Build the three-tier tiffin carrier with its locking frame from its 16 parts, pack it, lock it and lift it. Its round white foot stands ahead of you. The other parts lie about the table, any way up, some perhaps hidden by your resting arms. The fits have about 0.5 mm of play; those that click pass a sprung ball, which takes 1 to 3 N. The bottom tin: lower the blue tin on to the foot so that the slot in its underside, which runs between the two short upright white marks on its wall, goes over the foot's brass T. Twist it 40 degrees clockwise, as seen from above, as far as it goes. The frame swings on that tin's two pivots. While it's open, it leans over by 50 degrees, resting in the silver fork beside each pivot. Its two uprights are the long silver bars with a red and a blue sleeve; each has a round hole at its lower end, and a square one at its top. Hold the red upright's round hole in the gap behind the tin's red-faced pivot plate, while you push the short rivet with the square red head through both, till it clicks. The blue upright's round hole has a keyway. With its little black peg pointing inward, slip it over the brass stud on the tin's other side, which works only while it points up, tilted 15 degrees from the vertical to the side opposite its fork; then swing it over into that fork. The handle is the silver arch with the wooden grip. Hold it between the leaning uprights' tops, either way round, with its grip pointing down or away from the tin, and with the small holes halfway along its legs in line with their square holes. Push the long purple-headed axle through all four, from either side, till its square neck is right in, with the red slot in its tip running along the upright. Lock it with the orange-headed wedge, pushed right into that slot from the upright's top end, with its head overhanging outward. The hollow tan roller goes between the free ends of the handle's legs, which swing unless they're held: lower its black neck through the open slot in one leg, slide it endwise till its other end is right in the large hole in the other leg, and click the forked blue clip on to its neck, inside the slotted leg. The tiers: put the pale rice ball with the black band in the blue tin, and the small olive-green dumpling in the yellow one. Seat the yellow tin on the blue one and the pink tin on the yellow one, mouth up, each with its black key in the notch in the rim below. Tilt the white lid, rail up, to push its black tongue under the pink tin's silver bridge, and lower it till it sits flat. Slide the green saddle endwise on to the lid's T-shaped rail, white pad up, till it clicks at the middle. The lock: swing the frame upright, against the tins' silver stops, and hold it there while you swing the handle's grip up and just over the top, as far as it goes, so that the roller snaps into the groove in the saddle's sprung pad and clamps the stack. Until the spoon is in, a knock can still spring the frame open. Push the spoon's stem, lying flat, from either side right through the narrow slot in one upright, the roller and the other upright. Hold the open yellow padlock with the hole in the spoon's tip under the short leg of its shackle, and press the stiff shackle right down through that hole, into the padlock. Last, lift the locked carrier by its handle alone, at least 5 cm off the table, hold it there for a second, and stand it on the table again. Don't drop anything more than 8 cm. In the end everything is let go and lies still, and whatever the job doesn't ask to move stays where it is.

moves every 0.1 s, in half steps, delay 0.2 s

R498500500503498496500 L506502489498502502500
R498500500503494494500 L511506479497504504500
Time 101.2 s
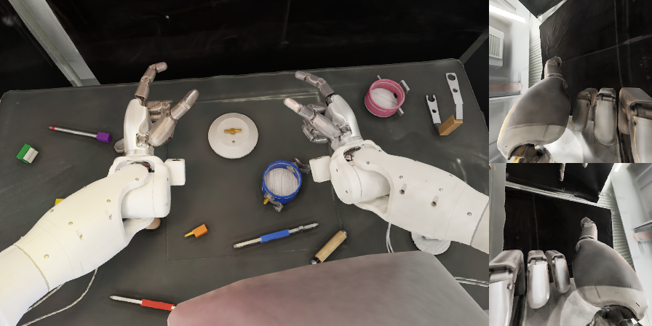C569 R517650342408489538472450418095e606617254 L466639339576489564441533574094e408606233

R498500500503492494500 L512506477497506504500
R498500502505494493500 L512506477495506503500e489514476
R496500501505494493500e501510494 L510506477495506503500e490518472
R496500499505492495500e501512492 L510512475495504503500
R498502498503494494500 L512506477495504503500
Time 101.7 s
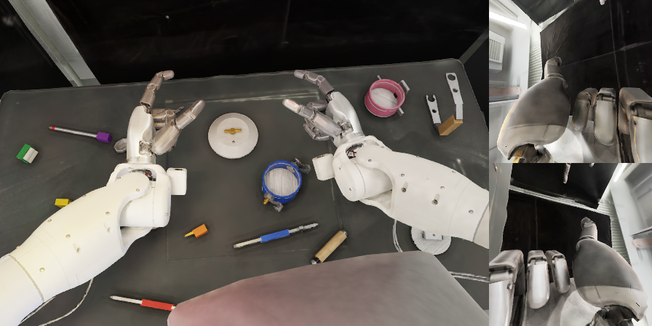C569 R517650342406493533474455415095e606615255 L470640334579494561444533576094e406606230

R496500499503494494500 L511506479495506503500
R496500499505494495500 L509506479497506504500e493508483
R496500499505494493500 L512506477496506501500e493512479
R496498499505492493500 L512510476496504501500
R496498499503492494500e501504496 L512508476495504503500
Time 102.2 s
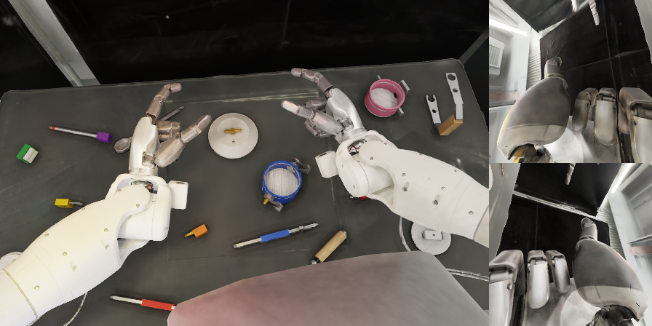C569 R516651342404497527476460412095e607616255 L473642328582498557447534578094e404607226

R496500499503494494500e501508496 L512508476495506503500
R498504500503494494500 L509504479497506504500
R498500500505494495500 L511506479495506503500
R496500499505494493500 L512506477495506503500
R496500499505492493500 L512506477497506504500e494504485
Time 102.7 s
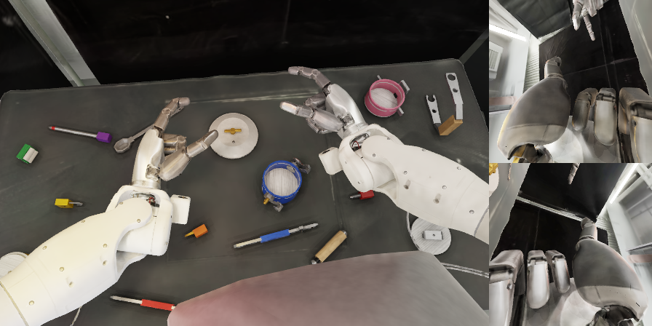C569 R515651342402502521480464409095e606616255 L476644321585503553450536579094e402606223

R496498499505492495500 L512506477497504504500e496506485
R496498499505494495500 L512508476495504503500
R496500499503494492500 L512506477495506503500
R496500499503494492500 L511506479495506503500
R496500499505494495500 L512506477495506503500
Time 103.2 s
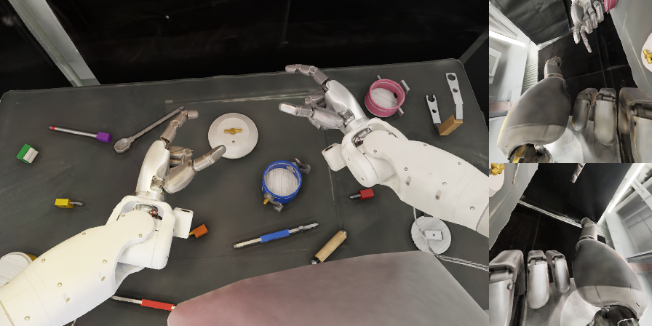C569 R514651342401507515483470406095e606614256 L480646315587507548453537580094e400606220

R496500499505492495500e498506500 L512506477497504504500
R496500499505492495500 L512506477497504504500
R498502500503494494500 L512506477495506503500
R496500499503494492500 L512506477495506503500
R496500499505494493500 L512506476495506503500
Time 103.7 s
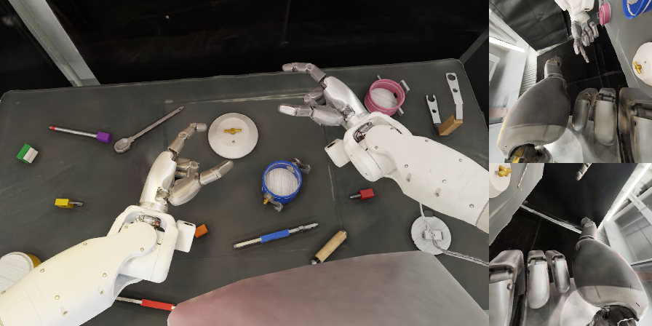C569 R514651342401512509488474404095e606614257 L483648309589512543456539581094e399604219

R496498499505494495500 L512506477497506504500
R496498499503492494500 L511506479497504504500
R496500499503492492500 L512506477495504503500
R496500499505494493500 L512506477495506503500
R496500499505494495500 L512506477496506501500
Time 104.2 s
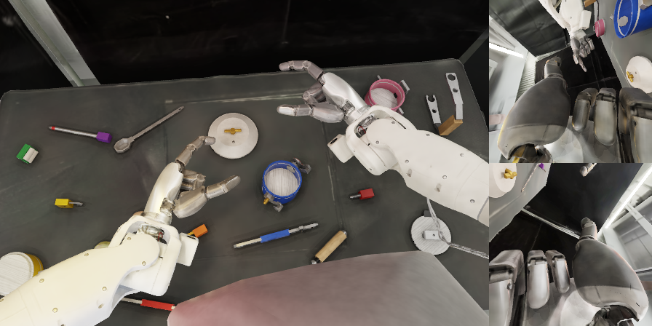C569 R513651342402518504492479403095e605612258 L486650302591516538459540582094e398602218

R496500499505492495500 L512506477496506501500
R496500499505492493500 L514508478497506504500
R496500499503494494500 L513506480497506504500
R496500499503494494500 L511506479495504503500
R496500499505494493500 L512506477495504503500e498504490
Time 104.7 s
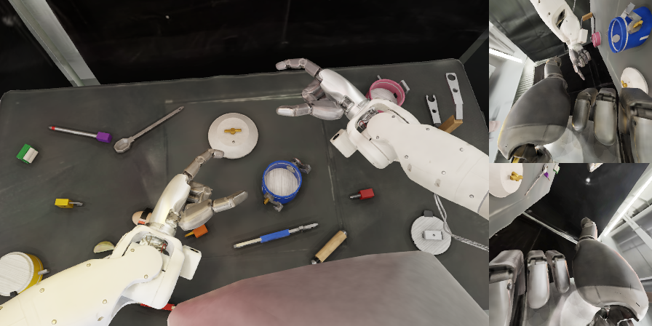C569 R512651342403524499497483401095e604611260 L490652296593520532462542583094e397601217

R496498499505494495500 L509504479497504504500e498504490
R496500499503494496500e496506499 L509506481498504502500
R496500499503494494500e496506499 L509506483498504502500
R496502499503496494500 L508504485497504504500
R498500500503496496500 L508502487498504502500
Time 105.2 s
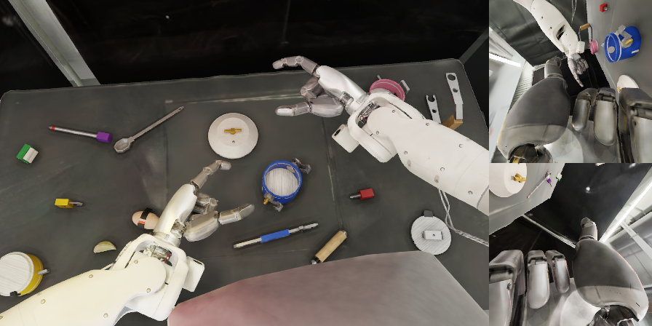C569 R512651342405530495501487401095e603610260 L493653291593524528465544583094e397602216

R498500500 L506502489498504502500
R498500500502496498500 L506504489
R496500497503496496500 L505502491498502502500
L505502491
R496500501508488489500 L503500496
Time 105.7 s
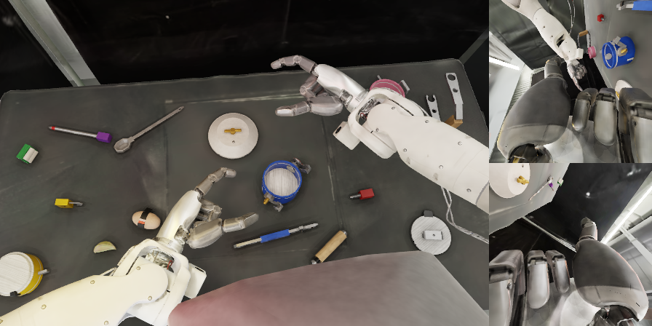C569 R511651342406533492504489401095e603610261 L494654287594526524466545583094e397601216

R492500501513480480500
R492496501508488489500
R494498499508490489500
R494502499511484483500
R492498501508486487500
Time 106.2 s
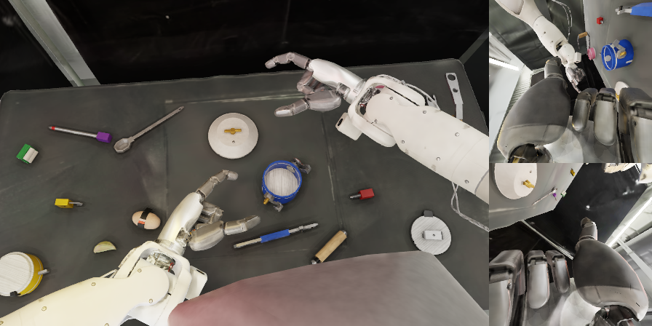C569 R510651342410542486512494401095e601607263 L495654286594526524466545583094e397601216

R492498499508486487500
R492500499510484485500
R492498501510486487500e484498510
R492498499510484485500 Le499508492
R492500499511484483500 Le499508492
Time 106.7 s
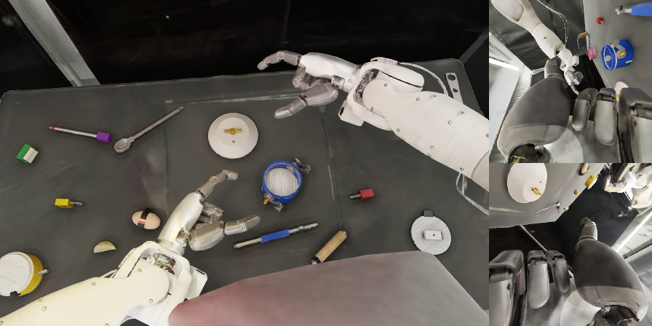C569 R509651342420557479527501404095e597604267 L495654286594526524466545583094e397601216

R492498501508486485500 L501504496
R492500501508484485500
R492500499510482485500
R492498499510486487500
R496500499505494493500
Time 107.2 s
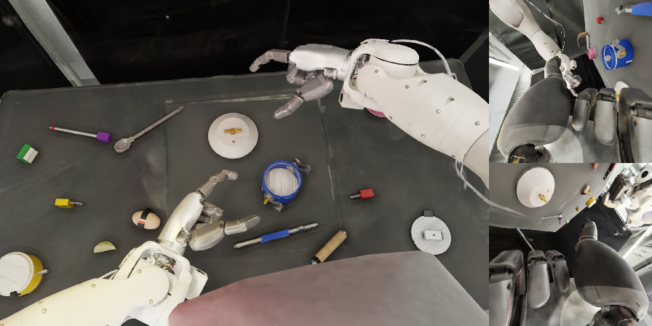C569 R507652341433570474541505409095e592601270 L495654286593526524466545583094e397602215

hold
hold
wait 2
R501502496502498498500 L489498506
R501504492505496495500 L480496513
R503502492505496495500 L477494517
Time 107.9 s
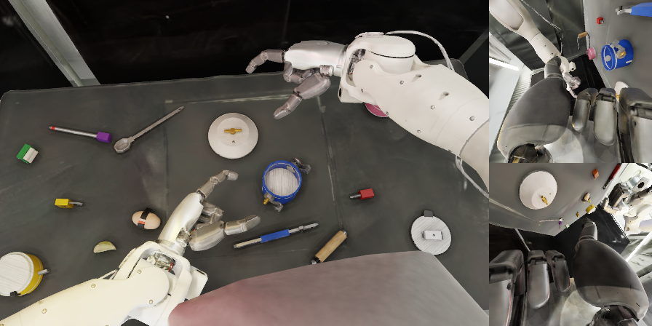C569 R507652341438574473546506411095e590599271 L494654286594526523466545583094e396602215

R503502492505496495500 L477496517
R503504492507496495500 L475496516500502500500
R501504492507494495500 L475494516
R503504492505494495500 L477494517
R501502492505496497500 L480496513
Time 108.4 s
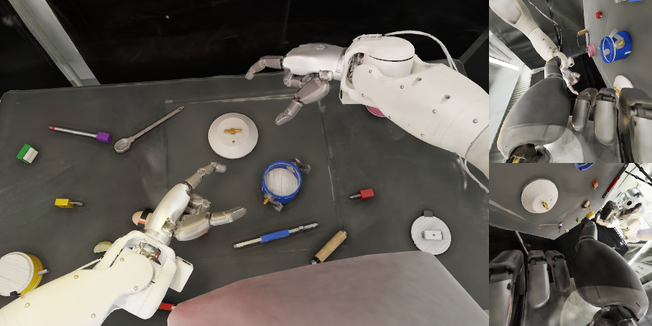C569 R507653339443578474550508414095e592598271 L488653290594526522467545583094e395599213

R501502492507496495500 L480496513
R503504492507496495500 L477496517
R503504492505496495500 L477494517498500502500
R503504490505496495500 L477494517
R503502490505496495500e509504495 L477496517
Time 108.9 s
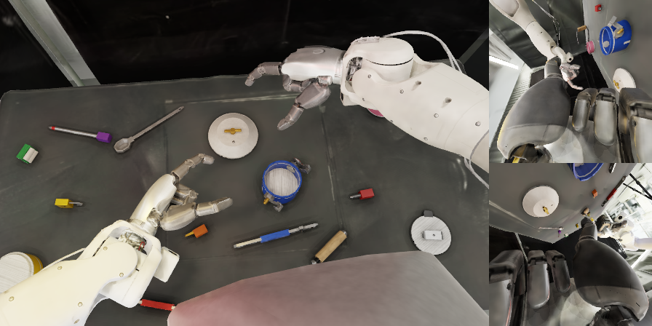C569 R508654336448582476554510417095e593596270 L483652294594527522467546583094e394597212

R503504492507496495500 L477496517
R501506492505496495500 L477494517
R501504494505496497500 L480494513
R503502492505496497500 L480496513
R503504490505496495500 L478496515
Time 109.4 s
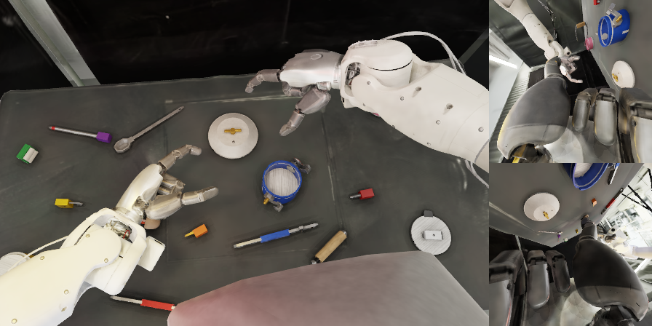C569 R509656334454586478558511419095e595596270 L477651298594527522467546582094e393595211

R503504492507496495500 L477494517
R501502492507496495500 L477494517500502500500
R503502492505496495500 L477494517
R503504492505496495500 L477494517
R502504490507496495500 L478494515
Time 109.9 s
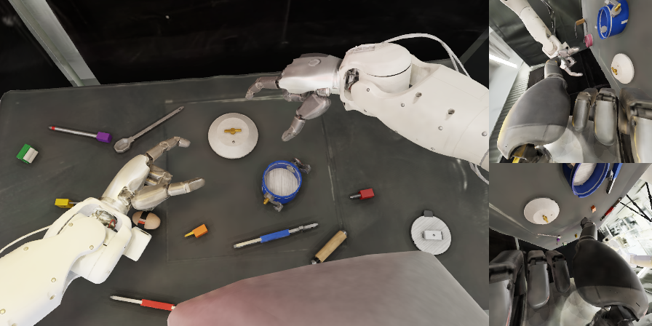C569 R509657331459589481562512422095e597595269 L471650302594528521468546583094e393594211

R501502492505496495500 L480496513
R503504494505496495500 L479496515
R503504492505496495500 L477494517
R503504490507496495500 L478494515
R502504490507494495500 L478494515500502502500
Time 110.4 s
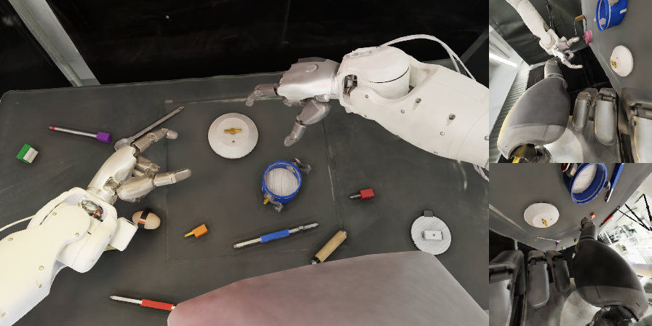C569 R510658329464592483566512425095e598593269 L465649306594528521468546583094e393593211

R501502492505494495500 L477494517
R501502492505496495500 L477494517
R503504490505496495500 L479494515
R503504492505496497500 L482494513
R503504494505496497500 L482496513
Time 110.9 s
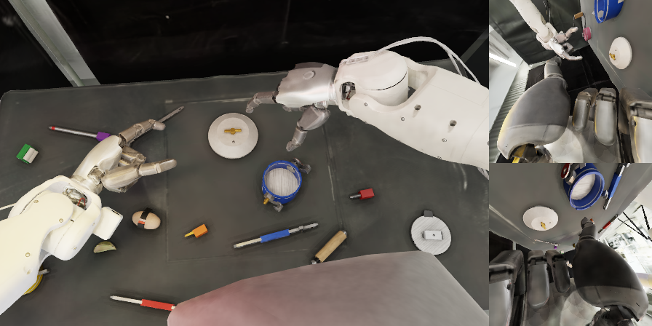C569 R511659326470594487570512429095e599592269 L459648310594529520468546583094e393592211

R501504492505496495500 L479496515
R502502490507496495500 L477494517
R503504490507496495500 L477494517
R503504492505496495500 L479494517
R501504492505496495500 L479494517498502500500
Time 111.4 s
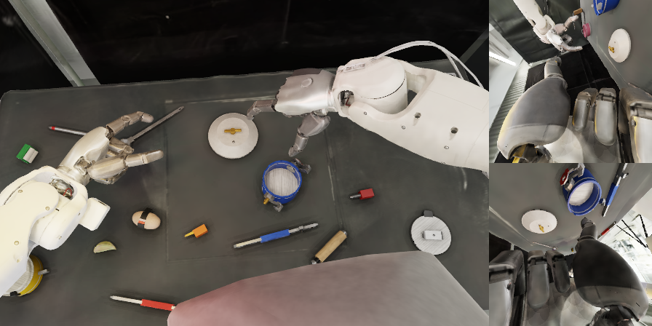C569 R512661324475596491573512433095e600591268 L453647314594529520468546583094e393592212

R501504492505496495500 L479494515
R503502492505496495500 L482494513
R503502492505496495500 L482494513
R503504492505496495500 L479494515
R503504490505494495500 L477494517
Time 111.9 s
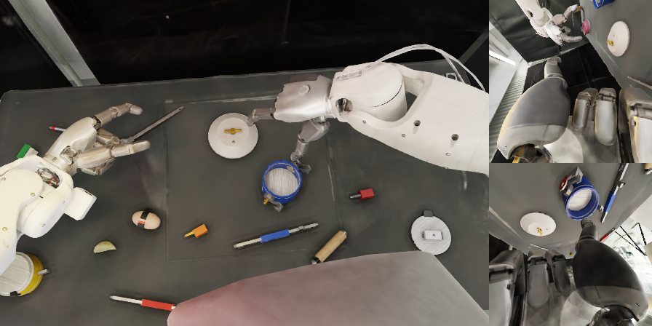C569 R512662322480598494576512436095e601590268 L447646318594529519469547583094e394592214

R502504490507494495500 L477494517
R502504490507496495500 L479494517
R503504492505496495500 L479494515
R503504492505496495500 L479494515
R501504492505496497500 L481494515
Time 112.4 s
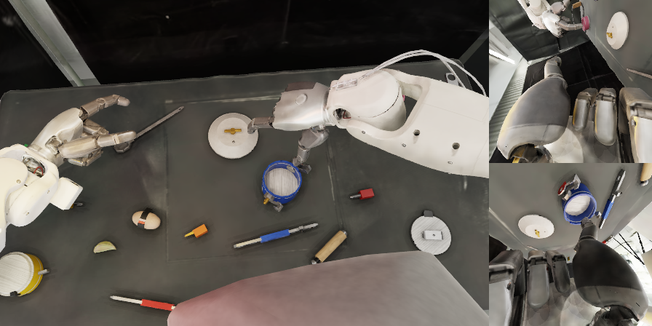C569 R513663319486599499580511440095e602588267 L441645322594529519469547583094e394593216

R504506486507494493500 L493496509
R505508481512490490500
R505508483510490489500
R504506486507494491500e498484502
R504506486509494491500
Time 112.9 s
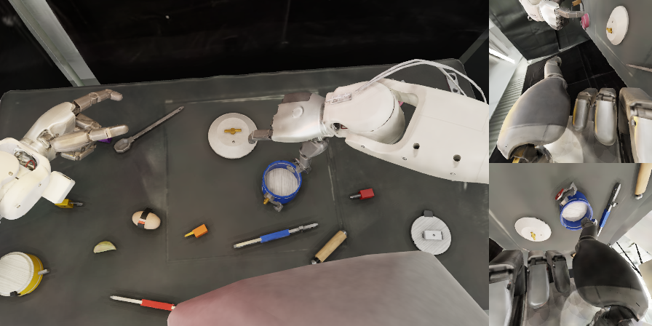C569 R514665316493600506584509447095e603587267 L438644324594529519469547583094e395593218

R502504486509492491500
R502506488507494493500
R502504490507496495500
R503504490505494495500
R503504490505494495500
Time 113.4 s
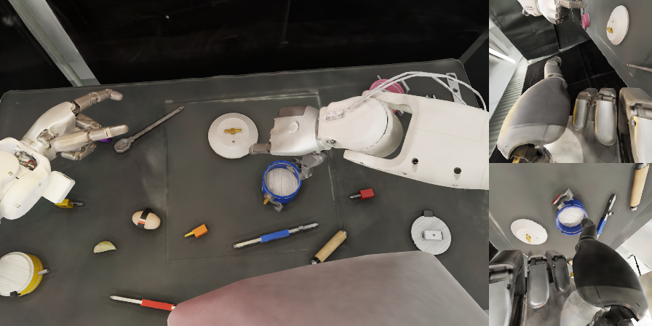C569 R515666312500599513588506452095e603584267 L438644325594529519469547583094e395593218

R501504492505496495500
R501502494
R501502494503498496500
R503504494505496495500
R501502494505496497500
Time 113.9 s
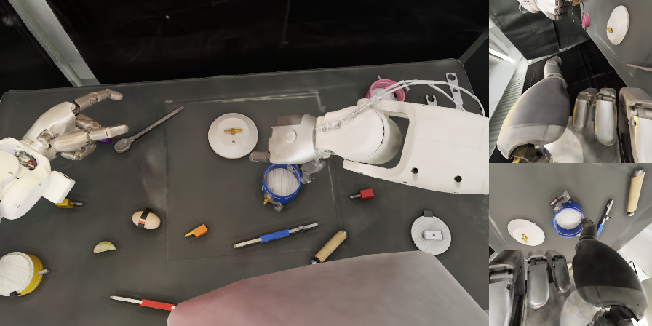C569 R516667310504598517590504456095e603583267 L438644325594529519469547583094e395593218

R501502494503498496500
R501504494503498496500
R501502494503496496500
R501502494503496496500
R501502494505498497500
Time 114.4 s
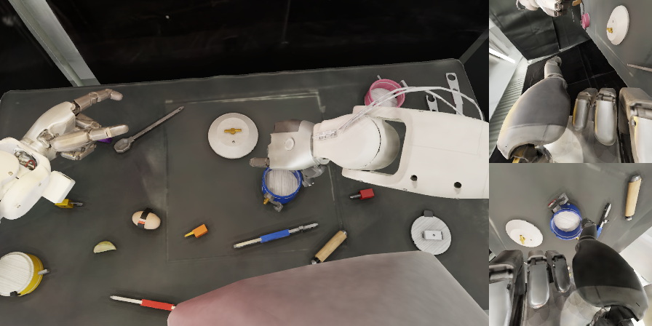C569 R516668309506598520591503458095e603583267 L438644325594529519469547583094e395593218

R501504494505498497500
R503504494503498496500
R503502494503498496500
hold
hold
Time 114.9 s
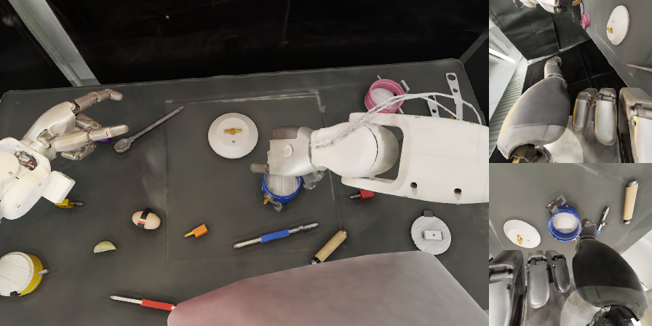C569 R517669307510597524592501461095e603582267 L438644325594529519469547583094e395593218

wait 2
R500512500
R500524502
R500528502
R500528502
R500524502
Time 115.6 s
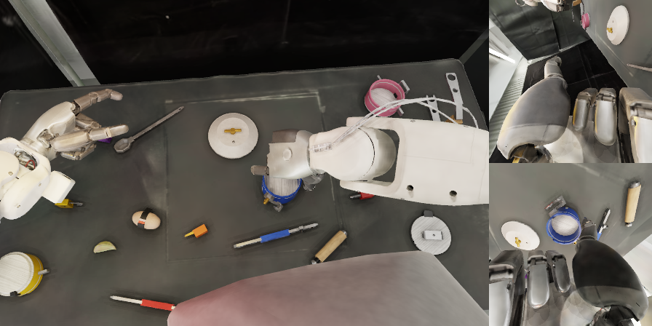C569 R517672307510596524592500461095e602583268 L438644325594529519469547583094e395593218

R500524502
R501526504500498502500
R501526504
R500516502
R500514502
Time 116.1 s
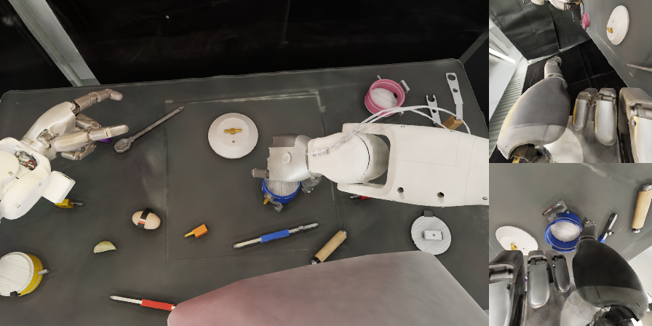C569 R518679308509596524592501462095e600587269 L438644325594529519469547583094e395593218

R501518504
R500514502e489496506
R498506500500500500460e491492505
R498500502502500500460
R500500500500500500460
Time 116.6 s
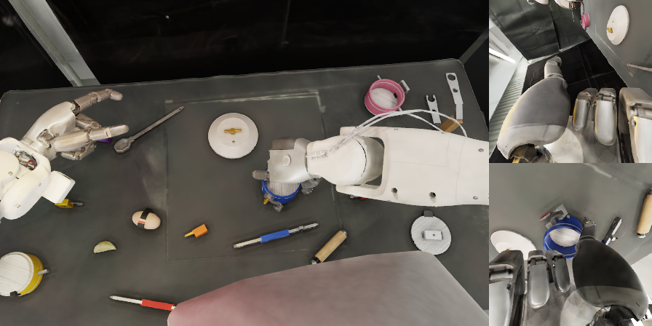C569 R518683309509597524592501462088e598588269 L438644325594529519469547583094e395593218

R500500500500500500460
R500500500500500500460
R500490500
R500480500
R500474500
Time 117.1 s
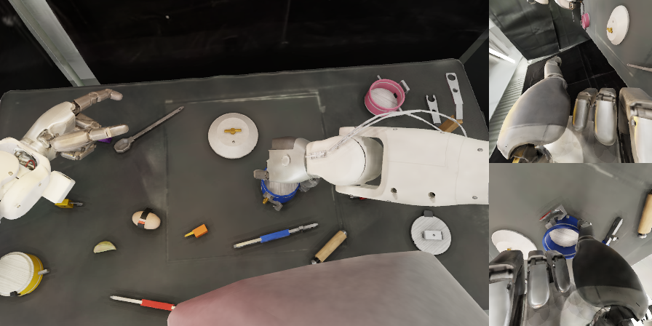C569 R518683309510596525592501462081e598587270 L438644325594529519469547583094e395593218

R500474500
R500472500
R500472500
R500472500
R500482500
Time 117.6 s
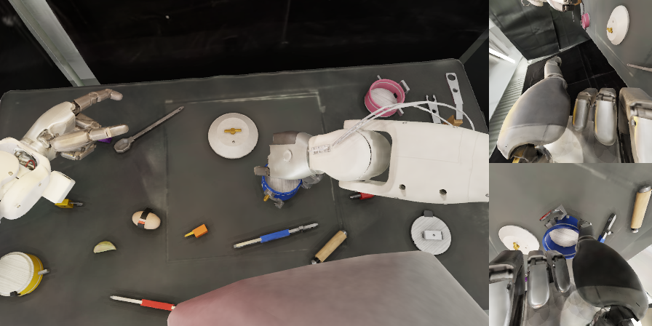C569 R518676309510596525592501462081e600584269 L438644325594529519469547583094e395593218

R500494500
hold
hold
hold
L505508505501496506460
L510518512502492510460
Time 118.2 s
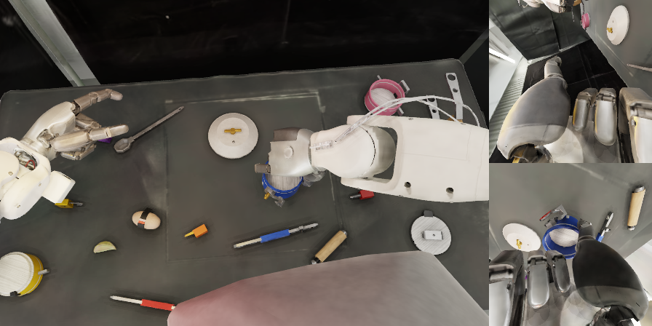C569 R518673309510596525592501462081e601582268 L438644325594529519469547583094e395593218

L510522514502492510463
L510522514502492510479
L507516509503494509494
R493498509 L505512507501494506500
R485494518500502500490 L507512507501494506500
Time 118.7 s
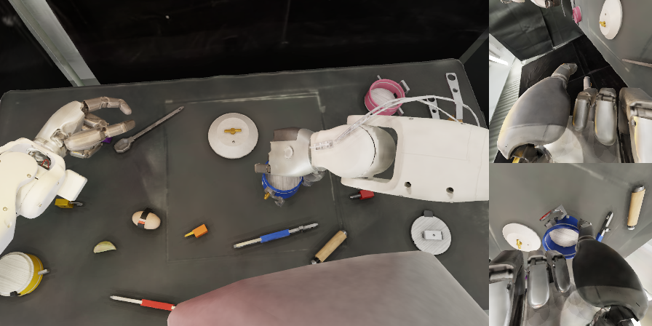C569 R518673309510596525592501462081e601582268 L440648328590536526460541582030e396594219

R481492519500504500490 L507514507503494507500
R483492520 L507516509503494507500
R483494520500502500490 L507516509501496506500
R483494520 L507514507501494506500
R481492519500504500490 L507514507501494506500
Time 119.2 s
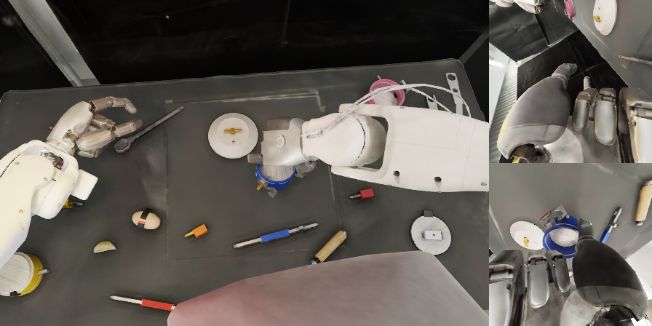C569 R514671314510596525592501460081e597582270 L442651330586540532453537580030e397595220

R488496512 L503510505
R488498512 L503508505501496504500
R485496518 L505512507503494507500
R481496519500502500490 L507514509501494508500
R481496519500504500490 L507514509501494508500
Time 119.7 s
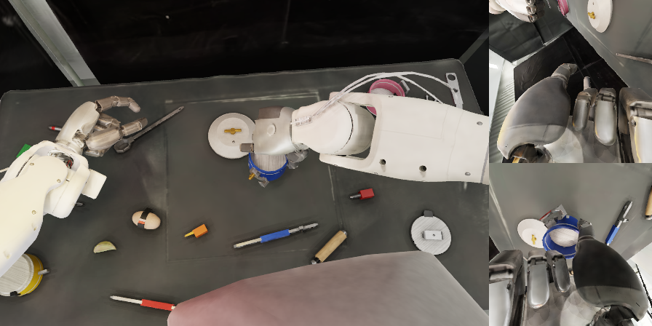C569 R510670318511596524591501458081e593583272 L443654332582544536448533579030e398596222

R483496520 L507512509503494507500
R483496520500502500490 L507514507501494506500
R481498519500504500490 L507514507501494506500
R488500512 L503510505
R488500512 L503510505501498504500
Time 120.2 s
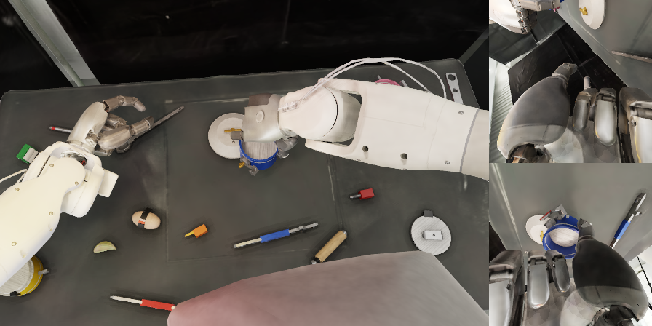C569 R505669324511596524589501455081e587583274 L445657335577548542441528576030e399598224

R483502518500502500490 L505512507501496506500
R481504519500504500490 L509514507501494506500
R481504519 L507514509503494507500
R481502519498502500490 L507514509503494507500
R481502519 L507514507501494506500
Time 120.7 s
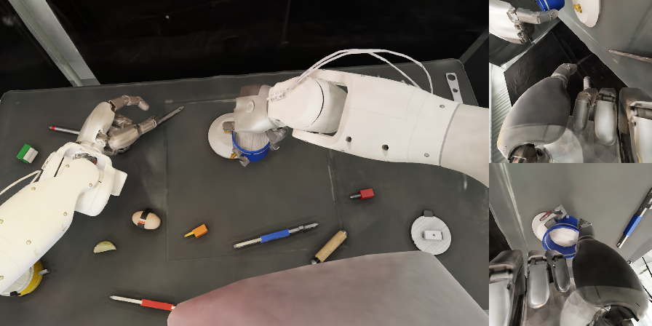C569 R501669329512596524588501453081e582585276 L446660336573551546437524574030e401599226

R481504519500502500490 L507514507501494506500
R486502510 L503508505501496504500
R486504510500502500490 L505510505501496504500
R485508518 L505514509501494506500
R481510517500502500490 L509516509501494508500
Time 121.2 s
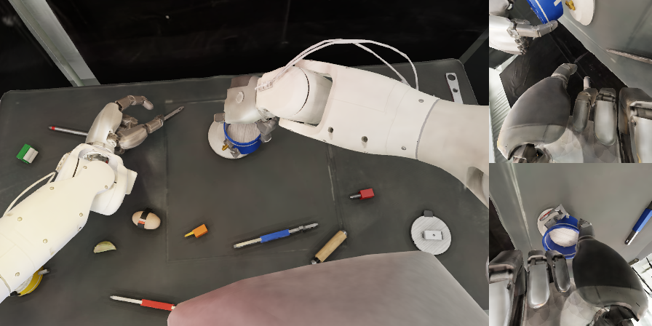C569 R497670334513596523587500451081e575587277 L448663338568554550432519571030e403601229

R479508517 L509514509503494509500
R479508517500502502490 L507512509503494507500
R481508519 L507514509503494507500
R486506514500502500490 L507512507501496506500
R491504505 L507514507501494506500
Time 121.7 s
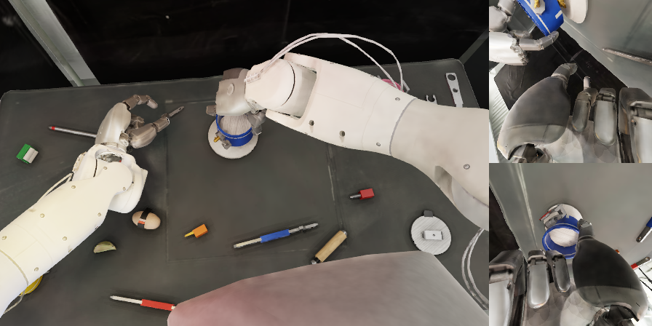C569 R493672339513597523586500449081e568590277 L450666341561557555427513567030e406603232

L506516511503492509500
L511516510503494509500
L509514509503494507500
L507514509501494506500
L507512507501494506500
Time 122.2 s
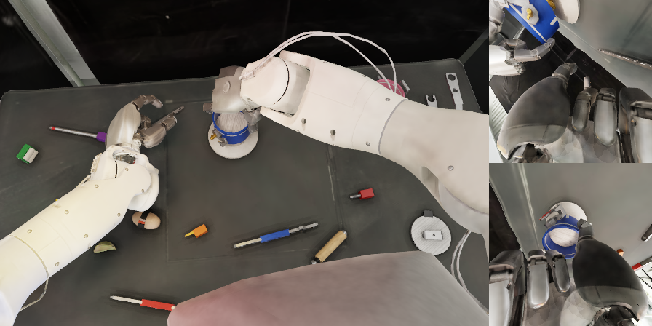C569 R491672340513597522585500448081e565591277 L452670344554560560423506563030e410605236

L505508507501496504500
L503508505501496504500
L503508505501496504500
L505508505501496504500e510518500
L503508505e510518498
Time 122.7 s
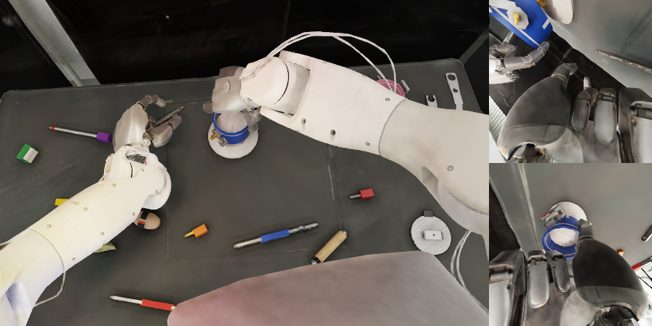C569 R491672340513597522585500448081e565591277 L453673345548561563420501560030e414607238

L504510503500498502500
L503506505501498504500
L503506505
L504506503502496502500
L502506502
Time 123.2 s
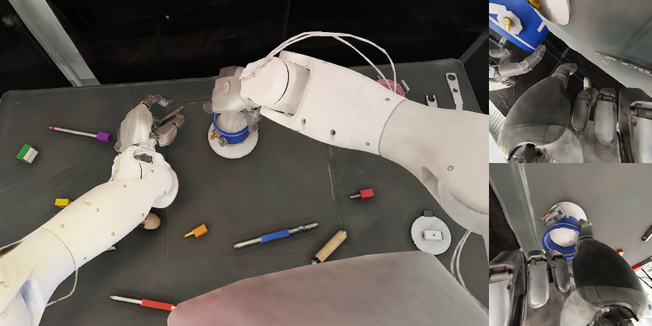C569 R491672340513597522585500448081e565591277 L454674347544562565418498558030e416610239

L502506502500498502500
L504506503
L503504505501498504500e509514497
L502504502e509516495
L502510500500496502500
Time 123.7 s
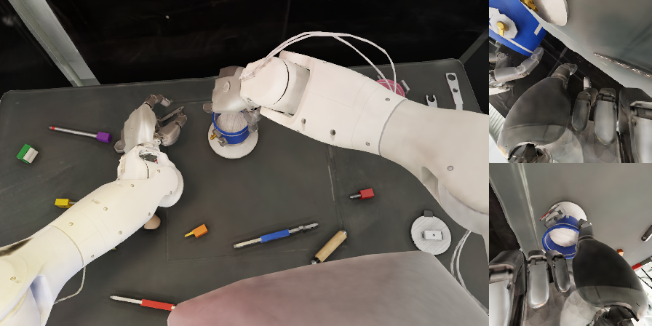C569 R491672340513597522585500448081e565591277 L455675348542562566417495556030e418611240

L502508502
L504504503
hold
hold
hold
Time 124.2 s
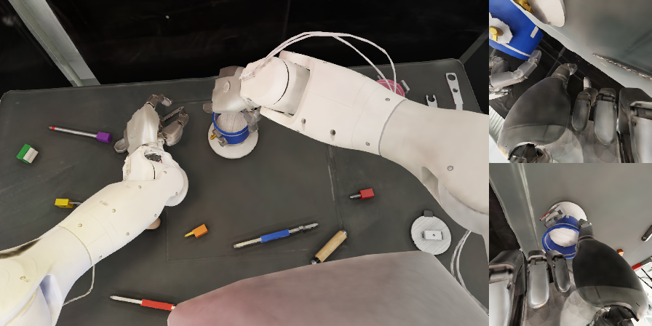C569 R491672340513597522585500448081e565591277 L455677349539563567416494554030e420613240

hold
R500504500
R500508500
R500508500
R500506500
R500506500
R500508500502502498490
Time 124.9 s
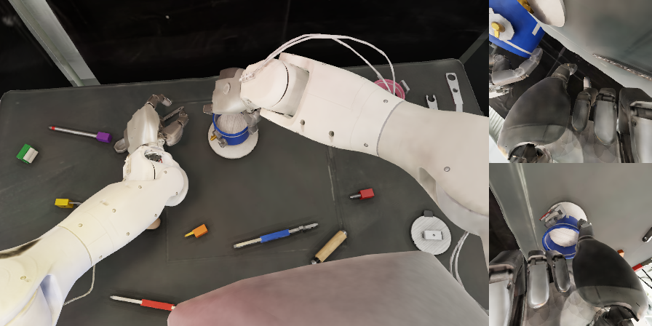C569 R491674340513597522585500448081e564592277 L455677349539563567416494554030e420613240

R500506500
R500506500
R502506500
R500506500
R500506500
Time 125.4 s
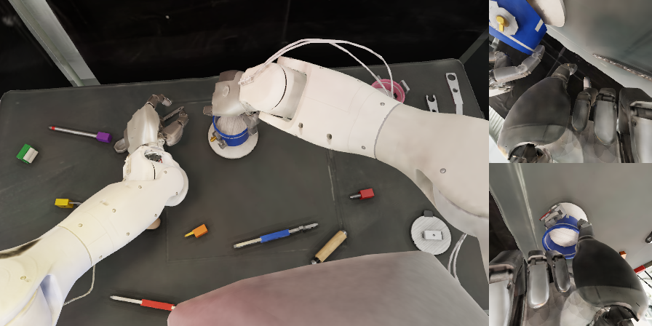C569 R491676340514596523585500447081e564593276 L455677349539563567416494554030e420613240

R500506500
R500508500
R500508500
R500506500
hold
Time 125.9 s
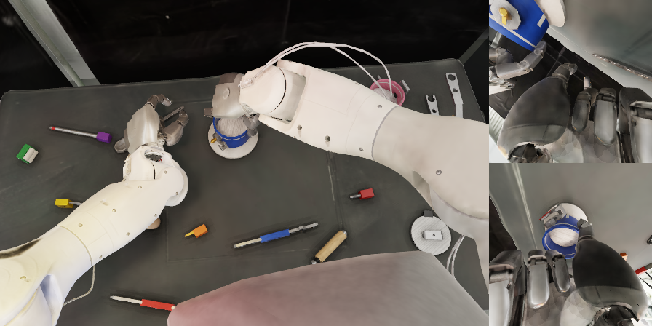C569 R491677340514596523585500447081e563594276 L455677349539563567416494554030e420613240

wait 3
R502500500500510500490
R502502498500520500490
R503502496500522500490
R503502496500522500490
R503502496500522500490
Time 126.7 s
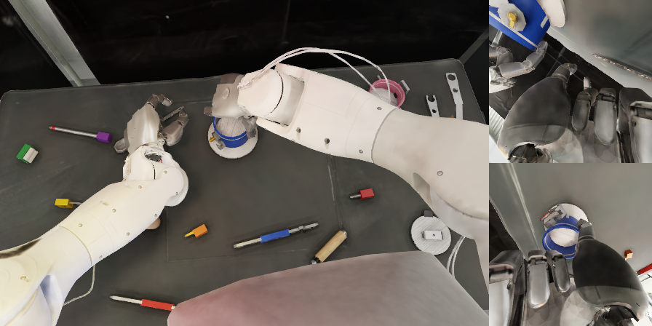C569 R491678340516596522580501439081e564594276 L455677349539563567416494554030e420613240

R503502496500522500490
R503502496498524500490
R501502496498524500490
R501502496500522500490
R503502496500522500490
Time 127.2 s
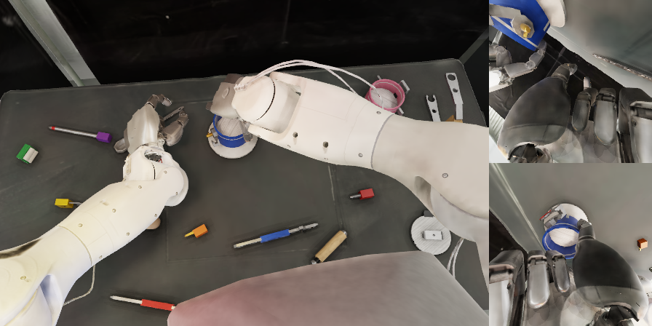C569 R492678339520596518564501424081e565596276 L455677349539563567416494554030e420613240

R503502494500522500490
R501502494500522500490
R501502496498522500490
R501502496498522500490
R501502494500522500490
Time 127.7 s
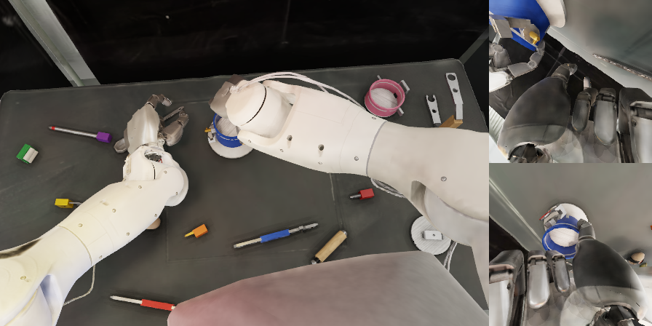C569 R492678339523596513547501412081e564598275 L455677349539563567416494554030e420613240

R501502494500522498490
R501502496498524498490
R501502496498524500490
R501502496500512500490
hold
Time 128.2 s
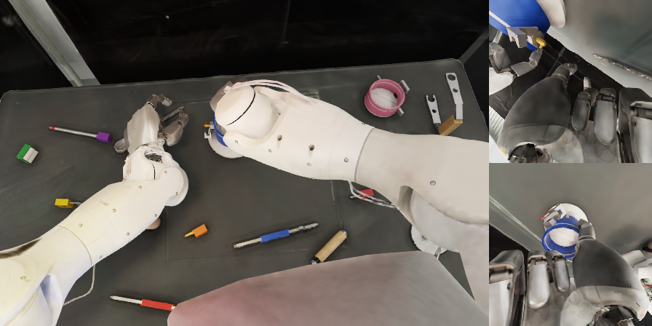C569 R492678338526596508526501403081e561601275 L455677349539563567416494554030e420613240

hold
hold
R500502498498500500517
R500502498498500500517
R500502498500500500514
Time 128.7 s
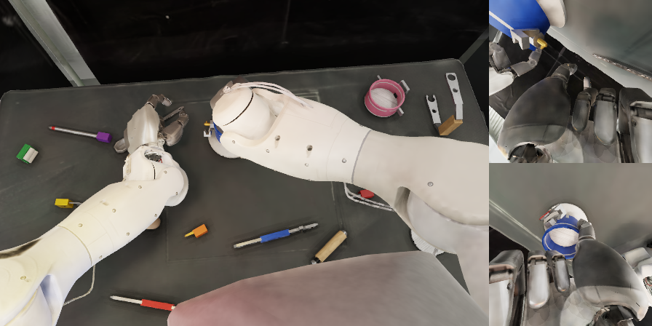C569 R492678338526596507523501403081e561602274 L455677349539563567416494554030e420613240

hold
hold
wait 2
R498496500 L500500488500504502500
R494492499 L498500475499506504500
R492492499 L494500473499508504500
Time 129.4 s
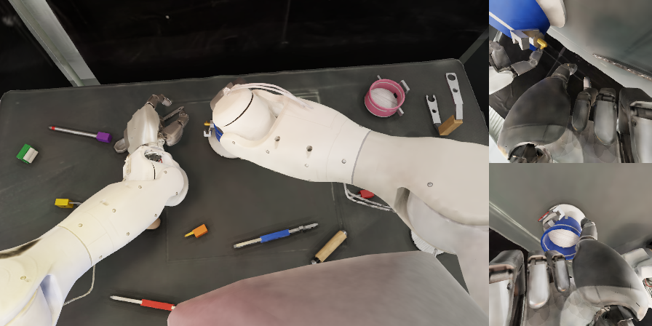C569 R492678337526596507523501403092e561602274 L456677348540563567417494555030e419613240

R492494499 L494500475497508504500
R494494497 L494500473497508504500
R492492497 L494498473498508502500
R492492499 L494500475498508502500
R492494499 L494500475499508504500e480502475
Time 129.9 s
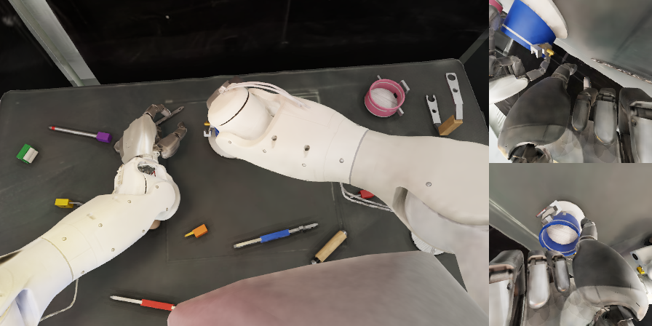C569 R490676337526596507523501403092e560602274 L455677341543565563421492561030e414610236

R492494497 L496500473499508504500e480502473
R492492497 L494504471496508501500
R494492497 L494500473498508502500
R494494497e496510497 L494500471497508504500
R492494499e496512497 L496500471497508504500
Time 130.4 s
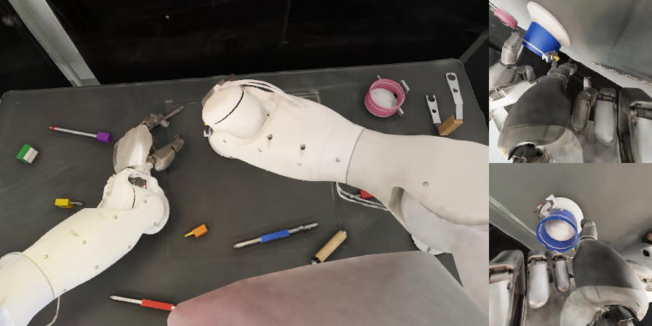C569 R488674337526596507523501403092e559601274 L454676334546567558427492568030e408609231

R492496497 L494500475500508502500
R496496497 L494500473500508502500
L496500471497508504500
L496500473497508504500
L494500475498508502500e486498476
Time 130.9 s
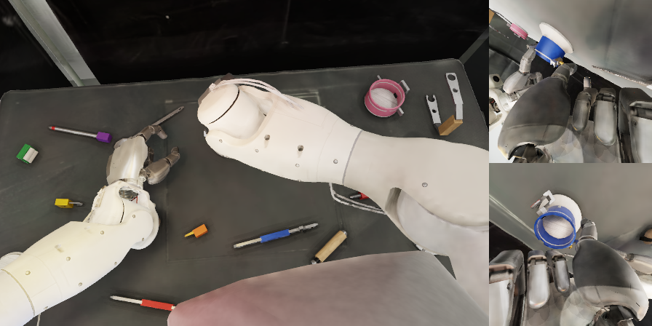C569 R486673336526596507523501403092e558602274 L454676326549569554432491573030e404606226

L496500473498508502500e486498474
L496502471497508504500
L496500473497510504500
L494500473498508502500
Re501512496 L494500473500508502500
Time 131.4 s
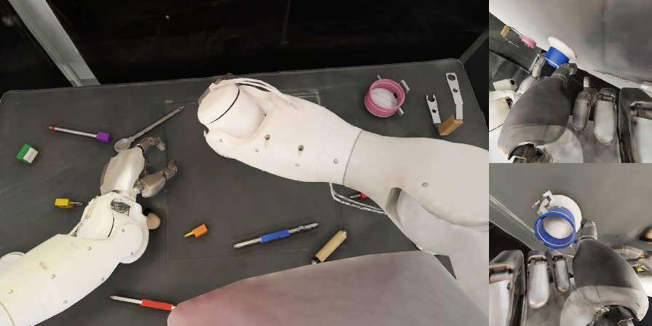C569 R487673336526596507523501403092e558603274 L453676319551571548439491579030e400604221

Re501514496 L496500471499508504500
L496500471497508504500
L494500473497508504500
L496500473497508504500
L496500473498508502500
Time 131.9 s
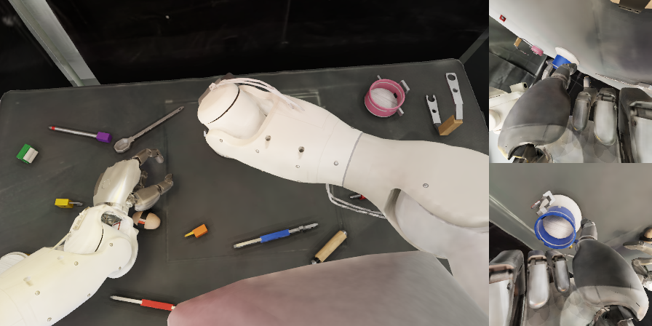C569 R487673336526596507523501403092e558604273 L452676311553573543445490583030e397601216

L496500473498510502500
L496502473497510504500
L496500473499508504500
Re499514496 L494498473500508502500
Re499516496 L494500473498508502500
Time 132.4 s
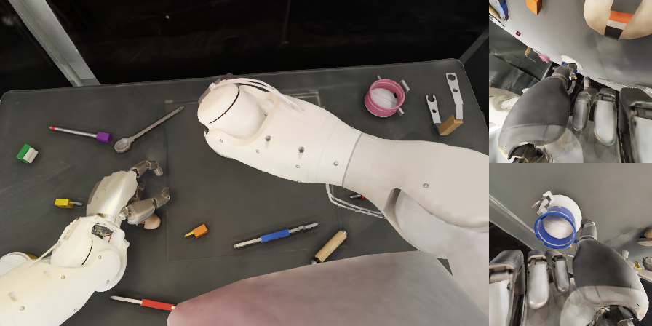C569 R487673336526596507523501403092e558604273 L452676304555575537453491588030e394598212

L496502473497508504500
L496500473497508504500
L496500473498508502500
L496500473498508502500
L496500471497508504500
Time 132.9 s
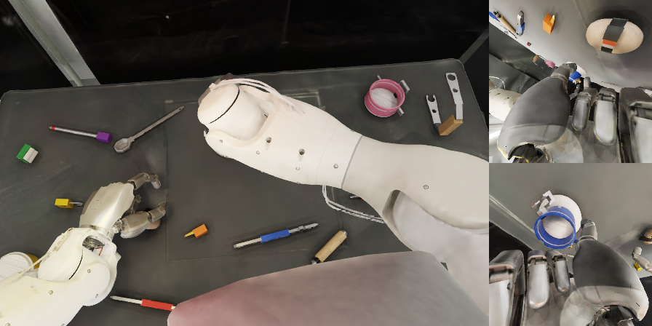C569 R487673336526596507523501403092e558606273 L451676297556577532460491591030e392595208

L496500471499508504500
L496500473500508502500
Re499512496 L496500473498508502500
Re499514496 L496500471497508504500
L494500473497508504500
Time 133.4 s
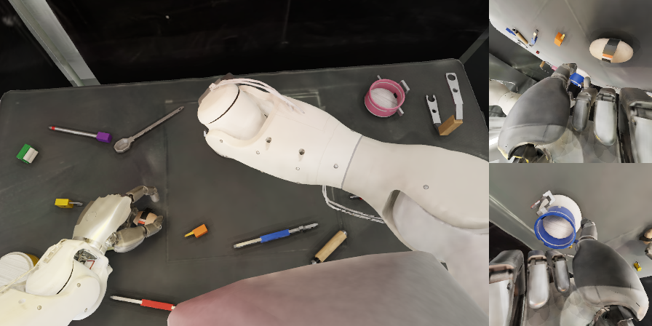C569 R487673336526596507523501403092e558606273 L450676289557578526468491594030e391592204

L494500473497510504500
L496500473497510504500
L496500473498508502500
L496500473500508502500
L496500471497508504500
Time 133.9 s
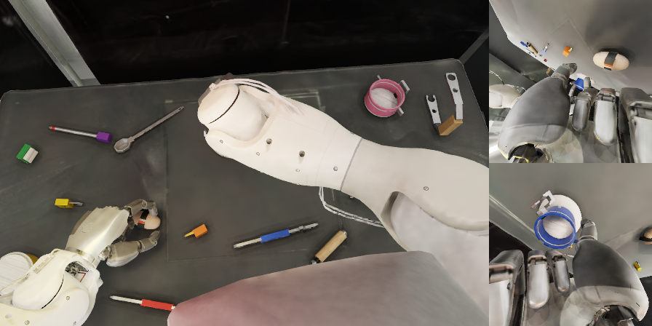C569 R487673336526596507523501403092e558608272 L449676282556580520476493597030e390589200

L496500471497508504500
L496500473498508502500
Re497512495 L496500473498508502500
Re497514493 L496500473499508504500
L496502471497508504500
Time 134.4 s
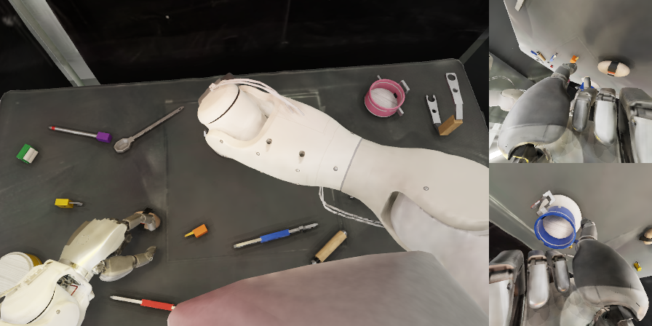C569 R487673336526596507523501403092e558608272 L449676274556582514484494599030e389586196

L496502471498508502500
L496500473498508502500
L496500473497508504500
L496500473497508504500
L496500471498508502500
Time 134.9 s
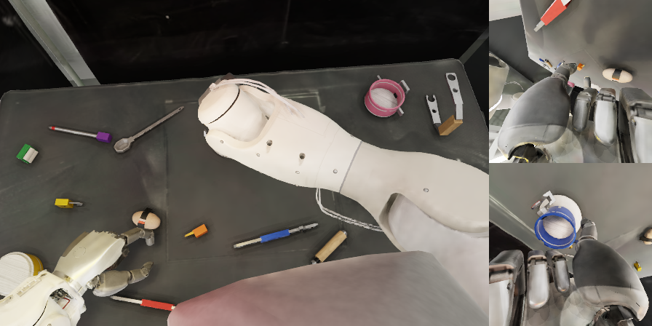C569 R487673336526596507523501403092e558610271 L448676267555583508492495600030e389583192

L496500471498508502500
L496500473497508504500
L496500473499508504500
L496500473500508502500
Re497512495 L498500475498508502500
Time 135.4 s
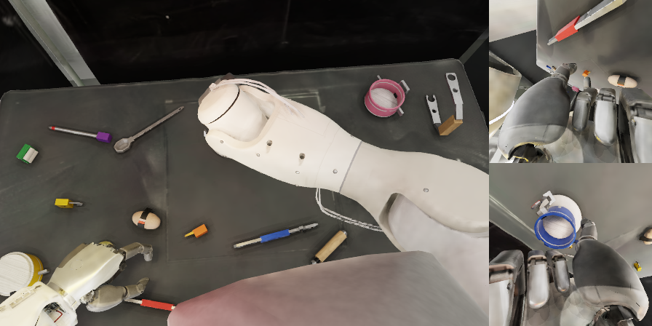C569 R487673336526596507523501403092e558610271 L447676259553585503500497600030e389581189

Re497512493 L498500484
L498500486500504502500
L497500481500506502500
L496500483498506502500
L498500486
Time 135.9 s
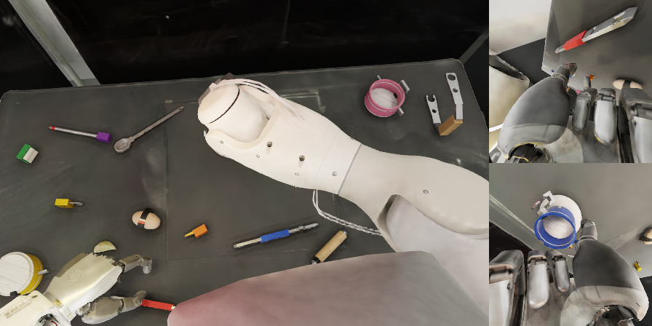C569 R487673336526596507523501403092e558611271 L447675254552586499506497600030e389579187

L498500486500504502500
L498500486
L498500490500504500500
L500500490
L499500492498502502500
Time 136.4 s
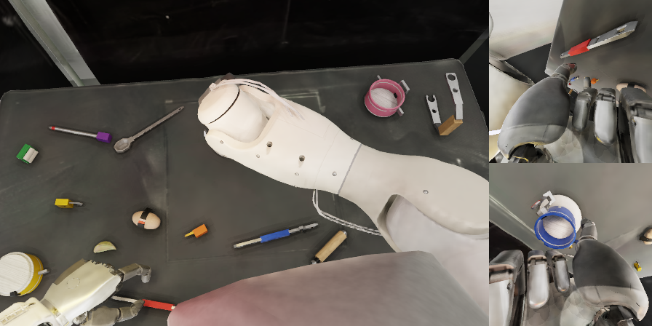C569 R487673336526596507523501403092e558611271 L446676250551586496510498599030e389577185

L497500491
L499500494500502500500
Re497510495 L499500494
Re497512495 L499500494500502502500
L499500492
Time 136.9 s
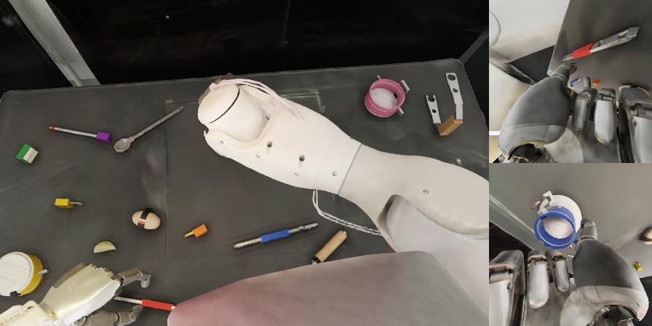C569 R487673336526596507523501403092e558611271 L446675248550586494512499599030e389577184

L499500494500502500500
L499500494
L499500494500502502500
L499500492
L497500493500502500500
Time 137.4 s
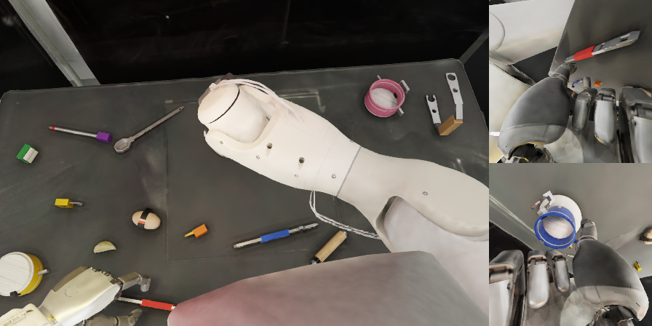C569 R487673336526596507523501403092e558613270 L446675246549587493514499599030e389576183

L497500493
L499500496500502500500
hold
hold
hold
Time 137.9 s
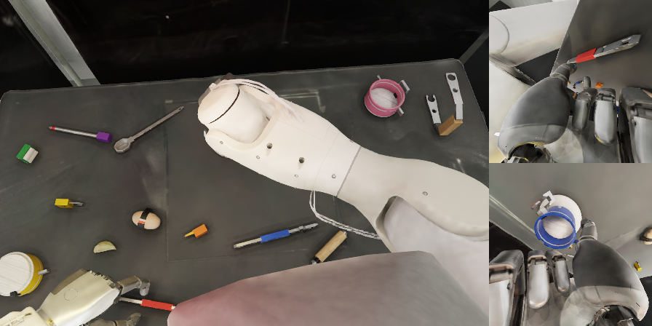C569 R487673336526596507523501403092e558613270 L446675245549587492516500599030e389576183

hold
L504512501
L508522501
L512526502
L512526502
L508522501
L508522501
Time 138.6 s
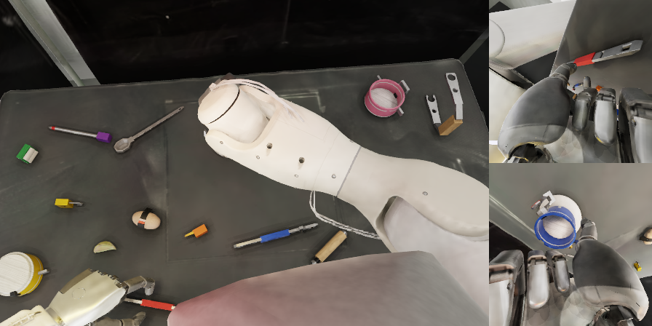C569 R487673336526596507523501403092e558613270 L448680245549587492516500599030e389579186

L510524500
L512524500
L512522500
L512520498
L508514499
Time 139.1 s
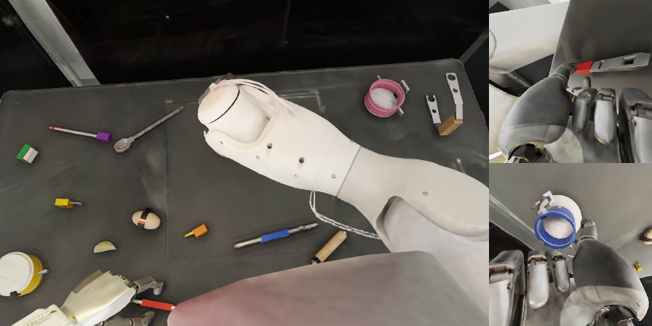C569 R487673336526596507523501403092e558613270 L450686245549587492516500599030e389583190

L502504500498500500470
L500500500500500500470
L500500500500500500494
L500500500500498500495
L500500500500498500495
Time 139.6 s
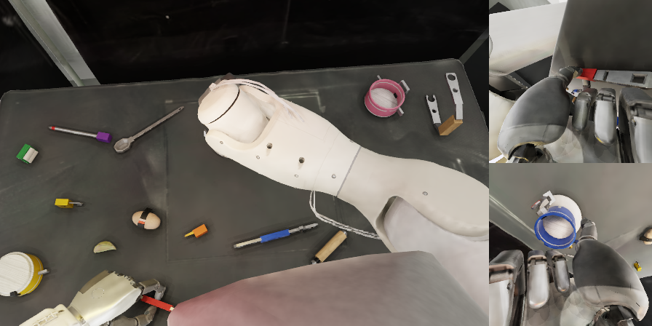C569 R487673336526596507523501403092e558613270 L451688245549587492517500599008e389585192

hold
L500490500
L500480500
L498476502
L498474502
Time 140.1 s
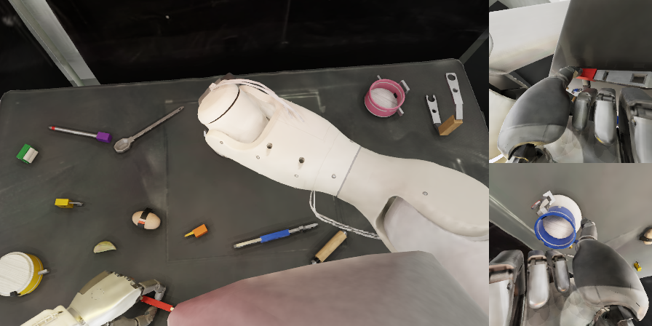C569 R487673336526596507523501403092e558613270 L452687245549587492516500599008e389584191

L498472500
L500472500
L500474500
L498484500
L498496500
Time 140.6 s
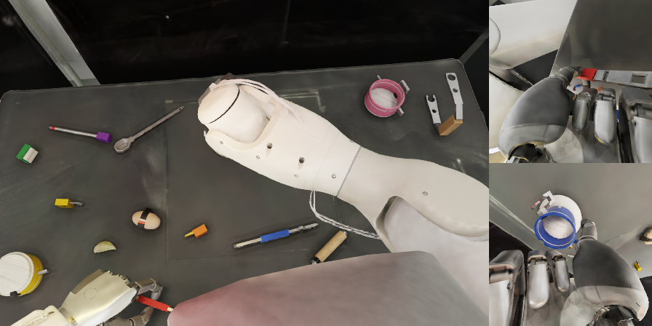C569 R487673336526596507523501403092e558613270 L452680245549587492516500599008e389580187

hold
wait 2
R498488500
R496476499
R498472500
R498472498
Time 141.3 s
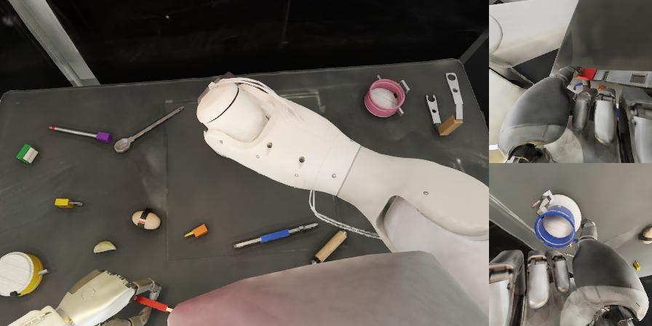C569 R486671336526596507523501403092e558612270 L451679245549587492516500599008e389579186

R498472498
R498474498
R511484496497500504460
R524492491497500506460
R528496490499500504472
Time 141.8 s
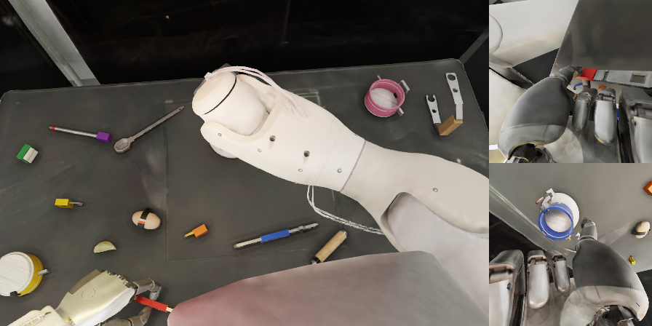C569 R486664335525597507523501403080e560611271 L451679245549587492516500599008e389579186

R528496490499502504486
R528496490
R528496492499500504500
R526496492499500506500
R526498490
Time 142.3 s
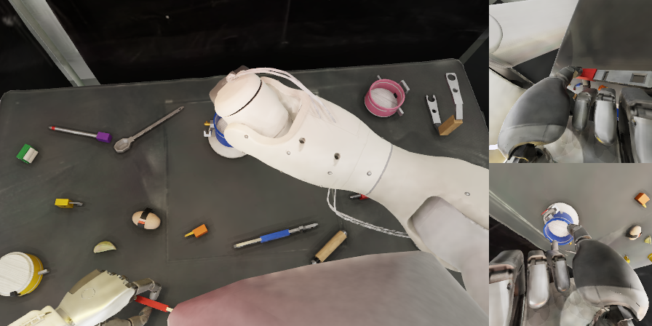C569 R493663332521598506523501403037e569613270 L451679245549587492516500599008e389579186

R526500490499500504500
R526502490497500506500
R526500490497502506500
R526500490
R528500492499500504500
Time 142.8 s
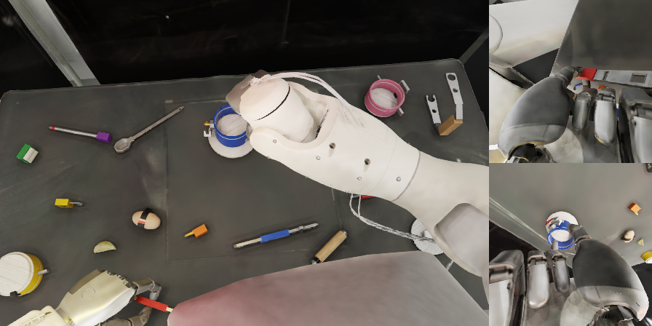C569 R499662329517598504523500403037e578614269 L451679245549587492516500599008e389579186

R528500490499500506500
R519502493
R517502493499502504500
R522500491
R528500492499500504500
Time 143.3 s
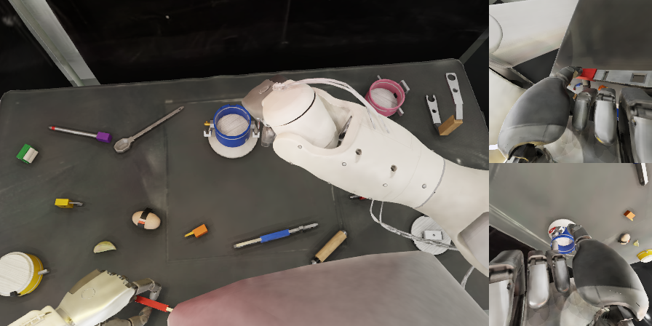C569 R505662327513599504523501403037e586615266 L451679245549587492516500599008e389579186

R526500490499500506500
R526500490499502506500
R526500490499502506500
R526500490
R519500493497500504500
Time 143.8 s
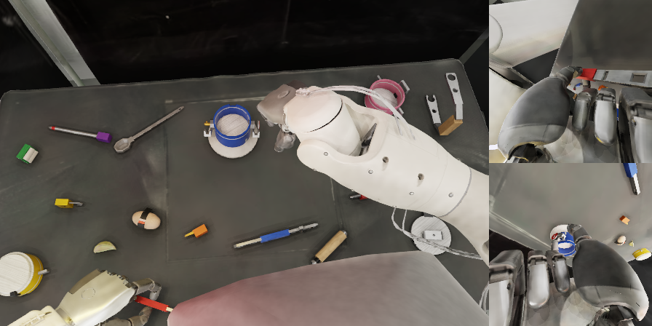C569 R512662324509600503522501402037e594616263 L451679245549587492516500599008e389579186

R519500493
R524500491499500504500
R526500490499500506500
R526500490499502506500
R526502490
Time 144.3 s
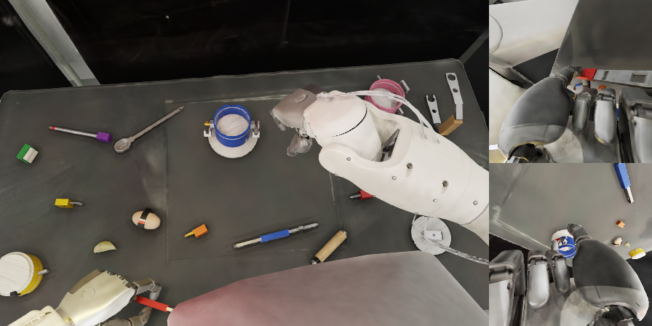C569 R518662322505600502522501402037e601615259 L451679245549587492516500599008e389579186

R526502490499500504500
R526500490499500506500
R519500493
R517500493499500504500
R522498489499500506500
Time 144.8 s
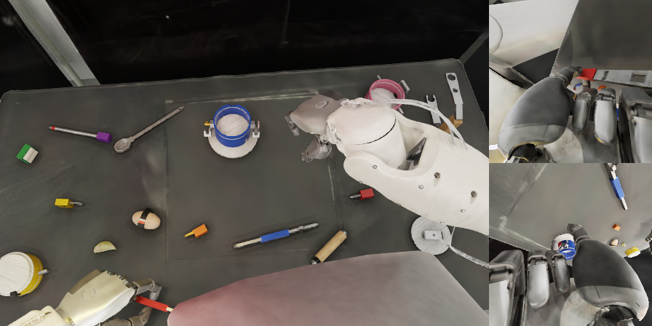C569 R525662319501600501521501402037e608614254 L451679245549587492516500599008e389579186

R528500490
R526500490497502504500
R526500490497502506500
R526500490499500506500
R526500490e522500473
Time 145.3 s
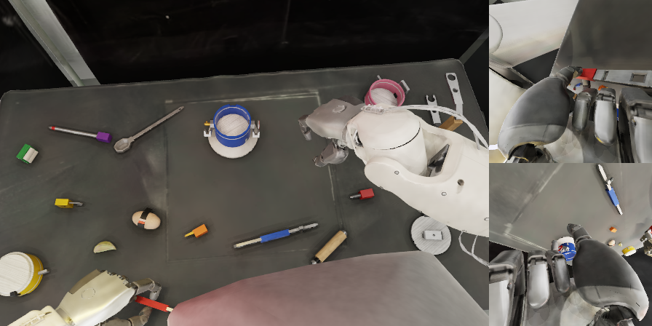C569 R531662316497600500521500402037e614612250 L451679245549587492516500599008e389579186

R519500493500500502500e513504480
R520502491499500504500
R524500491499502506500
R526500490
R526500490499500504500
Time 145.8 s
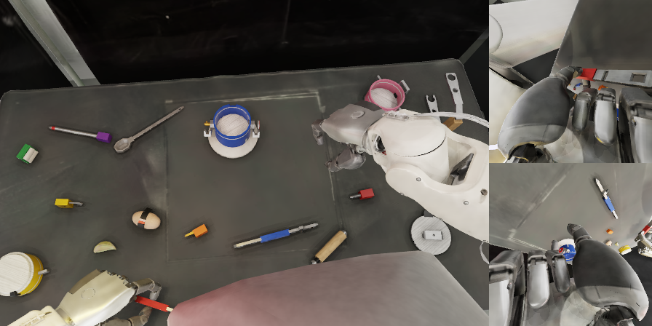C569 R537662314493600499521501402037e620611244 L451679245549587492516500599008e389579186

R526500490499500506500
R526500490499500506500
R526500490
R519500493500502502500
R519500493497502504500
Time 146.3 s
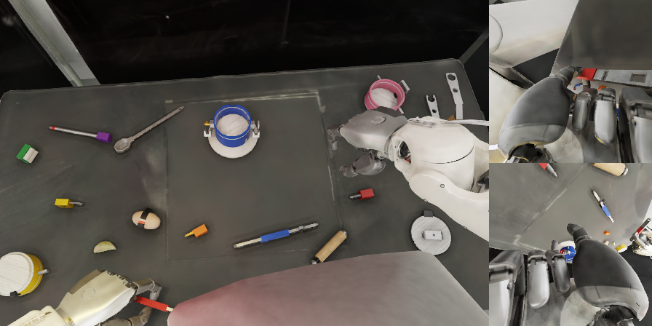C569 R543662311489599499521501402037e625607239 L451679245549587492516500599008e389579186

R524500489497500506500
R526500490
R526500490499502504500
R526500490499502506500
R526500490499500506500
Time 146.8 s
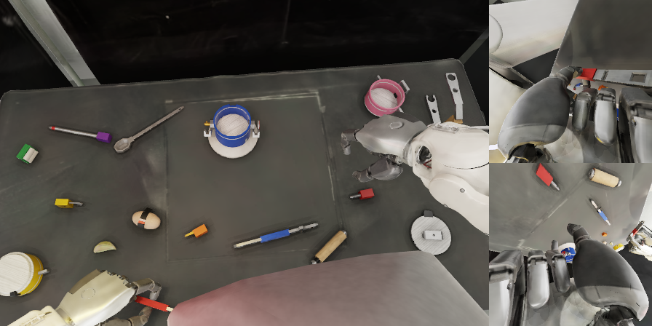C569 R549662308486599497520500402037e629603234 L451679245549587492516500599008e389579186

R526498490
R517498493500500502500
R517504493499500504500
R522508491499502506500
R526510490
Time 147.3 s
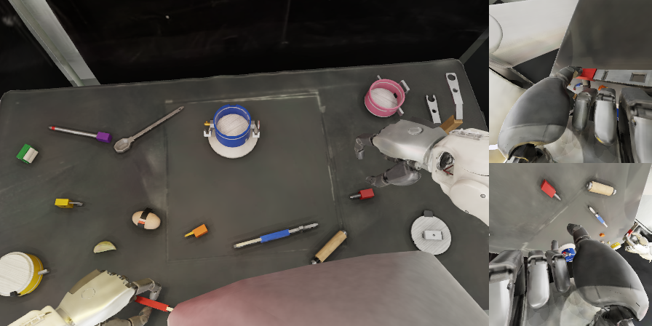C569 R555662306482598497520500402037e632598229 L451679245549587492516500599008e389579186

R524510489499500504500
R524510489499500506500
R524508491
R522508491499500504500
R513506494
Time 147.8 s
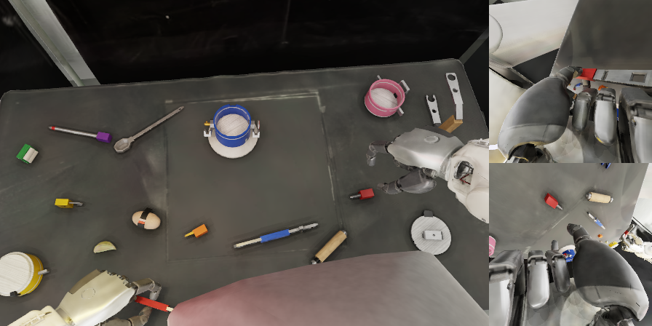C569 R561665303478597496520501402037e635594224 L451679245549587492516500599008e389579186

R507510497
R504516499
R504516501
R502514500
R500514498
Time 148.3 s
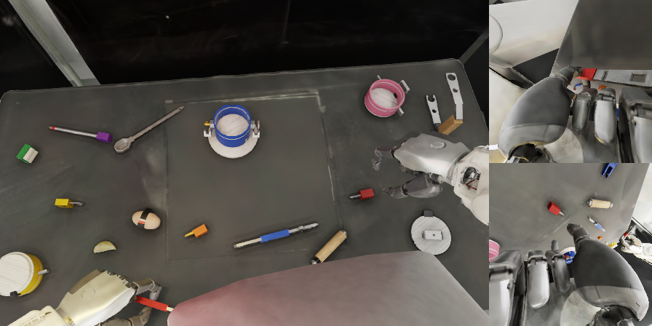C569 R564668302476597496520501402037e635592223 L451679245549587492516500599008e389579186

R500512498
R502510500
R502510500
R502510500
R500508500
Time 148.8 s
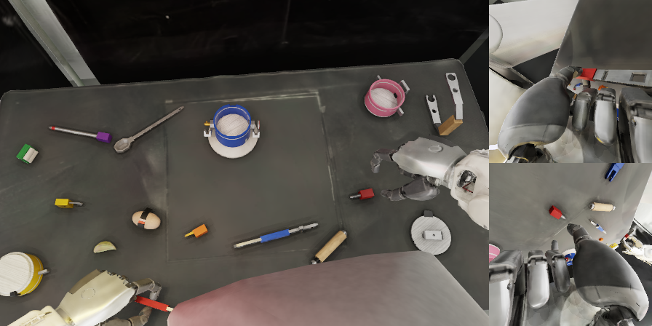C569 R565671302476597496520501402037e635594223 L451679245549587492516500599008e389579186

R500508500
R502506500500500502500
R500506498
R500506498
R500506500
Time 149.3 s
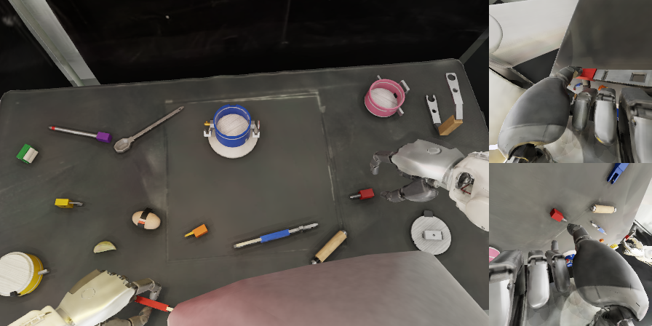C569 R565673301476597496520500402037e635594224 L451679245549587492516500599008e389579186

R502506500
R502508500
R500508500
R500506500
R502506500
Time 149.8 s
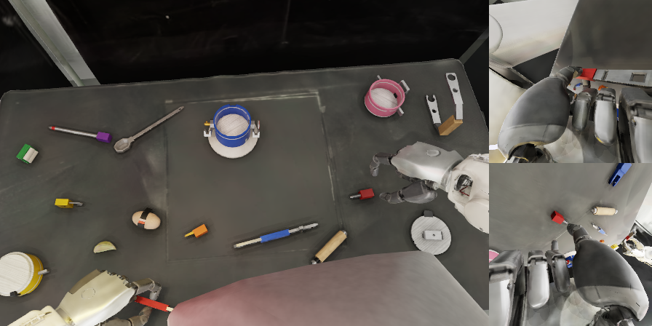C569 R566675301476597495520500402037e635595224 L451679245549587492516500599008e389579186

R500504500
hold
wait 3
R498512500
R496524501500502500500
R494528501
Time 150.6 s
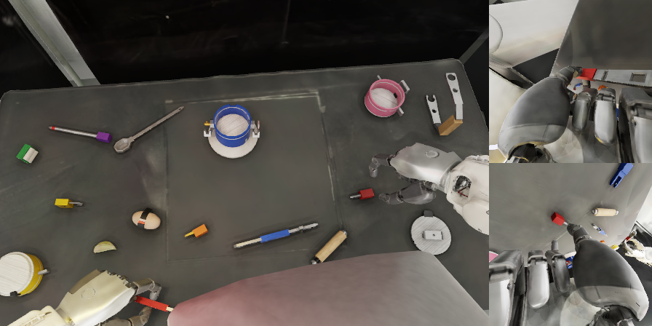C569 R566677301475597496520501402037e634596224 L451679245549587492516500599008e389579186

R494526499500502502500
R496524499
R496524499
R494526499500502500500
R494526499
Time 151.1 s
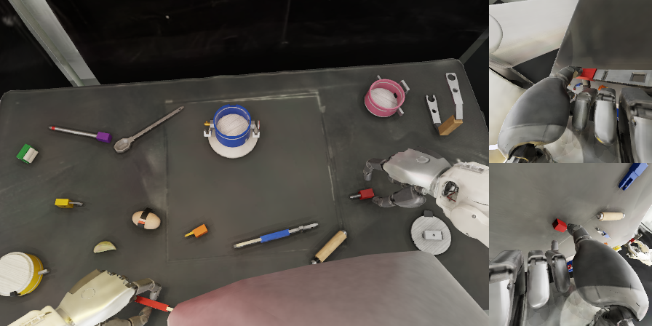C569 R565683301475597496518500402037e633599226 L451679245549587492516500599008e389579186

R496516499
R496514499
R494520499
R496516499
R498506500500500500463
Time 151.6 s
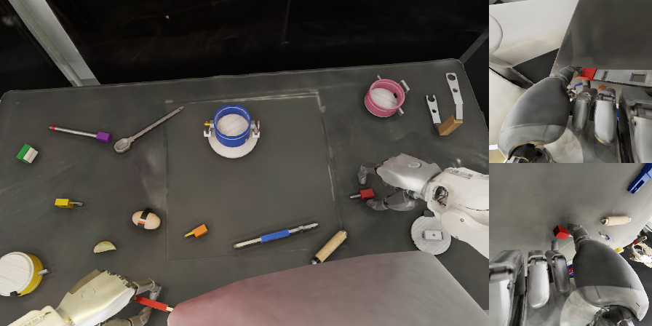C569 R563689301475597496517501402037e632603227 L451679245549587492516500599008e389579186

R500502500500500500463
R500500500500500500488
R500500500500500500488
R500500500500500500488
R500490500
R500480500
R502476500
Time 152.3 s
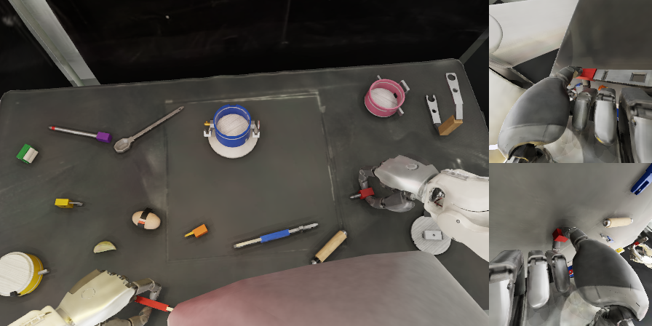C569 R563690301474597496518501402015e631603227 L451679245549587492516500599008e389579186

R502474500
R502472500
R502472500
R502472500
R500484500
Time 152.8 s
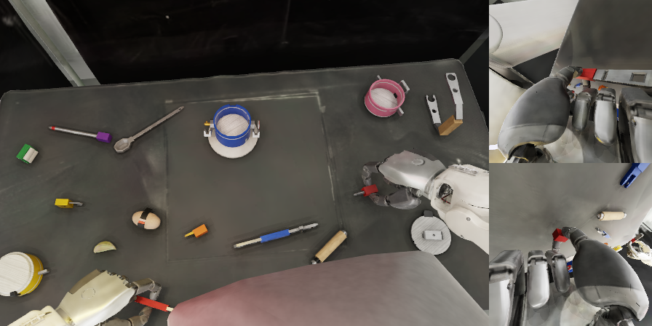C569 R563683301474597496518501402015e633600226 L451679245549587492516500599008e389579186

R500496500
hold
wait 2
L505494509493494495495
L511486518487486490495
L513486518487486490495
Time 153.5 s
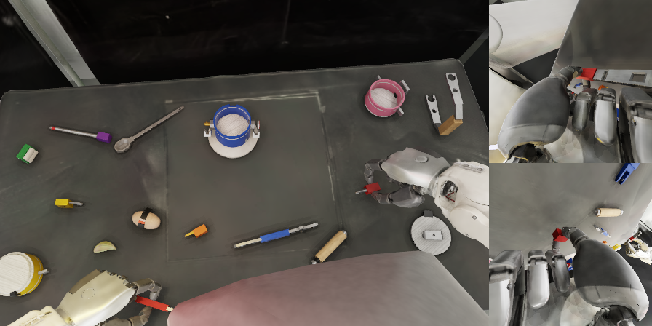C569 R563680301474597496518501402015e633599226 L452678245550586491515501599008e389579186

R491500509498502500490 L508490513491490493495
R481498515494504499490 L507494509493492495495
R477498517494504499490 L505494509493492495495
R477498517494504499490 L505494509495494495495
R477498517492502501490 L505494509495494495495
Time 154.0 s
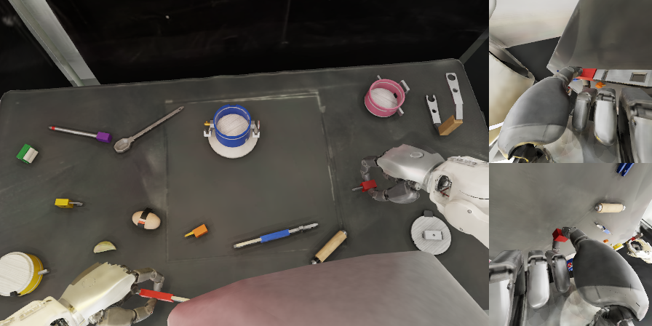C569 R560680303475597494516498401015e632601227 L454676249557581489505510599008e389579187

R477498519494502501490 L505494509495492495495
R479498515496504499490 L505496507495494495495
R479500515494504499490 L505496507495494495495
R477500517492502501490 L505494509495494495495
R477498517494502501490 L505494509493494495495
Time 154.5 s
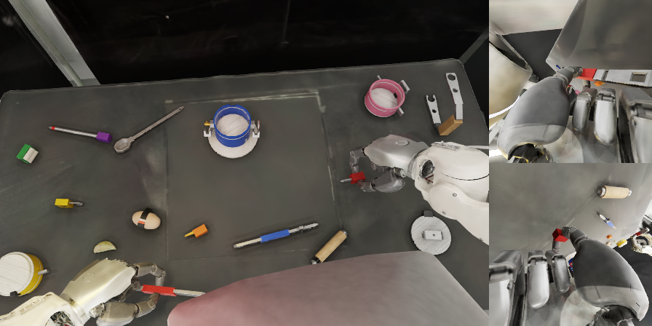C569 R555680307475596489512492401015e629606232 L455674251562578489499515599008e389580188

R477498517494504499490 L507494509493494495495
R475498516494504499490 L507494509495492495495
R475498518494502501490 L505494509495492495495
R479498515494502501490 L503494507494494497495
R481498515494504499490 L505494507494494497495
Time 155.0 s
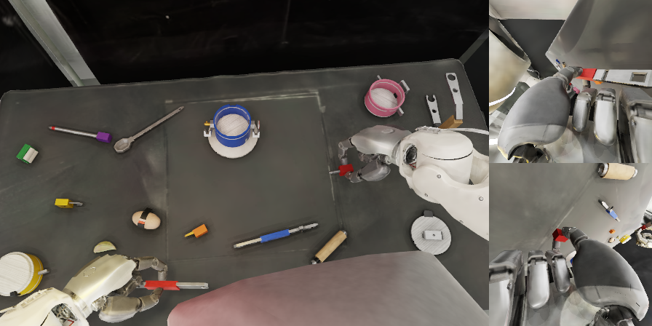C569 R549680312475595483509485402015e624610238 L457673253567574488494521597008e389580188

R479500517494504499490 L505494509495494495495
R475498516494502499490 L505494509495494495495
R475498516494502499490 L505494509493494495495
R477498517494504501490 L505494509493492495495
R477498517494504501490 L505494509495492495495
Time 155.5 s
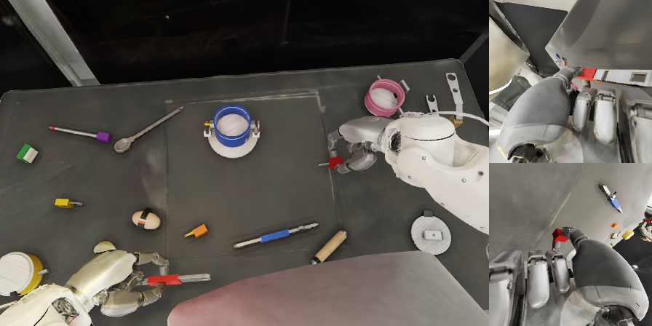C569 R544680316475594478506479402015e618614243 L458671255570570488489527596008e389580189

R479498515494502499490 L505494507495494495495
R479498515494502499490 L505496507495494495495
R477498517494504501490 L505496509495494495495
R475498516494504501490 L507494509495494495495
R477500517494502499490 L507494509493494495495
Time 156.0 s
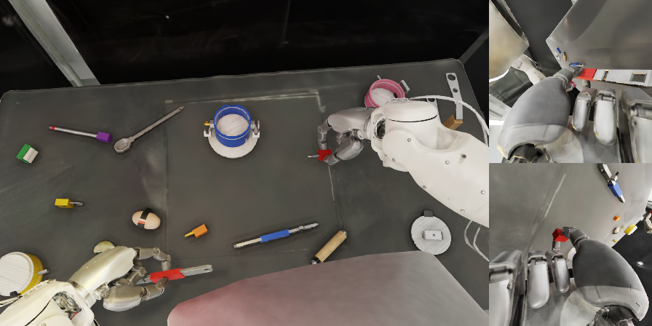C569 R538679320475593473503473404015e612617249 L459670257574566489484533593008e389581189

R477498517492502499490 L505494507493494495495
R475498516492504501490 L505494509495492495495
R479498515496504501490 L505494507494494497495
R479498515496502499490 L505494507494494497495
R477498517494502499490 L505494509495492495495
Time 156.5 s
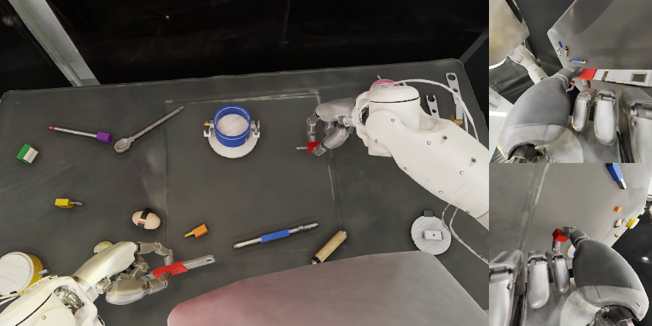C569 R532679325474591468499467406015e605618254 L461668260578562490480540590008e389581190

R475498516492504501490 L505494509495494495495
R477500517492504501490 L505494509495494495495
R477498517494502499490e472488524 L505494509493492495495
R475498516494502499490e472486524 L505494509493492495495
R479498517496504499490 L505496507495494495495
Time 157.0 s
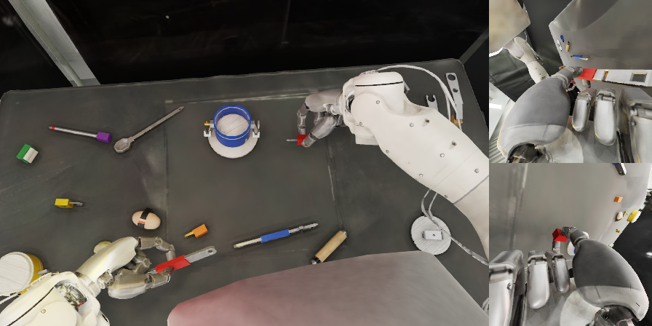C569 R527679329473589463496461408015e597619259 L462666262581557492476546586008e389582191

R480498513494502499490 L505494507495494495495
R478498515494502501490 L505494509495494495495
R475498516496502501490 L507494509495494495495
R475498516494502499490 L507494509493492495495
R475496516494502499490 L507494509493492495495
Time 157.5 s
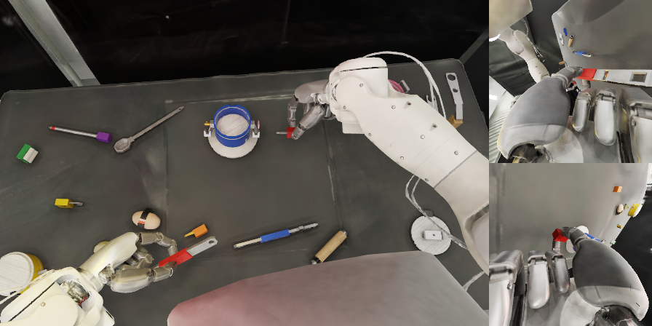C569 R521678334472587459494456410015e589616264 L464665264585553494474551582008e389582192

R475496516494504501490e466480521 L505494509495494495495
R482498509e479480515 L503494507496496497495
R493498505 L506492511491490493495
L511488518486484488495
L511486518487486490495
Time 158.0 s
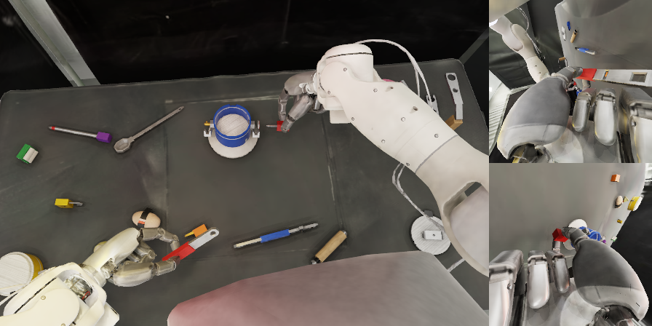C569 R516678337471585456491452413015e581613269 L465663266587548497471558576008e389583193

L511486518487486490495
L513486520486484488495
L511488518487486490495
Re503486507 L511488518487486490495
Re503486507 L513486520486484488495
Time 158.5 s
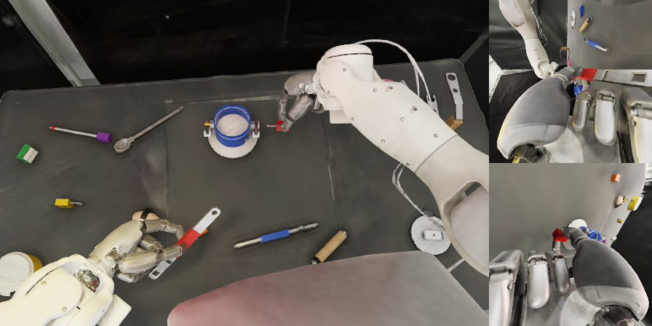C569 R516678337471585456491452413015e581613269 L468660271592538504468571563008e389584195

R502498502 L511486518487484490495
L511486518487484490495
L513486520486484488495
L511488518486486488495
L511490518486486488495
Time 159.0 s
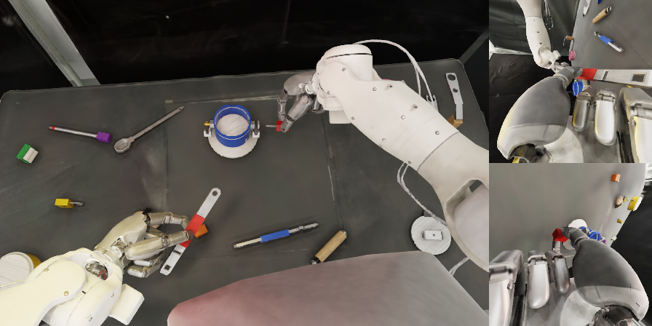C569 R516678337471585456491452413015e582612269 L471656276595529514468582548008e389585197

L513490520484486485495
L512490516488488488495
Re503486505 L511492518488488486495
Re503486507 L513492520485486481495
R502498502 L512494516488490486495
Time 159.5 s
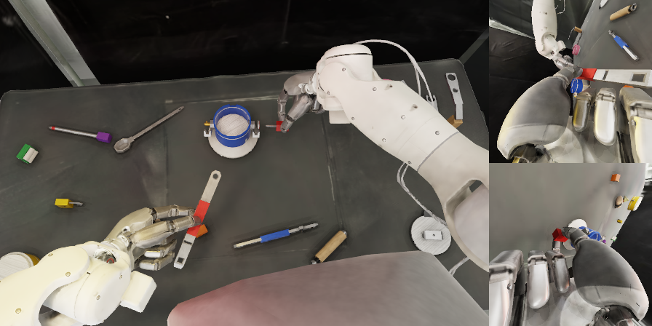C569 R516678337471585456491452413015e582611269 L475653281595519523474591533008e390587201

L512496516486492486495
L513498520483488479495
L510498514488492484495
L512500514489494482495
L515500521484492475495
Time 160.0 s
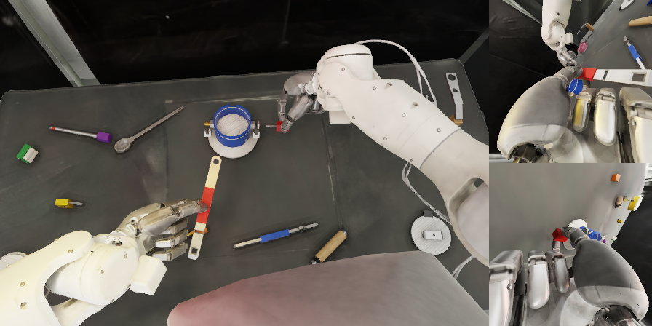C569 R516678337471585456491452413015e582610270 L478652286595507531487598517008e391590205

L510500512490494484495
L510502512490494484495
L513502520484492475495
Re501488504 L515502522482490471495
Re501486504 L517504521482490471495
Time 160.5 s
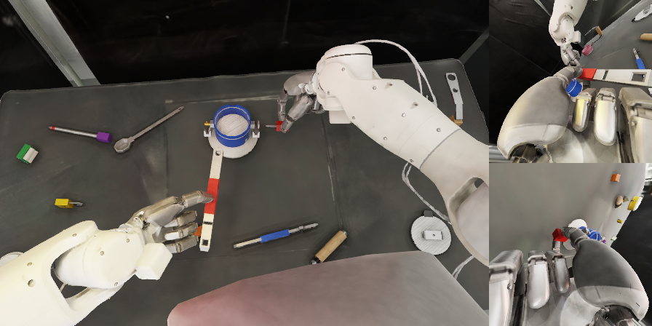C569 R516678337471585456491452413015e582610270 L481652290592494538505600505008e392594209

L510502512490496484495
L510502512490496484495
L513502520484492473495
L517502521482490471495
L517502521482490471495
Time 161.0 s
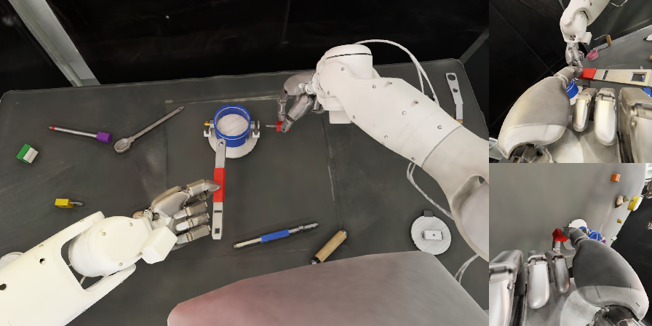C569 R516678337471585456491452413015e582608271 L484653295586480546527596492008e395599213

L510502512490496484495
L510502512490496484495
L513502518486492474495
L517502519482490471495
L517502521482490471495
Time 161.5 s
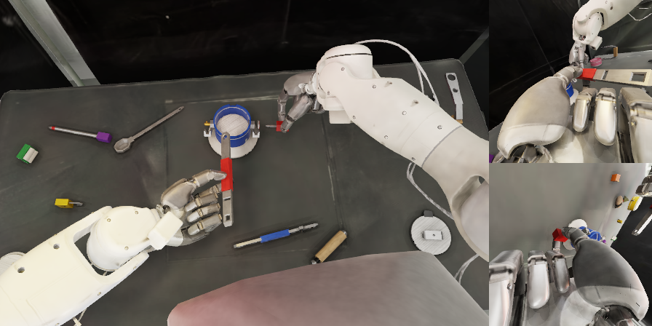C569 R516678337471585456491452413015e582608271 L488653300576468556548586483008e398604216

L510502512490496484495
Re501488504 L510502512490496484495
Re501488504 L513502520484492473495
L517502521482490471495
L517502521482490471495
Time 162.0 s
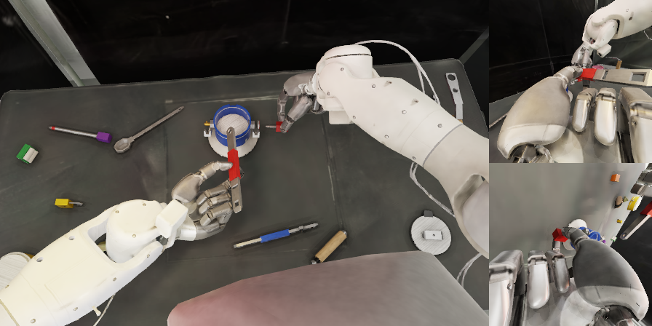C569 R516678337471585456492452413015e583607271 L491654305564461566567570476007e402610218

L510502512490496484495
L510502512490496484495
L513502518486492476495
L511502510491494482495e512508512
L509502509490496484495e510506512
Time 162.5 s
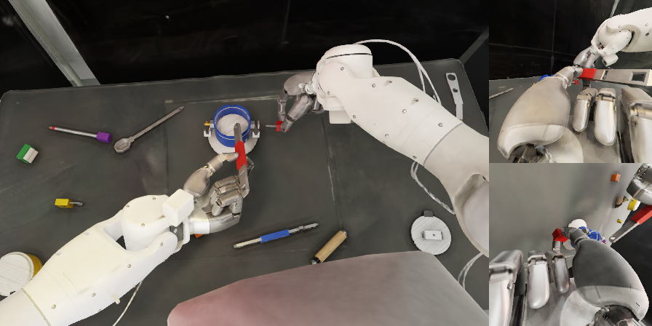C569 R516678337471585456491452413015e583607271 L494654310551459575581553474007e406616220

L511500518487494480495
L512500512491494482495
L510502512490494484495
Re499488504 L510502514489494482495
Re499488504 L510500512491496482495
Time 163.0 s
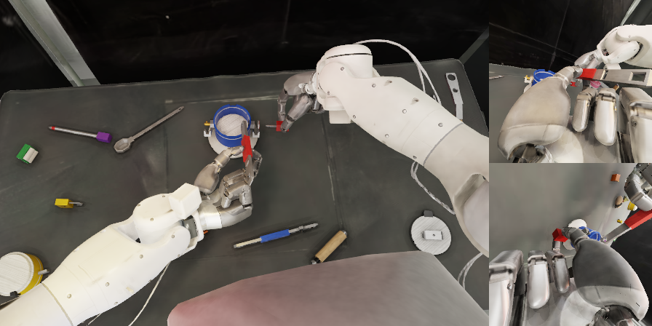C569 R516678337471585456491452413015e583606271 L497654314538459583591533475007e410620223

L507500507494498489495
L507500507494496489495
L507502509492496487495
L507502507494496489495
L507500507493496491495
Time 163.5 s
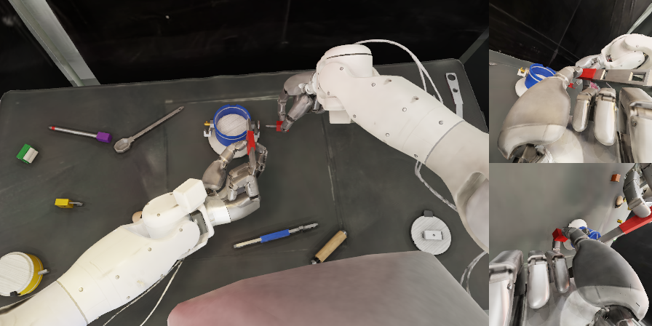C569 R516678337471585456491452413015e583605272 L499655317529462588596518477007e414623223

L505500507493498491495
L503502505497498493495
L504504503499498496495
L501504504497500495495
L501504504497500495495
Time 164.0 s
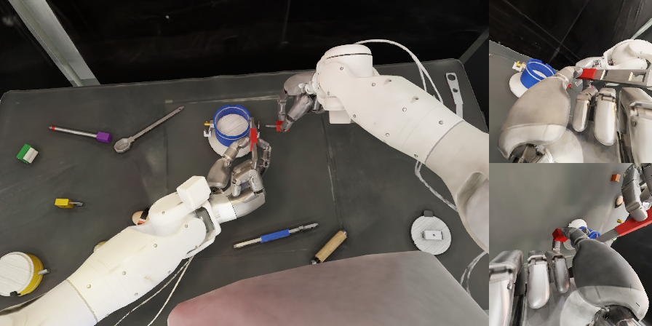C569 R516678337471585456491452413015e583605272 L501655318523464590597510479007e416625224

L502504502499498496495
Re499488504 L502504502499498496495
Re499486504 L501504504497500495495
L501504504
L504506503499498496495
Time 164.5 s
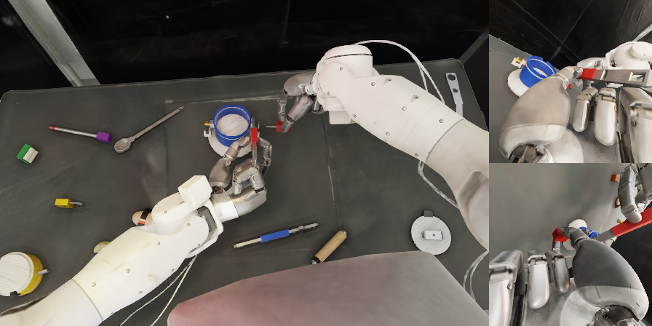C569 R516678337471585456491452413015e583604272 L501656319521465591598505480007e418626224

L504506503
L501504504497500495495
L501504504
hold
hold
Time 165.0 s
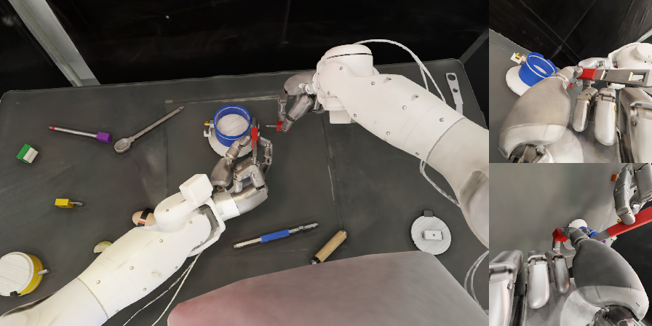C569 R516678337471585456491452413015e582603272 L501658321519467592598502481007e419628224

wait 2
R496500501 L503502494501494494495
R491500503 L507504491502490488495
R490502502 L505508491499494492495
R488502500 L501510492
R494502499 L499510494
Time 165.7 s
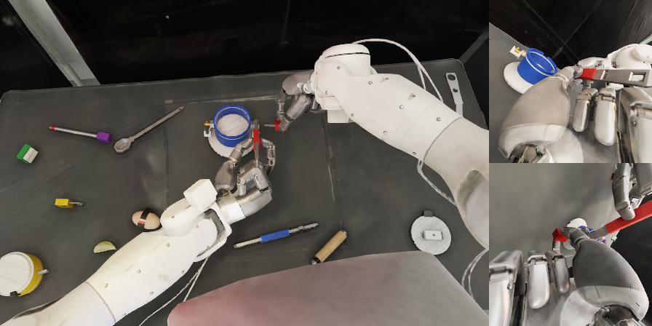C569 R515678337471585456491452413015e581603272 L502659319514466593599497484007e421630223

L499510492
L501506496
L500506502
L499506506
L501506506
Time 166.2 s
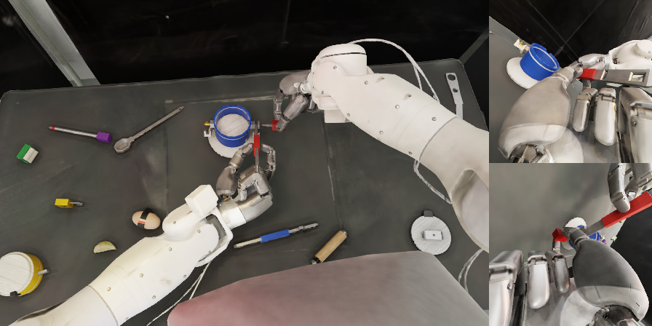C569 R514678337471585456492452413015e580604273 L502661318513466593599496485007e422631222

L501504506
L501504506
Re499488504 L501506504e509508495
Re499488504 L499504504e509508495
R498496502 L499504504
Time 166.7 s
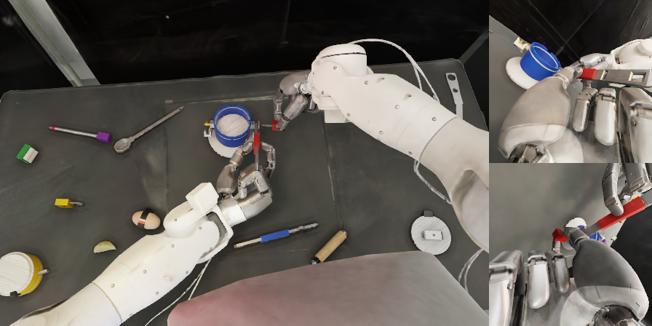C569 R514678337471585456491452413015e580603273 L502662320513466593599496485007e423631223

L501504504
L501506504
L501506506
L499504504
L499504504
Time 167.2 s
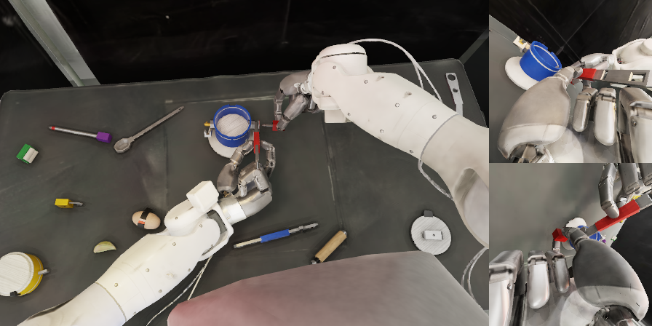C569 R514678337471585456491452413015e580602273 L502663321513465593599496485007e425632223

L499506504
L499506506
L499506506
L499504504
hold
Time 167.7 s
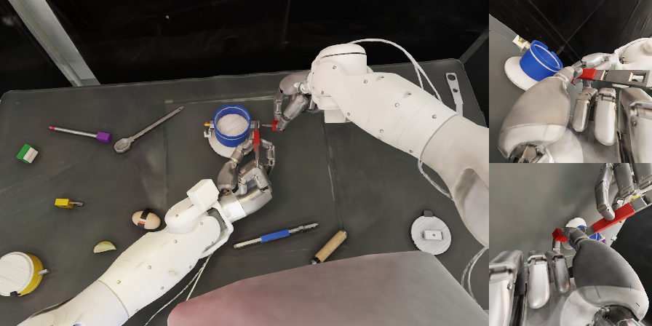C569 R514678337471585456491452413015e580602273 L502664322513465593599496485007e426633224

hold
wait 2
R498502502 L502502500
R495502503500498502490 L502504502500498500496
R495502503 L502504502
R498504502
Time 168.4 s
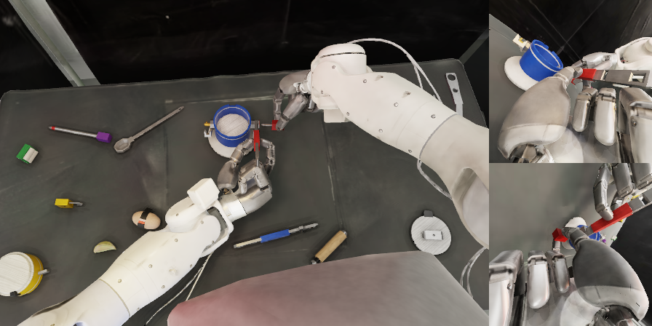C569 R513678338471585456492452413015e579602273 L503665322513466593599496485007e427633224

hold
hold
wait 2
R498502500502496500490
R494502499502492500490
R494500499
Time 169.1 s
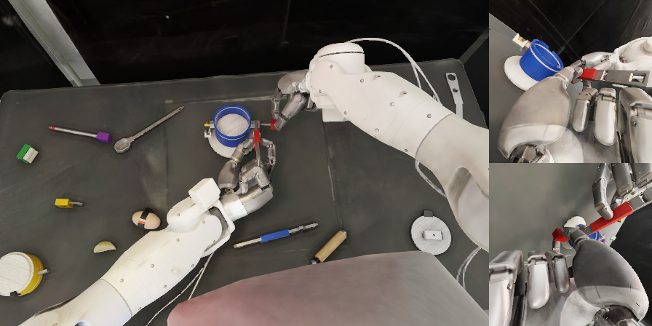C569 R513679338471585456493452412015e578602273 L503665323512465593599496486007e427633224

R494498499
R496500499
R496500499
R494500501
R492500501
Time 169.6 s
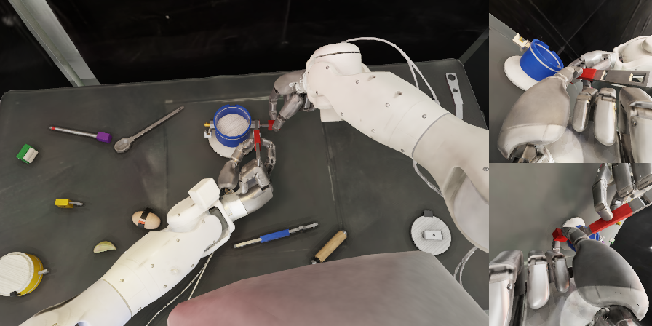C569 R511679338472585455496453412015e577602274 L503665323512465593599496486007e427633224

R494500499
R494500499
R490500498
R490500498
R492500499
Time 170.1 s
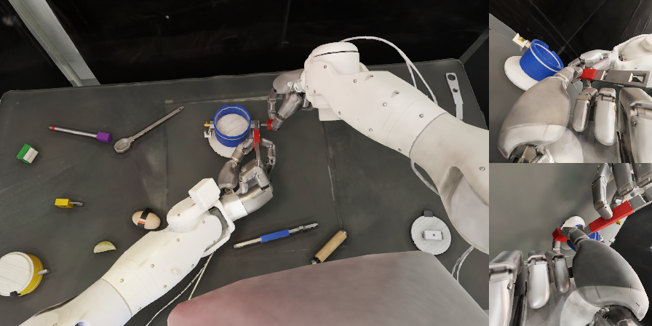C569 R511679338472585456495453412015e576602274 L503665323512465593599496486007e427633224

R494500499
R494500499
R496500497
R496500497
R496500499
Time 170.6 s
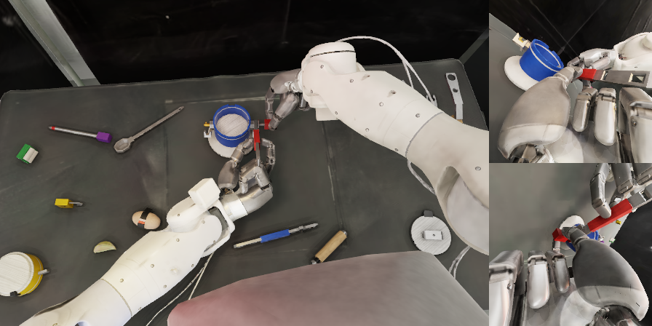C569 R509679338473585456495453412015e575603274 L503665323512466593599496486007e427633224

R496500497
R496500497
hold
hold
hold
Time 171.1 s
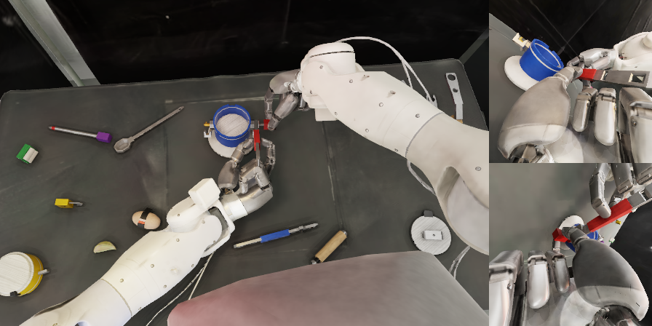C569 R509679338472585456495453412015e575603274 L503665323512466593599496486007e427633224

R496500499
R492500499498502500490
R494500499
R494500499
R492500499
R492500499
R494500499
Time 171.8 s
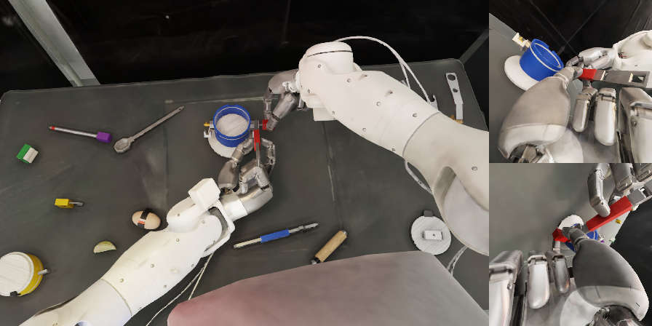C569 R508679338472585455494452412015e574603274 L503665323512466593599496486007e427633224

R494500499
R494500499
R496500499
R496500499
R496500499
R496500499
R496500499
R496500499
R496500499
R496500499
R496500499
R496500499
R496500499 L500500500500498500522
R496500499 L500500500500498500522
R496500499 L500500500502500498513
L500496502
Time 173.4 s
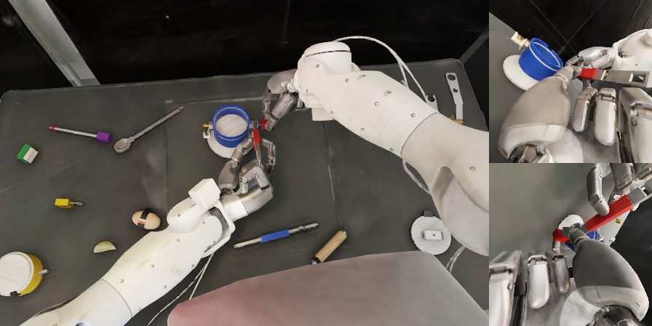C569 R507679338472585455495452412015e573603274 L503665323512466593599496486017e427633224

L498496502
L497496504
L497496504
L497498491
L495500479
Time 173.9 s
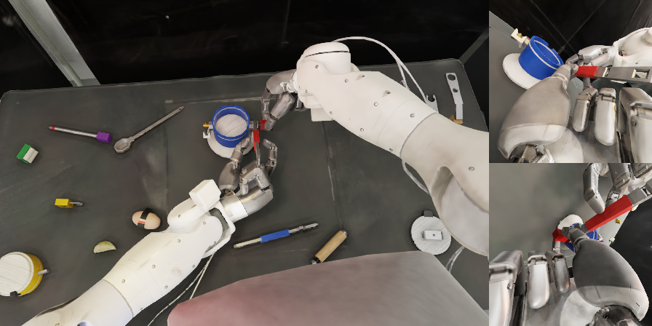C569 R507679338472585455495452412015e573603274 L503666322512466593599496486024e427633224

L494504475
L493504477
L491498478500498500540
L489492478502498502540
L489492478502498502540
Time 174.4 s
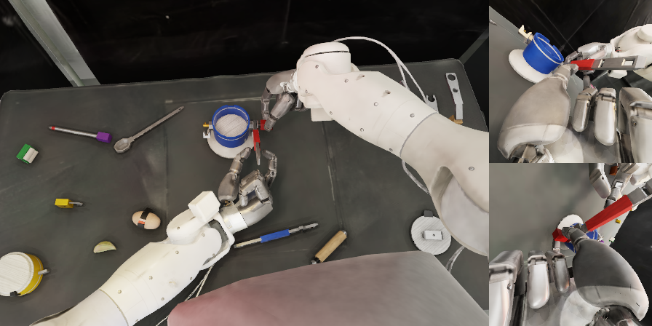C569 R507679338472585455495452412015e573603274 L503667316512466593599495485035e425634221

L489492478502498500532
L488492476502498500517
L489492478502500500505
L484488483
L480486487502498502500
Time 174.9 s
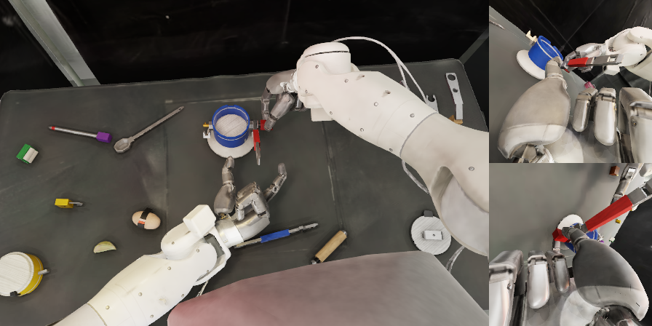C569 R507679338472585455495452412015e573603274 L501665309513465593599497485091e420632216

L478486486504498503500
L478486486
L478484486504500503500
L478484486
L478486486e481490479
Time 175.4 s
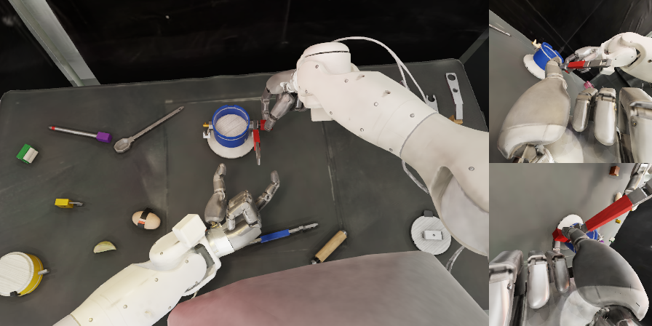C569 R507679338472585455495452412015e573603274 L496663305514464592599498485091e415629213

L481488489502500502500
L481488489
L480486487504500503500
L478486485
L478486486
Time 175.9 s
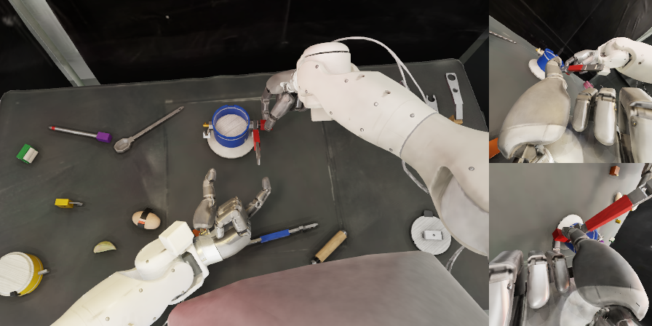C569 R507679338472585455495452412015e573603274 L492660300516464592599501483091e410626209

L478486486504500503500
L478484485
L478484485
L481488489504498501500
L481488491504500503500
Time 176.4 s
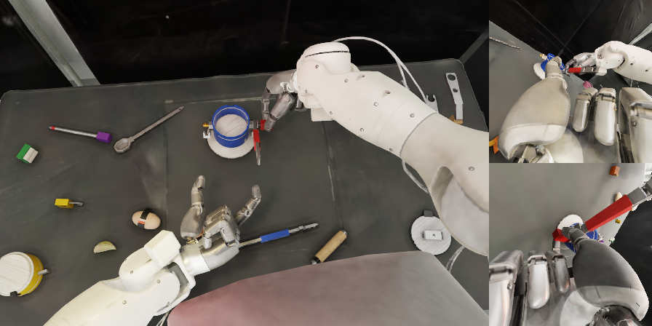C569 R507679338472585455495452412015e573603274 L487657296517463591598503482091e405621205

L482484487
L480484485504500503500
L478484486
L478484486
L478484485504500503500
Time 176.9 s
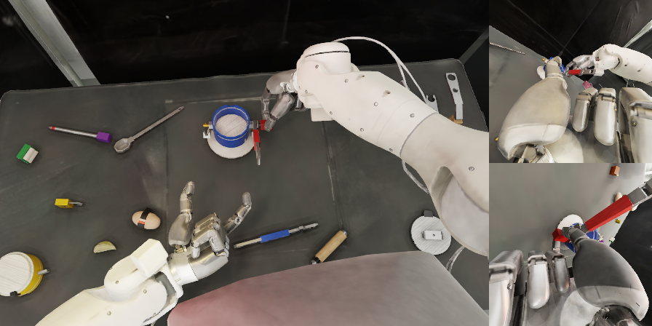C569 R507679338472585455495452412015e573603274 L482654292519462590598505482091e401617202

L478486485
L483488489
L483486489504500503500
L480484487
L478484486504500503500
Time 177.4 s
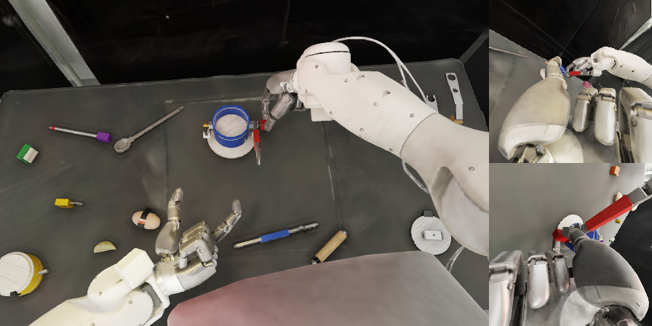C569 R507679338472585455495452412015e573603274 L478651287520461590598507481091e397611199

L478484486506500503500
L480484487506500503500
L480484485504500503500
L478484485504502503500
L483488489504502503500
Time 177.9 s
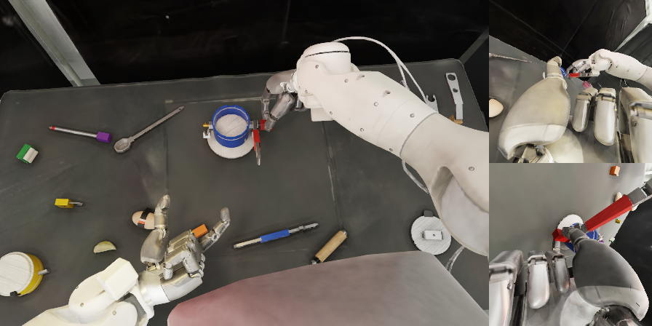C569 R507679338472585455495452412015e573603274 L473648283523459588597511480091e394605196

L483488491507502507500
L479484489511504510500
L478482486510504512500
L478482486510504512500
L479486491509502509500
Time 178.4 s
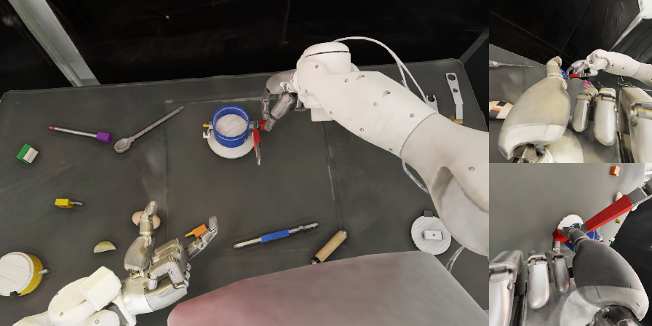C569 R507679338472585455495452412015e573603274 L468645279529457586596518477091e392599193

L483488495514506516500
L484488496521512523500
L488490502522512526500
L493492507522512526500
L495494509520512525500
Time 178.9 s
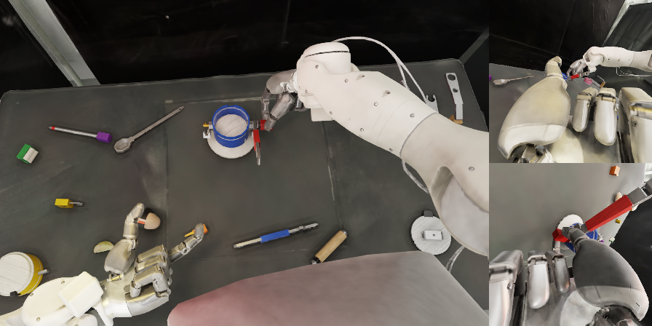C569 R507679338472585455495452412015e573603274 L464643276543453577589537473092e390593192

L495494509520512525500
L495494509522512526500
L495496509522510526500
L497496510520510525500
L497494510520512525500
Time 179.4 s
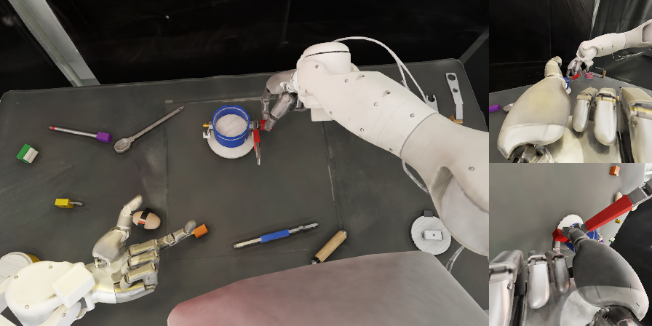C569 R507679338472585455495452412015e573603274 L462643278563453561573563473092e390591193

L495494509520512525500
L495494509520512525500
L497494510522512526500
L497494508522512528500
L497494508520512525500
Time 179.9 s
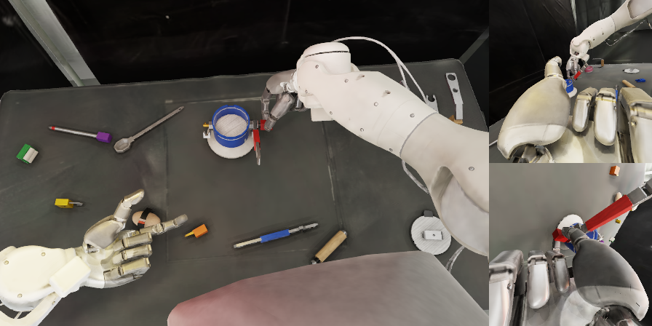C569 R507679338472585455495452412015e573603274 L461643280579460547554581478092e390590193

L497494510520514525500
L497494510520514525500
L497494508520512525500
L497496508520512525500e499486508
L497494508522512526500
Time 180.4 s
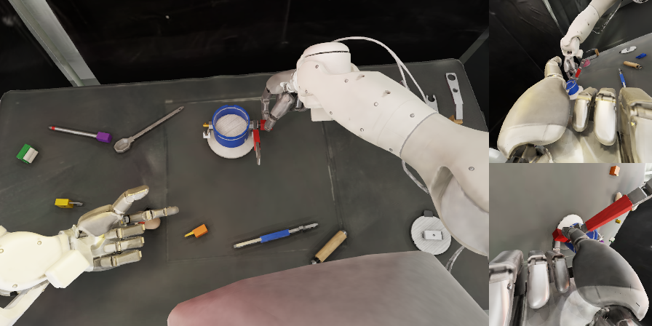C569 R507679338472585455495452412015e573603274 L460643282593477528526596492092e389588194

L497490510522514526500
L497494508520514525500
L499494508520514525500
L499494508520512525500
L497496508520512525500
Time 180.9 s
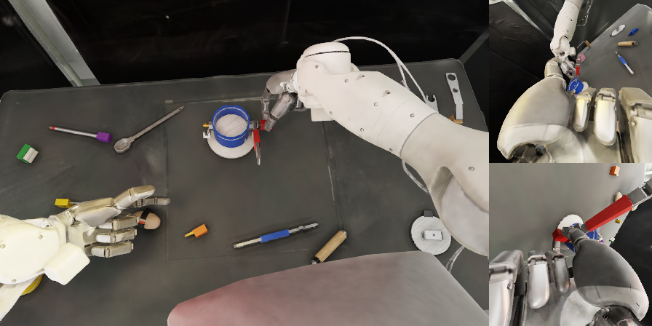C569 R507679338472585455495452412015e573603274 L459643284599498514500600509092e389586196

L497496508520514525500
L499494508520514525500
L499494506520514525500
L497496506520514525500
L497496508518514525500
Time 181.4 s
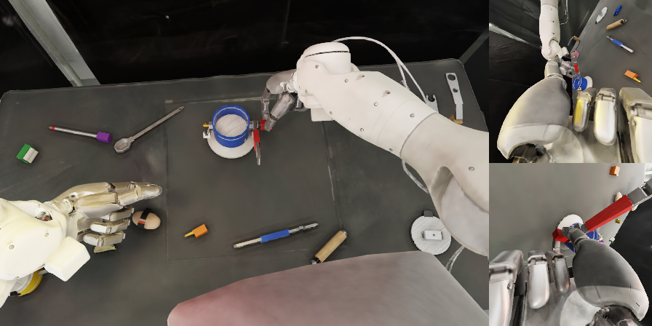C569 R507679338472585455495452412015e573603274 L458643286598522504478593529092e389585196

L499496508518516525500
L499496508518518525500
L497496506516520525500e500490514
L497496506516522525500e500490516
L498490512517522523500
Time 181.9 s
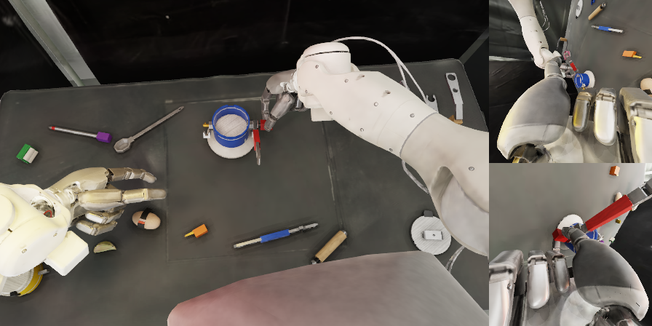C569 R507679338472585455495452412015e573603274 L457643287589545496462579548092e389585198

L499496508513522522500
L499496508513524522500
L499496508513526522500
L497498508513526522500
L497498508511526522500
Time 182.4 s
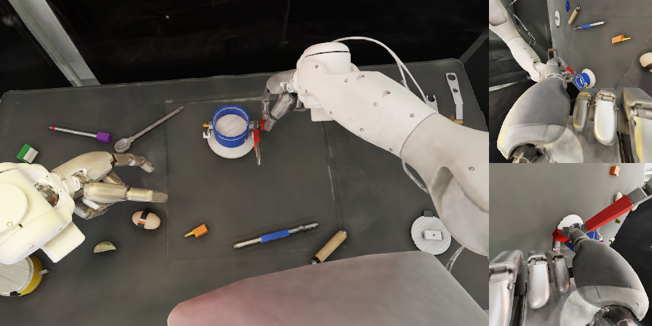C569 R507679338472585455495452412015e573603274 L456642290574565486459562567092e390584202

L497496510511526522500
L497496510513524522500e503488521
L499496508513524522500e503486521
L498492510512526524500
L497496508511526524500
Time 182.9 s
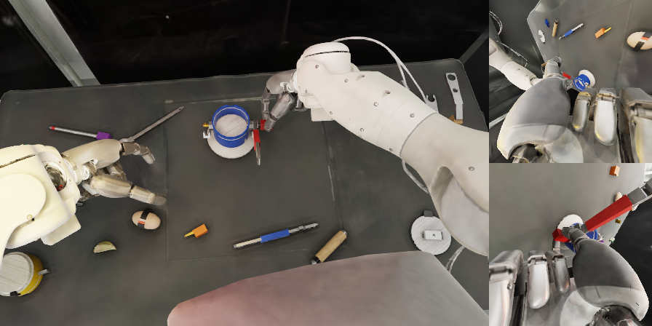C569 R507679338472585455495452412015e573603274 L454642292554581480464544582092e390584207

L497498508511524522500
L497498508513524522500
L497498508513526522500
L497498508511526522500
L497498508511524524500
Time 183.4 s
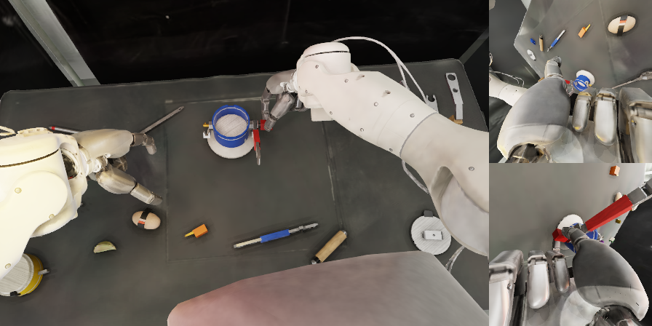C569 R507679338472585455495452412015e573603274 L453641295530593480477527593092e391583211

L497498508512524524500e504486515
L497498506511526522500e502486512
L498496512511524522500
L502500512511524524500
L508504515509520520500
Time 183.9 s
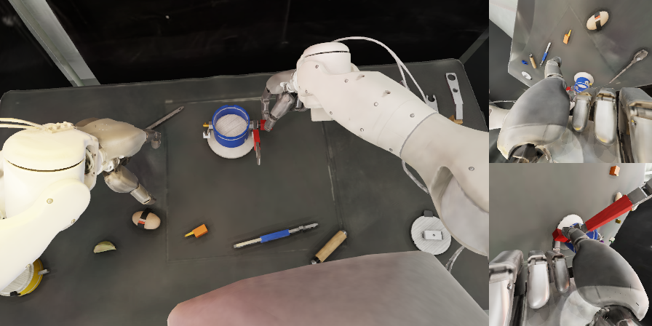C569 R507679338472585455495452412015e573603274 L452641298505599487495513599092e392582215

L513508518508516515500
L513508520506516513500
L510506514505510509500
L512506514503506507500
L515508519501504506500
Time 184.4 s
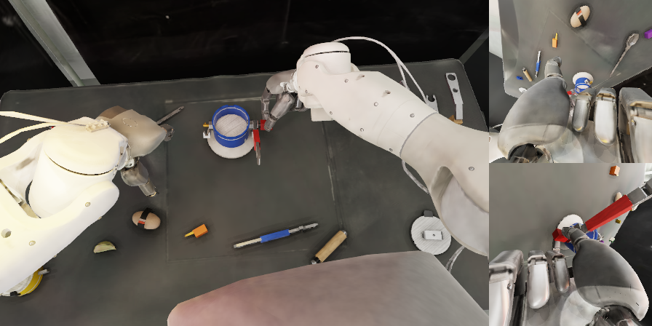C569 R507679338472585455495452412015e573603274 L455643302488599496510505599092e395582221

L518510517501504504500
L516510517501504504500
L515510519501504504500
L515510519501506504500
L518510517501506504500
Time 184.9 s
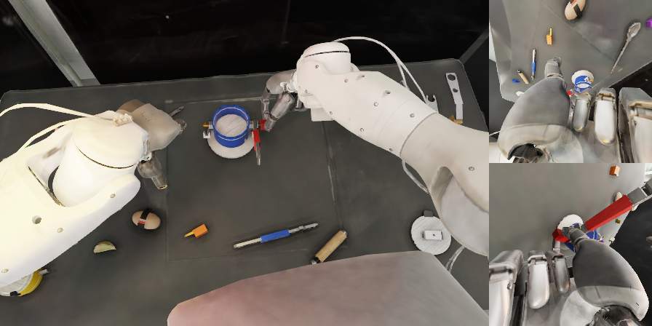C569 R507679338472585455495452412015e573603274 L459646307484599499514503599092e398584227

L512506512
L512506512502500502500
L514510516501500504500
L517510519
L518510517500502502500
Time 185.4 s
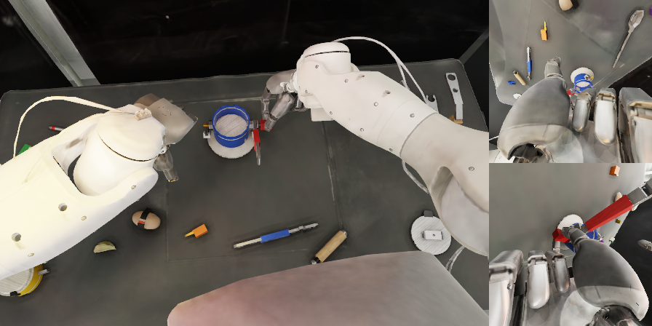C569 R507679338472585455495452412015e573603274 L463648311481598501517502599092e401585232

L518510517
L518510517502502502500
L518510517
L512508514
L514508514500502502500
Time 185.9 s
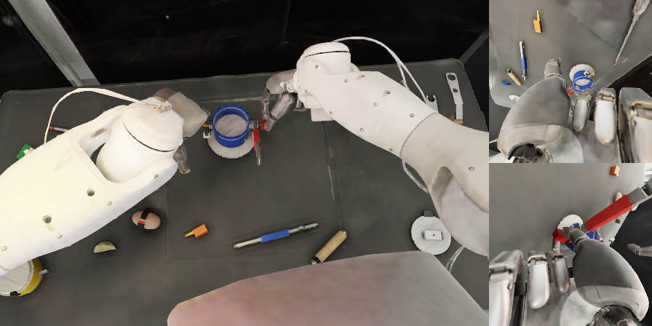C569 R507679338472585455495452412015e573603274 L468652316479598502518502598092e406587238

L516510517
L518510517
L518510517502502502500
L520510517
L518510517
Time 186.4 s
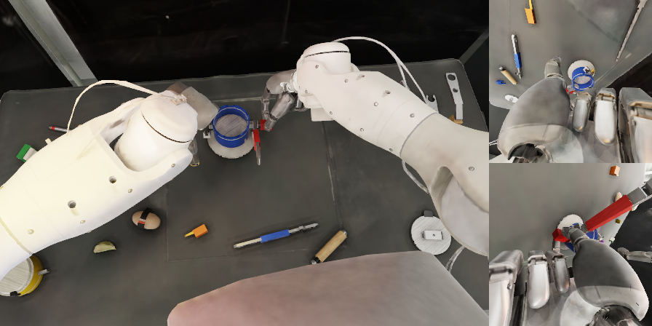C569 R507679338472585455495452412015e573603274 L472654321478598503519501598092e410589243

L518510517500502502500
L514508512
L512506512
L512506512500502502500
L513506510
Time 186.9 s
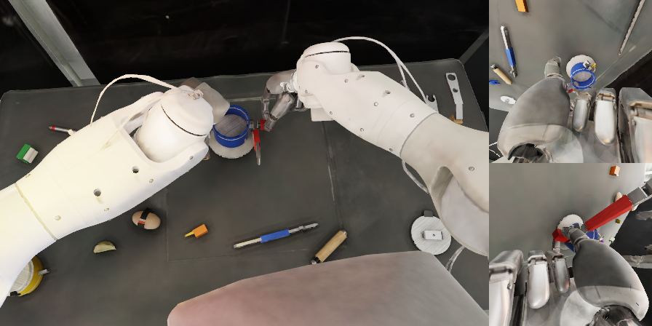C569 R507679338472585455495452412015e573603274 L476657325477597504521501598092e415590247

L511504510
L509504509
L509504509
L507504507500502502500
L507504505
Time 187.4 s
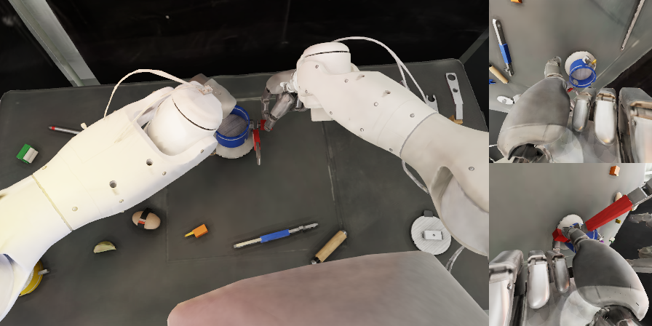C569 R507679338472585455495452412015e573603274 L479659328477597504521501598092e419591249

L507502507
L505502507
L505502505
L504502503
L504502503
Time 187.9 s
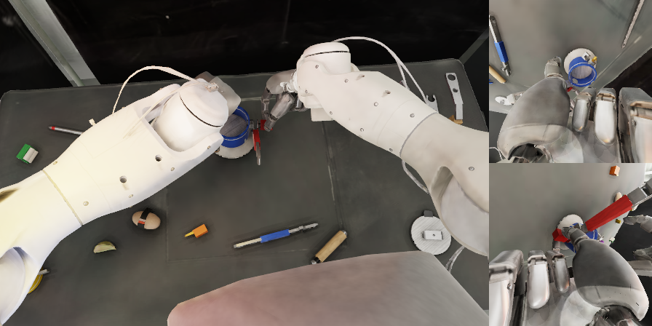C569 R507679338472585455495452412015e573603274 L481660330476597504522501597092e421591251

L503502505
L505500505502502502500
L506500503
L503502505
L501502504
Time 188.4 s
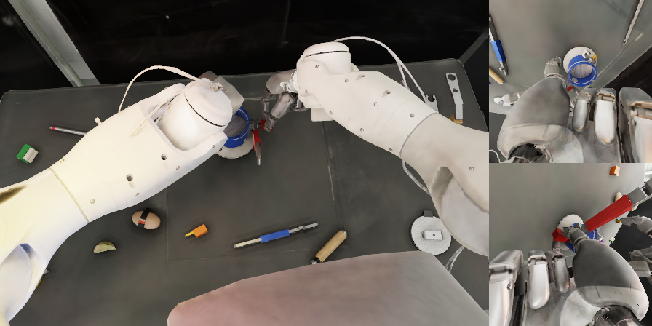C569 R507679338472585455495452412015e573603274 L482661331476597505523501597092e423592252

L504502503
L505500505
L505500505
hold
hold
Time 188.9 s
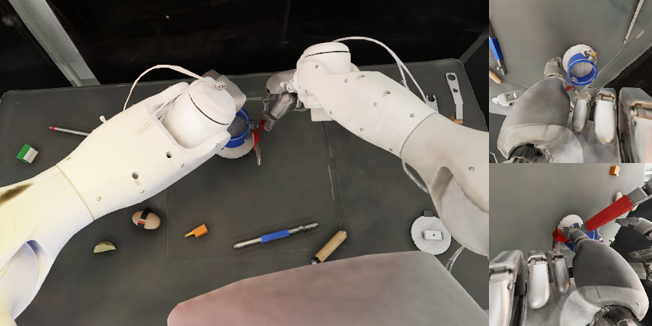C569 R507679338472585455495452412015e573603274 L483662332475597505523501597092e424592253

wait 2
L501504504
L503508509
L507510509
L507508507
L505506507
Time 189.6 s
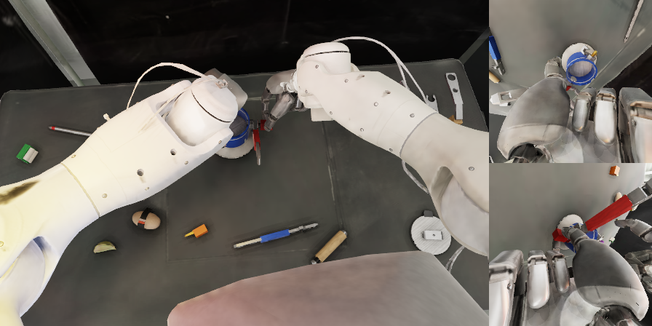C569 R507679338472585455495452412015e573603274 L484663333475597505523501597092e426593254

L503506507500502502500
L505506505
L505504505
L503504505
L503506505
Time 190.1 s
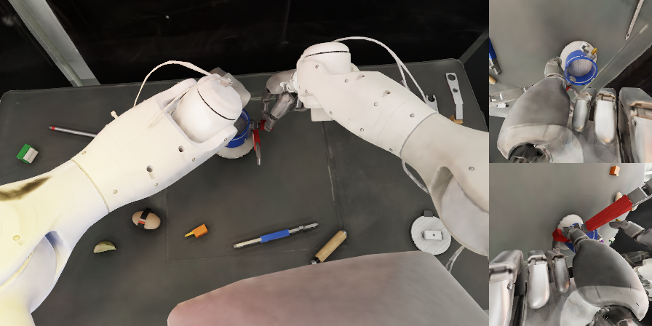C569 R507679338472585455495452412015e573603274 L485665335474596505524501597092e429593255

L503504505
L503504505
L503504505
L503504505
L503504505
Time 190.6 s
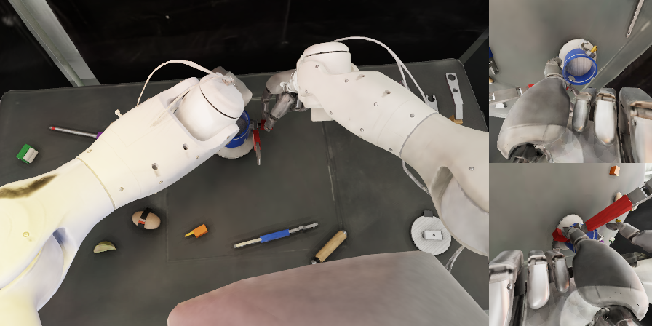C569 R507679338472585455495452412015e573603274 L486666336474596505524501597092e430594256

L503504505502502500500
L503504505
L501504504
L502504502
hold
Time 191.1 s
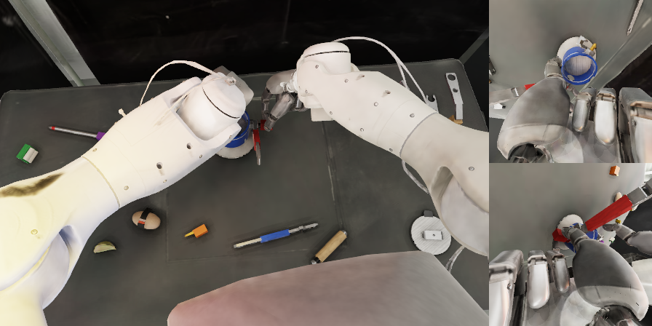C569 R507679338472585455495452412015e573603274 L486667338474596506525500597092e432594256

hold
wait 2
L500506502
L498512502
L498512500
L498512502
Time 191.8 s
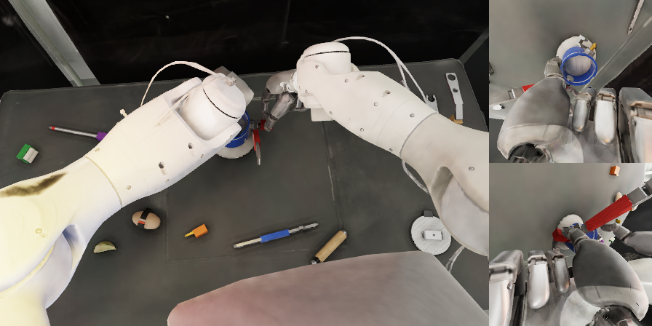C569 R507679338472585455495452412015e573603274 L486668338474596506525500597092e432595256

L500510502
L500508500
L498508500
L498508502
L500508502
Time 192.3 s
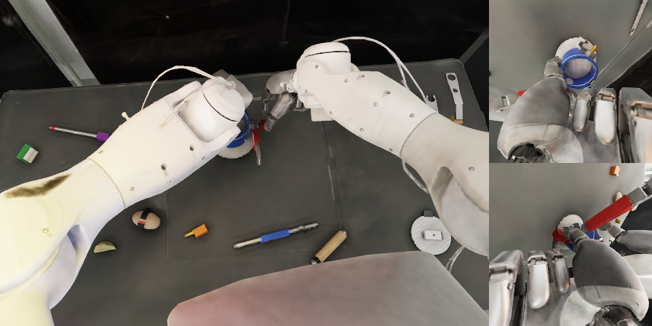C569 R507679338472585455495452412015e573603274 L486671338474596506525500597092e433596256

L500506500
L500504500
L498504500
L498506500
L498508500
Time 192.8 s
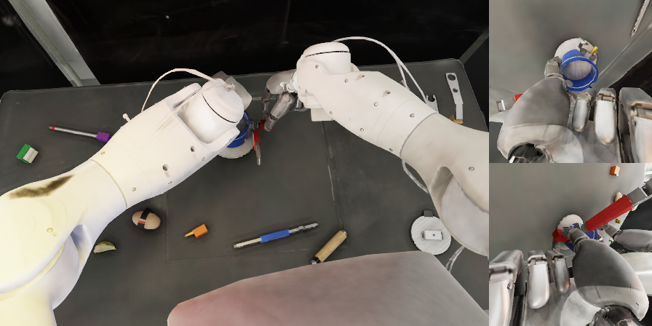C569 R507679338472585455495452412015e573603274 L486672339474596506525500597092e434597256

L498506500
L498506500
L498506502
L500506500
L500504500
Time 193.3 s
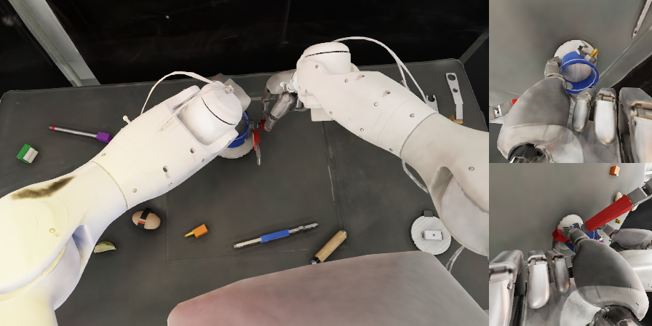C569 R507679338472585455495452412015e573603274 L485674339474596506525500597092e434597256

L500502500500498500460
L500500500500498500460
L500500500500500500460
L500500500500500500460
L500500500500500500460
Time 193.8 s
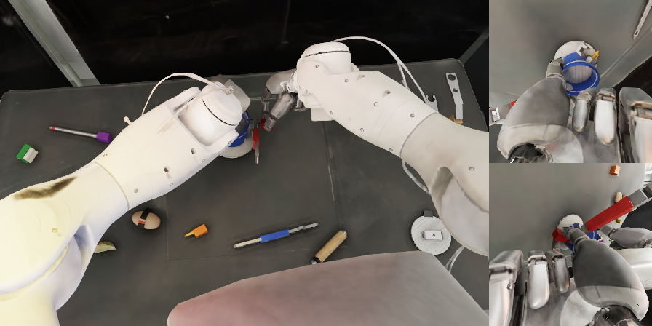C569 R507679338472585455495452412015e573603274 L485675339474596506524500597082e434598256

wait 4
R498500500496500497490
R494500499494500497490
R494500499
R492500499496500497490
R492500499
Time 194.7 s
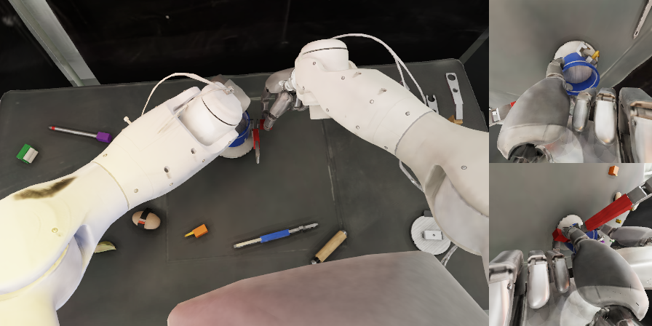C569 R507679338473584453494450413015e570603274 L485675339474596506524500597082e434598256

R492500499496500497490
hold
hold
hold
hold
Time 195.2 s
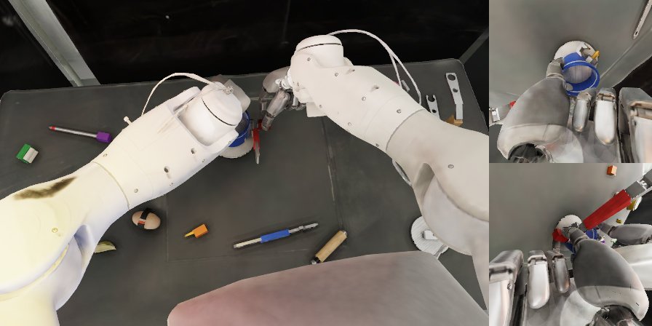C569 R506679338475584451493448415015e567603274 L485675339474596506524500597082e434598256

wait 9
R498500500500500502520 L500500500500500500515
R498500500500500502520 L500500500500500500515
R496500499500500500513 L500500500500500500513
hold
hold
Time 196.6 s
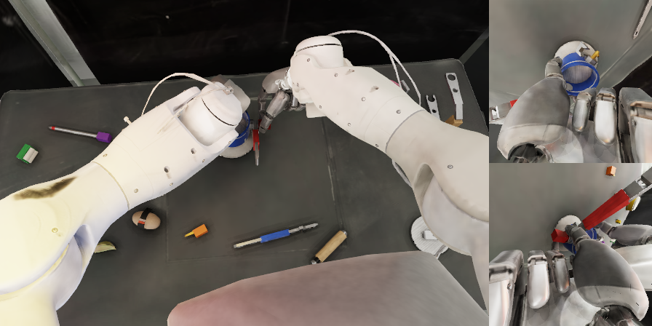C569 R505679338475583451493448415028e567603274 L485675339474596506524500597090e434598256

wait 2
R505488507 L506496499
R506478511 L512492498
R508476513 L515490496
R506478513 L515492496
R512482504 L512492498
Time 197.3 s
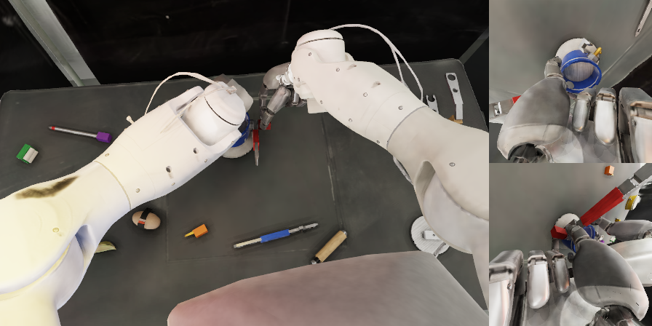C569 R506676339475583451493448415029e567602275 L486674338474596506524500597092e434598256

R521486495502502502500 L510492498
R527488496 L510494498
R527488498504504501500 L510494498
R525486496 L510492498
R518490499 L506494499
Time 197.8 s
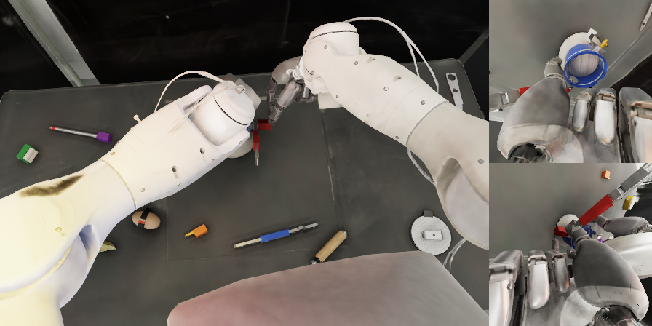C569 R510672339474584452492449415029e574599275 L490672337474596506524500597092e436597257

R515500492504504501500
R517504482506506501500e543486494
R521506481504506503500e544482493
R521504483504506503500
R521504483504506501500
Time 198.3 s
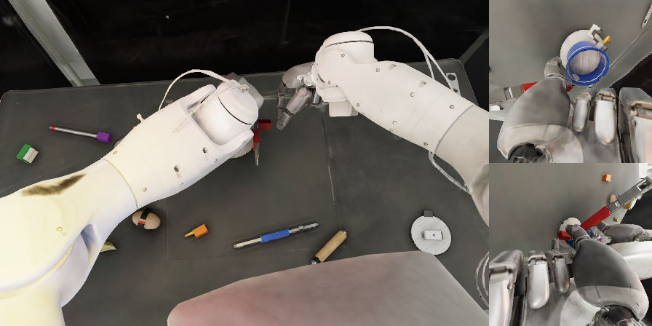C569 R515671336471585456490451413029e584597273 L491671337474596506524500597092e436597257

R521504483506506501500
R519506481506506501500
R517506484504506501500e525482494
R517504484504506501500e523478493
R517500484504504503500
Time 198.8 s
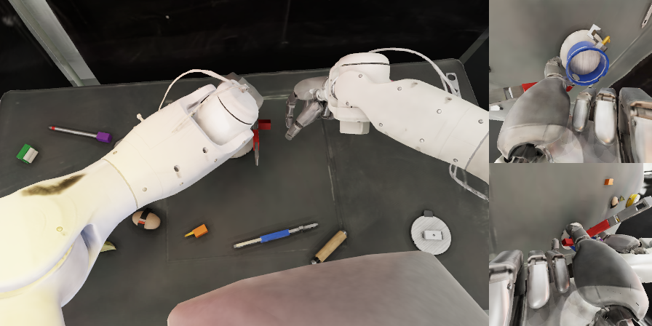C569 R520672331468586461486455412029e595596270 L491671337474596506524500597092e436597257

R519504481504506503500
R517506480506506501500
R519506481506506501500e524482489
R519506481504506501500e522478489
R517502482504504501500
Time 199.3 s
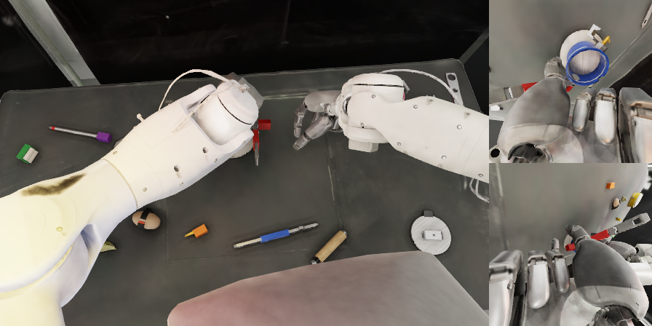C569 R524673325465587466482458411029e602593267 L491671337474596506524501597092e436597257

R515502484504504503500
R513504484506504503500
R512504477506502501500e518482491
R512504476506502501500e516478490
R509500479508502503500
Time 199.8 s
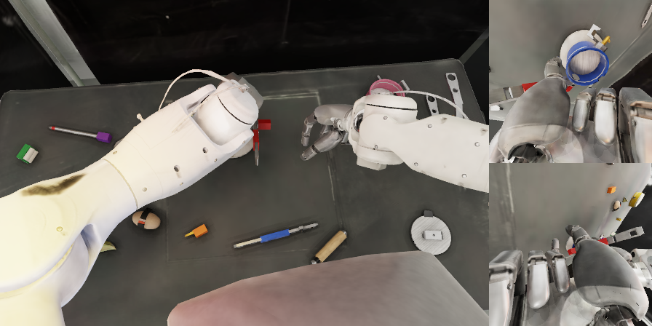C569 R528675320463588470480461410029e608591263 L491671337474596506524501597092e436597257

R510504475506502503500
R510504475506502503500
R512504476506502503500
R509504481e509482495
R503502482506500503500e502478498
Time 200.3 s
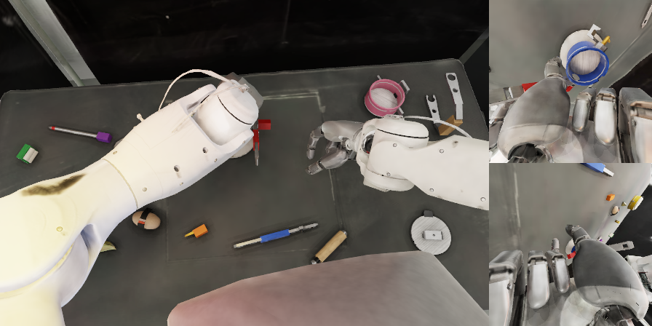C569 R530676313460588476479466408029e613588260 L491671337474596506524501597092e436597257

R497498479508496503500
R498502473506496503500
R498500473508496503500
R498502475508496503500
R498502475506498503500e505488497
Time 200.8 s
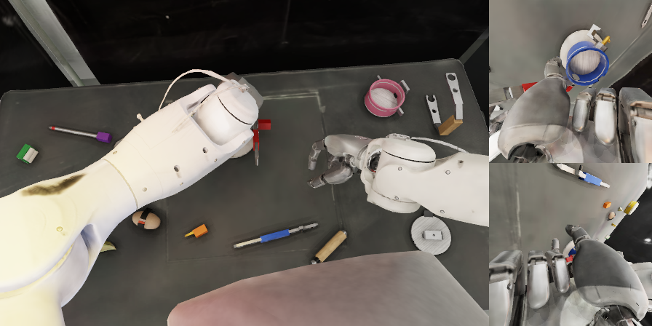C569 R530676307459589479482470406029e615586258 L491671337474596506524501597092e436597257

R498502473506496503500e502486498
R497498481506496503500
R495500481506496503500
R491500478506494503500
R489500476506494503500
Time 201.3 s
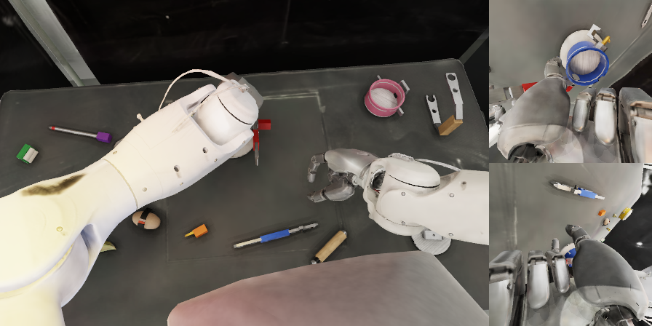C569 R530677300457589483486474404029e617585256 L491671337474596506524501597092e436597257

R488498476507494505500e497490504
R490500474507492505500e495486505
R489498476506492503500
R489498478506494503500
R492500485506496503500
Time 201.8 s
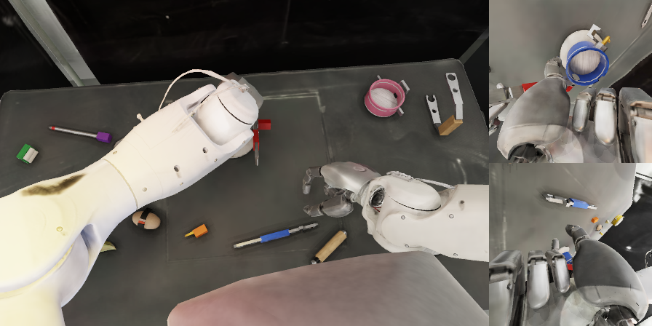C569 R527677293455588485493480402029e617584256 L491671337474596506524501597092e436597257

R492500485504496501500
R492500485504494501500
R492500485504494503500
R492500485504496503500e491488509
R494500487504498503500e488486510
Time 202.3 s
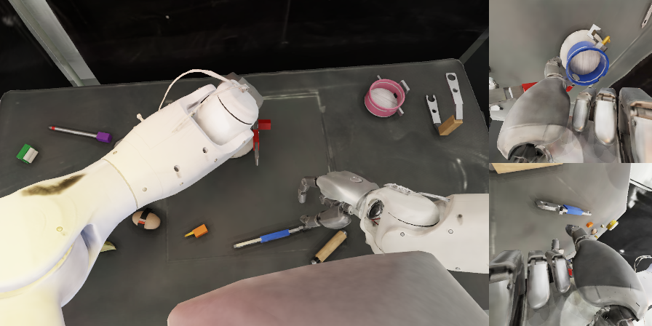C569 R524677288455588486499484401029e617584256 L491671337474596506524501597092e436597257

R493498491504496503500
R495498491
R495498491504498501500
R495498493504498501500
R495500493
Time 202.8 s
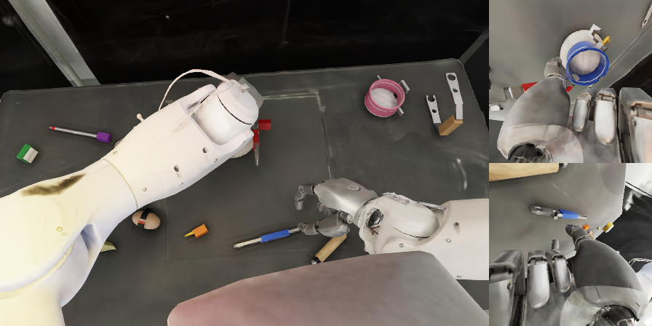C569 R523677285454588487502486401029e615582258 L491671337474596506524501597092e436597257

R497500493502498502500e491490509
R497500493e488486510
R495498495502496500500
R497498493
R497498493
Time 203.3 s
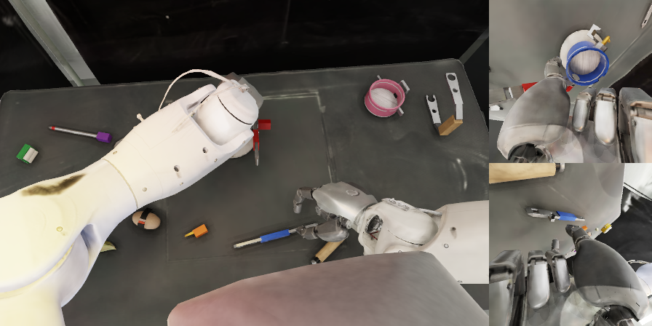C569 R522677283453587487504488401029e614581259 L491671337474596506524501597092e436597257

R497500495502498502500
R497500495
R497500493502498500500e486490510
R497500493e484486512
R495498495504498503500
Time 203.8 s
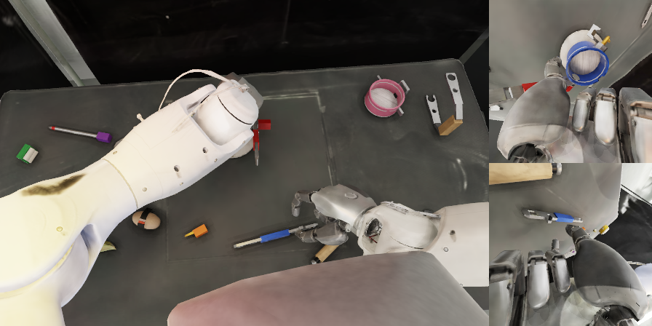C569 R521677281453587487506489401030e613581260 L491671337474596506524501597092e436597257

R497498495
hold
hold
hold
hold
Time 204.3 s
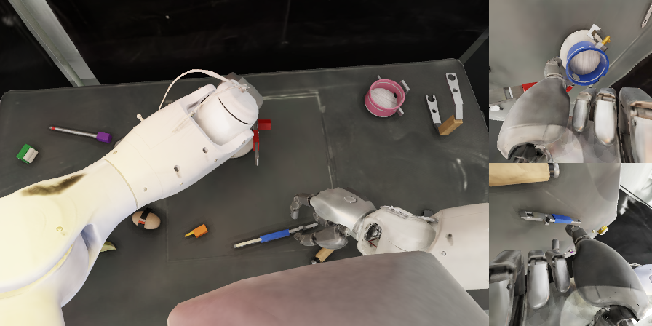C569 R521677280452587488507490401030e611580261 L491671337474596506524501597092e436597257

R496512501
R492522501
R490526498
R492526499
R494518497
R492518497
R490524498
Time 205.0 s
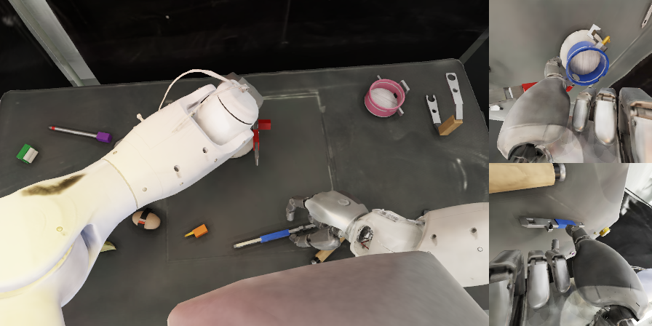C569 R519682280452587488507490401030e608583264 L491671337474596506524501597092e436597257

R490526498
R494514499
R492512497
R488518496
R492512497
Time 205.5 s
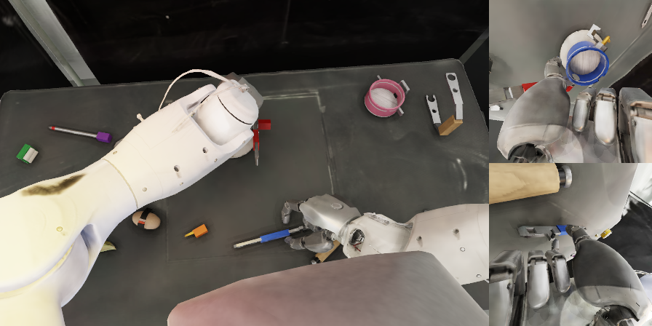C569 R517687280452587488507490401030e605587266 L491671337474596506524501597092e436597257

R496508499500498500484
R496510499500498500484
R498506498500500500480
R500500500500500500487
R500500500500500500493
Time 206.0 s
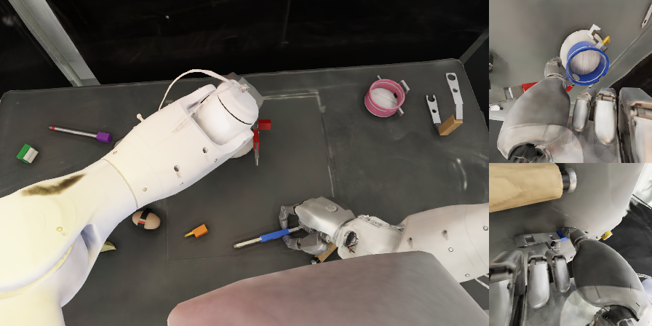C569 R516690280452587488507490401012e602590267 L491671337474596506524501597092e436597257

R500500500500500500493
R500500500500500500493
R500490500
R500482500
R500476502
R500474500e518488491
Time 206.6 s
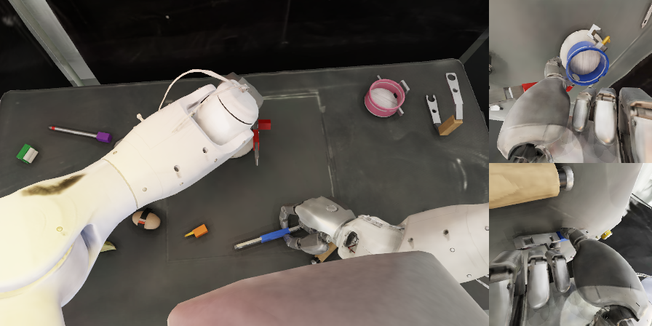C569 R516689279452587488507491401010e603589267 L491671337474596506524501597092e436597257

R500472500e518488491
R500472502
R500472502
R500484500
hold
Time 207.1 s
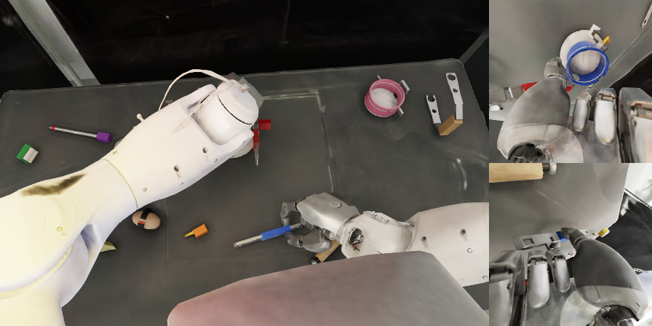C569 R515682280452587488507491401010e606585265 L491671337474596506524501597092e436597257

hold
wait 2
L496490497
L492478497502498498500
L488474498
L488476496500498498500
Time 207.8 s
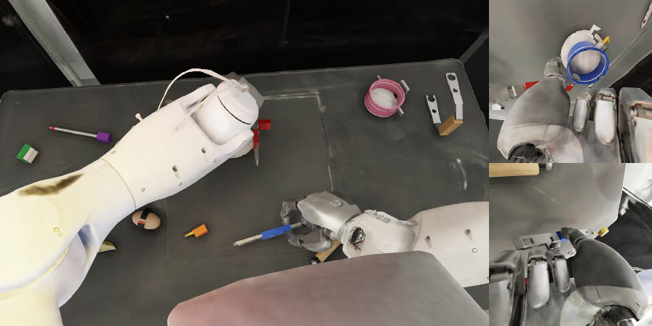C569 R515680280452587488507491401010e607584265 L491670337474596506524500597092e435596257

L488474496501498496500
L490482498
R500488502 L492494501503496496460
R497478506502496498494 L492498499503494494460
R495474507504496499494e491470505 L490500498503494494464
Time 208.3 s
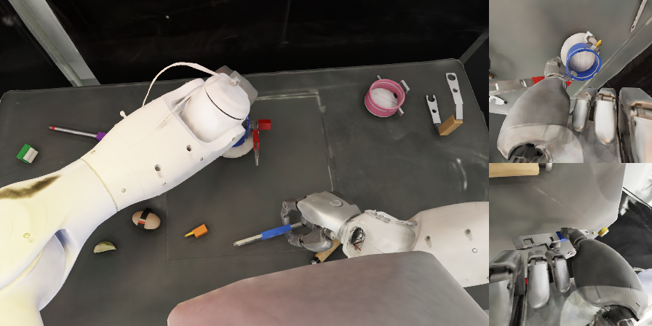C569 R515680280452587488507490401010e607583265 L489664336477597507522498597080e430594255

R495472505504496499494e491468505 L490500498503496492479
R495472505 L490500498503496492494
R495474505504496501494 L490500498503494492500
R495472507 L492498499503494492500
R497480506502498498494e490474502 L492500499503496494500
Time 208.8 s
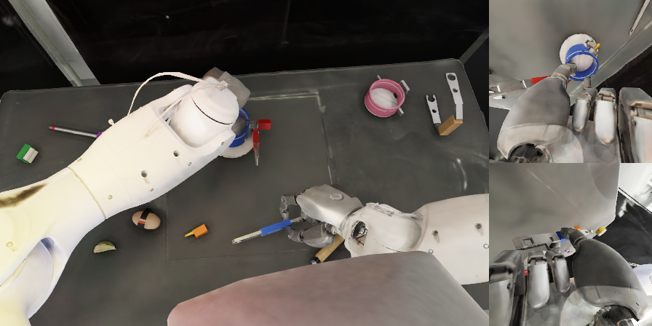C569 R514673281454588489511493401010e606577265 L486663336483598509517494598030e426595253

R497480504502498498494e485470504 L492500499503496494500
R493472505504496501494 L492500499503494494500
R495472507504496499494 L492498499503494494500
R495474505504496499494 L492498499503496492500
R495472505504496501494 L490500498503496492500
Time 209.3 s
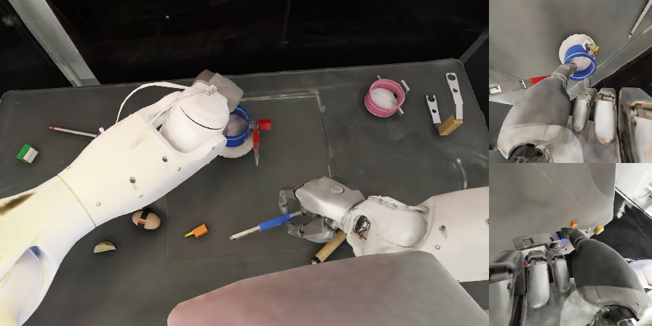C569 R513667282455589490513496401010e606571264 L484663335488599511512490599030e423597251

R495472505504496499494e486464500 L490500498503494492500
R495472505e482458501 L490500498505494493500
R495480505502496500494 L492500499503496494500e490516488
R497480506502496500494 L492500499503496494500e492516489
R497476506504498499494 L492502497503496494500
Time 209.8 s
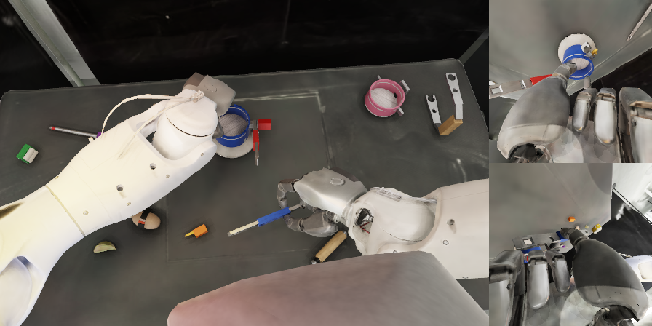C569 R512660283456589491516498401010e604563263 L482662335494599514507486599030e420598248

R495472505504496499494e486466496 L490498498503494494500
R495472505e484464496 L492498499503494492500
R493472507504496499494 L492500499503494492500
R495474505504496499494 L490500498503494492500
R495472505504496501494 L490500498503496492500
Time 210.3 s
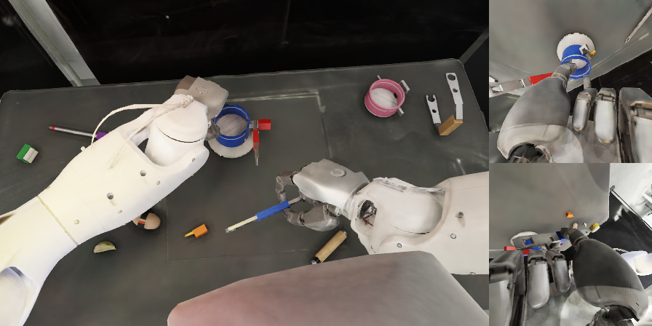C569 R511653285457590492519501402010e603557261 L480662335499599517502483599030e417601245

R495480503 L492500499503496496500
R495480505504496499494e487474494 L494500499503496496500e494518487
R495476507505494497494e483468493 L492498499503496492500e493520483
R493474509506494499494 L491502495503494492500
R493474509506494499494 L492500497503494492500
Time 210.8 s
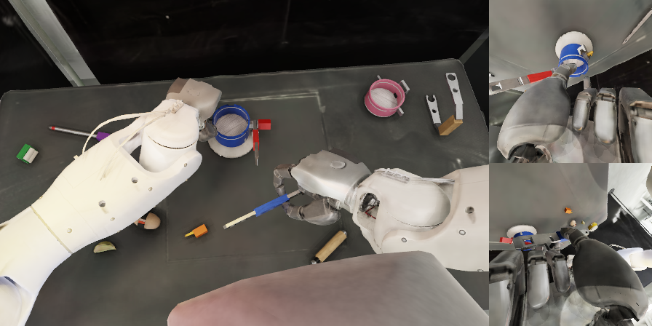C569 R510647286458591494523504403010e602552259 L478661335504598520496480598030e415603242

R493474509506494499494 L490502498503494492500
R493474509504494499494 L490500498503494492500
R493474509504494499494e489476490 L490500498503496492500
R495482507e489480492 L494500499
R493484509507494497494 L492500499503496494500
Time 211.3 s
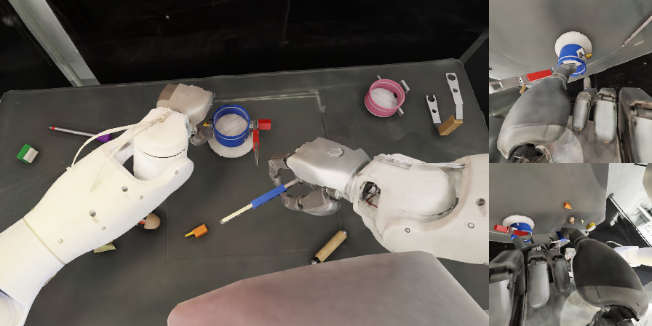C569 R509640288460592496528508404010e602547257 L476661334510597523490478597030e412605238

R488482514509490495494 L488500498505492491500e493518481
R485480516510490498494 L486502498506490489500e491522476
R488482514510490498494 L486504496504492488500
R488482514509490497494 L486502496503492490500
R485486518511488496494 L486502498506492489500
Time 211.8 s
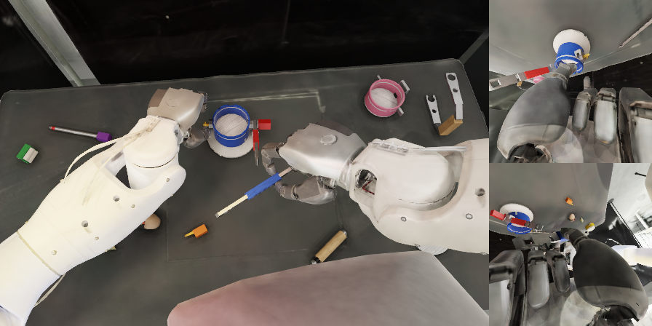C569 R506635292462593499535514407010e598543256 L473661334516595528482475595030e410608234

R485492520513486496494 L484502498506490487500
R483494520513486496494 L483504495506490487500
R485494516511488496494 L484504496506492489500
R485496516511488496494 L484506496506490489500e495520477
R483498520513486496494 L482506497506488487500e498524473
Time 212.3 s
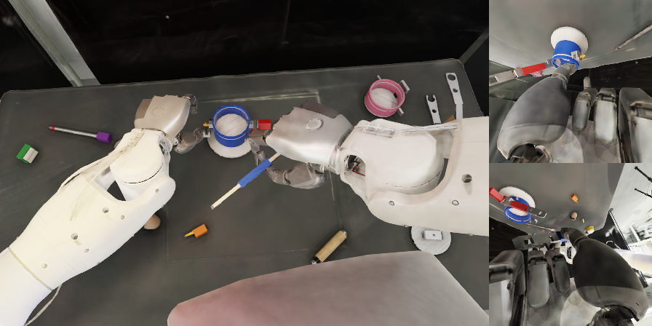C569 R502632297466594505546522414010e594541257 L470661333524591535472472592030e408610230

R483500522513484496494 L483508495506490485500
R485500516510488498494 L486504498506492489500
R485500516510490498494 L486506496506492489500
R483498520513486496494 L484508496506490487500
R481498521513486494494 L483510495506490487500
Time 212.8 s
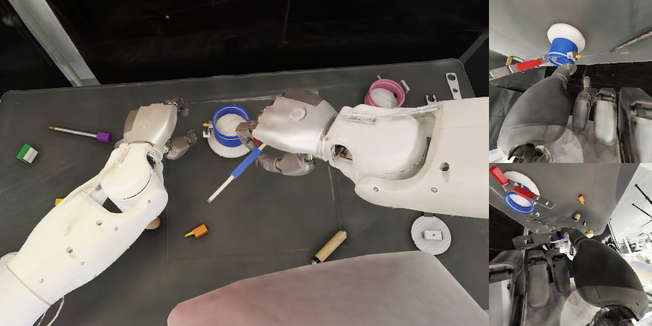C569 R498632302468594511556528422010e589541259 L465662332531585543460471587030e407614224

R483500518511488496494 L484506498506490489500
R485502516511488496494 L486508498506492489500
R483500520513488496494 L484508498506490487500e503520478
R481500519513488494494 L484508496506490487500e506522477
R483500518511490494494 L487510494506492487500
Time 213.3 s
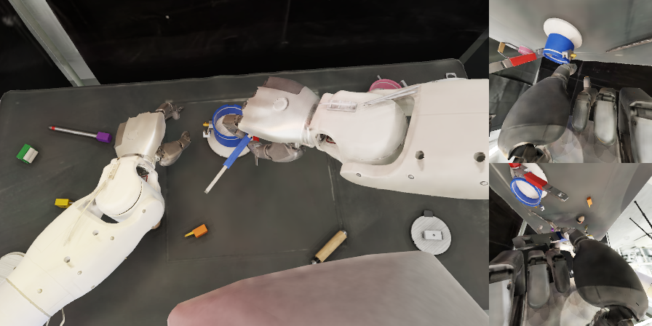C569 R494632308471594519566534433010e583541261 L461664332536578551449471581030e407616220

R483500520511490494494 L486508496506492487500
R483500522513490494494 L486508496506490489500
R481502519513490494494 L486508496506490489500
R481500519511490494494 L486508498506492487500
R488500510507492495494 L492504499503496492500
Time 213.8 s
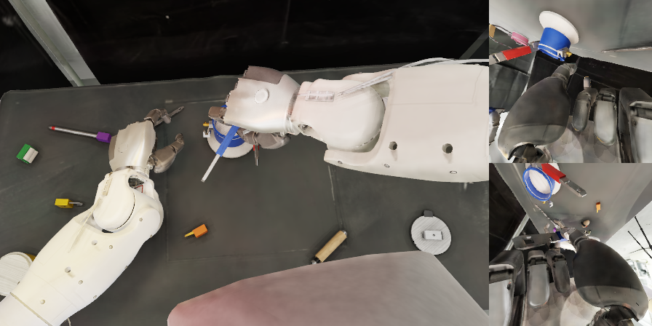C569 R490632313474593527574537444010e576541263 L457666330540570558439474574030e407620216

R488502512507494495494 L492504497503494492500
R485502520511492494494 L486506498506492489500e508518485
R483500520513492492494 L486508496506492489500
R483500520511492492494 L488508496506492489500
R488500514509494495494e497512510 L490506498505494491500
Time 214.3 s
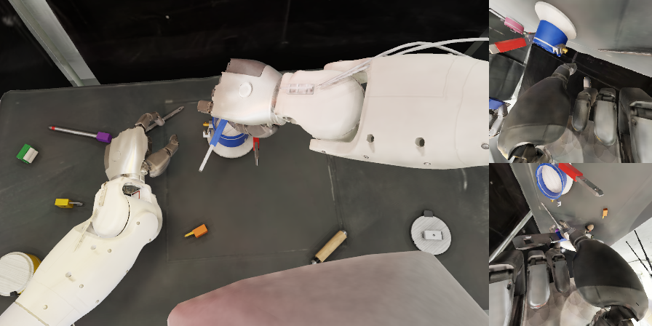C569 R486632318478591534580537453010e571542264 L454667330543563564431477569030e409623213

R488502512509494495494e500514510 L496502497
R485502520511494494494
R481500519511494492494
R483500520511494492494
R488502514509494493494e497516510
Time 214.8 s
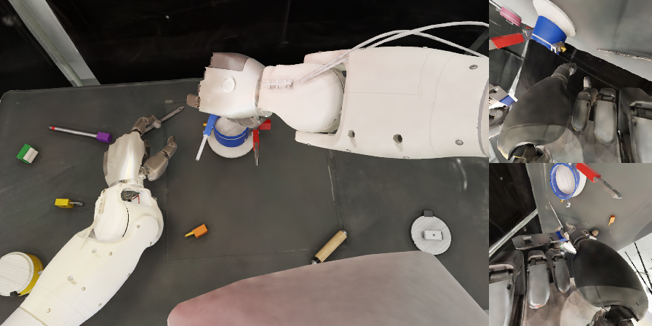C569 R482632323480589541584537461010e567544265 L452668329544559567428478566030e410625212

R486504514509494493494e500520512
R485506520511494494494
R483508520511494492494
R483506520511494492494
R486506514509494493494e498522512 Le507510493
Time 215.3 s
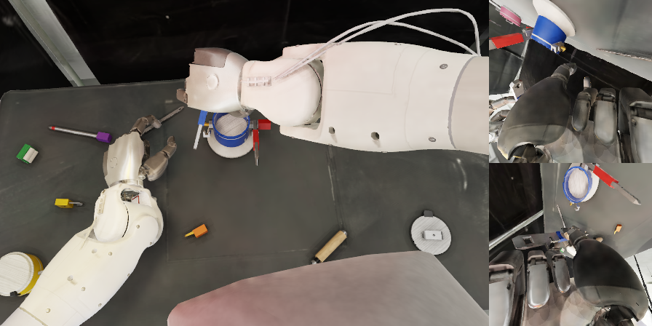C569 R478633329485585550589534470010e563547267 L452668329544559568428478566030e410625211

R488512512507494493494e504528515 Le507510493
R489516517509496493494 L504504499
R485518516509496493494
R485518516509494493494
R485518516509494493494e498532514
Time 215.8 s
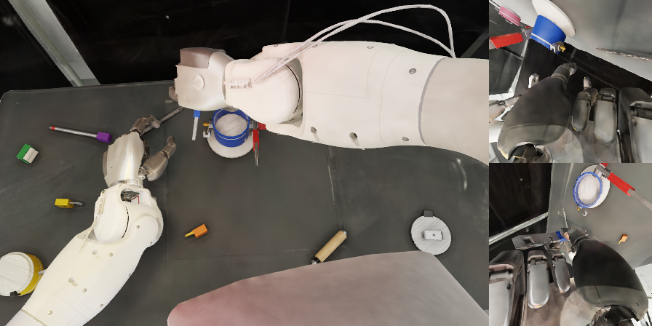C569 R475635334488581557592530477010e560552270 L452668330543559568428478565030e410626211

R486514512507496495494e506534515
R492518511507498497494
R491522509507496497494
R491524509505496497494
R490524511507496495494e500534512
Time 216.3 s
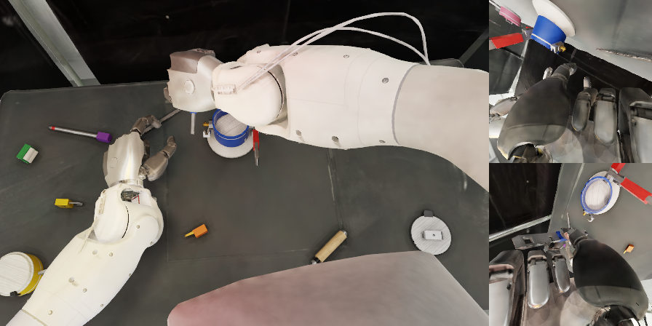C569 R471640338490577563595527482010e557559272 L452668329544559568428478566030e410626211

R491522509507496495494e504538513
R495522509505498497494 Le507510493
R493518509505496497494 Le507510493
R491516505
R493514503502498498494e505526507
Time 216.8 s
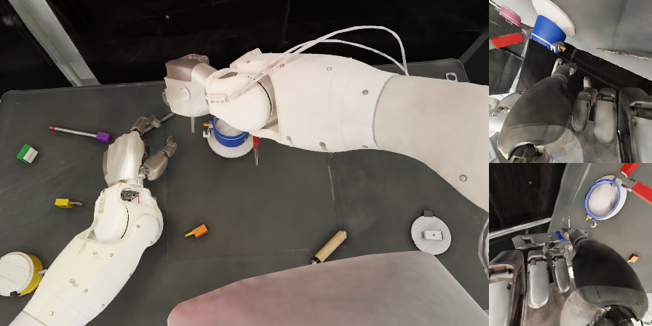C569 R469646341491574566596524487010e556566274 L452668330544559568428478566030e411627210

R497512506504498499494e511528508
R503514509
R499510508502498498494
R497508506
R499508504502498498494e507522505
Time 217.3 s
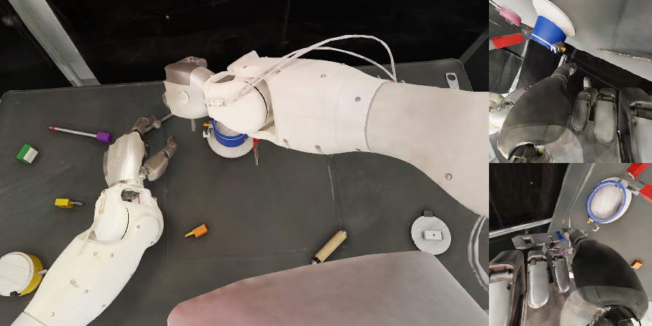C569 R469649342491572568597523489010e556571275 L452668329544559568428478566030e411627210

R499508504e511524506
R501510506
R499508504502498498494 Le507510493
R500506502 Le507510491
R499504504
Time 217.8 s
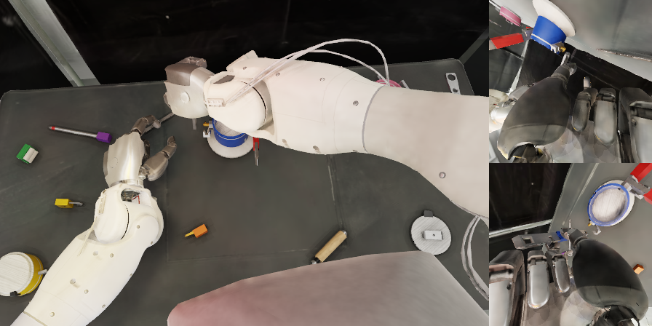C569 R469651344491572569597522490010e556575276 L452668329544559568428478566030e411627210

R499506504
R498506502502498498494e504516503
R498506502e504514503
R501506504
R499506504
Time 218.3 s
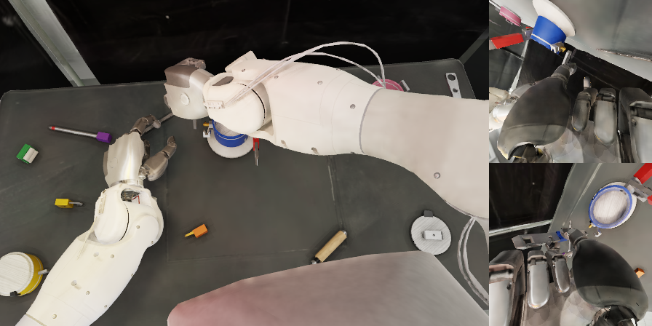C569 R468653345491570570597521492010e556577276 L452668329544559568428478566030e412629209

R500506502502498498494
R500506502
R497504504 Le507508493
Le507508493
hold
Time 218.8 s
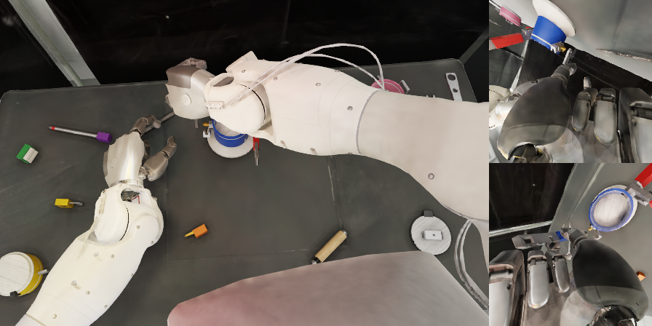C569 R469654346491570571598521492009e555578276 L452668330544559568428478566030e412629209

hold
hold
R502500498500500498494
R507500497501500496494
R506500499
R506500499499500496494
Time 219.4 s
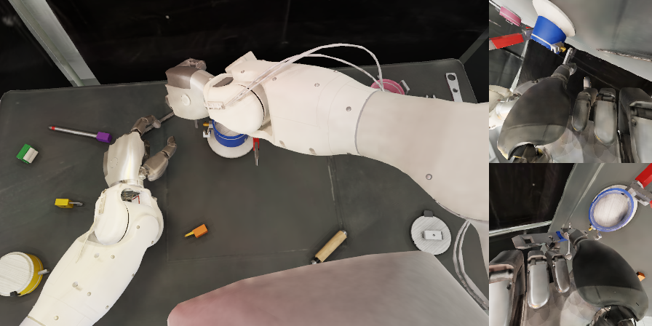C569 R469654346491570571598520492009e555578276 L452668329544559568428478566030e413630208

R506500499
R504500499501500496494
hold
hold
hold
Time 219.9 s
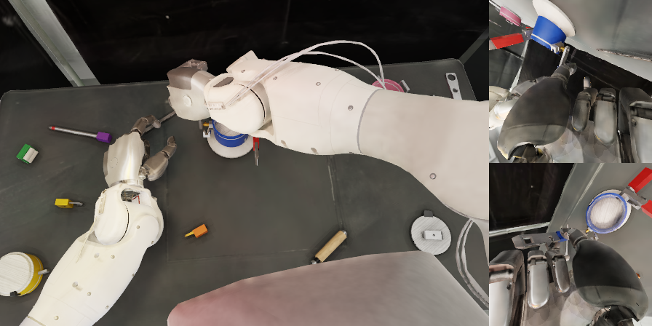C569 R470654345494570571598516493009e555577276 L452668329544559568428478566030e413630208

hold
R504500501
R506500501
R506500503
R506500501
R506500501
hold
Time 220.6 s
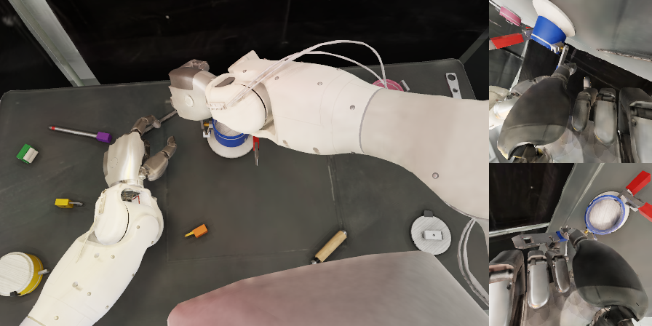C569 R471655345494570571598516493009e556577276 L452668329544559568428478566030e413630208

R504498501
R506498499
R504500501
R504500501
R506500501
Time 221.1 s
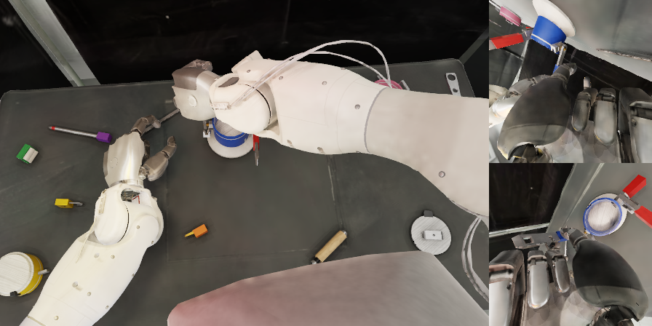C569 R473654345494570571598516493009e557576276 L452668329544559568428478566030e413630208

R504498501
R504498501498500502494
R506500501
R504500501
hold
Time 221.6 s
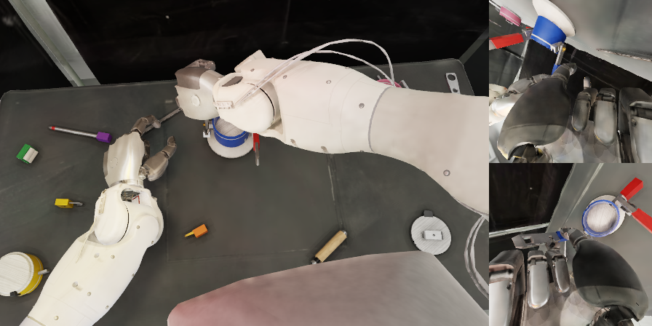C569 R474655346494571571598516493009e558576276 L452668329544559568428478566030e413630208

hold
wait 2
R501498494510498502494 L507498507499512492530
R500496486518498501494 L514496514501522482530
R502496484518500499494 L515494519503524478513
R502496484518500501494 L518494517503526478500
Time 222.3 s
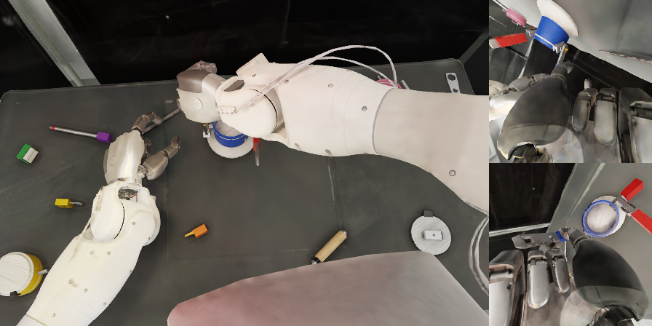C569 R474654344493567574598517494009e559575276 L453668330551557565431482570050e413630209

R500498486518500501494 L516494517503524480500
R500498488516500498494e483478495 L514494516503520482500
R500498490512500500494e481478495 L510494512502514488500
R500498490512500500494 L509496509502514488500
R500500490512500500494 L510496512502516486500
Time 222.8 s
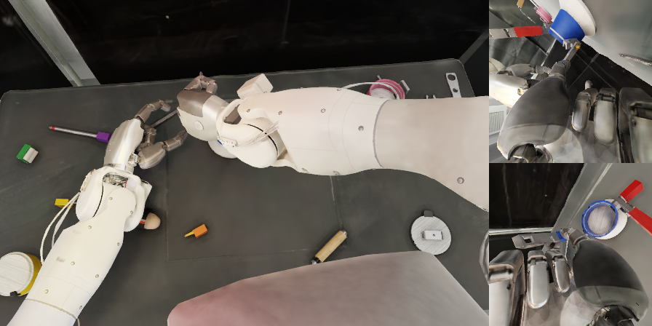C569 R475654341493555583598518497009e559572276 L458667335573544553445491583057e417631214

R499500492512500500494 L512496512502516488500
R501500494508500499494 L507496507501510492500
R501500496 L507496505501504496500
R501500496504500501494 L507498507501504496500
R499500496506500501494 L509498507501504496500
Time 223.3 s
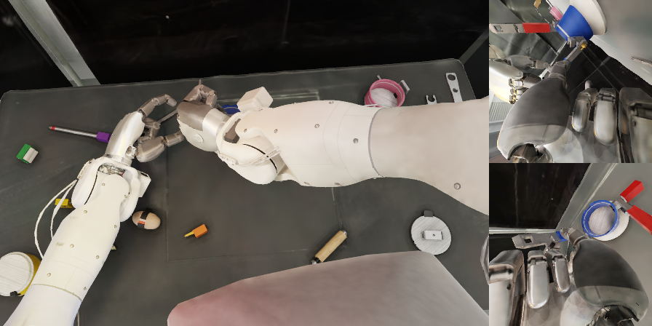C569 R475653339493547588598518499009e557571276 L460666337582536544455495589057e420631219

R498500498506500499494 L509498507501504496500
R500500498 L507500507
R501500496504500501494 L505498505500504498500
L505498505
R500500498504500501494 L505498505500502498500
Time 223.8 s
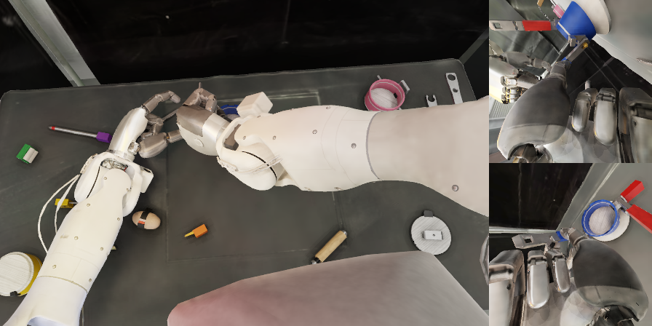C569 R474653338493543590598518499009e557571275 L462666339585534541458496590057e422631222

L505500505501504496500
R500500498502500498494 L505500505
L506498503
R499500496506500501494
R499500494508500499494
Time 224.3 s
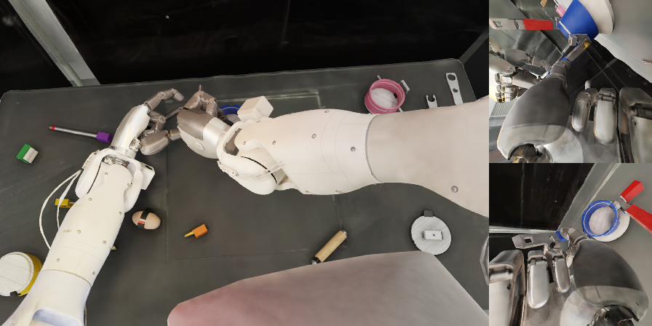C569 R475653337493541591598518500009e557571275 L463666340586532539460496592057e424631225

R499500494508500499494
R501500494508500501494
R501500494508500499494
R499500496
hold
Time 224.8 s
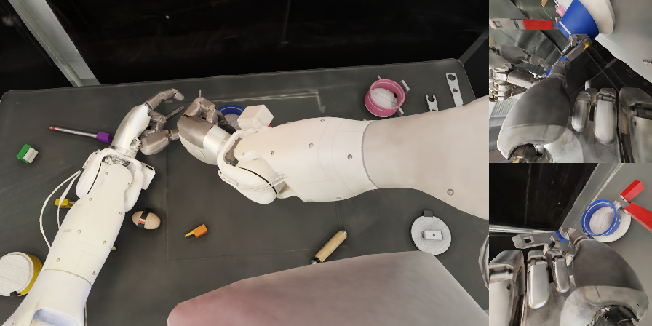C569 R475654336492535593598518501009e556572275 L463666340586532539460496592057e424631225

hold
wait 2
L512498502
L524496502
L524498502
L522500501500502498500
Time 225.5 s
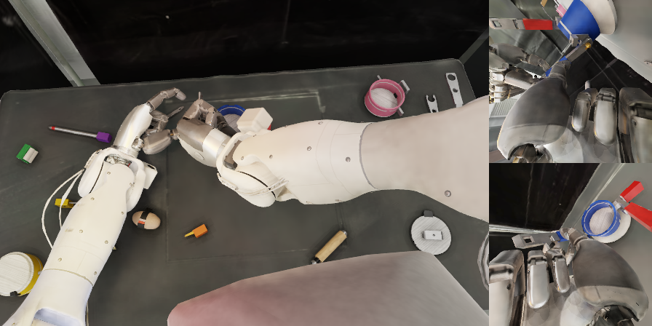C569 R475654335493534594598518501009e555572275 L464666340586532539460496592057e424631225

L524498502
L524498502
L526498502
R494500497 L518498501
R493498495 L512498498
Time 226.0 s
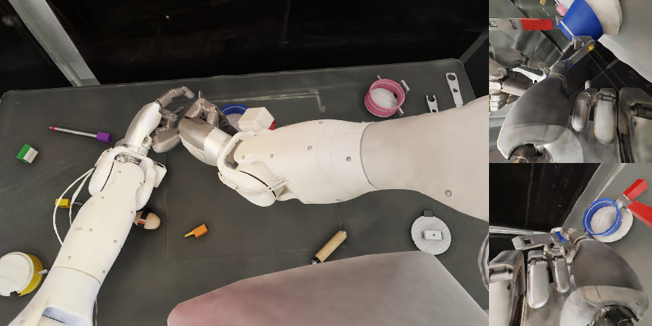C569 R476654336494534594599517500009e556572275 L469666341586532540459497591057e426632225

R491498493499496504518 L513496496
R491498493499496504518 L512496498
R491500493500496502511 L510498498
R495504493 L509496497
R495504493 L509496497
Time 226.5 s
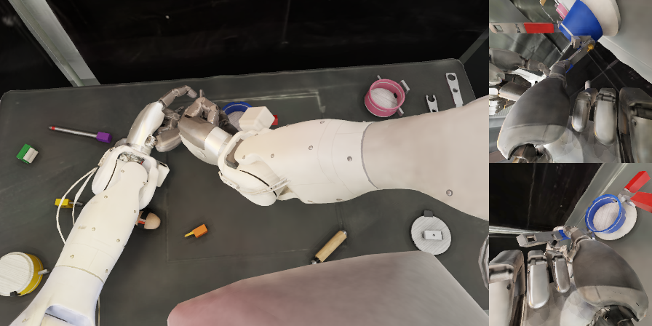C569 R475653336493532594598518501021e556572275 L470666342586532540459497591057e427632226

R495504495 L509496497
R497504495 L509496497
R496502483 L509496497
R498498475 L509496497
R495496479 L507496497
R498492486 L504498499
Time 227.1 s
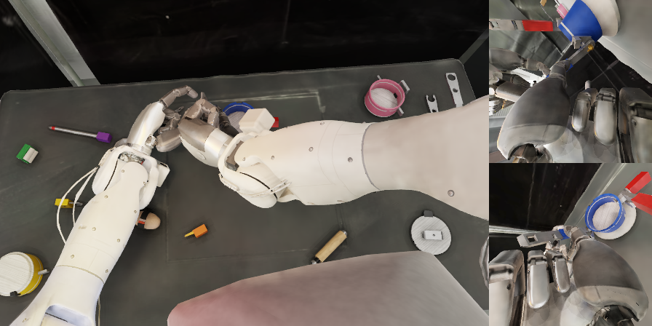C569 R475653334493533594598518501023e556571275 L471666341586532539460497591057e427632226

R500490486 L502498498
R502490488
R503492490
R503492492e514500502
R503496494e512504502
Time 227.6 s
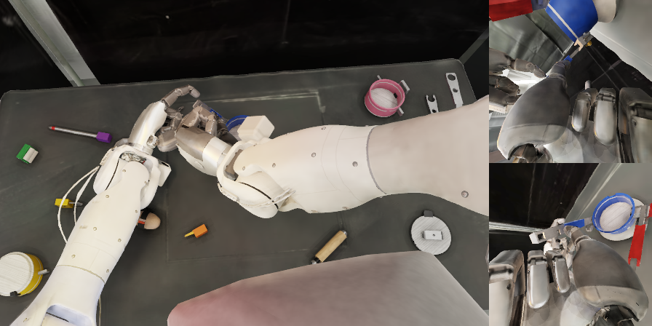C569 R475650330492533594598518502023e557569275 L472665341587531539461496592057e427632226

R503498496
R503496494
R503494494
R503494496
R502496498
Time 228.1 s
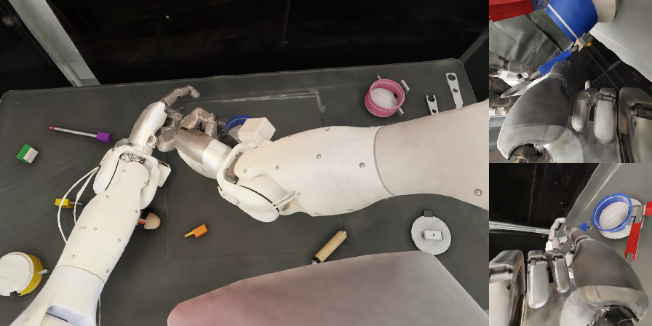C569 R475649328492533594598519502023e559568275 L472665341587531538461496592057e427632226

R503496496
R503496496
R502496498
R503498496
R503498496
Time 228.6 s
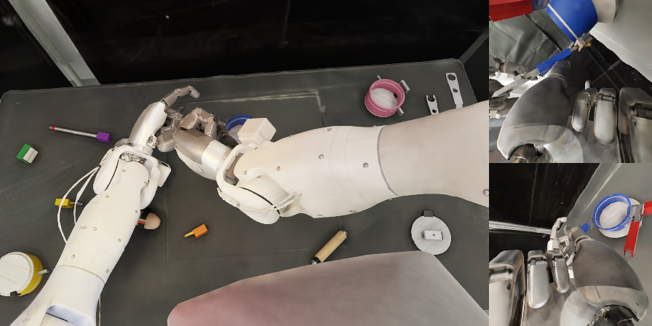C569 R475647327492533594598519502023e559567275 L472665341587531538461496592057e427632226

R503496496
R505496497
R505496497
R502496498
R502498498
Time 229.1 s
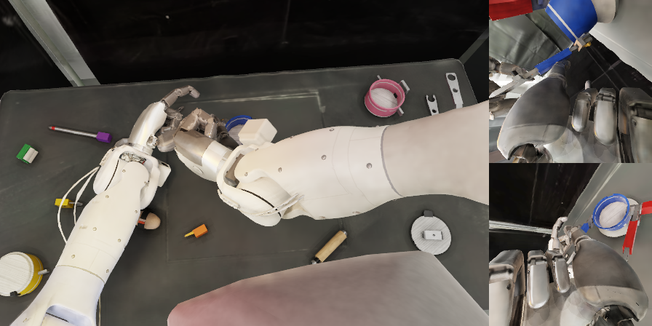C569 R475646326492533594598519502023e560566275 L472665341587531538461496592057e427632226

hold
hold
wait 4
R502488500
R504476501
R506472501
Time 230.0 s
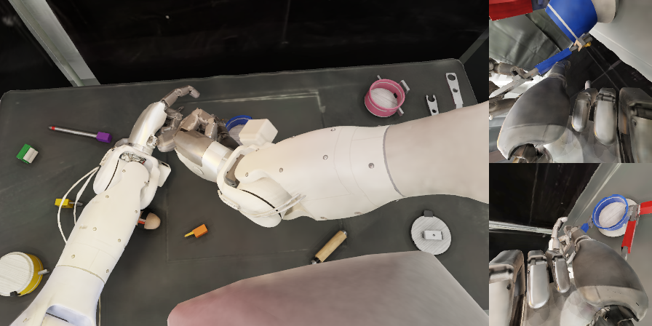C569 R475645326492533594598518502023e560565275 L472665341587531538461496592057e427632226

R506472501
R504482501
R500494500
hold
hold
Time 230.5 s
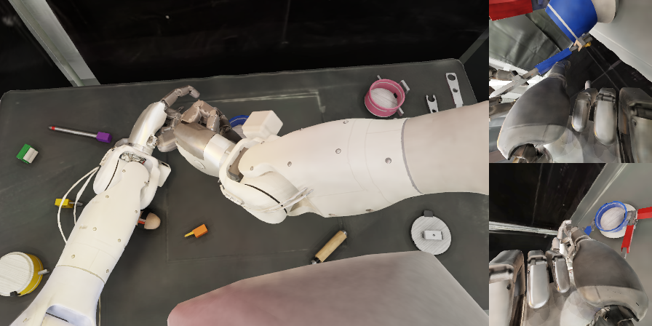C569 R477639326492533594598518501023e563560273 L472665341587531538461496592057e427632226

hold
R510502502498504502517 L500500502
R524504504496508501517 L498502502
R528504504496508501508 L500500502
R528504504497508504500 L500500502
R528504504497510504500 L497500504
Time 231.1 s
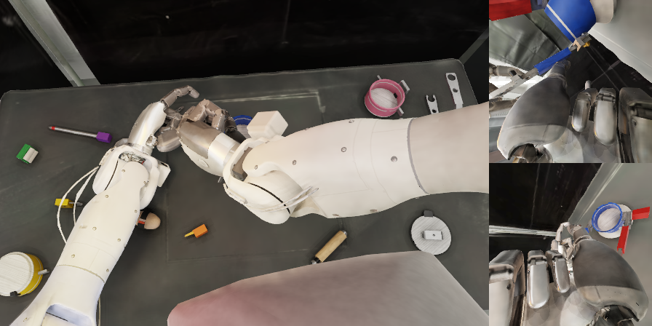C569 R480639326495535593598519498038e565561274 L471666341587531538461497592057e427632226

R528506502496508501500 L497500504
R528506502496508501500
R522504503498508502500 L500498502
R522502503498508502500 L497498504
R526504504495508503500 L495498505
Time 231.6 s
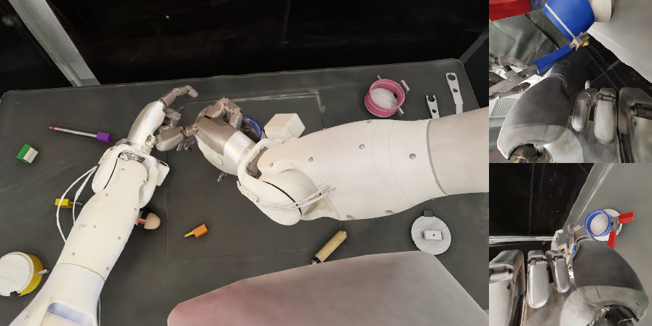C569 R487641327502538592597521489039e569561274 L471666342587531538461497592057e427632227

R528504504495508503500 L493498505
R528506502496508501500 L493498505
R528504504496508501500 L495498507
R528504504497508504500e528512500 L495498507
R528504504497508504500e530516501 L495498505
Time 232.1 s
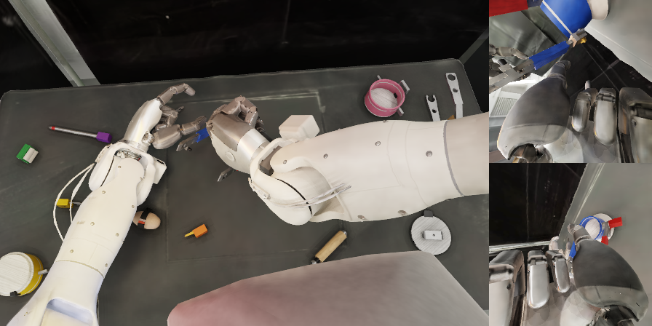C569 R494642328508542590596522481039e574562274 L469666343587531538461497592057e428631228

R522504503496508501500 L495498505
R522504501496508501500 L495494507500500502535
R526506502498508502500 L495492509500502502535
R528504504498508502500 L495492509500502502516
R528504504496508501500 L497490510
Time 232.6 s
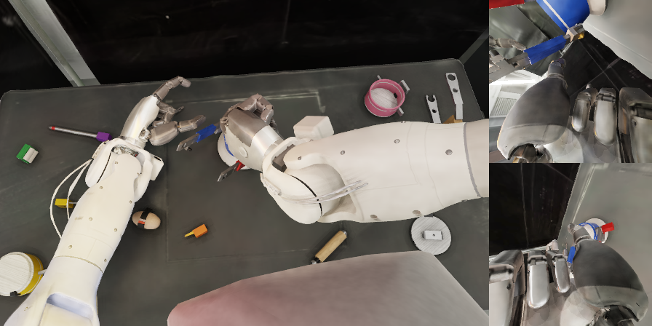C569 R500643328513546588593524474039e580564273 L467665345587532538461497592083e428630230

R528504504496510501500e531518497 L494492511502500502500
R528506502496510501500e533522497 L494492511
R530508503495508503500 L495490509502502502500
R524504504498506502500 L495492507
R522504503498506502500 L500484502501504504500
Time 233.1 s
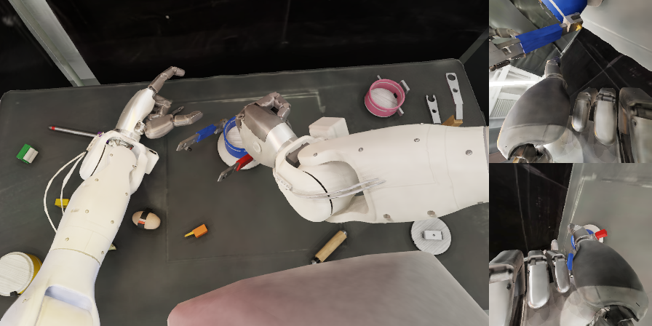C569 R508645329520549585591524465039e586566273 L465663348587533538461495592092e428628232

R526504502495508503500 L506476499501506508500
R528504502495510503500 L504474499501504508500
R528504504498510502500e527518494 L504474499503504509500
R528504504498508502500e529520494 L503474496503506509500
R528508502495508503500 L503472496503506509500
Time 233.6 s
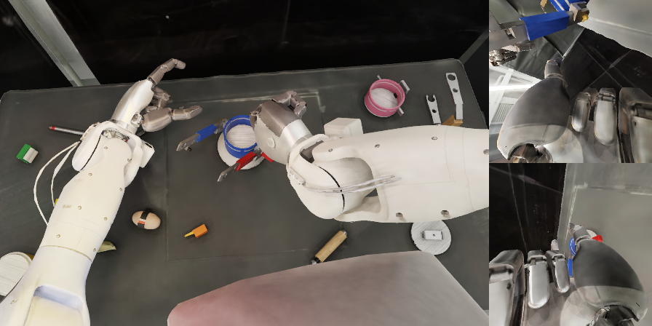C569 R515646330525552582587525458039e591567271 L466657348586537535465492594092e425626232

R528506502496508501500 L502474498503504509500
R522504501496506501500 L502480498501504506500
R522502503498508502500 L504484499501504506500
R526504504498508502500 L504484499501504508500
R528506502496508501500e526518490 L504482499501504508500
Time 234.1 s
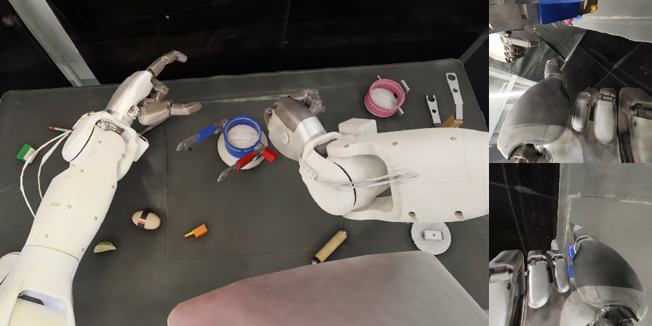C569 R522647331529556578583525451039e596570269 L467651347585542531471488595092e421624231

R528506502495508503500e528520490 L504482499503506509500
R528506502495510503500 L504484499503506509500
R526504504495508503500 L504482499503504507500
R528504504496508501500 L502484498503504509500
R522504501498508502500 L502488498501504506500
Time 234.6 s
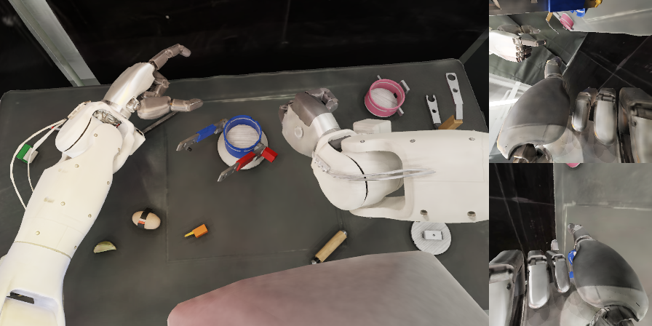C569 R529649331534559573579525443039e602573267 L469646347583548528476485596092e419621232

R522504501498508502500 L502490498501504506500
R526506502496508501500e522516489 L505492497501506508500
R528506504496508501500e522518487 L504492499503506509500
R530506505496508501500 L504494499503504509500
R530504503496508501500 L505494497503504509500
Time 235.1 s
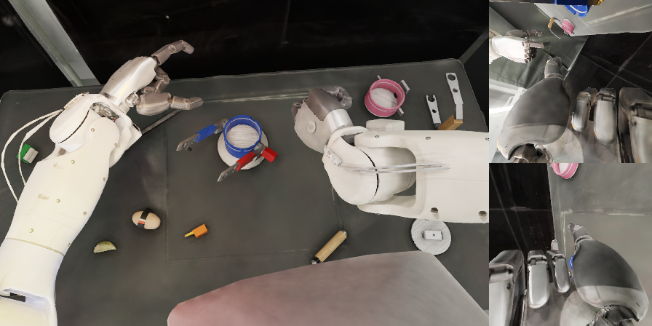C569 R535650332538563568574524437039e606575265 L470644346581553525482482597092e417619233

R528504502495510503500 L505494497503506509500
R528506502495510503500 L504492499501506506500
R522504503498506502500 L504494499501504506500
R522504503498506502500 L504496499503504507500
R526504504498508502500e516514488 L504498499503504507500
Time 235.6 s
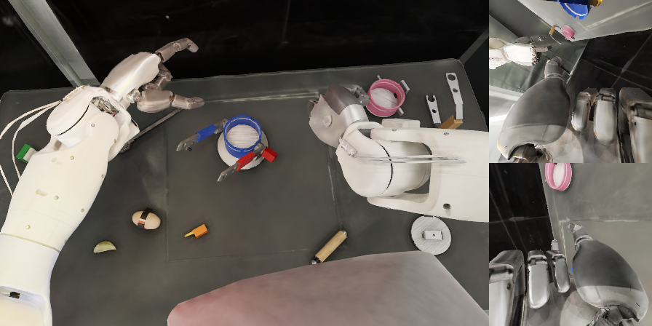C569 R543651333542566562568523430039e610576262 L471642345578558522488479597092e416617234

R528506502496508501500e518516487 L505500497501506508500
R530506503496508501500 L505500497501506508500
R528504504496510501500 L504498499503504509500
R528506502495510503500 L505498497503506509500
R528506502495508503500 L504498499503506509500
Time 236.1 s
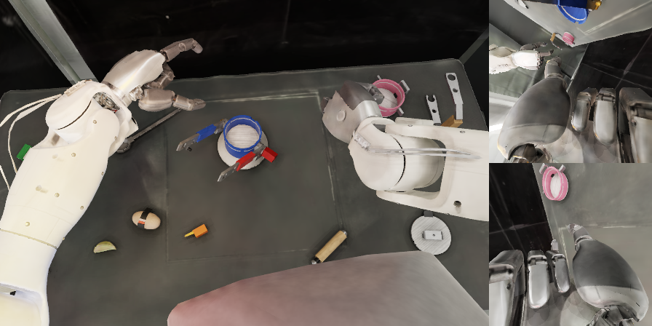C569 R550652333545569557562522425039e613578259 L472642344575563520494477597092e416616235

R522504503498506502500 L504498499503504507500
R522504503498506502500 L504500499501504506500
R526504502496508501500 L505500497501504506500
R528504502496510501500e514514488 L505498497503506507500
R528506504496510501500e514516486 L504500499503506509500
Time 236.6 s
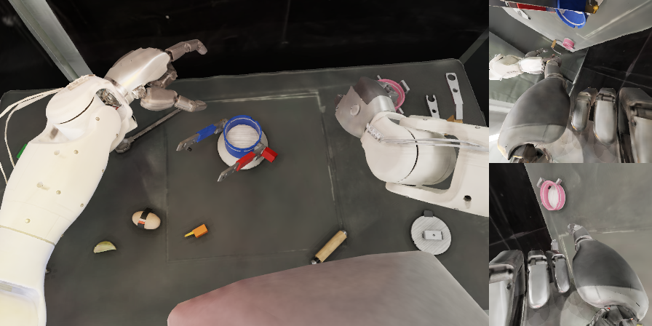C569 R556654334547572551556520420039e616579257 L473642344571568518500475597092e416614236

R530508503496508501500 L506498499503506509500
R528506502495508503500 L507498497503506509500
R528504502495508503500 L505500497501504508500
R522504501498506502500 L504500499501504506500
R522504503498508502500 L504500499503504507500
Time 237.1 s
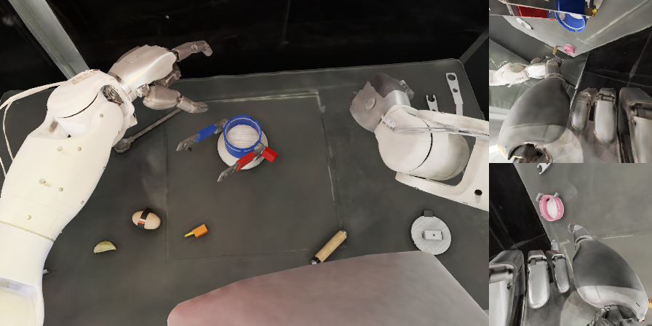C569 R564655335550575544549518415039e619581254 L475641343567573516507473596092e416612237

R526504504496508501500 L505498497503506507500e495484507
R528504502496508501500 L504498499501506508500e495482507
R528506502498510502500 L504496501503504509500
R528506502498508502500 L505500497503504507500
R528504502495508503500e510512487 L504500499503506509500
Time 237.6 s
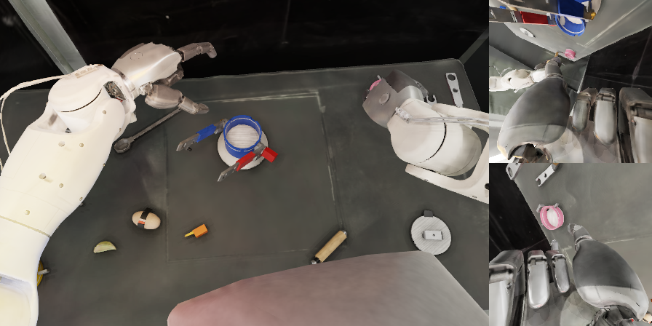C569 R570656335551577538542516411039e621582252 L476641342562577514513473595092e415610238

R528504504495508503500e510514489 L504498499503506509500
R524506502496508501500 L504498499501504506500
R522504501496508501500 L505500497501504506500
R526506502496508501500 L507500497503506507500
R528506502496508501500 L505500497503506509500
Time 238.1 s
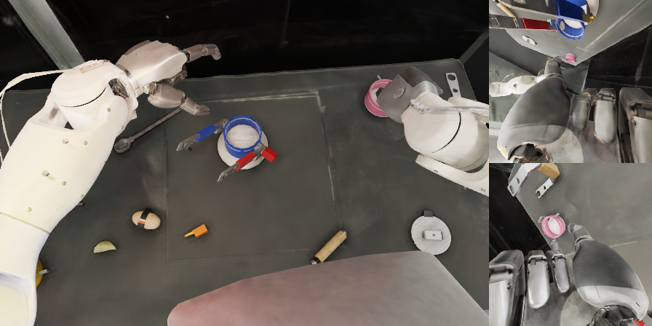C569 R577658336552580531535514407039e623583250 L477641342557581513519472594092e415608239

R528504502496508501500 L504498499503504509500
R528504502498508502500 L504498499503504509500
R528504504498508502500 L504500499501506508500
R528506504495510503500 L506500499501506506500
R522504501496508501500 L507498497503504507500
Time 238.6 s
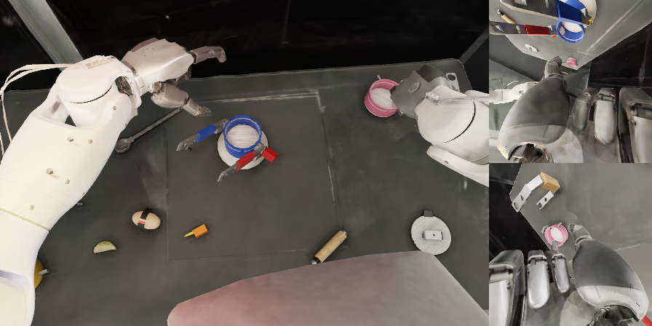C569 R585659337553581525528511405039e624584249 L478642341552585512526472592092e415606240

R522504501496506501500 L505498497503504507500e495484505
R526506502496508501500 L502500498501504506500e497482508
R528504504498508502500 L504498501503506509500
R528504502498508502500 L504500499503506509500
R526506502495508503500 L507498497503506507500
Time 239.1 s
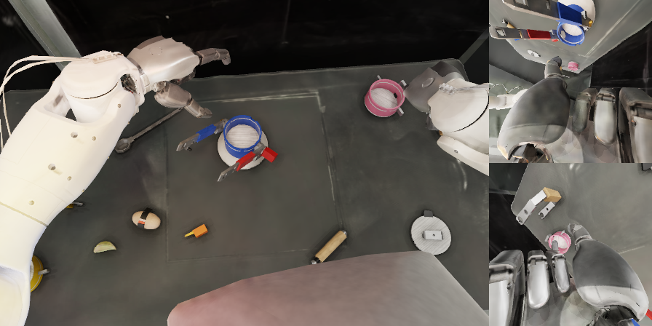C569 R591660337553583517520508402039e624584248 L480642340547588511532472591092e415603242

R526506502495508503500 L507498497503506509500
R528504504496508501500 L507498497501504508500
R522504503496508501500 L504500499501504506500
R520504501498506502500 L504500499503504507500
R524506502498506502500 L507498497503506509500
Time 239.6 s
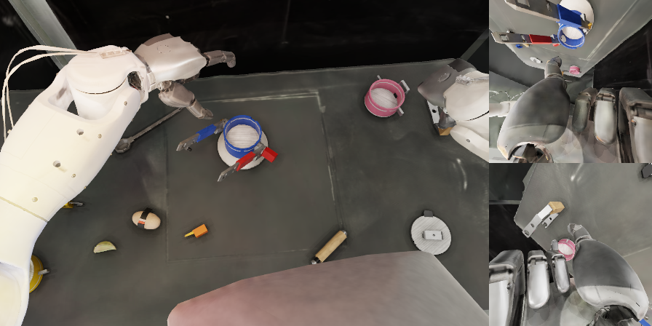C569 R598662338552585510513504401039e625584247 L481642339541591510538473589092e415602243

R528506502498506502500 L504500499503506509500
R528506502498506502500 L506500499503506509500
R528506502498506502500 L507498497503506509500e501478508
R526506502496506501500 L507498497503506509500e499476508
R524506500 L502496500503504509500
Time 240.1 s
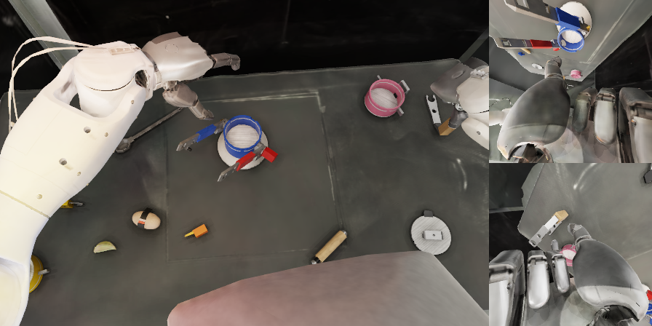C569 R605663339551586505507502400039e625584247 L482642339534594510544475586092e416600244

R512504500 L511498496505512517500
L518500491506518527500
L520502491508520529500
L520508491508520528500
L515516492505516523500
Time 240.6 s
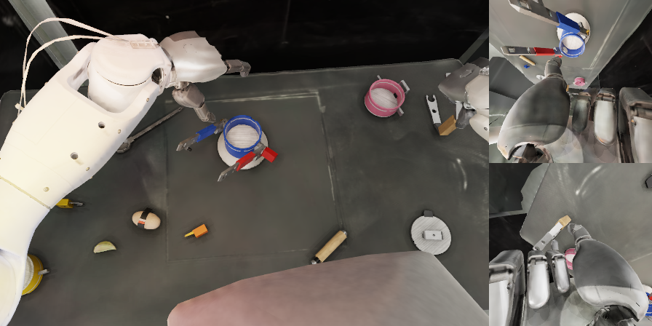C569 R609664339550586503504500400039e625584247 L485642337519598511557480579092e417594247

L513520494505512519500e514476514
L511524494505512517500e512476514
L509516497504510513500
L509518497503506509500
L509522497503506509500
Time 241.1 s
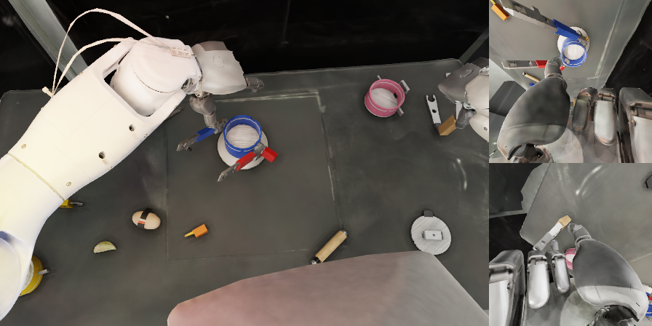C569 R609664339550586503505501400039e625584247 L488647335502599514570488571092e421589251

L507526497503506509500
L507526497503506509500e513486510
L506526499503506509500e514480512
L506520501503506507500
L507520497501506506500
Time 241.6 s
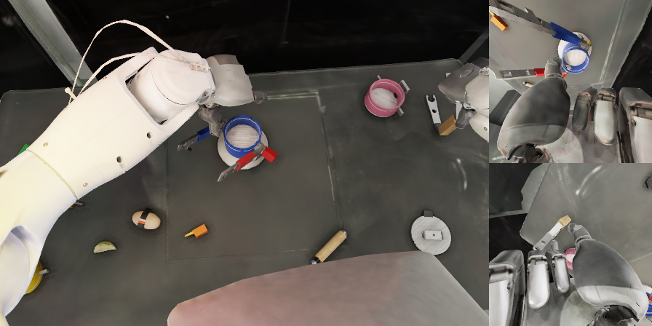C569 R609664339550586503505501400039e625584247 L490654334493598517575494566092e424588253

L504512499501504504500
L504510499502502502500
L504514499501502504500e509488505
L505516497e511486508
L506510499502504502500
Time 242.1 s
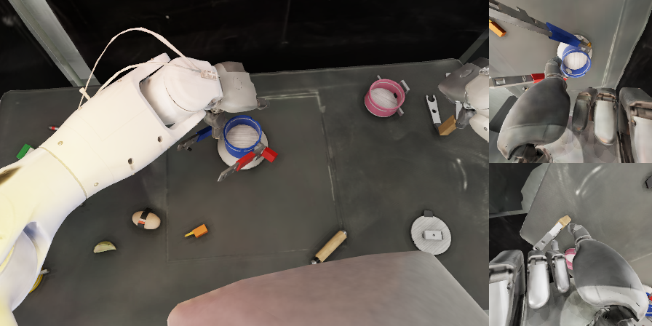C569 R609664339550586503505501400039e625584247 L491659333489598518577497563092e426588255

L504510499
L504510499502502502500
L502510498
L502510498
L502508500502502502500
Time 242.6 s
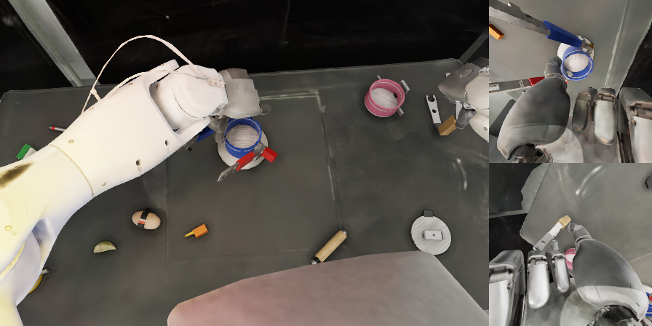C569 R609664339550586503505501400039e625584247 L492662333487597519578498562092e428586256

L504506501e509490505
L504506499e509488505
L502506500500502502500
L502506500
L504504499
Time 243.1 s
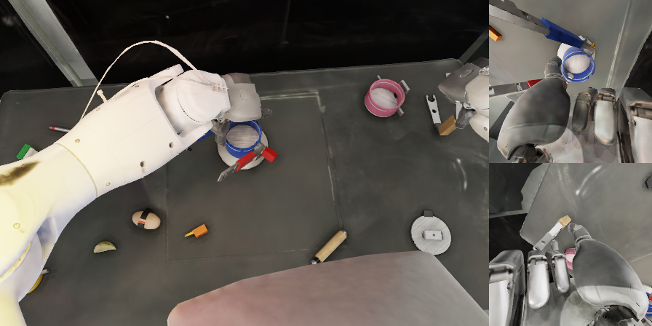C569 R609664339550586503505501400039e625584247 L492664332486597519579499561092e429586257

L502506498502502502500
L502506500
L504506499
L502506498
L502506500
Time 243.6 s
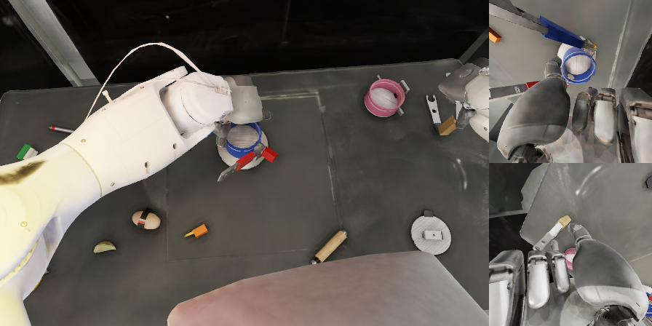C569 R609664339550586503505501400039e625584247 L493666332485597520580500561092e430586257

L502506500502502502500
hold
hold
hold
hold
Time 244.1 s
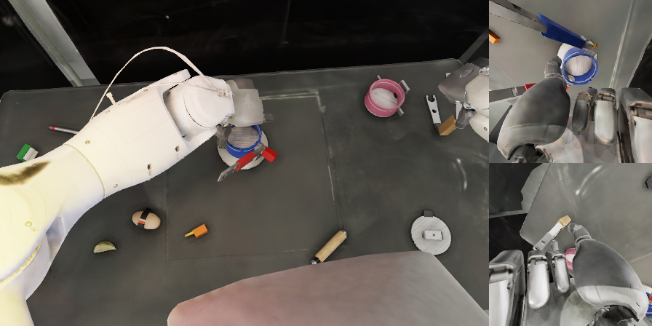C569 R609664339550586503505501400039e625584247 L493667332484597520580501560092e431587257

L502506502
L501512504
L500514502
L500512502
L500510502
L502510500
L502510500
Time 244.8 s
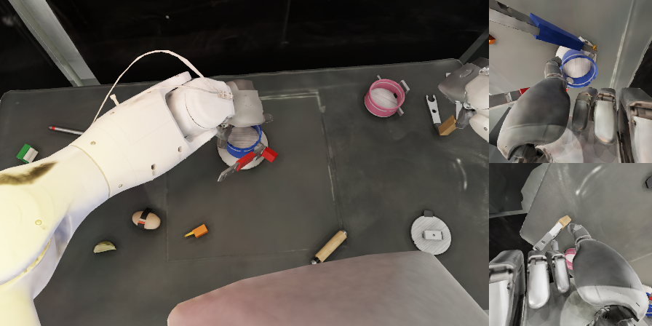C569 R609664339550586503505501400039e625584247 L493670333484596521580500560092e432588258

L500508502500500498500
L500508502
L500506500
L500506500e506492503
L500506502e508492503
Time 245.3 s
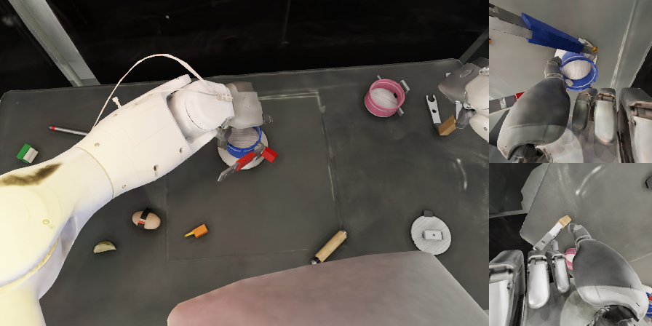C569 R609664339550586503505501400039e625584247 L493672333485597521580500560092e433589258

L499504504
L500506502
L500508500
L500508500
L500506500
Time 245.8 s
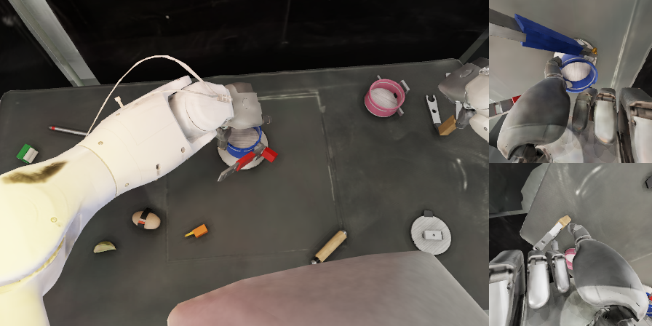C569 R609664339550586503505501400039e625584247 L493673334485597521580500560092e434589258

L500506500
L500506500
L500504498500500500460
L500502498500500500460
L500500500500500500460
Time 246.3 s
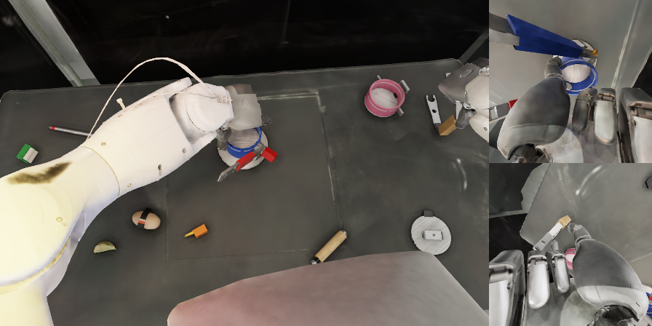C569 R609664339550586503505501400039e625584247 L493675334485597521580500560087e435590258

L500500500500500500460
L500500500500500500460
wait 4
L498492500500496500490
L498484500500492500490
L497488506500482500490
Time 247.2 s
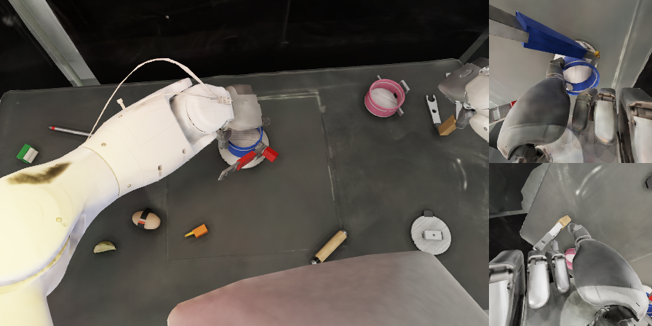C569 R609664339550586503505501400039e625584247 L493675334484597521580500560081e435590258

L495494507500474500490
L495498505500470498490
L495498505500470498490
L493498505500472500490
L495498507500470500490
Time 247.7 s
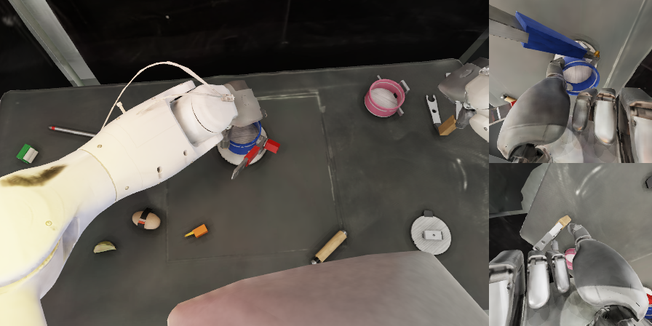C569 R609664339550586503505501400039e625584247 L491673335480597517565500576081e433590258

L495498507500470500490
L497498506502472500490
L497500506502472500490
L495500503500470498490
L495498505500470498490
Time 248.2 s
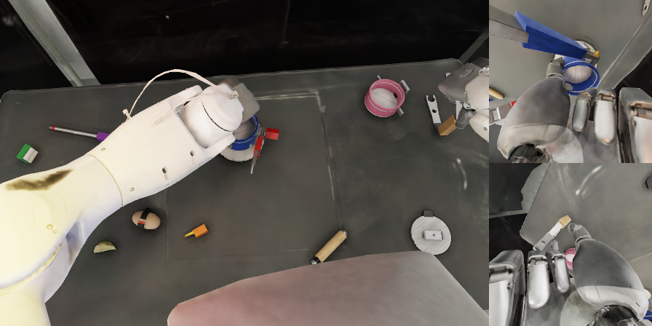C569 R609664339550586503505501400039e625584247 L489673337476596511541500591081e434592257

L495498505500474500490
L499498504500484500490
L499498504500484500490
L497498506500476500490
L497500504500482500490
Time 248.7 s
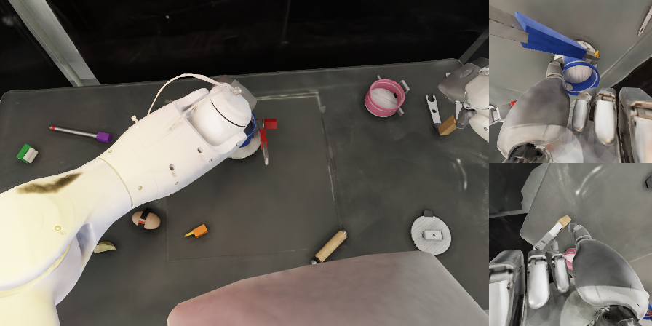C569 R609664339550586503505501400039e625584247 L488673338474596505519500598081e435595257

L500502502500494500490
L500504502
L500504500500496500490
L502504500
hold
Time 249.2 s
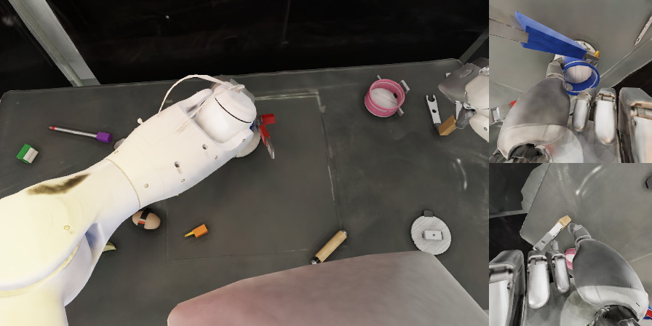C569 R609664339550586503505501400039e625584247 L487674338474596502509500600081e437597257

L502502502502502498490
L499504504502506498490
L500502502500510500490
L500500502500512500490
L500500500500508500490
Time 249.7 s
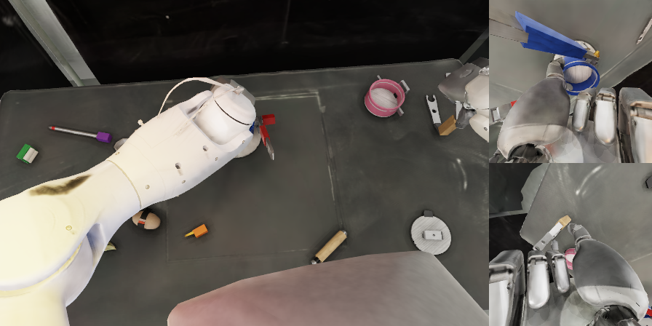C569 R609664339550586503505501400039e625584247 L488675338474597503511500599081e437598257

hold
hold
hold
R500498500 L500502500500500500516
L500502500500500500516
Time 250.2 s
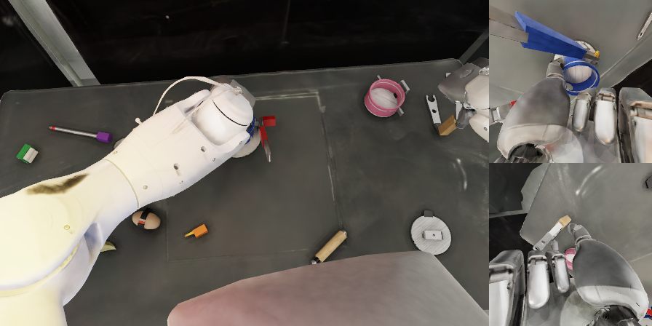C569 R609664339550586503505501400039e625584247 L488675339474596505515499599081e437597257

L504498499500500500513
L510494498
L510492500
L508494499
L508496499
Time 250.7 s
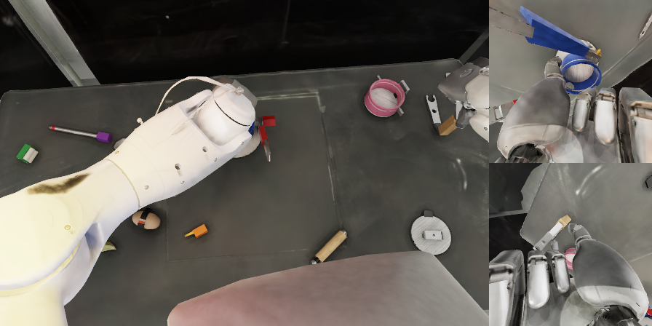C569 R609664339550586503505501400039e625584247 L489674338474597505516499599092e437597258

L508496499
L506496499
L506496499
L506496499
L506496499
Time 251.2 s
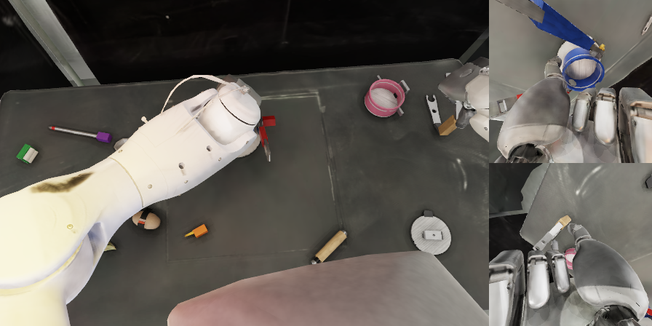C569 R609664339550586503505501400039e625584247 L491673338474597505516499599092e438596258

L504496499
L504496499
L506496501
L506496501
L506496499
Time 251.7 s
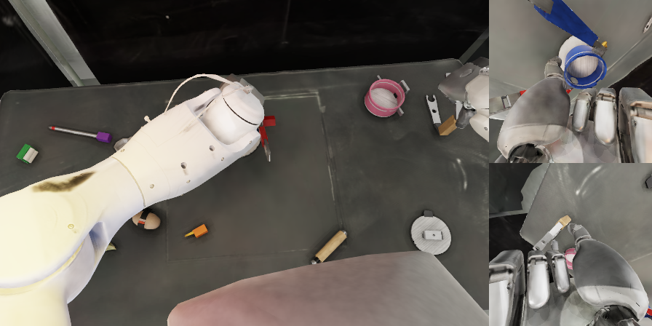C569 R609664339551586503505501400039e625584247 L492672338474597505516499599092e438596258

L506496499
L506496499
L504498499
Le500510498
Le498510498
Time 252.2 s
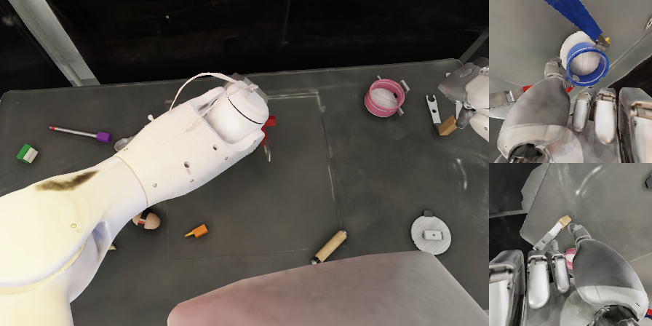C569 R609664339551586503505501400039e625584247 L494672338474597505516499599092e439596258

hold
hold
hold
R502512498500502500500
R506524499
R506528499
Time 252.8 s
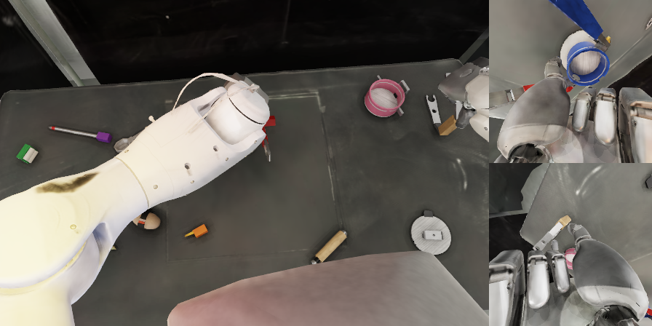C569 R609664339551586503504501400039e625584247 L494671337474596505515499599092e439597258

R506526501500502502500
R506522501
R506522501
R508526499
R508524499
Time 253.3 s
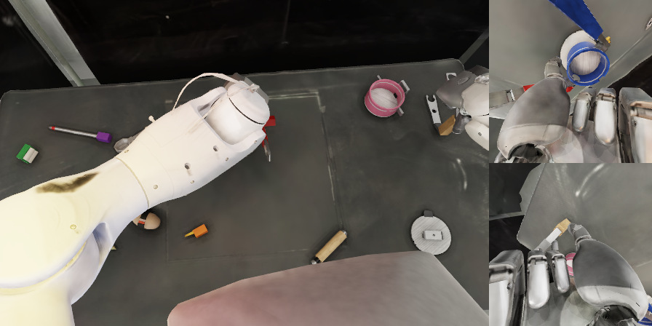C569 R611670339550587502503500400039e624586248 L494671337474596505515499599092e439597258

R508522501
R508520501
R506514499
R502506500500502500460
R500502500500502500460
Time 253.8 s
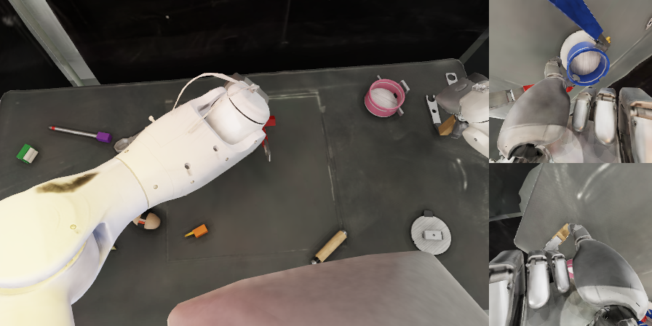C569 R614676339550587502503500400039e623588249 L494671337474596505515499599092e439597258

R500500500500500500483
R500500500500500500483
R500502500500500500483
R500492500
R500482500
R500474500
R500472500
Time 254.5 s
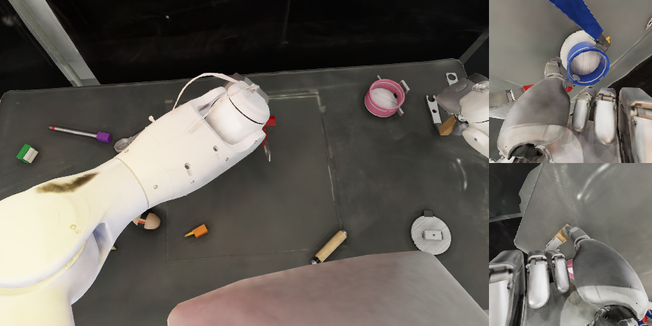C569 R614675338550587501502500400020e623588249 L494671337474596505515499599092e439597258

R502472502
R500472500
R500472500
R502484502
R500496502
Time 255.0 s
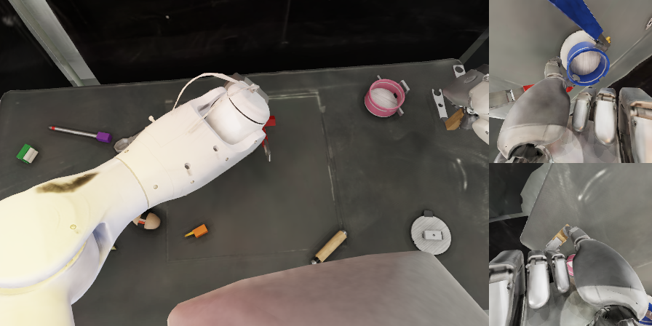C569 R614668338550586501502500400020e625586247 L494671337474596505515499599092e439597258

hold
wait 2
L496488501
L493476503
L493472505
L491474503
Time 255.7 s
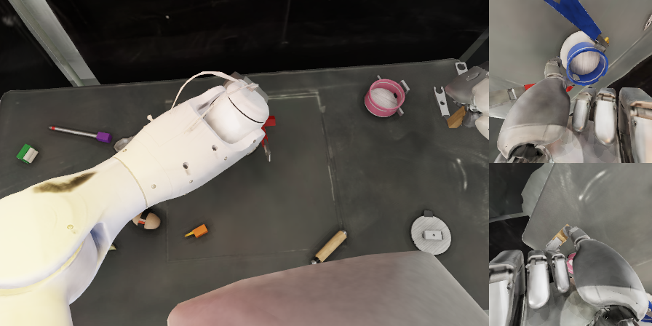C569 R614667339550586501502500400020e625585246 L493670338474596505516500599092e438597258

L491474503
L491472503
L496482501
L494484501500500500460
L490478500500500502460
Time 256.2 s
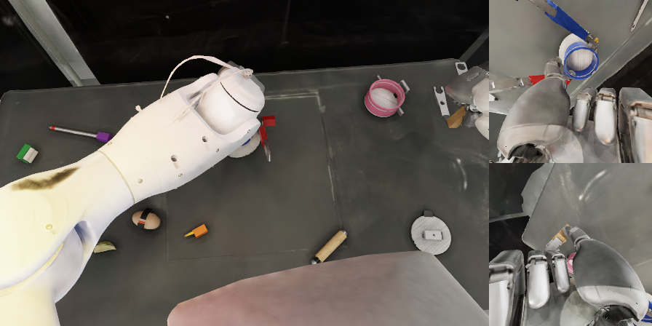C569 R614667339550586501502500400020e625585246 L491663338474596505515499599092e435593258

L488474502500500502471
L488474500500500500487
L488476500
L486476500
L488474500502500500500
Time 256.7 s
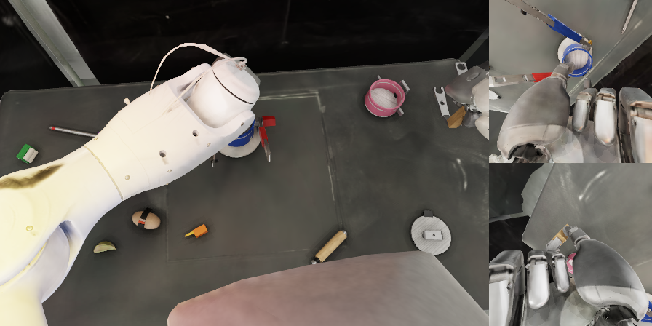C569 R614667339550586501502500400020e625585246 L489657338473596504516500599038e433590257

L492484501
L490486500
L484480500500500502500
L482478501
L482478501
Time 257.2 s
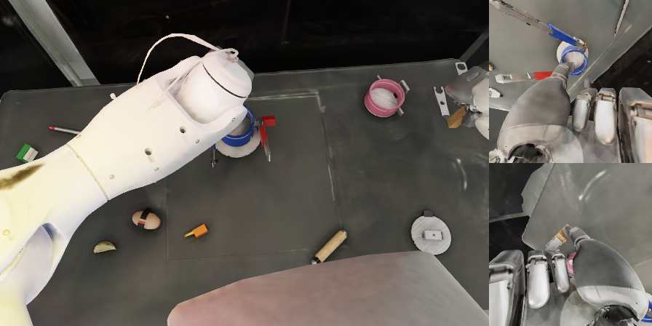C569 R614667339550586501502500400020e625585246 L486652338473596505516499599038e429587256

L482478499502500502500
L482478499
L482478501
L490486500
L486492500
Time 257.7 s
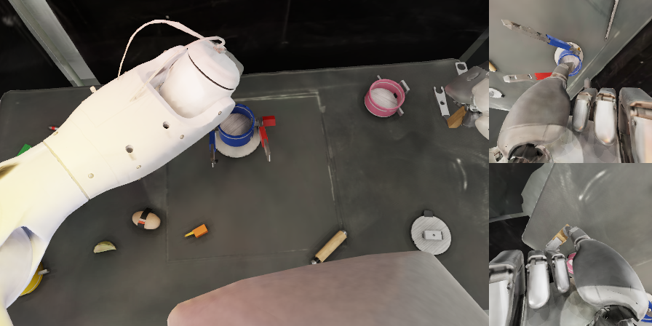C569 R614667339550586501502500400020e625585246 L481646338471596506516499599038e426584255

L478492501502500502500
L474490500
L474490500
L474490500502500502500
L474490500
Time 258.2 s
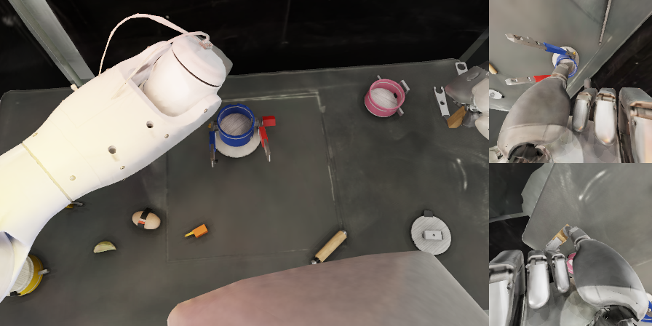C569 R614667339550586501502500400020e625585246 L476644338470595506516498599038e423582253

L474492500502500502500
L486494500
L486498500
L476500500502502502500
L471498502
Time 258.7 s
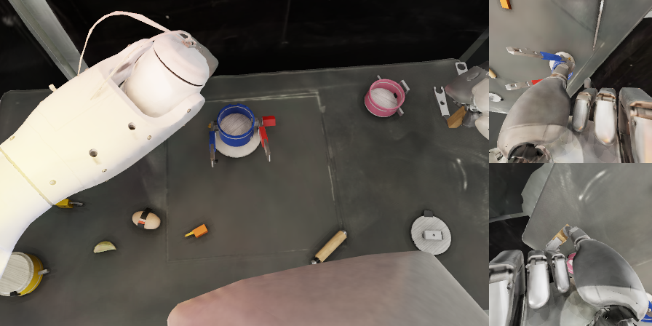C569 R614667339550586501502500400020e625585246 L470642338469595507516498599038e419581251

L474498500
L474498500502500502500
L472498500e489486492
L472498500
L484498502
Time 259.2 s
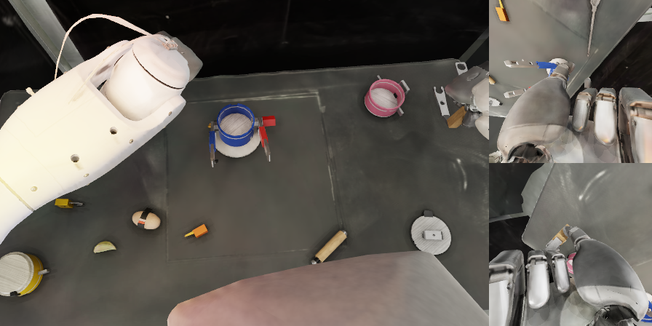C569 R614667339550586501502500400020e625585246 L462642337467594508517497599038e416580248

L484500500502500502500
L478500501
L474498500
L474498500502502502500
L472500500
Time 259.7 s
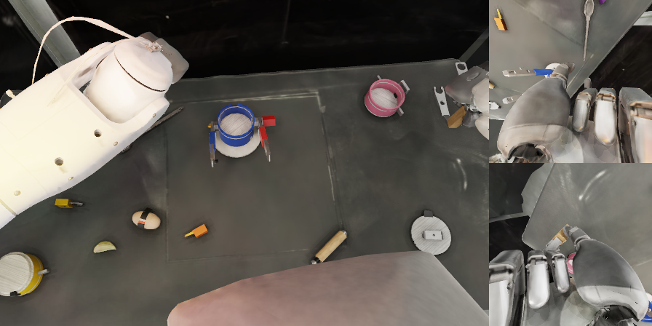C569 R614667339550586501502500400020e625585246 L456642337466593509517497598038e413578246

L472500500500500502500
L474498500
L486498502
L484500502502500502500
L476500500
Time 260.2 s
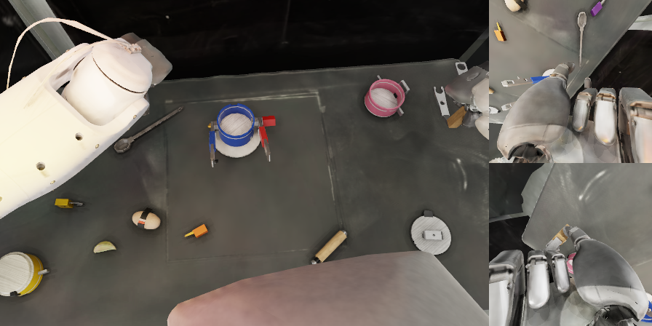C569 R614667339550586501502500400020e625585246 L449642337464593509518497598038e410577243

L472498500500502502500
L472498500
L474500500500500502500
L474500500499500504500
L474500500
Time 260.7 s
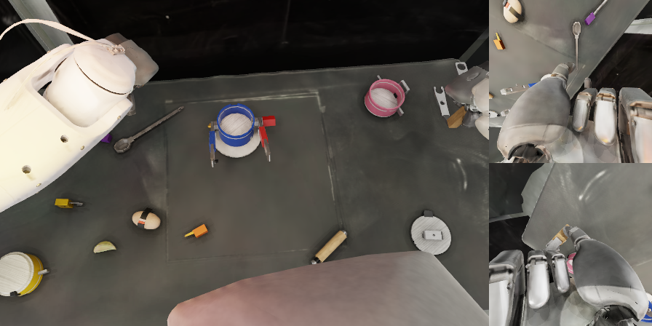C569 R614667339550586501502500400020e625585246 L442642337462592509519498598038e408576241

L484500502
L484504502502500502500
L480508501
L476510498500502502500
L476512498
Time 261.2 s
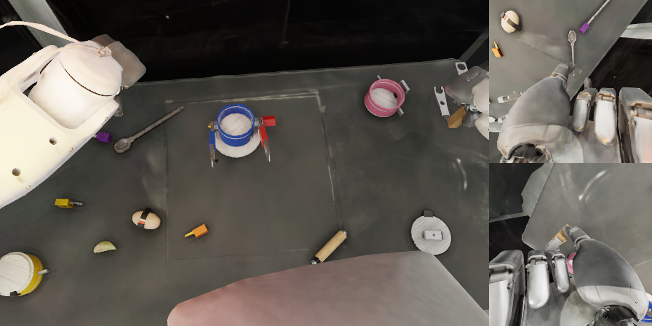C569 R614667339550586501502500400020e625585246 L437643337460591510519498598038e407576240

L476510500
L476510500500500502500
L476512500
L480518499500502502500
L484522500
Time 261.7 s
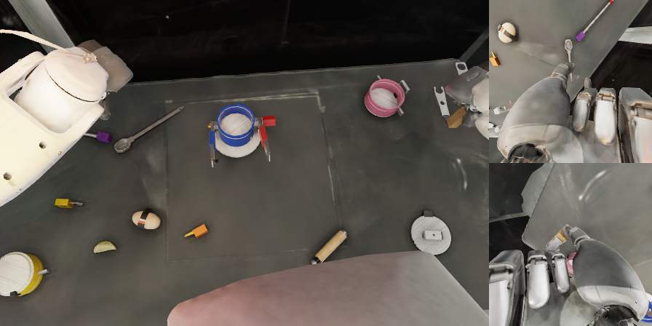C569 R614667339550586501502500400020e625585246 L430646336458590509519499598038e406576239

L488524500
L488524500500500502500
L488524500
L488522500
L488524500
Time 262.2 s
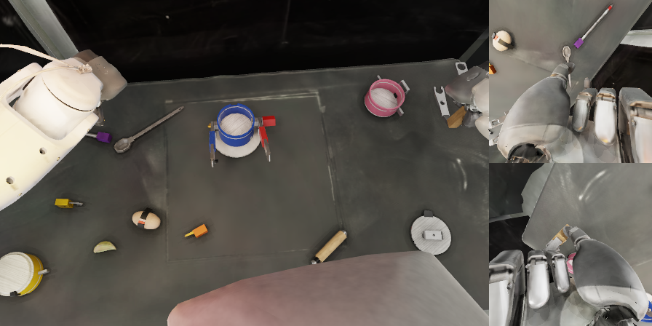C569 R614667339550586501502500400020e625585246 L425652336457590509520500598038e406578238

L494514501
L496514501500500502500
L494522501
L492526499
L492526501
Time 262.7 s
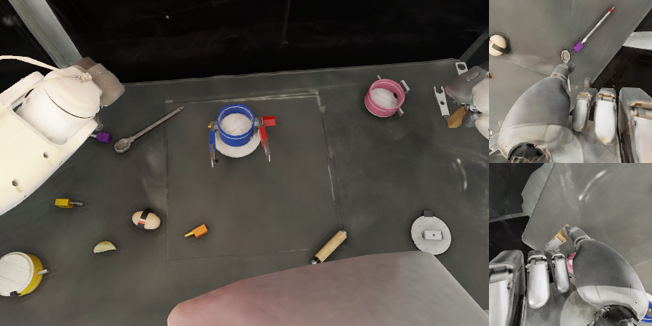C569 R614667339550586501502500400020e625585246 L423657336456589509520500598038e406580239

L492526501
L494526501500502502500
L494524501
L496516499
L496514499
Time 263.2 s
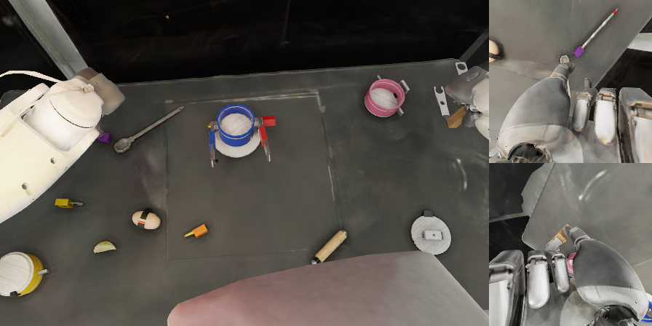C569 R614667339550586501502500400020e625585246 L420664336455589509520500598038e407583240

L496516501
L496516501
L498514502
L498514500
L498512500
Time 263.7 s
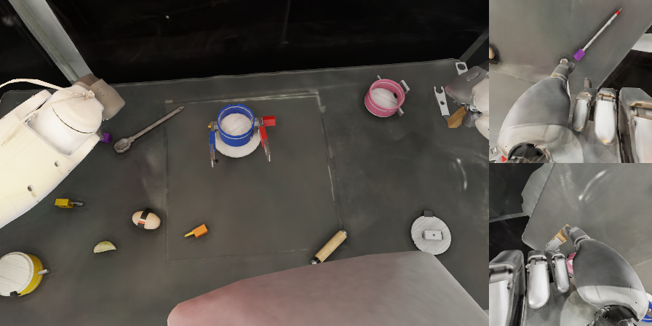C569 R614667339550586501502500400020e625585246 L419668336455589509521501598038e408585240

L498510502
L498508502
L498508502
L498508502
L500508500
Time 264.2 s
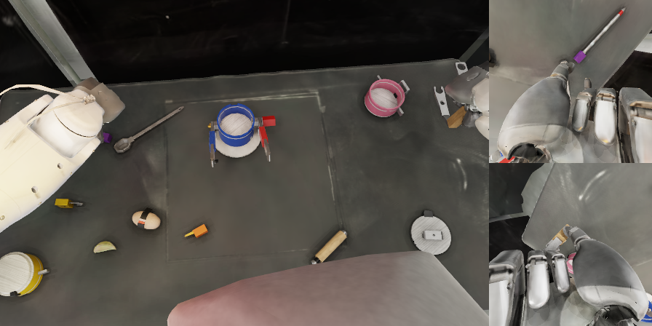C569 R614667339550586501502500400020e625585246 L418671336455589509520501598038e408586241

L500506500502500502500
L498506502
L498506500
L500506500
L500506502e505496507
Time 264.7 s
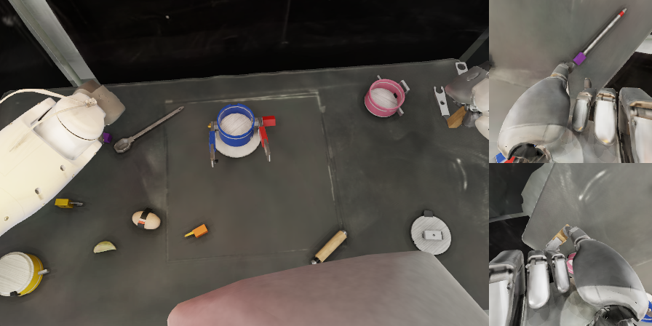C569 R614667339550586501502500400020e625585246 L417673336454588509520500598038e409587241

L498506502e505496507
L499504504
L500506502
L500506500
L500504500
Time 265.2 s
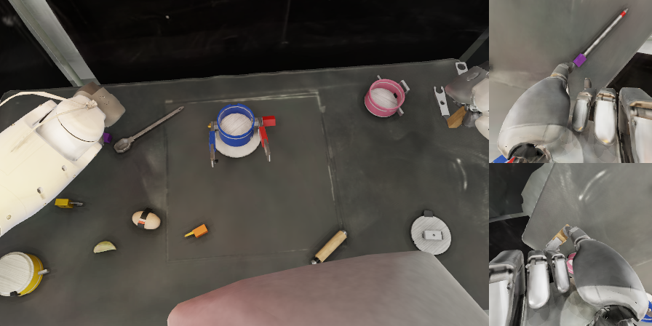C569 R614667339550586501502500400020e625585246 L417675336454588509520500598038e409587242

hold
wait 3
L504500501504494499500
L506500501508486499500
L504500499506486499500
L504500499507484497500
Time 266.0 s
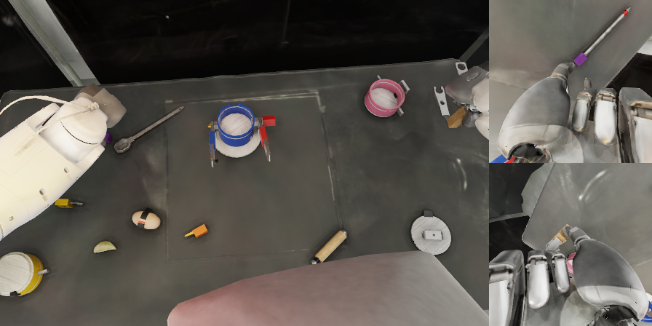C569 R614667339550586501502500400020e625585246 L417675336454588510517498599038e409588242

L504500499509482497500
L504502499508486499500
L502500498504494501500
L500500498
hold
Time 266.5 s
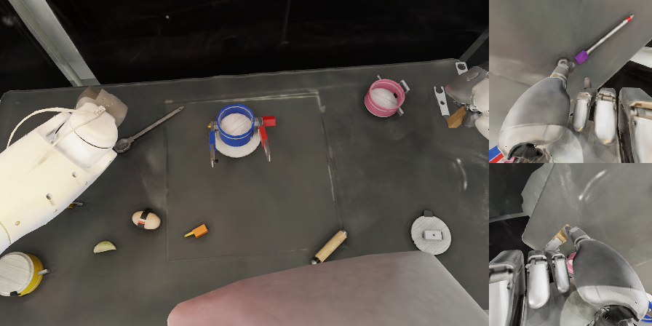C569 R614667339550586501502500400020e625585246 L419675336454588510504491599038e409590241

hold
L494510501
L491522503
L493528503
L493528503498500500500
L498518502
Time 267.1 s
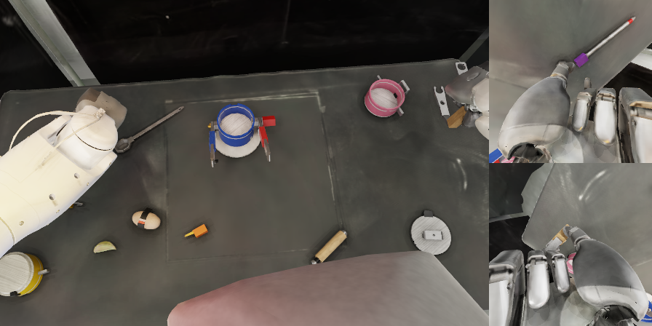C569 R614667339550586501502500400020e625585246 L417678336454588510503490599038e410591241

L498518502
L494524501
L494526501500500498500
L491522503
L494522501
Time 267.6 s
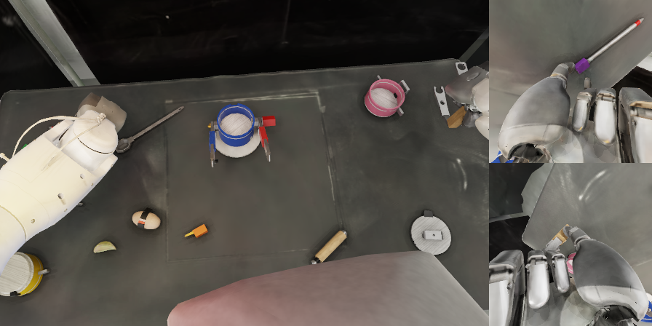C569 R614667339550586501502500400020e625585246 L415684337454588509503491600038e412595243

L498512500
L500508500500500500483
L498510502500500500483
L500508500500500500474
L502502500500500500481
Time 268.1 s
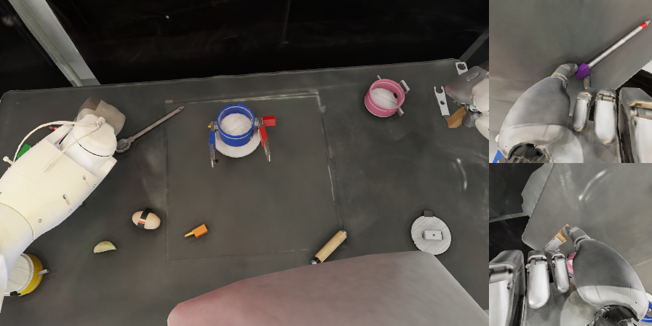C569 R614667339550586501502500400020e625585246 L413688337454588509502491600024e414597243

L502500500500500500488
L502500500500500500488
L502500500500500500488
L502492500
L500482498
L498474500
L498472502
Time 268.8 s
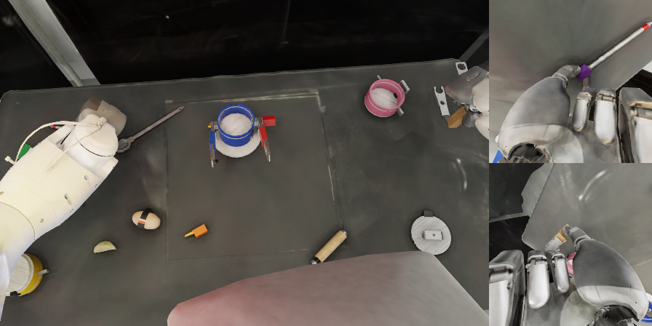C569 R614667339550586501502500400020e625585246 L414688337454588509502491600015e414597244

L498472502
L498472500
L500470500
L500482502
L498494502
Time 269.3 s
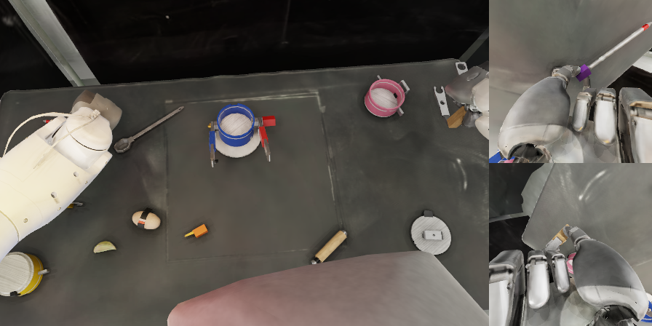C569 R614667339550586501502500400020e625585246 L414680337454588509502491600015e411593242

hold
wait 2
R493492495501498504490
R483486491503496507490
R481482493503496509490
R481482493503498509490
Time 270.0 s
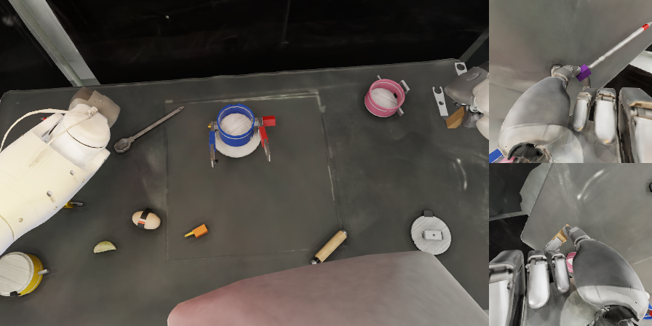C569 R612666338548587502503501400020e626585245 L413679337454588509502491600015e410592242

R481484491503498509490
R481484491503496509490
R481482491503496509490
R489488494
R487490494501498504490 L502492498499500496490
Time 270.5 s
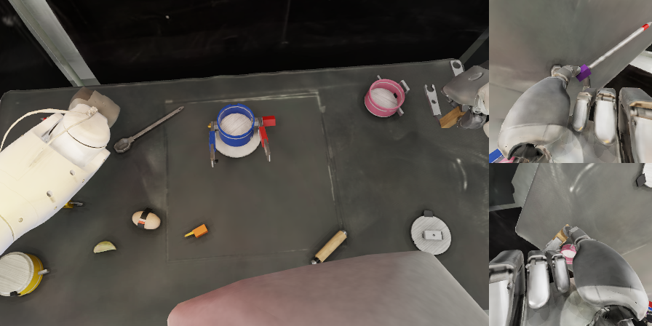C569 R607661336541591506506504400020e629584241 L413679337454588509502491600015e410592242

R481486493503498507490 L503482496497498491490
R481484493503498509490 L500478498497496491490
R481482491503496509490 L500480498497496491490
R481482491503496509490 L503480496497498491490
R481484491503498509490 L503478496497498491490
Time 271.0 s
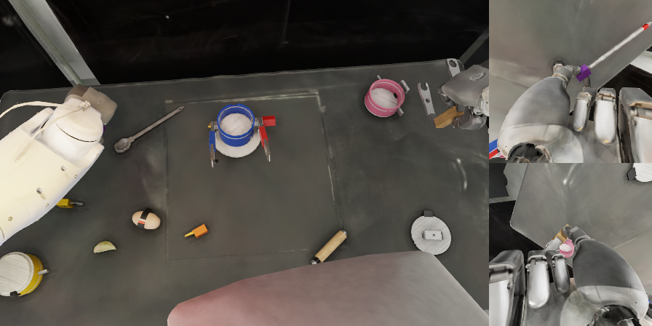C569 R602658334536593509509506401020e630584238 L414675337459591507500493600015e409590241

R479484491503498509490 L500478498497496491490
R488488496503498505490 L500486498499498494490
R488488496503498505490 L502486498499498494490
R481486493503496507490 L502482498497496491490
R481484491503496509490 L500480498497496491490
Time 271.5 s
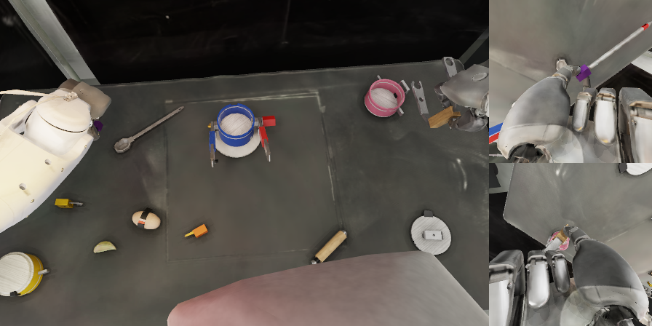C569 R597654331529595512511509401020e632584235 L414670336466594504497495600015e407587239

R481482491503496509490 L502480498499498492490
R481482493503498509490 L502478498499498492490
R479484493503498509490 L501478496497496491490
R479484491503496509490 L503478496498496490490
R489488494503498505490 L502486498499498494490
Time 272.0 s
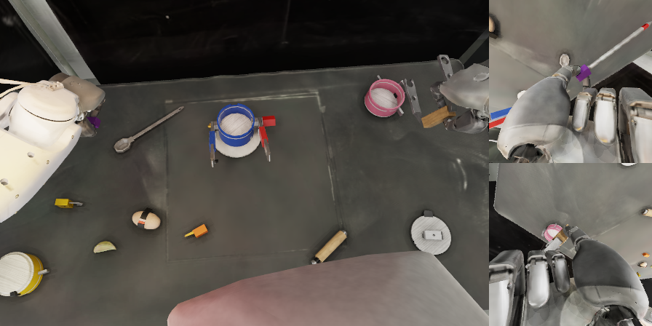C569 R591649329522596515513512402020e633584232 L415665335474596501494498600015e405585237

R488488496503498505490 L500488498499498496490
R481484493503496509490 L502486498497498491490
R479484491503496509490 L500482498498498490490
R481484491503498509490 L501482496497496491490
R481482493503498509490 L503482496497496491490
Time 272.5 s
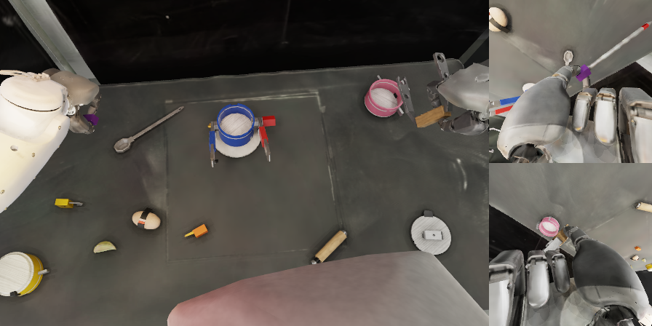C569 R587646327515597518515516402020e634584229 L416661334481598498492501600015e404584236

R481482493503496509490 L502482498497498491490
R479484491503496509490 L500482498497498491490
R487490494 L500488498499498494490
R486488496503498505490 L500492498499498494490
R483484493503496507490 L502490498497496491490
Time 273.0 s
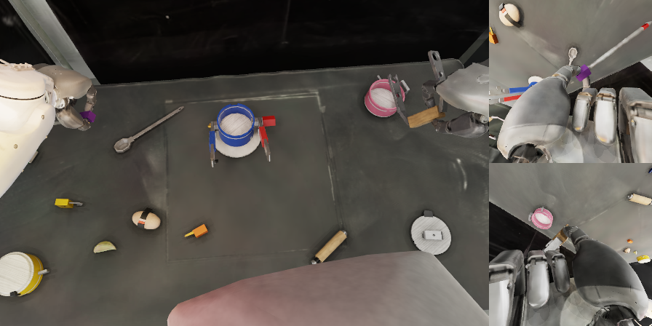C569 R581642325508598520517519403020e635584227 L416656333489599495489504599015e403582235

R481484491503496509490 L502488498497496491490
R479484491503498509490 L503488496497498491490
R479482491503498509490 L503488496497498491490
R481482493503496509490 L502488498497496491490
R481484493503496509490 L500488498497496491490
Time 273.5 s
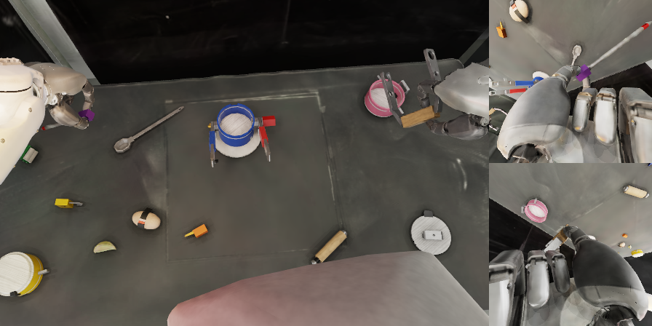C569 R576638323501597523518522404020e635584225 L417653333497600492487507599015e402582234

R487488494503498507490 L500492498
R487488494503498507490 L500494498499498494490
R481486493503498507490 L503492496497498491490
R479484491503496509490 L503494496497498491490
R479484491503496509490 L502494498497496491490
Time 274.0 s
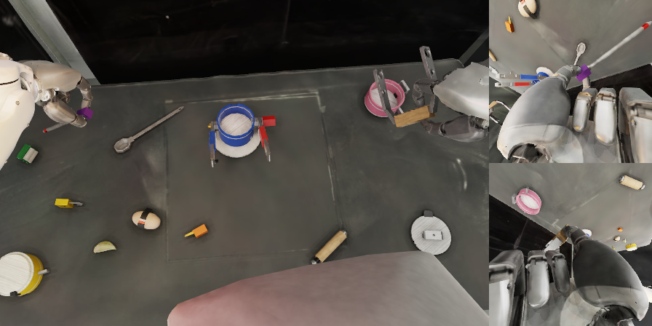C569 R571634321493597525519526405020e636585223 L417651332505599490485511598015e402581233

R479486493503496509490 L501494496497496491490
R479484493503496509490 L503494496498498490490
R479484491503498509490 L503494496498496490490
R487490494503498505490 L500496498
R487494494503498505490 L500498498499498496490
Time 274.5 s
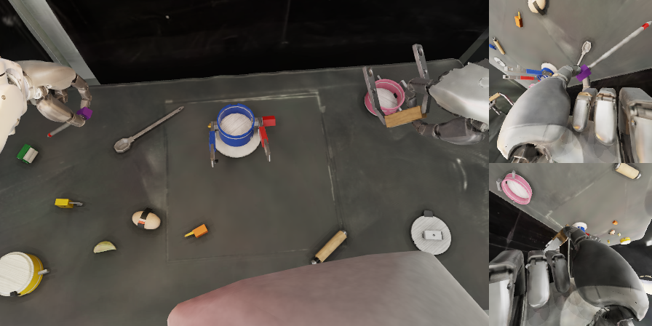C569 R565630318485595527520530407020e636585222 L418649331514598488483514598015e401581233

R479492491503496509490 L503498496497498491490
R477494490502496510490 L503500496496496489490
R475494490502496510490 L501500496496496489490
R476494488502496510490 L503498496498498490490
R476492488505496509490 L503498496498496490490
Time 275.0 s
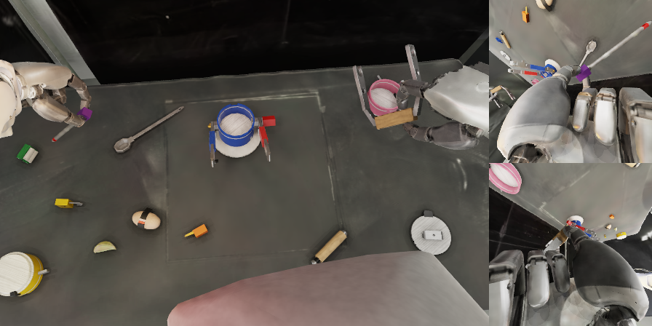C569 R560628316477593529521534408020e636585221 L418648330522596486482518597015e401582233

R485494494503498507490 L503500496497496493490
R485500494503498507490 L503502496497498493490
R477504490503496509490 L502500498497498491490
R475506490502496510490 L503500496498496490490
R476504488502496510490 L503502496498496490490
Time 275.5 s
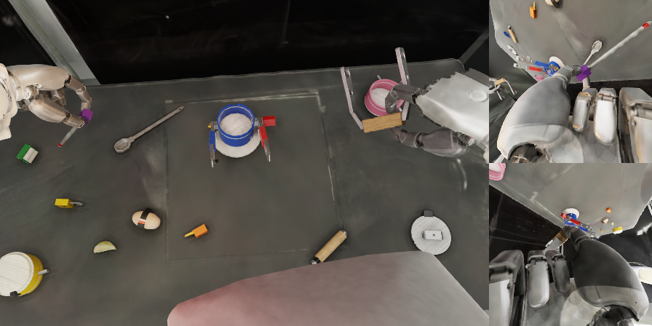C569 R554627314469590531521538410020e636586220 L419648329530594484481523596015e401583232

R476504488503496509490 L501502496496496489490
R475504490504496511490 L503500496496496489490
R483504493503498507490 L503500496499498494490
R485508494501498504490 L503502496499498494490
R479510491503496509490 L502502498497498491490
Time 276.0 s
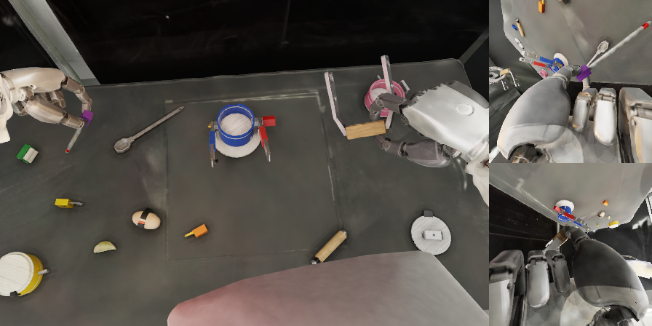C569 R548628311460586532520543412020e636586221 L420648328540590482480527594015e401584232

R477512490503496509490 L503500496497498491490
R477512490503496509490 L505500497497496491490
R477512488505496509490 L503502496497496491490
R477512488503496509490 L501502496497498491490
R479512491503496509490 L503500496497498491490
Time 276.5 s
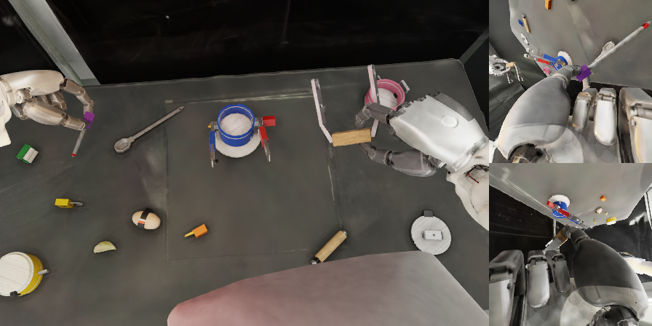C569 R542630309453582533520546414020e636586223 L421648327547586482480531593015e401585232

R479512493503496509490 L504500499497496491490
R479514491503496509490 L503502496498496490490
R479514491503496509490 L503502496496498489490
R477514490503496509490 L503502496495498491490
R477514490503496509490 L505500497497496491490
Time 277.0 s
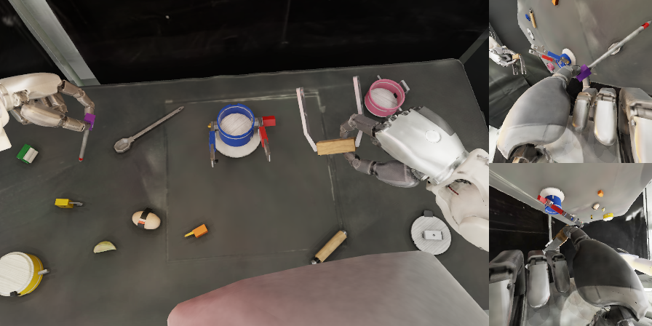C569 R536634306445577533519550416020e635587226 L421648326555581481480535592015e401586232

R479514491503496509490 L503500496497496491490
R479514491503496509490 L501502496497496491490
R487508494
R487508494501498504490 L500502498499498496490
R481510491503498507490 L502500498497498491490
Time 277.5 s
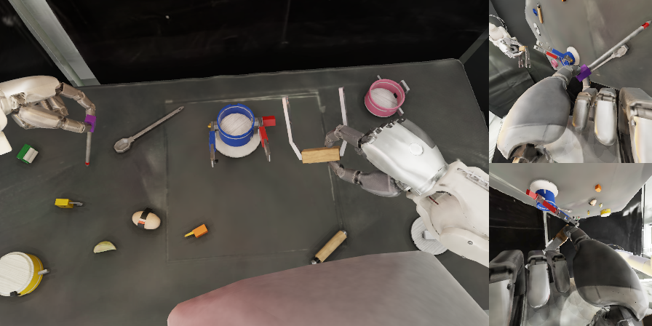C569 R530637304438572533518554417020e633588231 L422648326562576481481539590015e401587232

R477514490503496509490 L503502496498498490490
R477514490503496509490 L505502497497498491490
R477514488503496509490 L503502496497496491490
R477514490503496509490 L503500496497496491490
R477514490503496509490 L501502496495498491490
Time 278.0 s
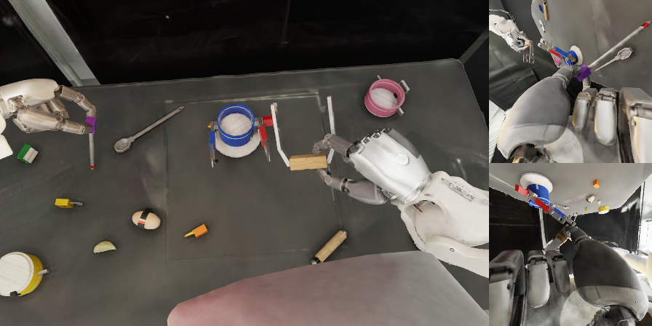C569 R525640301433566533516557419020e631589236 L422648325569570480482542589015e401588232

R487508494 L500502498497498493490
R487508494503498505490 L502500498499498494490
R481512491505498507490e490522511 L503500496499498494490
R477514488503496509490e490526511 L503502496497496491490
R477516488501496508490 L503502496497496491490
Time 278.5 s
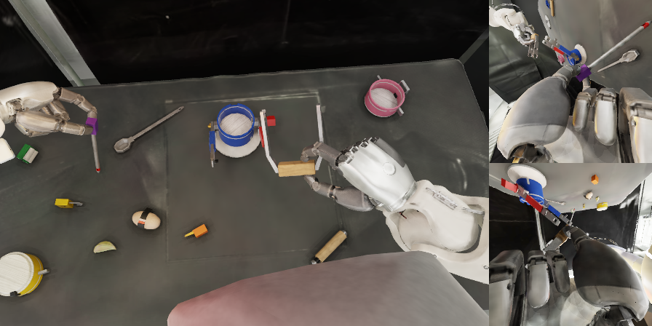C569 R520643299428561533515560421020e628592241 L423648324574565481483546587015e402590232

R477514488503496509490 L501502496497498491490
R477514490503496509490 L501502496495496491490
R477514490503496509490 L505502497495496491490
R487508494501498506490e494524497
R487508492501498506490e497528493 L502500498499498494490
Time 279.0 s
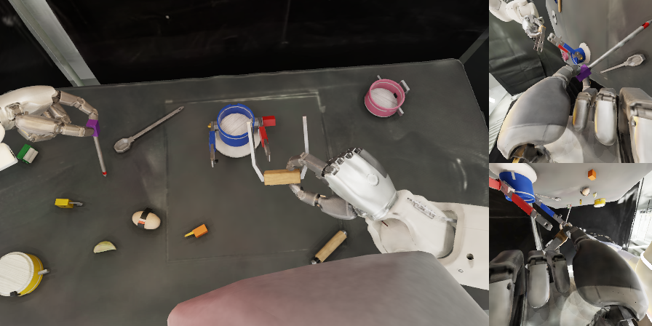C569 R514647297422554532512563423020e624597245 L424648323580557481484550585015e402591231

R483516489503496507490 L503500496499496492490
R477514490503496509490 L503502496497496491490
R477512490503496509490 L501502496497496491490
R477512488503496509490e486538496 L503502496497498491490
R477512488503496509490e487544490 L503502496497496491490
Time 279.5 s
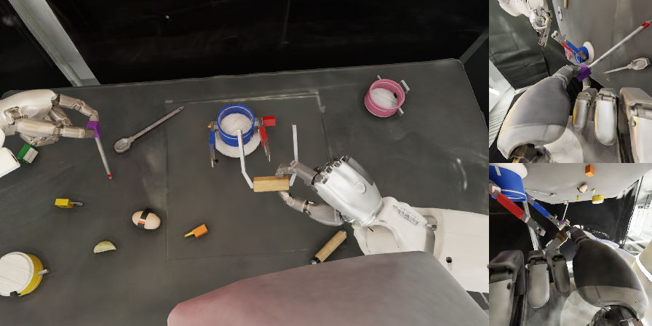C569 R509650295418548531510565425020e621604247 L424648322584551483485552584015e401592231

R478518486503496509490 L505500497498496490490
R487508494503498505490
R486508498501498504490 L502502498499498494490
R480512497501498506490e485538490 L503500496497496491490
R475514494501496506490e484542487 L503502494498494490490e497496495
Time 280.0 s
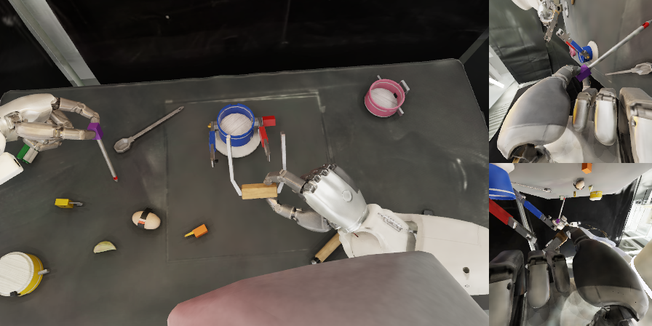C569 R504653292414542530508568427020e617612246 L425648322588544484487555582015e401593230

R477518494501496506490 L503502494498494490490
R476516496501498506490 L503500496497494491490
R476512496503498507490 L503502496497494491490
R486506496 L503502492497490481490
R496502497 L506502487494484473490
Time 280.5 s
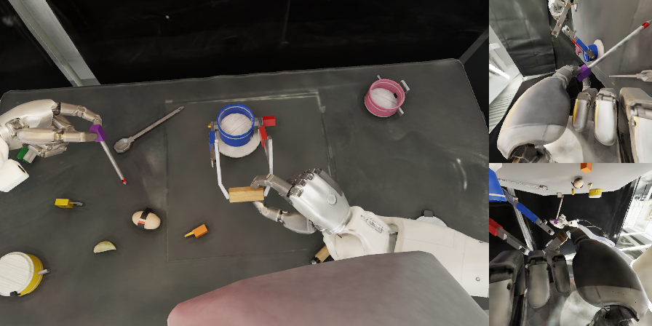C569 R498656292411536528506570429020e613621244 L426648320593535488489558580015e400594228

Re501518478 L508504485492480472490
Re503522470 L508504487494480473490
R501504496 L506504485494480473490
L506504485494480473490
L506504485494478473490
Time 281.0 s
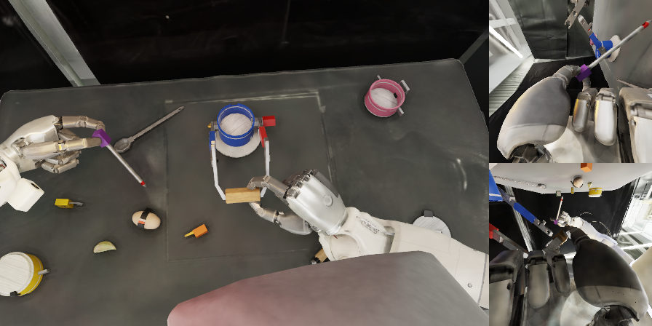C569 R497657292411535528505570429020e612626240 L428648317600510502492565576015e398596222

Re500518476 L508504485494478473490
Re499522469 L508504485494480473490
R500504498 L508502485496480471490
L508504485494478473490
L508504485494478473490
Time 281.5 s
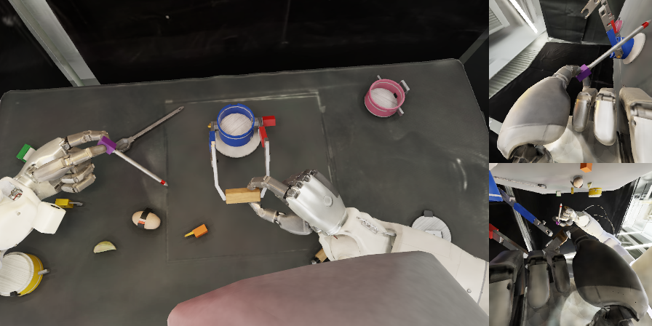C569 R497657291411535528505570429020e612629236 L431648313596483522496570571015e395598214

Re497516479 L508502485494480473490
Re496520473 L508506485494480473490
L508506487496480473490
L510508487496480475490
L505506491496488485490
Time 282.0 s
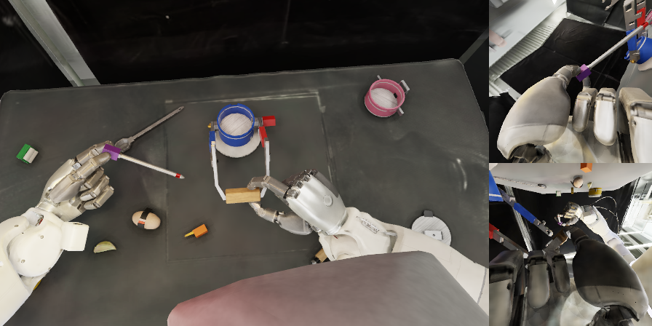C569 R497657292411535528505570429020e611631233 L433648310582460541502574568015e394600209

Re497514481 L505506493496490487490
Re495516477 L505506493497486481490
L507508491496488483490
L505506495497494491490e502516484
L503504494497494491490e503518482
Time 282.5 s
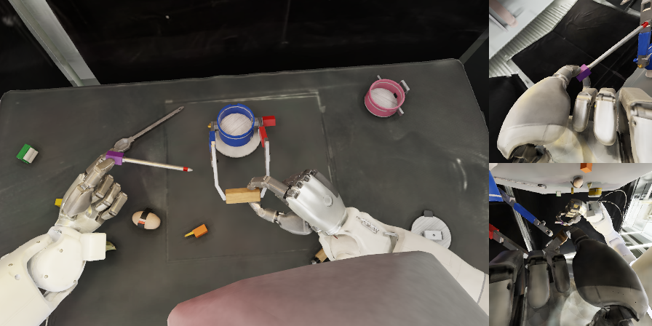C569 R497657291411535528505570429020e610633230 L435649307567448553506575566015e394602207

Re495512483 L505510491496490487490
Re493514479 L505508493498490488490
L505506495498492490490
L505504497497494491490
L505504497499494494490
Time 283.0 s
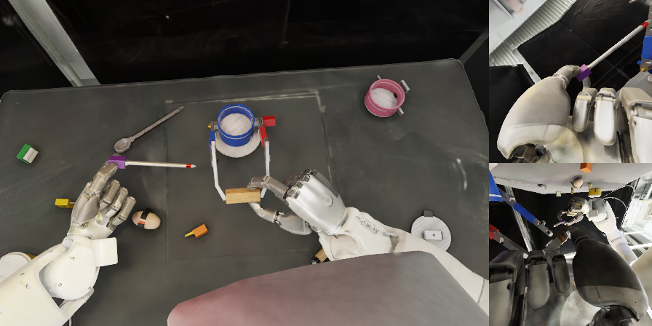C569 R497657291411535528505570429020e610635228 L436651305557443559509576565015e395605204

L505504495499494494490e504516484
Re495512483 L505504495499496494490e505518481
Re493514479 L505508493497498495490
L505504495497496495490
L505504495499496496490
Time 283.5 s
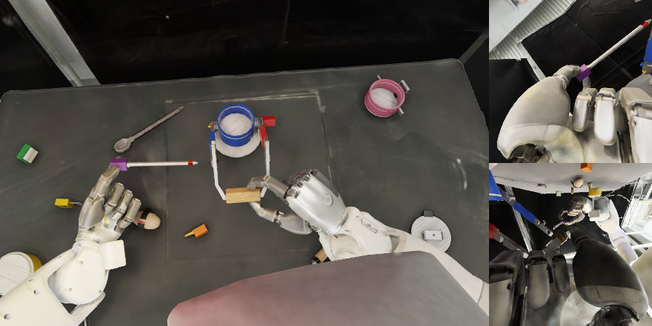C569 R497657292411535528505570429020e609636226 L437651304550440562511575565014e396608202

L505504495499496496490
L505502495499496494490e507518483
Re494508487 L503504494499496494490e507520479
Re494508487 L503508494
hold
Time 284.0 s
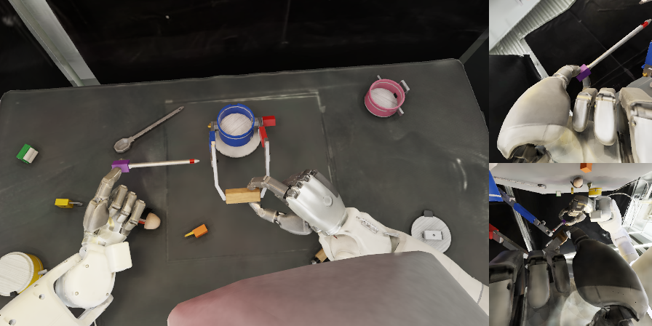C569 R497657292411535528505570429020e608637225 L438651303545438564512575565014e397610200

hold
hold
L506502501
L510504502500498502490
R502504502500498498490 L510504502
R503508505501496496490 L510502500502500502490
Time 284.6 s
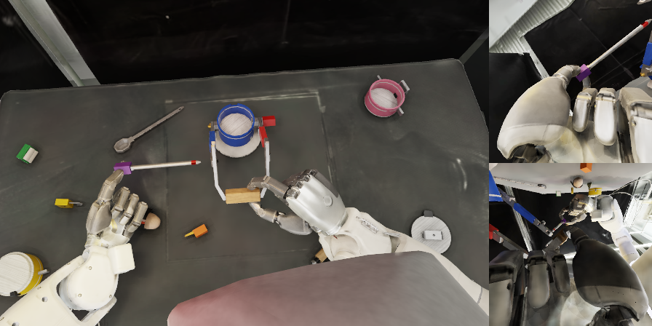C569 R497657291411535528505570429020e608638223 L439652303544438565512576564014e397612199

R503510509 L510502500501498504490e511522483
R502510510e489510494 L510504502e513524480
R501506506e489510490 L506508499
R499506504
R499506506
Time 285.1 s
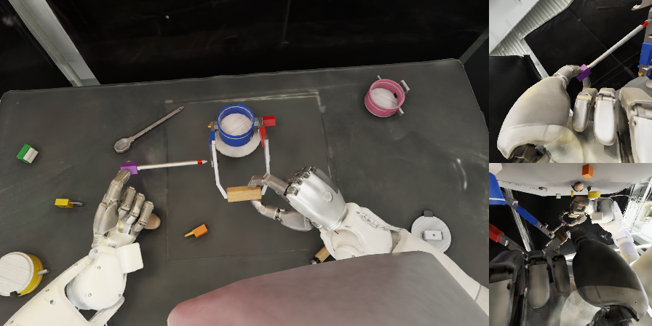C569 R498659293411536527508570429020e607639224 L442653303544438565510576565014e399615196

R499504508 Le508514485
R499504508 Le511518481
R499504506 L501504496
R499504506
R501504506e491508493
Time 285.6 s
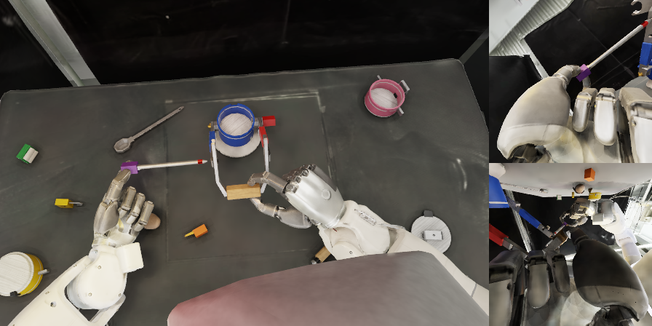C569 R497660295411537527508570429020e605640224 L442653303544438565510576565014e401618194

R501502504e489508492 Le508514487
R499506504 Le511516483
R499506506 L502504498
R499504506
hold
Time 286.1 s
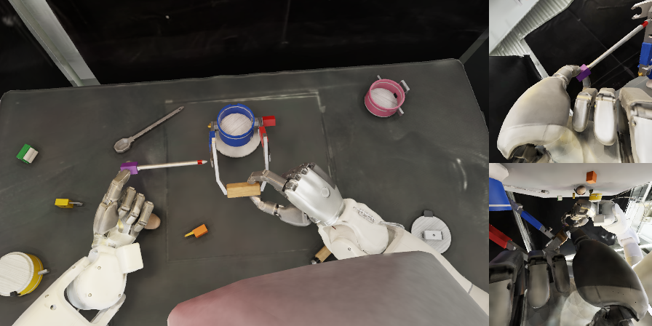C569 R497662296411537527508570429020e604641223 L442653303544439565510576565014e402619192

R499502504
R499502504 Le510514485
R499502504 Le513518484
R501504506
R501502504
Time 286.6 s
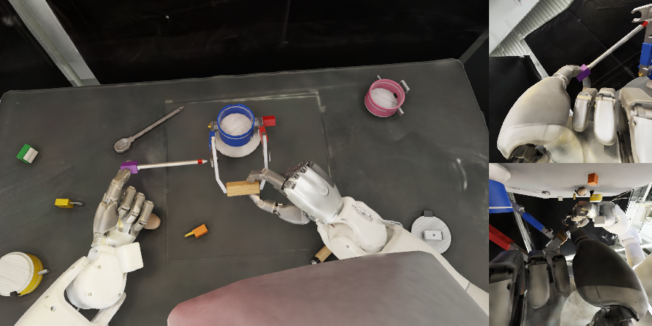C569 R497663297411537526508570429020e603641224 L442653303545439565510576565014e403621191

hold
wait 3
R500500502500498500490
R498498502
L504498501
L508498501502500500490
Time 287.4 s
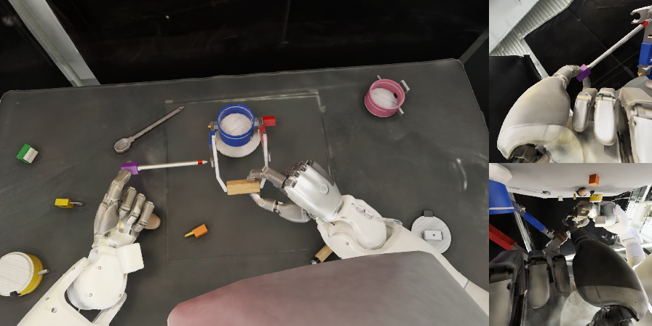C569 R497663298411536526508570429020e602641224 L442653303544439565510576565014e404622190

L510498500e516520488
L512498500e518522487
L514502500
L512500502
L512500502
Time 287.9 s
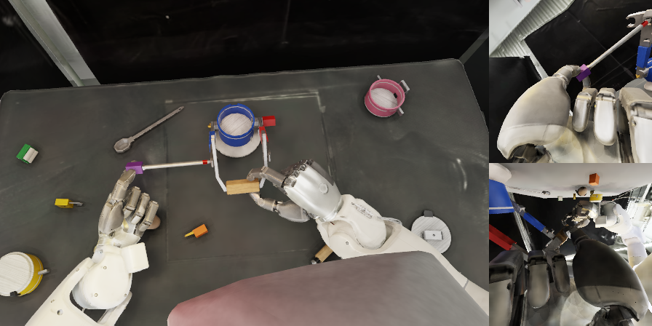C569 R497663298411536526508570429020e602641225 L444652303545438565510575565014e406624188

L514498502
L516500502e515516492
L516500500e520520491
L522502501
L528500502
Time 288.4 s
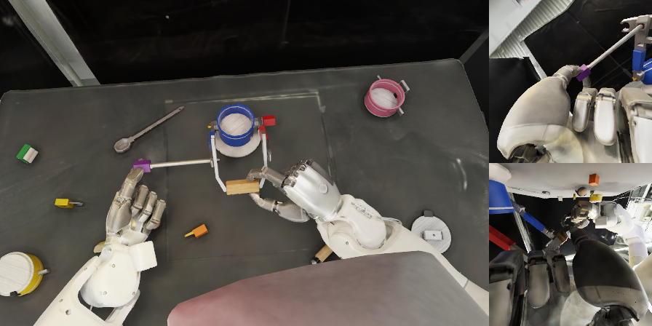C569 R497663298411537526508570429020e602641225 L448652304545438565509575565014e408627188

L518498501
L516498500
L522498503
L520498503e521518495
L518500503e521518493
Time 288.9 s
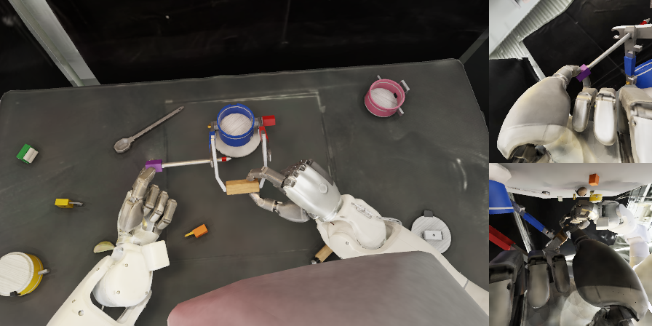C569 R497663298411537526508570429020e602641225 L454652304545438565510575565014e411630187

L518502501
L516500500
L514498500
L512498502
L512500502e517512496
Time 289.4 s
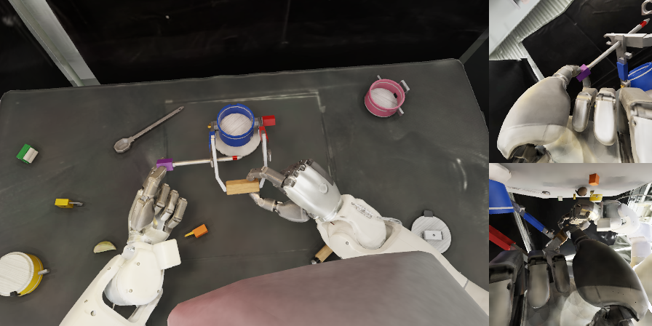C569 R497663298411537526508570429020e602641225 L458652305545438565510575565014e415633187

L512500502e519514495
L510500502
L508498501
L508498501
L506500501
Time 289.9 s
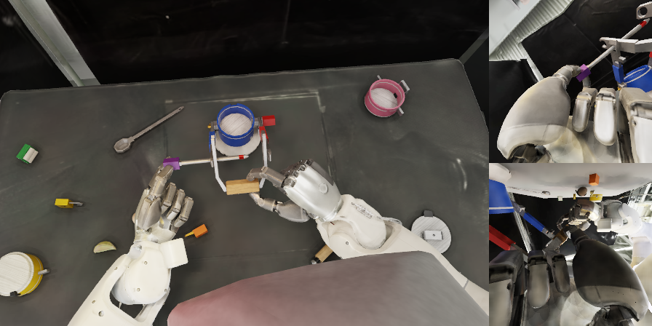C569 R497663298411536526508570429020e602641225 L461652305545438565510575565014e417635186

L506500501
L506498501
L506498501e515510494
L506500501e515510494
L508500499
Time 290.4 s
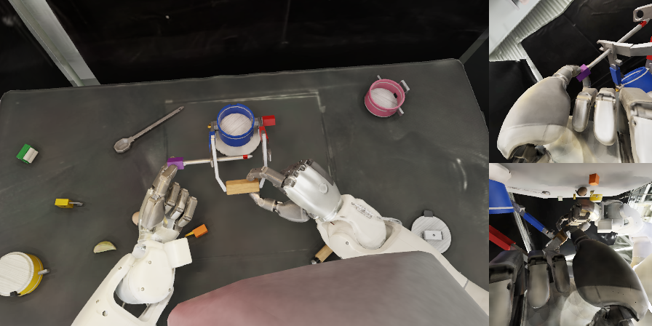C569 R497663298411536526508570429020e602641225 L463652305545438565510575565014e418636187

L506500499
L506500501
L508498501
L508498501
L504500501
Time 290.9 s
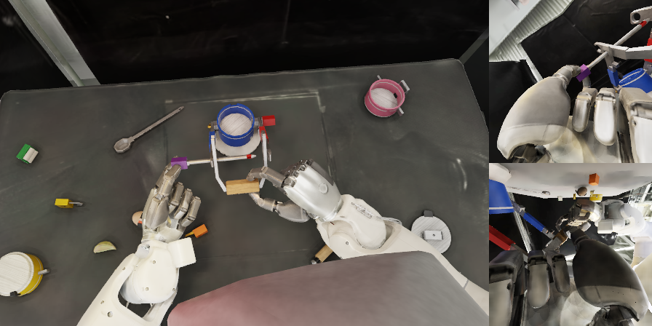C569 R497663298411536526508570429020e602641225 L465652305545438565510575565014e420637186

hold
Le509504497
Le509504497
hold
hold
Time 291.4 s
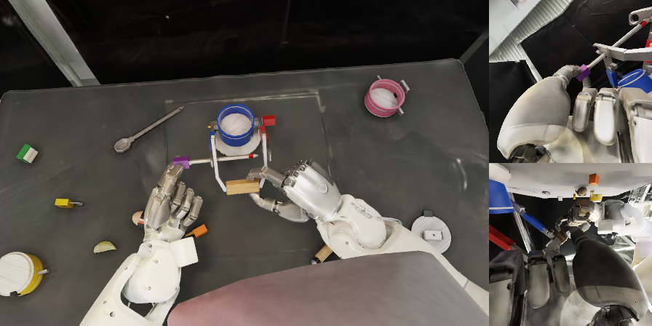C569 R497663298411536526508570429020e602641225 L465652305545438565509575565014e421638186

hold
R502502500502498500490
R504502501502496502490
L504498499502498500490
L508498499502498502490
L510498500
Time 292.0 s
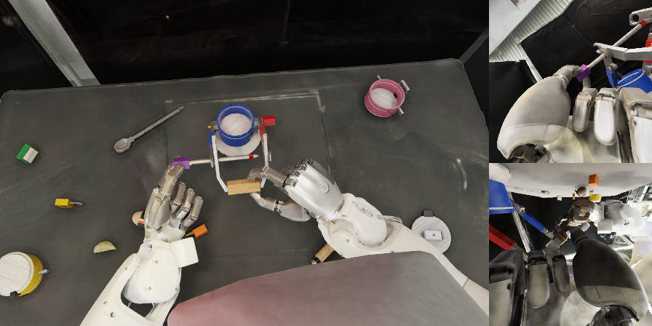C569 R498663298410536525509571430020e602641225 L466652305545438565509575565014e422638186

L510498502500498502490
L512498502
L514500502
L508500501
L506500501
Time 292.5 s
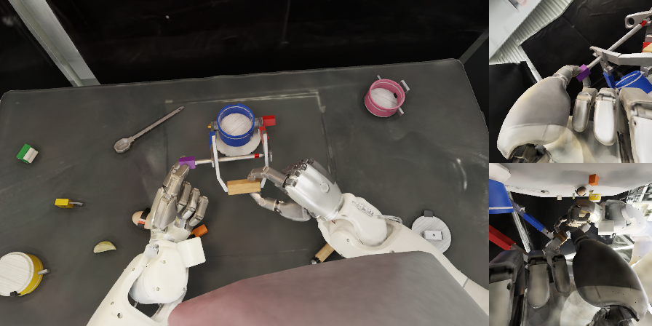C569 R498663298410535525509571430020e602641225 L469652305545438565508575566014e423639186

L510500502e515508496
L508498501e515508494
L508500501
L510500502
L510498502
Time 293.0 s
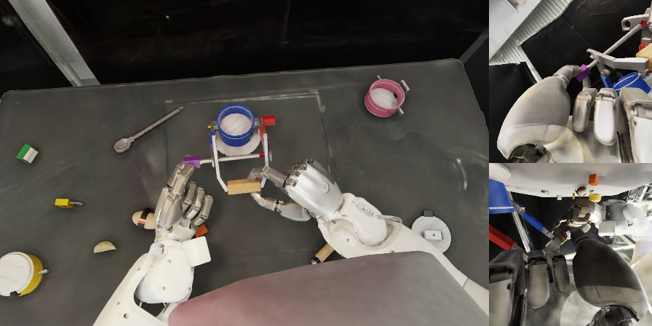C569 R498663298410535525509571430020e602641225 L471652306545439565507575566014e426640186

L506498501
L506500501
L506500501
L506498501
L508498501
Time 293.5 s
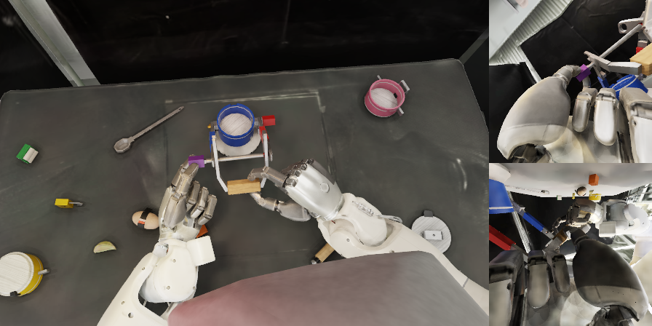C569 R498663298410535524509571430020e602641225 L473652306545439565507575566014e427641186

L506500501
L504500501
L506498501
L508498501
L504498501
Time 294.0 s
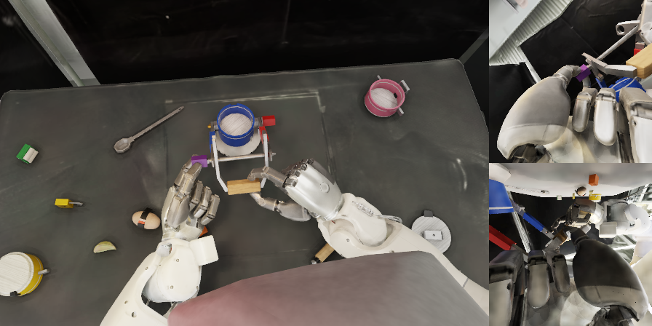C569 R498663298410535524509571430020e602641225 L474652306545439565507575566014e428641186

L504498501e511504494
L506500501e513506494
L506500501
hold
hold
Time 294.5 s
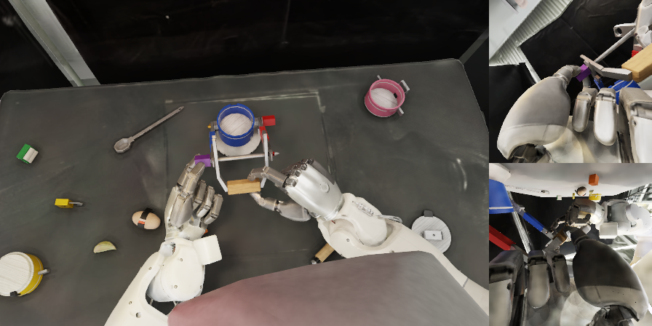C569 R498663298410535525509571430020e602641225 L475652306545439565507575566014e430642186

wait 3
R504500501
R504500501 L504500501
R504500501 L506500501
L504500499
L504500499
L506500501
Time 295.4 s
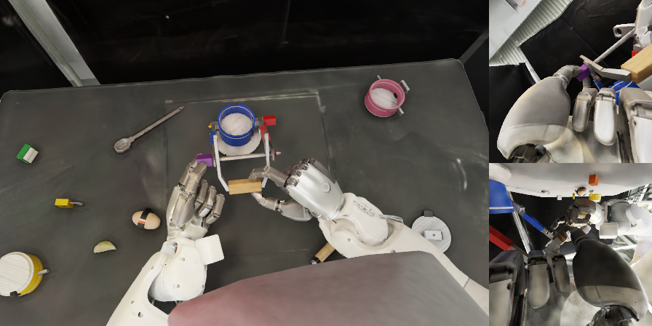C569 R498663298410535525509571430020e602641225 L476652306544439565507575566014e430643186

L506500501
hold
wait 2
R500504502510498502520
R499508506520498503520
R499504504512498502513
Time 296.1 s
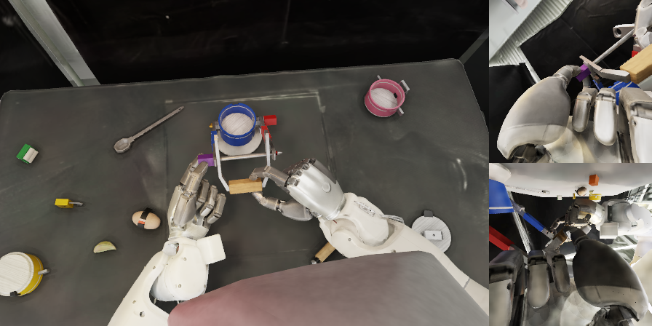C569 R498663298410535525509572431020e602641225 L477652306544438565507575566014e431643186

R500500500500500500500
R500500500500500500500
R501502504
R501498504
R501498504
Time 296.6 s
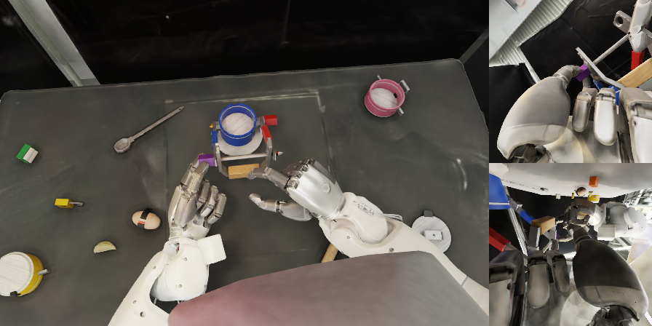C569 R498663297409534524510575434035e602641225 L477652306544438565507575566014e431643186

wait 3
R505490495
R510480489
R510480485
R508486489
R514492498500500498464
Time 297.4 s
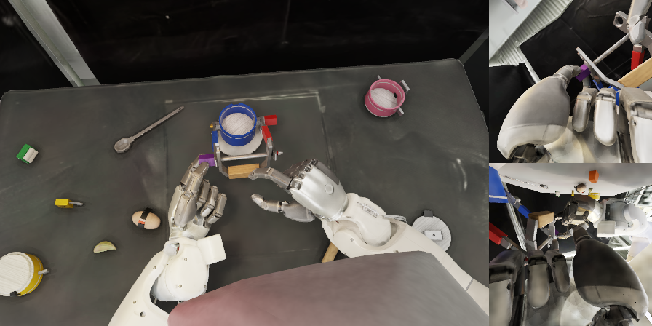C569 R499660296409533525509575435035e604640225 L477652306545438565507575566014e431643186

R524492502502500498464
R526490502502502500495
R526490504502502500500
R528490504502500498500
R526488502504500499500
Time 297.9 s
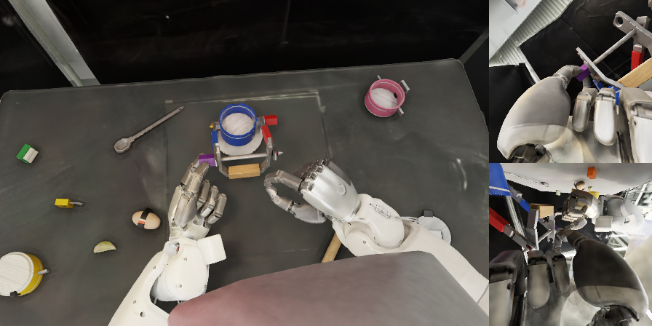C569 R504657295409533526510576436000e608638223 L477652306545438565507575566014e431643186

R526490502
R520492503
R520492503502502498500
R524492502504502499500
R526492504
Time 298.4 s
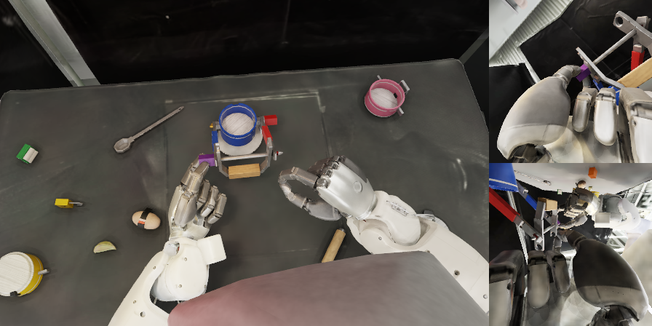C569 R510654296410533527510577437000e613634222 L477652306545438565507575566014e431643186

R526490504504502501500
R526490504504502499500
R526490502504500499500
R528490502
R522492503502502498500
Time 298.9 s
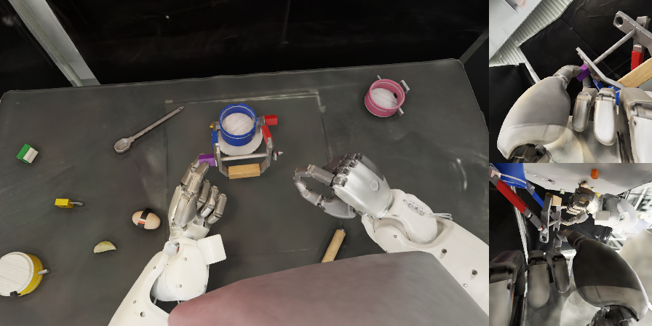C569 R517652297410533529510580440000e617631221 L477652306545438565507575566014e431643186

R517494511507504497500
R517494519510504498500
R519494521512504498500
R519494521512504498500
R519494521510504498500
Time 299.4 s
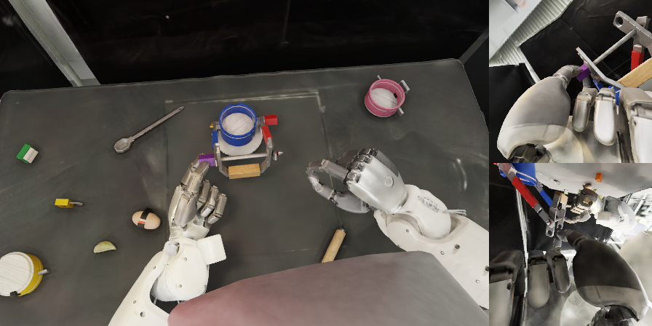C569 R523650300411533533510583445000e619629221 L477652306545438565507575566014e431643186

R515494519509502497500
R513496520502504502500
R512496524495508507500
R512496524493508509500
R512496526493508509500
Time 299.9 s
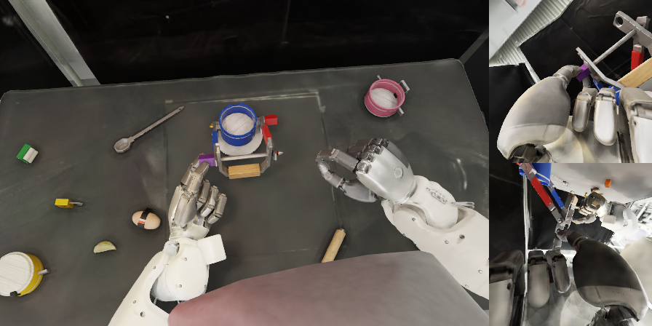C569 R527648305413531538508586450000e618629223 L477652306545438565507575566014e431643186

R511498522493508507500
R495502517493506505500
R481508515495504505500e476524498
R478510515495504505500e472528498
R478510513493504505500
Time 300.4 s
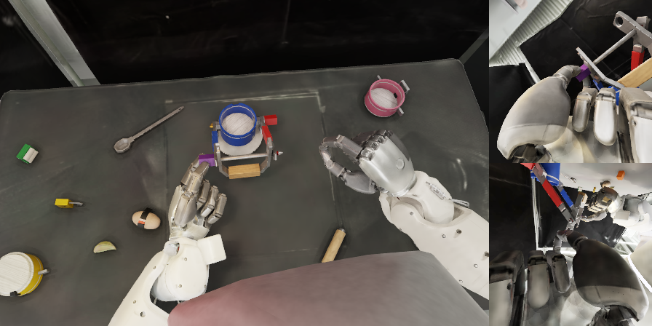C569 R528648311413527542499583444000e616631223 L477652306545438565507575566014e431643186

R480508513493504505500
R480508513495504505500
R484506510
R487504508498502502500
R485506508
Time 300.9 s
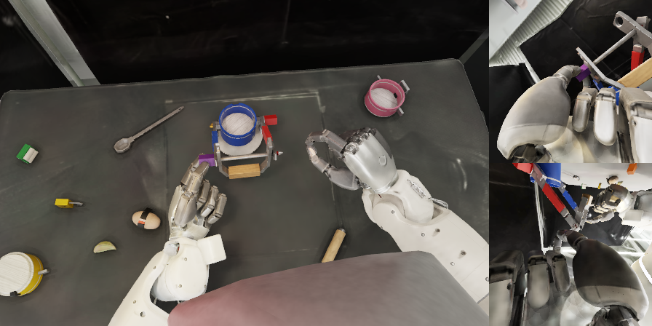C569 R522651314414525544493580440000e610636224 L477652306545438565507575566014e431643186

R485506506498502502500
R487504504
R487504504
R489504504498500502500
R489502504e484512496
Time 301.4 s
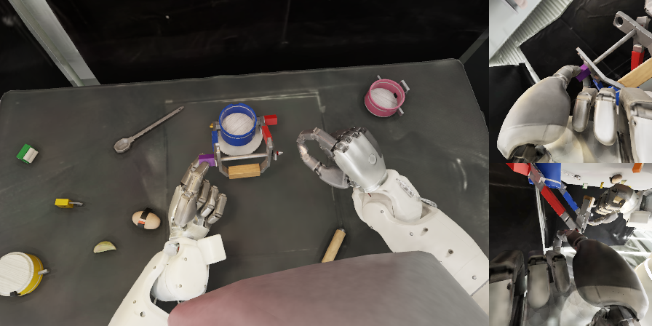C569 R519652316414525545491579439000e606638225 L477652306545438565507575566014e431643186

R491502505e485512494
R491504503
R492504501498502500500
R493502503
R493502503
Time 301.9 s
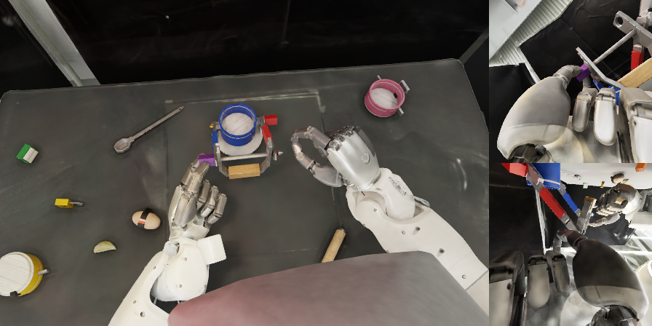C569 R516653317414525545491578438000e603641225 L477652306545438565507575566014e431643186

R493502503
R494502501500500502500
R496502501
R495502503
R493502503498502502500
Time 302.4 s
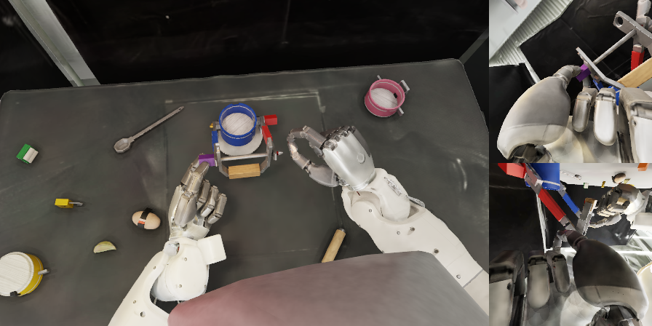C569 R514653317414525545490578438000e602641226 L477652306545438565507575566014e431643186

R493502503
R493502503
R493502503
hold
hold
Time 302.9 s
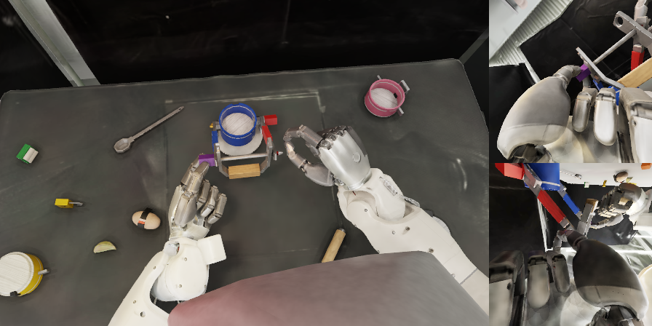C569 R513654318414524545489577437000e600642226 L477652306545438565507575566014e431643186

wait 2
R496500499
R492500497
R492500497
R494502497
R494502499
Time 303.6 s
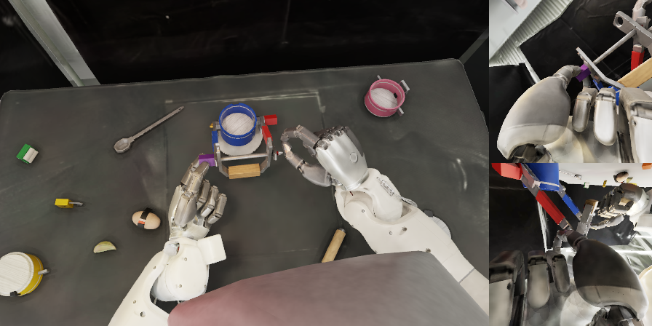C569 R511654318414524545489577437000e600642226 L477652306545438565507575566014e431643186

R494502499500498500500
R494500499
R494500499
R494500499
R494500499
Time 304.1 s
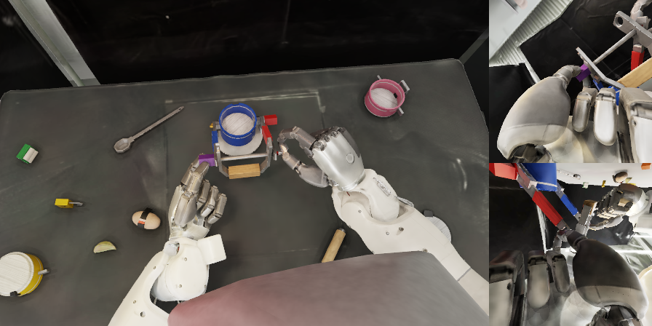C569 R510654317414524544490577437000e599643227 L477652306545438565507575566014e431643186

R496500499
R494500499
R492500499
R494500499
R494500499
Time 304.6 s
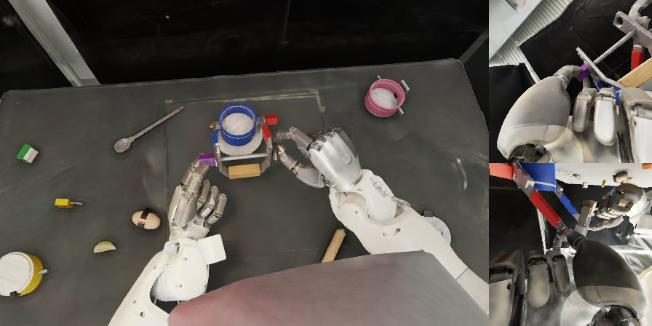C569 R508654317414524544490577437000e598643227 L477652306545438565507575566014e431643186

Re491506495
Re493506493
hold
hold
hold
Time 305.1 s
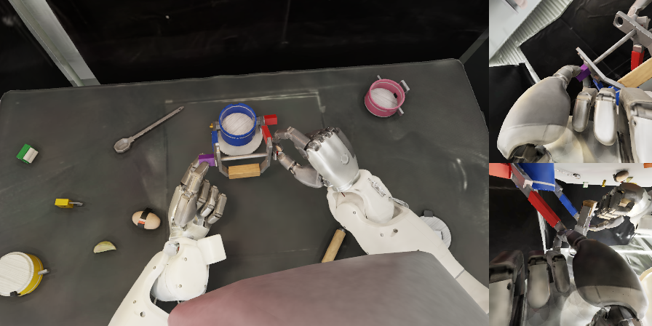C569 R507654317414524545489577437000e597644226 L477652306545438565507575566014e431643186

R498500498
R496500497
R494500499
R494500501
hold
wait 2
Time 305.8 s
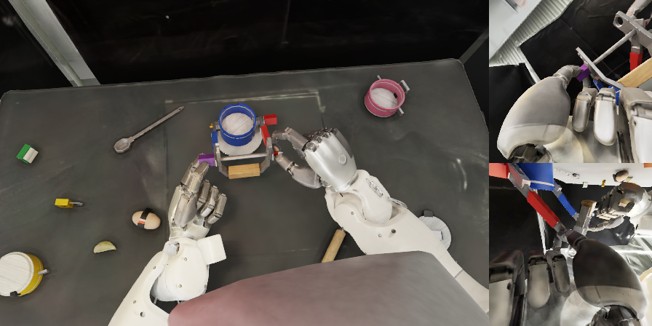C569 R506654317414524544490577437000e596644226 L477652306545438565507575566014e431643186

hold
R512502500 L500500500500500500520
R524502502 L500500500500500500520
R530500505 L500500500500500500513
R522498503
R520492501 L492500499
R522486499500498498500 L484502498
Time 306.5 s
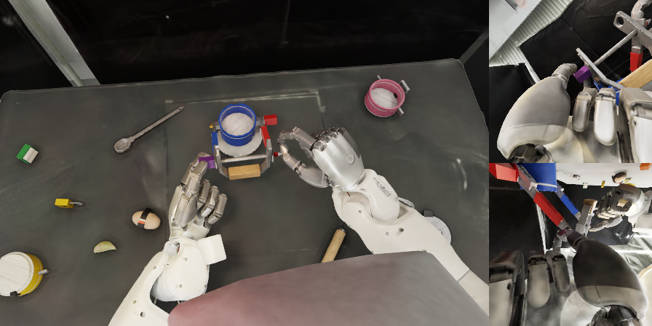C569 R510655317414525544490577437000e599643225 L477652306545438565507575566029e430643186

R522484499 L480504497
R524482500498500498500 L482502497
R525482498 L482502497
R524484500498498498500 L482504497
R516490500 L488504498
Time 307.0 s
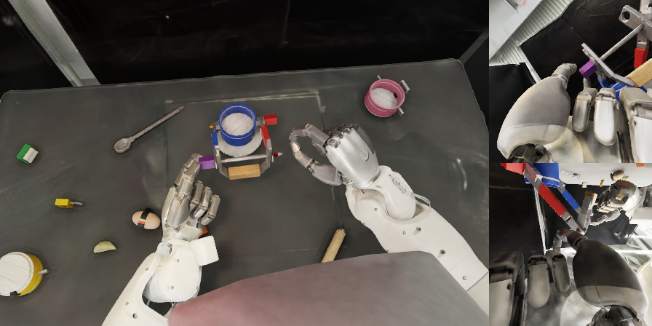C569 R516651317414526543492577437000e604641225 L474652306545438565508575566029e429642185

R514486502500500498536 L488500502
R516480502498500498536 L485498506499502504500
R520476503498500498520 L485500506499502506500
R520476501498498498500e527476506 L485498506501502504500
R518478503e527474508 L487498506501502504500
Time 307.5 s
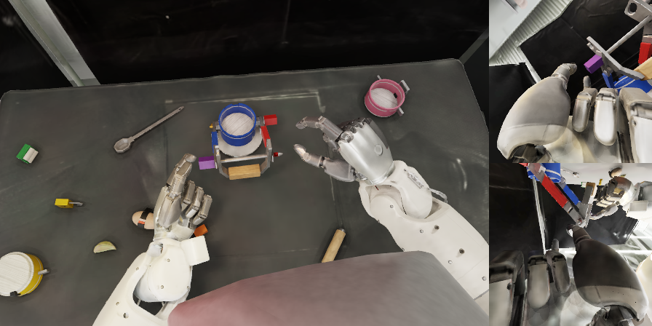C569 R520646317414529542494576436033e608637224 L470652306546439565507575566029e426641185

R517478505498500498500 L485498506499502506500
R518478503499498496500 L485500506
R516480502 L487500506501500504500
R516480502 L491498505501502506500
R518478503498500498500 L491498505501504508500
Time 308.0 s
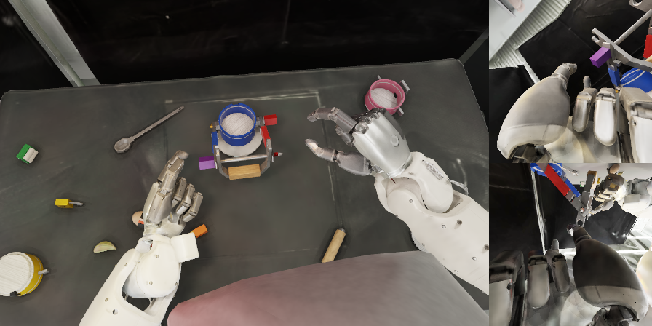C569 R524640317414531539498576435034e615632225 L466652308550441564505575566029e423639186

R518478503499498496500e525470506 L491498505501504508500
R518478503e523470508 L491498505501504508500
R520476503500498498500 L491498505500504510500
R520476503498498498500 L491498505500504510500
R518476503 L491498505501504508500
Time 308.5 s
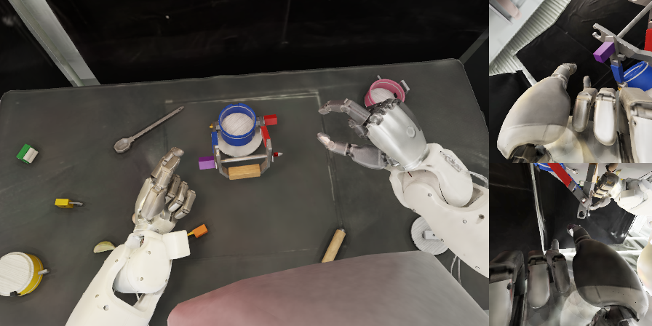C569 R529635318414534538500575434034e619626226 L464652309556445561502575566029e421637188

R514480502498500498500 L493498505501502506500
R514480502 L493498505501502508500
R518478503498498498500 L491498505501504508500
R518478501499498496500e518470503 L489498504501504508500
R518476503e518470503 L491498505503504509500
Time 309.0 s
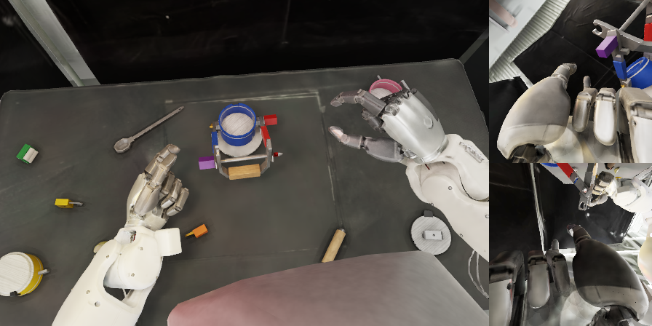C569 R533629318414536536503574433034e623621226 L462651310562449559498574567029e418635189

R520476503500498498500 L491498505502504510500
R518476501499498496500 L491498505500504510500
R516476502 L491498505501504508500
R514480504 L493498503501502506500
R516480502498498498500 L493498505501502508500
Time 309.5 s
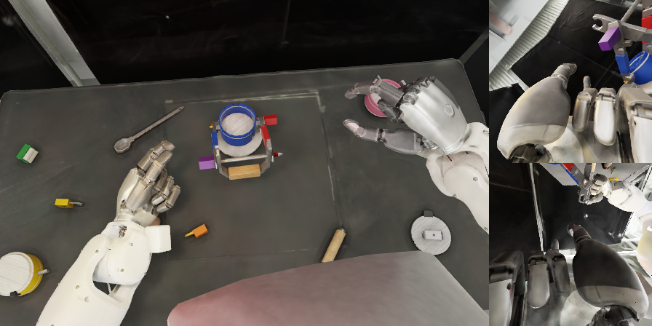C569 R537623318415539534507573432034e627615226 L460650311569453556495573568029e415633191

R516478500 L493500505501504508500
R518476503500498498500 L491498505501504508500
R518476503499498496500 L491498505501504508500
R518476503 L491498505501504508500
R516476502500498498500 L491498505500504510500
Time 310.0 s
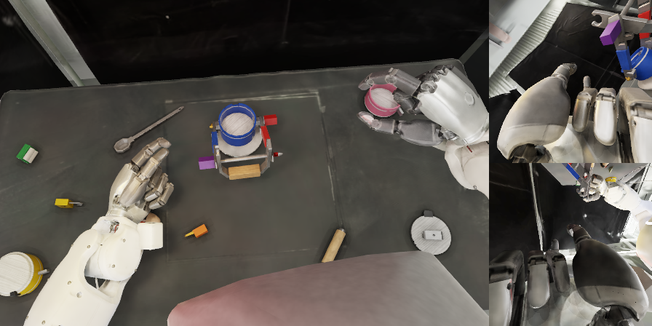C569 R541618319415542532509572432034e629610225 L458650312574458553492572569029e412631192

R516476500498498498500 L491498505500504510500
R516480502 L493498505501502506500
R514480500499496494500 L491498505501504508500
R512476498497494491500 L489498504500506512500
R514472498497494491500 L489496506502504512500
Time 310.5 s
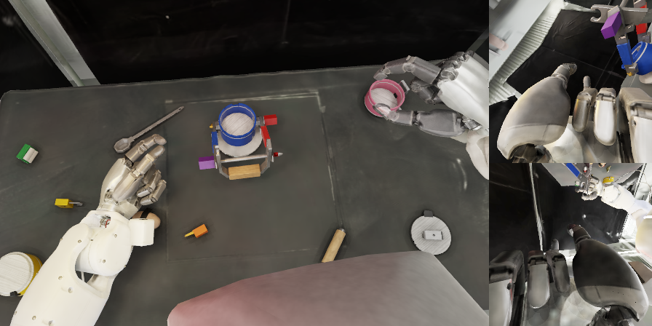C569 R545612319416545530513571431034e632605225 L456649313579464550488571570029e410629194

R515474496495494491500 L489496506502504512500
R515474496495496491500 L489498506502506512500
R509482497499496494500 L491498505501504508500
R495490491496492487500 L486496510502506514500
R487496482491488478500 L478494513502512525500
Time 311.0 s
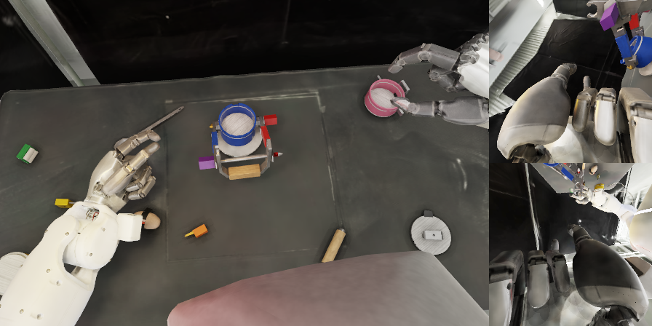C569 R549606318418553524522567429034e633600225 L454649315585472545484568572029e407626196

R488496486493490483500 L480494511501510520500
R486502488494492487500 L484494510502506516500
R482506485494490487500 L484496510503506519500
R480506485494490485500 L482496509503508519500
R484504487496494487500 L487496508502508514500
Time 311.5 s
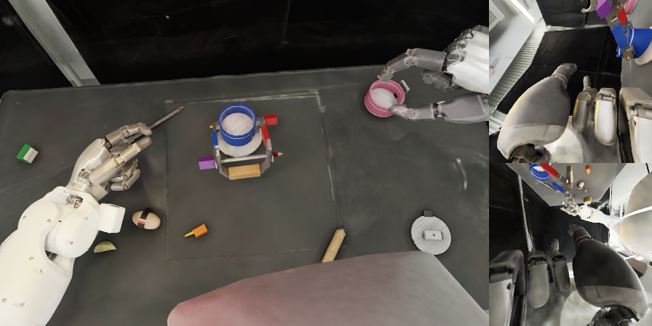C569 R546607314426566513539557428034e632600227 L450648318592487538478563574029e404622200

R484504487494496489500 L487494508502506514500
R482508485492496487500 L487496508502506514500
R480508485494498485500 L485496508502506514500
R480508485494498487500e498494510 L487496508502506514500e490480515
R485504490495498491500 L489496506500504510500
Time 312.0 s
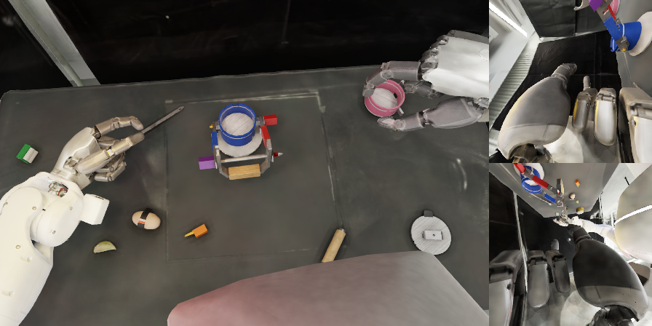C569 R541609310435576504550547427034e631601231 L446647320595500531474559577029e402619203

R487502490495502491500 L489494506500504510500
R482508485494504487500 L489496506502506514500
R480508485494504487500 L487496508502506514500
R480508485494504487500 L487496508502506514500
R484506487494502489500 L489496506502506512500
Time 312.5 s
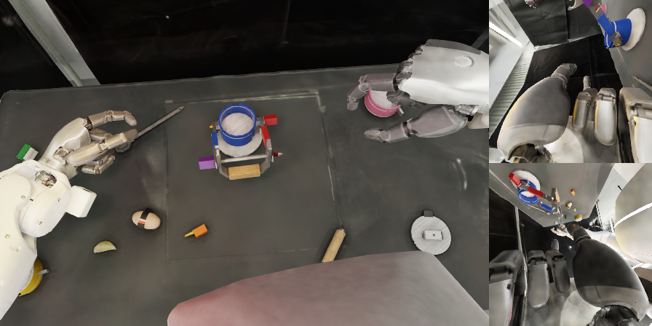C569 R536612306445583500554536424034e630601233 L443646321596512526472554579029e400615206

R483508489495502491500 L491496507500504510500
R480512487497504491500 L491496507501504508500
R480514487495504491500 L489498504502504510500
R479512489495504493500 L491496505502504510500
R480512487495504493500 L491496507500504510500
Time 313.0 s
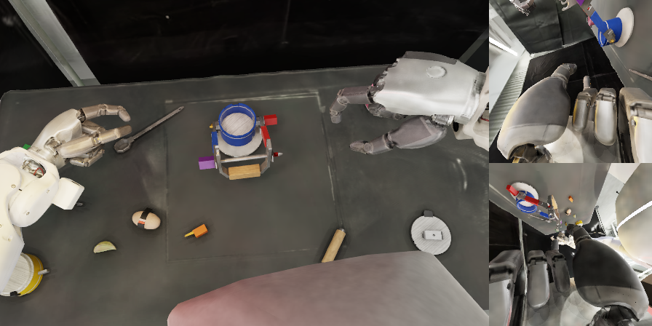C569 R531615302453588498555527421034e628603236 L440645323595522522470550581029e400613209

R480512487495502491500 L489496506500504510500
R485508492497502493500 L493496505501504506500
R485510494 L498498502
R483516493498502498500
R481518493
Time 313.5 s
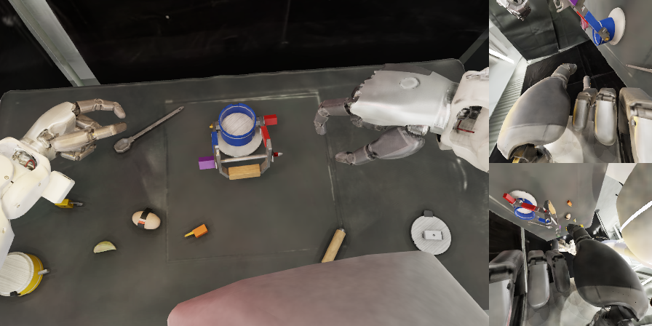C569 R527618299460591496554520418034e625605239 L438644324594529518469547582029e400612211

R481520493498500498500
R481518493498500498500
R481518493498502498500
R483520493498502498500
R485516494
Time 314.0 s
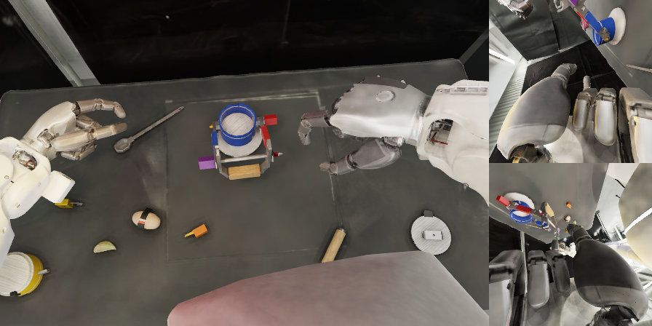C569 R521623298462592495553517417034e623609241 L438644324594529518469547583029e400612211

R484514496498500498500
R483518495
R483520495498502498500e495502507
R481518493e493502509
R481516495
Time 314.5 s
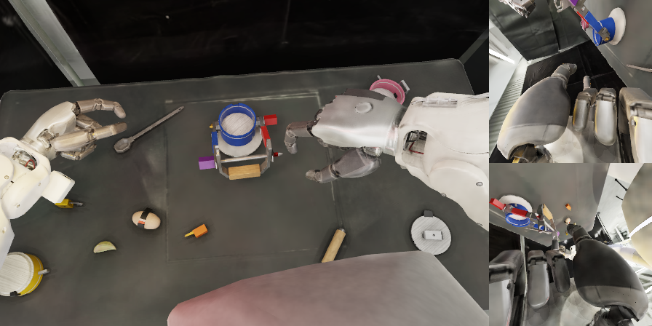C569 R517629296464593494553515417034e620612243 L438644324594529518469547583029e400612211

R483518495500500498500
R483520495
R484516496
R484516496498502500500
R483518495
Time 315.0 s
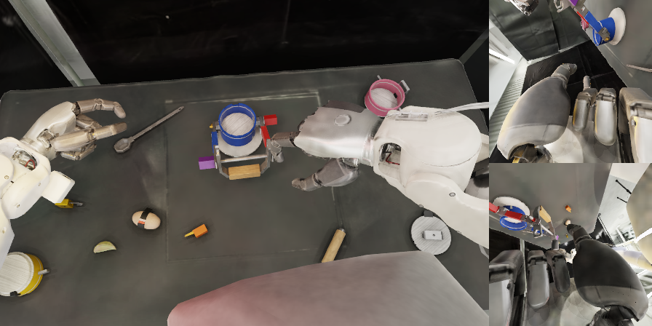C569 R512634294466594494553514416034e618614245 L438644324594529518469547583029e400612211

R481518495
R481518495498500498500
R483520495
R483518495
R481518495498502500500
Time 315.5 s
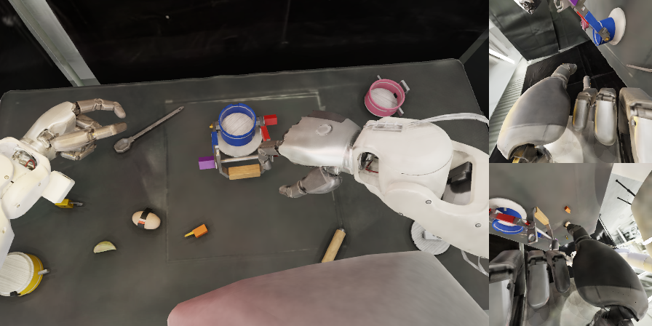C569 R508639293467594492553512416034e614617246 L438644324594529518469547583029e400612211

R484516496
R485516494500502498500
R483518495
R483518495
R483520495498500500500
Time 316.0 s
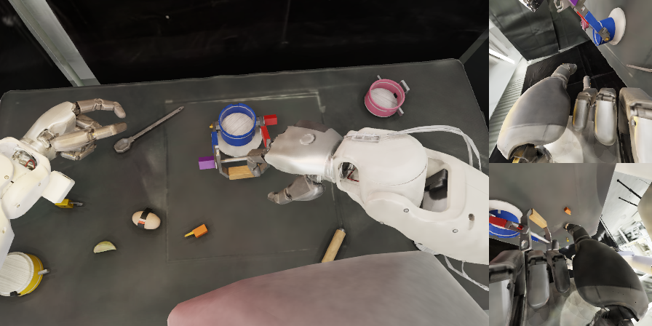C569 R503644292469595492552511415034e611620247 L438644324594529518469547583029e400612211

R481520495498502498500
R481518495
R483518493
R484516496498500500500
R484516496
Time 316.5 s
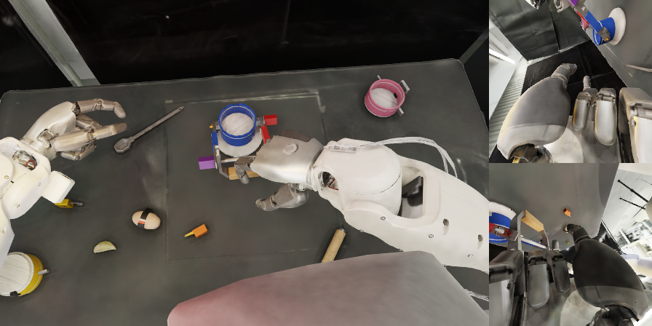C569 R498649290470595492552509415034e607623249 L438644324594529518469547583029e400612211

R483518495498502498500
R481520495
R483520493
R483518495498500498500
R481518495
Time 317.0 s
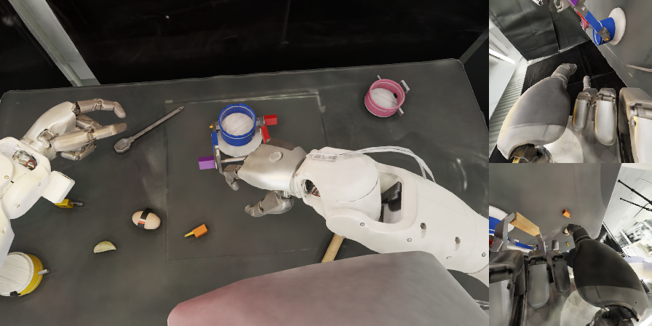C569 R494655289471595491551507414034e603626249 L438644324594529518469547583029e400612211

R481518495
R484516496500502500500
R484516496
R483520495498502498500
R483520495
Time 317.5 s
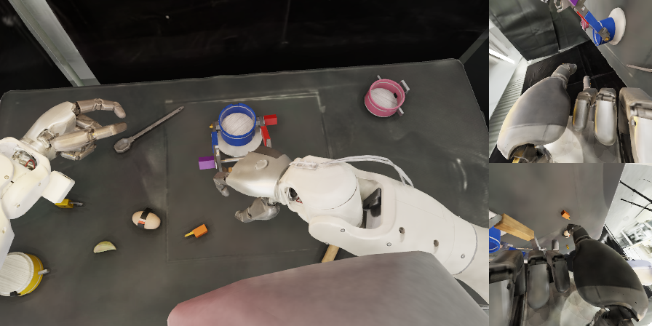C569 R489660287473596491551506414034e598629250 L438644324594529518469547583029e400612211

R483518493
R481518495498500500500e477520492
R481520495e475522490
R481520493498502498500
R484516496
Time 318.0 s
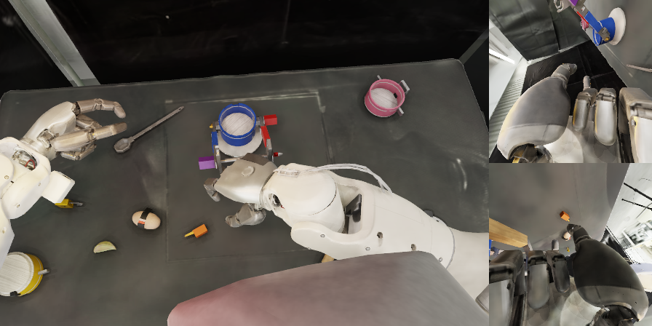C569 R484665286474596490550504414034e593632249 L438644324594529518469547583029e400612211

R486514496
R486514496
R488512496
R490510497498500500500e482518487
R490510498e480520485
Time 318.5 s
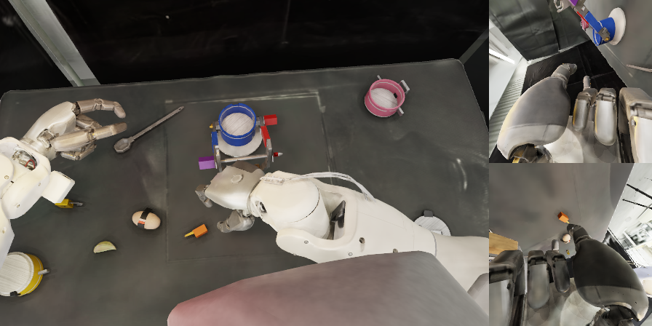C569 R480670285475596489550503413034e589635249 L438644324594529518469547583029e400612211

R488510496498502500500
R492508497
R494508497
R494508499
R492506499
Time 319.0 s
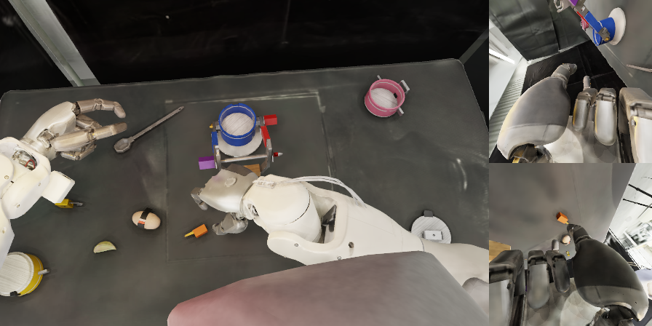C569 R478672284476596489549502413034e586638246 L438644324594529518469547583029e400612211

R494506499500500498500e486514488
R496504499e486516484
R495504495
R494506499
R496506499
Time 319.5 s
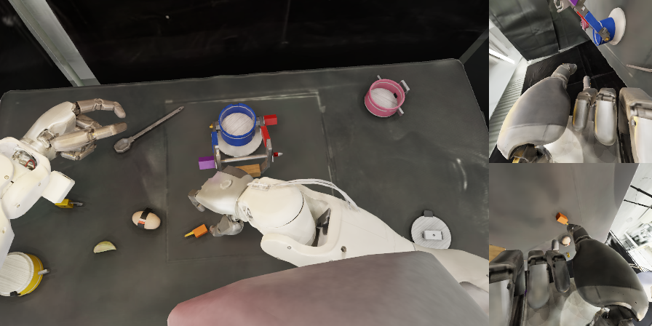C569 R477674283477597489549502413034e583640245 L438644324594529518469547583029e400612211

R496504499
R494504499
R494504499
R496504499
R496504497498502500500e491508493
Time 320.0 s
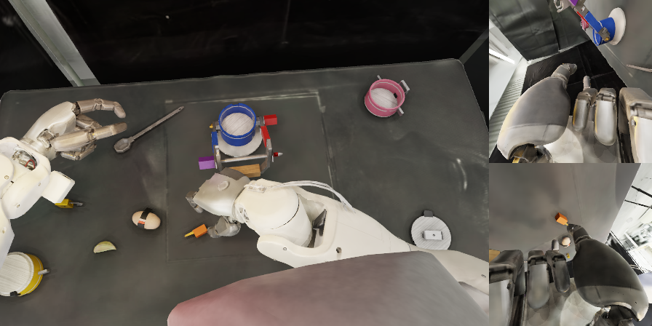C569 R475675283477597489549502413034e582640244 L438644324594529518469547583029e400612211

R494504497e489508492
R496504499
hold
hold
hold
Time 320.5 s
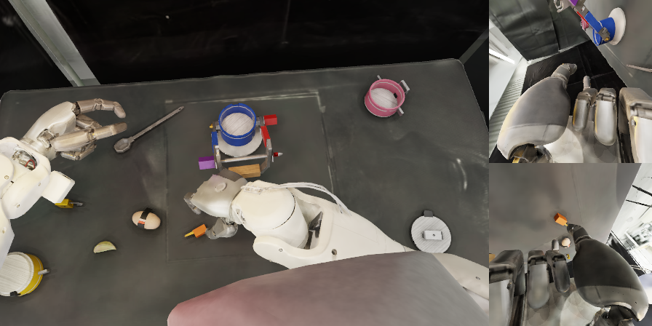C569 R474676283478597488549501413034e581642243 L438644324594529518469547583029e400612211

hold
R498510498
R498522498
R497528495
R497528495
R498516498
R496514497
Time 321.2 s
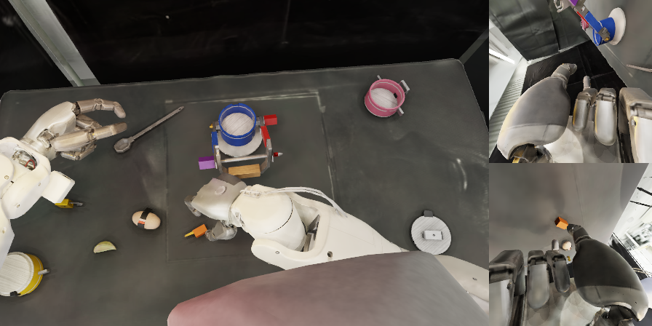C569 R474681282477597488549501413034e580642243 L438644324594529518469547583029e400612211

R494522497
R495528495
R498518498e503494509
R498514498e502492512
R498518500
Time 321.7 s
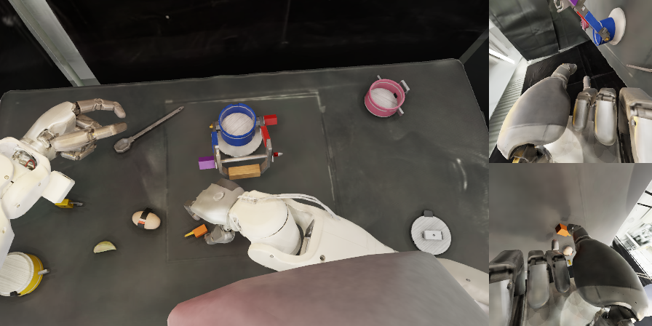C569 R473686281477597488549501413034e580643242 L438644324594529518469547583029e400612211

R496518497500500500483
R496514497500498500483
R498508500500500500476
R500502500500500500483
R500500500500500500490
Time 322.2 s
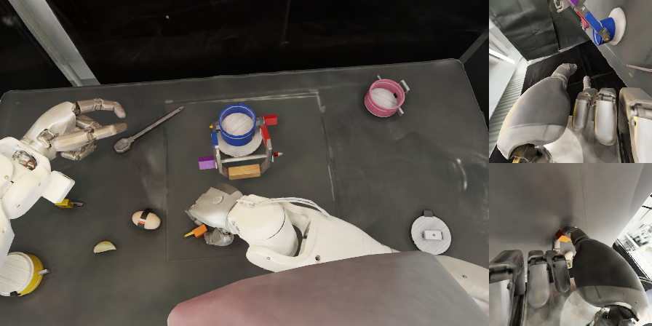C569 R472690281478597488549501413016e580642243 L438644324594529518469547583029e400612211

R500500500500500500490
R500500500500500500490
R500490500
R500482500
R502476502
R502474500
R500474500
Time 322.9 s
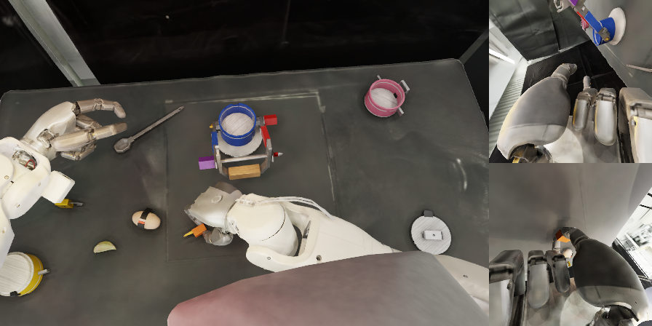C569 R472688281477597488549501413014e580642244 L438644324594529518469547583029e400612211

R500474500
R502472500
R502484500
hold
hold
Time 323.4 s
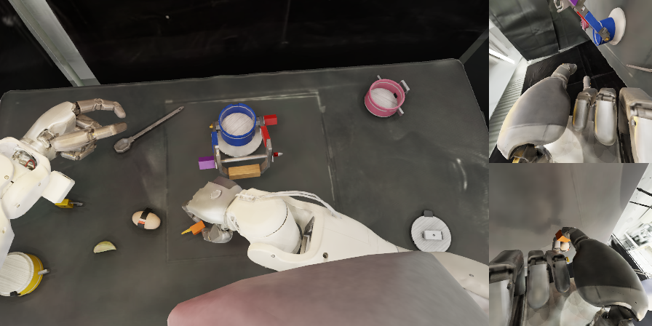C569 R472681281477597488549501413014e580641244 L438644324594529518469547583029e400612211

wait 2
L510496498506500501500
L521492493514498502500
L524494491516498502500
L524494491514498504500
L519494493510498503500
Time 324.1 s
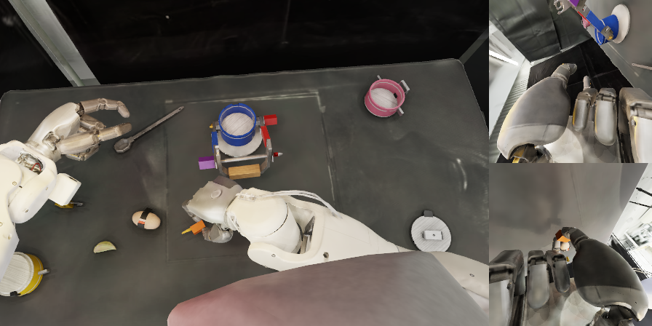C569 R472681281477597488549501413014e580641244 L441643324593529521468541585029e399612209

R512498502 L517494495510498502500
R522494503 L517494495510498502500
R526496504 L517494495510500502500
R528496502e520502487 L517494495510500502500
R528496502e520502487 L517494495510498502500
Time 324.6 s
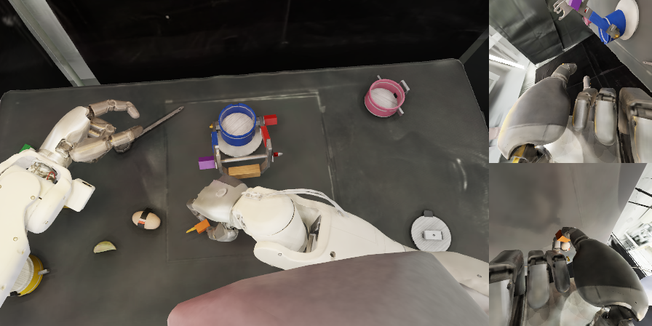C569 R475680281477597488549501413014e583641244 L447641322592528526466531589029e399612206

R526496502 L517494495510498502500
R522496503 L513496494508498501500
R521494497498502502490 L513496496508498501500
R522492491496502501490 L513496496510500502500
R524492489496502501490 L515496494510500502500
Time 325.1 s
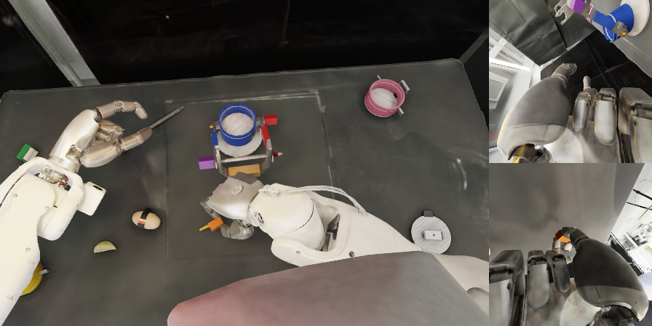C569 R482678282477597488549501413014e588640242 L451640320592527530464523590029e399613204

R524490491496502501490 L517496495508498501500
R524490491496502501490 L517496495508498501500
R524490489495502503490 L515494494508500501500
R524490489496502501490e518504476 L515494494510500502500
R517492495e509506479 L513498496508498503500
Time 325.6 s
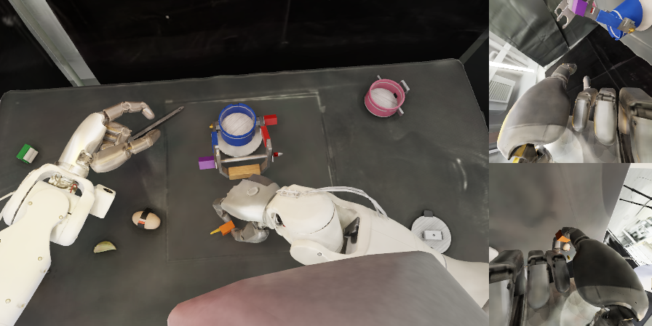C569 R488675279475596484547498412014e594640239 L455638319591526533463515592029e399614203

R515492492495504503490 L513498496506498501500
R520490489493504505490 L515496496508500501500
R522490489493504505490 L519494495510500502500
R522488491493504505490 L519494495510498502500
R524488489493504503490 L517494495510498502500
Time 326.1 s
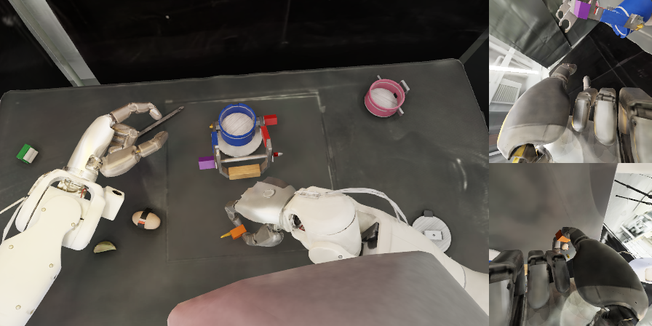C569 R493673277472594481545495411014e599640234 L459637318590525536462507592029e400615202

R524488489493504503490 L517494495510500502500
R517492493493504503490 L515496494508500501500
R513494496491504505490 L519494493510498502500
R513492496489506506490 L524492491514498502500
R513490496487508506490e505506481 L526492492514498502500e501502504
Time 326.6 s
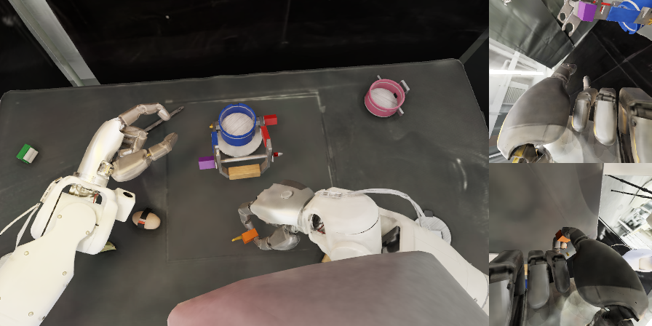C569 R499670274468591475542490410014e604638230 L463635316589523539461498592029e401617202

R512492498487508506490e503506480 L526492492514498502500e503502505
R510494498491504507490 L519492495514498502500
R508494499491504507490 L521494493512498502500
R504494501489506506490 L526492492514498502500
R504496503487508506490 L526492492514498502500
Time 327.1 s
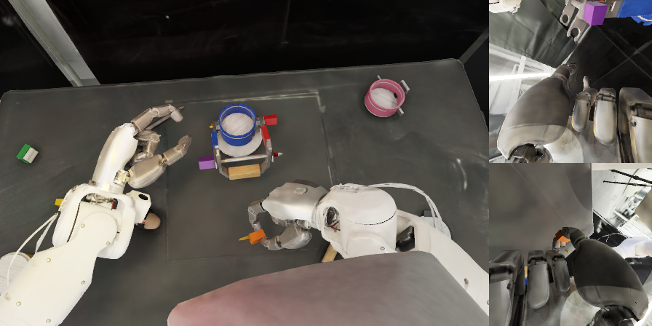C569 R502667273461586468537483409014e605639226 L469633314588519544459485590029e402619202

R506496503487508506490 L526492492514500502500
R506496503491506505490 L521492495512500502500
R504496501491504507490 L521492495512498502500
R504496501489506506490 L524492491514498502500
R504496503487508506490 L526492492514498502500
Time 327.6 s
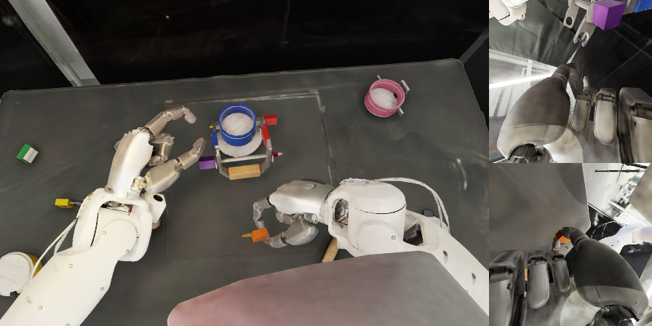C569 R503666274454580461533475409014e606639224 L476631312587515547458473587029e405622203

R504496503487506508490 L526492492514498502500
R504496503491504507490 L521492493512498502500
R504496501491506505490 L521492493512498502500
R506496501489508506490 L525492494514498502500
R504494503489508506490 L526492492514498502500
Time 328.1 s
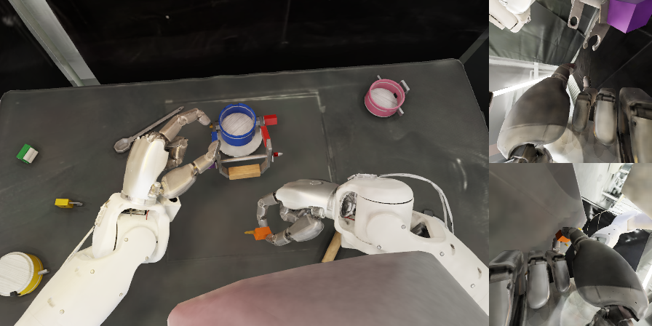C569 R504664274447572456530467410014e606640222 L482628310586511551457461581029e407625204

R504494503487506506490 L526490492514498502500
R504496503489506506490e508494501 L521492495512500502500
R508494503484510510490e512492498 L509496497
R511490506476514514490 L502498498
R511490506472516514490 Le510512489
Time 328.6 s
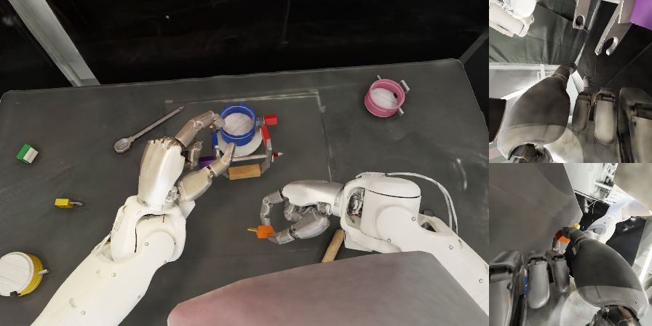C569 R505662275439563452526458413014e607640221 L488626308585507552457451576029e411628205

R511490506472516514490 Le512514488
R511490506473514516490e521484497
R512490504473516516490e530478503
R513490506474516514490
R513490506472514514490
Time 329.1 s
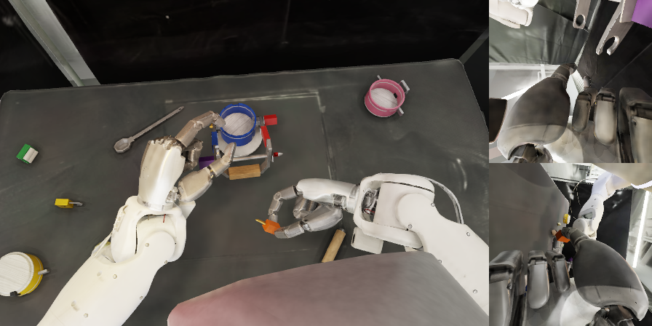C569 R508659276424539448522440423014e610638218 L488626308585506553457451576029e412630204

R511490506472516514490e526476500
R512490504474516514490e534468505 Le509510491
R515490506474516514490 Le512512490
R513490506471516516490
R512492504471514516490e524474504
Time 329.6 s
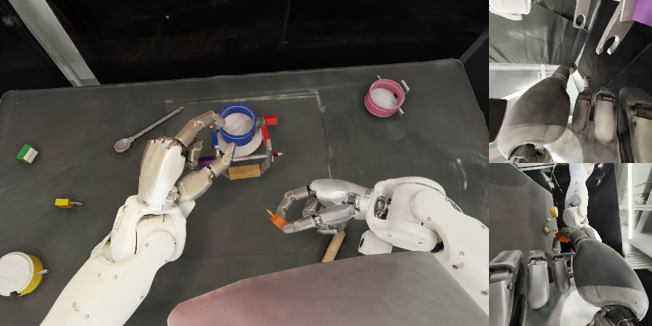C569 R511655277414516452522426437014e615633217 L488626308585507552457451576029e413631203

R512492504473512516490e529468510
R515490508473512516490
R511490506473512518490
R512492504473512518490
R512492504473510518490e517478507
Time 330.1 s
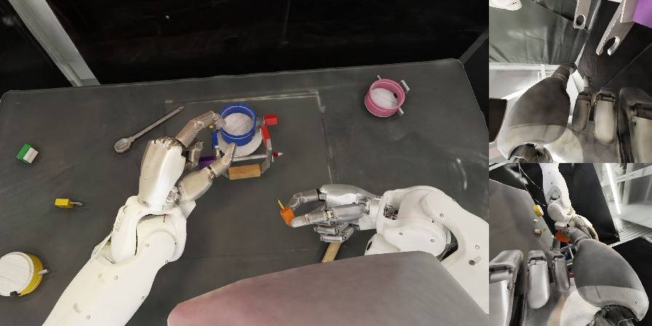C569 R514651279408487464529414457014e620628216 L488626308585507552457451576029e414631202

R509492505473510520490e518476513
R513490508475510520490 Le509508493
R512492504475508520490 Le509508493
R510492503475506520490
R510490503474508522490e506492503
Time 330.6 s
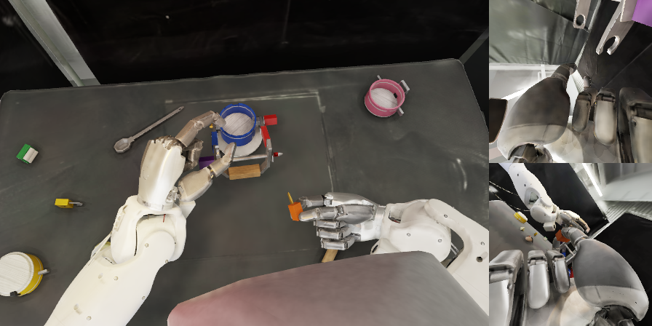C569 R517648280410461479543413477014e622626216 L488626308585507552457451576029e414632202

R510490503472508522490e509488505
R512492504475506520490
R510492503475508520490
R510492503472508522490
R510490503472508522490
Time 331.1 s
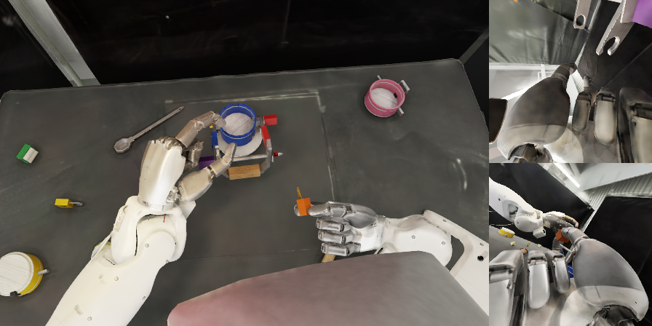C569 R520645282420440498560420495014e623625215 L488626308585507552457451576029e415632201

R510490503474508522490e506492501
R510492503475506520490e507490505
R512490504475506520490
R510490502474508522490
R510492502474508522490
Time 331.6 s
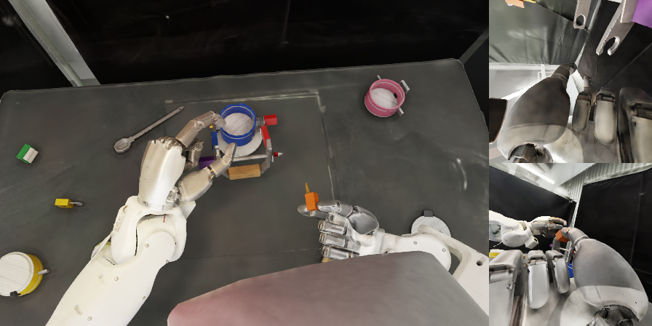C569 R524642283435427521576435509014e624624213 L488626308585507552457451576029e415632201

R510490503472508522490
R508490503473508520490e506492499
R508492503475506520490e506492501
R512490504474506522490
R510490502474508522490
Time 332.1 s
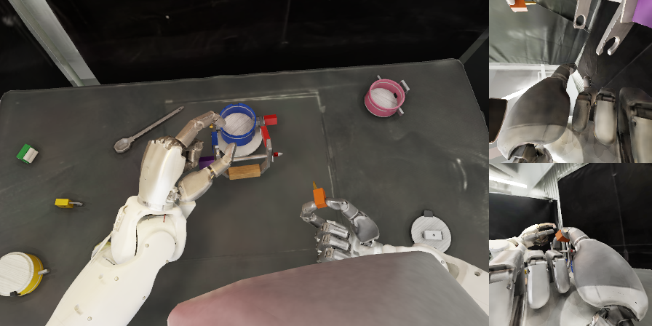C569 R527639285454423544588456516014e624624211 L488626308585507552457451576029e415632201

R508492503475508520490
R507492505473508520490
R494498511475506518490
R483504516479506517490 Le507506495
R483504516484504514490 Le507506495
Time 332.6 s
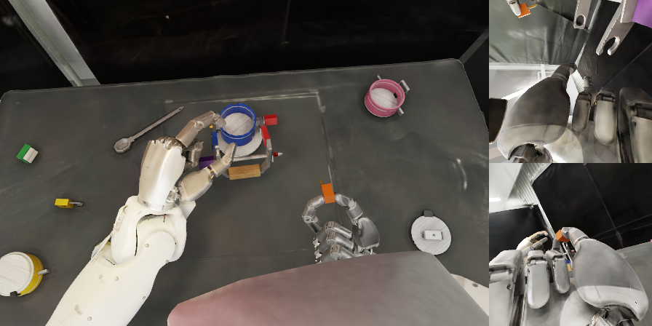C569 R529637286473429566596480518014e624624209 L488626308585507552457451576029e415633201

R482506513491502509490e484520510
R480510513493502507490
R479508515493502505490
R478510515493502505490
R479510515493502505490
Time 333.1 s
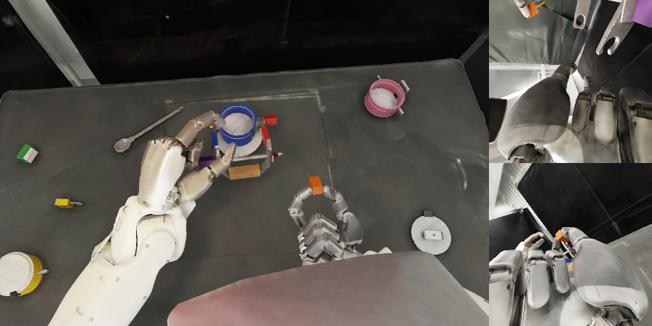C569 R524638290483436574598492516014e619630210 L488626308585506552457451576029e415633201

R479508515495502505490
R482506513495502503490
R484506510495500503490
R491506505
R491504507
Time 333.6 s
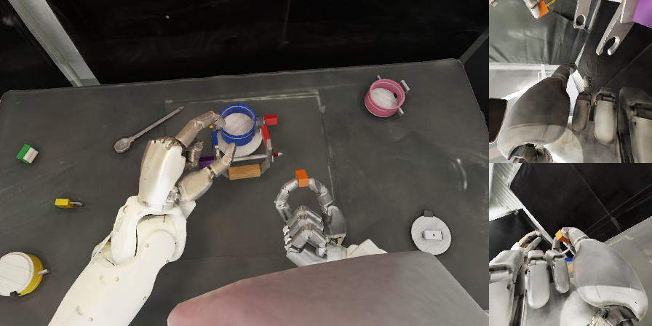C569 R519640294487439578599497515014e614636211 L488626308585507552457451576029e415633201

R490502511498500500490
R490502511
R491504509498500502490
R491502507
R491502507
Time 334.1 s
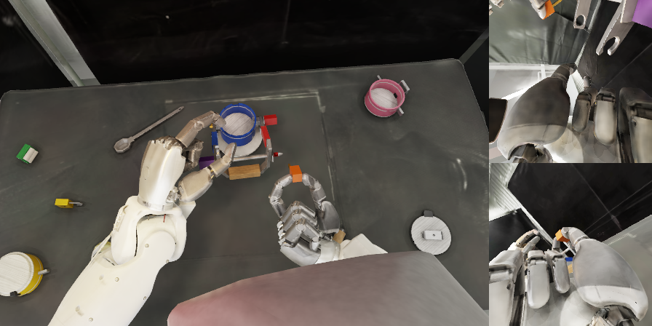C569 R517641297487440579599499515014e611638212 L488626308585507552457451576029e415633201

R491502507
R493502505498502500490
R493502505
R493502505
R495502505
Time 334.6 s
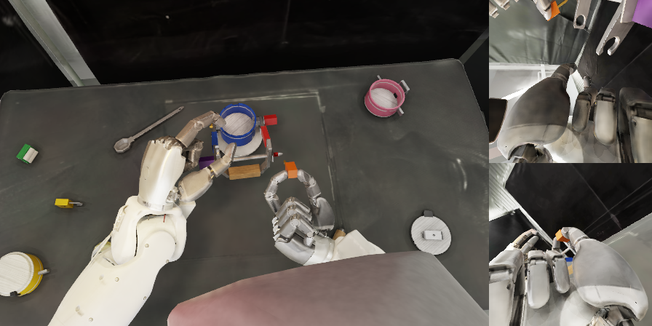C569 R515642298489441580599499514014e609639212 L488626308585507552457451576029e415633201

R493502503
R493502503498500502490
R495502505
R495502505
R493502505
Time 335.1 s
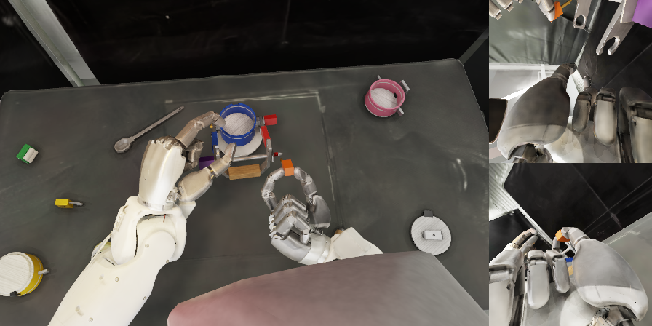C569 R514642300489441580599500514014e608640213 L488626308585507552457451576029e415633201

R493502505
R495502505
R495502503
hold
hold
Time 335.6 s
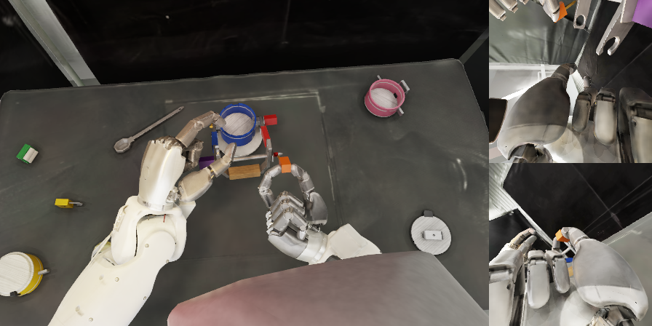C569 R513642301489441580599501514014e606641214 L488626308585507552457451576029e415633201

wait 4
R498504500
R498506500
R498504498500498500490
R498502498
R500504502
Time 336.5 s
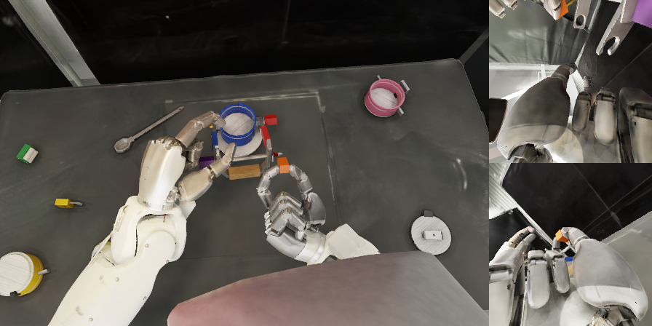C569 R512643301489441580599500514014e606642214 L488626308585507552457451576029e415633201

R499506504
R497504504
hold
hold
hold
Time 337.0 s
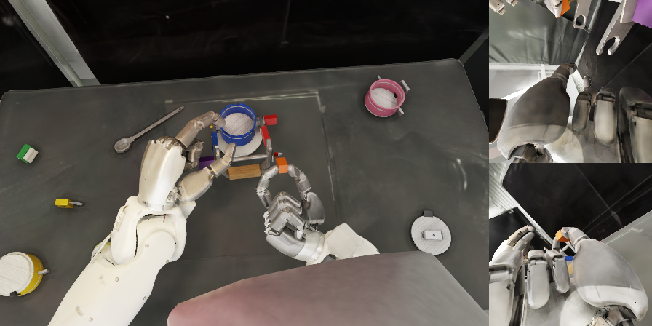C569 R512644301488441580599500514014e605642214 L488626308585507552457451576029e415633201

hold
R500502502
R499504504
R500504502
R500504502
R501504504
R501502504
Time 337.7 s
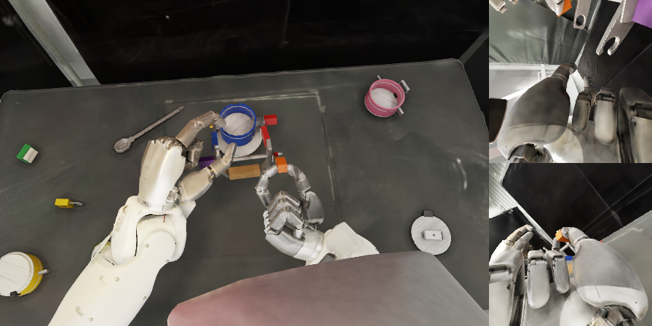C569 R512645302488441580599500515014e605642215 L488626308585507552457451576029e415633201

R499502504
R499504506
R499502504
R499502504
R501504504
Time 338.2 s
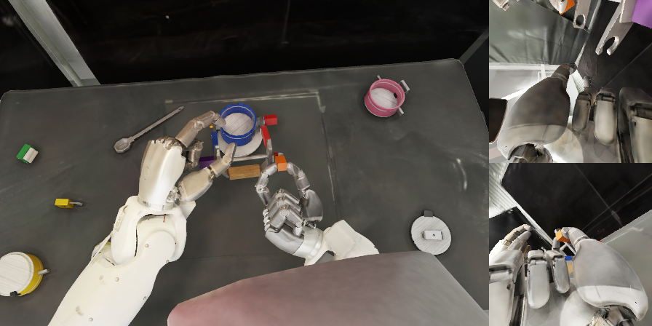C569 R512646303488441580599500515014e604643215 L488626308585507552457451576029e415633201

R502502502
hold
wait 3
R499502504
R499504506
R500502502
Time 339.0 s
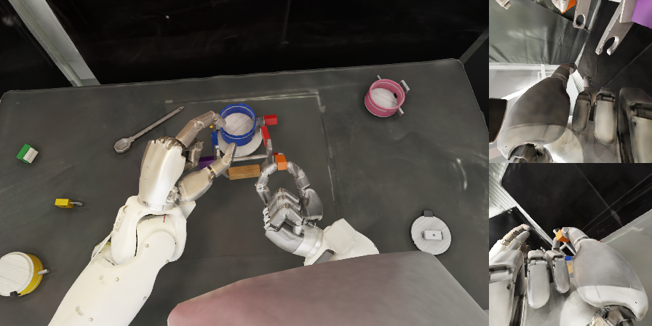C569 R512646304488441580599500515014e604643215 L488626308585507552457451576029e415633201

R500502502
R499504504
R499504504
R499502504
R499504504
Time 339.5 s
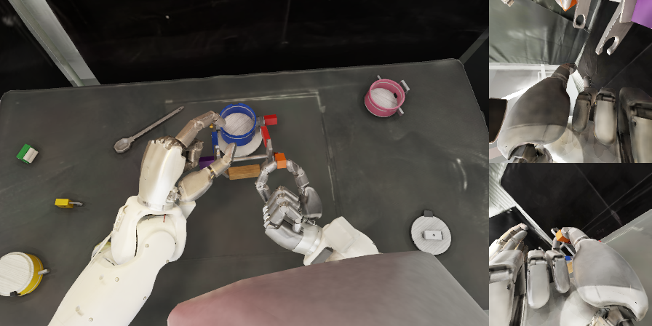C569 R512647305488441580599500514014e603643216 L488626308585507552457451576029e415633201

R499502504
R499502504500500498490
R499504504
R500504502
R498502502e505496509
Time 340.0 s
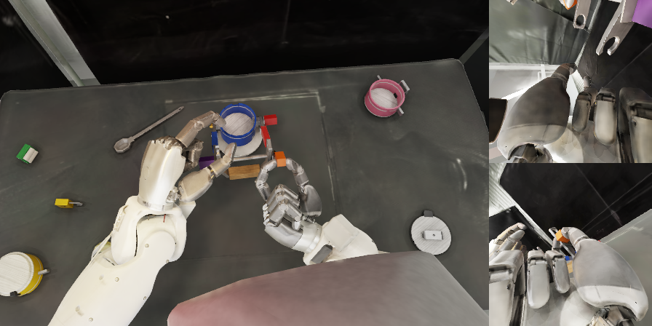C569 R512648306488441580599500514014e602643216 L488626308585507552457451576029e415633201

Re505496509
hold
hold
hold
R502502500498500500520
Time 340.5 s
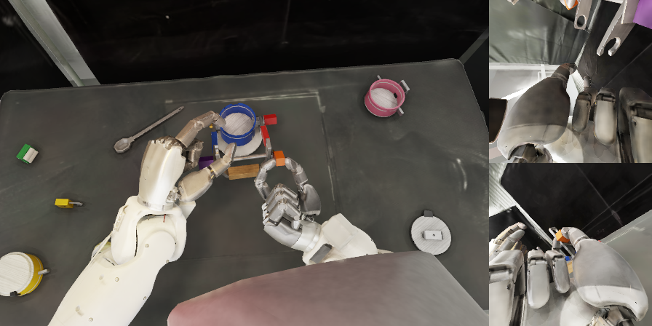C569 R511648306488441580599500515014e603643218 L488626308585507552457451576029e415633201

R502502500498500500520
R500502500500500500512
hold
hold
hold
hold
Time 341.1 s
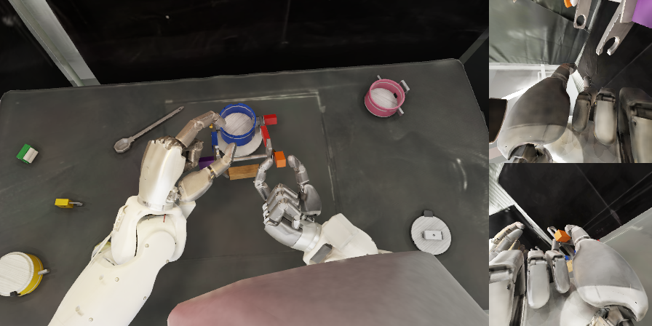C569 R512649307488442580599499515028e603643218 L488626308585507552457451576029e415633201

R502498486
R504498476
R504502472
R504502472
R506498475505498495511
R506492477511496492511
R505492481511496494505
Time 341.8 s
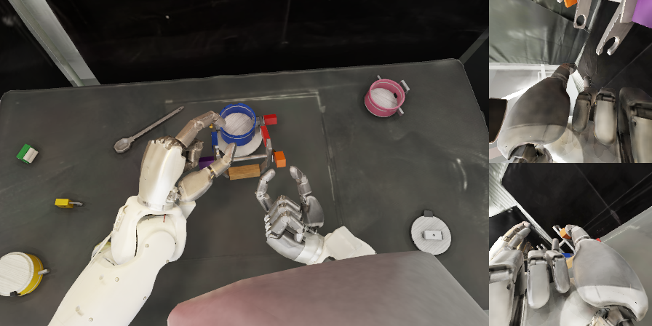C569 R512648301488441580599500515028e605642215 L488626308585507552457451576029e415633201

R508486487518494489500
R509478491527490484500
R507486497518494491500
R507486497518496491500
R507478493527492484500e524474526
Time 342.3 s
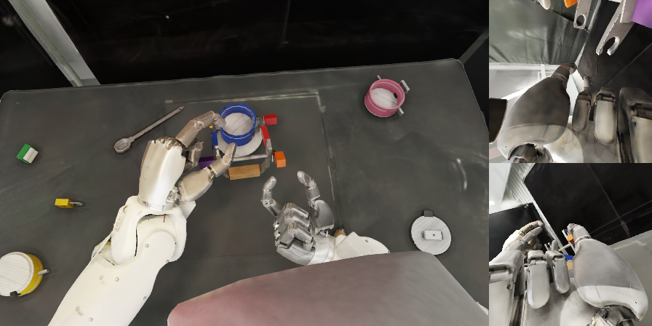C569 R514644296476430568597486519037e611638216 L488626308585507552457451576029e415633201

R511476494529490482500e528468529
R513478496529490482500
R509482493529490482500
R509484493529490482500
R511488496529490482500
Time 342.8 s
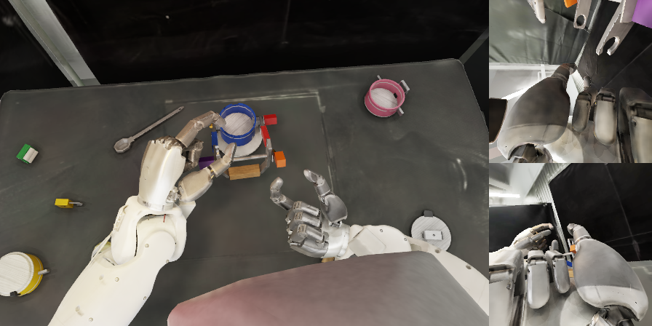C569 R516639294461421547592467521037e616632221 L488626308585507552457451576029e415633201

R511490496529492482500
R511492494529492482500e516470525
R511496494529490482500e516468527
R511498496529490482500
R511498496529490482500
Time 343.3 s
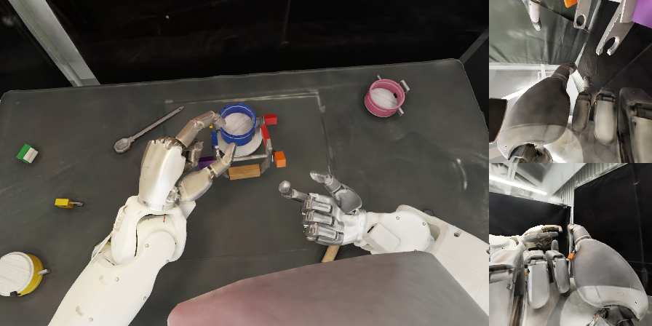C569 R518636292444420520583446517037e620626226 L488626308585507552457451576029e415633201

R511498496529490482500
R509500493529490482500
R509500493529490482500e511470520
R511498496529492482500e511468522
R513498496531492482500
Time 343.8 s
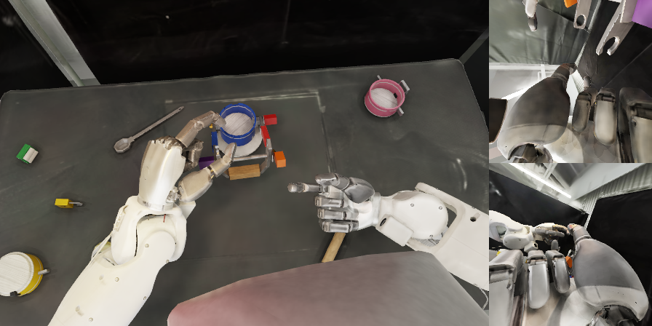C569 R520636289430429492570429507037e622621229 L488626308585507552457451576029e415633201

R511500494529490482500
R509498495529490482500
R509498495529490484500
R511498494529490484500e510472512
R511500494529490482500e510468512
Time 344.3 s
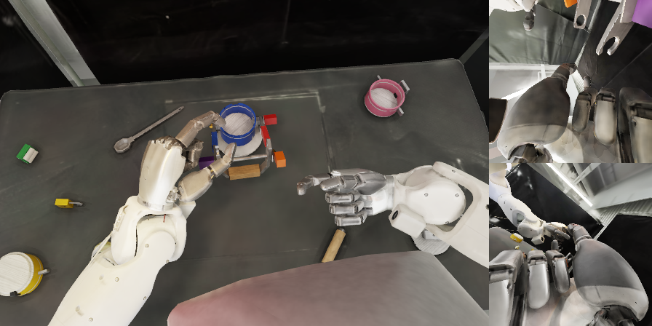C569 R523636287421448467557419491038e624615233 L488626308585507552457451576029e415633201

R511498496531492482500
R509498493531490484500
R511498494529490484500
R511498494529490484500
R509498493530488488500
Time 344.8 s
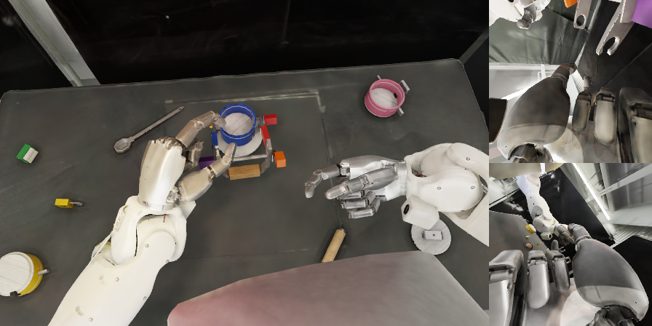C569 R525637285419474448546416472038e626609234 L488626308585507552457451576029e415633201

R509498493532486491500
R511498494532484491500e503482509
R511498494529484492500e503482509
R511498494531484495500
R509498493531484497500
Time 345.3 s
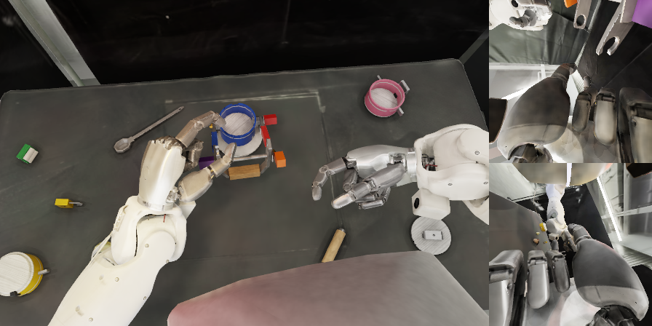C569 R528637283425500434542422453038e627606235 L488626308585507552457451576029e415633201

R509498493529484496500
R511500494529482496500
R511498494531482497500
R509498491531482497500
R509498491529482496500
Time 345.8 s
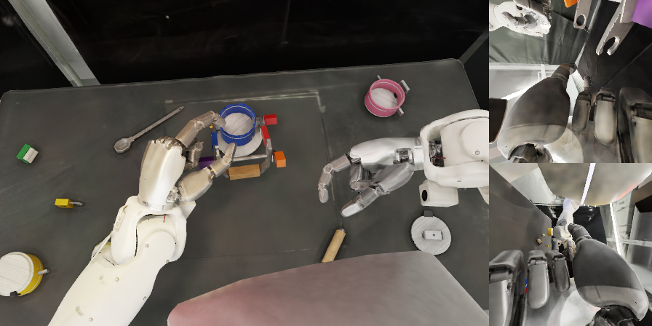C569 R531637281437524426547436439038e627604236 L488626308585507552457451576029e415633201

R509498493529482496500
R511500494531482497500
R511500492531482497500e506478501
R509498491529482496500e508476499
R511498496531484497500
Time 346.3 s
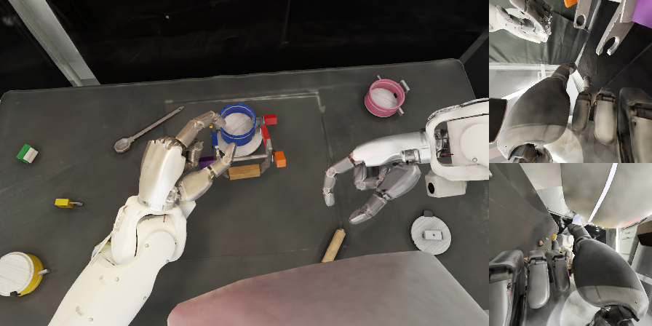C569 R534638278452548427557453432038e628603236 L488626308585507552457451576029e415633201

R511506494531484497500
R509510493531482497500
R509516493527484498500
R509522493525486498500
R507520495519488497500
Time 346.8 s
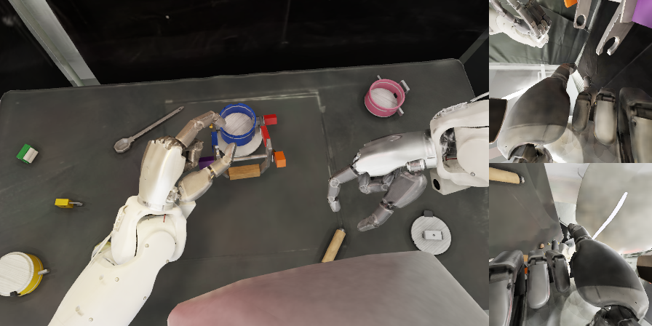C569 R538640276466570437567471432038e629599235 L488626308585507552457451576029e415633201

R505520497514492498500
R503524496514492500500
R505526495514490498500
R505526495514490498500
R503514496508496499500
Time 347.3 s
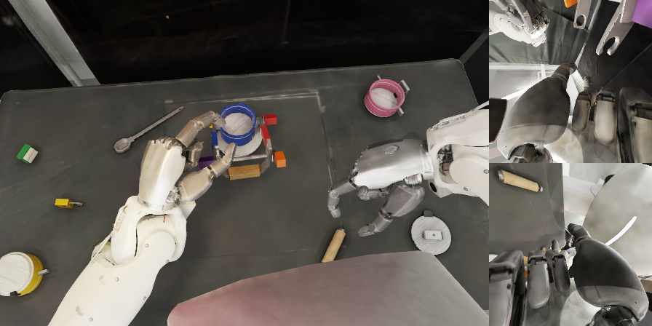C569 R539646275473580447573481435038e630599234 L488626308585507552457451576029e415633201

R502514498506496499500
R502524498510494500500
R503526496510494500500
R505526497510494500500
R503526496510494500500
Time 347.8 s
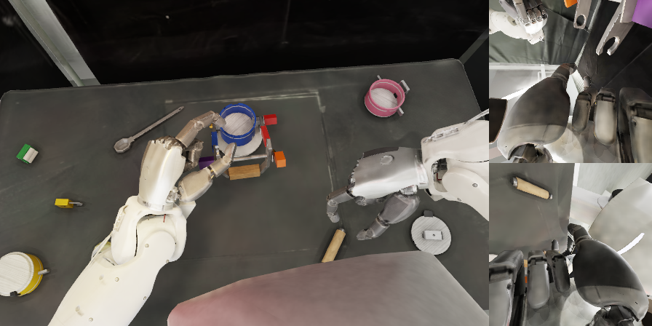C569 R540652275477586453577486437038e630599233 L488626308585507552457451576029e415633201

R503522496508494499500
R503522496508494499500e502492502
R503526496510494500500e502492502
R504526501512496500500
R502526498510494500500
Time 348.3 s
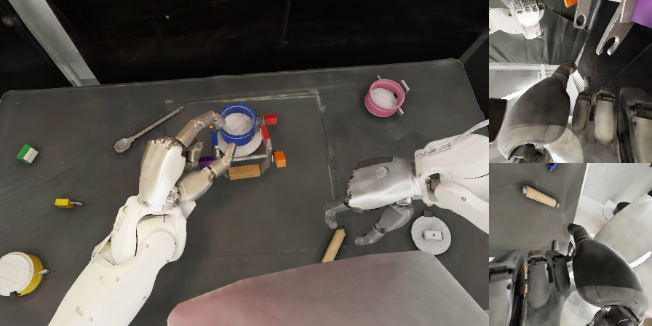C569 R541659274481590460580491441038e631599233 L488626308585507552457451576029e415633201

R503524496508494499500
R503522496506496499500
R502520498506496499500
R500512500
R500510498504498501500
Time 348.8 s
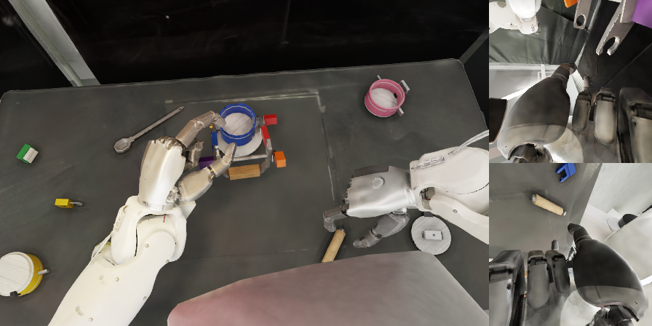C569 R542666273483593467583495444038e631599232 L488626308585507552457451576029e415633201

R502514498506496499500
R502514498506496499500
R500514498
R500512498504498501500
R500510498e499492504
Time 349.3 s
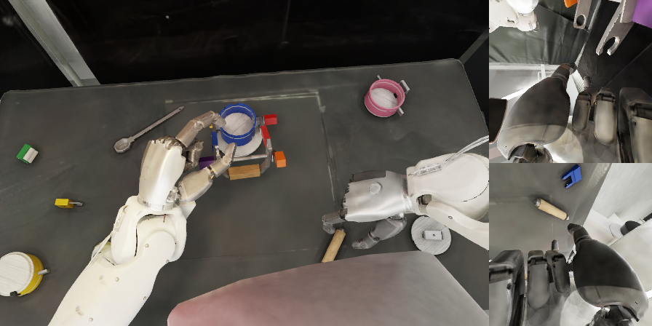C569 R543670273485594471584497446038e631600232 L488626308585507552457451576030e415633201

R500510498504498499500e499490506
R502508502
R502506500504498501500
R500506500
R500508500
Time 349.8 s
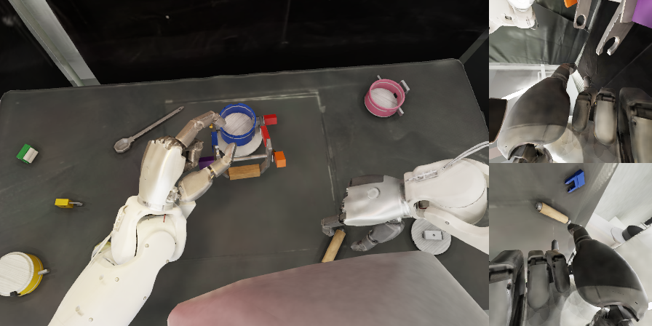C569 R543672273486595474585499448038e630599233 L488626308585507552457451576030e415633201

R500508500502498498500
R500506498
R500506498504498501500
R500506500
R500506500
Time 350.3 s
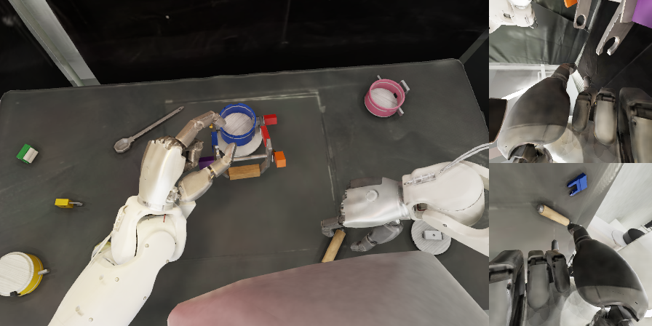C569 R543674273486596476586499449038e630599233 L488626308585507552457451576030e415633201

R500508500502498500500
R500508498
R500506498504498501500
Re501490504
Re499490506
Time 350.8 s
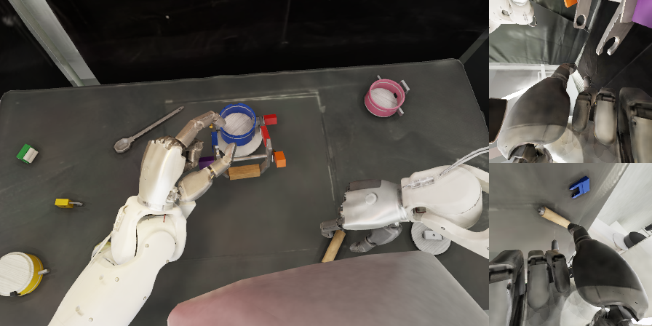C569 R543676273487597478587501450038e630599233 L488626308585507552457451576030e415633201

R499498504
hold
hold
R498510498
R497522495
R497528495498500498500
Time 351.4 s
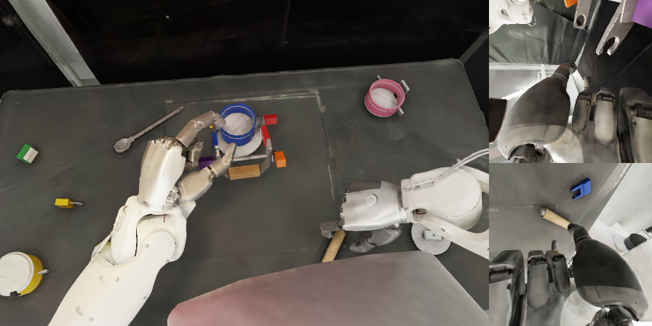C569 R544677273487597479587501451038e630599234 L488626308585507552457451576030e415633201

R497528495
R499524496
R497522495
R497526495
R497526495
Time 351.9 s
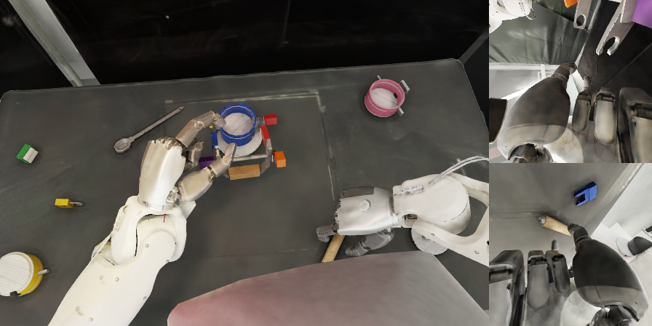C569 R543684272487597478587500450038e629601236 L488626308585507552457451576030e415633201

R498514498
R498514498e496494512
R497520495e494496513
R496512499
R498504498500502500461
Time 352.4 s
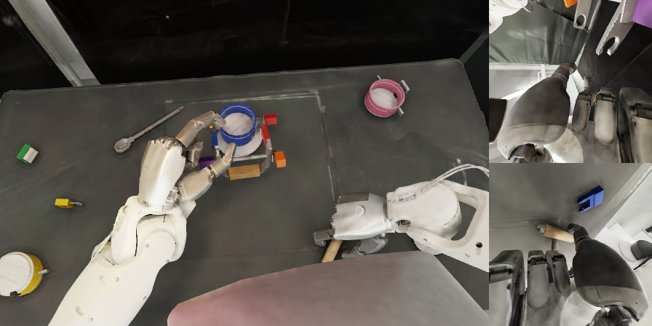C569 R542689270487597478587500450038e627602238 L488626308585507552457451576030e415633201

R500502500500502500461
R500500500500500500485
R500500500500500500485
R500500500500500500485
R500490500
R500482500
R502476500
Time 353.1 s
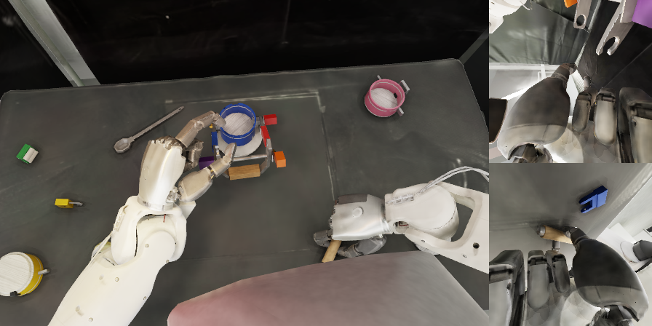C569 R542690270487597478587500450018e627602238 L488626308585507552457451576030e415633201

R502472500
R500472500
R500474500
R500472500
R500484500
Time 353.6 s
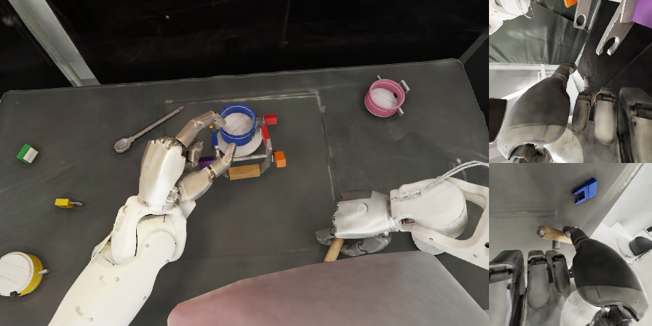C569 R542683270487597478587500450018e629600236 L488626308585507552457451576030e415633201

R502496500
Re499490504
Re499492506
hold
hold
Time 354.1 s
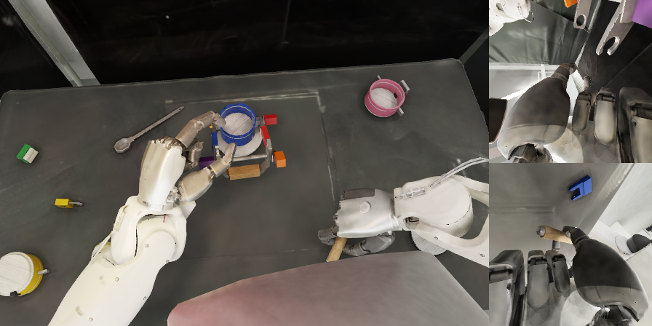C569 R542681270487597478586500450018e629598236 L488626308585507552457451576030e415633201

hold
L500504512492504511500
L502508525485510522500
L500504516492508515500
L500504514492508515500
L501508522484512524500
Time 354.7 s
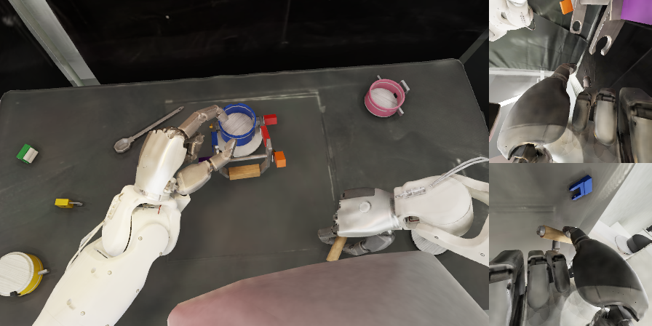C569 R542680270487597478586500450018e629598236 L488627311586517548465452580030e413630204

L498502516492506515500
R495490503498502500490 L499500508497502506500
R489480506498506500490 L501502506497502506500
R488478510498506498490 L501500506497502508500
R490478511496506497490 L501502508495504507500
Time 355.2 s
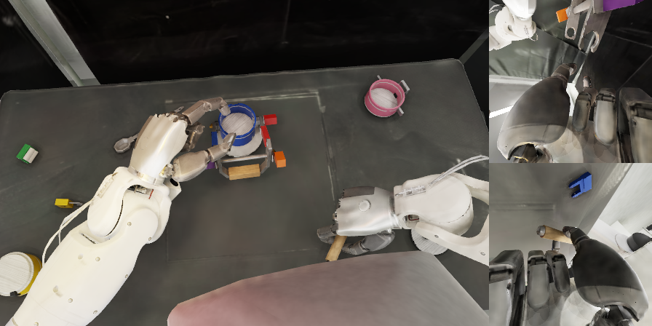C569 R541679271487597477586500449018e629597236 L489629315586531541476455586030e410627208

R489476508496506497490 L499502508495504507500
R491476509498506498490 L499502506495504507500
R490478511498506498490 L501502508495504507500
R493482509498506498490 L499502506497502506500
R491482507496504497490 L499502506497502506500
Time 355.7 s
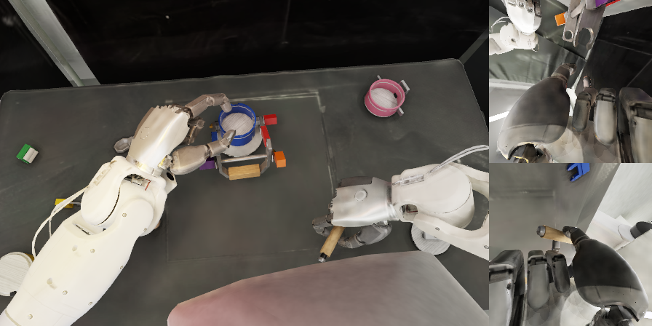C569 R538673273487596476583497444018e629597237 L489629316585539536482458589030e409625211

R491480509496506497490 L501502508495502507500
R488478510498506498490 L501502508495502507500
R489476508498506498490e496488512 L499502506497504506500
R489476508496506497490e496488512 L499502508497504506500
R490476511496506497490 L501502508495504507500
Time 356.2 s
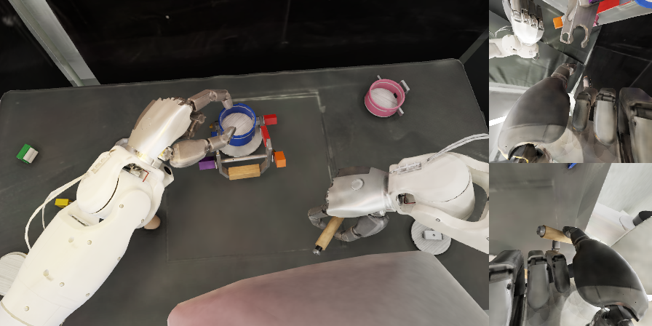C569 R535667276488596474579494439018e628596239 L489630318583545533486460591030e409623213

R491478509498506498490 L501502506495504507500
R493482507498504498490 L499500506497502506500
R491482509498504498490 L501502506497502506500
R490480511498506498490 L501502506495504507500
R491478509496506497490 L501502508495504507500
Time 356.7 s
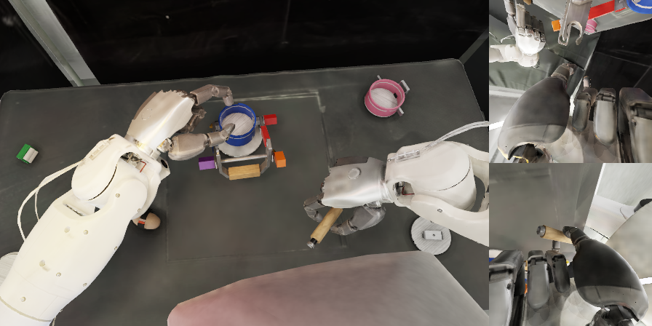C569 R532661278488595472576491435018e627594241 L489630320581551528492463592030e409622216

R489476508496506497490 L499502508497502506500
R489476508496506497490 L501502506497502506500
R491478509496506497490 L501502508495504507500
R490478511498506498490 L501500508495504507500
R491482509 L501500506497502506500
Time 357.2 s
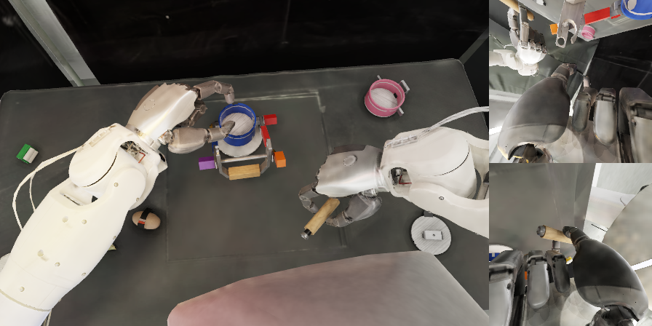C569 R529655280488595470571487431018e626593244 L489631322579557523497466594030e409620219

R491482507498504498490 L501502506497502506500
R491478509496508497490 L501502506495504507500
R488478510496508497490 L499502506495504507500
R488478510496506497490 L499500508495502505500
R491478509498506498490 L501502508495504505500
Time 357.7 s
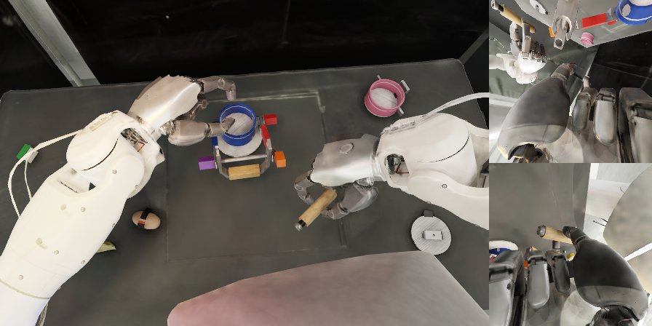C569 R526649283488594468567484427018e624593247 L489632323575563518502470595030e410619223

R491478509498506498490 L501502508497504508500
R489478508496506497490 L501500506497504508500
R491482509 L501500506497502506500
R488484510498506498490 L501502506497502506500
R486484512497508495490 L501502506495504507500
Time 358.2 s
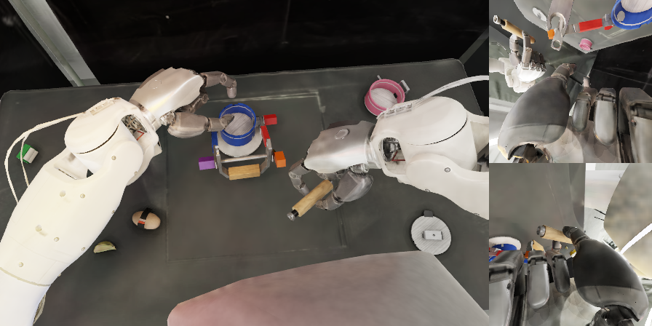C569 R523643285487593467562481424018e622592250 L489632325572568514506474596030e410617226

R486482512495508495490 L501502508495504507500
R484482514496508497490 L501502508495504507500
R484484514496508497490 L501502508495504507500e501482518
R484484512496508497490 L503500509495504507500
R486484512496508497490e485480516 L501498508497504508500
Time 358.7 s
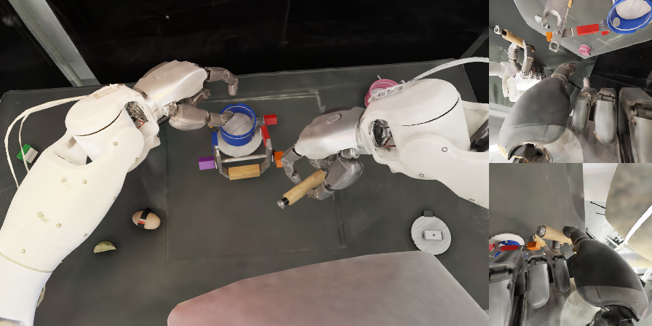C569 R519638289487593464556477420018e618591254 L490633327568573508511479597030e412615230

R484488514495510495490e483478520 L501500506497504508500
R481490517497510495490 L501502508495504509500
R479492515496510497490 L502502510493506509500
R479494517495510495490 L502502510495506509500
R479494517495510495490 L503502509495504509500
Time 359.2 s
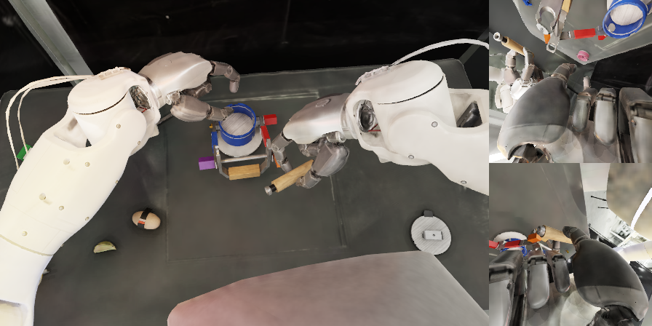C569 R514635292487591461547472417018e613588259 L490634330562579502516485598030e413611235

R484494512496508497490e484474514 L501500506495504507500
R484498514496510497490e484468514 L501500508495504507500
R481498517497512495490 L500502510495504509500
R479500517495510495490 L502502510495506509500
R477500517494510497490 L503502509495506509500
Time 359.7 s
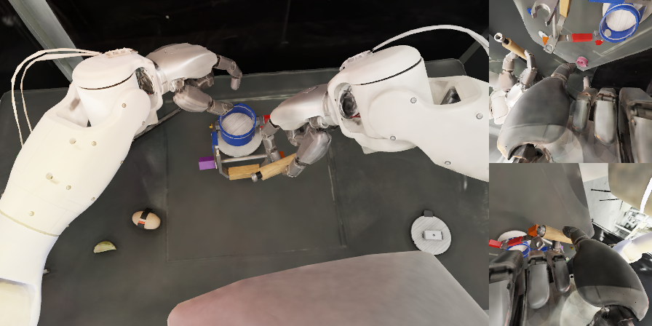C569 R509634297486590459538466414018e608583264 L490635332555583495521492597030e416608240

R477502517496512497490e473466516 L503502509495504509500
R484502512496508497490e480458511 L501500506495504507500
R486498514496506497490 L501500508495504507500
R481502515496510497490 L500502510495504507500
R481502515497510495490e472470512 L503502509495504507500
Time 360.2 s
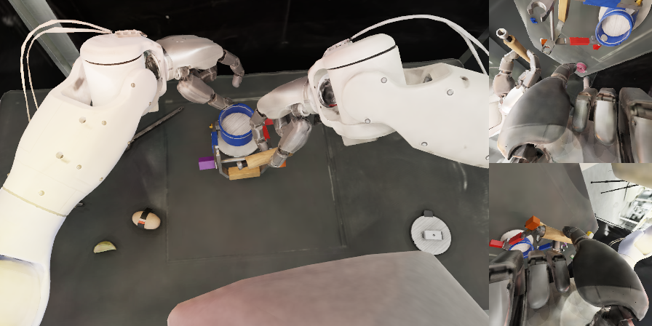C569 R504634301484588456528461412018e601578268 L490636334548587488525500597030e420605245

R484502514497508495490e470460510 L503500507497504508500
R484500514498508498490 L503500507497504508500
R486502510496508497490 L501502506495504507500
R488502510496506497490e475470504 L501500506495504505500
R493502505e480462501
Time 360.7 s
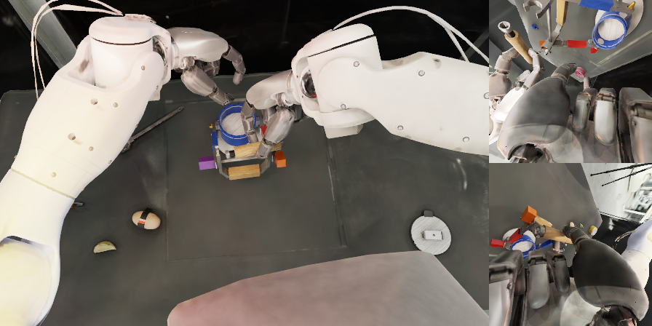C569 R499635304483587454519457412018e594572271 L490637336541590482529506596030e424602249

R493500505500502498490 L502500502499502504500
R491504507498504500490 L499502504497502506500
R491506507498504500490 L501500504
R493506505e476464498 L501500504497502504500
R493504503498504498490e472454496 L499500504497502504500e507482509
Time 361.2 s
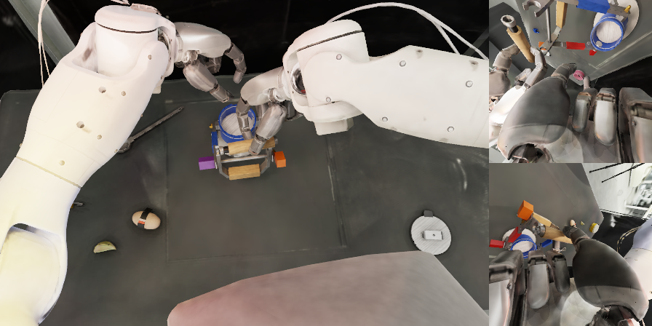C569 R497636306482586453516455412018e590568272 L490637338537591479530509595030e427599252

R493500507 L502500502497502504500
R495504505 L499500504
R495504503500502500490e480474497 L502500502500502502500
R495502503e477466494 L500500502499502504500
R493500505500502500490 L502500502
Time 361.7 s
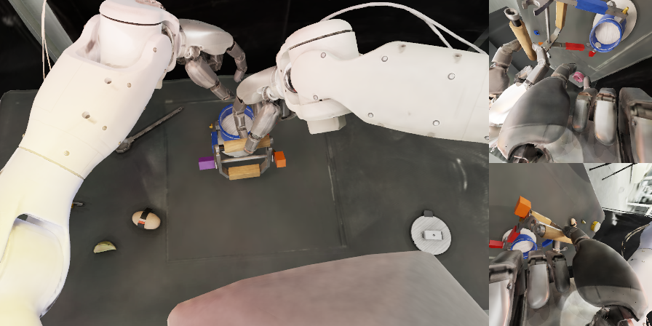C569 R495637307482586452513454412018e585562272 L491637339534591477531512594030e428596254

R495502503 L502500502498502502500
R495504503498502498490e478480497 L500500502497502504500
R495504503e472474496 L500500502
R495500503500502500490 L502500502498502502500
R495502503 L501500504e509480509
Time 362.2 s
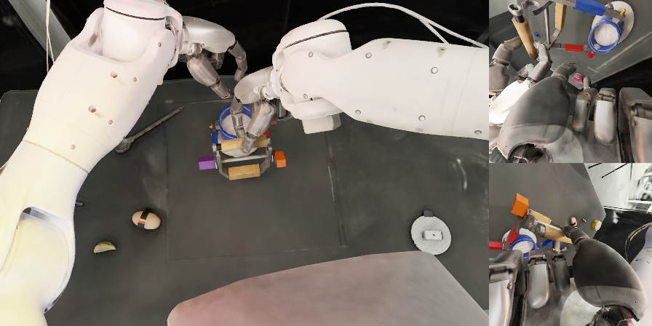C569 R494638308481586452511453412018e580557271 L491637339531592475532514594030e430595255

R495504505 L502500502497502504500e507478507
R495502503500502498490e476480496 L497498504
Re479478495
hold
hold
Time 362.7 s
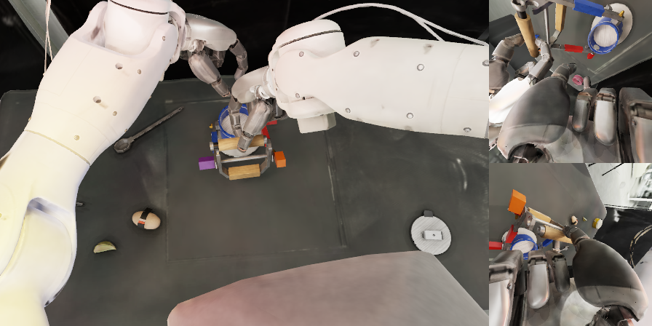C569 R493639309481586452509453412018e576554271 L491638340529592473533517593030e432592257

hold
R500502500
R502506498
R502508498
R502506498502500502490
R500506498e489484494
R502506500e485482494
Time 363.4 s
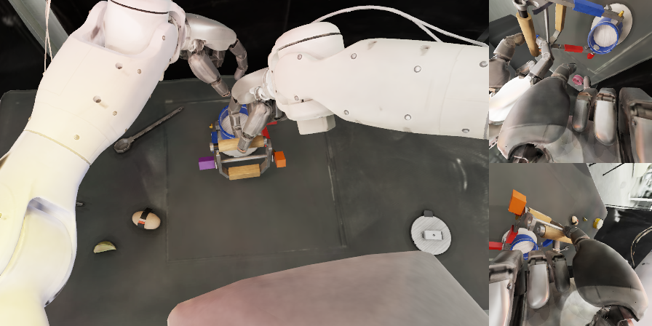C569 R493640308481586452509453412018e575554270 L491638340529592473533517593030e432592257

hold
hold
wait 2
R500504498
R500508498
R500506500
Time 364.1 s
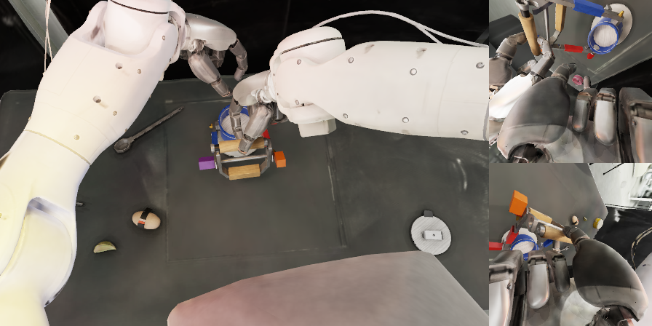C569 R493641308480586453509454412018e574552270 L491638340529592473533517593030e432592257

R500504500
R500506500502498500490
R500506498e490492497
R500506498e488490496
R500506500
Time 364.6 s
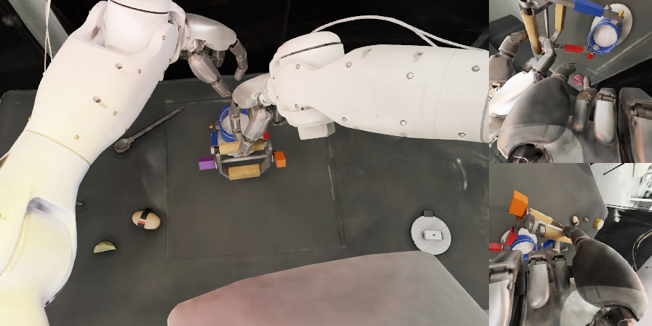C569 R493642308480586453510454412018e574552270 L491638340529592473533517593030e432592257

R500506500
R500506500
R500506500
R500506500
R502506498
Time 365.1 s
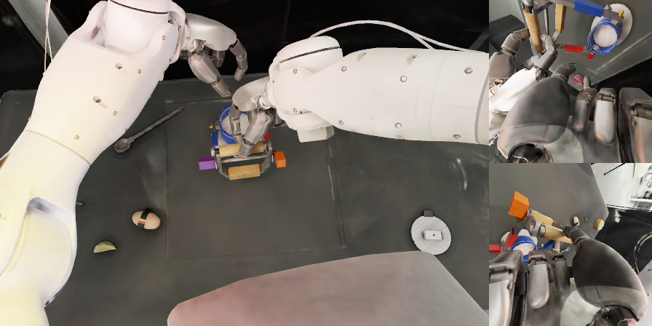C569 R493644308480586453510454412018e572552270 L491638340529592473533517593030e432592257

R502506498
R500506500
hold
hold
hold
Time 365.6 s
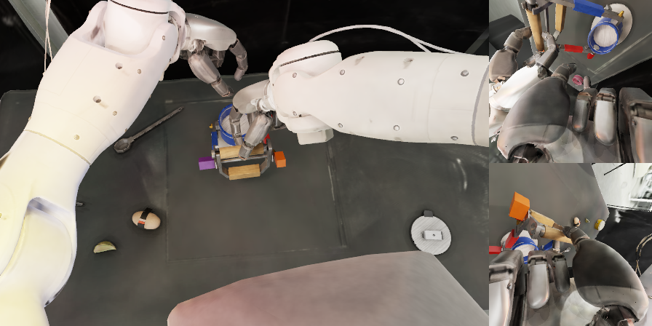C569 R493645307480586453510454412018e572552270 L491638340529592473533517593030e432592257

hold
R502500502502500498490
R506502503
R506502501
R506500501
R506498501
R506500501
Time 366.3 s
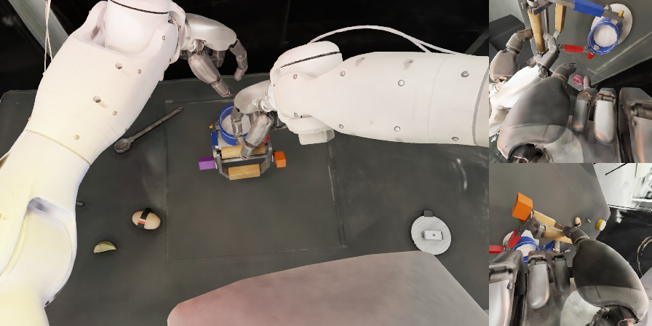C569 R494645308481587454510455411018e572552270 L491638340529592473533517593030e432592257

R506500501
R508500499
R506500499
hold
hold
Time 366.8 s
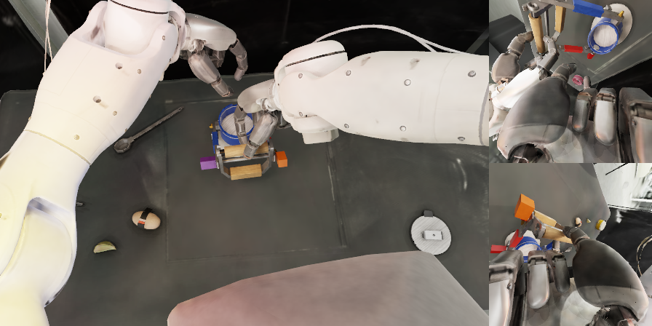C569 R495645308481587454510455411018e573552270 L491638340529592473533517593030e432592257

hold
R502500500
R504500501498500502490
R506500499
R504502499500502502490
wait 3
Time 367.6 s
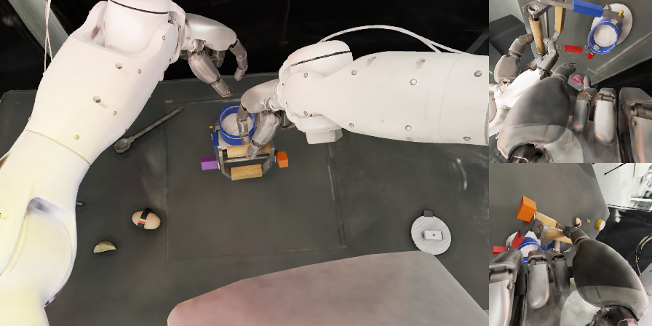C569 R496645308479586453510455411018e575552270 L491638340529592473533517593030e432592257

hold
R500500500500500500519
R500500500500500500519
R500500500500500500512
hold
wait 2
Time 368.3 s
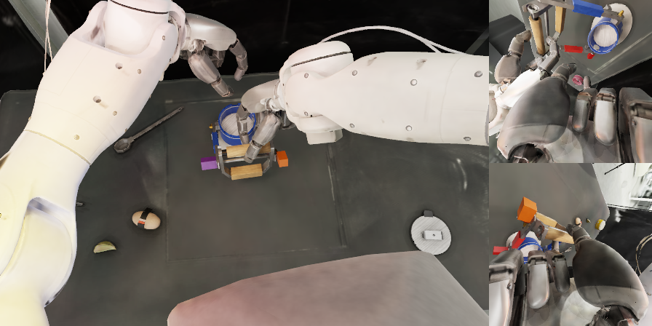C569 R496645308479586454510455411031e575552270 L491638340529592473533517593030e432592257

hold
R497488506
R495478509
R495476509
R495476509
R501476508498504502500
R509476507495506503500
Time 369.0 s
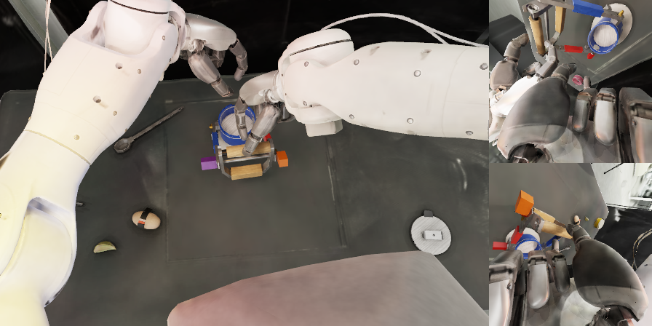C569 R495641310479586454510455411032e575551269 L491638340529592473533517593030e432592257

R513476508495506505500
R511478508495506505500
R508476503491512509500
R506472501488518512500
R506474499490516511500
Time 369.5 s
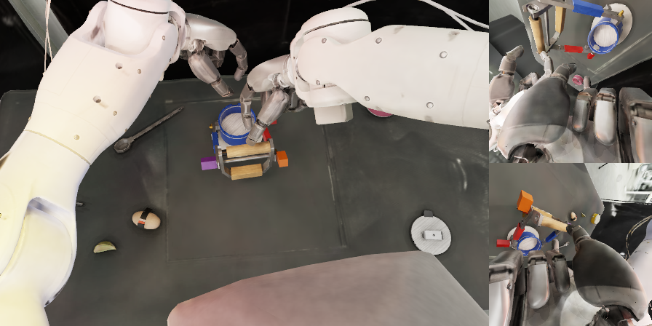C569 R497635312472583451506451413032e578549268 L491638340529592473533517593030e432592257

R506474501488518512500
R508474501485524516500
R508484501490516511500
R512488502489516508500e512490490
R514488500484524514500e518490489
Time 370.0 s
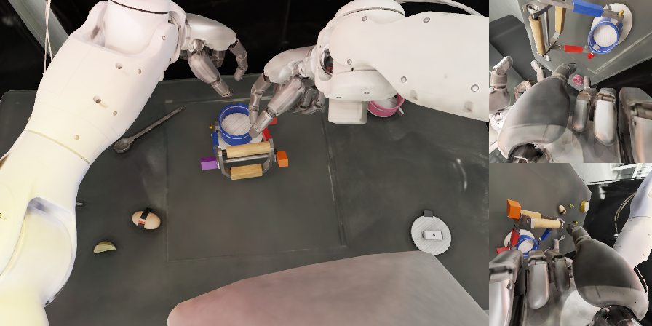C569 R499628312454573449497441419032e586549266 L491638340529592473533517593030e432592257

R519494505484528514500
R523502508484528514500
R525506508484528514500
R527510506484528514500
R516506504491516507500e507496493
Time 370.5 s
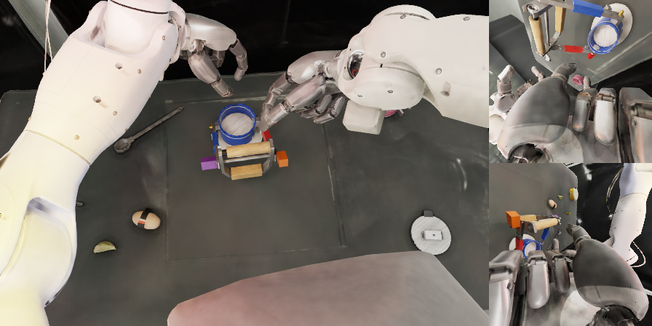C569 R503626313434558452488429431032e592549263 L491638340529592473533517593030e432592257

R514506504489516506500e503494494
R520506503484522512500
R516506502491516509500
R516506504491516507500
R521508505486522510500
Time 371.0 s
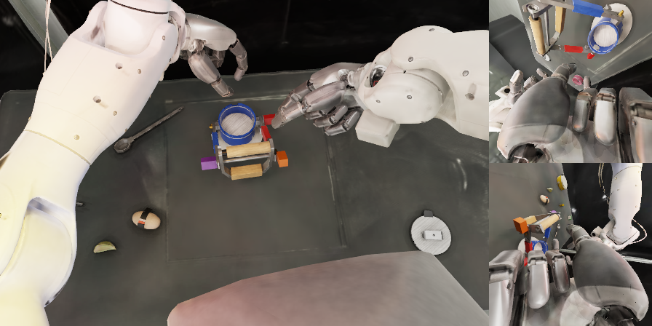C569 R508628314422547459482420443032e597551262 L491638340529592473533517593030e432592257

R518506503491516507500
R516506502491516507500e507496493
R522510503486522510500e511500492
R518508503489516506500
R518508501489516506500
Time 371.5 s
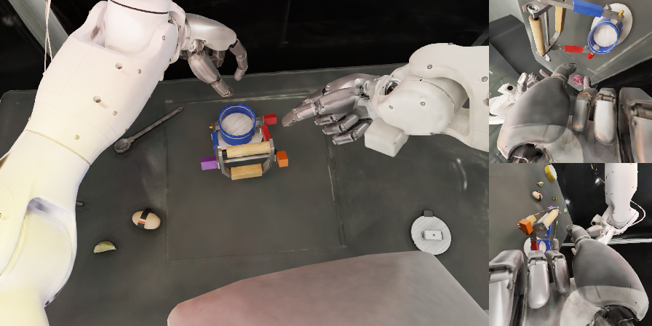C569 R513630315412536470480413456032e602553260 L491638340529592473533517593030e432592257

R522512499487520508500
R522510499487518506500
R522510499487518506500
R522512499487520506500
R522512499487518506500
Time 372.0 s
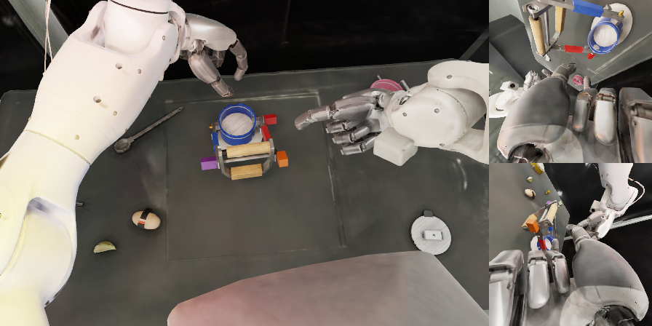C569 R519633315406527481479407470032e607555257 L491638340529592473533517593030e432592257

R522512499487516506500
R525514498487518504500e512500490
R525514498487518504500e512500490
R514506500493510503500
R514508498493512503500
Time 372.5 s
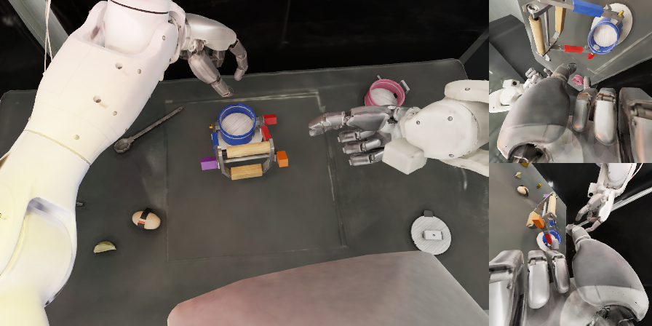C569 R525636315402521495480403486032e612557254 L491638340529592473533517593030e432592257

R521512497489518504500
R525514498487518506500
R514508498491510505500
R515508496491510503500
R521512495487516504500e510500489
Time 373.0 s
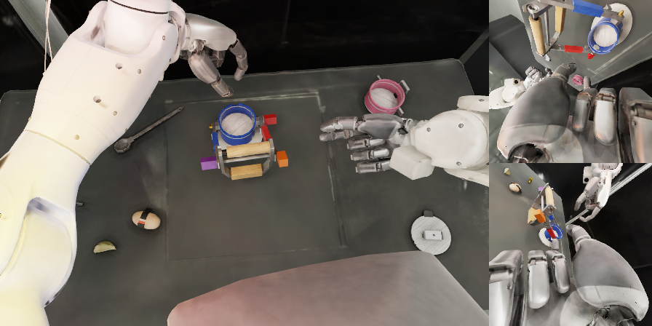C569 R530639315402517506483401497032e616559251 L491638340529592473533517593030e432592257

R523514495487518506500e510502489
R514508498493510503500
R515508496491510503500
R519512493487516504500
R522514491487516504500
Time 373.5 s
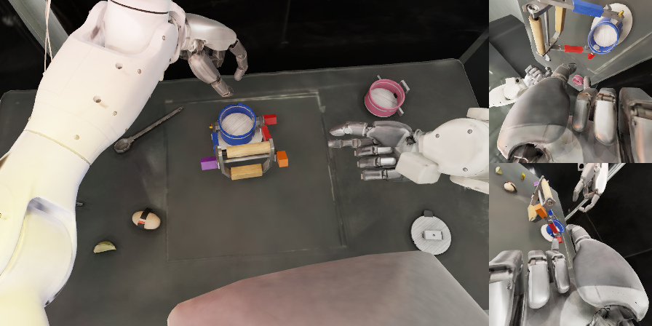C569 R535642314402514517487401509032e619560249 L491638340529592473533517593030e432592257

R515508494491510503500
R515508494491512503500
R518512491487516504500
R520514489485516506500
R515510492489510504500
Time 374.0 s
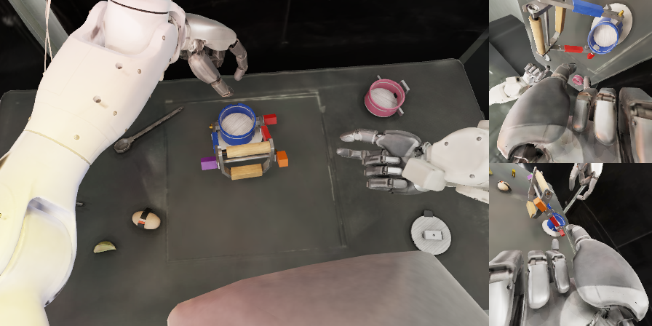C569 R540645311405514528492402521032e622563245 L491638340529592473533517593030e432592257

R516510490491510503500
R518512487489514504500
R518512487487514504500e508502485
R514510490490512502500e505498491
R514510490490512502500
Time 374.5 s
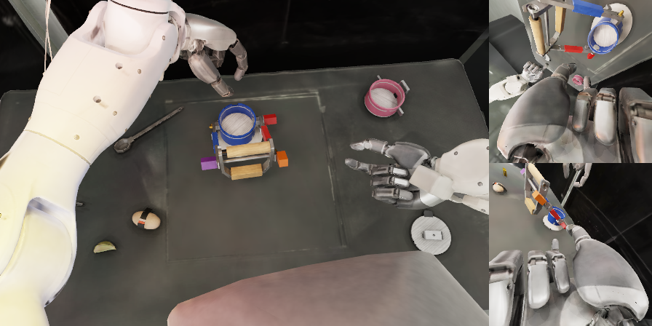C569 R544649308408513538500405532032e626565241 L491638340529592473533517593030e432592257

R518512487487512504500
R519512485487512504500
R514512486489512504500
R514512486489512504500
R516512486487514504500
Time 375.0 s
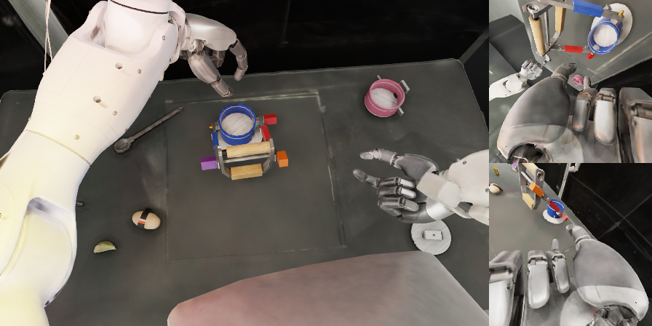C569 R549652305413515546507410543032e629567237 L491638340529592473533517593030e432592257

R519512485487514504500
R516510486489512504500
R512510486487512504500
R515512484485512504500
R515510484487512504500
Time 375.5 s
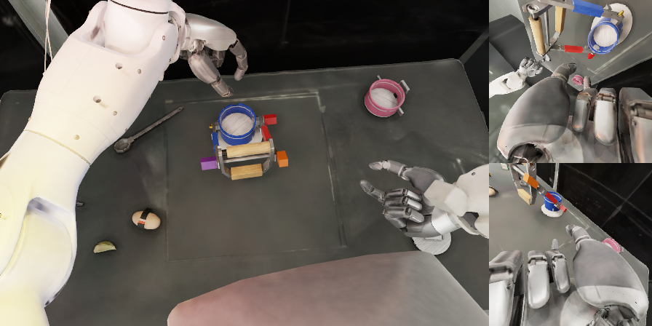C569 R553656301418518555516416551032e632570232 L491638340529592473533517593030e432592257

R512508486489510504500
R512508486489512504500e493476505
R513508482487514504500e488462512
R513508480487512504500
R510508485489510504500
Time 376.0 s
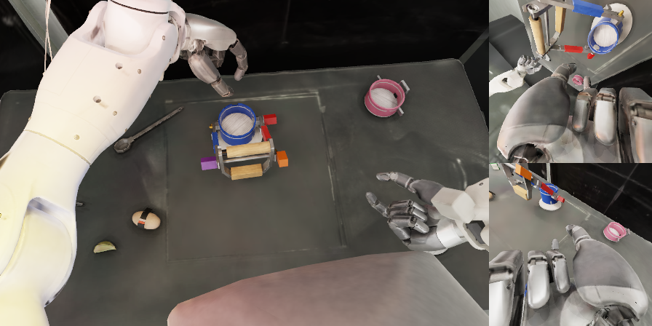C569 R557659296424522561526424559032e632569229 L491638340529592473533517593030e432592257

R508506485489510504500e483468518
R509508479487512506500e478456525
R512510477485512504500
R509506481489508504500
R507504481489508504500e481472519
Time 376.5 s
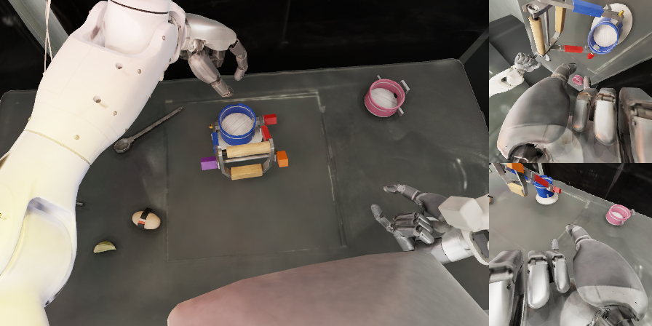C569 R560661290430526567536433565032e629562232 L491638340529592473533517593030e432592257

R507506479487512506500e474464526
R510510475485512504500
R507506481489510504500
R505504481489510504500e479478521
R506504477487510506500e471472530
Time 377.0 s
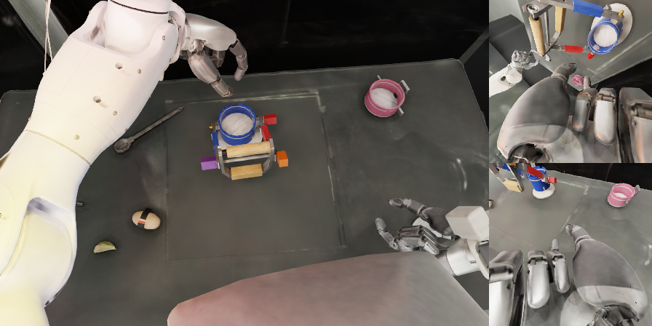C569 R562663285436531570546443568032e626556235 L491638340529592473533517593030e432592257

R508508473485510506500
R505506479487510504500
R505504479489510504500e483488516
R508506477487510506500e481486521
R508508475485510506500
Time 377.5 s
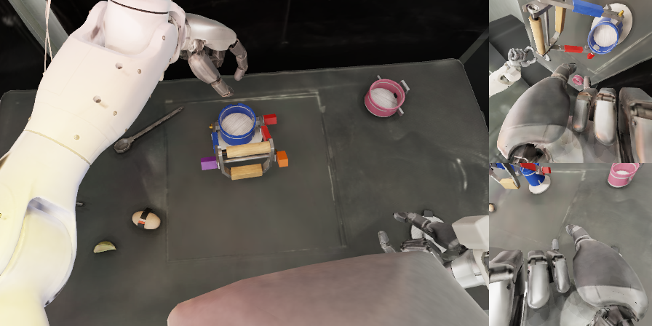C569 R564665278441537572556454569032e623553238 L491638340529592473533517593030e432592257

R505506479489510506500
R503506480489510506500
R503508478487512506500e492498511
R506510475485512506500e492500513
R505508479487508504500
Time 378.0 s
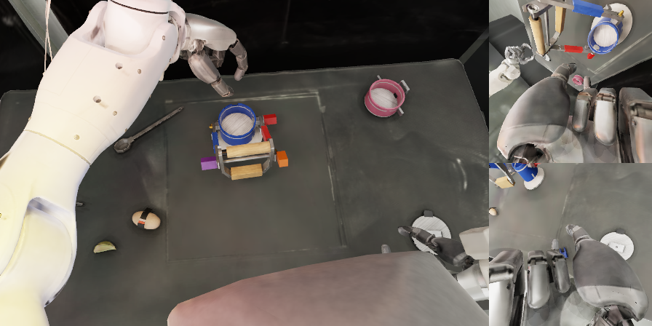C569 R565667272446542573565467568032e621552240 L491638340529592473533517593030e432592257

R503510480489508506500
R501514478489510508500
R502516476487512508500
R501516478487510506500
R499516480489508506500
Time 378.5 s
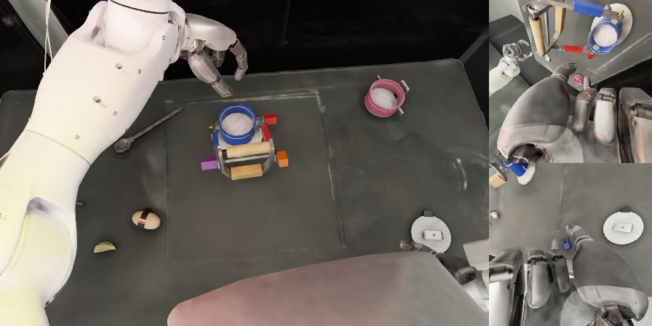C569 R566670266450548572573479565032e621554241 L491638340529592473533517593030e432592257

R499516482491508507500
R500514486491508505500
R500514486491508505500
R498512488493506505500e519520483
R498510490493504505500e517518480
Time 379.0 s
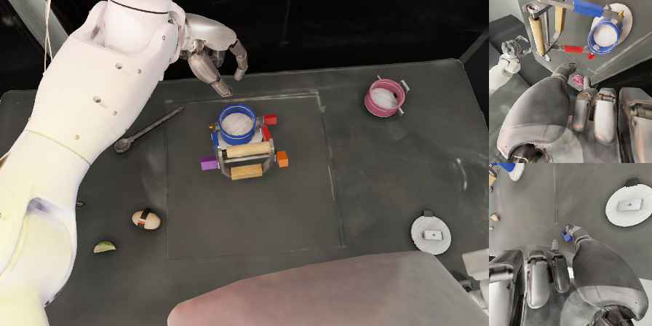C569 R566674261453552571579490560032e624558240 L491638340529592473533517593030e432592257

R499508494495504503500
R501508492496504501500
R501508492496504501500
R499508492495504503500
R499508494
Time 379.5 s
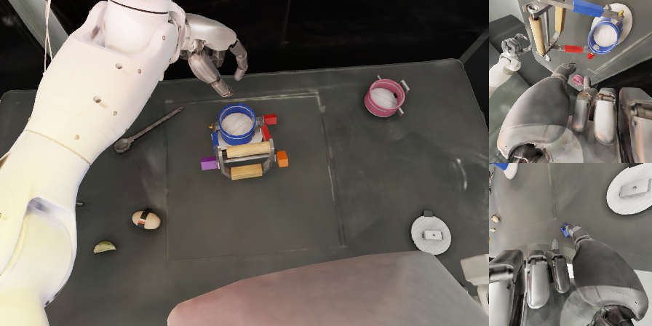C569 R565676258454554570582495557032e627562237 L491638340529592473533517593030e432592257

R499506494498502502500
R501506494496502501500
R501506494496502501500e510510485
R499504496498502502500e511510483
R499504496498502502500
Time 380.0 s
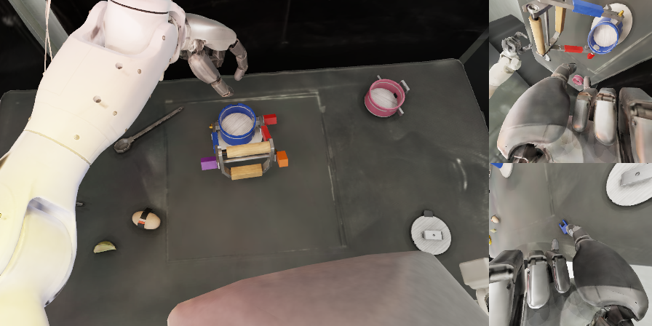C569 R565678256454555570583499555032e628565236 L491638340529592473533517593030e432592257

R501506496498502502500
R501506496498504502500
R499504494498502502500
R499504494498502502500
R501506496497502504500
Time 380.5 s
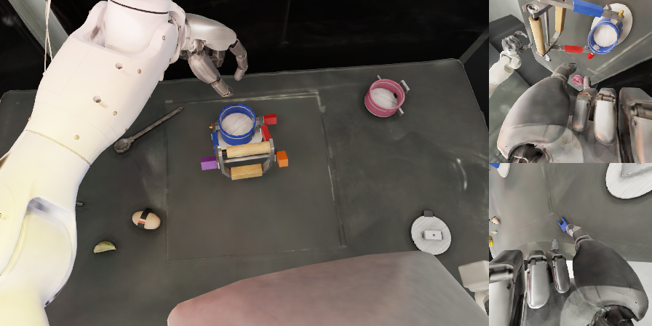C569 R565679255455556569584502553032e630567234 L491638340529592473533517593030e432592257

R501506496497502504500
R499504496
hold
hold
hold
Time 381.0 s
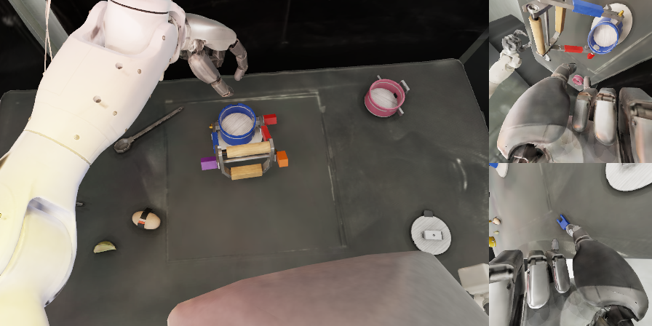C569 R565680254455556569585505552032e631569233 L491638340529592473533517593030e432592257

hold
R497510506498502500500
R494520511
R494522513
R492522513
R493518509
R492516511
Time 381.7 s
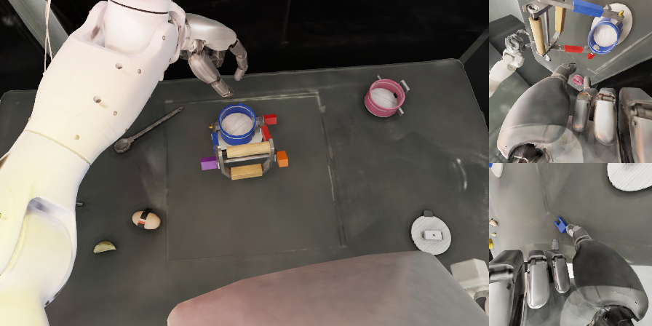C569 R564684256455557569586505552032e633574230 L491638340529592473533517593030e432592257

R492516513
R492512511
R492512511500500498490
R492512511500500498490
R495508507
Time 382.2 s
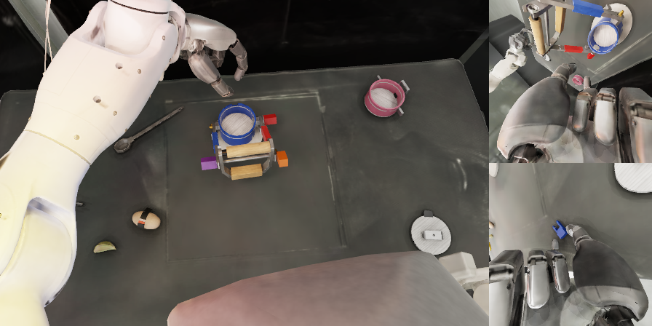C569 R562688259455557569586505551032e636582224 L491638340529592473533517593030e432592257

R497506504
R500506502
R500504500500500500477
R500502500500500500477
R500500500500500500485
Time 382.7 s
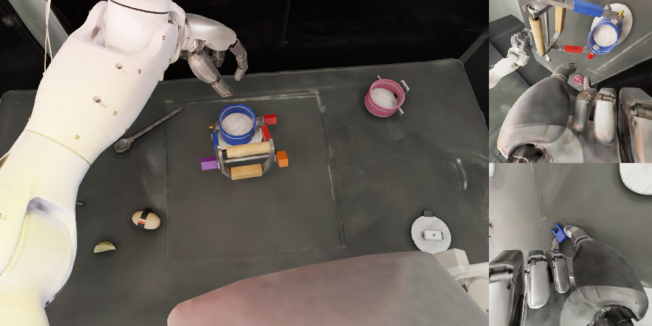C569 R561691261456557569586504551021e637588218 L491638340529592473533517593030e432592257

R500500500500500500485
R500500500500500500485
R500494500
R500486500
R500478500
R500474500
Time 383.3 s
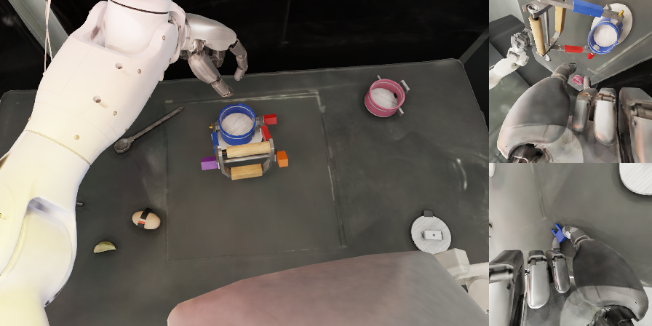C569 R561690261456557569586504551018e636587219 L491638340529592473533517593030e432592257

R502472500
R502474502
R500486502
hold
hold
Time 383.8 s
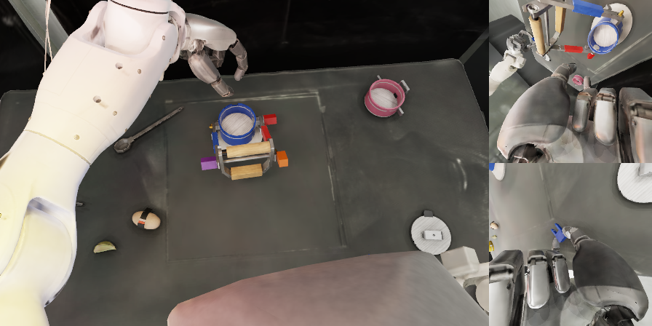C569 R561683261456557569586504552018e634576228 L491638340529592473533517593030e432592257

hold
L495498491495494495506
L489496480489486490506
L481496477488484488500
L486498486493490493500
R495492505506492499490 L488500486493490493500
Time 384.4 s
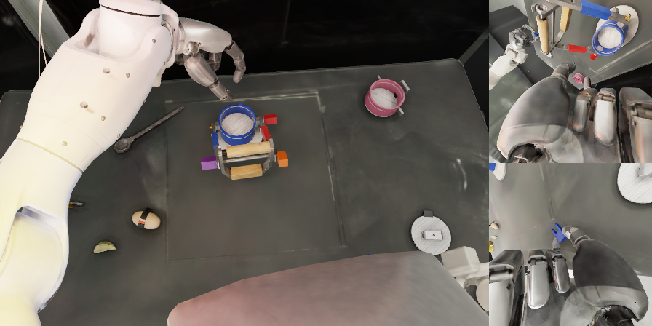C569 R561683261456557569586504552018e634575229 L489637337535589471528520594034e428594255

R489482508511486496490 L487496480489488490500
R486478510513484494490 L481498479487486490500e467500479
R491484509509488495490 L486498486491488493500e474492486
R491486507509488495490 L486500486493488493500
R487482508513484494490 L487498480490486488500
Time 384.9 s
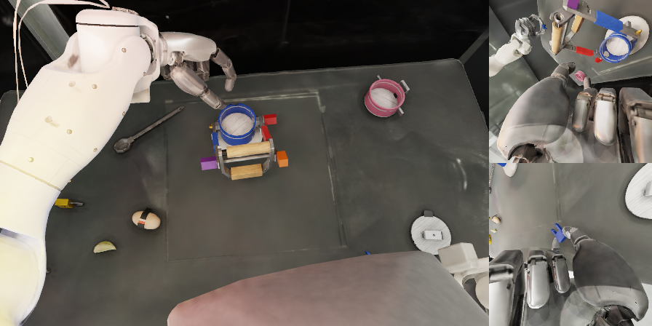C569 R558680262451554569581498559018e633573231 L486636332546582467520526594034e421597250

R486478510513484494490 L483500479488486488500
R491484507509490495490 L486502486493490493500
R491486509511490496490 L486504484493490493500e478494483
R488482510513484494490 L487504482489486490500e473494478
R486478510513484494490e485474520 L483506481487484490500
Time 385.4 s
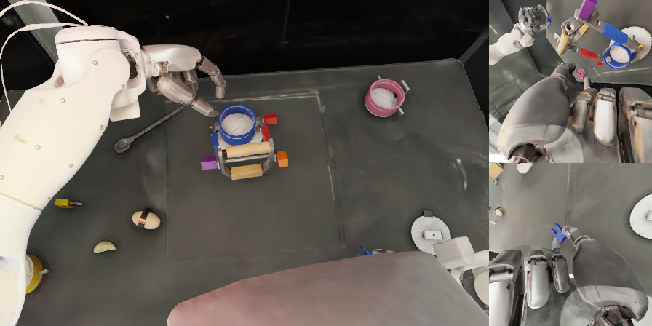C569 R556675264446550568573489567018e631569233 L483635328556576467513532594034e416599245

R491484507509488495490e485478518 L488506484491490493500
R491486505509488495490 L486508486493490493500
R487482508511486494490 L485510481489486490500
R486480510513484494490 L483514479489486490500
R491486507509488495490 L488508486493490493500
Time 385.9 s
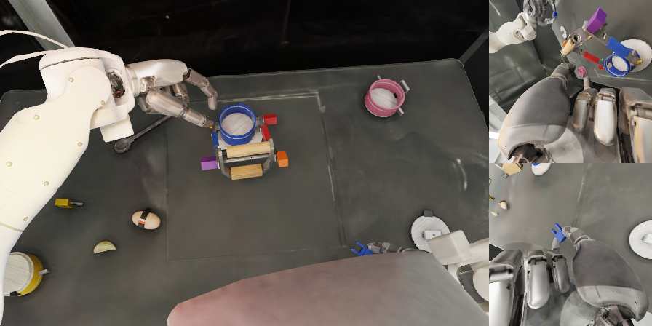C569 R552670267439545565563477574018e628563236 L479637323567566467504541591034e410600238

R491486507509488495490e481476517 L488510486491490493500
R489482506511486494490e479472521 L487514482489486490500
R489482506511486494490 L485518481489486490500
R491484509511488496490 L486516484491488491500
R491484509511488496490 L488516484491488491500
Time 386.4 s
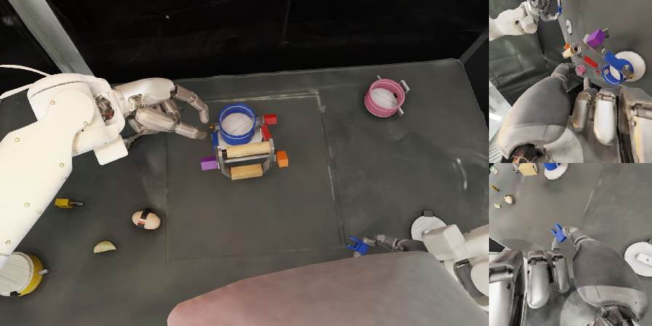C569 R549665269433542562552466579018e624558240 L476640318576557470498549587034e405602232

R489482508511486494490 L487518482491488493500
R489482508511486494490e476472514 L487518482491488493500
R489484506511486496490e476472514 L486518484489488490500
R489484506509486495490 L487518482491488491500
R489484508509488495490 L485516481493490493500
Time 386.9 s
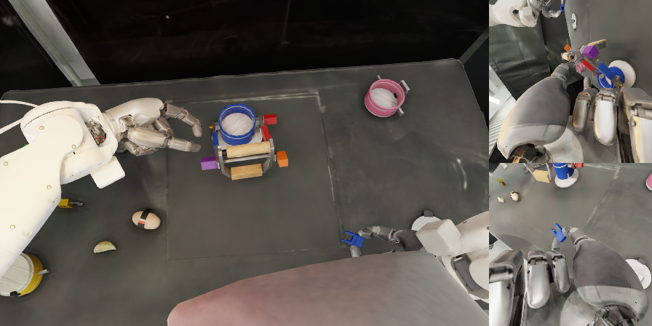C569 R546660271428539557540456580018e620552241 L473644313584547474493557582034e402603225

R491484507511488496490 L485516481493490493500e487492480
R491484507511486494490 L487516482493490493500
R493488505507490495490e481480507 L490512488495494495500
R493488505509490495490e478478509 L497506495
R487482508513486496490
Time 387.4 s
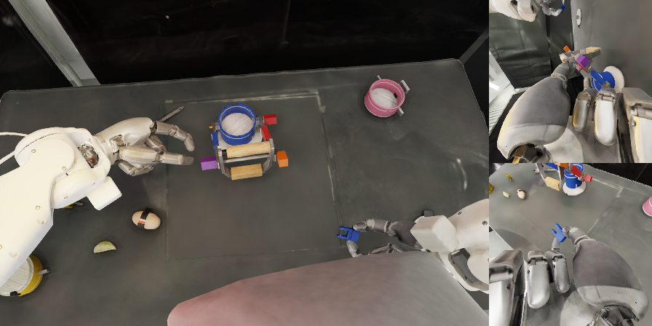C569 R543656273423537552528447580018e616547242 L470648309589540479490563577034e399603220

R486478510513484494490
R491484509509488495490
R491486507509488495490
R489482508511486494490
R486480510513484494490
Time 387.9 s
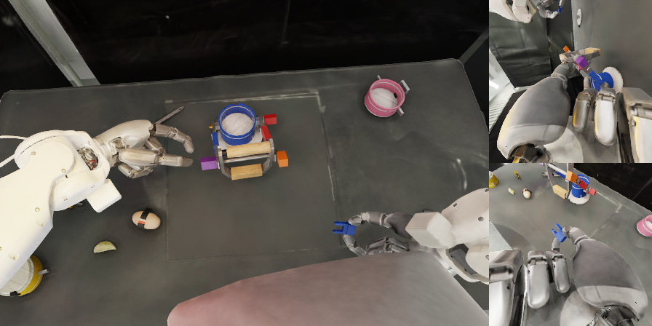C569 R540651275419535546517439577018e612542243 L469649308590539479490563577034e398603219

R491486507511488496490e478480501
R491486507509488495490e478478501
R489480508511486494490
R488478510513484492490
R491486507509488495490
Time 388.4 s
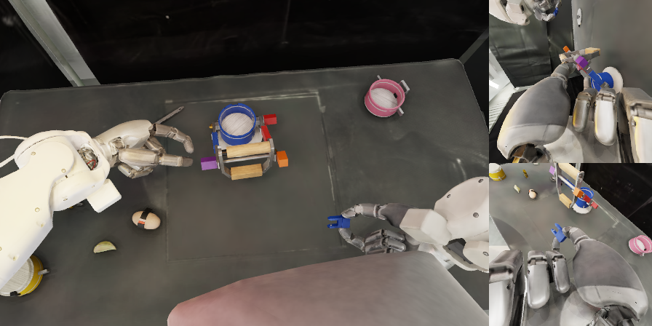C569 R536646277415535539504430572018e607537243 L469649308590539479490563577034e398603219

R491486507509490495490
R486480510513486494490
R486480510515484494490
R493486507509488495490
R491486507509488495490
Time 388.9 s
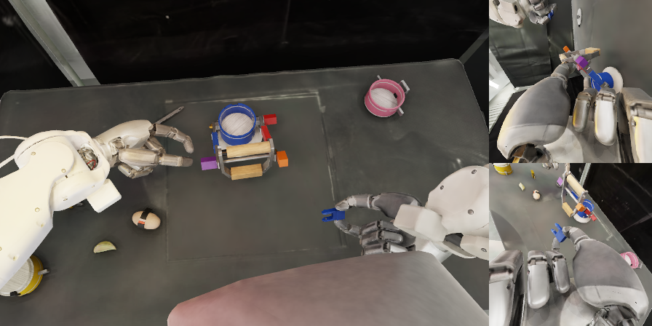C569 R533641280412535532492423563018e603533241 L469649308590539479490563577034e398603219

R488482510513486494490
R488478510513484494490
R491484507509488495490
R491486509511488494490e507502495
R486482510513484492490e509502495
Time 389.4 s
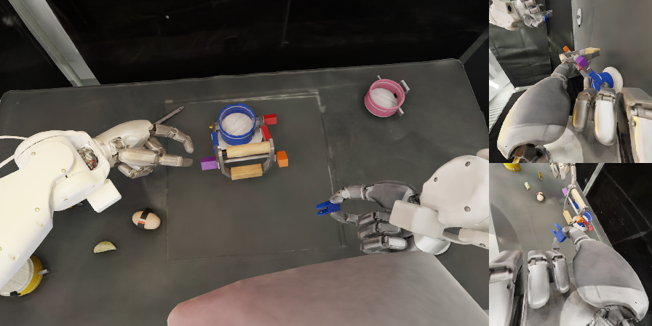C569 R530636282410536524481418553018e600530240 L469649308590539479490563577034e398603219

R484480512513484494490
R493488507509490497490
R491490507510490498490
R484486512515484494490
R486486512515482494490e506504503
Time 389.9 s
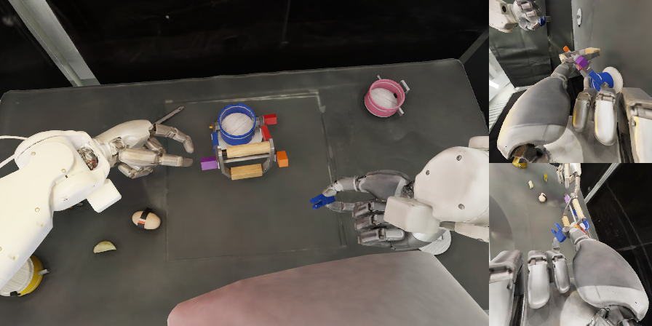C569 R527632284409539517471414542018e600529239 L469649308590539479490563577034e398603219

R484488512515480494490e511510506
R482488513517480495490
R486492510515486496490
R484494512515484496490
R479494515519478493490e498508514
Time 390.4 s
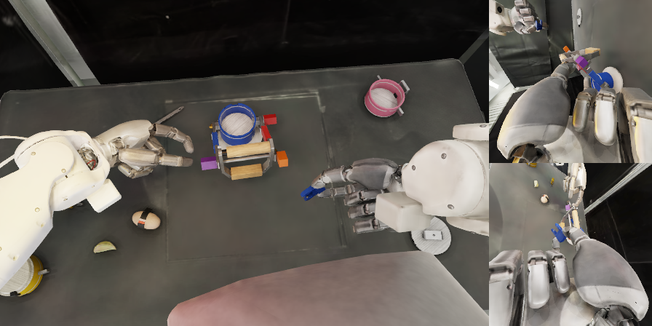C569 R522629287409542507461411523018e599529240 L469649308590539479490563577034e398603219

R486496510515484496490e510514512
R486500510514486498490
R479502515519478495490
R484502510513484496490
R484502510514484498490e506514515
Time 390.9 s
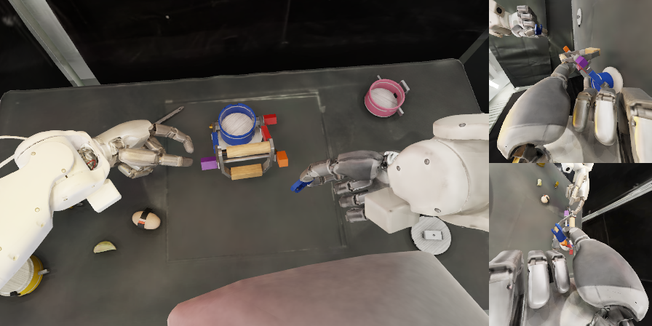C569 R518628290411545498455411501018e598531243 L469649308590539479490563577034e398603219

R479502515521478497490e503518521
R488502512512486498490
R486502510513486496490
R480502513519478495490
R484502510512484498490e502512514
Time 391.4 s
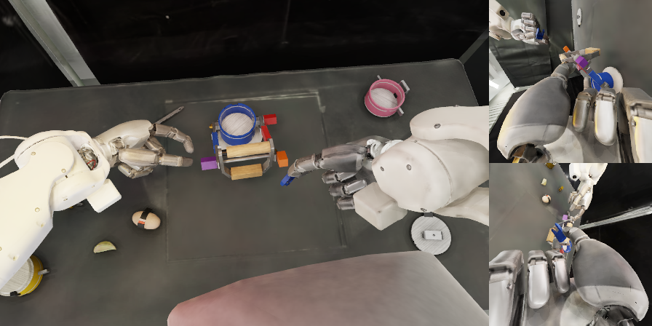C569 R513628293413548491454413481018e596532247 L469649308590539479490563577034e398603219

R484502510514486498490e506516515
R481502515521480495490
R486502510513484496490
R484502510512484498490
R479502515521478497490e493512517
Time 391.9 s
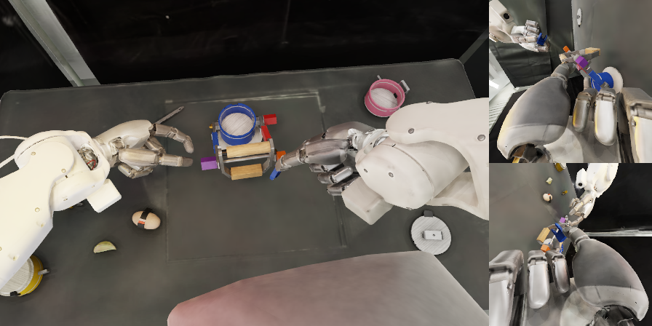C569 R509629296417553485456419461018e593533250 L469649308590539479490563577034e398603219

R486502510515484496490e502514514
R486502510513486496490
R479502515519480497490
R484502510514484498490
R484502510515484496490
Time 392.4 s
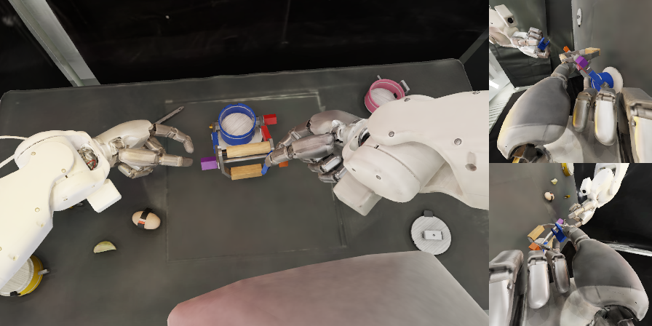C569 R504629299422559479462428442018e590535253 L469649308590539479490563577034e398603219

R479502515519478495490e488510514
R486502510512484498490e498512512
R487502508512486498490
R480502513519478497490
R484502510514484498490
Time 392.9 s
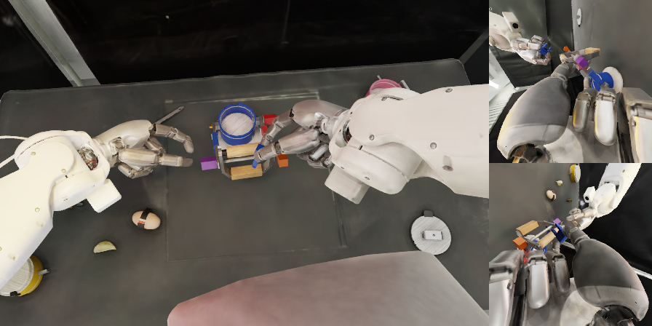C569 R500630302428564475470439427018e586536256 L469649308590539479490563577034e398603219

R486502510515486496490
R482502513519480495490
R484502510512484498490
R486502510512486498490e493508509
R484502510515484496490
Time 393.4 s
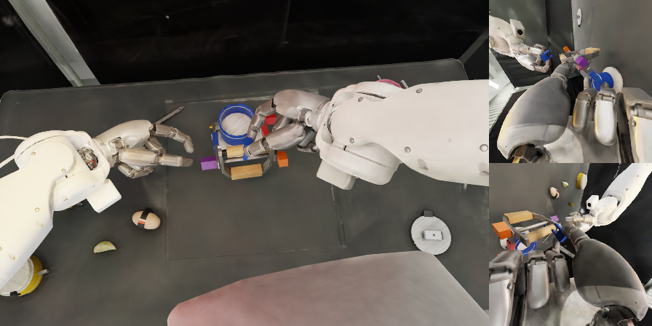C569 R495630305434571474482452414018e580536258 L469649308590539479490563577034e398603219

R484502510512486498490
R491502507508490499490
R491502505509490497490
R489500506510488498490
R489500506510488498490
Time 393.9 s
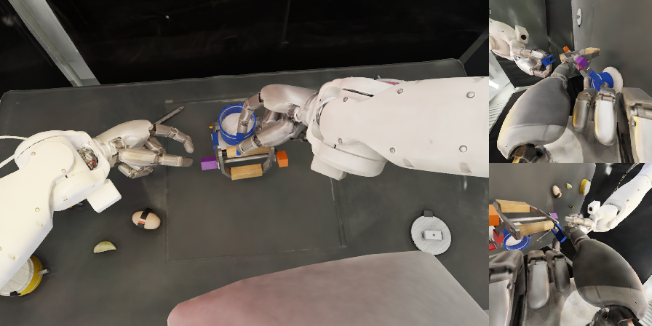C569 R492631307439575474492461408018e577538260 L469649308590539479490563577034e398603219

R491502507509490497490
R491502507508492499490
R495500503504494501490
R496502501504496501490
R494504501
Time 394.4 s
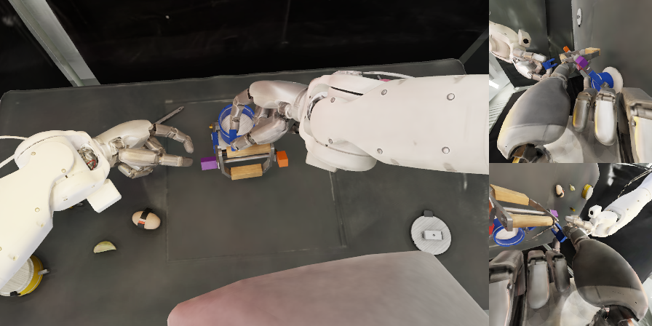C569 R490631308443578475500469405018e574538261 L469649308590539479490563577034e398603219

R493504503502498498490
R493502503504496499490
R494504501
R494504501502498500490
R494504501504496499490
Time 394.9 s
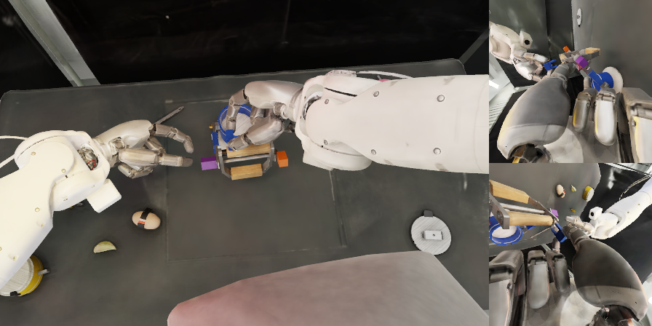C569 R488632309444579475502471404018e573538261 L469649308590539479490563577034e398603219

R493502503504496499490
R493502503e505508507
R494504501504496501490e507510507
R496504501
R496502501502498500490
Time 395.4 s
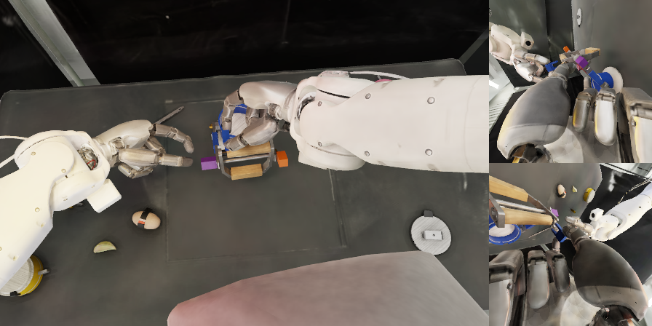C569 R487633309445580475505474404018e572540262 L469649308590539479490563577034e398603219

R496502501
hold
hold
hold
hold
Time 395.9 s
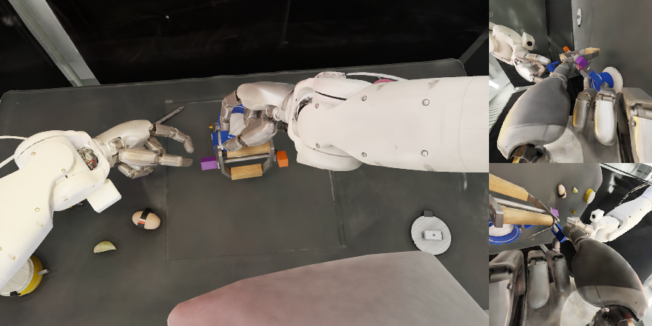C569 R486634309446580475506475403018e571540263 L469649308590539479490563577034e398603219

R498500500502498500490 L506502499
L510504498
R500500500502500500490 L513506496
L513506496
R500500498502498498490 L510506498
R498500498 L508506499
L508504499
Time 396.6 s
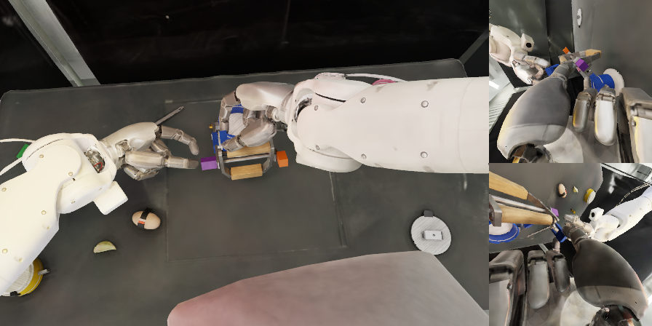C569 R486634309446581476507476403018e571540263 L472650307590539479490563577034e399603219

Re512506504 L506502499
R500502500502500500490e512508504 L504504499
L506504499
R500500498502500500490 L507504497
R498500498 L507504497
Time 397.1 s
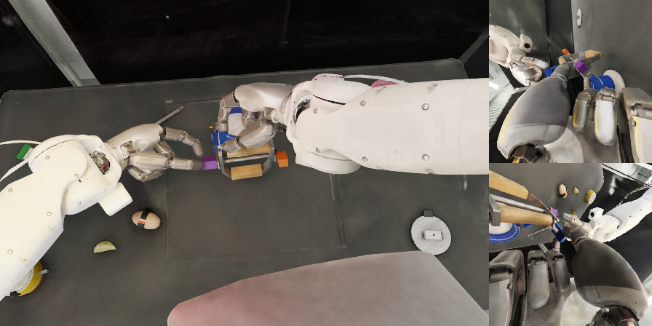C569 R486634309446581477508478403018e572541263 L474651307590539479490563577034e399604220

R498500500504500501490 L506504499
L504502501
L504502499
L506504499
L506504499
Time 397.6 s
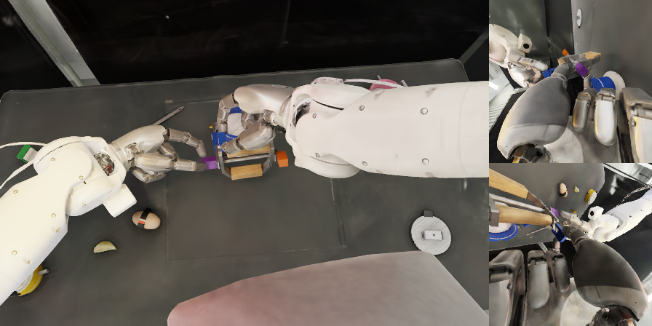C569 R485634309446581479508480402018e572541263 L475651307590539479491563577034e400605220

L506502499
L506504499
L506504499
L502502498500498500464
L500502500500498500464
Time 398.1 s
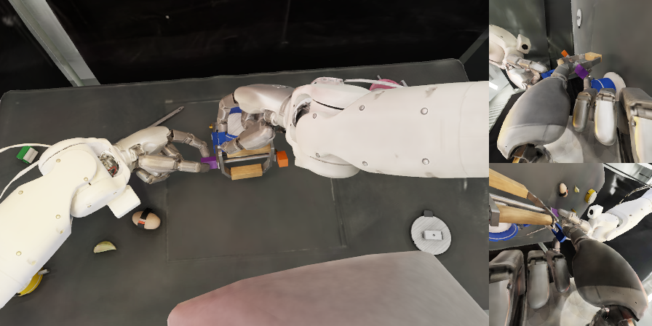C569 R485634309446581479508480402018e572541263 L477652307590539479490563577034e400605220

L500500500500500500488
L500500500500500500488
L500500500500500500488
hold
hold
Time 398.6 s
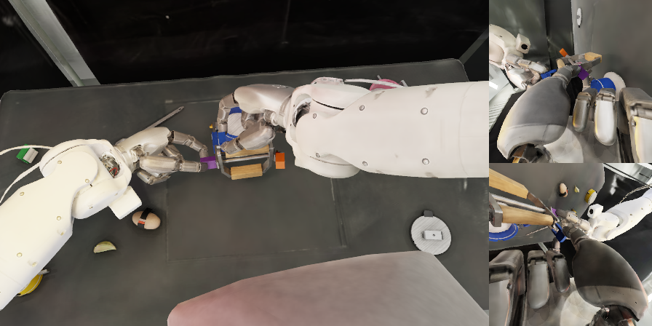C569 R485634309446581479508480402018e572541263 L477652306590539480490563577015e400605220

hold
hold
R498502498498500498490
R498504498
R498506498499500496490
R498506498
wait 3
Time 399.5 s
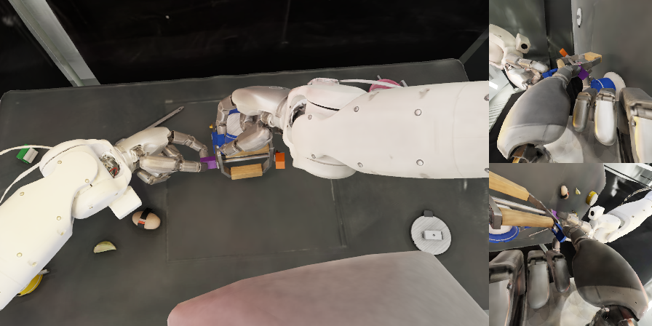C569 R485635308448583478508479403018e571541263 L477652306590539480490563577015e400605220

hold
R500504500
R500506500
R500506500
R500506500498500500490
R500506500
R500506498
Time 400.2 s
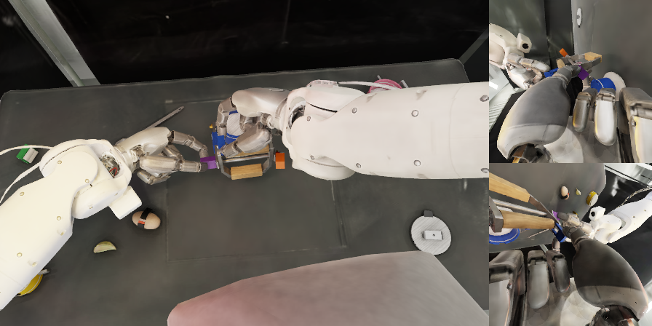C569 R485636308448583478507478403018e570541264 L477652306590539480490563577015e400605220

R500506498
R500506500e509510505
R500506500e511512508
R500506500
R500506500500502498490
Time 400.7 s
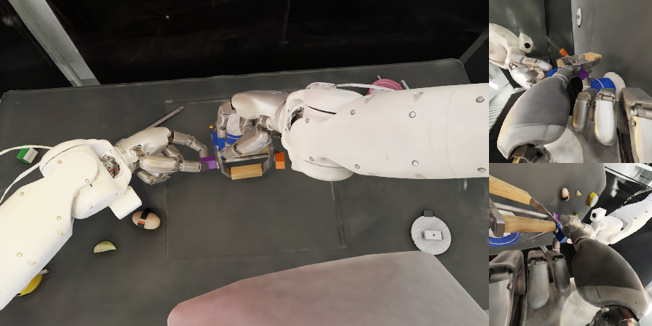C569 R485638308448583477508478403018e571543265 L477652306590539480490563577015e400605220

R500506498
R500506498
R500506500
R500506500
R500506500
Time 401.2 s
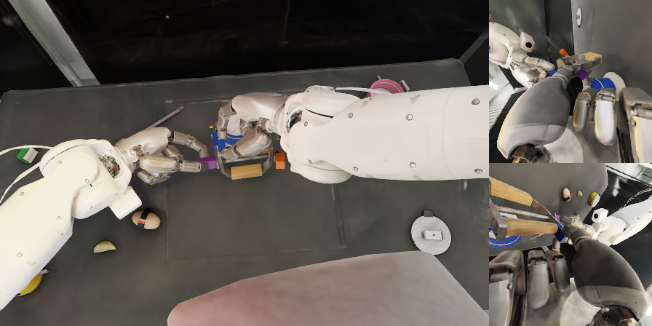C569 R485639308449583478506478403018e571544265 L477652306590539480490563577015e400605220

R500506498e509510505
R500506498e509510505
R500506500
hold
R500502498
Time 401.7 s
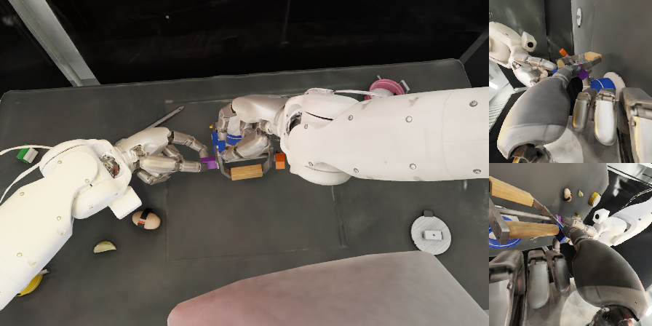C569 R485641308448583478506478403018e572545266 L477652306590539480490563577015e400605220

R501502496
R501504496
R500504498
R500502498
R501502496
R501504496
R501504496
R501502496
R501502496
R500504498
R500504498
R501502496
R501502496
R501504496
R503504496
R501504496
R501504496
R501506496
R501508496
R503506496
R503506496
R503506496
R503506496
R503506496
R503506496
R503506496
R503506496
R503506496
R503506496
R503506496
R503506494
R503506494
R503506494
R501506494
R503506492
R503504490
R503504492
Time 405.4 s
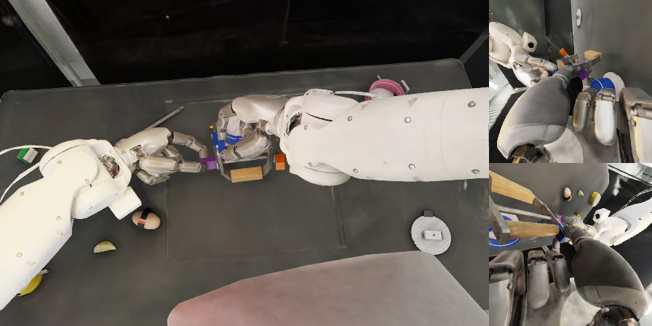C569 R485641308448583479506479402018e572546267 L477652306590539480490563577015e400605220

R501506496
R501506496
R503504494
R503504494
R501506496
R501506496
R503504494
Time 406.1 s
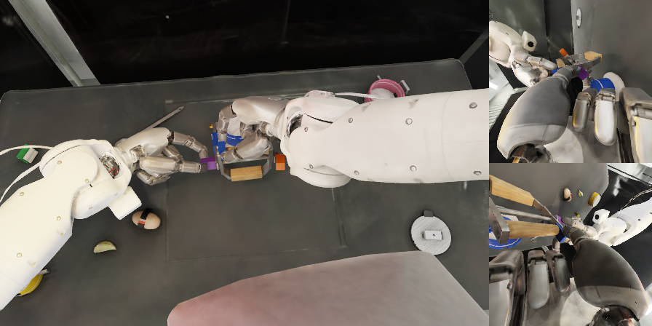C569 R485641307448583479506479402018e572545266 L477652306590539480490563577015e400605220

R503504494
R501506496
R501506496
R503504496
R503504494
R501506494
R501506496
R503504496
R503504496
R501506494
R501504496498500500520
R502500500498500500520
R502502498498500498513
R500500500
R496488501
R493476505
R493474507
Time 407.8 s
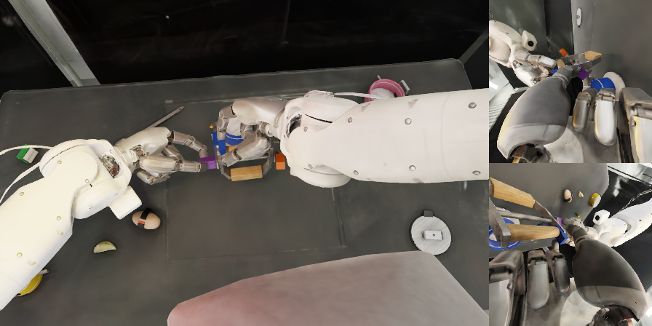C569 R485641307449583478506478403032e572545266 L477652306590539480490563577015e400605220

R493478505
R503482509500500502540 L500500500500500500519
R514486514499502504540 L500500500500500500519
R518486517499504506538 L500500500500500500513
R518484515499502504523
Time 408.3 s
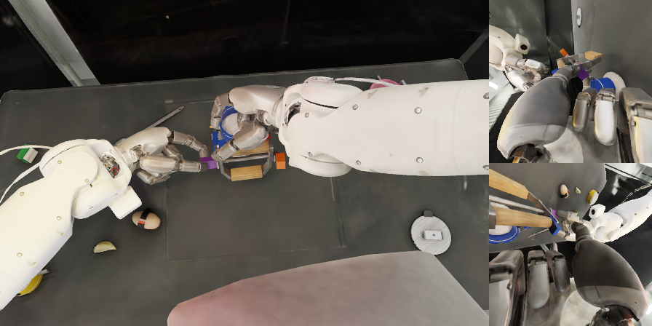C569 R484635309448582478506478403062e573543265 L477652306590539480490563577021e400605220

R513490510498502502509
R515498508497502504500 L499496504
R523504510499504506500 L497490506
R527506510499504506500 L497488508
R525504510497504508500 L495490507
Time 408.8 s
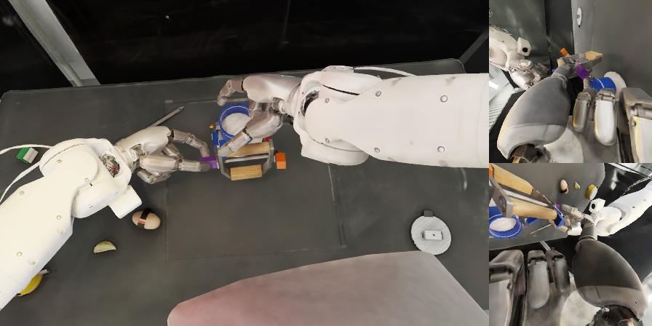C569 R489633313444580478504476403091e578543264 L477651307590539480490563577029e400605220

R525504508497504508500 L497490508
R527504508497504506500 L497488508
R527504510499504506500 L497488508
R515504506 L497494504
R515504506499502504500 L494494501500502502526
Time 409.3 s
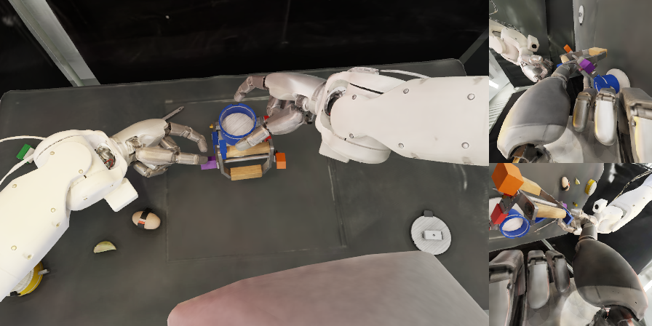C569 R496634315438576479502475403091e584546264 L476648309590539480490563577029e400604221

R523504508497504506500 L490490500501502504526
R527504510497504506500 L490488500503502505512
R525504510497504508500 L490488498
R525504510497504508500e531518499 L488488500504502503500
R525506508497504506500 L488488500503504505500
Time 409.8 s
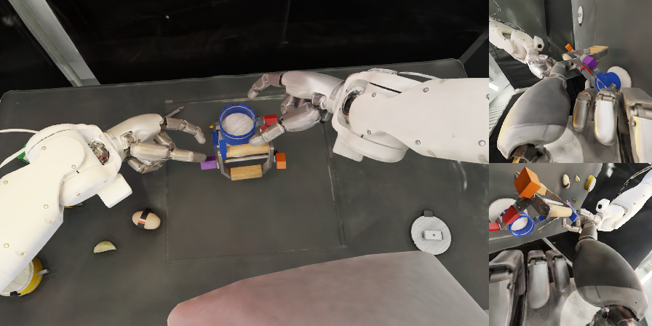C569 R501635317434572480500473404091e589548264 L474646309589541480490562578054e399603221

R527506508499504506500 L490486500
R516502504 L494492501
R515502506499502504500 L492494497503502505500e494484499
R523504510497504506500 L489490492505504507500e490480497
R527506510497504506500 L487486494507504505500
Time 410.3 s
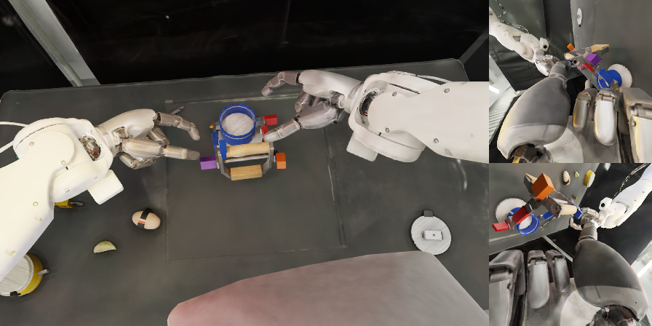C569 R507636319430569481498471404091e595551263 L472643309587544478490560580054e398601220

R525504510497504508500 L489488492505506505500
R525504508497504508500 L489488492505506507500
R527506508499504506500 L489486494505504507500
R527506510499504506500 L489486494505504507500
R515502506 L492492497503504505500
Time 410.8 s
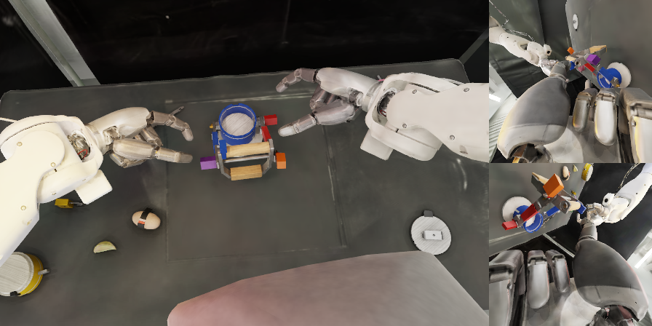C569 R514637322425564482497469405091e599554262 L469639308584549477490555583054e396597219

R516502504497502504500 L492492497503504505500
R523504508497504506500 L489490492505504505500
R527506510497506508500 L487488492505504505500
R525506510497504508500 L489488494505504507500
R525506508497504506500 L489486494507504507500
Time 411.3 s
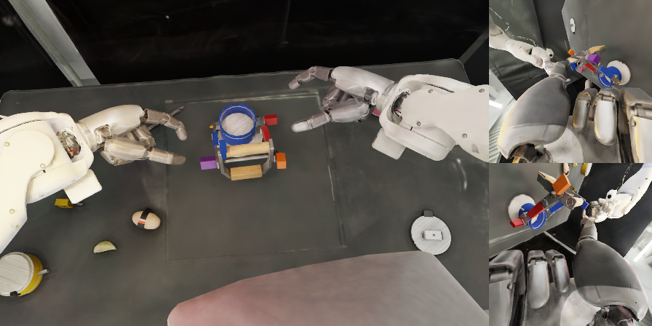C569 R519638324422560483495468406091e603557261 L467637306581554477491551585054e395595217

R525504508497504506500 L489488492505506507500
R527504510499504508500 L489488492505506507500
R515504506 L492492497
R516504504497502504500 L492494497504502503500
R523502508497504506500 L489494492505504505500
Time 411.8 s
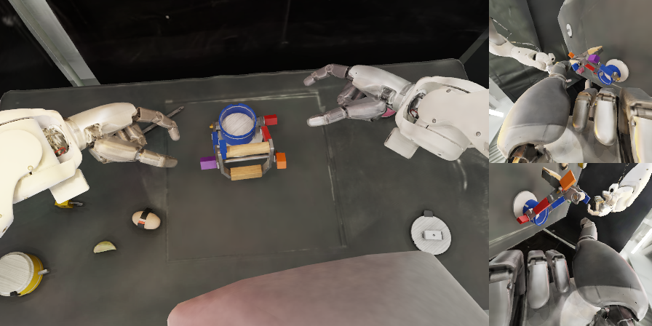C569 R526639327417554486493465406091e607560260 L464633305576560476492546589054e394593215

R527504508497506506500 L487492492505504507500
R525506508497504506500 L489492494505504507500
R525506510499504508500 L489492494505506507500
R525504510499504508500 L489492492505506507500
R525504508497504506500 L489490492505504507500
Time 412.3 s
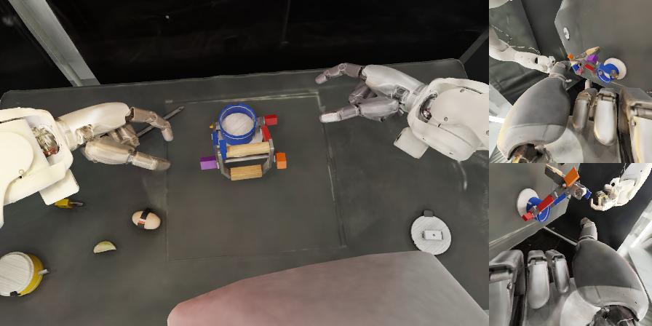C569 R532640329414550488492463407091e610563259 L462631303572565476493541591054e393591213

R516504504 L492494497
R517504507497502504500e515518492 L492498497504504503500
R523504508497504506500e520522491 L489500492505506505500
R527506508497506508500 L489500492505504507500
R525504510499504508500 L489500494505504507500
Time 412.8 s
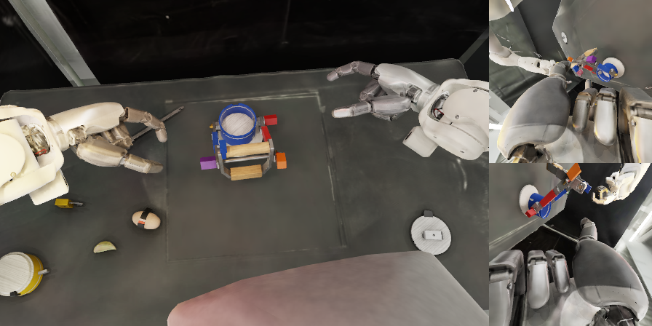C569 R537641332412546489491461408091e613566258 L459630301568569476495537593054e392589212

R527504510499504506500 L489500494505504507500
R525504508497504506500 L489500492505504507500
R525506508497504508500 L489500492505506505500
R516504504e513520492 L493500495
R516502504499502504500e516520490 L492506497503502505500
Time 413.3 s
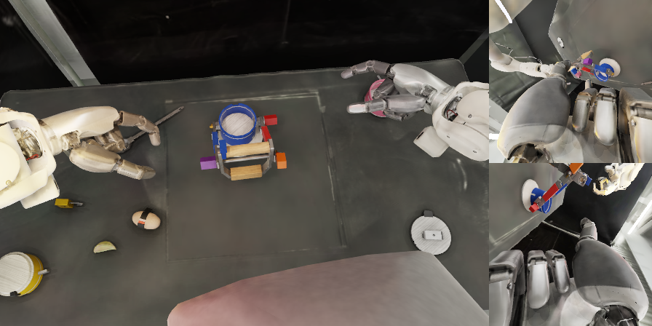C569 R544642334408540492489458410091e615570256 L457630300563574477497532595054e391588210

R523504508497504506500 L489512494505504507500
R525506510497504506500 L487512492505504507500
R525506510497504506500 L489512492505504505500
R525506508497504508500 L489512494505504505500
R525504508499504508500e512524490 L489512494505504507500
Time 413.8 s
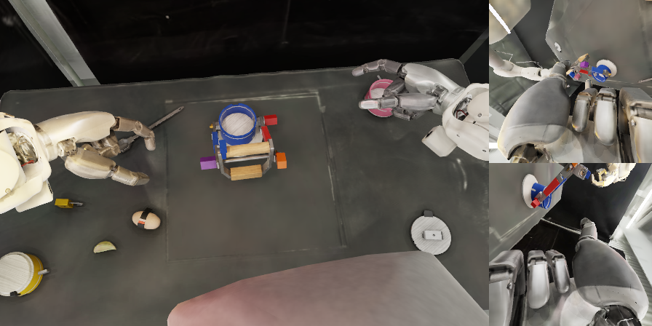C569 R550643336406535495489456411091e618574255 L454632298559578478499528596054e391587208

R527504508499504506500e514526488 L489512494505504507500
R517506505 L493508495
R504502501 L493514495504502503500
L491522495505504505500
L489526494505504507500
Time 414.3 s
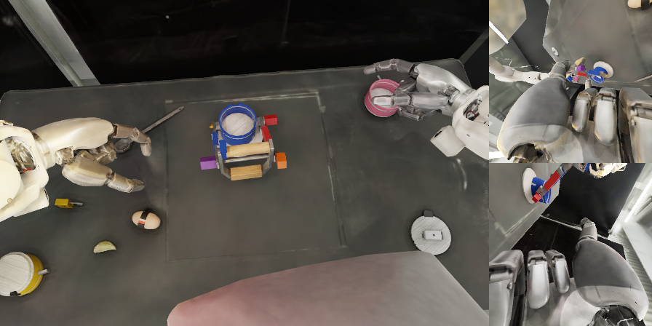C569 R555644338405530497488454412091e619578253 L452635297554582480501523597054e390587206

L489526494505504507500
Re507512493 L489524492505506505500
Re509514491 L491524493505506505500
L491526495505504507500
L489526494505502507500
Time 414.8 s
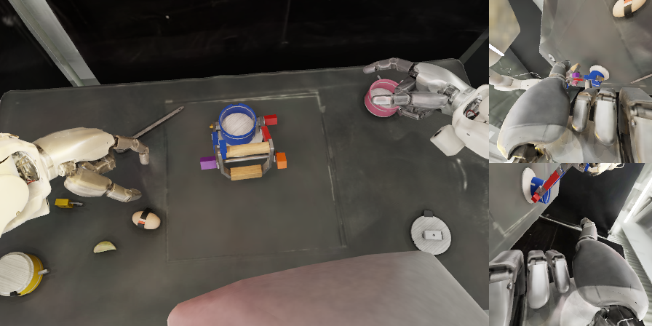C569 R555644338405530497488455412091e620579253 L449641295549585482505518598054e390587204

L489524492503504505500
L491526493503504505500
L491526495505504505500
L489526494505504505500
L489526494505504507500
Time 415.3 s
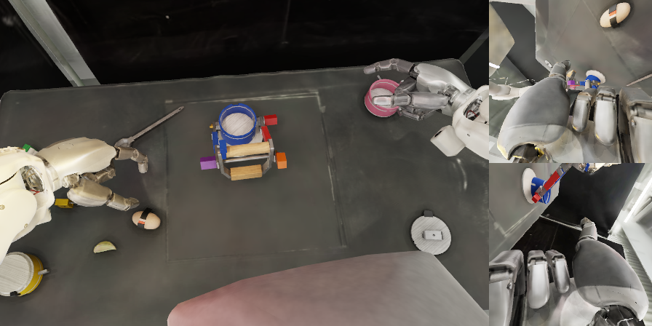C569 R555644338405530497488455412091e621580252 L447648293544589484508514599054e390587203

Re505510495 L491526493505504507500
Re507512493 L495514495
L494514497502502502500
L491522495503504505500
L491526493503504505500
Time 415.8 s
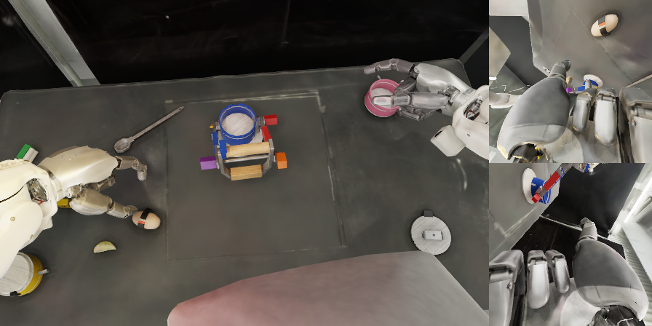C569 R555644338405530497488455412091e621581252 L445654292539591486510511599054e390588202

L491526495505504505500
L489526494505504505500
L491524493503504505500
L491522495503504505500
L494516497
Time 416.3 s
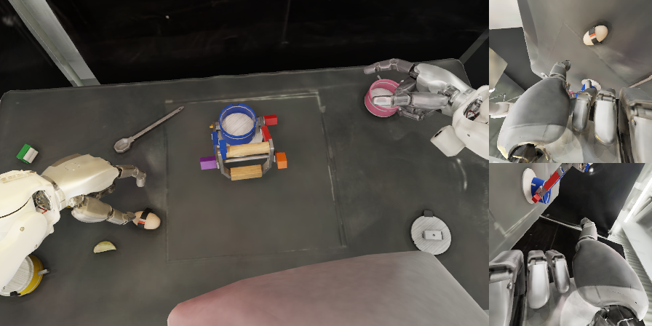C569 R555644338405530497488454412091e621581251 L442660291534593489514507599054e390588202

L495514495503502505500
L495516495503502505500
L492516497504502503500
Re505510495 L494516497
Re505512495 L494514497501502504500
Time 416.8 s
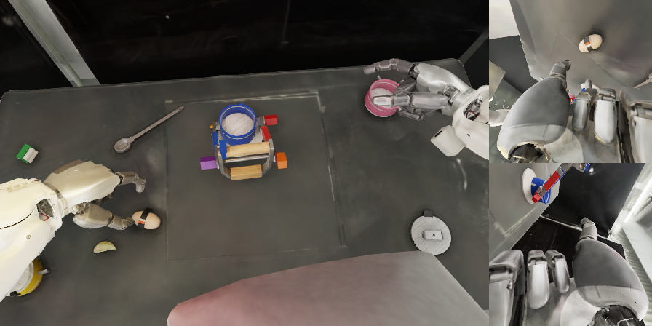C569 R555644338405530497488454412092e621582251 L440665289531595491516504599054e390589201

L496512497
L496510497502502502500
L496510497
L496508497502500502500
L496508497
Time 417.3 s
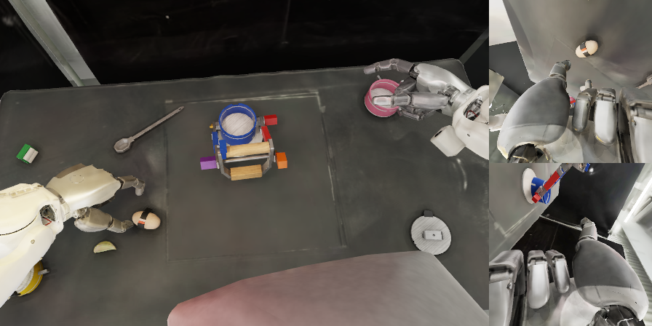C569 R555644338405530497488454412092e622583251 L439668289528596492518503598054e390589202

L496508499502502502500
L496508499
L498506498
L498506498502500500500
L498506498
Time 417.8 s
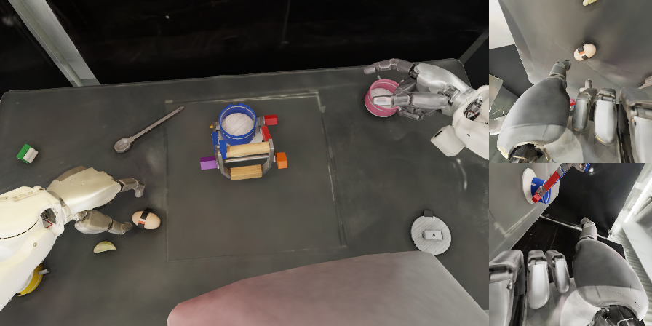C569 R555644338405530497488454412092e622583251 L439670288527596493519502598054e390590201

L496508497502502502500
L496508499
L498506500
L496506497502500502500
L496506497
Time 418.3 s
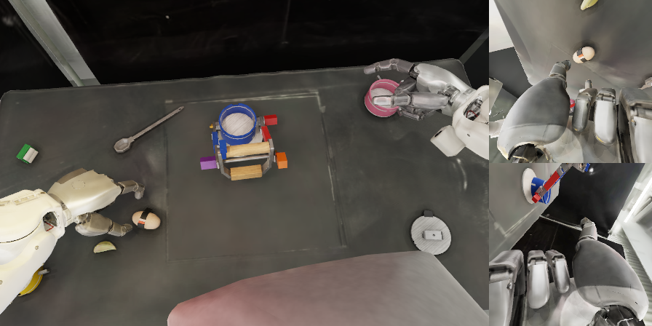C569 R555644338405530497488454412092e622583251 L438671288526596494519501598054e390590201

L498506500
L498502500
Re503508496
Re503508496
hold
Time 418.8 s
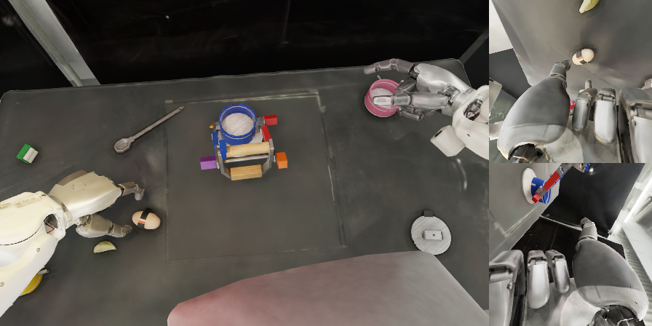C569 R555644338405530497488455412092e622583251 L438672288525597495520500598054e390590201

hold
hold
L502512500500504500500
L506524501500508500500
L508528499500508500500
L506528499500506500500
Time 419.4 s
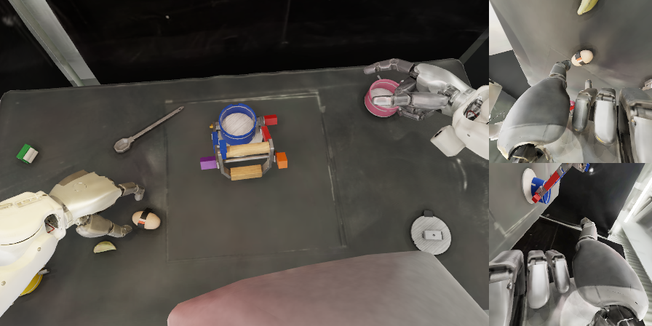C569 R555644338405530497488454412092e622584250 L438674288525597494521500598054e391591202

L506524499500506500500
L508524499
L508526499500504500500
L506526499
L504514499
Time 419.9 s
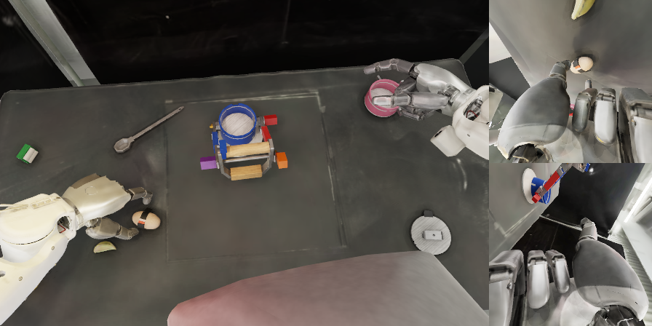C569 R555644338405530497488454412092e622584250 L439681288524597493526500596054e392595205

L505514497
L506520499
L504516499
L502506500500502500460
L500502500500502500460
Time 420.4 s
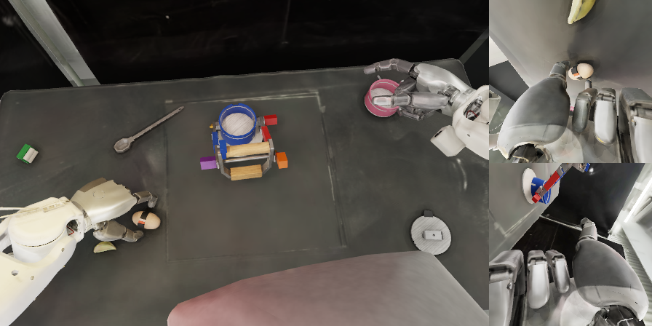C569 R555644338405530497488454412092e622584250 L441686287524597493527500596054e393597207

L502500500500500500471
L502500500500500500473
L500500500500500500473
L500500500500500500473
L500490500
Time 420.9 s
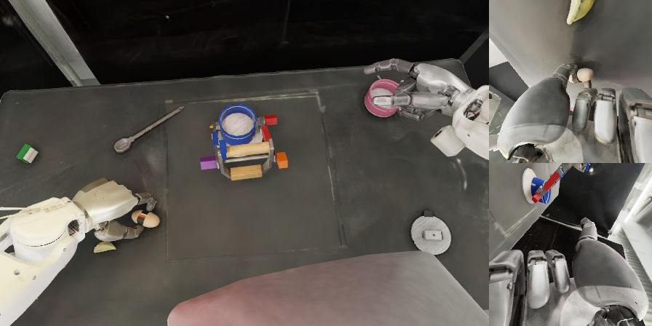C569 R555644338405530497488454412092e622584250 L441686287524597493528500596030e393598207

L500480500
L498476500
L498474500
L498472500
L498472500
L498472500
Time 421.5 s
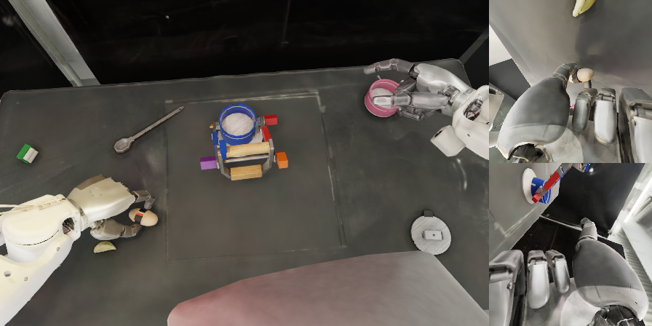C569 R555644338405530497488454412092e622584250 L441681287524597493528500596030e392595205

L500484500
L500496500
hold
hold
hold
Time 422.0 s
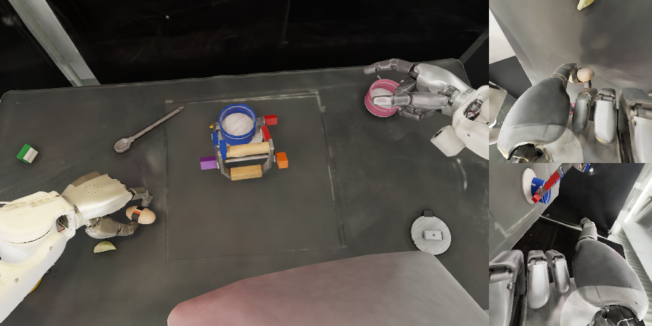C569 R555644338405530497488454412092e622584250 L441676287524597493528500596030e391593204

L505490507498498500490
L510482512
L512478512498498500490
L512478512498496500490
L512478514
L512478512498496498490
L512478512
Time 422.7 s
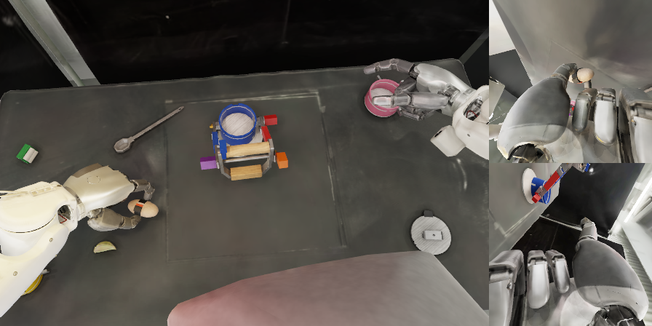C569 R555644338405530497488454412092e622584250 L443672290525597492526502597030e391592205

L509484509
L511484510498498500490
L512480512498496500490
L512476514498496500490
L512478512
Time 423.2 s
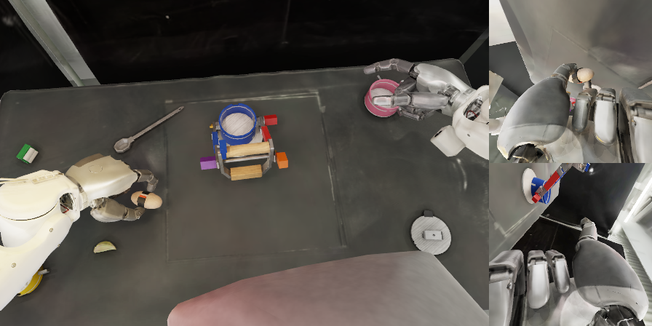C569 R555644338405530497488454412092e622584250 L446666293526596491523503597030e391592206

L512478512500498498490
L512478512498496498490
L512478512
L511484510500498500490
L511484510498496500490
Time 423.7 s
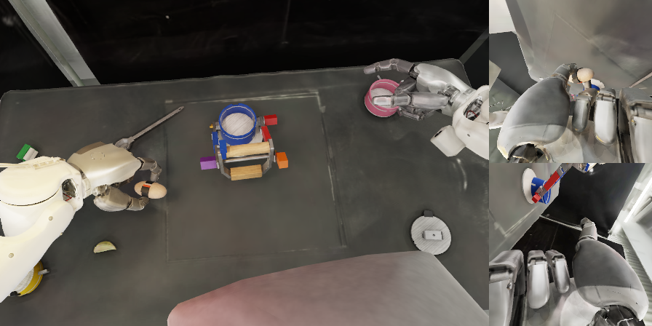C569 R555644338405530497488454412092e622584250 L449660296527596490520504598030e392592208

L510480512
L512476512500498500490
L512478512498496500490
L512478512
L512478512498498498490
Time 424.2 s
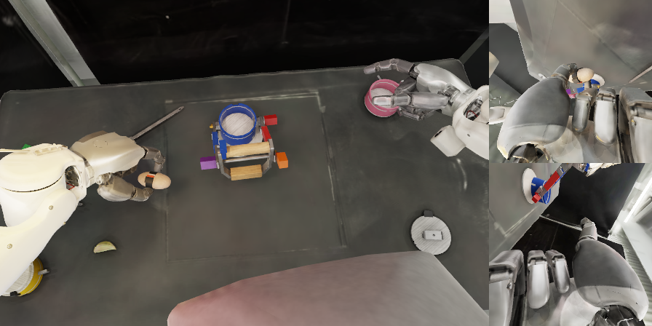C569 R555644338405530497488454412092e622584250 L452655299527596490517506598030e392592210

L512478514498496498490
L511484510
L511484510500498500490
L512480512498496500490
L512478512
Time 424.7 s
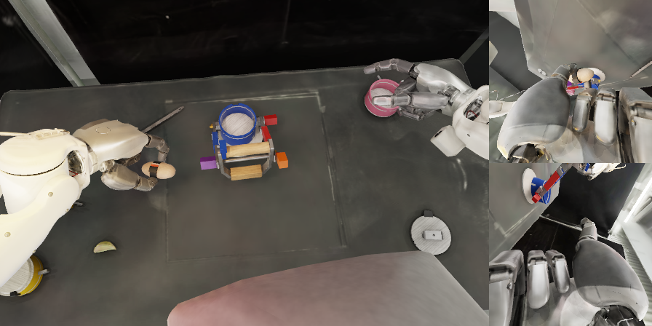C569 R555644338405530497488454412092e622584250 L455650302529595489514507599030e393592213

L512478512498498500490
L514478514498496500490
L514478514
L512478512498496498490
L511484510
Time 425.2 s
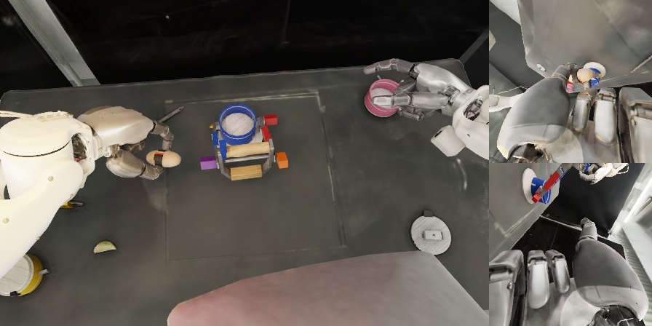C569 R555644338405530497488454412092e622584250 L458644305529595488511509599030e394592217

L512488512498498500490
L516490517498496500490
L519488519498496500490
L520488517498496500490
L520488517498494498490
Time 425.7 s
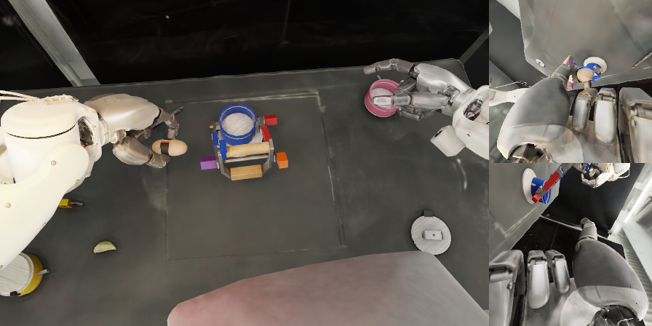C569 R555644338405530497488454412092e622584250 L462640309531594488507510599030e396593221

L519490519496494497490
L519490519
L512492512500498500490
L513502510498496500490
L516510515496496499490
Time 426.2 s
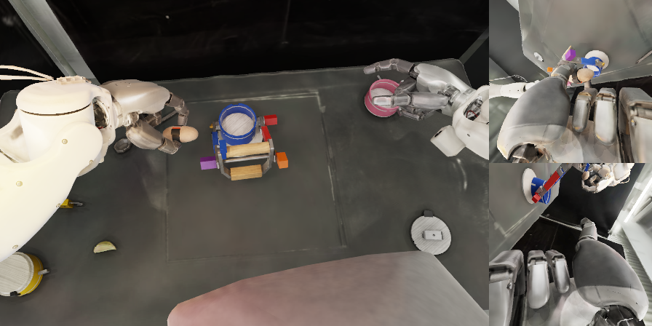C569 R555644338405530497488454412092e622584250 L467637314532594487503512599030e399594226

L520512517498496498490
L520512517498496498490
L520514517496496499490
L520512517498496500490
L520512517498496498490
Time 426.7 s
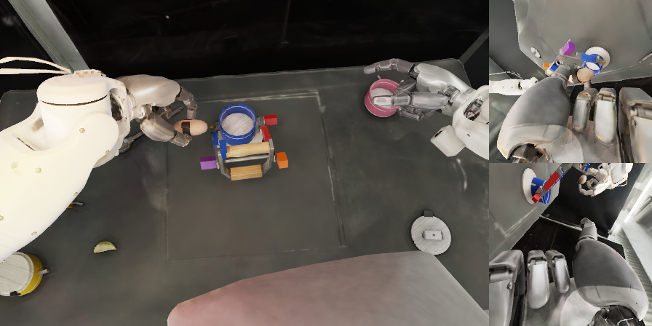C569 R555644338405530497488454412092e622584250 L471640318534593486499515599030e403596231

L512508512
L513512510498496500490
L514518514
L516520515498496498490e512500516
L516518515e512498516
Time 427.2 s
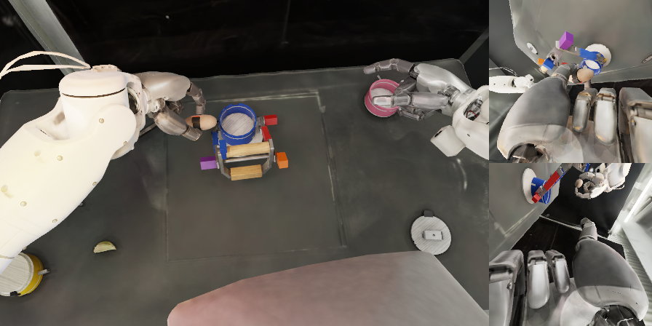C569 R555644338405530497488454412092e622584250 L474643322535593486495517598030e406598235

L514518514498496500490
L516518515
L516518515498496498490
L513514510
L513516510498496500490
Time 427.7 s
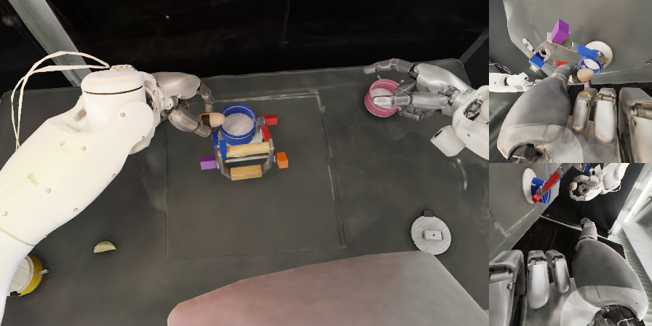C569 R555644338405530497488454412092e622584250 L478648326536592485492519598030e410599239

L514518514
L516520513498496498490
L516520513
L516520515498496500490
L516518515
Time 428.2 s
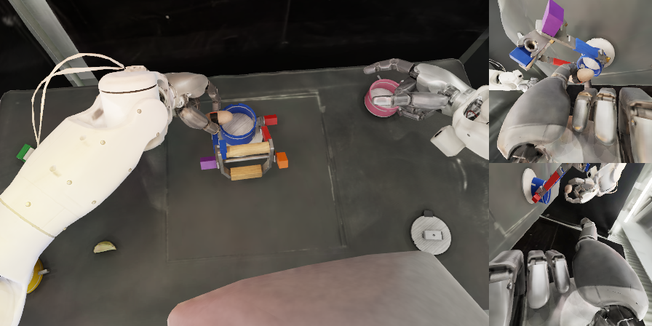C569 R555644338405530497488454412092e622584250 L481653329538592485488520597030e414602242

L514518512498496498490
L513516510
L513514510498498500490
L513512510e514496512
L511512508498498500490
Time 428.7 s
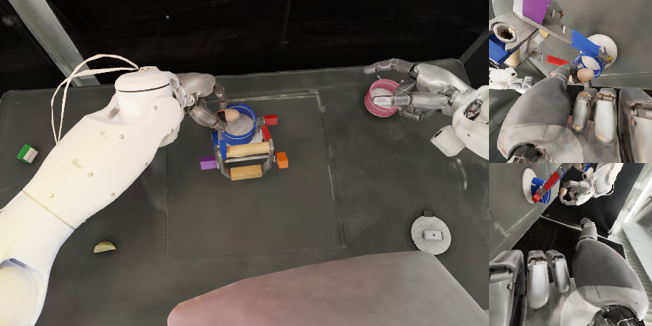C569 R555644338405530497488454412092e622584250 L485658333539591485485522596030e419604245

L509510509
L509510507500498498490
L509508507
L507508505498498500490
L507508505
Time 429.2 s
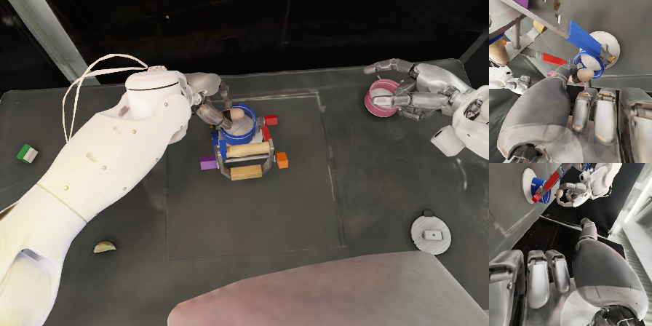C569 R555644338405530497488454412092e622584250 L487661335539591485484523596030e422604247

L507508505
L505506505
L505504505500498498490
L506504503
L504506503
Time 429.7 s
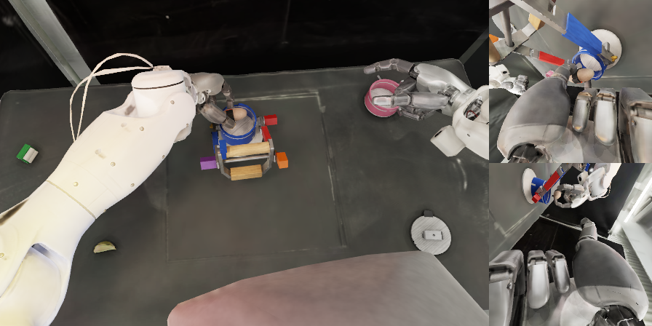C569 R555644338405530497488454412092e622584250 L488663336540590484483524595030e425605249

L503506505
L506504503
L506504503500498500490
L505506505e505492507
L505504505e505490507
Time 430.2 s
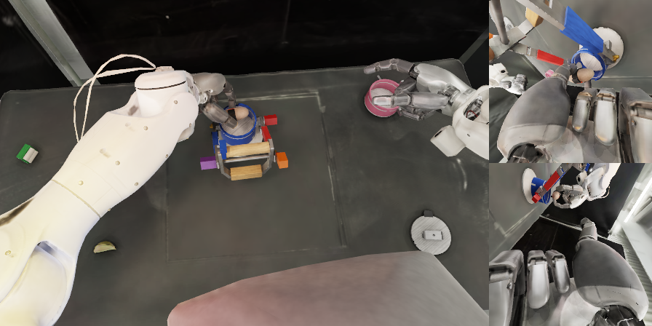C569 R555644338405530497488454412092e622584250 L489664337540590485482524595030e426605249

L503502505
L506504503498498500490
L506504503
hold
hold
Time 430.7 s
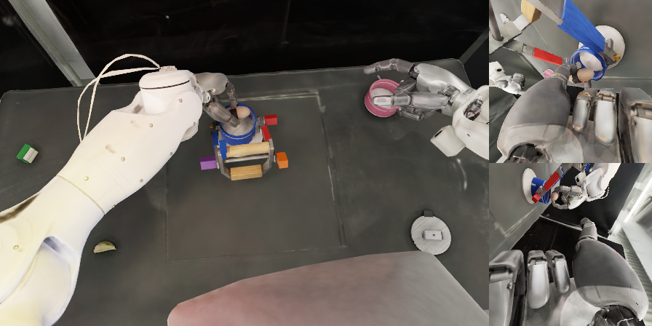C569 R555644338405530497488454412092e622584250 L490665338540590484480525595030e427605250

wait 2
L500512500
L502524500
L504528501
L502520500
L500516500500500500514
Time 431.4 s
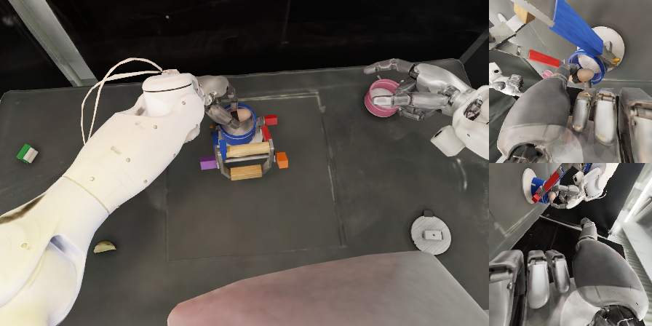C569 R555644338405530497488454412092e622584250 L490669338540590484480525595030e429606251

L500518502500500502509
L500518500500500502507
L498512498
L498510498
L499510496
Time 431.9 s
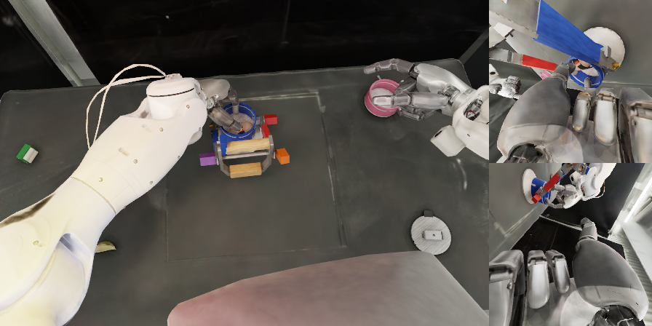C569 R555644338405530497488454412092e622584250 L491672339541590485480525595035e431607251

L499510496
L499498496
L497486493
L499478496
L498474502
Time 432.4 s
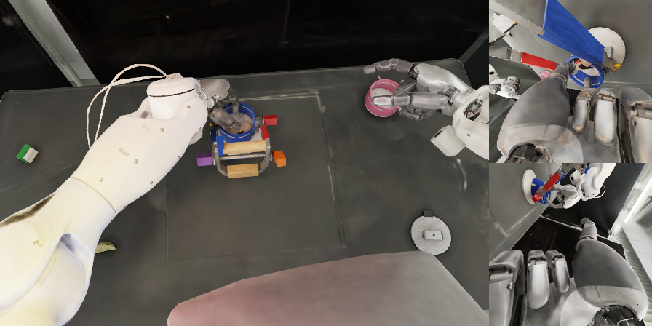C569 R555644338405530497488454412092e622584250 L491671339540590484480525595035e430606251

L498472500
L498472500
L500484502
L498496502
hold
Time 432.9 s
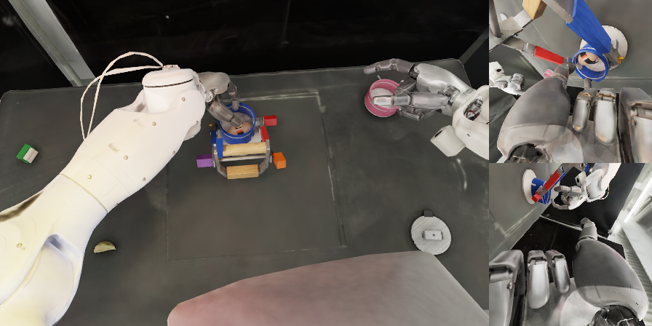C569 R555644338405530497488454412092e622584250 L491665338540590484480525595035e428604251

hold
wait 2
L492494499502500500540
L482486499502500502540
L476482500501498504537
L478482499501498504522
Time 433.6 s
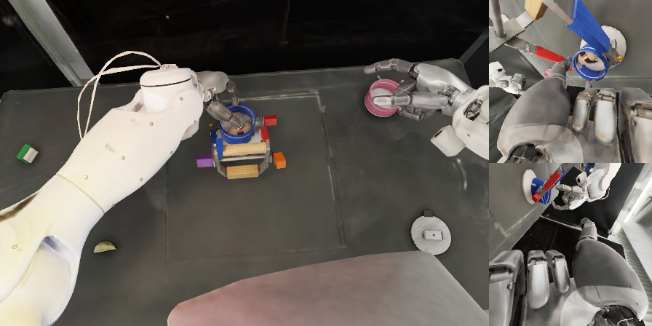C569 R555644338405530497488454412092e622584250 L490664338539591484480525595063e427604250

L478484499501500504509
L476482500503500505500
L476482500
L484488500
L484492500501498504500
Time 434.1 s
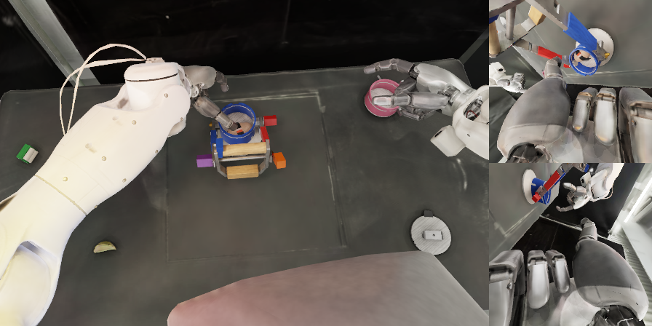C569 R555644338405530497488454412092e622584250 L483659338536592486479522595092e423601249

L476490498
L472488498501500504500e481478495
L474488496503500505500e483478495
L476486498503500505500
L474490498501498504500
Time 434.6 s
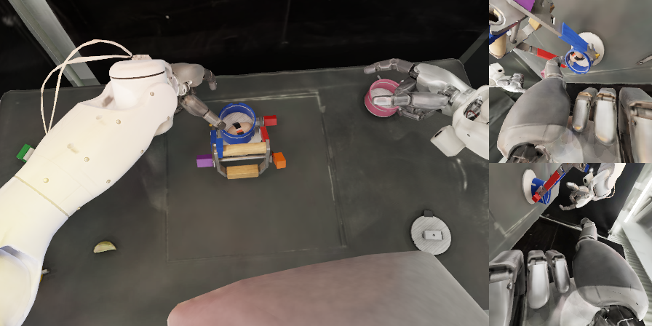C569 R555644338405530497488454412092e622584250 L478656337533594488478521595092e419598247

L474490498501498504500
L478492499
L478496499501500504500
L475500494503500505500
L473500494501500504500
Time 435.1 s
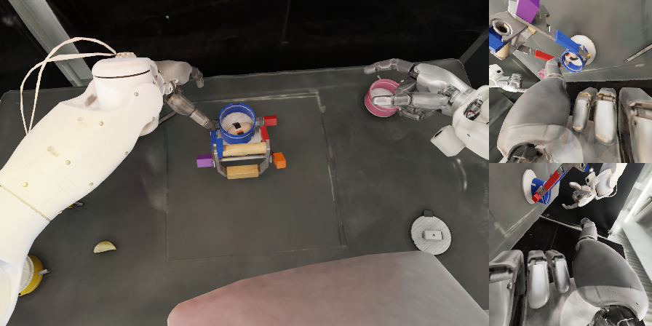C569 R555644338405530497488454412092e622584250 L471654336530595489476518595092e415595245

L472500496501500504500e487484492
L473500494501500504500
L472498496503498505500
L472500496503498505500
L478500497
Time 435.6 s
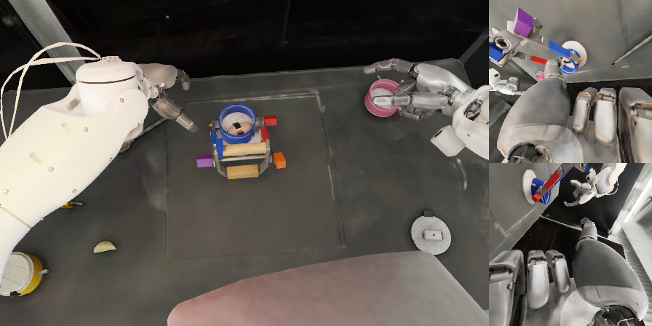C569 R555644338405530497488454412092e622584250 L464654335526596491476516596092e411593242

L479502495501500504500
L475504494
L473502494501500504500
L475502494501500506500
L475502494
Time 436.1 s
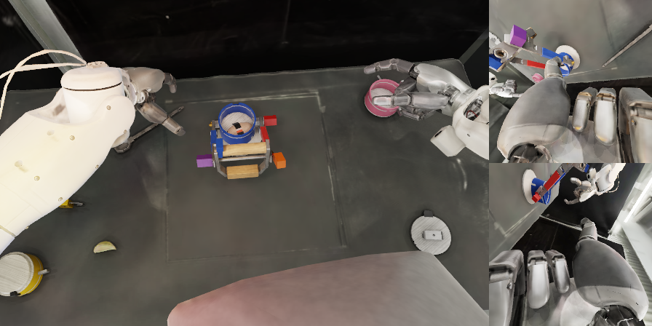C569 R555644338405530497488454412092e622584250 L458654333522597492475513596092e408592239

L473502492501498504500
L473504492
L478504497501500504500
L479502495e491486493
L477502492501500504500e488484488
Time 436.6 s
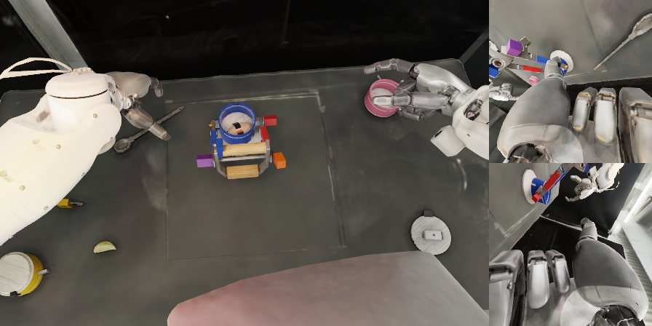C569 R555644338405530497488454412092e622584250 L451655331518598493473512596092e405591236

L473500492
L473502492503498505500
L473502492
L473502490501500504500
L473502492
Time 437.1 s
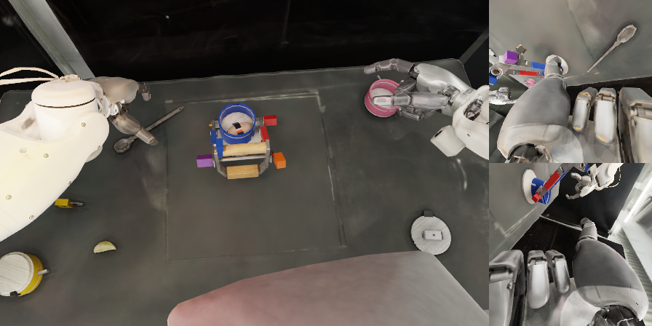C569 R555644338405530497488454412092e622584250 L444655329514599495473509596092e403589233

L481502495501500504500
L481502493
L476502488501498504500
L474502488
L475502490501500504500
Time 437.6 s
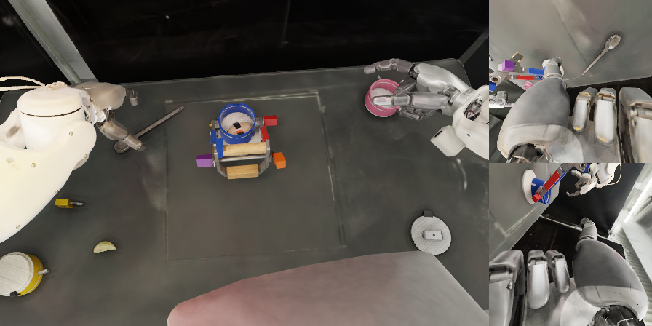C569 R555644338405530497488454412092e622584250 L438656326511599495472507596092e400588230

L476502488
L476500488501500504500
L475500490
L479502493501498504500
L479502491
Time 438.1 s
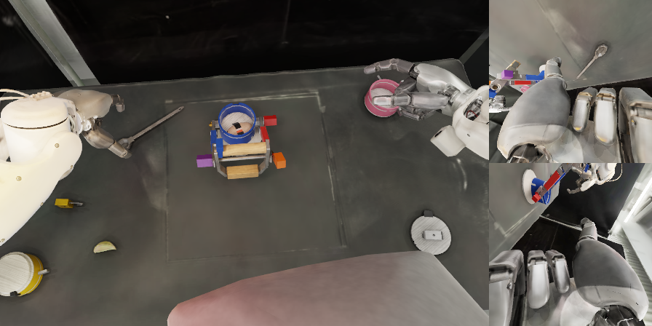C569 R555644338405530497488454412092e622584250 L431656323507600496472506596092e398587226

L478502486499500504500
L476502486
L476500486501500504500
L476500486
L476502486501500504500
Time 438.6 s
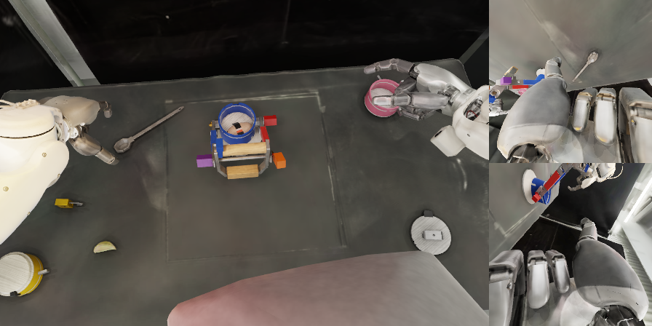C569 R555644338405530497488454412092e622584250 L425657320503600496471505596092e396586222

L476502486
L481500489500500502500
L481500489499500504500
L480502485
L478502483501498504500
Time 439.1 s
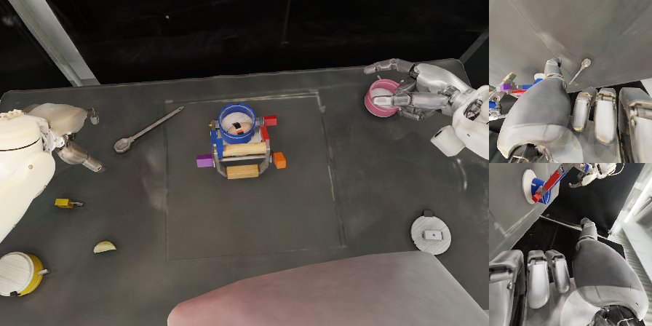C569 R555644338405530497488454412092e622584250 L419657316500600497471503596092e394585218

L478500485
L476500484499500504500
L476502484
L478502485501500504500
L484500487
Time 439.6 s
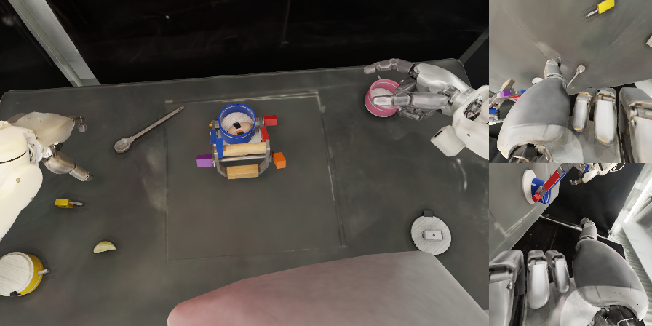C569 R555644338405530497488454412092e622584250 L413657312497600497470502595092e392584213

L482500485
L480500483500500502500
L478500483499500504500
L481502481
L481502481499500504500
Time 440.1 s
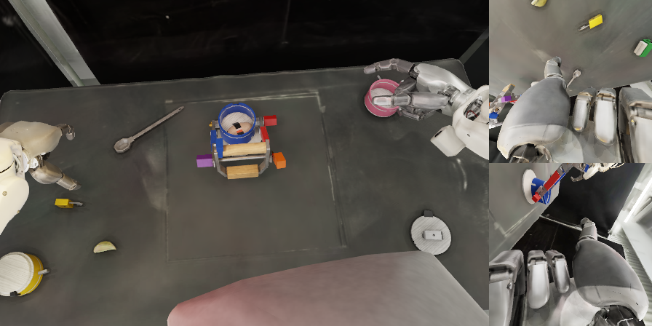C569 R555644338405530497488454412092e622584250 L409657308494600497470501595092e391583209

L479500481
L479500481499500504500
L484500485
L486500486500500502500
L483500481500500502500
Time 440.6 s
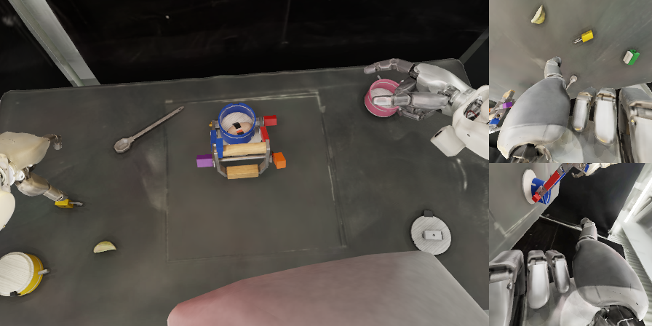C569 R555644338405530497488454412092e622584250 L403657303490599496470501595092e390581204

L481500479499498504500
L481500479
L481500479499500504500
L483500479
L483500479
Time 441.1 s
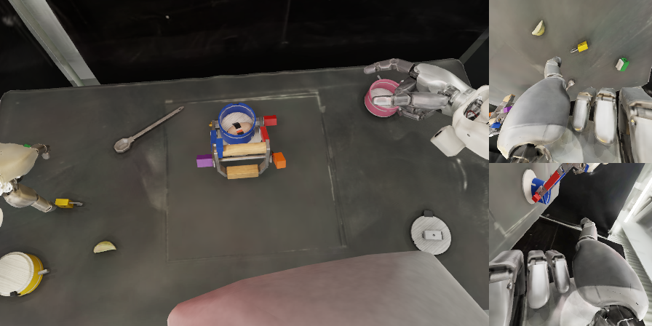C569 R555644338405530497488454412092e622584250 L398657297488599496469500595092e389580199

L484502483502500502500
L486500484
L485500479499500504500
L483500477
L486500476
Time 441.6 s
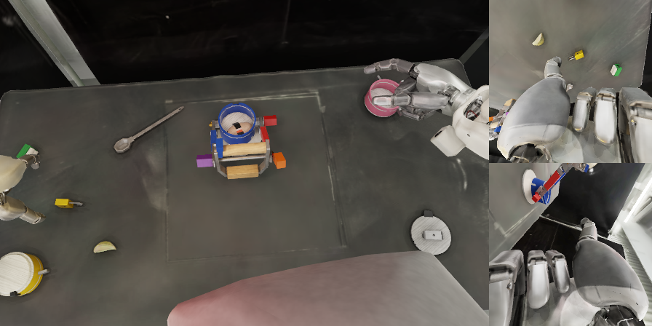C569 R555644338405530497488454412092e622584250 L394657292485599496470499595092e389579194

L485500478500500502500
L483500477499500504500
L485498478
L489500482500498502500
L489500480
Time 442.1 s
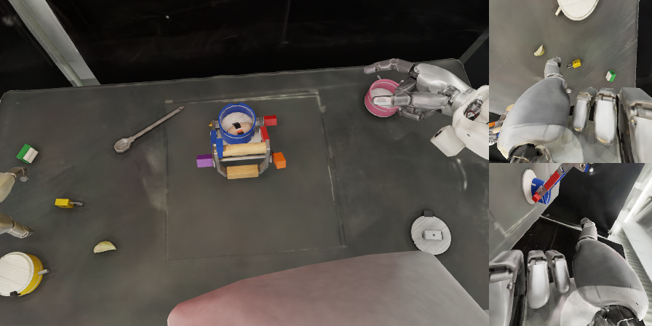C569 R555644338405530497488454412092e622584250 L390657286483598495470499595092e389577188

L487500478500500502500
L486500476499500504500
L488500476
L488500476
L488500476498500502500
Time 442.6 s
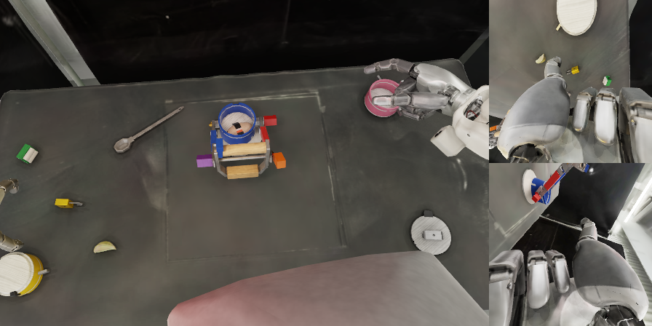C569 R555644338405530497488454412092e622584250 L387657280481598494469499595092e390576183

L486500476
L489500480
L491506480500500502500
L491512478
L491512478500500502500
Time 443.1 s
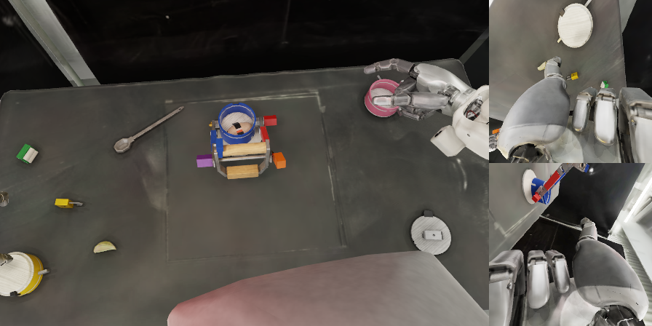C569 R555644338405530497488454412092e622584250 L384657274480598493469500595092e390574178

L491512478
L491512476500500502500
L491512476
L491512478500500502500
L493510483
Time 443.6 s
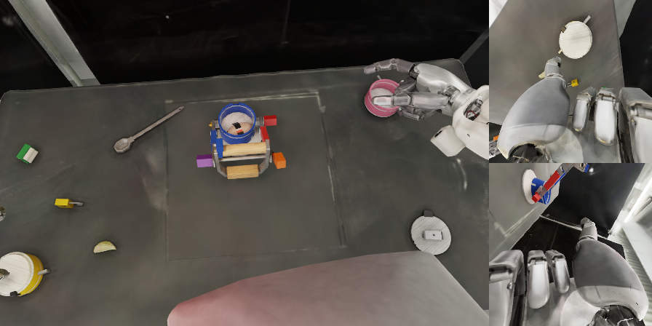C569 R555644338405530497488454412092e622584250 L381660268478597493469500595092e391573175

L494512487
L496514489500500502500
L498514490
L498512490
L498510490
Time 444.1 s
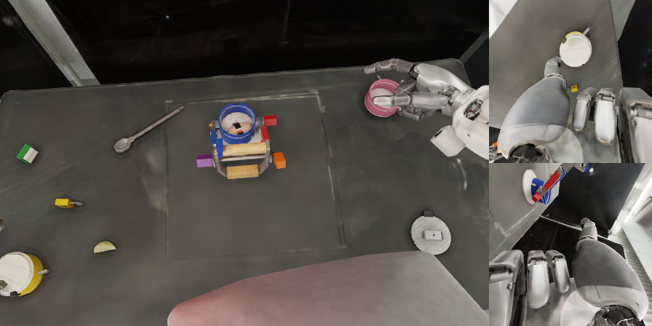C569 R555644338405530497488454412092e622584250 L379664264476597492469500595092e392572173

L497510491
L497508493
L497508493
L499508494
L499506496500498502500
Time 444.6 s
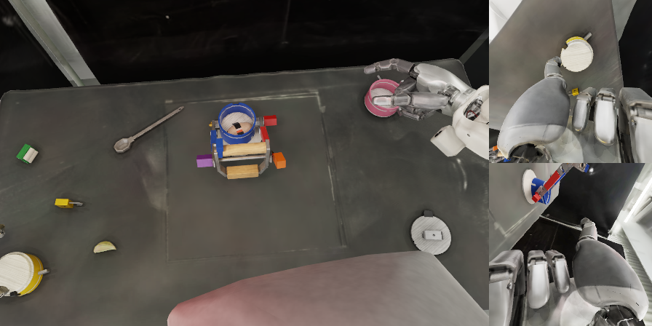C569 R555644338405530497488454412092e622584250 L379666261476597492469500595092e392572173

L499506496
L499506496
L499504496
L499504496
L499506496
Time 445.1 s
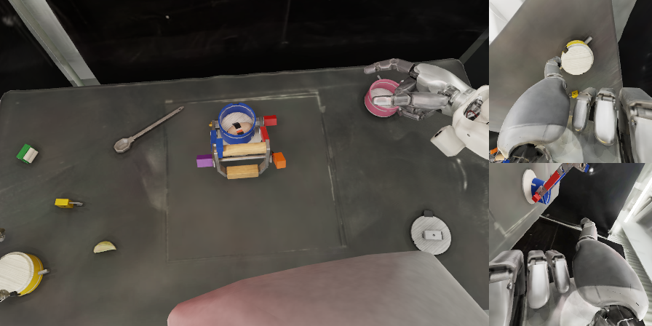C569 R555644338405530497488454412092e622584250 L378668260476597492468500595092e392572173

L499506496
L498504498
L498504498
L499506496
L499506496
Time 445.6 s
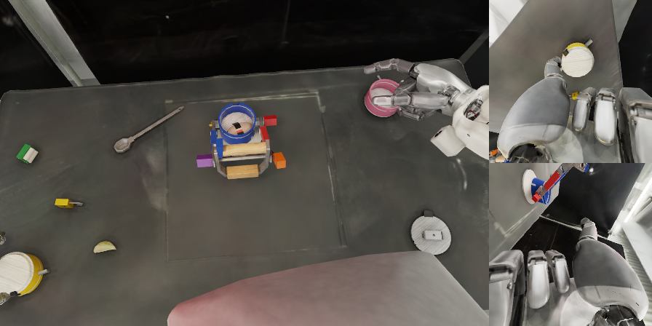C569 R555644338405530497488454412092e622584250 L378669259476597492468500595092e392572173

L499504496
L500502498
hold
hold
hold
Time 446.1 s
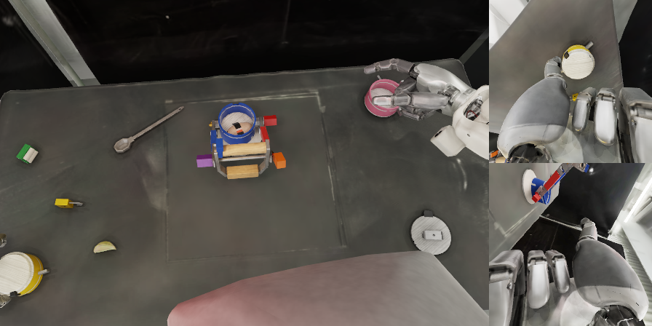C569 R555644338405530497488454412092e622584250 L378670258476597492468500595092e392572173

L498512502
L498524502
L498528500
L498528500
L498524500
L498524500
L498526500
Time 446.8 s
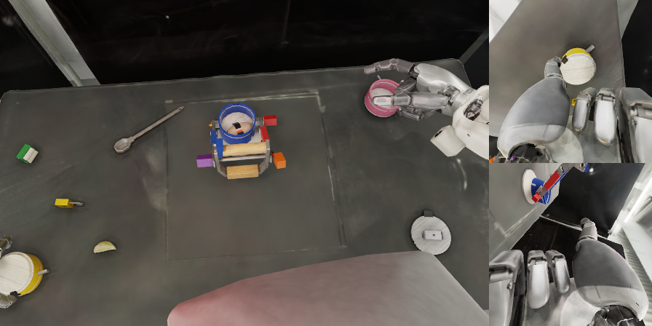C569 R555644338405530497488454412092e622584250 L377677258476597492468500595092e391573176

L498526500
L498514500
L498514500
L496518499
L498514500
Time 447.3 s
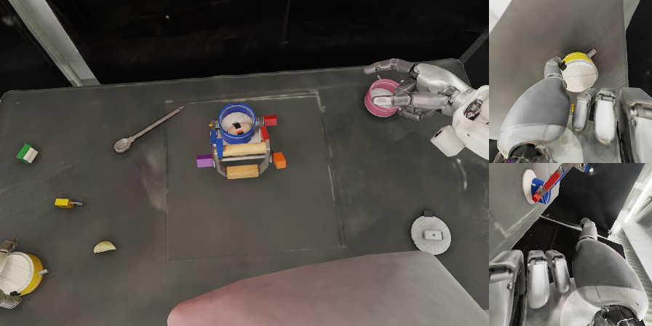C569 R555644338405530497488454412092e622584250 L376682257476597492468500595092e390575180

L500506500500500500460
L500502500500500500460
L500500500500500500460
L500500500500500500460
L500500500500500500460
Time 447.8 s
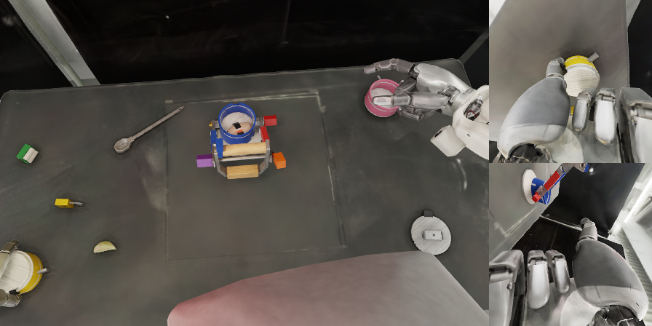C569 R555644338405530497488454412092e622584250 L376684257475597492468500595084e390576181

L500490500
L500482500
L498476500
L500472500
L500472500
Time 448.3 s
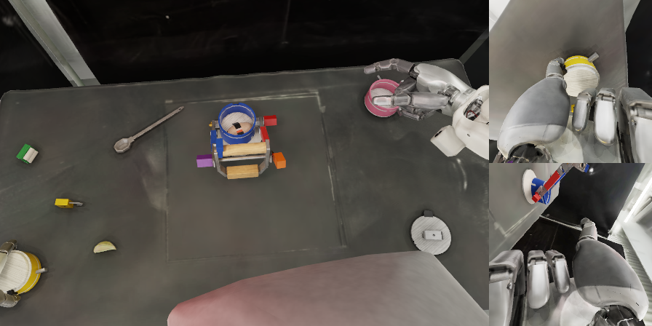C569 R555644338405530497488454412092e622584250 L376682257476597492468500595084e390575180

L498472500
L498472500
L500484500
L500496500
hold
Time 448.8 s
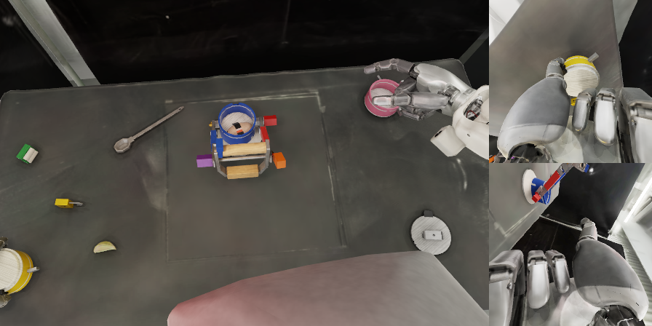C569 R555644338405530497488454412092e622584250 L376675257476597492468500595084e391573175

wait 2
L510494503500502498490
L521490505503504496490
L525490506505504495490
L523490508505506493490
L523490508505506493490
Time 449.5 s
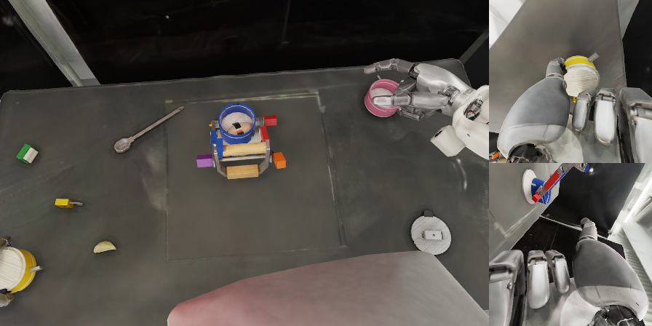C569 R555644338405530497488454412092e622584250 L379673258477597493470499595084e391572174

L525490508505504495490
L525490508505504495490
L521490507505504495490
R493496493498498502500 L521490507505504495490
R484492483498496502500 L523490508505504495490
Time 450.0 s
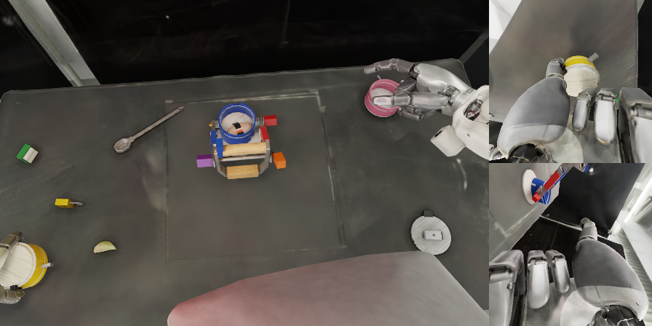C569 R555644338405530497488454412092e623584250 L385671260482598498474497597084e392572172

R483490481498494502500 L525490508505504495490
R484492483496494501500 L525490508505504495490
R485492481495494503500 L525490508505506493490
R485492481497494504500 L525490508505506493490
R483492481 L523490506505504495490
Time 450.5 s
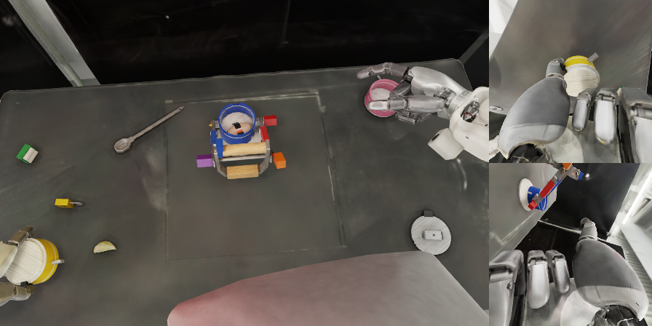C569 R551642334405529492493452413092e623583249 L392668262488599503478494597084e392571171

R484492483498496502500 L519490505505504495490
R488492486498494502500 L521490507505504495490
R484492483496494501500 L525490508505504495490
R483492481496496501500 L525490508505504495490
R483490481498496502500 L525490508505504495490
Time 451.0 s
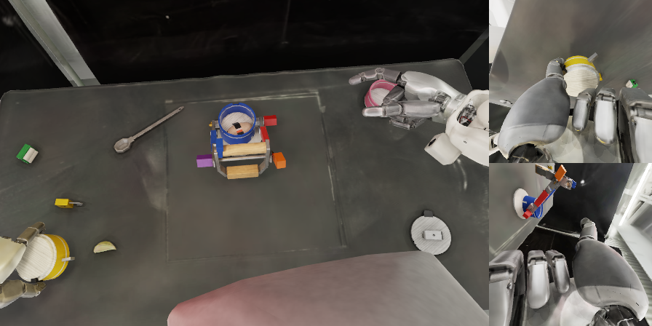C569 R547640329404526487498450414092e624582248 L398666263493599508482491598084e393571170

R484490483498494502500 L525490508505506493490
R484492483498494502500 L525490508505506493490
R483492481498494502500 L525488508505504495490
R486492486498496502500 L521490507503504494490
R486492486498496502500 L519492507503504494490
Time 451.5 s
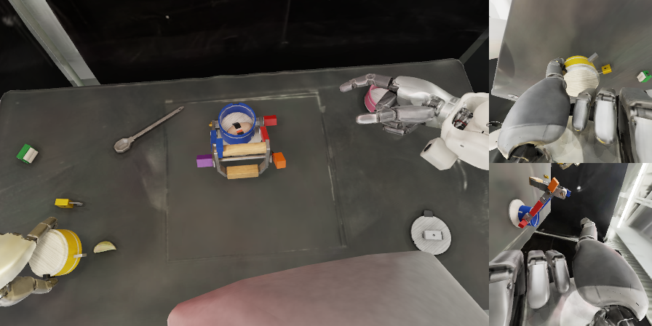C569 R542637324405524481503447415092e625581247 L405663265499599512486488598084e393571170

R485492481498494502500 L523490508505504495490
R483490481495494503500 L527488508505504495490
R482490483495494503500 L525490506505506495490
R482490483498494502500 L525490508505506493490
R483492481498494502500 L525490508505504493490
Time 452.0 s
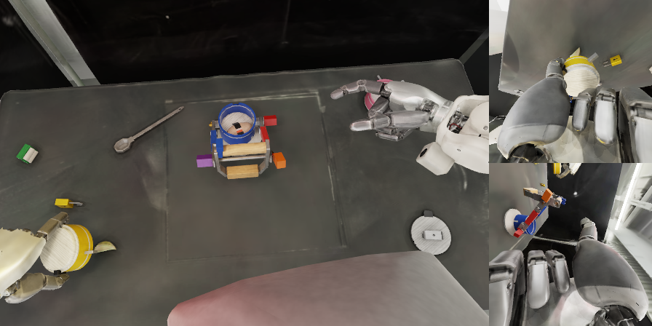C569 R538635319405522476509445417092e625581246 L411660267504599516489485598084e393571170

R485492481498496502500 L525490508505504495490
R486492484498496502500 L521492505505504495490
R486492486498496502500 L521490505505504495490
R484492483496494501500 L525490508505504495490
R483490481495494503500 L525490508505506493490
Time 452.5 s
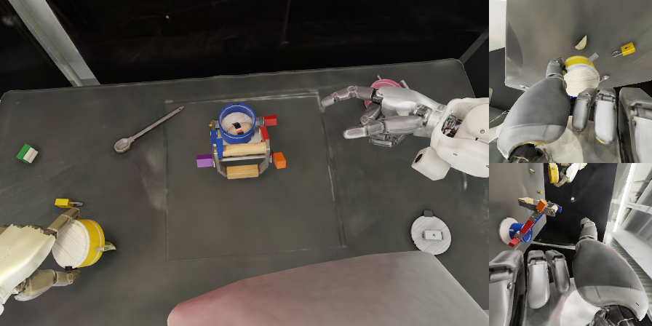C569 R534633315406520471513443419092e626580246 L417658268510598520493481598084e393571170

R483490481497494504500 L525490508505506493490
R482490483498494502500 L525490508505504495490
R482490483498494502500 L527490508505504495490
R483490481498494502500e503506496 L525488508505504495490
R486492484e503506496 L521490505503504494490
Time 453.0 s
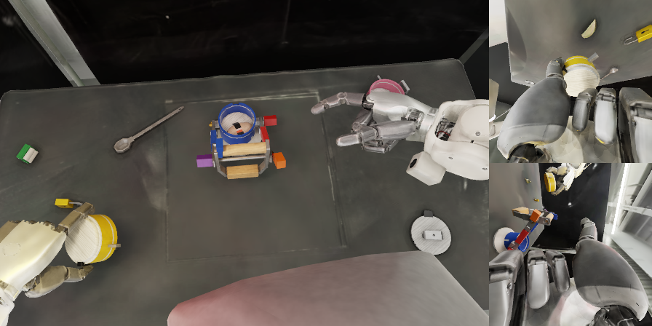C569 R529630310408517465519441421092e625580246 L424655270517596523496477597084e392572171

R486496484496496501500 L521492507503504494490
R484492483495494503500 L525490508505504495490
R483490481498494502500 L527488508505506493490
R483490481498496502500 L525490508505506493490
R482492483497496504500 L525490506505504495490
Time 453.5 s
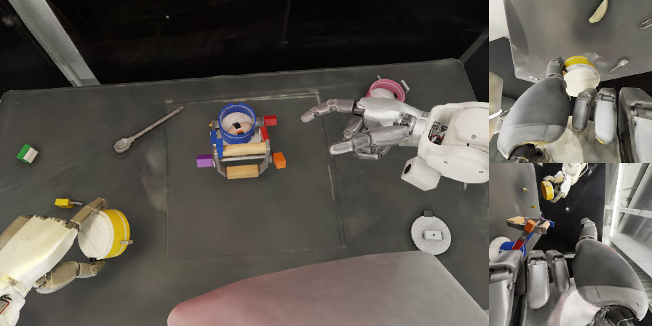C569 R525628305409514460524440424092e625580246 L431652272522594526499474597084e392572173

R482492483498494502500 L525490506505504495490
R483490481498494502500 L525490508505504493490
R486492484498496502500 L523490508505504495490
R486494486498496502500 L521490507505504495490
R484494483 L523490508505504495490
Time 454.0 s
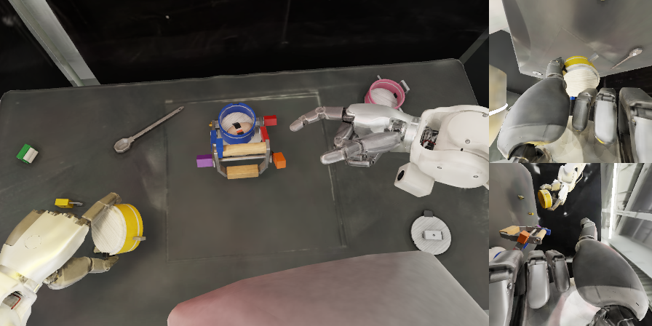C569 R521626300411511456529438427092e625580247 L437650274529591529501470595084e391573175

R484494483498496502500 L527490506505506495490
R486492486 L525490508505506493490
R484492483498496502500 L525490508503506492490
R486494484 L525490506503504494490
R485494481498496502500 L527488506505504495490
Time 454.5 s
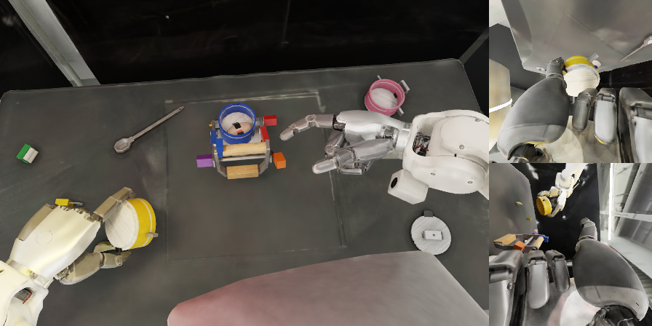C569 R516624296412509453532437429092e625580247 L443647276535588531504466594084e391574177

R488494488 L521490507505504495490
R493498493 L521492507505504495490
L525490508505504495490
L525490508505504493490
L525490506505504493490
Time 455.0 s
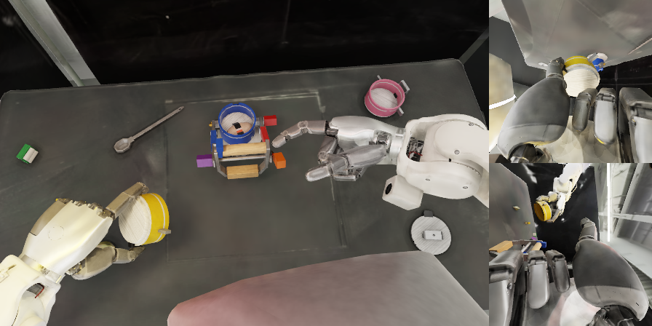C569 R514623292413508451534437430092e624579248 L450645277540585533506462592084e390575180

L525490506505506495490
L525490508505506495490
L525488508505504493490
L521490505503504494490
L523492506503504494490
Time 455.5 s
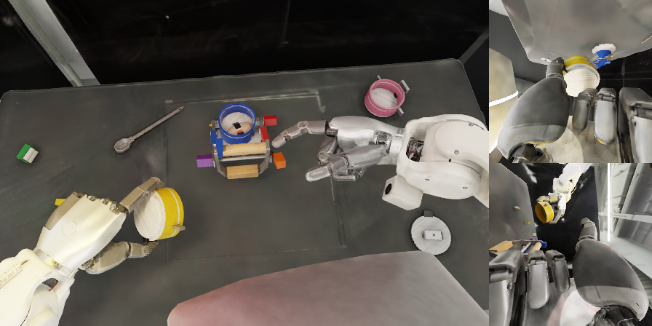C569 R514623292413508451534437430092e624579248 L457642279547581535508457590084e389577184

L525490508505504495490
L525490508505504495490
L525490506505506493490
L525488508505506493490
L525490508505504495490
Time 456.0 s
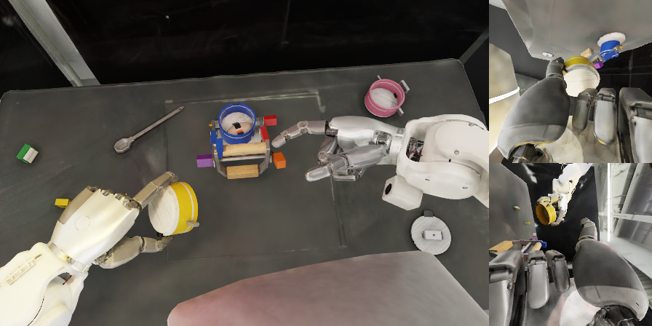C569 R514623292413508451534437430092e624579248 L463639281552578535510453588084e389578188

L525488508505504495490
L521490505503504494490
L521490505503504494490
L525490506505506495490
L525490508505506493490
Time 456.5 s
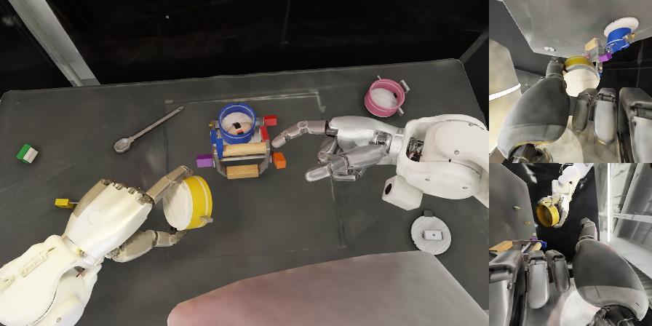C569 R514623292413508451534437430092e624579248 L469637283558573536511450586084e389580193

L525490508505504493490
L527490506505504495490
L527490506505504495490
L525488508505504493490
L521490505503504494490
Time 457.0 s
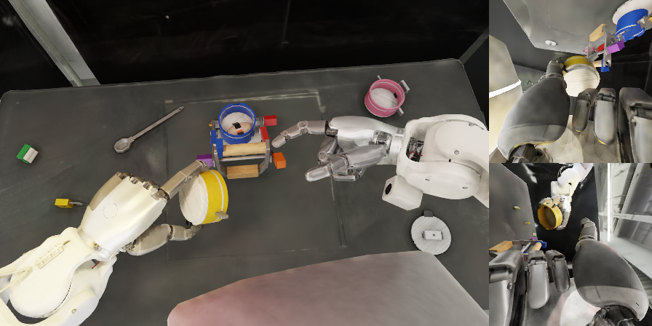C569 R514623292413508451534437430092e624579248 L476634284563569536512445583084e389582199

L521492505503506494490
L523490508505506495490
L525490506505504495490
L525490506505504493490
L525490506505504493490
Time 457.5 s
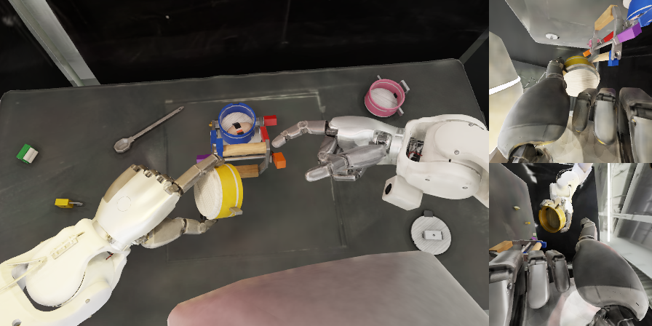C569 R514623292413508451534437430092e624579248 L482631286568564536513441580084e390584204

L527490506503506494490
L525490508503506494490
L521490505505504495490
L519490505505504495490
L519492505503504494490
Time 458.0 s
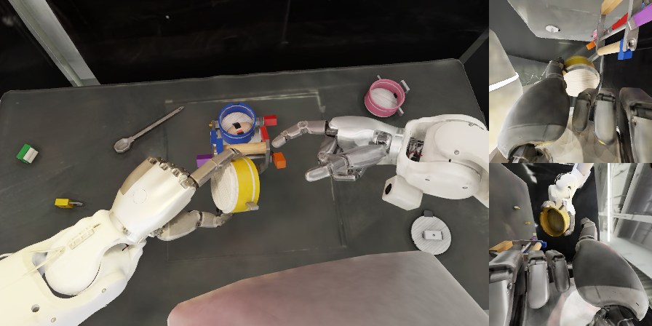C569 R514623292413508451534437430092e624579248 L489629288573559535513438577084e391586210

L517494505e505516509
L516494504503502496490e503516507
L514496502503502496490
L514494502503502496490
L512496504503502496490
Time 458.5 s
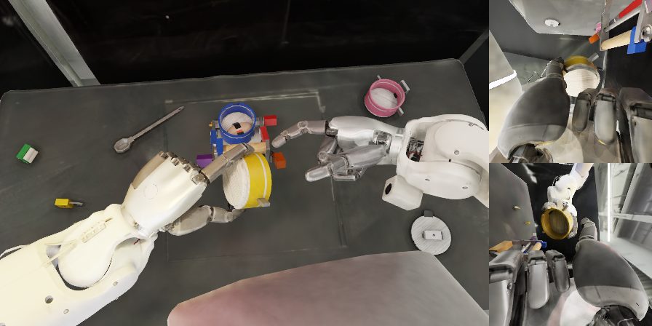C569 R514623292413508451534437430092e624579248 L493627289576555535513435575084e393589213

L510496503
L510496502502502498490
L508496501
L508496501501502496490
L508496503
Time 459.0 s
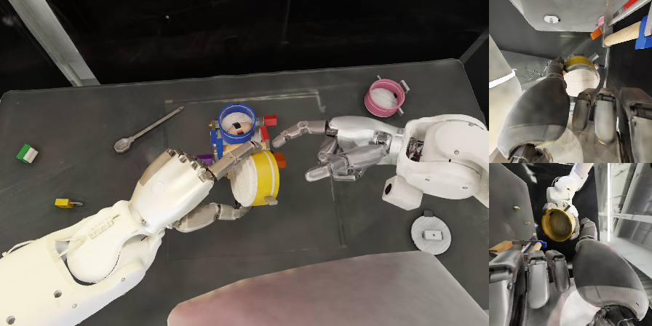C569 R514623292413508451534437430092e624579248 L496626290578553534513433573084e394590216

L506496501
L506496501502502498490e502512498
L506498503e502514498
L506500501
L508498501500502498490
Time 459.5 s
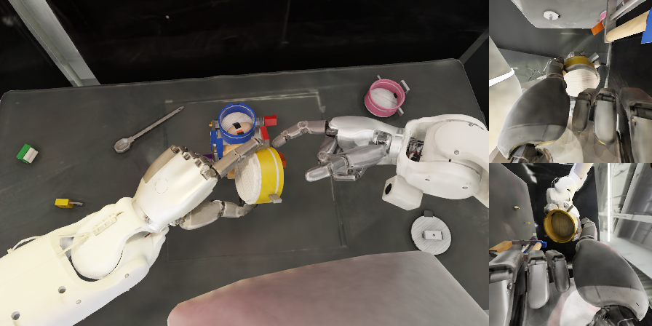C569 R514623292413508451534437430092e624579248 L498625290579551534512432572084e394592216

L508498501
L506496501
L506496501502500498490
L506498503
L504498503
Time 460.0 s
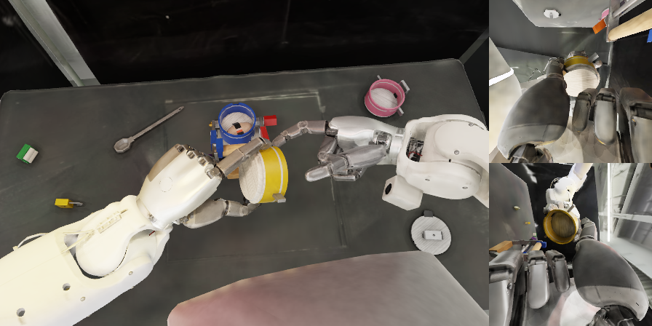C569 R514623292413508451534437430092e624579248 L499624291580550533513432572084e395593217

hold
Le501510496
Le501510496
hold
hold
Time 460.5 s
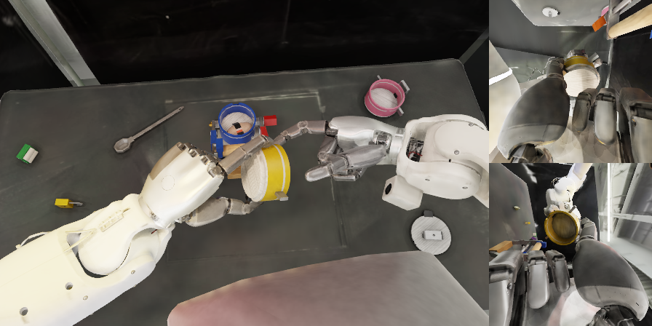C569 R514623292413508451534437430092e624579248 L500624291580549534512431571084e395594218

hold
R492500497
R485502492
R485502492
R487502492500498502500
R487502492
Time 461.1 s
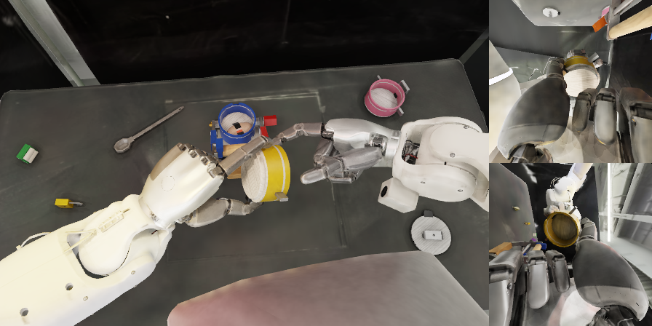C569 R512623291413508451534437430092e624579248 L500624291580549534512431571084e395594217

R489502494
R490502497
R492500497
R493500495
R493500495
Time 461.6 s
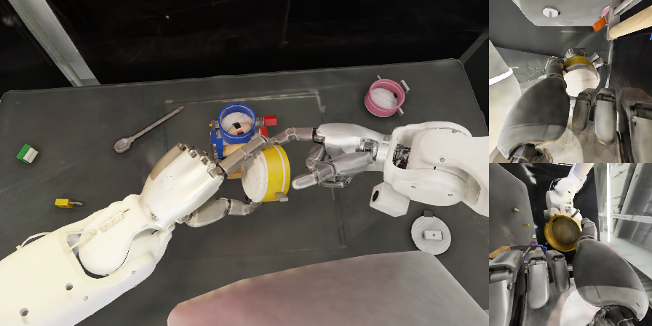C569 R509624290414507450535437431092e622580250 L500624291580549534512431571084e395594217

R493500495
R492500497
R494500497
R494500497
R494500497
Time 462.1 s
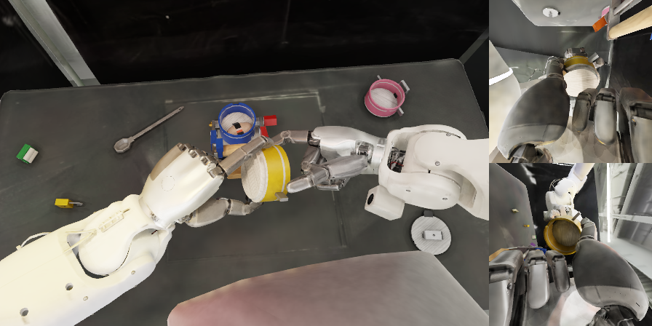C569 R507624288414507450535437431092e622580251 L500624291580549534512431571083e395594217

R494500497
R494500497
R494500497
R494500497
R493500495
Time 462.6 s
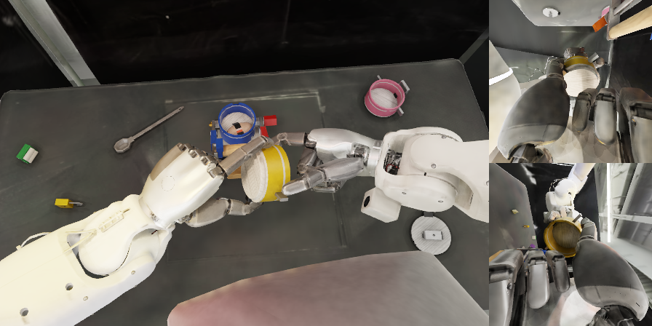C569 R505624288414507450535437431092e621580252 L500624291580549534512431571083e395594217

R493500495
hold
R500498500500500502460
R500498502500500502460
R500500500500498500460
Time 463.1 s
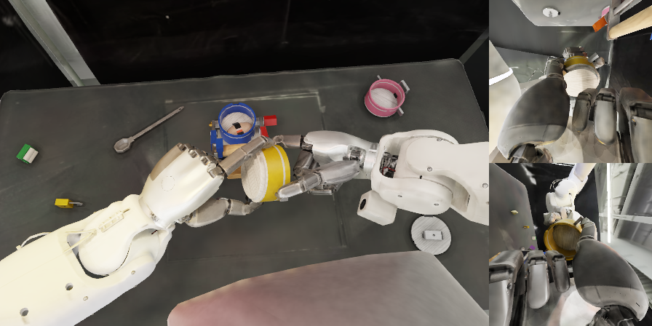C569 R504624287414507450535437431087e621580252 L500624291580549534513431571083e395594217

R500500500500500500460
R500500500500500500460
hold
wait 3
L500500500500500498514
L500500500500500498514
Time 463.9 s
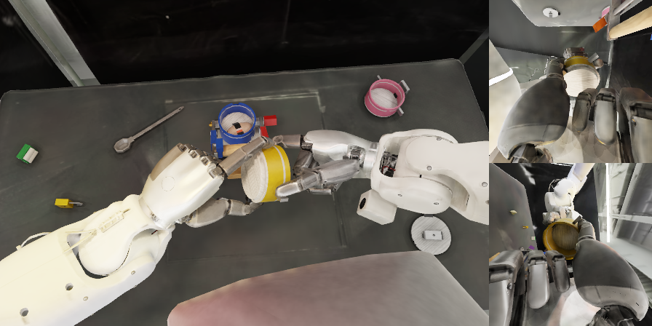C569 R504624287414506450535437431081e621580252 L500624291580549534513431571083e395594217

L500500500500500500511
hold
hold
hold
hold
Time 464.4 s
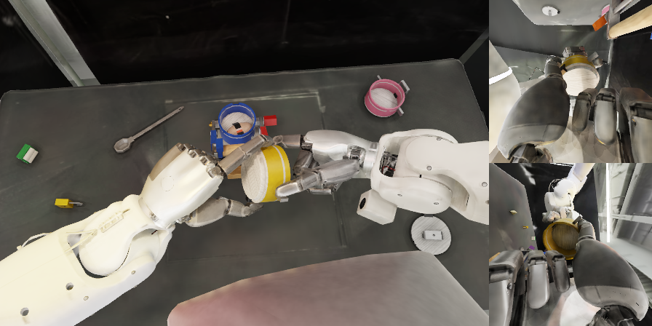C569 R504624287414506450535437431081e621580252 L500624291581548534512431571091e395594217

L493496495
L485492492
L483492493
L484492496
L490494497
L492496497
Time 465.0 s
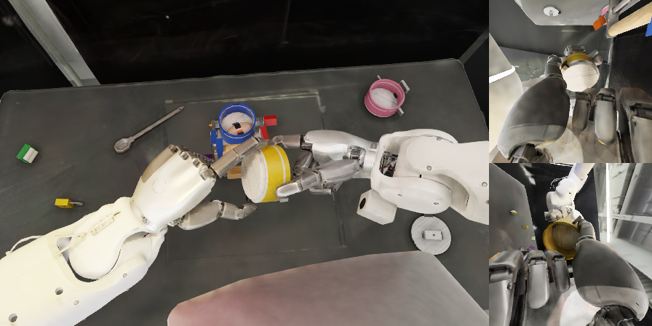C569 R504624287414506450536437431081e621580252 L497622290581549534512431571091e394593215

L491494495
L489494494
L490496497
L492496497
L492496497
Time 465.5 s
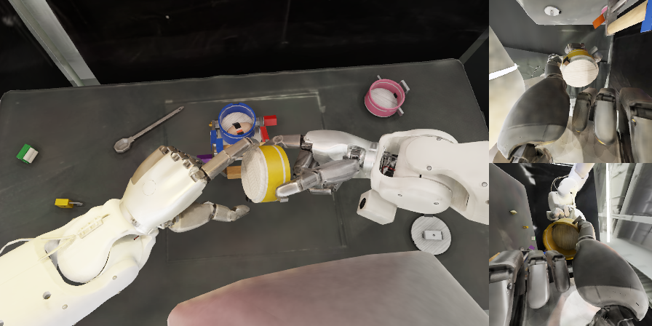C569 R504624287414506450536437431081e621580252 L494621289581549534512431571091e393591212

L492496497
L494496497
L494496497
L494498497
L494498497
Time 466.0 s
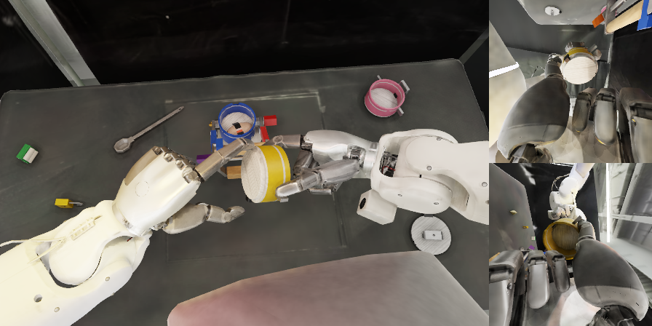C569 R504624287414506450536437431081e621580252 L493620288580549534512431571091e392590210

L494496497
L494496497e498506490
L494498497e500506490
L495502495
L494498497
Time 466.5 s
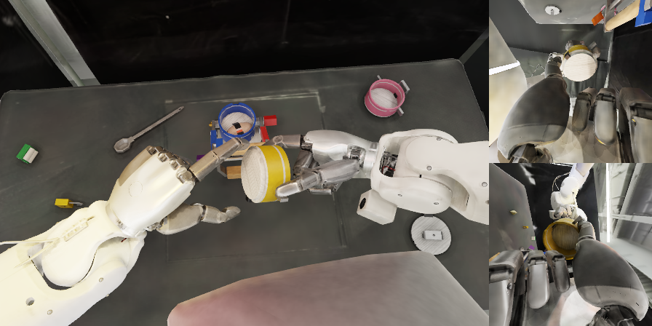C569 R504624287414506450536437431081e621580252 L491619287580549534512431571092e391589208

L494496497
L496498497
hold
hold
hold
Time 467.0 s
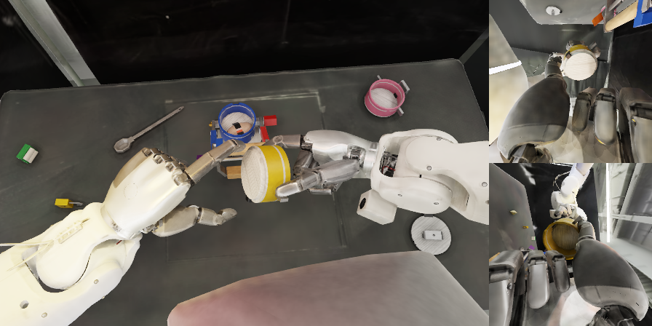C569 R504624287414506450536437431081e621580252 L490618287580549534512431571092e391589206

hold
L490506498498500502460
L480512497496498501460
L476516496494496501471
L476516496494496501486
L479516495493498503500
L479516495493498503500
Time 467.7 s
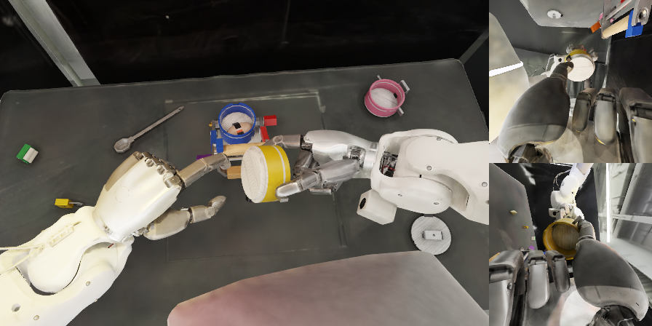C569 R504624287414506450536437431081e621580252 L486621286579551533511434574039e390588204

L478514497496496501500
R500500502505498497490 L478516497496496501500
R499498506509496495490 L478516497493496503500
R499496508509496497490 L478516497493496503500
R497496508509498497490 L479516495493496503500
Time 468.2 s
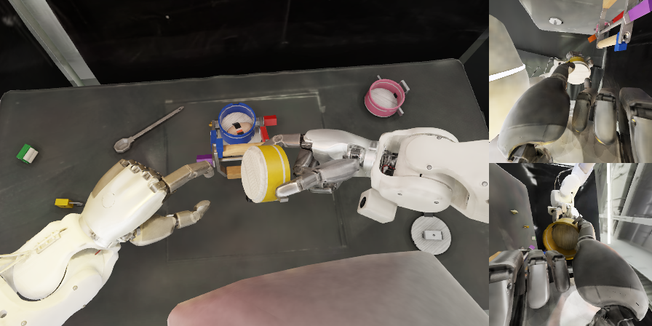C569 R504624287414509449535438430081e620579253 L480625285577554533510438578036e390586200

R497496508509498497490 L479518495493496503500
R499496508509496495490 L478518497493498503500
R499496508509496495490 L478518497493498503500
R497498506 L486510496
R497498504504498499490 L486510496496496501500
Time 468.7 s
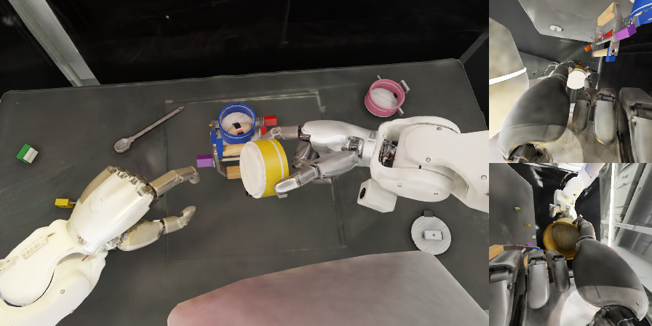C569 R504623289416516447536443426081e619578254 L474629284575558532510443582036e389584197

R499496508507498497490 L482516497494496501500
R499496508509496495490 L478518497494496501500
R497496508509496495490 L479516495493496503500
R497496508509496497490 L479516495493496503500
R499498508509496497490 L478518497493496503500
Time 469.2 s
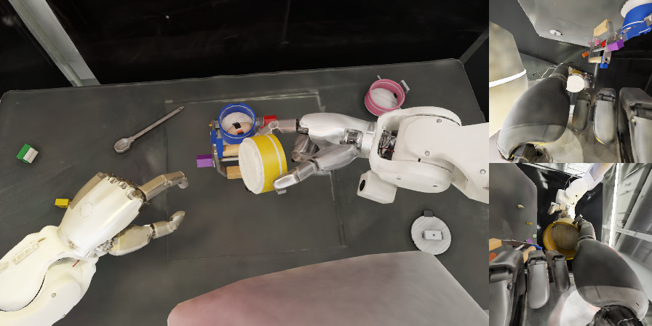C569 R503623291418522446536447423081e618577255 L469633283573561531508447585036e389583195

R499496508509498495490 L478518497493496503500
R497496504507498497490 L488510498
R497498506506498499490 L486510496496498501500
R499498508509498497490 L481516495494498501500
R499498508509496495490 L478518497493496503500
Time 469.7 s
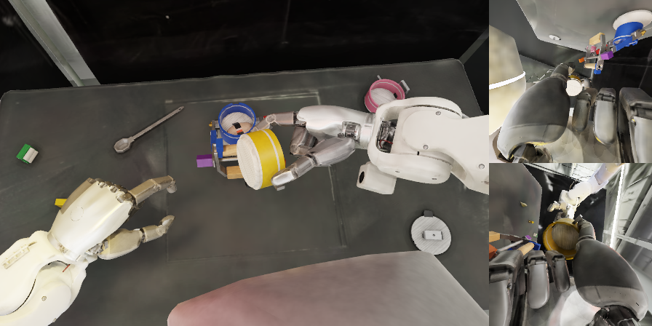C569 R503622293421528446537451421081e617575256 L464637282570564530506452587036e389582192

R497498508509496497490 L479516495493496503500
R497496508509498497490 L479518495493496503500
R499496508509498495490 L478518497493496503500
R498498510509496495490 L478518497493496503500
R497498506 L488510496
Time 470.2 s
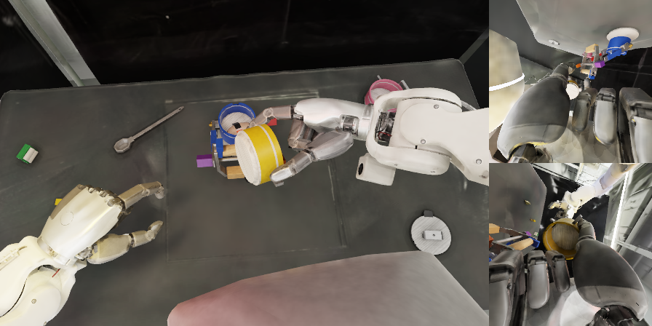C569 R502621294423535446538457418081e616574257 L459641281568568529504457590036e389580191

R497498504504498499490 L488510496496498501500
R499500506509498497490 L480514497494498501500
R499498508509496497490 L478518497494498501500
R497498510509496497490 L479518495493496503500
R497498508509498495490 L479516495493496503500
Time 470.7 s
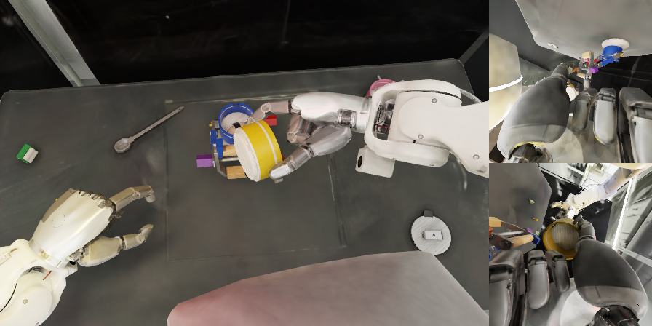C569 R502621296426541446539461417081e614573258 L454645280566570527503462592036e389580189

R497498508509498495490 L478516497493496503500
R499498508510496498490 L479518495493496503500
R499498504506498499490 L486512496
R497500506504498499490 L488510498496498501500
R497500508507498497490 L482514497494496501500
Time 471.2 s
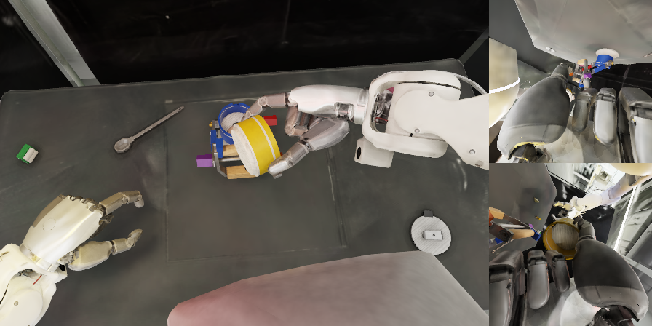C569 R502621298429547448540467415081e613571259 L448649279563573525500467594036e389579188

R497500508509498495490 L479518495494496501500
R499500508509496495490 L479518495493498503500
R499498508509496497490 L479516495493496503500
R497498508509496497490 L479516495493496503500
R497500508510498498490 L478518497491496503500
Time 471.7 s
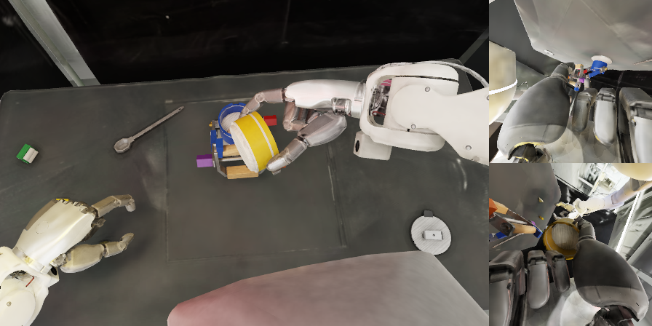C569 R501621300432553449542471414081e611570260 L443653278561576523498472596036e389579188

R499500504506498499490 L488510498
R499498506505498497490 L488510496496498501500
R497500508507498495490 L481516495496498501500
R497500508509496497490 L478518497493496503500
R499500508509496497490 L480516497493496503500
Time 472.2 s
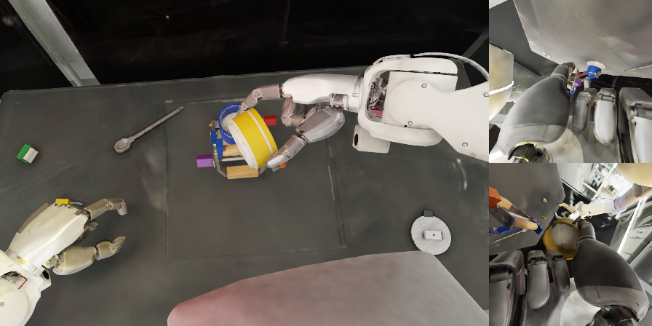C569 R501621302435558451543476413081e610569261 L438657277559578521496477597036e389579188

R499498508509498495490 L479516495493496503500
R497498508509498495490 L479518495494496501500
R497500510510496498490 L478518497494496501500
R499500506506498499490 L488510496
R499500506504498499490 L488510496496498501500
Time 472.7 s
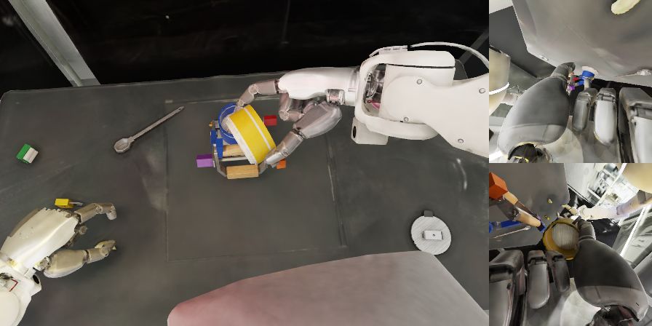C569 R500621304439565454546482413081e608568261 L432662277557580518492483598036e389579188

R497500508509498497490 L482516497493498503500
R497500508509498495490 L478518497493496503500
R499498508509498497490 L479516495493496503500
R499500508509496497490 L479518495493496503500
R497500508509496495490 L478518497493496503500
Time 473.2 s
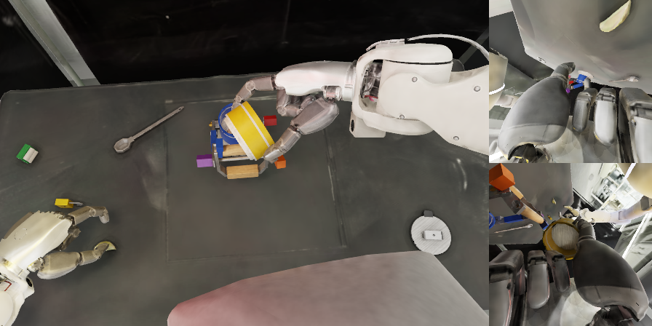C569 R500622305442569458547486413081e607567262 L428665276554582516490488599036e389579188

R497498508509496495490 L480518497494496501500
R499498506 L488510498
R499500504506498499490 L488510496496498501500
R497500506509498497490 L483516495493498503500
R497500510509498497490 L481518495493496503500
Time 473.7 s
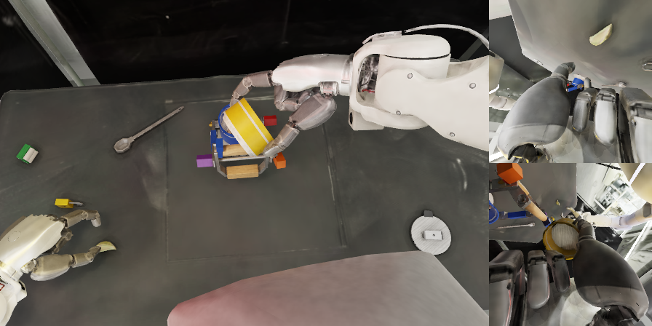C569 R500622307445574461550491414081e605565263 L423669275553584513487492599036e389580188

R498500510509496497490 L481516495493496503500
R497498508509496497490 L478518497493496503500
R497498508509496495490 L478518497494496501500
R499500508509496495490 L481518495494496501500
R499500504 L490510497
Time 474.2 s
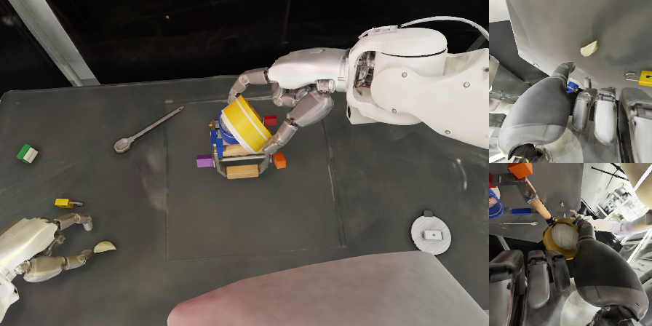C569 R499622309449578465552496415081e604564264 L417674274550586510484498599036e389580189

R496500514515494496490
R492500523526486490490
R492498525528482488490
R492498527528482488490
R492498527526482488490
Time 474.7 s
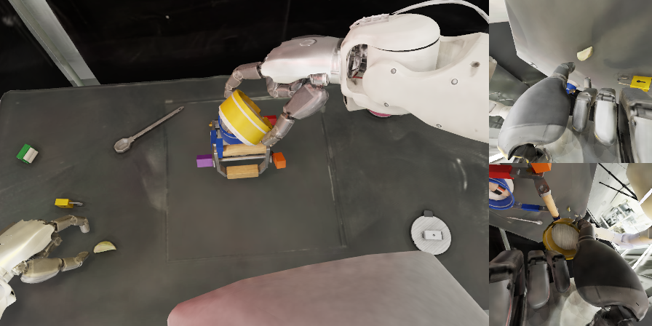C569 R499622313457586474560505420081e600562265 L415675273549586509483500598036e389581190

R492498525526480488490
R492498523526480488490
R492500523524478488490
R492500525524478488490
R490498525524478488490
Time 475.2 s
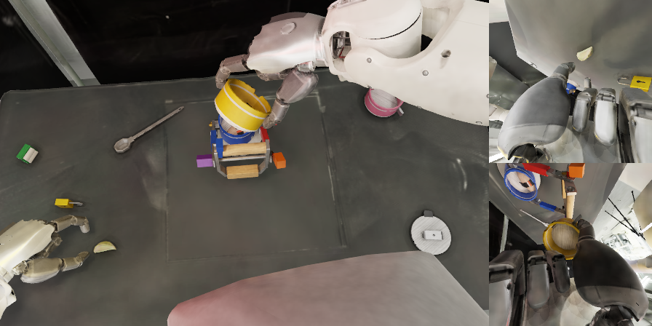C569 R497622320472595490575516436081e592558268 L415675273549586509483500598036e389581190

R492498523524478488490
R492500523524478488490e474502508
R492502523524476488490e474504508
R490506523522476489490
R493512521520480489490
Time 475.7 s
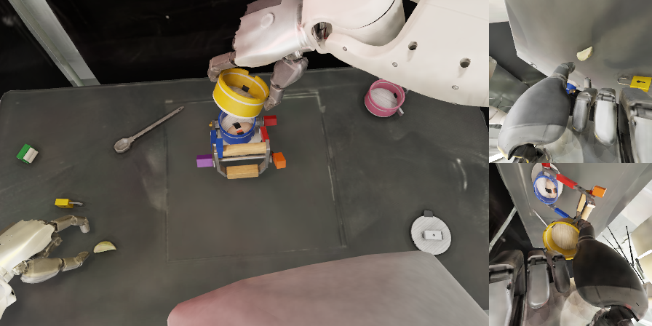C569 R496623327484598508589518457081e584557270 L415675273549586509483500598036e389581190

R493518517518482491490
R494516515515486492490
R494518511513490494490
R494522511511490496490
R496524512511488496490
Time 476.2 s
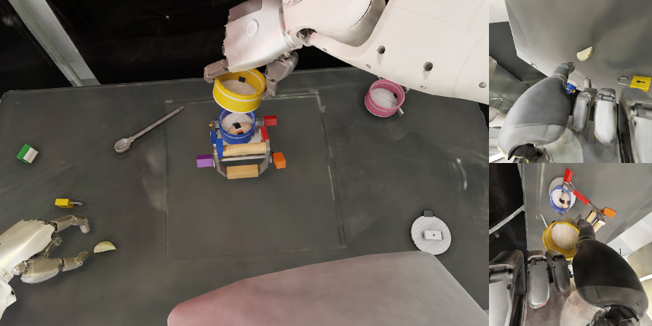C569 R495627333491597523596514476081e577557272 L415675273549586509483500598036e389581190

R497526510511488494490
R497518508509494495490
R497516506507496497490
R497522506507494497490
R495526505507492497490e479502503
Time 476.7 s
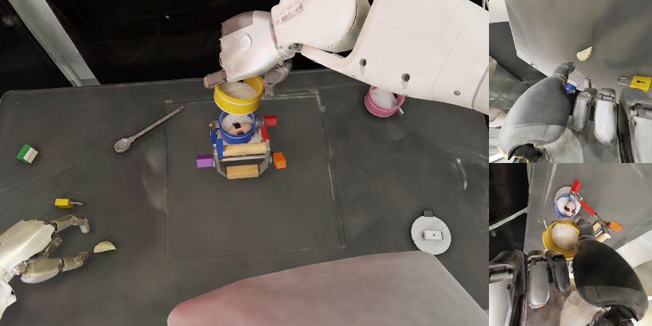C569 R494632335494595531598511485081e574559273 L415675273549586509483500598036e389581190

R497526508507492497490e477500503
R495524507507494497490
R497526506507494497490
R497526506506494499490
R497526506506494499490
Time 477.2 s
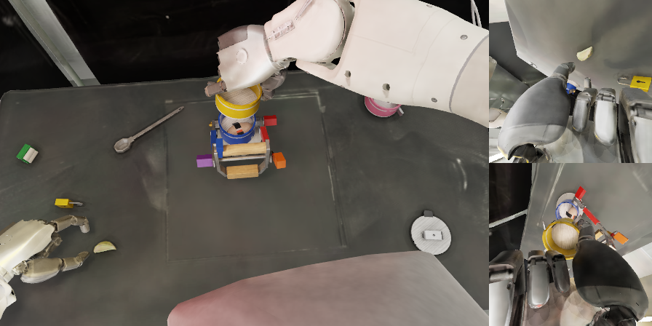C569 R494639337495593537599508492081e569561274 L415675273549586509483500598036e389581190

R497526506507494497490
R497526506507494497490
R495526505507494497490
R495526505505494497490
R497526506504494499490
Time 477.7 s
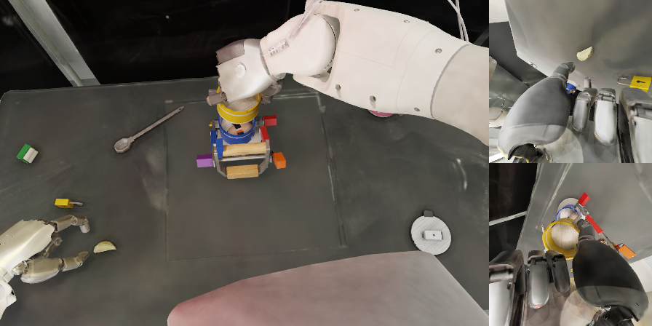C569 R494647339495591542600506498081e567564275 L415675273549586509483500598036e389581190

R497524504504496499490
R497520504504496499490
R498510502
R498510502502498500490
R497514504504498499490
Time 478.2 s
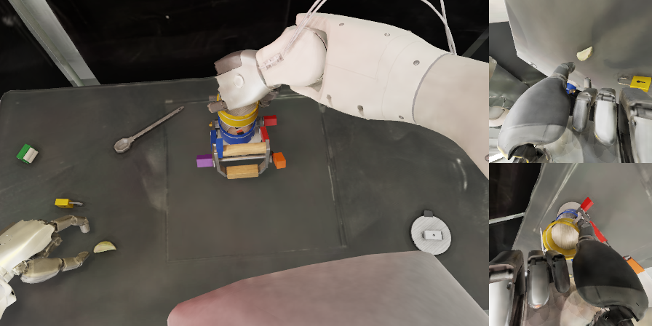C569 R493653340496589545600504503081e564568275 L415675273549586509483500598036e389581190

R497516504
R497514504
R498512502502498500490
R498510502
R498510502502498500490
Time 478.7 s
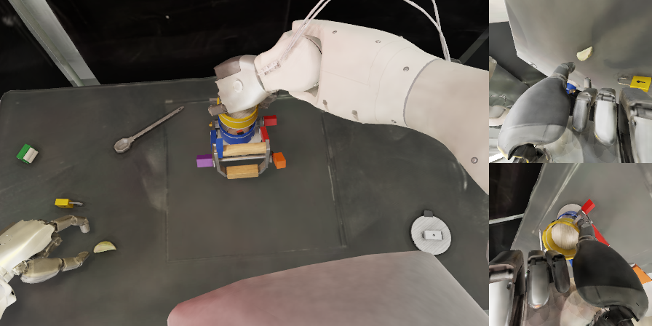C569 R493656341496588547600502504081e563570276 L415676273549586509483500598036e389581190

R498510502
R496508501502498500490
R498506502
R498506502
R498506502500498500490
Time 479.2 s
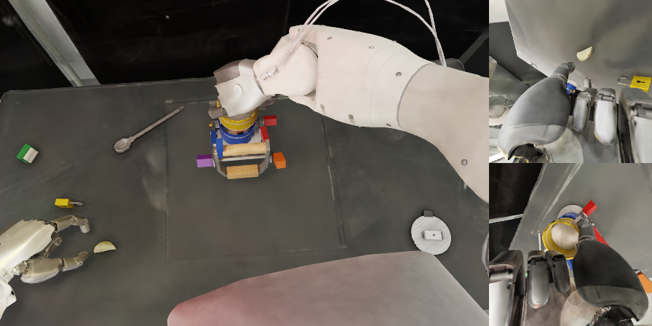C569 R493659342496587548600502505081e562571276 L415676273549586509483500598036e389581190

R498506502
R498506500502498498490
R498506500
R498506502
R500506502
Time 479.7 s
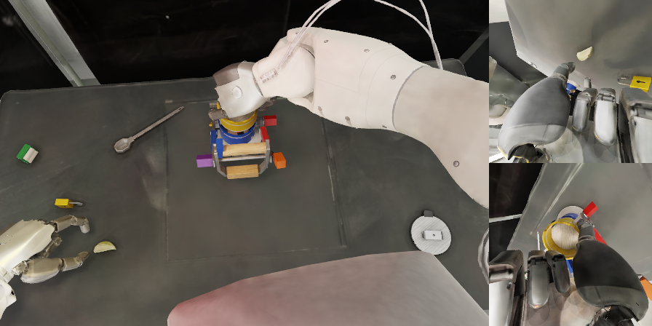C569 R493661342496587549600501507081e561573276 L415676273549586509483500598036e389581190

R498506502
R498506502502498500490
R498506500
hold
Re508508501
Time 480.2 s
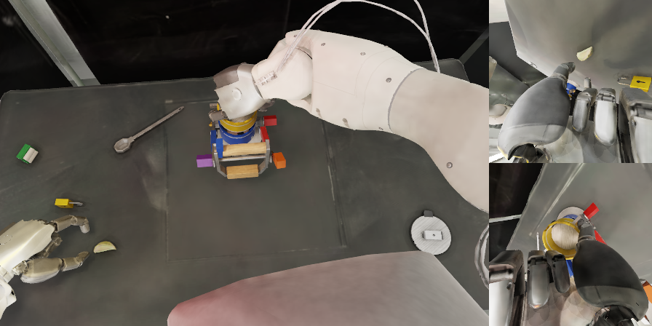C569 R493662342496587550600500507081e560574276 L415676273549586509483500598036e389581190

Re508506501
hold
hold
hold
hold
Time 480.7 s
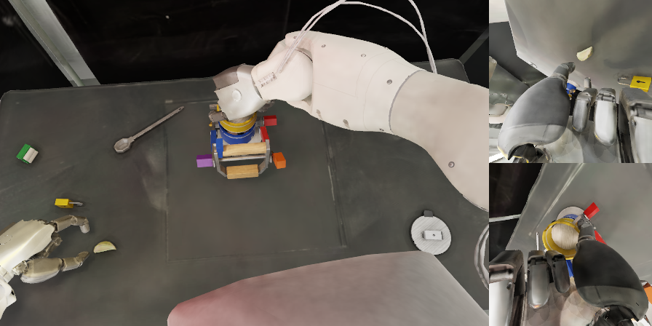C569 R492663342496586550600501508081e561575277 L415676273549586509483500598036e389581190

R498502500
R498506500
R498506500
R498506500502502500490
R498506500
R500506500
R500508500
R500508500
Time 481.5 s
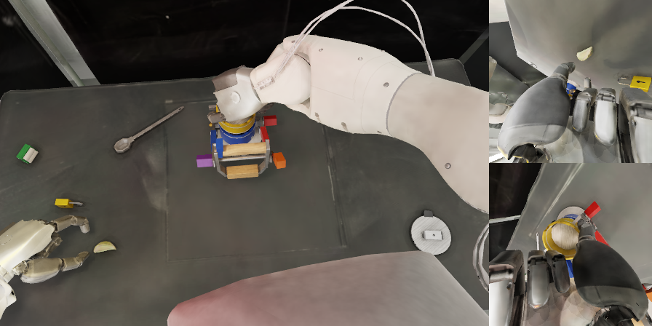C569 R492664342496586551600501507081e561576277 L415676273549586509483500598036e389581190

R500506498
R500506500
R500508500
R500508498
Re508510501
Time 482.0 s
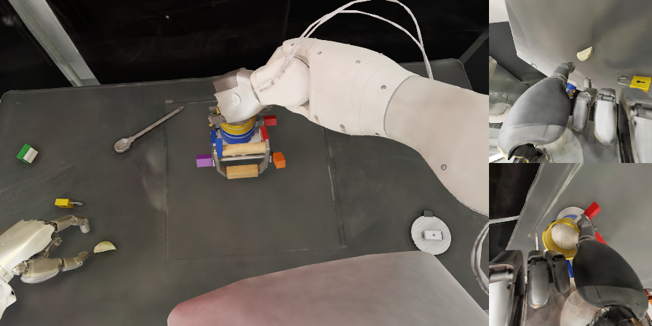C569 R492666342496586551600501506081e560577277 L415676273549586509483500598036e389581190

Re508508501
hold
hold
hold
R500500500500500500517
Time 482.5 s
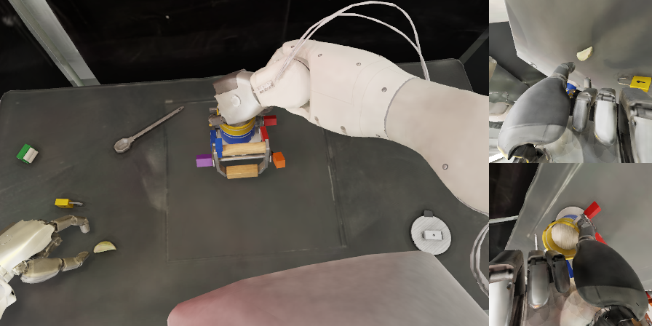C569 R492667342496586551600501507081e561578277 L415676273549586509483500598036e389581190

R500500500500500500517
R500500500500500500513
hold
hold
hold
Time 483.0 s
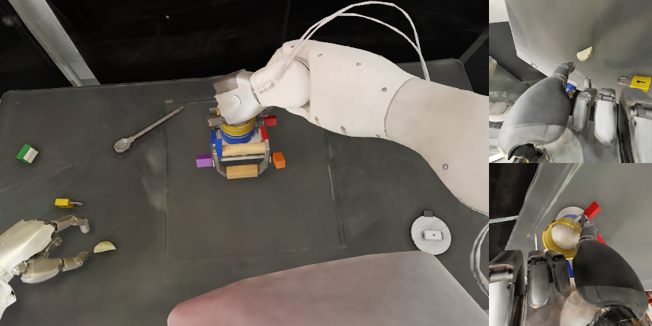C569 R492667342496586551600501507092e561578277 L415676273549586509483500598036e389581190

hold
R501492492
R501484482
R503480482
R503482482
R506480485
R512478490500502500500
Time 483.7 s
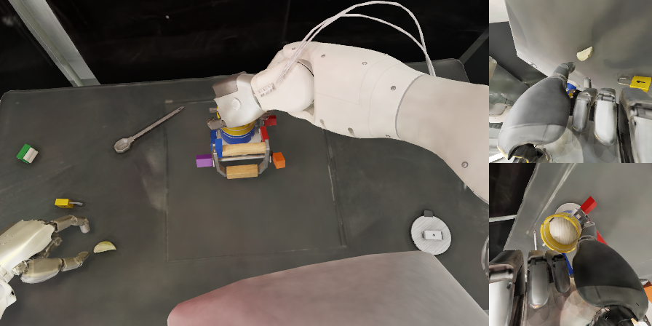C569 R492664339496586551600501507092e564574276 L415676273549586509483500598036e389581190

R513476492
R511476492
R511476492500502502500
R512478490
R514478498498508502500
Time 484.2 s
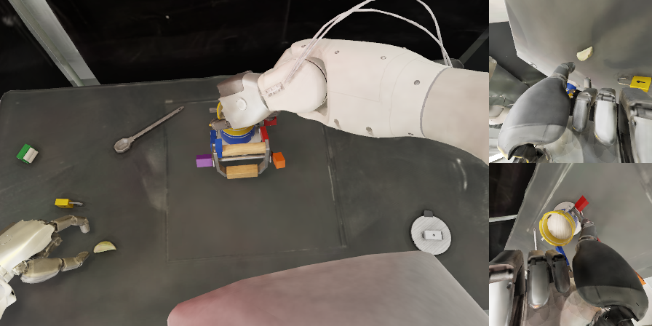C569 R495658335496586551600501506092e568567275 L415676273549586509483500598036e389581190

R517480505498512502500
R519480505498512502500
R519480505497512504500
R519480505499512504500
R519480505499510504500
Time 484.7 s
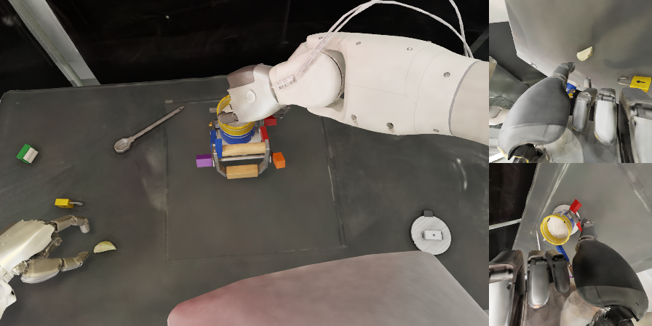C569 R500652335499587549600503497092e573563274 L415676273549586509483500598036e389581190

R519482505497512504500
R521484505497514504500
R521484505497514504500
R523484508497514504500
R521484507497514504500
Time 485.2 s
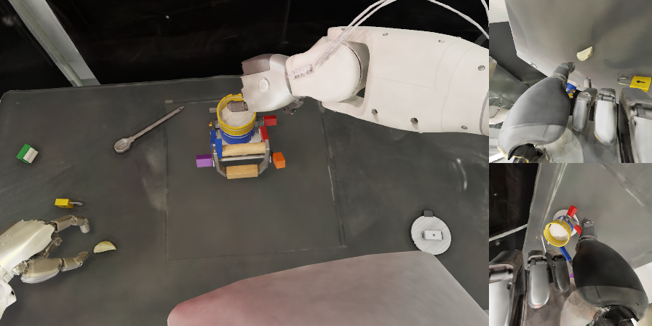C569 R505648336502588547599506485092e579560272 L415676273549586509483500598036e389581190

R523486506497514504500
R525490506497516504500
R527492508497516504500
R525492508497516504500
R517494505497512504500
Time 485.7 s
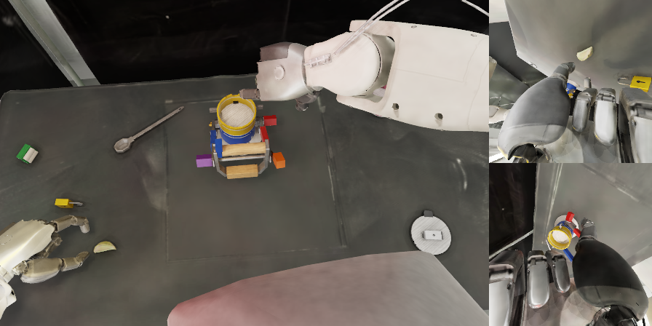C569 R511644338505589545595509472092e584559271 L415676273549586509483500598036e389581190

R517498505497512504500
R523500508497516504500
R527500508497516504500
R527500506497516506500
R517500505497510504500
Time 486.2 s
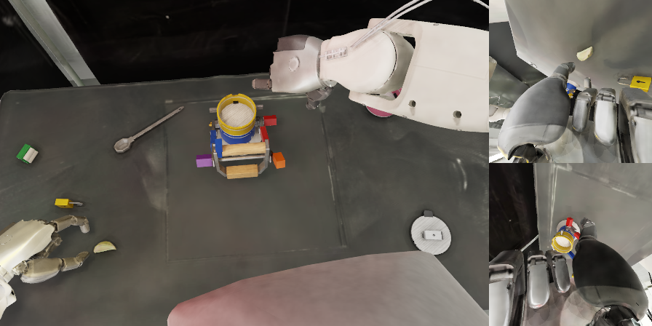C569 R517643340508591542590511459092e588558269 L415676273549586509483500598036e389581190

R517500505498510502500
R523500506497516504500
R527498508497518504500
R527500508495516503500
R516500504497510504500
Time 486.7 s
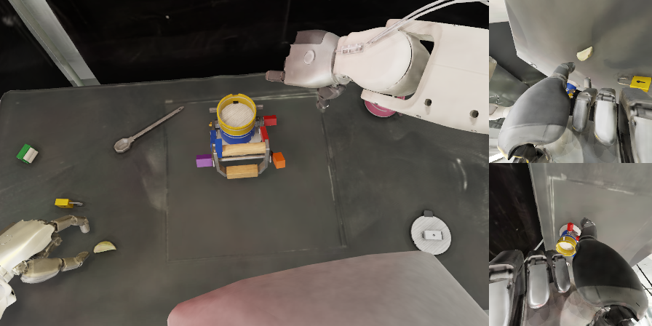C569 R523643342510592538584513447092e592559268 L415676273549586509483500598036e389581190

R517500505499510504500
R523500506497514504500
R527500508495518503500
R527500508497518504500
R516500504499510504500
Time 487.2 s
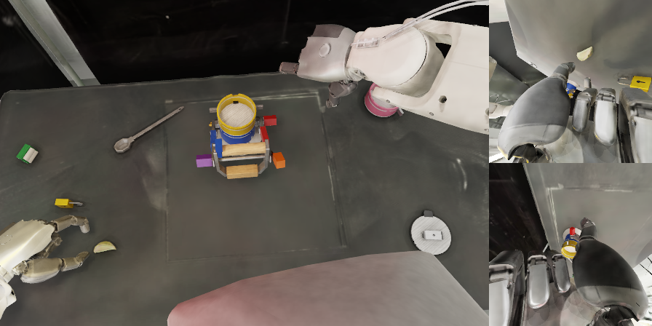C569 R529643343511593534576514436092e596560267 L415676273549586509483500598036e389581190

R516500502497510504500
R523500506497514504500
R527500508497516504500
R527500506495518505500
R516500504497510504500
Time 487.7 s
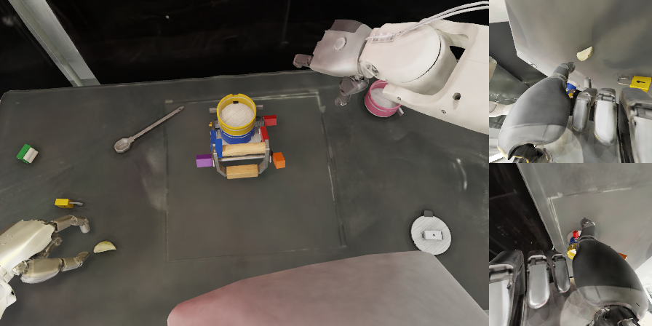C569 R535643345512594531566515426092e599560265 L415676273549586509483500598036e389581190

R516500504500510502500
R523500508497516504500
R527498508495516503500
R525500506497516504500
R516500504499510504500
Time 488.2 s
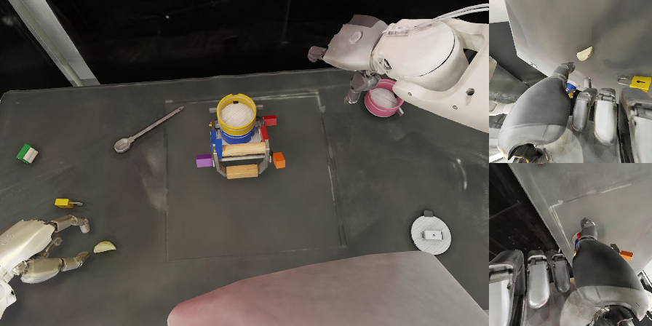C569 R541644346513596526555515418092e602561264 L415676273549586509483500598036e389581190

R516500504497510504500
R523500506497516504500
R527500508497518504500
R525500508495516505500
R516500504497510504500
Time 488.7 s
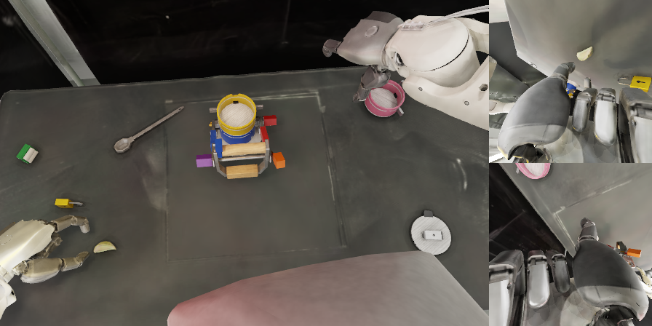C569 R547643348513597522543515411092e604562263 L415676273549586509483500598036e389581190

R517500505500510502500
R523500506497514504500
R527500506495518503500
R527500508497518504500
R516500504499510504500
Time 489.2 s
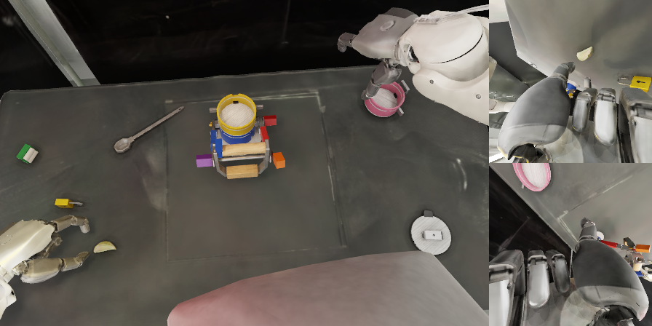C569 R553643350512598518531514406092e606563262 L415676273549586509483500598036e389581190

R516500502497510504500
R523500506497514504500
R527502508497516504500
R527502508495518505500
R516502504497510504500
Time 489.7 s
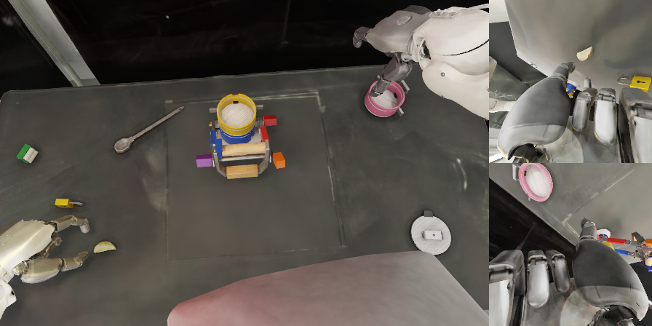C569 R559643351511598514518512402092e608564261 L415676273549586509483500598036e389581190

R516504504498510502500
R521508505497514504500
R523510506497516504500
R525510508497516504500
R517508505497510504500
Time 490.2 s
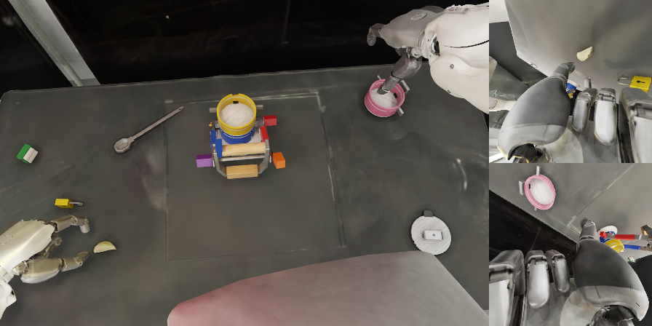C569 R565645353509599510504510401092e609566261 L415676273549586509483500598036e389581190

R516512504498510502500
R517516505498512502500
R517518505497512504500
R519518505497512504500
R519520505497512504500
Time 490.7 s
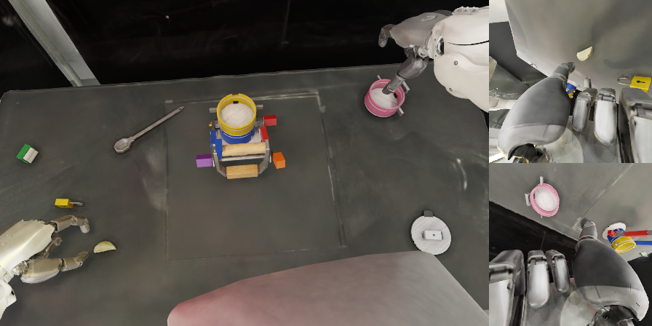C569 R570648354508599507492508401092e609568261 L415676273549586509483500598036e389581190

R516516504499510504500
R514518504500508502500
R512522504500508502500
R512524504500508502500
R512524504498508502500
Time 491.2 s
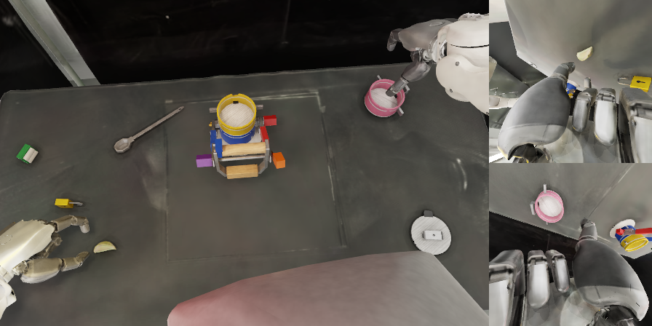C569 R574653355506600505483506402092e609570262 L415676273549586509483500598036e389581190

R512524504498508502500
R512524504500508502500
R512522504499508504500
R508518503498508502500
R506518503498506502500
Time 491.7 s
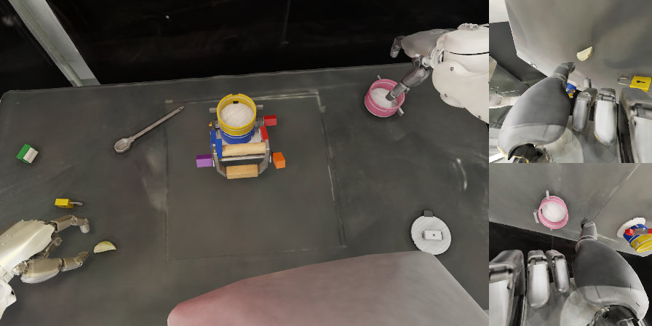C569 R578660356504600503475504403092e608574263 L415676273549586509483500598036e389581190

R508518503500504502500
R508516503500504502500
R504514501500504502500
R504514501500504502500
R506512503
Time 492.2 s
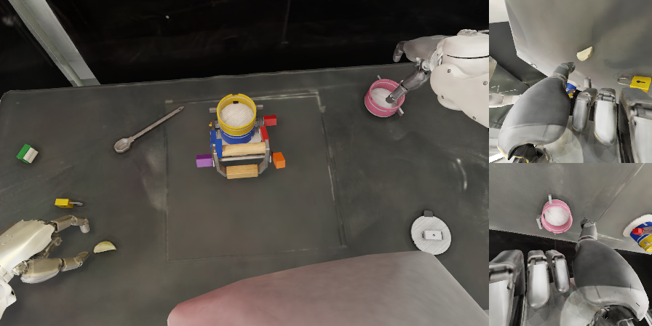C569 R580665357503600502470502405092e607577264 L415676273549586509483500598036e389581190

R504510503500504500500
R502510502e491498507
R504508503
R502506502500502502500
R502506500
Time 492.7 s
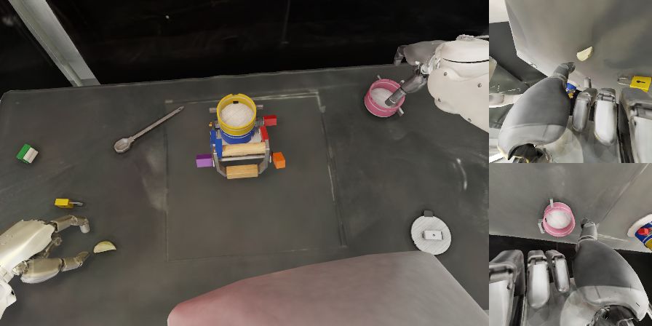C569 R582668357502600501467502406092e606578265 L415676273549586509483500598036e389581190

R502506502
R502506502500502500500
R502506500
R502506502500502502500
R502506502
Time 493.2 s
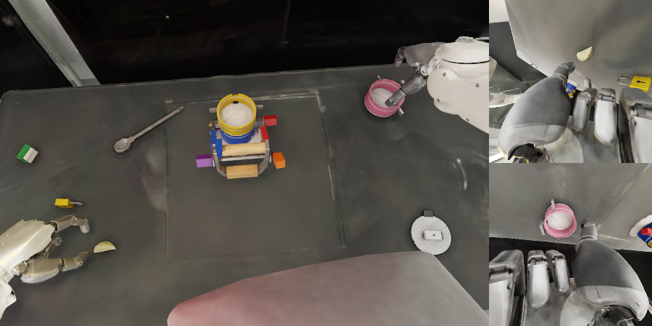C569 R583669358502600500465501406092e605579266 L415676273549586509483500598036e389581190

R502506500500502500500
R502506500
R502506502500502500500
R502506502
R500504502500502502500
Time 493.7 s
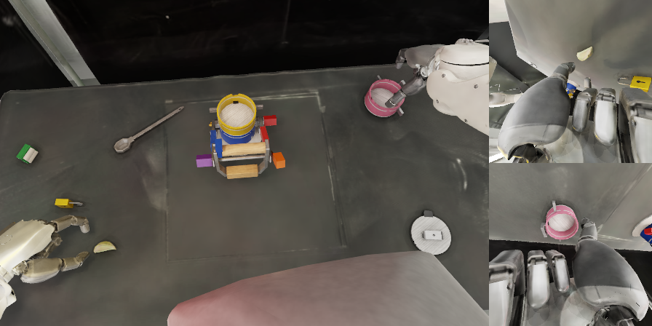C569 R583671358501600500464501407092e605580266 L415676273549586509483500598036e389581190

hold
hold
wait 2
L502512500
L506524501498502502500
L508526503
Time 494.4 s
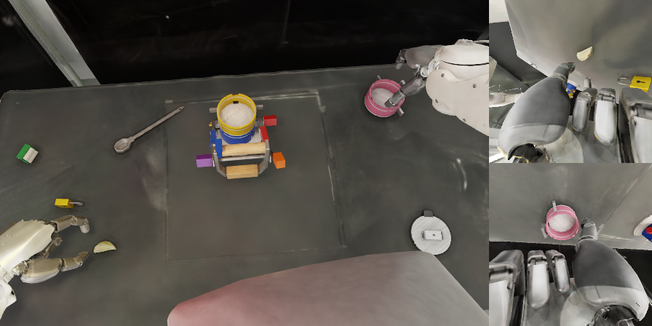C569 R584672358501600500463500407092e604581266 L415676273549586509483500598036e389581190

L508526503
L506520501
L508520501
L510524502
L508522501
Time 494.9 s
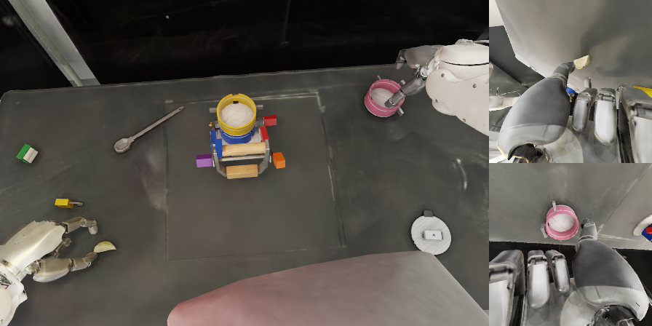C569 R584672358500600500463500407092e604581266 L417682274549587508484501599036e389585194

L508520501
L512518502500502500500
L508512501
L502504502500500500464
L500500500500500500464
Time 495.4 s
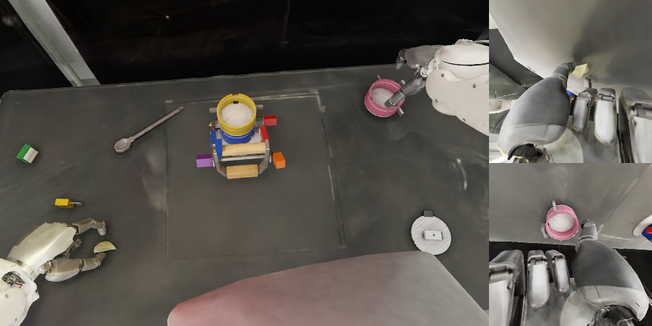C569 R583672358500600500463500407092e604581266 L419688274549587507484501599036e390588197

L500500500500500500489
L500500500500500500489
L500500500500500500489
L500490500
L500480500
L498476502
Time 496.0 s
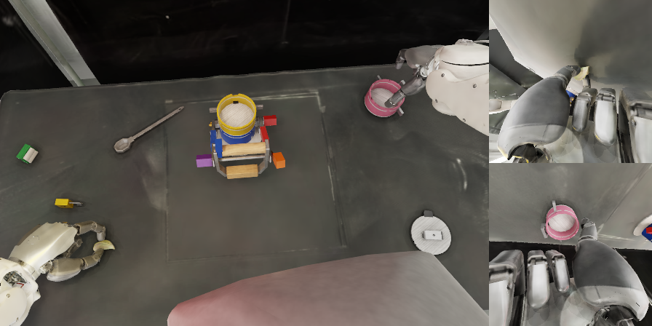C569 R583672358500600500463500407092e604581266 L420688274549587507484501599014e390588197

L498474502
L498472500
L498472500
L498472502
L498482502
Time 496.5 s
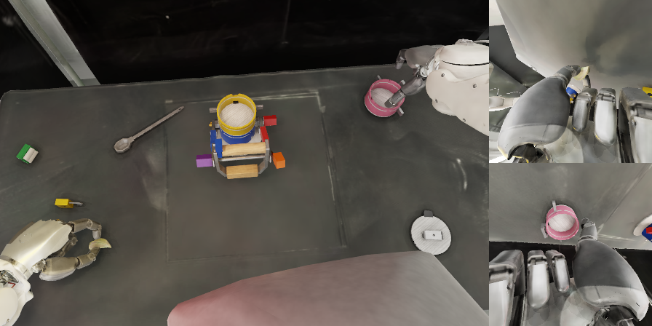C569 R583672358500600500463500407092e604581266 L420681274549587507484501599014e389584193

L500494500
hold
hold
hold
L505492507
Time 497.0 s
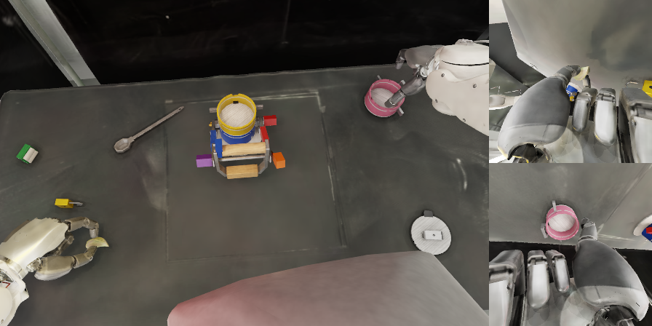C569 R583672358500600500463500407092e604581266 L420678274549587507484501599014e389582192

L512484512
L514482514
L514482514500502502490
L514482514
L514482514
L514482514500500502490
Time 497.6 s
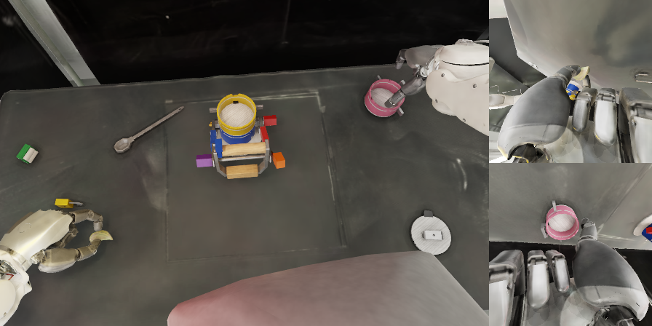C569 R583672358500600500463500407092e604581266 L423674277548587506485501599014e389582192

L512484512
L512484512498500502490
L514482512
L516480515500502502490
L514480514
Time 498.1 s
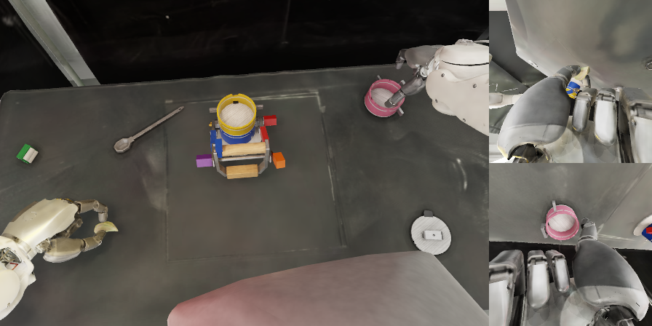C569 R583672358500600500463500407092e604581266 L427669281547588505485502599014e389581192

L514482514
L516482515500500502490
L516482515
L512484512
L514484512498502502490
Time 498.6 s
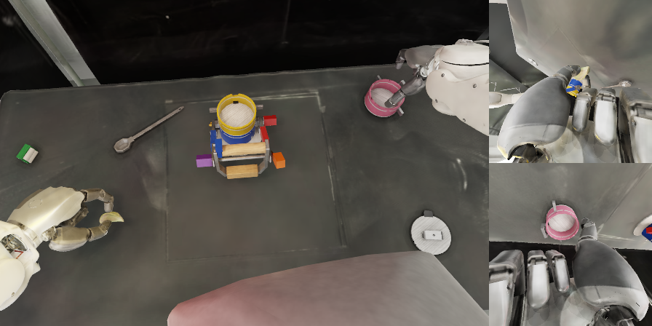C569 R583672358500600500463500407092e604581266 L431664284546589505486502599014e389581192

L516482515
L516480515
L514482514
L516482515500500502490
L516482515
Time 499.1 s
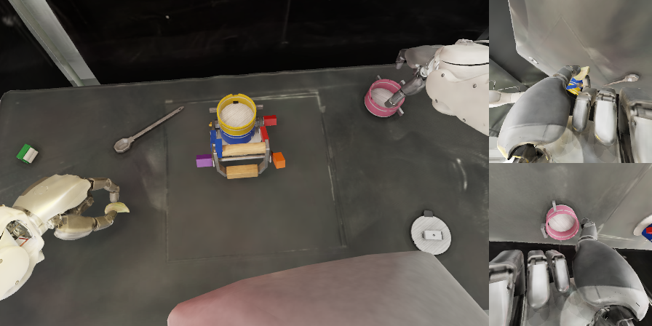C569 R583672358500600500463500407092e604581266 L434660288545589503487503599014e389581194

L516480515498502502490
L514484512
L514484512
L514482512
L516480515500500502490
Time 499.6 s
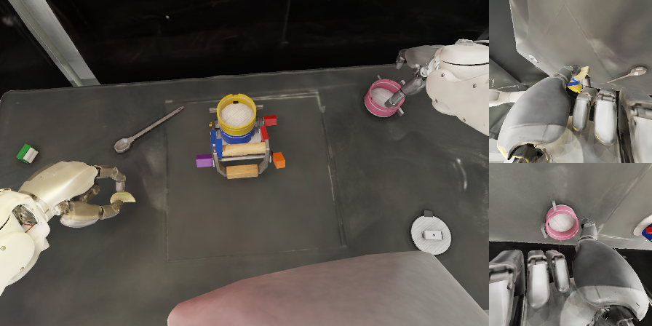C569 R583672358500600500463500407092e604581266 L438655292543590502487504599014e389582196

L516482515
L516482515500502502490
L516482513
L516480513
L512484512498500500490
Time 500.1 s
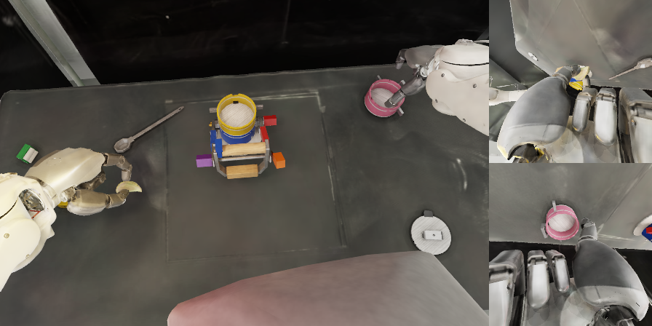C569 R583672358500600500463500407092e604581266 L442650295542591501488504599014e389582199

L514486514
L518484515500502502490
L518484515
L518484515498502502490
L518484515
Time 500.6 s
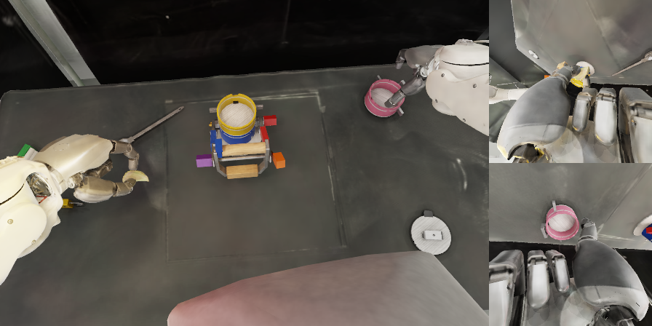C569 R583672358500600500463500407092e604581266 L446646299541591500489505599014e390583202

L518484517
L518484517500500502490
L514486512
L516492515
L520496517498502502490
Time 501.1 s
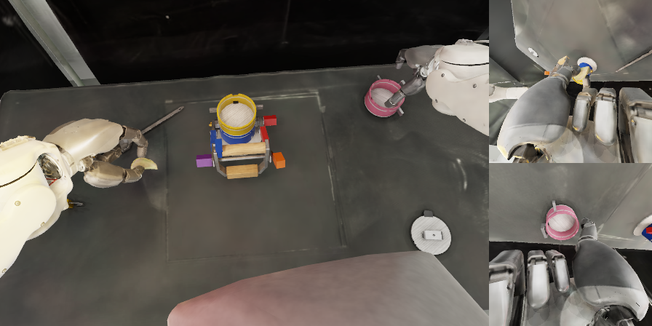C569 R583672358500600500463500407092e604581266 L451642303540592499489506599014e391584208

L522494517
L521494519500502502490
L522496517
L522496517498500502490
L521496519
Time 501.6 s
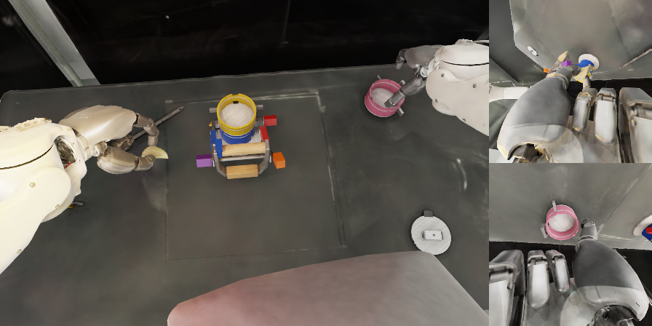C569 R583672358500600500463500407092e604581266 L456640308538592498490506599013e392585214

L520494515500502502490
L518500513
L518506517498502502490
L520508517
L522508517
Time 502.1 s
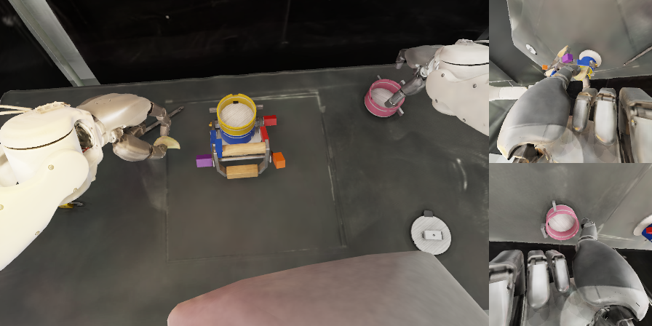C569 R583672358500600500463500407092e604581266 L461640312537593496491508599013e395587220

L522508517500500502490
L522508517
L522508517500502502490
L518506515
L518508515498502502490
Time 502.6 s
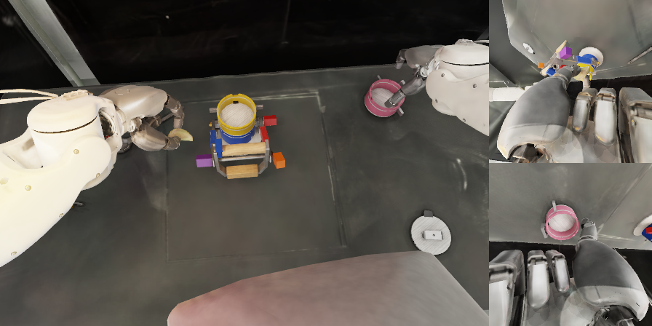C569 R583672358500600500463500407092e604581266 L466642317535594495491508599013e398589227

L518512517
L520512517500502502490
L520510517
L520510515498500502490
L520512515
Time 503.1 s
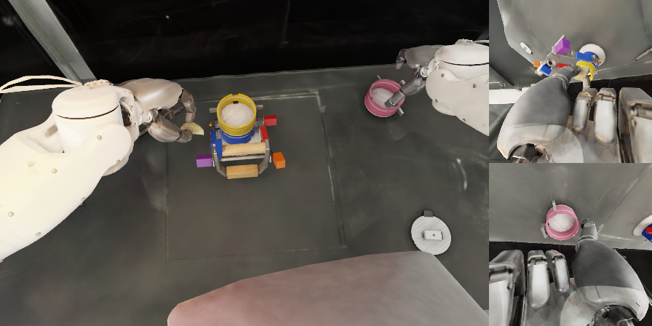C569 R583672358500600500463500407092e604581266 L471645322533594494493509599013e402590233

L522512515500502502490
L518510515
L518508515498502502490
L520510517
L522512515
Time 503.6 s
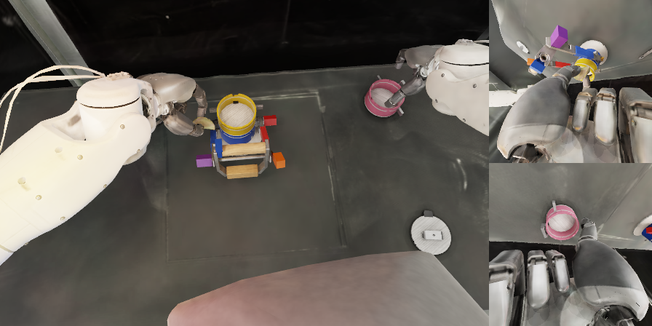C569 R583672358500600500463500407092e604581266 L475648326532595493493510599013e407592238

L520512515500502502490
L520512517
L522510515
L522510515498502502490e523494522
L518510515e521494519
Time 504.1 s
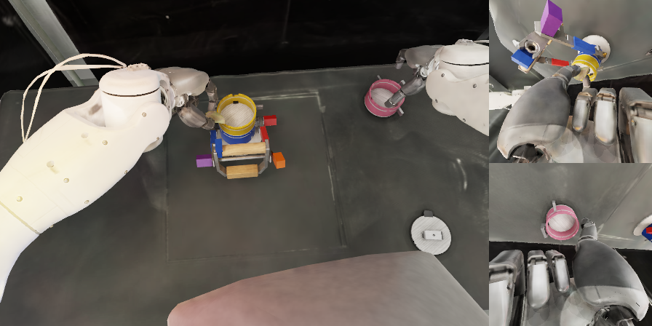C569 R583672358500600500463500407092e604581266 L480651331530595491494511599013e413593244

L516506513
L517508511
L515508510500500502490
L513508510
L511506510
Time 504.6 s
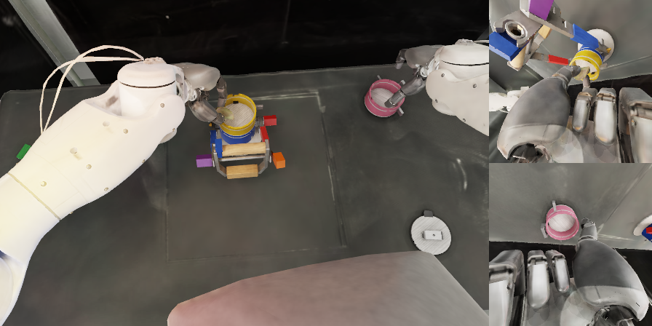C569 R583672358500600500463500407092e604581266 L485653334529595490494512599013e418593248

L511506508
L511506506498502500490
L509504505
L507504505
L507504505
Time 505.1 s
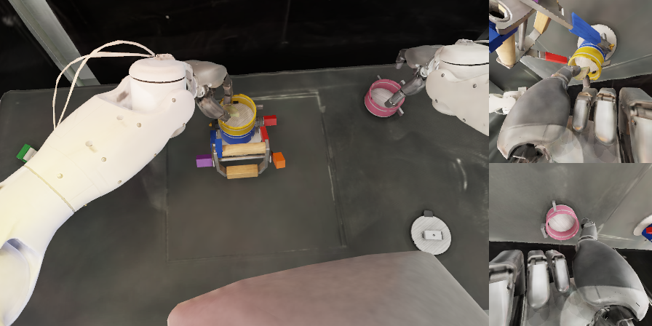C569 R583672358500600500463500407092e604581266 L487655336528595489494513599013e421594250

L507504505500502502490
L508504503
L508502503
L506502503
L506502503
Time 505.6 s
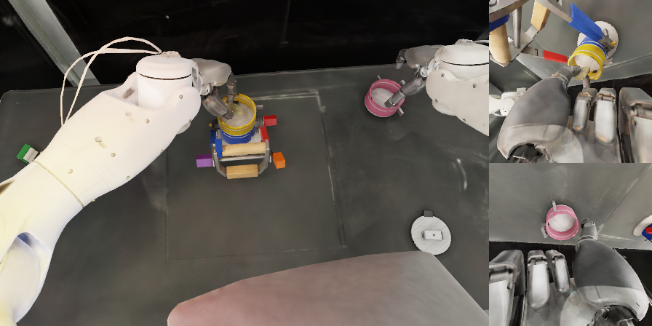C569 R583672358500600500463500407092e604581266 L489656338527596489495513599013e424594252

L505504505
L505504505
L506502503
L506502503
L506504503
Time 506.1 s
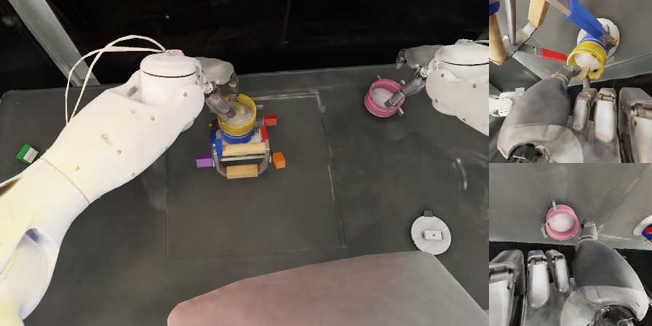C569 R583672358500600500463500407092e604581266 L490657339527596489495513599013e425594253

L506504503
L506502503
hold
hold
hold
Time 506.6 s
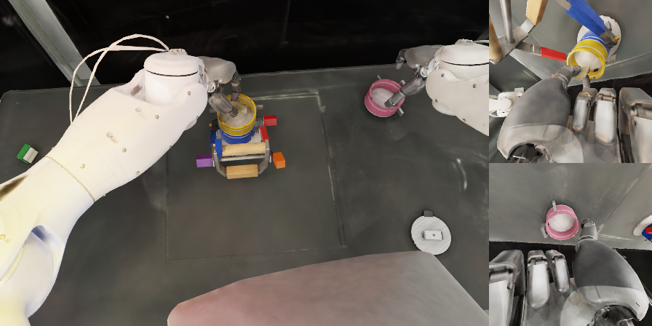C569 R583672358500600500463500407092e604581266 L491657340527596489495513599013e427595253

hold
L500512500500502502490
L500522500
L500522498502502500490
L500514498
L500512500500500500514
L500516500500500500509
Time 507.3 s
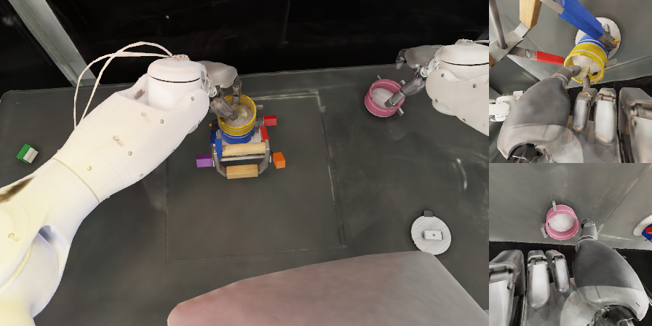C569 R583672358500600500463500407092e604581266 L491661340526596489496512599013e428596254

L500512498
hold
hold
hold
hold
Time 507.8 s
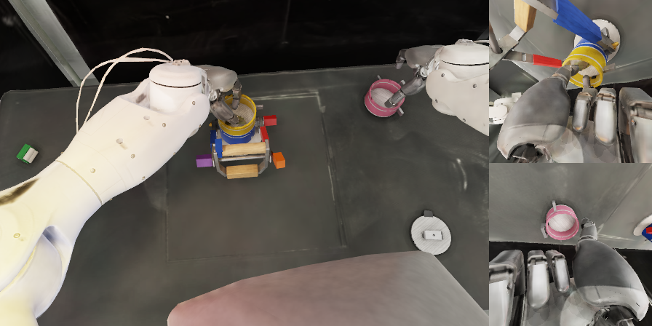C569 R583672358500600500463500407092e604581266 L491663339526596489496512599018e428597253

L500488500
L500476500
L500474502
L500476502
L498474500
L498476500
L498488500
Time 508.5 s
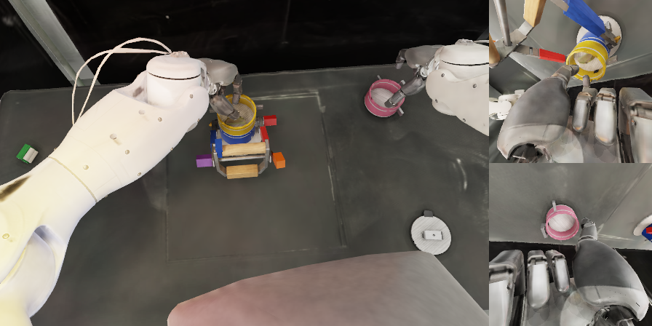C569 R583672358500600500463500407092e604581266 L491658340526596489497512599018e427595253

L500496500
hold
hold
R500512500
R500524500
R500528498
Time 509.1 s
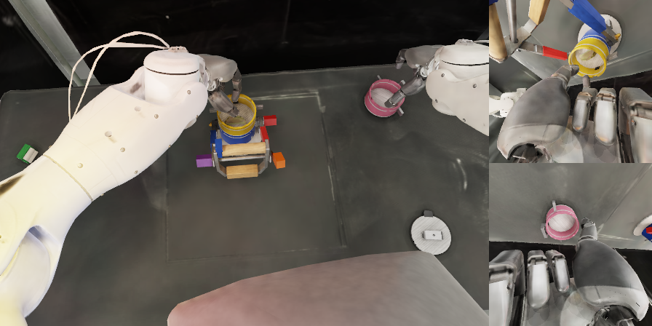C569 R583672358500600500463500407092e604581266 L491655340526596489496512599018e426594253

R500528498
R500524500502500498500
R498524500
R500526500
R500528500
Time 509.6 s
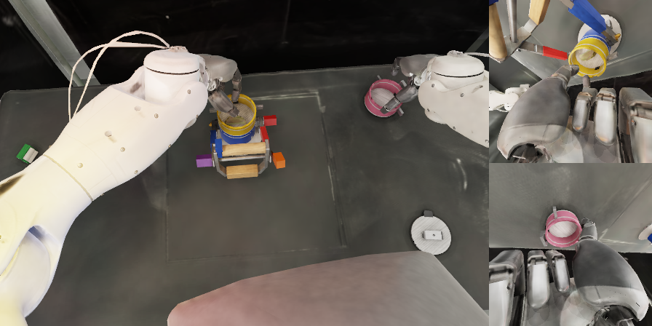C569 R584679358501600501462501407092e602585267 L491655340526596489496512599018e426594253

R500516500
R498514500
R500518502
R498516500
R498506500500500502460
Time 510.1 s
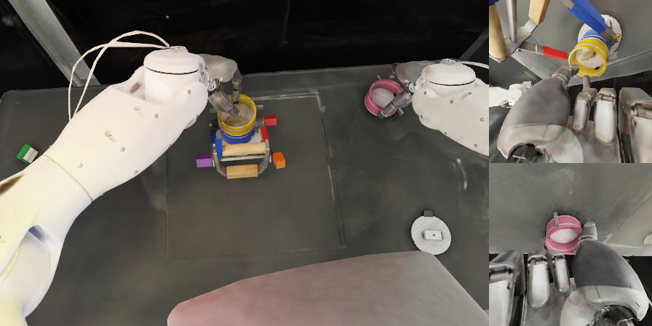C569 R584685358501600501462501407092e600588268 L491655340526596489496512599018e426594253

R500500500500500502460
R500500500500502500460
R500500500500502500460
R500500500500500500460
R500490500
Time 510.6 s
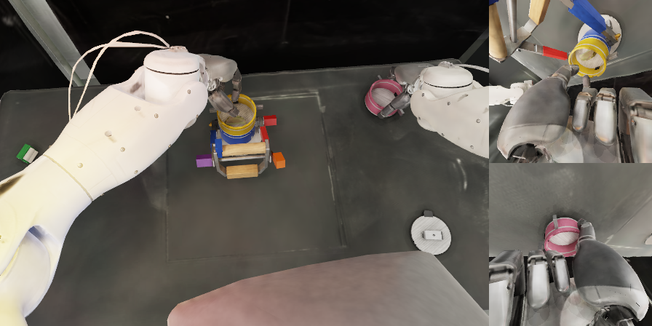C569 R584686358501600501462501408081e600589269 L491655340526596489496512599018e426594253

R500480500
R502474500
R502474500
R502472500
R502472500
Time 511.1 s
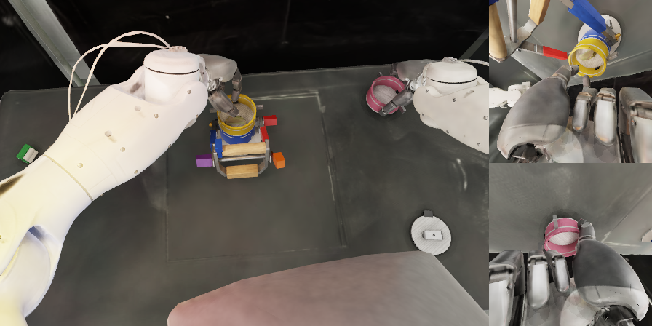C569 R583682358501600501462501407081e601587268 L491655340526596489496512599018e426594253

R502472500
R502482500
R502494500
hold
hold
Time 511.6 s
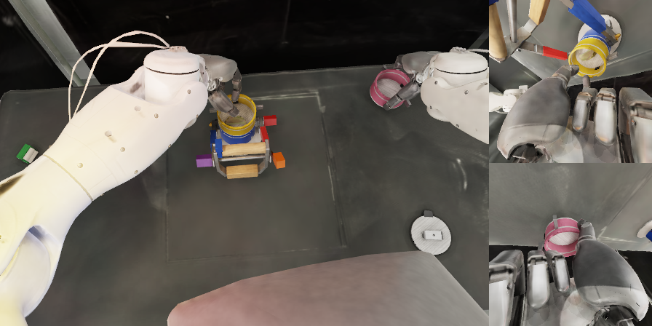C569 R584676358501600501462501408081e603583267 L491655340526596489496512599018e426594253

hold
L491494507505494497511
L482488511509488493511
L478486513511486494506
L482488511509486493500
R490494498500496500490 L487492508507490495500
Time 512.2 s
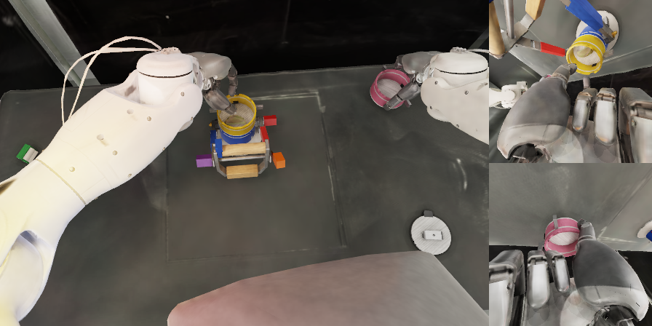C569 R584676358501600501462501408081e603583267 L489653341529595495491508599027e424594252

R480488497500492500490 L489494506505492495500
R476486496500490500490 L489494508505492495500
R476486496500490500490 L489494506507492497500
R476484496500490500490 L489492506507492497500
R476484496500490500490 L489492506505492495500
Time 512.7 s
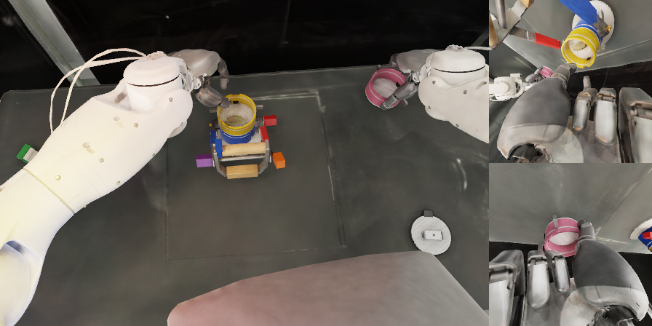C569 R580674357501600501467501405081e604581267 L485651343534594504482502598028e420595249

R476486496500490500490 L489494506505492495500
R484492498500494500490 L491498505504496499500
R484492498500494500490 L493496505504496499500
R479488495500492500490 L491492507505492497500
R476484496500490500490 L489494506505492495500
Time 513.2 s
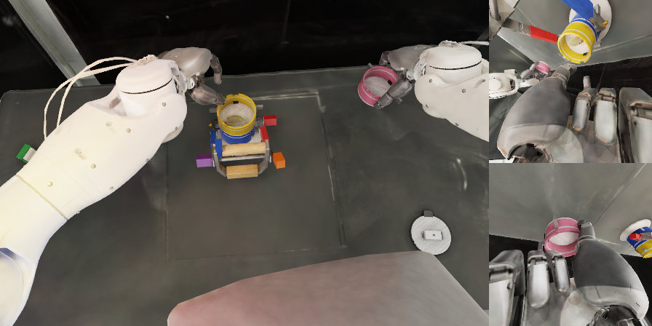C569 R574670356501600501475501403081e603579267 L483649345537593510476499597028e418596248

R476484496500490500490 L489494506505492495500
R474486496500490500490 L489494506507492497500e492492497
R476486496500490500490 L489492506507492497500e492490497
R476486496500490502490 L489490508505492495500
R484490498500494502490 L493496505503496496500
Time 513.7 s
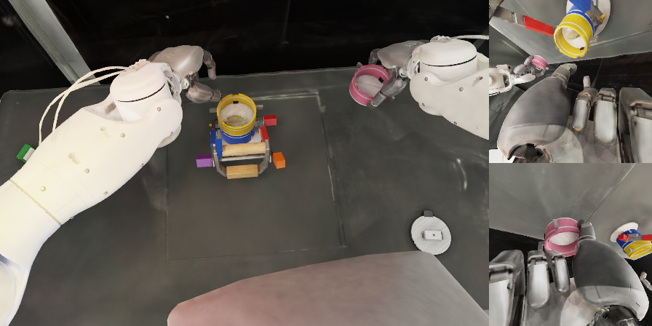C569 R568667355501600501484501401081e603576267 L480647347539590518469495595028e417596246

R484490498500494500490 L493496503504496499500
R479488495500492500490 L491494507507494497500
R477486494500490500490 L489494508505492495500
R476486496500490500490 L489494506505492495500
R474486496500490500490 L489492506507492497500
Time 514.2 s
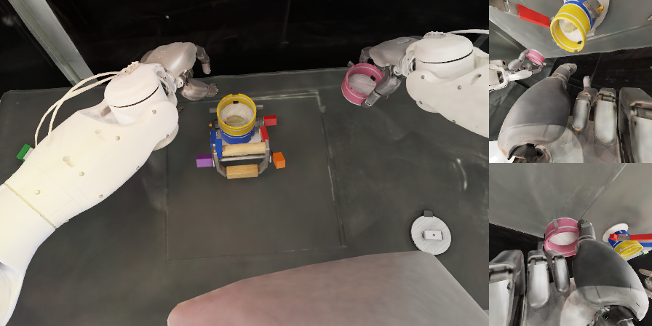C569 R563664354501600501491501400081e603574267 L478645348541588524464492593028e415596245

R474484496500490500490 L489492506507492497500
R476484496500490500490 L489492506505492495500
R484490498500494500490 L493496505503496496500e496488501
R484492498500494500490 L493496505504496499500e498486502
R478488497500492500490 L491492507507492497500
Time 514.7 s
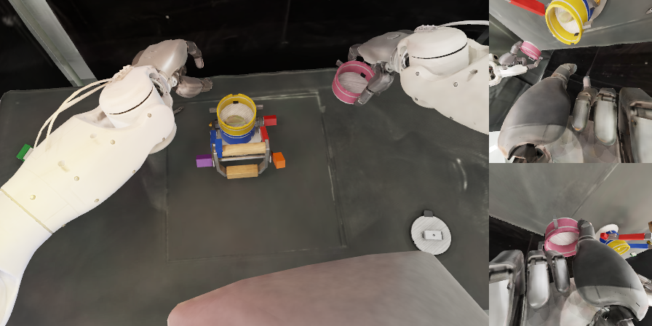C569 R557660353501600501500501400081e601572267 L475644350542585530457489590028e414596244

R474486496500490500490 L489494506505492495500
R474488496500490500490 L489494506505492495500
R475488494500490502490 L489492506507492497500
R475486494500488502490 L489492506507492497500
R476486496500490500490 L489492506505492495500
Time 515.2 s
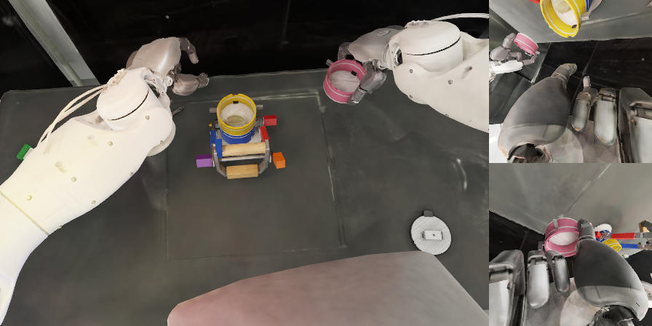C569 R551657352501600501508501400081e600570268 L473642352543582537451487586028e413595244

R474490496500490500490 L493496503
R472492496500490500490 Le499486504
R474492496500490500490 Le499484506
R474490496500488500490
R472490496500488500490
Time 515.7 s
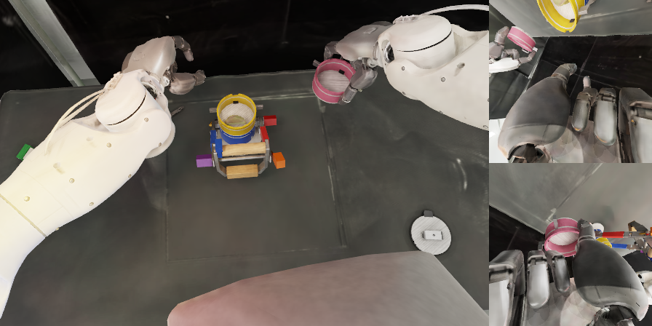C569 R545654350501600501517501402081e598569268 L471641352543580541447486583028e413595243

R472492496500490500490
R481494495500492500490
R481496495500492500490
R474496496500490500490
R470496495500488500490 Le501486504
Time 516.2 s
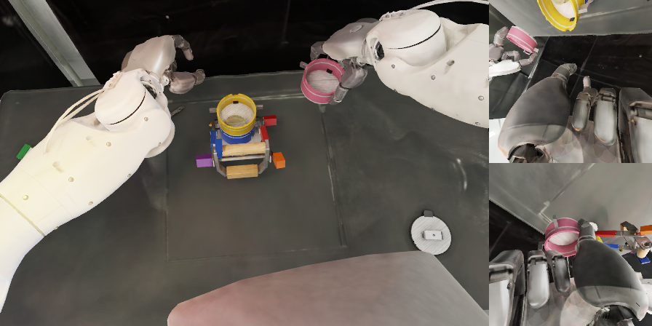C569 R538652349501600501526501404081e595568269 L471640353543580541447486583028e413594244

R471498493500488500490 Le501484506
R472498496500490500490
R472496496500490502490
R482496497500492502490
R482500497500492500490
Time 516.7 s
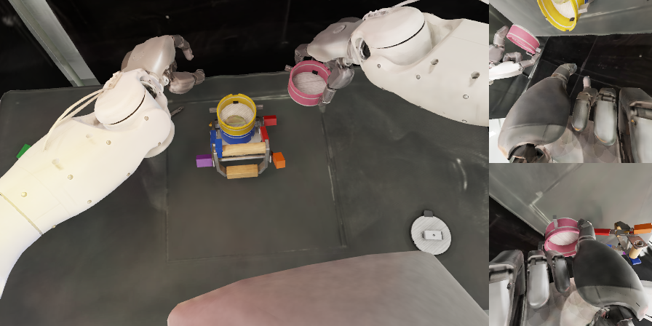C569 R531651348501600501536500407081e592567271 L471640353543580541447486583028e413592244

R474502496500490500490
R468500495502488500490 Le501486504
R470500495502488500490 Le501484506
R471500493500488500490
R471502493500488500490
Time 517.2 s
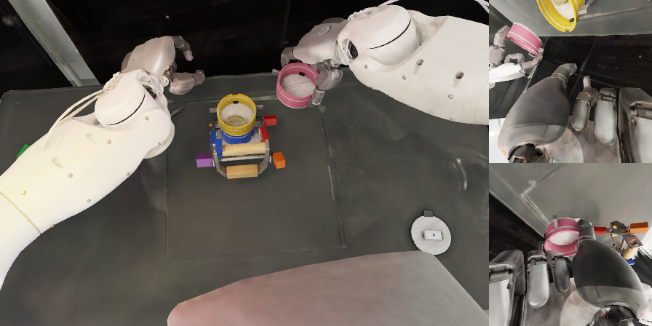C569 R525651347501600501544501410081e588568272 L471641352543580541447486583028e413591244

R482500497500494502490
R482500497500494502490
R474502496500490500490
R471504493500488500490 Le503486505
R471502493500488500490 Le503482507
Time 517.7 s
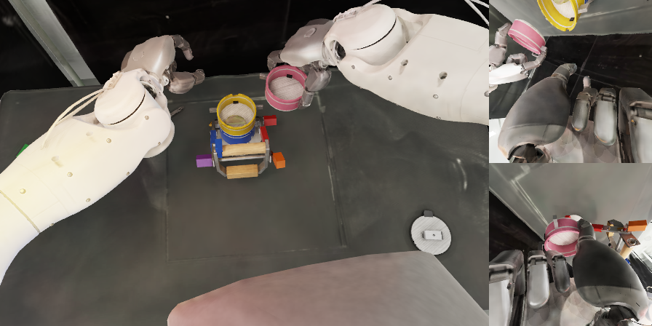C569 R519651346500600501552501414081e585568273 L471640353543580541447486583028e413590245

R470502495500488500490
R470502495500488502490
R482502497500494502490
R482500497500494500490
R474500496500490500490
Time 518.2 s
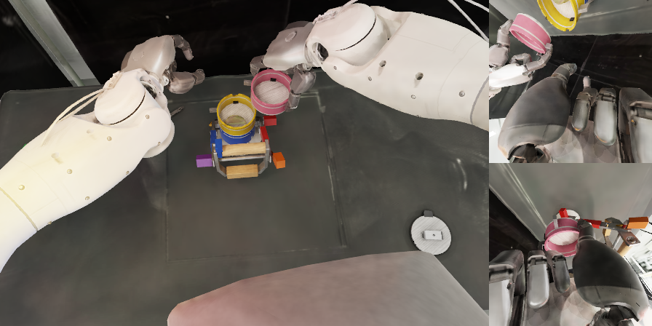C569 R512652344500600501560501420081e580570275 L471640353543580541447486583028e413587245

R471502493500488500490 Le503486505
R473504494500488500490 Le503482507
R475502494500490500490
R477502494500492502490
R478502497500492502490
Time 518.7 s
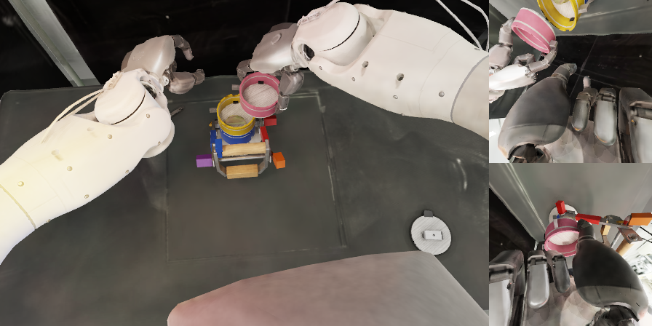C569 R506653343501600501567500426081e575571276 L471640353543580541447486583028e413585246

R486500498
R488500498500496500490
R486504498 Le505484505
R484504496500496500490 Le505482507
R486502498
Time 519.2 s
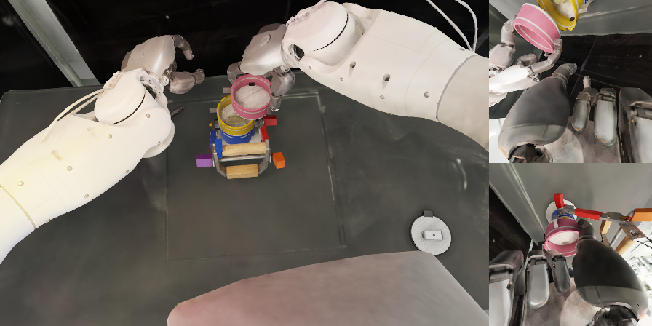C569 R502653342500600501571500429081e572572276 L471641352543580541447486583028e414585246

R488502498500496500490
R488502498
R490502498500496502490
R490502498
R490502498 Le505484505
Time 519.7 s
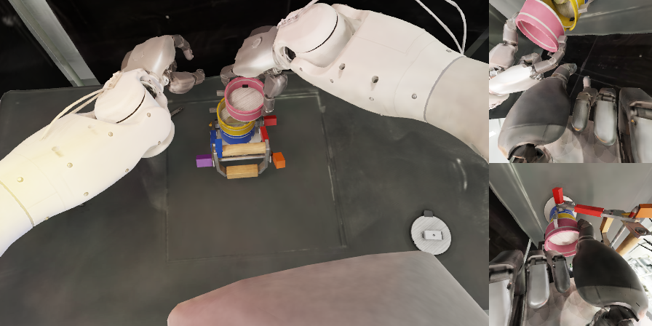C569 R499654342500600501573500432081e569573276 L471640353543580541447486583028e414583247

R492502497500498500490 Le507480507
R492502499
R492502499500498500490
R492502499
R492502499500496500490
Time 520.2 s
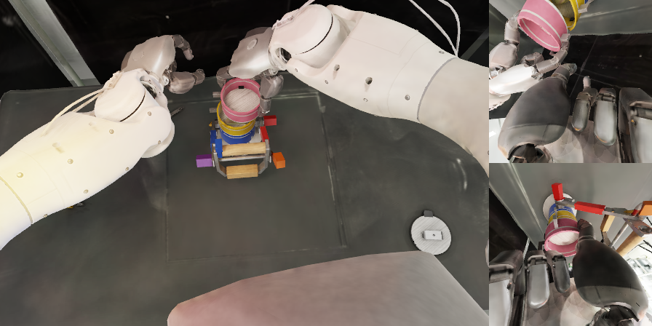C569 R497654342500600501574500433081e568574277 L471640353543580541447486583028e415580248

R492502497
R492502499 Le507484505
R492500499 Le507482507
R492500499500498502490
R494502499
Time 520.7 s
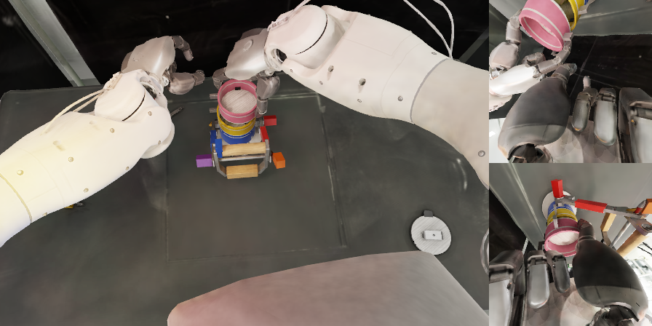C569 R495655341500600501575500434081e566575277 L471641352543580541447486583028e415579248

hold
hold
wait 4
R498502500502498500490
R498506500
R500508498
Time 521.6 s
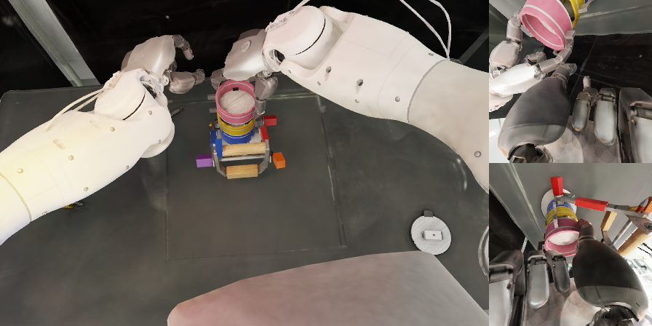C569 R494655341500600501576501435081e566575277 L471640353543580541447486583028e416578248

R500506500
R500506500502500498490
R500506500
R500506500
R500508500
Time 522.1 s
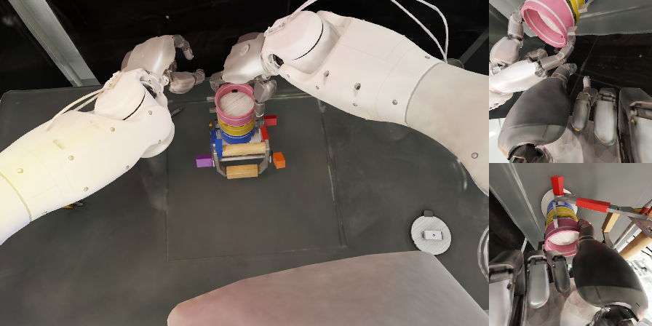C569 R494657341500600502576501435081e565576277 L471640353543580541447486583028e416578248

R502508500
R502508500
R500508500
R500506500
Re506512501
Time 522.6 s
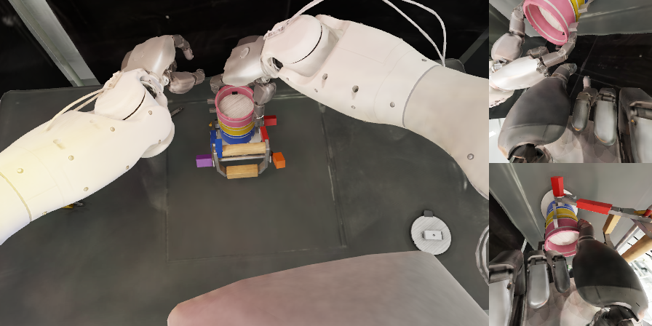C569 R494659341500600502576501435081e565577277 L471640353543580541447486583028e416578248

Re506510501
hold
hold
hold
R502502500500502500517
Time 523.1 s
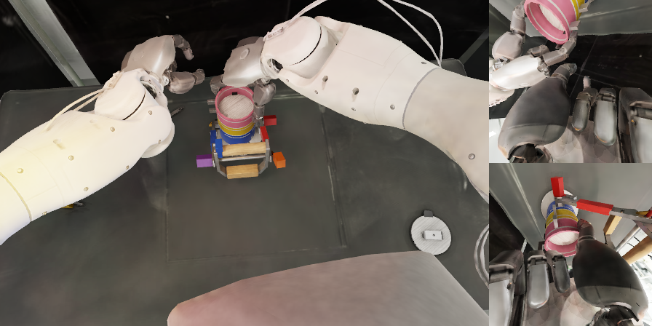C569 R494659341500600503576502435081e566578277 L471640353543580541447486583028e416578248

R500502500500502500517
R500500500500500500513
hold
hold
hold
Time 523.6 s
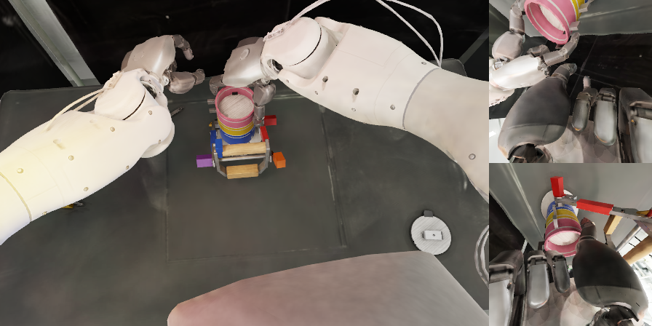C569 R494659341500600503576502435091e566578277 L471640353543580541447486583028e416578248

hold
R499490496
R495478493
R495474493
R495476491
R506480489
R516482488
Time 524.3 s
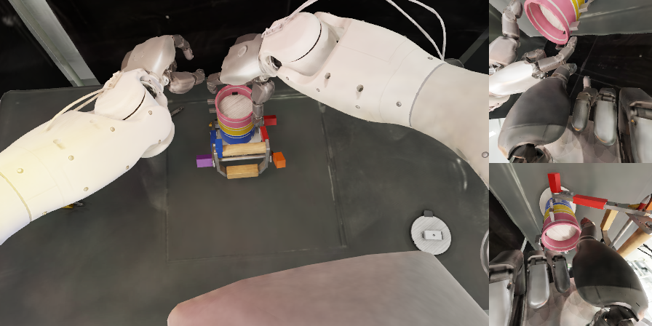C569 R493655339500600503576502435091e568575277 L471640353543580541447486583028e416578248

R522484489
R522484489
R520484489
R518486489
R522492489498504500460
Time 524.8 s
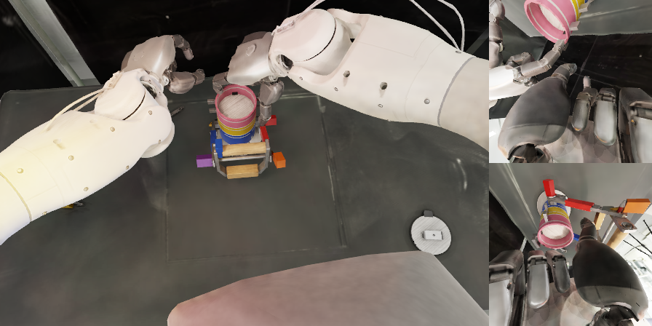C569 R497650336500600502576502435091e574570276 L471640353543580541447486583028e416578248

R526496488498506502460
R526496488500504502475
R524494489500504502490
R524494488499506504500
R524496488499506504500
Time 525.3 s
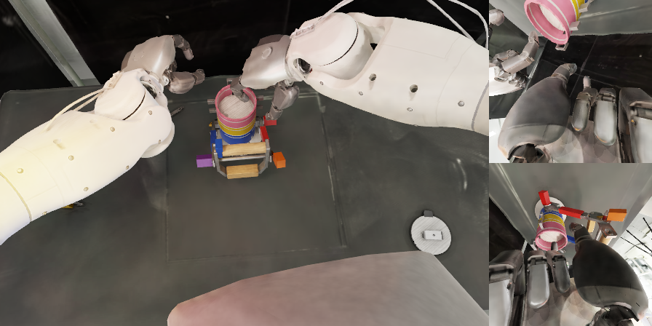C569 R503648332499600501574502433043e581567274 L471640353543580541447486583028e416578248

R524496488500504502500
R518496491500504502500
R519498493500504502500
R522498489497506504500
R524498488497506504500
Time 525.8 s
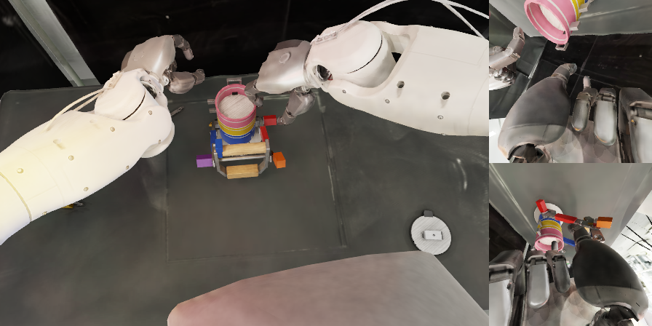C569 R509647329496600501571503430041e588565271 L471640353543580541447486583028e416578248

R524498488499506504500
R524498488499506504500
R526498488497506504500
R526498488499506504500
R520498491500506502500
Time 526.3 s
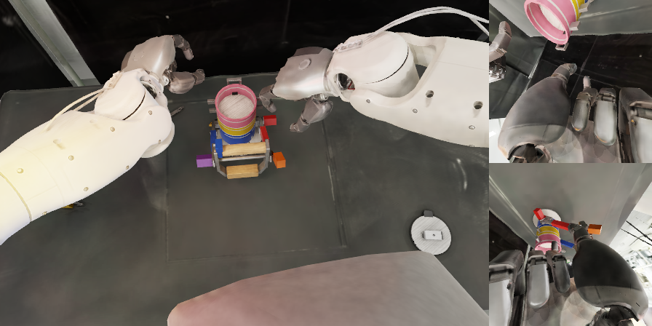C569 R515647325493600499567504426041e596564268 L471640353543580541447486583028e416578248

R520498491500506502500
R522500487497506504500
R524498488497506504500
R524498488499506504500
R526498488499506504500
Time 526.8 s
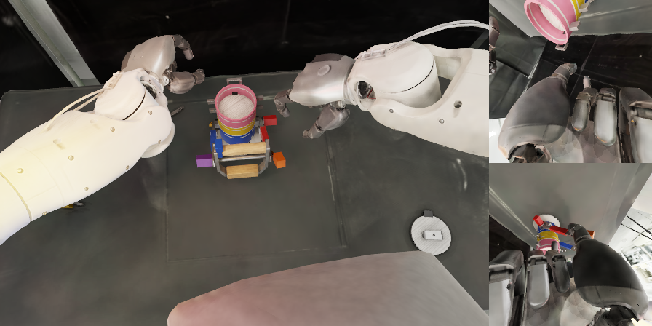C569 R521646322490599498563505423041e603564264 L471640353543580541447486583028e416578248

R526498488499506504500
R524498488499506504500
R520498489498506502500
R520498491498506502500
R524500488499506504500
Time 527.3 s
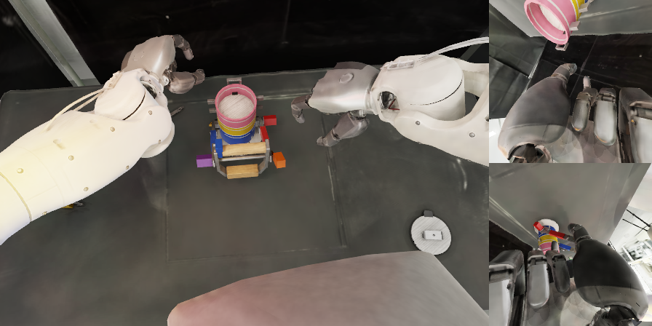C569 R527646318487599498559506419041e610565259 L471640353543580541447486583028e416578248

R526500486499506504500
R524498488499506504500
R524498488499506504500
R524498488497506504500
R524498488498508502500
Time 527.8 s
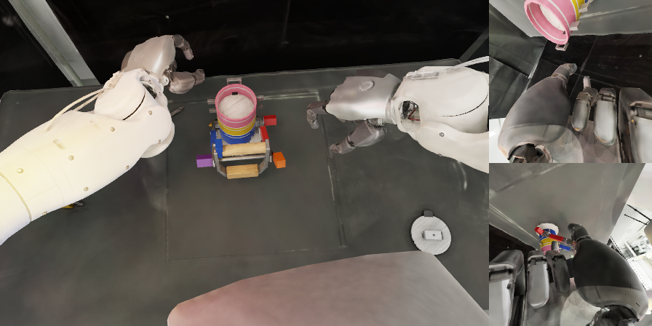C569 R533645315483599497554507416041e616566254 L471640353543580541447486583028e416578248

R520500489500506502500
R522500489499504504500
R524502488497506504500
R524502488498506502500
R524502488500506502500
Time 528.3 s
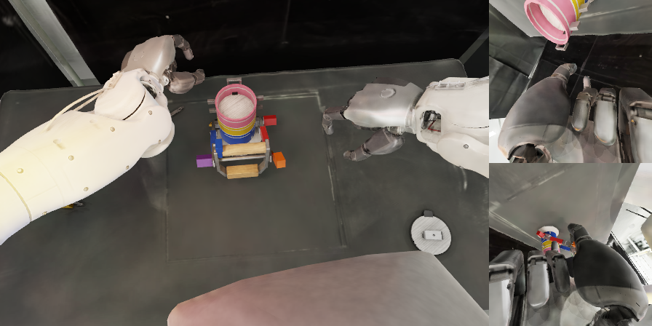C569 R539645312480598497549507413041e622568248 L471640353543580541447486583028e416578248

R524502488499506504500
R524502488497506504500
R524502486497506504500
R520502489
R520506489500506502500
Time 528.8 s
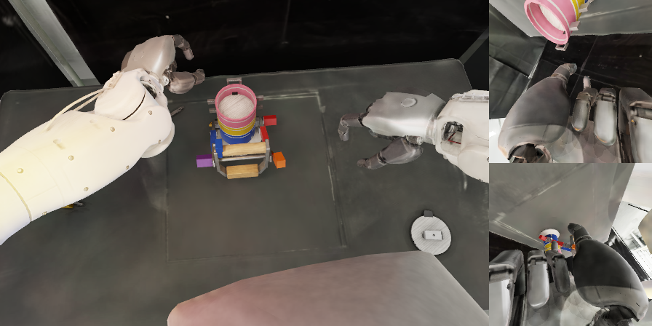C569 R545645308477597496544507410041e628571240 L471640353543580541447486583028e416578248

R522508487499506504500e519526469
R524508488497506504500
R524508486497506504500
R524508486499506504500
R524508486498506502500
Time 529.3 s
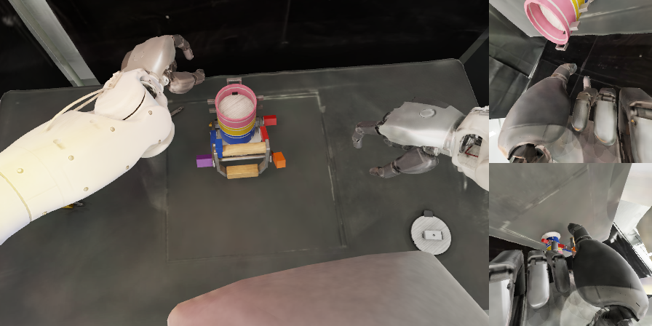C569 R551647305474596497539507408041e632577233 L471640353543580541447486583028e416578248

R524508488498506502500
R518506489499506504500
R518508489
R522512489498504502500
R522512487497506504500
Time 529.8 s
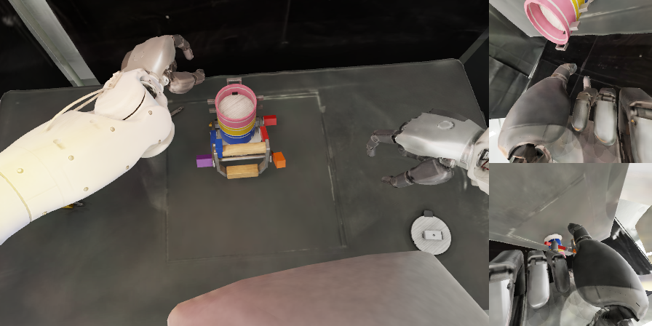C569 R557649302471596497534507406041e636583224 L471640353543580541447486583028e416578248

R520512487499506504500
R522512487497506504500
R522514487497506504500
R522514487500506502500
R518510489
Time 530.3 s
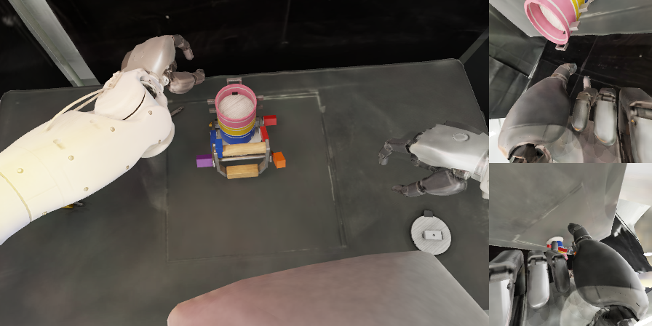C569 R563652298468595497529507405041e637589216 L471640353543580541447486583028e416578248

R518510489498504502500
R520514489497506504500
R520514487497506504500
R520514487499506504500
R522514487
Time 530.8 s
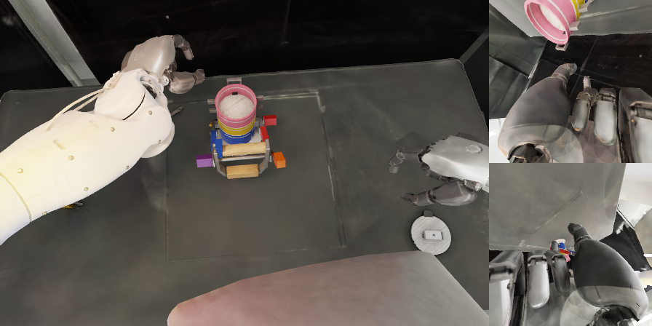C569 R568655296466594497525506403041e637594209 L471640353543580541447486583028e416578248

R522514489498504502500
R520514489497506504500
R518512489499506504500
R518512491
R520512489498504502500e500494486
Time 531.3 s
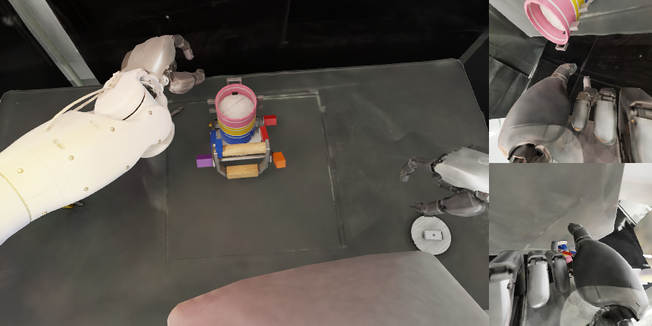C569 R574659292463593498520506402041e636598201 L471640353543580541447486583028e416578248

R520512487497506504500e500492484
R520516487497506504500
R522514487499506504500
R522514487500506502500
R520514489498506502500e500490488
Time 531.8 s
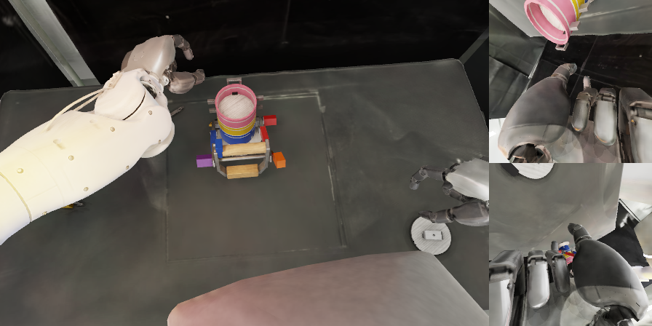C569 R579662289460592498515505401041e636598196 L471640353543580541447486583028e416578248

R516510490e503484494
R516512488500504502500
R520514489499506504500
R522514487497504504500
R522514487497504504500e503482496
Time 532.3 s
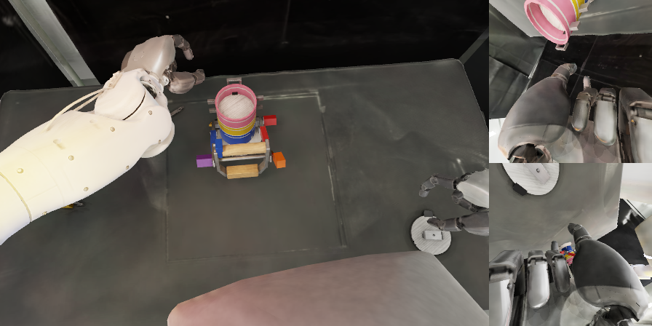C569 R584665286458591500510504401041e635597192 L471640353543580541447486583028e416578248

R520514489499506504500e504478499
R518516487500506502500
R520514487498504502500
R518512489498504502500
R516510490500504502500e504482503
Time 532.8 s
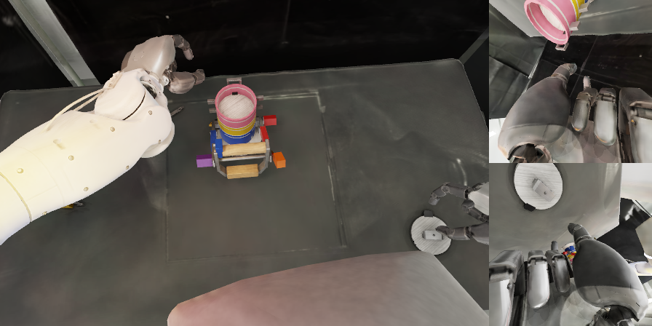C569 R590669283455589501505503400041e635595190 L471640353543580541447486583028e416578248

R515508492499504504500e505478507
R514510490
R511508492500502502500
R511508494500504502500
R511508494e503484507
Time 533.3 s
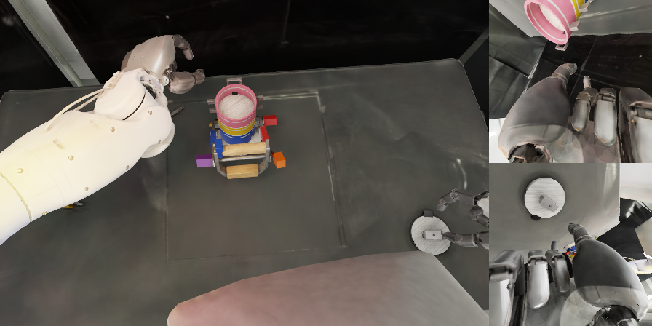C569 R594671281453588501502503400041e636592190 L471640353543580541447486583028e416578248

R509506495498502500500e504480511
R507506495
R507506495500502502500
R505504495
R507504497
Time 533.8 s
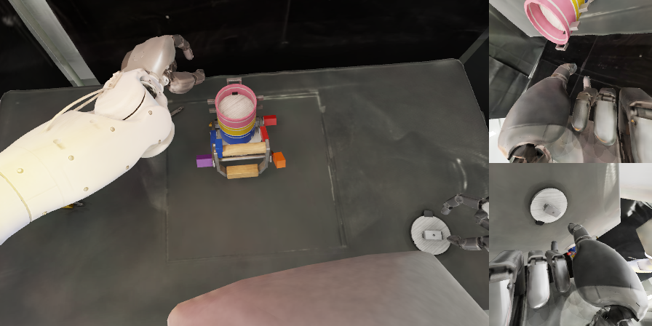C569 R597673279453588502500502400041e636590191 L471640353543580541447486583028e416578248

R507504497500502500500e502484510
R505504497e504482511
R503506494498502502500
R505502497
R505502497
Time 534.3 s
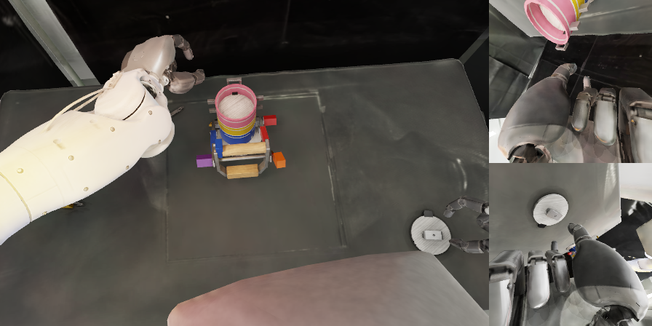C569 R598674278452588502498502400041e636588192 L471640353543580541447486583028e416578248

R507504497
R507504497500502500500
R505504497e503488509
R505504497e502486512
R503504496500502502500
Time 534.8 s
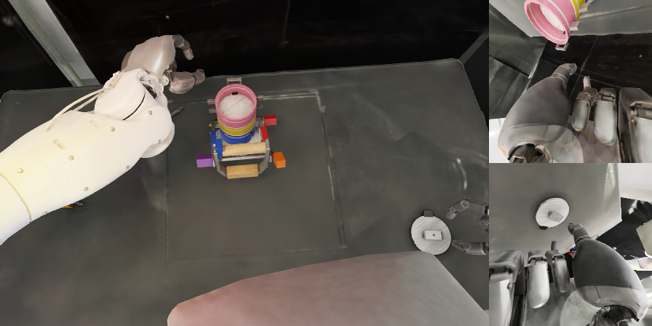C569 R600675278451587503497501400041e636587191 L471640353543580541447486583028e416578248

hold
hold
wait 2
R498512500
R494524499
R492526501498502500500
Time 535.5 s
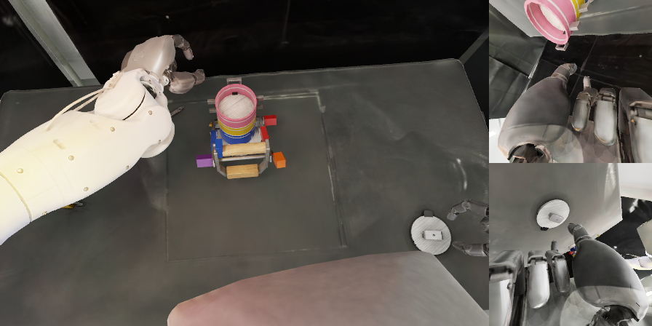C569 R600676277451587503496501400041e637586193 L471640353543580541447486583029e416578248

R492526501
R492522501
R492520501
R490524500
R490524500
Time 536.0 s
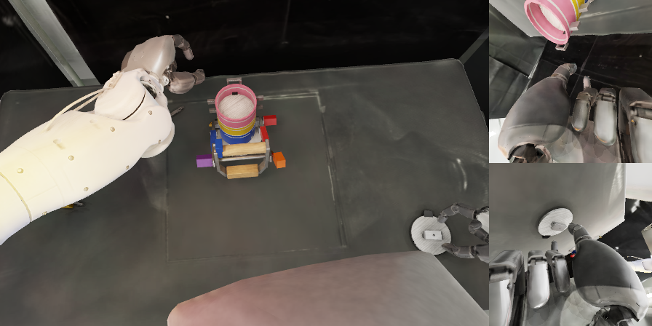C569 R598682277451587503495501400041e637587199 L471640353543580541447486583029e416578248

R490522500
R488520500
R492514501
R498506500500502500460
R500502500498502500460
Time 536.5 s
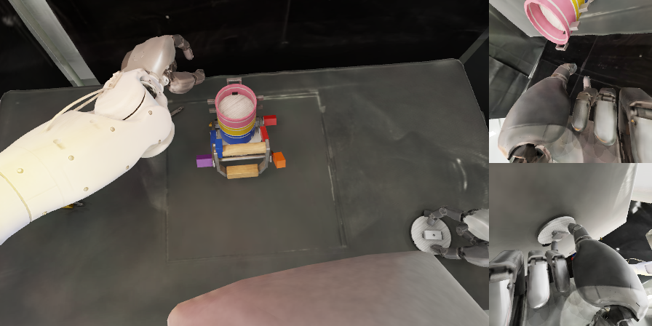C569 R595688277450587503495501400041e638588205 L471640353543580541447486583029e416578248

R502502500498502498488e501496508
R502500498498500498488
R501502496498500500488
R500492498
R500482498
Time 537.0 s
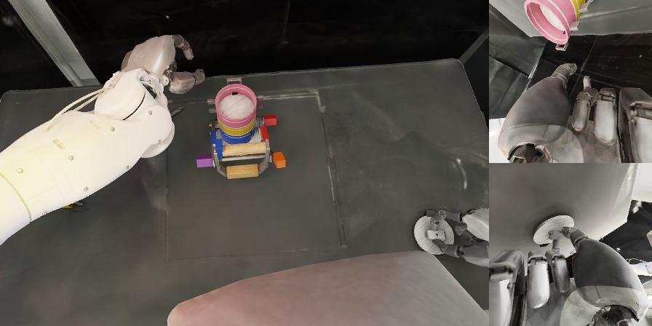C569 R595688278451587503494501400016e638587205 L471640353543580541447486583029e416578248

R500476498
R500474498
R502474500
R502474500
R500472500
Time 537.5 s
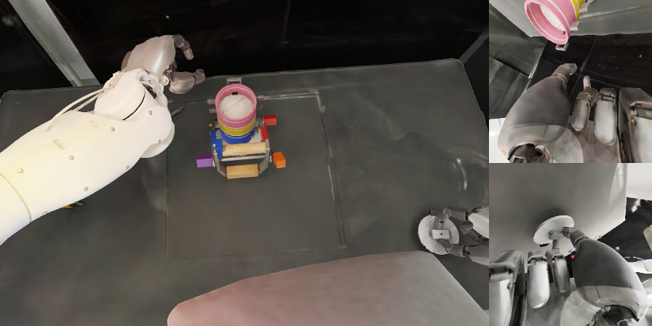C569 R595682277451587503494500400016e638586200 L471640353543580541447486583029e416578248

R500484500
hold
hold
hold
hold
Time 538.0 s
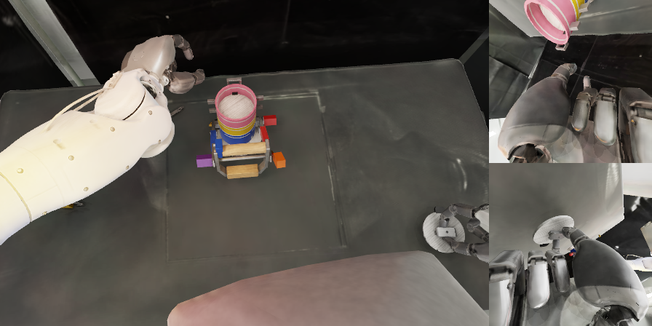C569 R595678277451587503494500400016e637585196 L471640353543580541447486583029e416578248

R497490506
R494482513
R492480515
R492478515
R492478515
R492478515
R492478515500500502490
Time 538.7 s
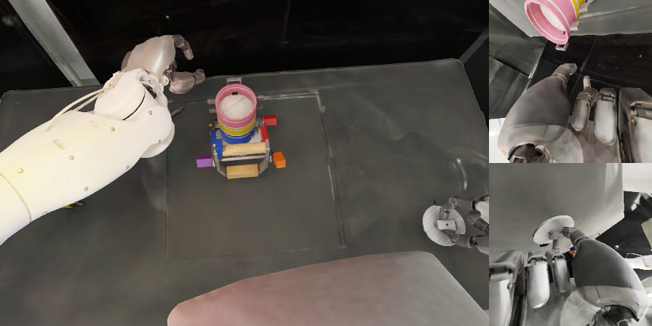C569 R593673280451587503495500400016e637585195 L471640353543580541447486583029e416578248

R494482513
R492484515
R489484517
R489484519e502494514
R489484519500500502490e502492516
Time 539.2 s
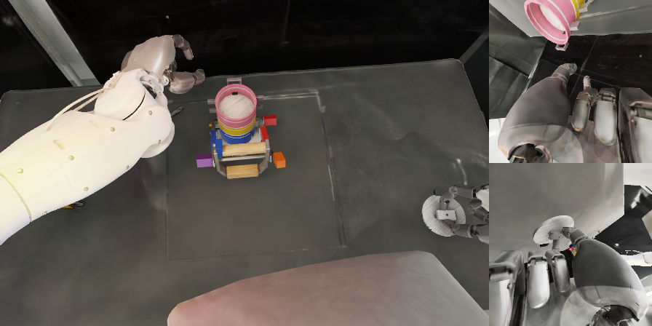C569 R591668284450587502495500400016e637585195 L471640353543580541447486583029e416578248

R487484516
R487482518
R487482520
R490488515
R490492515500500502490
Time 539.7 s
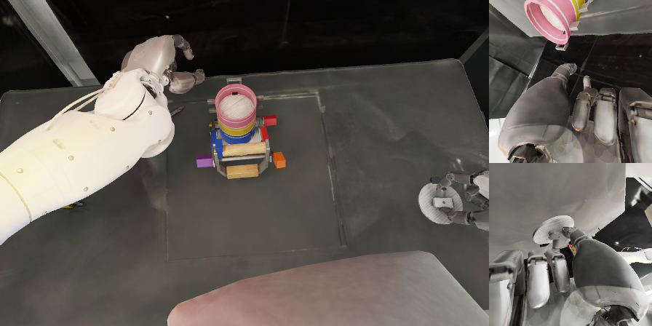C569 R589664289450586502494500400016e637584198 L471640353543580541447486583029e416578248

R487492520
R485492522
R483494522
R483494522500500502490
R485492522
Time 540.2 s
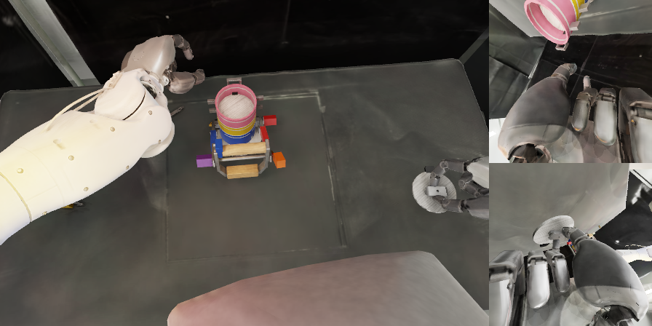C569 R585661294449586502494499400016e638585203 L471640353543580541447486583029e416578248

R485492522
R487494516
R485496516
R483496520498500502490
R483494522
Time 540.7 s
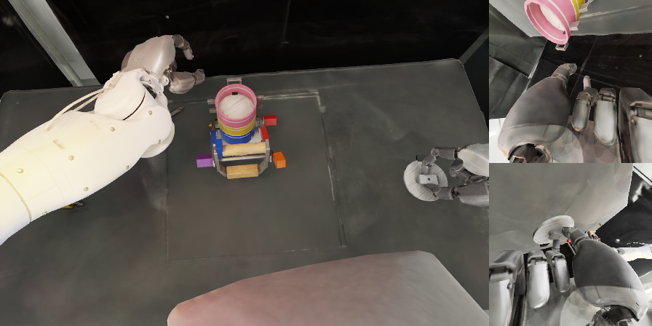C569 R581660300449586502494499400016e638586208 L471640353543580541447486583029e416578248

R483496522
R481496521
R481494521
R481494521
R485496516500498502490
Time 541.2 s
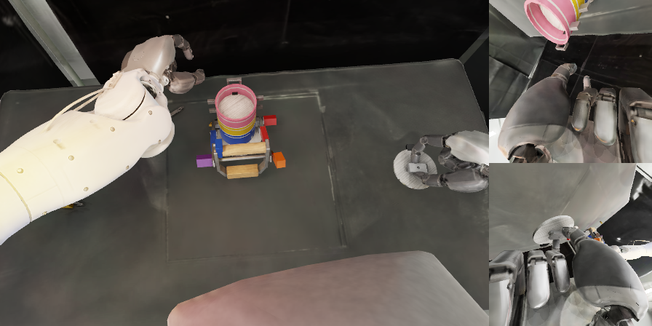C569 R576658305448585501495498400016e637587214 L471640353543580541447486583029e416578248

R486496514
R481494517
R479494519
R479494519
R479494519498500502490
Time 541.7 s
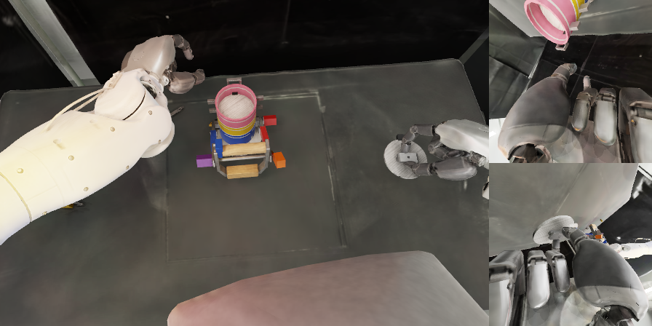C569 R572657310447585501495498400016e636587220 L471640353543580541447486583029e416578248

R479494519
R479494517
R484496514
R484496514
R479494515
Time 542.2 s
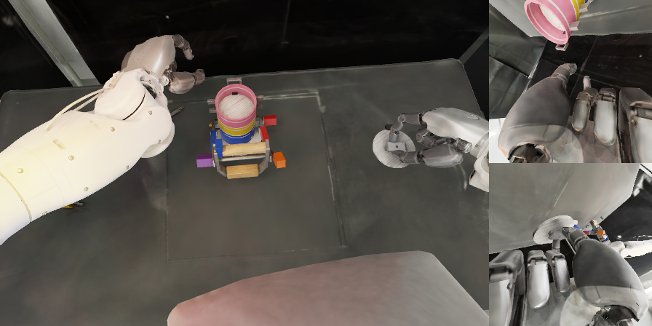C569 R566656315447585500495497400016e635587226 L471640353543580541447486583029e416578248

R477492517
R477492517498498500490
R478494515
R478492515
R477492517
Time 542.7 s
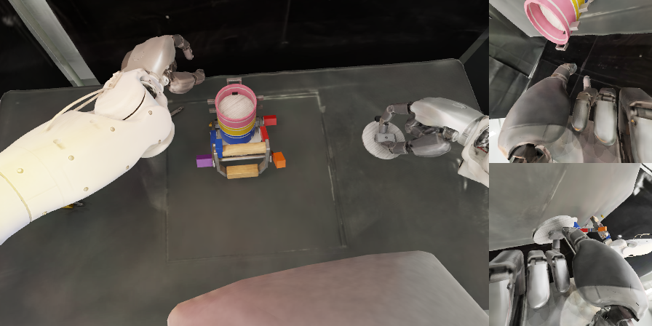C569 R561654319447585499496496400016e633587231 L471640353543580541447486583029e416578248

R482494513
R482494511
R478494513498500502490
R476494512
R476492512
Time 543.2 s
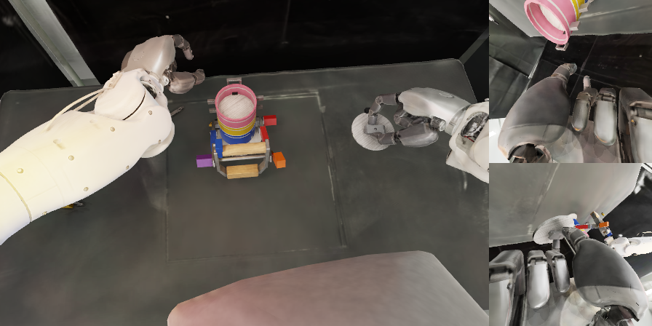C569 R556652323447585499496496400016e631587236 L471640353543580541447486583029e416578248

R476492512
R476492512500498500490
R476492514
R482494511
R480494509498500500490
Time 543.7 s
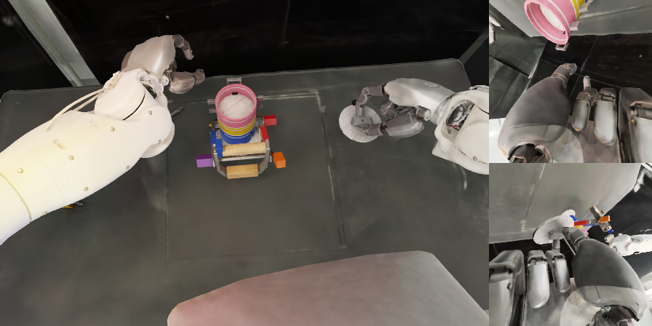C569 R549650326447585498497496400016e628587241 L471640353543580541447486583029e416578248

R476492509
R474492508
R476492511498498502490
R474490510
R474490510
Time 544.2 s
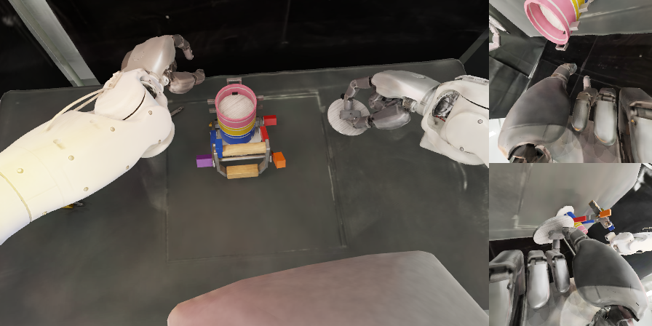C569 R543648329447585497497494400016e625587246 L471640353543580541447486583029e416578248

R476492511
R481494507
R479494507498498500490
R474492508
R473490506
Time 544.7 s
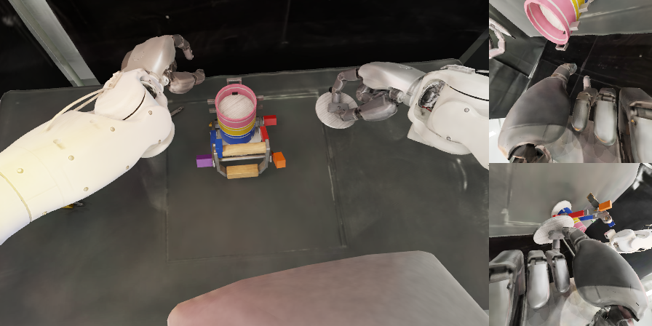C569 R537646331447584496498493400016e622587250 L471640353543580541447486583029e416578248

R475492506
R474492508
R472492508498498500490
R473490506
R479492505
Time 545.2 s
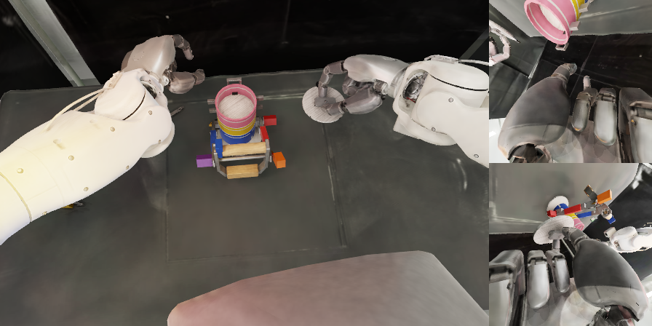C569 R531644333447585494499493400016e618586255 L471640353543580541447486583029e416578248

R479494505
R475492502
R473490502498498500490
R473490504
R473492504
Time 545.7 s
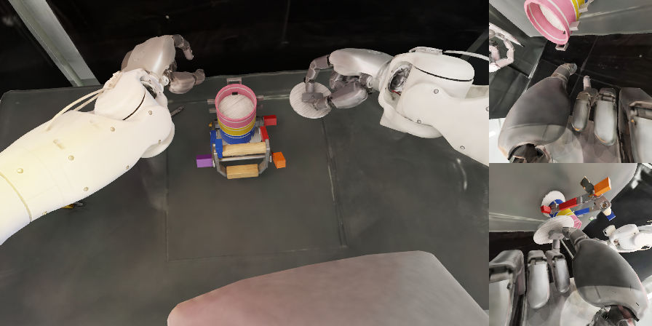C569 R524642334447585493500492400016e615586258 L471640353543580541447486583029e416578248

R473492504
R473490504
R477492503500500500490
R477494503498498498490
R475492502
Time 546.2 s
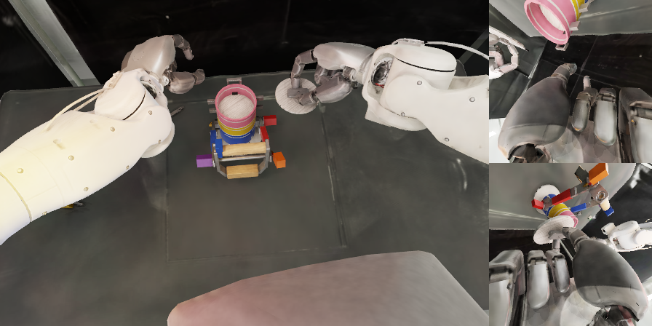C569 R517640335448585492500491400016e611585262 L471640353543580541447486583029e416578248

R471492502
R471492502
R471492502
R473492502498498500490
R474492500
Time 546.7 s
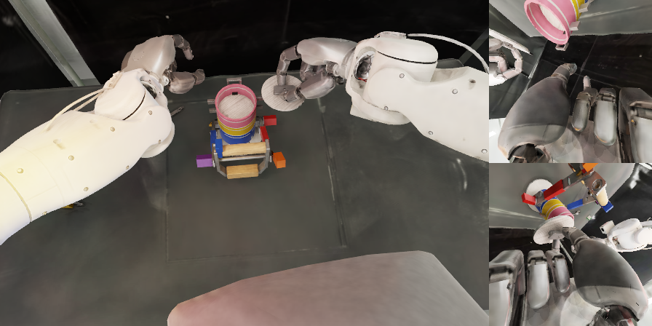C569 R511638336449585491501490400016e606584265 L471640353543580541447486583029e416578248

R478494501
R478500499
R474506496498498500490
R472508496e478488513
R473508494e478486511
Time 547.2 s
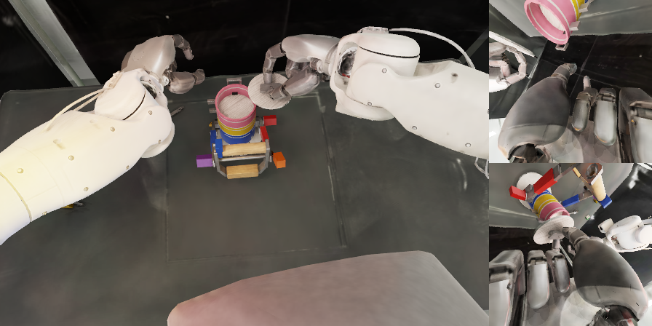C569 R504637336449585490502489401016e602584268 L471640353543580541447486583029e416578248

R472504496
R476506496498500500490
R478506497
R481506495498498498490
R488504498
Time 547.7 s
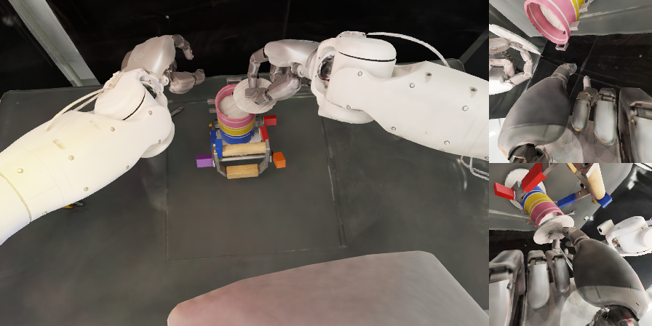C569 R498639335450586488503488401015e597583271 L471640353543580541447486583029e416578248

R490506498
R488510498e487488506
R488510500e485486506
R490506502
R490508500
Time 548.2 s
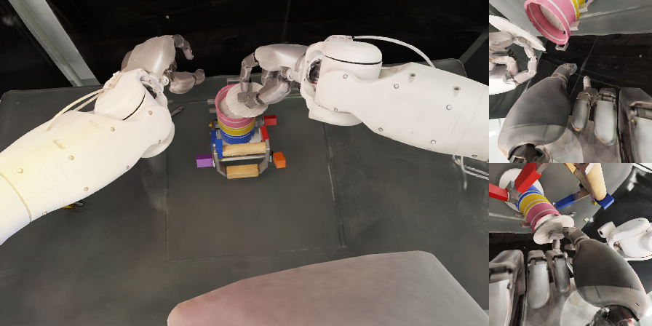C569 R494641334451586487504487401015e593582272 L471640353543580541447486583029e416578248

R490508498
R492506499
R494506501
R494506501e489488504
R494504501e489486504
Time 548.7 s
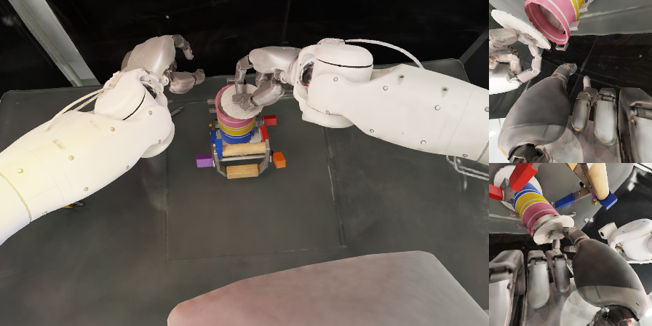C569 R492643334451586487504487401015e591582273 L471640353543580541447486583029e416578248

R494502501
R494504499
R494504499
R494504501
R494506501498498500490
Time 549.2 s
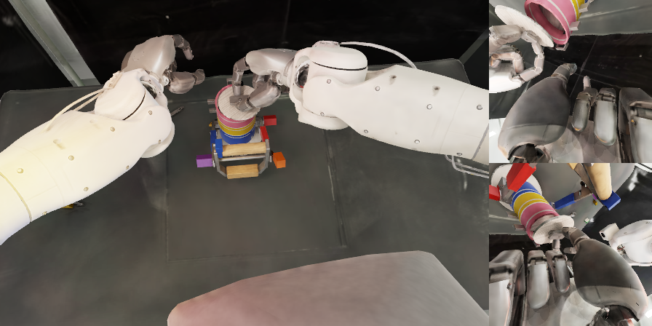C569 R491644334451586487504487401015e589581273 L471640353543580541447486583029e416578248

R496506499
R494504499e490488502
R494504499e490488502
R494500501
hold
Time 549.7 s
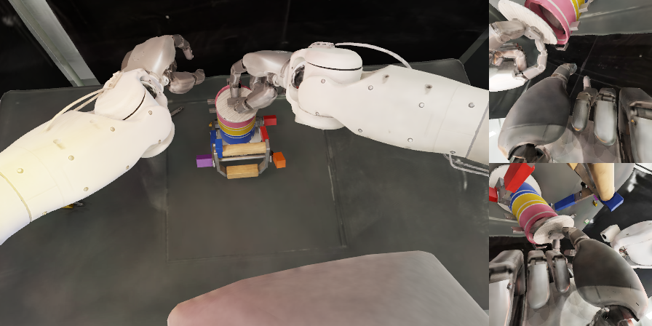C569 R489646334451586486504486401015e587580274 L471640353543580541447486583029e416578248

hold
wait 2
R500504502
R500506502502502500490
R500506502
R499506504500502498490
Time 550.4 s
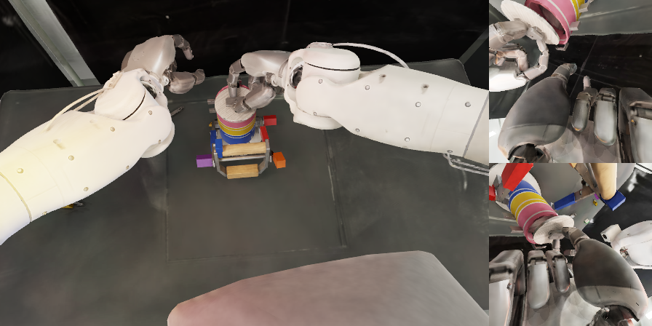C569 R489646334451586486504487401015e586580274 L471640353543580541447486583029e416578248

R500504502
R500504502
R499504504e491490503
R499504504e490488502
R499502506502502498490
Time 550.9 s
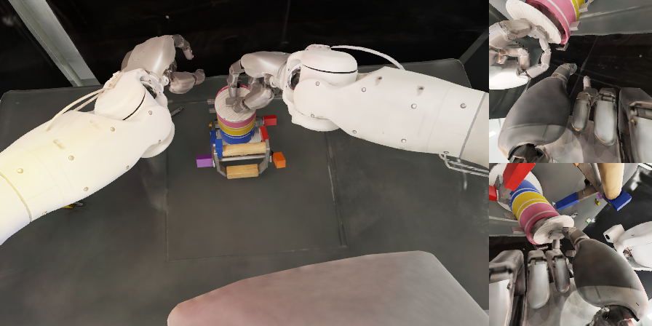C569 R489648335451586487503487401015e586580275 L471640353543580541447486583029e416578248

R499502504
hold
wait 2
R502502500500498500490
R502504502
R501504504
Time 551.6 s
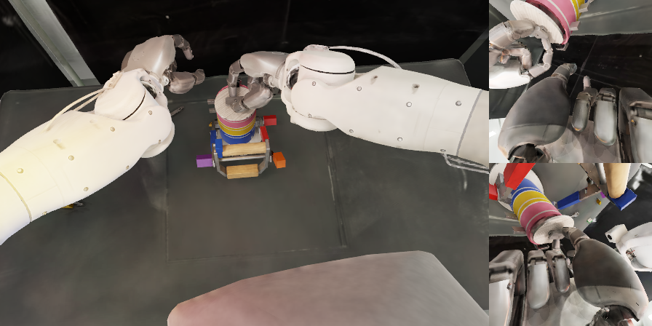C569 R489648336452587488502488401015e584579275 L471640353543580541447486583029e416578248

R499504506
R499502504
R499502504
R499502506
R499502504
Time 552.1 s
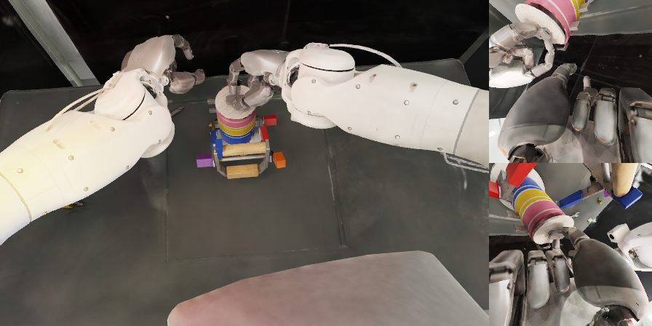C569 R489649337452587488503488401015e583580275 L471640353543580541447486583029e416578248

R500502502502498500490
R497502504504498501490
R500504502508500501490
R500506498512500502490
R500504498508500501490
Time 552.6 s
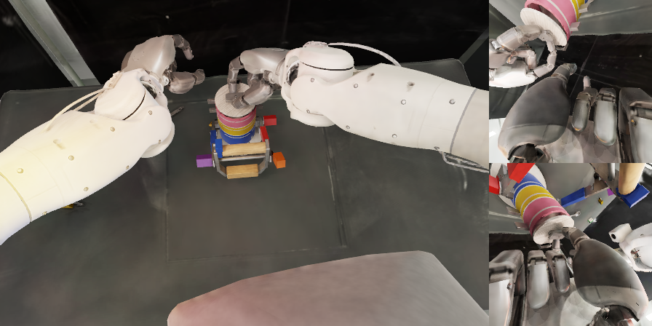C569 R488649339451587490503490401015e583580275 L471640353543580541447486583029e416578248

Re498490500
Re496490501
hold
hold
hold
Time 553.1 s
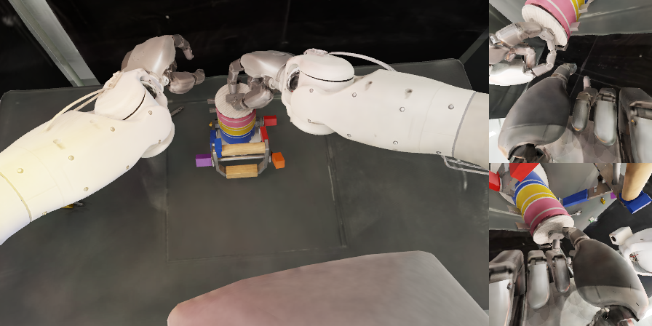C569 R489650339451587494503495400015e583579275 L471640353543580541447486583029e416578248

R500500500502502500490
R500502498506502501490
R502504498508502499490
R502504500506502499490
R500504500506500501490
R500504500508500501490
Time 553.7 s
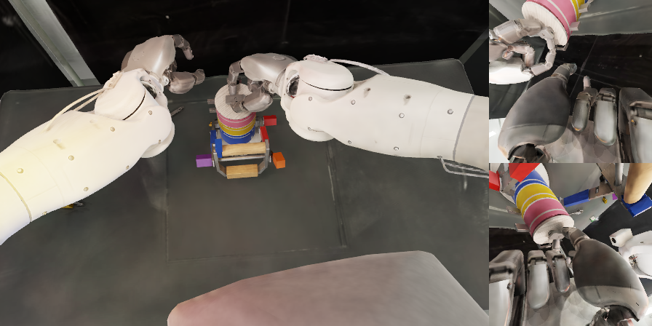C569 R488650338451587498502499400015e583579275 L471640353543580541447486583029e416578248

hold
hold
hold
hold
R502502500500500500522
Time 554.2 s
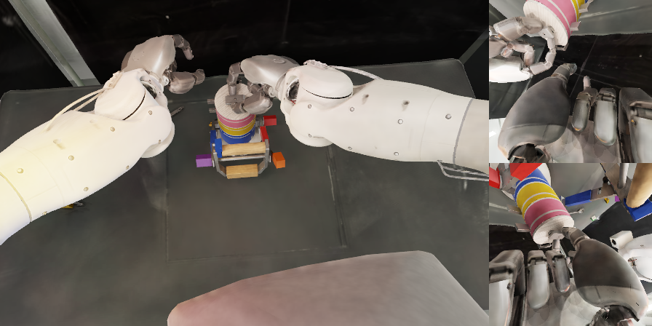C569 R488651338450587502502503400015e584580275 L471640353543580541447486583029e416578248

R502500500500500500522
R500500500498500500514
hold
hold
hold
hold
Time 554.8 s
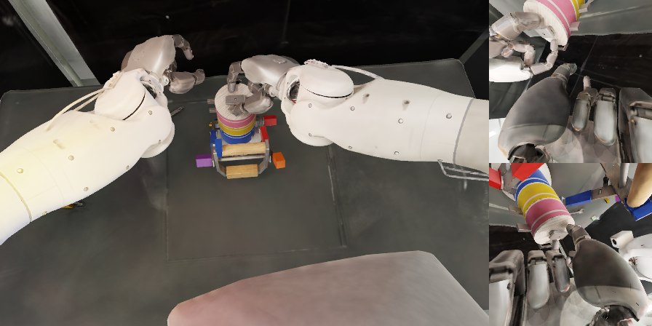C569 R489651338450587501502502400032e584579275 L471640353543580541447486583029e416578248

R502492498 L488504496499502506526
R506484499 L479510493498504512526
R510480502 L475510492498504514512
R508480501 L475508492498504514500
R508480501 L475508492498504512500
R512486504502500502466 L475510492498504512500e500478498
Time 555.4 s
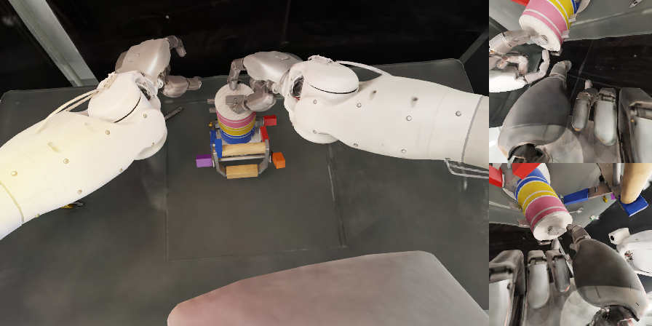C569 R490648338450587501502502400032e586578274 L467642351538584539450482585053e415576247

R515490506501502504466 L475510492498506512500e502476500
R515492506501502506500 L477506494500506512500
R515492506499500506500 L477508492498504514500
R515492506499500506500 L477508492498504514500
R515496508501502506500 L475508492498504512500
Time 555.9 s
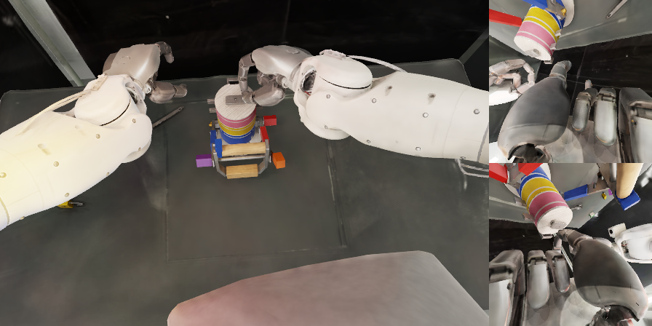C569 R493645339447585501501503400000e589577273 L460645349529588537457478587053e414572247

R517500509501502506500 L475510492498504512500
R517500507499500508500 L475510492498506512500
R517498509499500508500 L475510490498506512500e502482500
R517498509501502506500e509498495 L475508492498504514500e506480501
R510500503 L479506495498504514500
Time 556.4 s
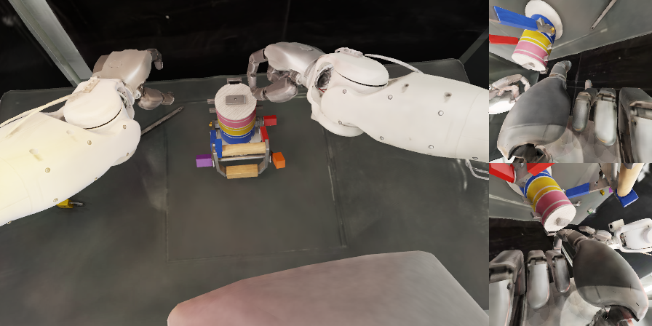C569 R497644341442581501501502400000e593578272 L454647347520592534464475590053e413570245

L477510492498504512500
L475508492498504512500
L475508490498504512500
L477508490498506512500
L475510492498506514500
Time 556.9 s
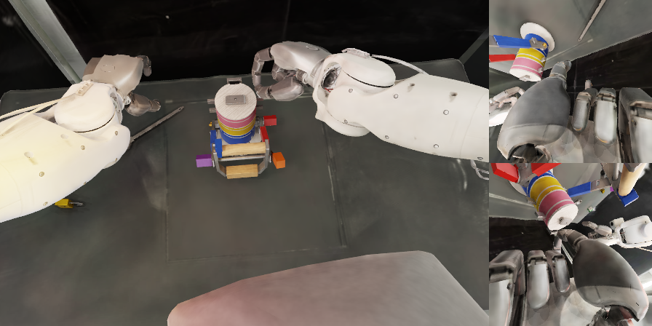C569 R499644342440580502500503400000e594578272 L447650345510594532470472591053e413567245

L475510492498504514500
L475510492498504512500
L475508492498504512500e508486503
L475508492498504514500e508486503
L479506495498506512500
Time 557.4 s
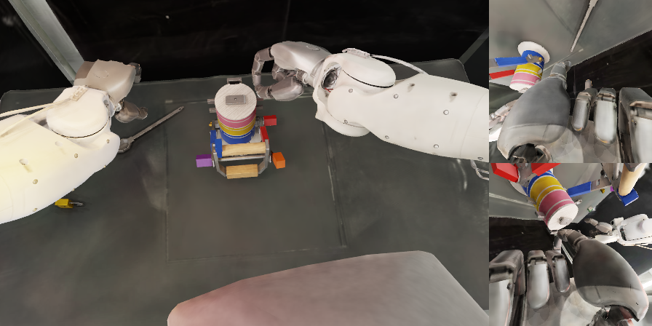C569 R499644342440580502500503400000e594578272 L440652342500596530478471593053e413566244

L477510492498504512500
L475510490498504514500
L475510490498504514500
L477510492498504512500
L477510492498504512500
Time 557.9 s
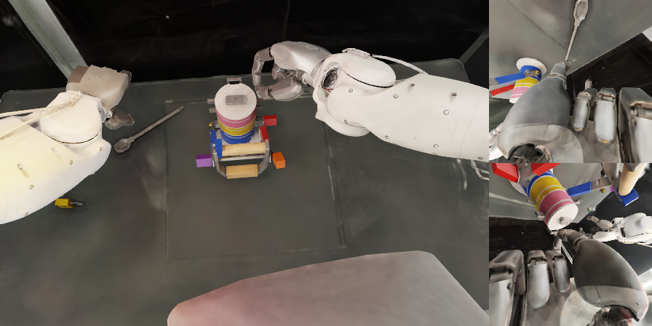C569 R499644342440580502500503400000e594578272 L434655340489595528486470594053e413564244

L475508492498504512500
L475508492498504514500
L475510492498506514500
L477510492498506512500
L477510492498504512500
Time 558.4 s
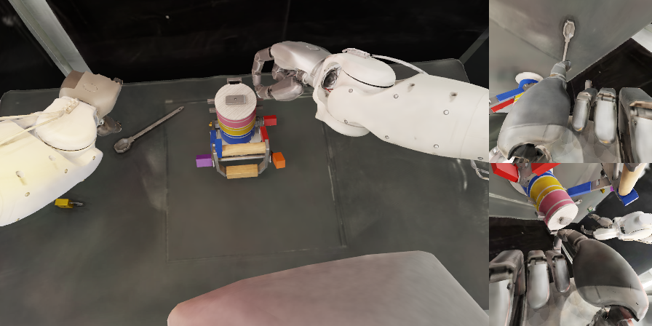C569 R499644342440580502500503400000e594578272 L427657338479594527493471595053e414563244

L477508492498504512500e509492505
L475508492498504514500e511492506
L477508492498504514500
L477510492498504512500
L475508492498504512500
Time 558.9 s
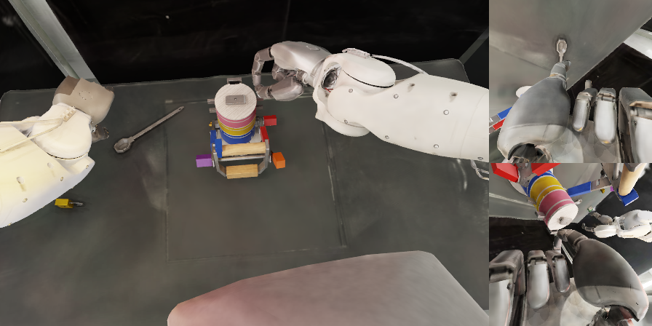C569 R499644342440580502500503400000e594578272 L421660336469591527501472596053e415562245

L475508492498504512500
L477510492498506512500
L477510492498506514500
L477510492498504514500
L475510492498504512500
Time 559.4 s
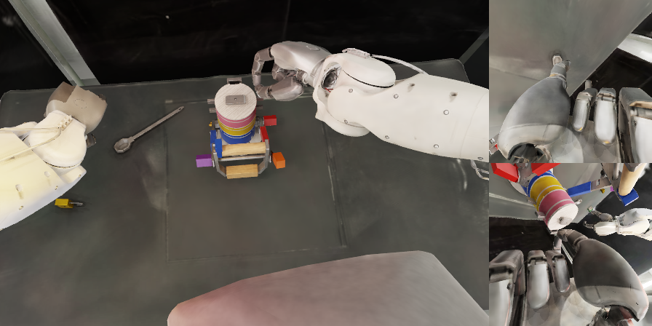C569 R499644342440580502500503400000e594578272 L414663334459587527509475596053e416562246

L475510492498504512500
L475510492498504512500
L475510492498504514500
L477510492498504514500
L477510490498504512500
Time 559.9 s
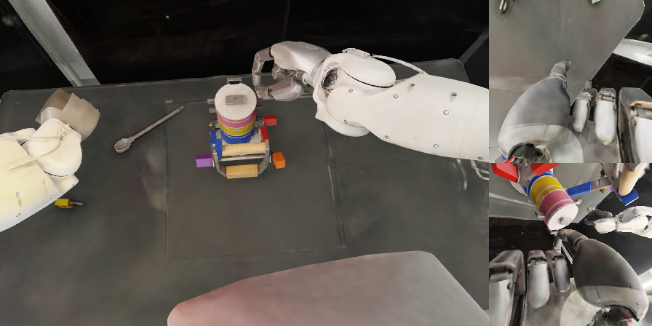C569 R499644342440580502500503400000e594578272 L407665331450582527515478596053e416562246

L475510490498504512500
L475510492498506514500
L477510492498506514500
L477510492498504512500
L475510492498504512500
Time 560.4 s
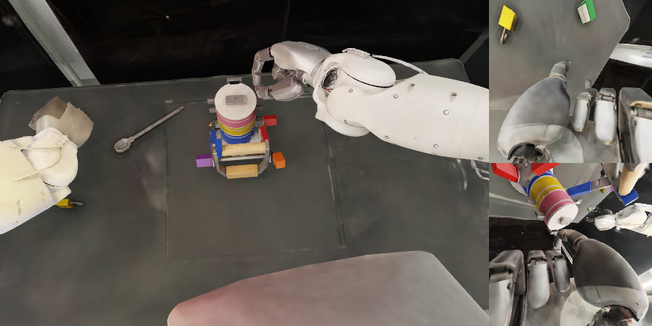C569 R499644342440580502500503400000e594578272 L401668329441576528523482596053e417564248

L475510490498504512500
L477510490498504514500
L475510492498504514500
L475510492498504512500e489512494
L477510490498504512500e487514492
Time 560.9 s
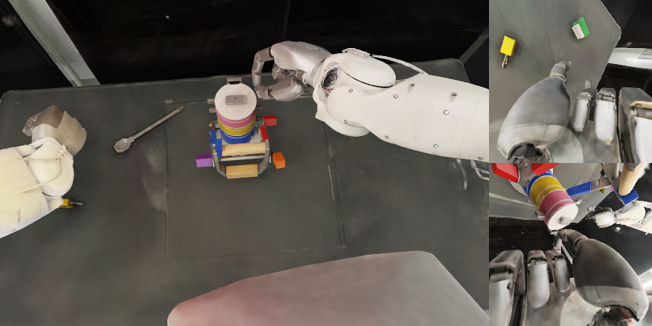C569 R499644342440580502500503400000e594578272 L394670327434569529528487595053e418566249

L475510490498504512500
L477508492498504512500
L481508493498504510500
L483506493498504510500
L484506496499502508500e487512492
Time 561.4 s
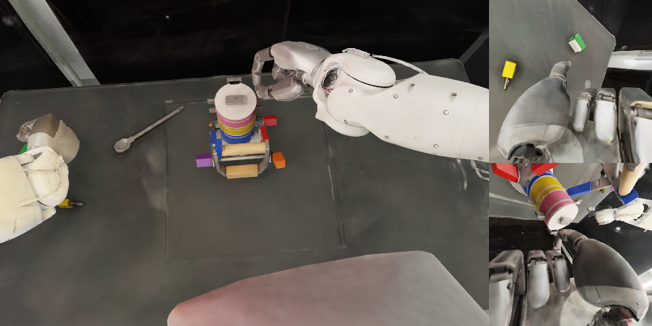C569 R499644342440580502500503400000e594578272 L388673325428562531533492594053e417568248

L488506496499502506500e483512489
L487506494499502506500
L488504496
L488504496499502506500
L490504497499502506500
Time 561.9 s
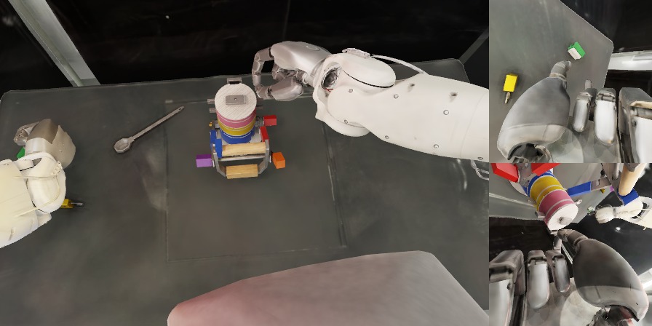C569 R499644342440580502500503400000e594578272 L385674324425557533536495593053e415571247

L492504497499500504500e484510487
L492504497499500504500e480510485
L489504494499500504500
L492504497499502504500
L492504497
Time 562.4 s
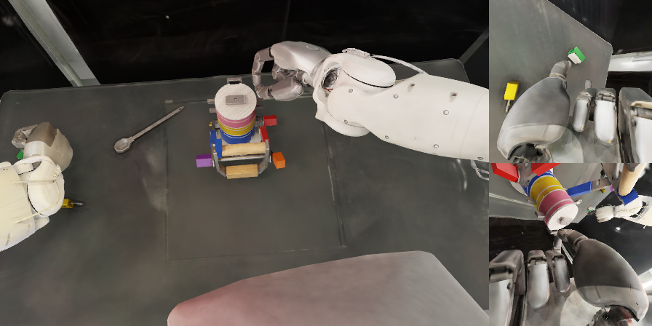C569 R499644342440580502500503400000e594578272 L382675323423554533537497593053e413573246

L494502497499502504500
L494502497e484508485
L494502497499500504500e480512483
L491504495
L494504497500502502500
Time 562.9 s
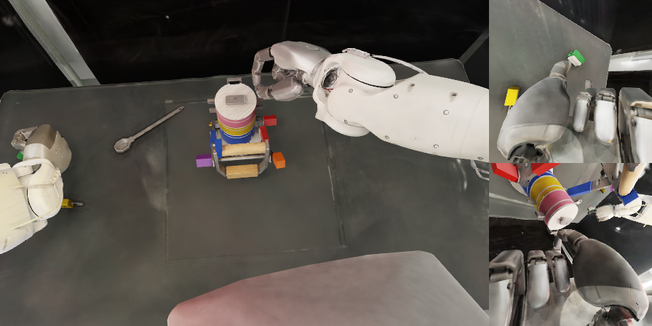C569 R499644342440580502500503400000e594578272 L381676323422552534539498592053e411574244

L492504497499502504500
L492504497
L494502499500500502500e489508490
Le489506490
L497502495
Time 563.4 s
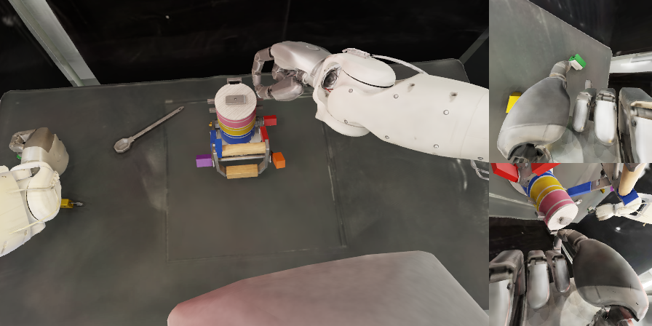C569 R499644342440580502500503400000e594578272 L379676322420550535540500592053e410575244

hold
hold
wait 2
L493510503
L489520506498502502500
L491524507
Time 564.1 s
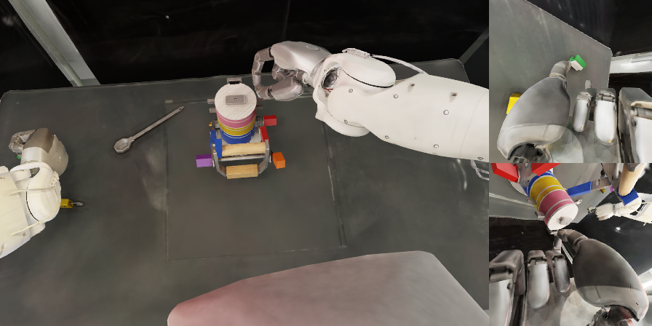C569 R499644342440580502500503400000e594578272 L378677322420549534539500592053e409577243

L491526509
L493520505
L491518505
L485520508
L489520506
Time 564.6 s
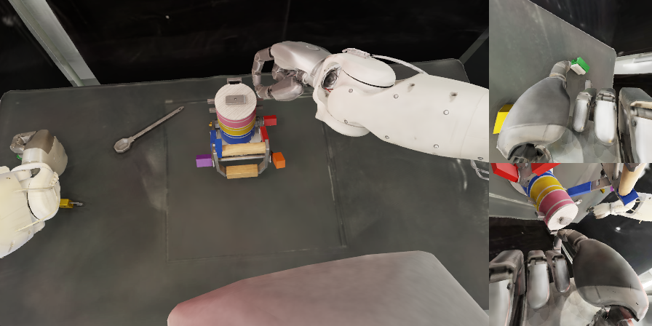C569 R499644342440580502500503400000e594578272 L375682324420549535540501592053e411583244

L489516506
L485514506
L491510503
L500506502500500498460
L502502502500500498460
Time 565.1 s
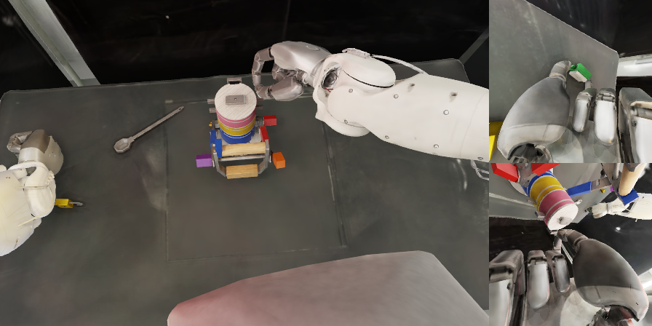C569 R499644342440580502500503400000e594578272 L371686325420549535540501592053e413589245

L502502500498500500470
L502502500498500500471
L502500500500500500471
L502492498
L500482498
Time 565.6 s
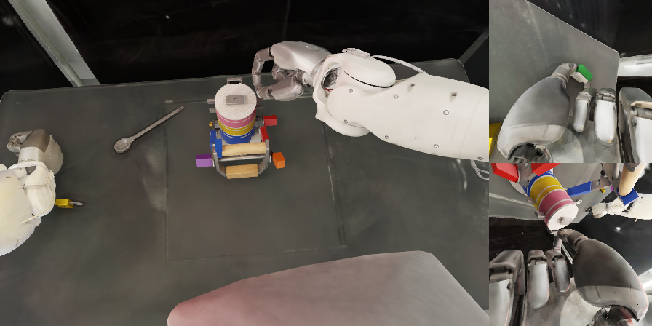C569 R499644342440580502500503400000e594578272 L371686326420549534540501592032e413589245

L498474502
L500472502
L500472500
L498472500
L498472500
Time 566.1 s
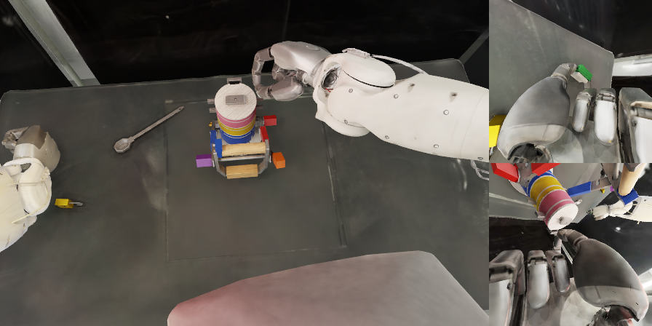C569 R499644342440580502500503400000e594578272 L371681326420549534540501592032e411584244

L500482502
L500494502
hold
hold
hold
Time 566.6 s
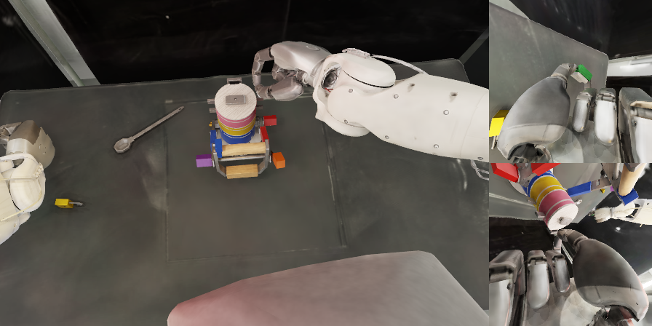C569 R499644342440580502500503400000e594578272 L371676326420549534540501592032e410579243

L511500494501496492490
L520498487502492486490
L521496485504490484490
L520496487504492484490
L520496487502492486490
L522496485502490484490
L522496485504490484490e478496472
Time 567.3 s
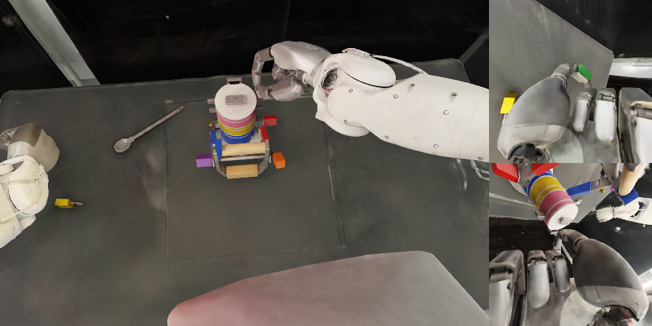C569 R499644342440580502500503400000e594578272 L376676322425559530533494594032e407576240

L520496487504492484490e478500472
L519498485502490484490
L520496487504490484490
L522496487504492484490
L522496485502492484490
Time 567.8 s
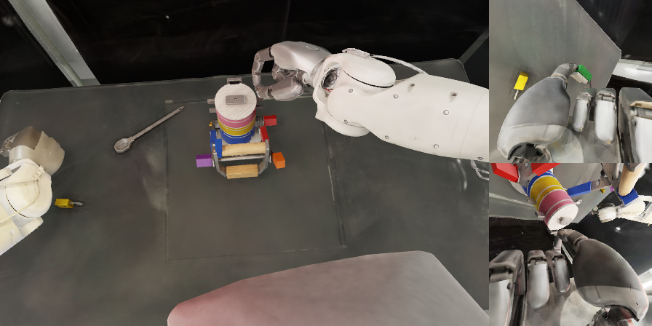C569 R499644342440580502500503400000e594578272 L382675318432569526523487596032e403575235

L520496487504490484490
L520496487504490484490e482506471
L522496485502492484490e481508469
L519498483502490486490
L521498485504490486490
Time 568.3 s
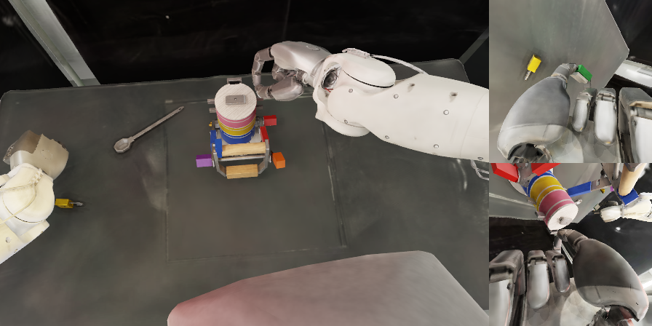C569 R499644342440580502500503400000e594578272 L389674315441577523513481597032e399574229

L522498485504492484490
L522498485502492484490
L520496487502490484490
L520496487504490484490e488510474
L520498487504490484490e488512474
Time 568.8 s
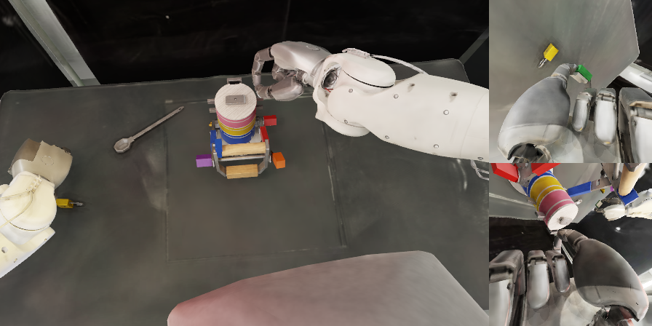C569 R499644342440580502500503400000e594578272 L395674310451585520502478598032e396574224

L521500483502490484490
L521500485504492484490
L520500487504492484490
L521502485502490484490
L522502485502490484490
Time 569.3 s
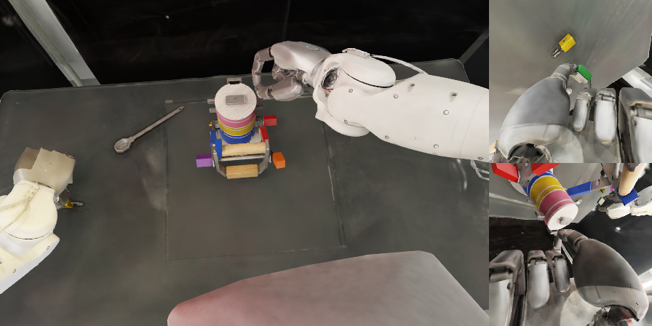C569 R499644342440580502500503400000e594578272 L400673307461590519491476597032e394576218

L522500487504490486490
L520502487504490486490
L521504485502492484490e493514479
L522504485502492484490e493514479
L521504483502490484490
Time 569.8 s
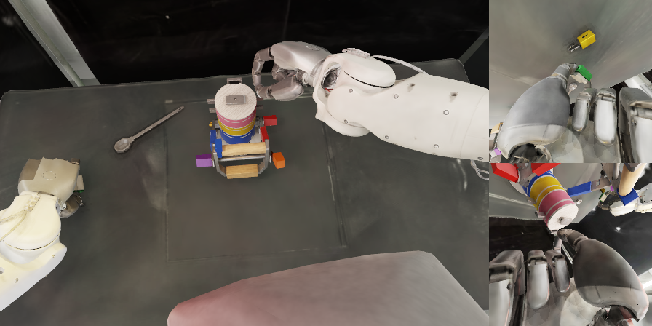C569 R499644342440580502500503400000e594578272 L407674303474595519478475594032e392577215

L520504487504490484490
L520506487504490484490
L522506485504490484490
L521504485502492484490
L521506485502492484490
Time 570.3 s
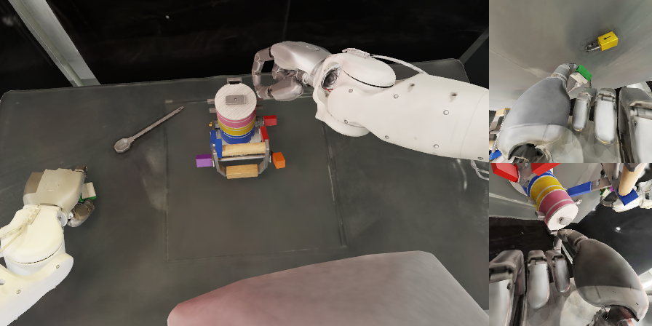C569 R499644342440580502500503400000e594578272 L413675298486597520466477591032e391579211

L522506485504490486490
L522506485504490486490
L520506487502492484490
L511504492502494490490
L513504492502494490490
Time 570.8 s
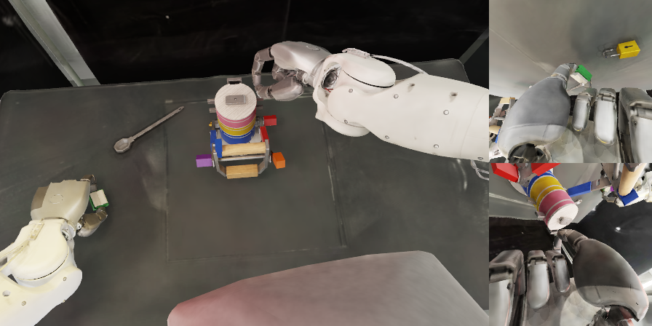C569 R499644342440580502500503400000e594578272 L418677294499598522456480587032e391580209

L518506489504492486490
L521506485504492486490
L521508485502490484490
L511504492502494490490
L513504492501496492490
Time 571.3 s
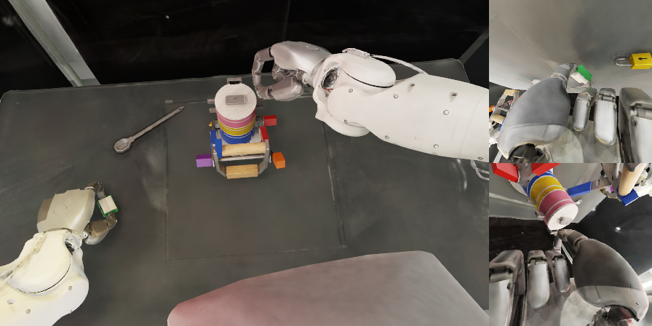C569 R499644342440580502500503400000e594578272 L423678291509597525448483584032e391581208

L520506487504492486490
L522506485502490484490
L521506485502490484490
L511504492503494492490
L513506492501496492490
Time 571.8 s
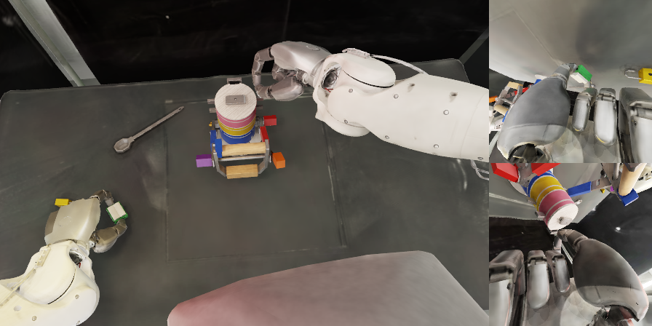C569 R499644342440580502500503400000e594578272 L428679288518594528440488579032e391583208

L520506489502492486490
L522506485502492484490
L522506485502492484490
L513504492503494492490
L509510493503496494490
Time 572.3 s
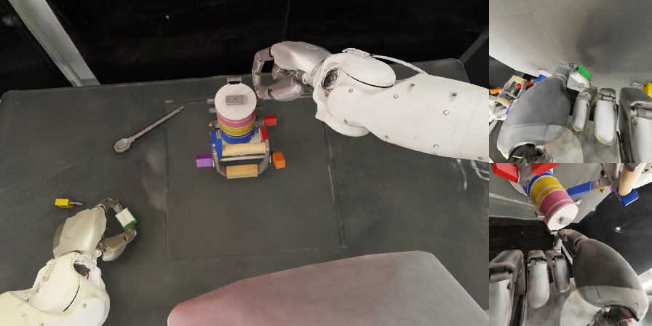C569 R499644342440580502500503400000e594578272 L433681285527591531434494575032e391584208

L513518492502494490490
L516522490502494490490
L513518492501496492490e502520500
L507520495501498496521e502520498
L501526496500500498521
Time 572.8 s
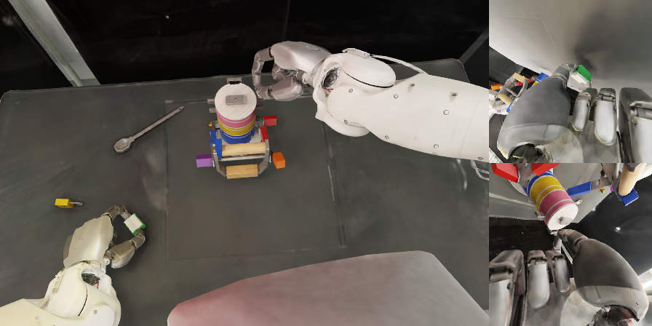C569 R499644342440580502500503400000e594578272 L436685283533588535430498571032e392587210

L500516500500500500516
hold
L498488498
L495476495
L491474495
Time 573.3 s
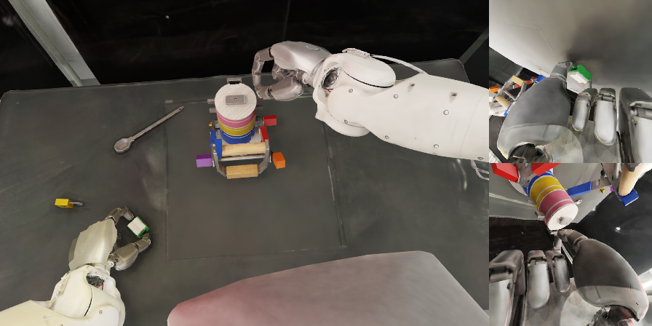C569 R499644342440580502500503400000e594578272 L437688282533588535430499571047e392590210

L493478495
L494478497500506502500
L496474499499512504500
L498472502501512504500
L498482502502508502500
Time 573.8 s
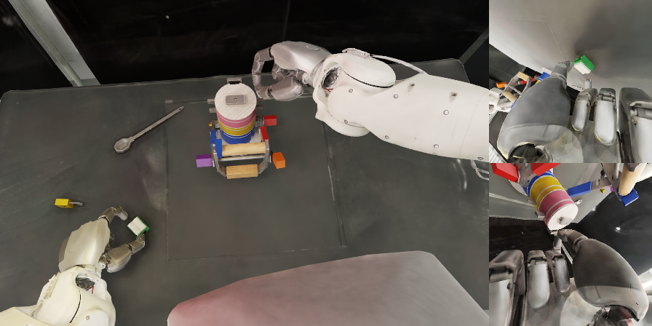C569 R499644342440580502500503400000e594578272 L436682281534588533432498574047e390586205

L503488505499516504500
L509484509498528510500
L504486511500530510500
L501490508500530510500
L499496504500532510500
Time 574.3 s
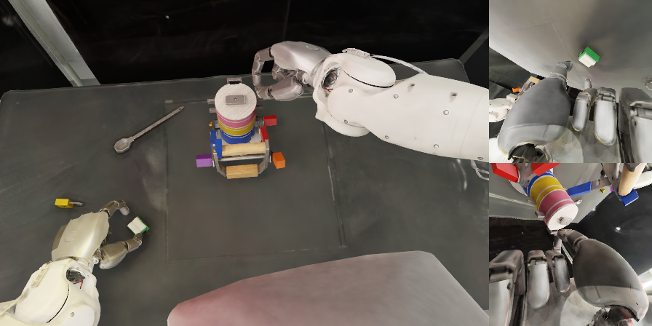C569 R499644342440580502500503400000e594578272 L437677282534590527447495585047e389583201

L499498504500532510500
L500498502500532510500
L500498502500532510500
L499500504500530510500
L499500504500530510500
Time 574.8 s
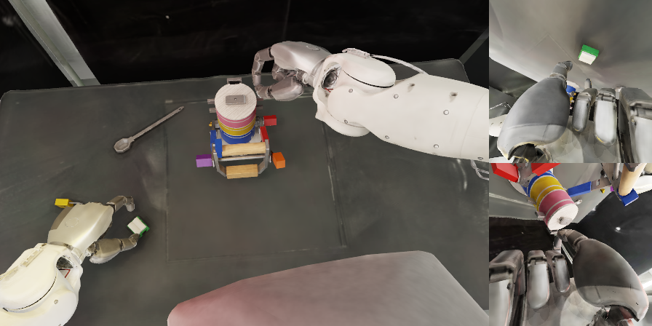C569 R499644342440580502500503400000e594578272 L437676283532593516476491597047e389582200

L499500504500532510500
L499498504500532510500
L502498502500532510500
L502500502500532510500
L499500504498532510500
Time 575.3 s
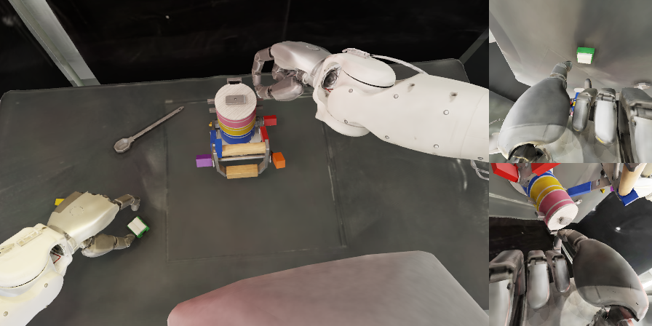C569 R499644342440580502500503400000e594578272 L437676283526596508508490599047e390581203

L499500504498532510500
L502498502500532510500
L502498502500532510500
L499500504500530510500
L502500502500532510500e505506517
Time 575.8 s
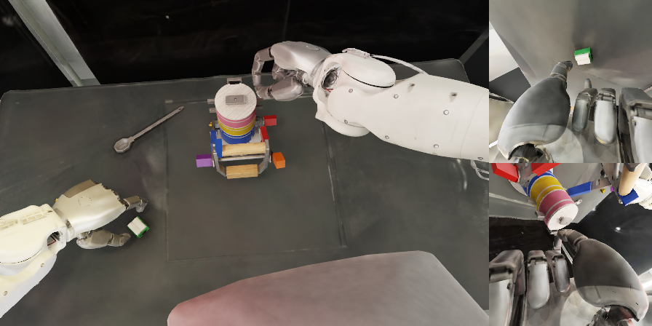C569 R499644342440580502500503400000e594578272 L437676284517598500538493592047e391581208

L502500502500532510500
L500502500498530510500
L502500502500532510500
L501500504500532510500
L502498502499518506500
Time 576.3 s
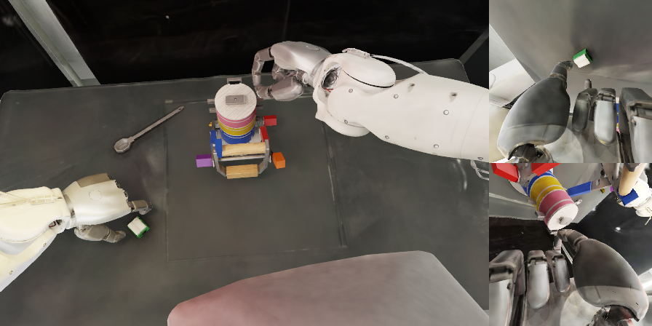C569 R499644342440580502500503400000e594578272 L437676284507600496565498576047e392581213

hold
hold
hold
L500512500500498500500
L500524500502496500500
L502528500
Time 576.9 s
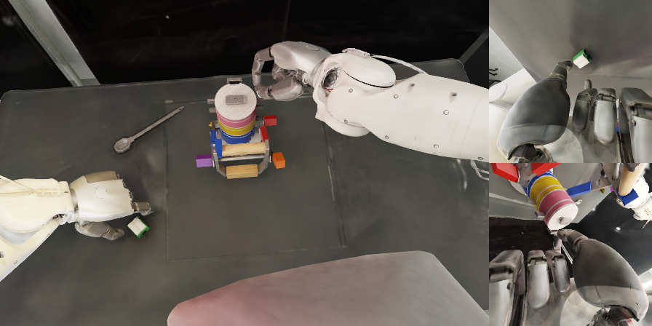C569 R499644342440580502500503400000e594578272 L438676284503600496572501569047e393581217

L502528498500496498500
L502520498
L500520500
L500524500502498500500
L502520498e507498517
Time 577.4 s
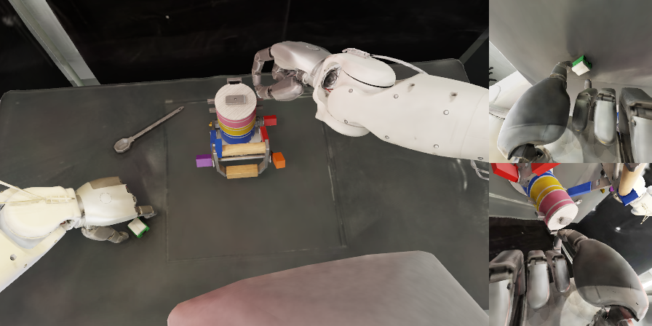C569 R499644342440580502500503400000e594578272 L438683284503600496570500571047e394583219

L502518500e509496520
L503518505
L502514500
L500504500500498500460
L500500500500498500460
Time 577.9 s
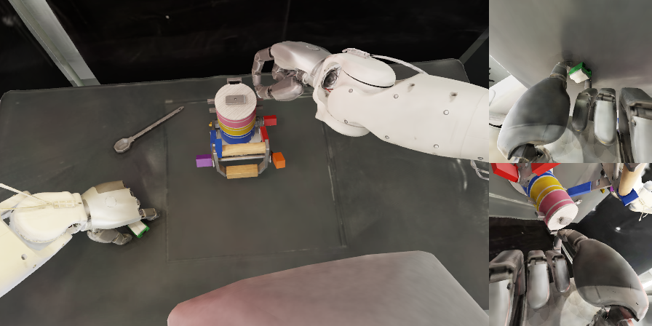C569 R499644342440580502500503400000e594578272 L438688284503600497570500572047e395584222

L500500500500500500476
L500500500500500500478
L500500500500500498478
L500500502500500500478
L502490500
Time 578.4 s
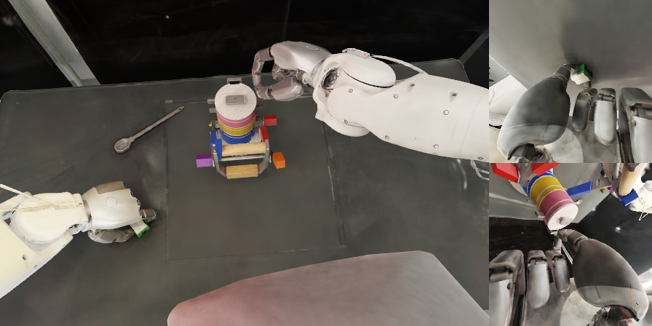C569 R499644342440580502500503400000e594578272 L438689284503600497570500572026e395584222

L500482500
L498476502
L500472502
L500472502
L500472500
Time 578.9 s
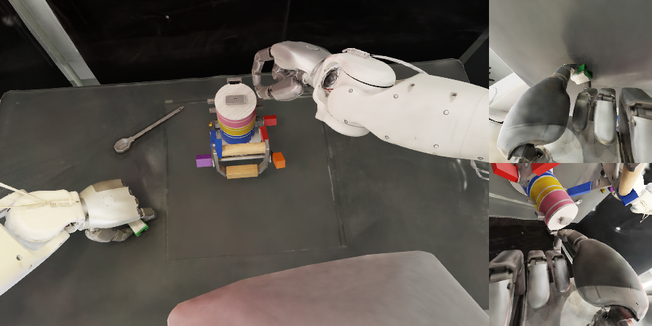C569 R499644342440580502500503400000e594578272 L438685284503600497570500572026e395582221

L500472500e497478495
L498484502e502482502
L499492506
hold
hold
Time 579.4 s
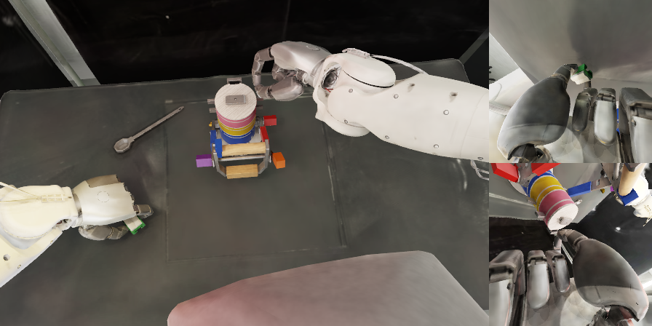C569 R499644342440580502500503400000e594578272 L438679284503600497570500572026e394578219

hold
R498504502497504508500
R498506502495510517500
R498506500496508514500 L505492507500496498490
R500504498499504506500 L510482512500494498490
R500502500499502506500 L510480514500492500490
R500502500499502506500 L510480516500492500490
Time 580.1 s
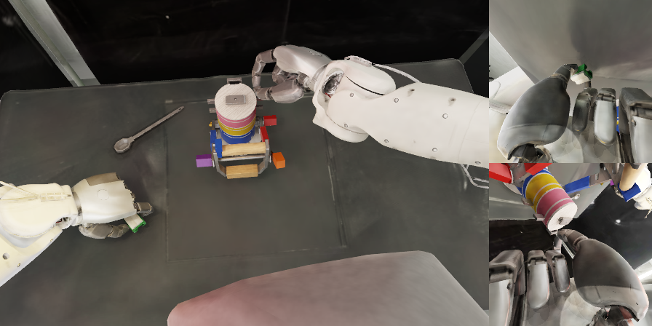C569 R498644342434575503495500400000e595581271 L439677285504600497568500573026e394578219

R498502500499504506500 L510478514502494500490
R498502500499504506500 L512478514502492500490
R500502500499502504500 L510480516500492500490e503484507
R500502500497502504500 L506484511500494502490e505484509
R498502500497502506500 L508482513500494502490
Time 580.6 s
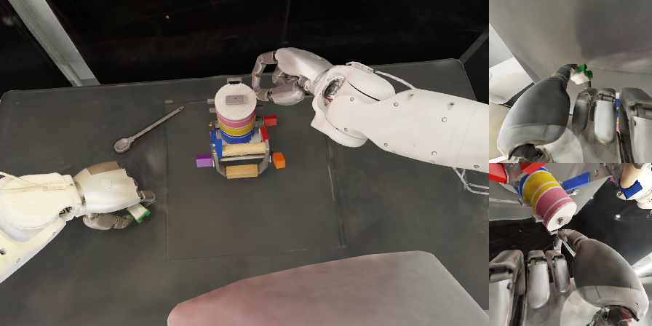C569 R498645342430572505493499400000e596583271 L442672288504600498563499578026e394576218

R500502500499502506500 L510482514500494500490
R500502500499504504500 L512480514502494500490
R498502500499504504500 L510480514500492500490
R498502500499502506500 L510478514500492500490
R500502500499502506500 L512478514502494500490
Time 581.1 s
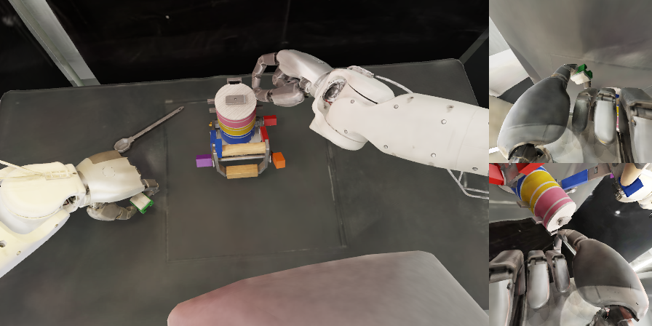C569 R498645342427569505490498401000e596585271 L444667292504600498558499581026e394573219

R500502502499504506500 L510480516502492500490
R500502500 L508484511500494500490
R500502500497502504500 L508484511500494500490
R500502500497504506500 L510482514500494500490
R500502500499504506500 L510480514500494500490
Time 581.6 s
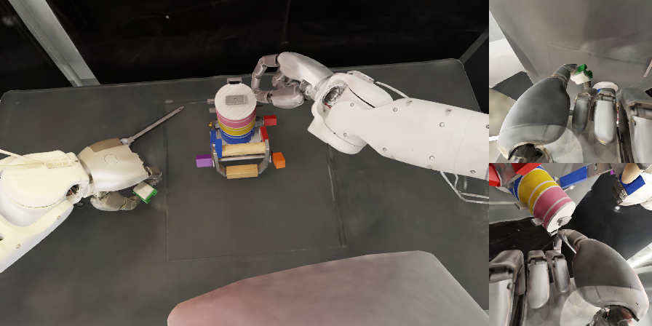C569 R497646342424565506488496401000e596586271 L447661296504600499553498585026e394572220

R498502500499502506500 L510480514500492500490
R498502500499502506500 L512480514500492500490
R500504500499504504500 L512478514500492502490
R500504500499504504500 L510478516502492502490
R500502500499502504500 L508484511
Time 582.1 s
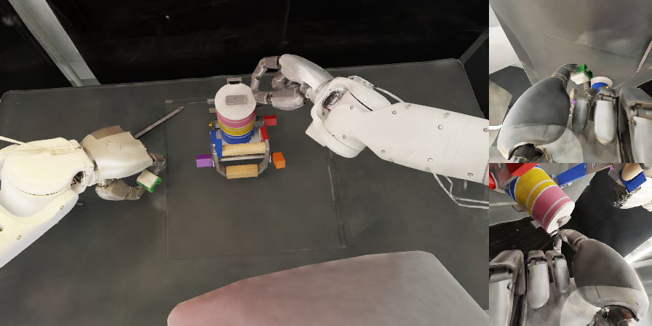C569 R497646342421561508486494401000e597588270 L450656299504600499547498588026e395571221

R500500500499502506500 L508486511500494500490
R500502502499504506500 L512484516500492500490
R498504502497504506500 L514484516500492500490
L514484516500492500490
R500502500499502504500 L513484518500492500490
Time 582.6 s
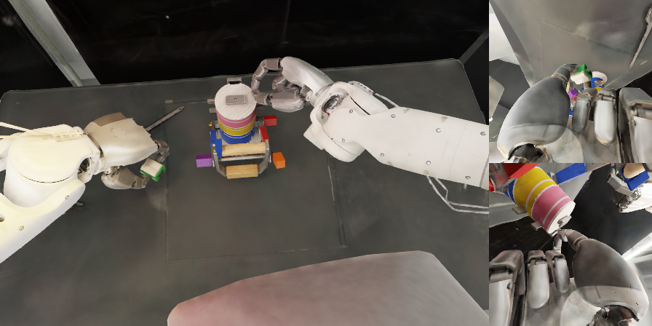C569 R497647342419558510483493402000e597590270 L453651303504600500541498591026e396569222

R500502500499504506500 L513484518502490500490
R500502500499504506500 L514484516502490500490
L508488511
L510492514500494500490
L515492519500490500490
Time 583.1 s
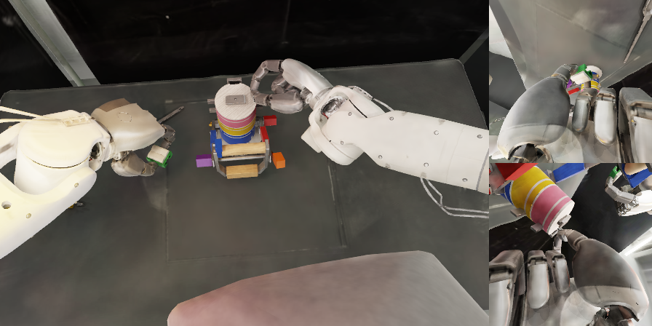C569 R497647342417554511481491402000e597592270 L456647308505600502533497594026e398568225

L517492519500490502490
L515494521500490502490
L515494521500490500490
L517494519500490500490
L516494517500490500490
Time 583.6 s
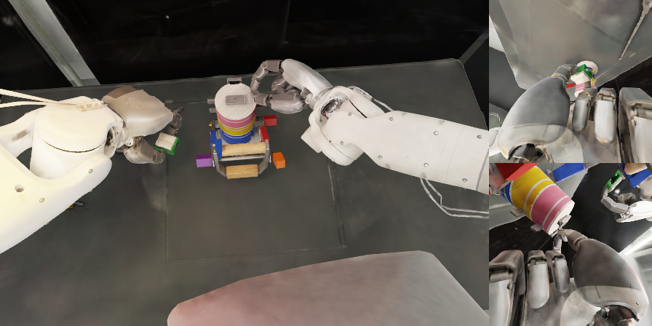C569 R497647342417554511481491402000e597592270 L460644313504600502525497597026e400567230

L513498518500490500490
L515502521502490500490
L517504521502490500490
L517502521500490500490
L519502521500490500490
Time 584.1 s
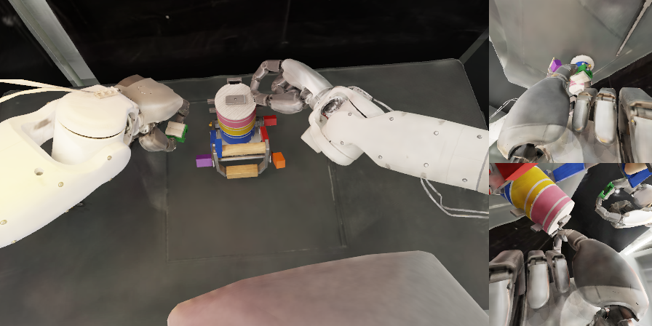C569 R497647342417554511481491402000e597592270 L464643319504600504515496599026e404568234

L517502521500488500490
L514502514500492500490
L514504514500492500490
L515504521500490500490
L517504521502490500490
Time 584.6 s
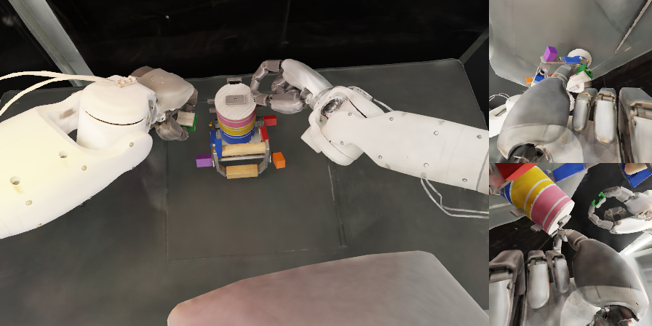C569 R497647342417554511481491402000e597592270 L469644324504600504506495600026e408568240

L517504519502490500490
L517504519500490500490
L516504517500492500490
L514504514500492500490
L510502512500494500490e518490513
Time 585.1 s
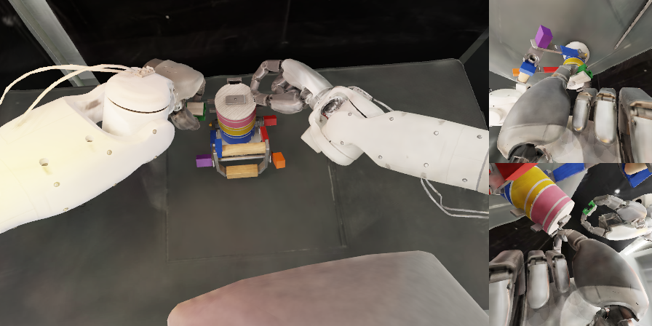C569 R497647342417554511481491402000e597592270 L473645329503600506496495600026e413570245

L509504509e516488513
L509504509502498502490
L509506509
L509506509500498500490
L509504507
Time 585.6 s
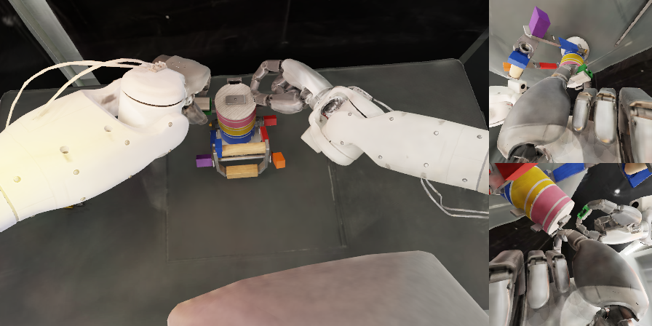C569 R497647342417554511481491402000e597592270 L475646333503600506492494599026e417569248

L507504507500498500490
L505504505
L505504505500498500490e513488508
L505504505e515484508
L505500505
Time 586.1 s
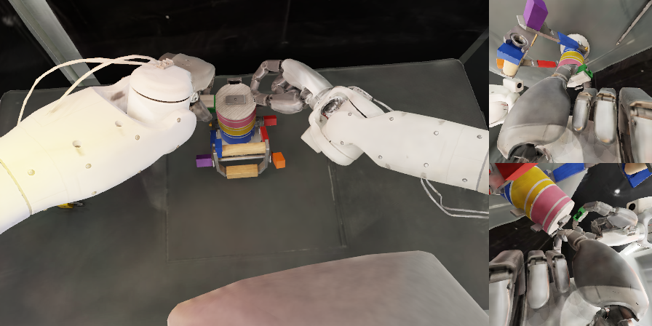C569 R497647342417554511481491402000e597592270 L477646334503600506491494599026e419570250

L505502505500498500490
L505502505
L503504505
L503504505
L506504503e515486506
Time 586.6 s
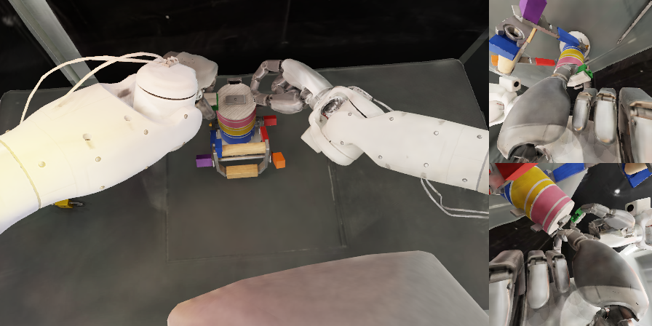C569 R497647342417554511481491402000e597592270 L478647336503600506489494599026e422568252

L506502503500498500490e517484507
L505500507
L503502505
L504502503
hold
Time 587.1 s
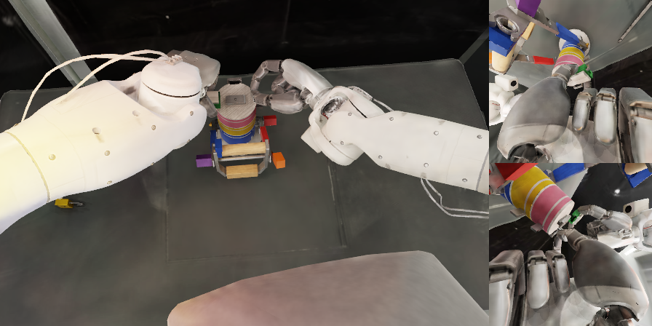C569 R497647342417554511481491402000e597592270 L479648337502600506488494599026e424566253

Le506492501
Le506492501
hold
hold
hold
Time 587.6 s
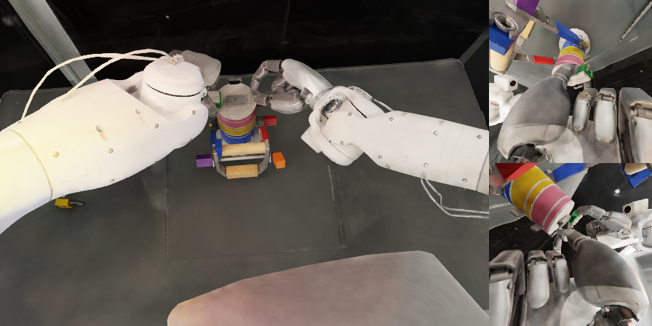C569 R497647342417554511481491402000e597592270 L479648337502600506488494599026e425566253

R498504500
R498506498
R498508498
R498508500500500502500
R498506500
R498504498 Le512484502
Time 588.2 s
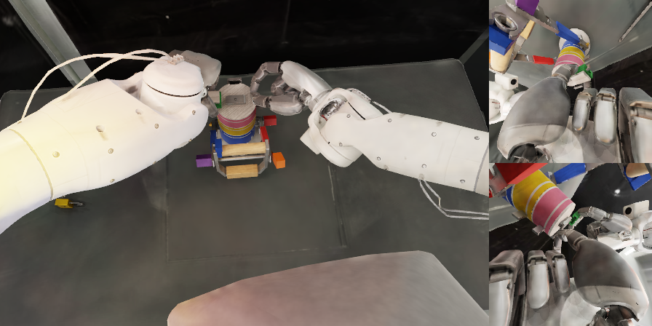C569 R497648342417554511481491402000e597593270 L479648337502600506488494599026e426565254

R498504500 L502502500500498498490e514482504
R498506500 L502502500
R500506498 L502506500
R500506498 L502504500
R500506500 L502504500
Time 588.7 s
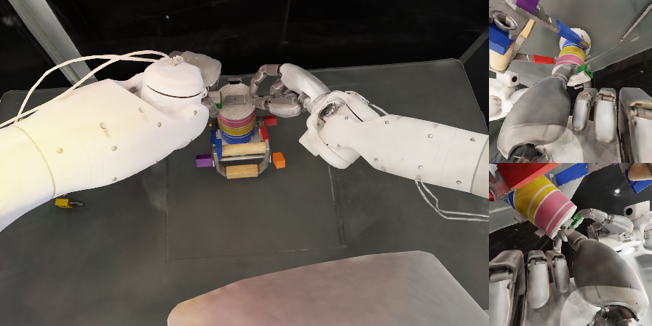C569 R496650342416553511481490402000e596594270 L480648337503600506487494599026e427563254

R500504500 L502506500502500498490e512490504
R500506500 L504506501e512488504
R500506500
R498504498
R498504498
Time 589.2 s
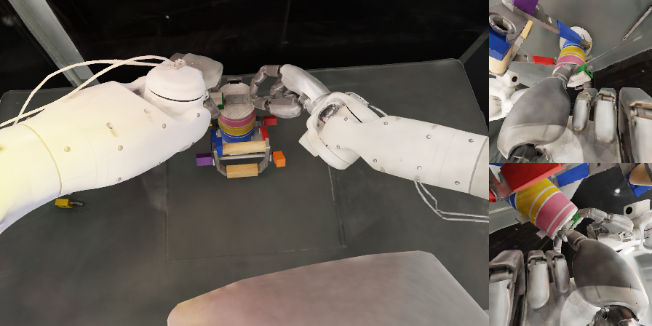C569 R496650342416553512481491402000e596594270 L481650338504600507487493599026e429562255

R500504498
R500504498
R498504498
R498504498
R500504498
R500504498
R500504498
R500504498
R500504498
R500504498
L502500502498498500490
L504500503
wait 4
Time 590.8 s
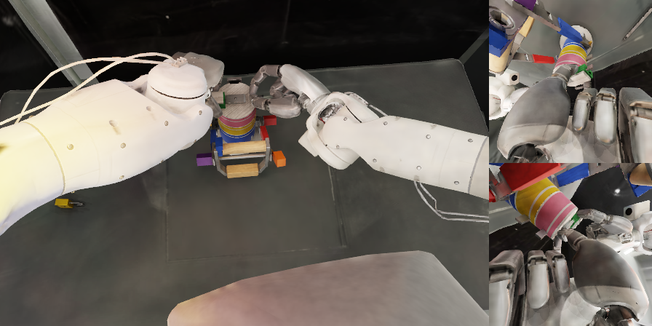C569 R496650342416553512481491402000e596595270 L481650338504600507486494599025e430562255

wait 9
R500504498
R500506498
R500506498 L504500501
R500504498 L506500501500498502490
R500504498 L504500501e517486505
R500504498 L504500501e520482503
R500504498 L508500501
R500506498 L506500501
R500504498 L506500501
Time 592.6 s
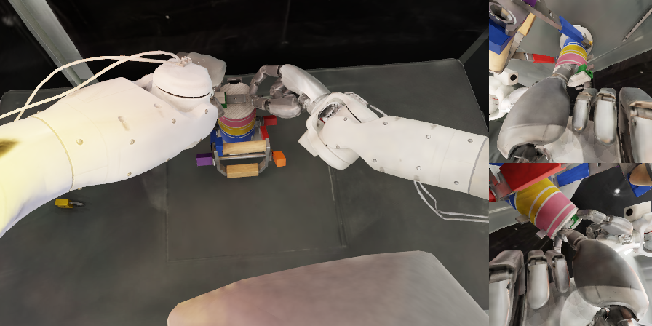C569 R496650342416553512481491402000e596595270 L482650338503600506485494599025e433561256

R500504498 L508500501
R500506498 L508500501e520486503
R500504498 L506500501e522482503
R500504498 L508498499
R500504498 L510500500
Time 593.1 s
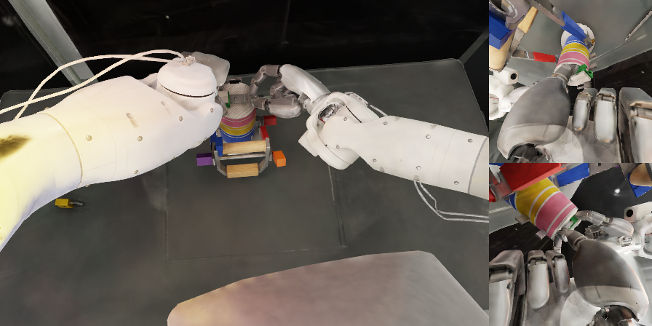C569 R496650342416553512481491402000e596595270 L484650338503600506485494599025e435559257

R500504498 L508500501
R500506498 L508500501
R500506498 L504500501e514488502
R500504498 Le512488500
R500504498
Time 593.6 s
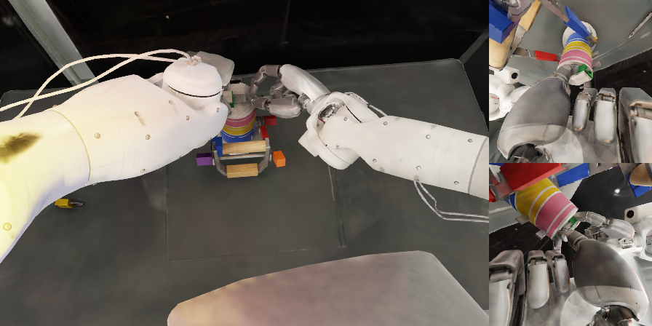C569 R496650342416553512481491402000e596595270 L485650338503600506485494599025e437558257

R500504498
R500504498
R500504498
R500506498
R500506498
R500504498
R500504498
R500504498
R500504498
R500504498
R500506498 L504500501
R500506498 L506500499
R500504498 L506500499
R500504498 L508500499502500498490
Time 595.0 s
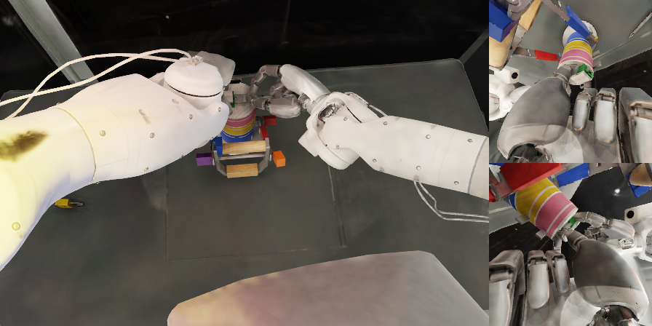C569 R496650342416553512481491402000e596595270 L486650338503600507486494599025e439557257

R500504498 L508500499e518488501
R500504498 L508500501e524486502
R500504498 L510498500
R500504498 L506500499
R500506498 L506500501
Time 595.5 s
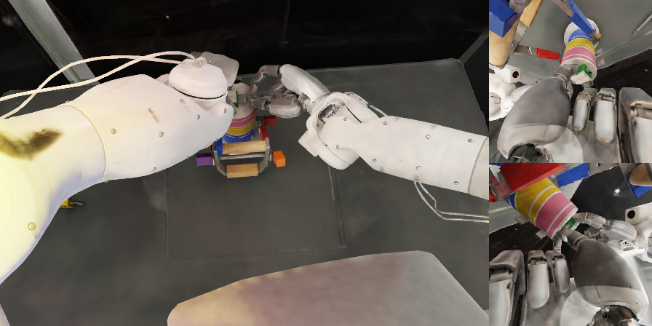C569 R496650342416553512481491402000e596595270 L488650339504600508485493599025e442556258

R500506498 L508500501
R500504498 L508500499
R500504498 L506500499e516492500
R500504498 L508500499e518492501
R500504498 L510498500
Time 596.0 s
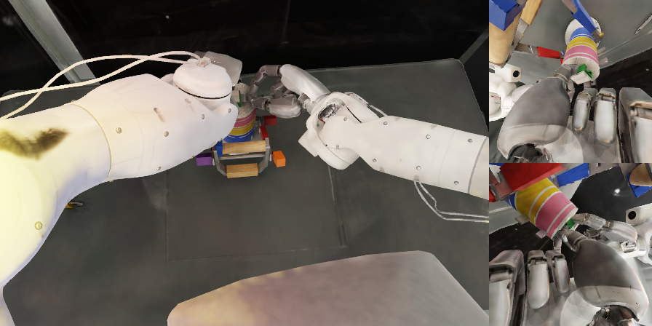C569 R496650342416553512481491402000e596595270 L489650339504600508485493599025e443555258

R500504498 L508500501
R500504498 L508500501
R500504498 L504500499
R500506498
R500506498
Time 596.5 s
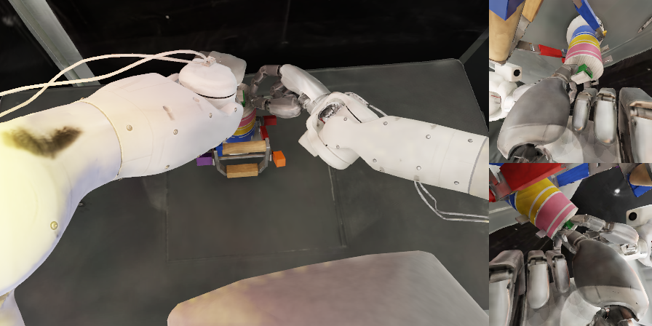C569 R496650342416553512481491402000e596595270 L491650339504600508486493599025e446555258

R500504498
R500504498
R500504498
R500504498
R500506498
R500506498
R500504498
R500504498
R500504498
R500504498
R500506498 L500500500500500500522
R500506498 L500500500500500500522
R500504498 L500500500500500500516
R500504498
R500504498
R500504498
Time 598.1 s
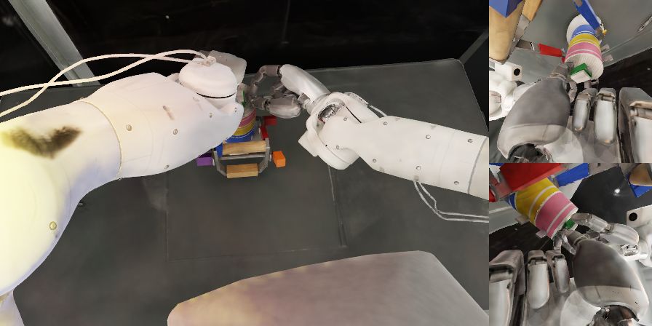C569 R496650342416553512481491402000e596595270 L491649339504600508485493599041e446554258

R500506498
R500506498 L504490501
R500504498 L508478499
R500504498 L508470501
R500504498 L504472503
R500504498 L500472502502500500494
R500506498 L496472499502500500494
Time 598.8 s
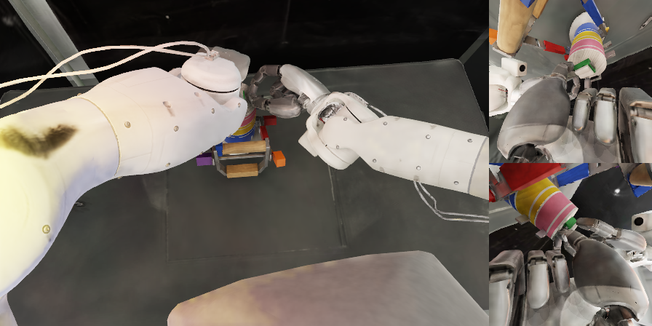C569 R496650342416553512481491402000e596595270 L493646338504600507486494599041e446552257

R500506498 L494470497
R500504498 L494470497504500499500
R500504498 L494470497
R500504498 L494476499e506476489
R502502498 L494476499504500499500e506474487
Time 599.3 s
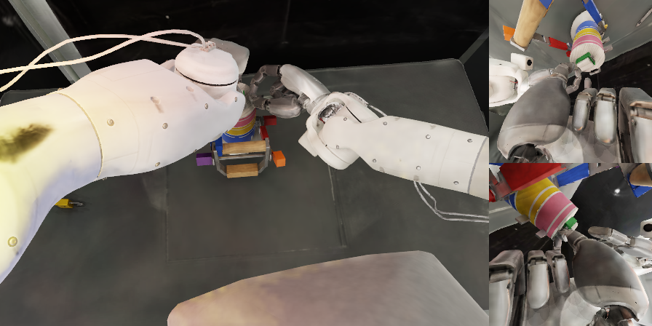C569 R496650342416553512481491402000e596595270 L492639337505600508487492599038e444547254

R505500497 L496470497507502497500
R505498497 L494468497505502495500
R506496499 L494470497505502497500
R506494501 L496470497507502497500
R506492501 L496470497507502497500e500474484
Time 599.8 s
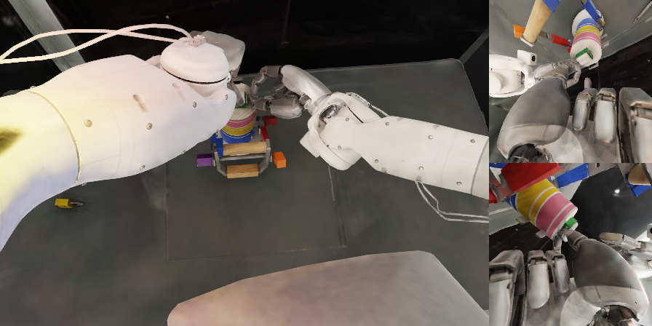C569 R497650341416553511481490402000e597594270 L491632335507599511488490599038e443542251

R504490501 L496470497507502497500e503474482
R504492501 L498478500
R504492501 L494480497507502497500
R506492501 L493476491509504493500
R506490501 L491472491509504493500
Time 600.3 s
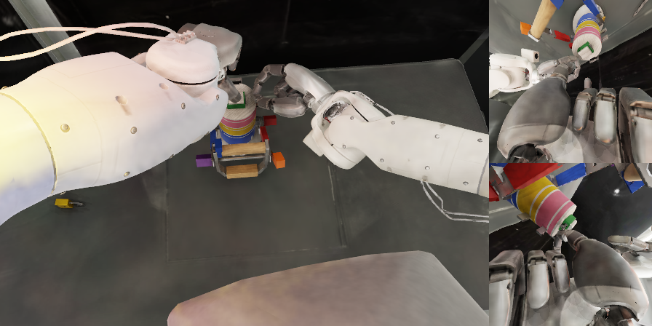C569 R498649341416553511481490402000e598593269 L490626334510598515489486598038e441537247

R506490501 L489472490509502493500
R506490501 L491474491511502494500
R506492501 L493478491509504495500e493484483
R502494500 L490484486511506494500e487486482
L489486482516506490500
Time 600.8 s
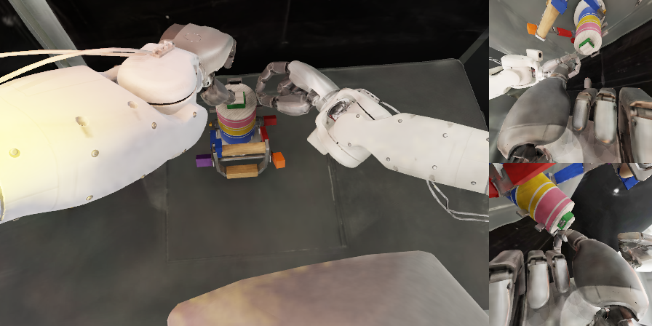C569 R500647341416553511481490402000e600592268 L488620330516596522492479597038e435534242

L487488482516506488500
L488490486513504492500
L488494486513504492500
L487496482516506490500
L485496478516508488500
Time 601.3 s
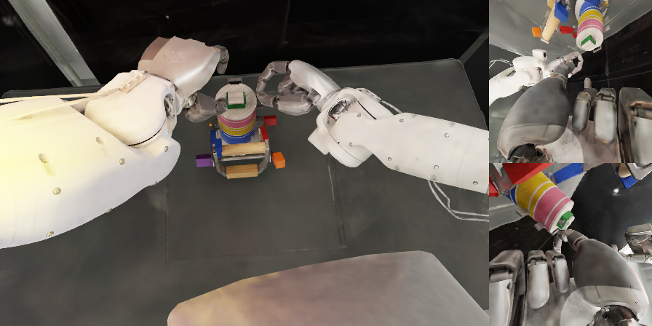C569 R500647341416554511481490402000e600592268 L485618325525591532495468594038e430533238

L490496486511506492500
L490496488511504492500
L487496480516506490500
L485498478516506488500
L490498486511504492500e459528490
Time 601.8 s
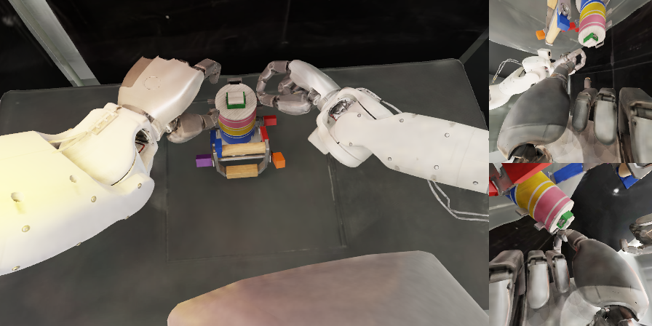C569 R500646341416553511481490402000e600592268 L482617320536584542498456590038e423535235

L490498486511504492500e451536487
L485498481516506488500
L483498479516506488500
L490498486511504494500e462534484
L492502487511504494500e456544483
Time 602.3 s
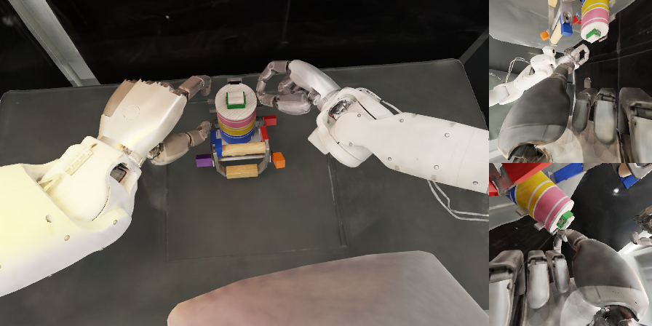C569 R500646341416553511481490402000e600592268 L479617314546574550499445583038e414541232

L485508481514506490500
L485508479514506488500
L488506486511504492500e466544483
L489514490509502493500e464554482
L489522490507502493500
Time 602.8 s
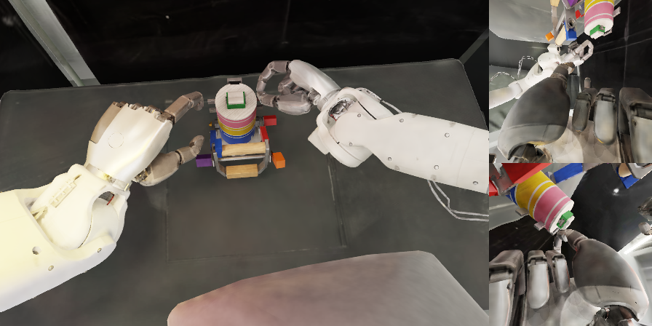C569 R500646341416553511481490402000e600592268 L477619309554564555499436576038e405551229

L491524491507502495500
L493522491507502495500
L491524493507502493500e473564478
L491524491507502493500e476566474
L491518493
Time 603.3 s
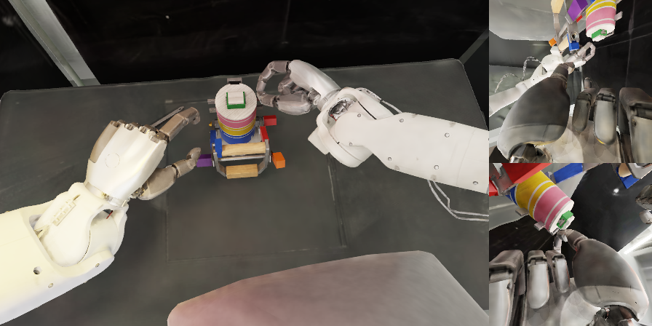C569 R500646341416553511481490402000e600592268 L475624306559557557498430572038e398564225

L494518497502500498500
L496522497504502499500
L495526495505502497500e490548484
L495528495e491550482
L493532495502500498500
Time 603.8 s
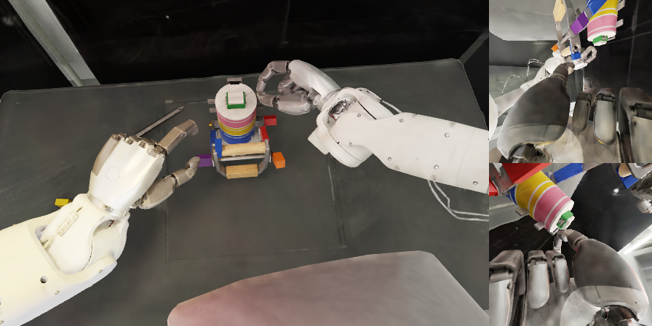C569 R500646341416553511481490402000e600592268 L474630305562553558497427569038e395575222

L495526495
L497522495502502498500
L496518497505502497500e498536484
L496516497e498534484
L495518495
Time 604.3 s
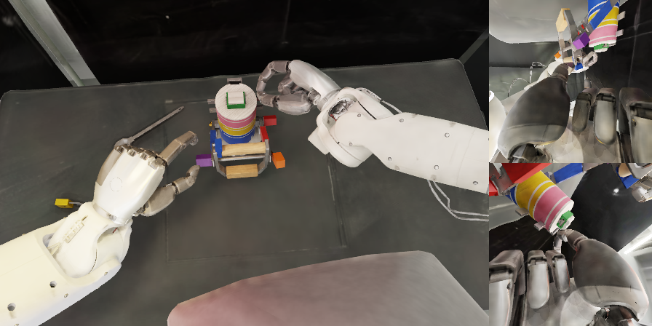C569 R500646341416553511481490402000e600592268 L473637303564550559497426567038e394586219

L494516497
L496512499502500498500
L498512500e500528488
L496512499
L496512499502500500500
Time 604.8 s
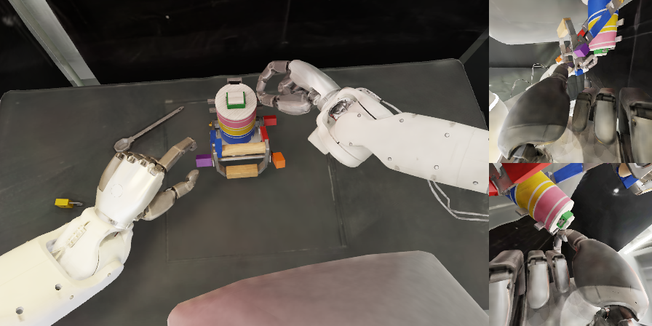C569 R500646341416553511481490402000e600592268 L472641303564548559496425566038e394592216

L498506500
L498506498502502498500
L498506500e502520488
L498506500
L498508500
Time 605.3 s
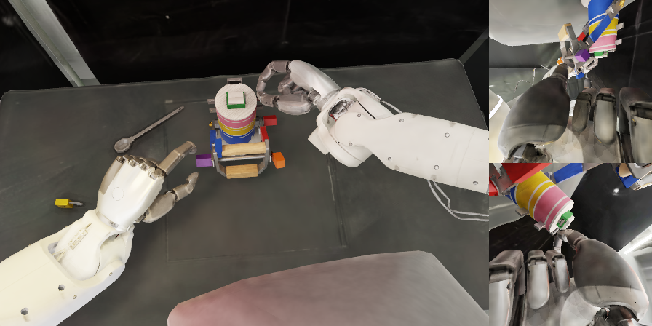C569 R500646341416553511481490402000e600592268 L472643302565547559496424565038e394596214

L498506502
L498504500e502518488
L498504500e502522484
L496510497500500498500
L496506499
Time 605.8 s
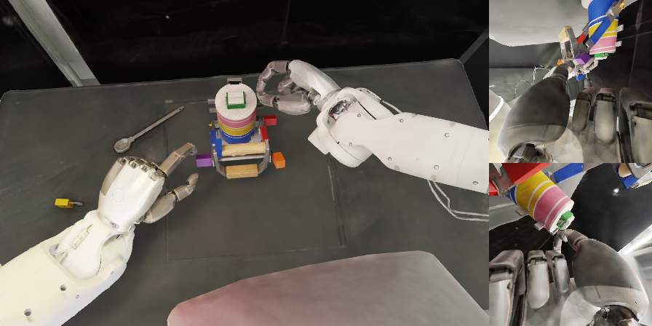C569 R500646341416553511481490402000e600592268 L472645302566547559496424565038e395599212

L498504500
L498506500e504518488
L498504502e504522484
L498506498
hold
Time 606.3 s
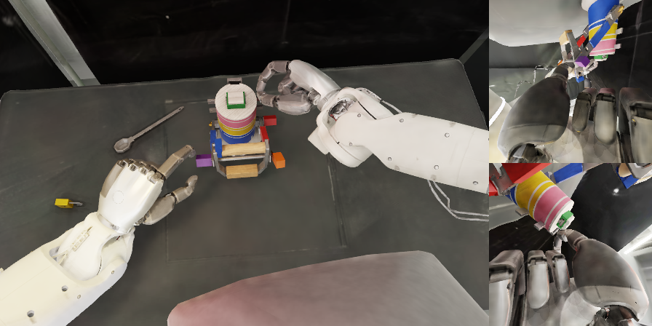C569 R500646341416553511481490402000e600592268 L471646302566546559495423564038e395602211

hold
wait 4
Re510526489
Re517554480
R504506499e516562476
R504506499e510564473
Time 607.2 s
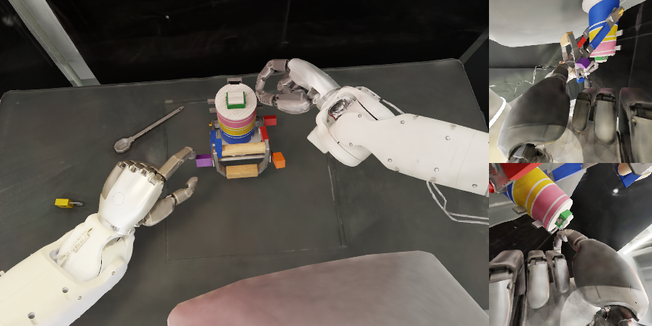C569 R499646341416553511481491402000e601596267 L471647302566546559495424565038e396603210

R502506498e504564472
R502508498e498562473
R500506498e492562472
R500506498e488562470
R500506498e486550476
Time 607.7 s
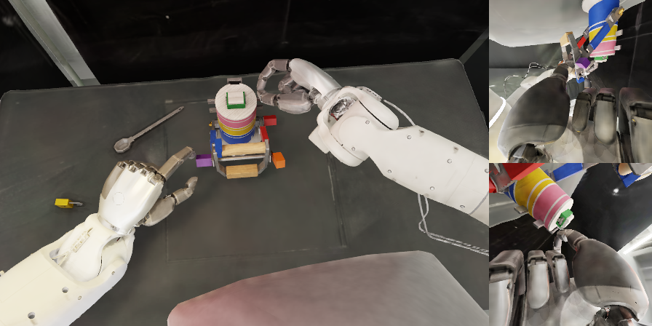C569 R500646342416553512481491402000e603612260 L471647302566546559495424564038e396603210

R498506498
R498504498
hold
hold
R500490500
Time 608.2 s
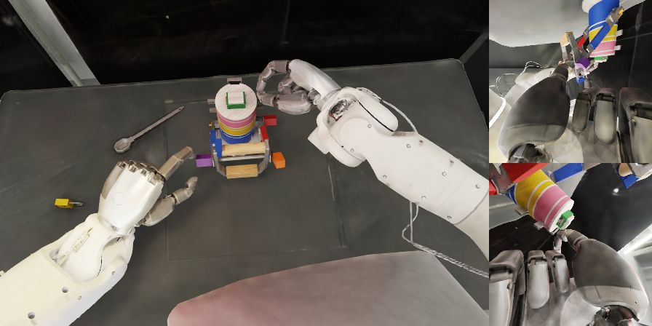C569 R500646341416553511481491402000e601620256 L471647302566546559495424564038e396603210

R500476500
R500472500
R500474500
R502472500
R502472500
R500472500
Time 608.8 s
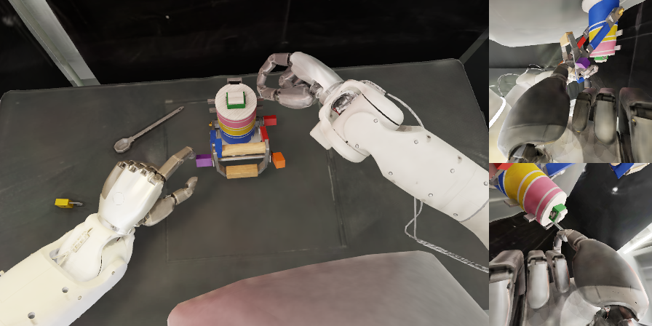C569 R500640341416554511481491402000e602619256 L471647302566546559495424564038e396603210

R500478500
R500478500
R500474500
R500472500
R500474500e507478509
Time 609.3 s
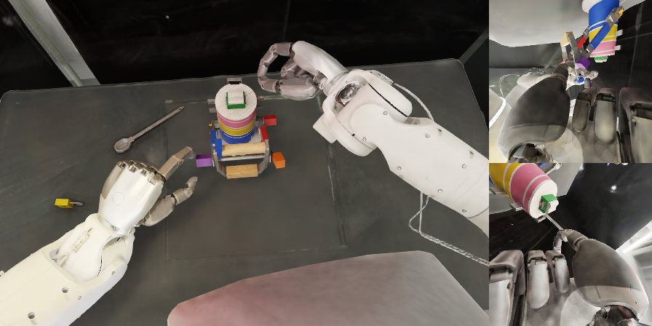C569 R500633341416554511481491402000e603617257 L471647302566546559495424564038e396603210

R500474500e509476509
R502470502
R500472500
R500478500
R500478500
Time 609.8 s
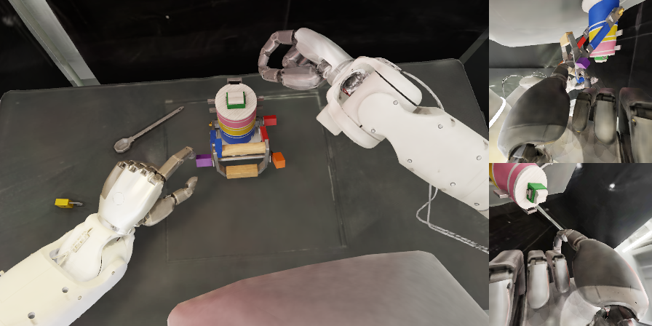C569 R500626341416553511481491402000e604612259 L471647302566546559495424564038e396603210

R500474500
R500472500e507476507
R500472500e507472509
R502472500
R500472500
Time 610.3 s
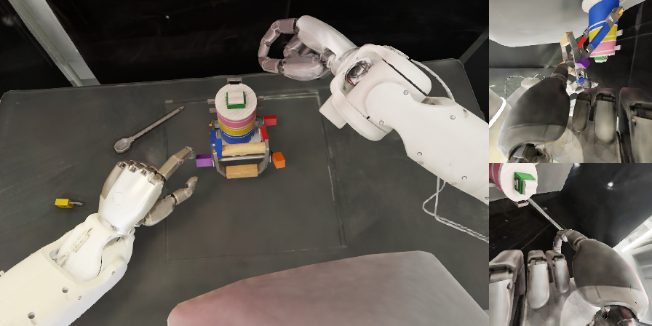C569 R500620341416554511481490402000e604609260 L471647302566546559495424564038e396603210

R500472500
R500478500
R500490500e503482505
Re504486503
hold
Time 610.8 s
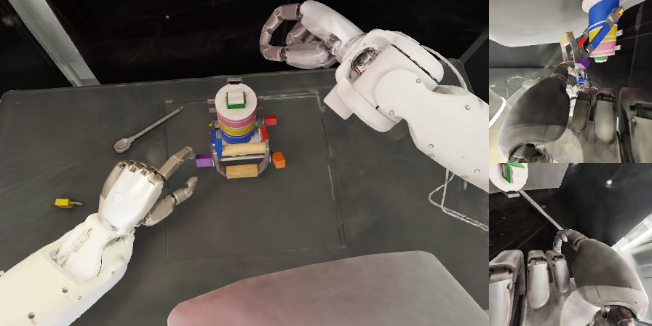C569 R500613341416553511481491402000e605606261 L471647302566546559495424564038e396603210

hold
hold
R499502494497498504500e502502498
R495506477490496511500e507506491
R494510459481492519500e515512484
R493512442474490526500e522516477
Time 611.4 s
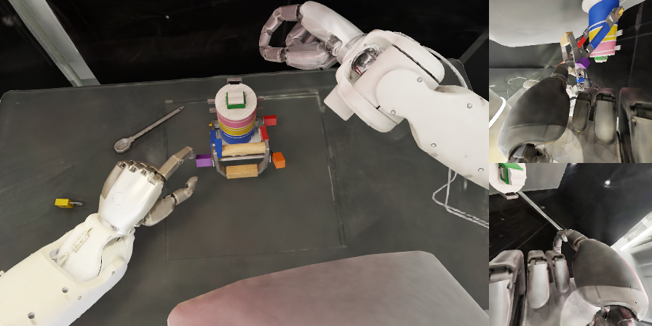C569 R500613340415552509482488402000e606605261 L471647302566546559495424564038e396603210

R494512430467490531500e527518470
R499508427462492535500e529518466
R501502425460494536500e530516462
R505498428460494534500e530514462
R508496434463496533500e528510462
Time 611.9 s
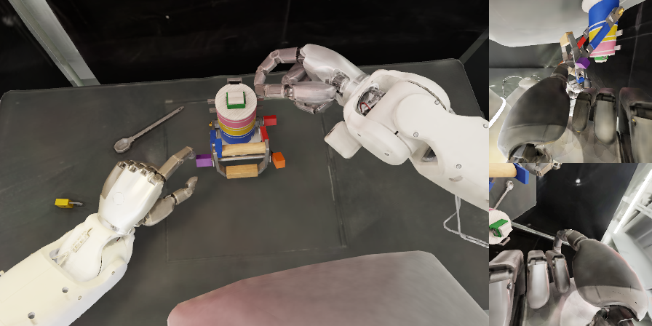C569 R498614322404525489499457410000e612609254 L471647302566546559495424564038e396603210

R510494445465498529500e526506465
R509494455470500524500e523502471
R509496467477500517500e515502478
R507498483486500510500e510500487
R501498494495500503500e503500496
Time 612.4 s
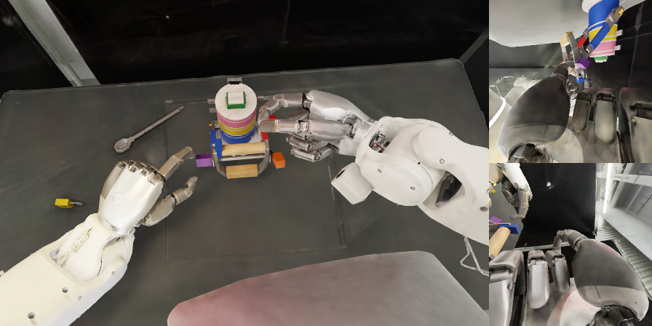C569 R500612306402493484517432428000e619611245 L471647302566546559495424564038e396603210

hold
hold
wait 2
R510510500500500500540
R518518501500500500540
R520520501500500500540
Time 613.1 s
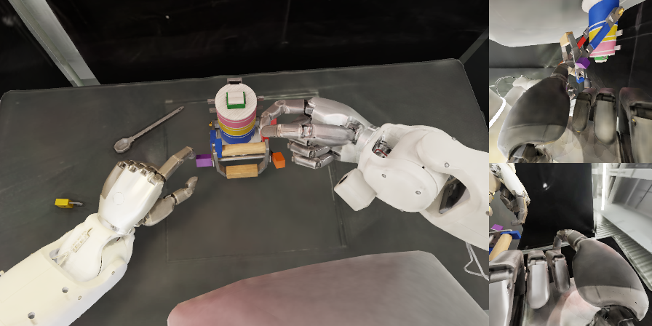C569 R500612305402490484519430431008e620611243 L471647302566546559495424564038e396603210

R520518501500500500534
R522518501500500500521
R522520499500500500507
R520518499
R518518501
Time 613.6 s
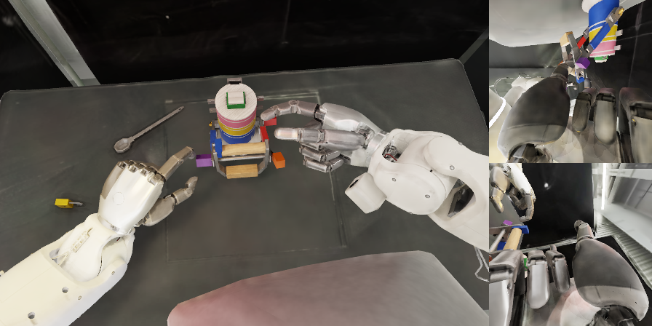C569 R506617305402489484519430431067e623610240 L471647302566546559495424564038e396603210

R520520501
R520520501
R520518501
R520518499
R520520499
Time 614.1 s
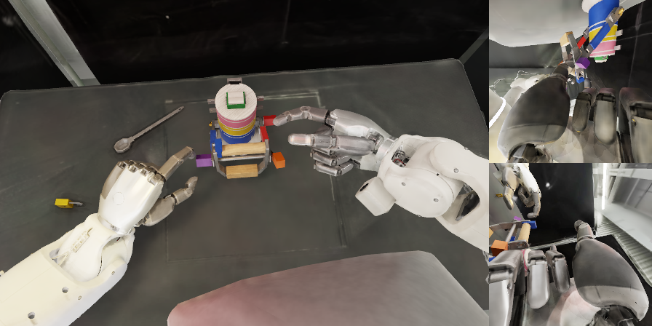C569 R511622305402489484519430431068e625609237 L471647302566546559495424564038e396603210

R520520501
R516520500
R514522500
R514524500
R516524500
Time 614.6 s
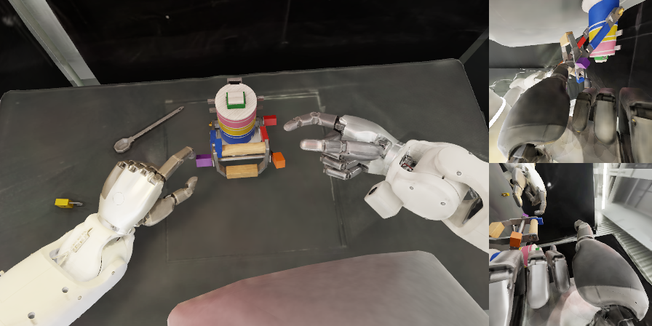C569 R516627305402490484518430431068e627608235 L471647302566546559495424564038e396603210

R516524500
R514524500
R512522500
R510522502
R506526501
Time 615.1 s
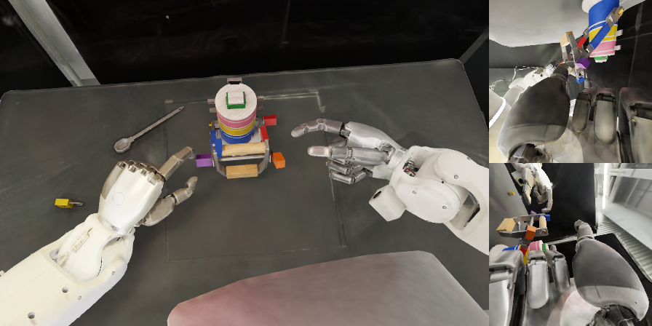C569 R520634305402490484518430431068e627608234 L471647302566546559495424564038e396603210

R504526501
R504526501
R504526499
R504526499
R504526501
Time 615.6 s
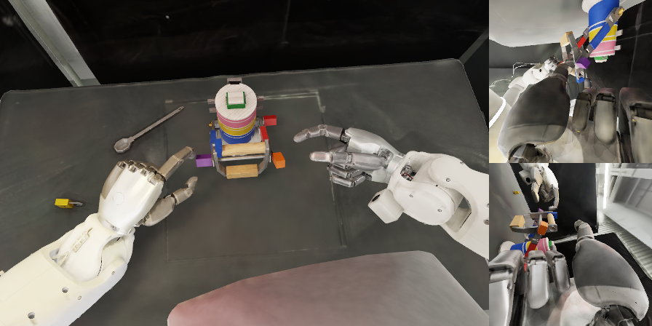C569 R522641306402490484518430431068e626610234 L471647302566546559495424564038e396603210

R502526500
R500526500
R498526500
R496526499
R496528499
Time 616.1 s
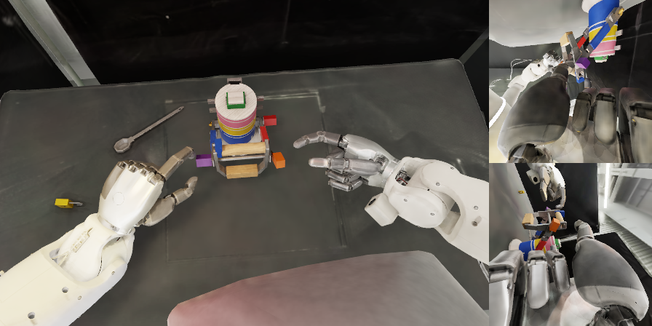C569 R522648306402490484518430431068e624613235 L471647302566546559495424564038e396603210

R498528502
R498524502
R494524499
R490524498
R488524498
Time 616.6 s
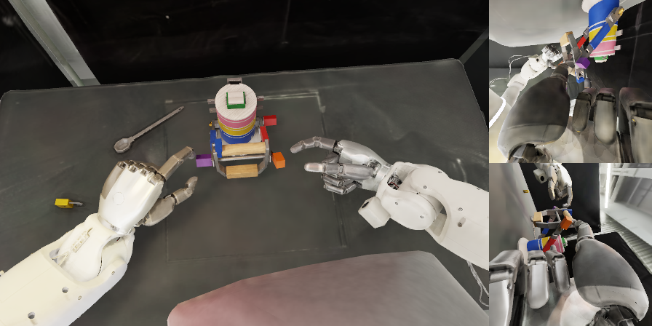C569 R522655307402490485518430431068e622617236 L471647302566546559495424564038e396603210

R488524498
R488524500
R488524500
R492516499
R484506498
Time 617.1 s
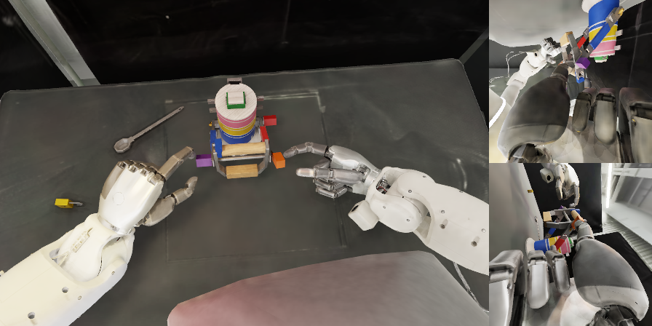C569 R519662307402490485518430431068e618621237 L471647302566546559495424564038e396603210

R474502496
R472502496
R474502498
R476500498
R480500497
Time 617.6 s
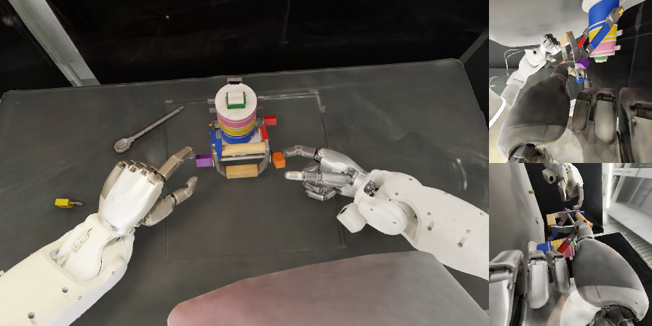C569 R513664306402490484518430431068e615623238 L471647302566546559495424564038e396603210

R482500497
R482500497
R482498497
R484498498
R488500500
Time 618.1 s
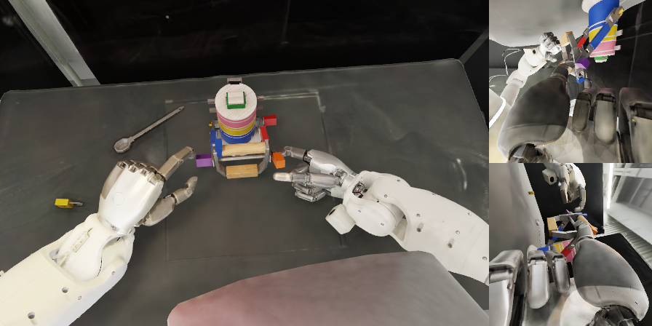C569 R508664305402490484518430431068e613625239 L471647302566546559495424564038e396603210

R488500498
R490500498
R492500499
R492498499
R492498499
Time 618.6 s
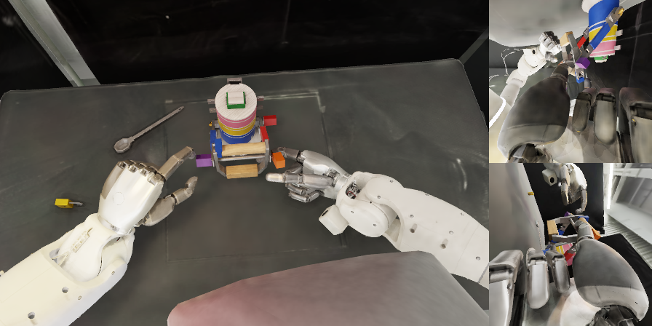C569 R505664305402489484519430431068e612626240 L471647302566546559495424564038e396603210

R492500499
R492500499
R494500499
R494500499
R492498499
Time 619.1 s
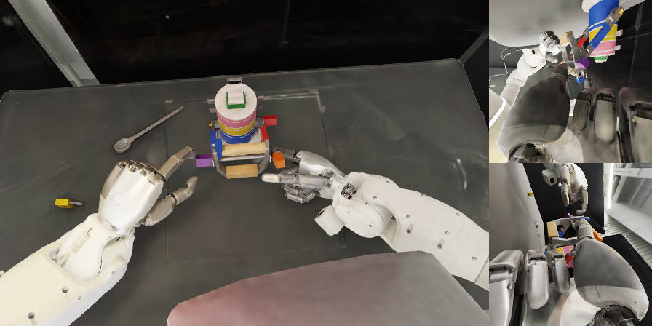C569 R503663305402489484519430431068e611627240 L471647302566546559495424564038e396603210

R492498499
R494500499
R494500499
R494500499
R494500499
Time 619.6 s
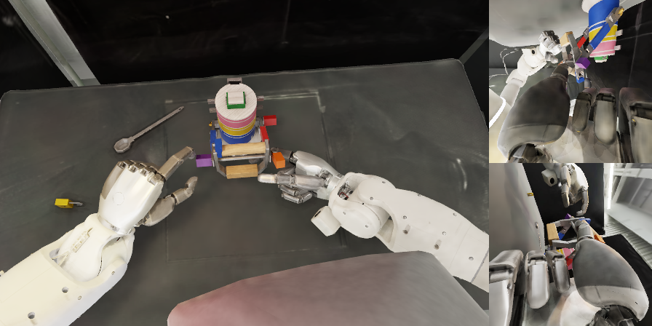C569 R501663304402489484519430431068e610627241 L471647302566546559495424564038e396603210

R496498499
hold
hold
hold
L505502505502500500500
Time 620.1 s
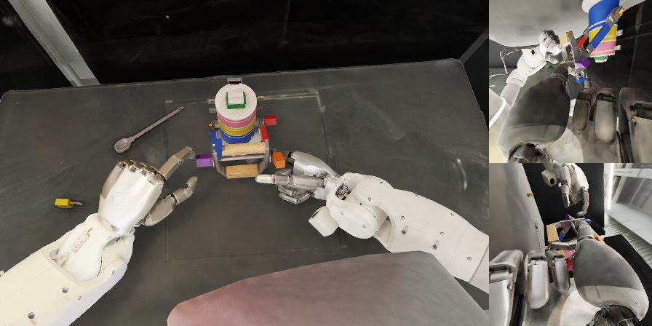C569 R500663304402489484519430431068e609628241 L471647302566546559495424564038e396604210

L509506509
L509506509502502498500
L509504509e511526496
L509504507e510528489
L508510501
L508506503500502498500
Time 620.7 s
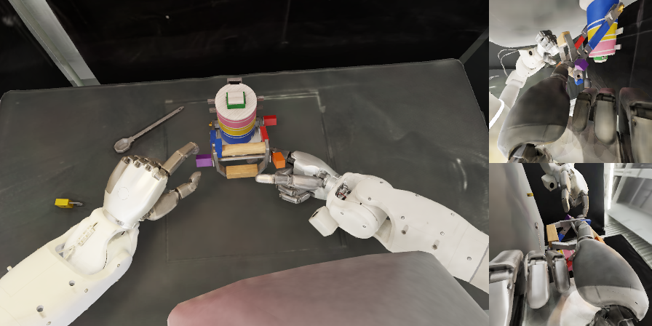C569 R500663304402490484519430431068e609628241 L473648304566545560496422563038e397607210

L506504503
L506502503e508520489
L505502505e508524485
L506508501
L506504503
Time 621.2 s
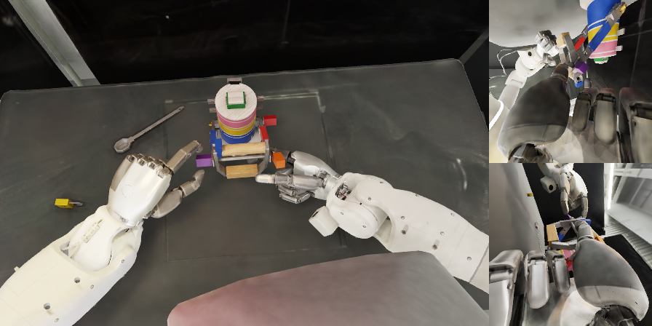C569 R500663304402490484519430431068e609628241 L474649305567544560495422563038e399611209

L506504503
L504502503e510520489
L504502503e510524485
L506508501
L506506503
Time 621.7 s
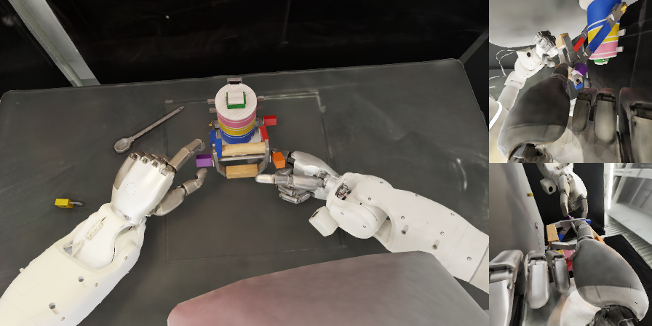C569 R500663304402490484519430431068e609628241 L475649306567544560495422563038e401615208

L506504503
L508504503
L506504503e512522490
L502502502500500500463e510520487
L503504496500500500463
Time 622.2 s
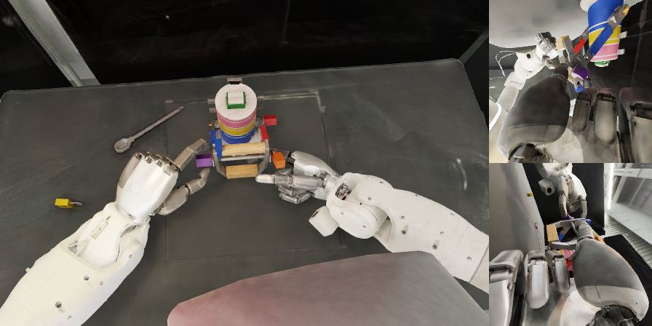C569 R500663304402490484519430431068e609628241 L476650307567544559495422563038e402617208

L502502498500500500489
L502502498500500500489
L500502498500500500489
L500502498
hold
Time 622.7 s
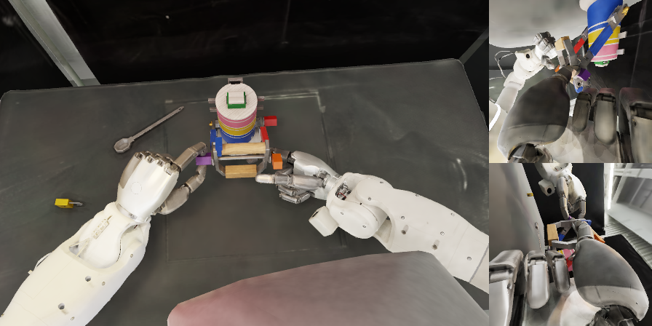C569 R500663304402490484519430431068e610628241 L477651307567544560495422562014e403619207

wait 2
R497502491 L502498502498500502490
R497502481502502500500 L501496504496500501490
R496496483508506501500 L498490510490500500490
R496490489512508502500 L498484514486500498490
R493488493514510500500 L497480518484500498490e498496502
R492488497514512500500 L499480520482500499490e497496504
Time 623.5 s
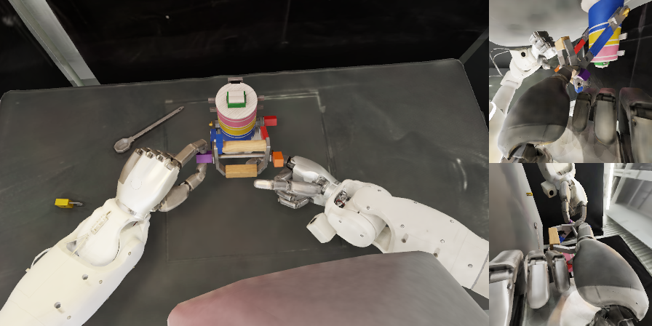C569 R499662301401489487517433428068e610628239 L477650309567547557495426567014e403618207

R496492497510506502500 L500486514488500498490
R496490499510506502500 L498486516488500498490
R492488501514510500500 L499482520484500500490
R494492499510506500500 L498486516488500500490
R494492499510506502500 L498488516488498498490
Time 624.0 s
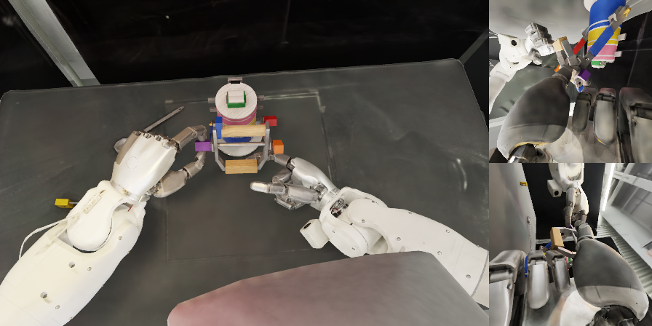C569 R498659301401490495510442419068e610629238 L477646313568554549495437577014e402617209

R491488503514510502500 L499484522484498500490
R494490501510508502500 L498488516488500500490
R494490501510508500500 L498488516488500498490
R493488505514510500500 L499486522482500497490
R493490503510506502500 L499490518488498500490
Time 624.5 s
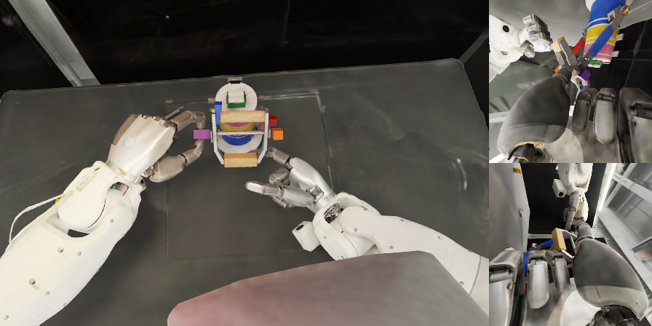C569 R496657302401490501504451413068e609631237 L476642317568560542495447585014e402615212

R493492503510508502500 L499490518490498500490
R493488507514512500500 L498488524484500500490
R493492505510506500500 L497490518488500498490
R493492507510506502500 L499492518488500498490
R491488509514510502500 L498490524482500499490
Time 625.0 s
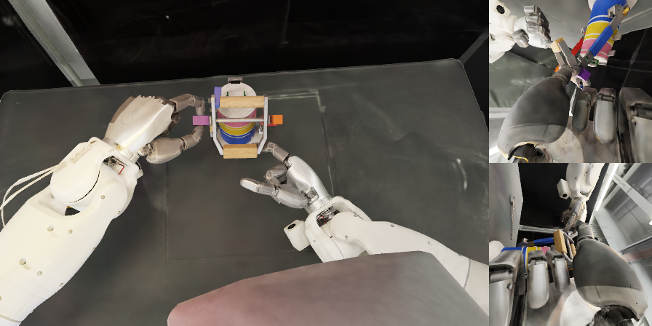C569 R495654303401489509496461408068e606633237 L476640322568565534494459591014e403613216

R493490505510508502500 L499492518488498500490
R493492509510508500500 L499494518488498500490
R490490513514510500500 L498492524482500499490
R493490507510506502500e483516491 L499494518488500498490
R493492509510508500500e481518489 L499496518488500498490
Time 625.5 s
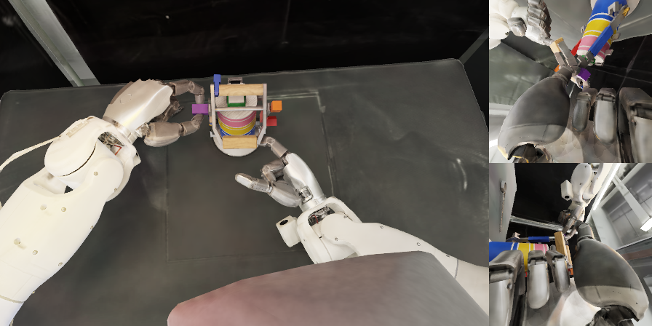C569 R493652306402487516489470405068e603636237 L476638328569568525494472596014e404613221

R490492513514512500500 L500494524482500499490
R491492509510508502500 L499496518488500500490
R491492509510508500500 L502496516490500500490
R490488511516512500500 L501496520486500500490
R489488508518512501500e467526481 L499498518488500498490
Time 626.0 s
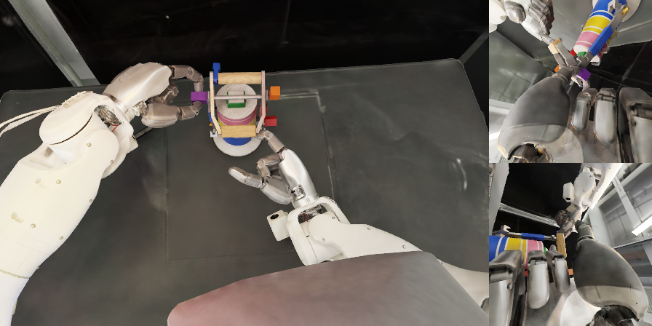C569 R491649309404485522481480404068e597640236 L475637333569570516494484598014e407612227

R489490508516512500500e465528476 L500498514490500498490
R490488500506508499500 L501498508492500501490
R493480495 L501500506
R496484497502502498500 L501500504
R496486497503502496500e496508483
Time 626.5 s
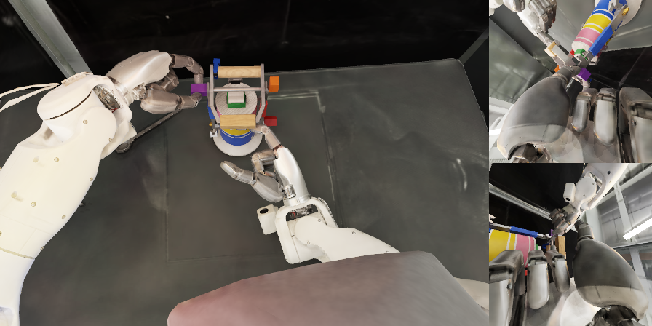C569 R489646311406483530471491405068e591644233 L475636337570571509494493600014e410611232

R497484495e495510479
R497488495
R496488497500500498500
R496488499
R498490500500502498500e494508487
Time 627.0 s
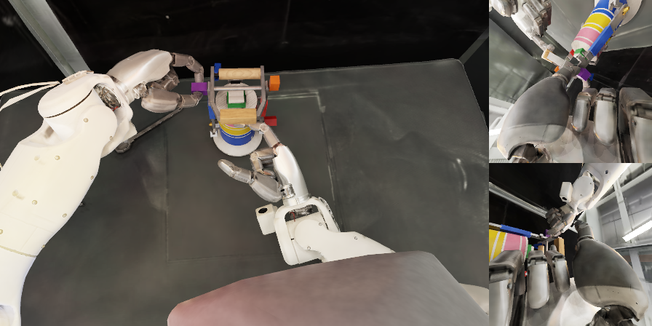C569 R488642310406484531470493405068e591644231 L475636337570571509494493600014e410611232

R498492500e493510481
R496494497
R496492497
R498492500500500498500
R500494500
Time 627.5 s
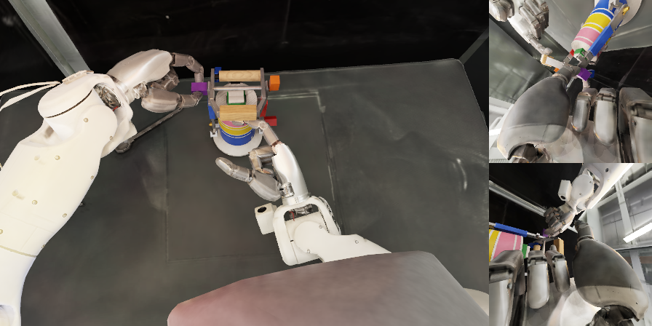C569 R487640310406485532469493405068e591645230 L475636337570571509494493600014e410611232

R498494500e491510482
R498494500500502498500e487512478
R498494500
R498494502
R498494502
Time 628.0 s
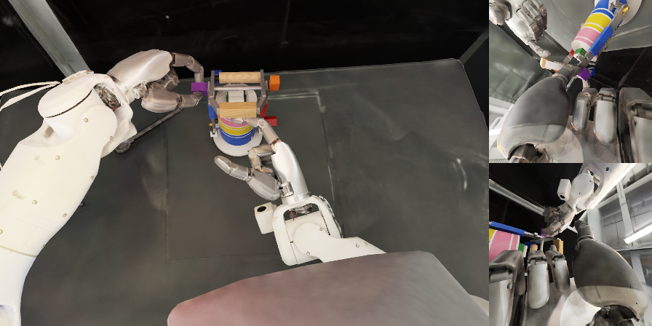C569 R487638310406487532468493405068e590646228 L475636337570571509494493600014e410611232

R498492500
R498492500500500498500e492508487
R498494502e488510484
R498496500
hold
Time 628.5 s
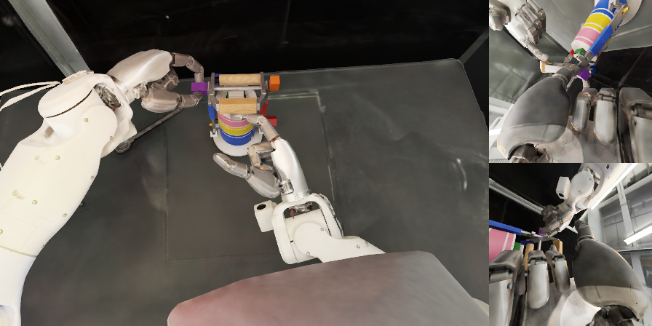C569 R486636310406488533468494406068e589647227 L475636337570571509494493600014e410611232

hold
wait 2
R495494503500502498500 L500500502498500500490
R491486505501504496500 L499500504496500499490
R493484505 L499500504
R495486509500502498500 L499500504496500499490
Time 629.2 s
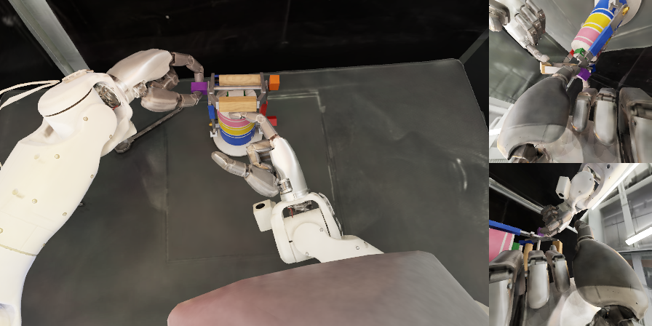C569 R486635311406489534467494406068e588647227 L475636337570571509494494600014e410610233

R496488512e486506496 L501500504
R497488510502502498500e485508492 L501500504496500499490
R497492508 L499500504
R499494506 L499500504
R497494506498500498500
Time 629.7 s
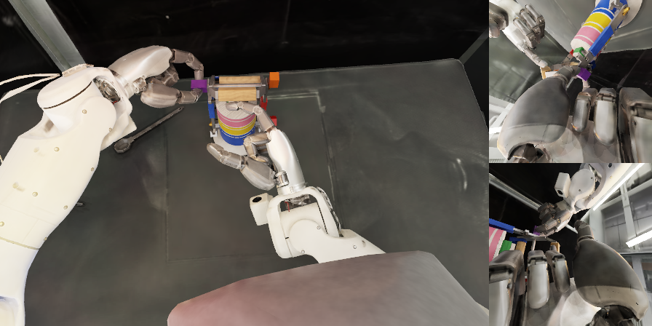C569 R485632313407490535465496406068e586648227 L475636339570571506493498600014e411610234

R497494508 L502500502498500500490
R499494506e490504497
R499496506500500498500e491506493
R497496504
R497494504 L500500502
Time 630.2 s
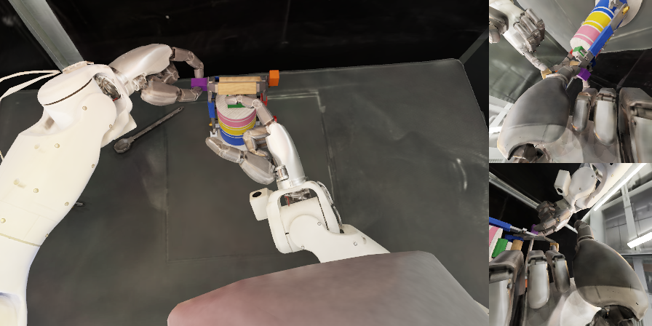C569 R484630315407492535465496406068e585648228 L475636339570571506493499600014e412610235

R499494506 L500500502498500500490
R499496506500502498500
R499496504
R499494504
R499496504
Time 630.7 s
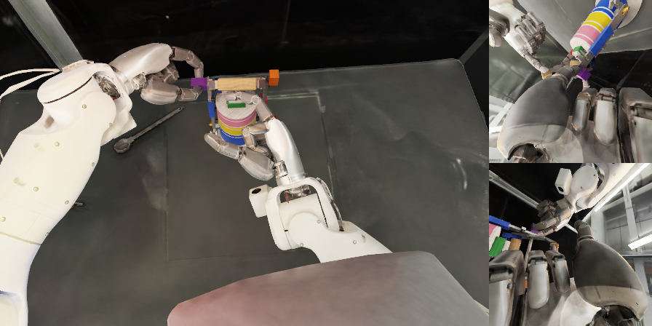C569 R484629316407493536464496407068e584648229 L475636339570571505493499600014e412610235

R497496504
R497496506500500498500 L500500502
R499496506
R499498504
hold
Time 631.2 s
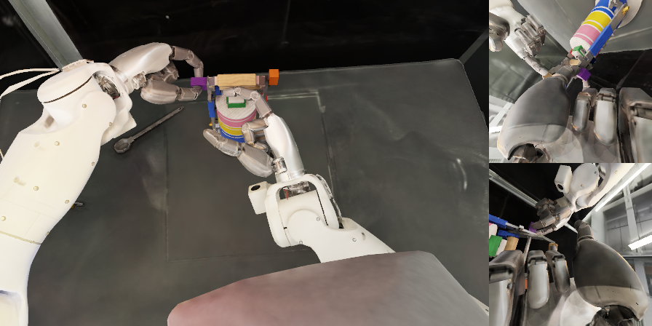C569 R483628317407494536464497407068e584648230 L475636340570571505493499600014e412610235

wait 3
R499496504500500498500
R497490508 L498500500
R498490510500502498500
R500494510499502496500 L498500500
R501496506
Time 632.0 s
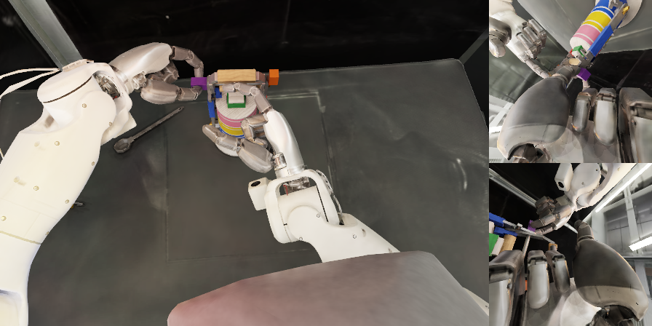C569 R483627319407495536464497407068e583647231 L475636340570571505493499600014e412610235

R501496506
R501496508
R501496508
R501498506
R501498506500500498500
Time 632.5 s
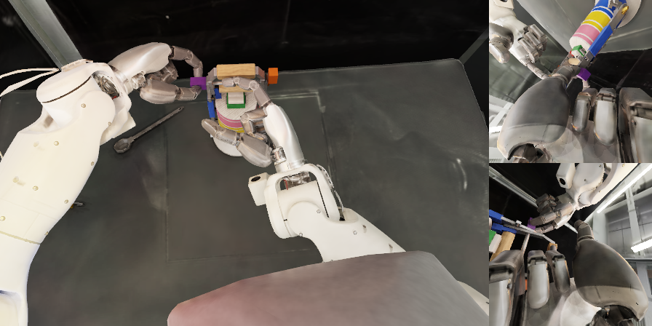C569 R483626321407497537463497407068e583646233 L475636340570571505493499600014e412610235

R501496506
R501496506
R501496506500502498500
R501496506
R501496506
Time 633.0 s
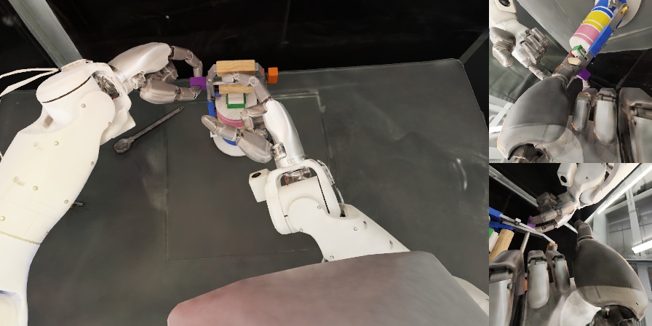C569 R483625322407498537463498407068e583646234 L475636340570571505493499600014e412610235

R501496506
R501496506500500498500
R501498506
R501498506
R501498508502502498500
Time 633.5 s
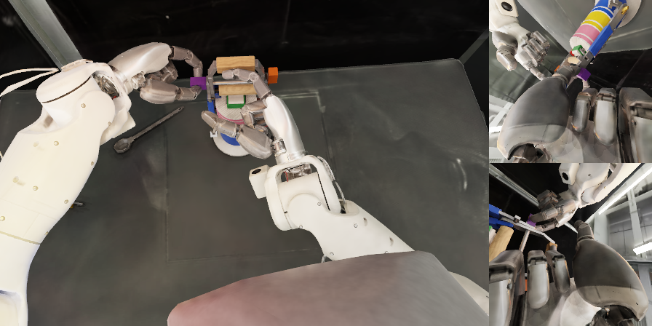C569 R483624324407499537463498407068e583646235 L475636340570571505493499600014e412610235

R501498506
hold
hold
hold
hold
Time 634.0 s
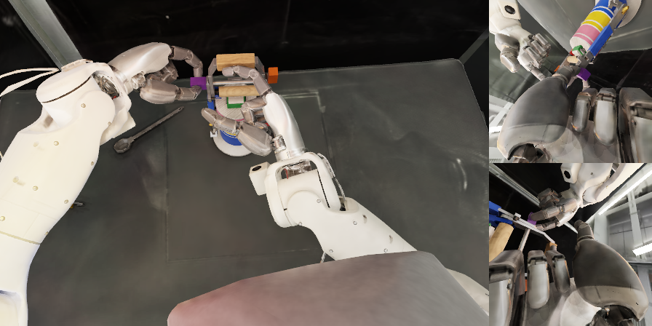C569 R483624325407500538462499407068e582645236 L475636340570571505493499600014e412610235

hold
R500498502
R499496504
R499496504
R499498506
R499500506498500498500
R499500504
R499500504
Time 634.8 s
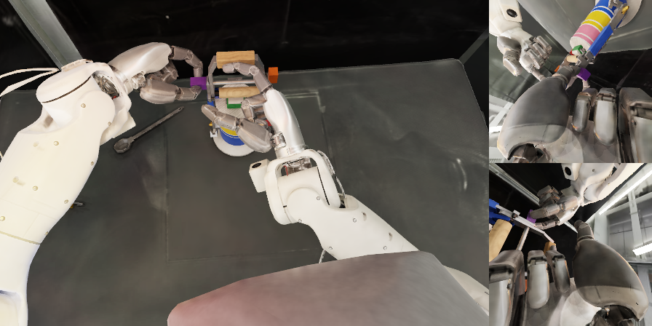C569 R483623326408500538462499408068e582645237 L475636340570571505493499600014e412610235

R497500506
hold
hold
hold
hold
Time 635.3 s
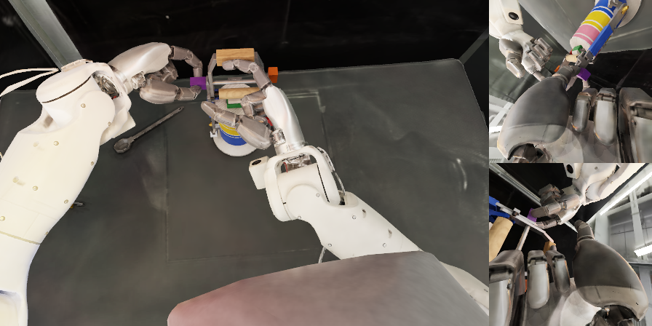C569 R483623327408501538462499408068e582645237 L475636340570571505493499600014e412610235

R504500488
R506500477
R505502479
R505502479
R508502475
R507502479
R503502490 L498500500498500500525
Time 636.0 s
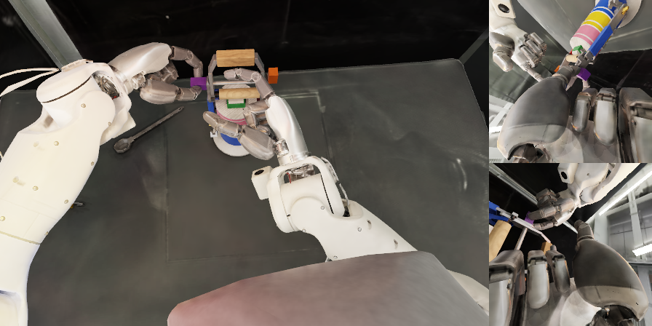C569 R484623322408501538462499408068e584645235 L475636340570571505493499600014e412610235

L498500500498500500525
L500498500500500500516
hold
hold
hold
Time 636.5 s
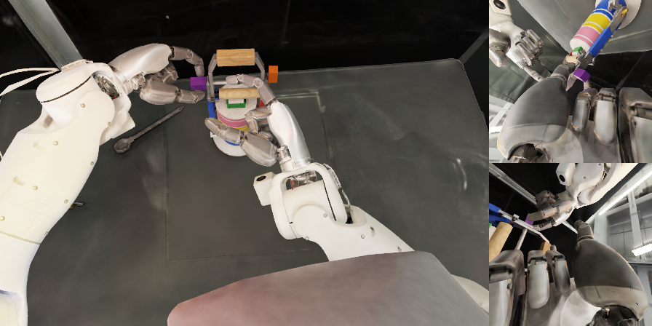C569 R485623320408501538462499408068e586645234 L475637339570571504494500600033e412610235

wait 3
L492492501
L484484500
L480480499
L482482497
L480486497500498500513
L476490498500498502513
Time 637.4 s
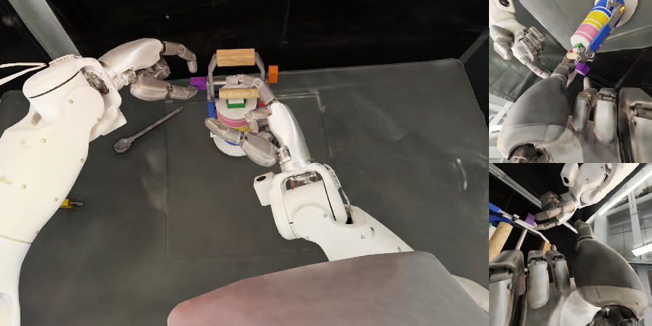C569 R485623320408501538462499408068e586645233 L471633339570571505493500600033e411608235

L474492498497498504506
L476490496498496502500
L478490497
L477496494499494504500
L475496494499492506500
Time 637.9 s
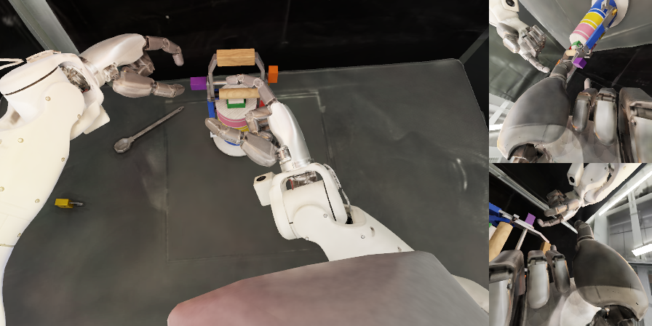C569 R485623320408501538462499408068e586645233 L465630339569572506490501600045e408606233

L473498494497490504500
L473496492497490504500
L473498494497492504500
L473498494499492504500
L479498493499492504500
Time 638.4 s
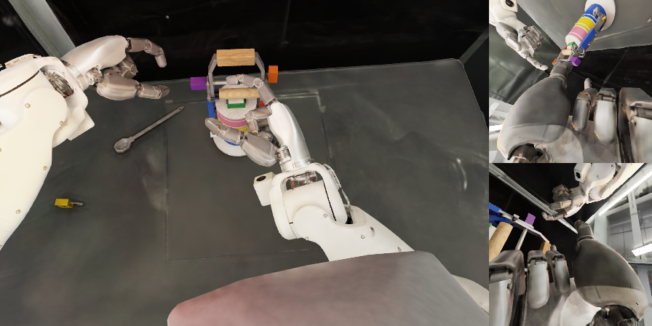C569 R485623320408501538462499408068e586645233 L458629337565575511482502598045e405605229

L479500495497492504500
L477504494497492506500
L473504494497492506500
L473504494499490504500
L473504492499490504500
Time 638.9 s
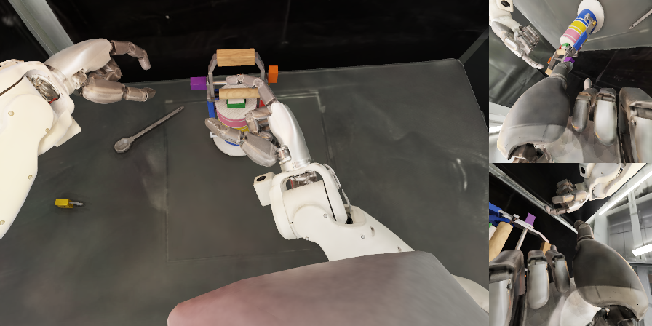C569 R485623320408501538462499408068e586645233 L451629336561578514475502597045e402603225

L473504492497492504500e486484486
L481502495497494504500e489486490
L482508497499494504500
L481518495499492504500
L479520495497492504500
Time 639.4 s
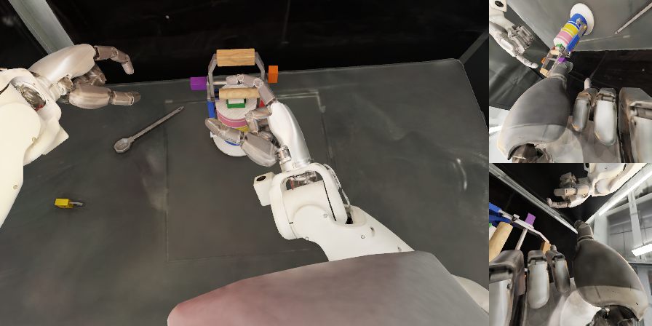C569 R485623320408501538462499408068e586645233 L445630334557580518467502594045e399601222

L481520495497494504500
L481520495499494504500
L481520495499494504500
L481520495497492504500
L484524496498494502500
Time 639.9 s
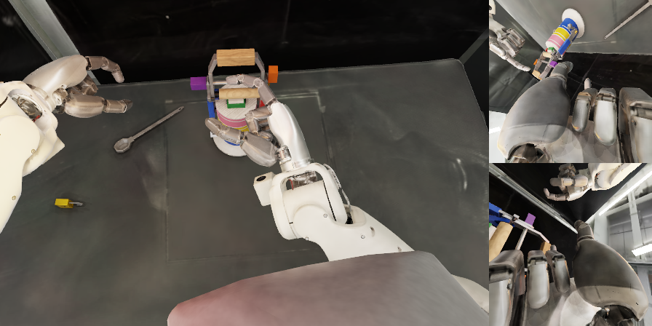C569 R485623320408501538462499408068e586645233 L440634333553582521461502592045e398601219

L486526496500496502500
L488526496500496502500
L488526496500496502500
L486526496499496504500
L488526496498496502500
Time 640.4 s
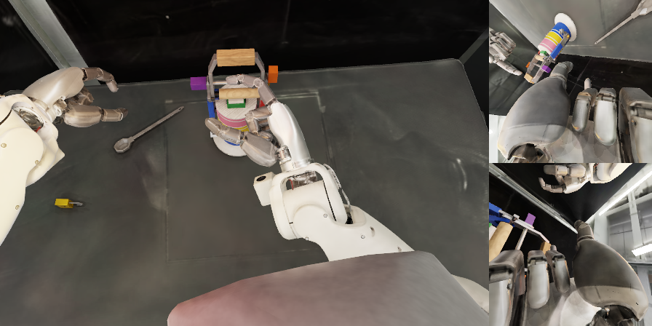C569 R485623320408501538462499408068e586645233 L436641332550584523456502590045e397602217

L488526496498496502500
L492516497
L492516499500496502500
L488522498
L488526496500496502500
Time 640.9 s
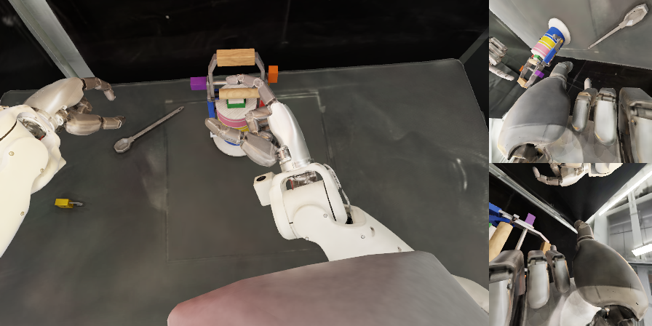C569 R485623320408501538462499408068e586645233 L433646331548585523453502588045e397603216

L490526497500496502500
L488526496498496502500
L488526496498496502500
L488526496500496502500
L494518497
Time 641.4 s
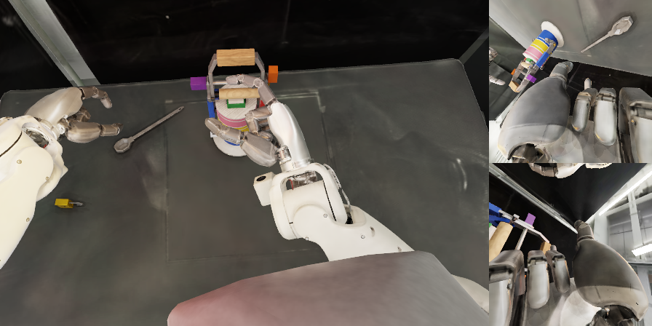C569 R485623320408501538462499408068e586645233 L429653331545586525449502586045e398604215

L494518497500498502500
L490522498500496502500
L488526496498496502500
L488526496497496504500
L488526496
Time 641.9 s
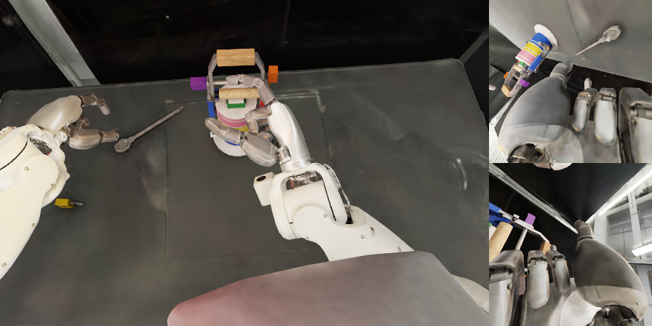C569 R485623320408501538462499408068e586645233 L426659330543587526446501584045e398606215

L490524497500496502500
L490522497
L492518497500498502500
L494516499500498502500
L494518499500496502500e499496504
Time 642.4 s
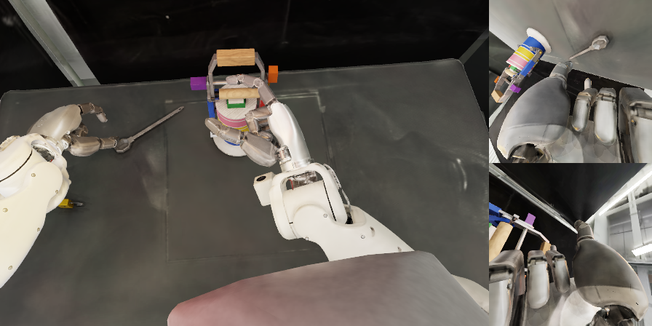C569 R485623320408501538462499408068e586645233 L423665329540588527444501583045e398607214

L494516497e499496504
L492512499
L494514499498498500500
L496512497
L496512497500498502500
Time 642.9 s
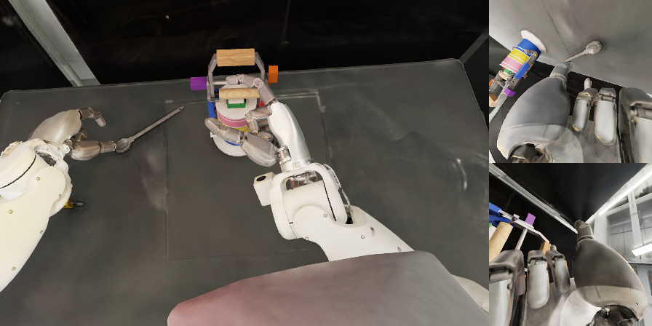C569 R485623320408501538462499408068e586645233 L421669329538588528441500581045e399607215

L496510499
L498510498
L498508498
L498508500
L498506500500498500500
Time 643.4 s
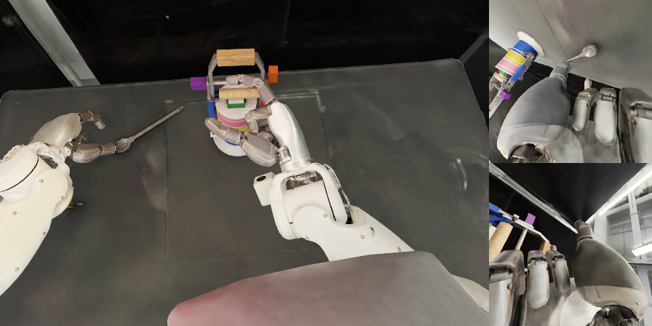C569 R485623320408501538462499408068e586645233 L420671328537589528440500580045e399608215

L498506498
L498508498
L498508500
L500506500500500502500
L500506500
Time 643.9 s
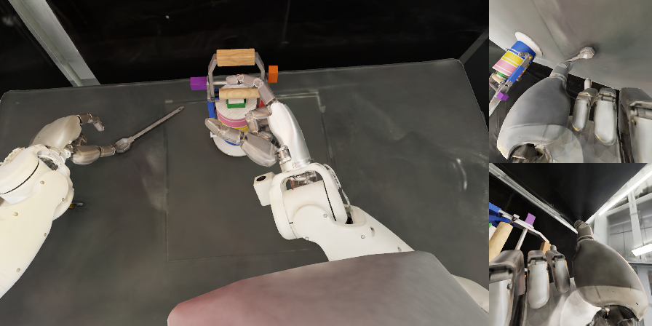C569 R485623320408501538462499408068e586645233 L419673328537589528439500580045e399608215

L498508500
L498506498500498500500
L498506498
L498506500
hold
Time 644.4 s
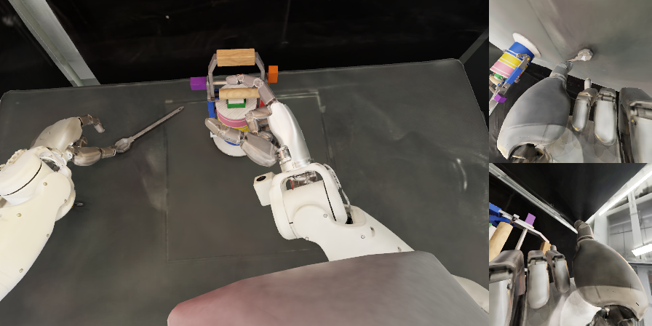C569 R485623320408501538462499408068e586645233 L419674328536589528439499579045e400609215

hold
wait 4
L502512500
L506524503
L508526503
L508526503498500500500
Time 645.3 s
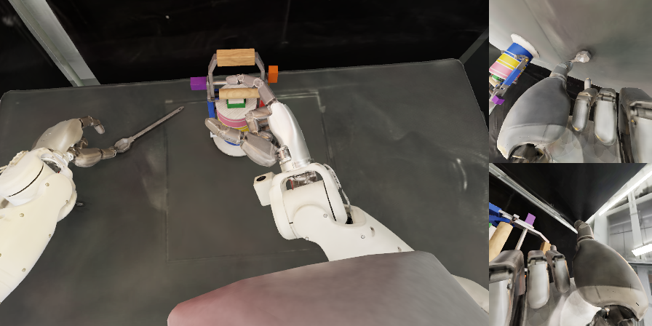C569 R485623320408501538462499408068e586645233 L419677328536589528438499579045e400610216

L508522503
L507520505
L507524505
L509524505
L509524505
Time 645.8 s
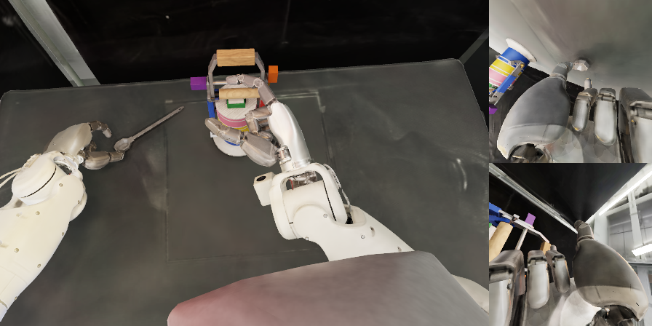C569 R485623320408501538462499408068e586645233 L420683329536589528438500579045e403613218

L511522508
L507512505
L502502502500498500460
L500498500500498500460
L500500500500500500479
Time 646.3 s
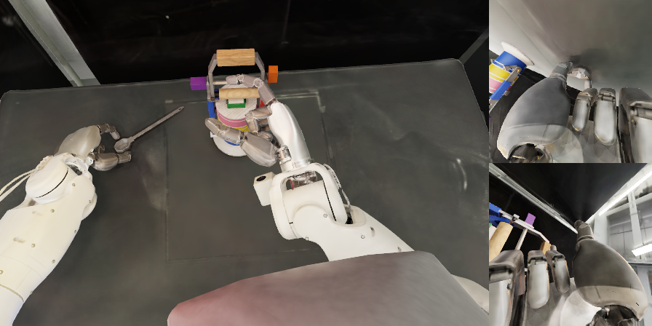C569 R485623320408501538462499408068e586645233 L422688331536589528438500579035e406616220

L498500500500500500479
L500498500500500500479
L500488500
L498476500
L498478502
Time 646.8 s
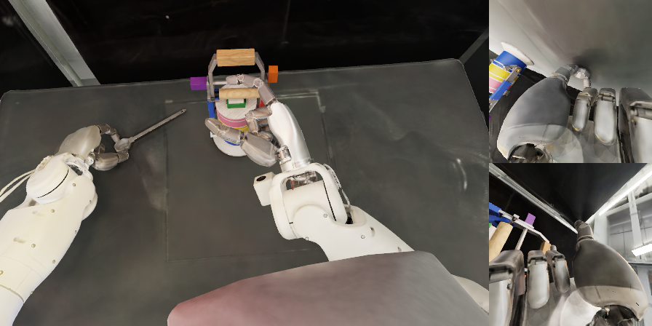C569 R485623320408501538462499408068e586645233 L423688330536589528438500579024e406616220

L498478502
L498474500
L498472500
L498472500
L498472500
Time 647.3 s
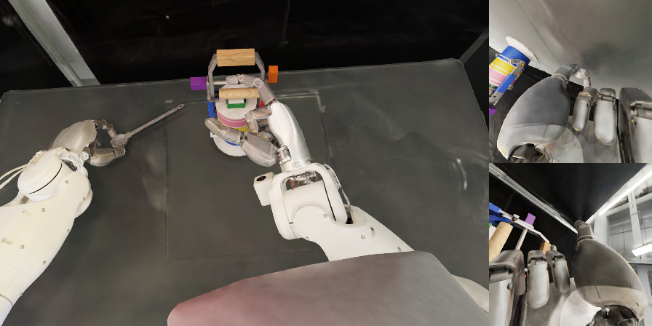C569 R485623320408501538462499408069e586645233 L422681331536589528438500579024e404613219

L498474500
L498486500
L498496500
hold
hold
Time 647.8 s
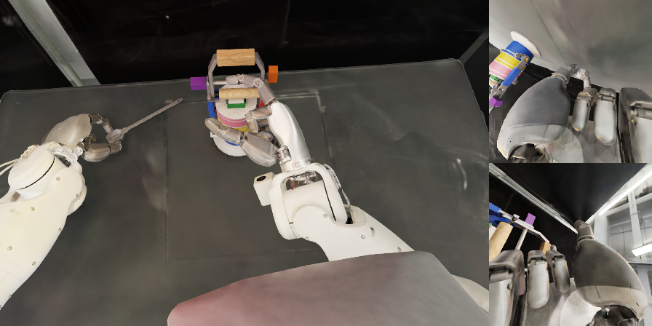C569 R485623320408501538462499408069e586645233 L422676331535589528438500579024e402611218

R500506500498500500460 L502488502500506500490
R498512500496500501460 L505476505500512498490
R498516502494500501490 L505472505500514498490
R500516502494500501500 L503472505500514498490
R500512500 L501482504500510500490
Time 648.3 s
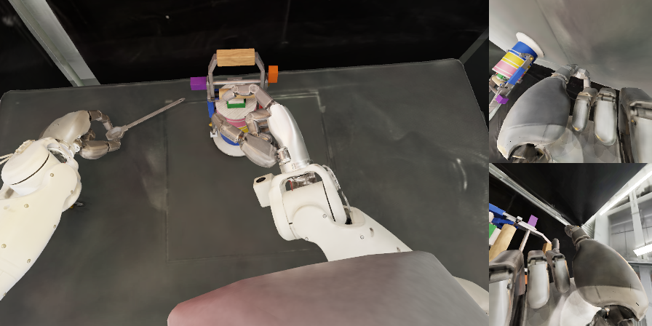C569 R485625320408501538462497408027e586646233 L423673331538589525443501582024e401609218

R498510500497500504500 L503482505500510500490
R498514502495500503500 L505476505500512498490
R500514502493500503500 L505472505500514498490
R500514500493500503500 L505474505500514500490
R498510500 L503482505500510500490
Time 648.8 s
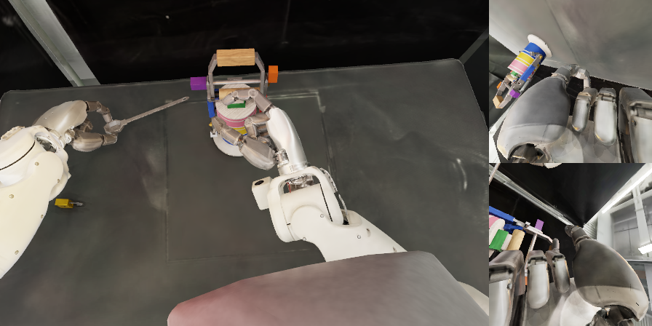C569 R485629320408501538462492408028e585646232 L424666332542588521453502588024e400607219

R498510500498500502500 L503482505500510498490
R498514500495500503500 L505476505500512498490
R500516502493500503500 L505474505500514500490
R500514502 L505474505500514500490
R498510500498500502500 L506482503500510498490
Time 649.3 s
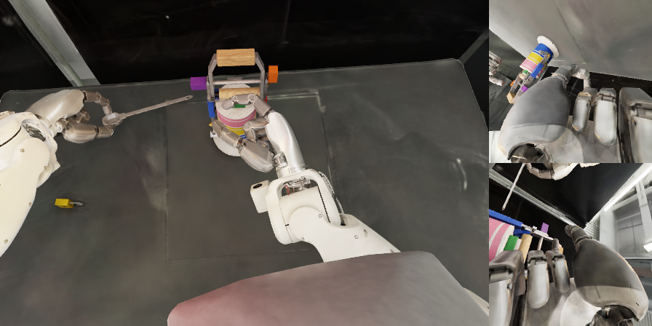C569 R484632320408501538462487408028e584647231 L425660333544588516463502593024e400605221

R498504500 L506484503500510498490
L506480503500512500490
L505478505500510500490
L503482505500508500490
L504484503500508498490
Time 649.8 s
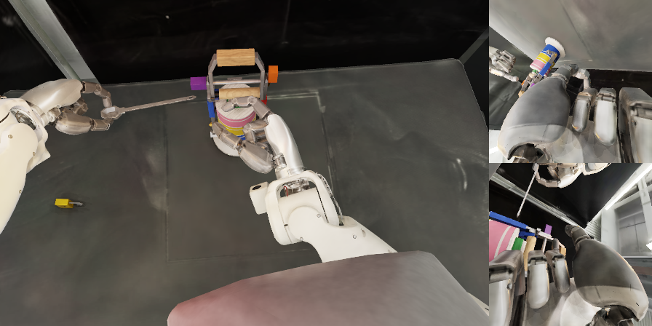C569 R484634321408501538462486409028e583647230 L427655334547588511473502596024e401603224

L504486503500508498490
L504490503500506500490
L504490503500506500490
L504490501500506500490
L504490501500506500490
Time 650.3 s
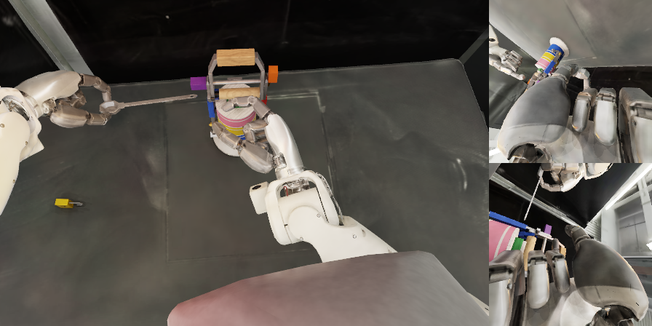C569 R484634321408501538462486409028e583647230 L427651335548587508479502598024e401601226

L502492502500506500490
L502492502
L504492501500504498490
L502494500
L502494502500504500490
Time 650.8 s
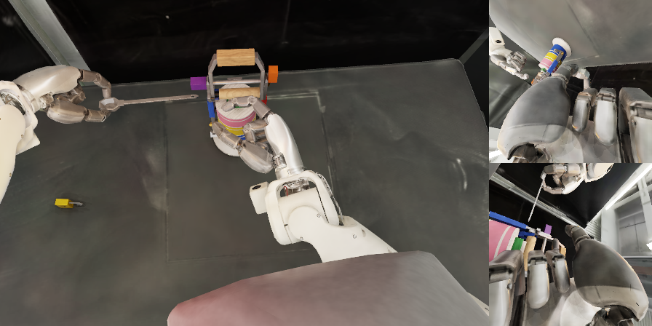C569 R484634321408501538462486409028e583647230 L428648336549587506484502599024e402600227

L502494500
L504494501500504500490
L502494500500504500490
L502494502500504500490
L502494502500504500490
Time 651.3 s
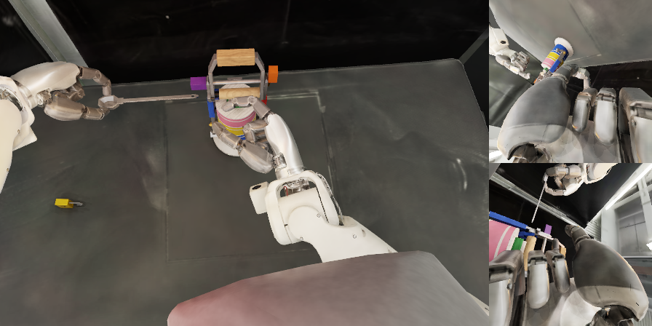C569 R484634321408501538462486409028e583647230 L428647336549587504487502599024e402600229

L504494501500504500490
L502494500500504500490
L502494500
hold
hold
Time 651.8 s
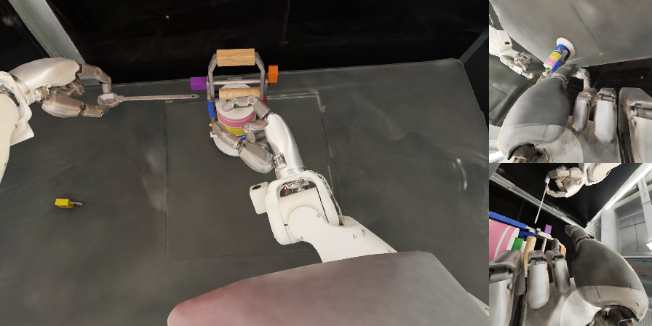C569 R484634321408501538462486409028e583647230 L429645336549587503490502599024e403599230

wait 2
L502500500
L506502501
L508502501
L508500501498500498490
L504500501
L504500501
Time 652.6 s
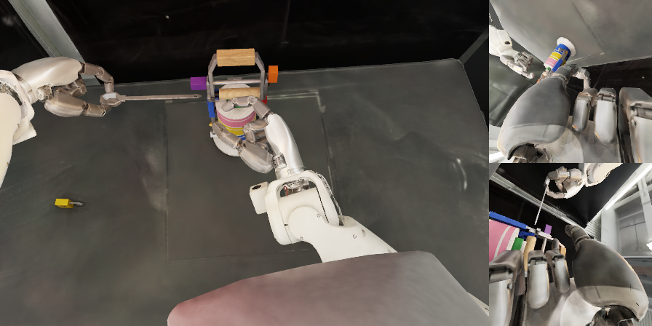C569 R484634321408501538462486409028e583647230 L430645336549587503490503599024e403599230

L508500501
L508502499
L508502499
L504500501
hold
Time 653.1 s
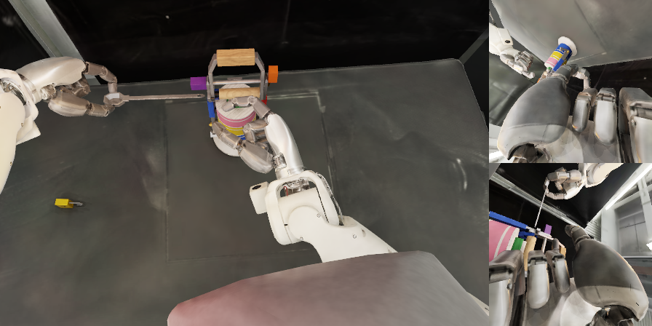C569 R484634321408501538462486409028e583647230 L432645336550587502490503599024e403599230

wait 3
L506500501498500500490
L510500502
L510500500
L508500499498500500490
L508500499
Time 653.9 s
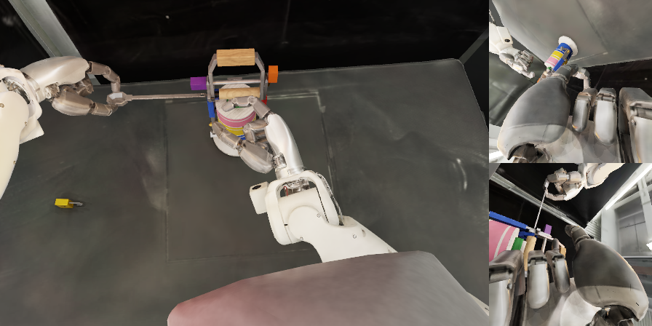C569 R484634321408501538462486409028e583647230 L433645337550587502490504599024e403599231

L510500502
L510500502498500500490
L510500500
L508500499
L504500499
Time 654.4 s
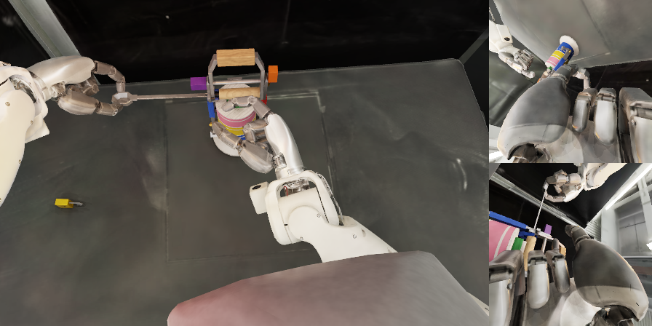C569 R484634321408501538462486409028e583647230 L436645337550587500490505599024e404600231

L504500501
L506500501
L508500499
L508500499
L506500501
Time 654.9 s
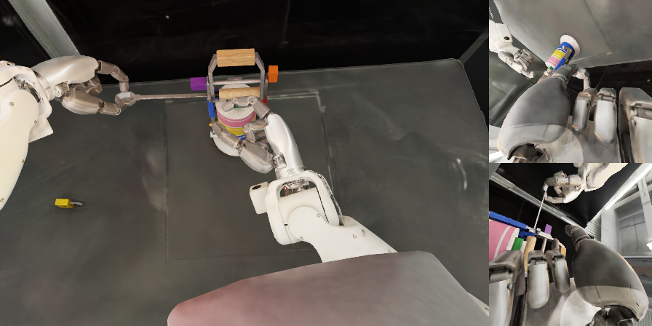C569 R484634321408501538462486409028e583647230 L437645337550587500490505599024e404600231

hold
L504500499
L506500499
L506500501
L506500501
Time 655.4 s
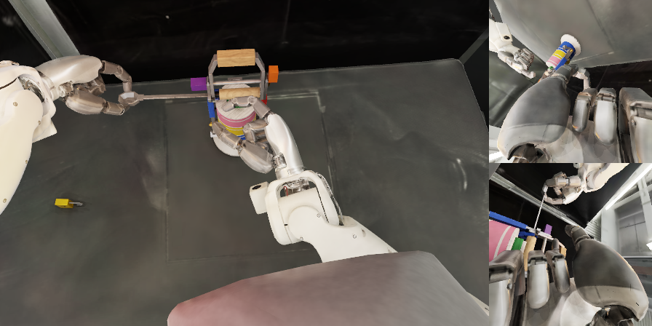C569 R484634321408501538462486409028e583647230 L439645337550587500490506599024e404600231

L508500499
L506500499
hold
hold
hold
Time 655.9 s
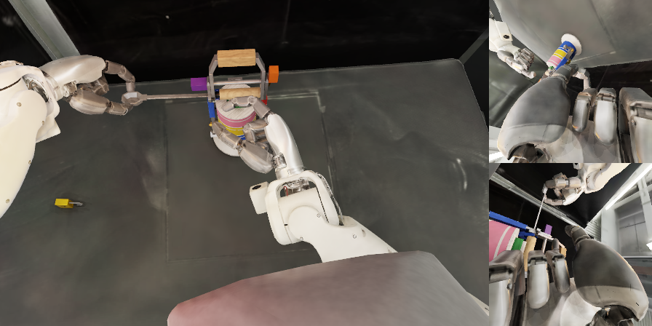C569 R484634321408501538462486409028e583647230 L440645337550587500490506599024e404600231

hold
L508498499500498502490
L518498499
L523500497
L527500498
L528500500
L526500502
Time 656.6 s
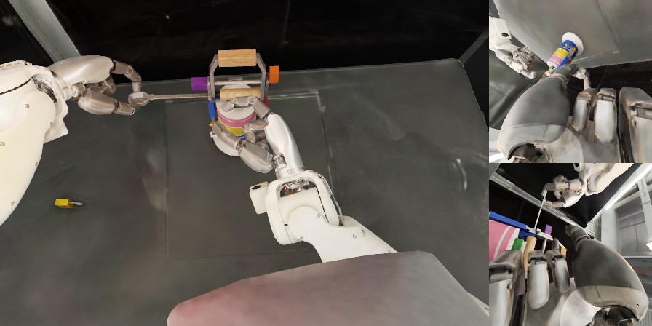C569 R484634321408501538462485409028e583647230 L444645336549587501489506599024e404601231

L520500501
L518500501
L520500501
L522500501
L520500501
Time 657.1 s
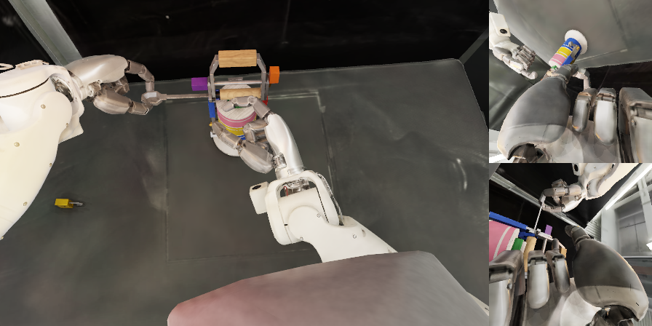C569 R484634321408501538462486409028e583647230 L450645337549587500489506599024e405602232

L518500501
L516500502
L514500502
L508500501
L508500501
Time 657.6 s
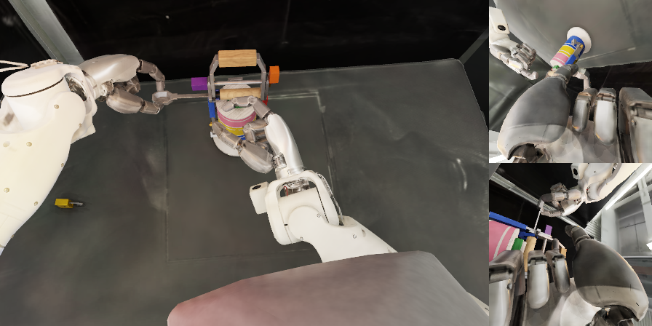C569 R484634321408501538462486409028e583647230 L455645337549587500489506599024e407603233

L510500500
L510500500
L508500501
L508500501
L506498501
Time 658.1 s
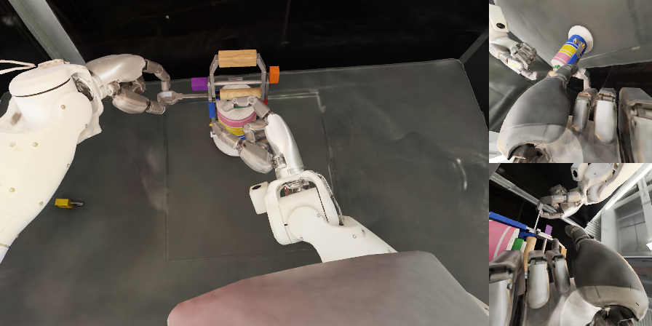C569 R484634321408501538462485409028e583647230 L457645337549587500489506599024e407603233

L506498501
L506500501
L506500501
L504500501
L506500501
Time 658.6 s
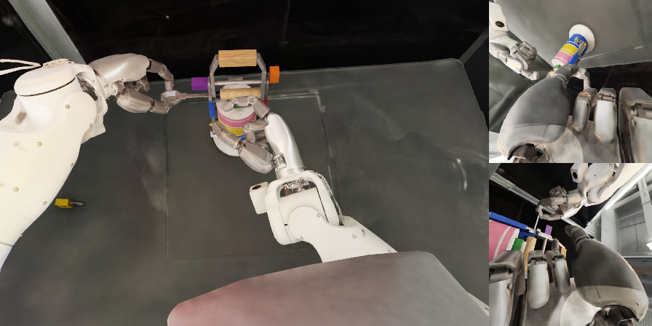C569 R484634321408501538462485409028e583647230 L459645337549587500489506599024e408603234

L506500501
L506500501
L506498501
L506498501
L506500501
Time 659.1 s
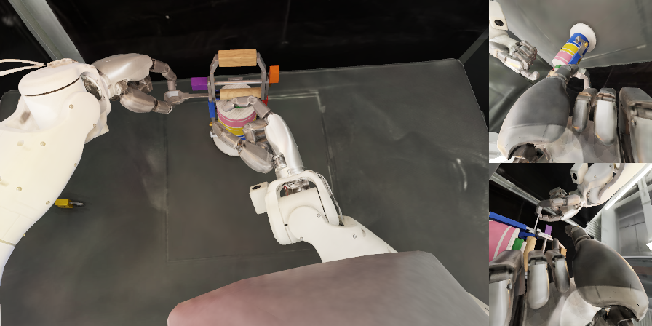C569 R484634321408501538462485409028e583647230 L461645337549587500489506599024e408604234

L506500499
L506500501
L502500500
hold
hold
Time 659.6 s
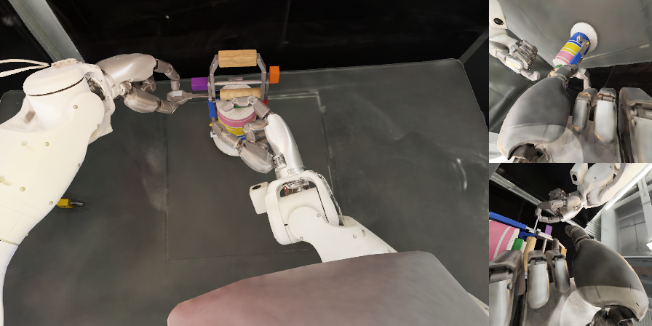C569 R484634321408501538462485409028e583647230 L462645337549587500489506599024e408604235

hold
R503490496504500499500 L506500501
R505480493509500497500 L512500502
R503482494509498497500 L512500502
R503484496509498497500 L512498500
R503482494509500497500 L512500500
R503484494506500499500 L512500500
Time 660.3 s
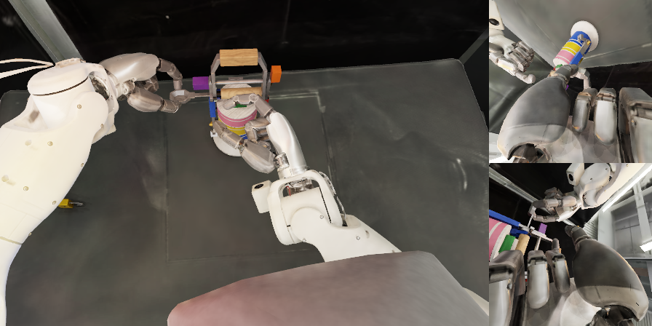C569 R485631320407500538462491408028e585647231 L463645338549587501489505599024e409604235

R501490496504498499500 L510500500
R501490496506498499500 L510500498
R503488496506500499500 L510500498
R503488496504500499500 L510500500
R503490496504500499500 L510500500
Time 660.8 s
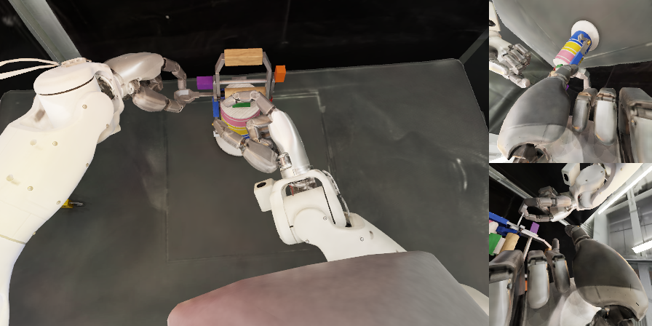C569 R485627318407499537463497407028e586646231 L465645338549587501489505599024e410604236

R501490496504500499500 L510500500
R500492498504500499500 L508500499
R500494498 L506502499
R502494498504500499500 L506502499
R502494498 L506500499
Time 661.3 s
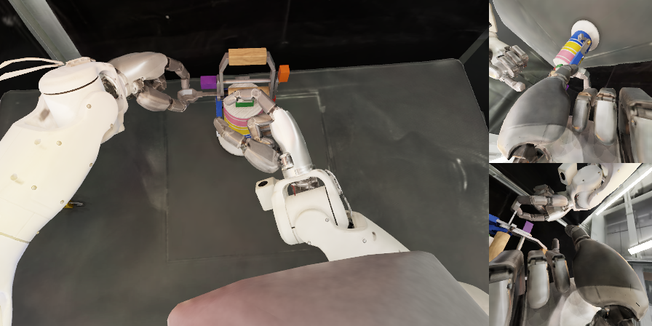C569 R486624318407498537463501407028e587646231 L467645338549587501489505599024e410605236

R500494498502498498500 L507500497
R500494498504498499500 L507502497
R500494498 L506502499
R502494498 L506502499
R502494498502500498500 L506502499
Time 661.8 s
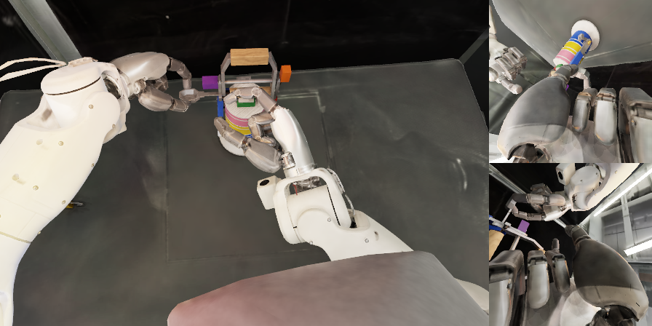C569 R486622317407498536464504407028e588645232 L468645338549587501489505599024e410605236

R500494498 L506500499
R500496498502500500500 L504500499
L507502497
L509502497
L508502499
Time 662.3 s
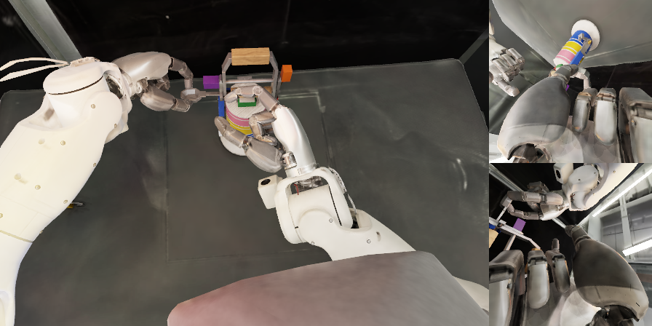C569 R486621317407497536464506407028e588645232 L469645338549587501489505599024e411605237

L506502499
L504502499
L504500499
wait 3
R512502504498500498471
R521502507494502497471
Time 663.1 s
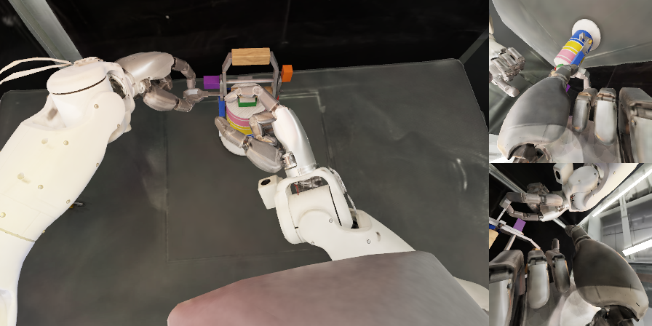C569 R486621317407497536464506407028e589645232 L470645338549587501489505599024e411605237

R525504510492502499500
R525504510494500499500
R525504508494502497500
R525504508492502497500
R525504510492500497500
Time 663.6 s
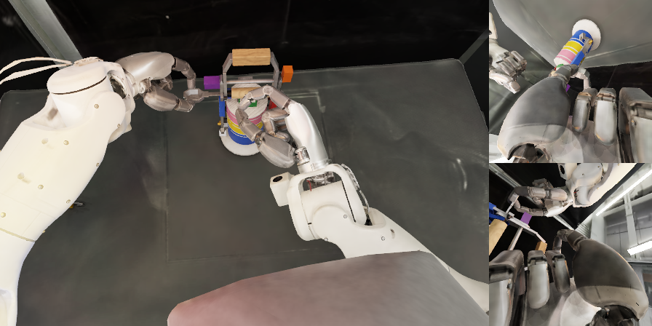C569 R492622319407500538462502407000e592644231 L470645338549587501489505599024e411605237

R517502507
R517504505496502499500
R523504508494502499500
R527504510492502497500
R525504510492502497500
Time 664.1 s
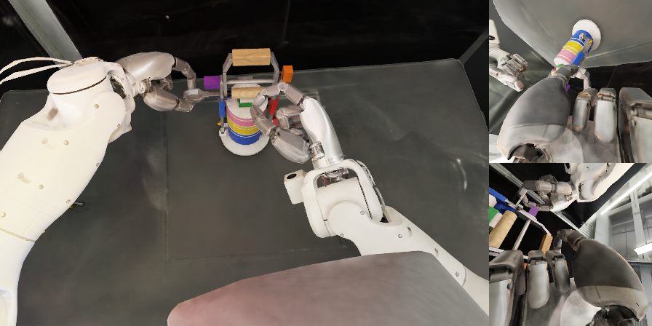C569 R498622321408504539461497408000e597642231 L470645338549587501489505599024e411605237

R525504508494500499500
R525504508494500499500
R525504510492502497500
R517502507
R517502505496500499500
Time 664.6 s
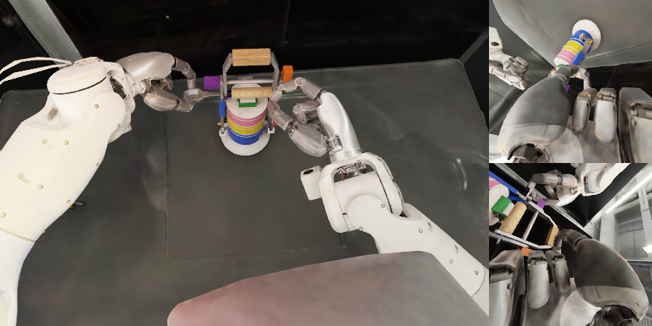C569 R505623324409508540460492409000e601640230 L470645338549587501489505599024e411605237

R523504508494500499500
R525504510494502497500e522484503
R525504510492502497500e523482506
R525502510492502497500
R525502508494500497500
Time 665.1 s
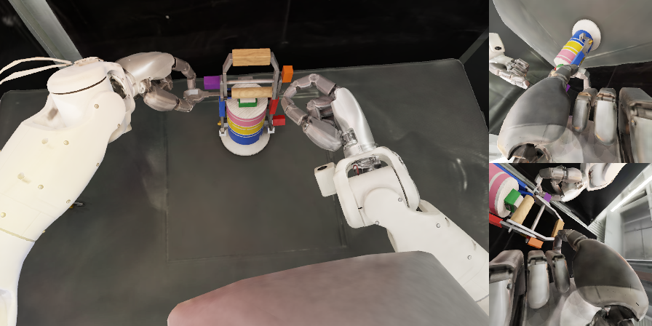C569 R511624326409511541458488410000e605638230 L470645338549587501489506599024e411605237

R525502508494500499500
R517502505
R517506507496500497500
R521508511494500497500
R523510512492500499500
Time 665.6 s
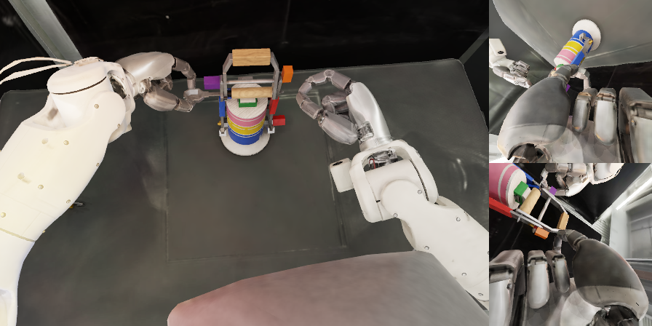C569 R517625328410514541457484411000e609635229 L470645338549587501489506599024e411605237

R523510512494500499500
R523510512494500499500e517482505
R523508512494498499500e519480505
R524508512496500497500
R515506506
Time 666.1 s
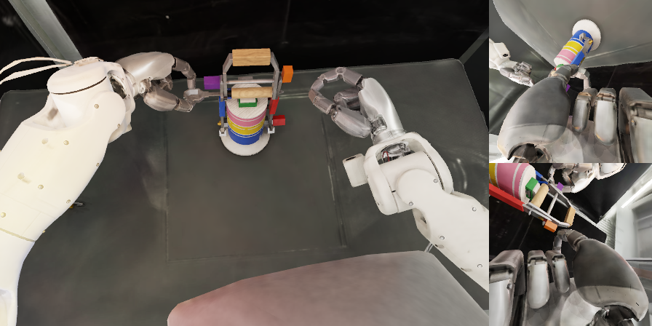C569 R523627331410517540457479412000e612632230 L470645338549587501489506599024e411605237

R503512507498496502500
R498522512499492504500
R498524512502492502500
R498524512502492502500
R498524512502492502500
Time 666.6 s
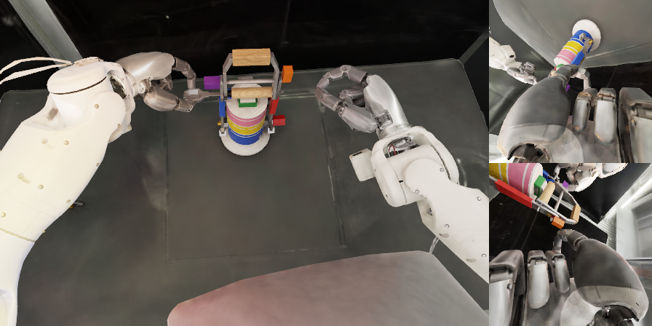C569 R526631334409517537460477411000e613631230 L470645338549587501489506599024e411605237

R498524512500492502500
R498524512499494504500
R493522509503494505500
R487522506504492503500
R487522508504490503500
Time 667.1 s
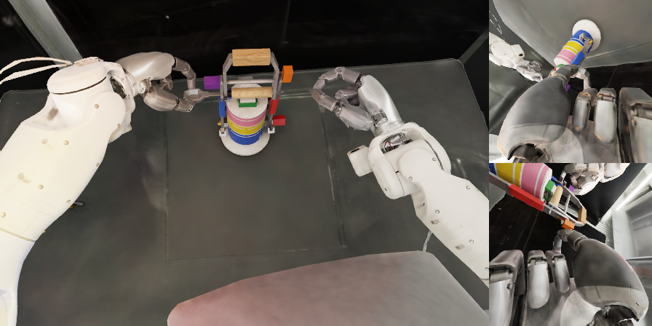C569 R526637338406514531467477409000e609633232 L470645338549587501489506599024e411605237

R487522508505490505500
R487522506503492505500
R487520506504494503500
R489516506504494503500
R489514504502494502500
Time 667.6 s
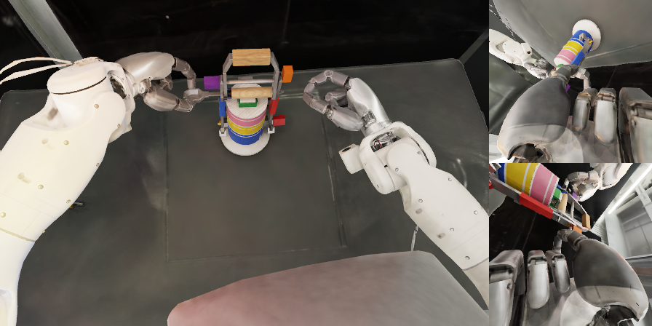C569 R523644340403510524474480405000e605636234 L470645338549587501489506599024e411605237

R493508503
R491506503502496500500
R489508504504496503500
R489508504
R489508504500496500500
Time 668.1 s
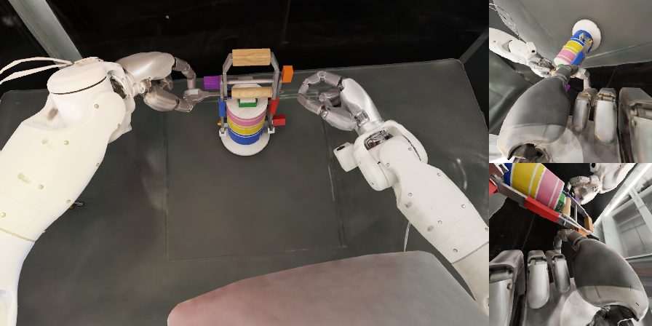C569 R520646341402507521478482404000e601637237 L470645338549587501489506599024e411605237

R491506505502496500500
R491504503
R492506501500496500500
R493506503
R495504503502498502500
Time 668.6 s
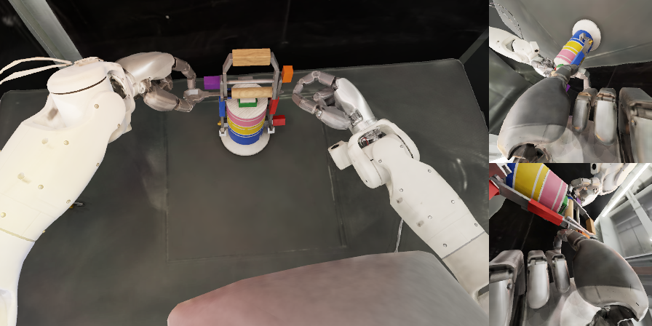C569 R518648342402506519481483403000e598638238 L470645338549587501489506599024e411605237

R494504501
R494504501
R493504503502496500500
R493504503
R494504501
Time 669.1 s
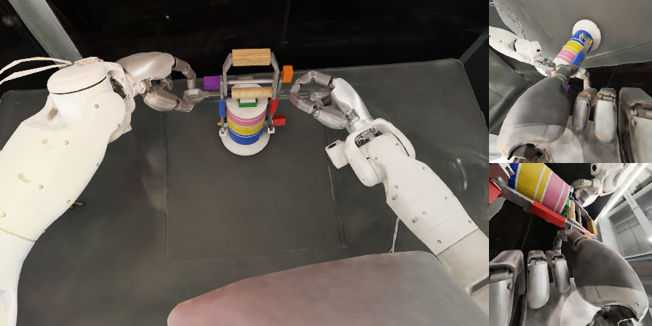C569 R517650343402505517482483403000e596638240 L470645338549587501489506599024e411605237

R494504501
R495504503500498500500
R495504503502496500500
R494504501
R496502499
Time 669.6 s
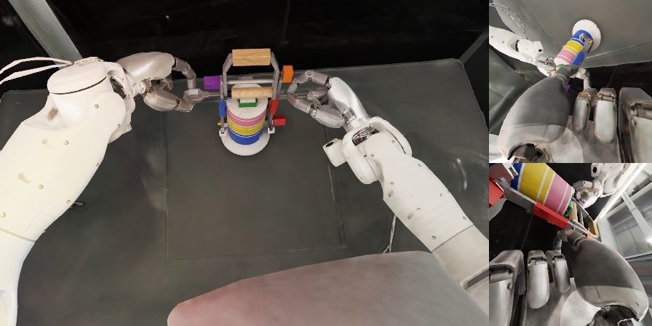C569 R516651344401504515484484403000e594638241 L470645338549587501489506599024e411605237

hold
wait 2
R494500499
R488500500
R488500500
R492500499
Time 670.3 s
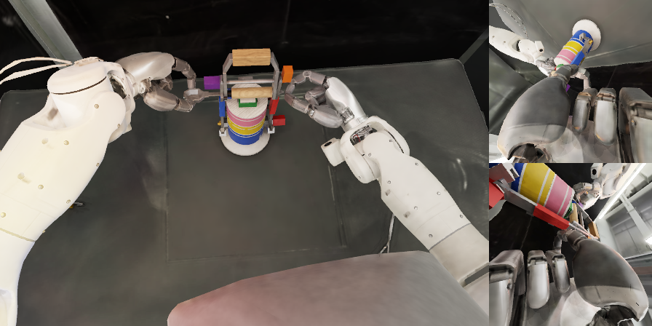C569 R515651344401504514485485402000e593638242 L470645338549587501489506599024e411605237

R492500499
R492500501
R492500501
R494500501
R494500499
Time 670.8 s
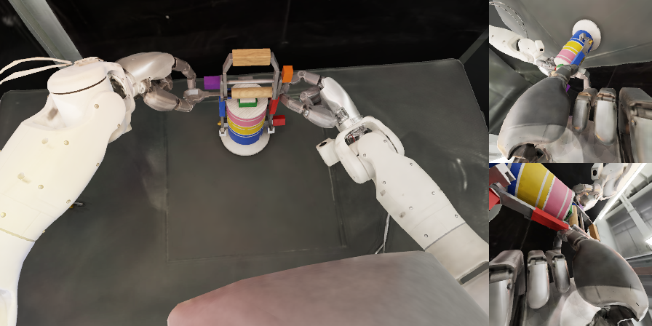C569 R512651344401504514485485402000e592638242 L470645338549587501489506599024e411605237

R494500499
R494500499 L502500500
R492500499 L504500499
R492500499 L504500499
R492502497 L506500499
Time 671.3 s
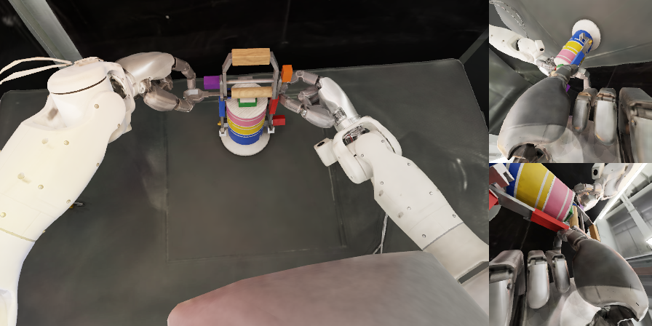C569 R511651344401504515484485402000e591639243 L470645338549587501489506599024e411605237

R494502497 L510500500
R496500497 L510498500
R494500497 L510498500
R494502497 L510498502
R496502497 L510498502
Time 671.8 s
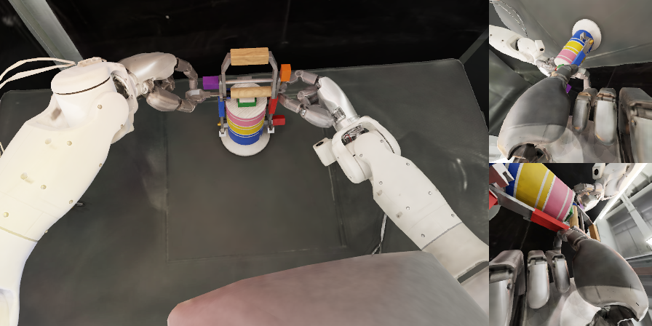C569 R511651344401504515484485402000e591639243 L471645338549587501488506599024e411605237

R496500497 L508498499
R494500497 L504498499
R494502497
R496502497
R496500497
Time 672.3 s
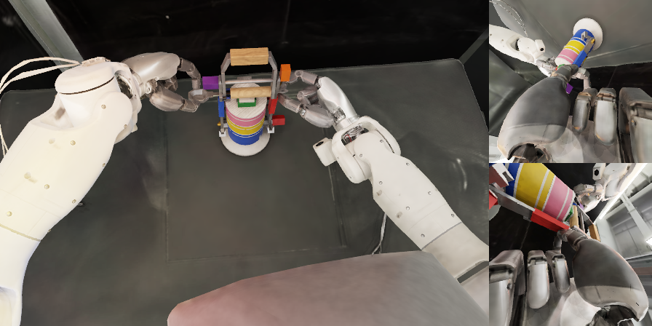C569 R511651344401504515484485402000e591639243 L472645338549587501489506599024e412606238

R496500497
R496502497
R496502497
R496500497
R496500497
R496502497
R496502497
R496500497
R496500497 L506498501
R496502497 L508498501
R496502497 L506498501
R496500497 L508498501
R496500497 L510498502
R494500497 L508498501
R494500497 L508498499
R494502497 L508498499
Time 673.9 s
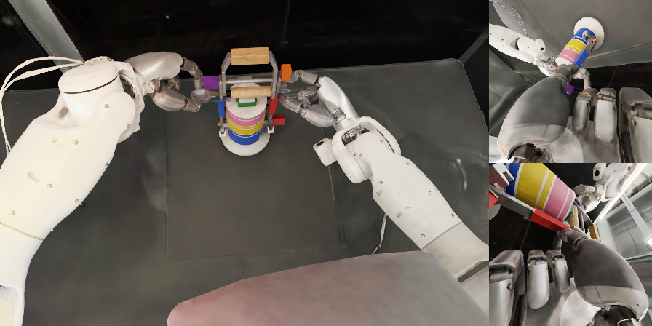C569 R511651344401504515484485402000e591639243 L473645338549587501489506599024e412606238

R494502497 L506498501
R496500497 L508498501
R496500497 L510498500
R494502497 L508498501
R495502495 L504498501
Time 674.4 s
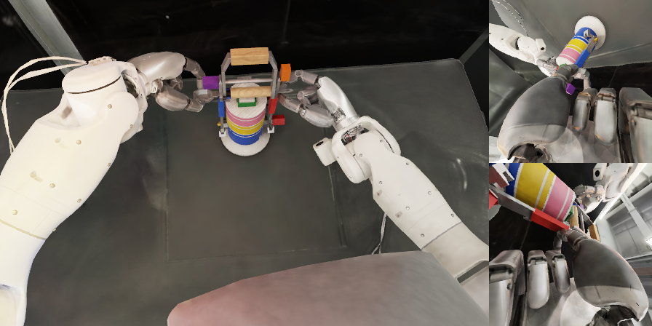C569 R511651344401504515484485402000e591639243 L474645338549587501489506599024e413606238

R497500495
R496500497
R494500497
R494500497
R496500497
R496500497
R496500497
R496500497
R494500497
R494500497
R496500497
R496500497
R496500497 L502498500500500500529
R496500497 L502498500500500500529
R494500497 L502498500502500500521
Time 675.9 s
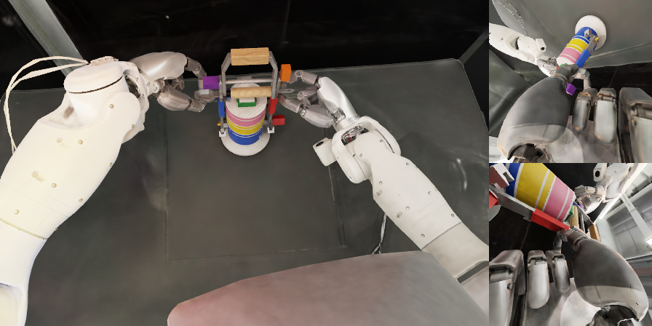C569 R511651344401504515484485402000e591639243 L475645338549587500489506599025e413606239

L496502501
L493502503
L493502503
L493502503
L493502503
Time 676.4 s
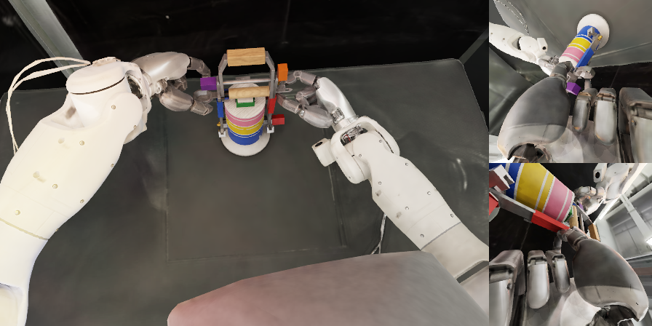C569 R510651344401504515485484402000e591639243 L477644338550587500490505599047e413606238

L493502503
L488492502500498500526
L479482503500498500526
L478478501500498500512
L486486500
R512502498 L490496500497498493500
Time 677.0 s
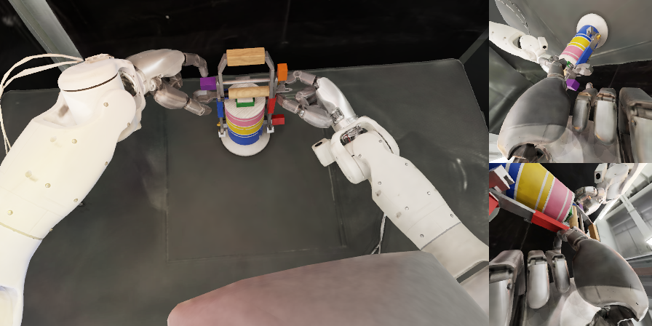C569 R510651344401504515485485402000e591639243 L475643338550587501489505599071e412605238

R525502496 L492500501494498487500
R529502494 L490502498494498487500
R527502494 L492500499494498487500
R527498494500500502520 L492502499494498487500
R529494494498500500520 L494504499496498487500
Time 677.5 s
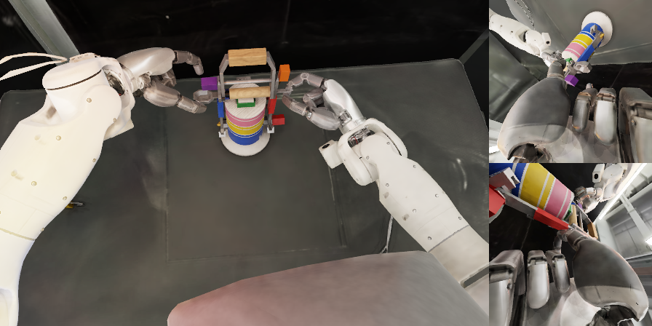C569 R514651343401504514485485402000e594638241 L472641337558581498489510599073e411606237

R529494492498498500513 L496506499496498487500
R528494492 L496506499496498487500
R525494494 L496504499496498489500
R525490498498500498500 L496504501495498491500
R526486502 L498504500495498493500
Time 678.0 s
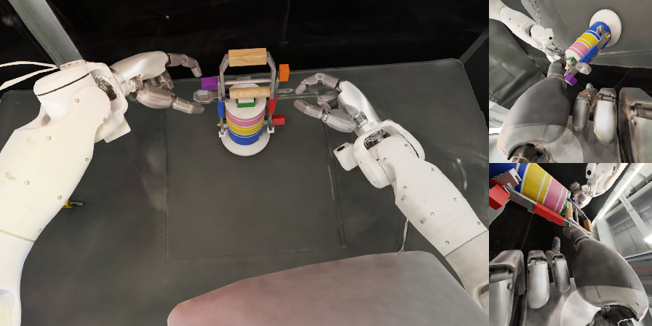C569 R521650341401504513486484402018e599637239 L472641337568573495490516598073e411607236

R526486502498498498500 L498504500497498493500
R524486502 L496504499497498491500
R526484502498498498500 L496502499497498491500
R526486502 L496504499497498493500
R526486504 L498504500497498493500
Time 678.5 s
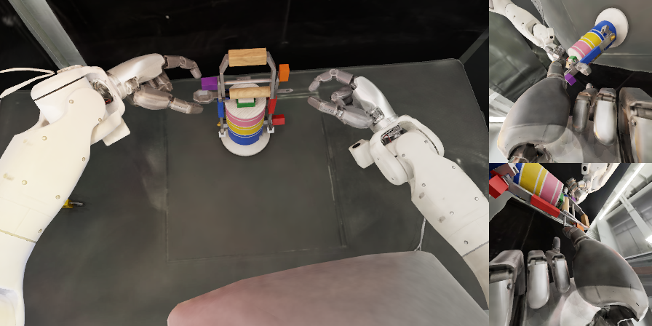C569 R528647341401507512487482402018e604634238 L471642337574567494490520597073e412609236

R522488501498498500500 L498504502497500493500
R522486501 L498502502497500493500
R524484502498498498500 L498502500497498493500
R524484502 L496504497497498491500
R526484504498498498500 L496504499495498491500
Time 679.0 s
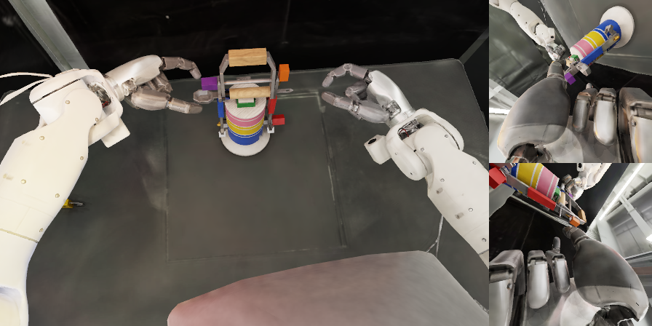C569 R534643341401508510488481402018e608632237 L471642337579561493491523597073e413610235

R526486502 L496504501495498493500
R526484502498498498500 L498504500497500493500
R524484502 L498504500497500491500
R522486501 L498504500497498493500
R513482496495496495500 L498504498495498493500
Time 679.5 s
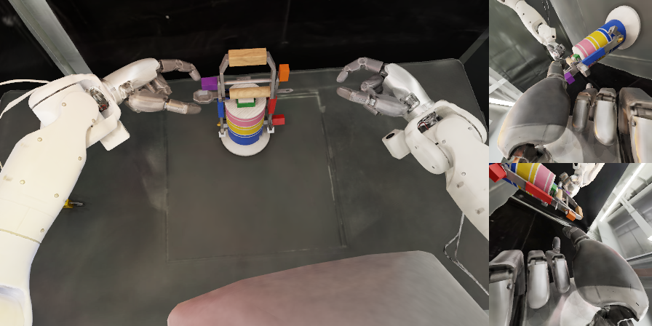C569 R540640341401511508490480403018e612628237 L471643336584554492492527596073e413611235

R509476493493492493500 L496504499496498489500
R509472493493492491500 L496506499496498487500
R507474491493492491500 L496506497494498487500
R509474491493492493500 L498506498494500489500
R498478490495494493500 L498506500495500491500
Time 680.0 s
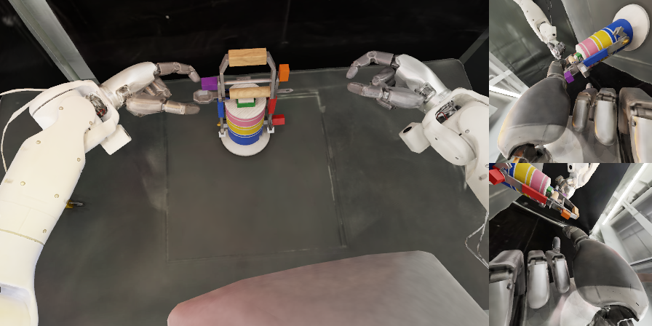C569 R543634340402517502494475403018e615624237 L471644336589545491494531595073e414613235

R487480490497496493500 L500504500497498491500
R486480488497496495500 L500504498496498489500
R484480487497494495500 L500504500496498489500
R484482487495494493500e509482505 L500506500495500491500
R484482487495496493500e510482503 L500506498495500491500
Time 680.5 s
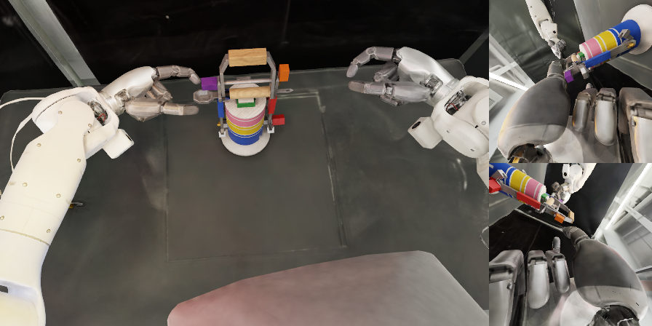C569 R541629336403523495498471404018e618621237 L471644336593535490497535594073e416615235

R491484493 L500504500497498493500
R491486491504504501500 L500506500497498491500
R487484490510508503500 L502506500496498489500
R484484487511508506500 L504506499494500487500
R484482487511510506500 L504506499494500485500
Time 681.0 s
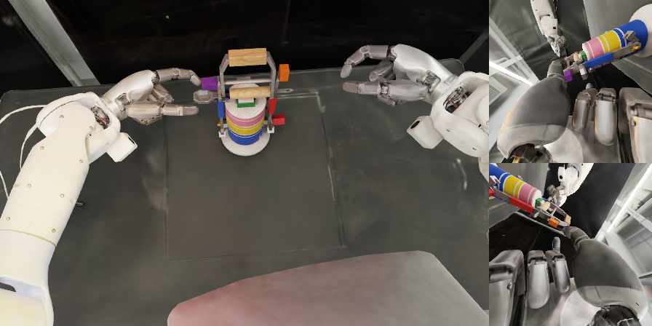C569 R536625333404526495497471404018e620618237 L471645336596525490499538592073e418617235

R489488490508508503500 L504506499496498489500
R489490490509508505500 L506506499494498489500
R483486489515512508500 L506508501492498485500e509504505
R482486487515514508500 L506510499493498481500
R487490490509510505500 L504506499496498487500
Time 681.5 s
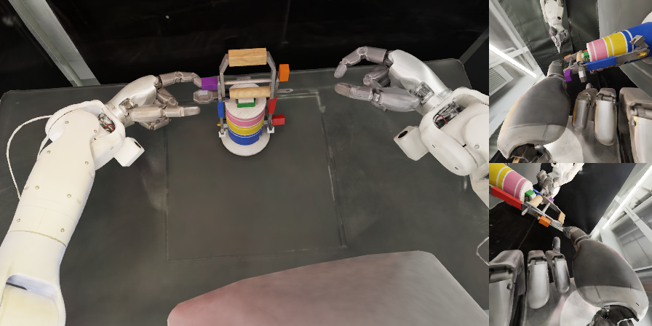C569 R532621330402521506490481402018e621619234 L473646335599512490504543590073e420619236

R485494492507508505500 L504506499495500491500
R479494493509508505500 L504506501494500489500
R475496490509508505500 L506506499494498489500
R475496490509508505500 L506506499496498489500
R475496490509508505500 L504508501496500489500
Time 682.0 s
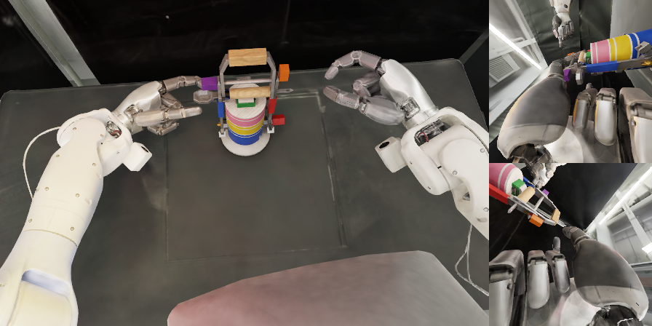C569 R527619328403515517481490402018e620623231 L474648335600498491509547588073e423621237

R487496494505506505500 L502504498497500491500
R486500496504504503500 L506502501
R477502494504504503500 L508504501498500498500
R473504492504504503500 L510502502
R475502494506504503500 L510502500498500498500
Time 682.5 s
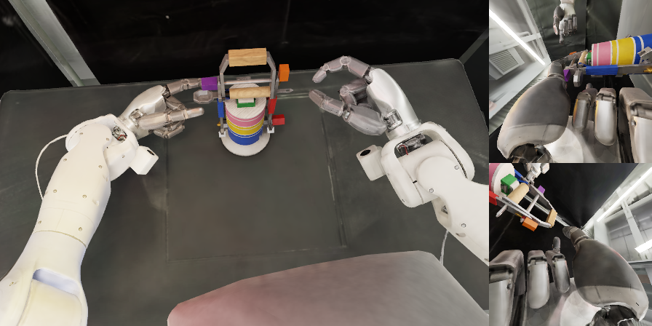C569 R521618326403510523476495403018e617627231 L476649335599490492512548587073e426622237

R475502494504504503500 L508504501
R475504494504504503500 L508506501498500500500
R475504494504504503500 L510504502498500498500
R481502495504502503500 L508502501
R481502495504502503500 L506502501
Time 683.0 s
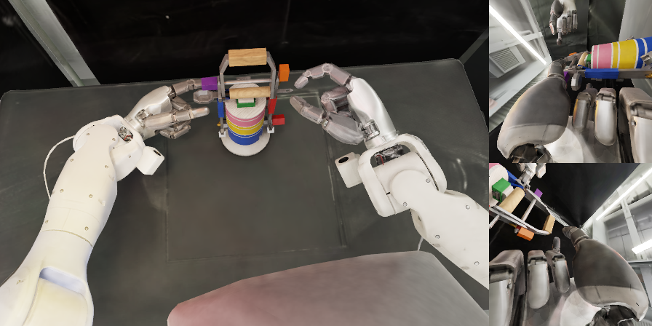C569 R514619324404507527473499404018e612631231 L478649335599487492513548587073e427623238

R476504496504504503500 L508504501
R474504496 L508504501
R475504494502502502500 L508502501
R475504494504504503500 L508502501
R475506494 L508504499
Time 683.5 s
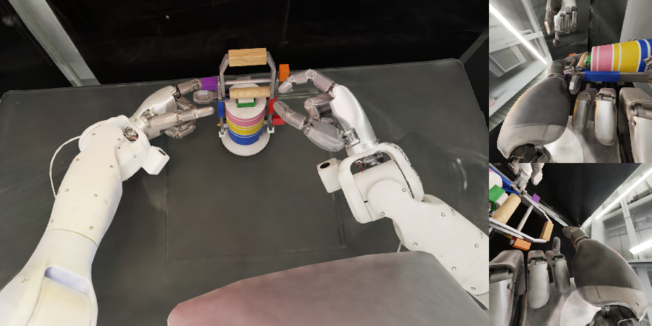C569 R508620322405505530470501404018e608634232 L481649336599487492514548587073e429623238

R476506496504502503500 L508504501
R480504497 L508504501
R481502495502502502500e489502508 L504502501
R482502497502504502500
R484502498 L498504500
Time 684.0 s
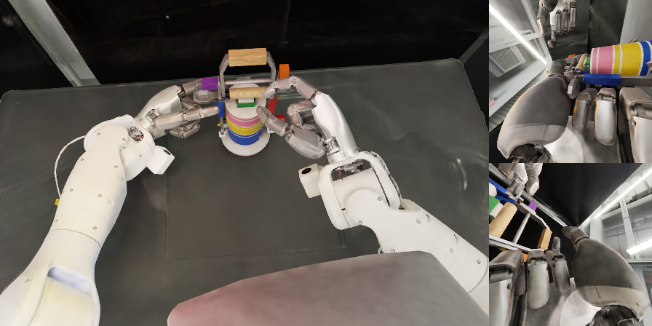C569 R501622321405502532468503405018e603638233 L483649336599487492514548587073e429624238

R484504498502502500500 L498504500
R486504498
R488502498
R490500498502502502500
R492502499
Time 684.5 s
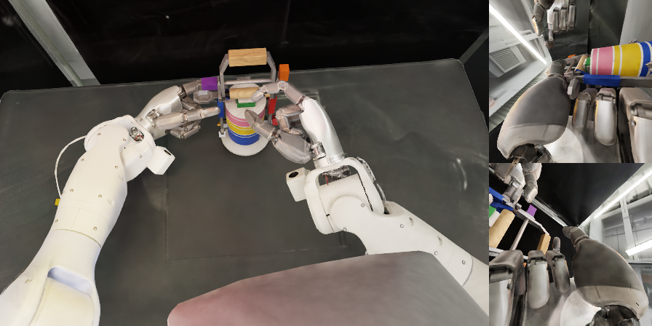C569 R497623320406501533467504406018e600639235 L483649336599487492514548587073e429624238

R492502499
R492502499
R494502499502502500500
R496500499
R494500499
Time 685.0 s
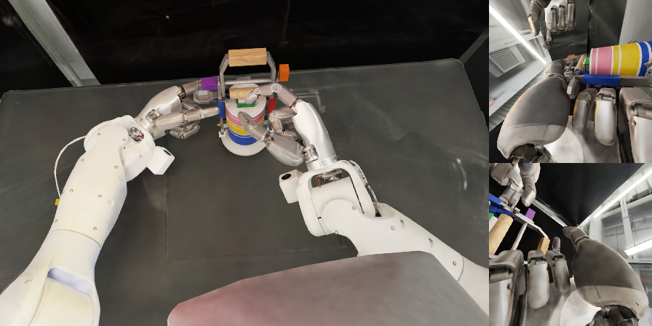C569 R494623319406500534466505406018e598640235 L483649336599487492513549586073e429624238

R494502501
R496502501
R496500499502502500500
R494500499e487510492
R494502499e485512490
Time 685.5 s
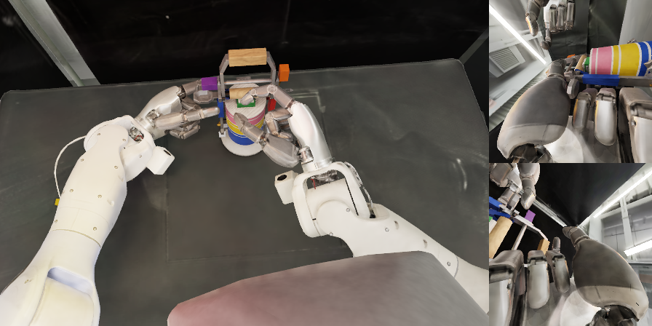C569 R493624319406500535465506406018e596641235 L483649336599487492513549586073e429624238

R494504499
R494502499500500502500
R494502499
hold
hold
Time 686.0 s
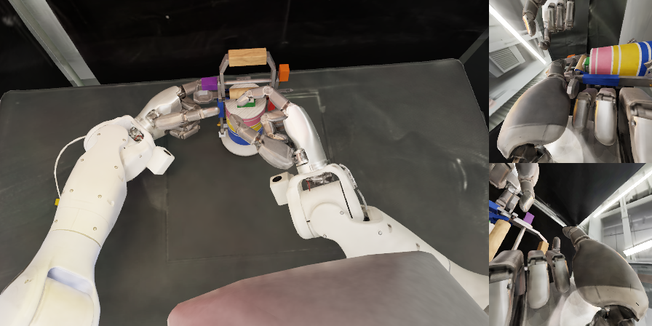C569 R491624319406499535465506407018e594642234 L483649336599487492513549586073e429624238

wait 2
L502498498
L503498496498498500500
L503498496
L503498496
L503496496
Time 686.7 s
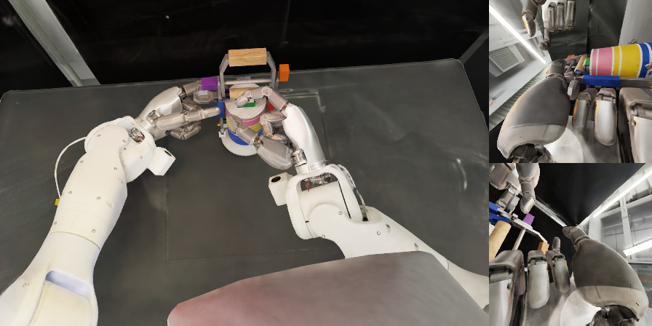C569 R491624319407499535465506407018e593643234 L483649335599487493513549586073e428624237

L503496494500500498500
L503496494
L503496496
L501496496
L501496496
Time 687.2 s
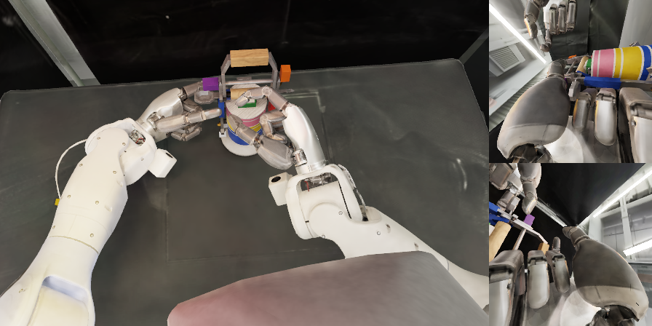C569 R491624319407499535465506407018e593643234 L484648334599486493513549586073e427625235

L501498496
hold
hold
hold
R501510506503506492480
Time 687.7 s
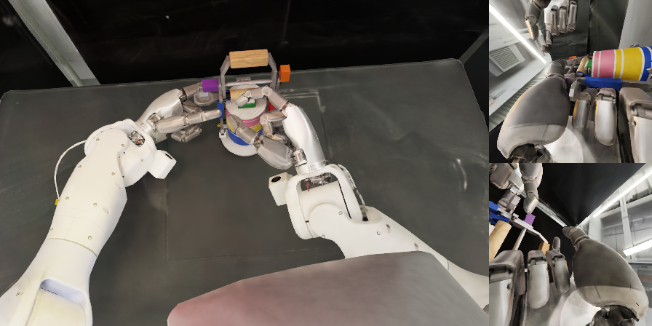C569 R491624319407499535464506407018e593643234 L484648334599487493512549586073e426625234

R502520512506510487480
R502522514506510487500
R502518510506510489500
R500520510506510487500
R500522512504510484500e485510494
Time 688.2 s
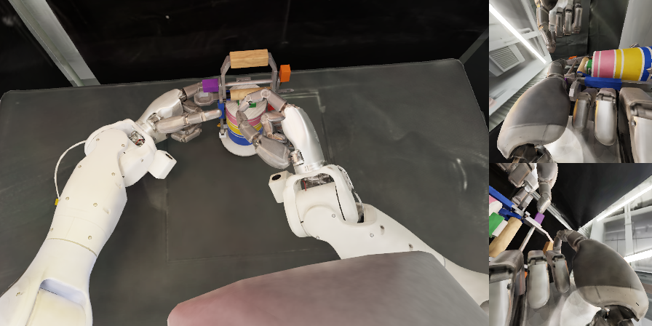C569 R491628321409504541460512409000e593642235 L484648333599487493512549586073e426625234

R502522514504510484500e481512489
R500522510504510488500
R500520510506510489500
R500522512506510487500
R502520512504510486500
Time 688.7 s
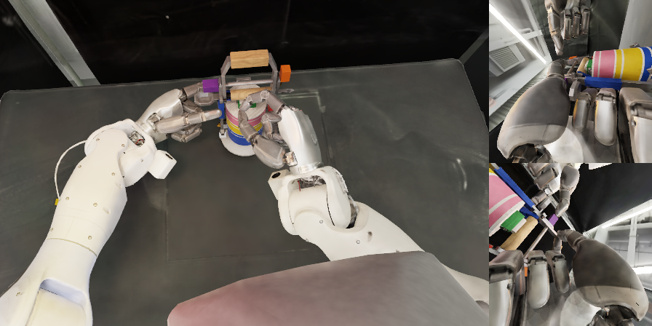C569 R492634325415514551452523415000e589644234 L484648333599486493513549586073e426625234

R500518512504508488500e478514485
R499510506503504492500e477516478
R497512504501502496500
R498512510503504494500
R498510512503504494500
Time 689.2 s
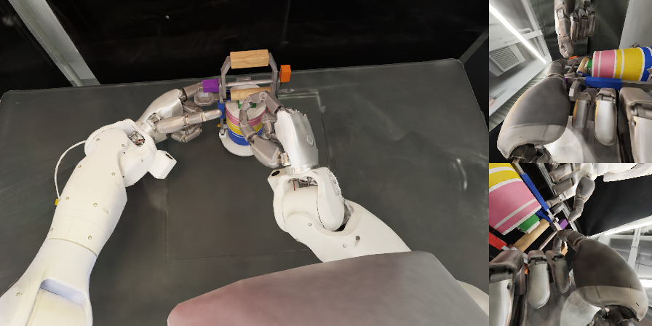C569 R492639328421520558449531420000e585646232 L484648333599486493513549586073e426625234

R498508510501504496500e477510488
R498508510503504496500e476512484
R497510506
R497504506
R497502508
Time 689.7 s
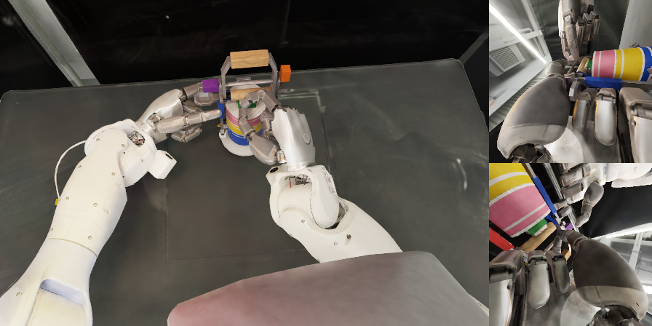C569 R492641330424522561448535422000e581648231 L484648333599486493513549586073e426625234

R497502508
R497502508
R497502506e487506494
R497502506e487506492
R497504504
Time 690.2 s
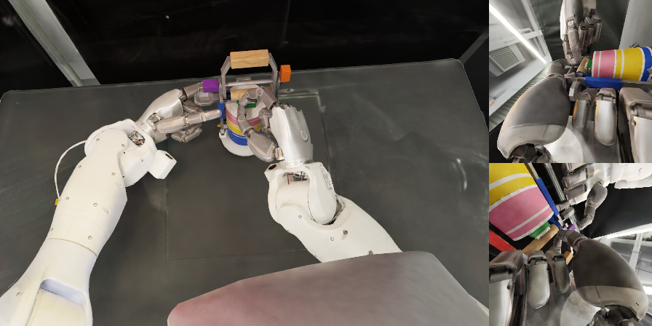C569 R491642332424522561448535422000e580648232 L484648333599486493513549586073e426625234

R497502504
R497504506
R497504506
R499502506
R499502506
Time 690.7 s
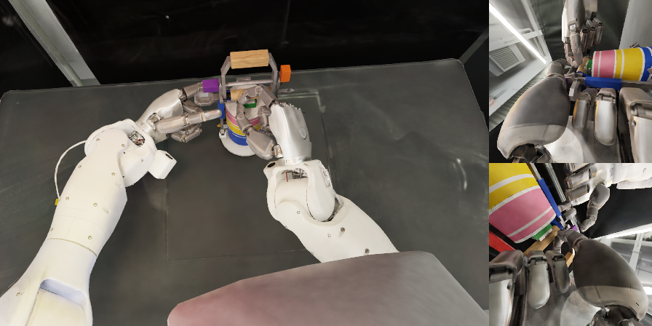C569 R491643334424522561448535422000e578648232 L484648333599486493513549586073e426625234

R499502506 L500498500
R499502504 L500498498
L503498496
L503498496
hold
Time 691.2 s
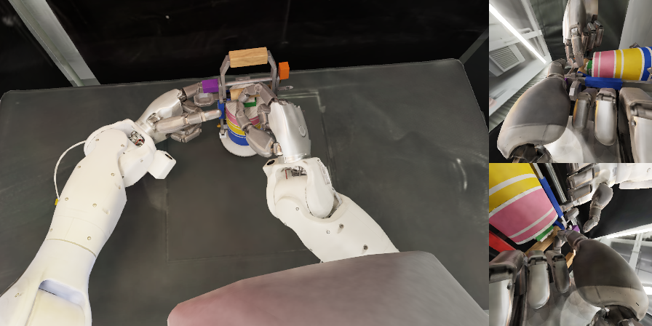C569 R491643335424522561448535422000e577648232 L484648333599487494512549586073e426625234

hold
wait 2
R499498494
R500494484
R507492479 L499500504
R514494478 L497504508
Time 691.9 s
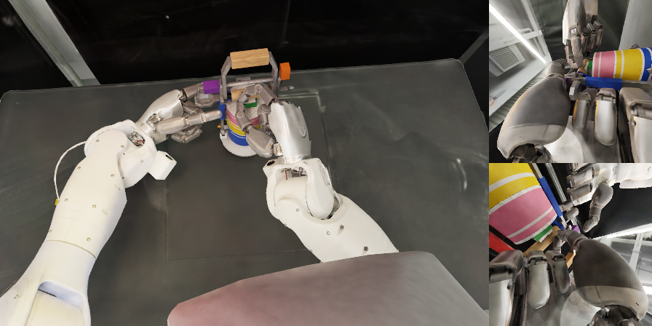C569 R491643334424522561448535422000e578648232 L484647333599486493513549586073e426625234

R514494478 L497506508
R513494480 L497508506
R515496480499498494534 L488506502
R517498480501496492534 L476504500
R519500479501494494519 L472504500
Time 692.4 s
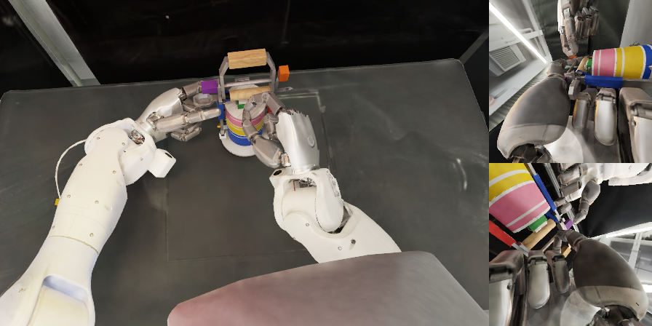C569 R494640328424522561448535422007e583648228 L483648334599486493513549586073e427625235

R517500478501494494500 L474504500
R515500484501496494500 L478504501
R512504490501494492500 L477504503
R509508493502490490500e517496495 L473504502
R509508493502490490500e517494495 L471504502
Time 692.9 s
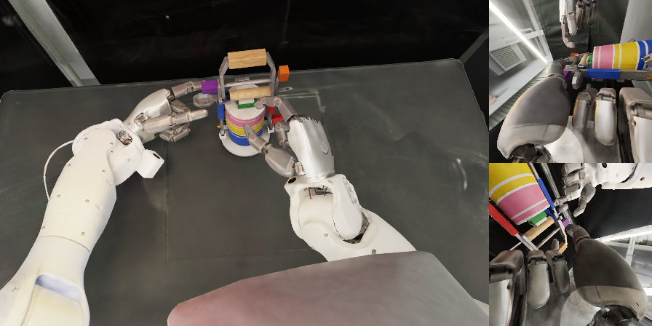C569 R499640323422526557454539420032e590647225 L477648334599486493513549586073e426624236

R509508491502492490500 L471504502
R511508492502492490500 L471502502
R507506495501494494500 L480502501
R507506495501494494500 L480506499501500506500
R509508493502490490500 L474508496502502510500
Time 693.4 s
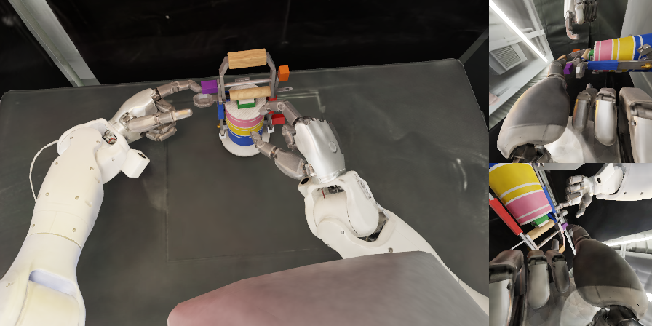C569 R501642321420532552464544418032e596645225 L470648334599486493513549586073e425622237

R511508494502490490500 L470508495502502510500
R511506494502492490500 L472508498502502510500
R511506492502490490500 L472506498502502510500
R507504495501494494500 L482504497501500506500
R507506495501494492500 L483508493502502512460
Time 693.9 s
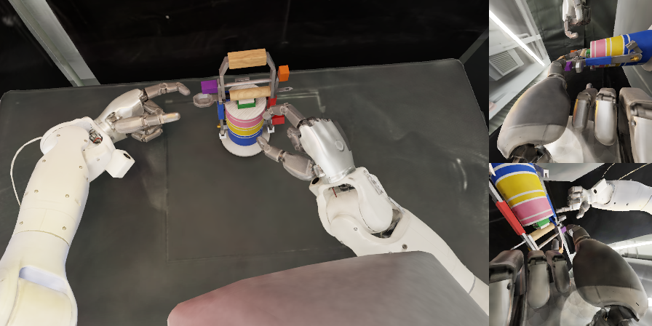C569 R504644319419538545475548416032e601642225 L464650333599494491511548587073e423620237

R511510492502488486500 L477512490503504519460
R516510490502486486500 L473510490505502519487
R514508490502490488500 L477510490504502517500
R511510492502490488500 L477510490504502517500
R514510490502488486500 L476510488505502519500
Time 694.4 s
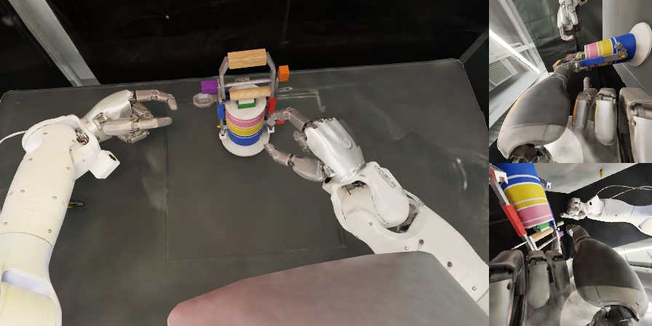C569 R506646317419545539487551415032e606638226 L458651331599506488508546588033e419617236

R516510490502486486500 L474512488505504519500
R511508492502488488500 L477510490504504517500
R511510492502490488500 L477508490504502517500
R514510490502488486500 L476510488505502519500
R516510490502486486500 L474512488505502519500
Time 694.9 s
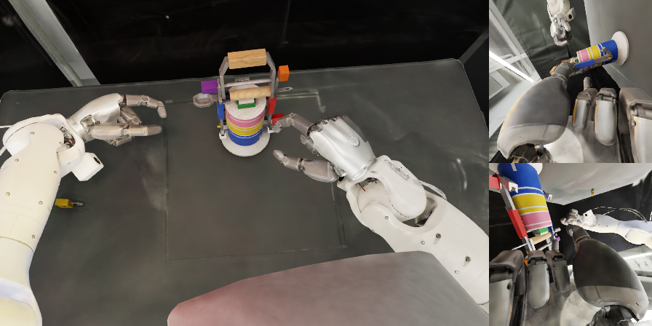C569 R510648314421553531503553415032e611634227 L453653328596522484505543590033e414614234

R513508492504488488500 L475510490504502517500
R513510492502490488500 L475510490504504517500
R514512490502488486500 L476510488505504519500
R514510490502488486500 L476510488507502519500
R514510490502490488500 L475510490505502517500
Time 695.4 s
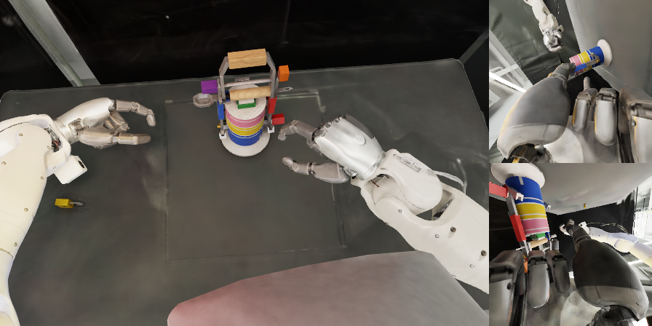C569 R514651312425562523519554418032e615629229 L447656324591538482502540592033e410611231

R514510490502488488500 L475510490503502519500
R514510490502486486500 L475510490505502519500
R513510492504488486500 L472512488505504519500
R513510492504490488500 L475508490504504517500
R514510490502488486500 L477508490505502517500
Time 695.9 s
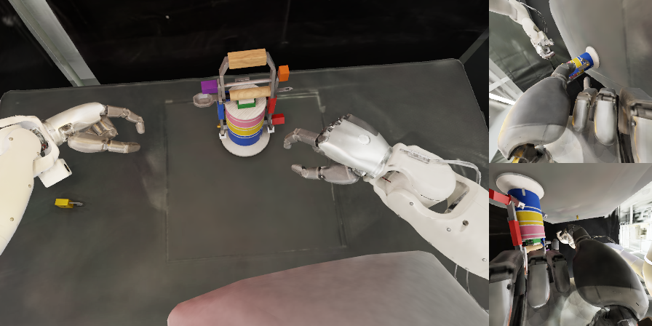C569 R517654309430570516535553422032e618625230 L442658321583553481499535594033e406608227

R514510490502488486500 L475510490505502519500
R515510492502488486500 L472512488505502519500
R513510492502488488500 L475510490505502517500
R513508492502490488500e510478512 L475510490503502519500
R514510490502488486500e510476512 L473510490505502519500
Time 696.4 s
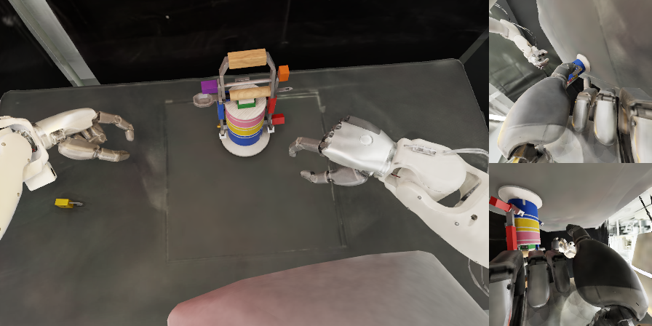C569 R521656306437577511549550428032e620622231 L436660318573566481497531595033e402605224

R516508490504486486500 L473510490505504519500
R513510492502490488500 L476510488504504517500
R513510492502490488500 L475508490505502517500
R514510490502488486500 L473510490505502519500
R516510490502488486500 L474510488505502519500
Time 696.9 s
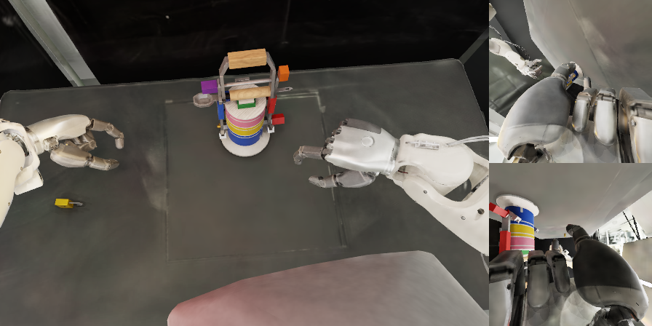C569 R525659303446584506562545436032e622618234 L430662314560578481496526596033e399602221

R513508492502488488500e506478513 L477508490505502517500
R513508492502488488500e508474515 L475510490505502517500
R515508494504488486500 L474510488505504519500
R515510492504488486500 L472510488505504519500
R513508492502490488500 L475508490505502517500
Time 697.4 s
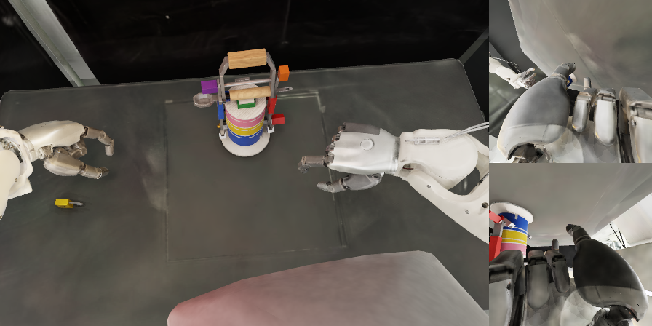C569 R528661301455590502574538445032e623614236 L425664311546587483496521598033e396600217

R513508492502490488500 L475508490505502517500
R514510490504488486500e506472515 L473510490505504519500
R514510490502488486500e505468517 L474510488505504519500
R515504496504490488500 L477506490505502517500
R509504497501494492500 L475508490505502517500
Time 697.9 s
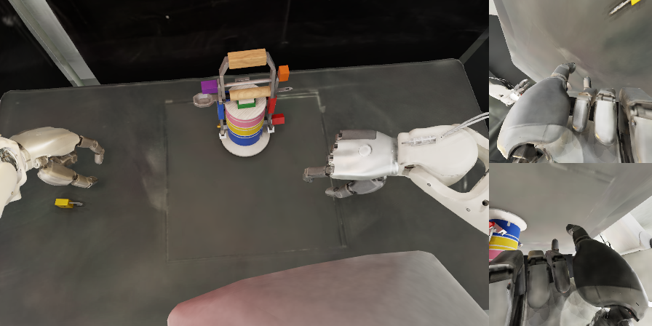C569 R532664298466594500584530454032e624610238 L419667308531594485497516599033e394597213

L474510488505502519500
Re503482509 L472510488505502519500
Re505478509 L475508490506504515500
R501498504 L477508490505504517500
L476508488505502519500
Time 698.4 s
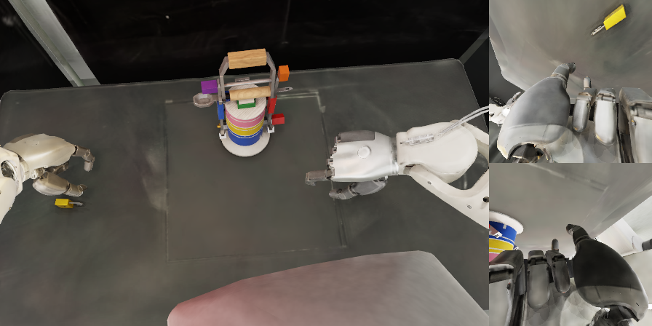C569 R533665297471596499587526458032e624607240 L414668305516598489498512599033e393595210

L474508488505502517500
L475508490505504517500
Re503482507 L479506491504502515500
Re503480509 L481506491504502513500
R502496502 L481506493504502513500
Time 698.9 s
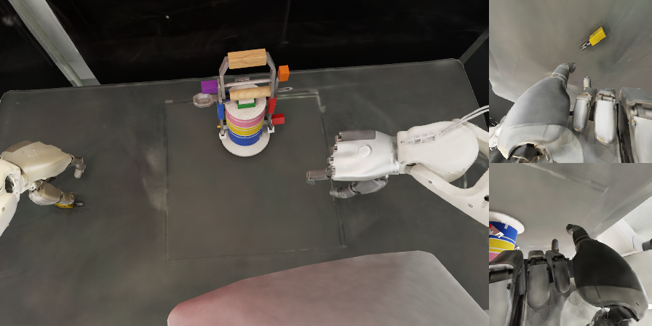C569 R534665297471596499587526458032e624605241 L408671301499600493501507600033e391592206

L483504493504502513500
L485504494504502511500
L484504496503502509500
L488504496503500507500
Re501484506 L490502497503500507500
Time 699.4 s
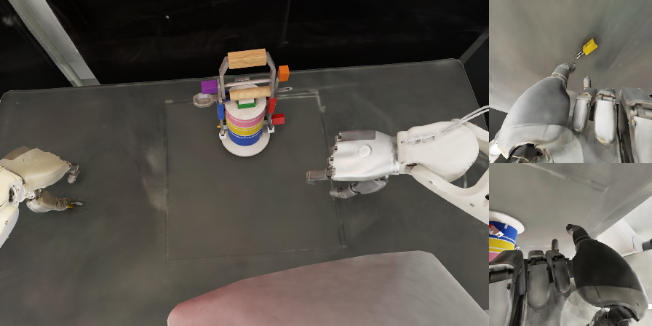C569 R534665297471596499587526458032e625603242 L404672299489599496502505600033e391591204

Re501482508 L488502496503502509500
L488502498503502507500
L490502498503500507500
L490502497501500506500
L490502497501500504500
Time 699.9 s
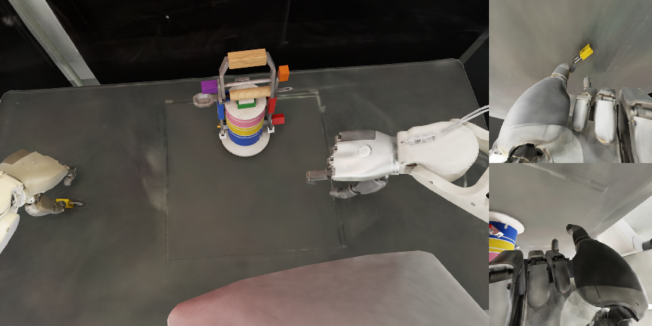C569 R534665297471596499587526458032e625601243 L402673298483599498504503600033e390590203

L490502497501500504500
L492502499503502507500
Re501486506 L492502499503502507500
Re501484508 L492502499
L490502498501500504500
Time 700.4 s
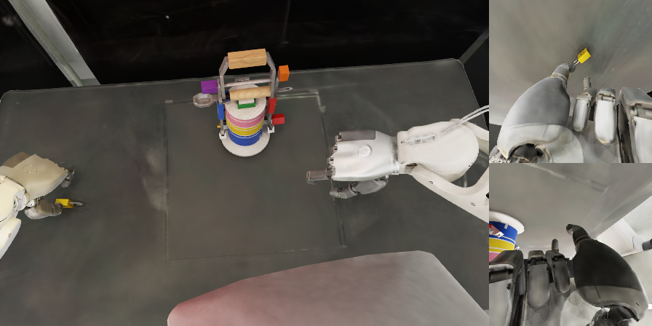C569 R534665297471596499587526458032e625601243 L400673297479598499505502600033e390590202

L490502498503500507500
L492502497503500507500
L492502497
L492500499
L496500501
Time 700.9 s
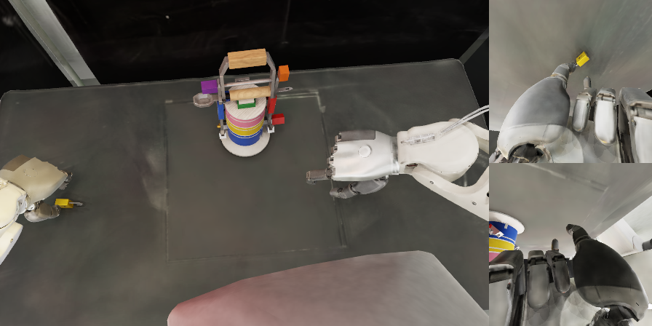C569 R534665297471596499587526458032e625599244 L399674296475597500505501600033e390589201

Re499490504
Re499490504
hold
hold
hold
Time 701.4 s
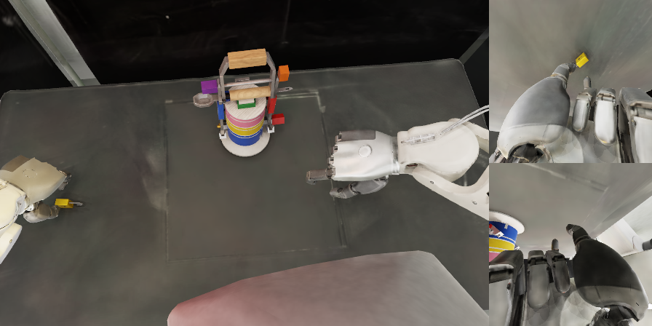C569 R534665297471596499587526458032e625598244 L399674296475597500505501600033e390590201

hold
L498512502
L496524501502500502500
L498528502
L498528502
L498520502
L498520502
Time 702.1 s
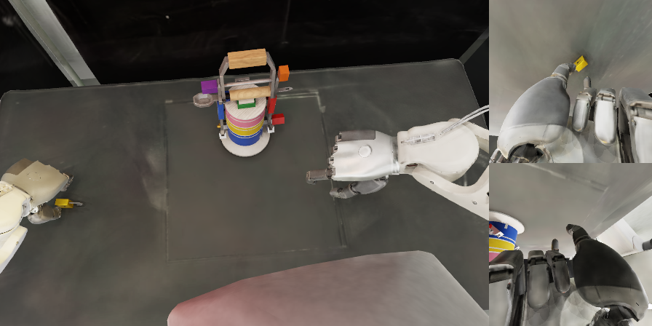C569 R534665297471596499587526458032e625598244 L398679297474596501505500600033e391592202

L497524504
L498528502
L498516502
L496514501
L496520501
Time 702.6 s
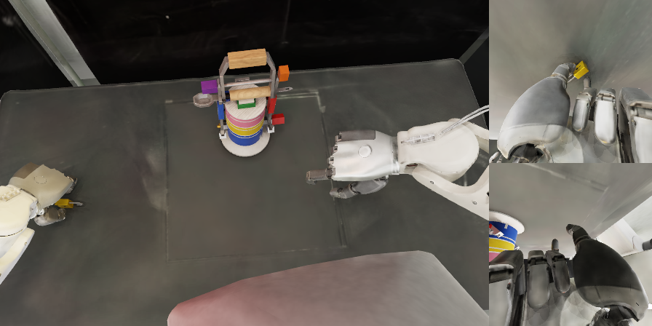C569 R534665297471596499587526458032e625598244 L397685297474596501505500600033e392595204

L500514500
L500508500502500500483
L498510500502500500483
L500508498500500500478e501494508
L502502500500500500484e499490508
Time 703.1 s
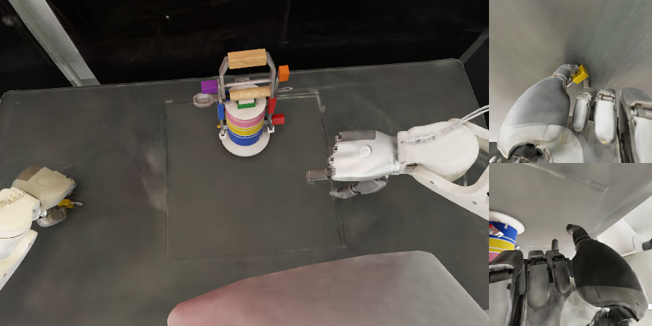C569 R534665297471596499587526458032e625598244 L396688297474596502505499600021e392596206

L500498502500500500491
L500498502500500500491
L500498500500500500491
L500490500
L500480500
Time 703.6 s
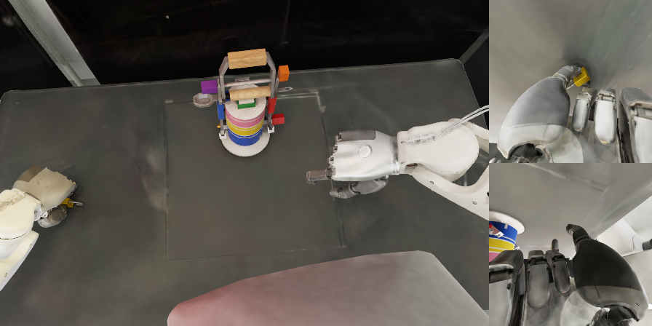C569 R534665297471596499587526458032e625598244 L396689297473596502505499600011e392595206

L500474500
L498472500
L498472500
L498472500
L498472500
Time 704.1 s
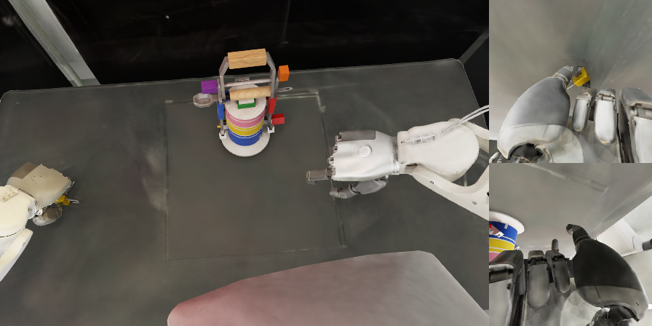C569 R534665297471596499587526458032e625598244 L396683297473596502505499600011e391593205

L500482500
L500494500
hold
hold
hold
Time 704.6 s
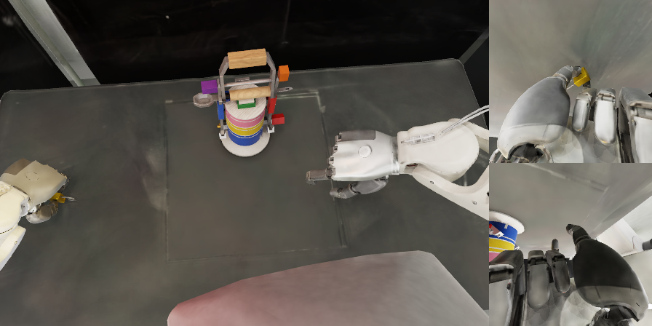C569 R534665297471596499587526458032e625598244 L396679297473596502505499600011e391591203

L512500500500506500491
L524500500500510500491
L528500502500510500491
L528502502500512500491
L528502500500512500491
L528500502500510500491
L518500503500508500491
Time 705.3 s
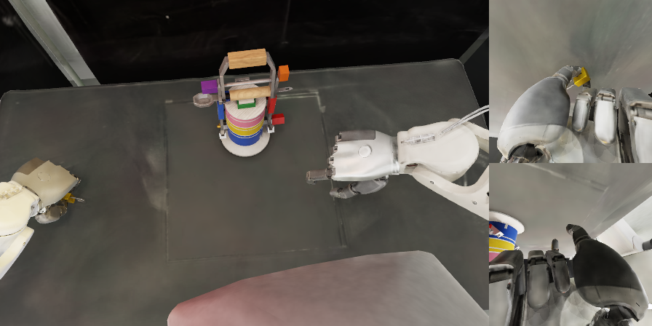C569 R534665297471596499587526458032e625597244 L402679297473596504514500599011e391591204

Re499486506 L518500501500508500491
Re499486506 L526500500500510498491
R499498504 L530502503500512498491
L528502502502512500491
L530500501502512500491
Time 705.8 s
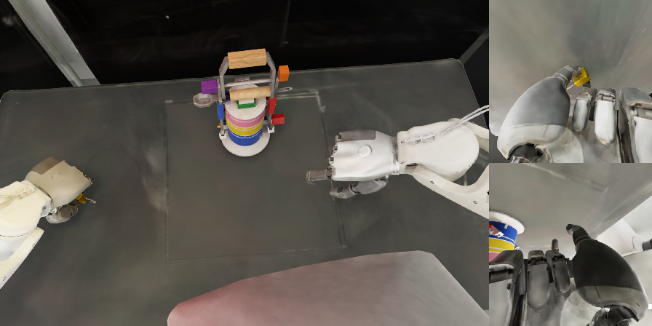C569 R534665297471596499587526458032e625596245 L408679297474596506522500597011e391591205

L528500500500510500492e500492512
L520500503500506500492e500490512
L519496507502508500492
Re499486504 L526500502500510500492
Re499486506 L528502502500512498492
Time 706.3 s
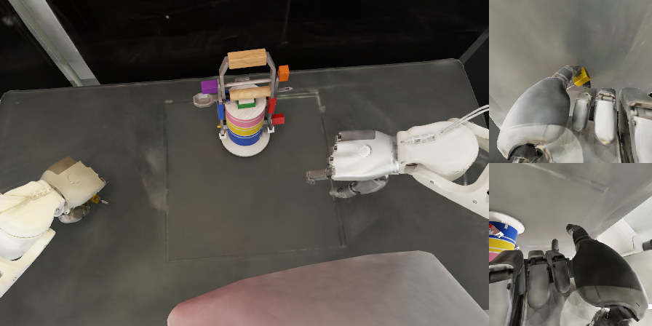C569 R534665297471596499587526458032e624596245 L415680298475596509531499595011e391591207

L528502502500512500492
L528502500500510500492
L528502500500510500492
L520500501500508500492e502490512
L520500501500508498492e502488514
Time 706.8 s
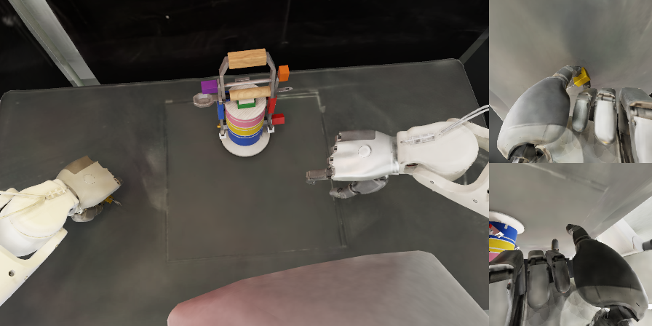C569 R534665297471596499587526458032e624594246 L422680298476596511540499592011e392591209

L525496506502510498492
L530500503502512500492
Re499486506 L528500502502512500492
Re499484506 L528500500500512500492
L530502501500512500492
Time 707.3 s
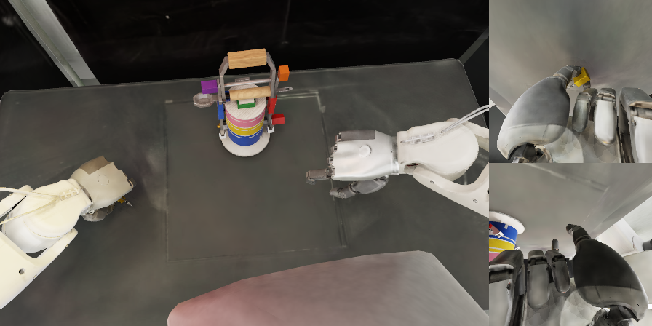C569 R534665297471596499587526458032e624594246 L429680298477596514548499587011e392590212

L520502501500508500492e504490517
L520500501500508500492e503486519
L525496506502510498492
L528500502500510498492
L528502502500510500492
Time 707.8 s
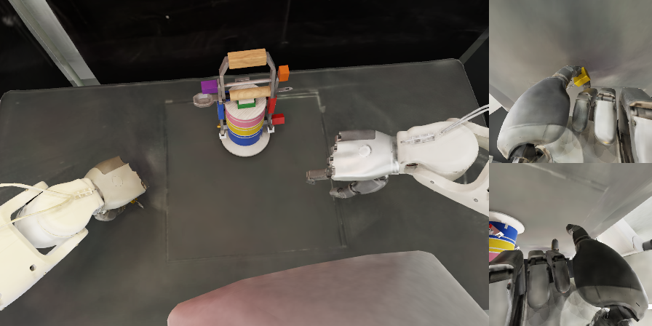C569 R534665297471596499587526458032e624592247 L435680298479596516556499583011e393589215

L530500503500512500492
Re499488504 L530500501500512500492e507488523
Re499486506 L520500501502508500492e505484521
L519496505502508500492
L526500502500510500492
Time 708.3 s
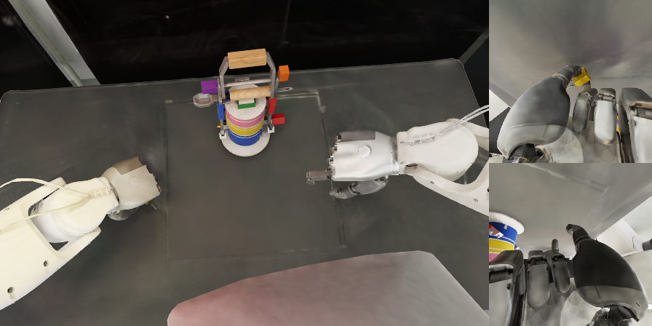C569 R534665297471596499587526458032e624591248 L442681298481597518564499577011e395589220

L528502502500512498492
L528502500500512498492
L528500500500512500492e510484526
L530500501500512500492e512480530
L519496505502506500492
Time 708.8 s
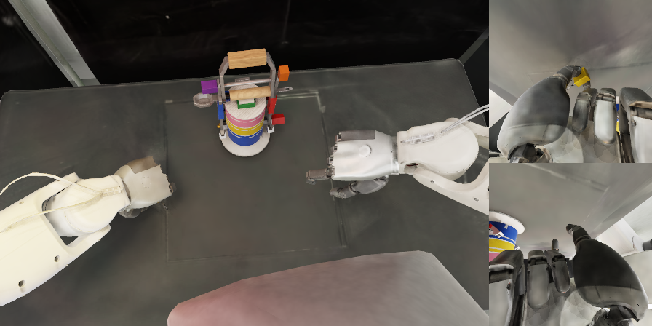C569 R534665297471596499587526458032e624590248 L449681298483597519571499570011e397588223

Re497488506 L520500503502506500492
Re497486506 L526502502500510500492
L528502500500512500492e514486526
L528500500500512500492e516480529
L530496505502512498492
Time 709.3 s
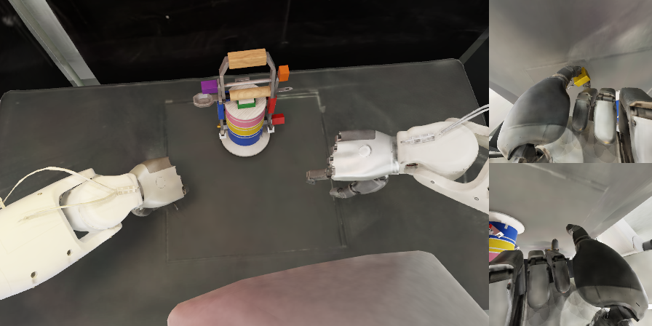C569 R534665297471596499587526458032e623589249 L455681299484597521577499564011e399586229

L530500503502512498492
L520502501500508500492
L520502501500508500492e516484525
L526500500500510500492e522478530
Re497488506 L530496505500510500492
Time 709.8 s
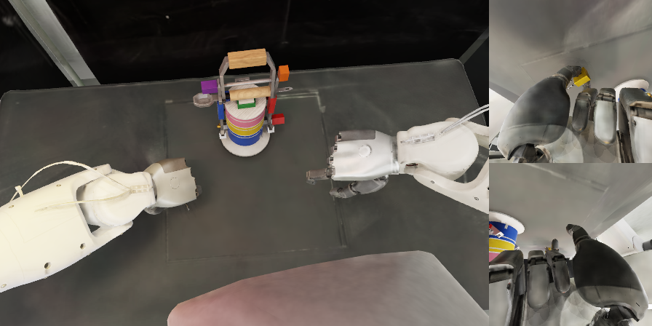C569 R534665297471596499587526458032e623589249 L462682299487596523583498556011e402584234

Re497486506 L528500502500510500492
L528502500500512498492
L530502501500512498492e524486526
L520500499500508500492e522480526
L520498503502508500492
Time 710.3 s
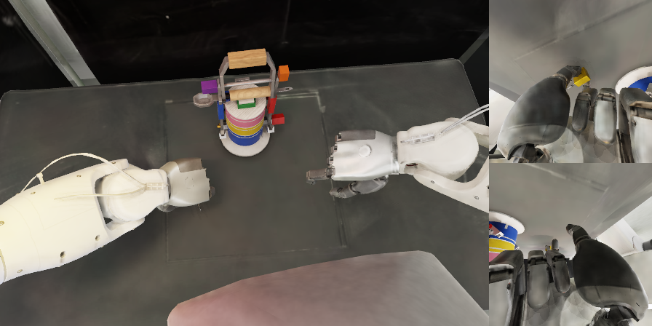C569 R534665297471596499587526458032e623587249 L469682299490597524588498548011e407582240

L526500502500510500492
L530500501500512500492
L530502501500512500492e527486524
Re497488506 L528502500500512500492e530484527
Re497486506 L530500503502512498492
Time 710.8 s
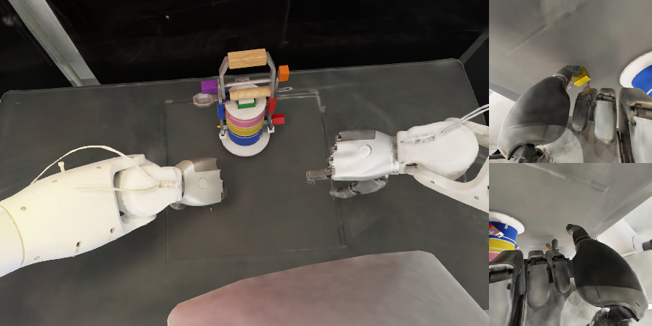C569 R534665297471596499587526458033e623587250 L476682299491596525592498540011e412580245

L520500501500508498492
L518500499500508500492
L526502500500510500492e529488521
L530502501500512500492e535486524
L530498503500512500492
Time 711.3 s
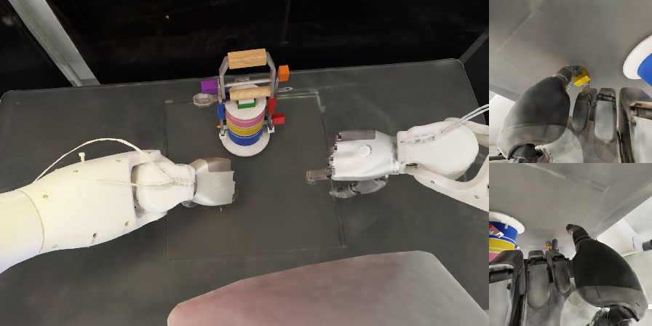C569 R534665297471596499587526458033e622586250 L482682300494596526595497531011e417578250

L528500500500510500492
L529502498500510498492
Re497488506 L520502499500508498492
Re495486505 L520500499500508500492e528488514
L526500500500512500492e535486520
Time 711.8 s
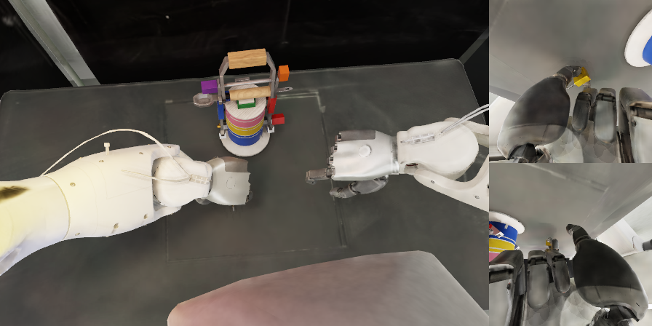C569 R534665297471596499587526458033e622585250 L489682300497596527597497522011e424577254

L530500503502512500492
L529502498500512500492
L529502498500512500492
L528502500500510500492
L520500499500508500492
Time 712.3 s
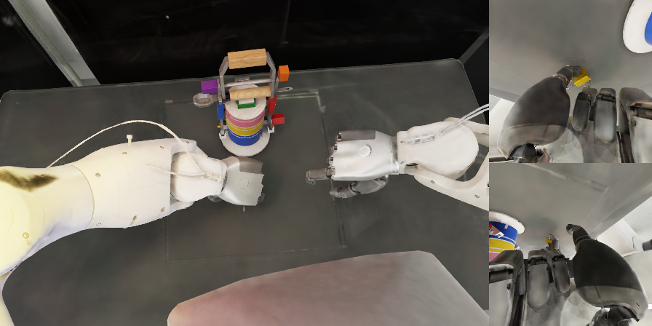C569 R534665297471596499587526458033e622584251 L496682300499596527599497513011e431576258

L518508499500508498492e529496510
Re495488505 L522514499500508498492e534502513
Re495486505 L524514500500510500492
L522516499500510500492
L514510498
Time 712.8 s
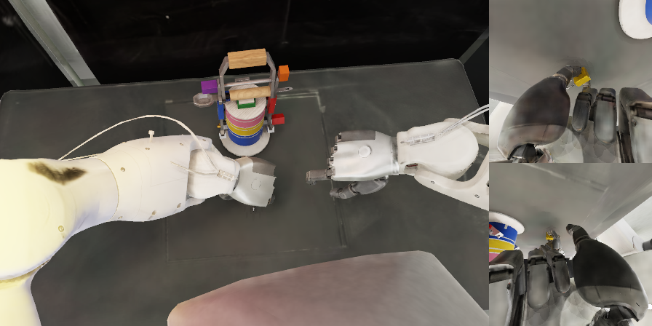C569 R534665297471596499587526458033e621583252 L501684300502596527600497505011e437577260

L507516497498502500526
L502524500500500500526
L502514498500500500517e514504504
Le510496503
hold
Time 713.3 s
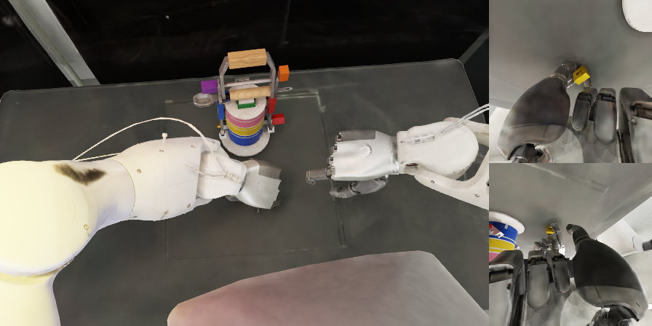C569 R534665297471596499587526458033e621582252 L504689300502596527600497502031e441580261

hold
L501488496
L501478494
L498474498
Re495488505 L498476498
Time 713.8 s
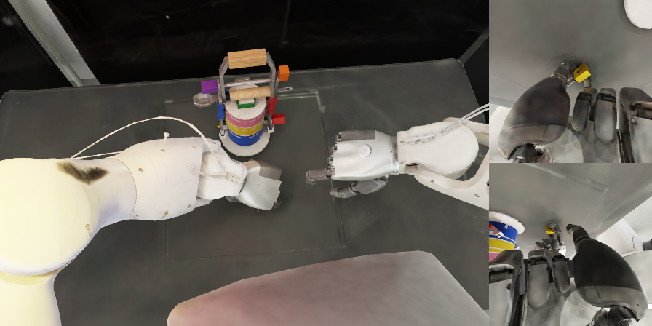C569 R534665297471596499587526458033e621582252 L504687299503596527600497501032e441579261

Re495486505 L496476499
L492474501
L491472503
L491474503e498472498
L492474501e499472496
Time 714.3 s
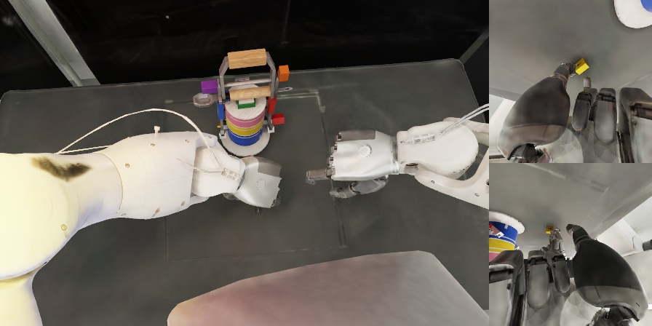C569 R534665297471596499587526458033e620581253 L503680299503596527600497501032e439573260

L496476501
R492502499502498498500 L490480502500498500540
R484502500505496497500 L485480504502494500540
R482504501505494495500e479484521 L483478504504494499520
R484504502503494494500e476482523 L483478504502494498505
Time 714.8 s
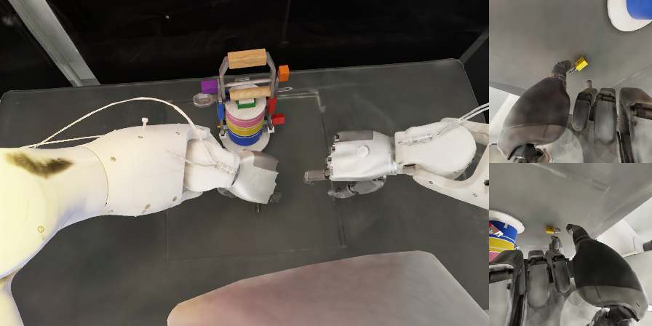C569 R532665297471596500587526459033e619580254 L501674299502596527600497503061e437567259

R482502501505494495500 L481478505502494500500
R482502501505494493500 L481478505502494500500
R484504500503494492500 L483478505502494500500
R484504500503494494500 L481480505504492501500
R482504501505494495500 L479482505504490499500
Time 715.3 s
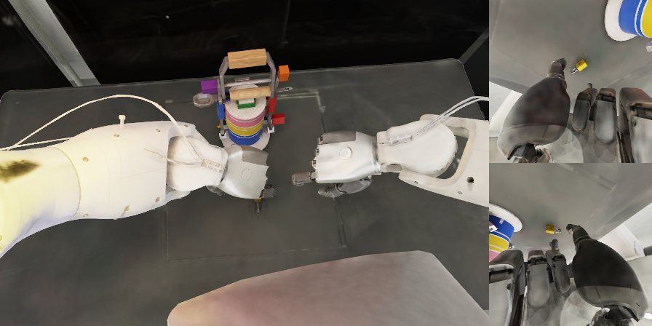C569 R528666297477597503591523465033e615577258 L496668300501596529600496508073e432562256

R482504501505492495500 L479482505504490499500
R482504501503492492500 L479482505504490499500
R482504501503494492500 L479482505504490499500
R482504501505494495500 L479482505504490501500
R486504500505496495500 L483486505504492501500
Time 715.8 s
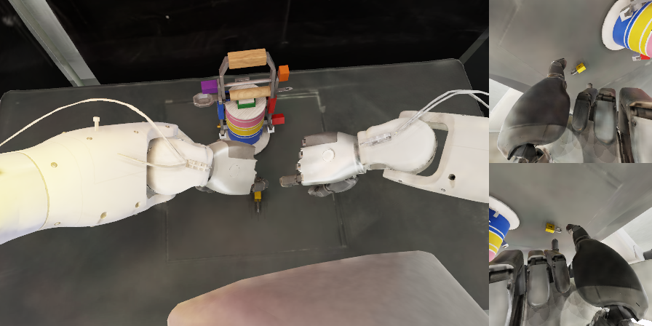C569 R523667298481598505594519471033e610576262 L491663301500594533598495517073e427558252

R486506500503496494500 L483486505504492499500
R484506502503494494500 L479484503504490499500
R484508500505494495500e473488516 L477482505504490501500
R484508500505494493500e473488516 L479482505504490501500
R482506501505492493500 L479482505504490499500
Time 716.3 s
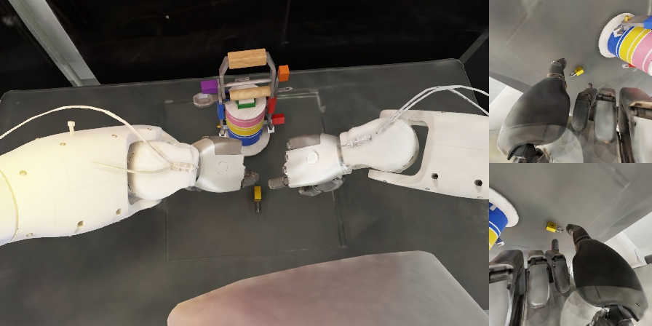C569 R518668298486599508596516476033e605576266 L486659302497593536597494525073e423555249

R482506501505494495500 L479482505504490499500
R486506500503496496500 L483484505502492500500
R488508500503496494500 L483484505502492500500
R486510502503494494500 L479484503504492499500
R486508502503494494500 L479482505504490499500
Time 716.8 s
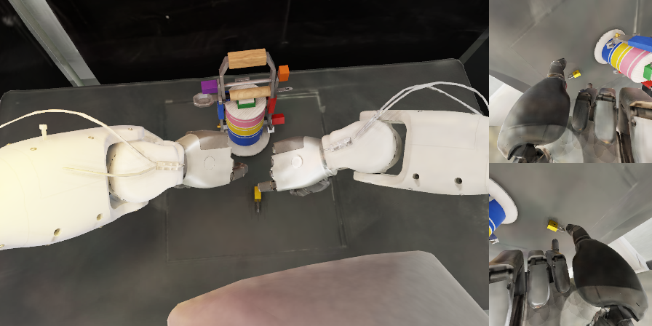C569 R514670298490599511598512482033e599574269 L481654304494592538594492532073e419552244

R486510500503494494500 L479482505504490501500
R486510500505496495500 L479482505504490501500
R488508500505496495500 L481484503504492499500
R488508500503496496500 L483486504502492498500
R494506501 L490492502
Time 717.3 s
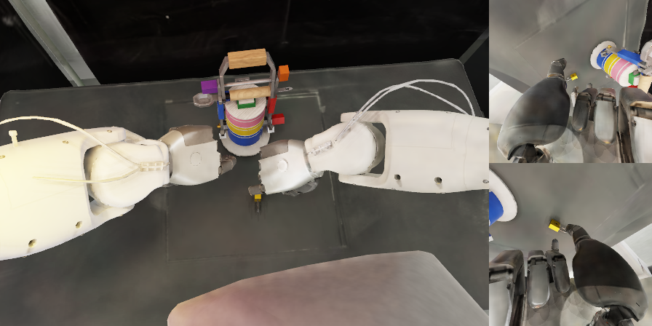C569 R510672298494599514599507487033e593575271 L475649305491591541591491540073e415550240

R494504501500498498500 L491492503502496500500
R492506501503496496500 L488490502502494500500
R492506499503496496500 L488490502502494500500
R494506501 L490490502502496498500
R496506501503498496500 L490492502502496498500
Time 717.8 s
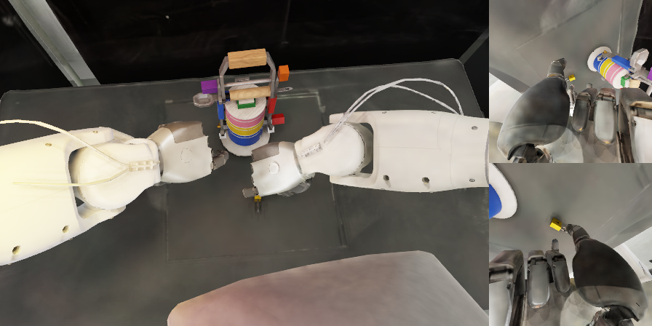C569 R507673298496599515599506490033e590575273 L472647305489590542589490545073e413549237

R496506501 L491492503502496500500
R496504501 L491492503502496500500
R496504501500498498500 L492494501502496500500
R496504501 L494496501
R496504499502498498500 L493496503502496500500
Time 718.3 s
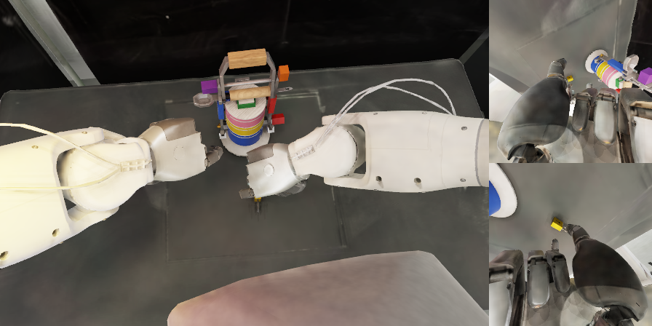C569 R506675298498599516600504491033e588575274 L470645306488589543587488548073e411548235

R498504500 L494496501
R498502500 L494494501
R498502500500498498500 L494496501500498500500
R498504502 L496496501500496500500
R496504501500498498500 L496496501
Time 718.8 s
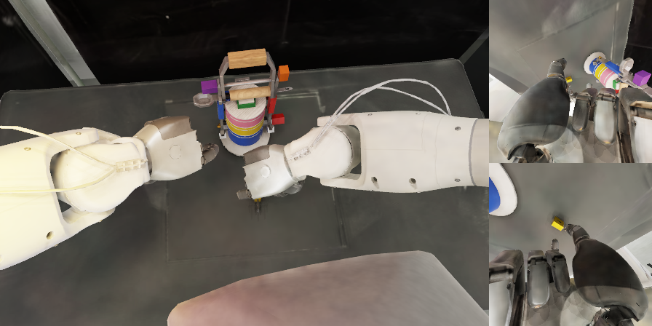C569 R505675298498598517600503493033e586576274 L468643306487589544586488549073e411548233

R496502499 L494496501502498498500
R498502500502500498500 L494496501
R498504500503500496500 L496494501502498500500
R498504500 L496496501
R498502502 L496496501500496500500
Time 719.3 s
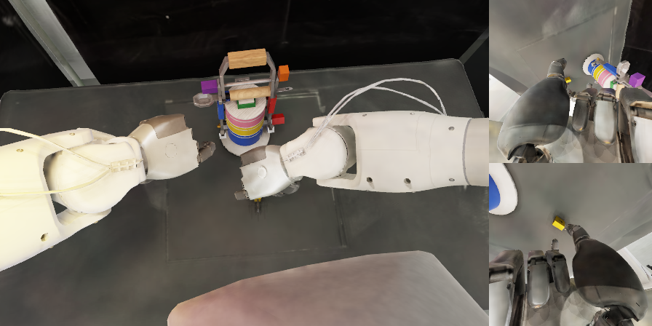C569 R504676298499598518600502494033e585576274 L467642307487589544585487551073e410547232

hold
hold
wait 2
R500512502500496500500
R497524504500492500500
R497528504500492500500
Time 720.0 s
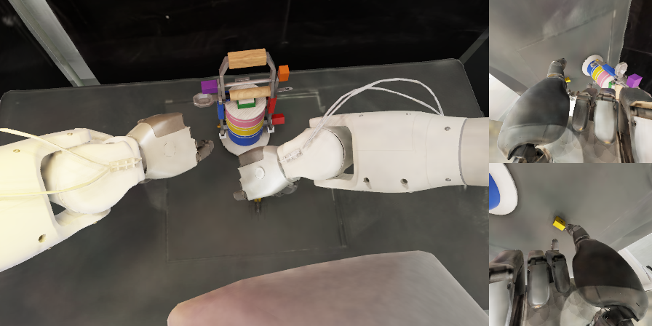C569 R503677299500598518600501494033e584576275 L466642307486589544584487553073e409547231

R497528506498494500500
R497520504498494500500
R498520502
R497526504500496498500
R497524504
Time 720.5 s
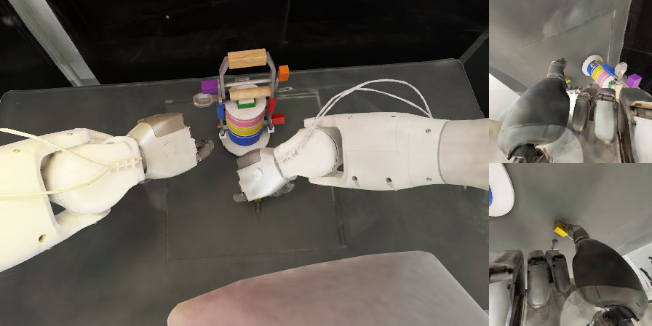C569 R503683300499598518600501500033e580581276 L466642307486589544584487553073e409547231

R500522502
R500522502
R500514502
R500504500500498502466
R500500500500498502466
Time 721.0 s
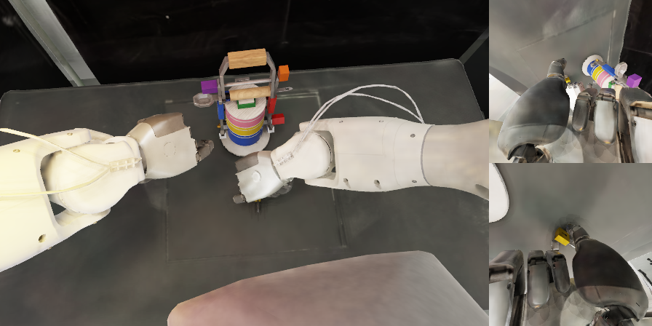C569 R503689301500598518600500502033e577585276 L466642307486589544584487553073e409547231

R500500500500500500492
R500500500502500500492
R500500500502500500492
R502490500
R502482500
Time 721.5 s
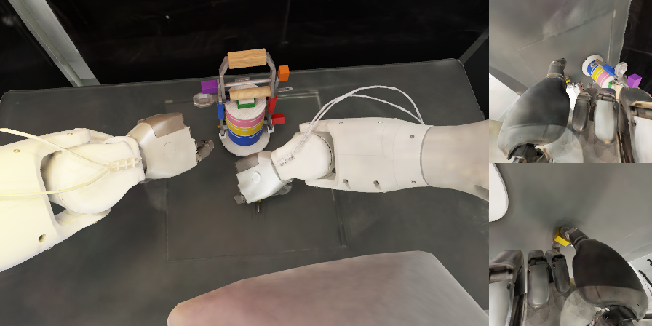C569 R502690301499598518600501502012e577585276 L466642307486589544584487553073e409547231

R500476502e498476500
R500472502e498472500
R498470502
R502472500
R502472500
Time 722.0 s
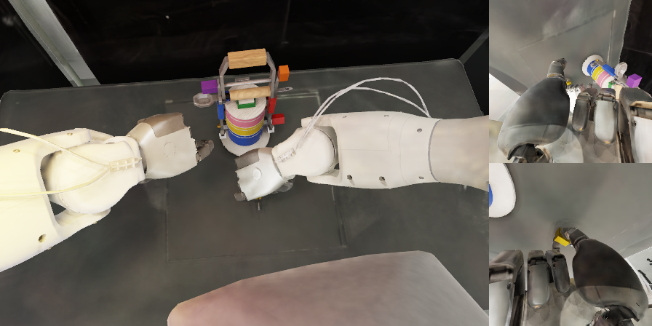C569 R502684301499598518600501502012e578580276 L466642307486589544584487553073e409547231

R500484500
R500496500
hold
hold
hold
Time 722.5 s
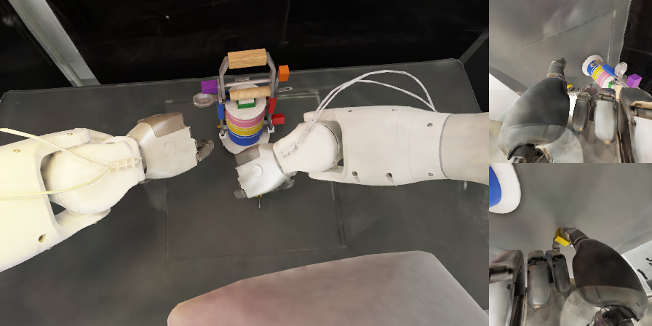C569 R502680301499598518600501502012e580577276 L466642307486589544584487553073e409547231

R507494509493510509492
R511488518485518518492
R510492514490512513492
R508492513490514513492
R509488518485520520492
R510492512490512513492
R510492512490512513492
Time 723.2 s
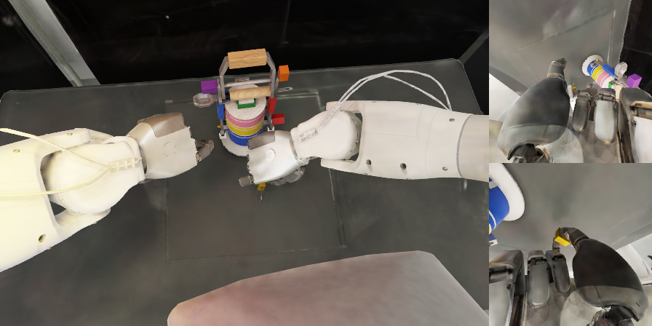C569 R504677304490599510599511490012e585580275 L466642307486589544584487553073e409547231

R509488518485518518492e519510495
R510494512490512513492e509502497
R508492511490512513492
R511486518485518518492
R510492512490512513492
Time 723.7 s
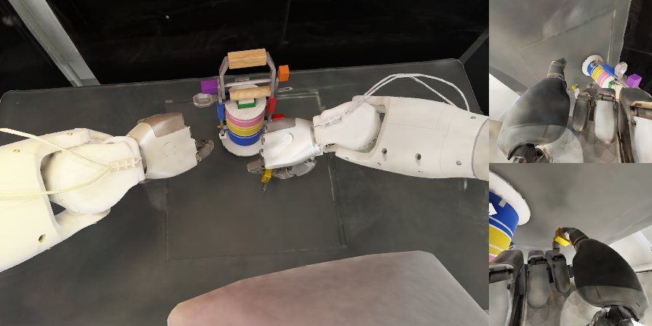C569 R507674308475597500593524473012e591583273 L466642307486589544584487553073e409547231

R510492512490514513492
R509488518485520520492
R508494513490512513492
R510494512490512513492
R511486518485518518492
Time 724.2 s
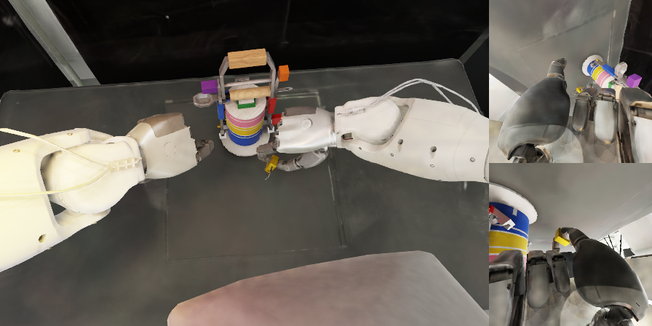C569 R509671312461592493584533456012e596587271 L466642307486589544584487553073e409547231

R510492512490512513492
R508492511490514513492
R511488518485520518492
R510494512492512513492
R505498505497506506492 L508494503
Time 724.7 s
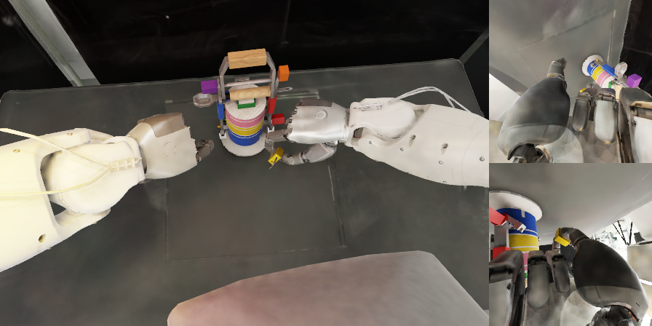C569 R511668316447584490571537441012e599591269 L466642307486589544584487553073e410547232

R503496505495506505492 L517488509500498498500
R503496507495506507492 L521484511501498496500
R503498507495506505492 L521484511498498498500
R503496505495506505492 L519486509498498498500
R505496505495506505492e511516492 L519486509498498498500
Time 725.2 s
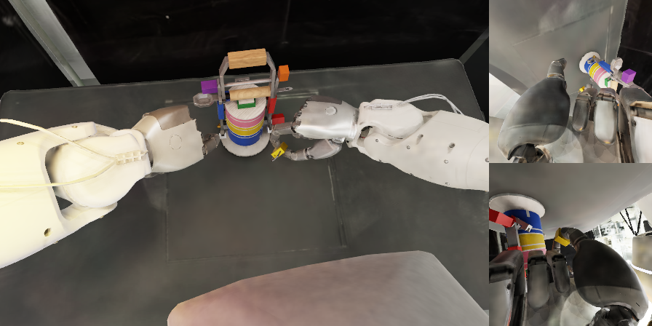C569 R513667318441580489564539434012e601594267 L470639309487589544583485554073e411546233

R505498505495506505492e510518489 L521486511498496498500
R505500505497504506492 L515490506
R503498505497504506492 L515490506500498498500
R503496505495506505492 L519486511
R503496507495506505492 L519486511500498498500
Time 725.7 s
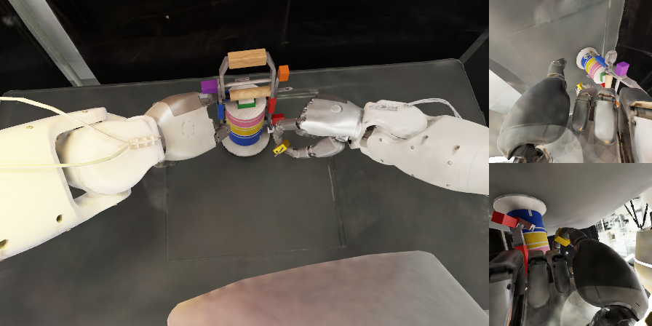C569 R514666319436576489559539429012e603596265 L474635311488589543581484556073e413545234

R503496507495506505492 L521486509498498498500
R505496505495506505492 L521486509498498498500
R505496505495506505492 L521486509498498498500
R503498505495506507492e510518489 L519486509498496498500
R502498502497504506492e508520489 L515490506
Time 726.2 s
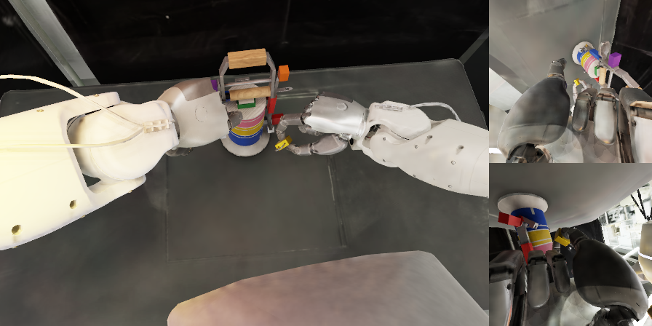C569 R515665321431572490552539424012e604598264 L480631314489590542579482558073e416544236

R506500503497504504492 L515490508500498498500
R505498507495506505492 L519488511
R503498505495506505492 L521488511498498498500
R503496505495506505492 L523488510499498496500
R505496507495506505492 L521488509499498496500
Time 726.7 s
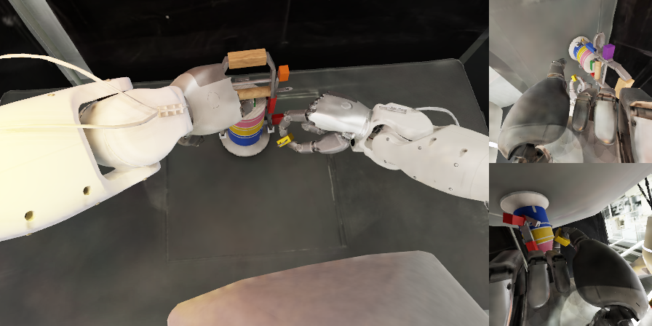C569 R515664322427568491546538420012e606601263 L485627317489590542577481561073e418543238

R505496505495506505492 L521488509498496498500
R503496505495506505492e508518489 L521488509
R501498504497504506492e506518489 L515490508500498498500
R504502503495504505492 L517494509
R505496505495506505492 L523496512498496498500
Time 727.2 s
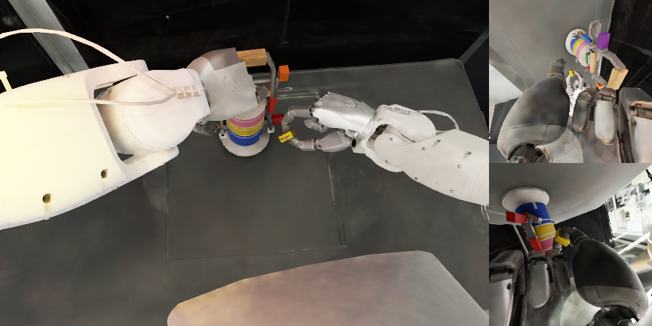C569 R516662324423564492540537416012e607603261 L490623320491591541575479563073e422543241

R505496505495506505492 L524496512499496496500
R503496507495506505492 L524496512
R503496507495506505492 L524496512498498498500
R505498507495506505492e506516489 L524496512499496496500
R505498505495506505492e506520487 L524496512
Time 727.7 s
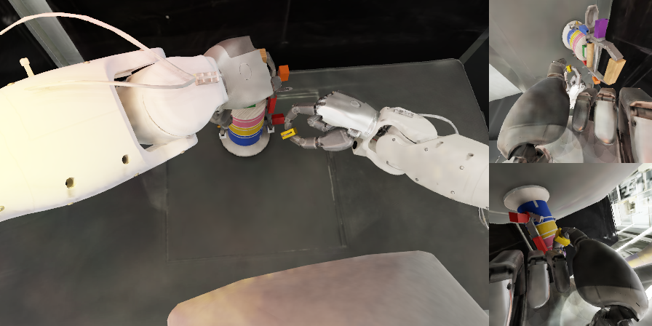C569 R517661325420559493533535413012e608605260 L496622323492591540573478565073e425543244

R504500503497506504492 L517496507498498498500
R503498505497506506492 L517500507498496498500
R503496507495506505492 L523504512
R503498505495506505492 L524506512498498498500
R505496505495506507492 L524506512499496496500
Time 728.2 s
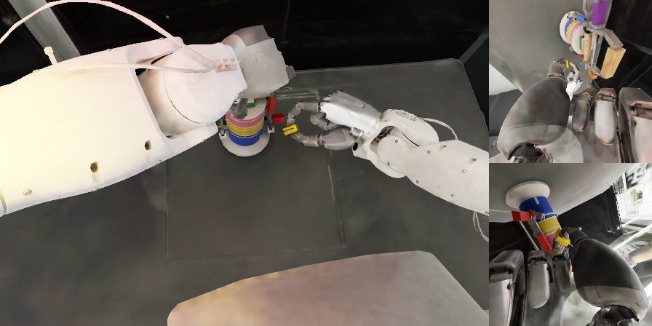C569 R518660327416555495527533409012e609607258 L501621326494592539570476568073e429544247

R505496505495506505492 L524506512
R503496507495506505492 L524506512498498498500
R503496507497506506492e504518488 L524504512499496496500
R503498505497504504492e504520486 L519504509
R504502503495504505492 L519508509500498498500
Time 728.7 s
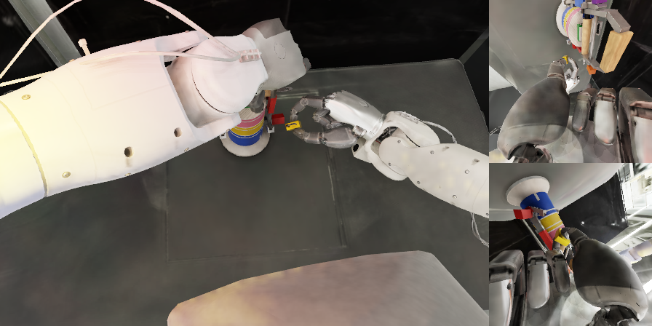C569 R519659328413550498520530407012e610608257 L508622330495592538567475570073e434547251

R503498505495506505492 L523510510498496498500
R503496505495506505492 L523510510
R505496507497506506492 L523510512498498498500
R505496507497506506492 L524510512499496496500
R505496507495506505492 L525512510
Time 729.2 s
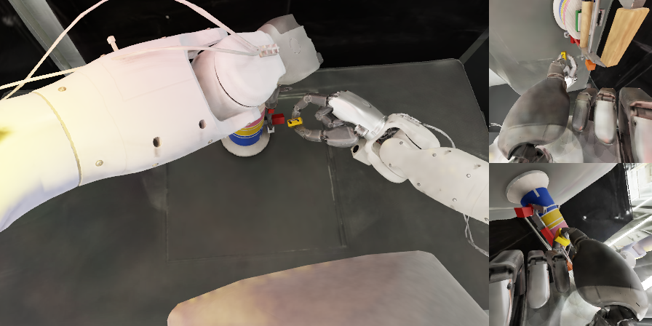C569 R520658330411545500514527405012e610611254 L513623333496593537564474572073e439549254

R503496505495506505492 L525512510498498498500
R504498503497506506492e502516488 L517508509
R503498505497506506492e502518486 L517508509500498498500
R503500505493506505492 L523510510501496496500
R503498505495506505492 L525512510499496496500
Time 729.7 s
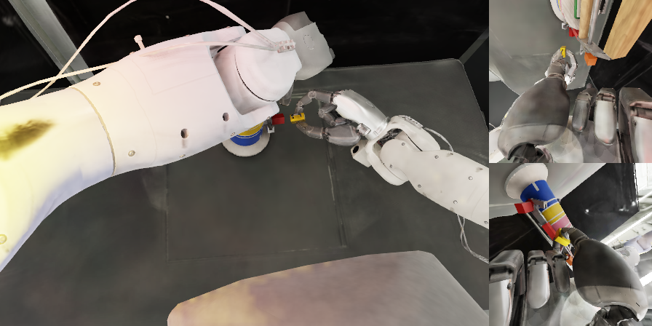C569 R521657331409541504507524403012e611613253 L519626336498593536562473574073e443553257

R503498505495506505492 L524510512
R505496507495506505492 L525510510498498498500
R505496507495506505492 L523512510499498496500
R503496505495506505492 L521510509499496496500
R503496505497504506492e500516488 L519508507
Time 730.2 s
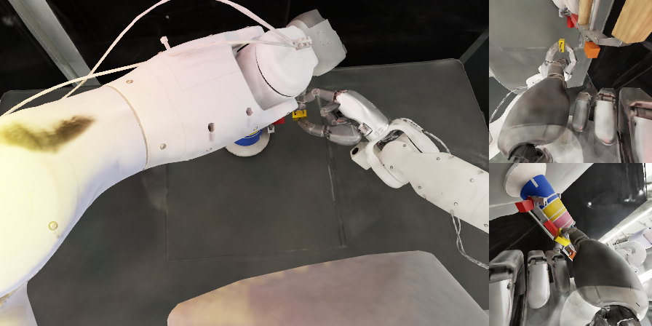C569 R522656333407536507501519402012e611615251 L525628339499593536558471576073e448556259

R507494509495508509492e500520486 L512506504e499520506
R507496509490512511492 L504502501e491518503
R508494511490514511492
R507496509493510509492
R505496507493508509492
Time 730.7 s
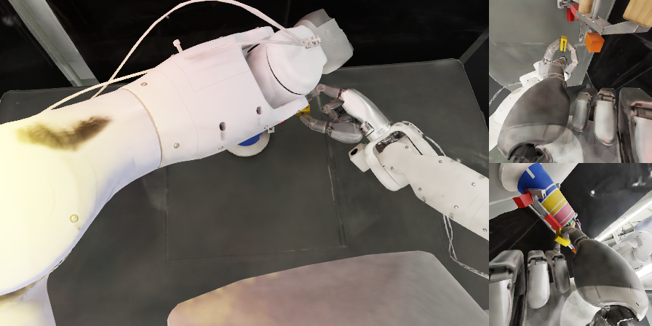C569 R523654335405529512491513401012e611617249 L528629340500594535557471577073e450560261

R505494509493510509492
R507494509495510507492
R507496507495508507492
R505496507495506507492e500514488 Le491512503
R503496505495506505492e498514490 Le490514502
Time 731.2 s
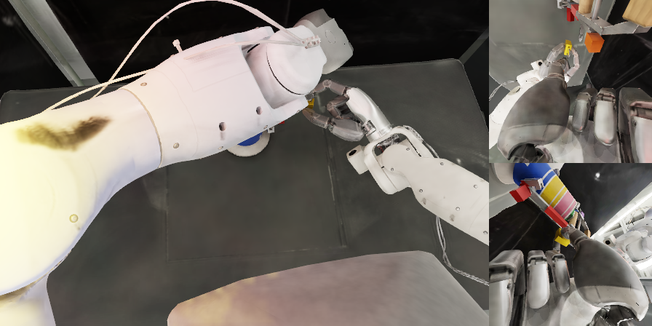C569 R525653337404522519482505402012e612619248 L528629340500594535557471577073e450561261

R500500502495504503492
R499498506
R497498508497504504492
R497496506497504504492
R497498506498504502492
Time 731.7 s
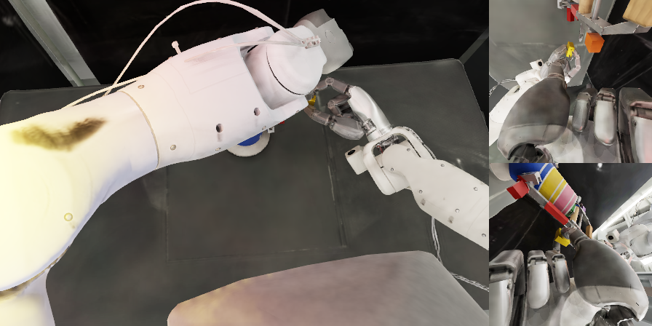C569 R525652339404519522478501402012e611620246 L528629340500594535557471577073e449562261

R499498506497504504492
R497496506
R497496506500502502492 Le492512501
R499496506497504504492 Le492512501
R499498506e495512495
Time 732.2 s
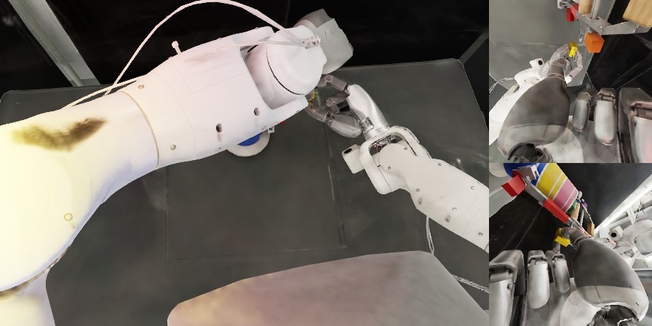C569 R525651340404517524475498403012e611621247 L528629340500594535557471577073e449562261

R497498506498502502492e493512495
hold
hold
hold
hold
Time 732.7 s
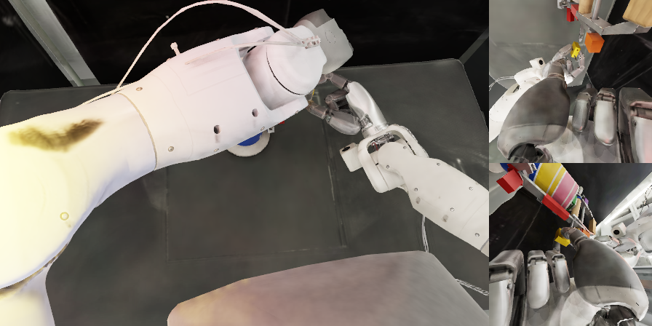C569 R524650342405515526473496404012e610623246 L528629340500594535557471577073e448564261

R496502499
R494502501
R494500501500498500492
R494500501
R494500501500498498492
R494500501
R496500501500498498492
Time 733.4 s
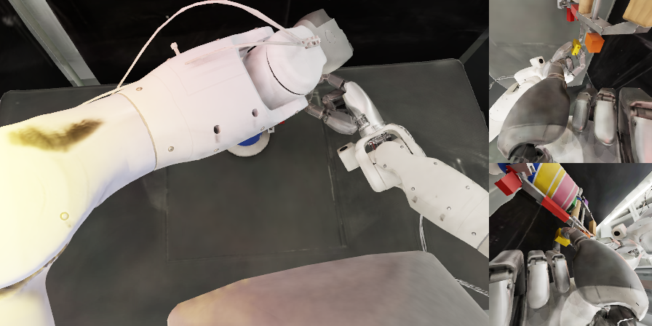C569 R523651342404516525474496403012e609623247 L528629340500594535557471577073e448564261

R494502501
R494500501
R494500499
R494500499
R494500499
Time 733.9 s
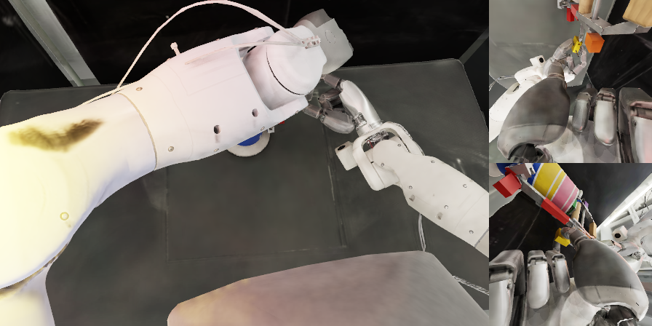C569 R521651342404517523476496403012e608623247 L528629340500594535557471577073e448564261

hold
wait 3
R498498502
R494498501500500502492
R494500499
R496500499
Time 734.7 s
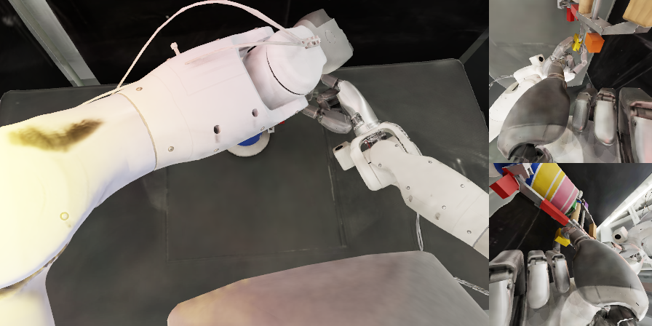C569 R520651342404517523476496403012e608623248 L528629340500594535557471577073e448564261

R496500499
R496500499
R494500499
R494500499
R494500499
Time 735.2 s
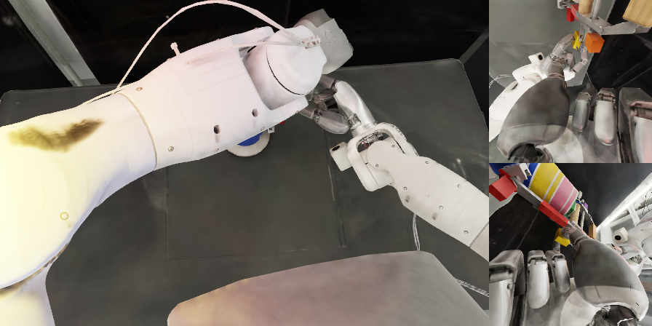C569 R518651342404516523476496403012e607624248 L528629340500594535557471577073e448564261

R494500499
R494498499
R496498501
R498500502
hold
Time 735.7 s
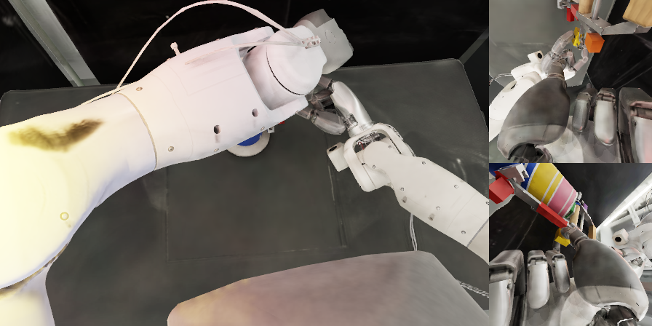C569 R517650341404516523476496403012e606624248 L528629340500594535557471577073e448564261

hold
hold
R500502498
R501504496
hold
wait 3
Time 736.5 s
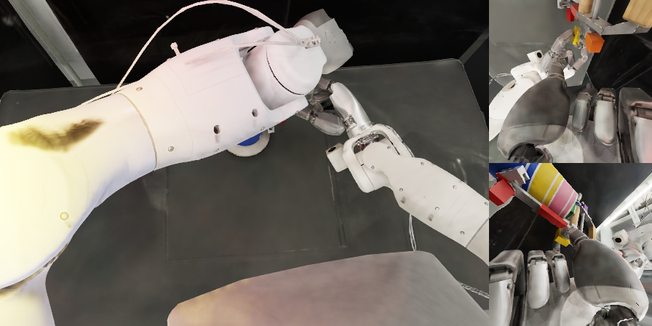C569 R517651341404516523476496403012e606624248 L528629340500594535557471577073e448564261

R500502500
R500504502
R500504502
R498504500
hold
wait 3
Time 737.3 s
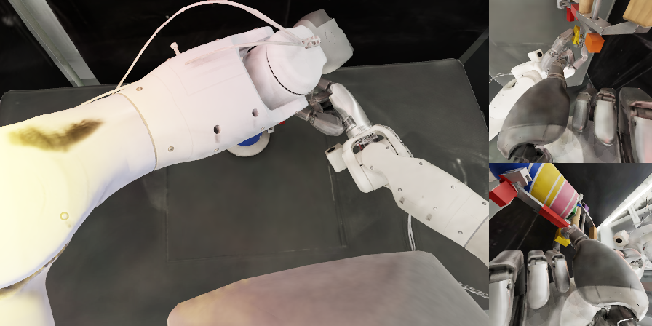C569 R517652341404516524475496403012e606625248 L528629340500594535557471577073e448564261

L491504491500494502500
L482506483499488504500
L478506485501486504500
L478506485502486502500
L480506483499486504500
L487502490500492502500
L487502490500492502500
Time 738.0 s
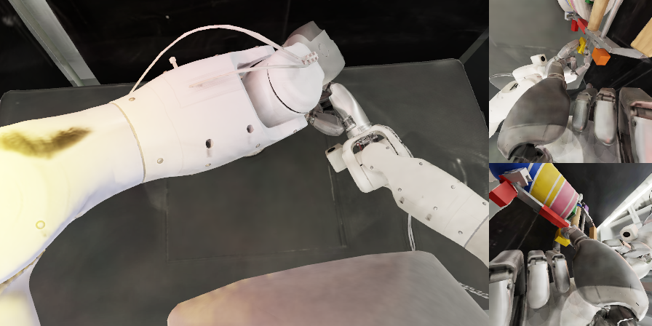C569 R517652341404516523476496403012e606625248 L524631336494594535549472583073e444563260

L482506487500488502500
L482506487502488502500
L483506489501490504500
L485506490499492504500
L487504490500492502500
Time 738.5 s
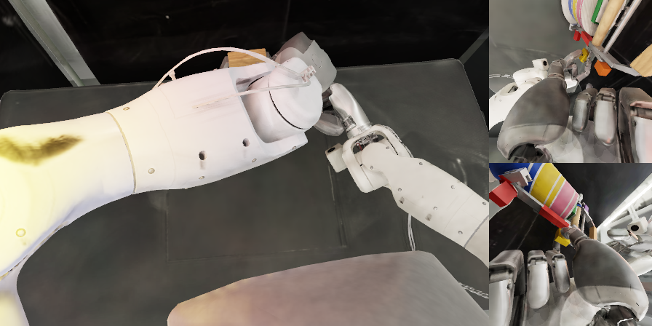C569 R517652341404516523476496403012e606625248 L520633333488593534541473587073e442562260

L487504492500492502500
L492502497
L494504499
L492508499
L492508501500498500500
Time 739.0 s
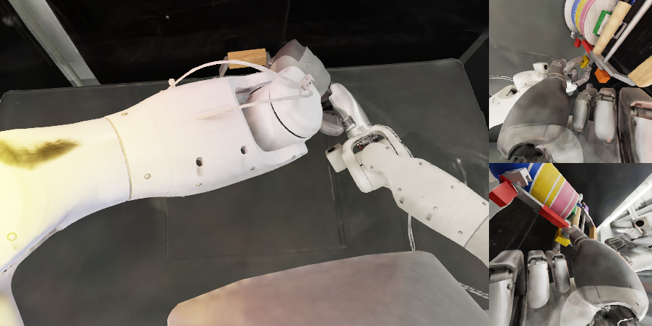C569 R517652341404516523476496403012e606625248 L517634331485593533537474589073e441562259

L492506501
L492506499
L494506499502498500500
L496504501
L496504501
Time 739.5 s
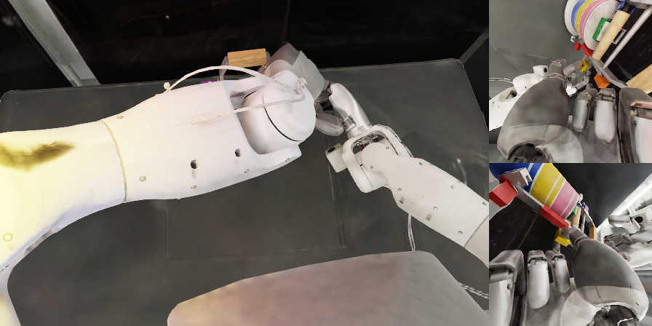C569 R517652341404516523476496403012e606625248 L515636331484593533536475590073e440563259

L496504501
L496506501
L496506501e506492499
L496504501e506490499
L498502502
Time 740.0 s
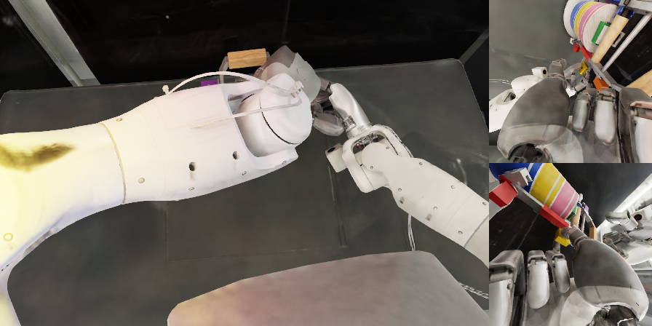C569 R517652341404516523476496403012e606625248 L513637331484593533536474590073e440563259

L498506500
L496506499
L496504501
L496504501
hold
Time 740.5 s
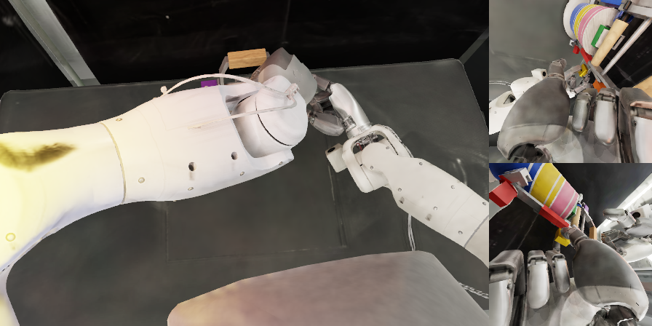C569 R517652341404516523476496403012e606625248 L512638331484593533536474590073e440562259

hold
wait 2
L500504500
L500508498
L500508498
L500506500
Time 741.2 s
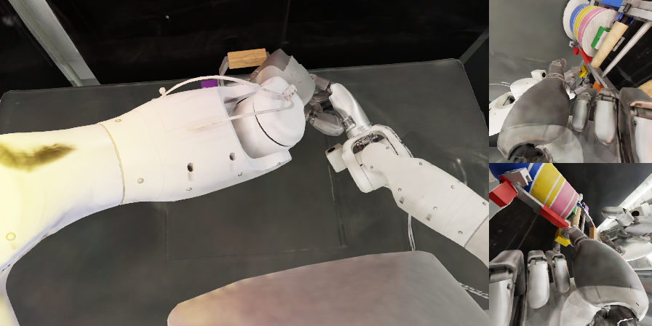C569 R517652341404516523476496403011e606625248 L512639331484593533536474590073e440563259

L500506500
L500506500
L500506500
R500498500 L500508500
L500506500
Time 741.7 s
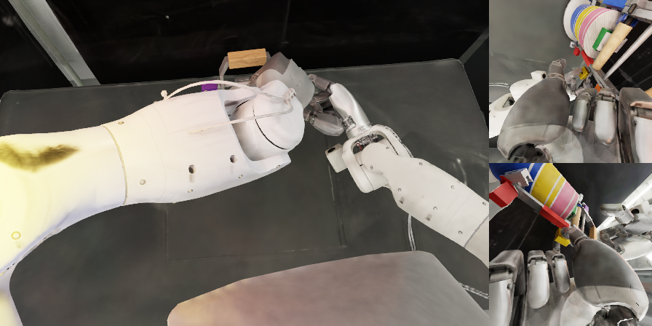C569 R517652341404516523476496403011e606625248 L512641331484593533536474590073e440563259

L500504500e508492501
R500498500 L500506500e510492502
hold
R502496500 L500504500
L500506500
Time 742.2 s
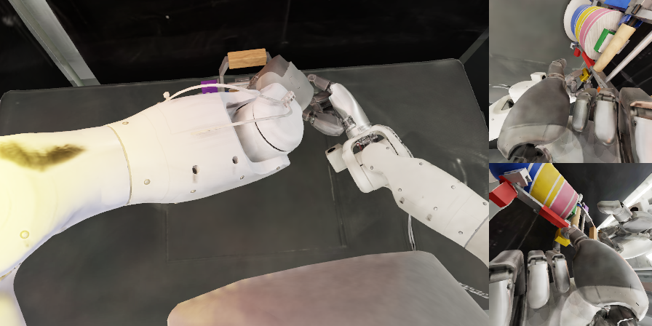C569 R517652341404516523476495403011e606625248 L512642331484593533536474590073e441563259

L500504500
R498496500 L498506500
R498496500 L498508500
R500494500 L498506500
R498494500 L498504498
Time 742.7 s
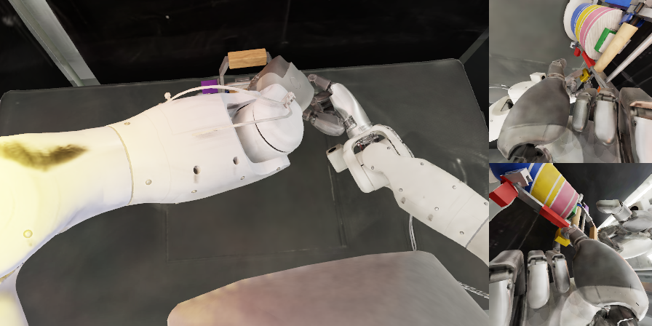C569 R517652341404517524475495403011e606624248 L512643331485593534536473590073e441563260

R498494500 L498504498
R498494500 L498504498
R498494500 L496504497
R498494500 L496504497
R498494500 L498504498
R498496500 L498504500
R498496500 L498504500
R498496500 L496504497
R498496500 L496504497
L498504498
L498506498
L498508498
R498496498 L497508495
R498494498 L497508495
R498496500 L496510497
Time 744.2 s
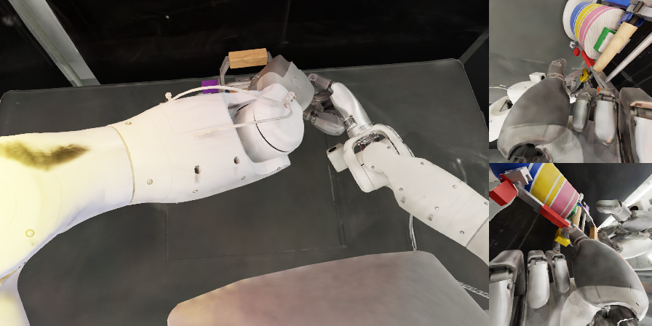C569 R517652342404517524475495403011e606624248 L513643331485593534536473589073e441563260

R498496500 L496510497
R498496500 L497508495
R498496498 L497508495
R498496498 L497508495
R498496500 L497508495
R498496500 L497508495
R498496500 L497508495
R498496500 L497510495
R498496500 L497510495
R498496498 L497508495
R498496498 L497508495
R498496500 L497508495
R498496500 L495508495
R498498500 L495496495
R498502500 L497484495
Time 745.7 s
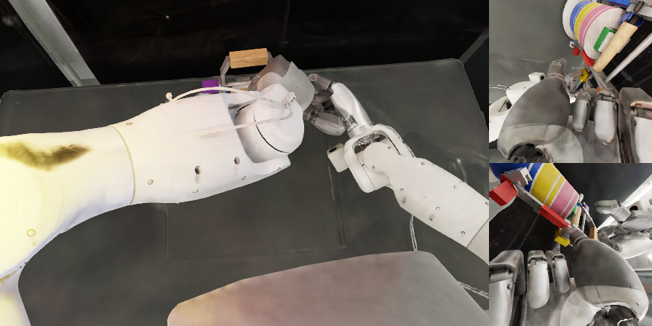C569 R517652341404517524475495403011e606624248 L513643332485593535536472589073e442563260

R500506500 L499482496
R502512500 L507482495
R504512501 L513478496
R504512501 L517478496
R504514503 L516478498498498500500
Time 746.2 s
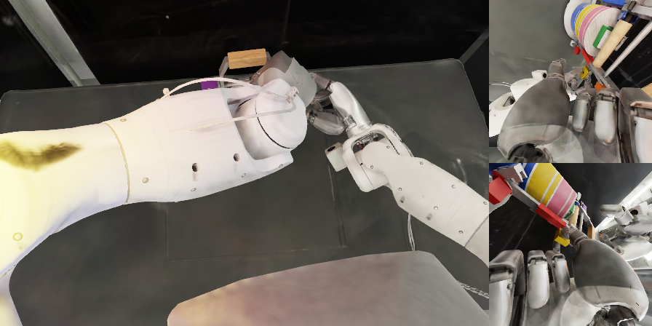C569 R516650341404515523476497403011e606624248 L513639330484593533536474590073e441561259

R504514503 L512480498
R504512501 L508478501498498498472e511478496
R504512501 L503476505498496498472e509476495
R504512501 L505472507498496498491
R504510501 L505474507497496495500
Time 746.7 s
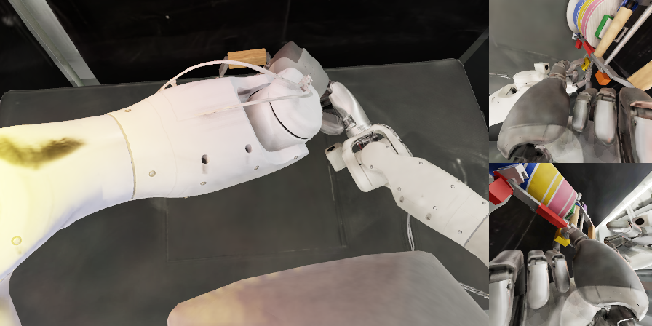C569 R516651341404515523476497403011e605625248 L516633330485594531534475591052e443558259

R502510500 L505474507497498495500
R504512501 L503472509496498497500
R504512501 L503472507496496497500
R504512501 L503478505
R504512501 L499480506497496495500e507480493
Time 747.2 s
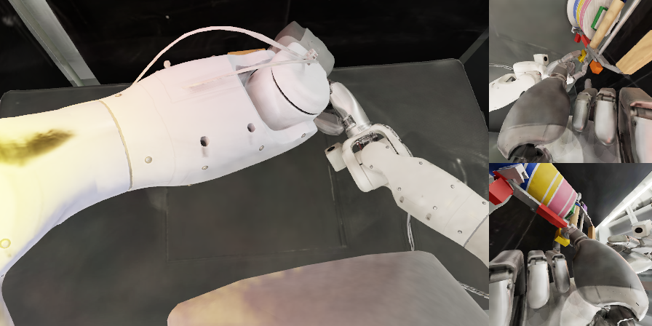C569 R516651341404515523476497403011e605625248 L518626332487595528530477592045e444555258

R504512501 L497476508495494493500e505478493
R504510501 L498472510495494493500
R502510500 L498474510495494493500
R502508500 L497474510495494493500
R502508500 L497474508495494495500
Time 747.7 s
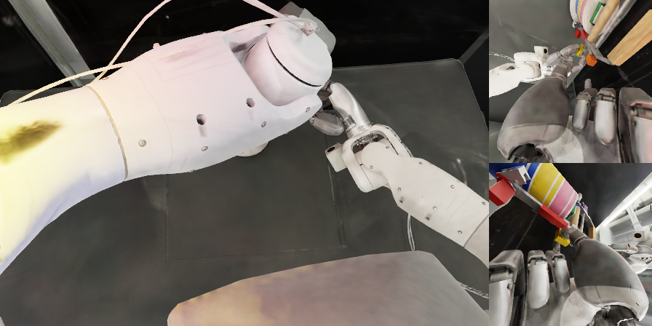C569 R516651341404515523476496403011e605625248 L517620334491597524525479595045e444551256

R502506500 L497480506497496495500
R502506500 L489486506493494493500e499486494
R502508500 L478488509489490490500e495486493
R502508500 L476488511492490489500
R502506500 L476490509492490489500
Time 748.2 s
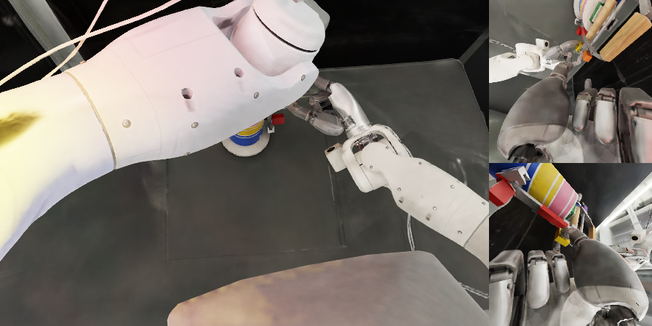C569 R516651341404515523476496403011e605625248 L515615336497598517518483597045e443550255

R504506501 L477496507492490489500
R504506501 L475500506492490489500
R502506500 L473500506489490490500e489494494
R502508500 L473500506489490490500e491492493
R502508500 L483498504495494493500
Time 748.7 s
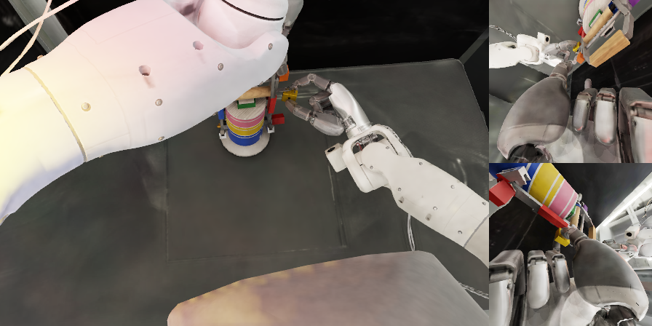C569 R516651341404515523476496403011e605625248 L509613339506599509507490599045e439550254

R502506500 L483500504495494493500
R502506500 L481500503493492491500
R504506503 L481500505493492493500
R504506503 L483500504495494493500
R502506500 L486500502495494493500
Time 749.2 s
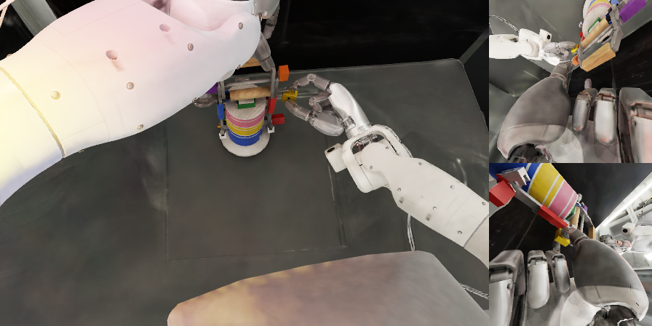C569 R516651341404515523476496403011e605625248 L503613340513599504499496600045e436550253

R502506500 L485500504495494495500e501492496
R502508500 L488500502496496497500e505488497
R502508500 L491498503497498495500
R502506500 L491500503497496495500
R504506501 L490502502497496495500
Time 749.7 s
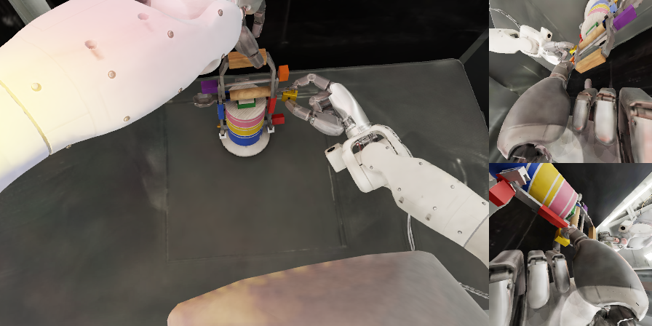C569 R516651341404515523476496403011e605625248 L499613341518598500494501600045e435550253

R504508501 L491500503497498495500
R502508500 L492500501496498497500
R502506500 L494500499496496497500
R502506502 L494500501
R504506503 L492500501498498498500
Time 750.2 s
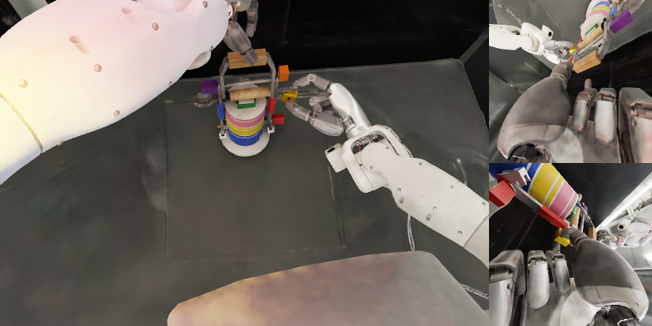C569 R516651341404515523476496403011e605625248 L497613341522598498492504600045e434550252

R504506501e499508494 L492500501496498497500
R502506500e499508492 L494500501496498497500e504492499
R500508500 L494500501498498498500e505490497
R502506500 L496498501498498498500
R502508500 L496500501499496496500
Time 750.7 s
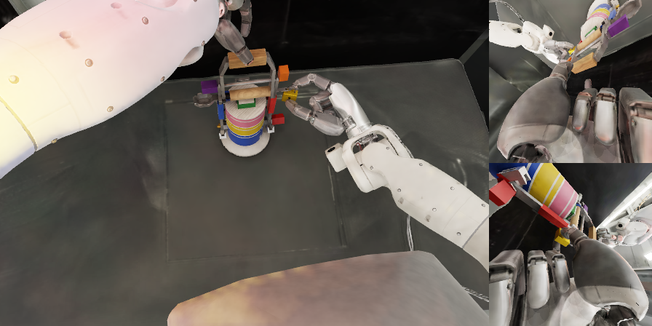C569 R516651341404515523476496403011e605626248 L495613342524597496489507599045e433550252

R502508500 L494500501496496497500
R502506500 L491500503
R502506500 L496500499498500498500
R502506500
R504508501
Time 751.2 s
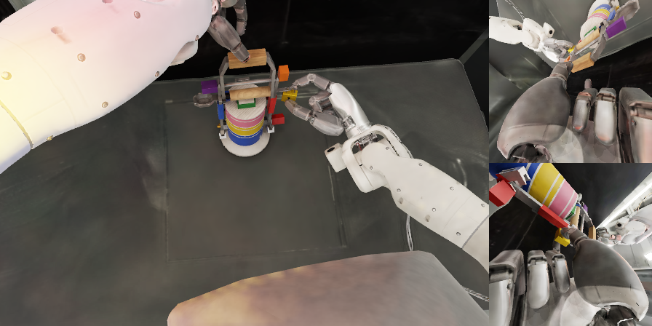C569 R516651341404515523476496403011e605626248 L494613342527596495487509599045e433550252

R504508501
R502506500
R502506500
R504506501
R504506501
R502506500
R502508502
R502508502
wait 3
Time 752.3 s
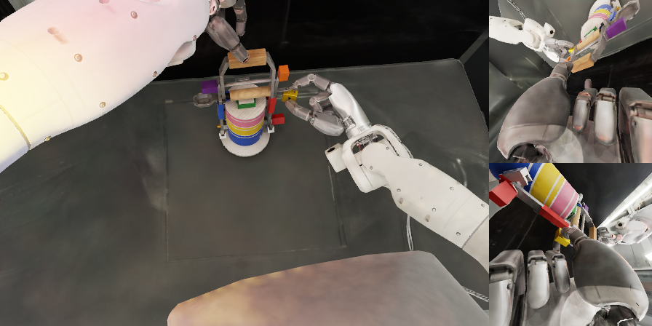C569 R517652341404516523476496403011e605626248 L494613342527596495487509599045e433550252

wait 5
R500500500498498500528
R500502500498498500528
R502500500500500500517
hold
R512498498
R523496495
R527494494
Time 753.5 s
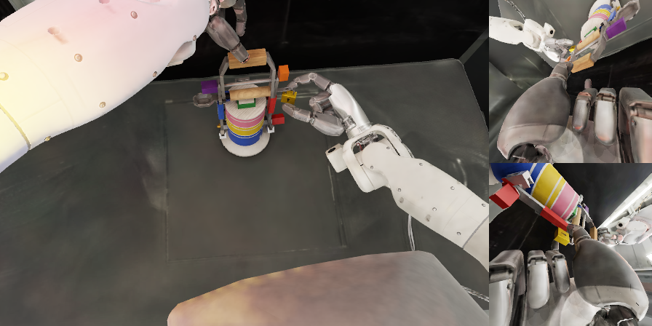C569 R517653341404516522477495403034e606625247 L494613342527596495487509599045e433550252

R521496495
R521496493 L502508500500500500495
R526494492 L504514501500498500495
R528494492 L506516501
R526494490 L506516501
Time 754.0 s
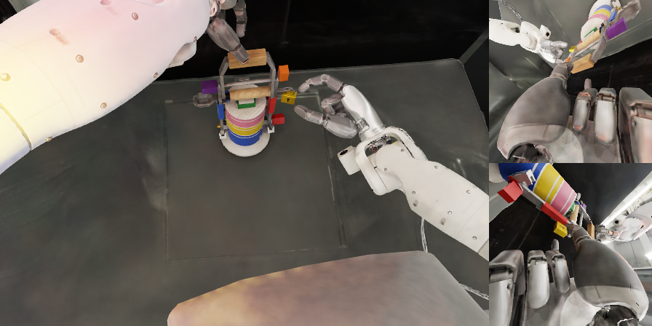C569 R523651339404516522476495403034e610624245 L494614342527596494487509599043e433551252

R526496490 L506518501
R517496495 L504512501
R517496495 L502506500
R524494491 L500504502
R526494490 L500506502
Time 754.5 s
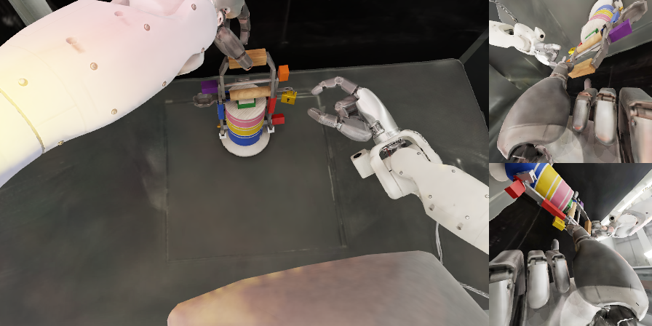C569 R529650337404516523476495403034e614621242 L495618342528596494487510599042e433552253

R526494490 L502506502e510494502
R524494489 L502506500e510492502
R522496489 L502502500
R520496491 L502504500
R511496496e504504486
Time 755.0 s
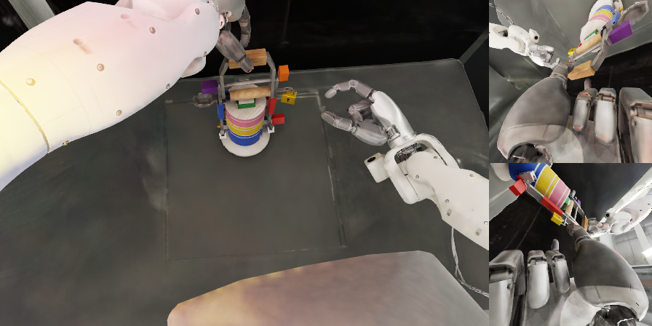C569 R535649334404516523476495403034e619619239 L495620342527596494487510599042e435552253

R511496496e504506486
R513500494 L502502502
R515498494
R513496494 L500502500
R511496496 L500504500
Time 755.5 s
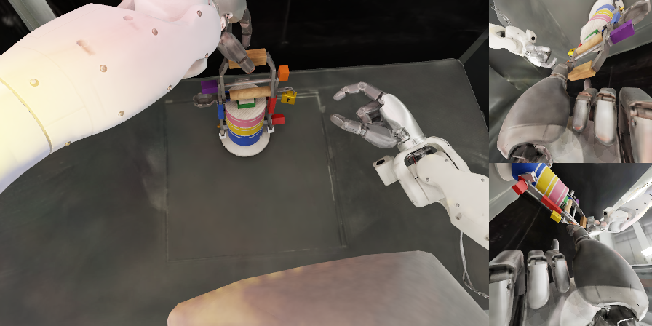C569 R539648333404516523476495403034e621618236 L496620342527596495487509599042e435552254

R511496496
R511498496
R509498497 L500502502
R507496497
R507496497
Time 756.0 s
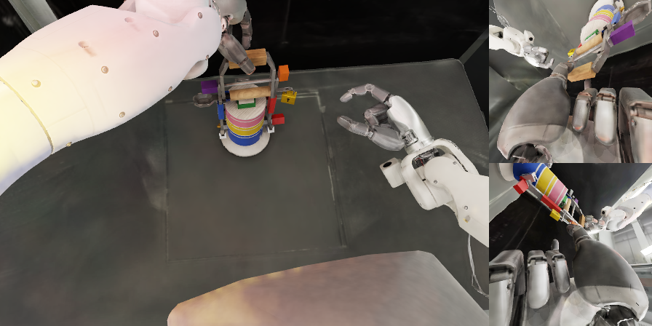C569 R542648331404516523476495403034e622617234 L496621342527596495487509599042e435552254

R507498497 L500500500
R507498497e502506490 L500502500
R507498497e502508490
R505500497
R507498497 L502502500
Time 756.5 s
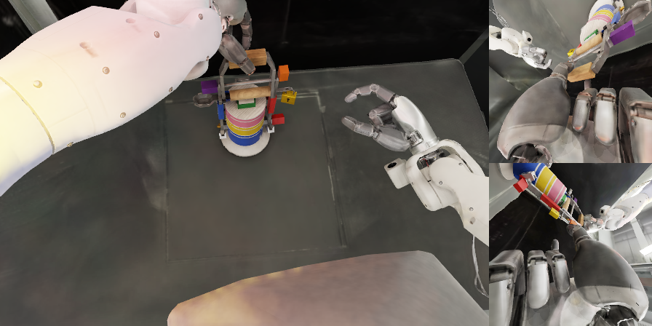C569 R544647331404516523476495403034e623616233 L496621342527596495487509599042e435552254

R507498497
R507498497
R507498497
R506498499 L500502500
R504498499
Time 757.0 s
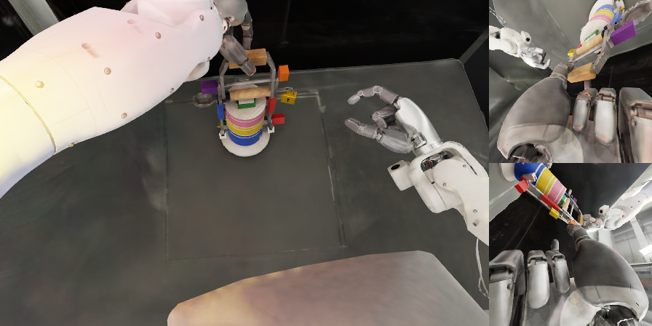C569 R545647330404516523476495403034e624616232 L496622342527596495487509599042e435552254

Le508492499
Le508492499
hold
hold
hold
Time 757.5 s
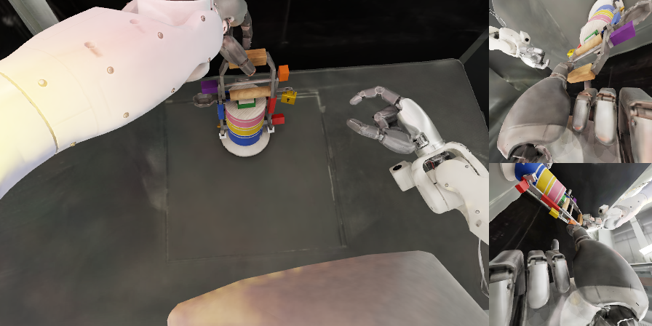C569 R546647330404516522476495403034e624616231 L496622342527596495486509599042e436551254

hold
L500500500498500500460
L500500500498500500460
L500500498500500500486
L500500498500500500486
L500500500500500500486
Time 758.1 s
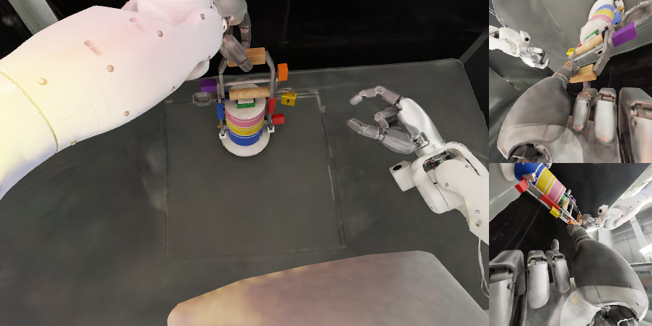C569 R546647330404516523476495403034e624616231 L496622342527596495486509599017e436551254

L500500500500506500490
L500500500500510500490
L500500498498512500490
L500502498498514500490
L500502498500512500490
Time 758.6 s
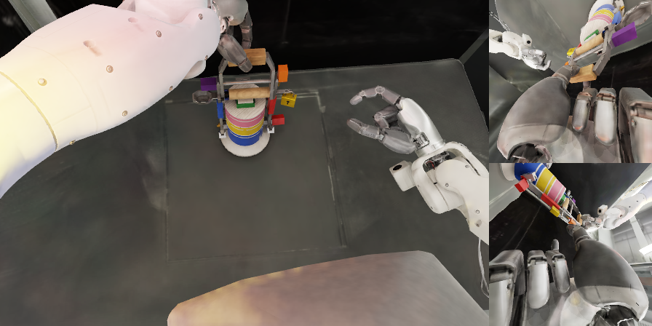C569 R546647330404516523476495403034e624616231 L496622342527596493491509599017e436552254

L502500498500512500490
L500500500500506500490
hold
hold
hold
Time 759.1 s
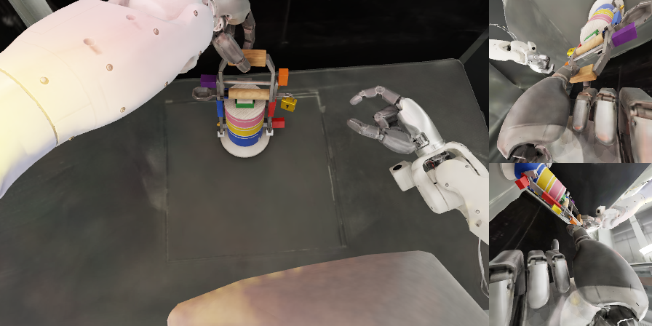C569 R546647330404516523476495403034e624616231 L497622342526596491500509600017e436552254

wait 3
L500494500
L500486500
L500476500
L502468500
L504466503
L502468502
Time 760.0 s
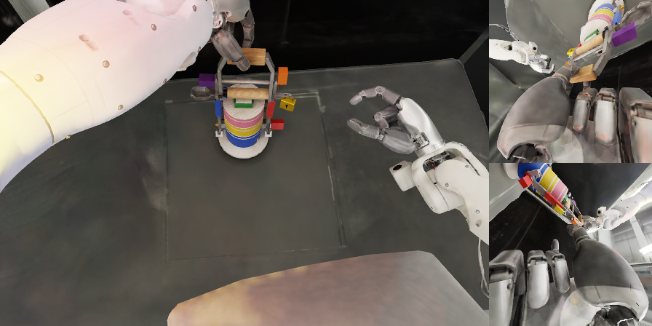C569 R546647330404516523476495403034e624616231 L496619341526596490500510599017e436551254

L502466502
L502476502
L502476502
L502470500
L504466503
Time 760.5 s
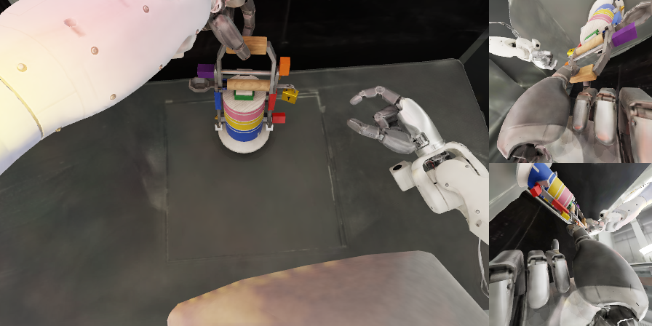C569 R546647330404516523476495403034e624616231 L496613341526596490500510599017e436548253

L502478502
L502478502
L502470500
L504466503
L502478502
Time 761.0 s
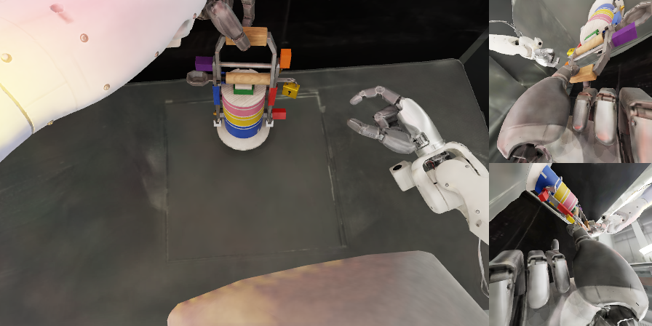C569 R546647330404516523476495403034e624616231 L496607341526596490500510599017e437547252

L502490500
L502494500
L502494500
L502494500
L504494503
L504494503
L502494500
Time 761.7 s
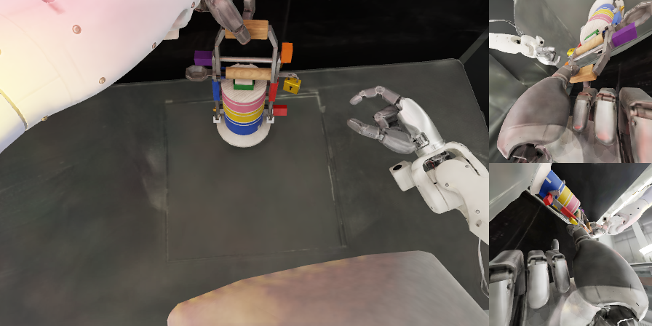C569 R546647330404516523476495403034e624616231 L496604341526596490500510600017e437545251

L502494500
L502494500
L502494500
L502494502
L502494502
L504494501
L504496501
L502496502
L502494502
L502494500
L504496501
L504494501
L502494502
L502494502
L502494500
L502496500
L502494502
L502494502
L504496501
L504496501
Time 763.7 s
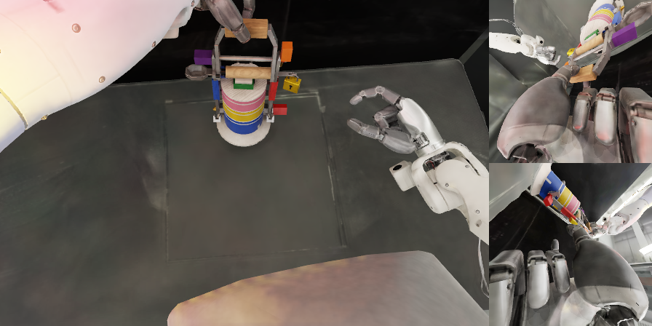C569 R546647330404516523476495403034e624616231 L496604342526596491500510600017e437545251

L502496500
L502494500
L502494502
L502494502
L502494500
L504496501
L502494502
L502494502
L502496500
L502496500
L502494502
L502494502
L502494502
L504494503
L504494503
L502496500
L502496500
L502494502
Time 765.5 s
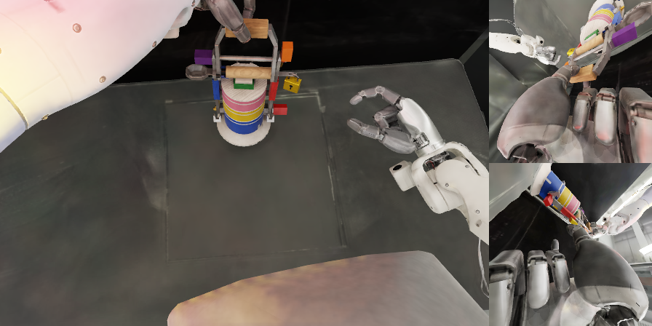C569 R546647330404516523476495403034e624616231 L496604341526596490500510600017e437545251

L502494502
L502496500
L504496501
L502494502
L502494502
L502496500
L502496500
L502494502
L502494502
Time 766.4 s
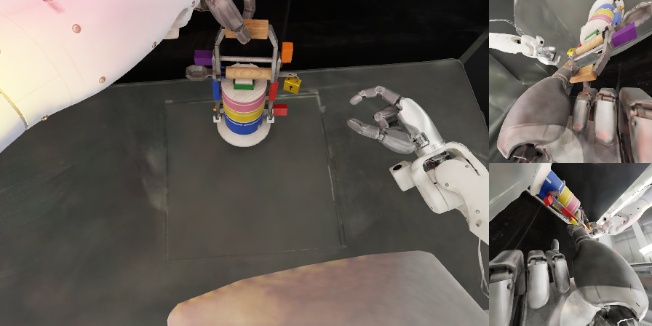C569 R546647330404516523476495403034e624616231 L496604341526596490500510599017e437545251

L504496501
L504496501
L502494502
L502494502
L502494502
L502496500
L504496501
L502494502
L502494502
L502494502
L502494502
L504496501
L504496501
L502496500
L502496500
L502494502
L502494502
L502496500
L504496501
L502494502
L502494502
L502494502
L502494502
L502494500
L504494501
L502494502
L502494502
L502496502
L502496502
L504494501
L504494501
L502506500
L502518502
L502524502
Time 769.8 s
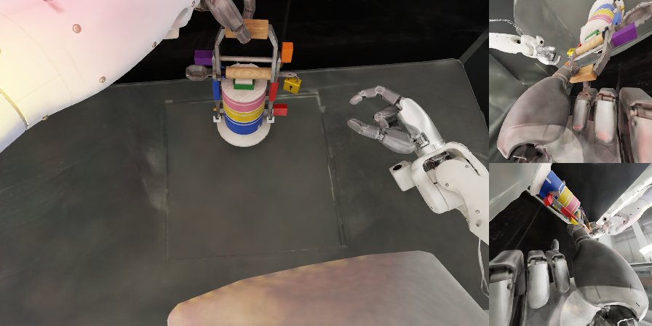C569 R546647330404516523476495403034e624616231 L496604341526596490500510599017e437546251

L502514502
L502514502
L502518502
L502518500
L502514502
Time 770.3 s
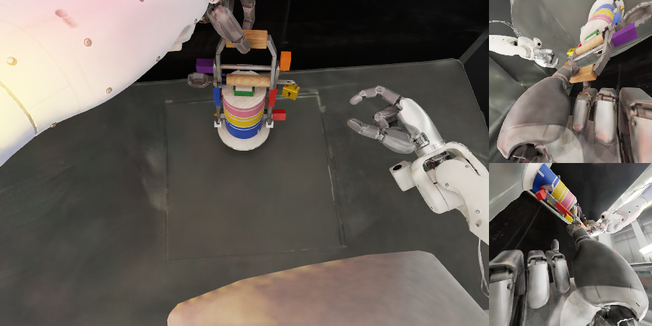C569 R546647330404516523476495403034e624616231 L496610341526596490500510599017e436548252

L502512502
L504512503
L504510503
L502508502
L502508502
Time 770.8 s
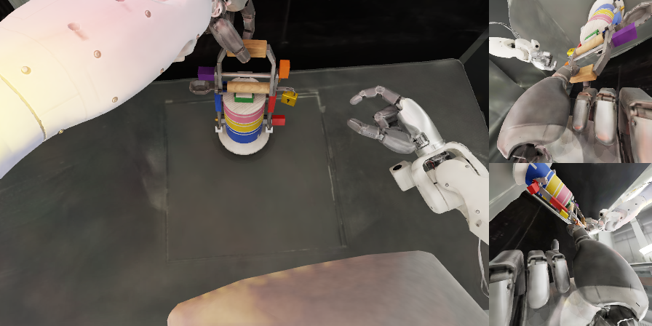C569 R546647330404516523476495403034e624616231 L496615341526596490500510599017e436549253

L502508502
L504506503
L504504501
L502502502
L502502502
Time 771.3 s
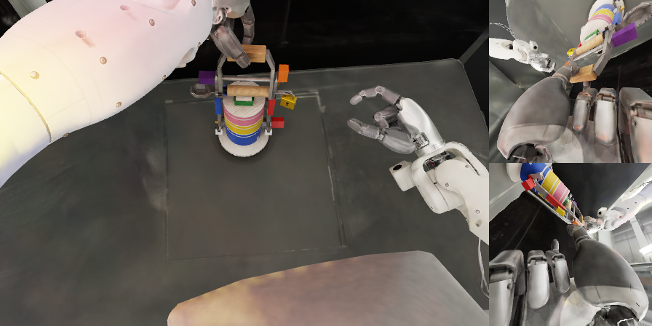C569 R546647330404516523476495403034e624616231 L496618341526596490500510599017e436551254

L502502502
L502502502
L502502502
L502500502
L502502502
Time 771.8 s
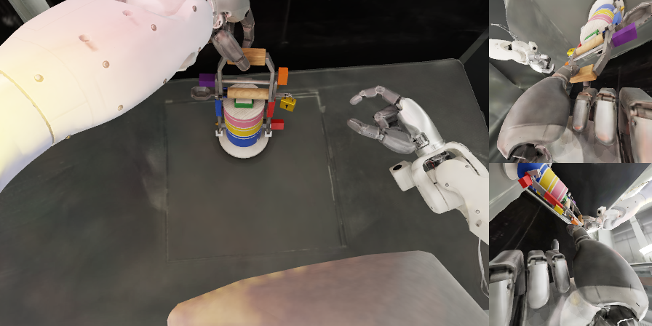C569 R546647330404516523476495403034e624616231 L496620341526596490500510599017e436551254

L504502503
L504500503
L504500503
L502502502
L502504502
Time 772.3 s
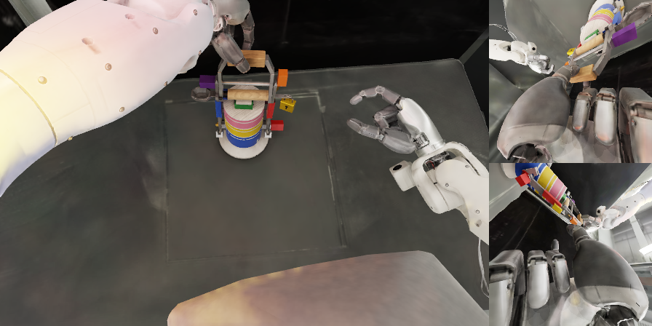C569 R546647330404516523476495403034e624616231 L496622341526596490500510599017e436552254

hold
hold
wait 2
L500500500500502500536
L500500500500500500536
L500500498498500500524
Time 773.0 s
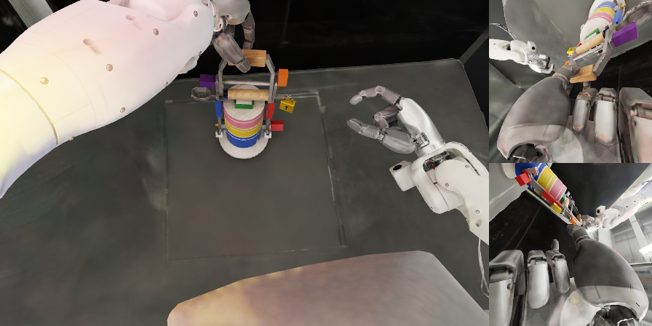C569 R546647330404516523476495403034e624616231 L497622342527596491500509600020e436552254

hold
hold
hold
hold
hold
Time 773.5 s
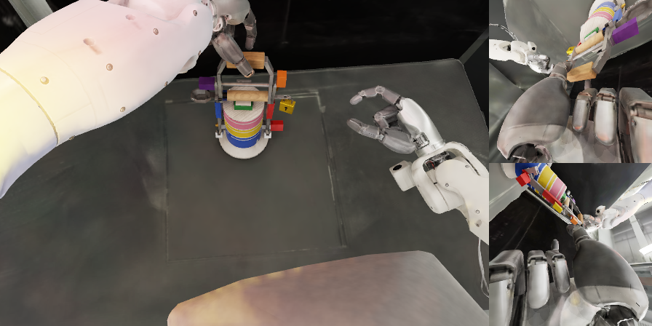C569 R546647330404516523476495403034e624616231 L496622342527596490500510600047e436552255

hold
L498488502
L493478503
L491474503
L494478501
L490478500
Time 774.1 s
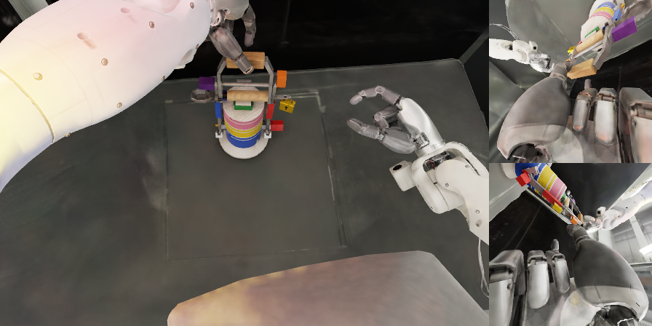C569 R546647330404516523476495403034e624616231 L496619342527596490501510599047e436551254

L486478500
L484476500
L484476498
L486478498
L484478498
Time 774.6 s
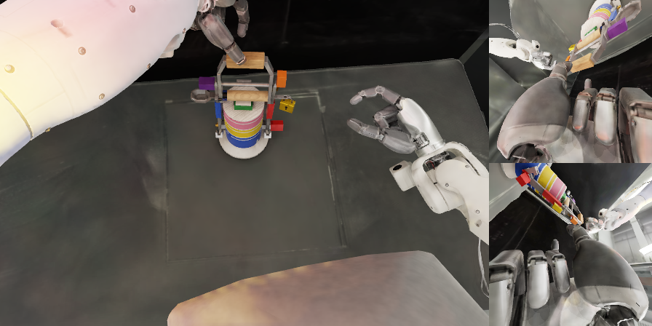C569 R546647330404516523476495403034e624616231 L493613342527596490501510599047e435549252

L482478497
L480478497
L481478495
L481478495
L482480497
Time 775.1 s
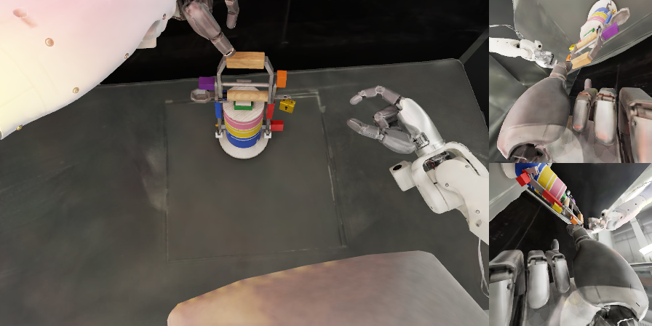C569 R546647330404516523476495403034e624616231 L488607341527596490501510599047e432546250

L490490498
hold
hold
hold
hold
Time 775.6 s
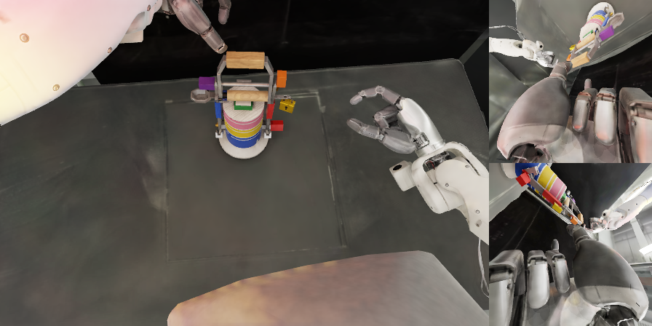C569 R546647330404516523476495403034e624616231 L486604340527596490501510599047e430545248

hold
hold
hold
hold
hold
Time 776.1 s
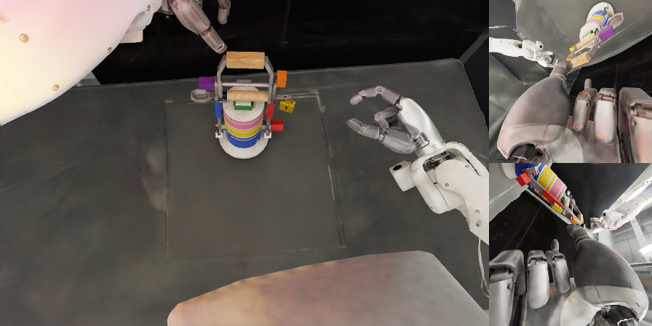C569 R546647330404516523476495403034e624616231 L486604340527596490501510599047e430545248

hold
hold
hold
hold
hold
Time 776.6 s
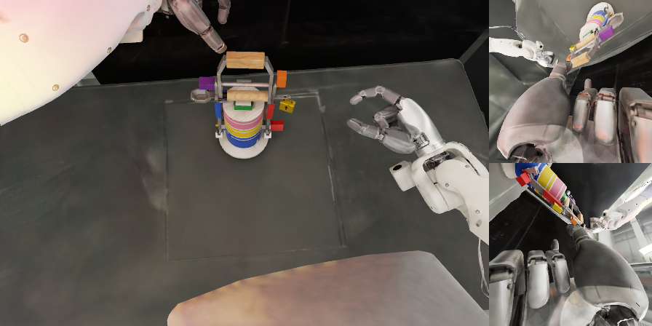C569 R546647330404516523476495403034e624616231 L486604340527596490501510599047e430545248

done
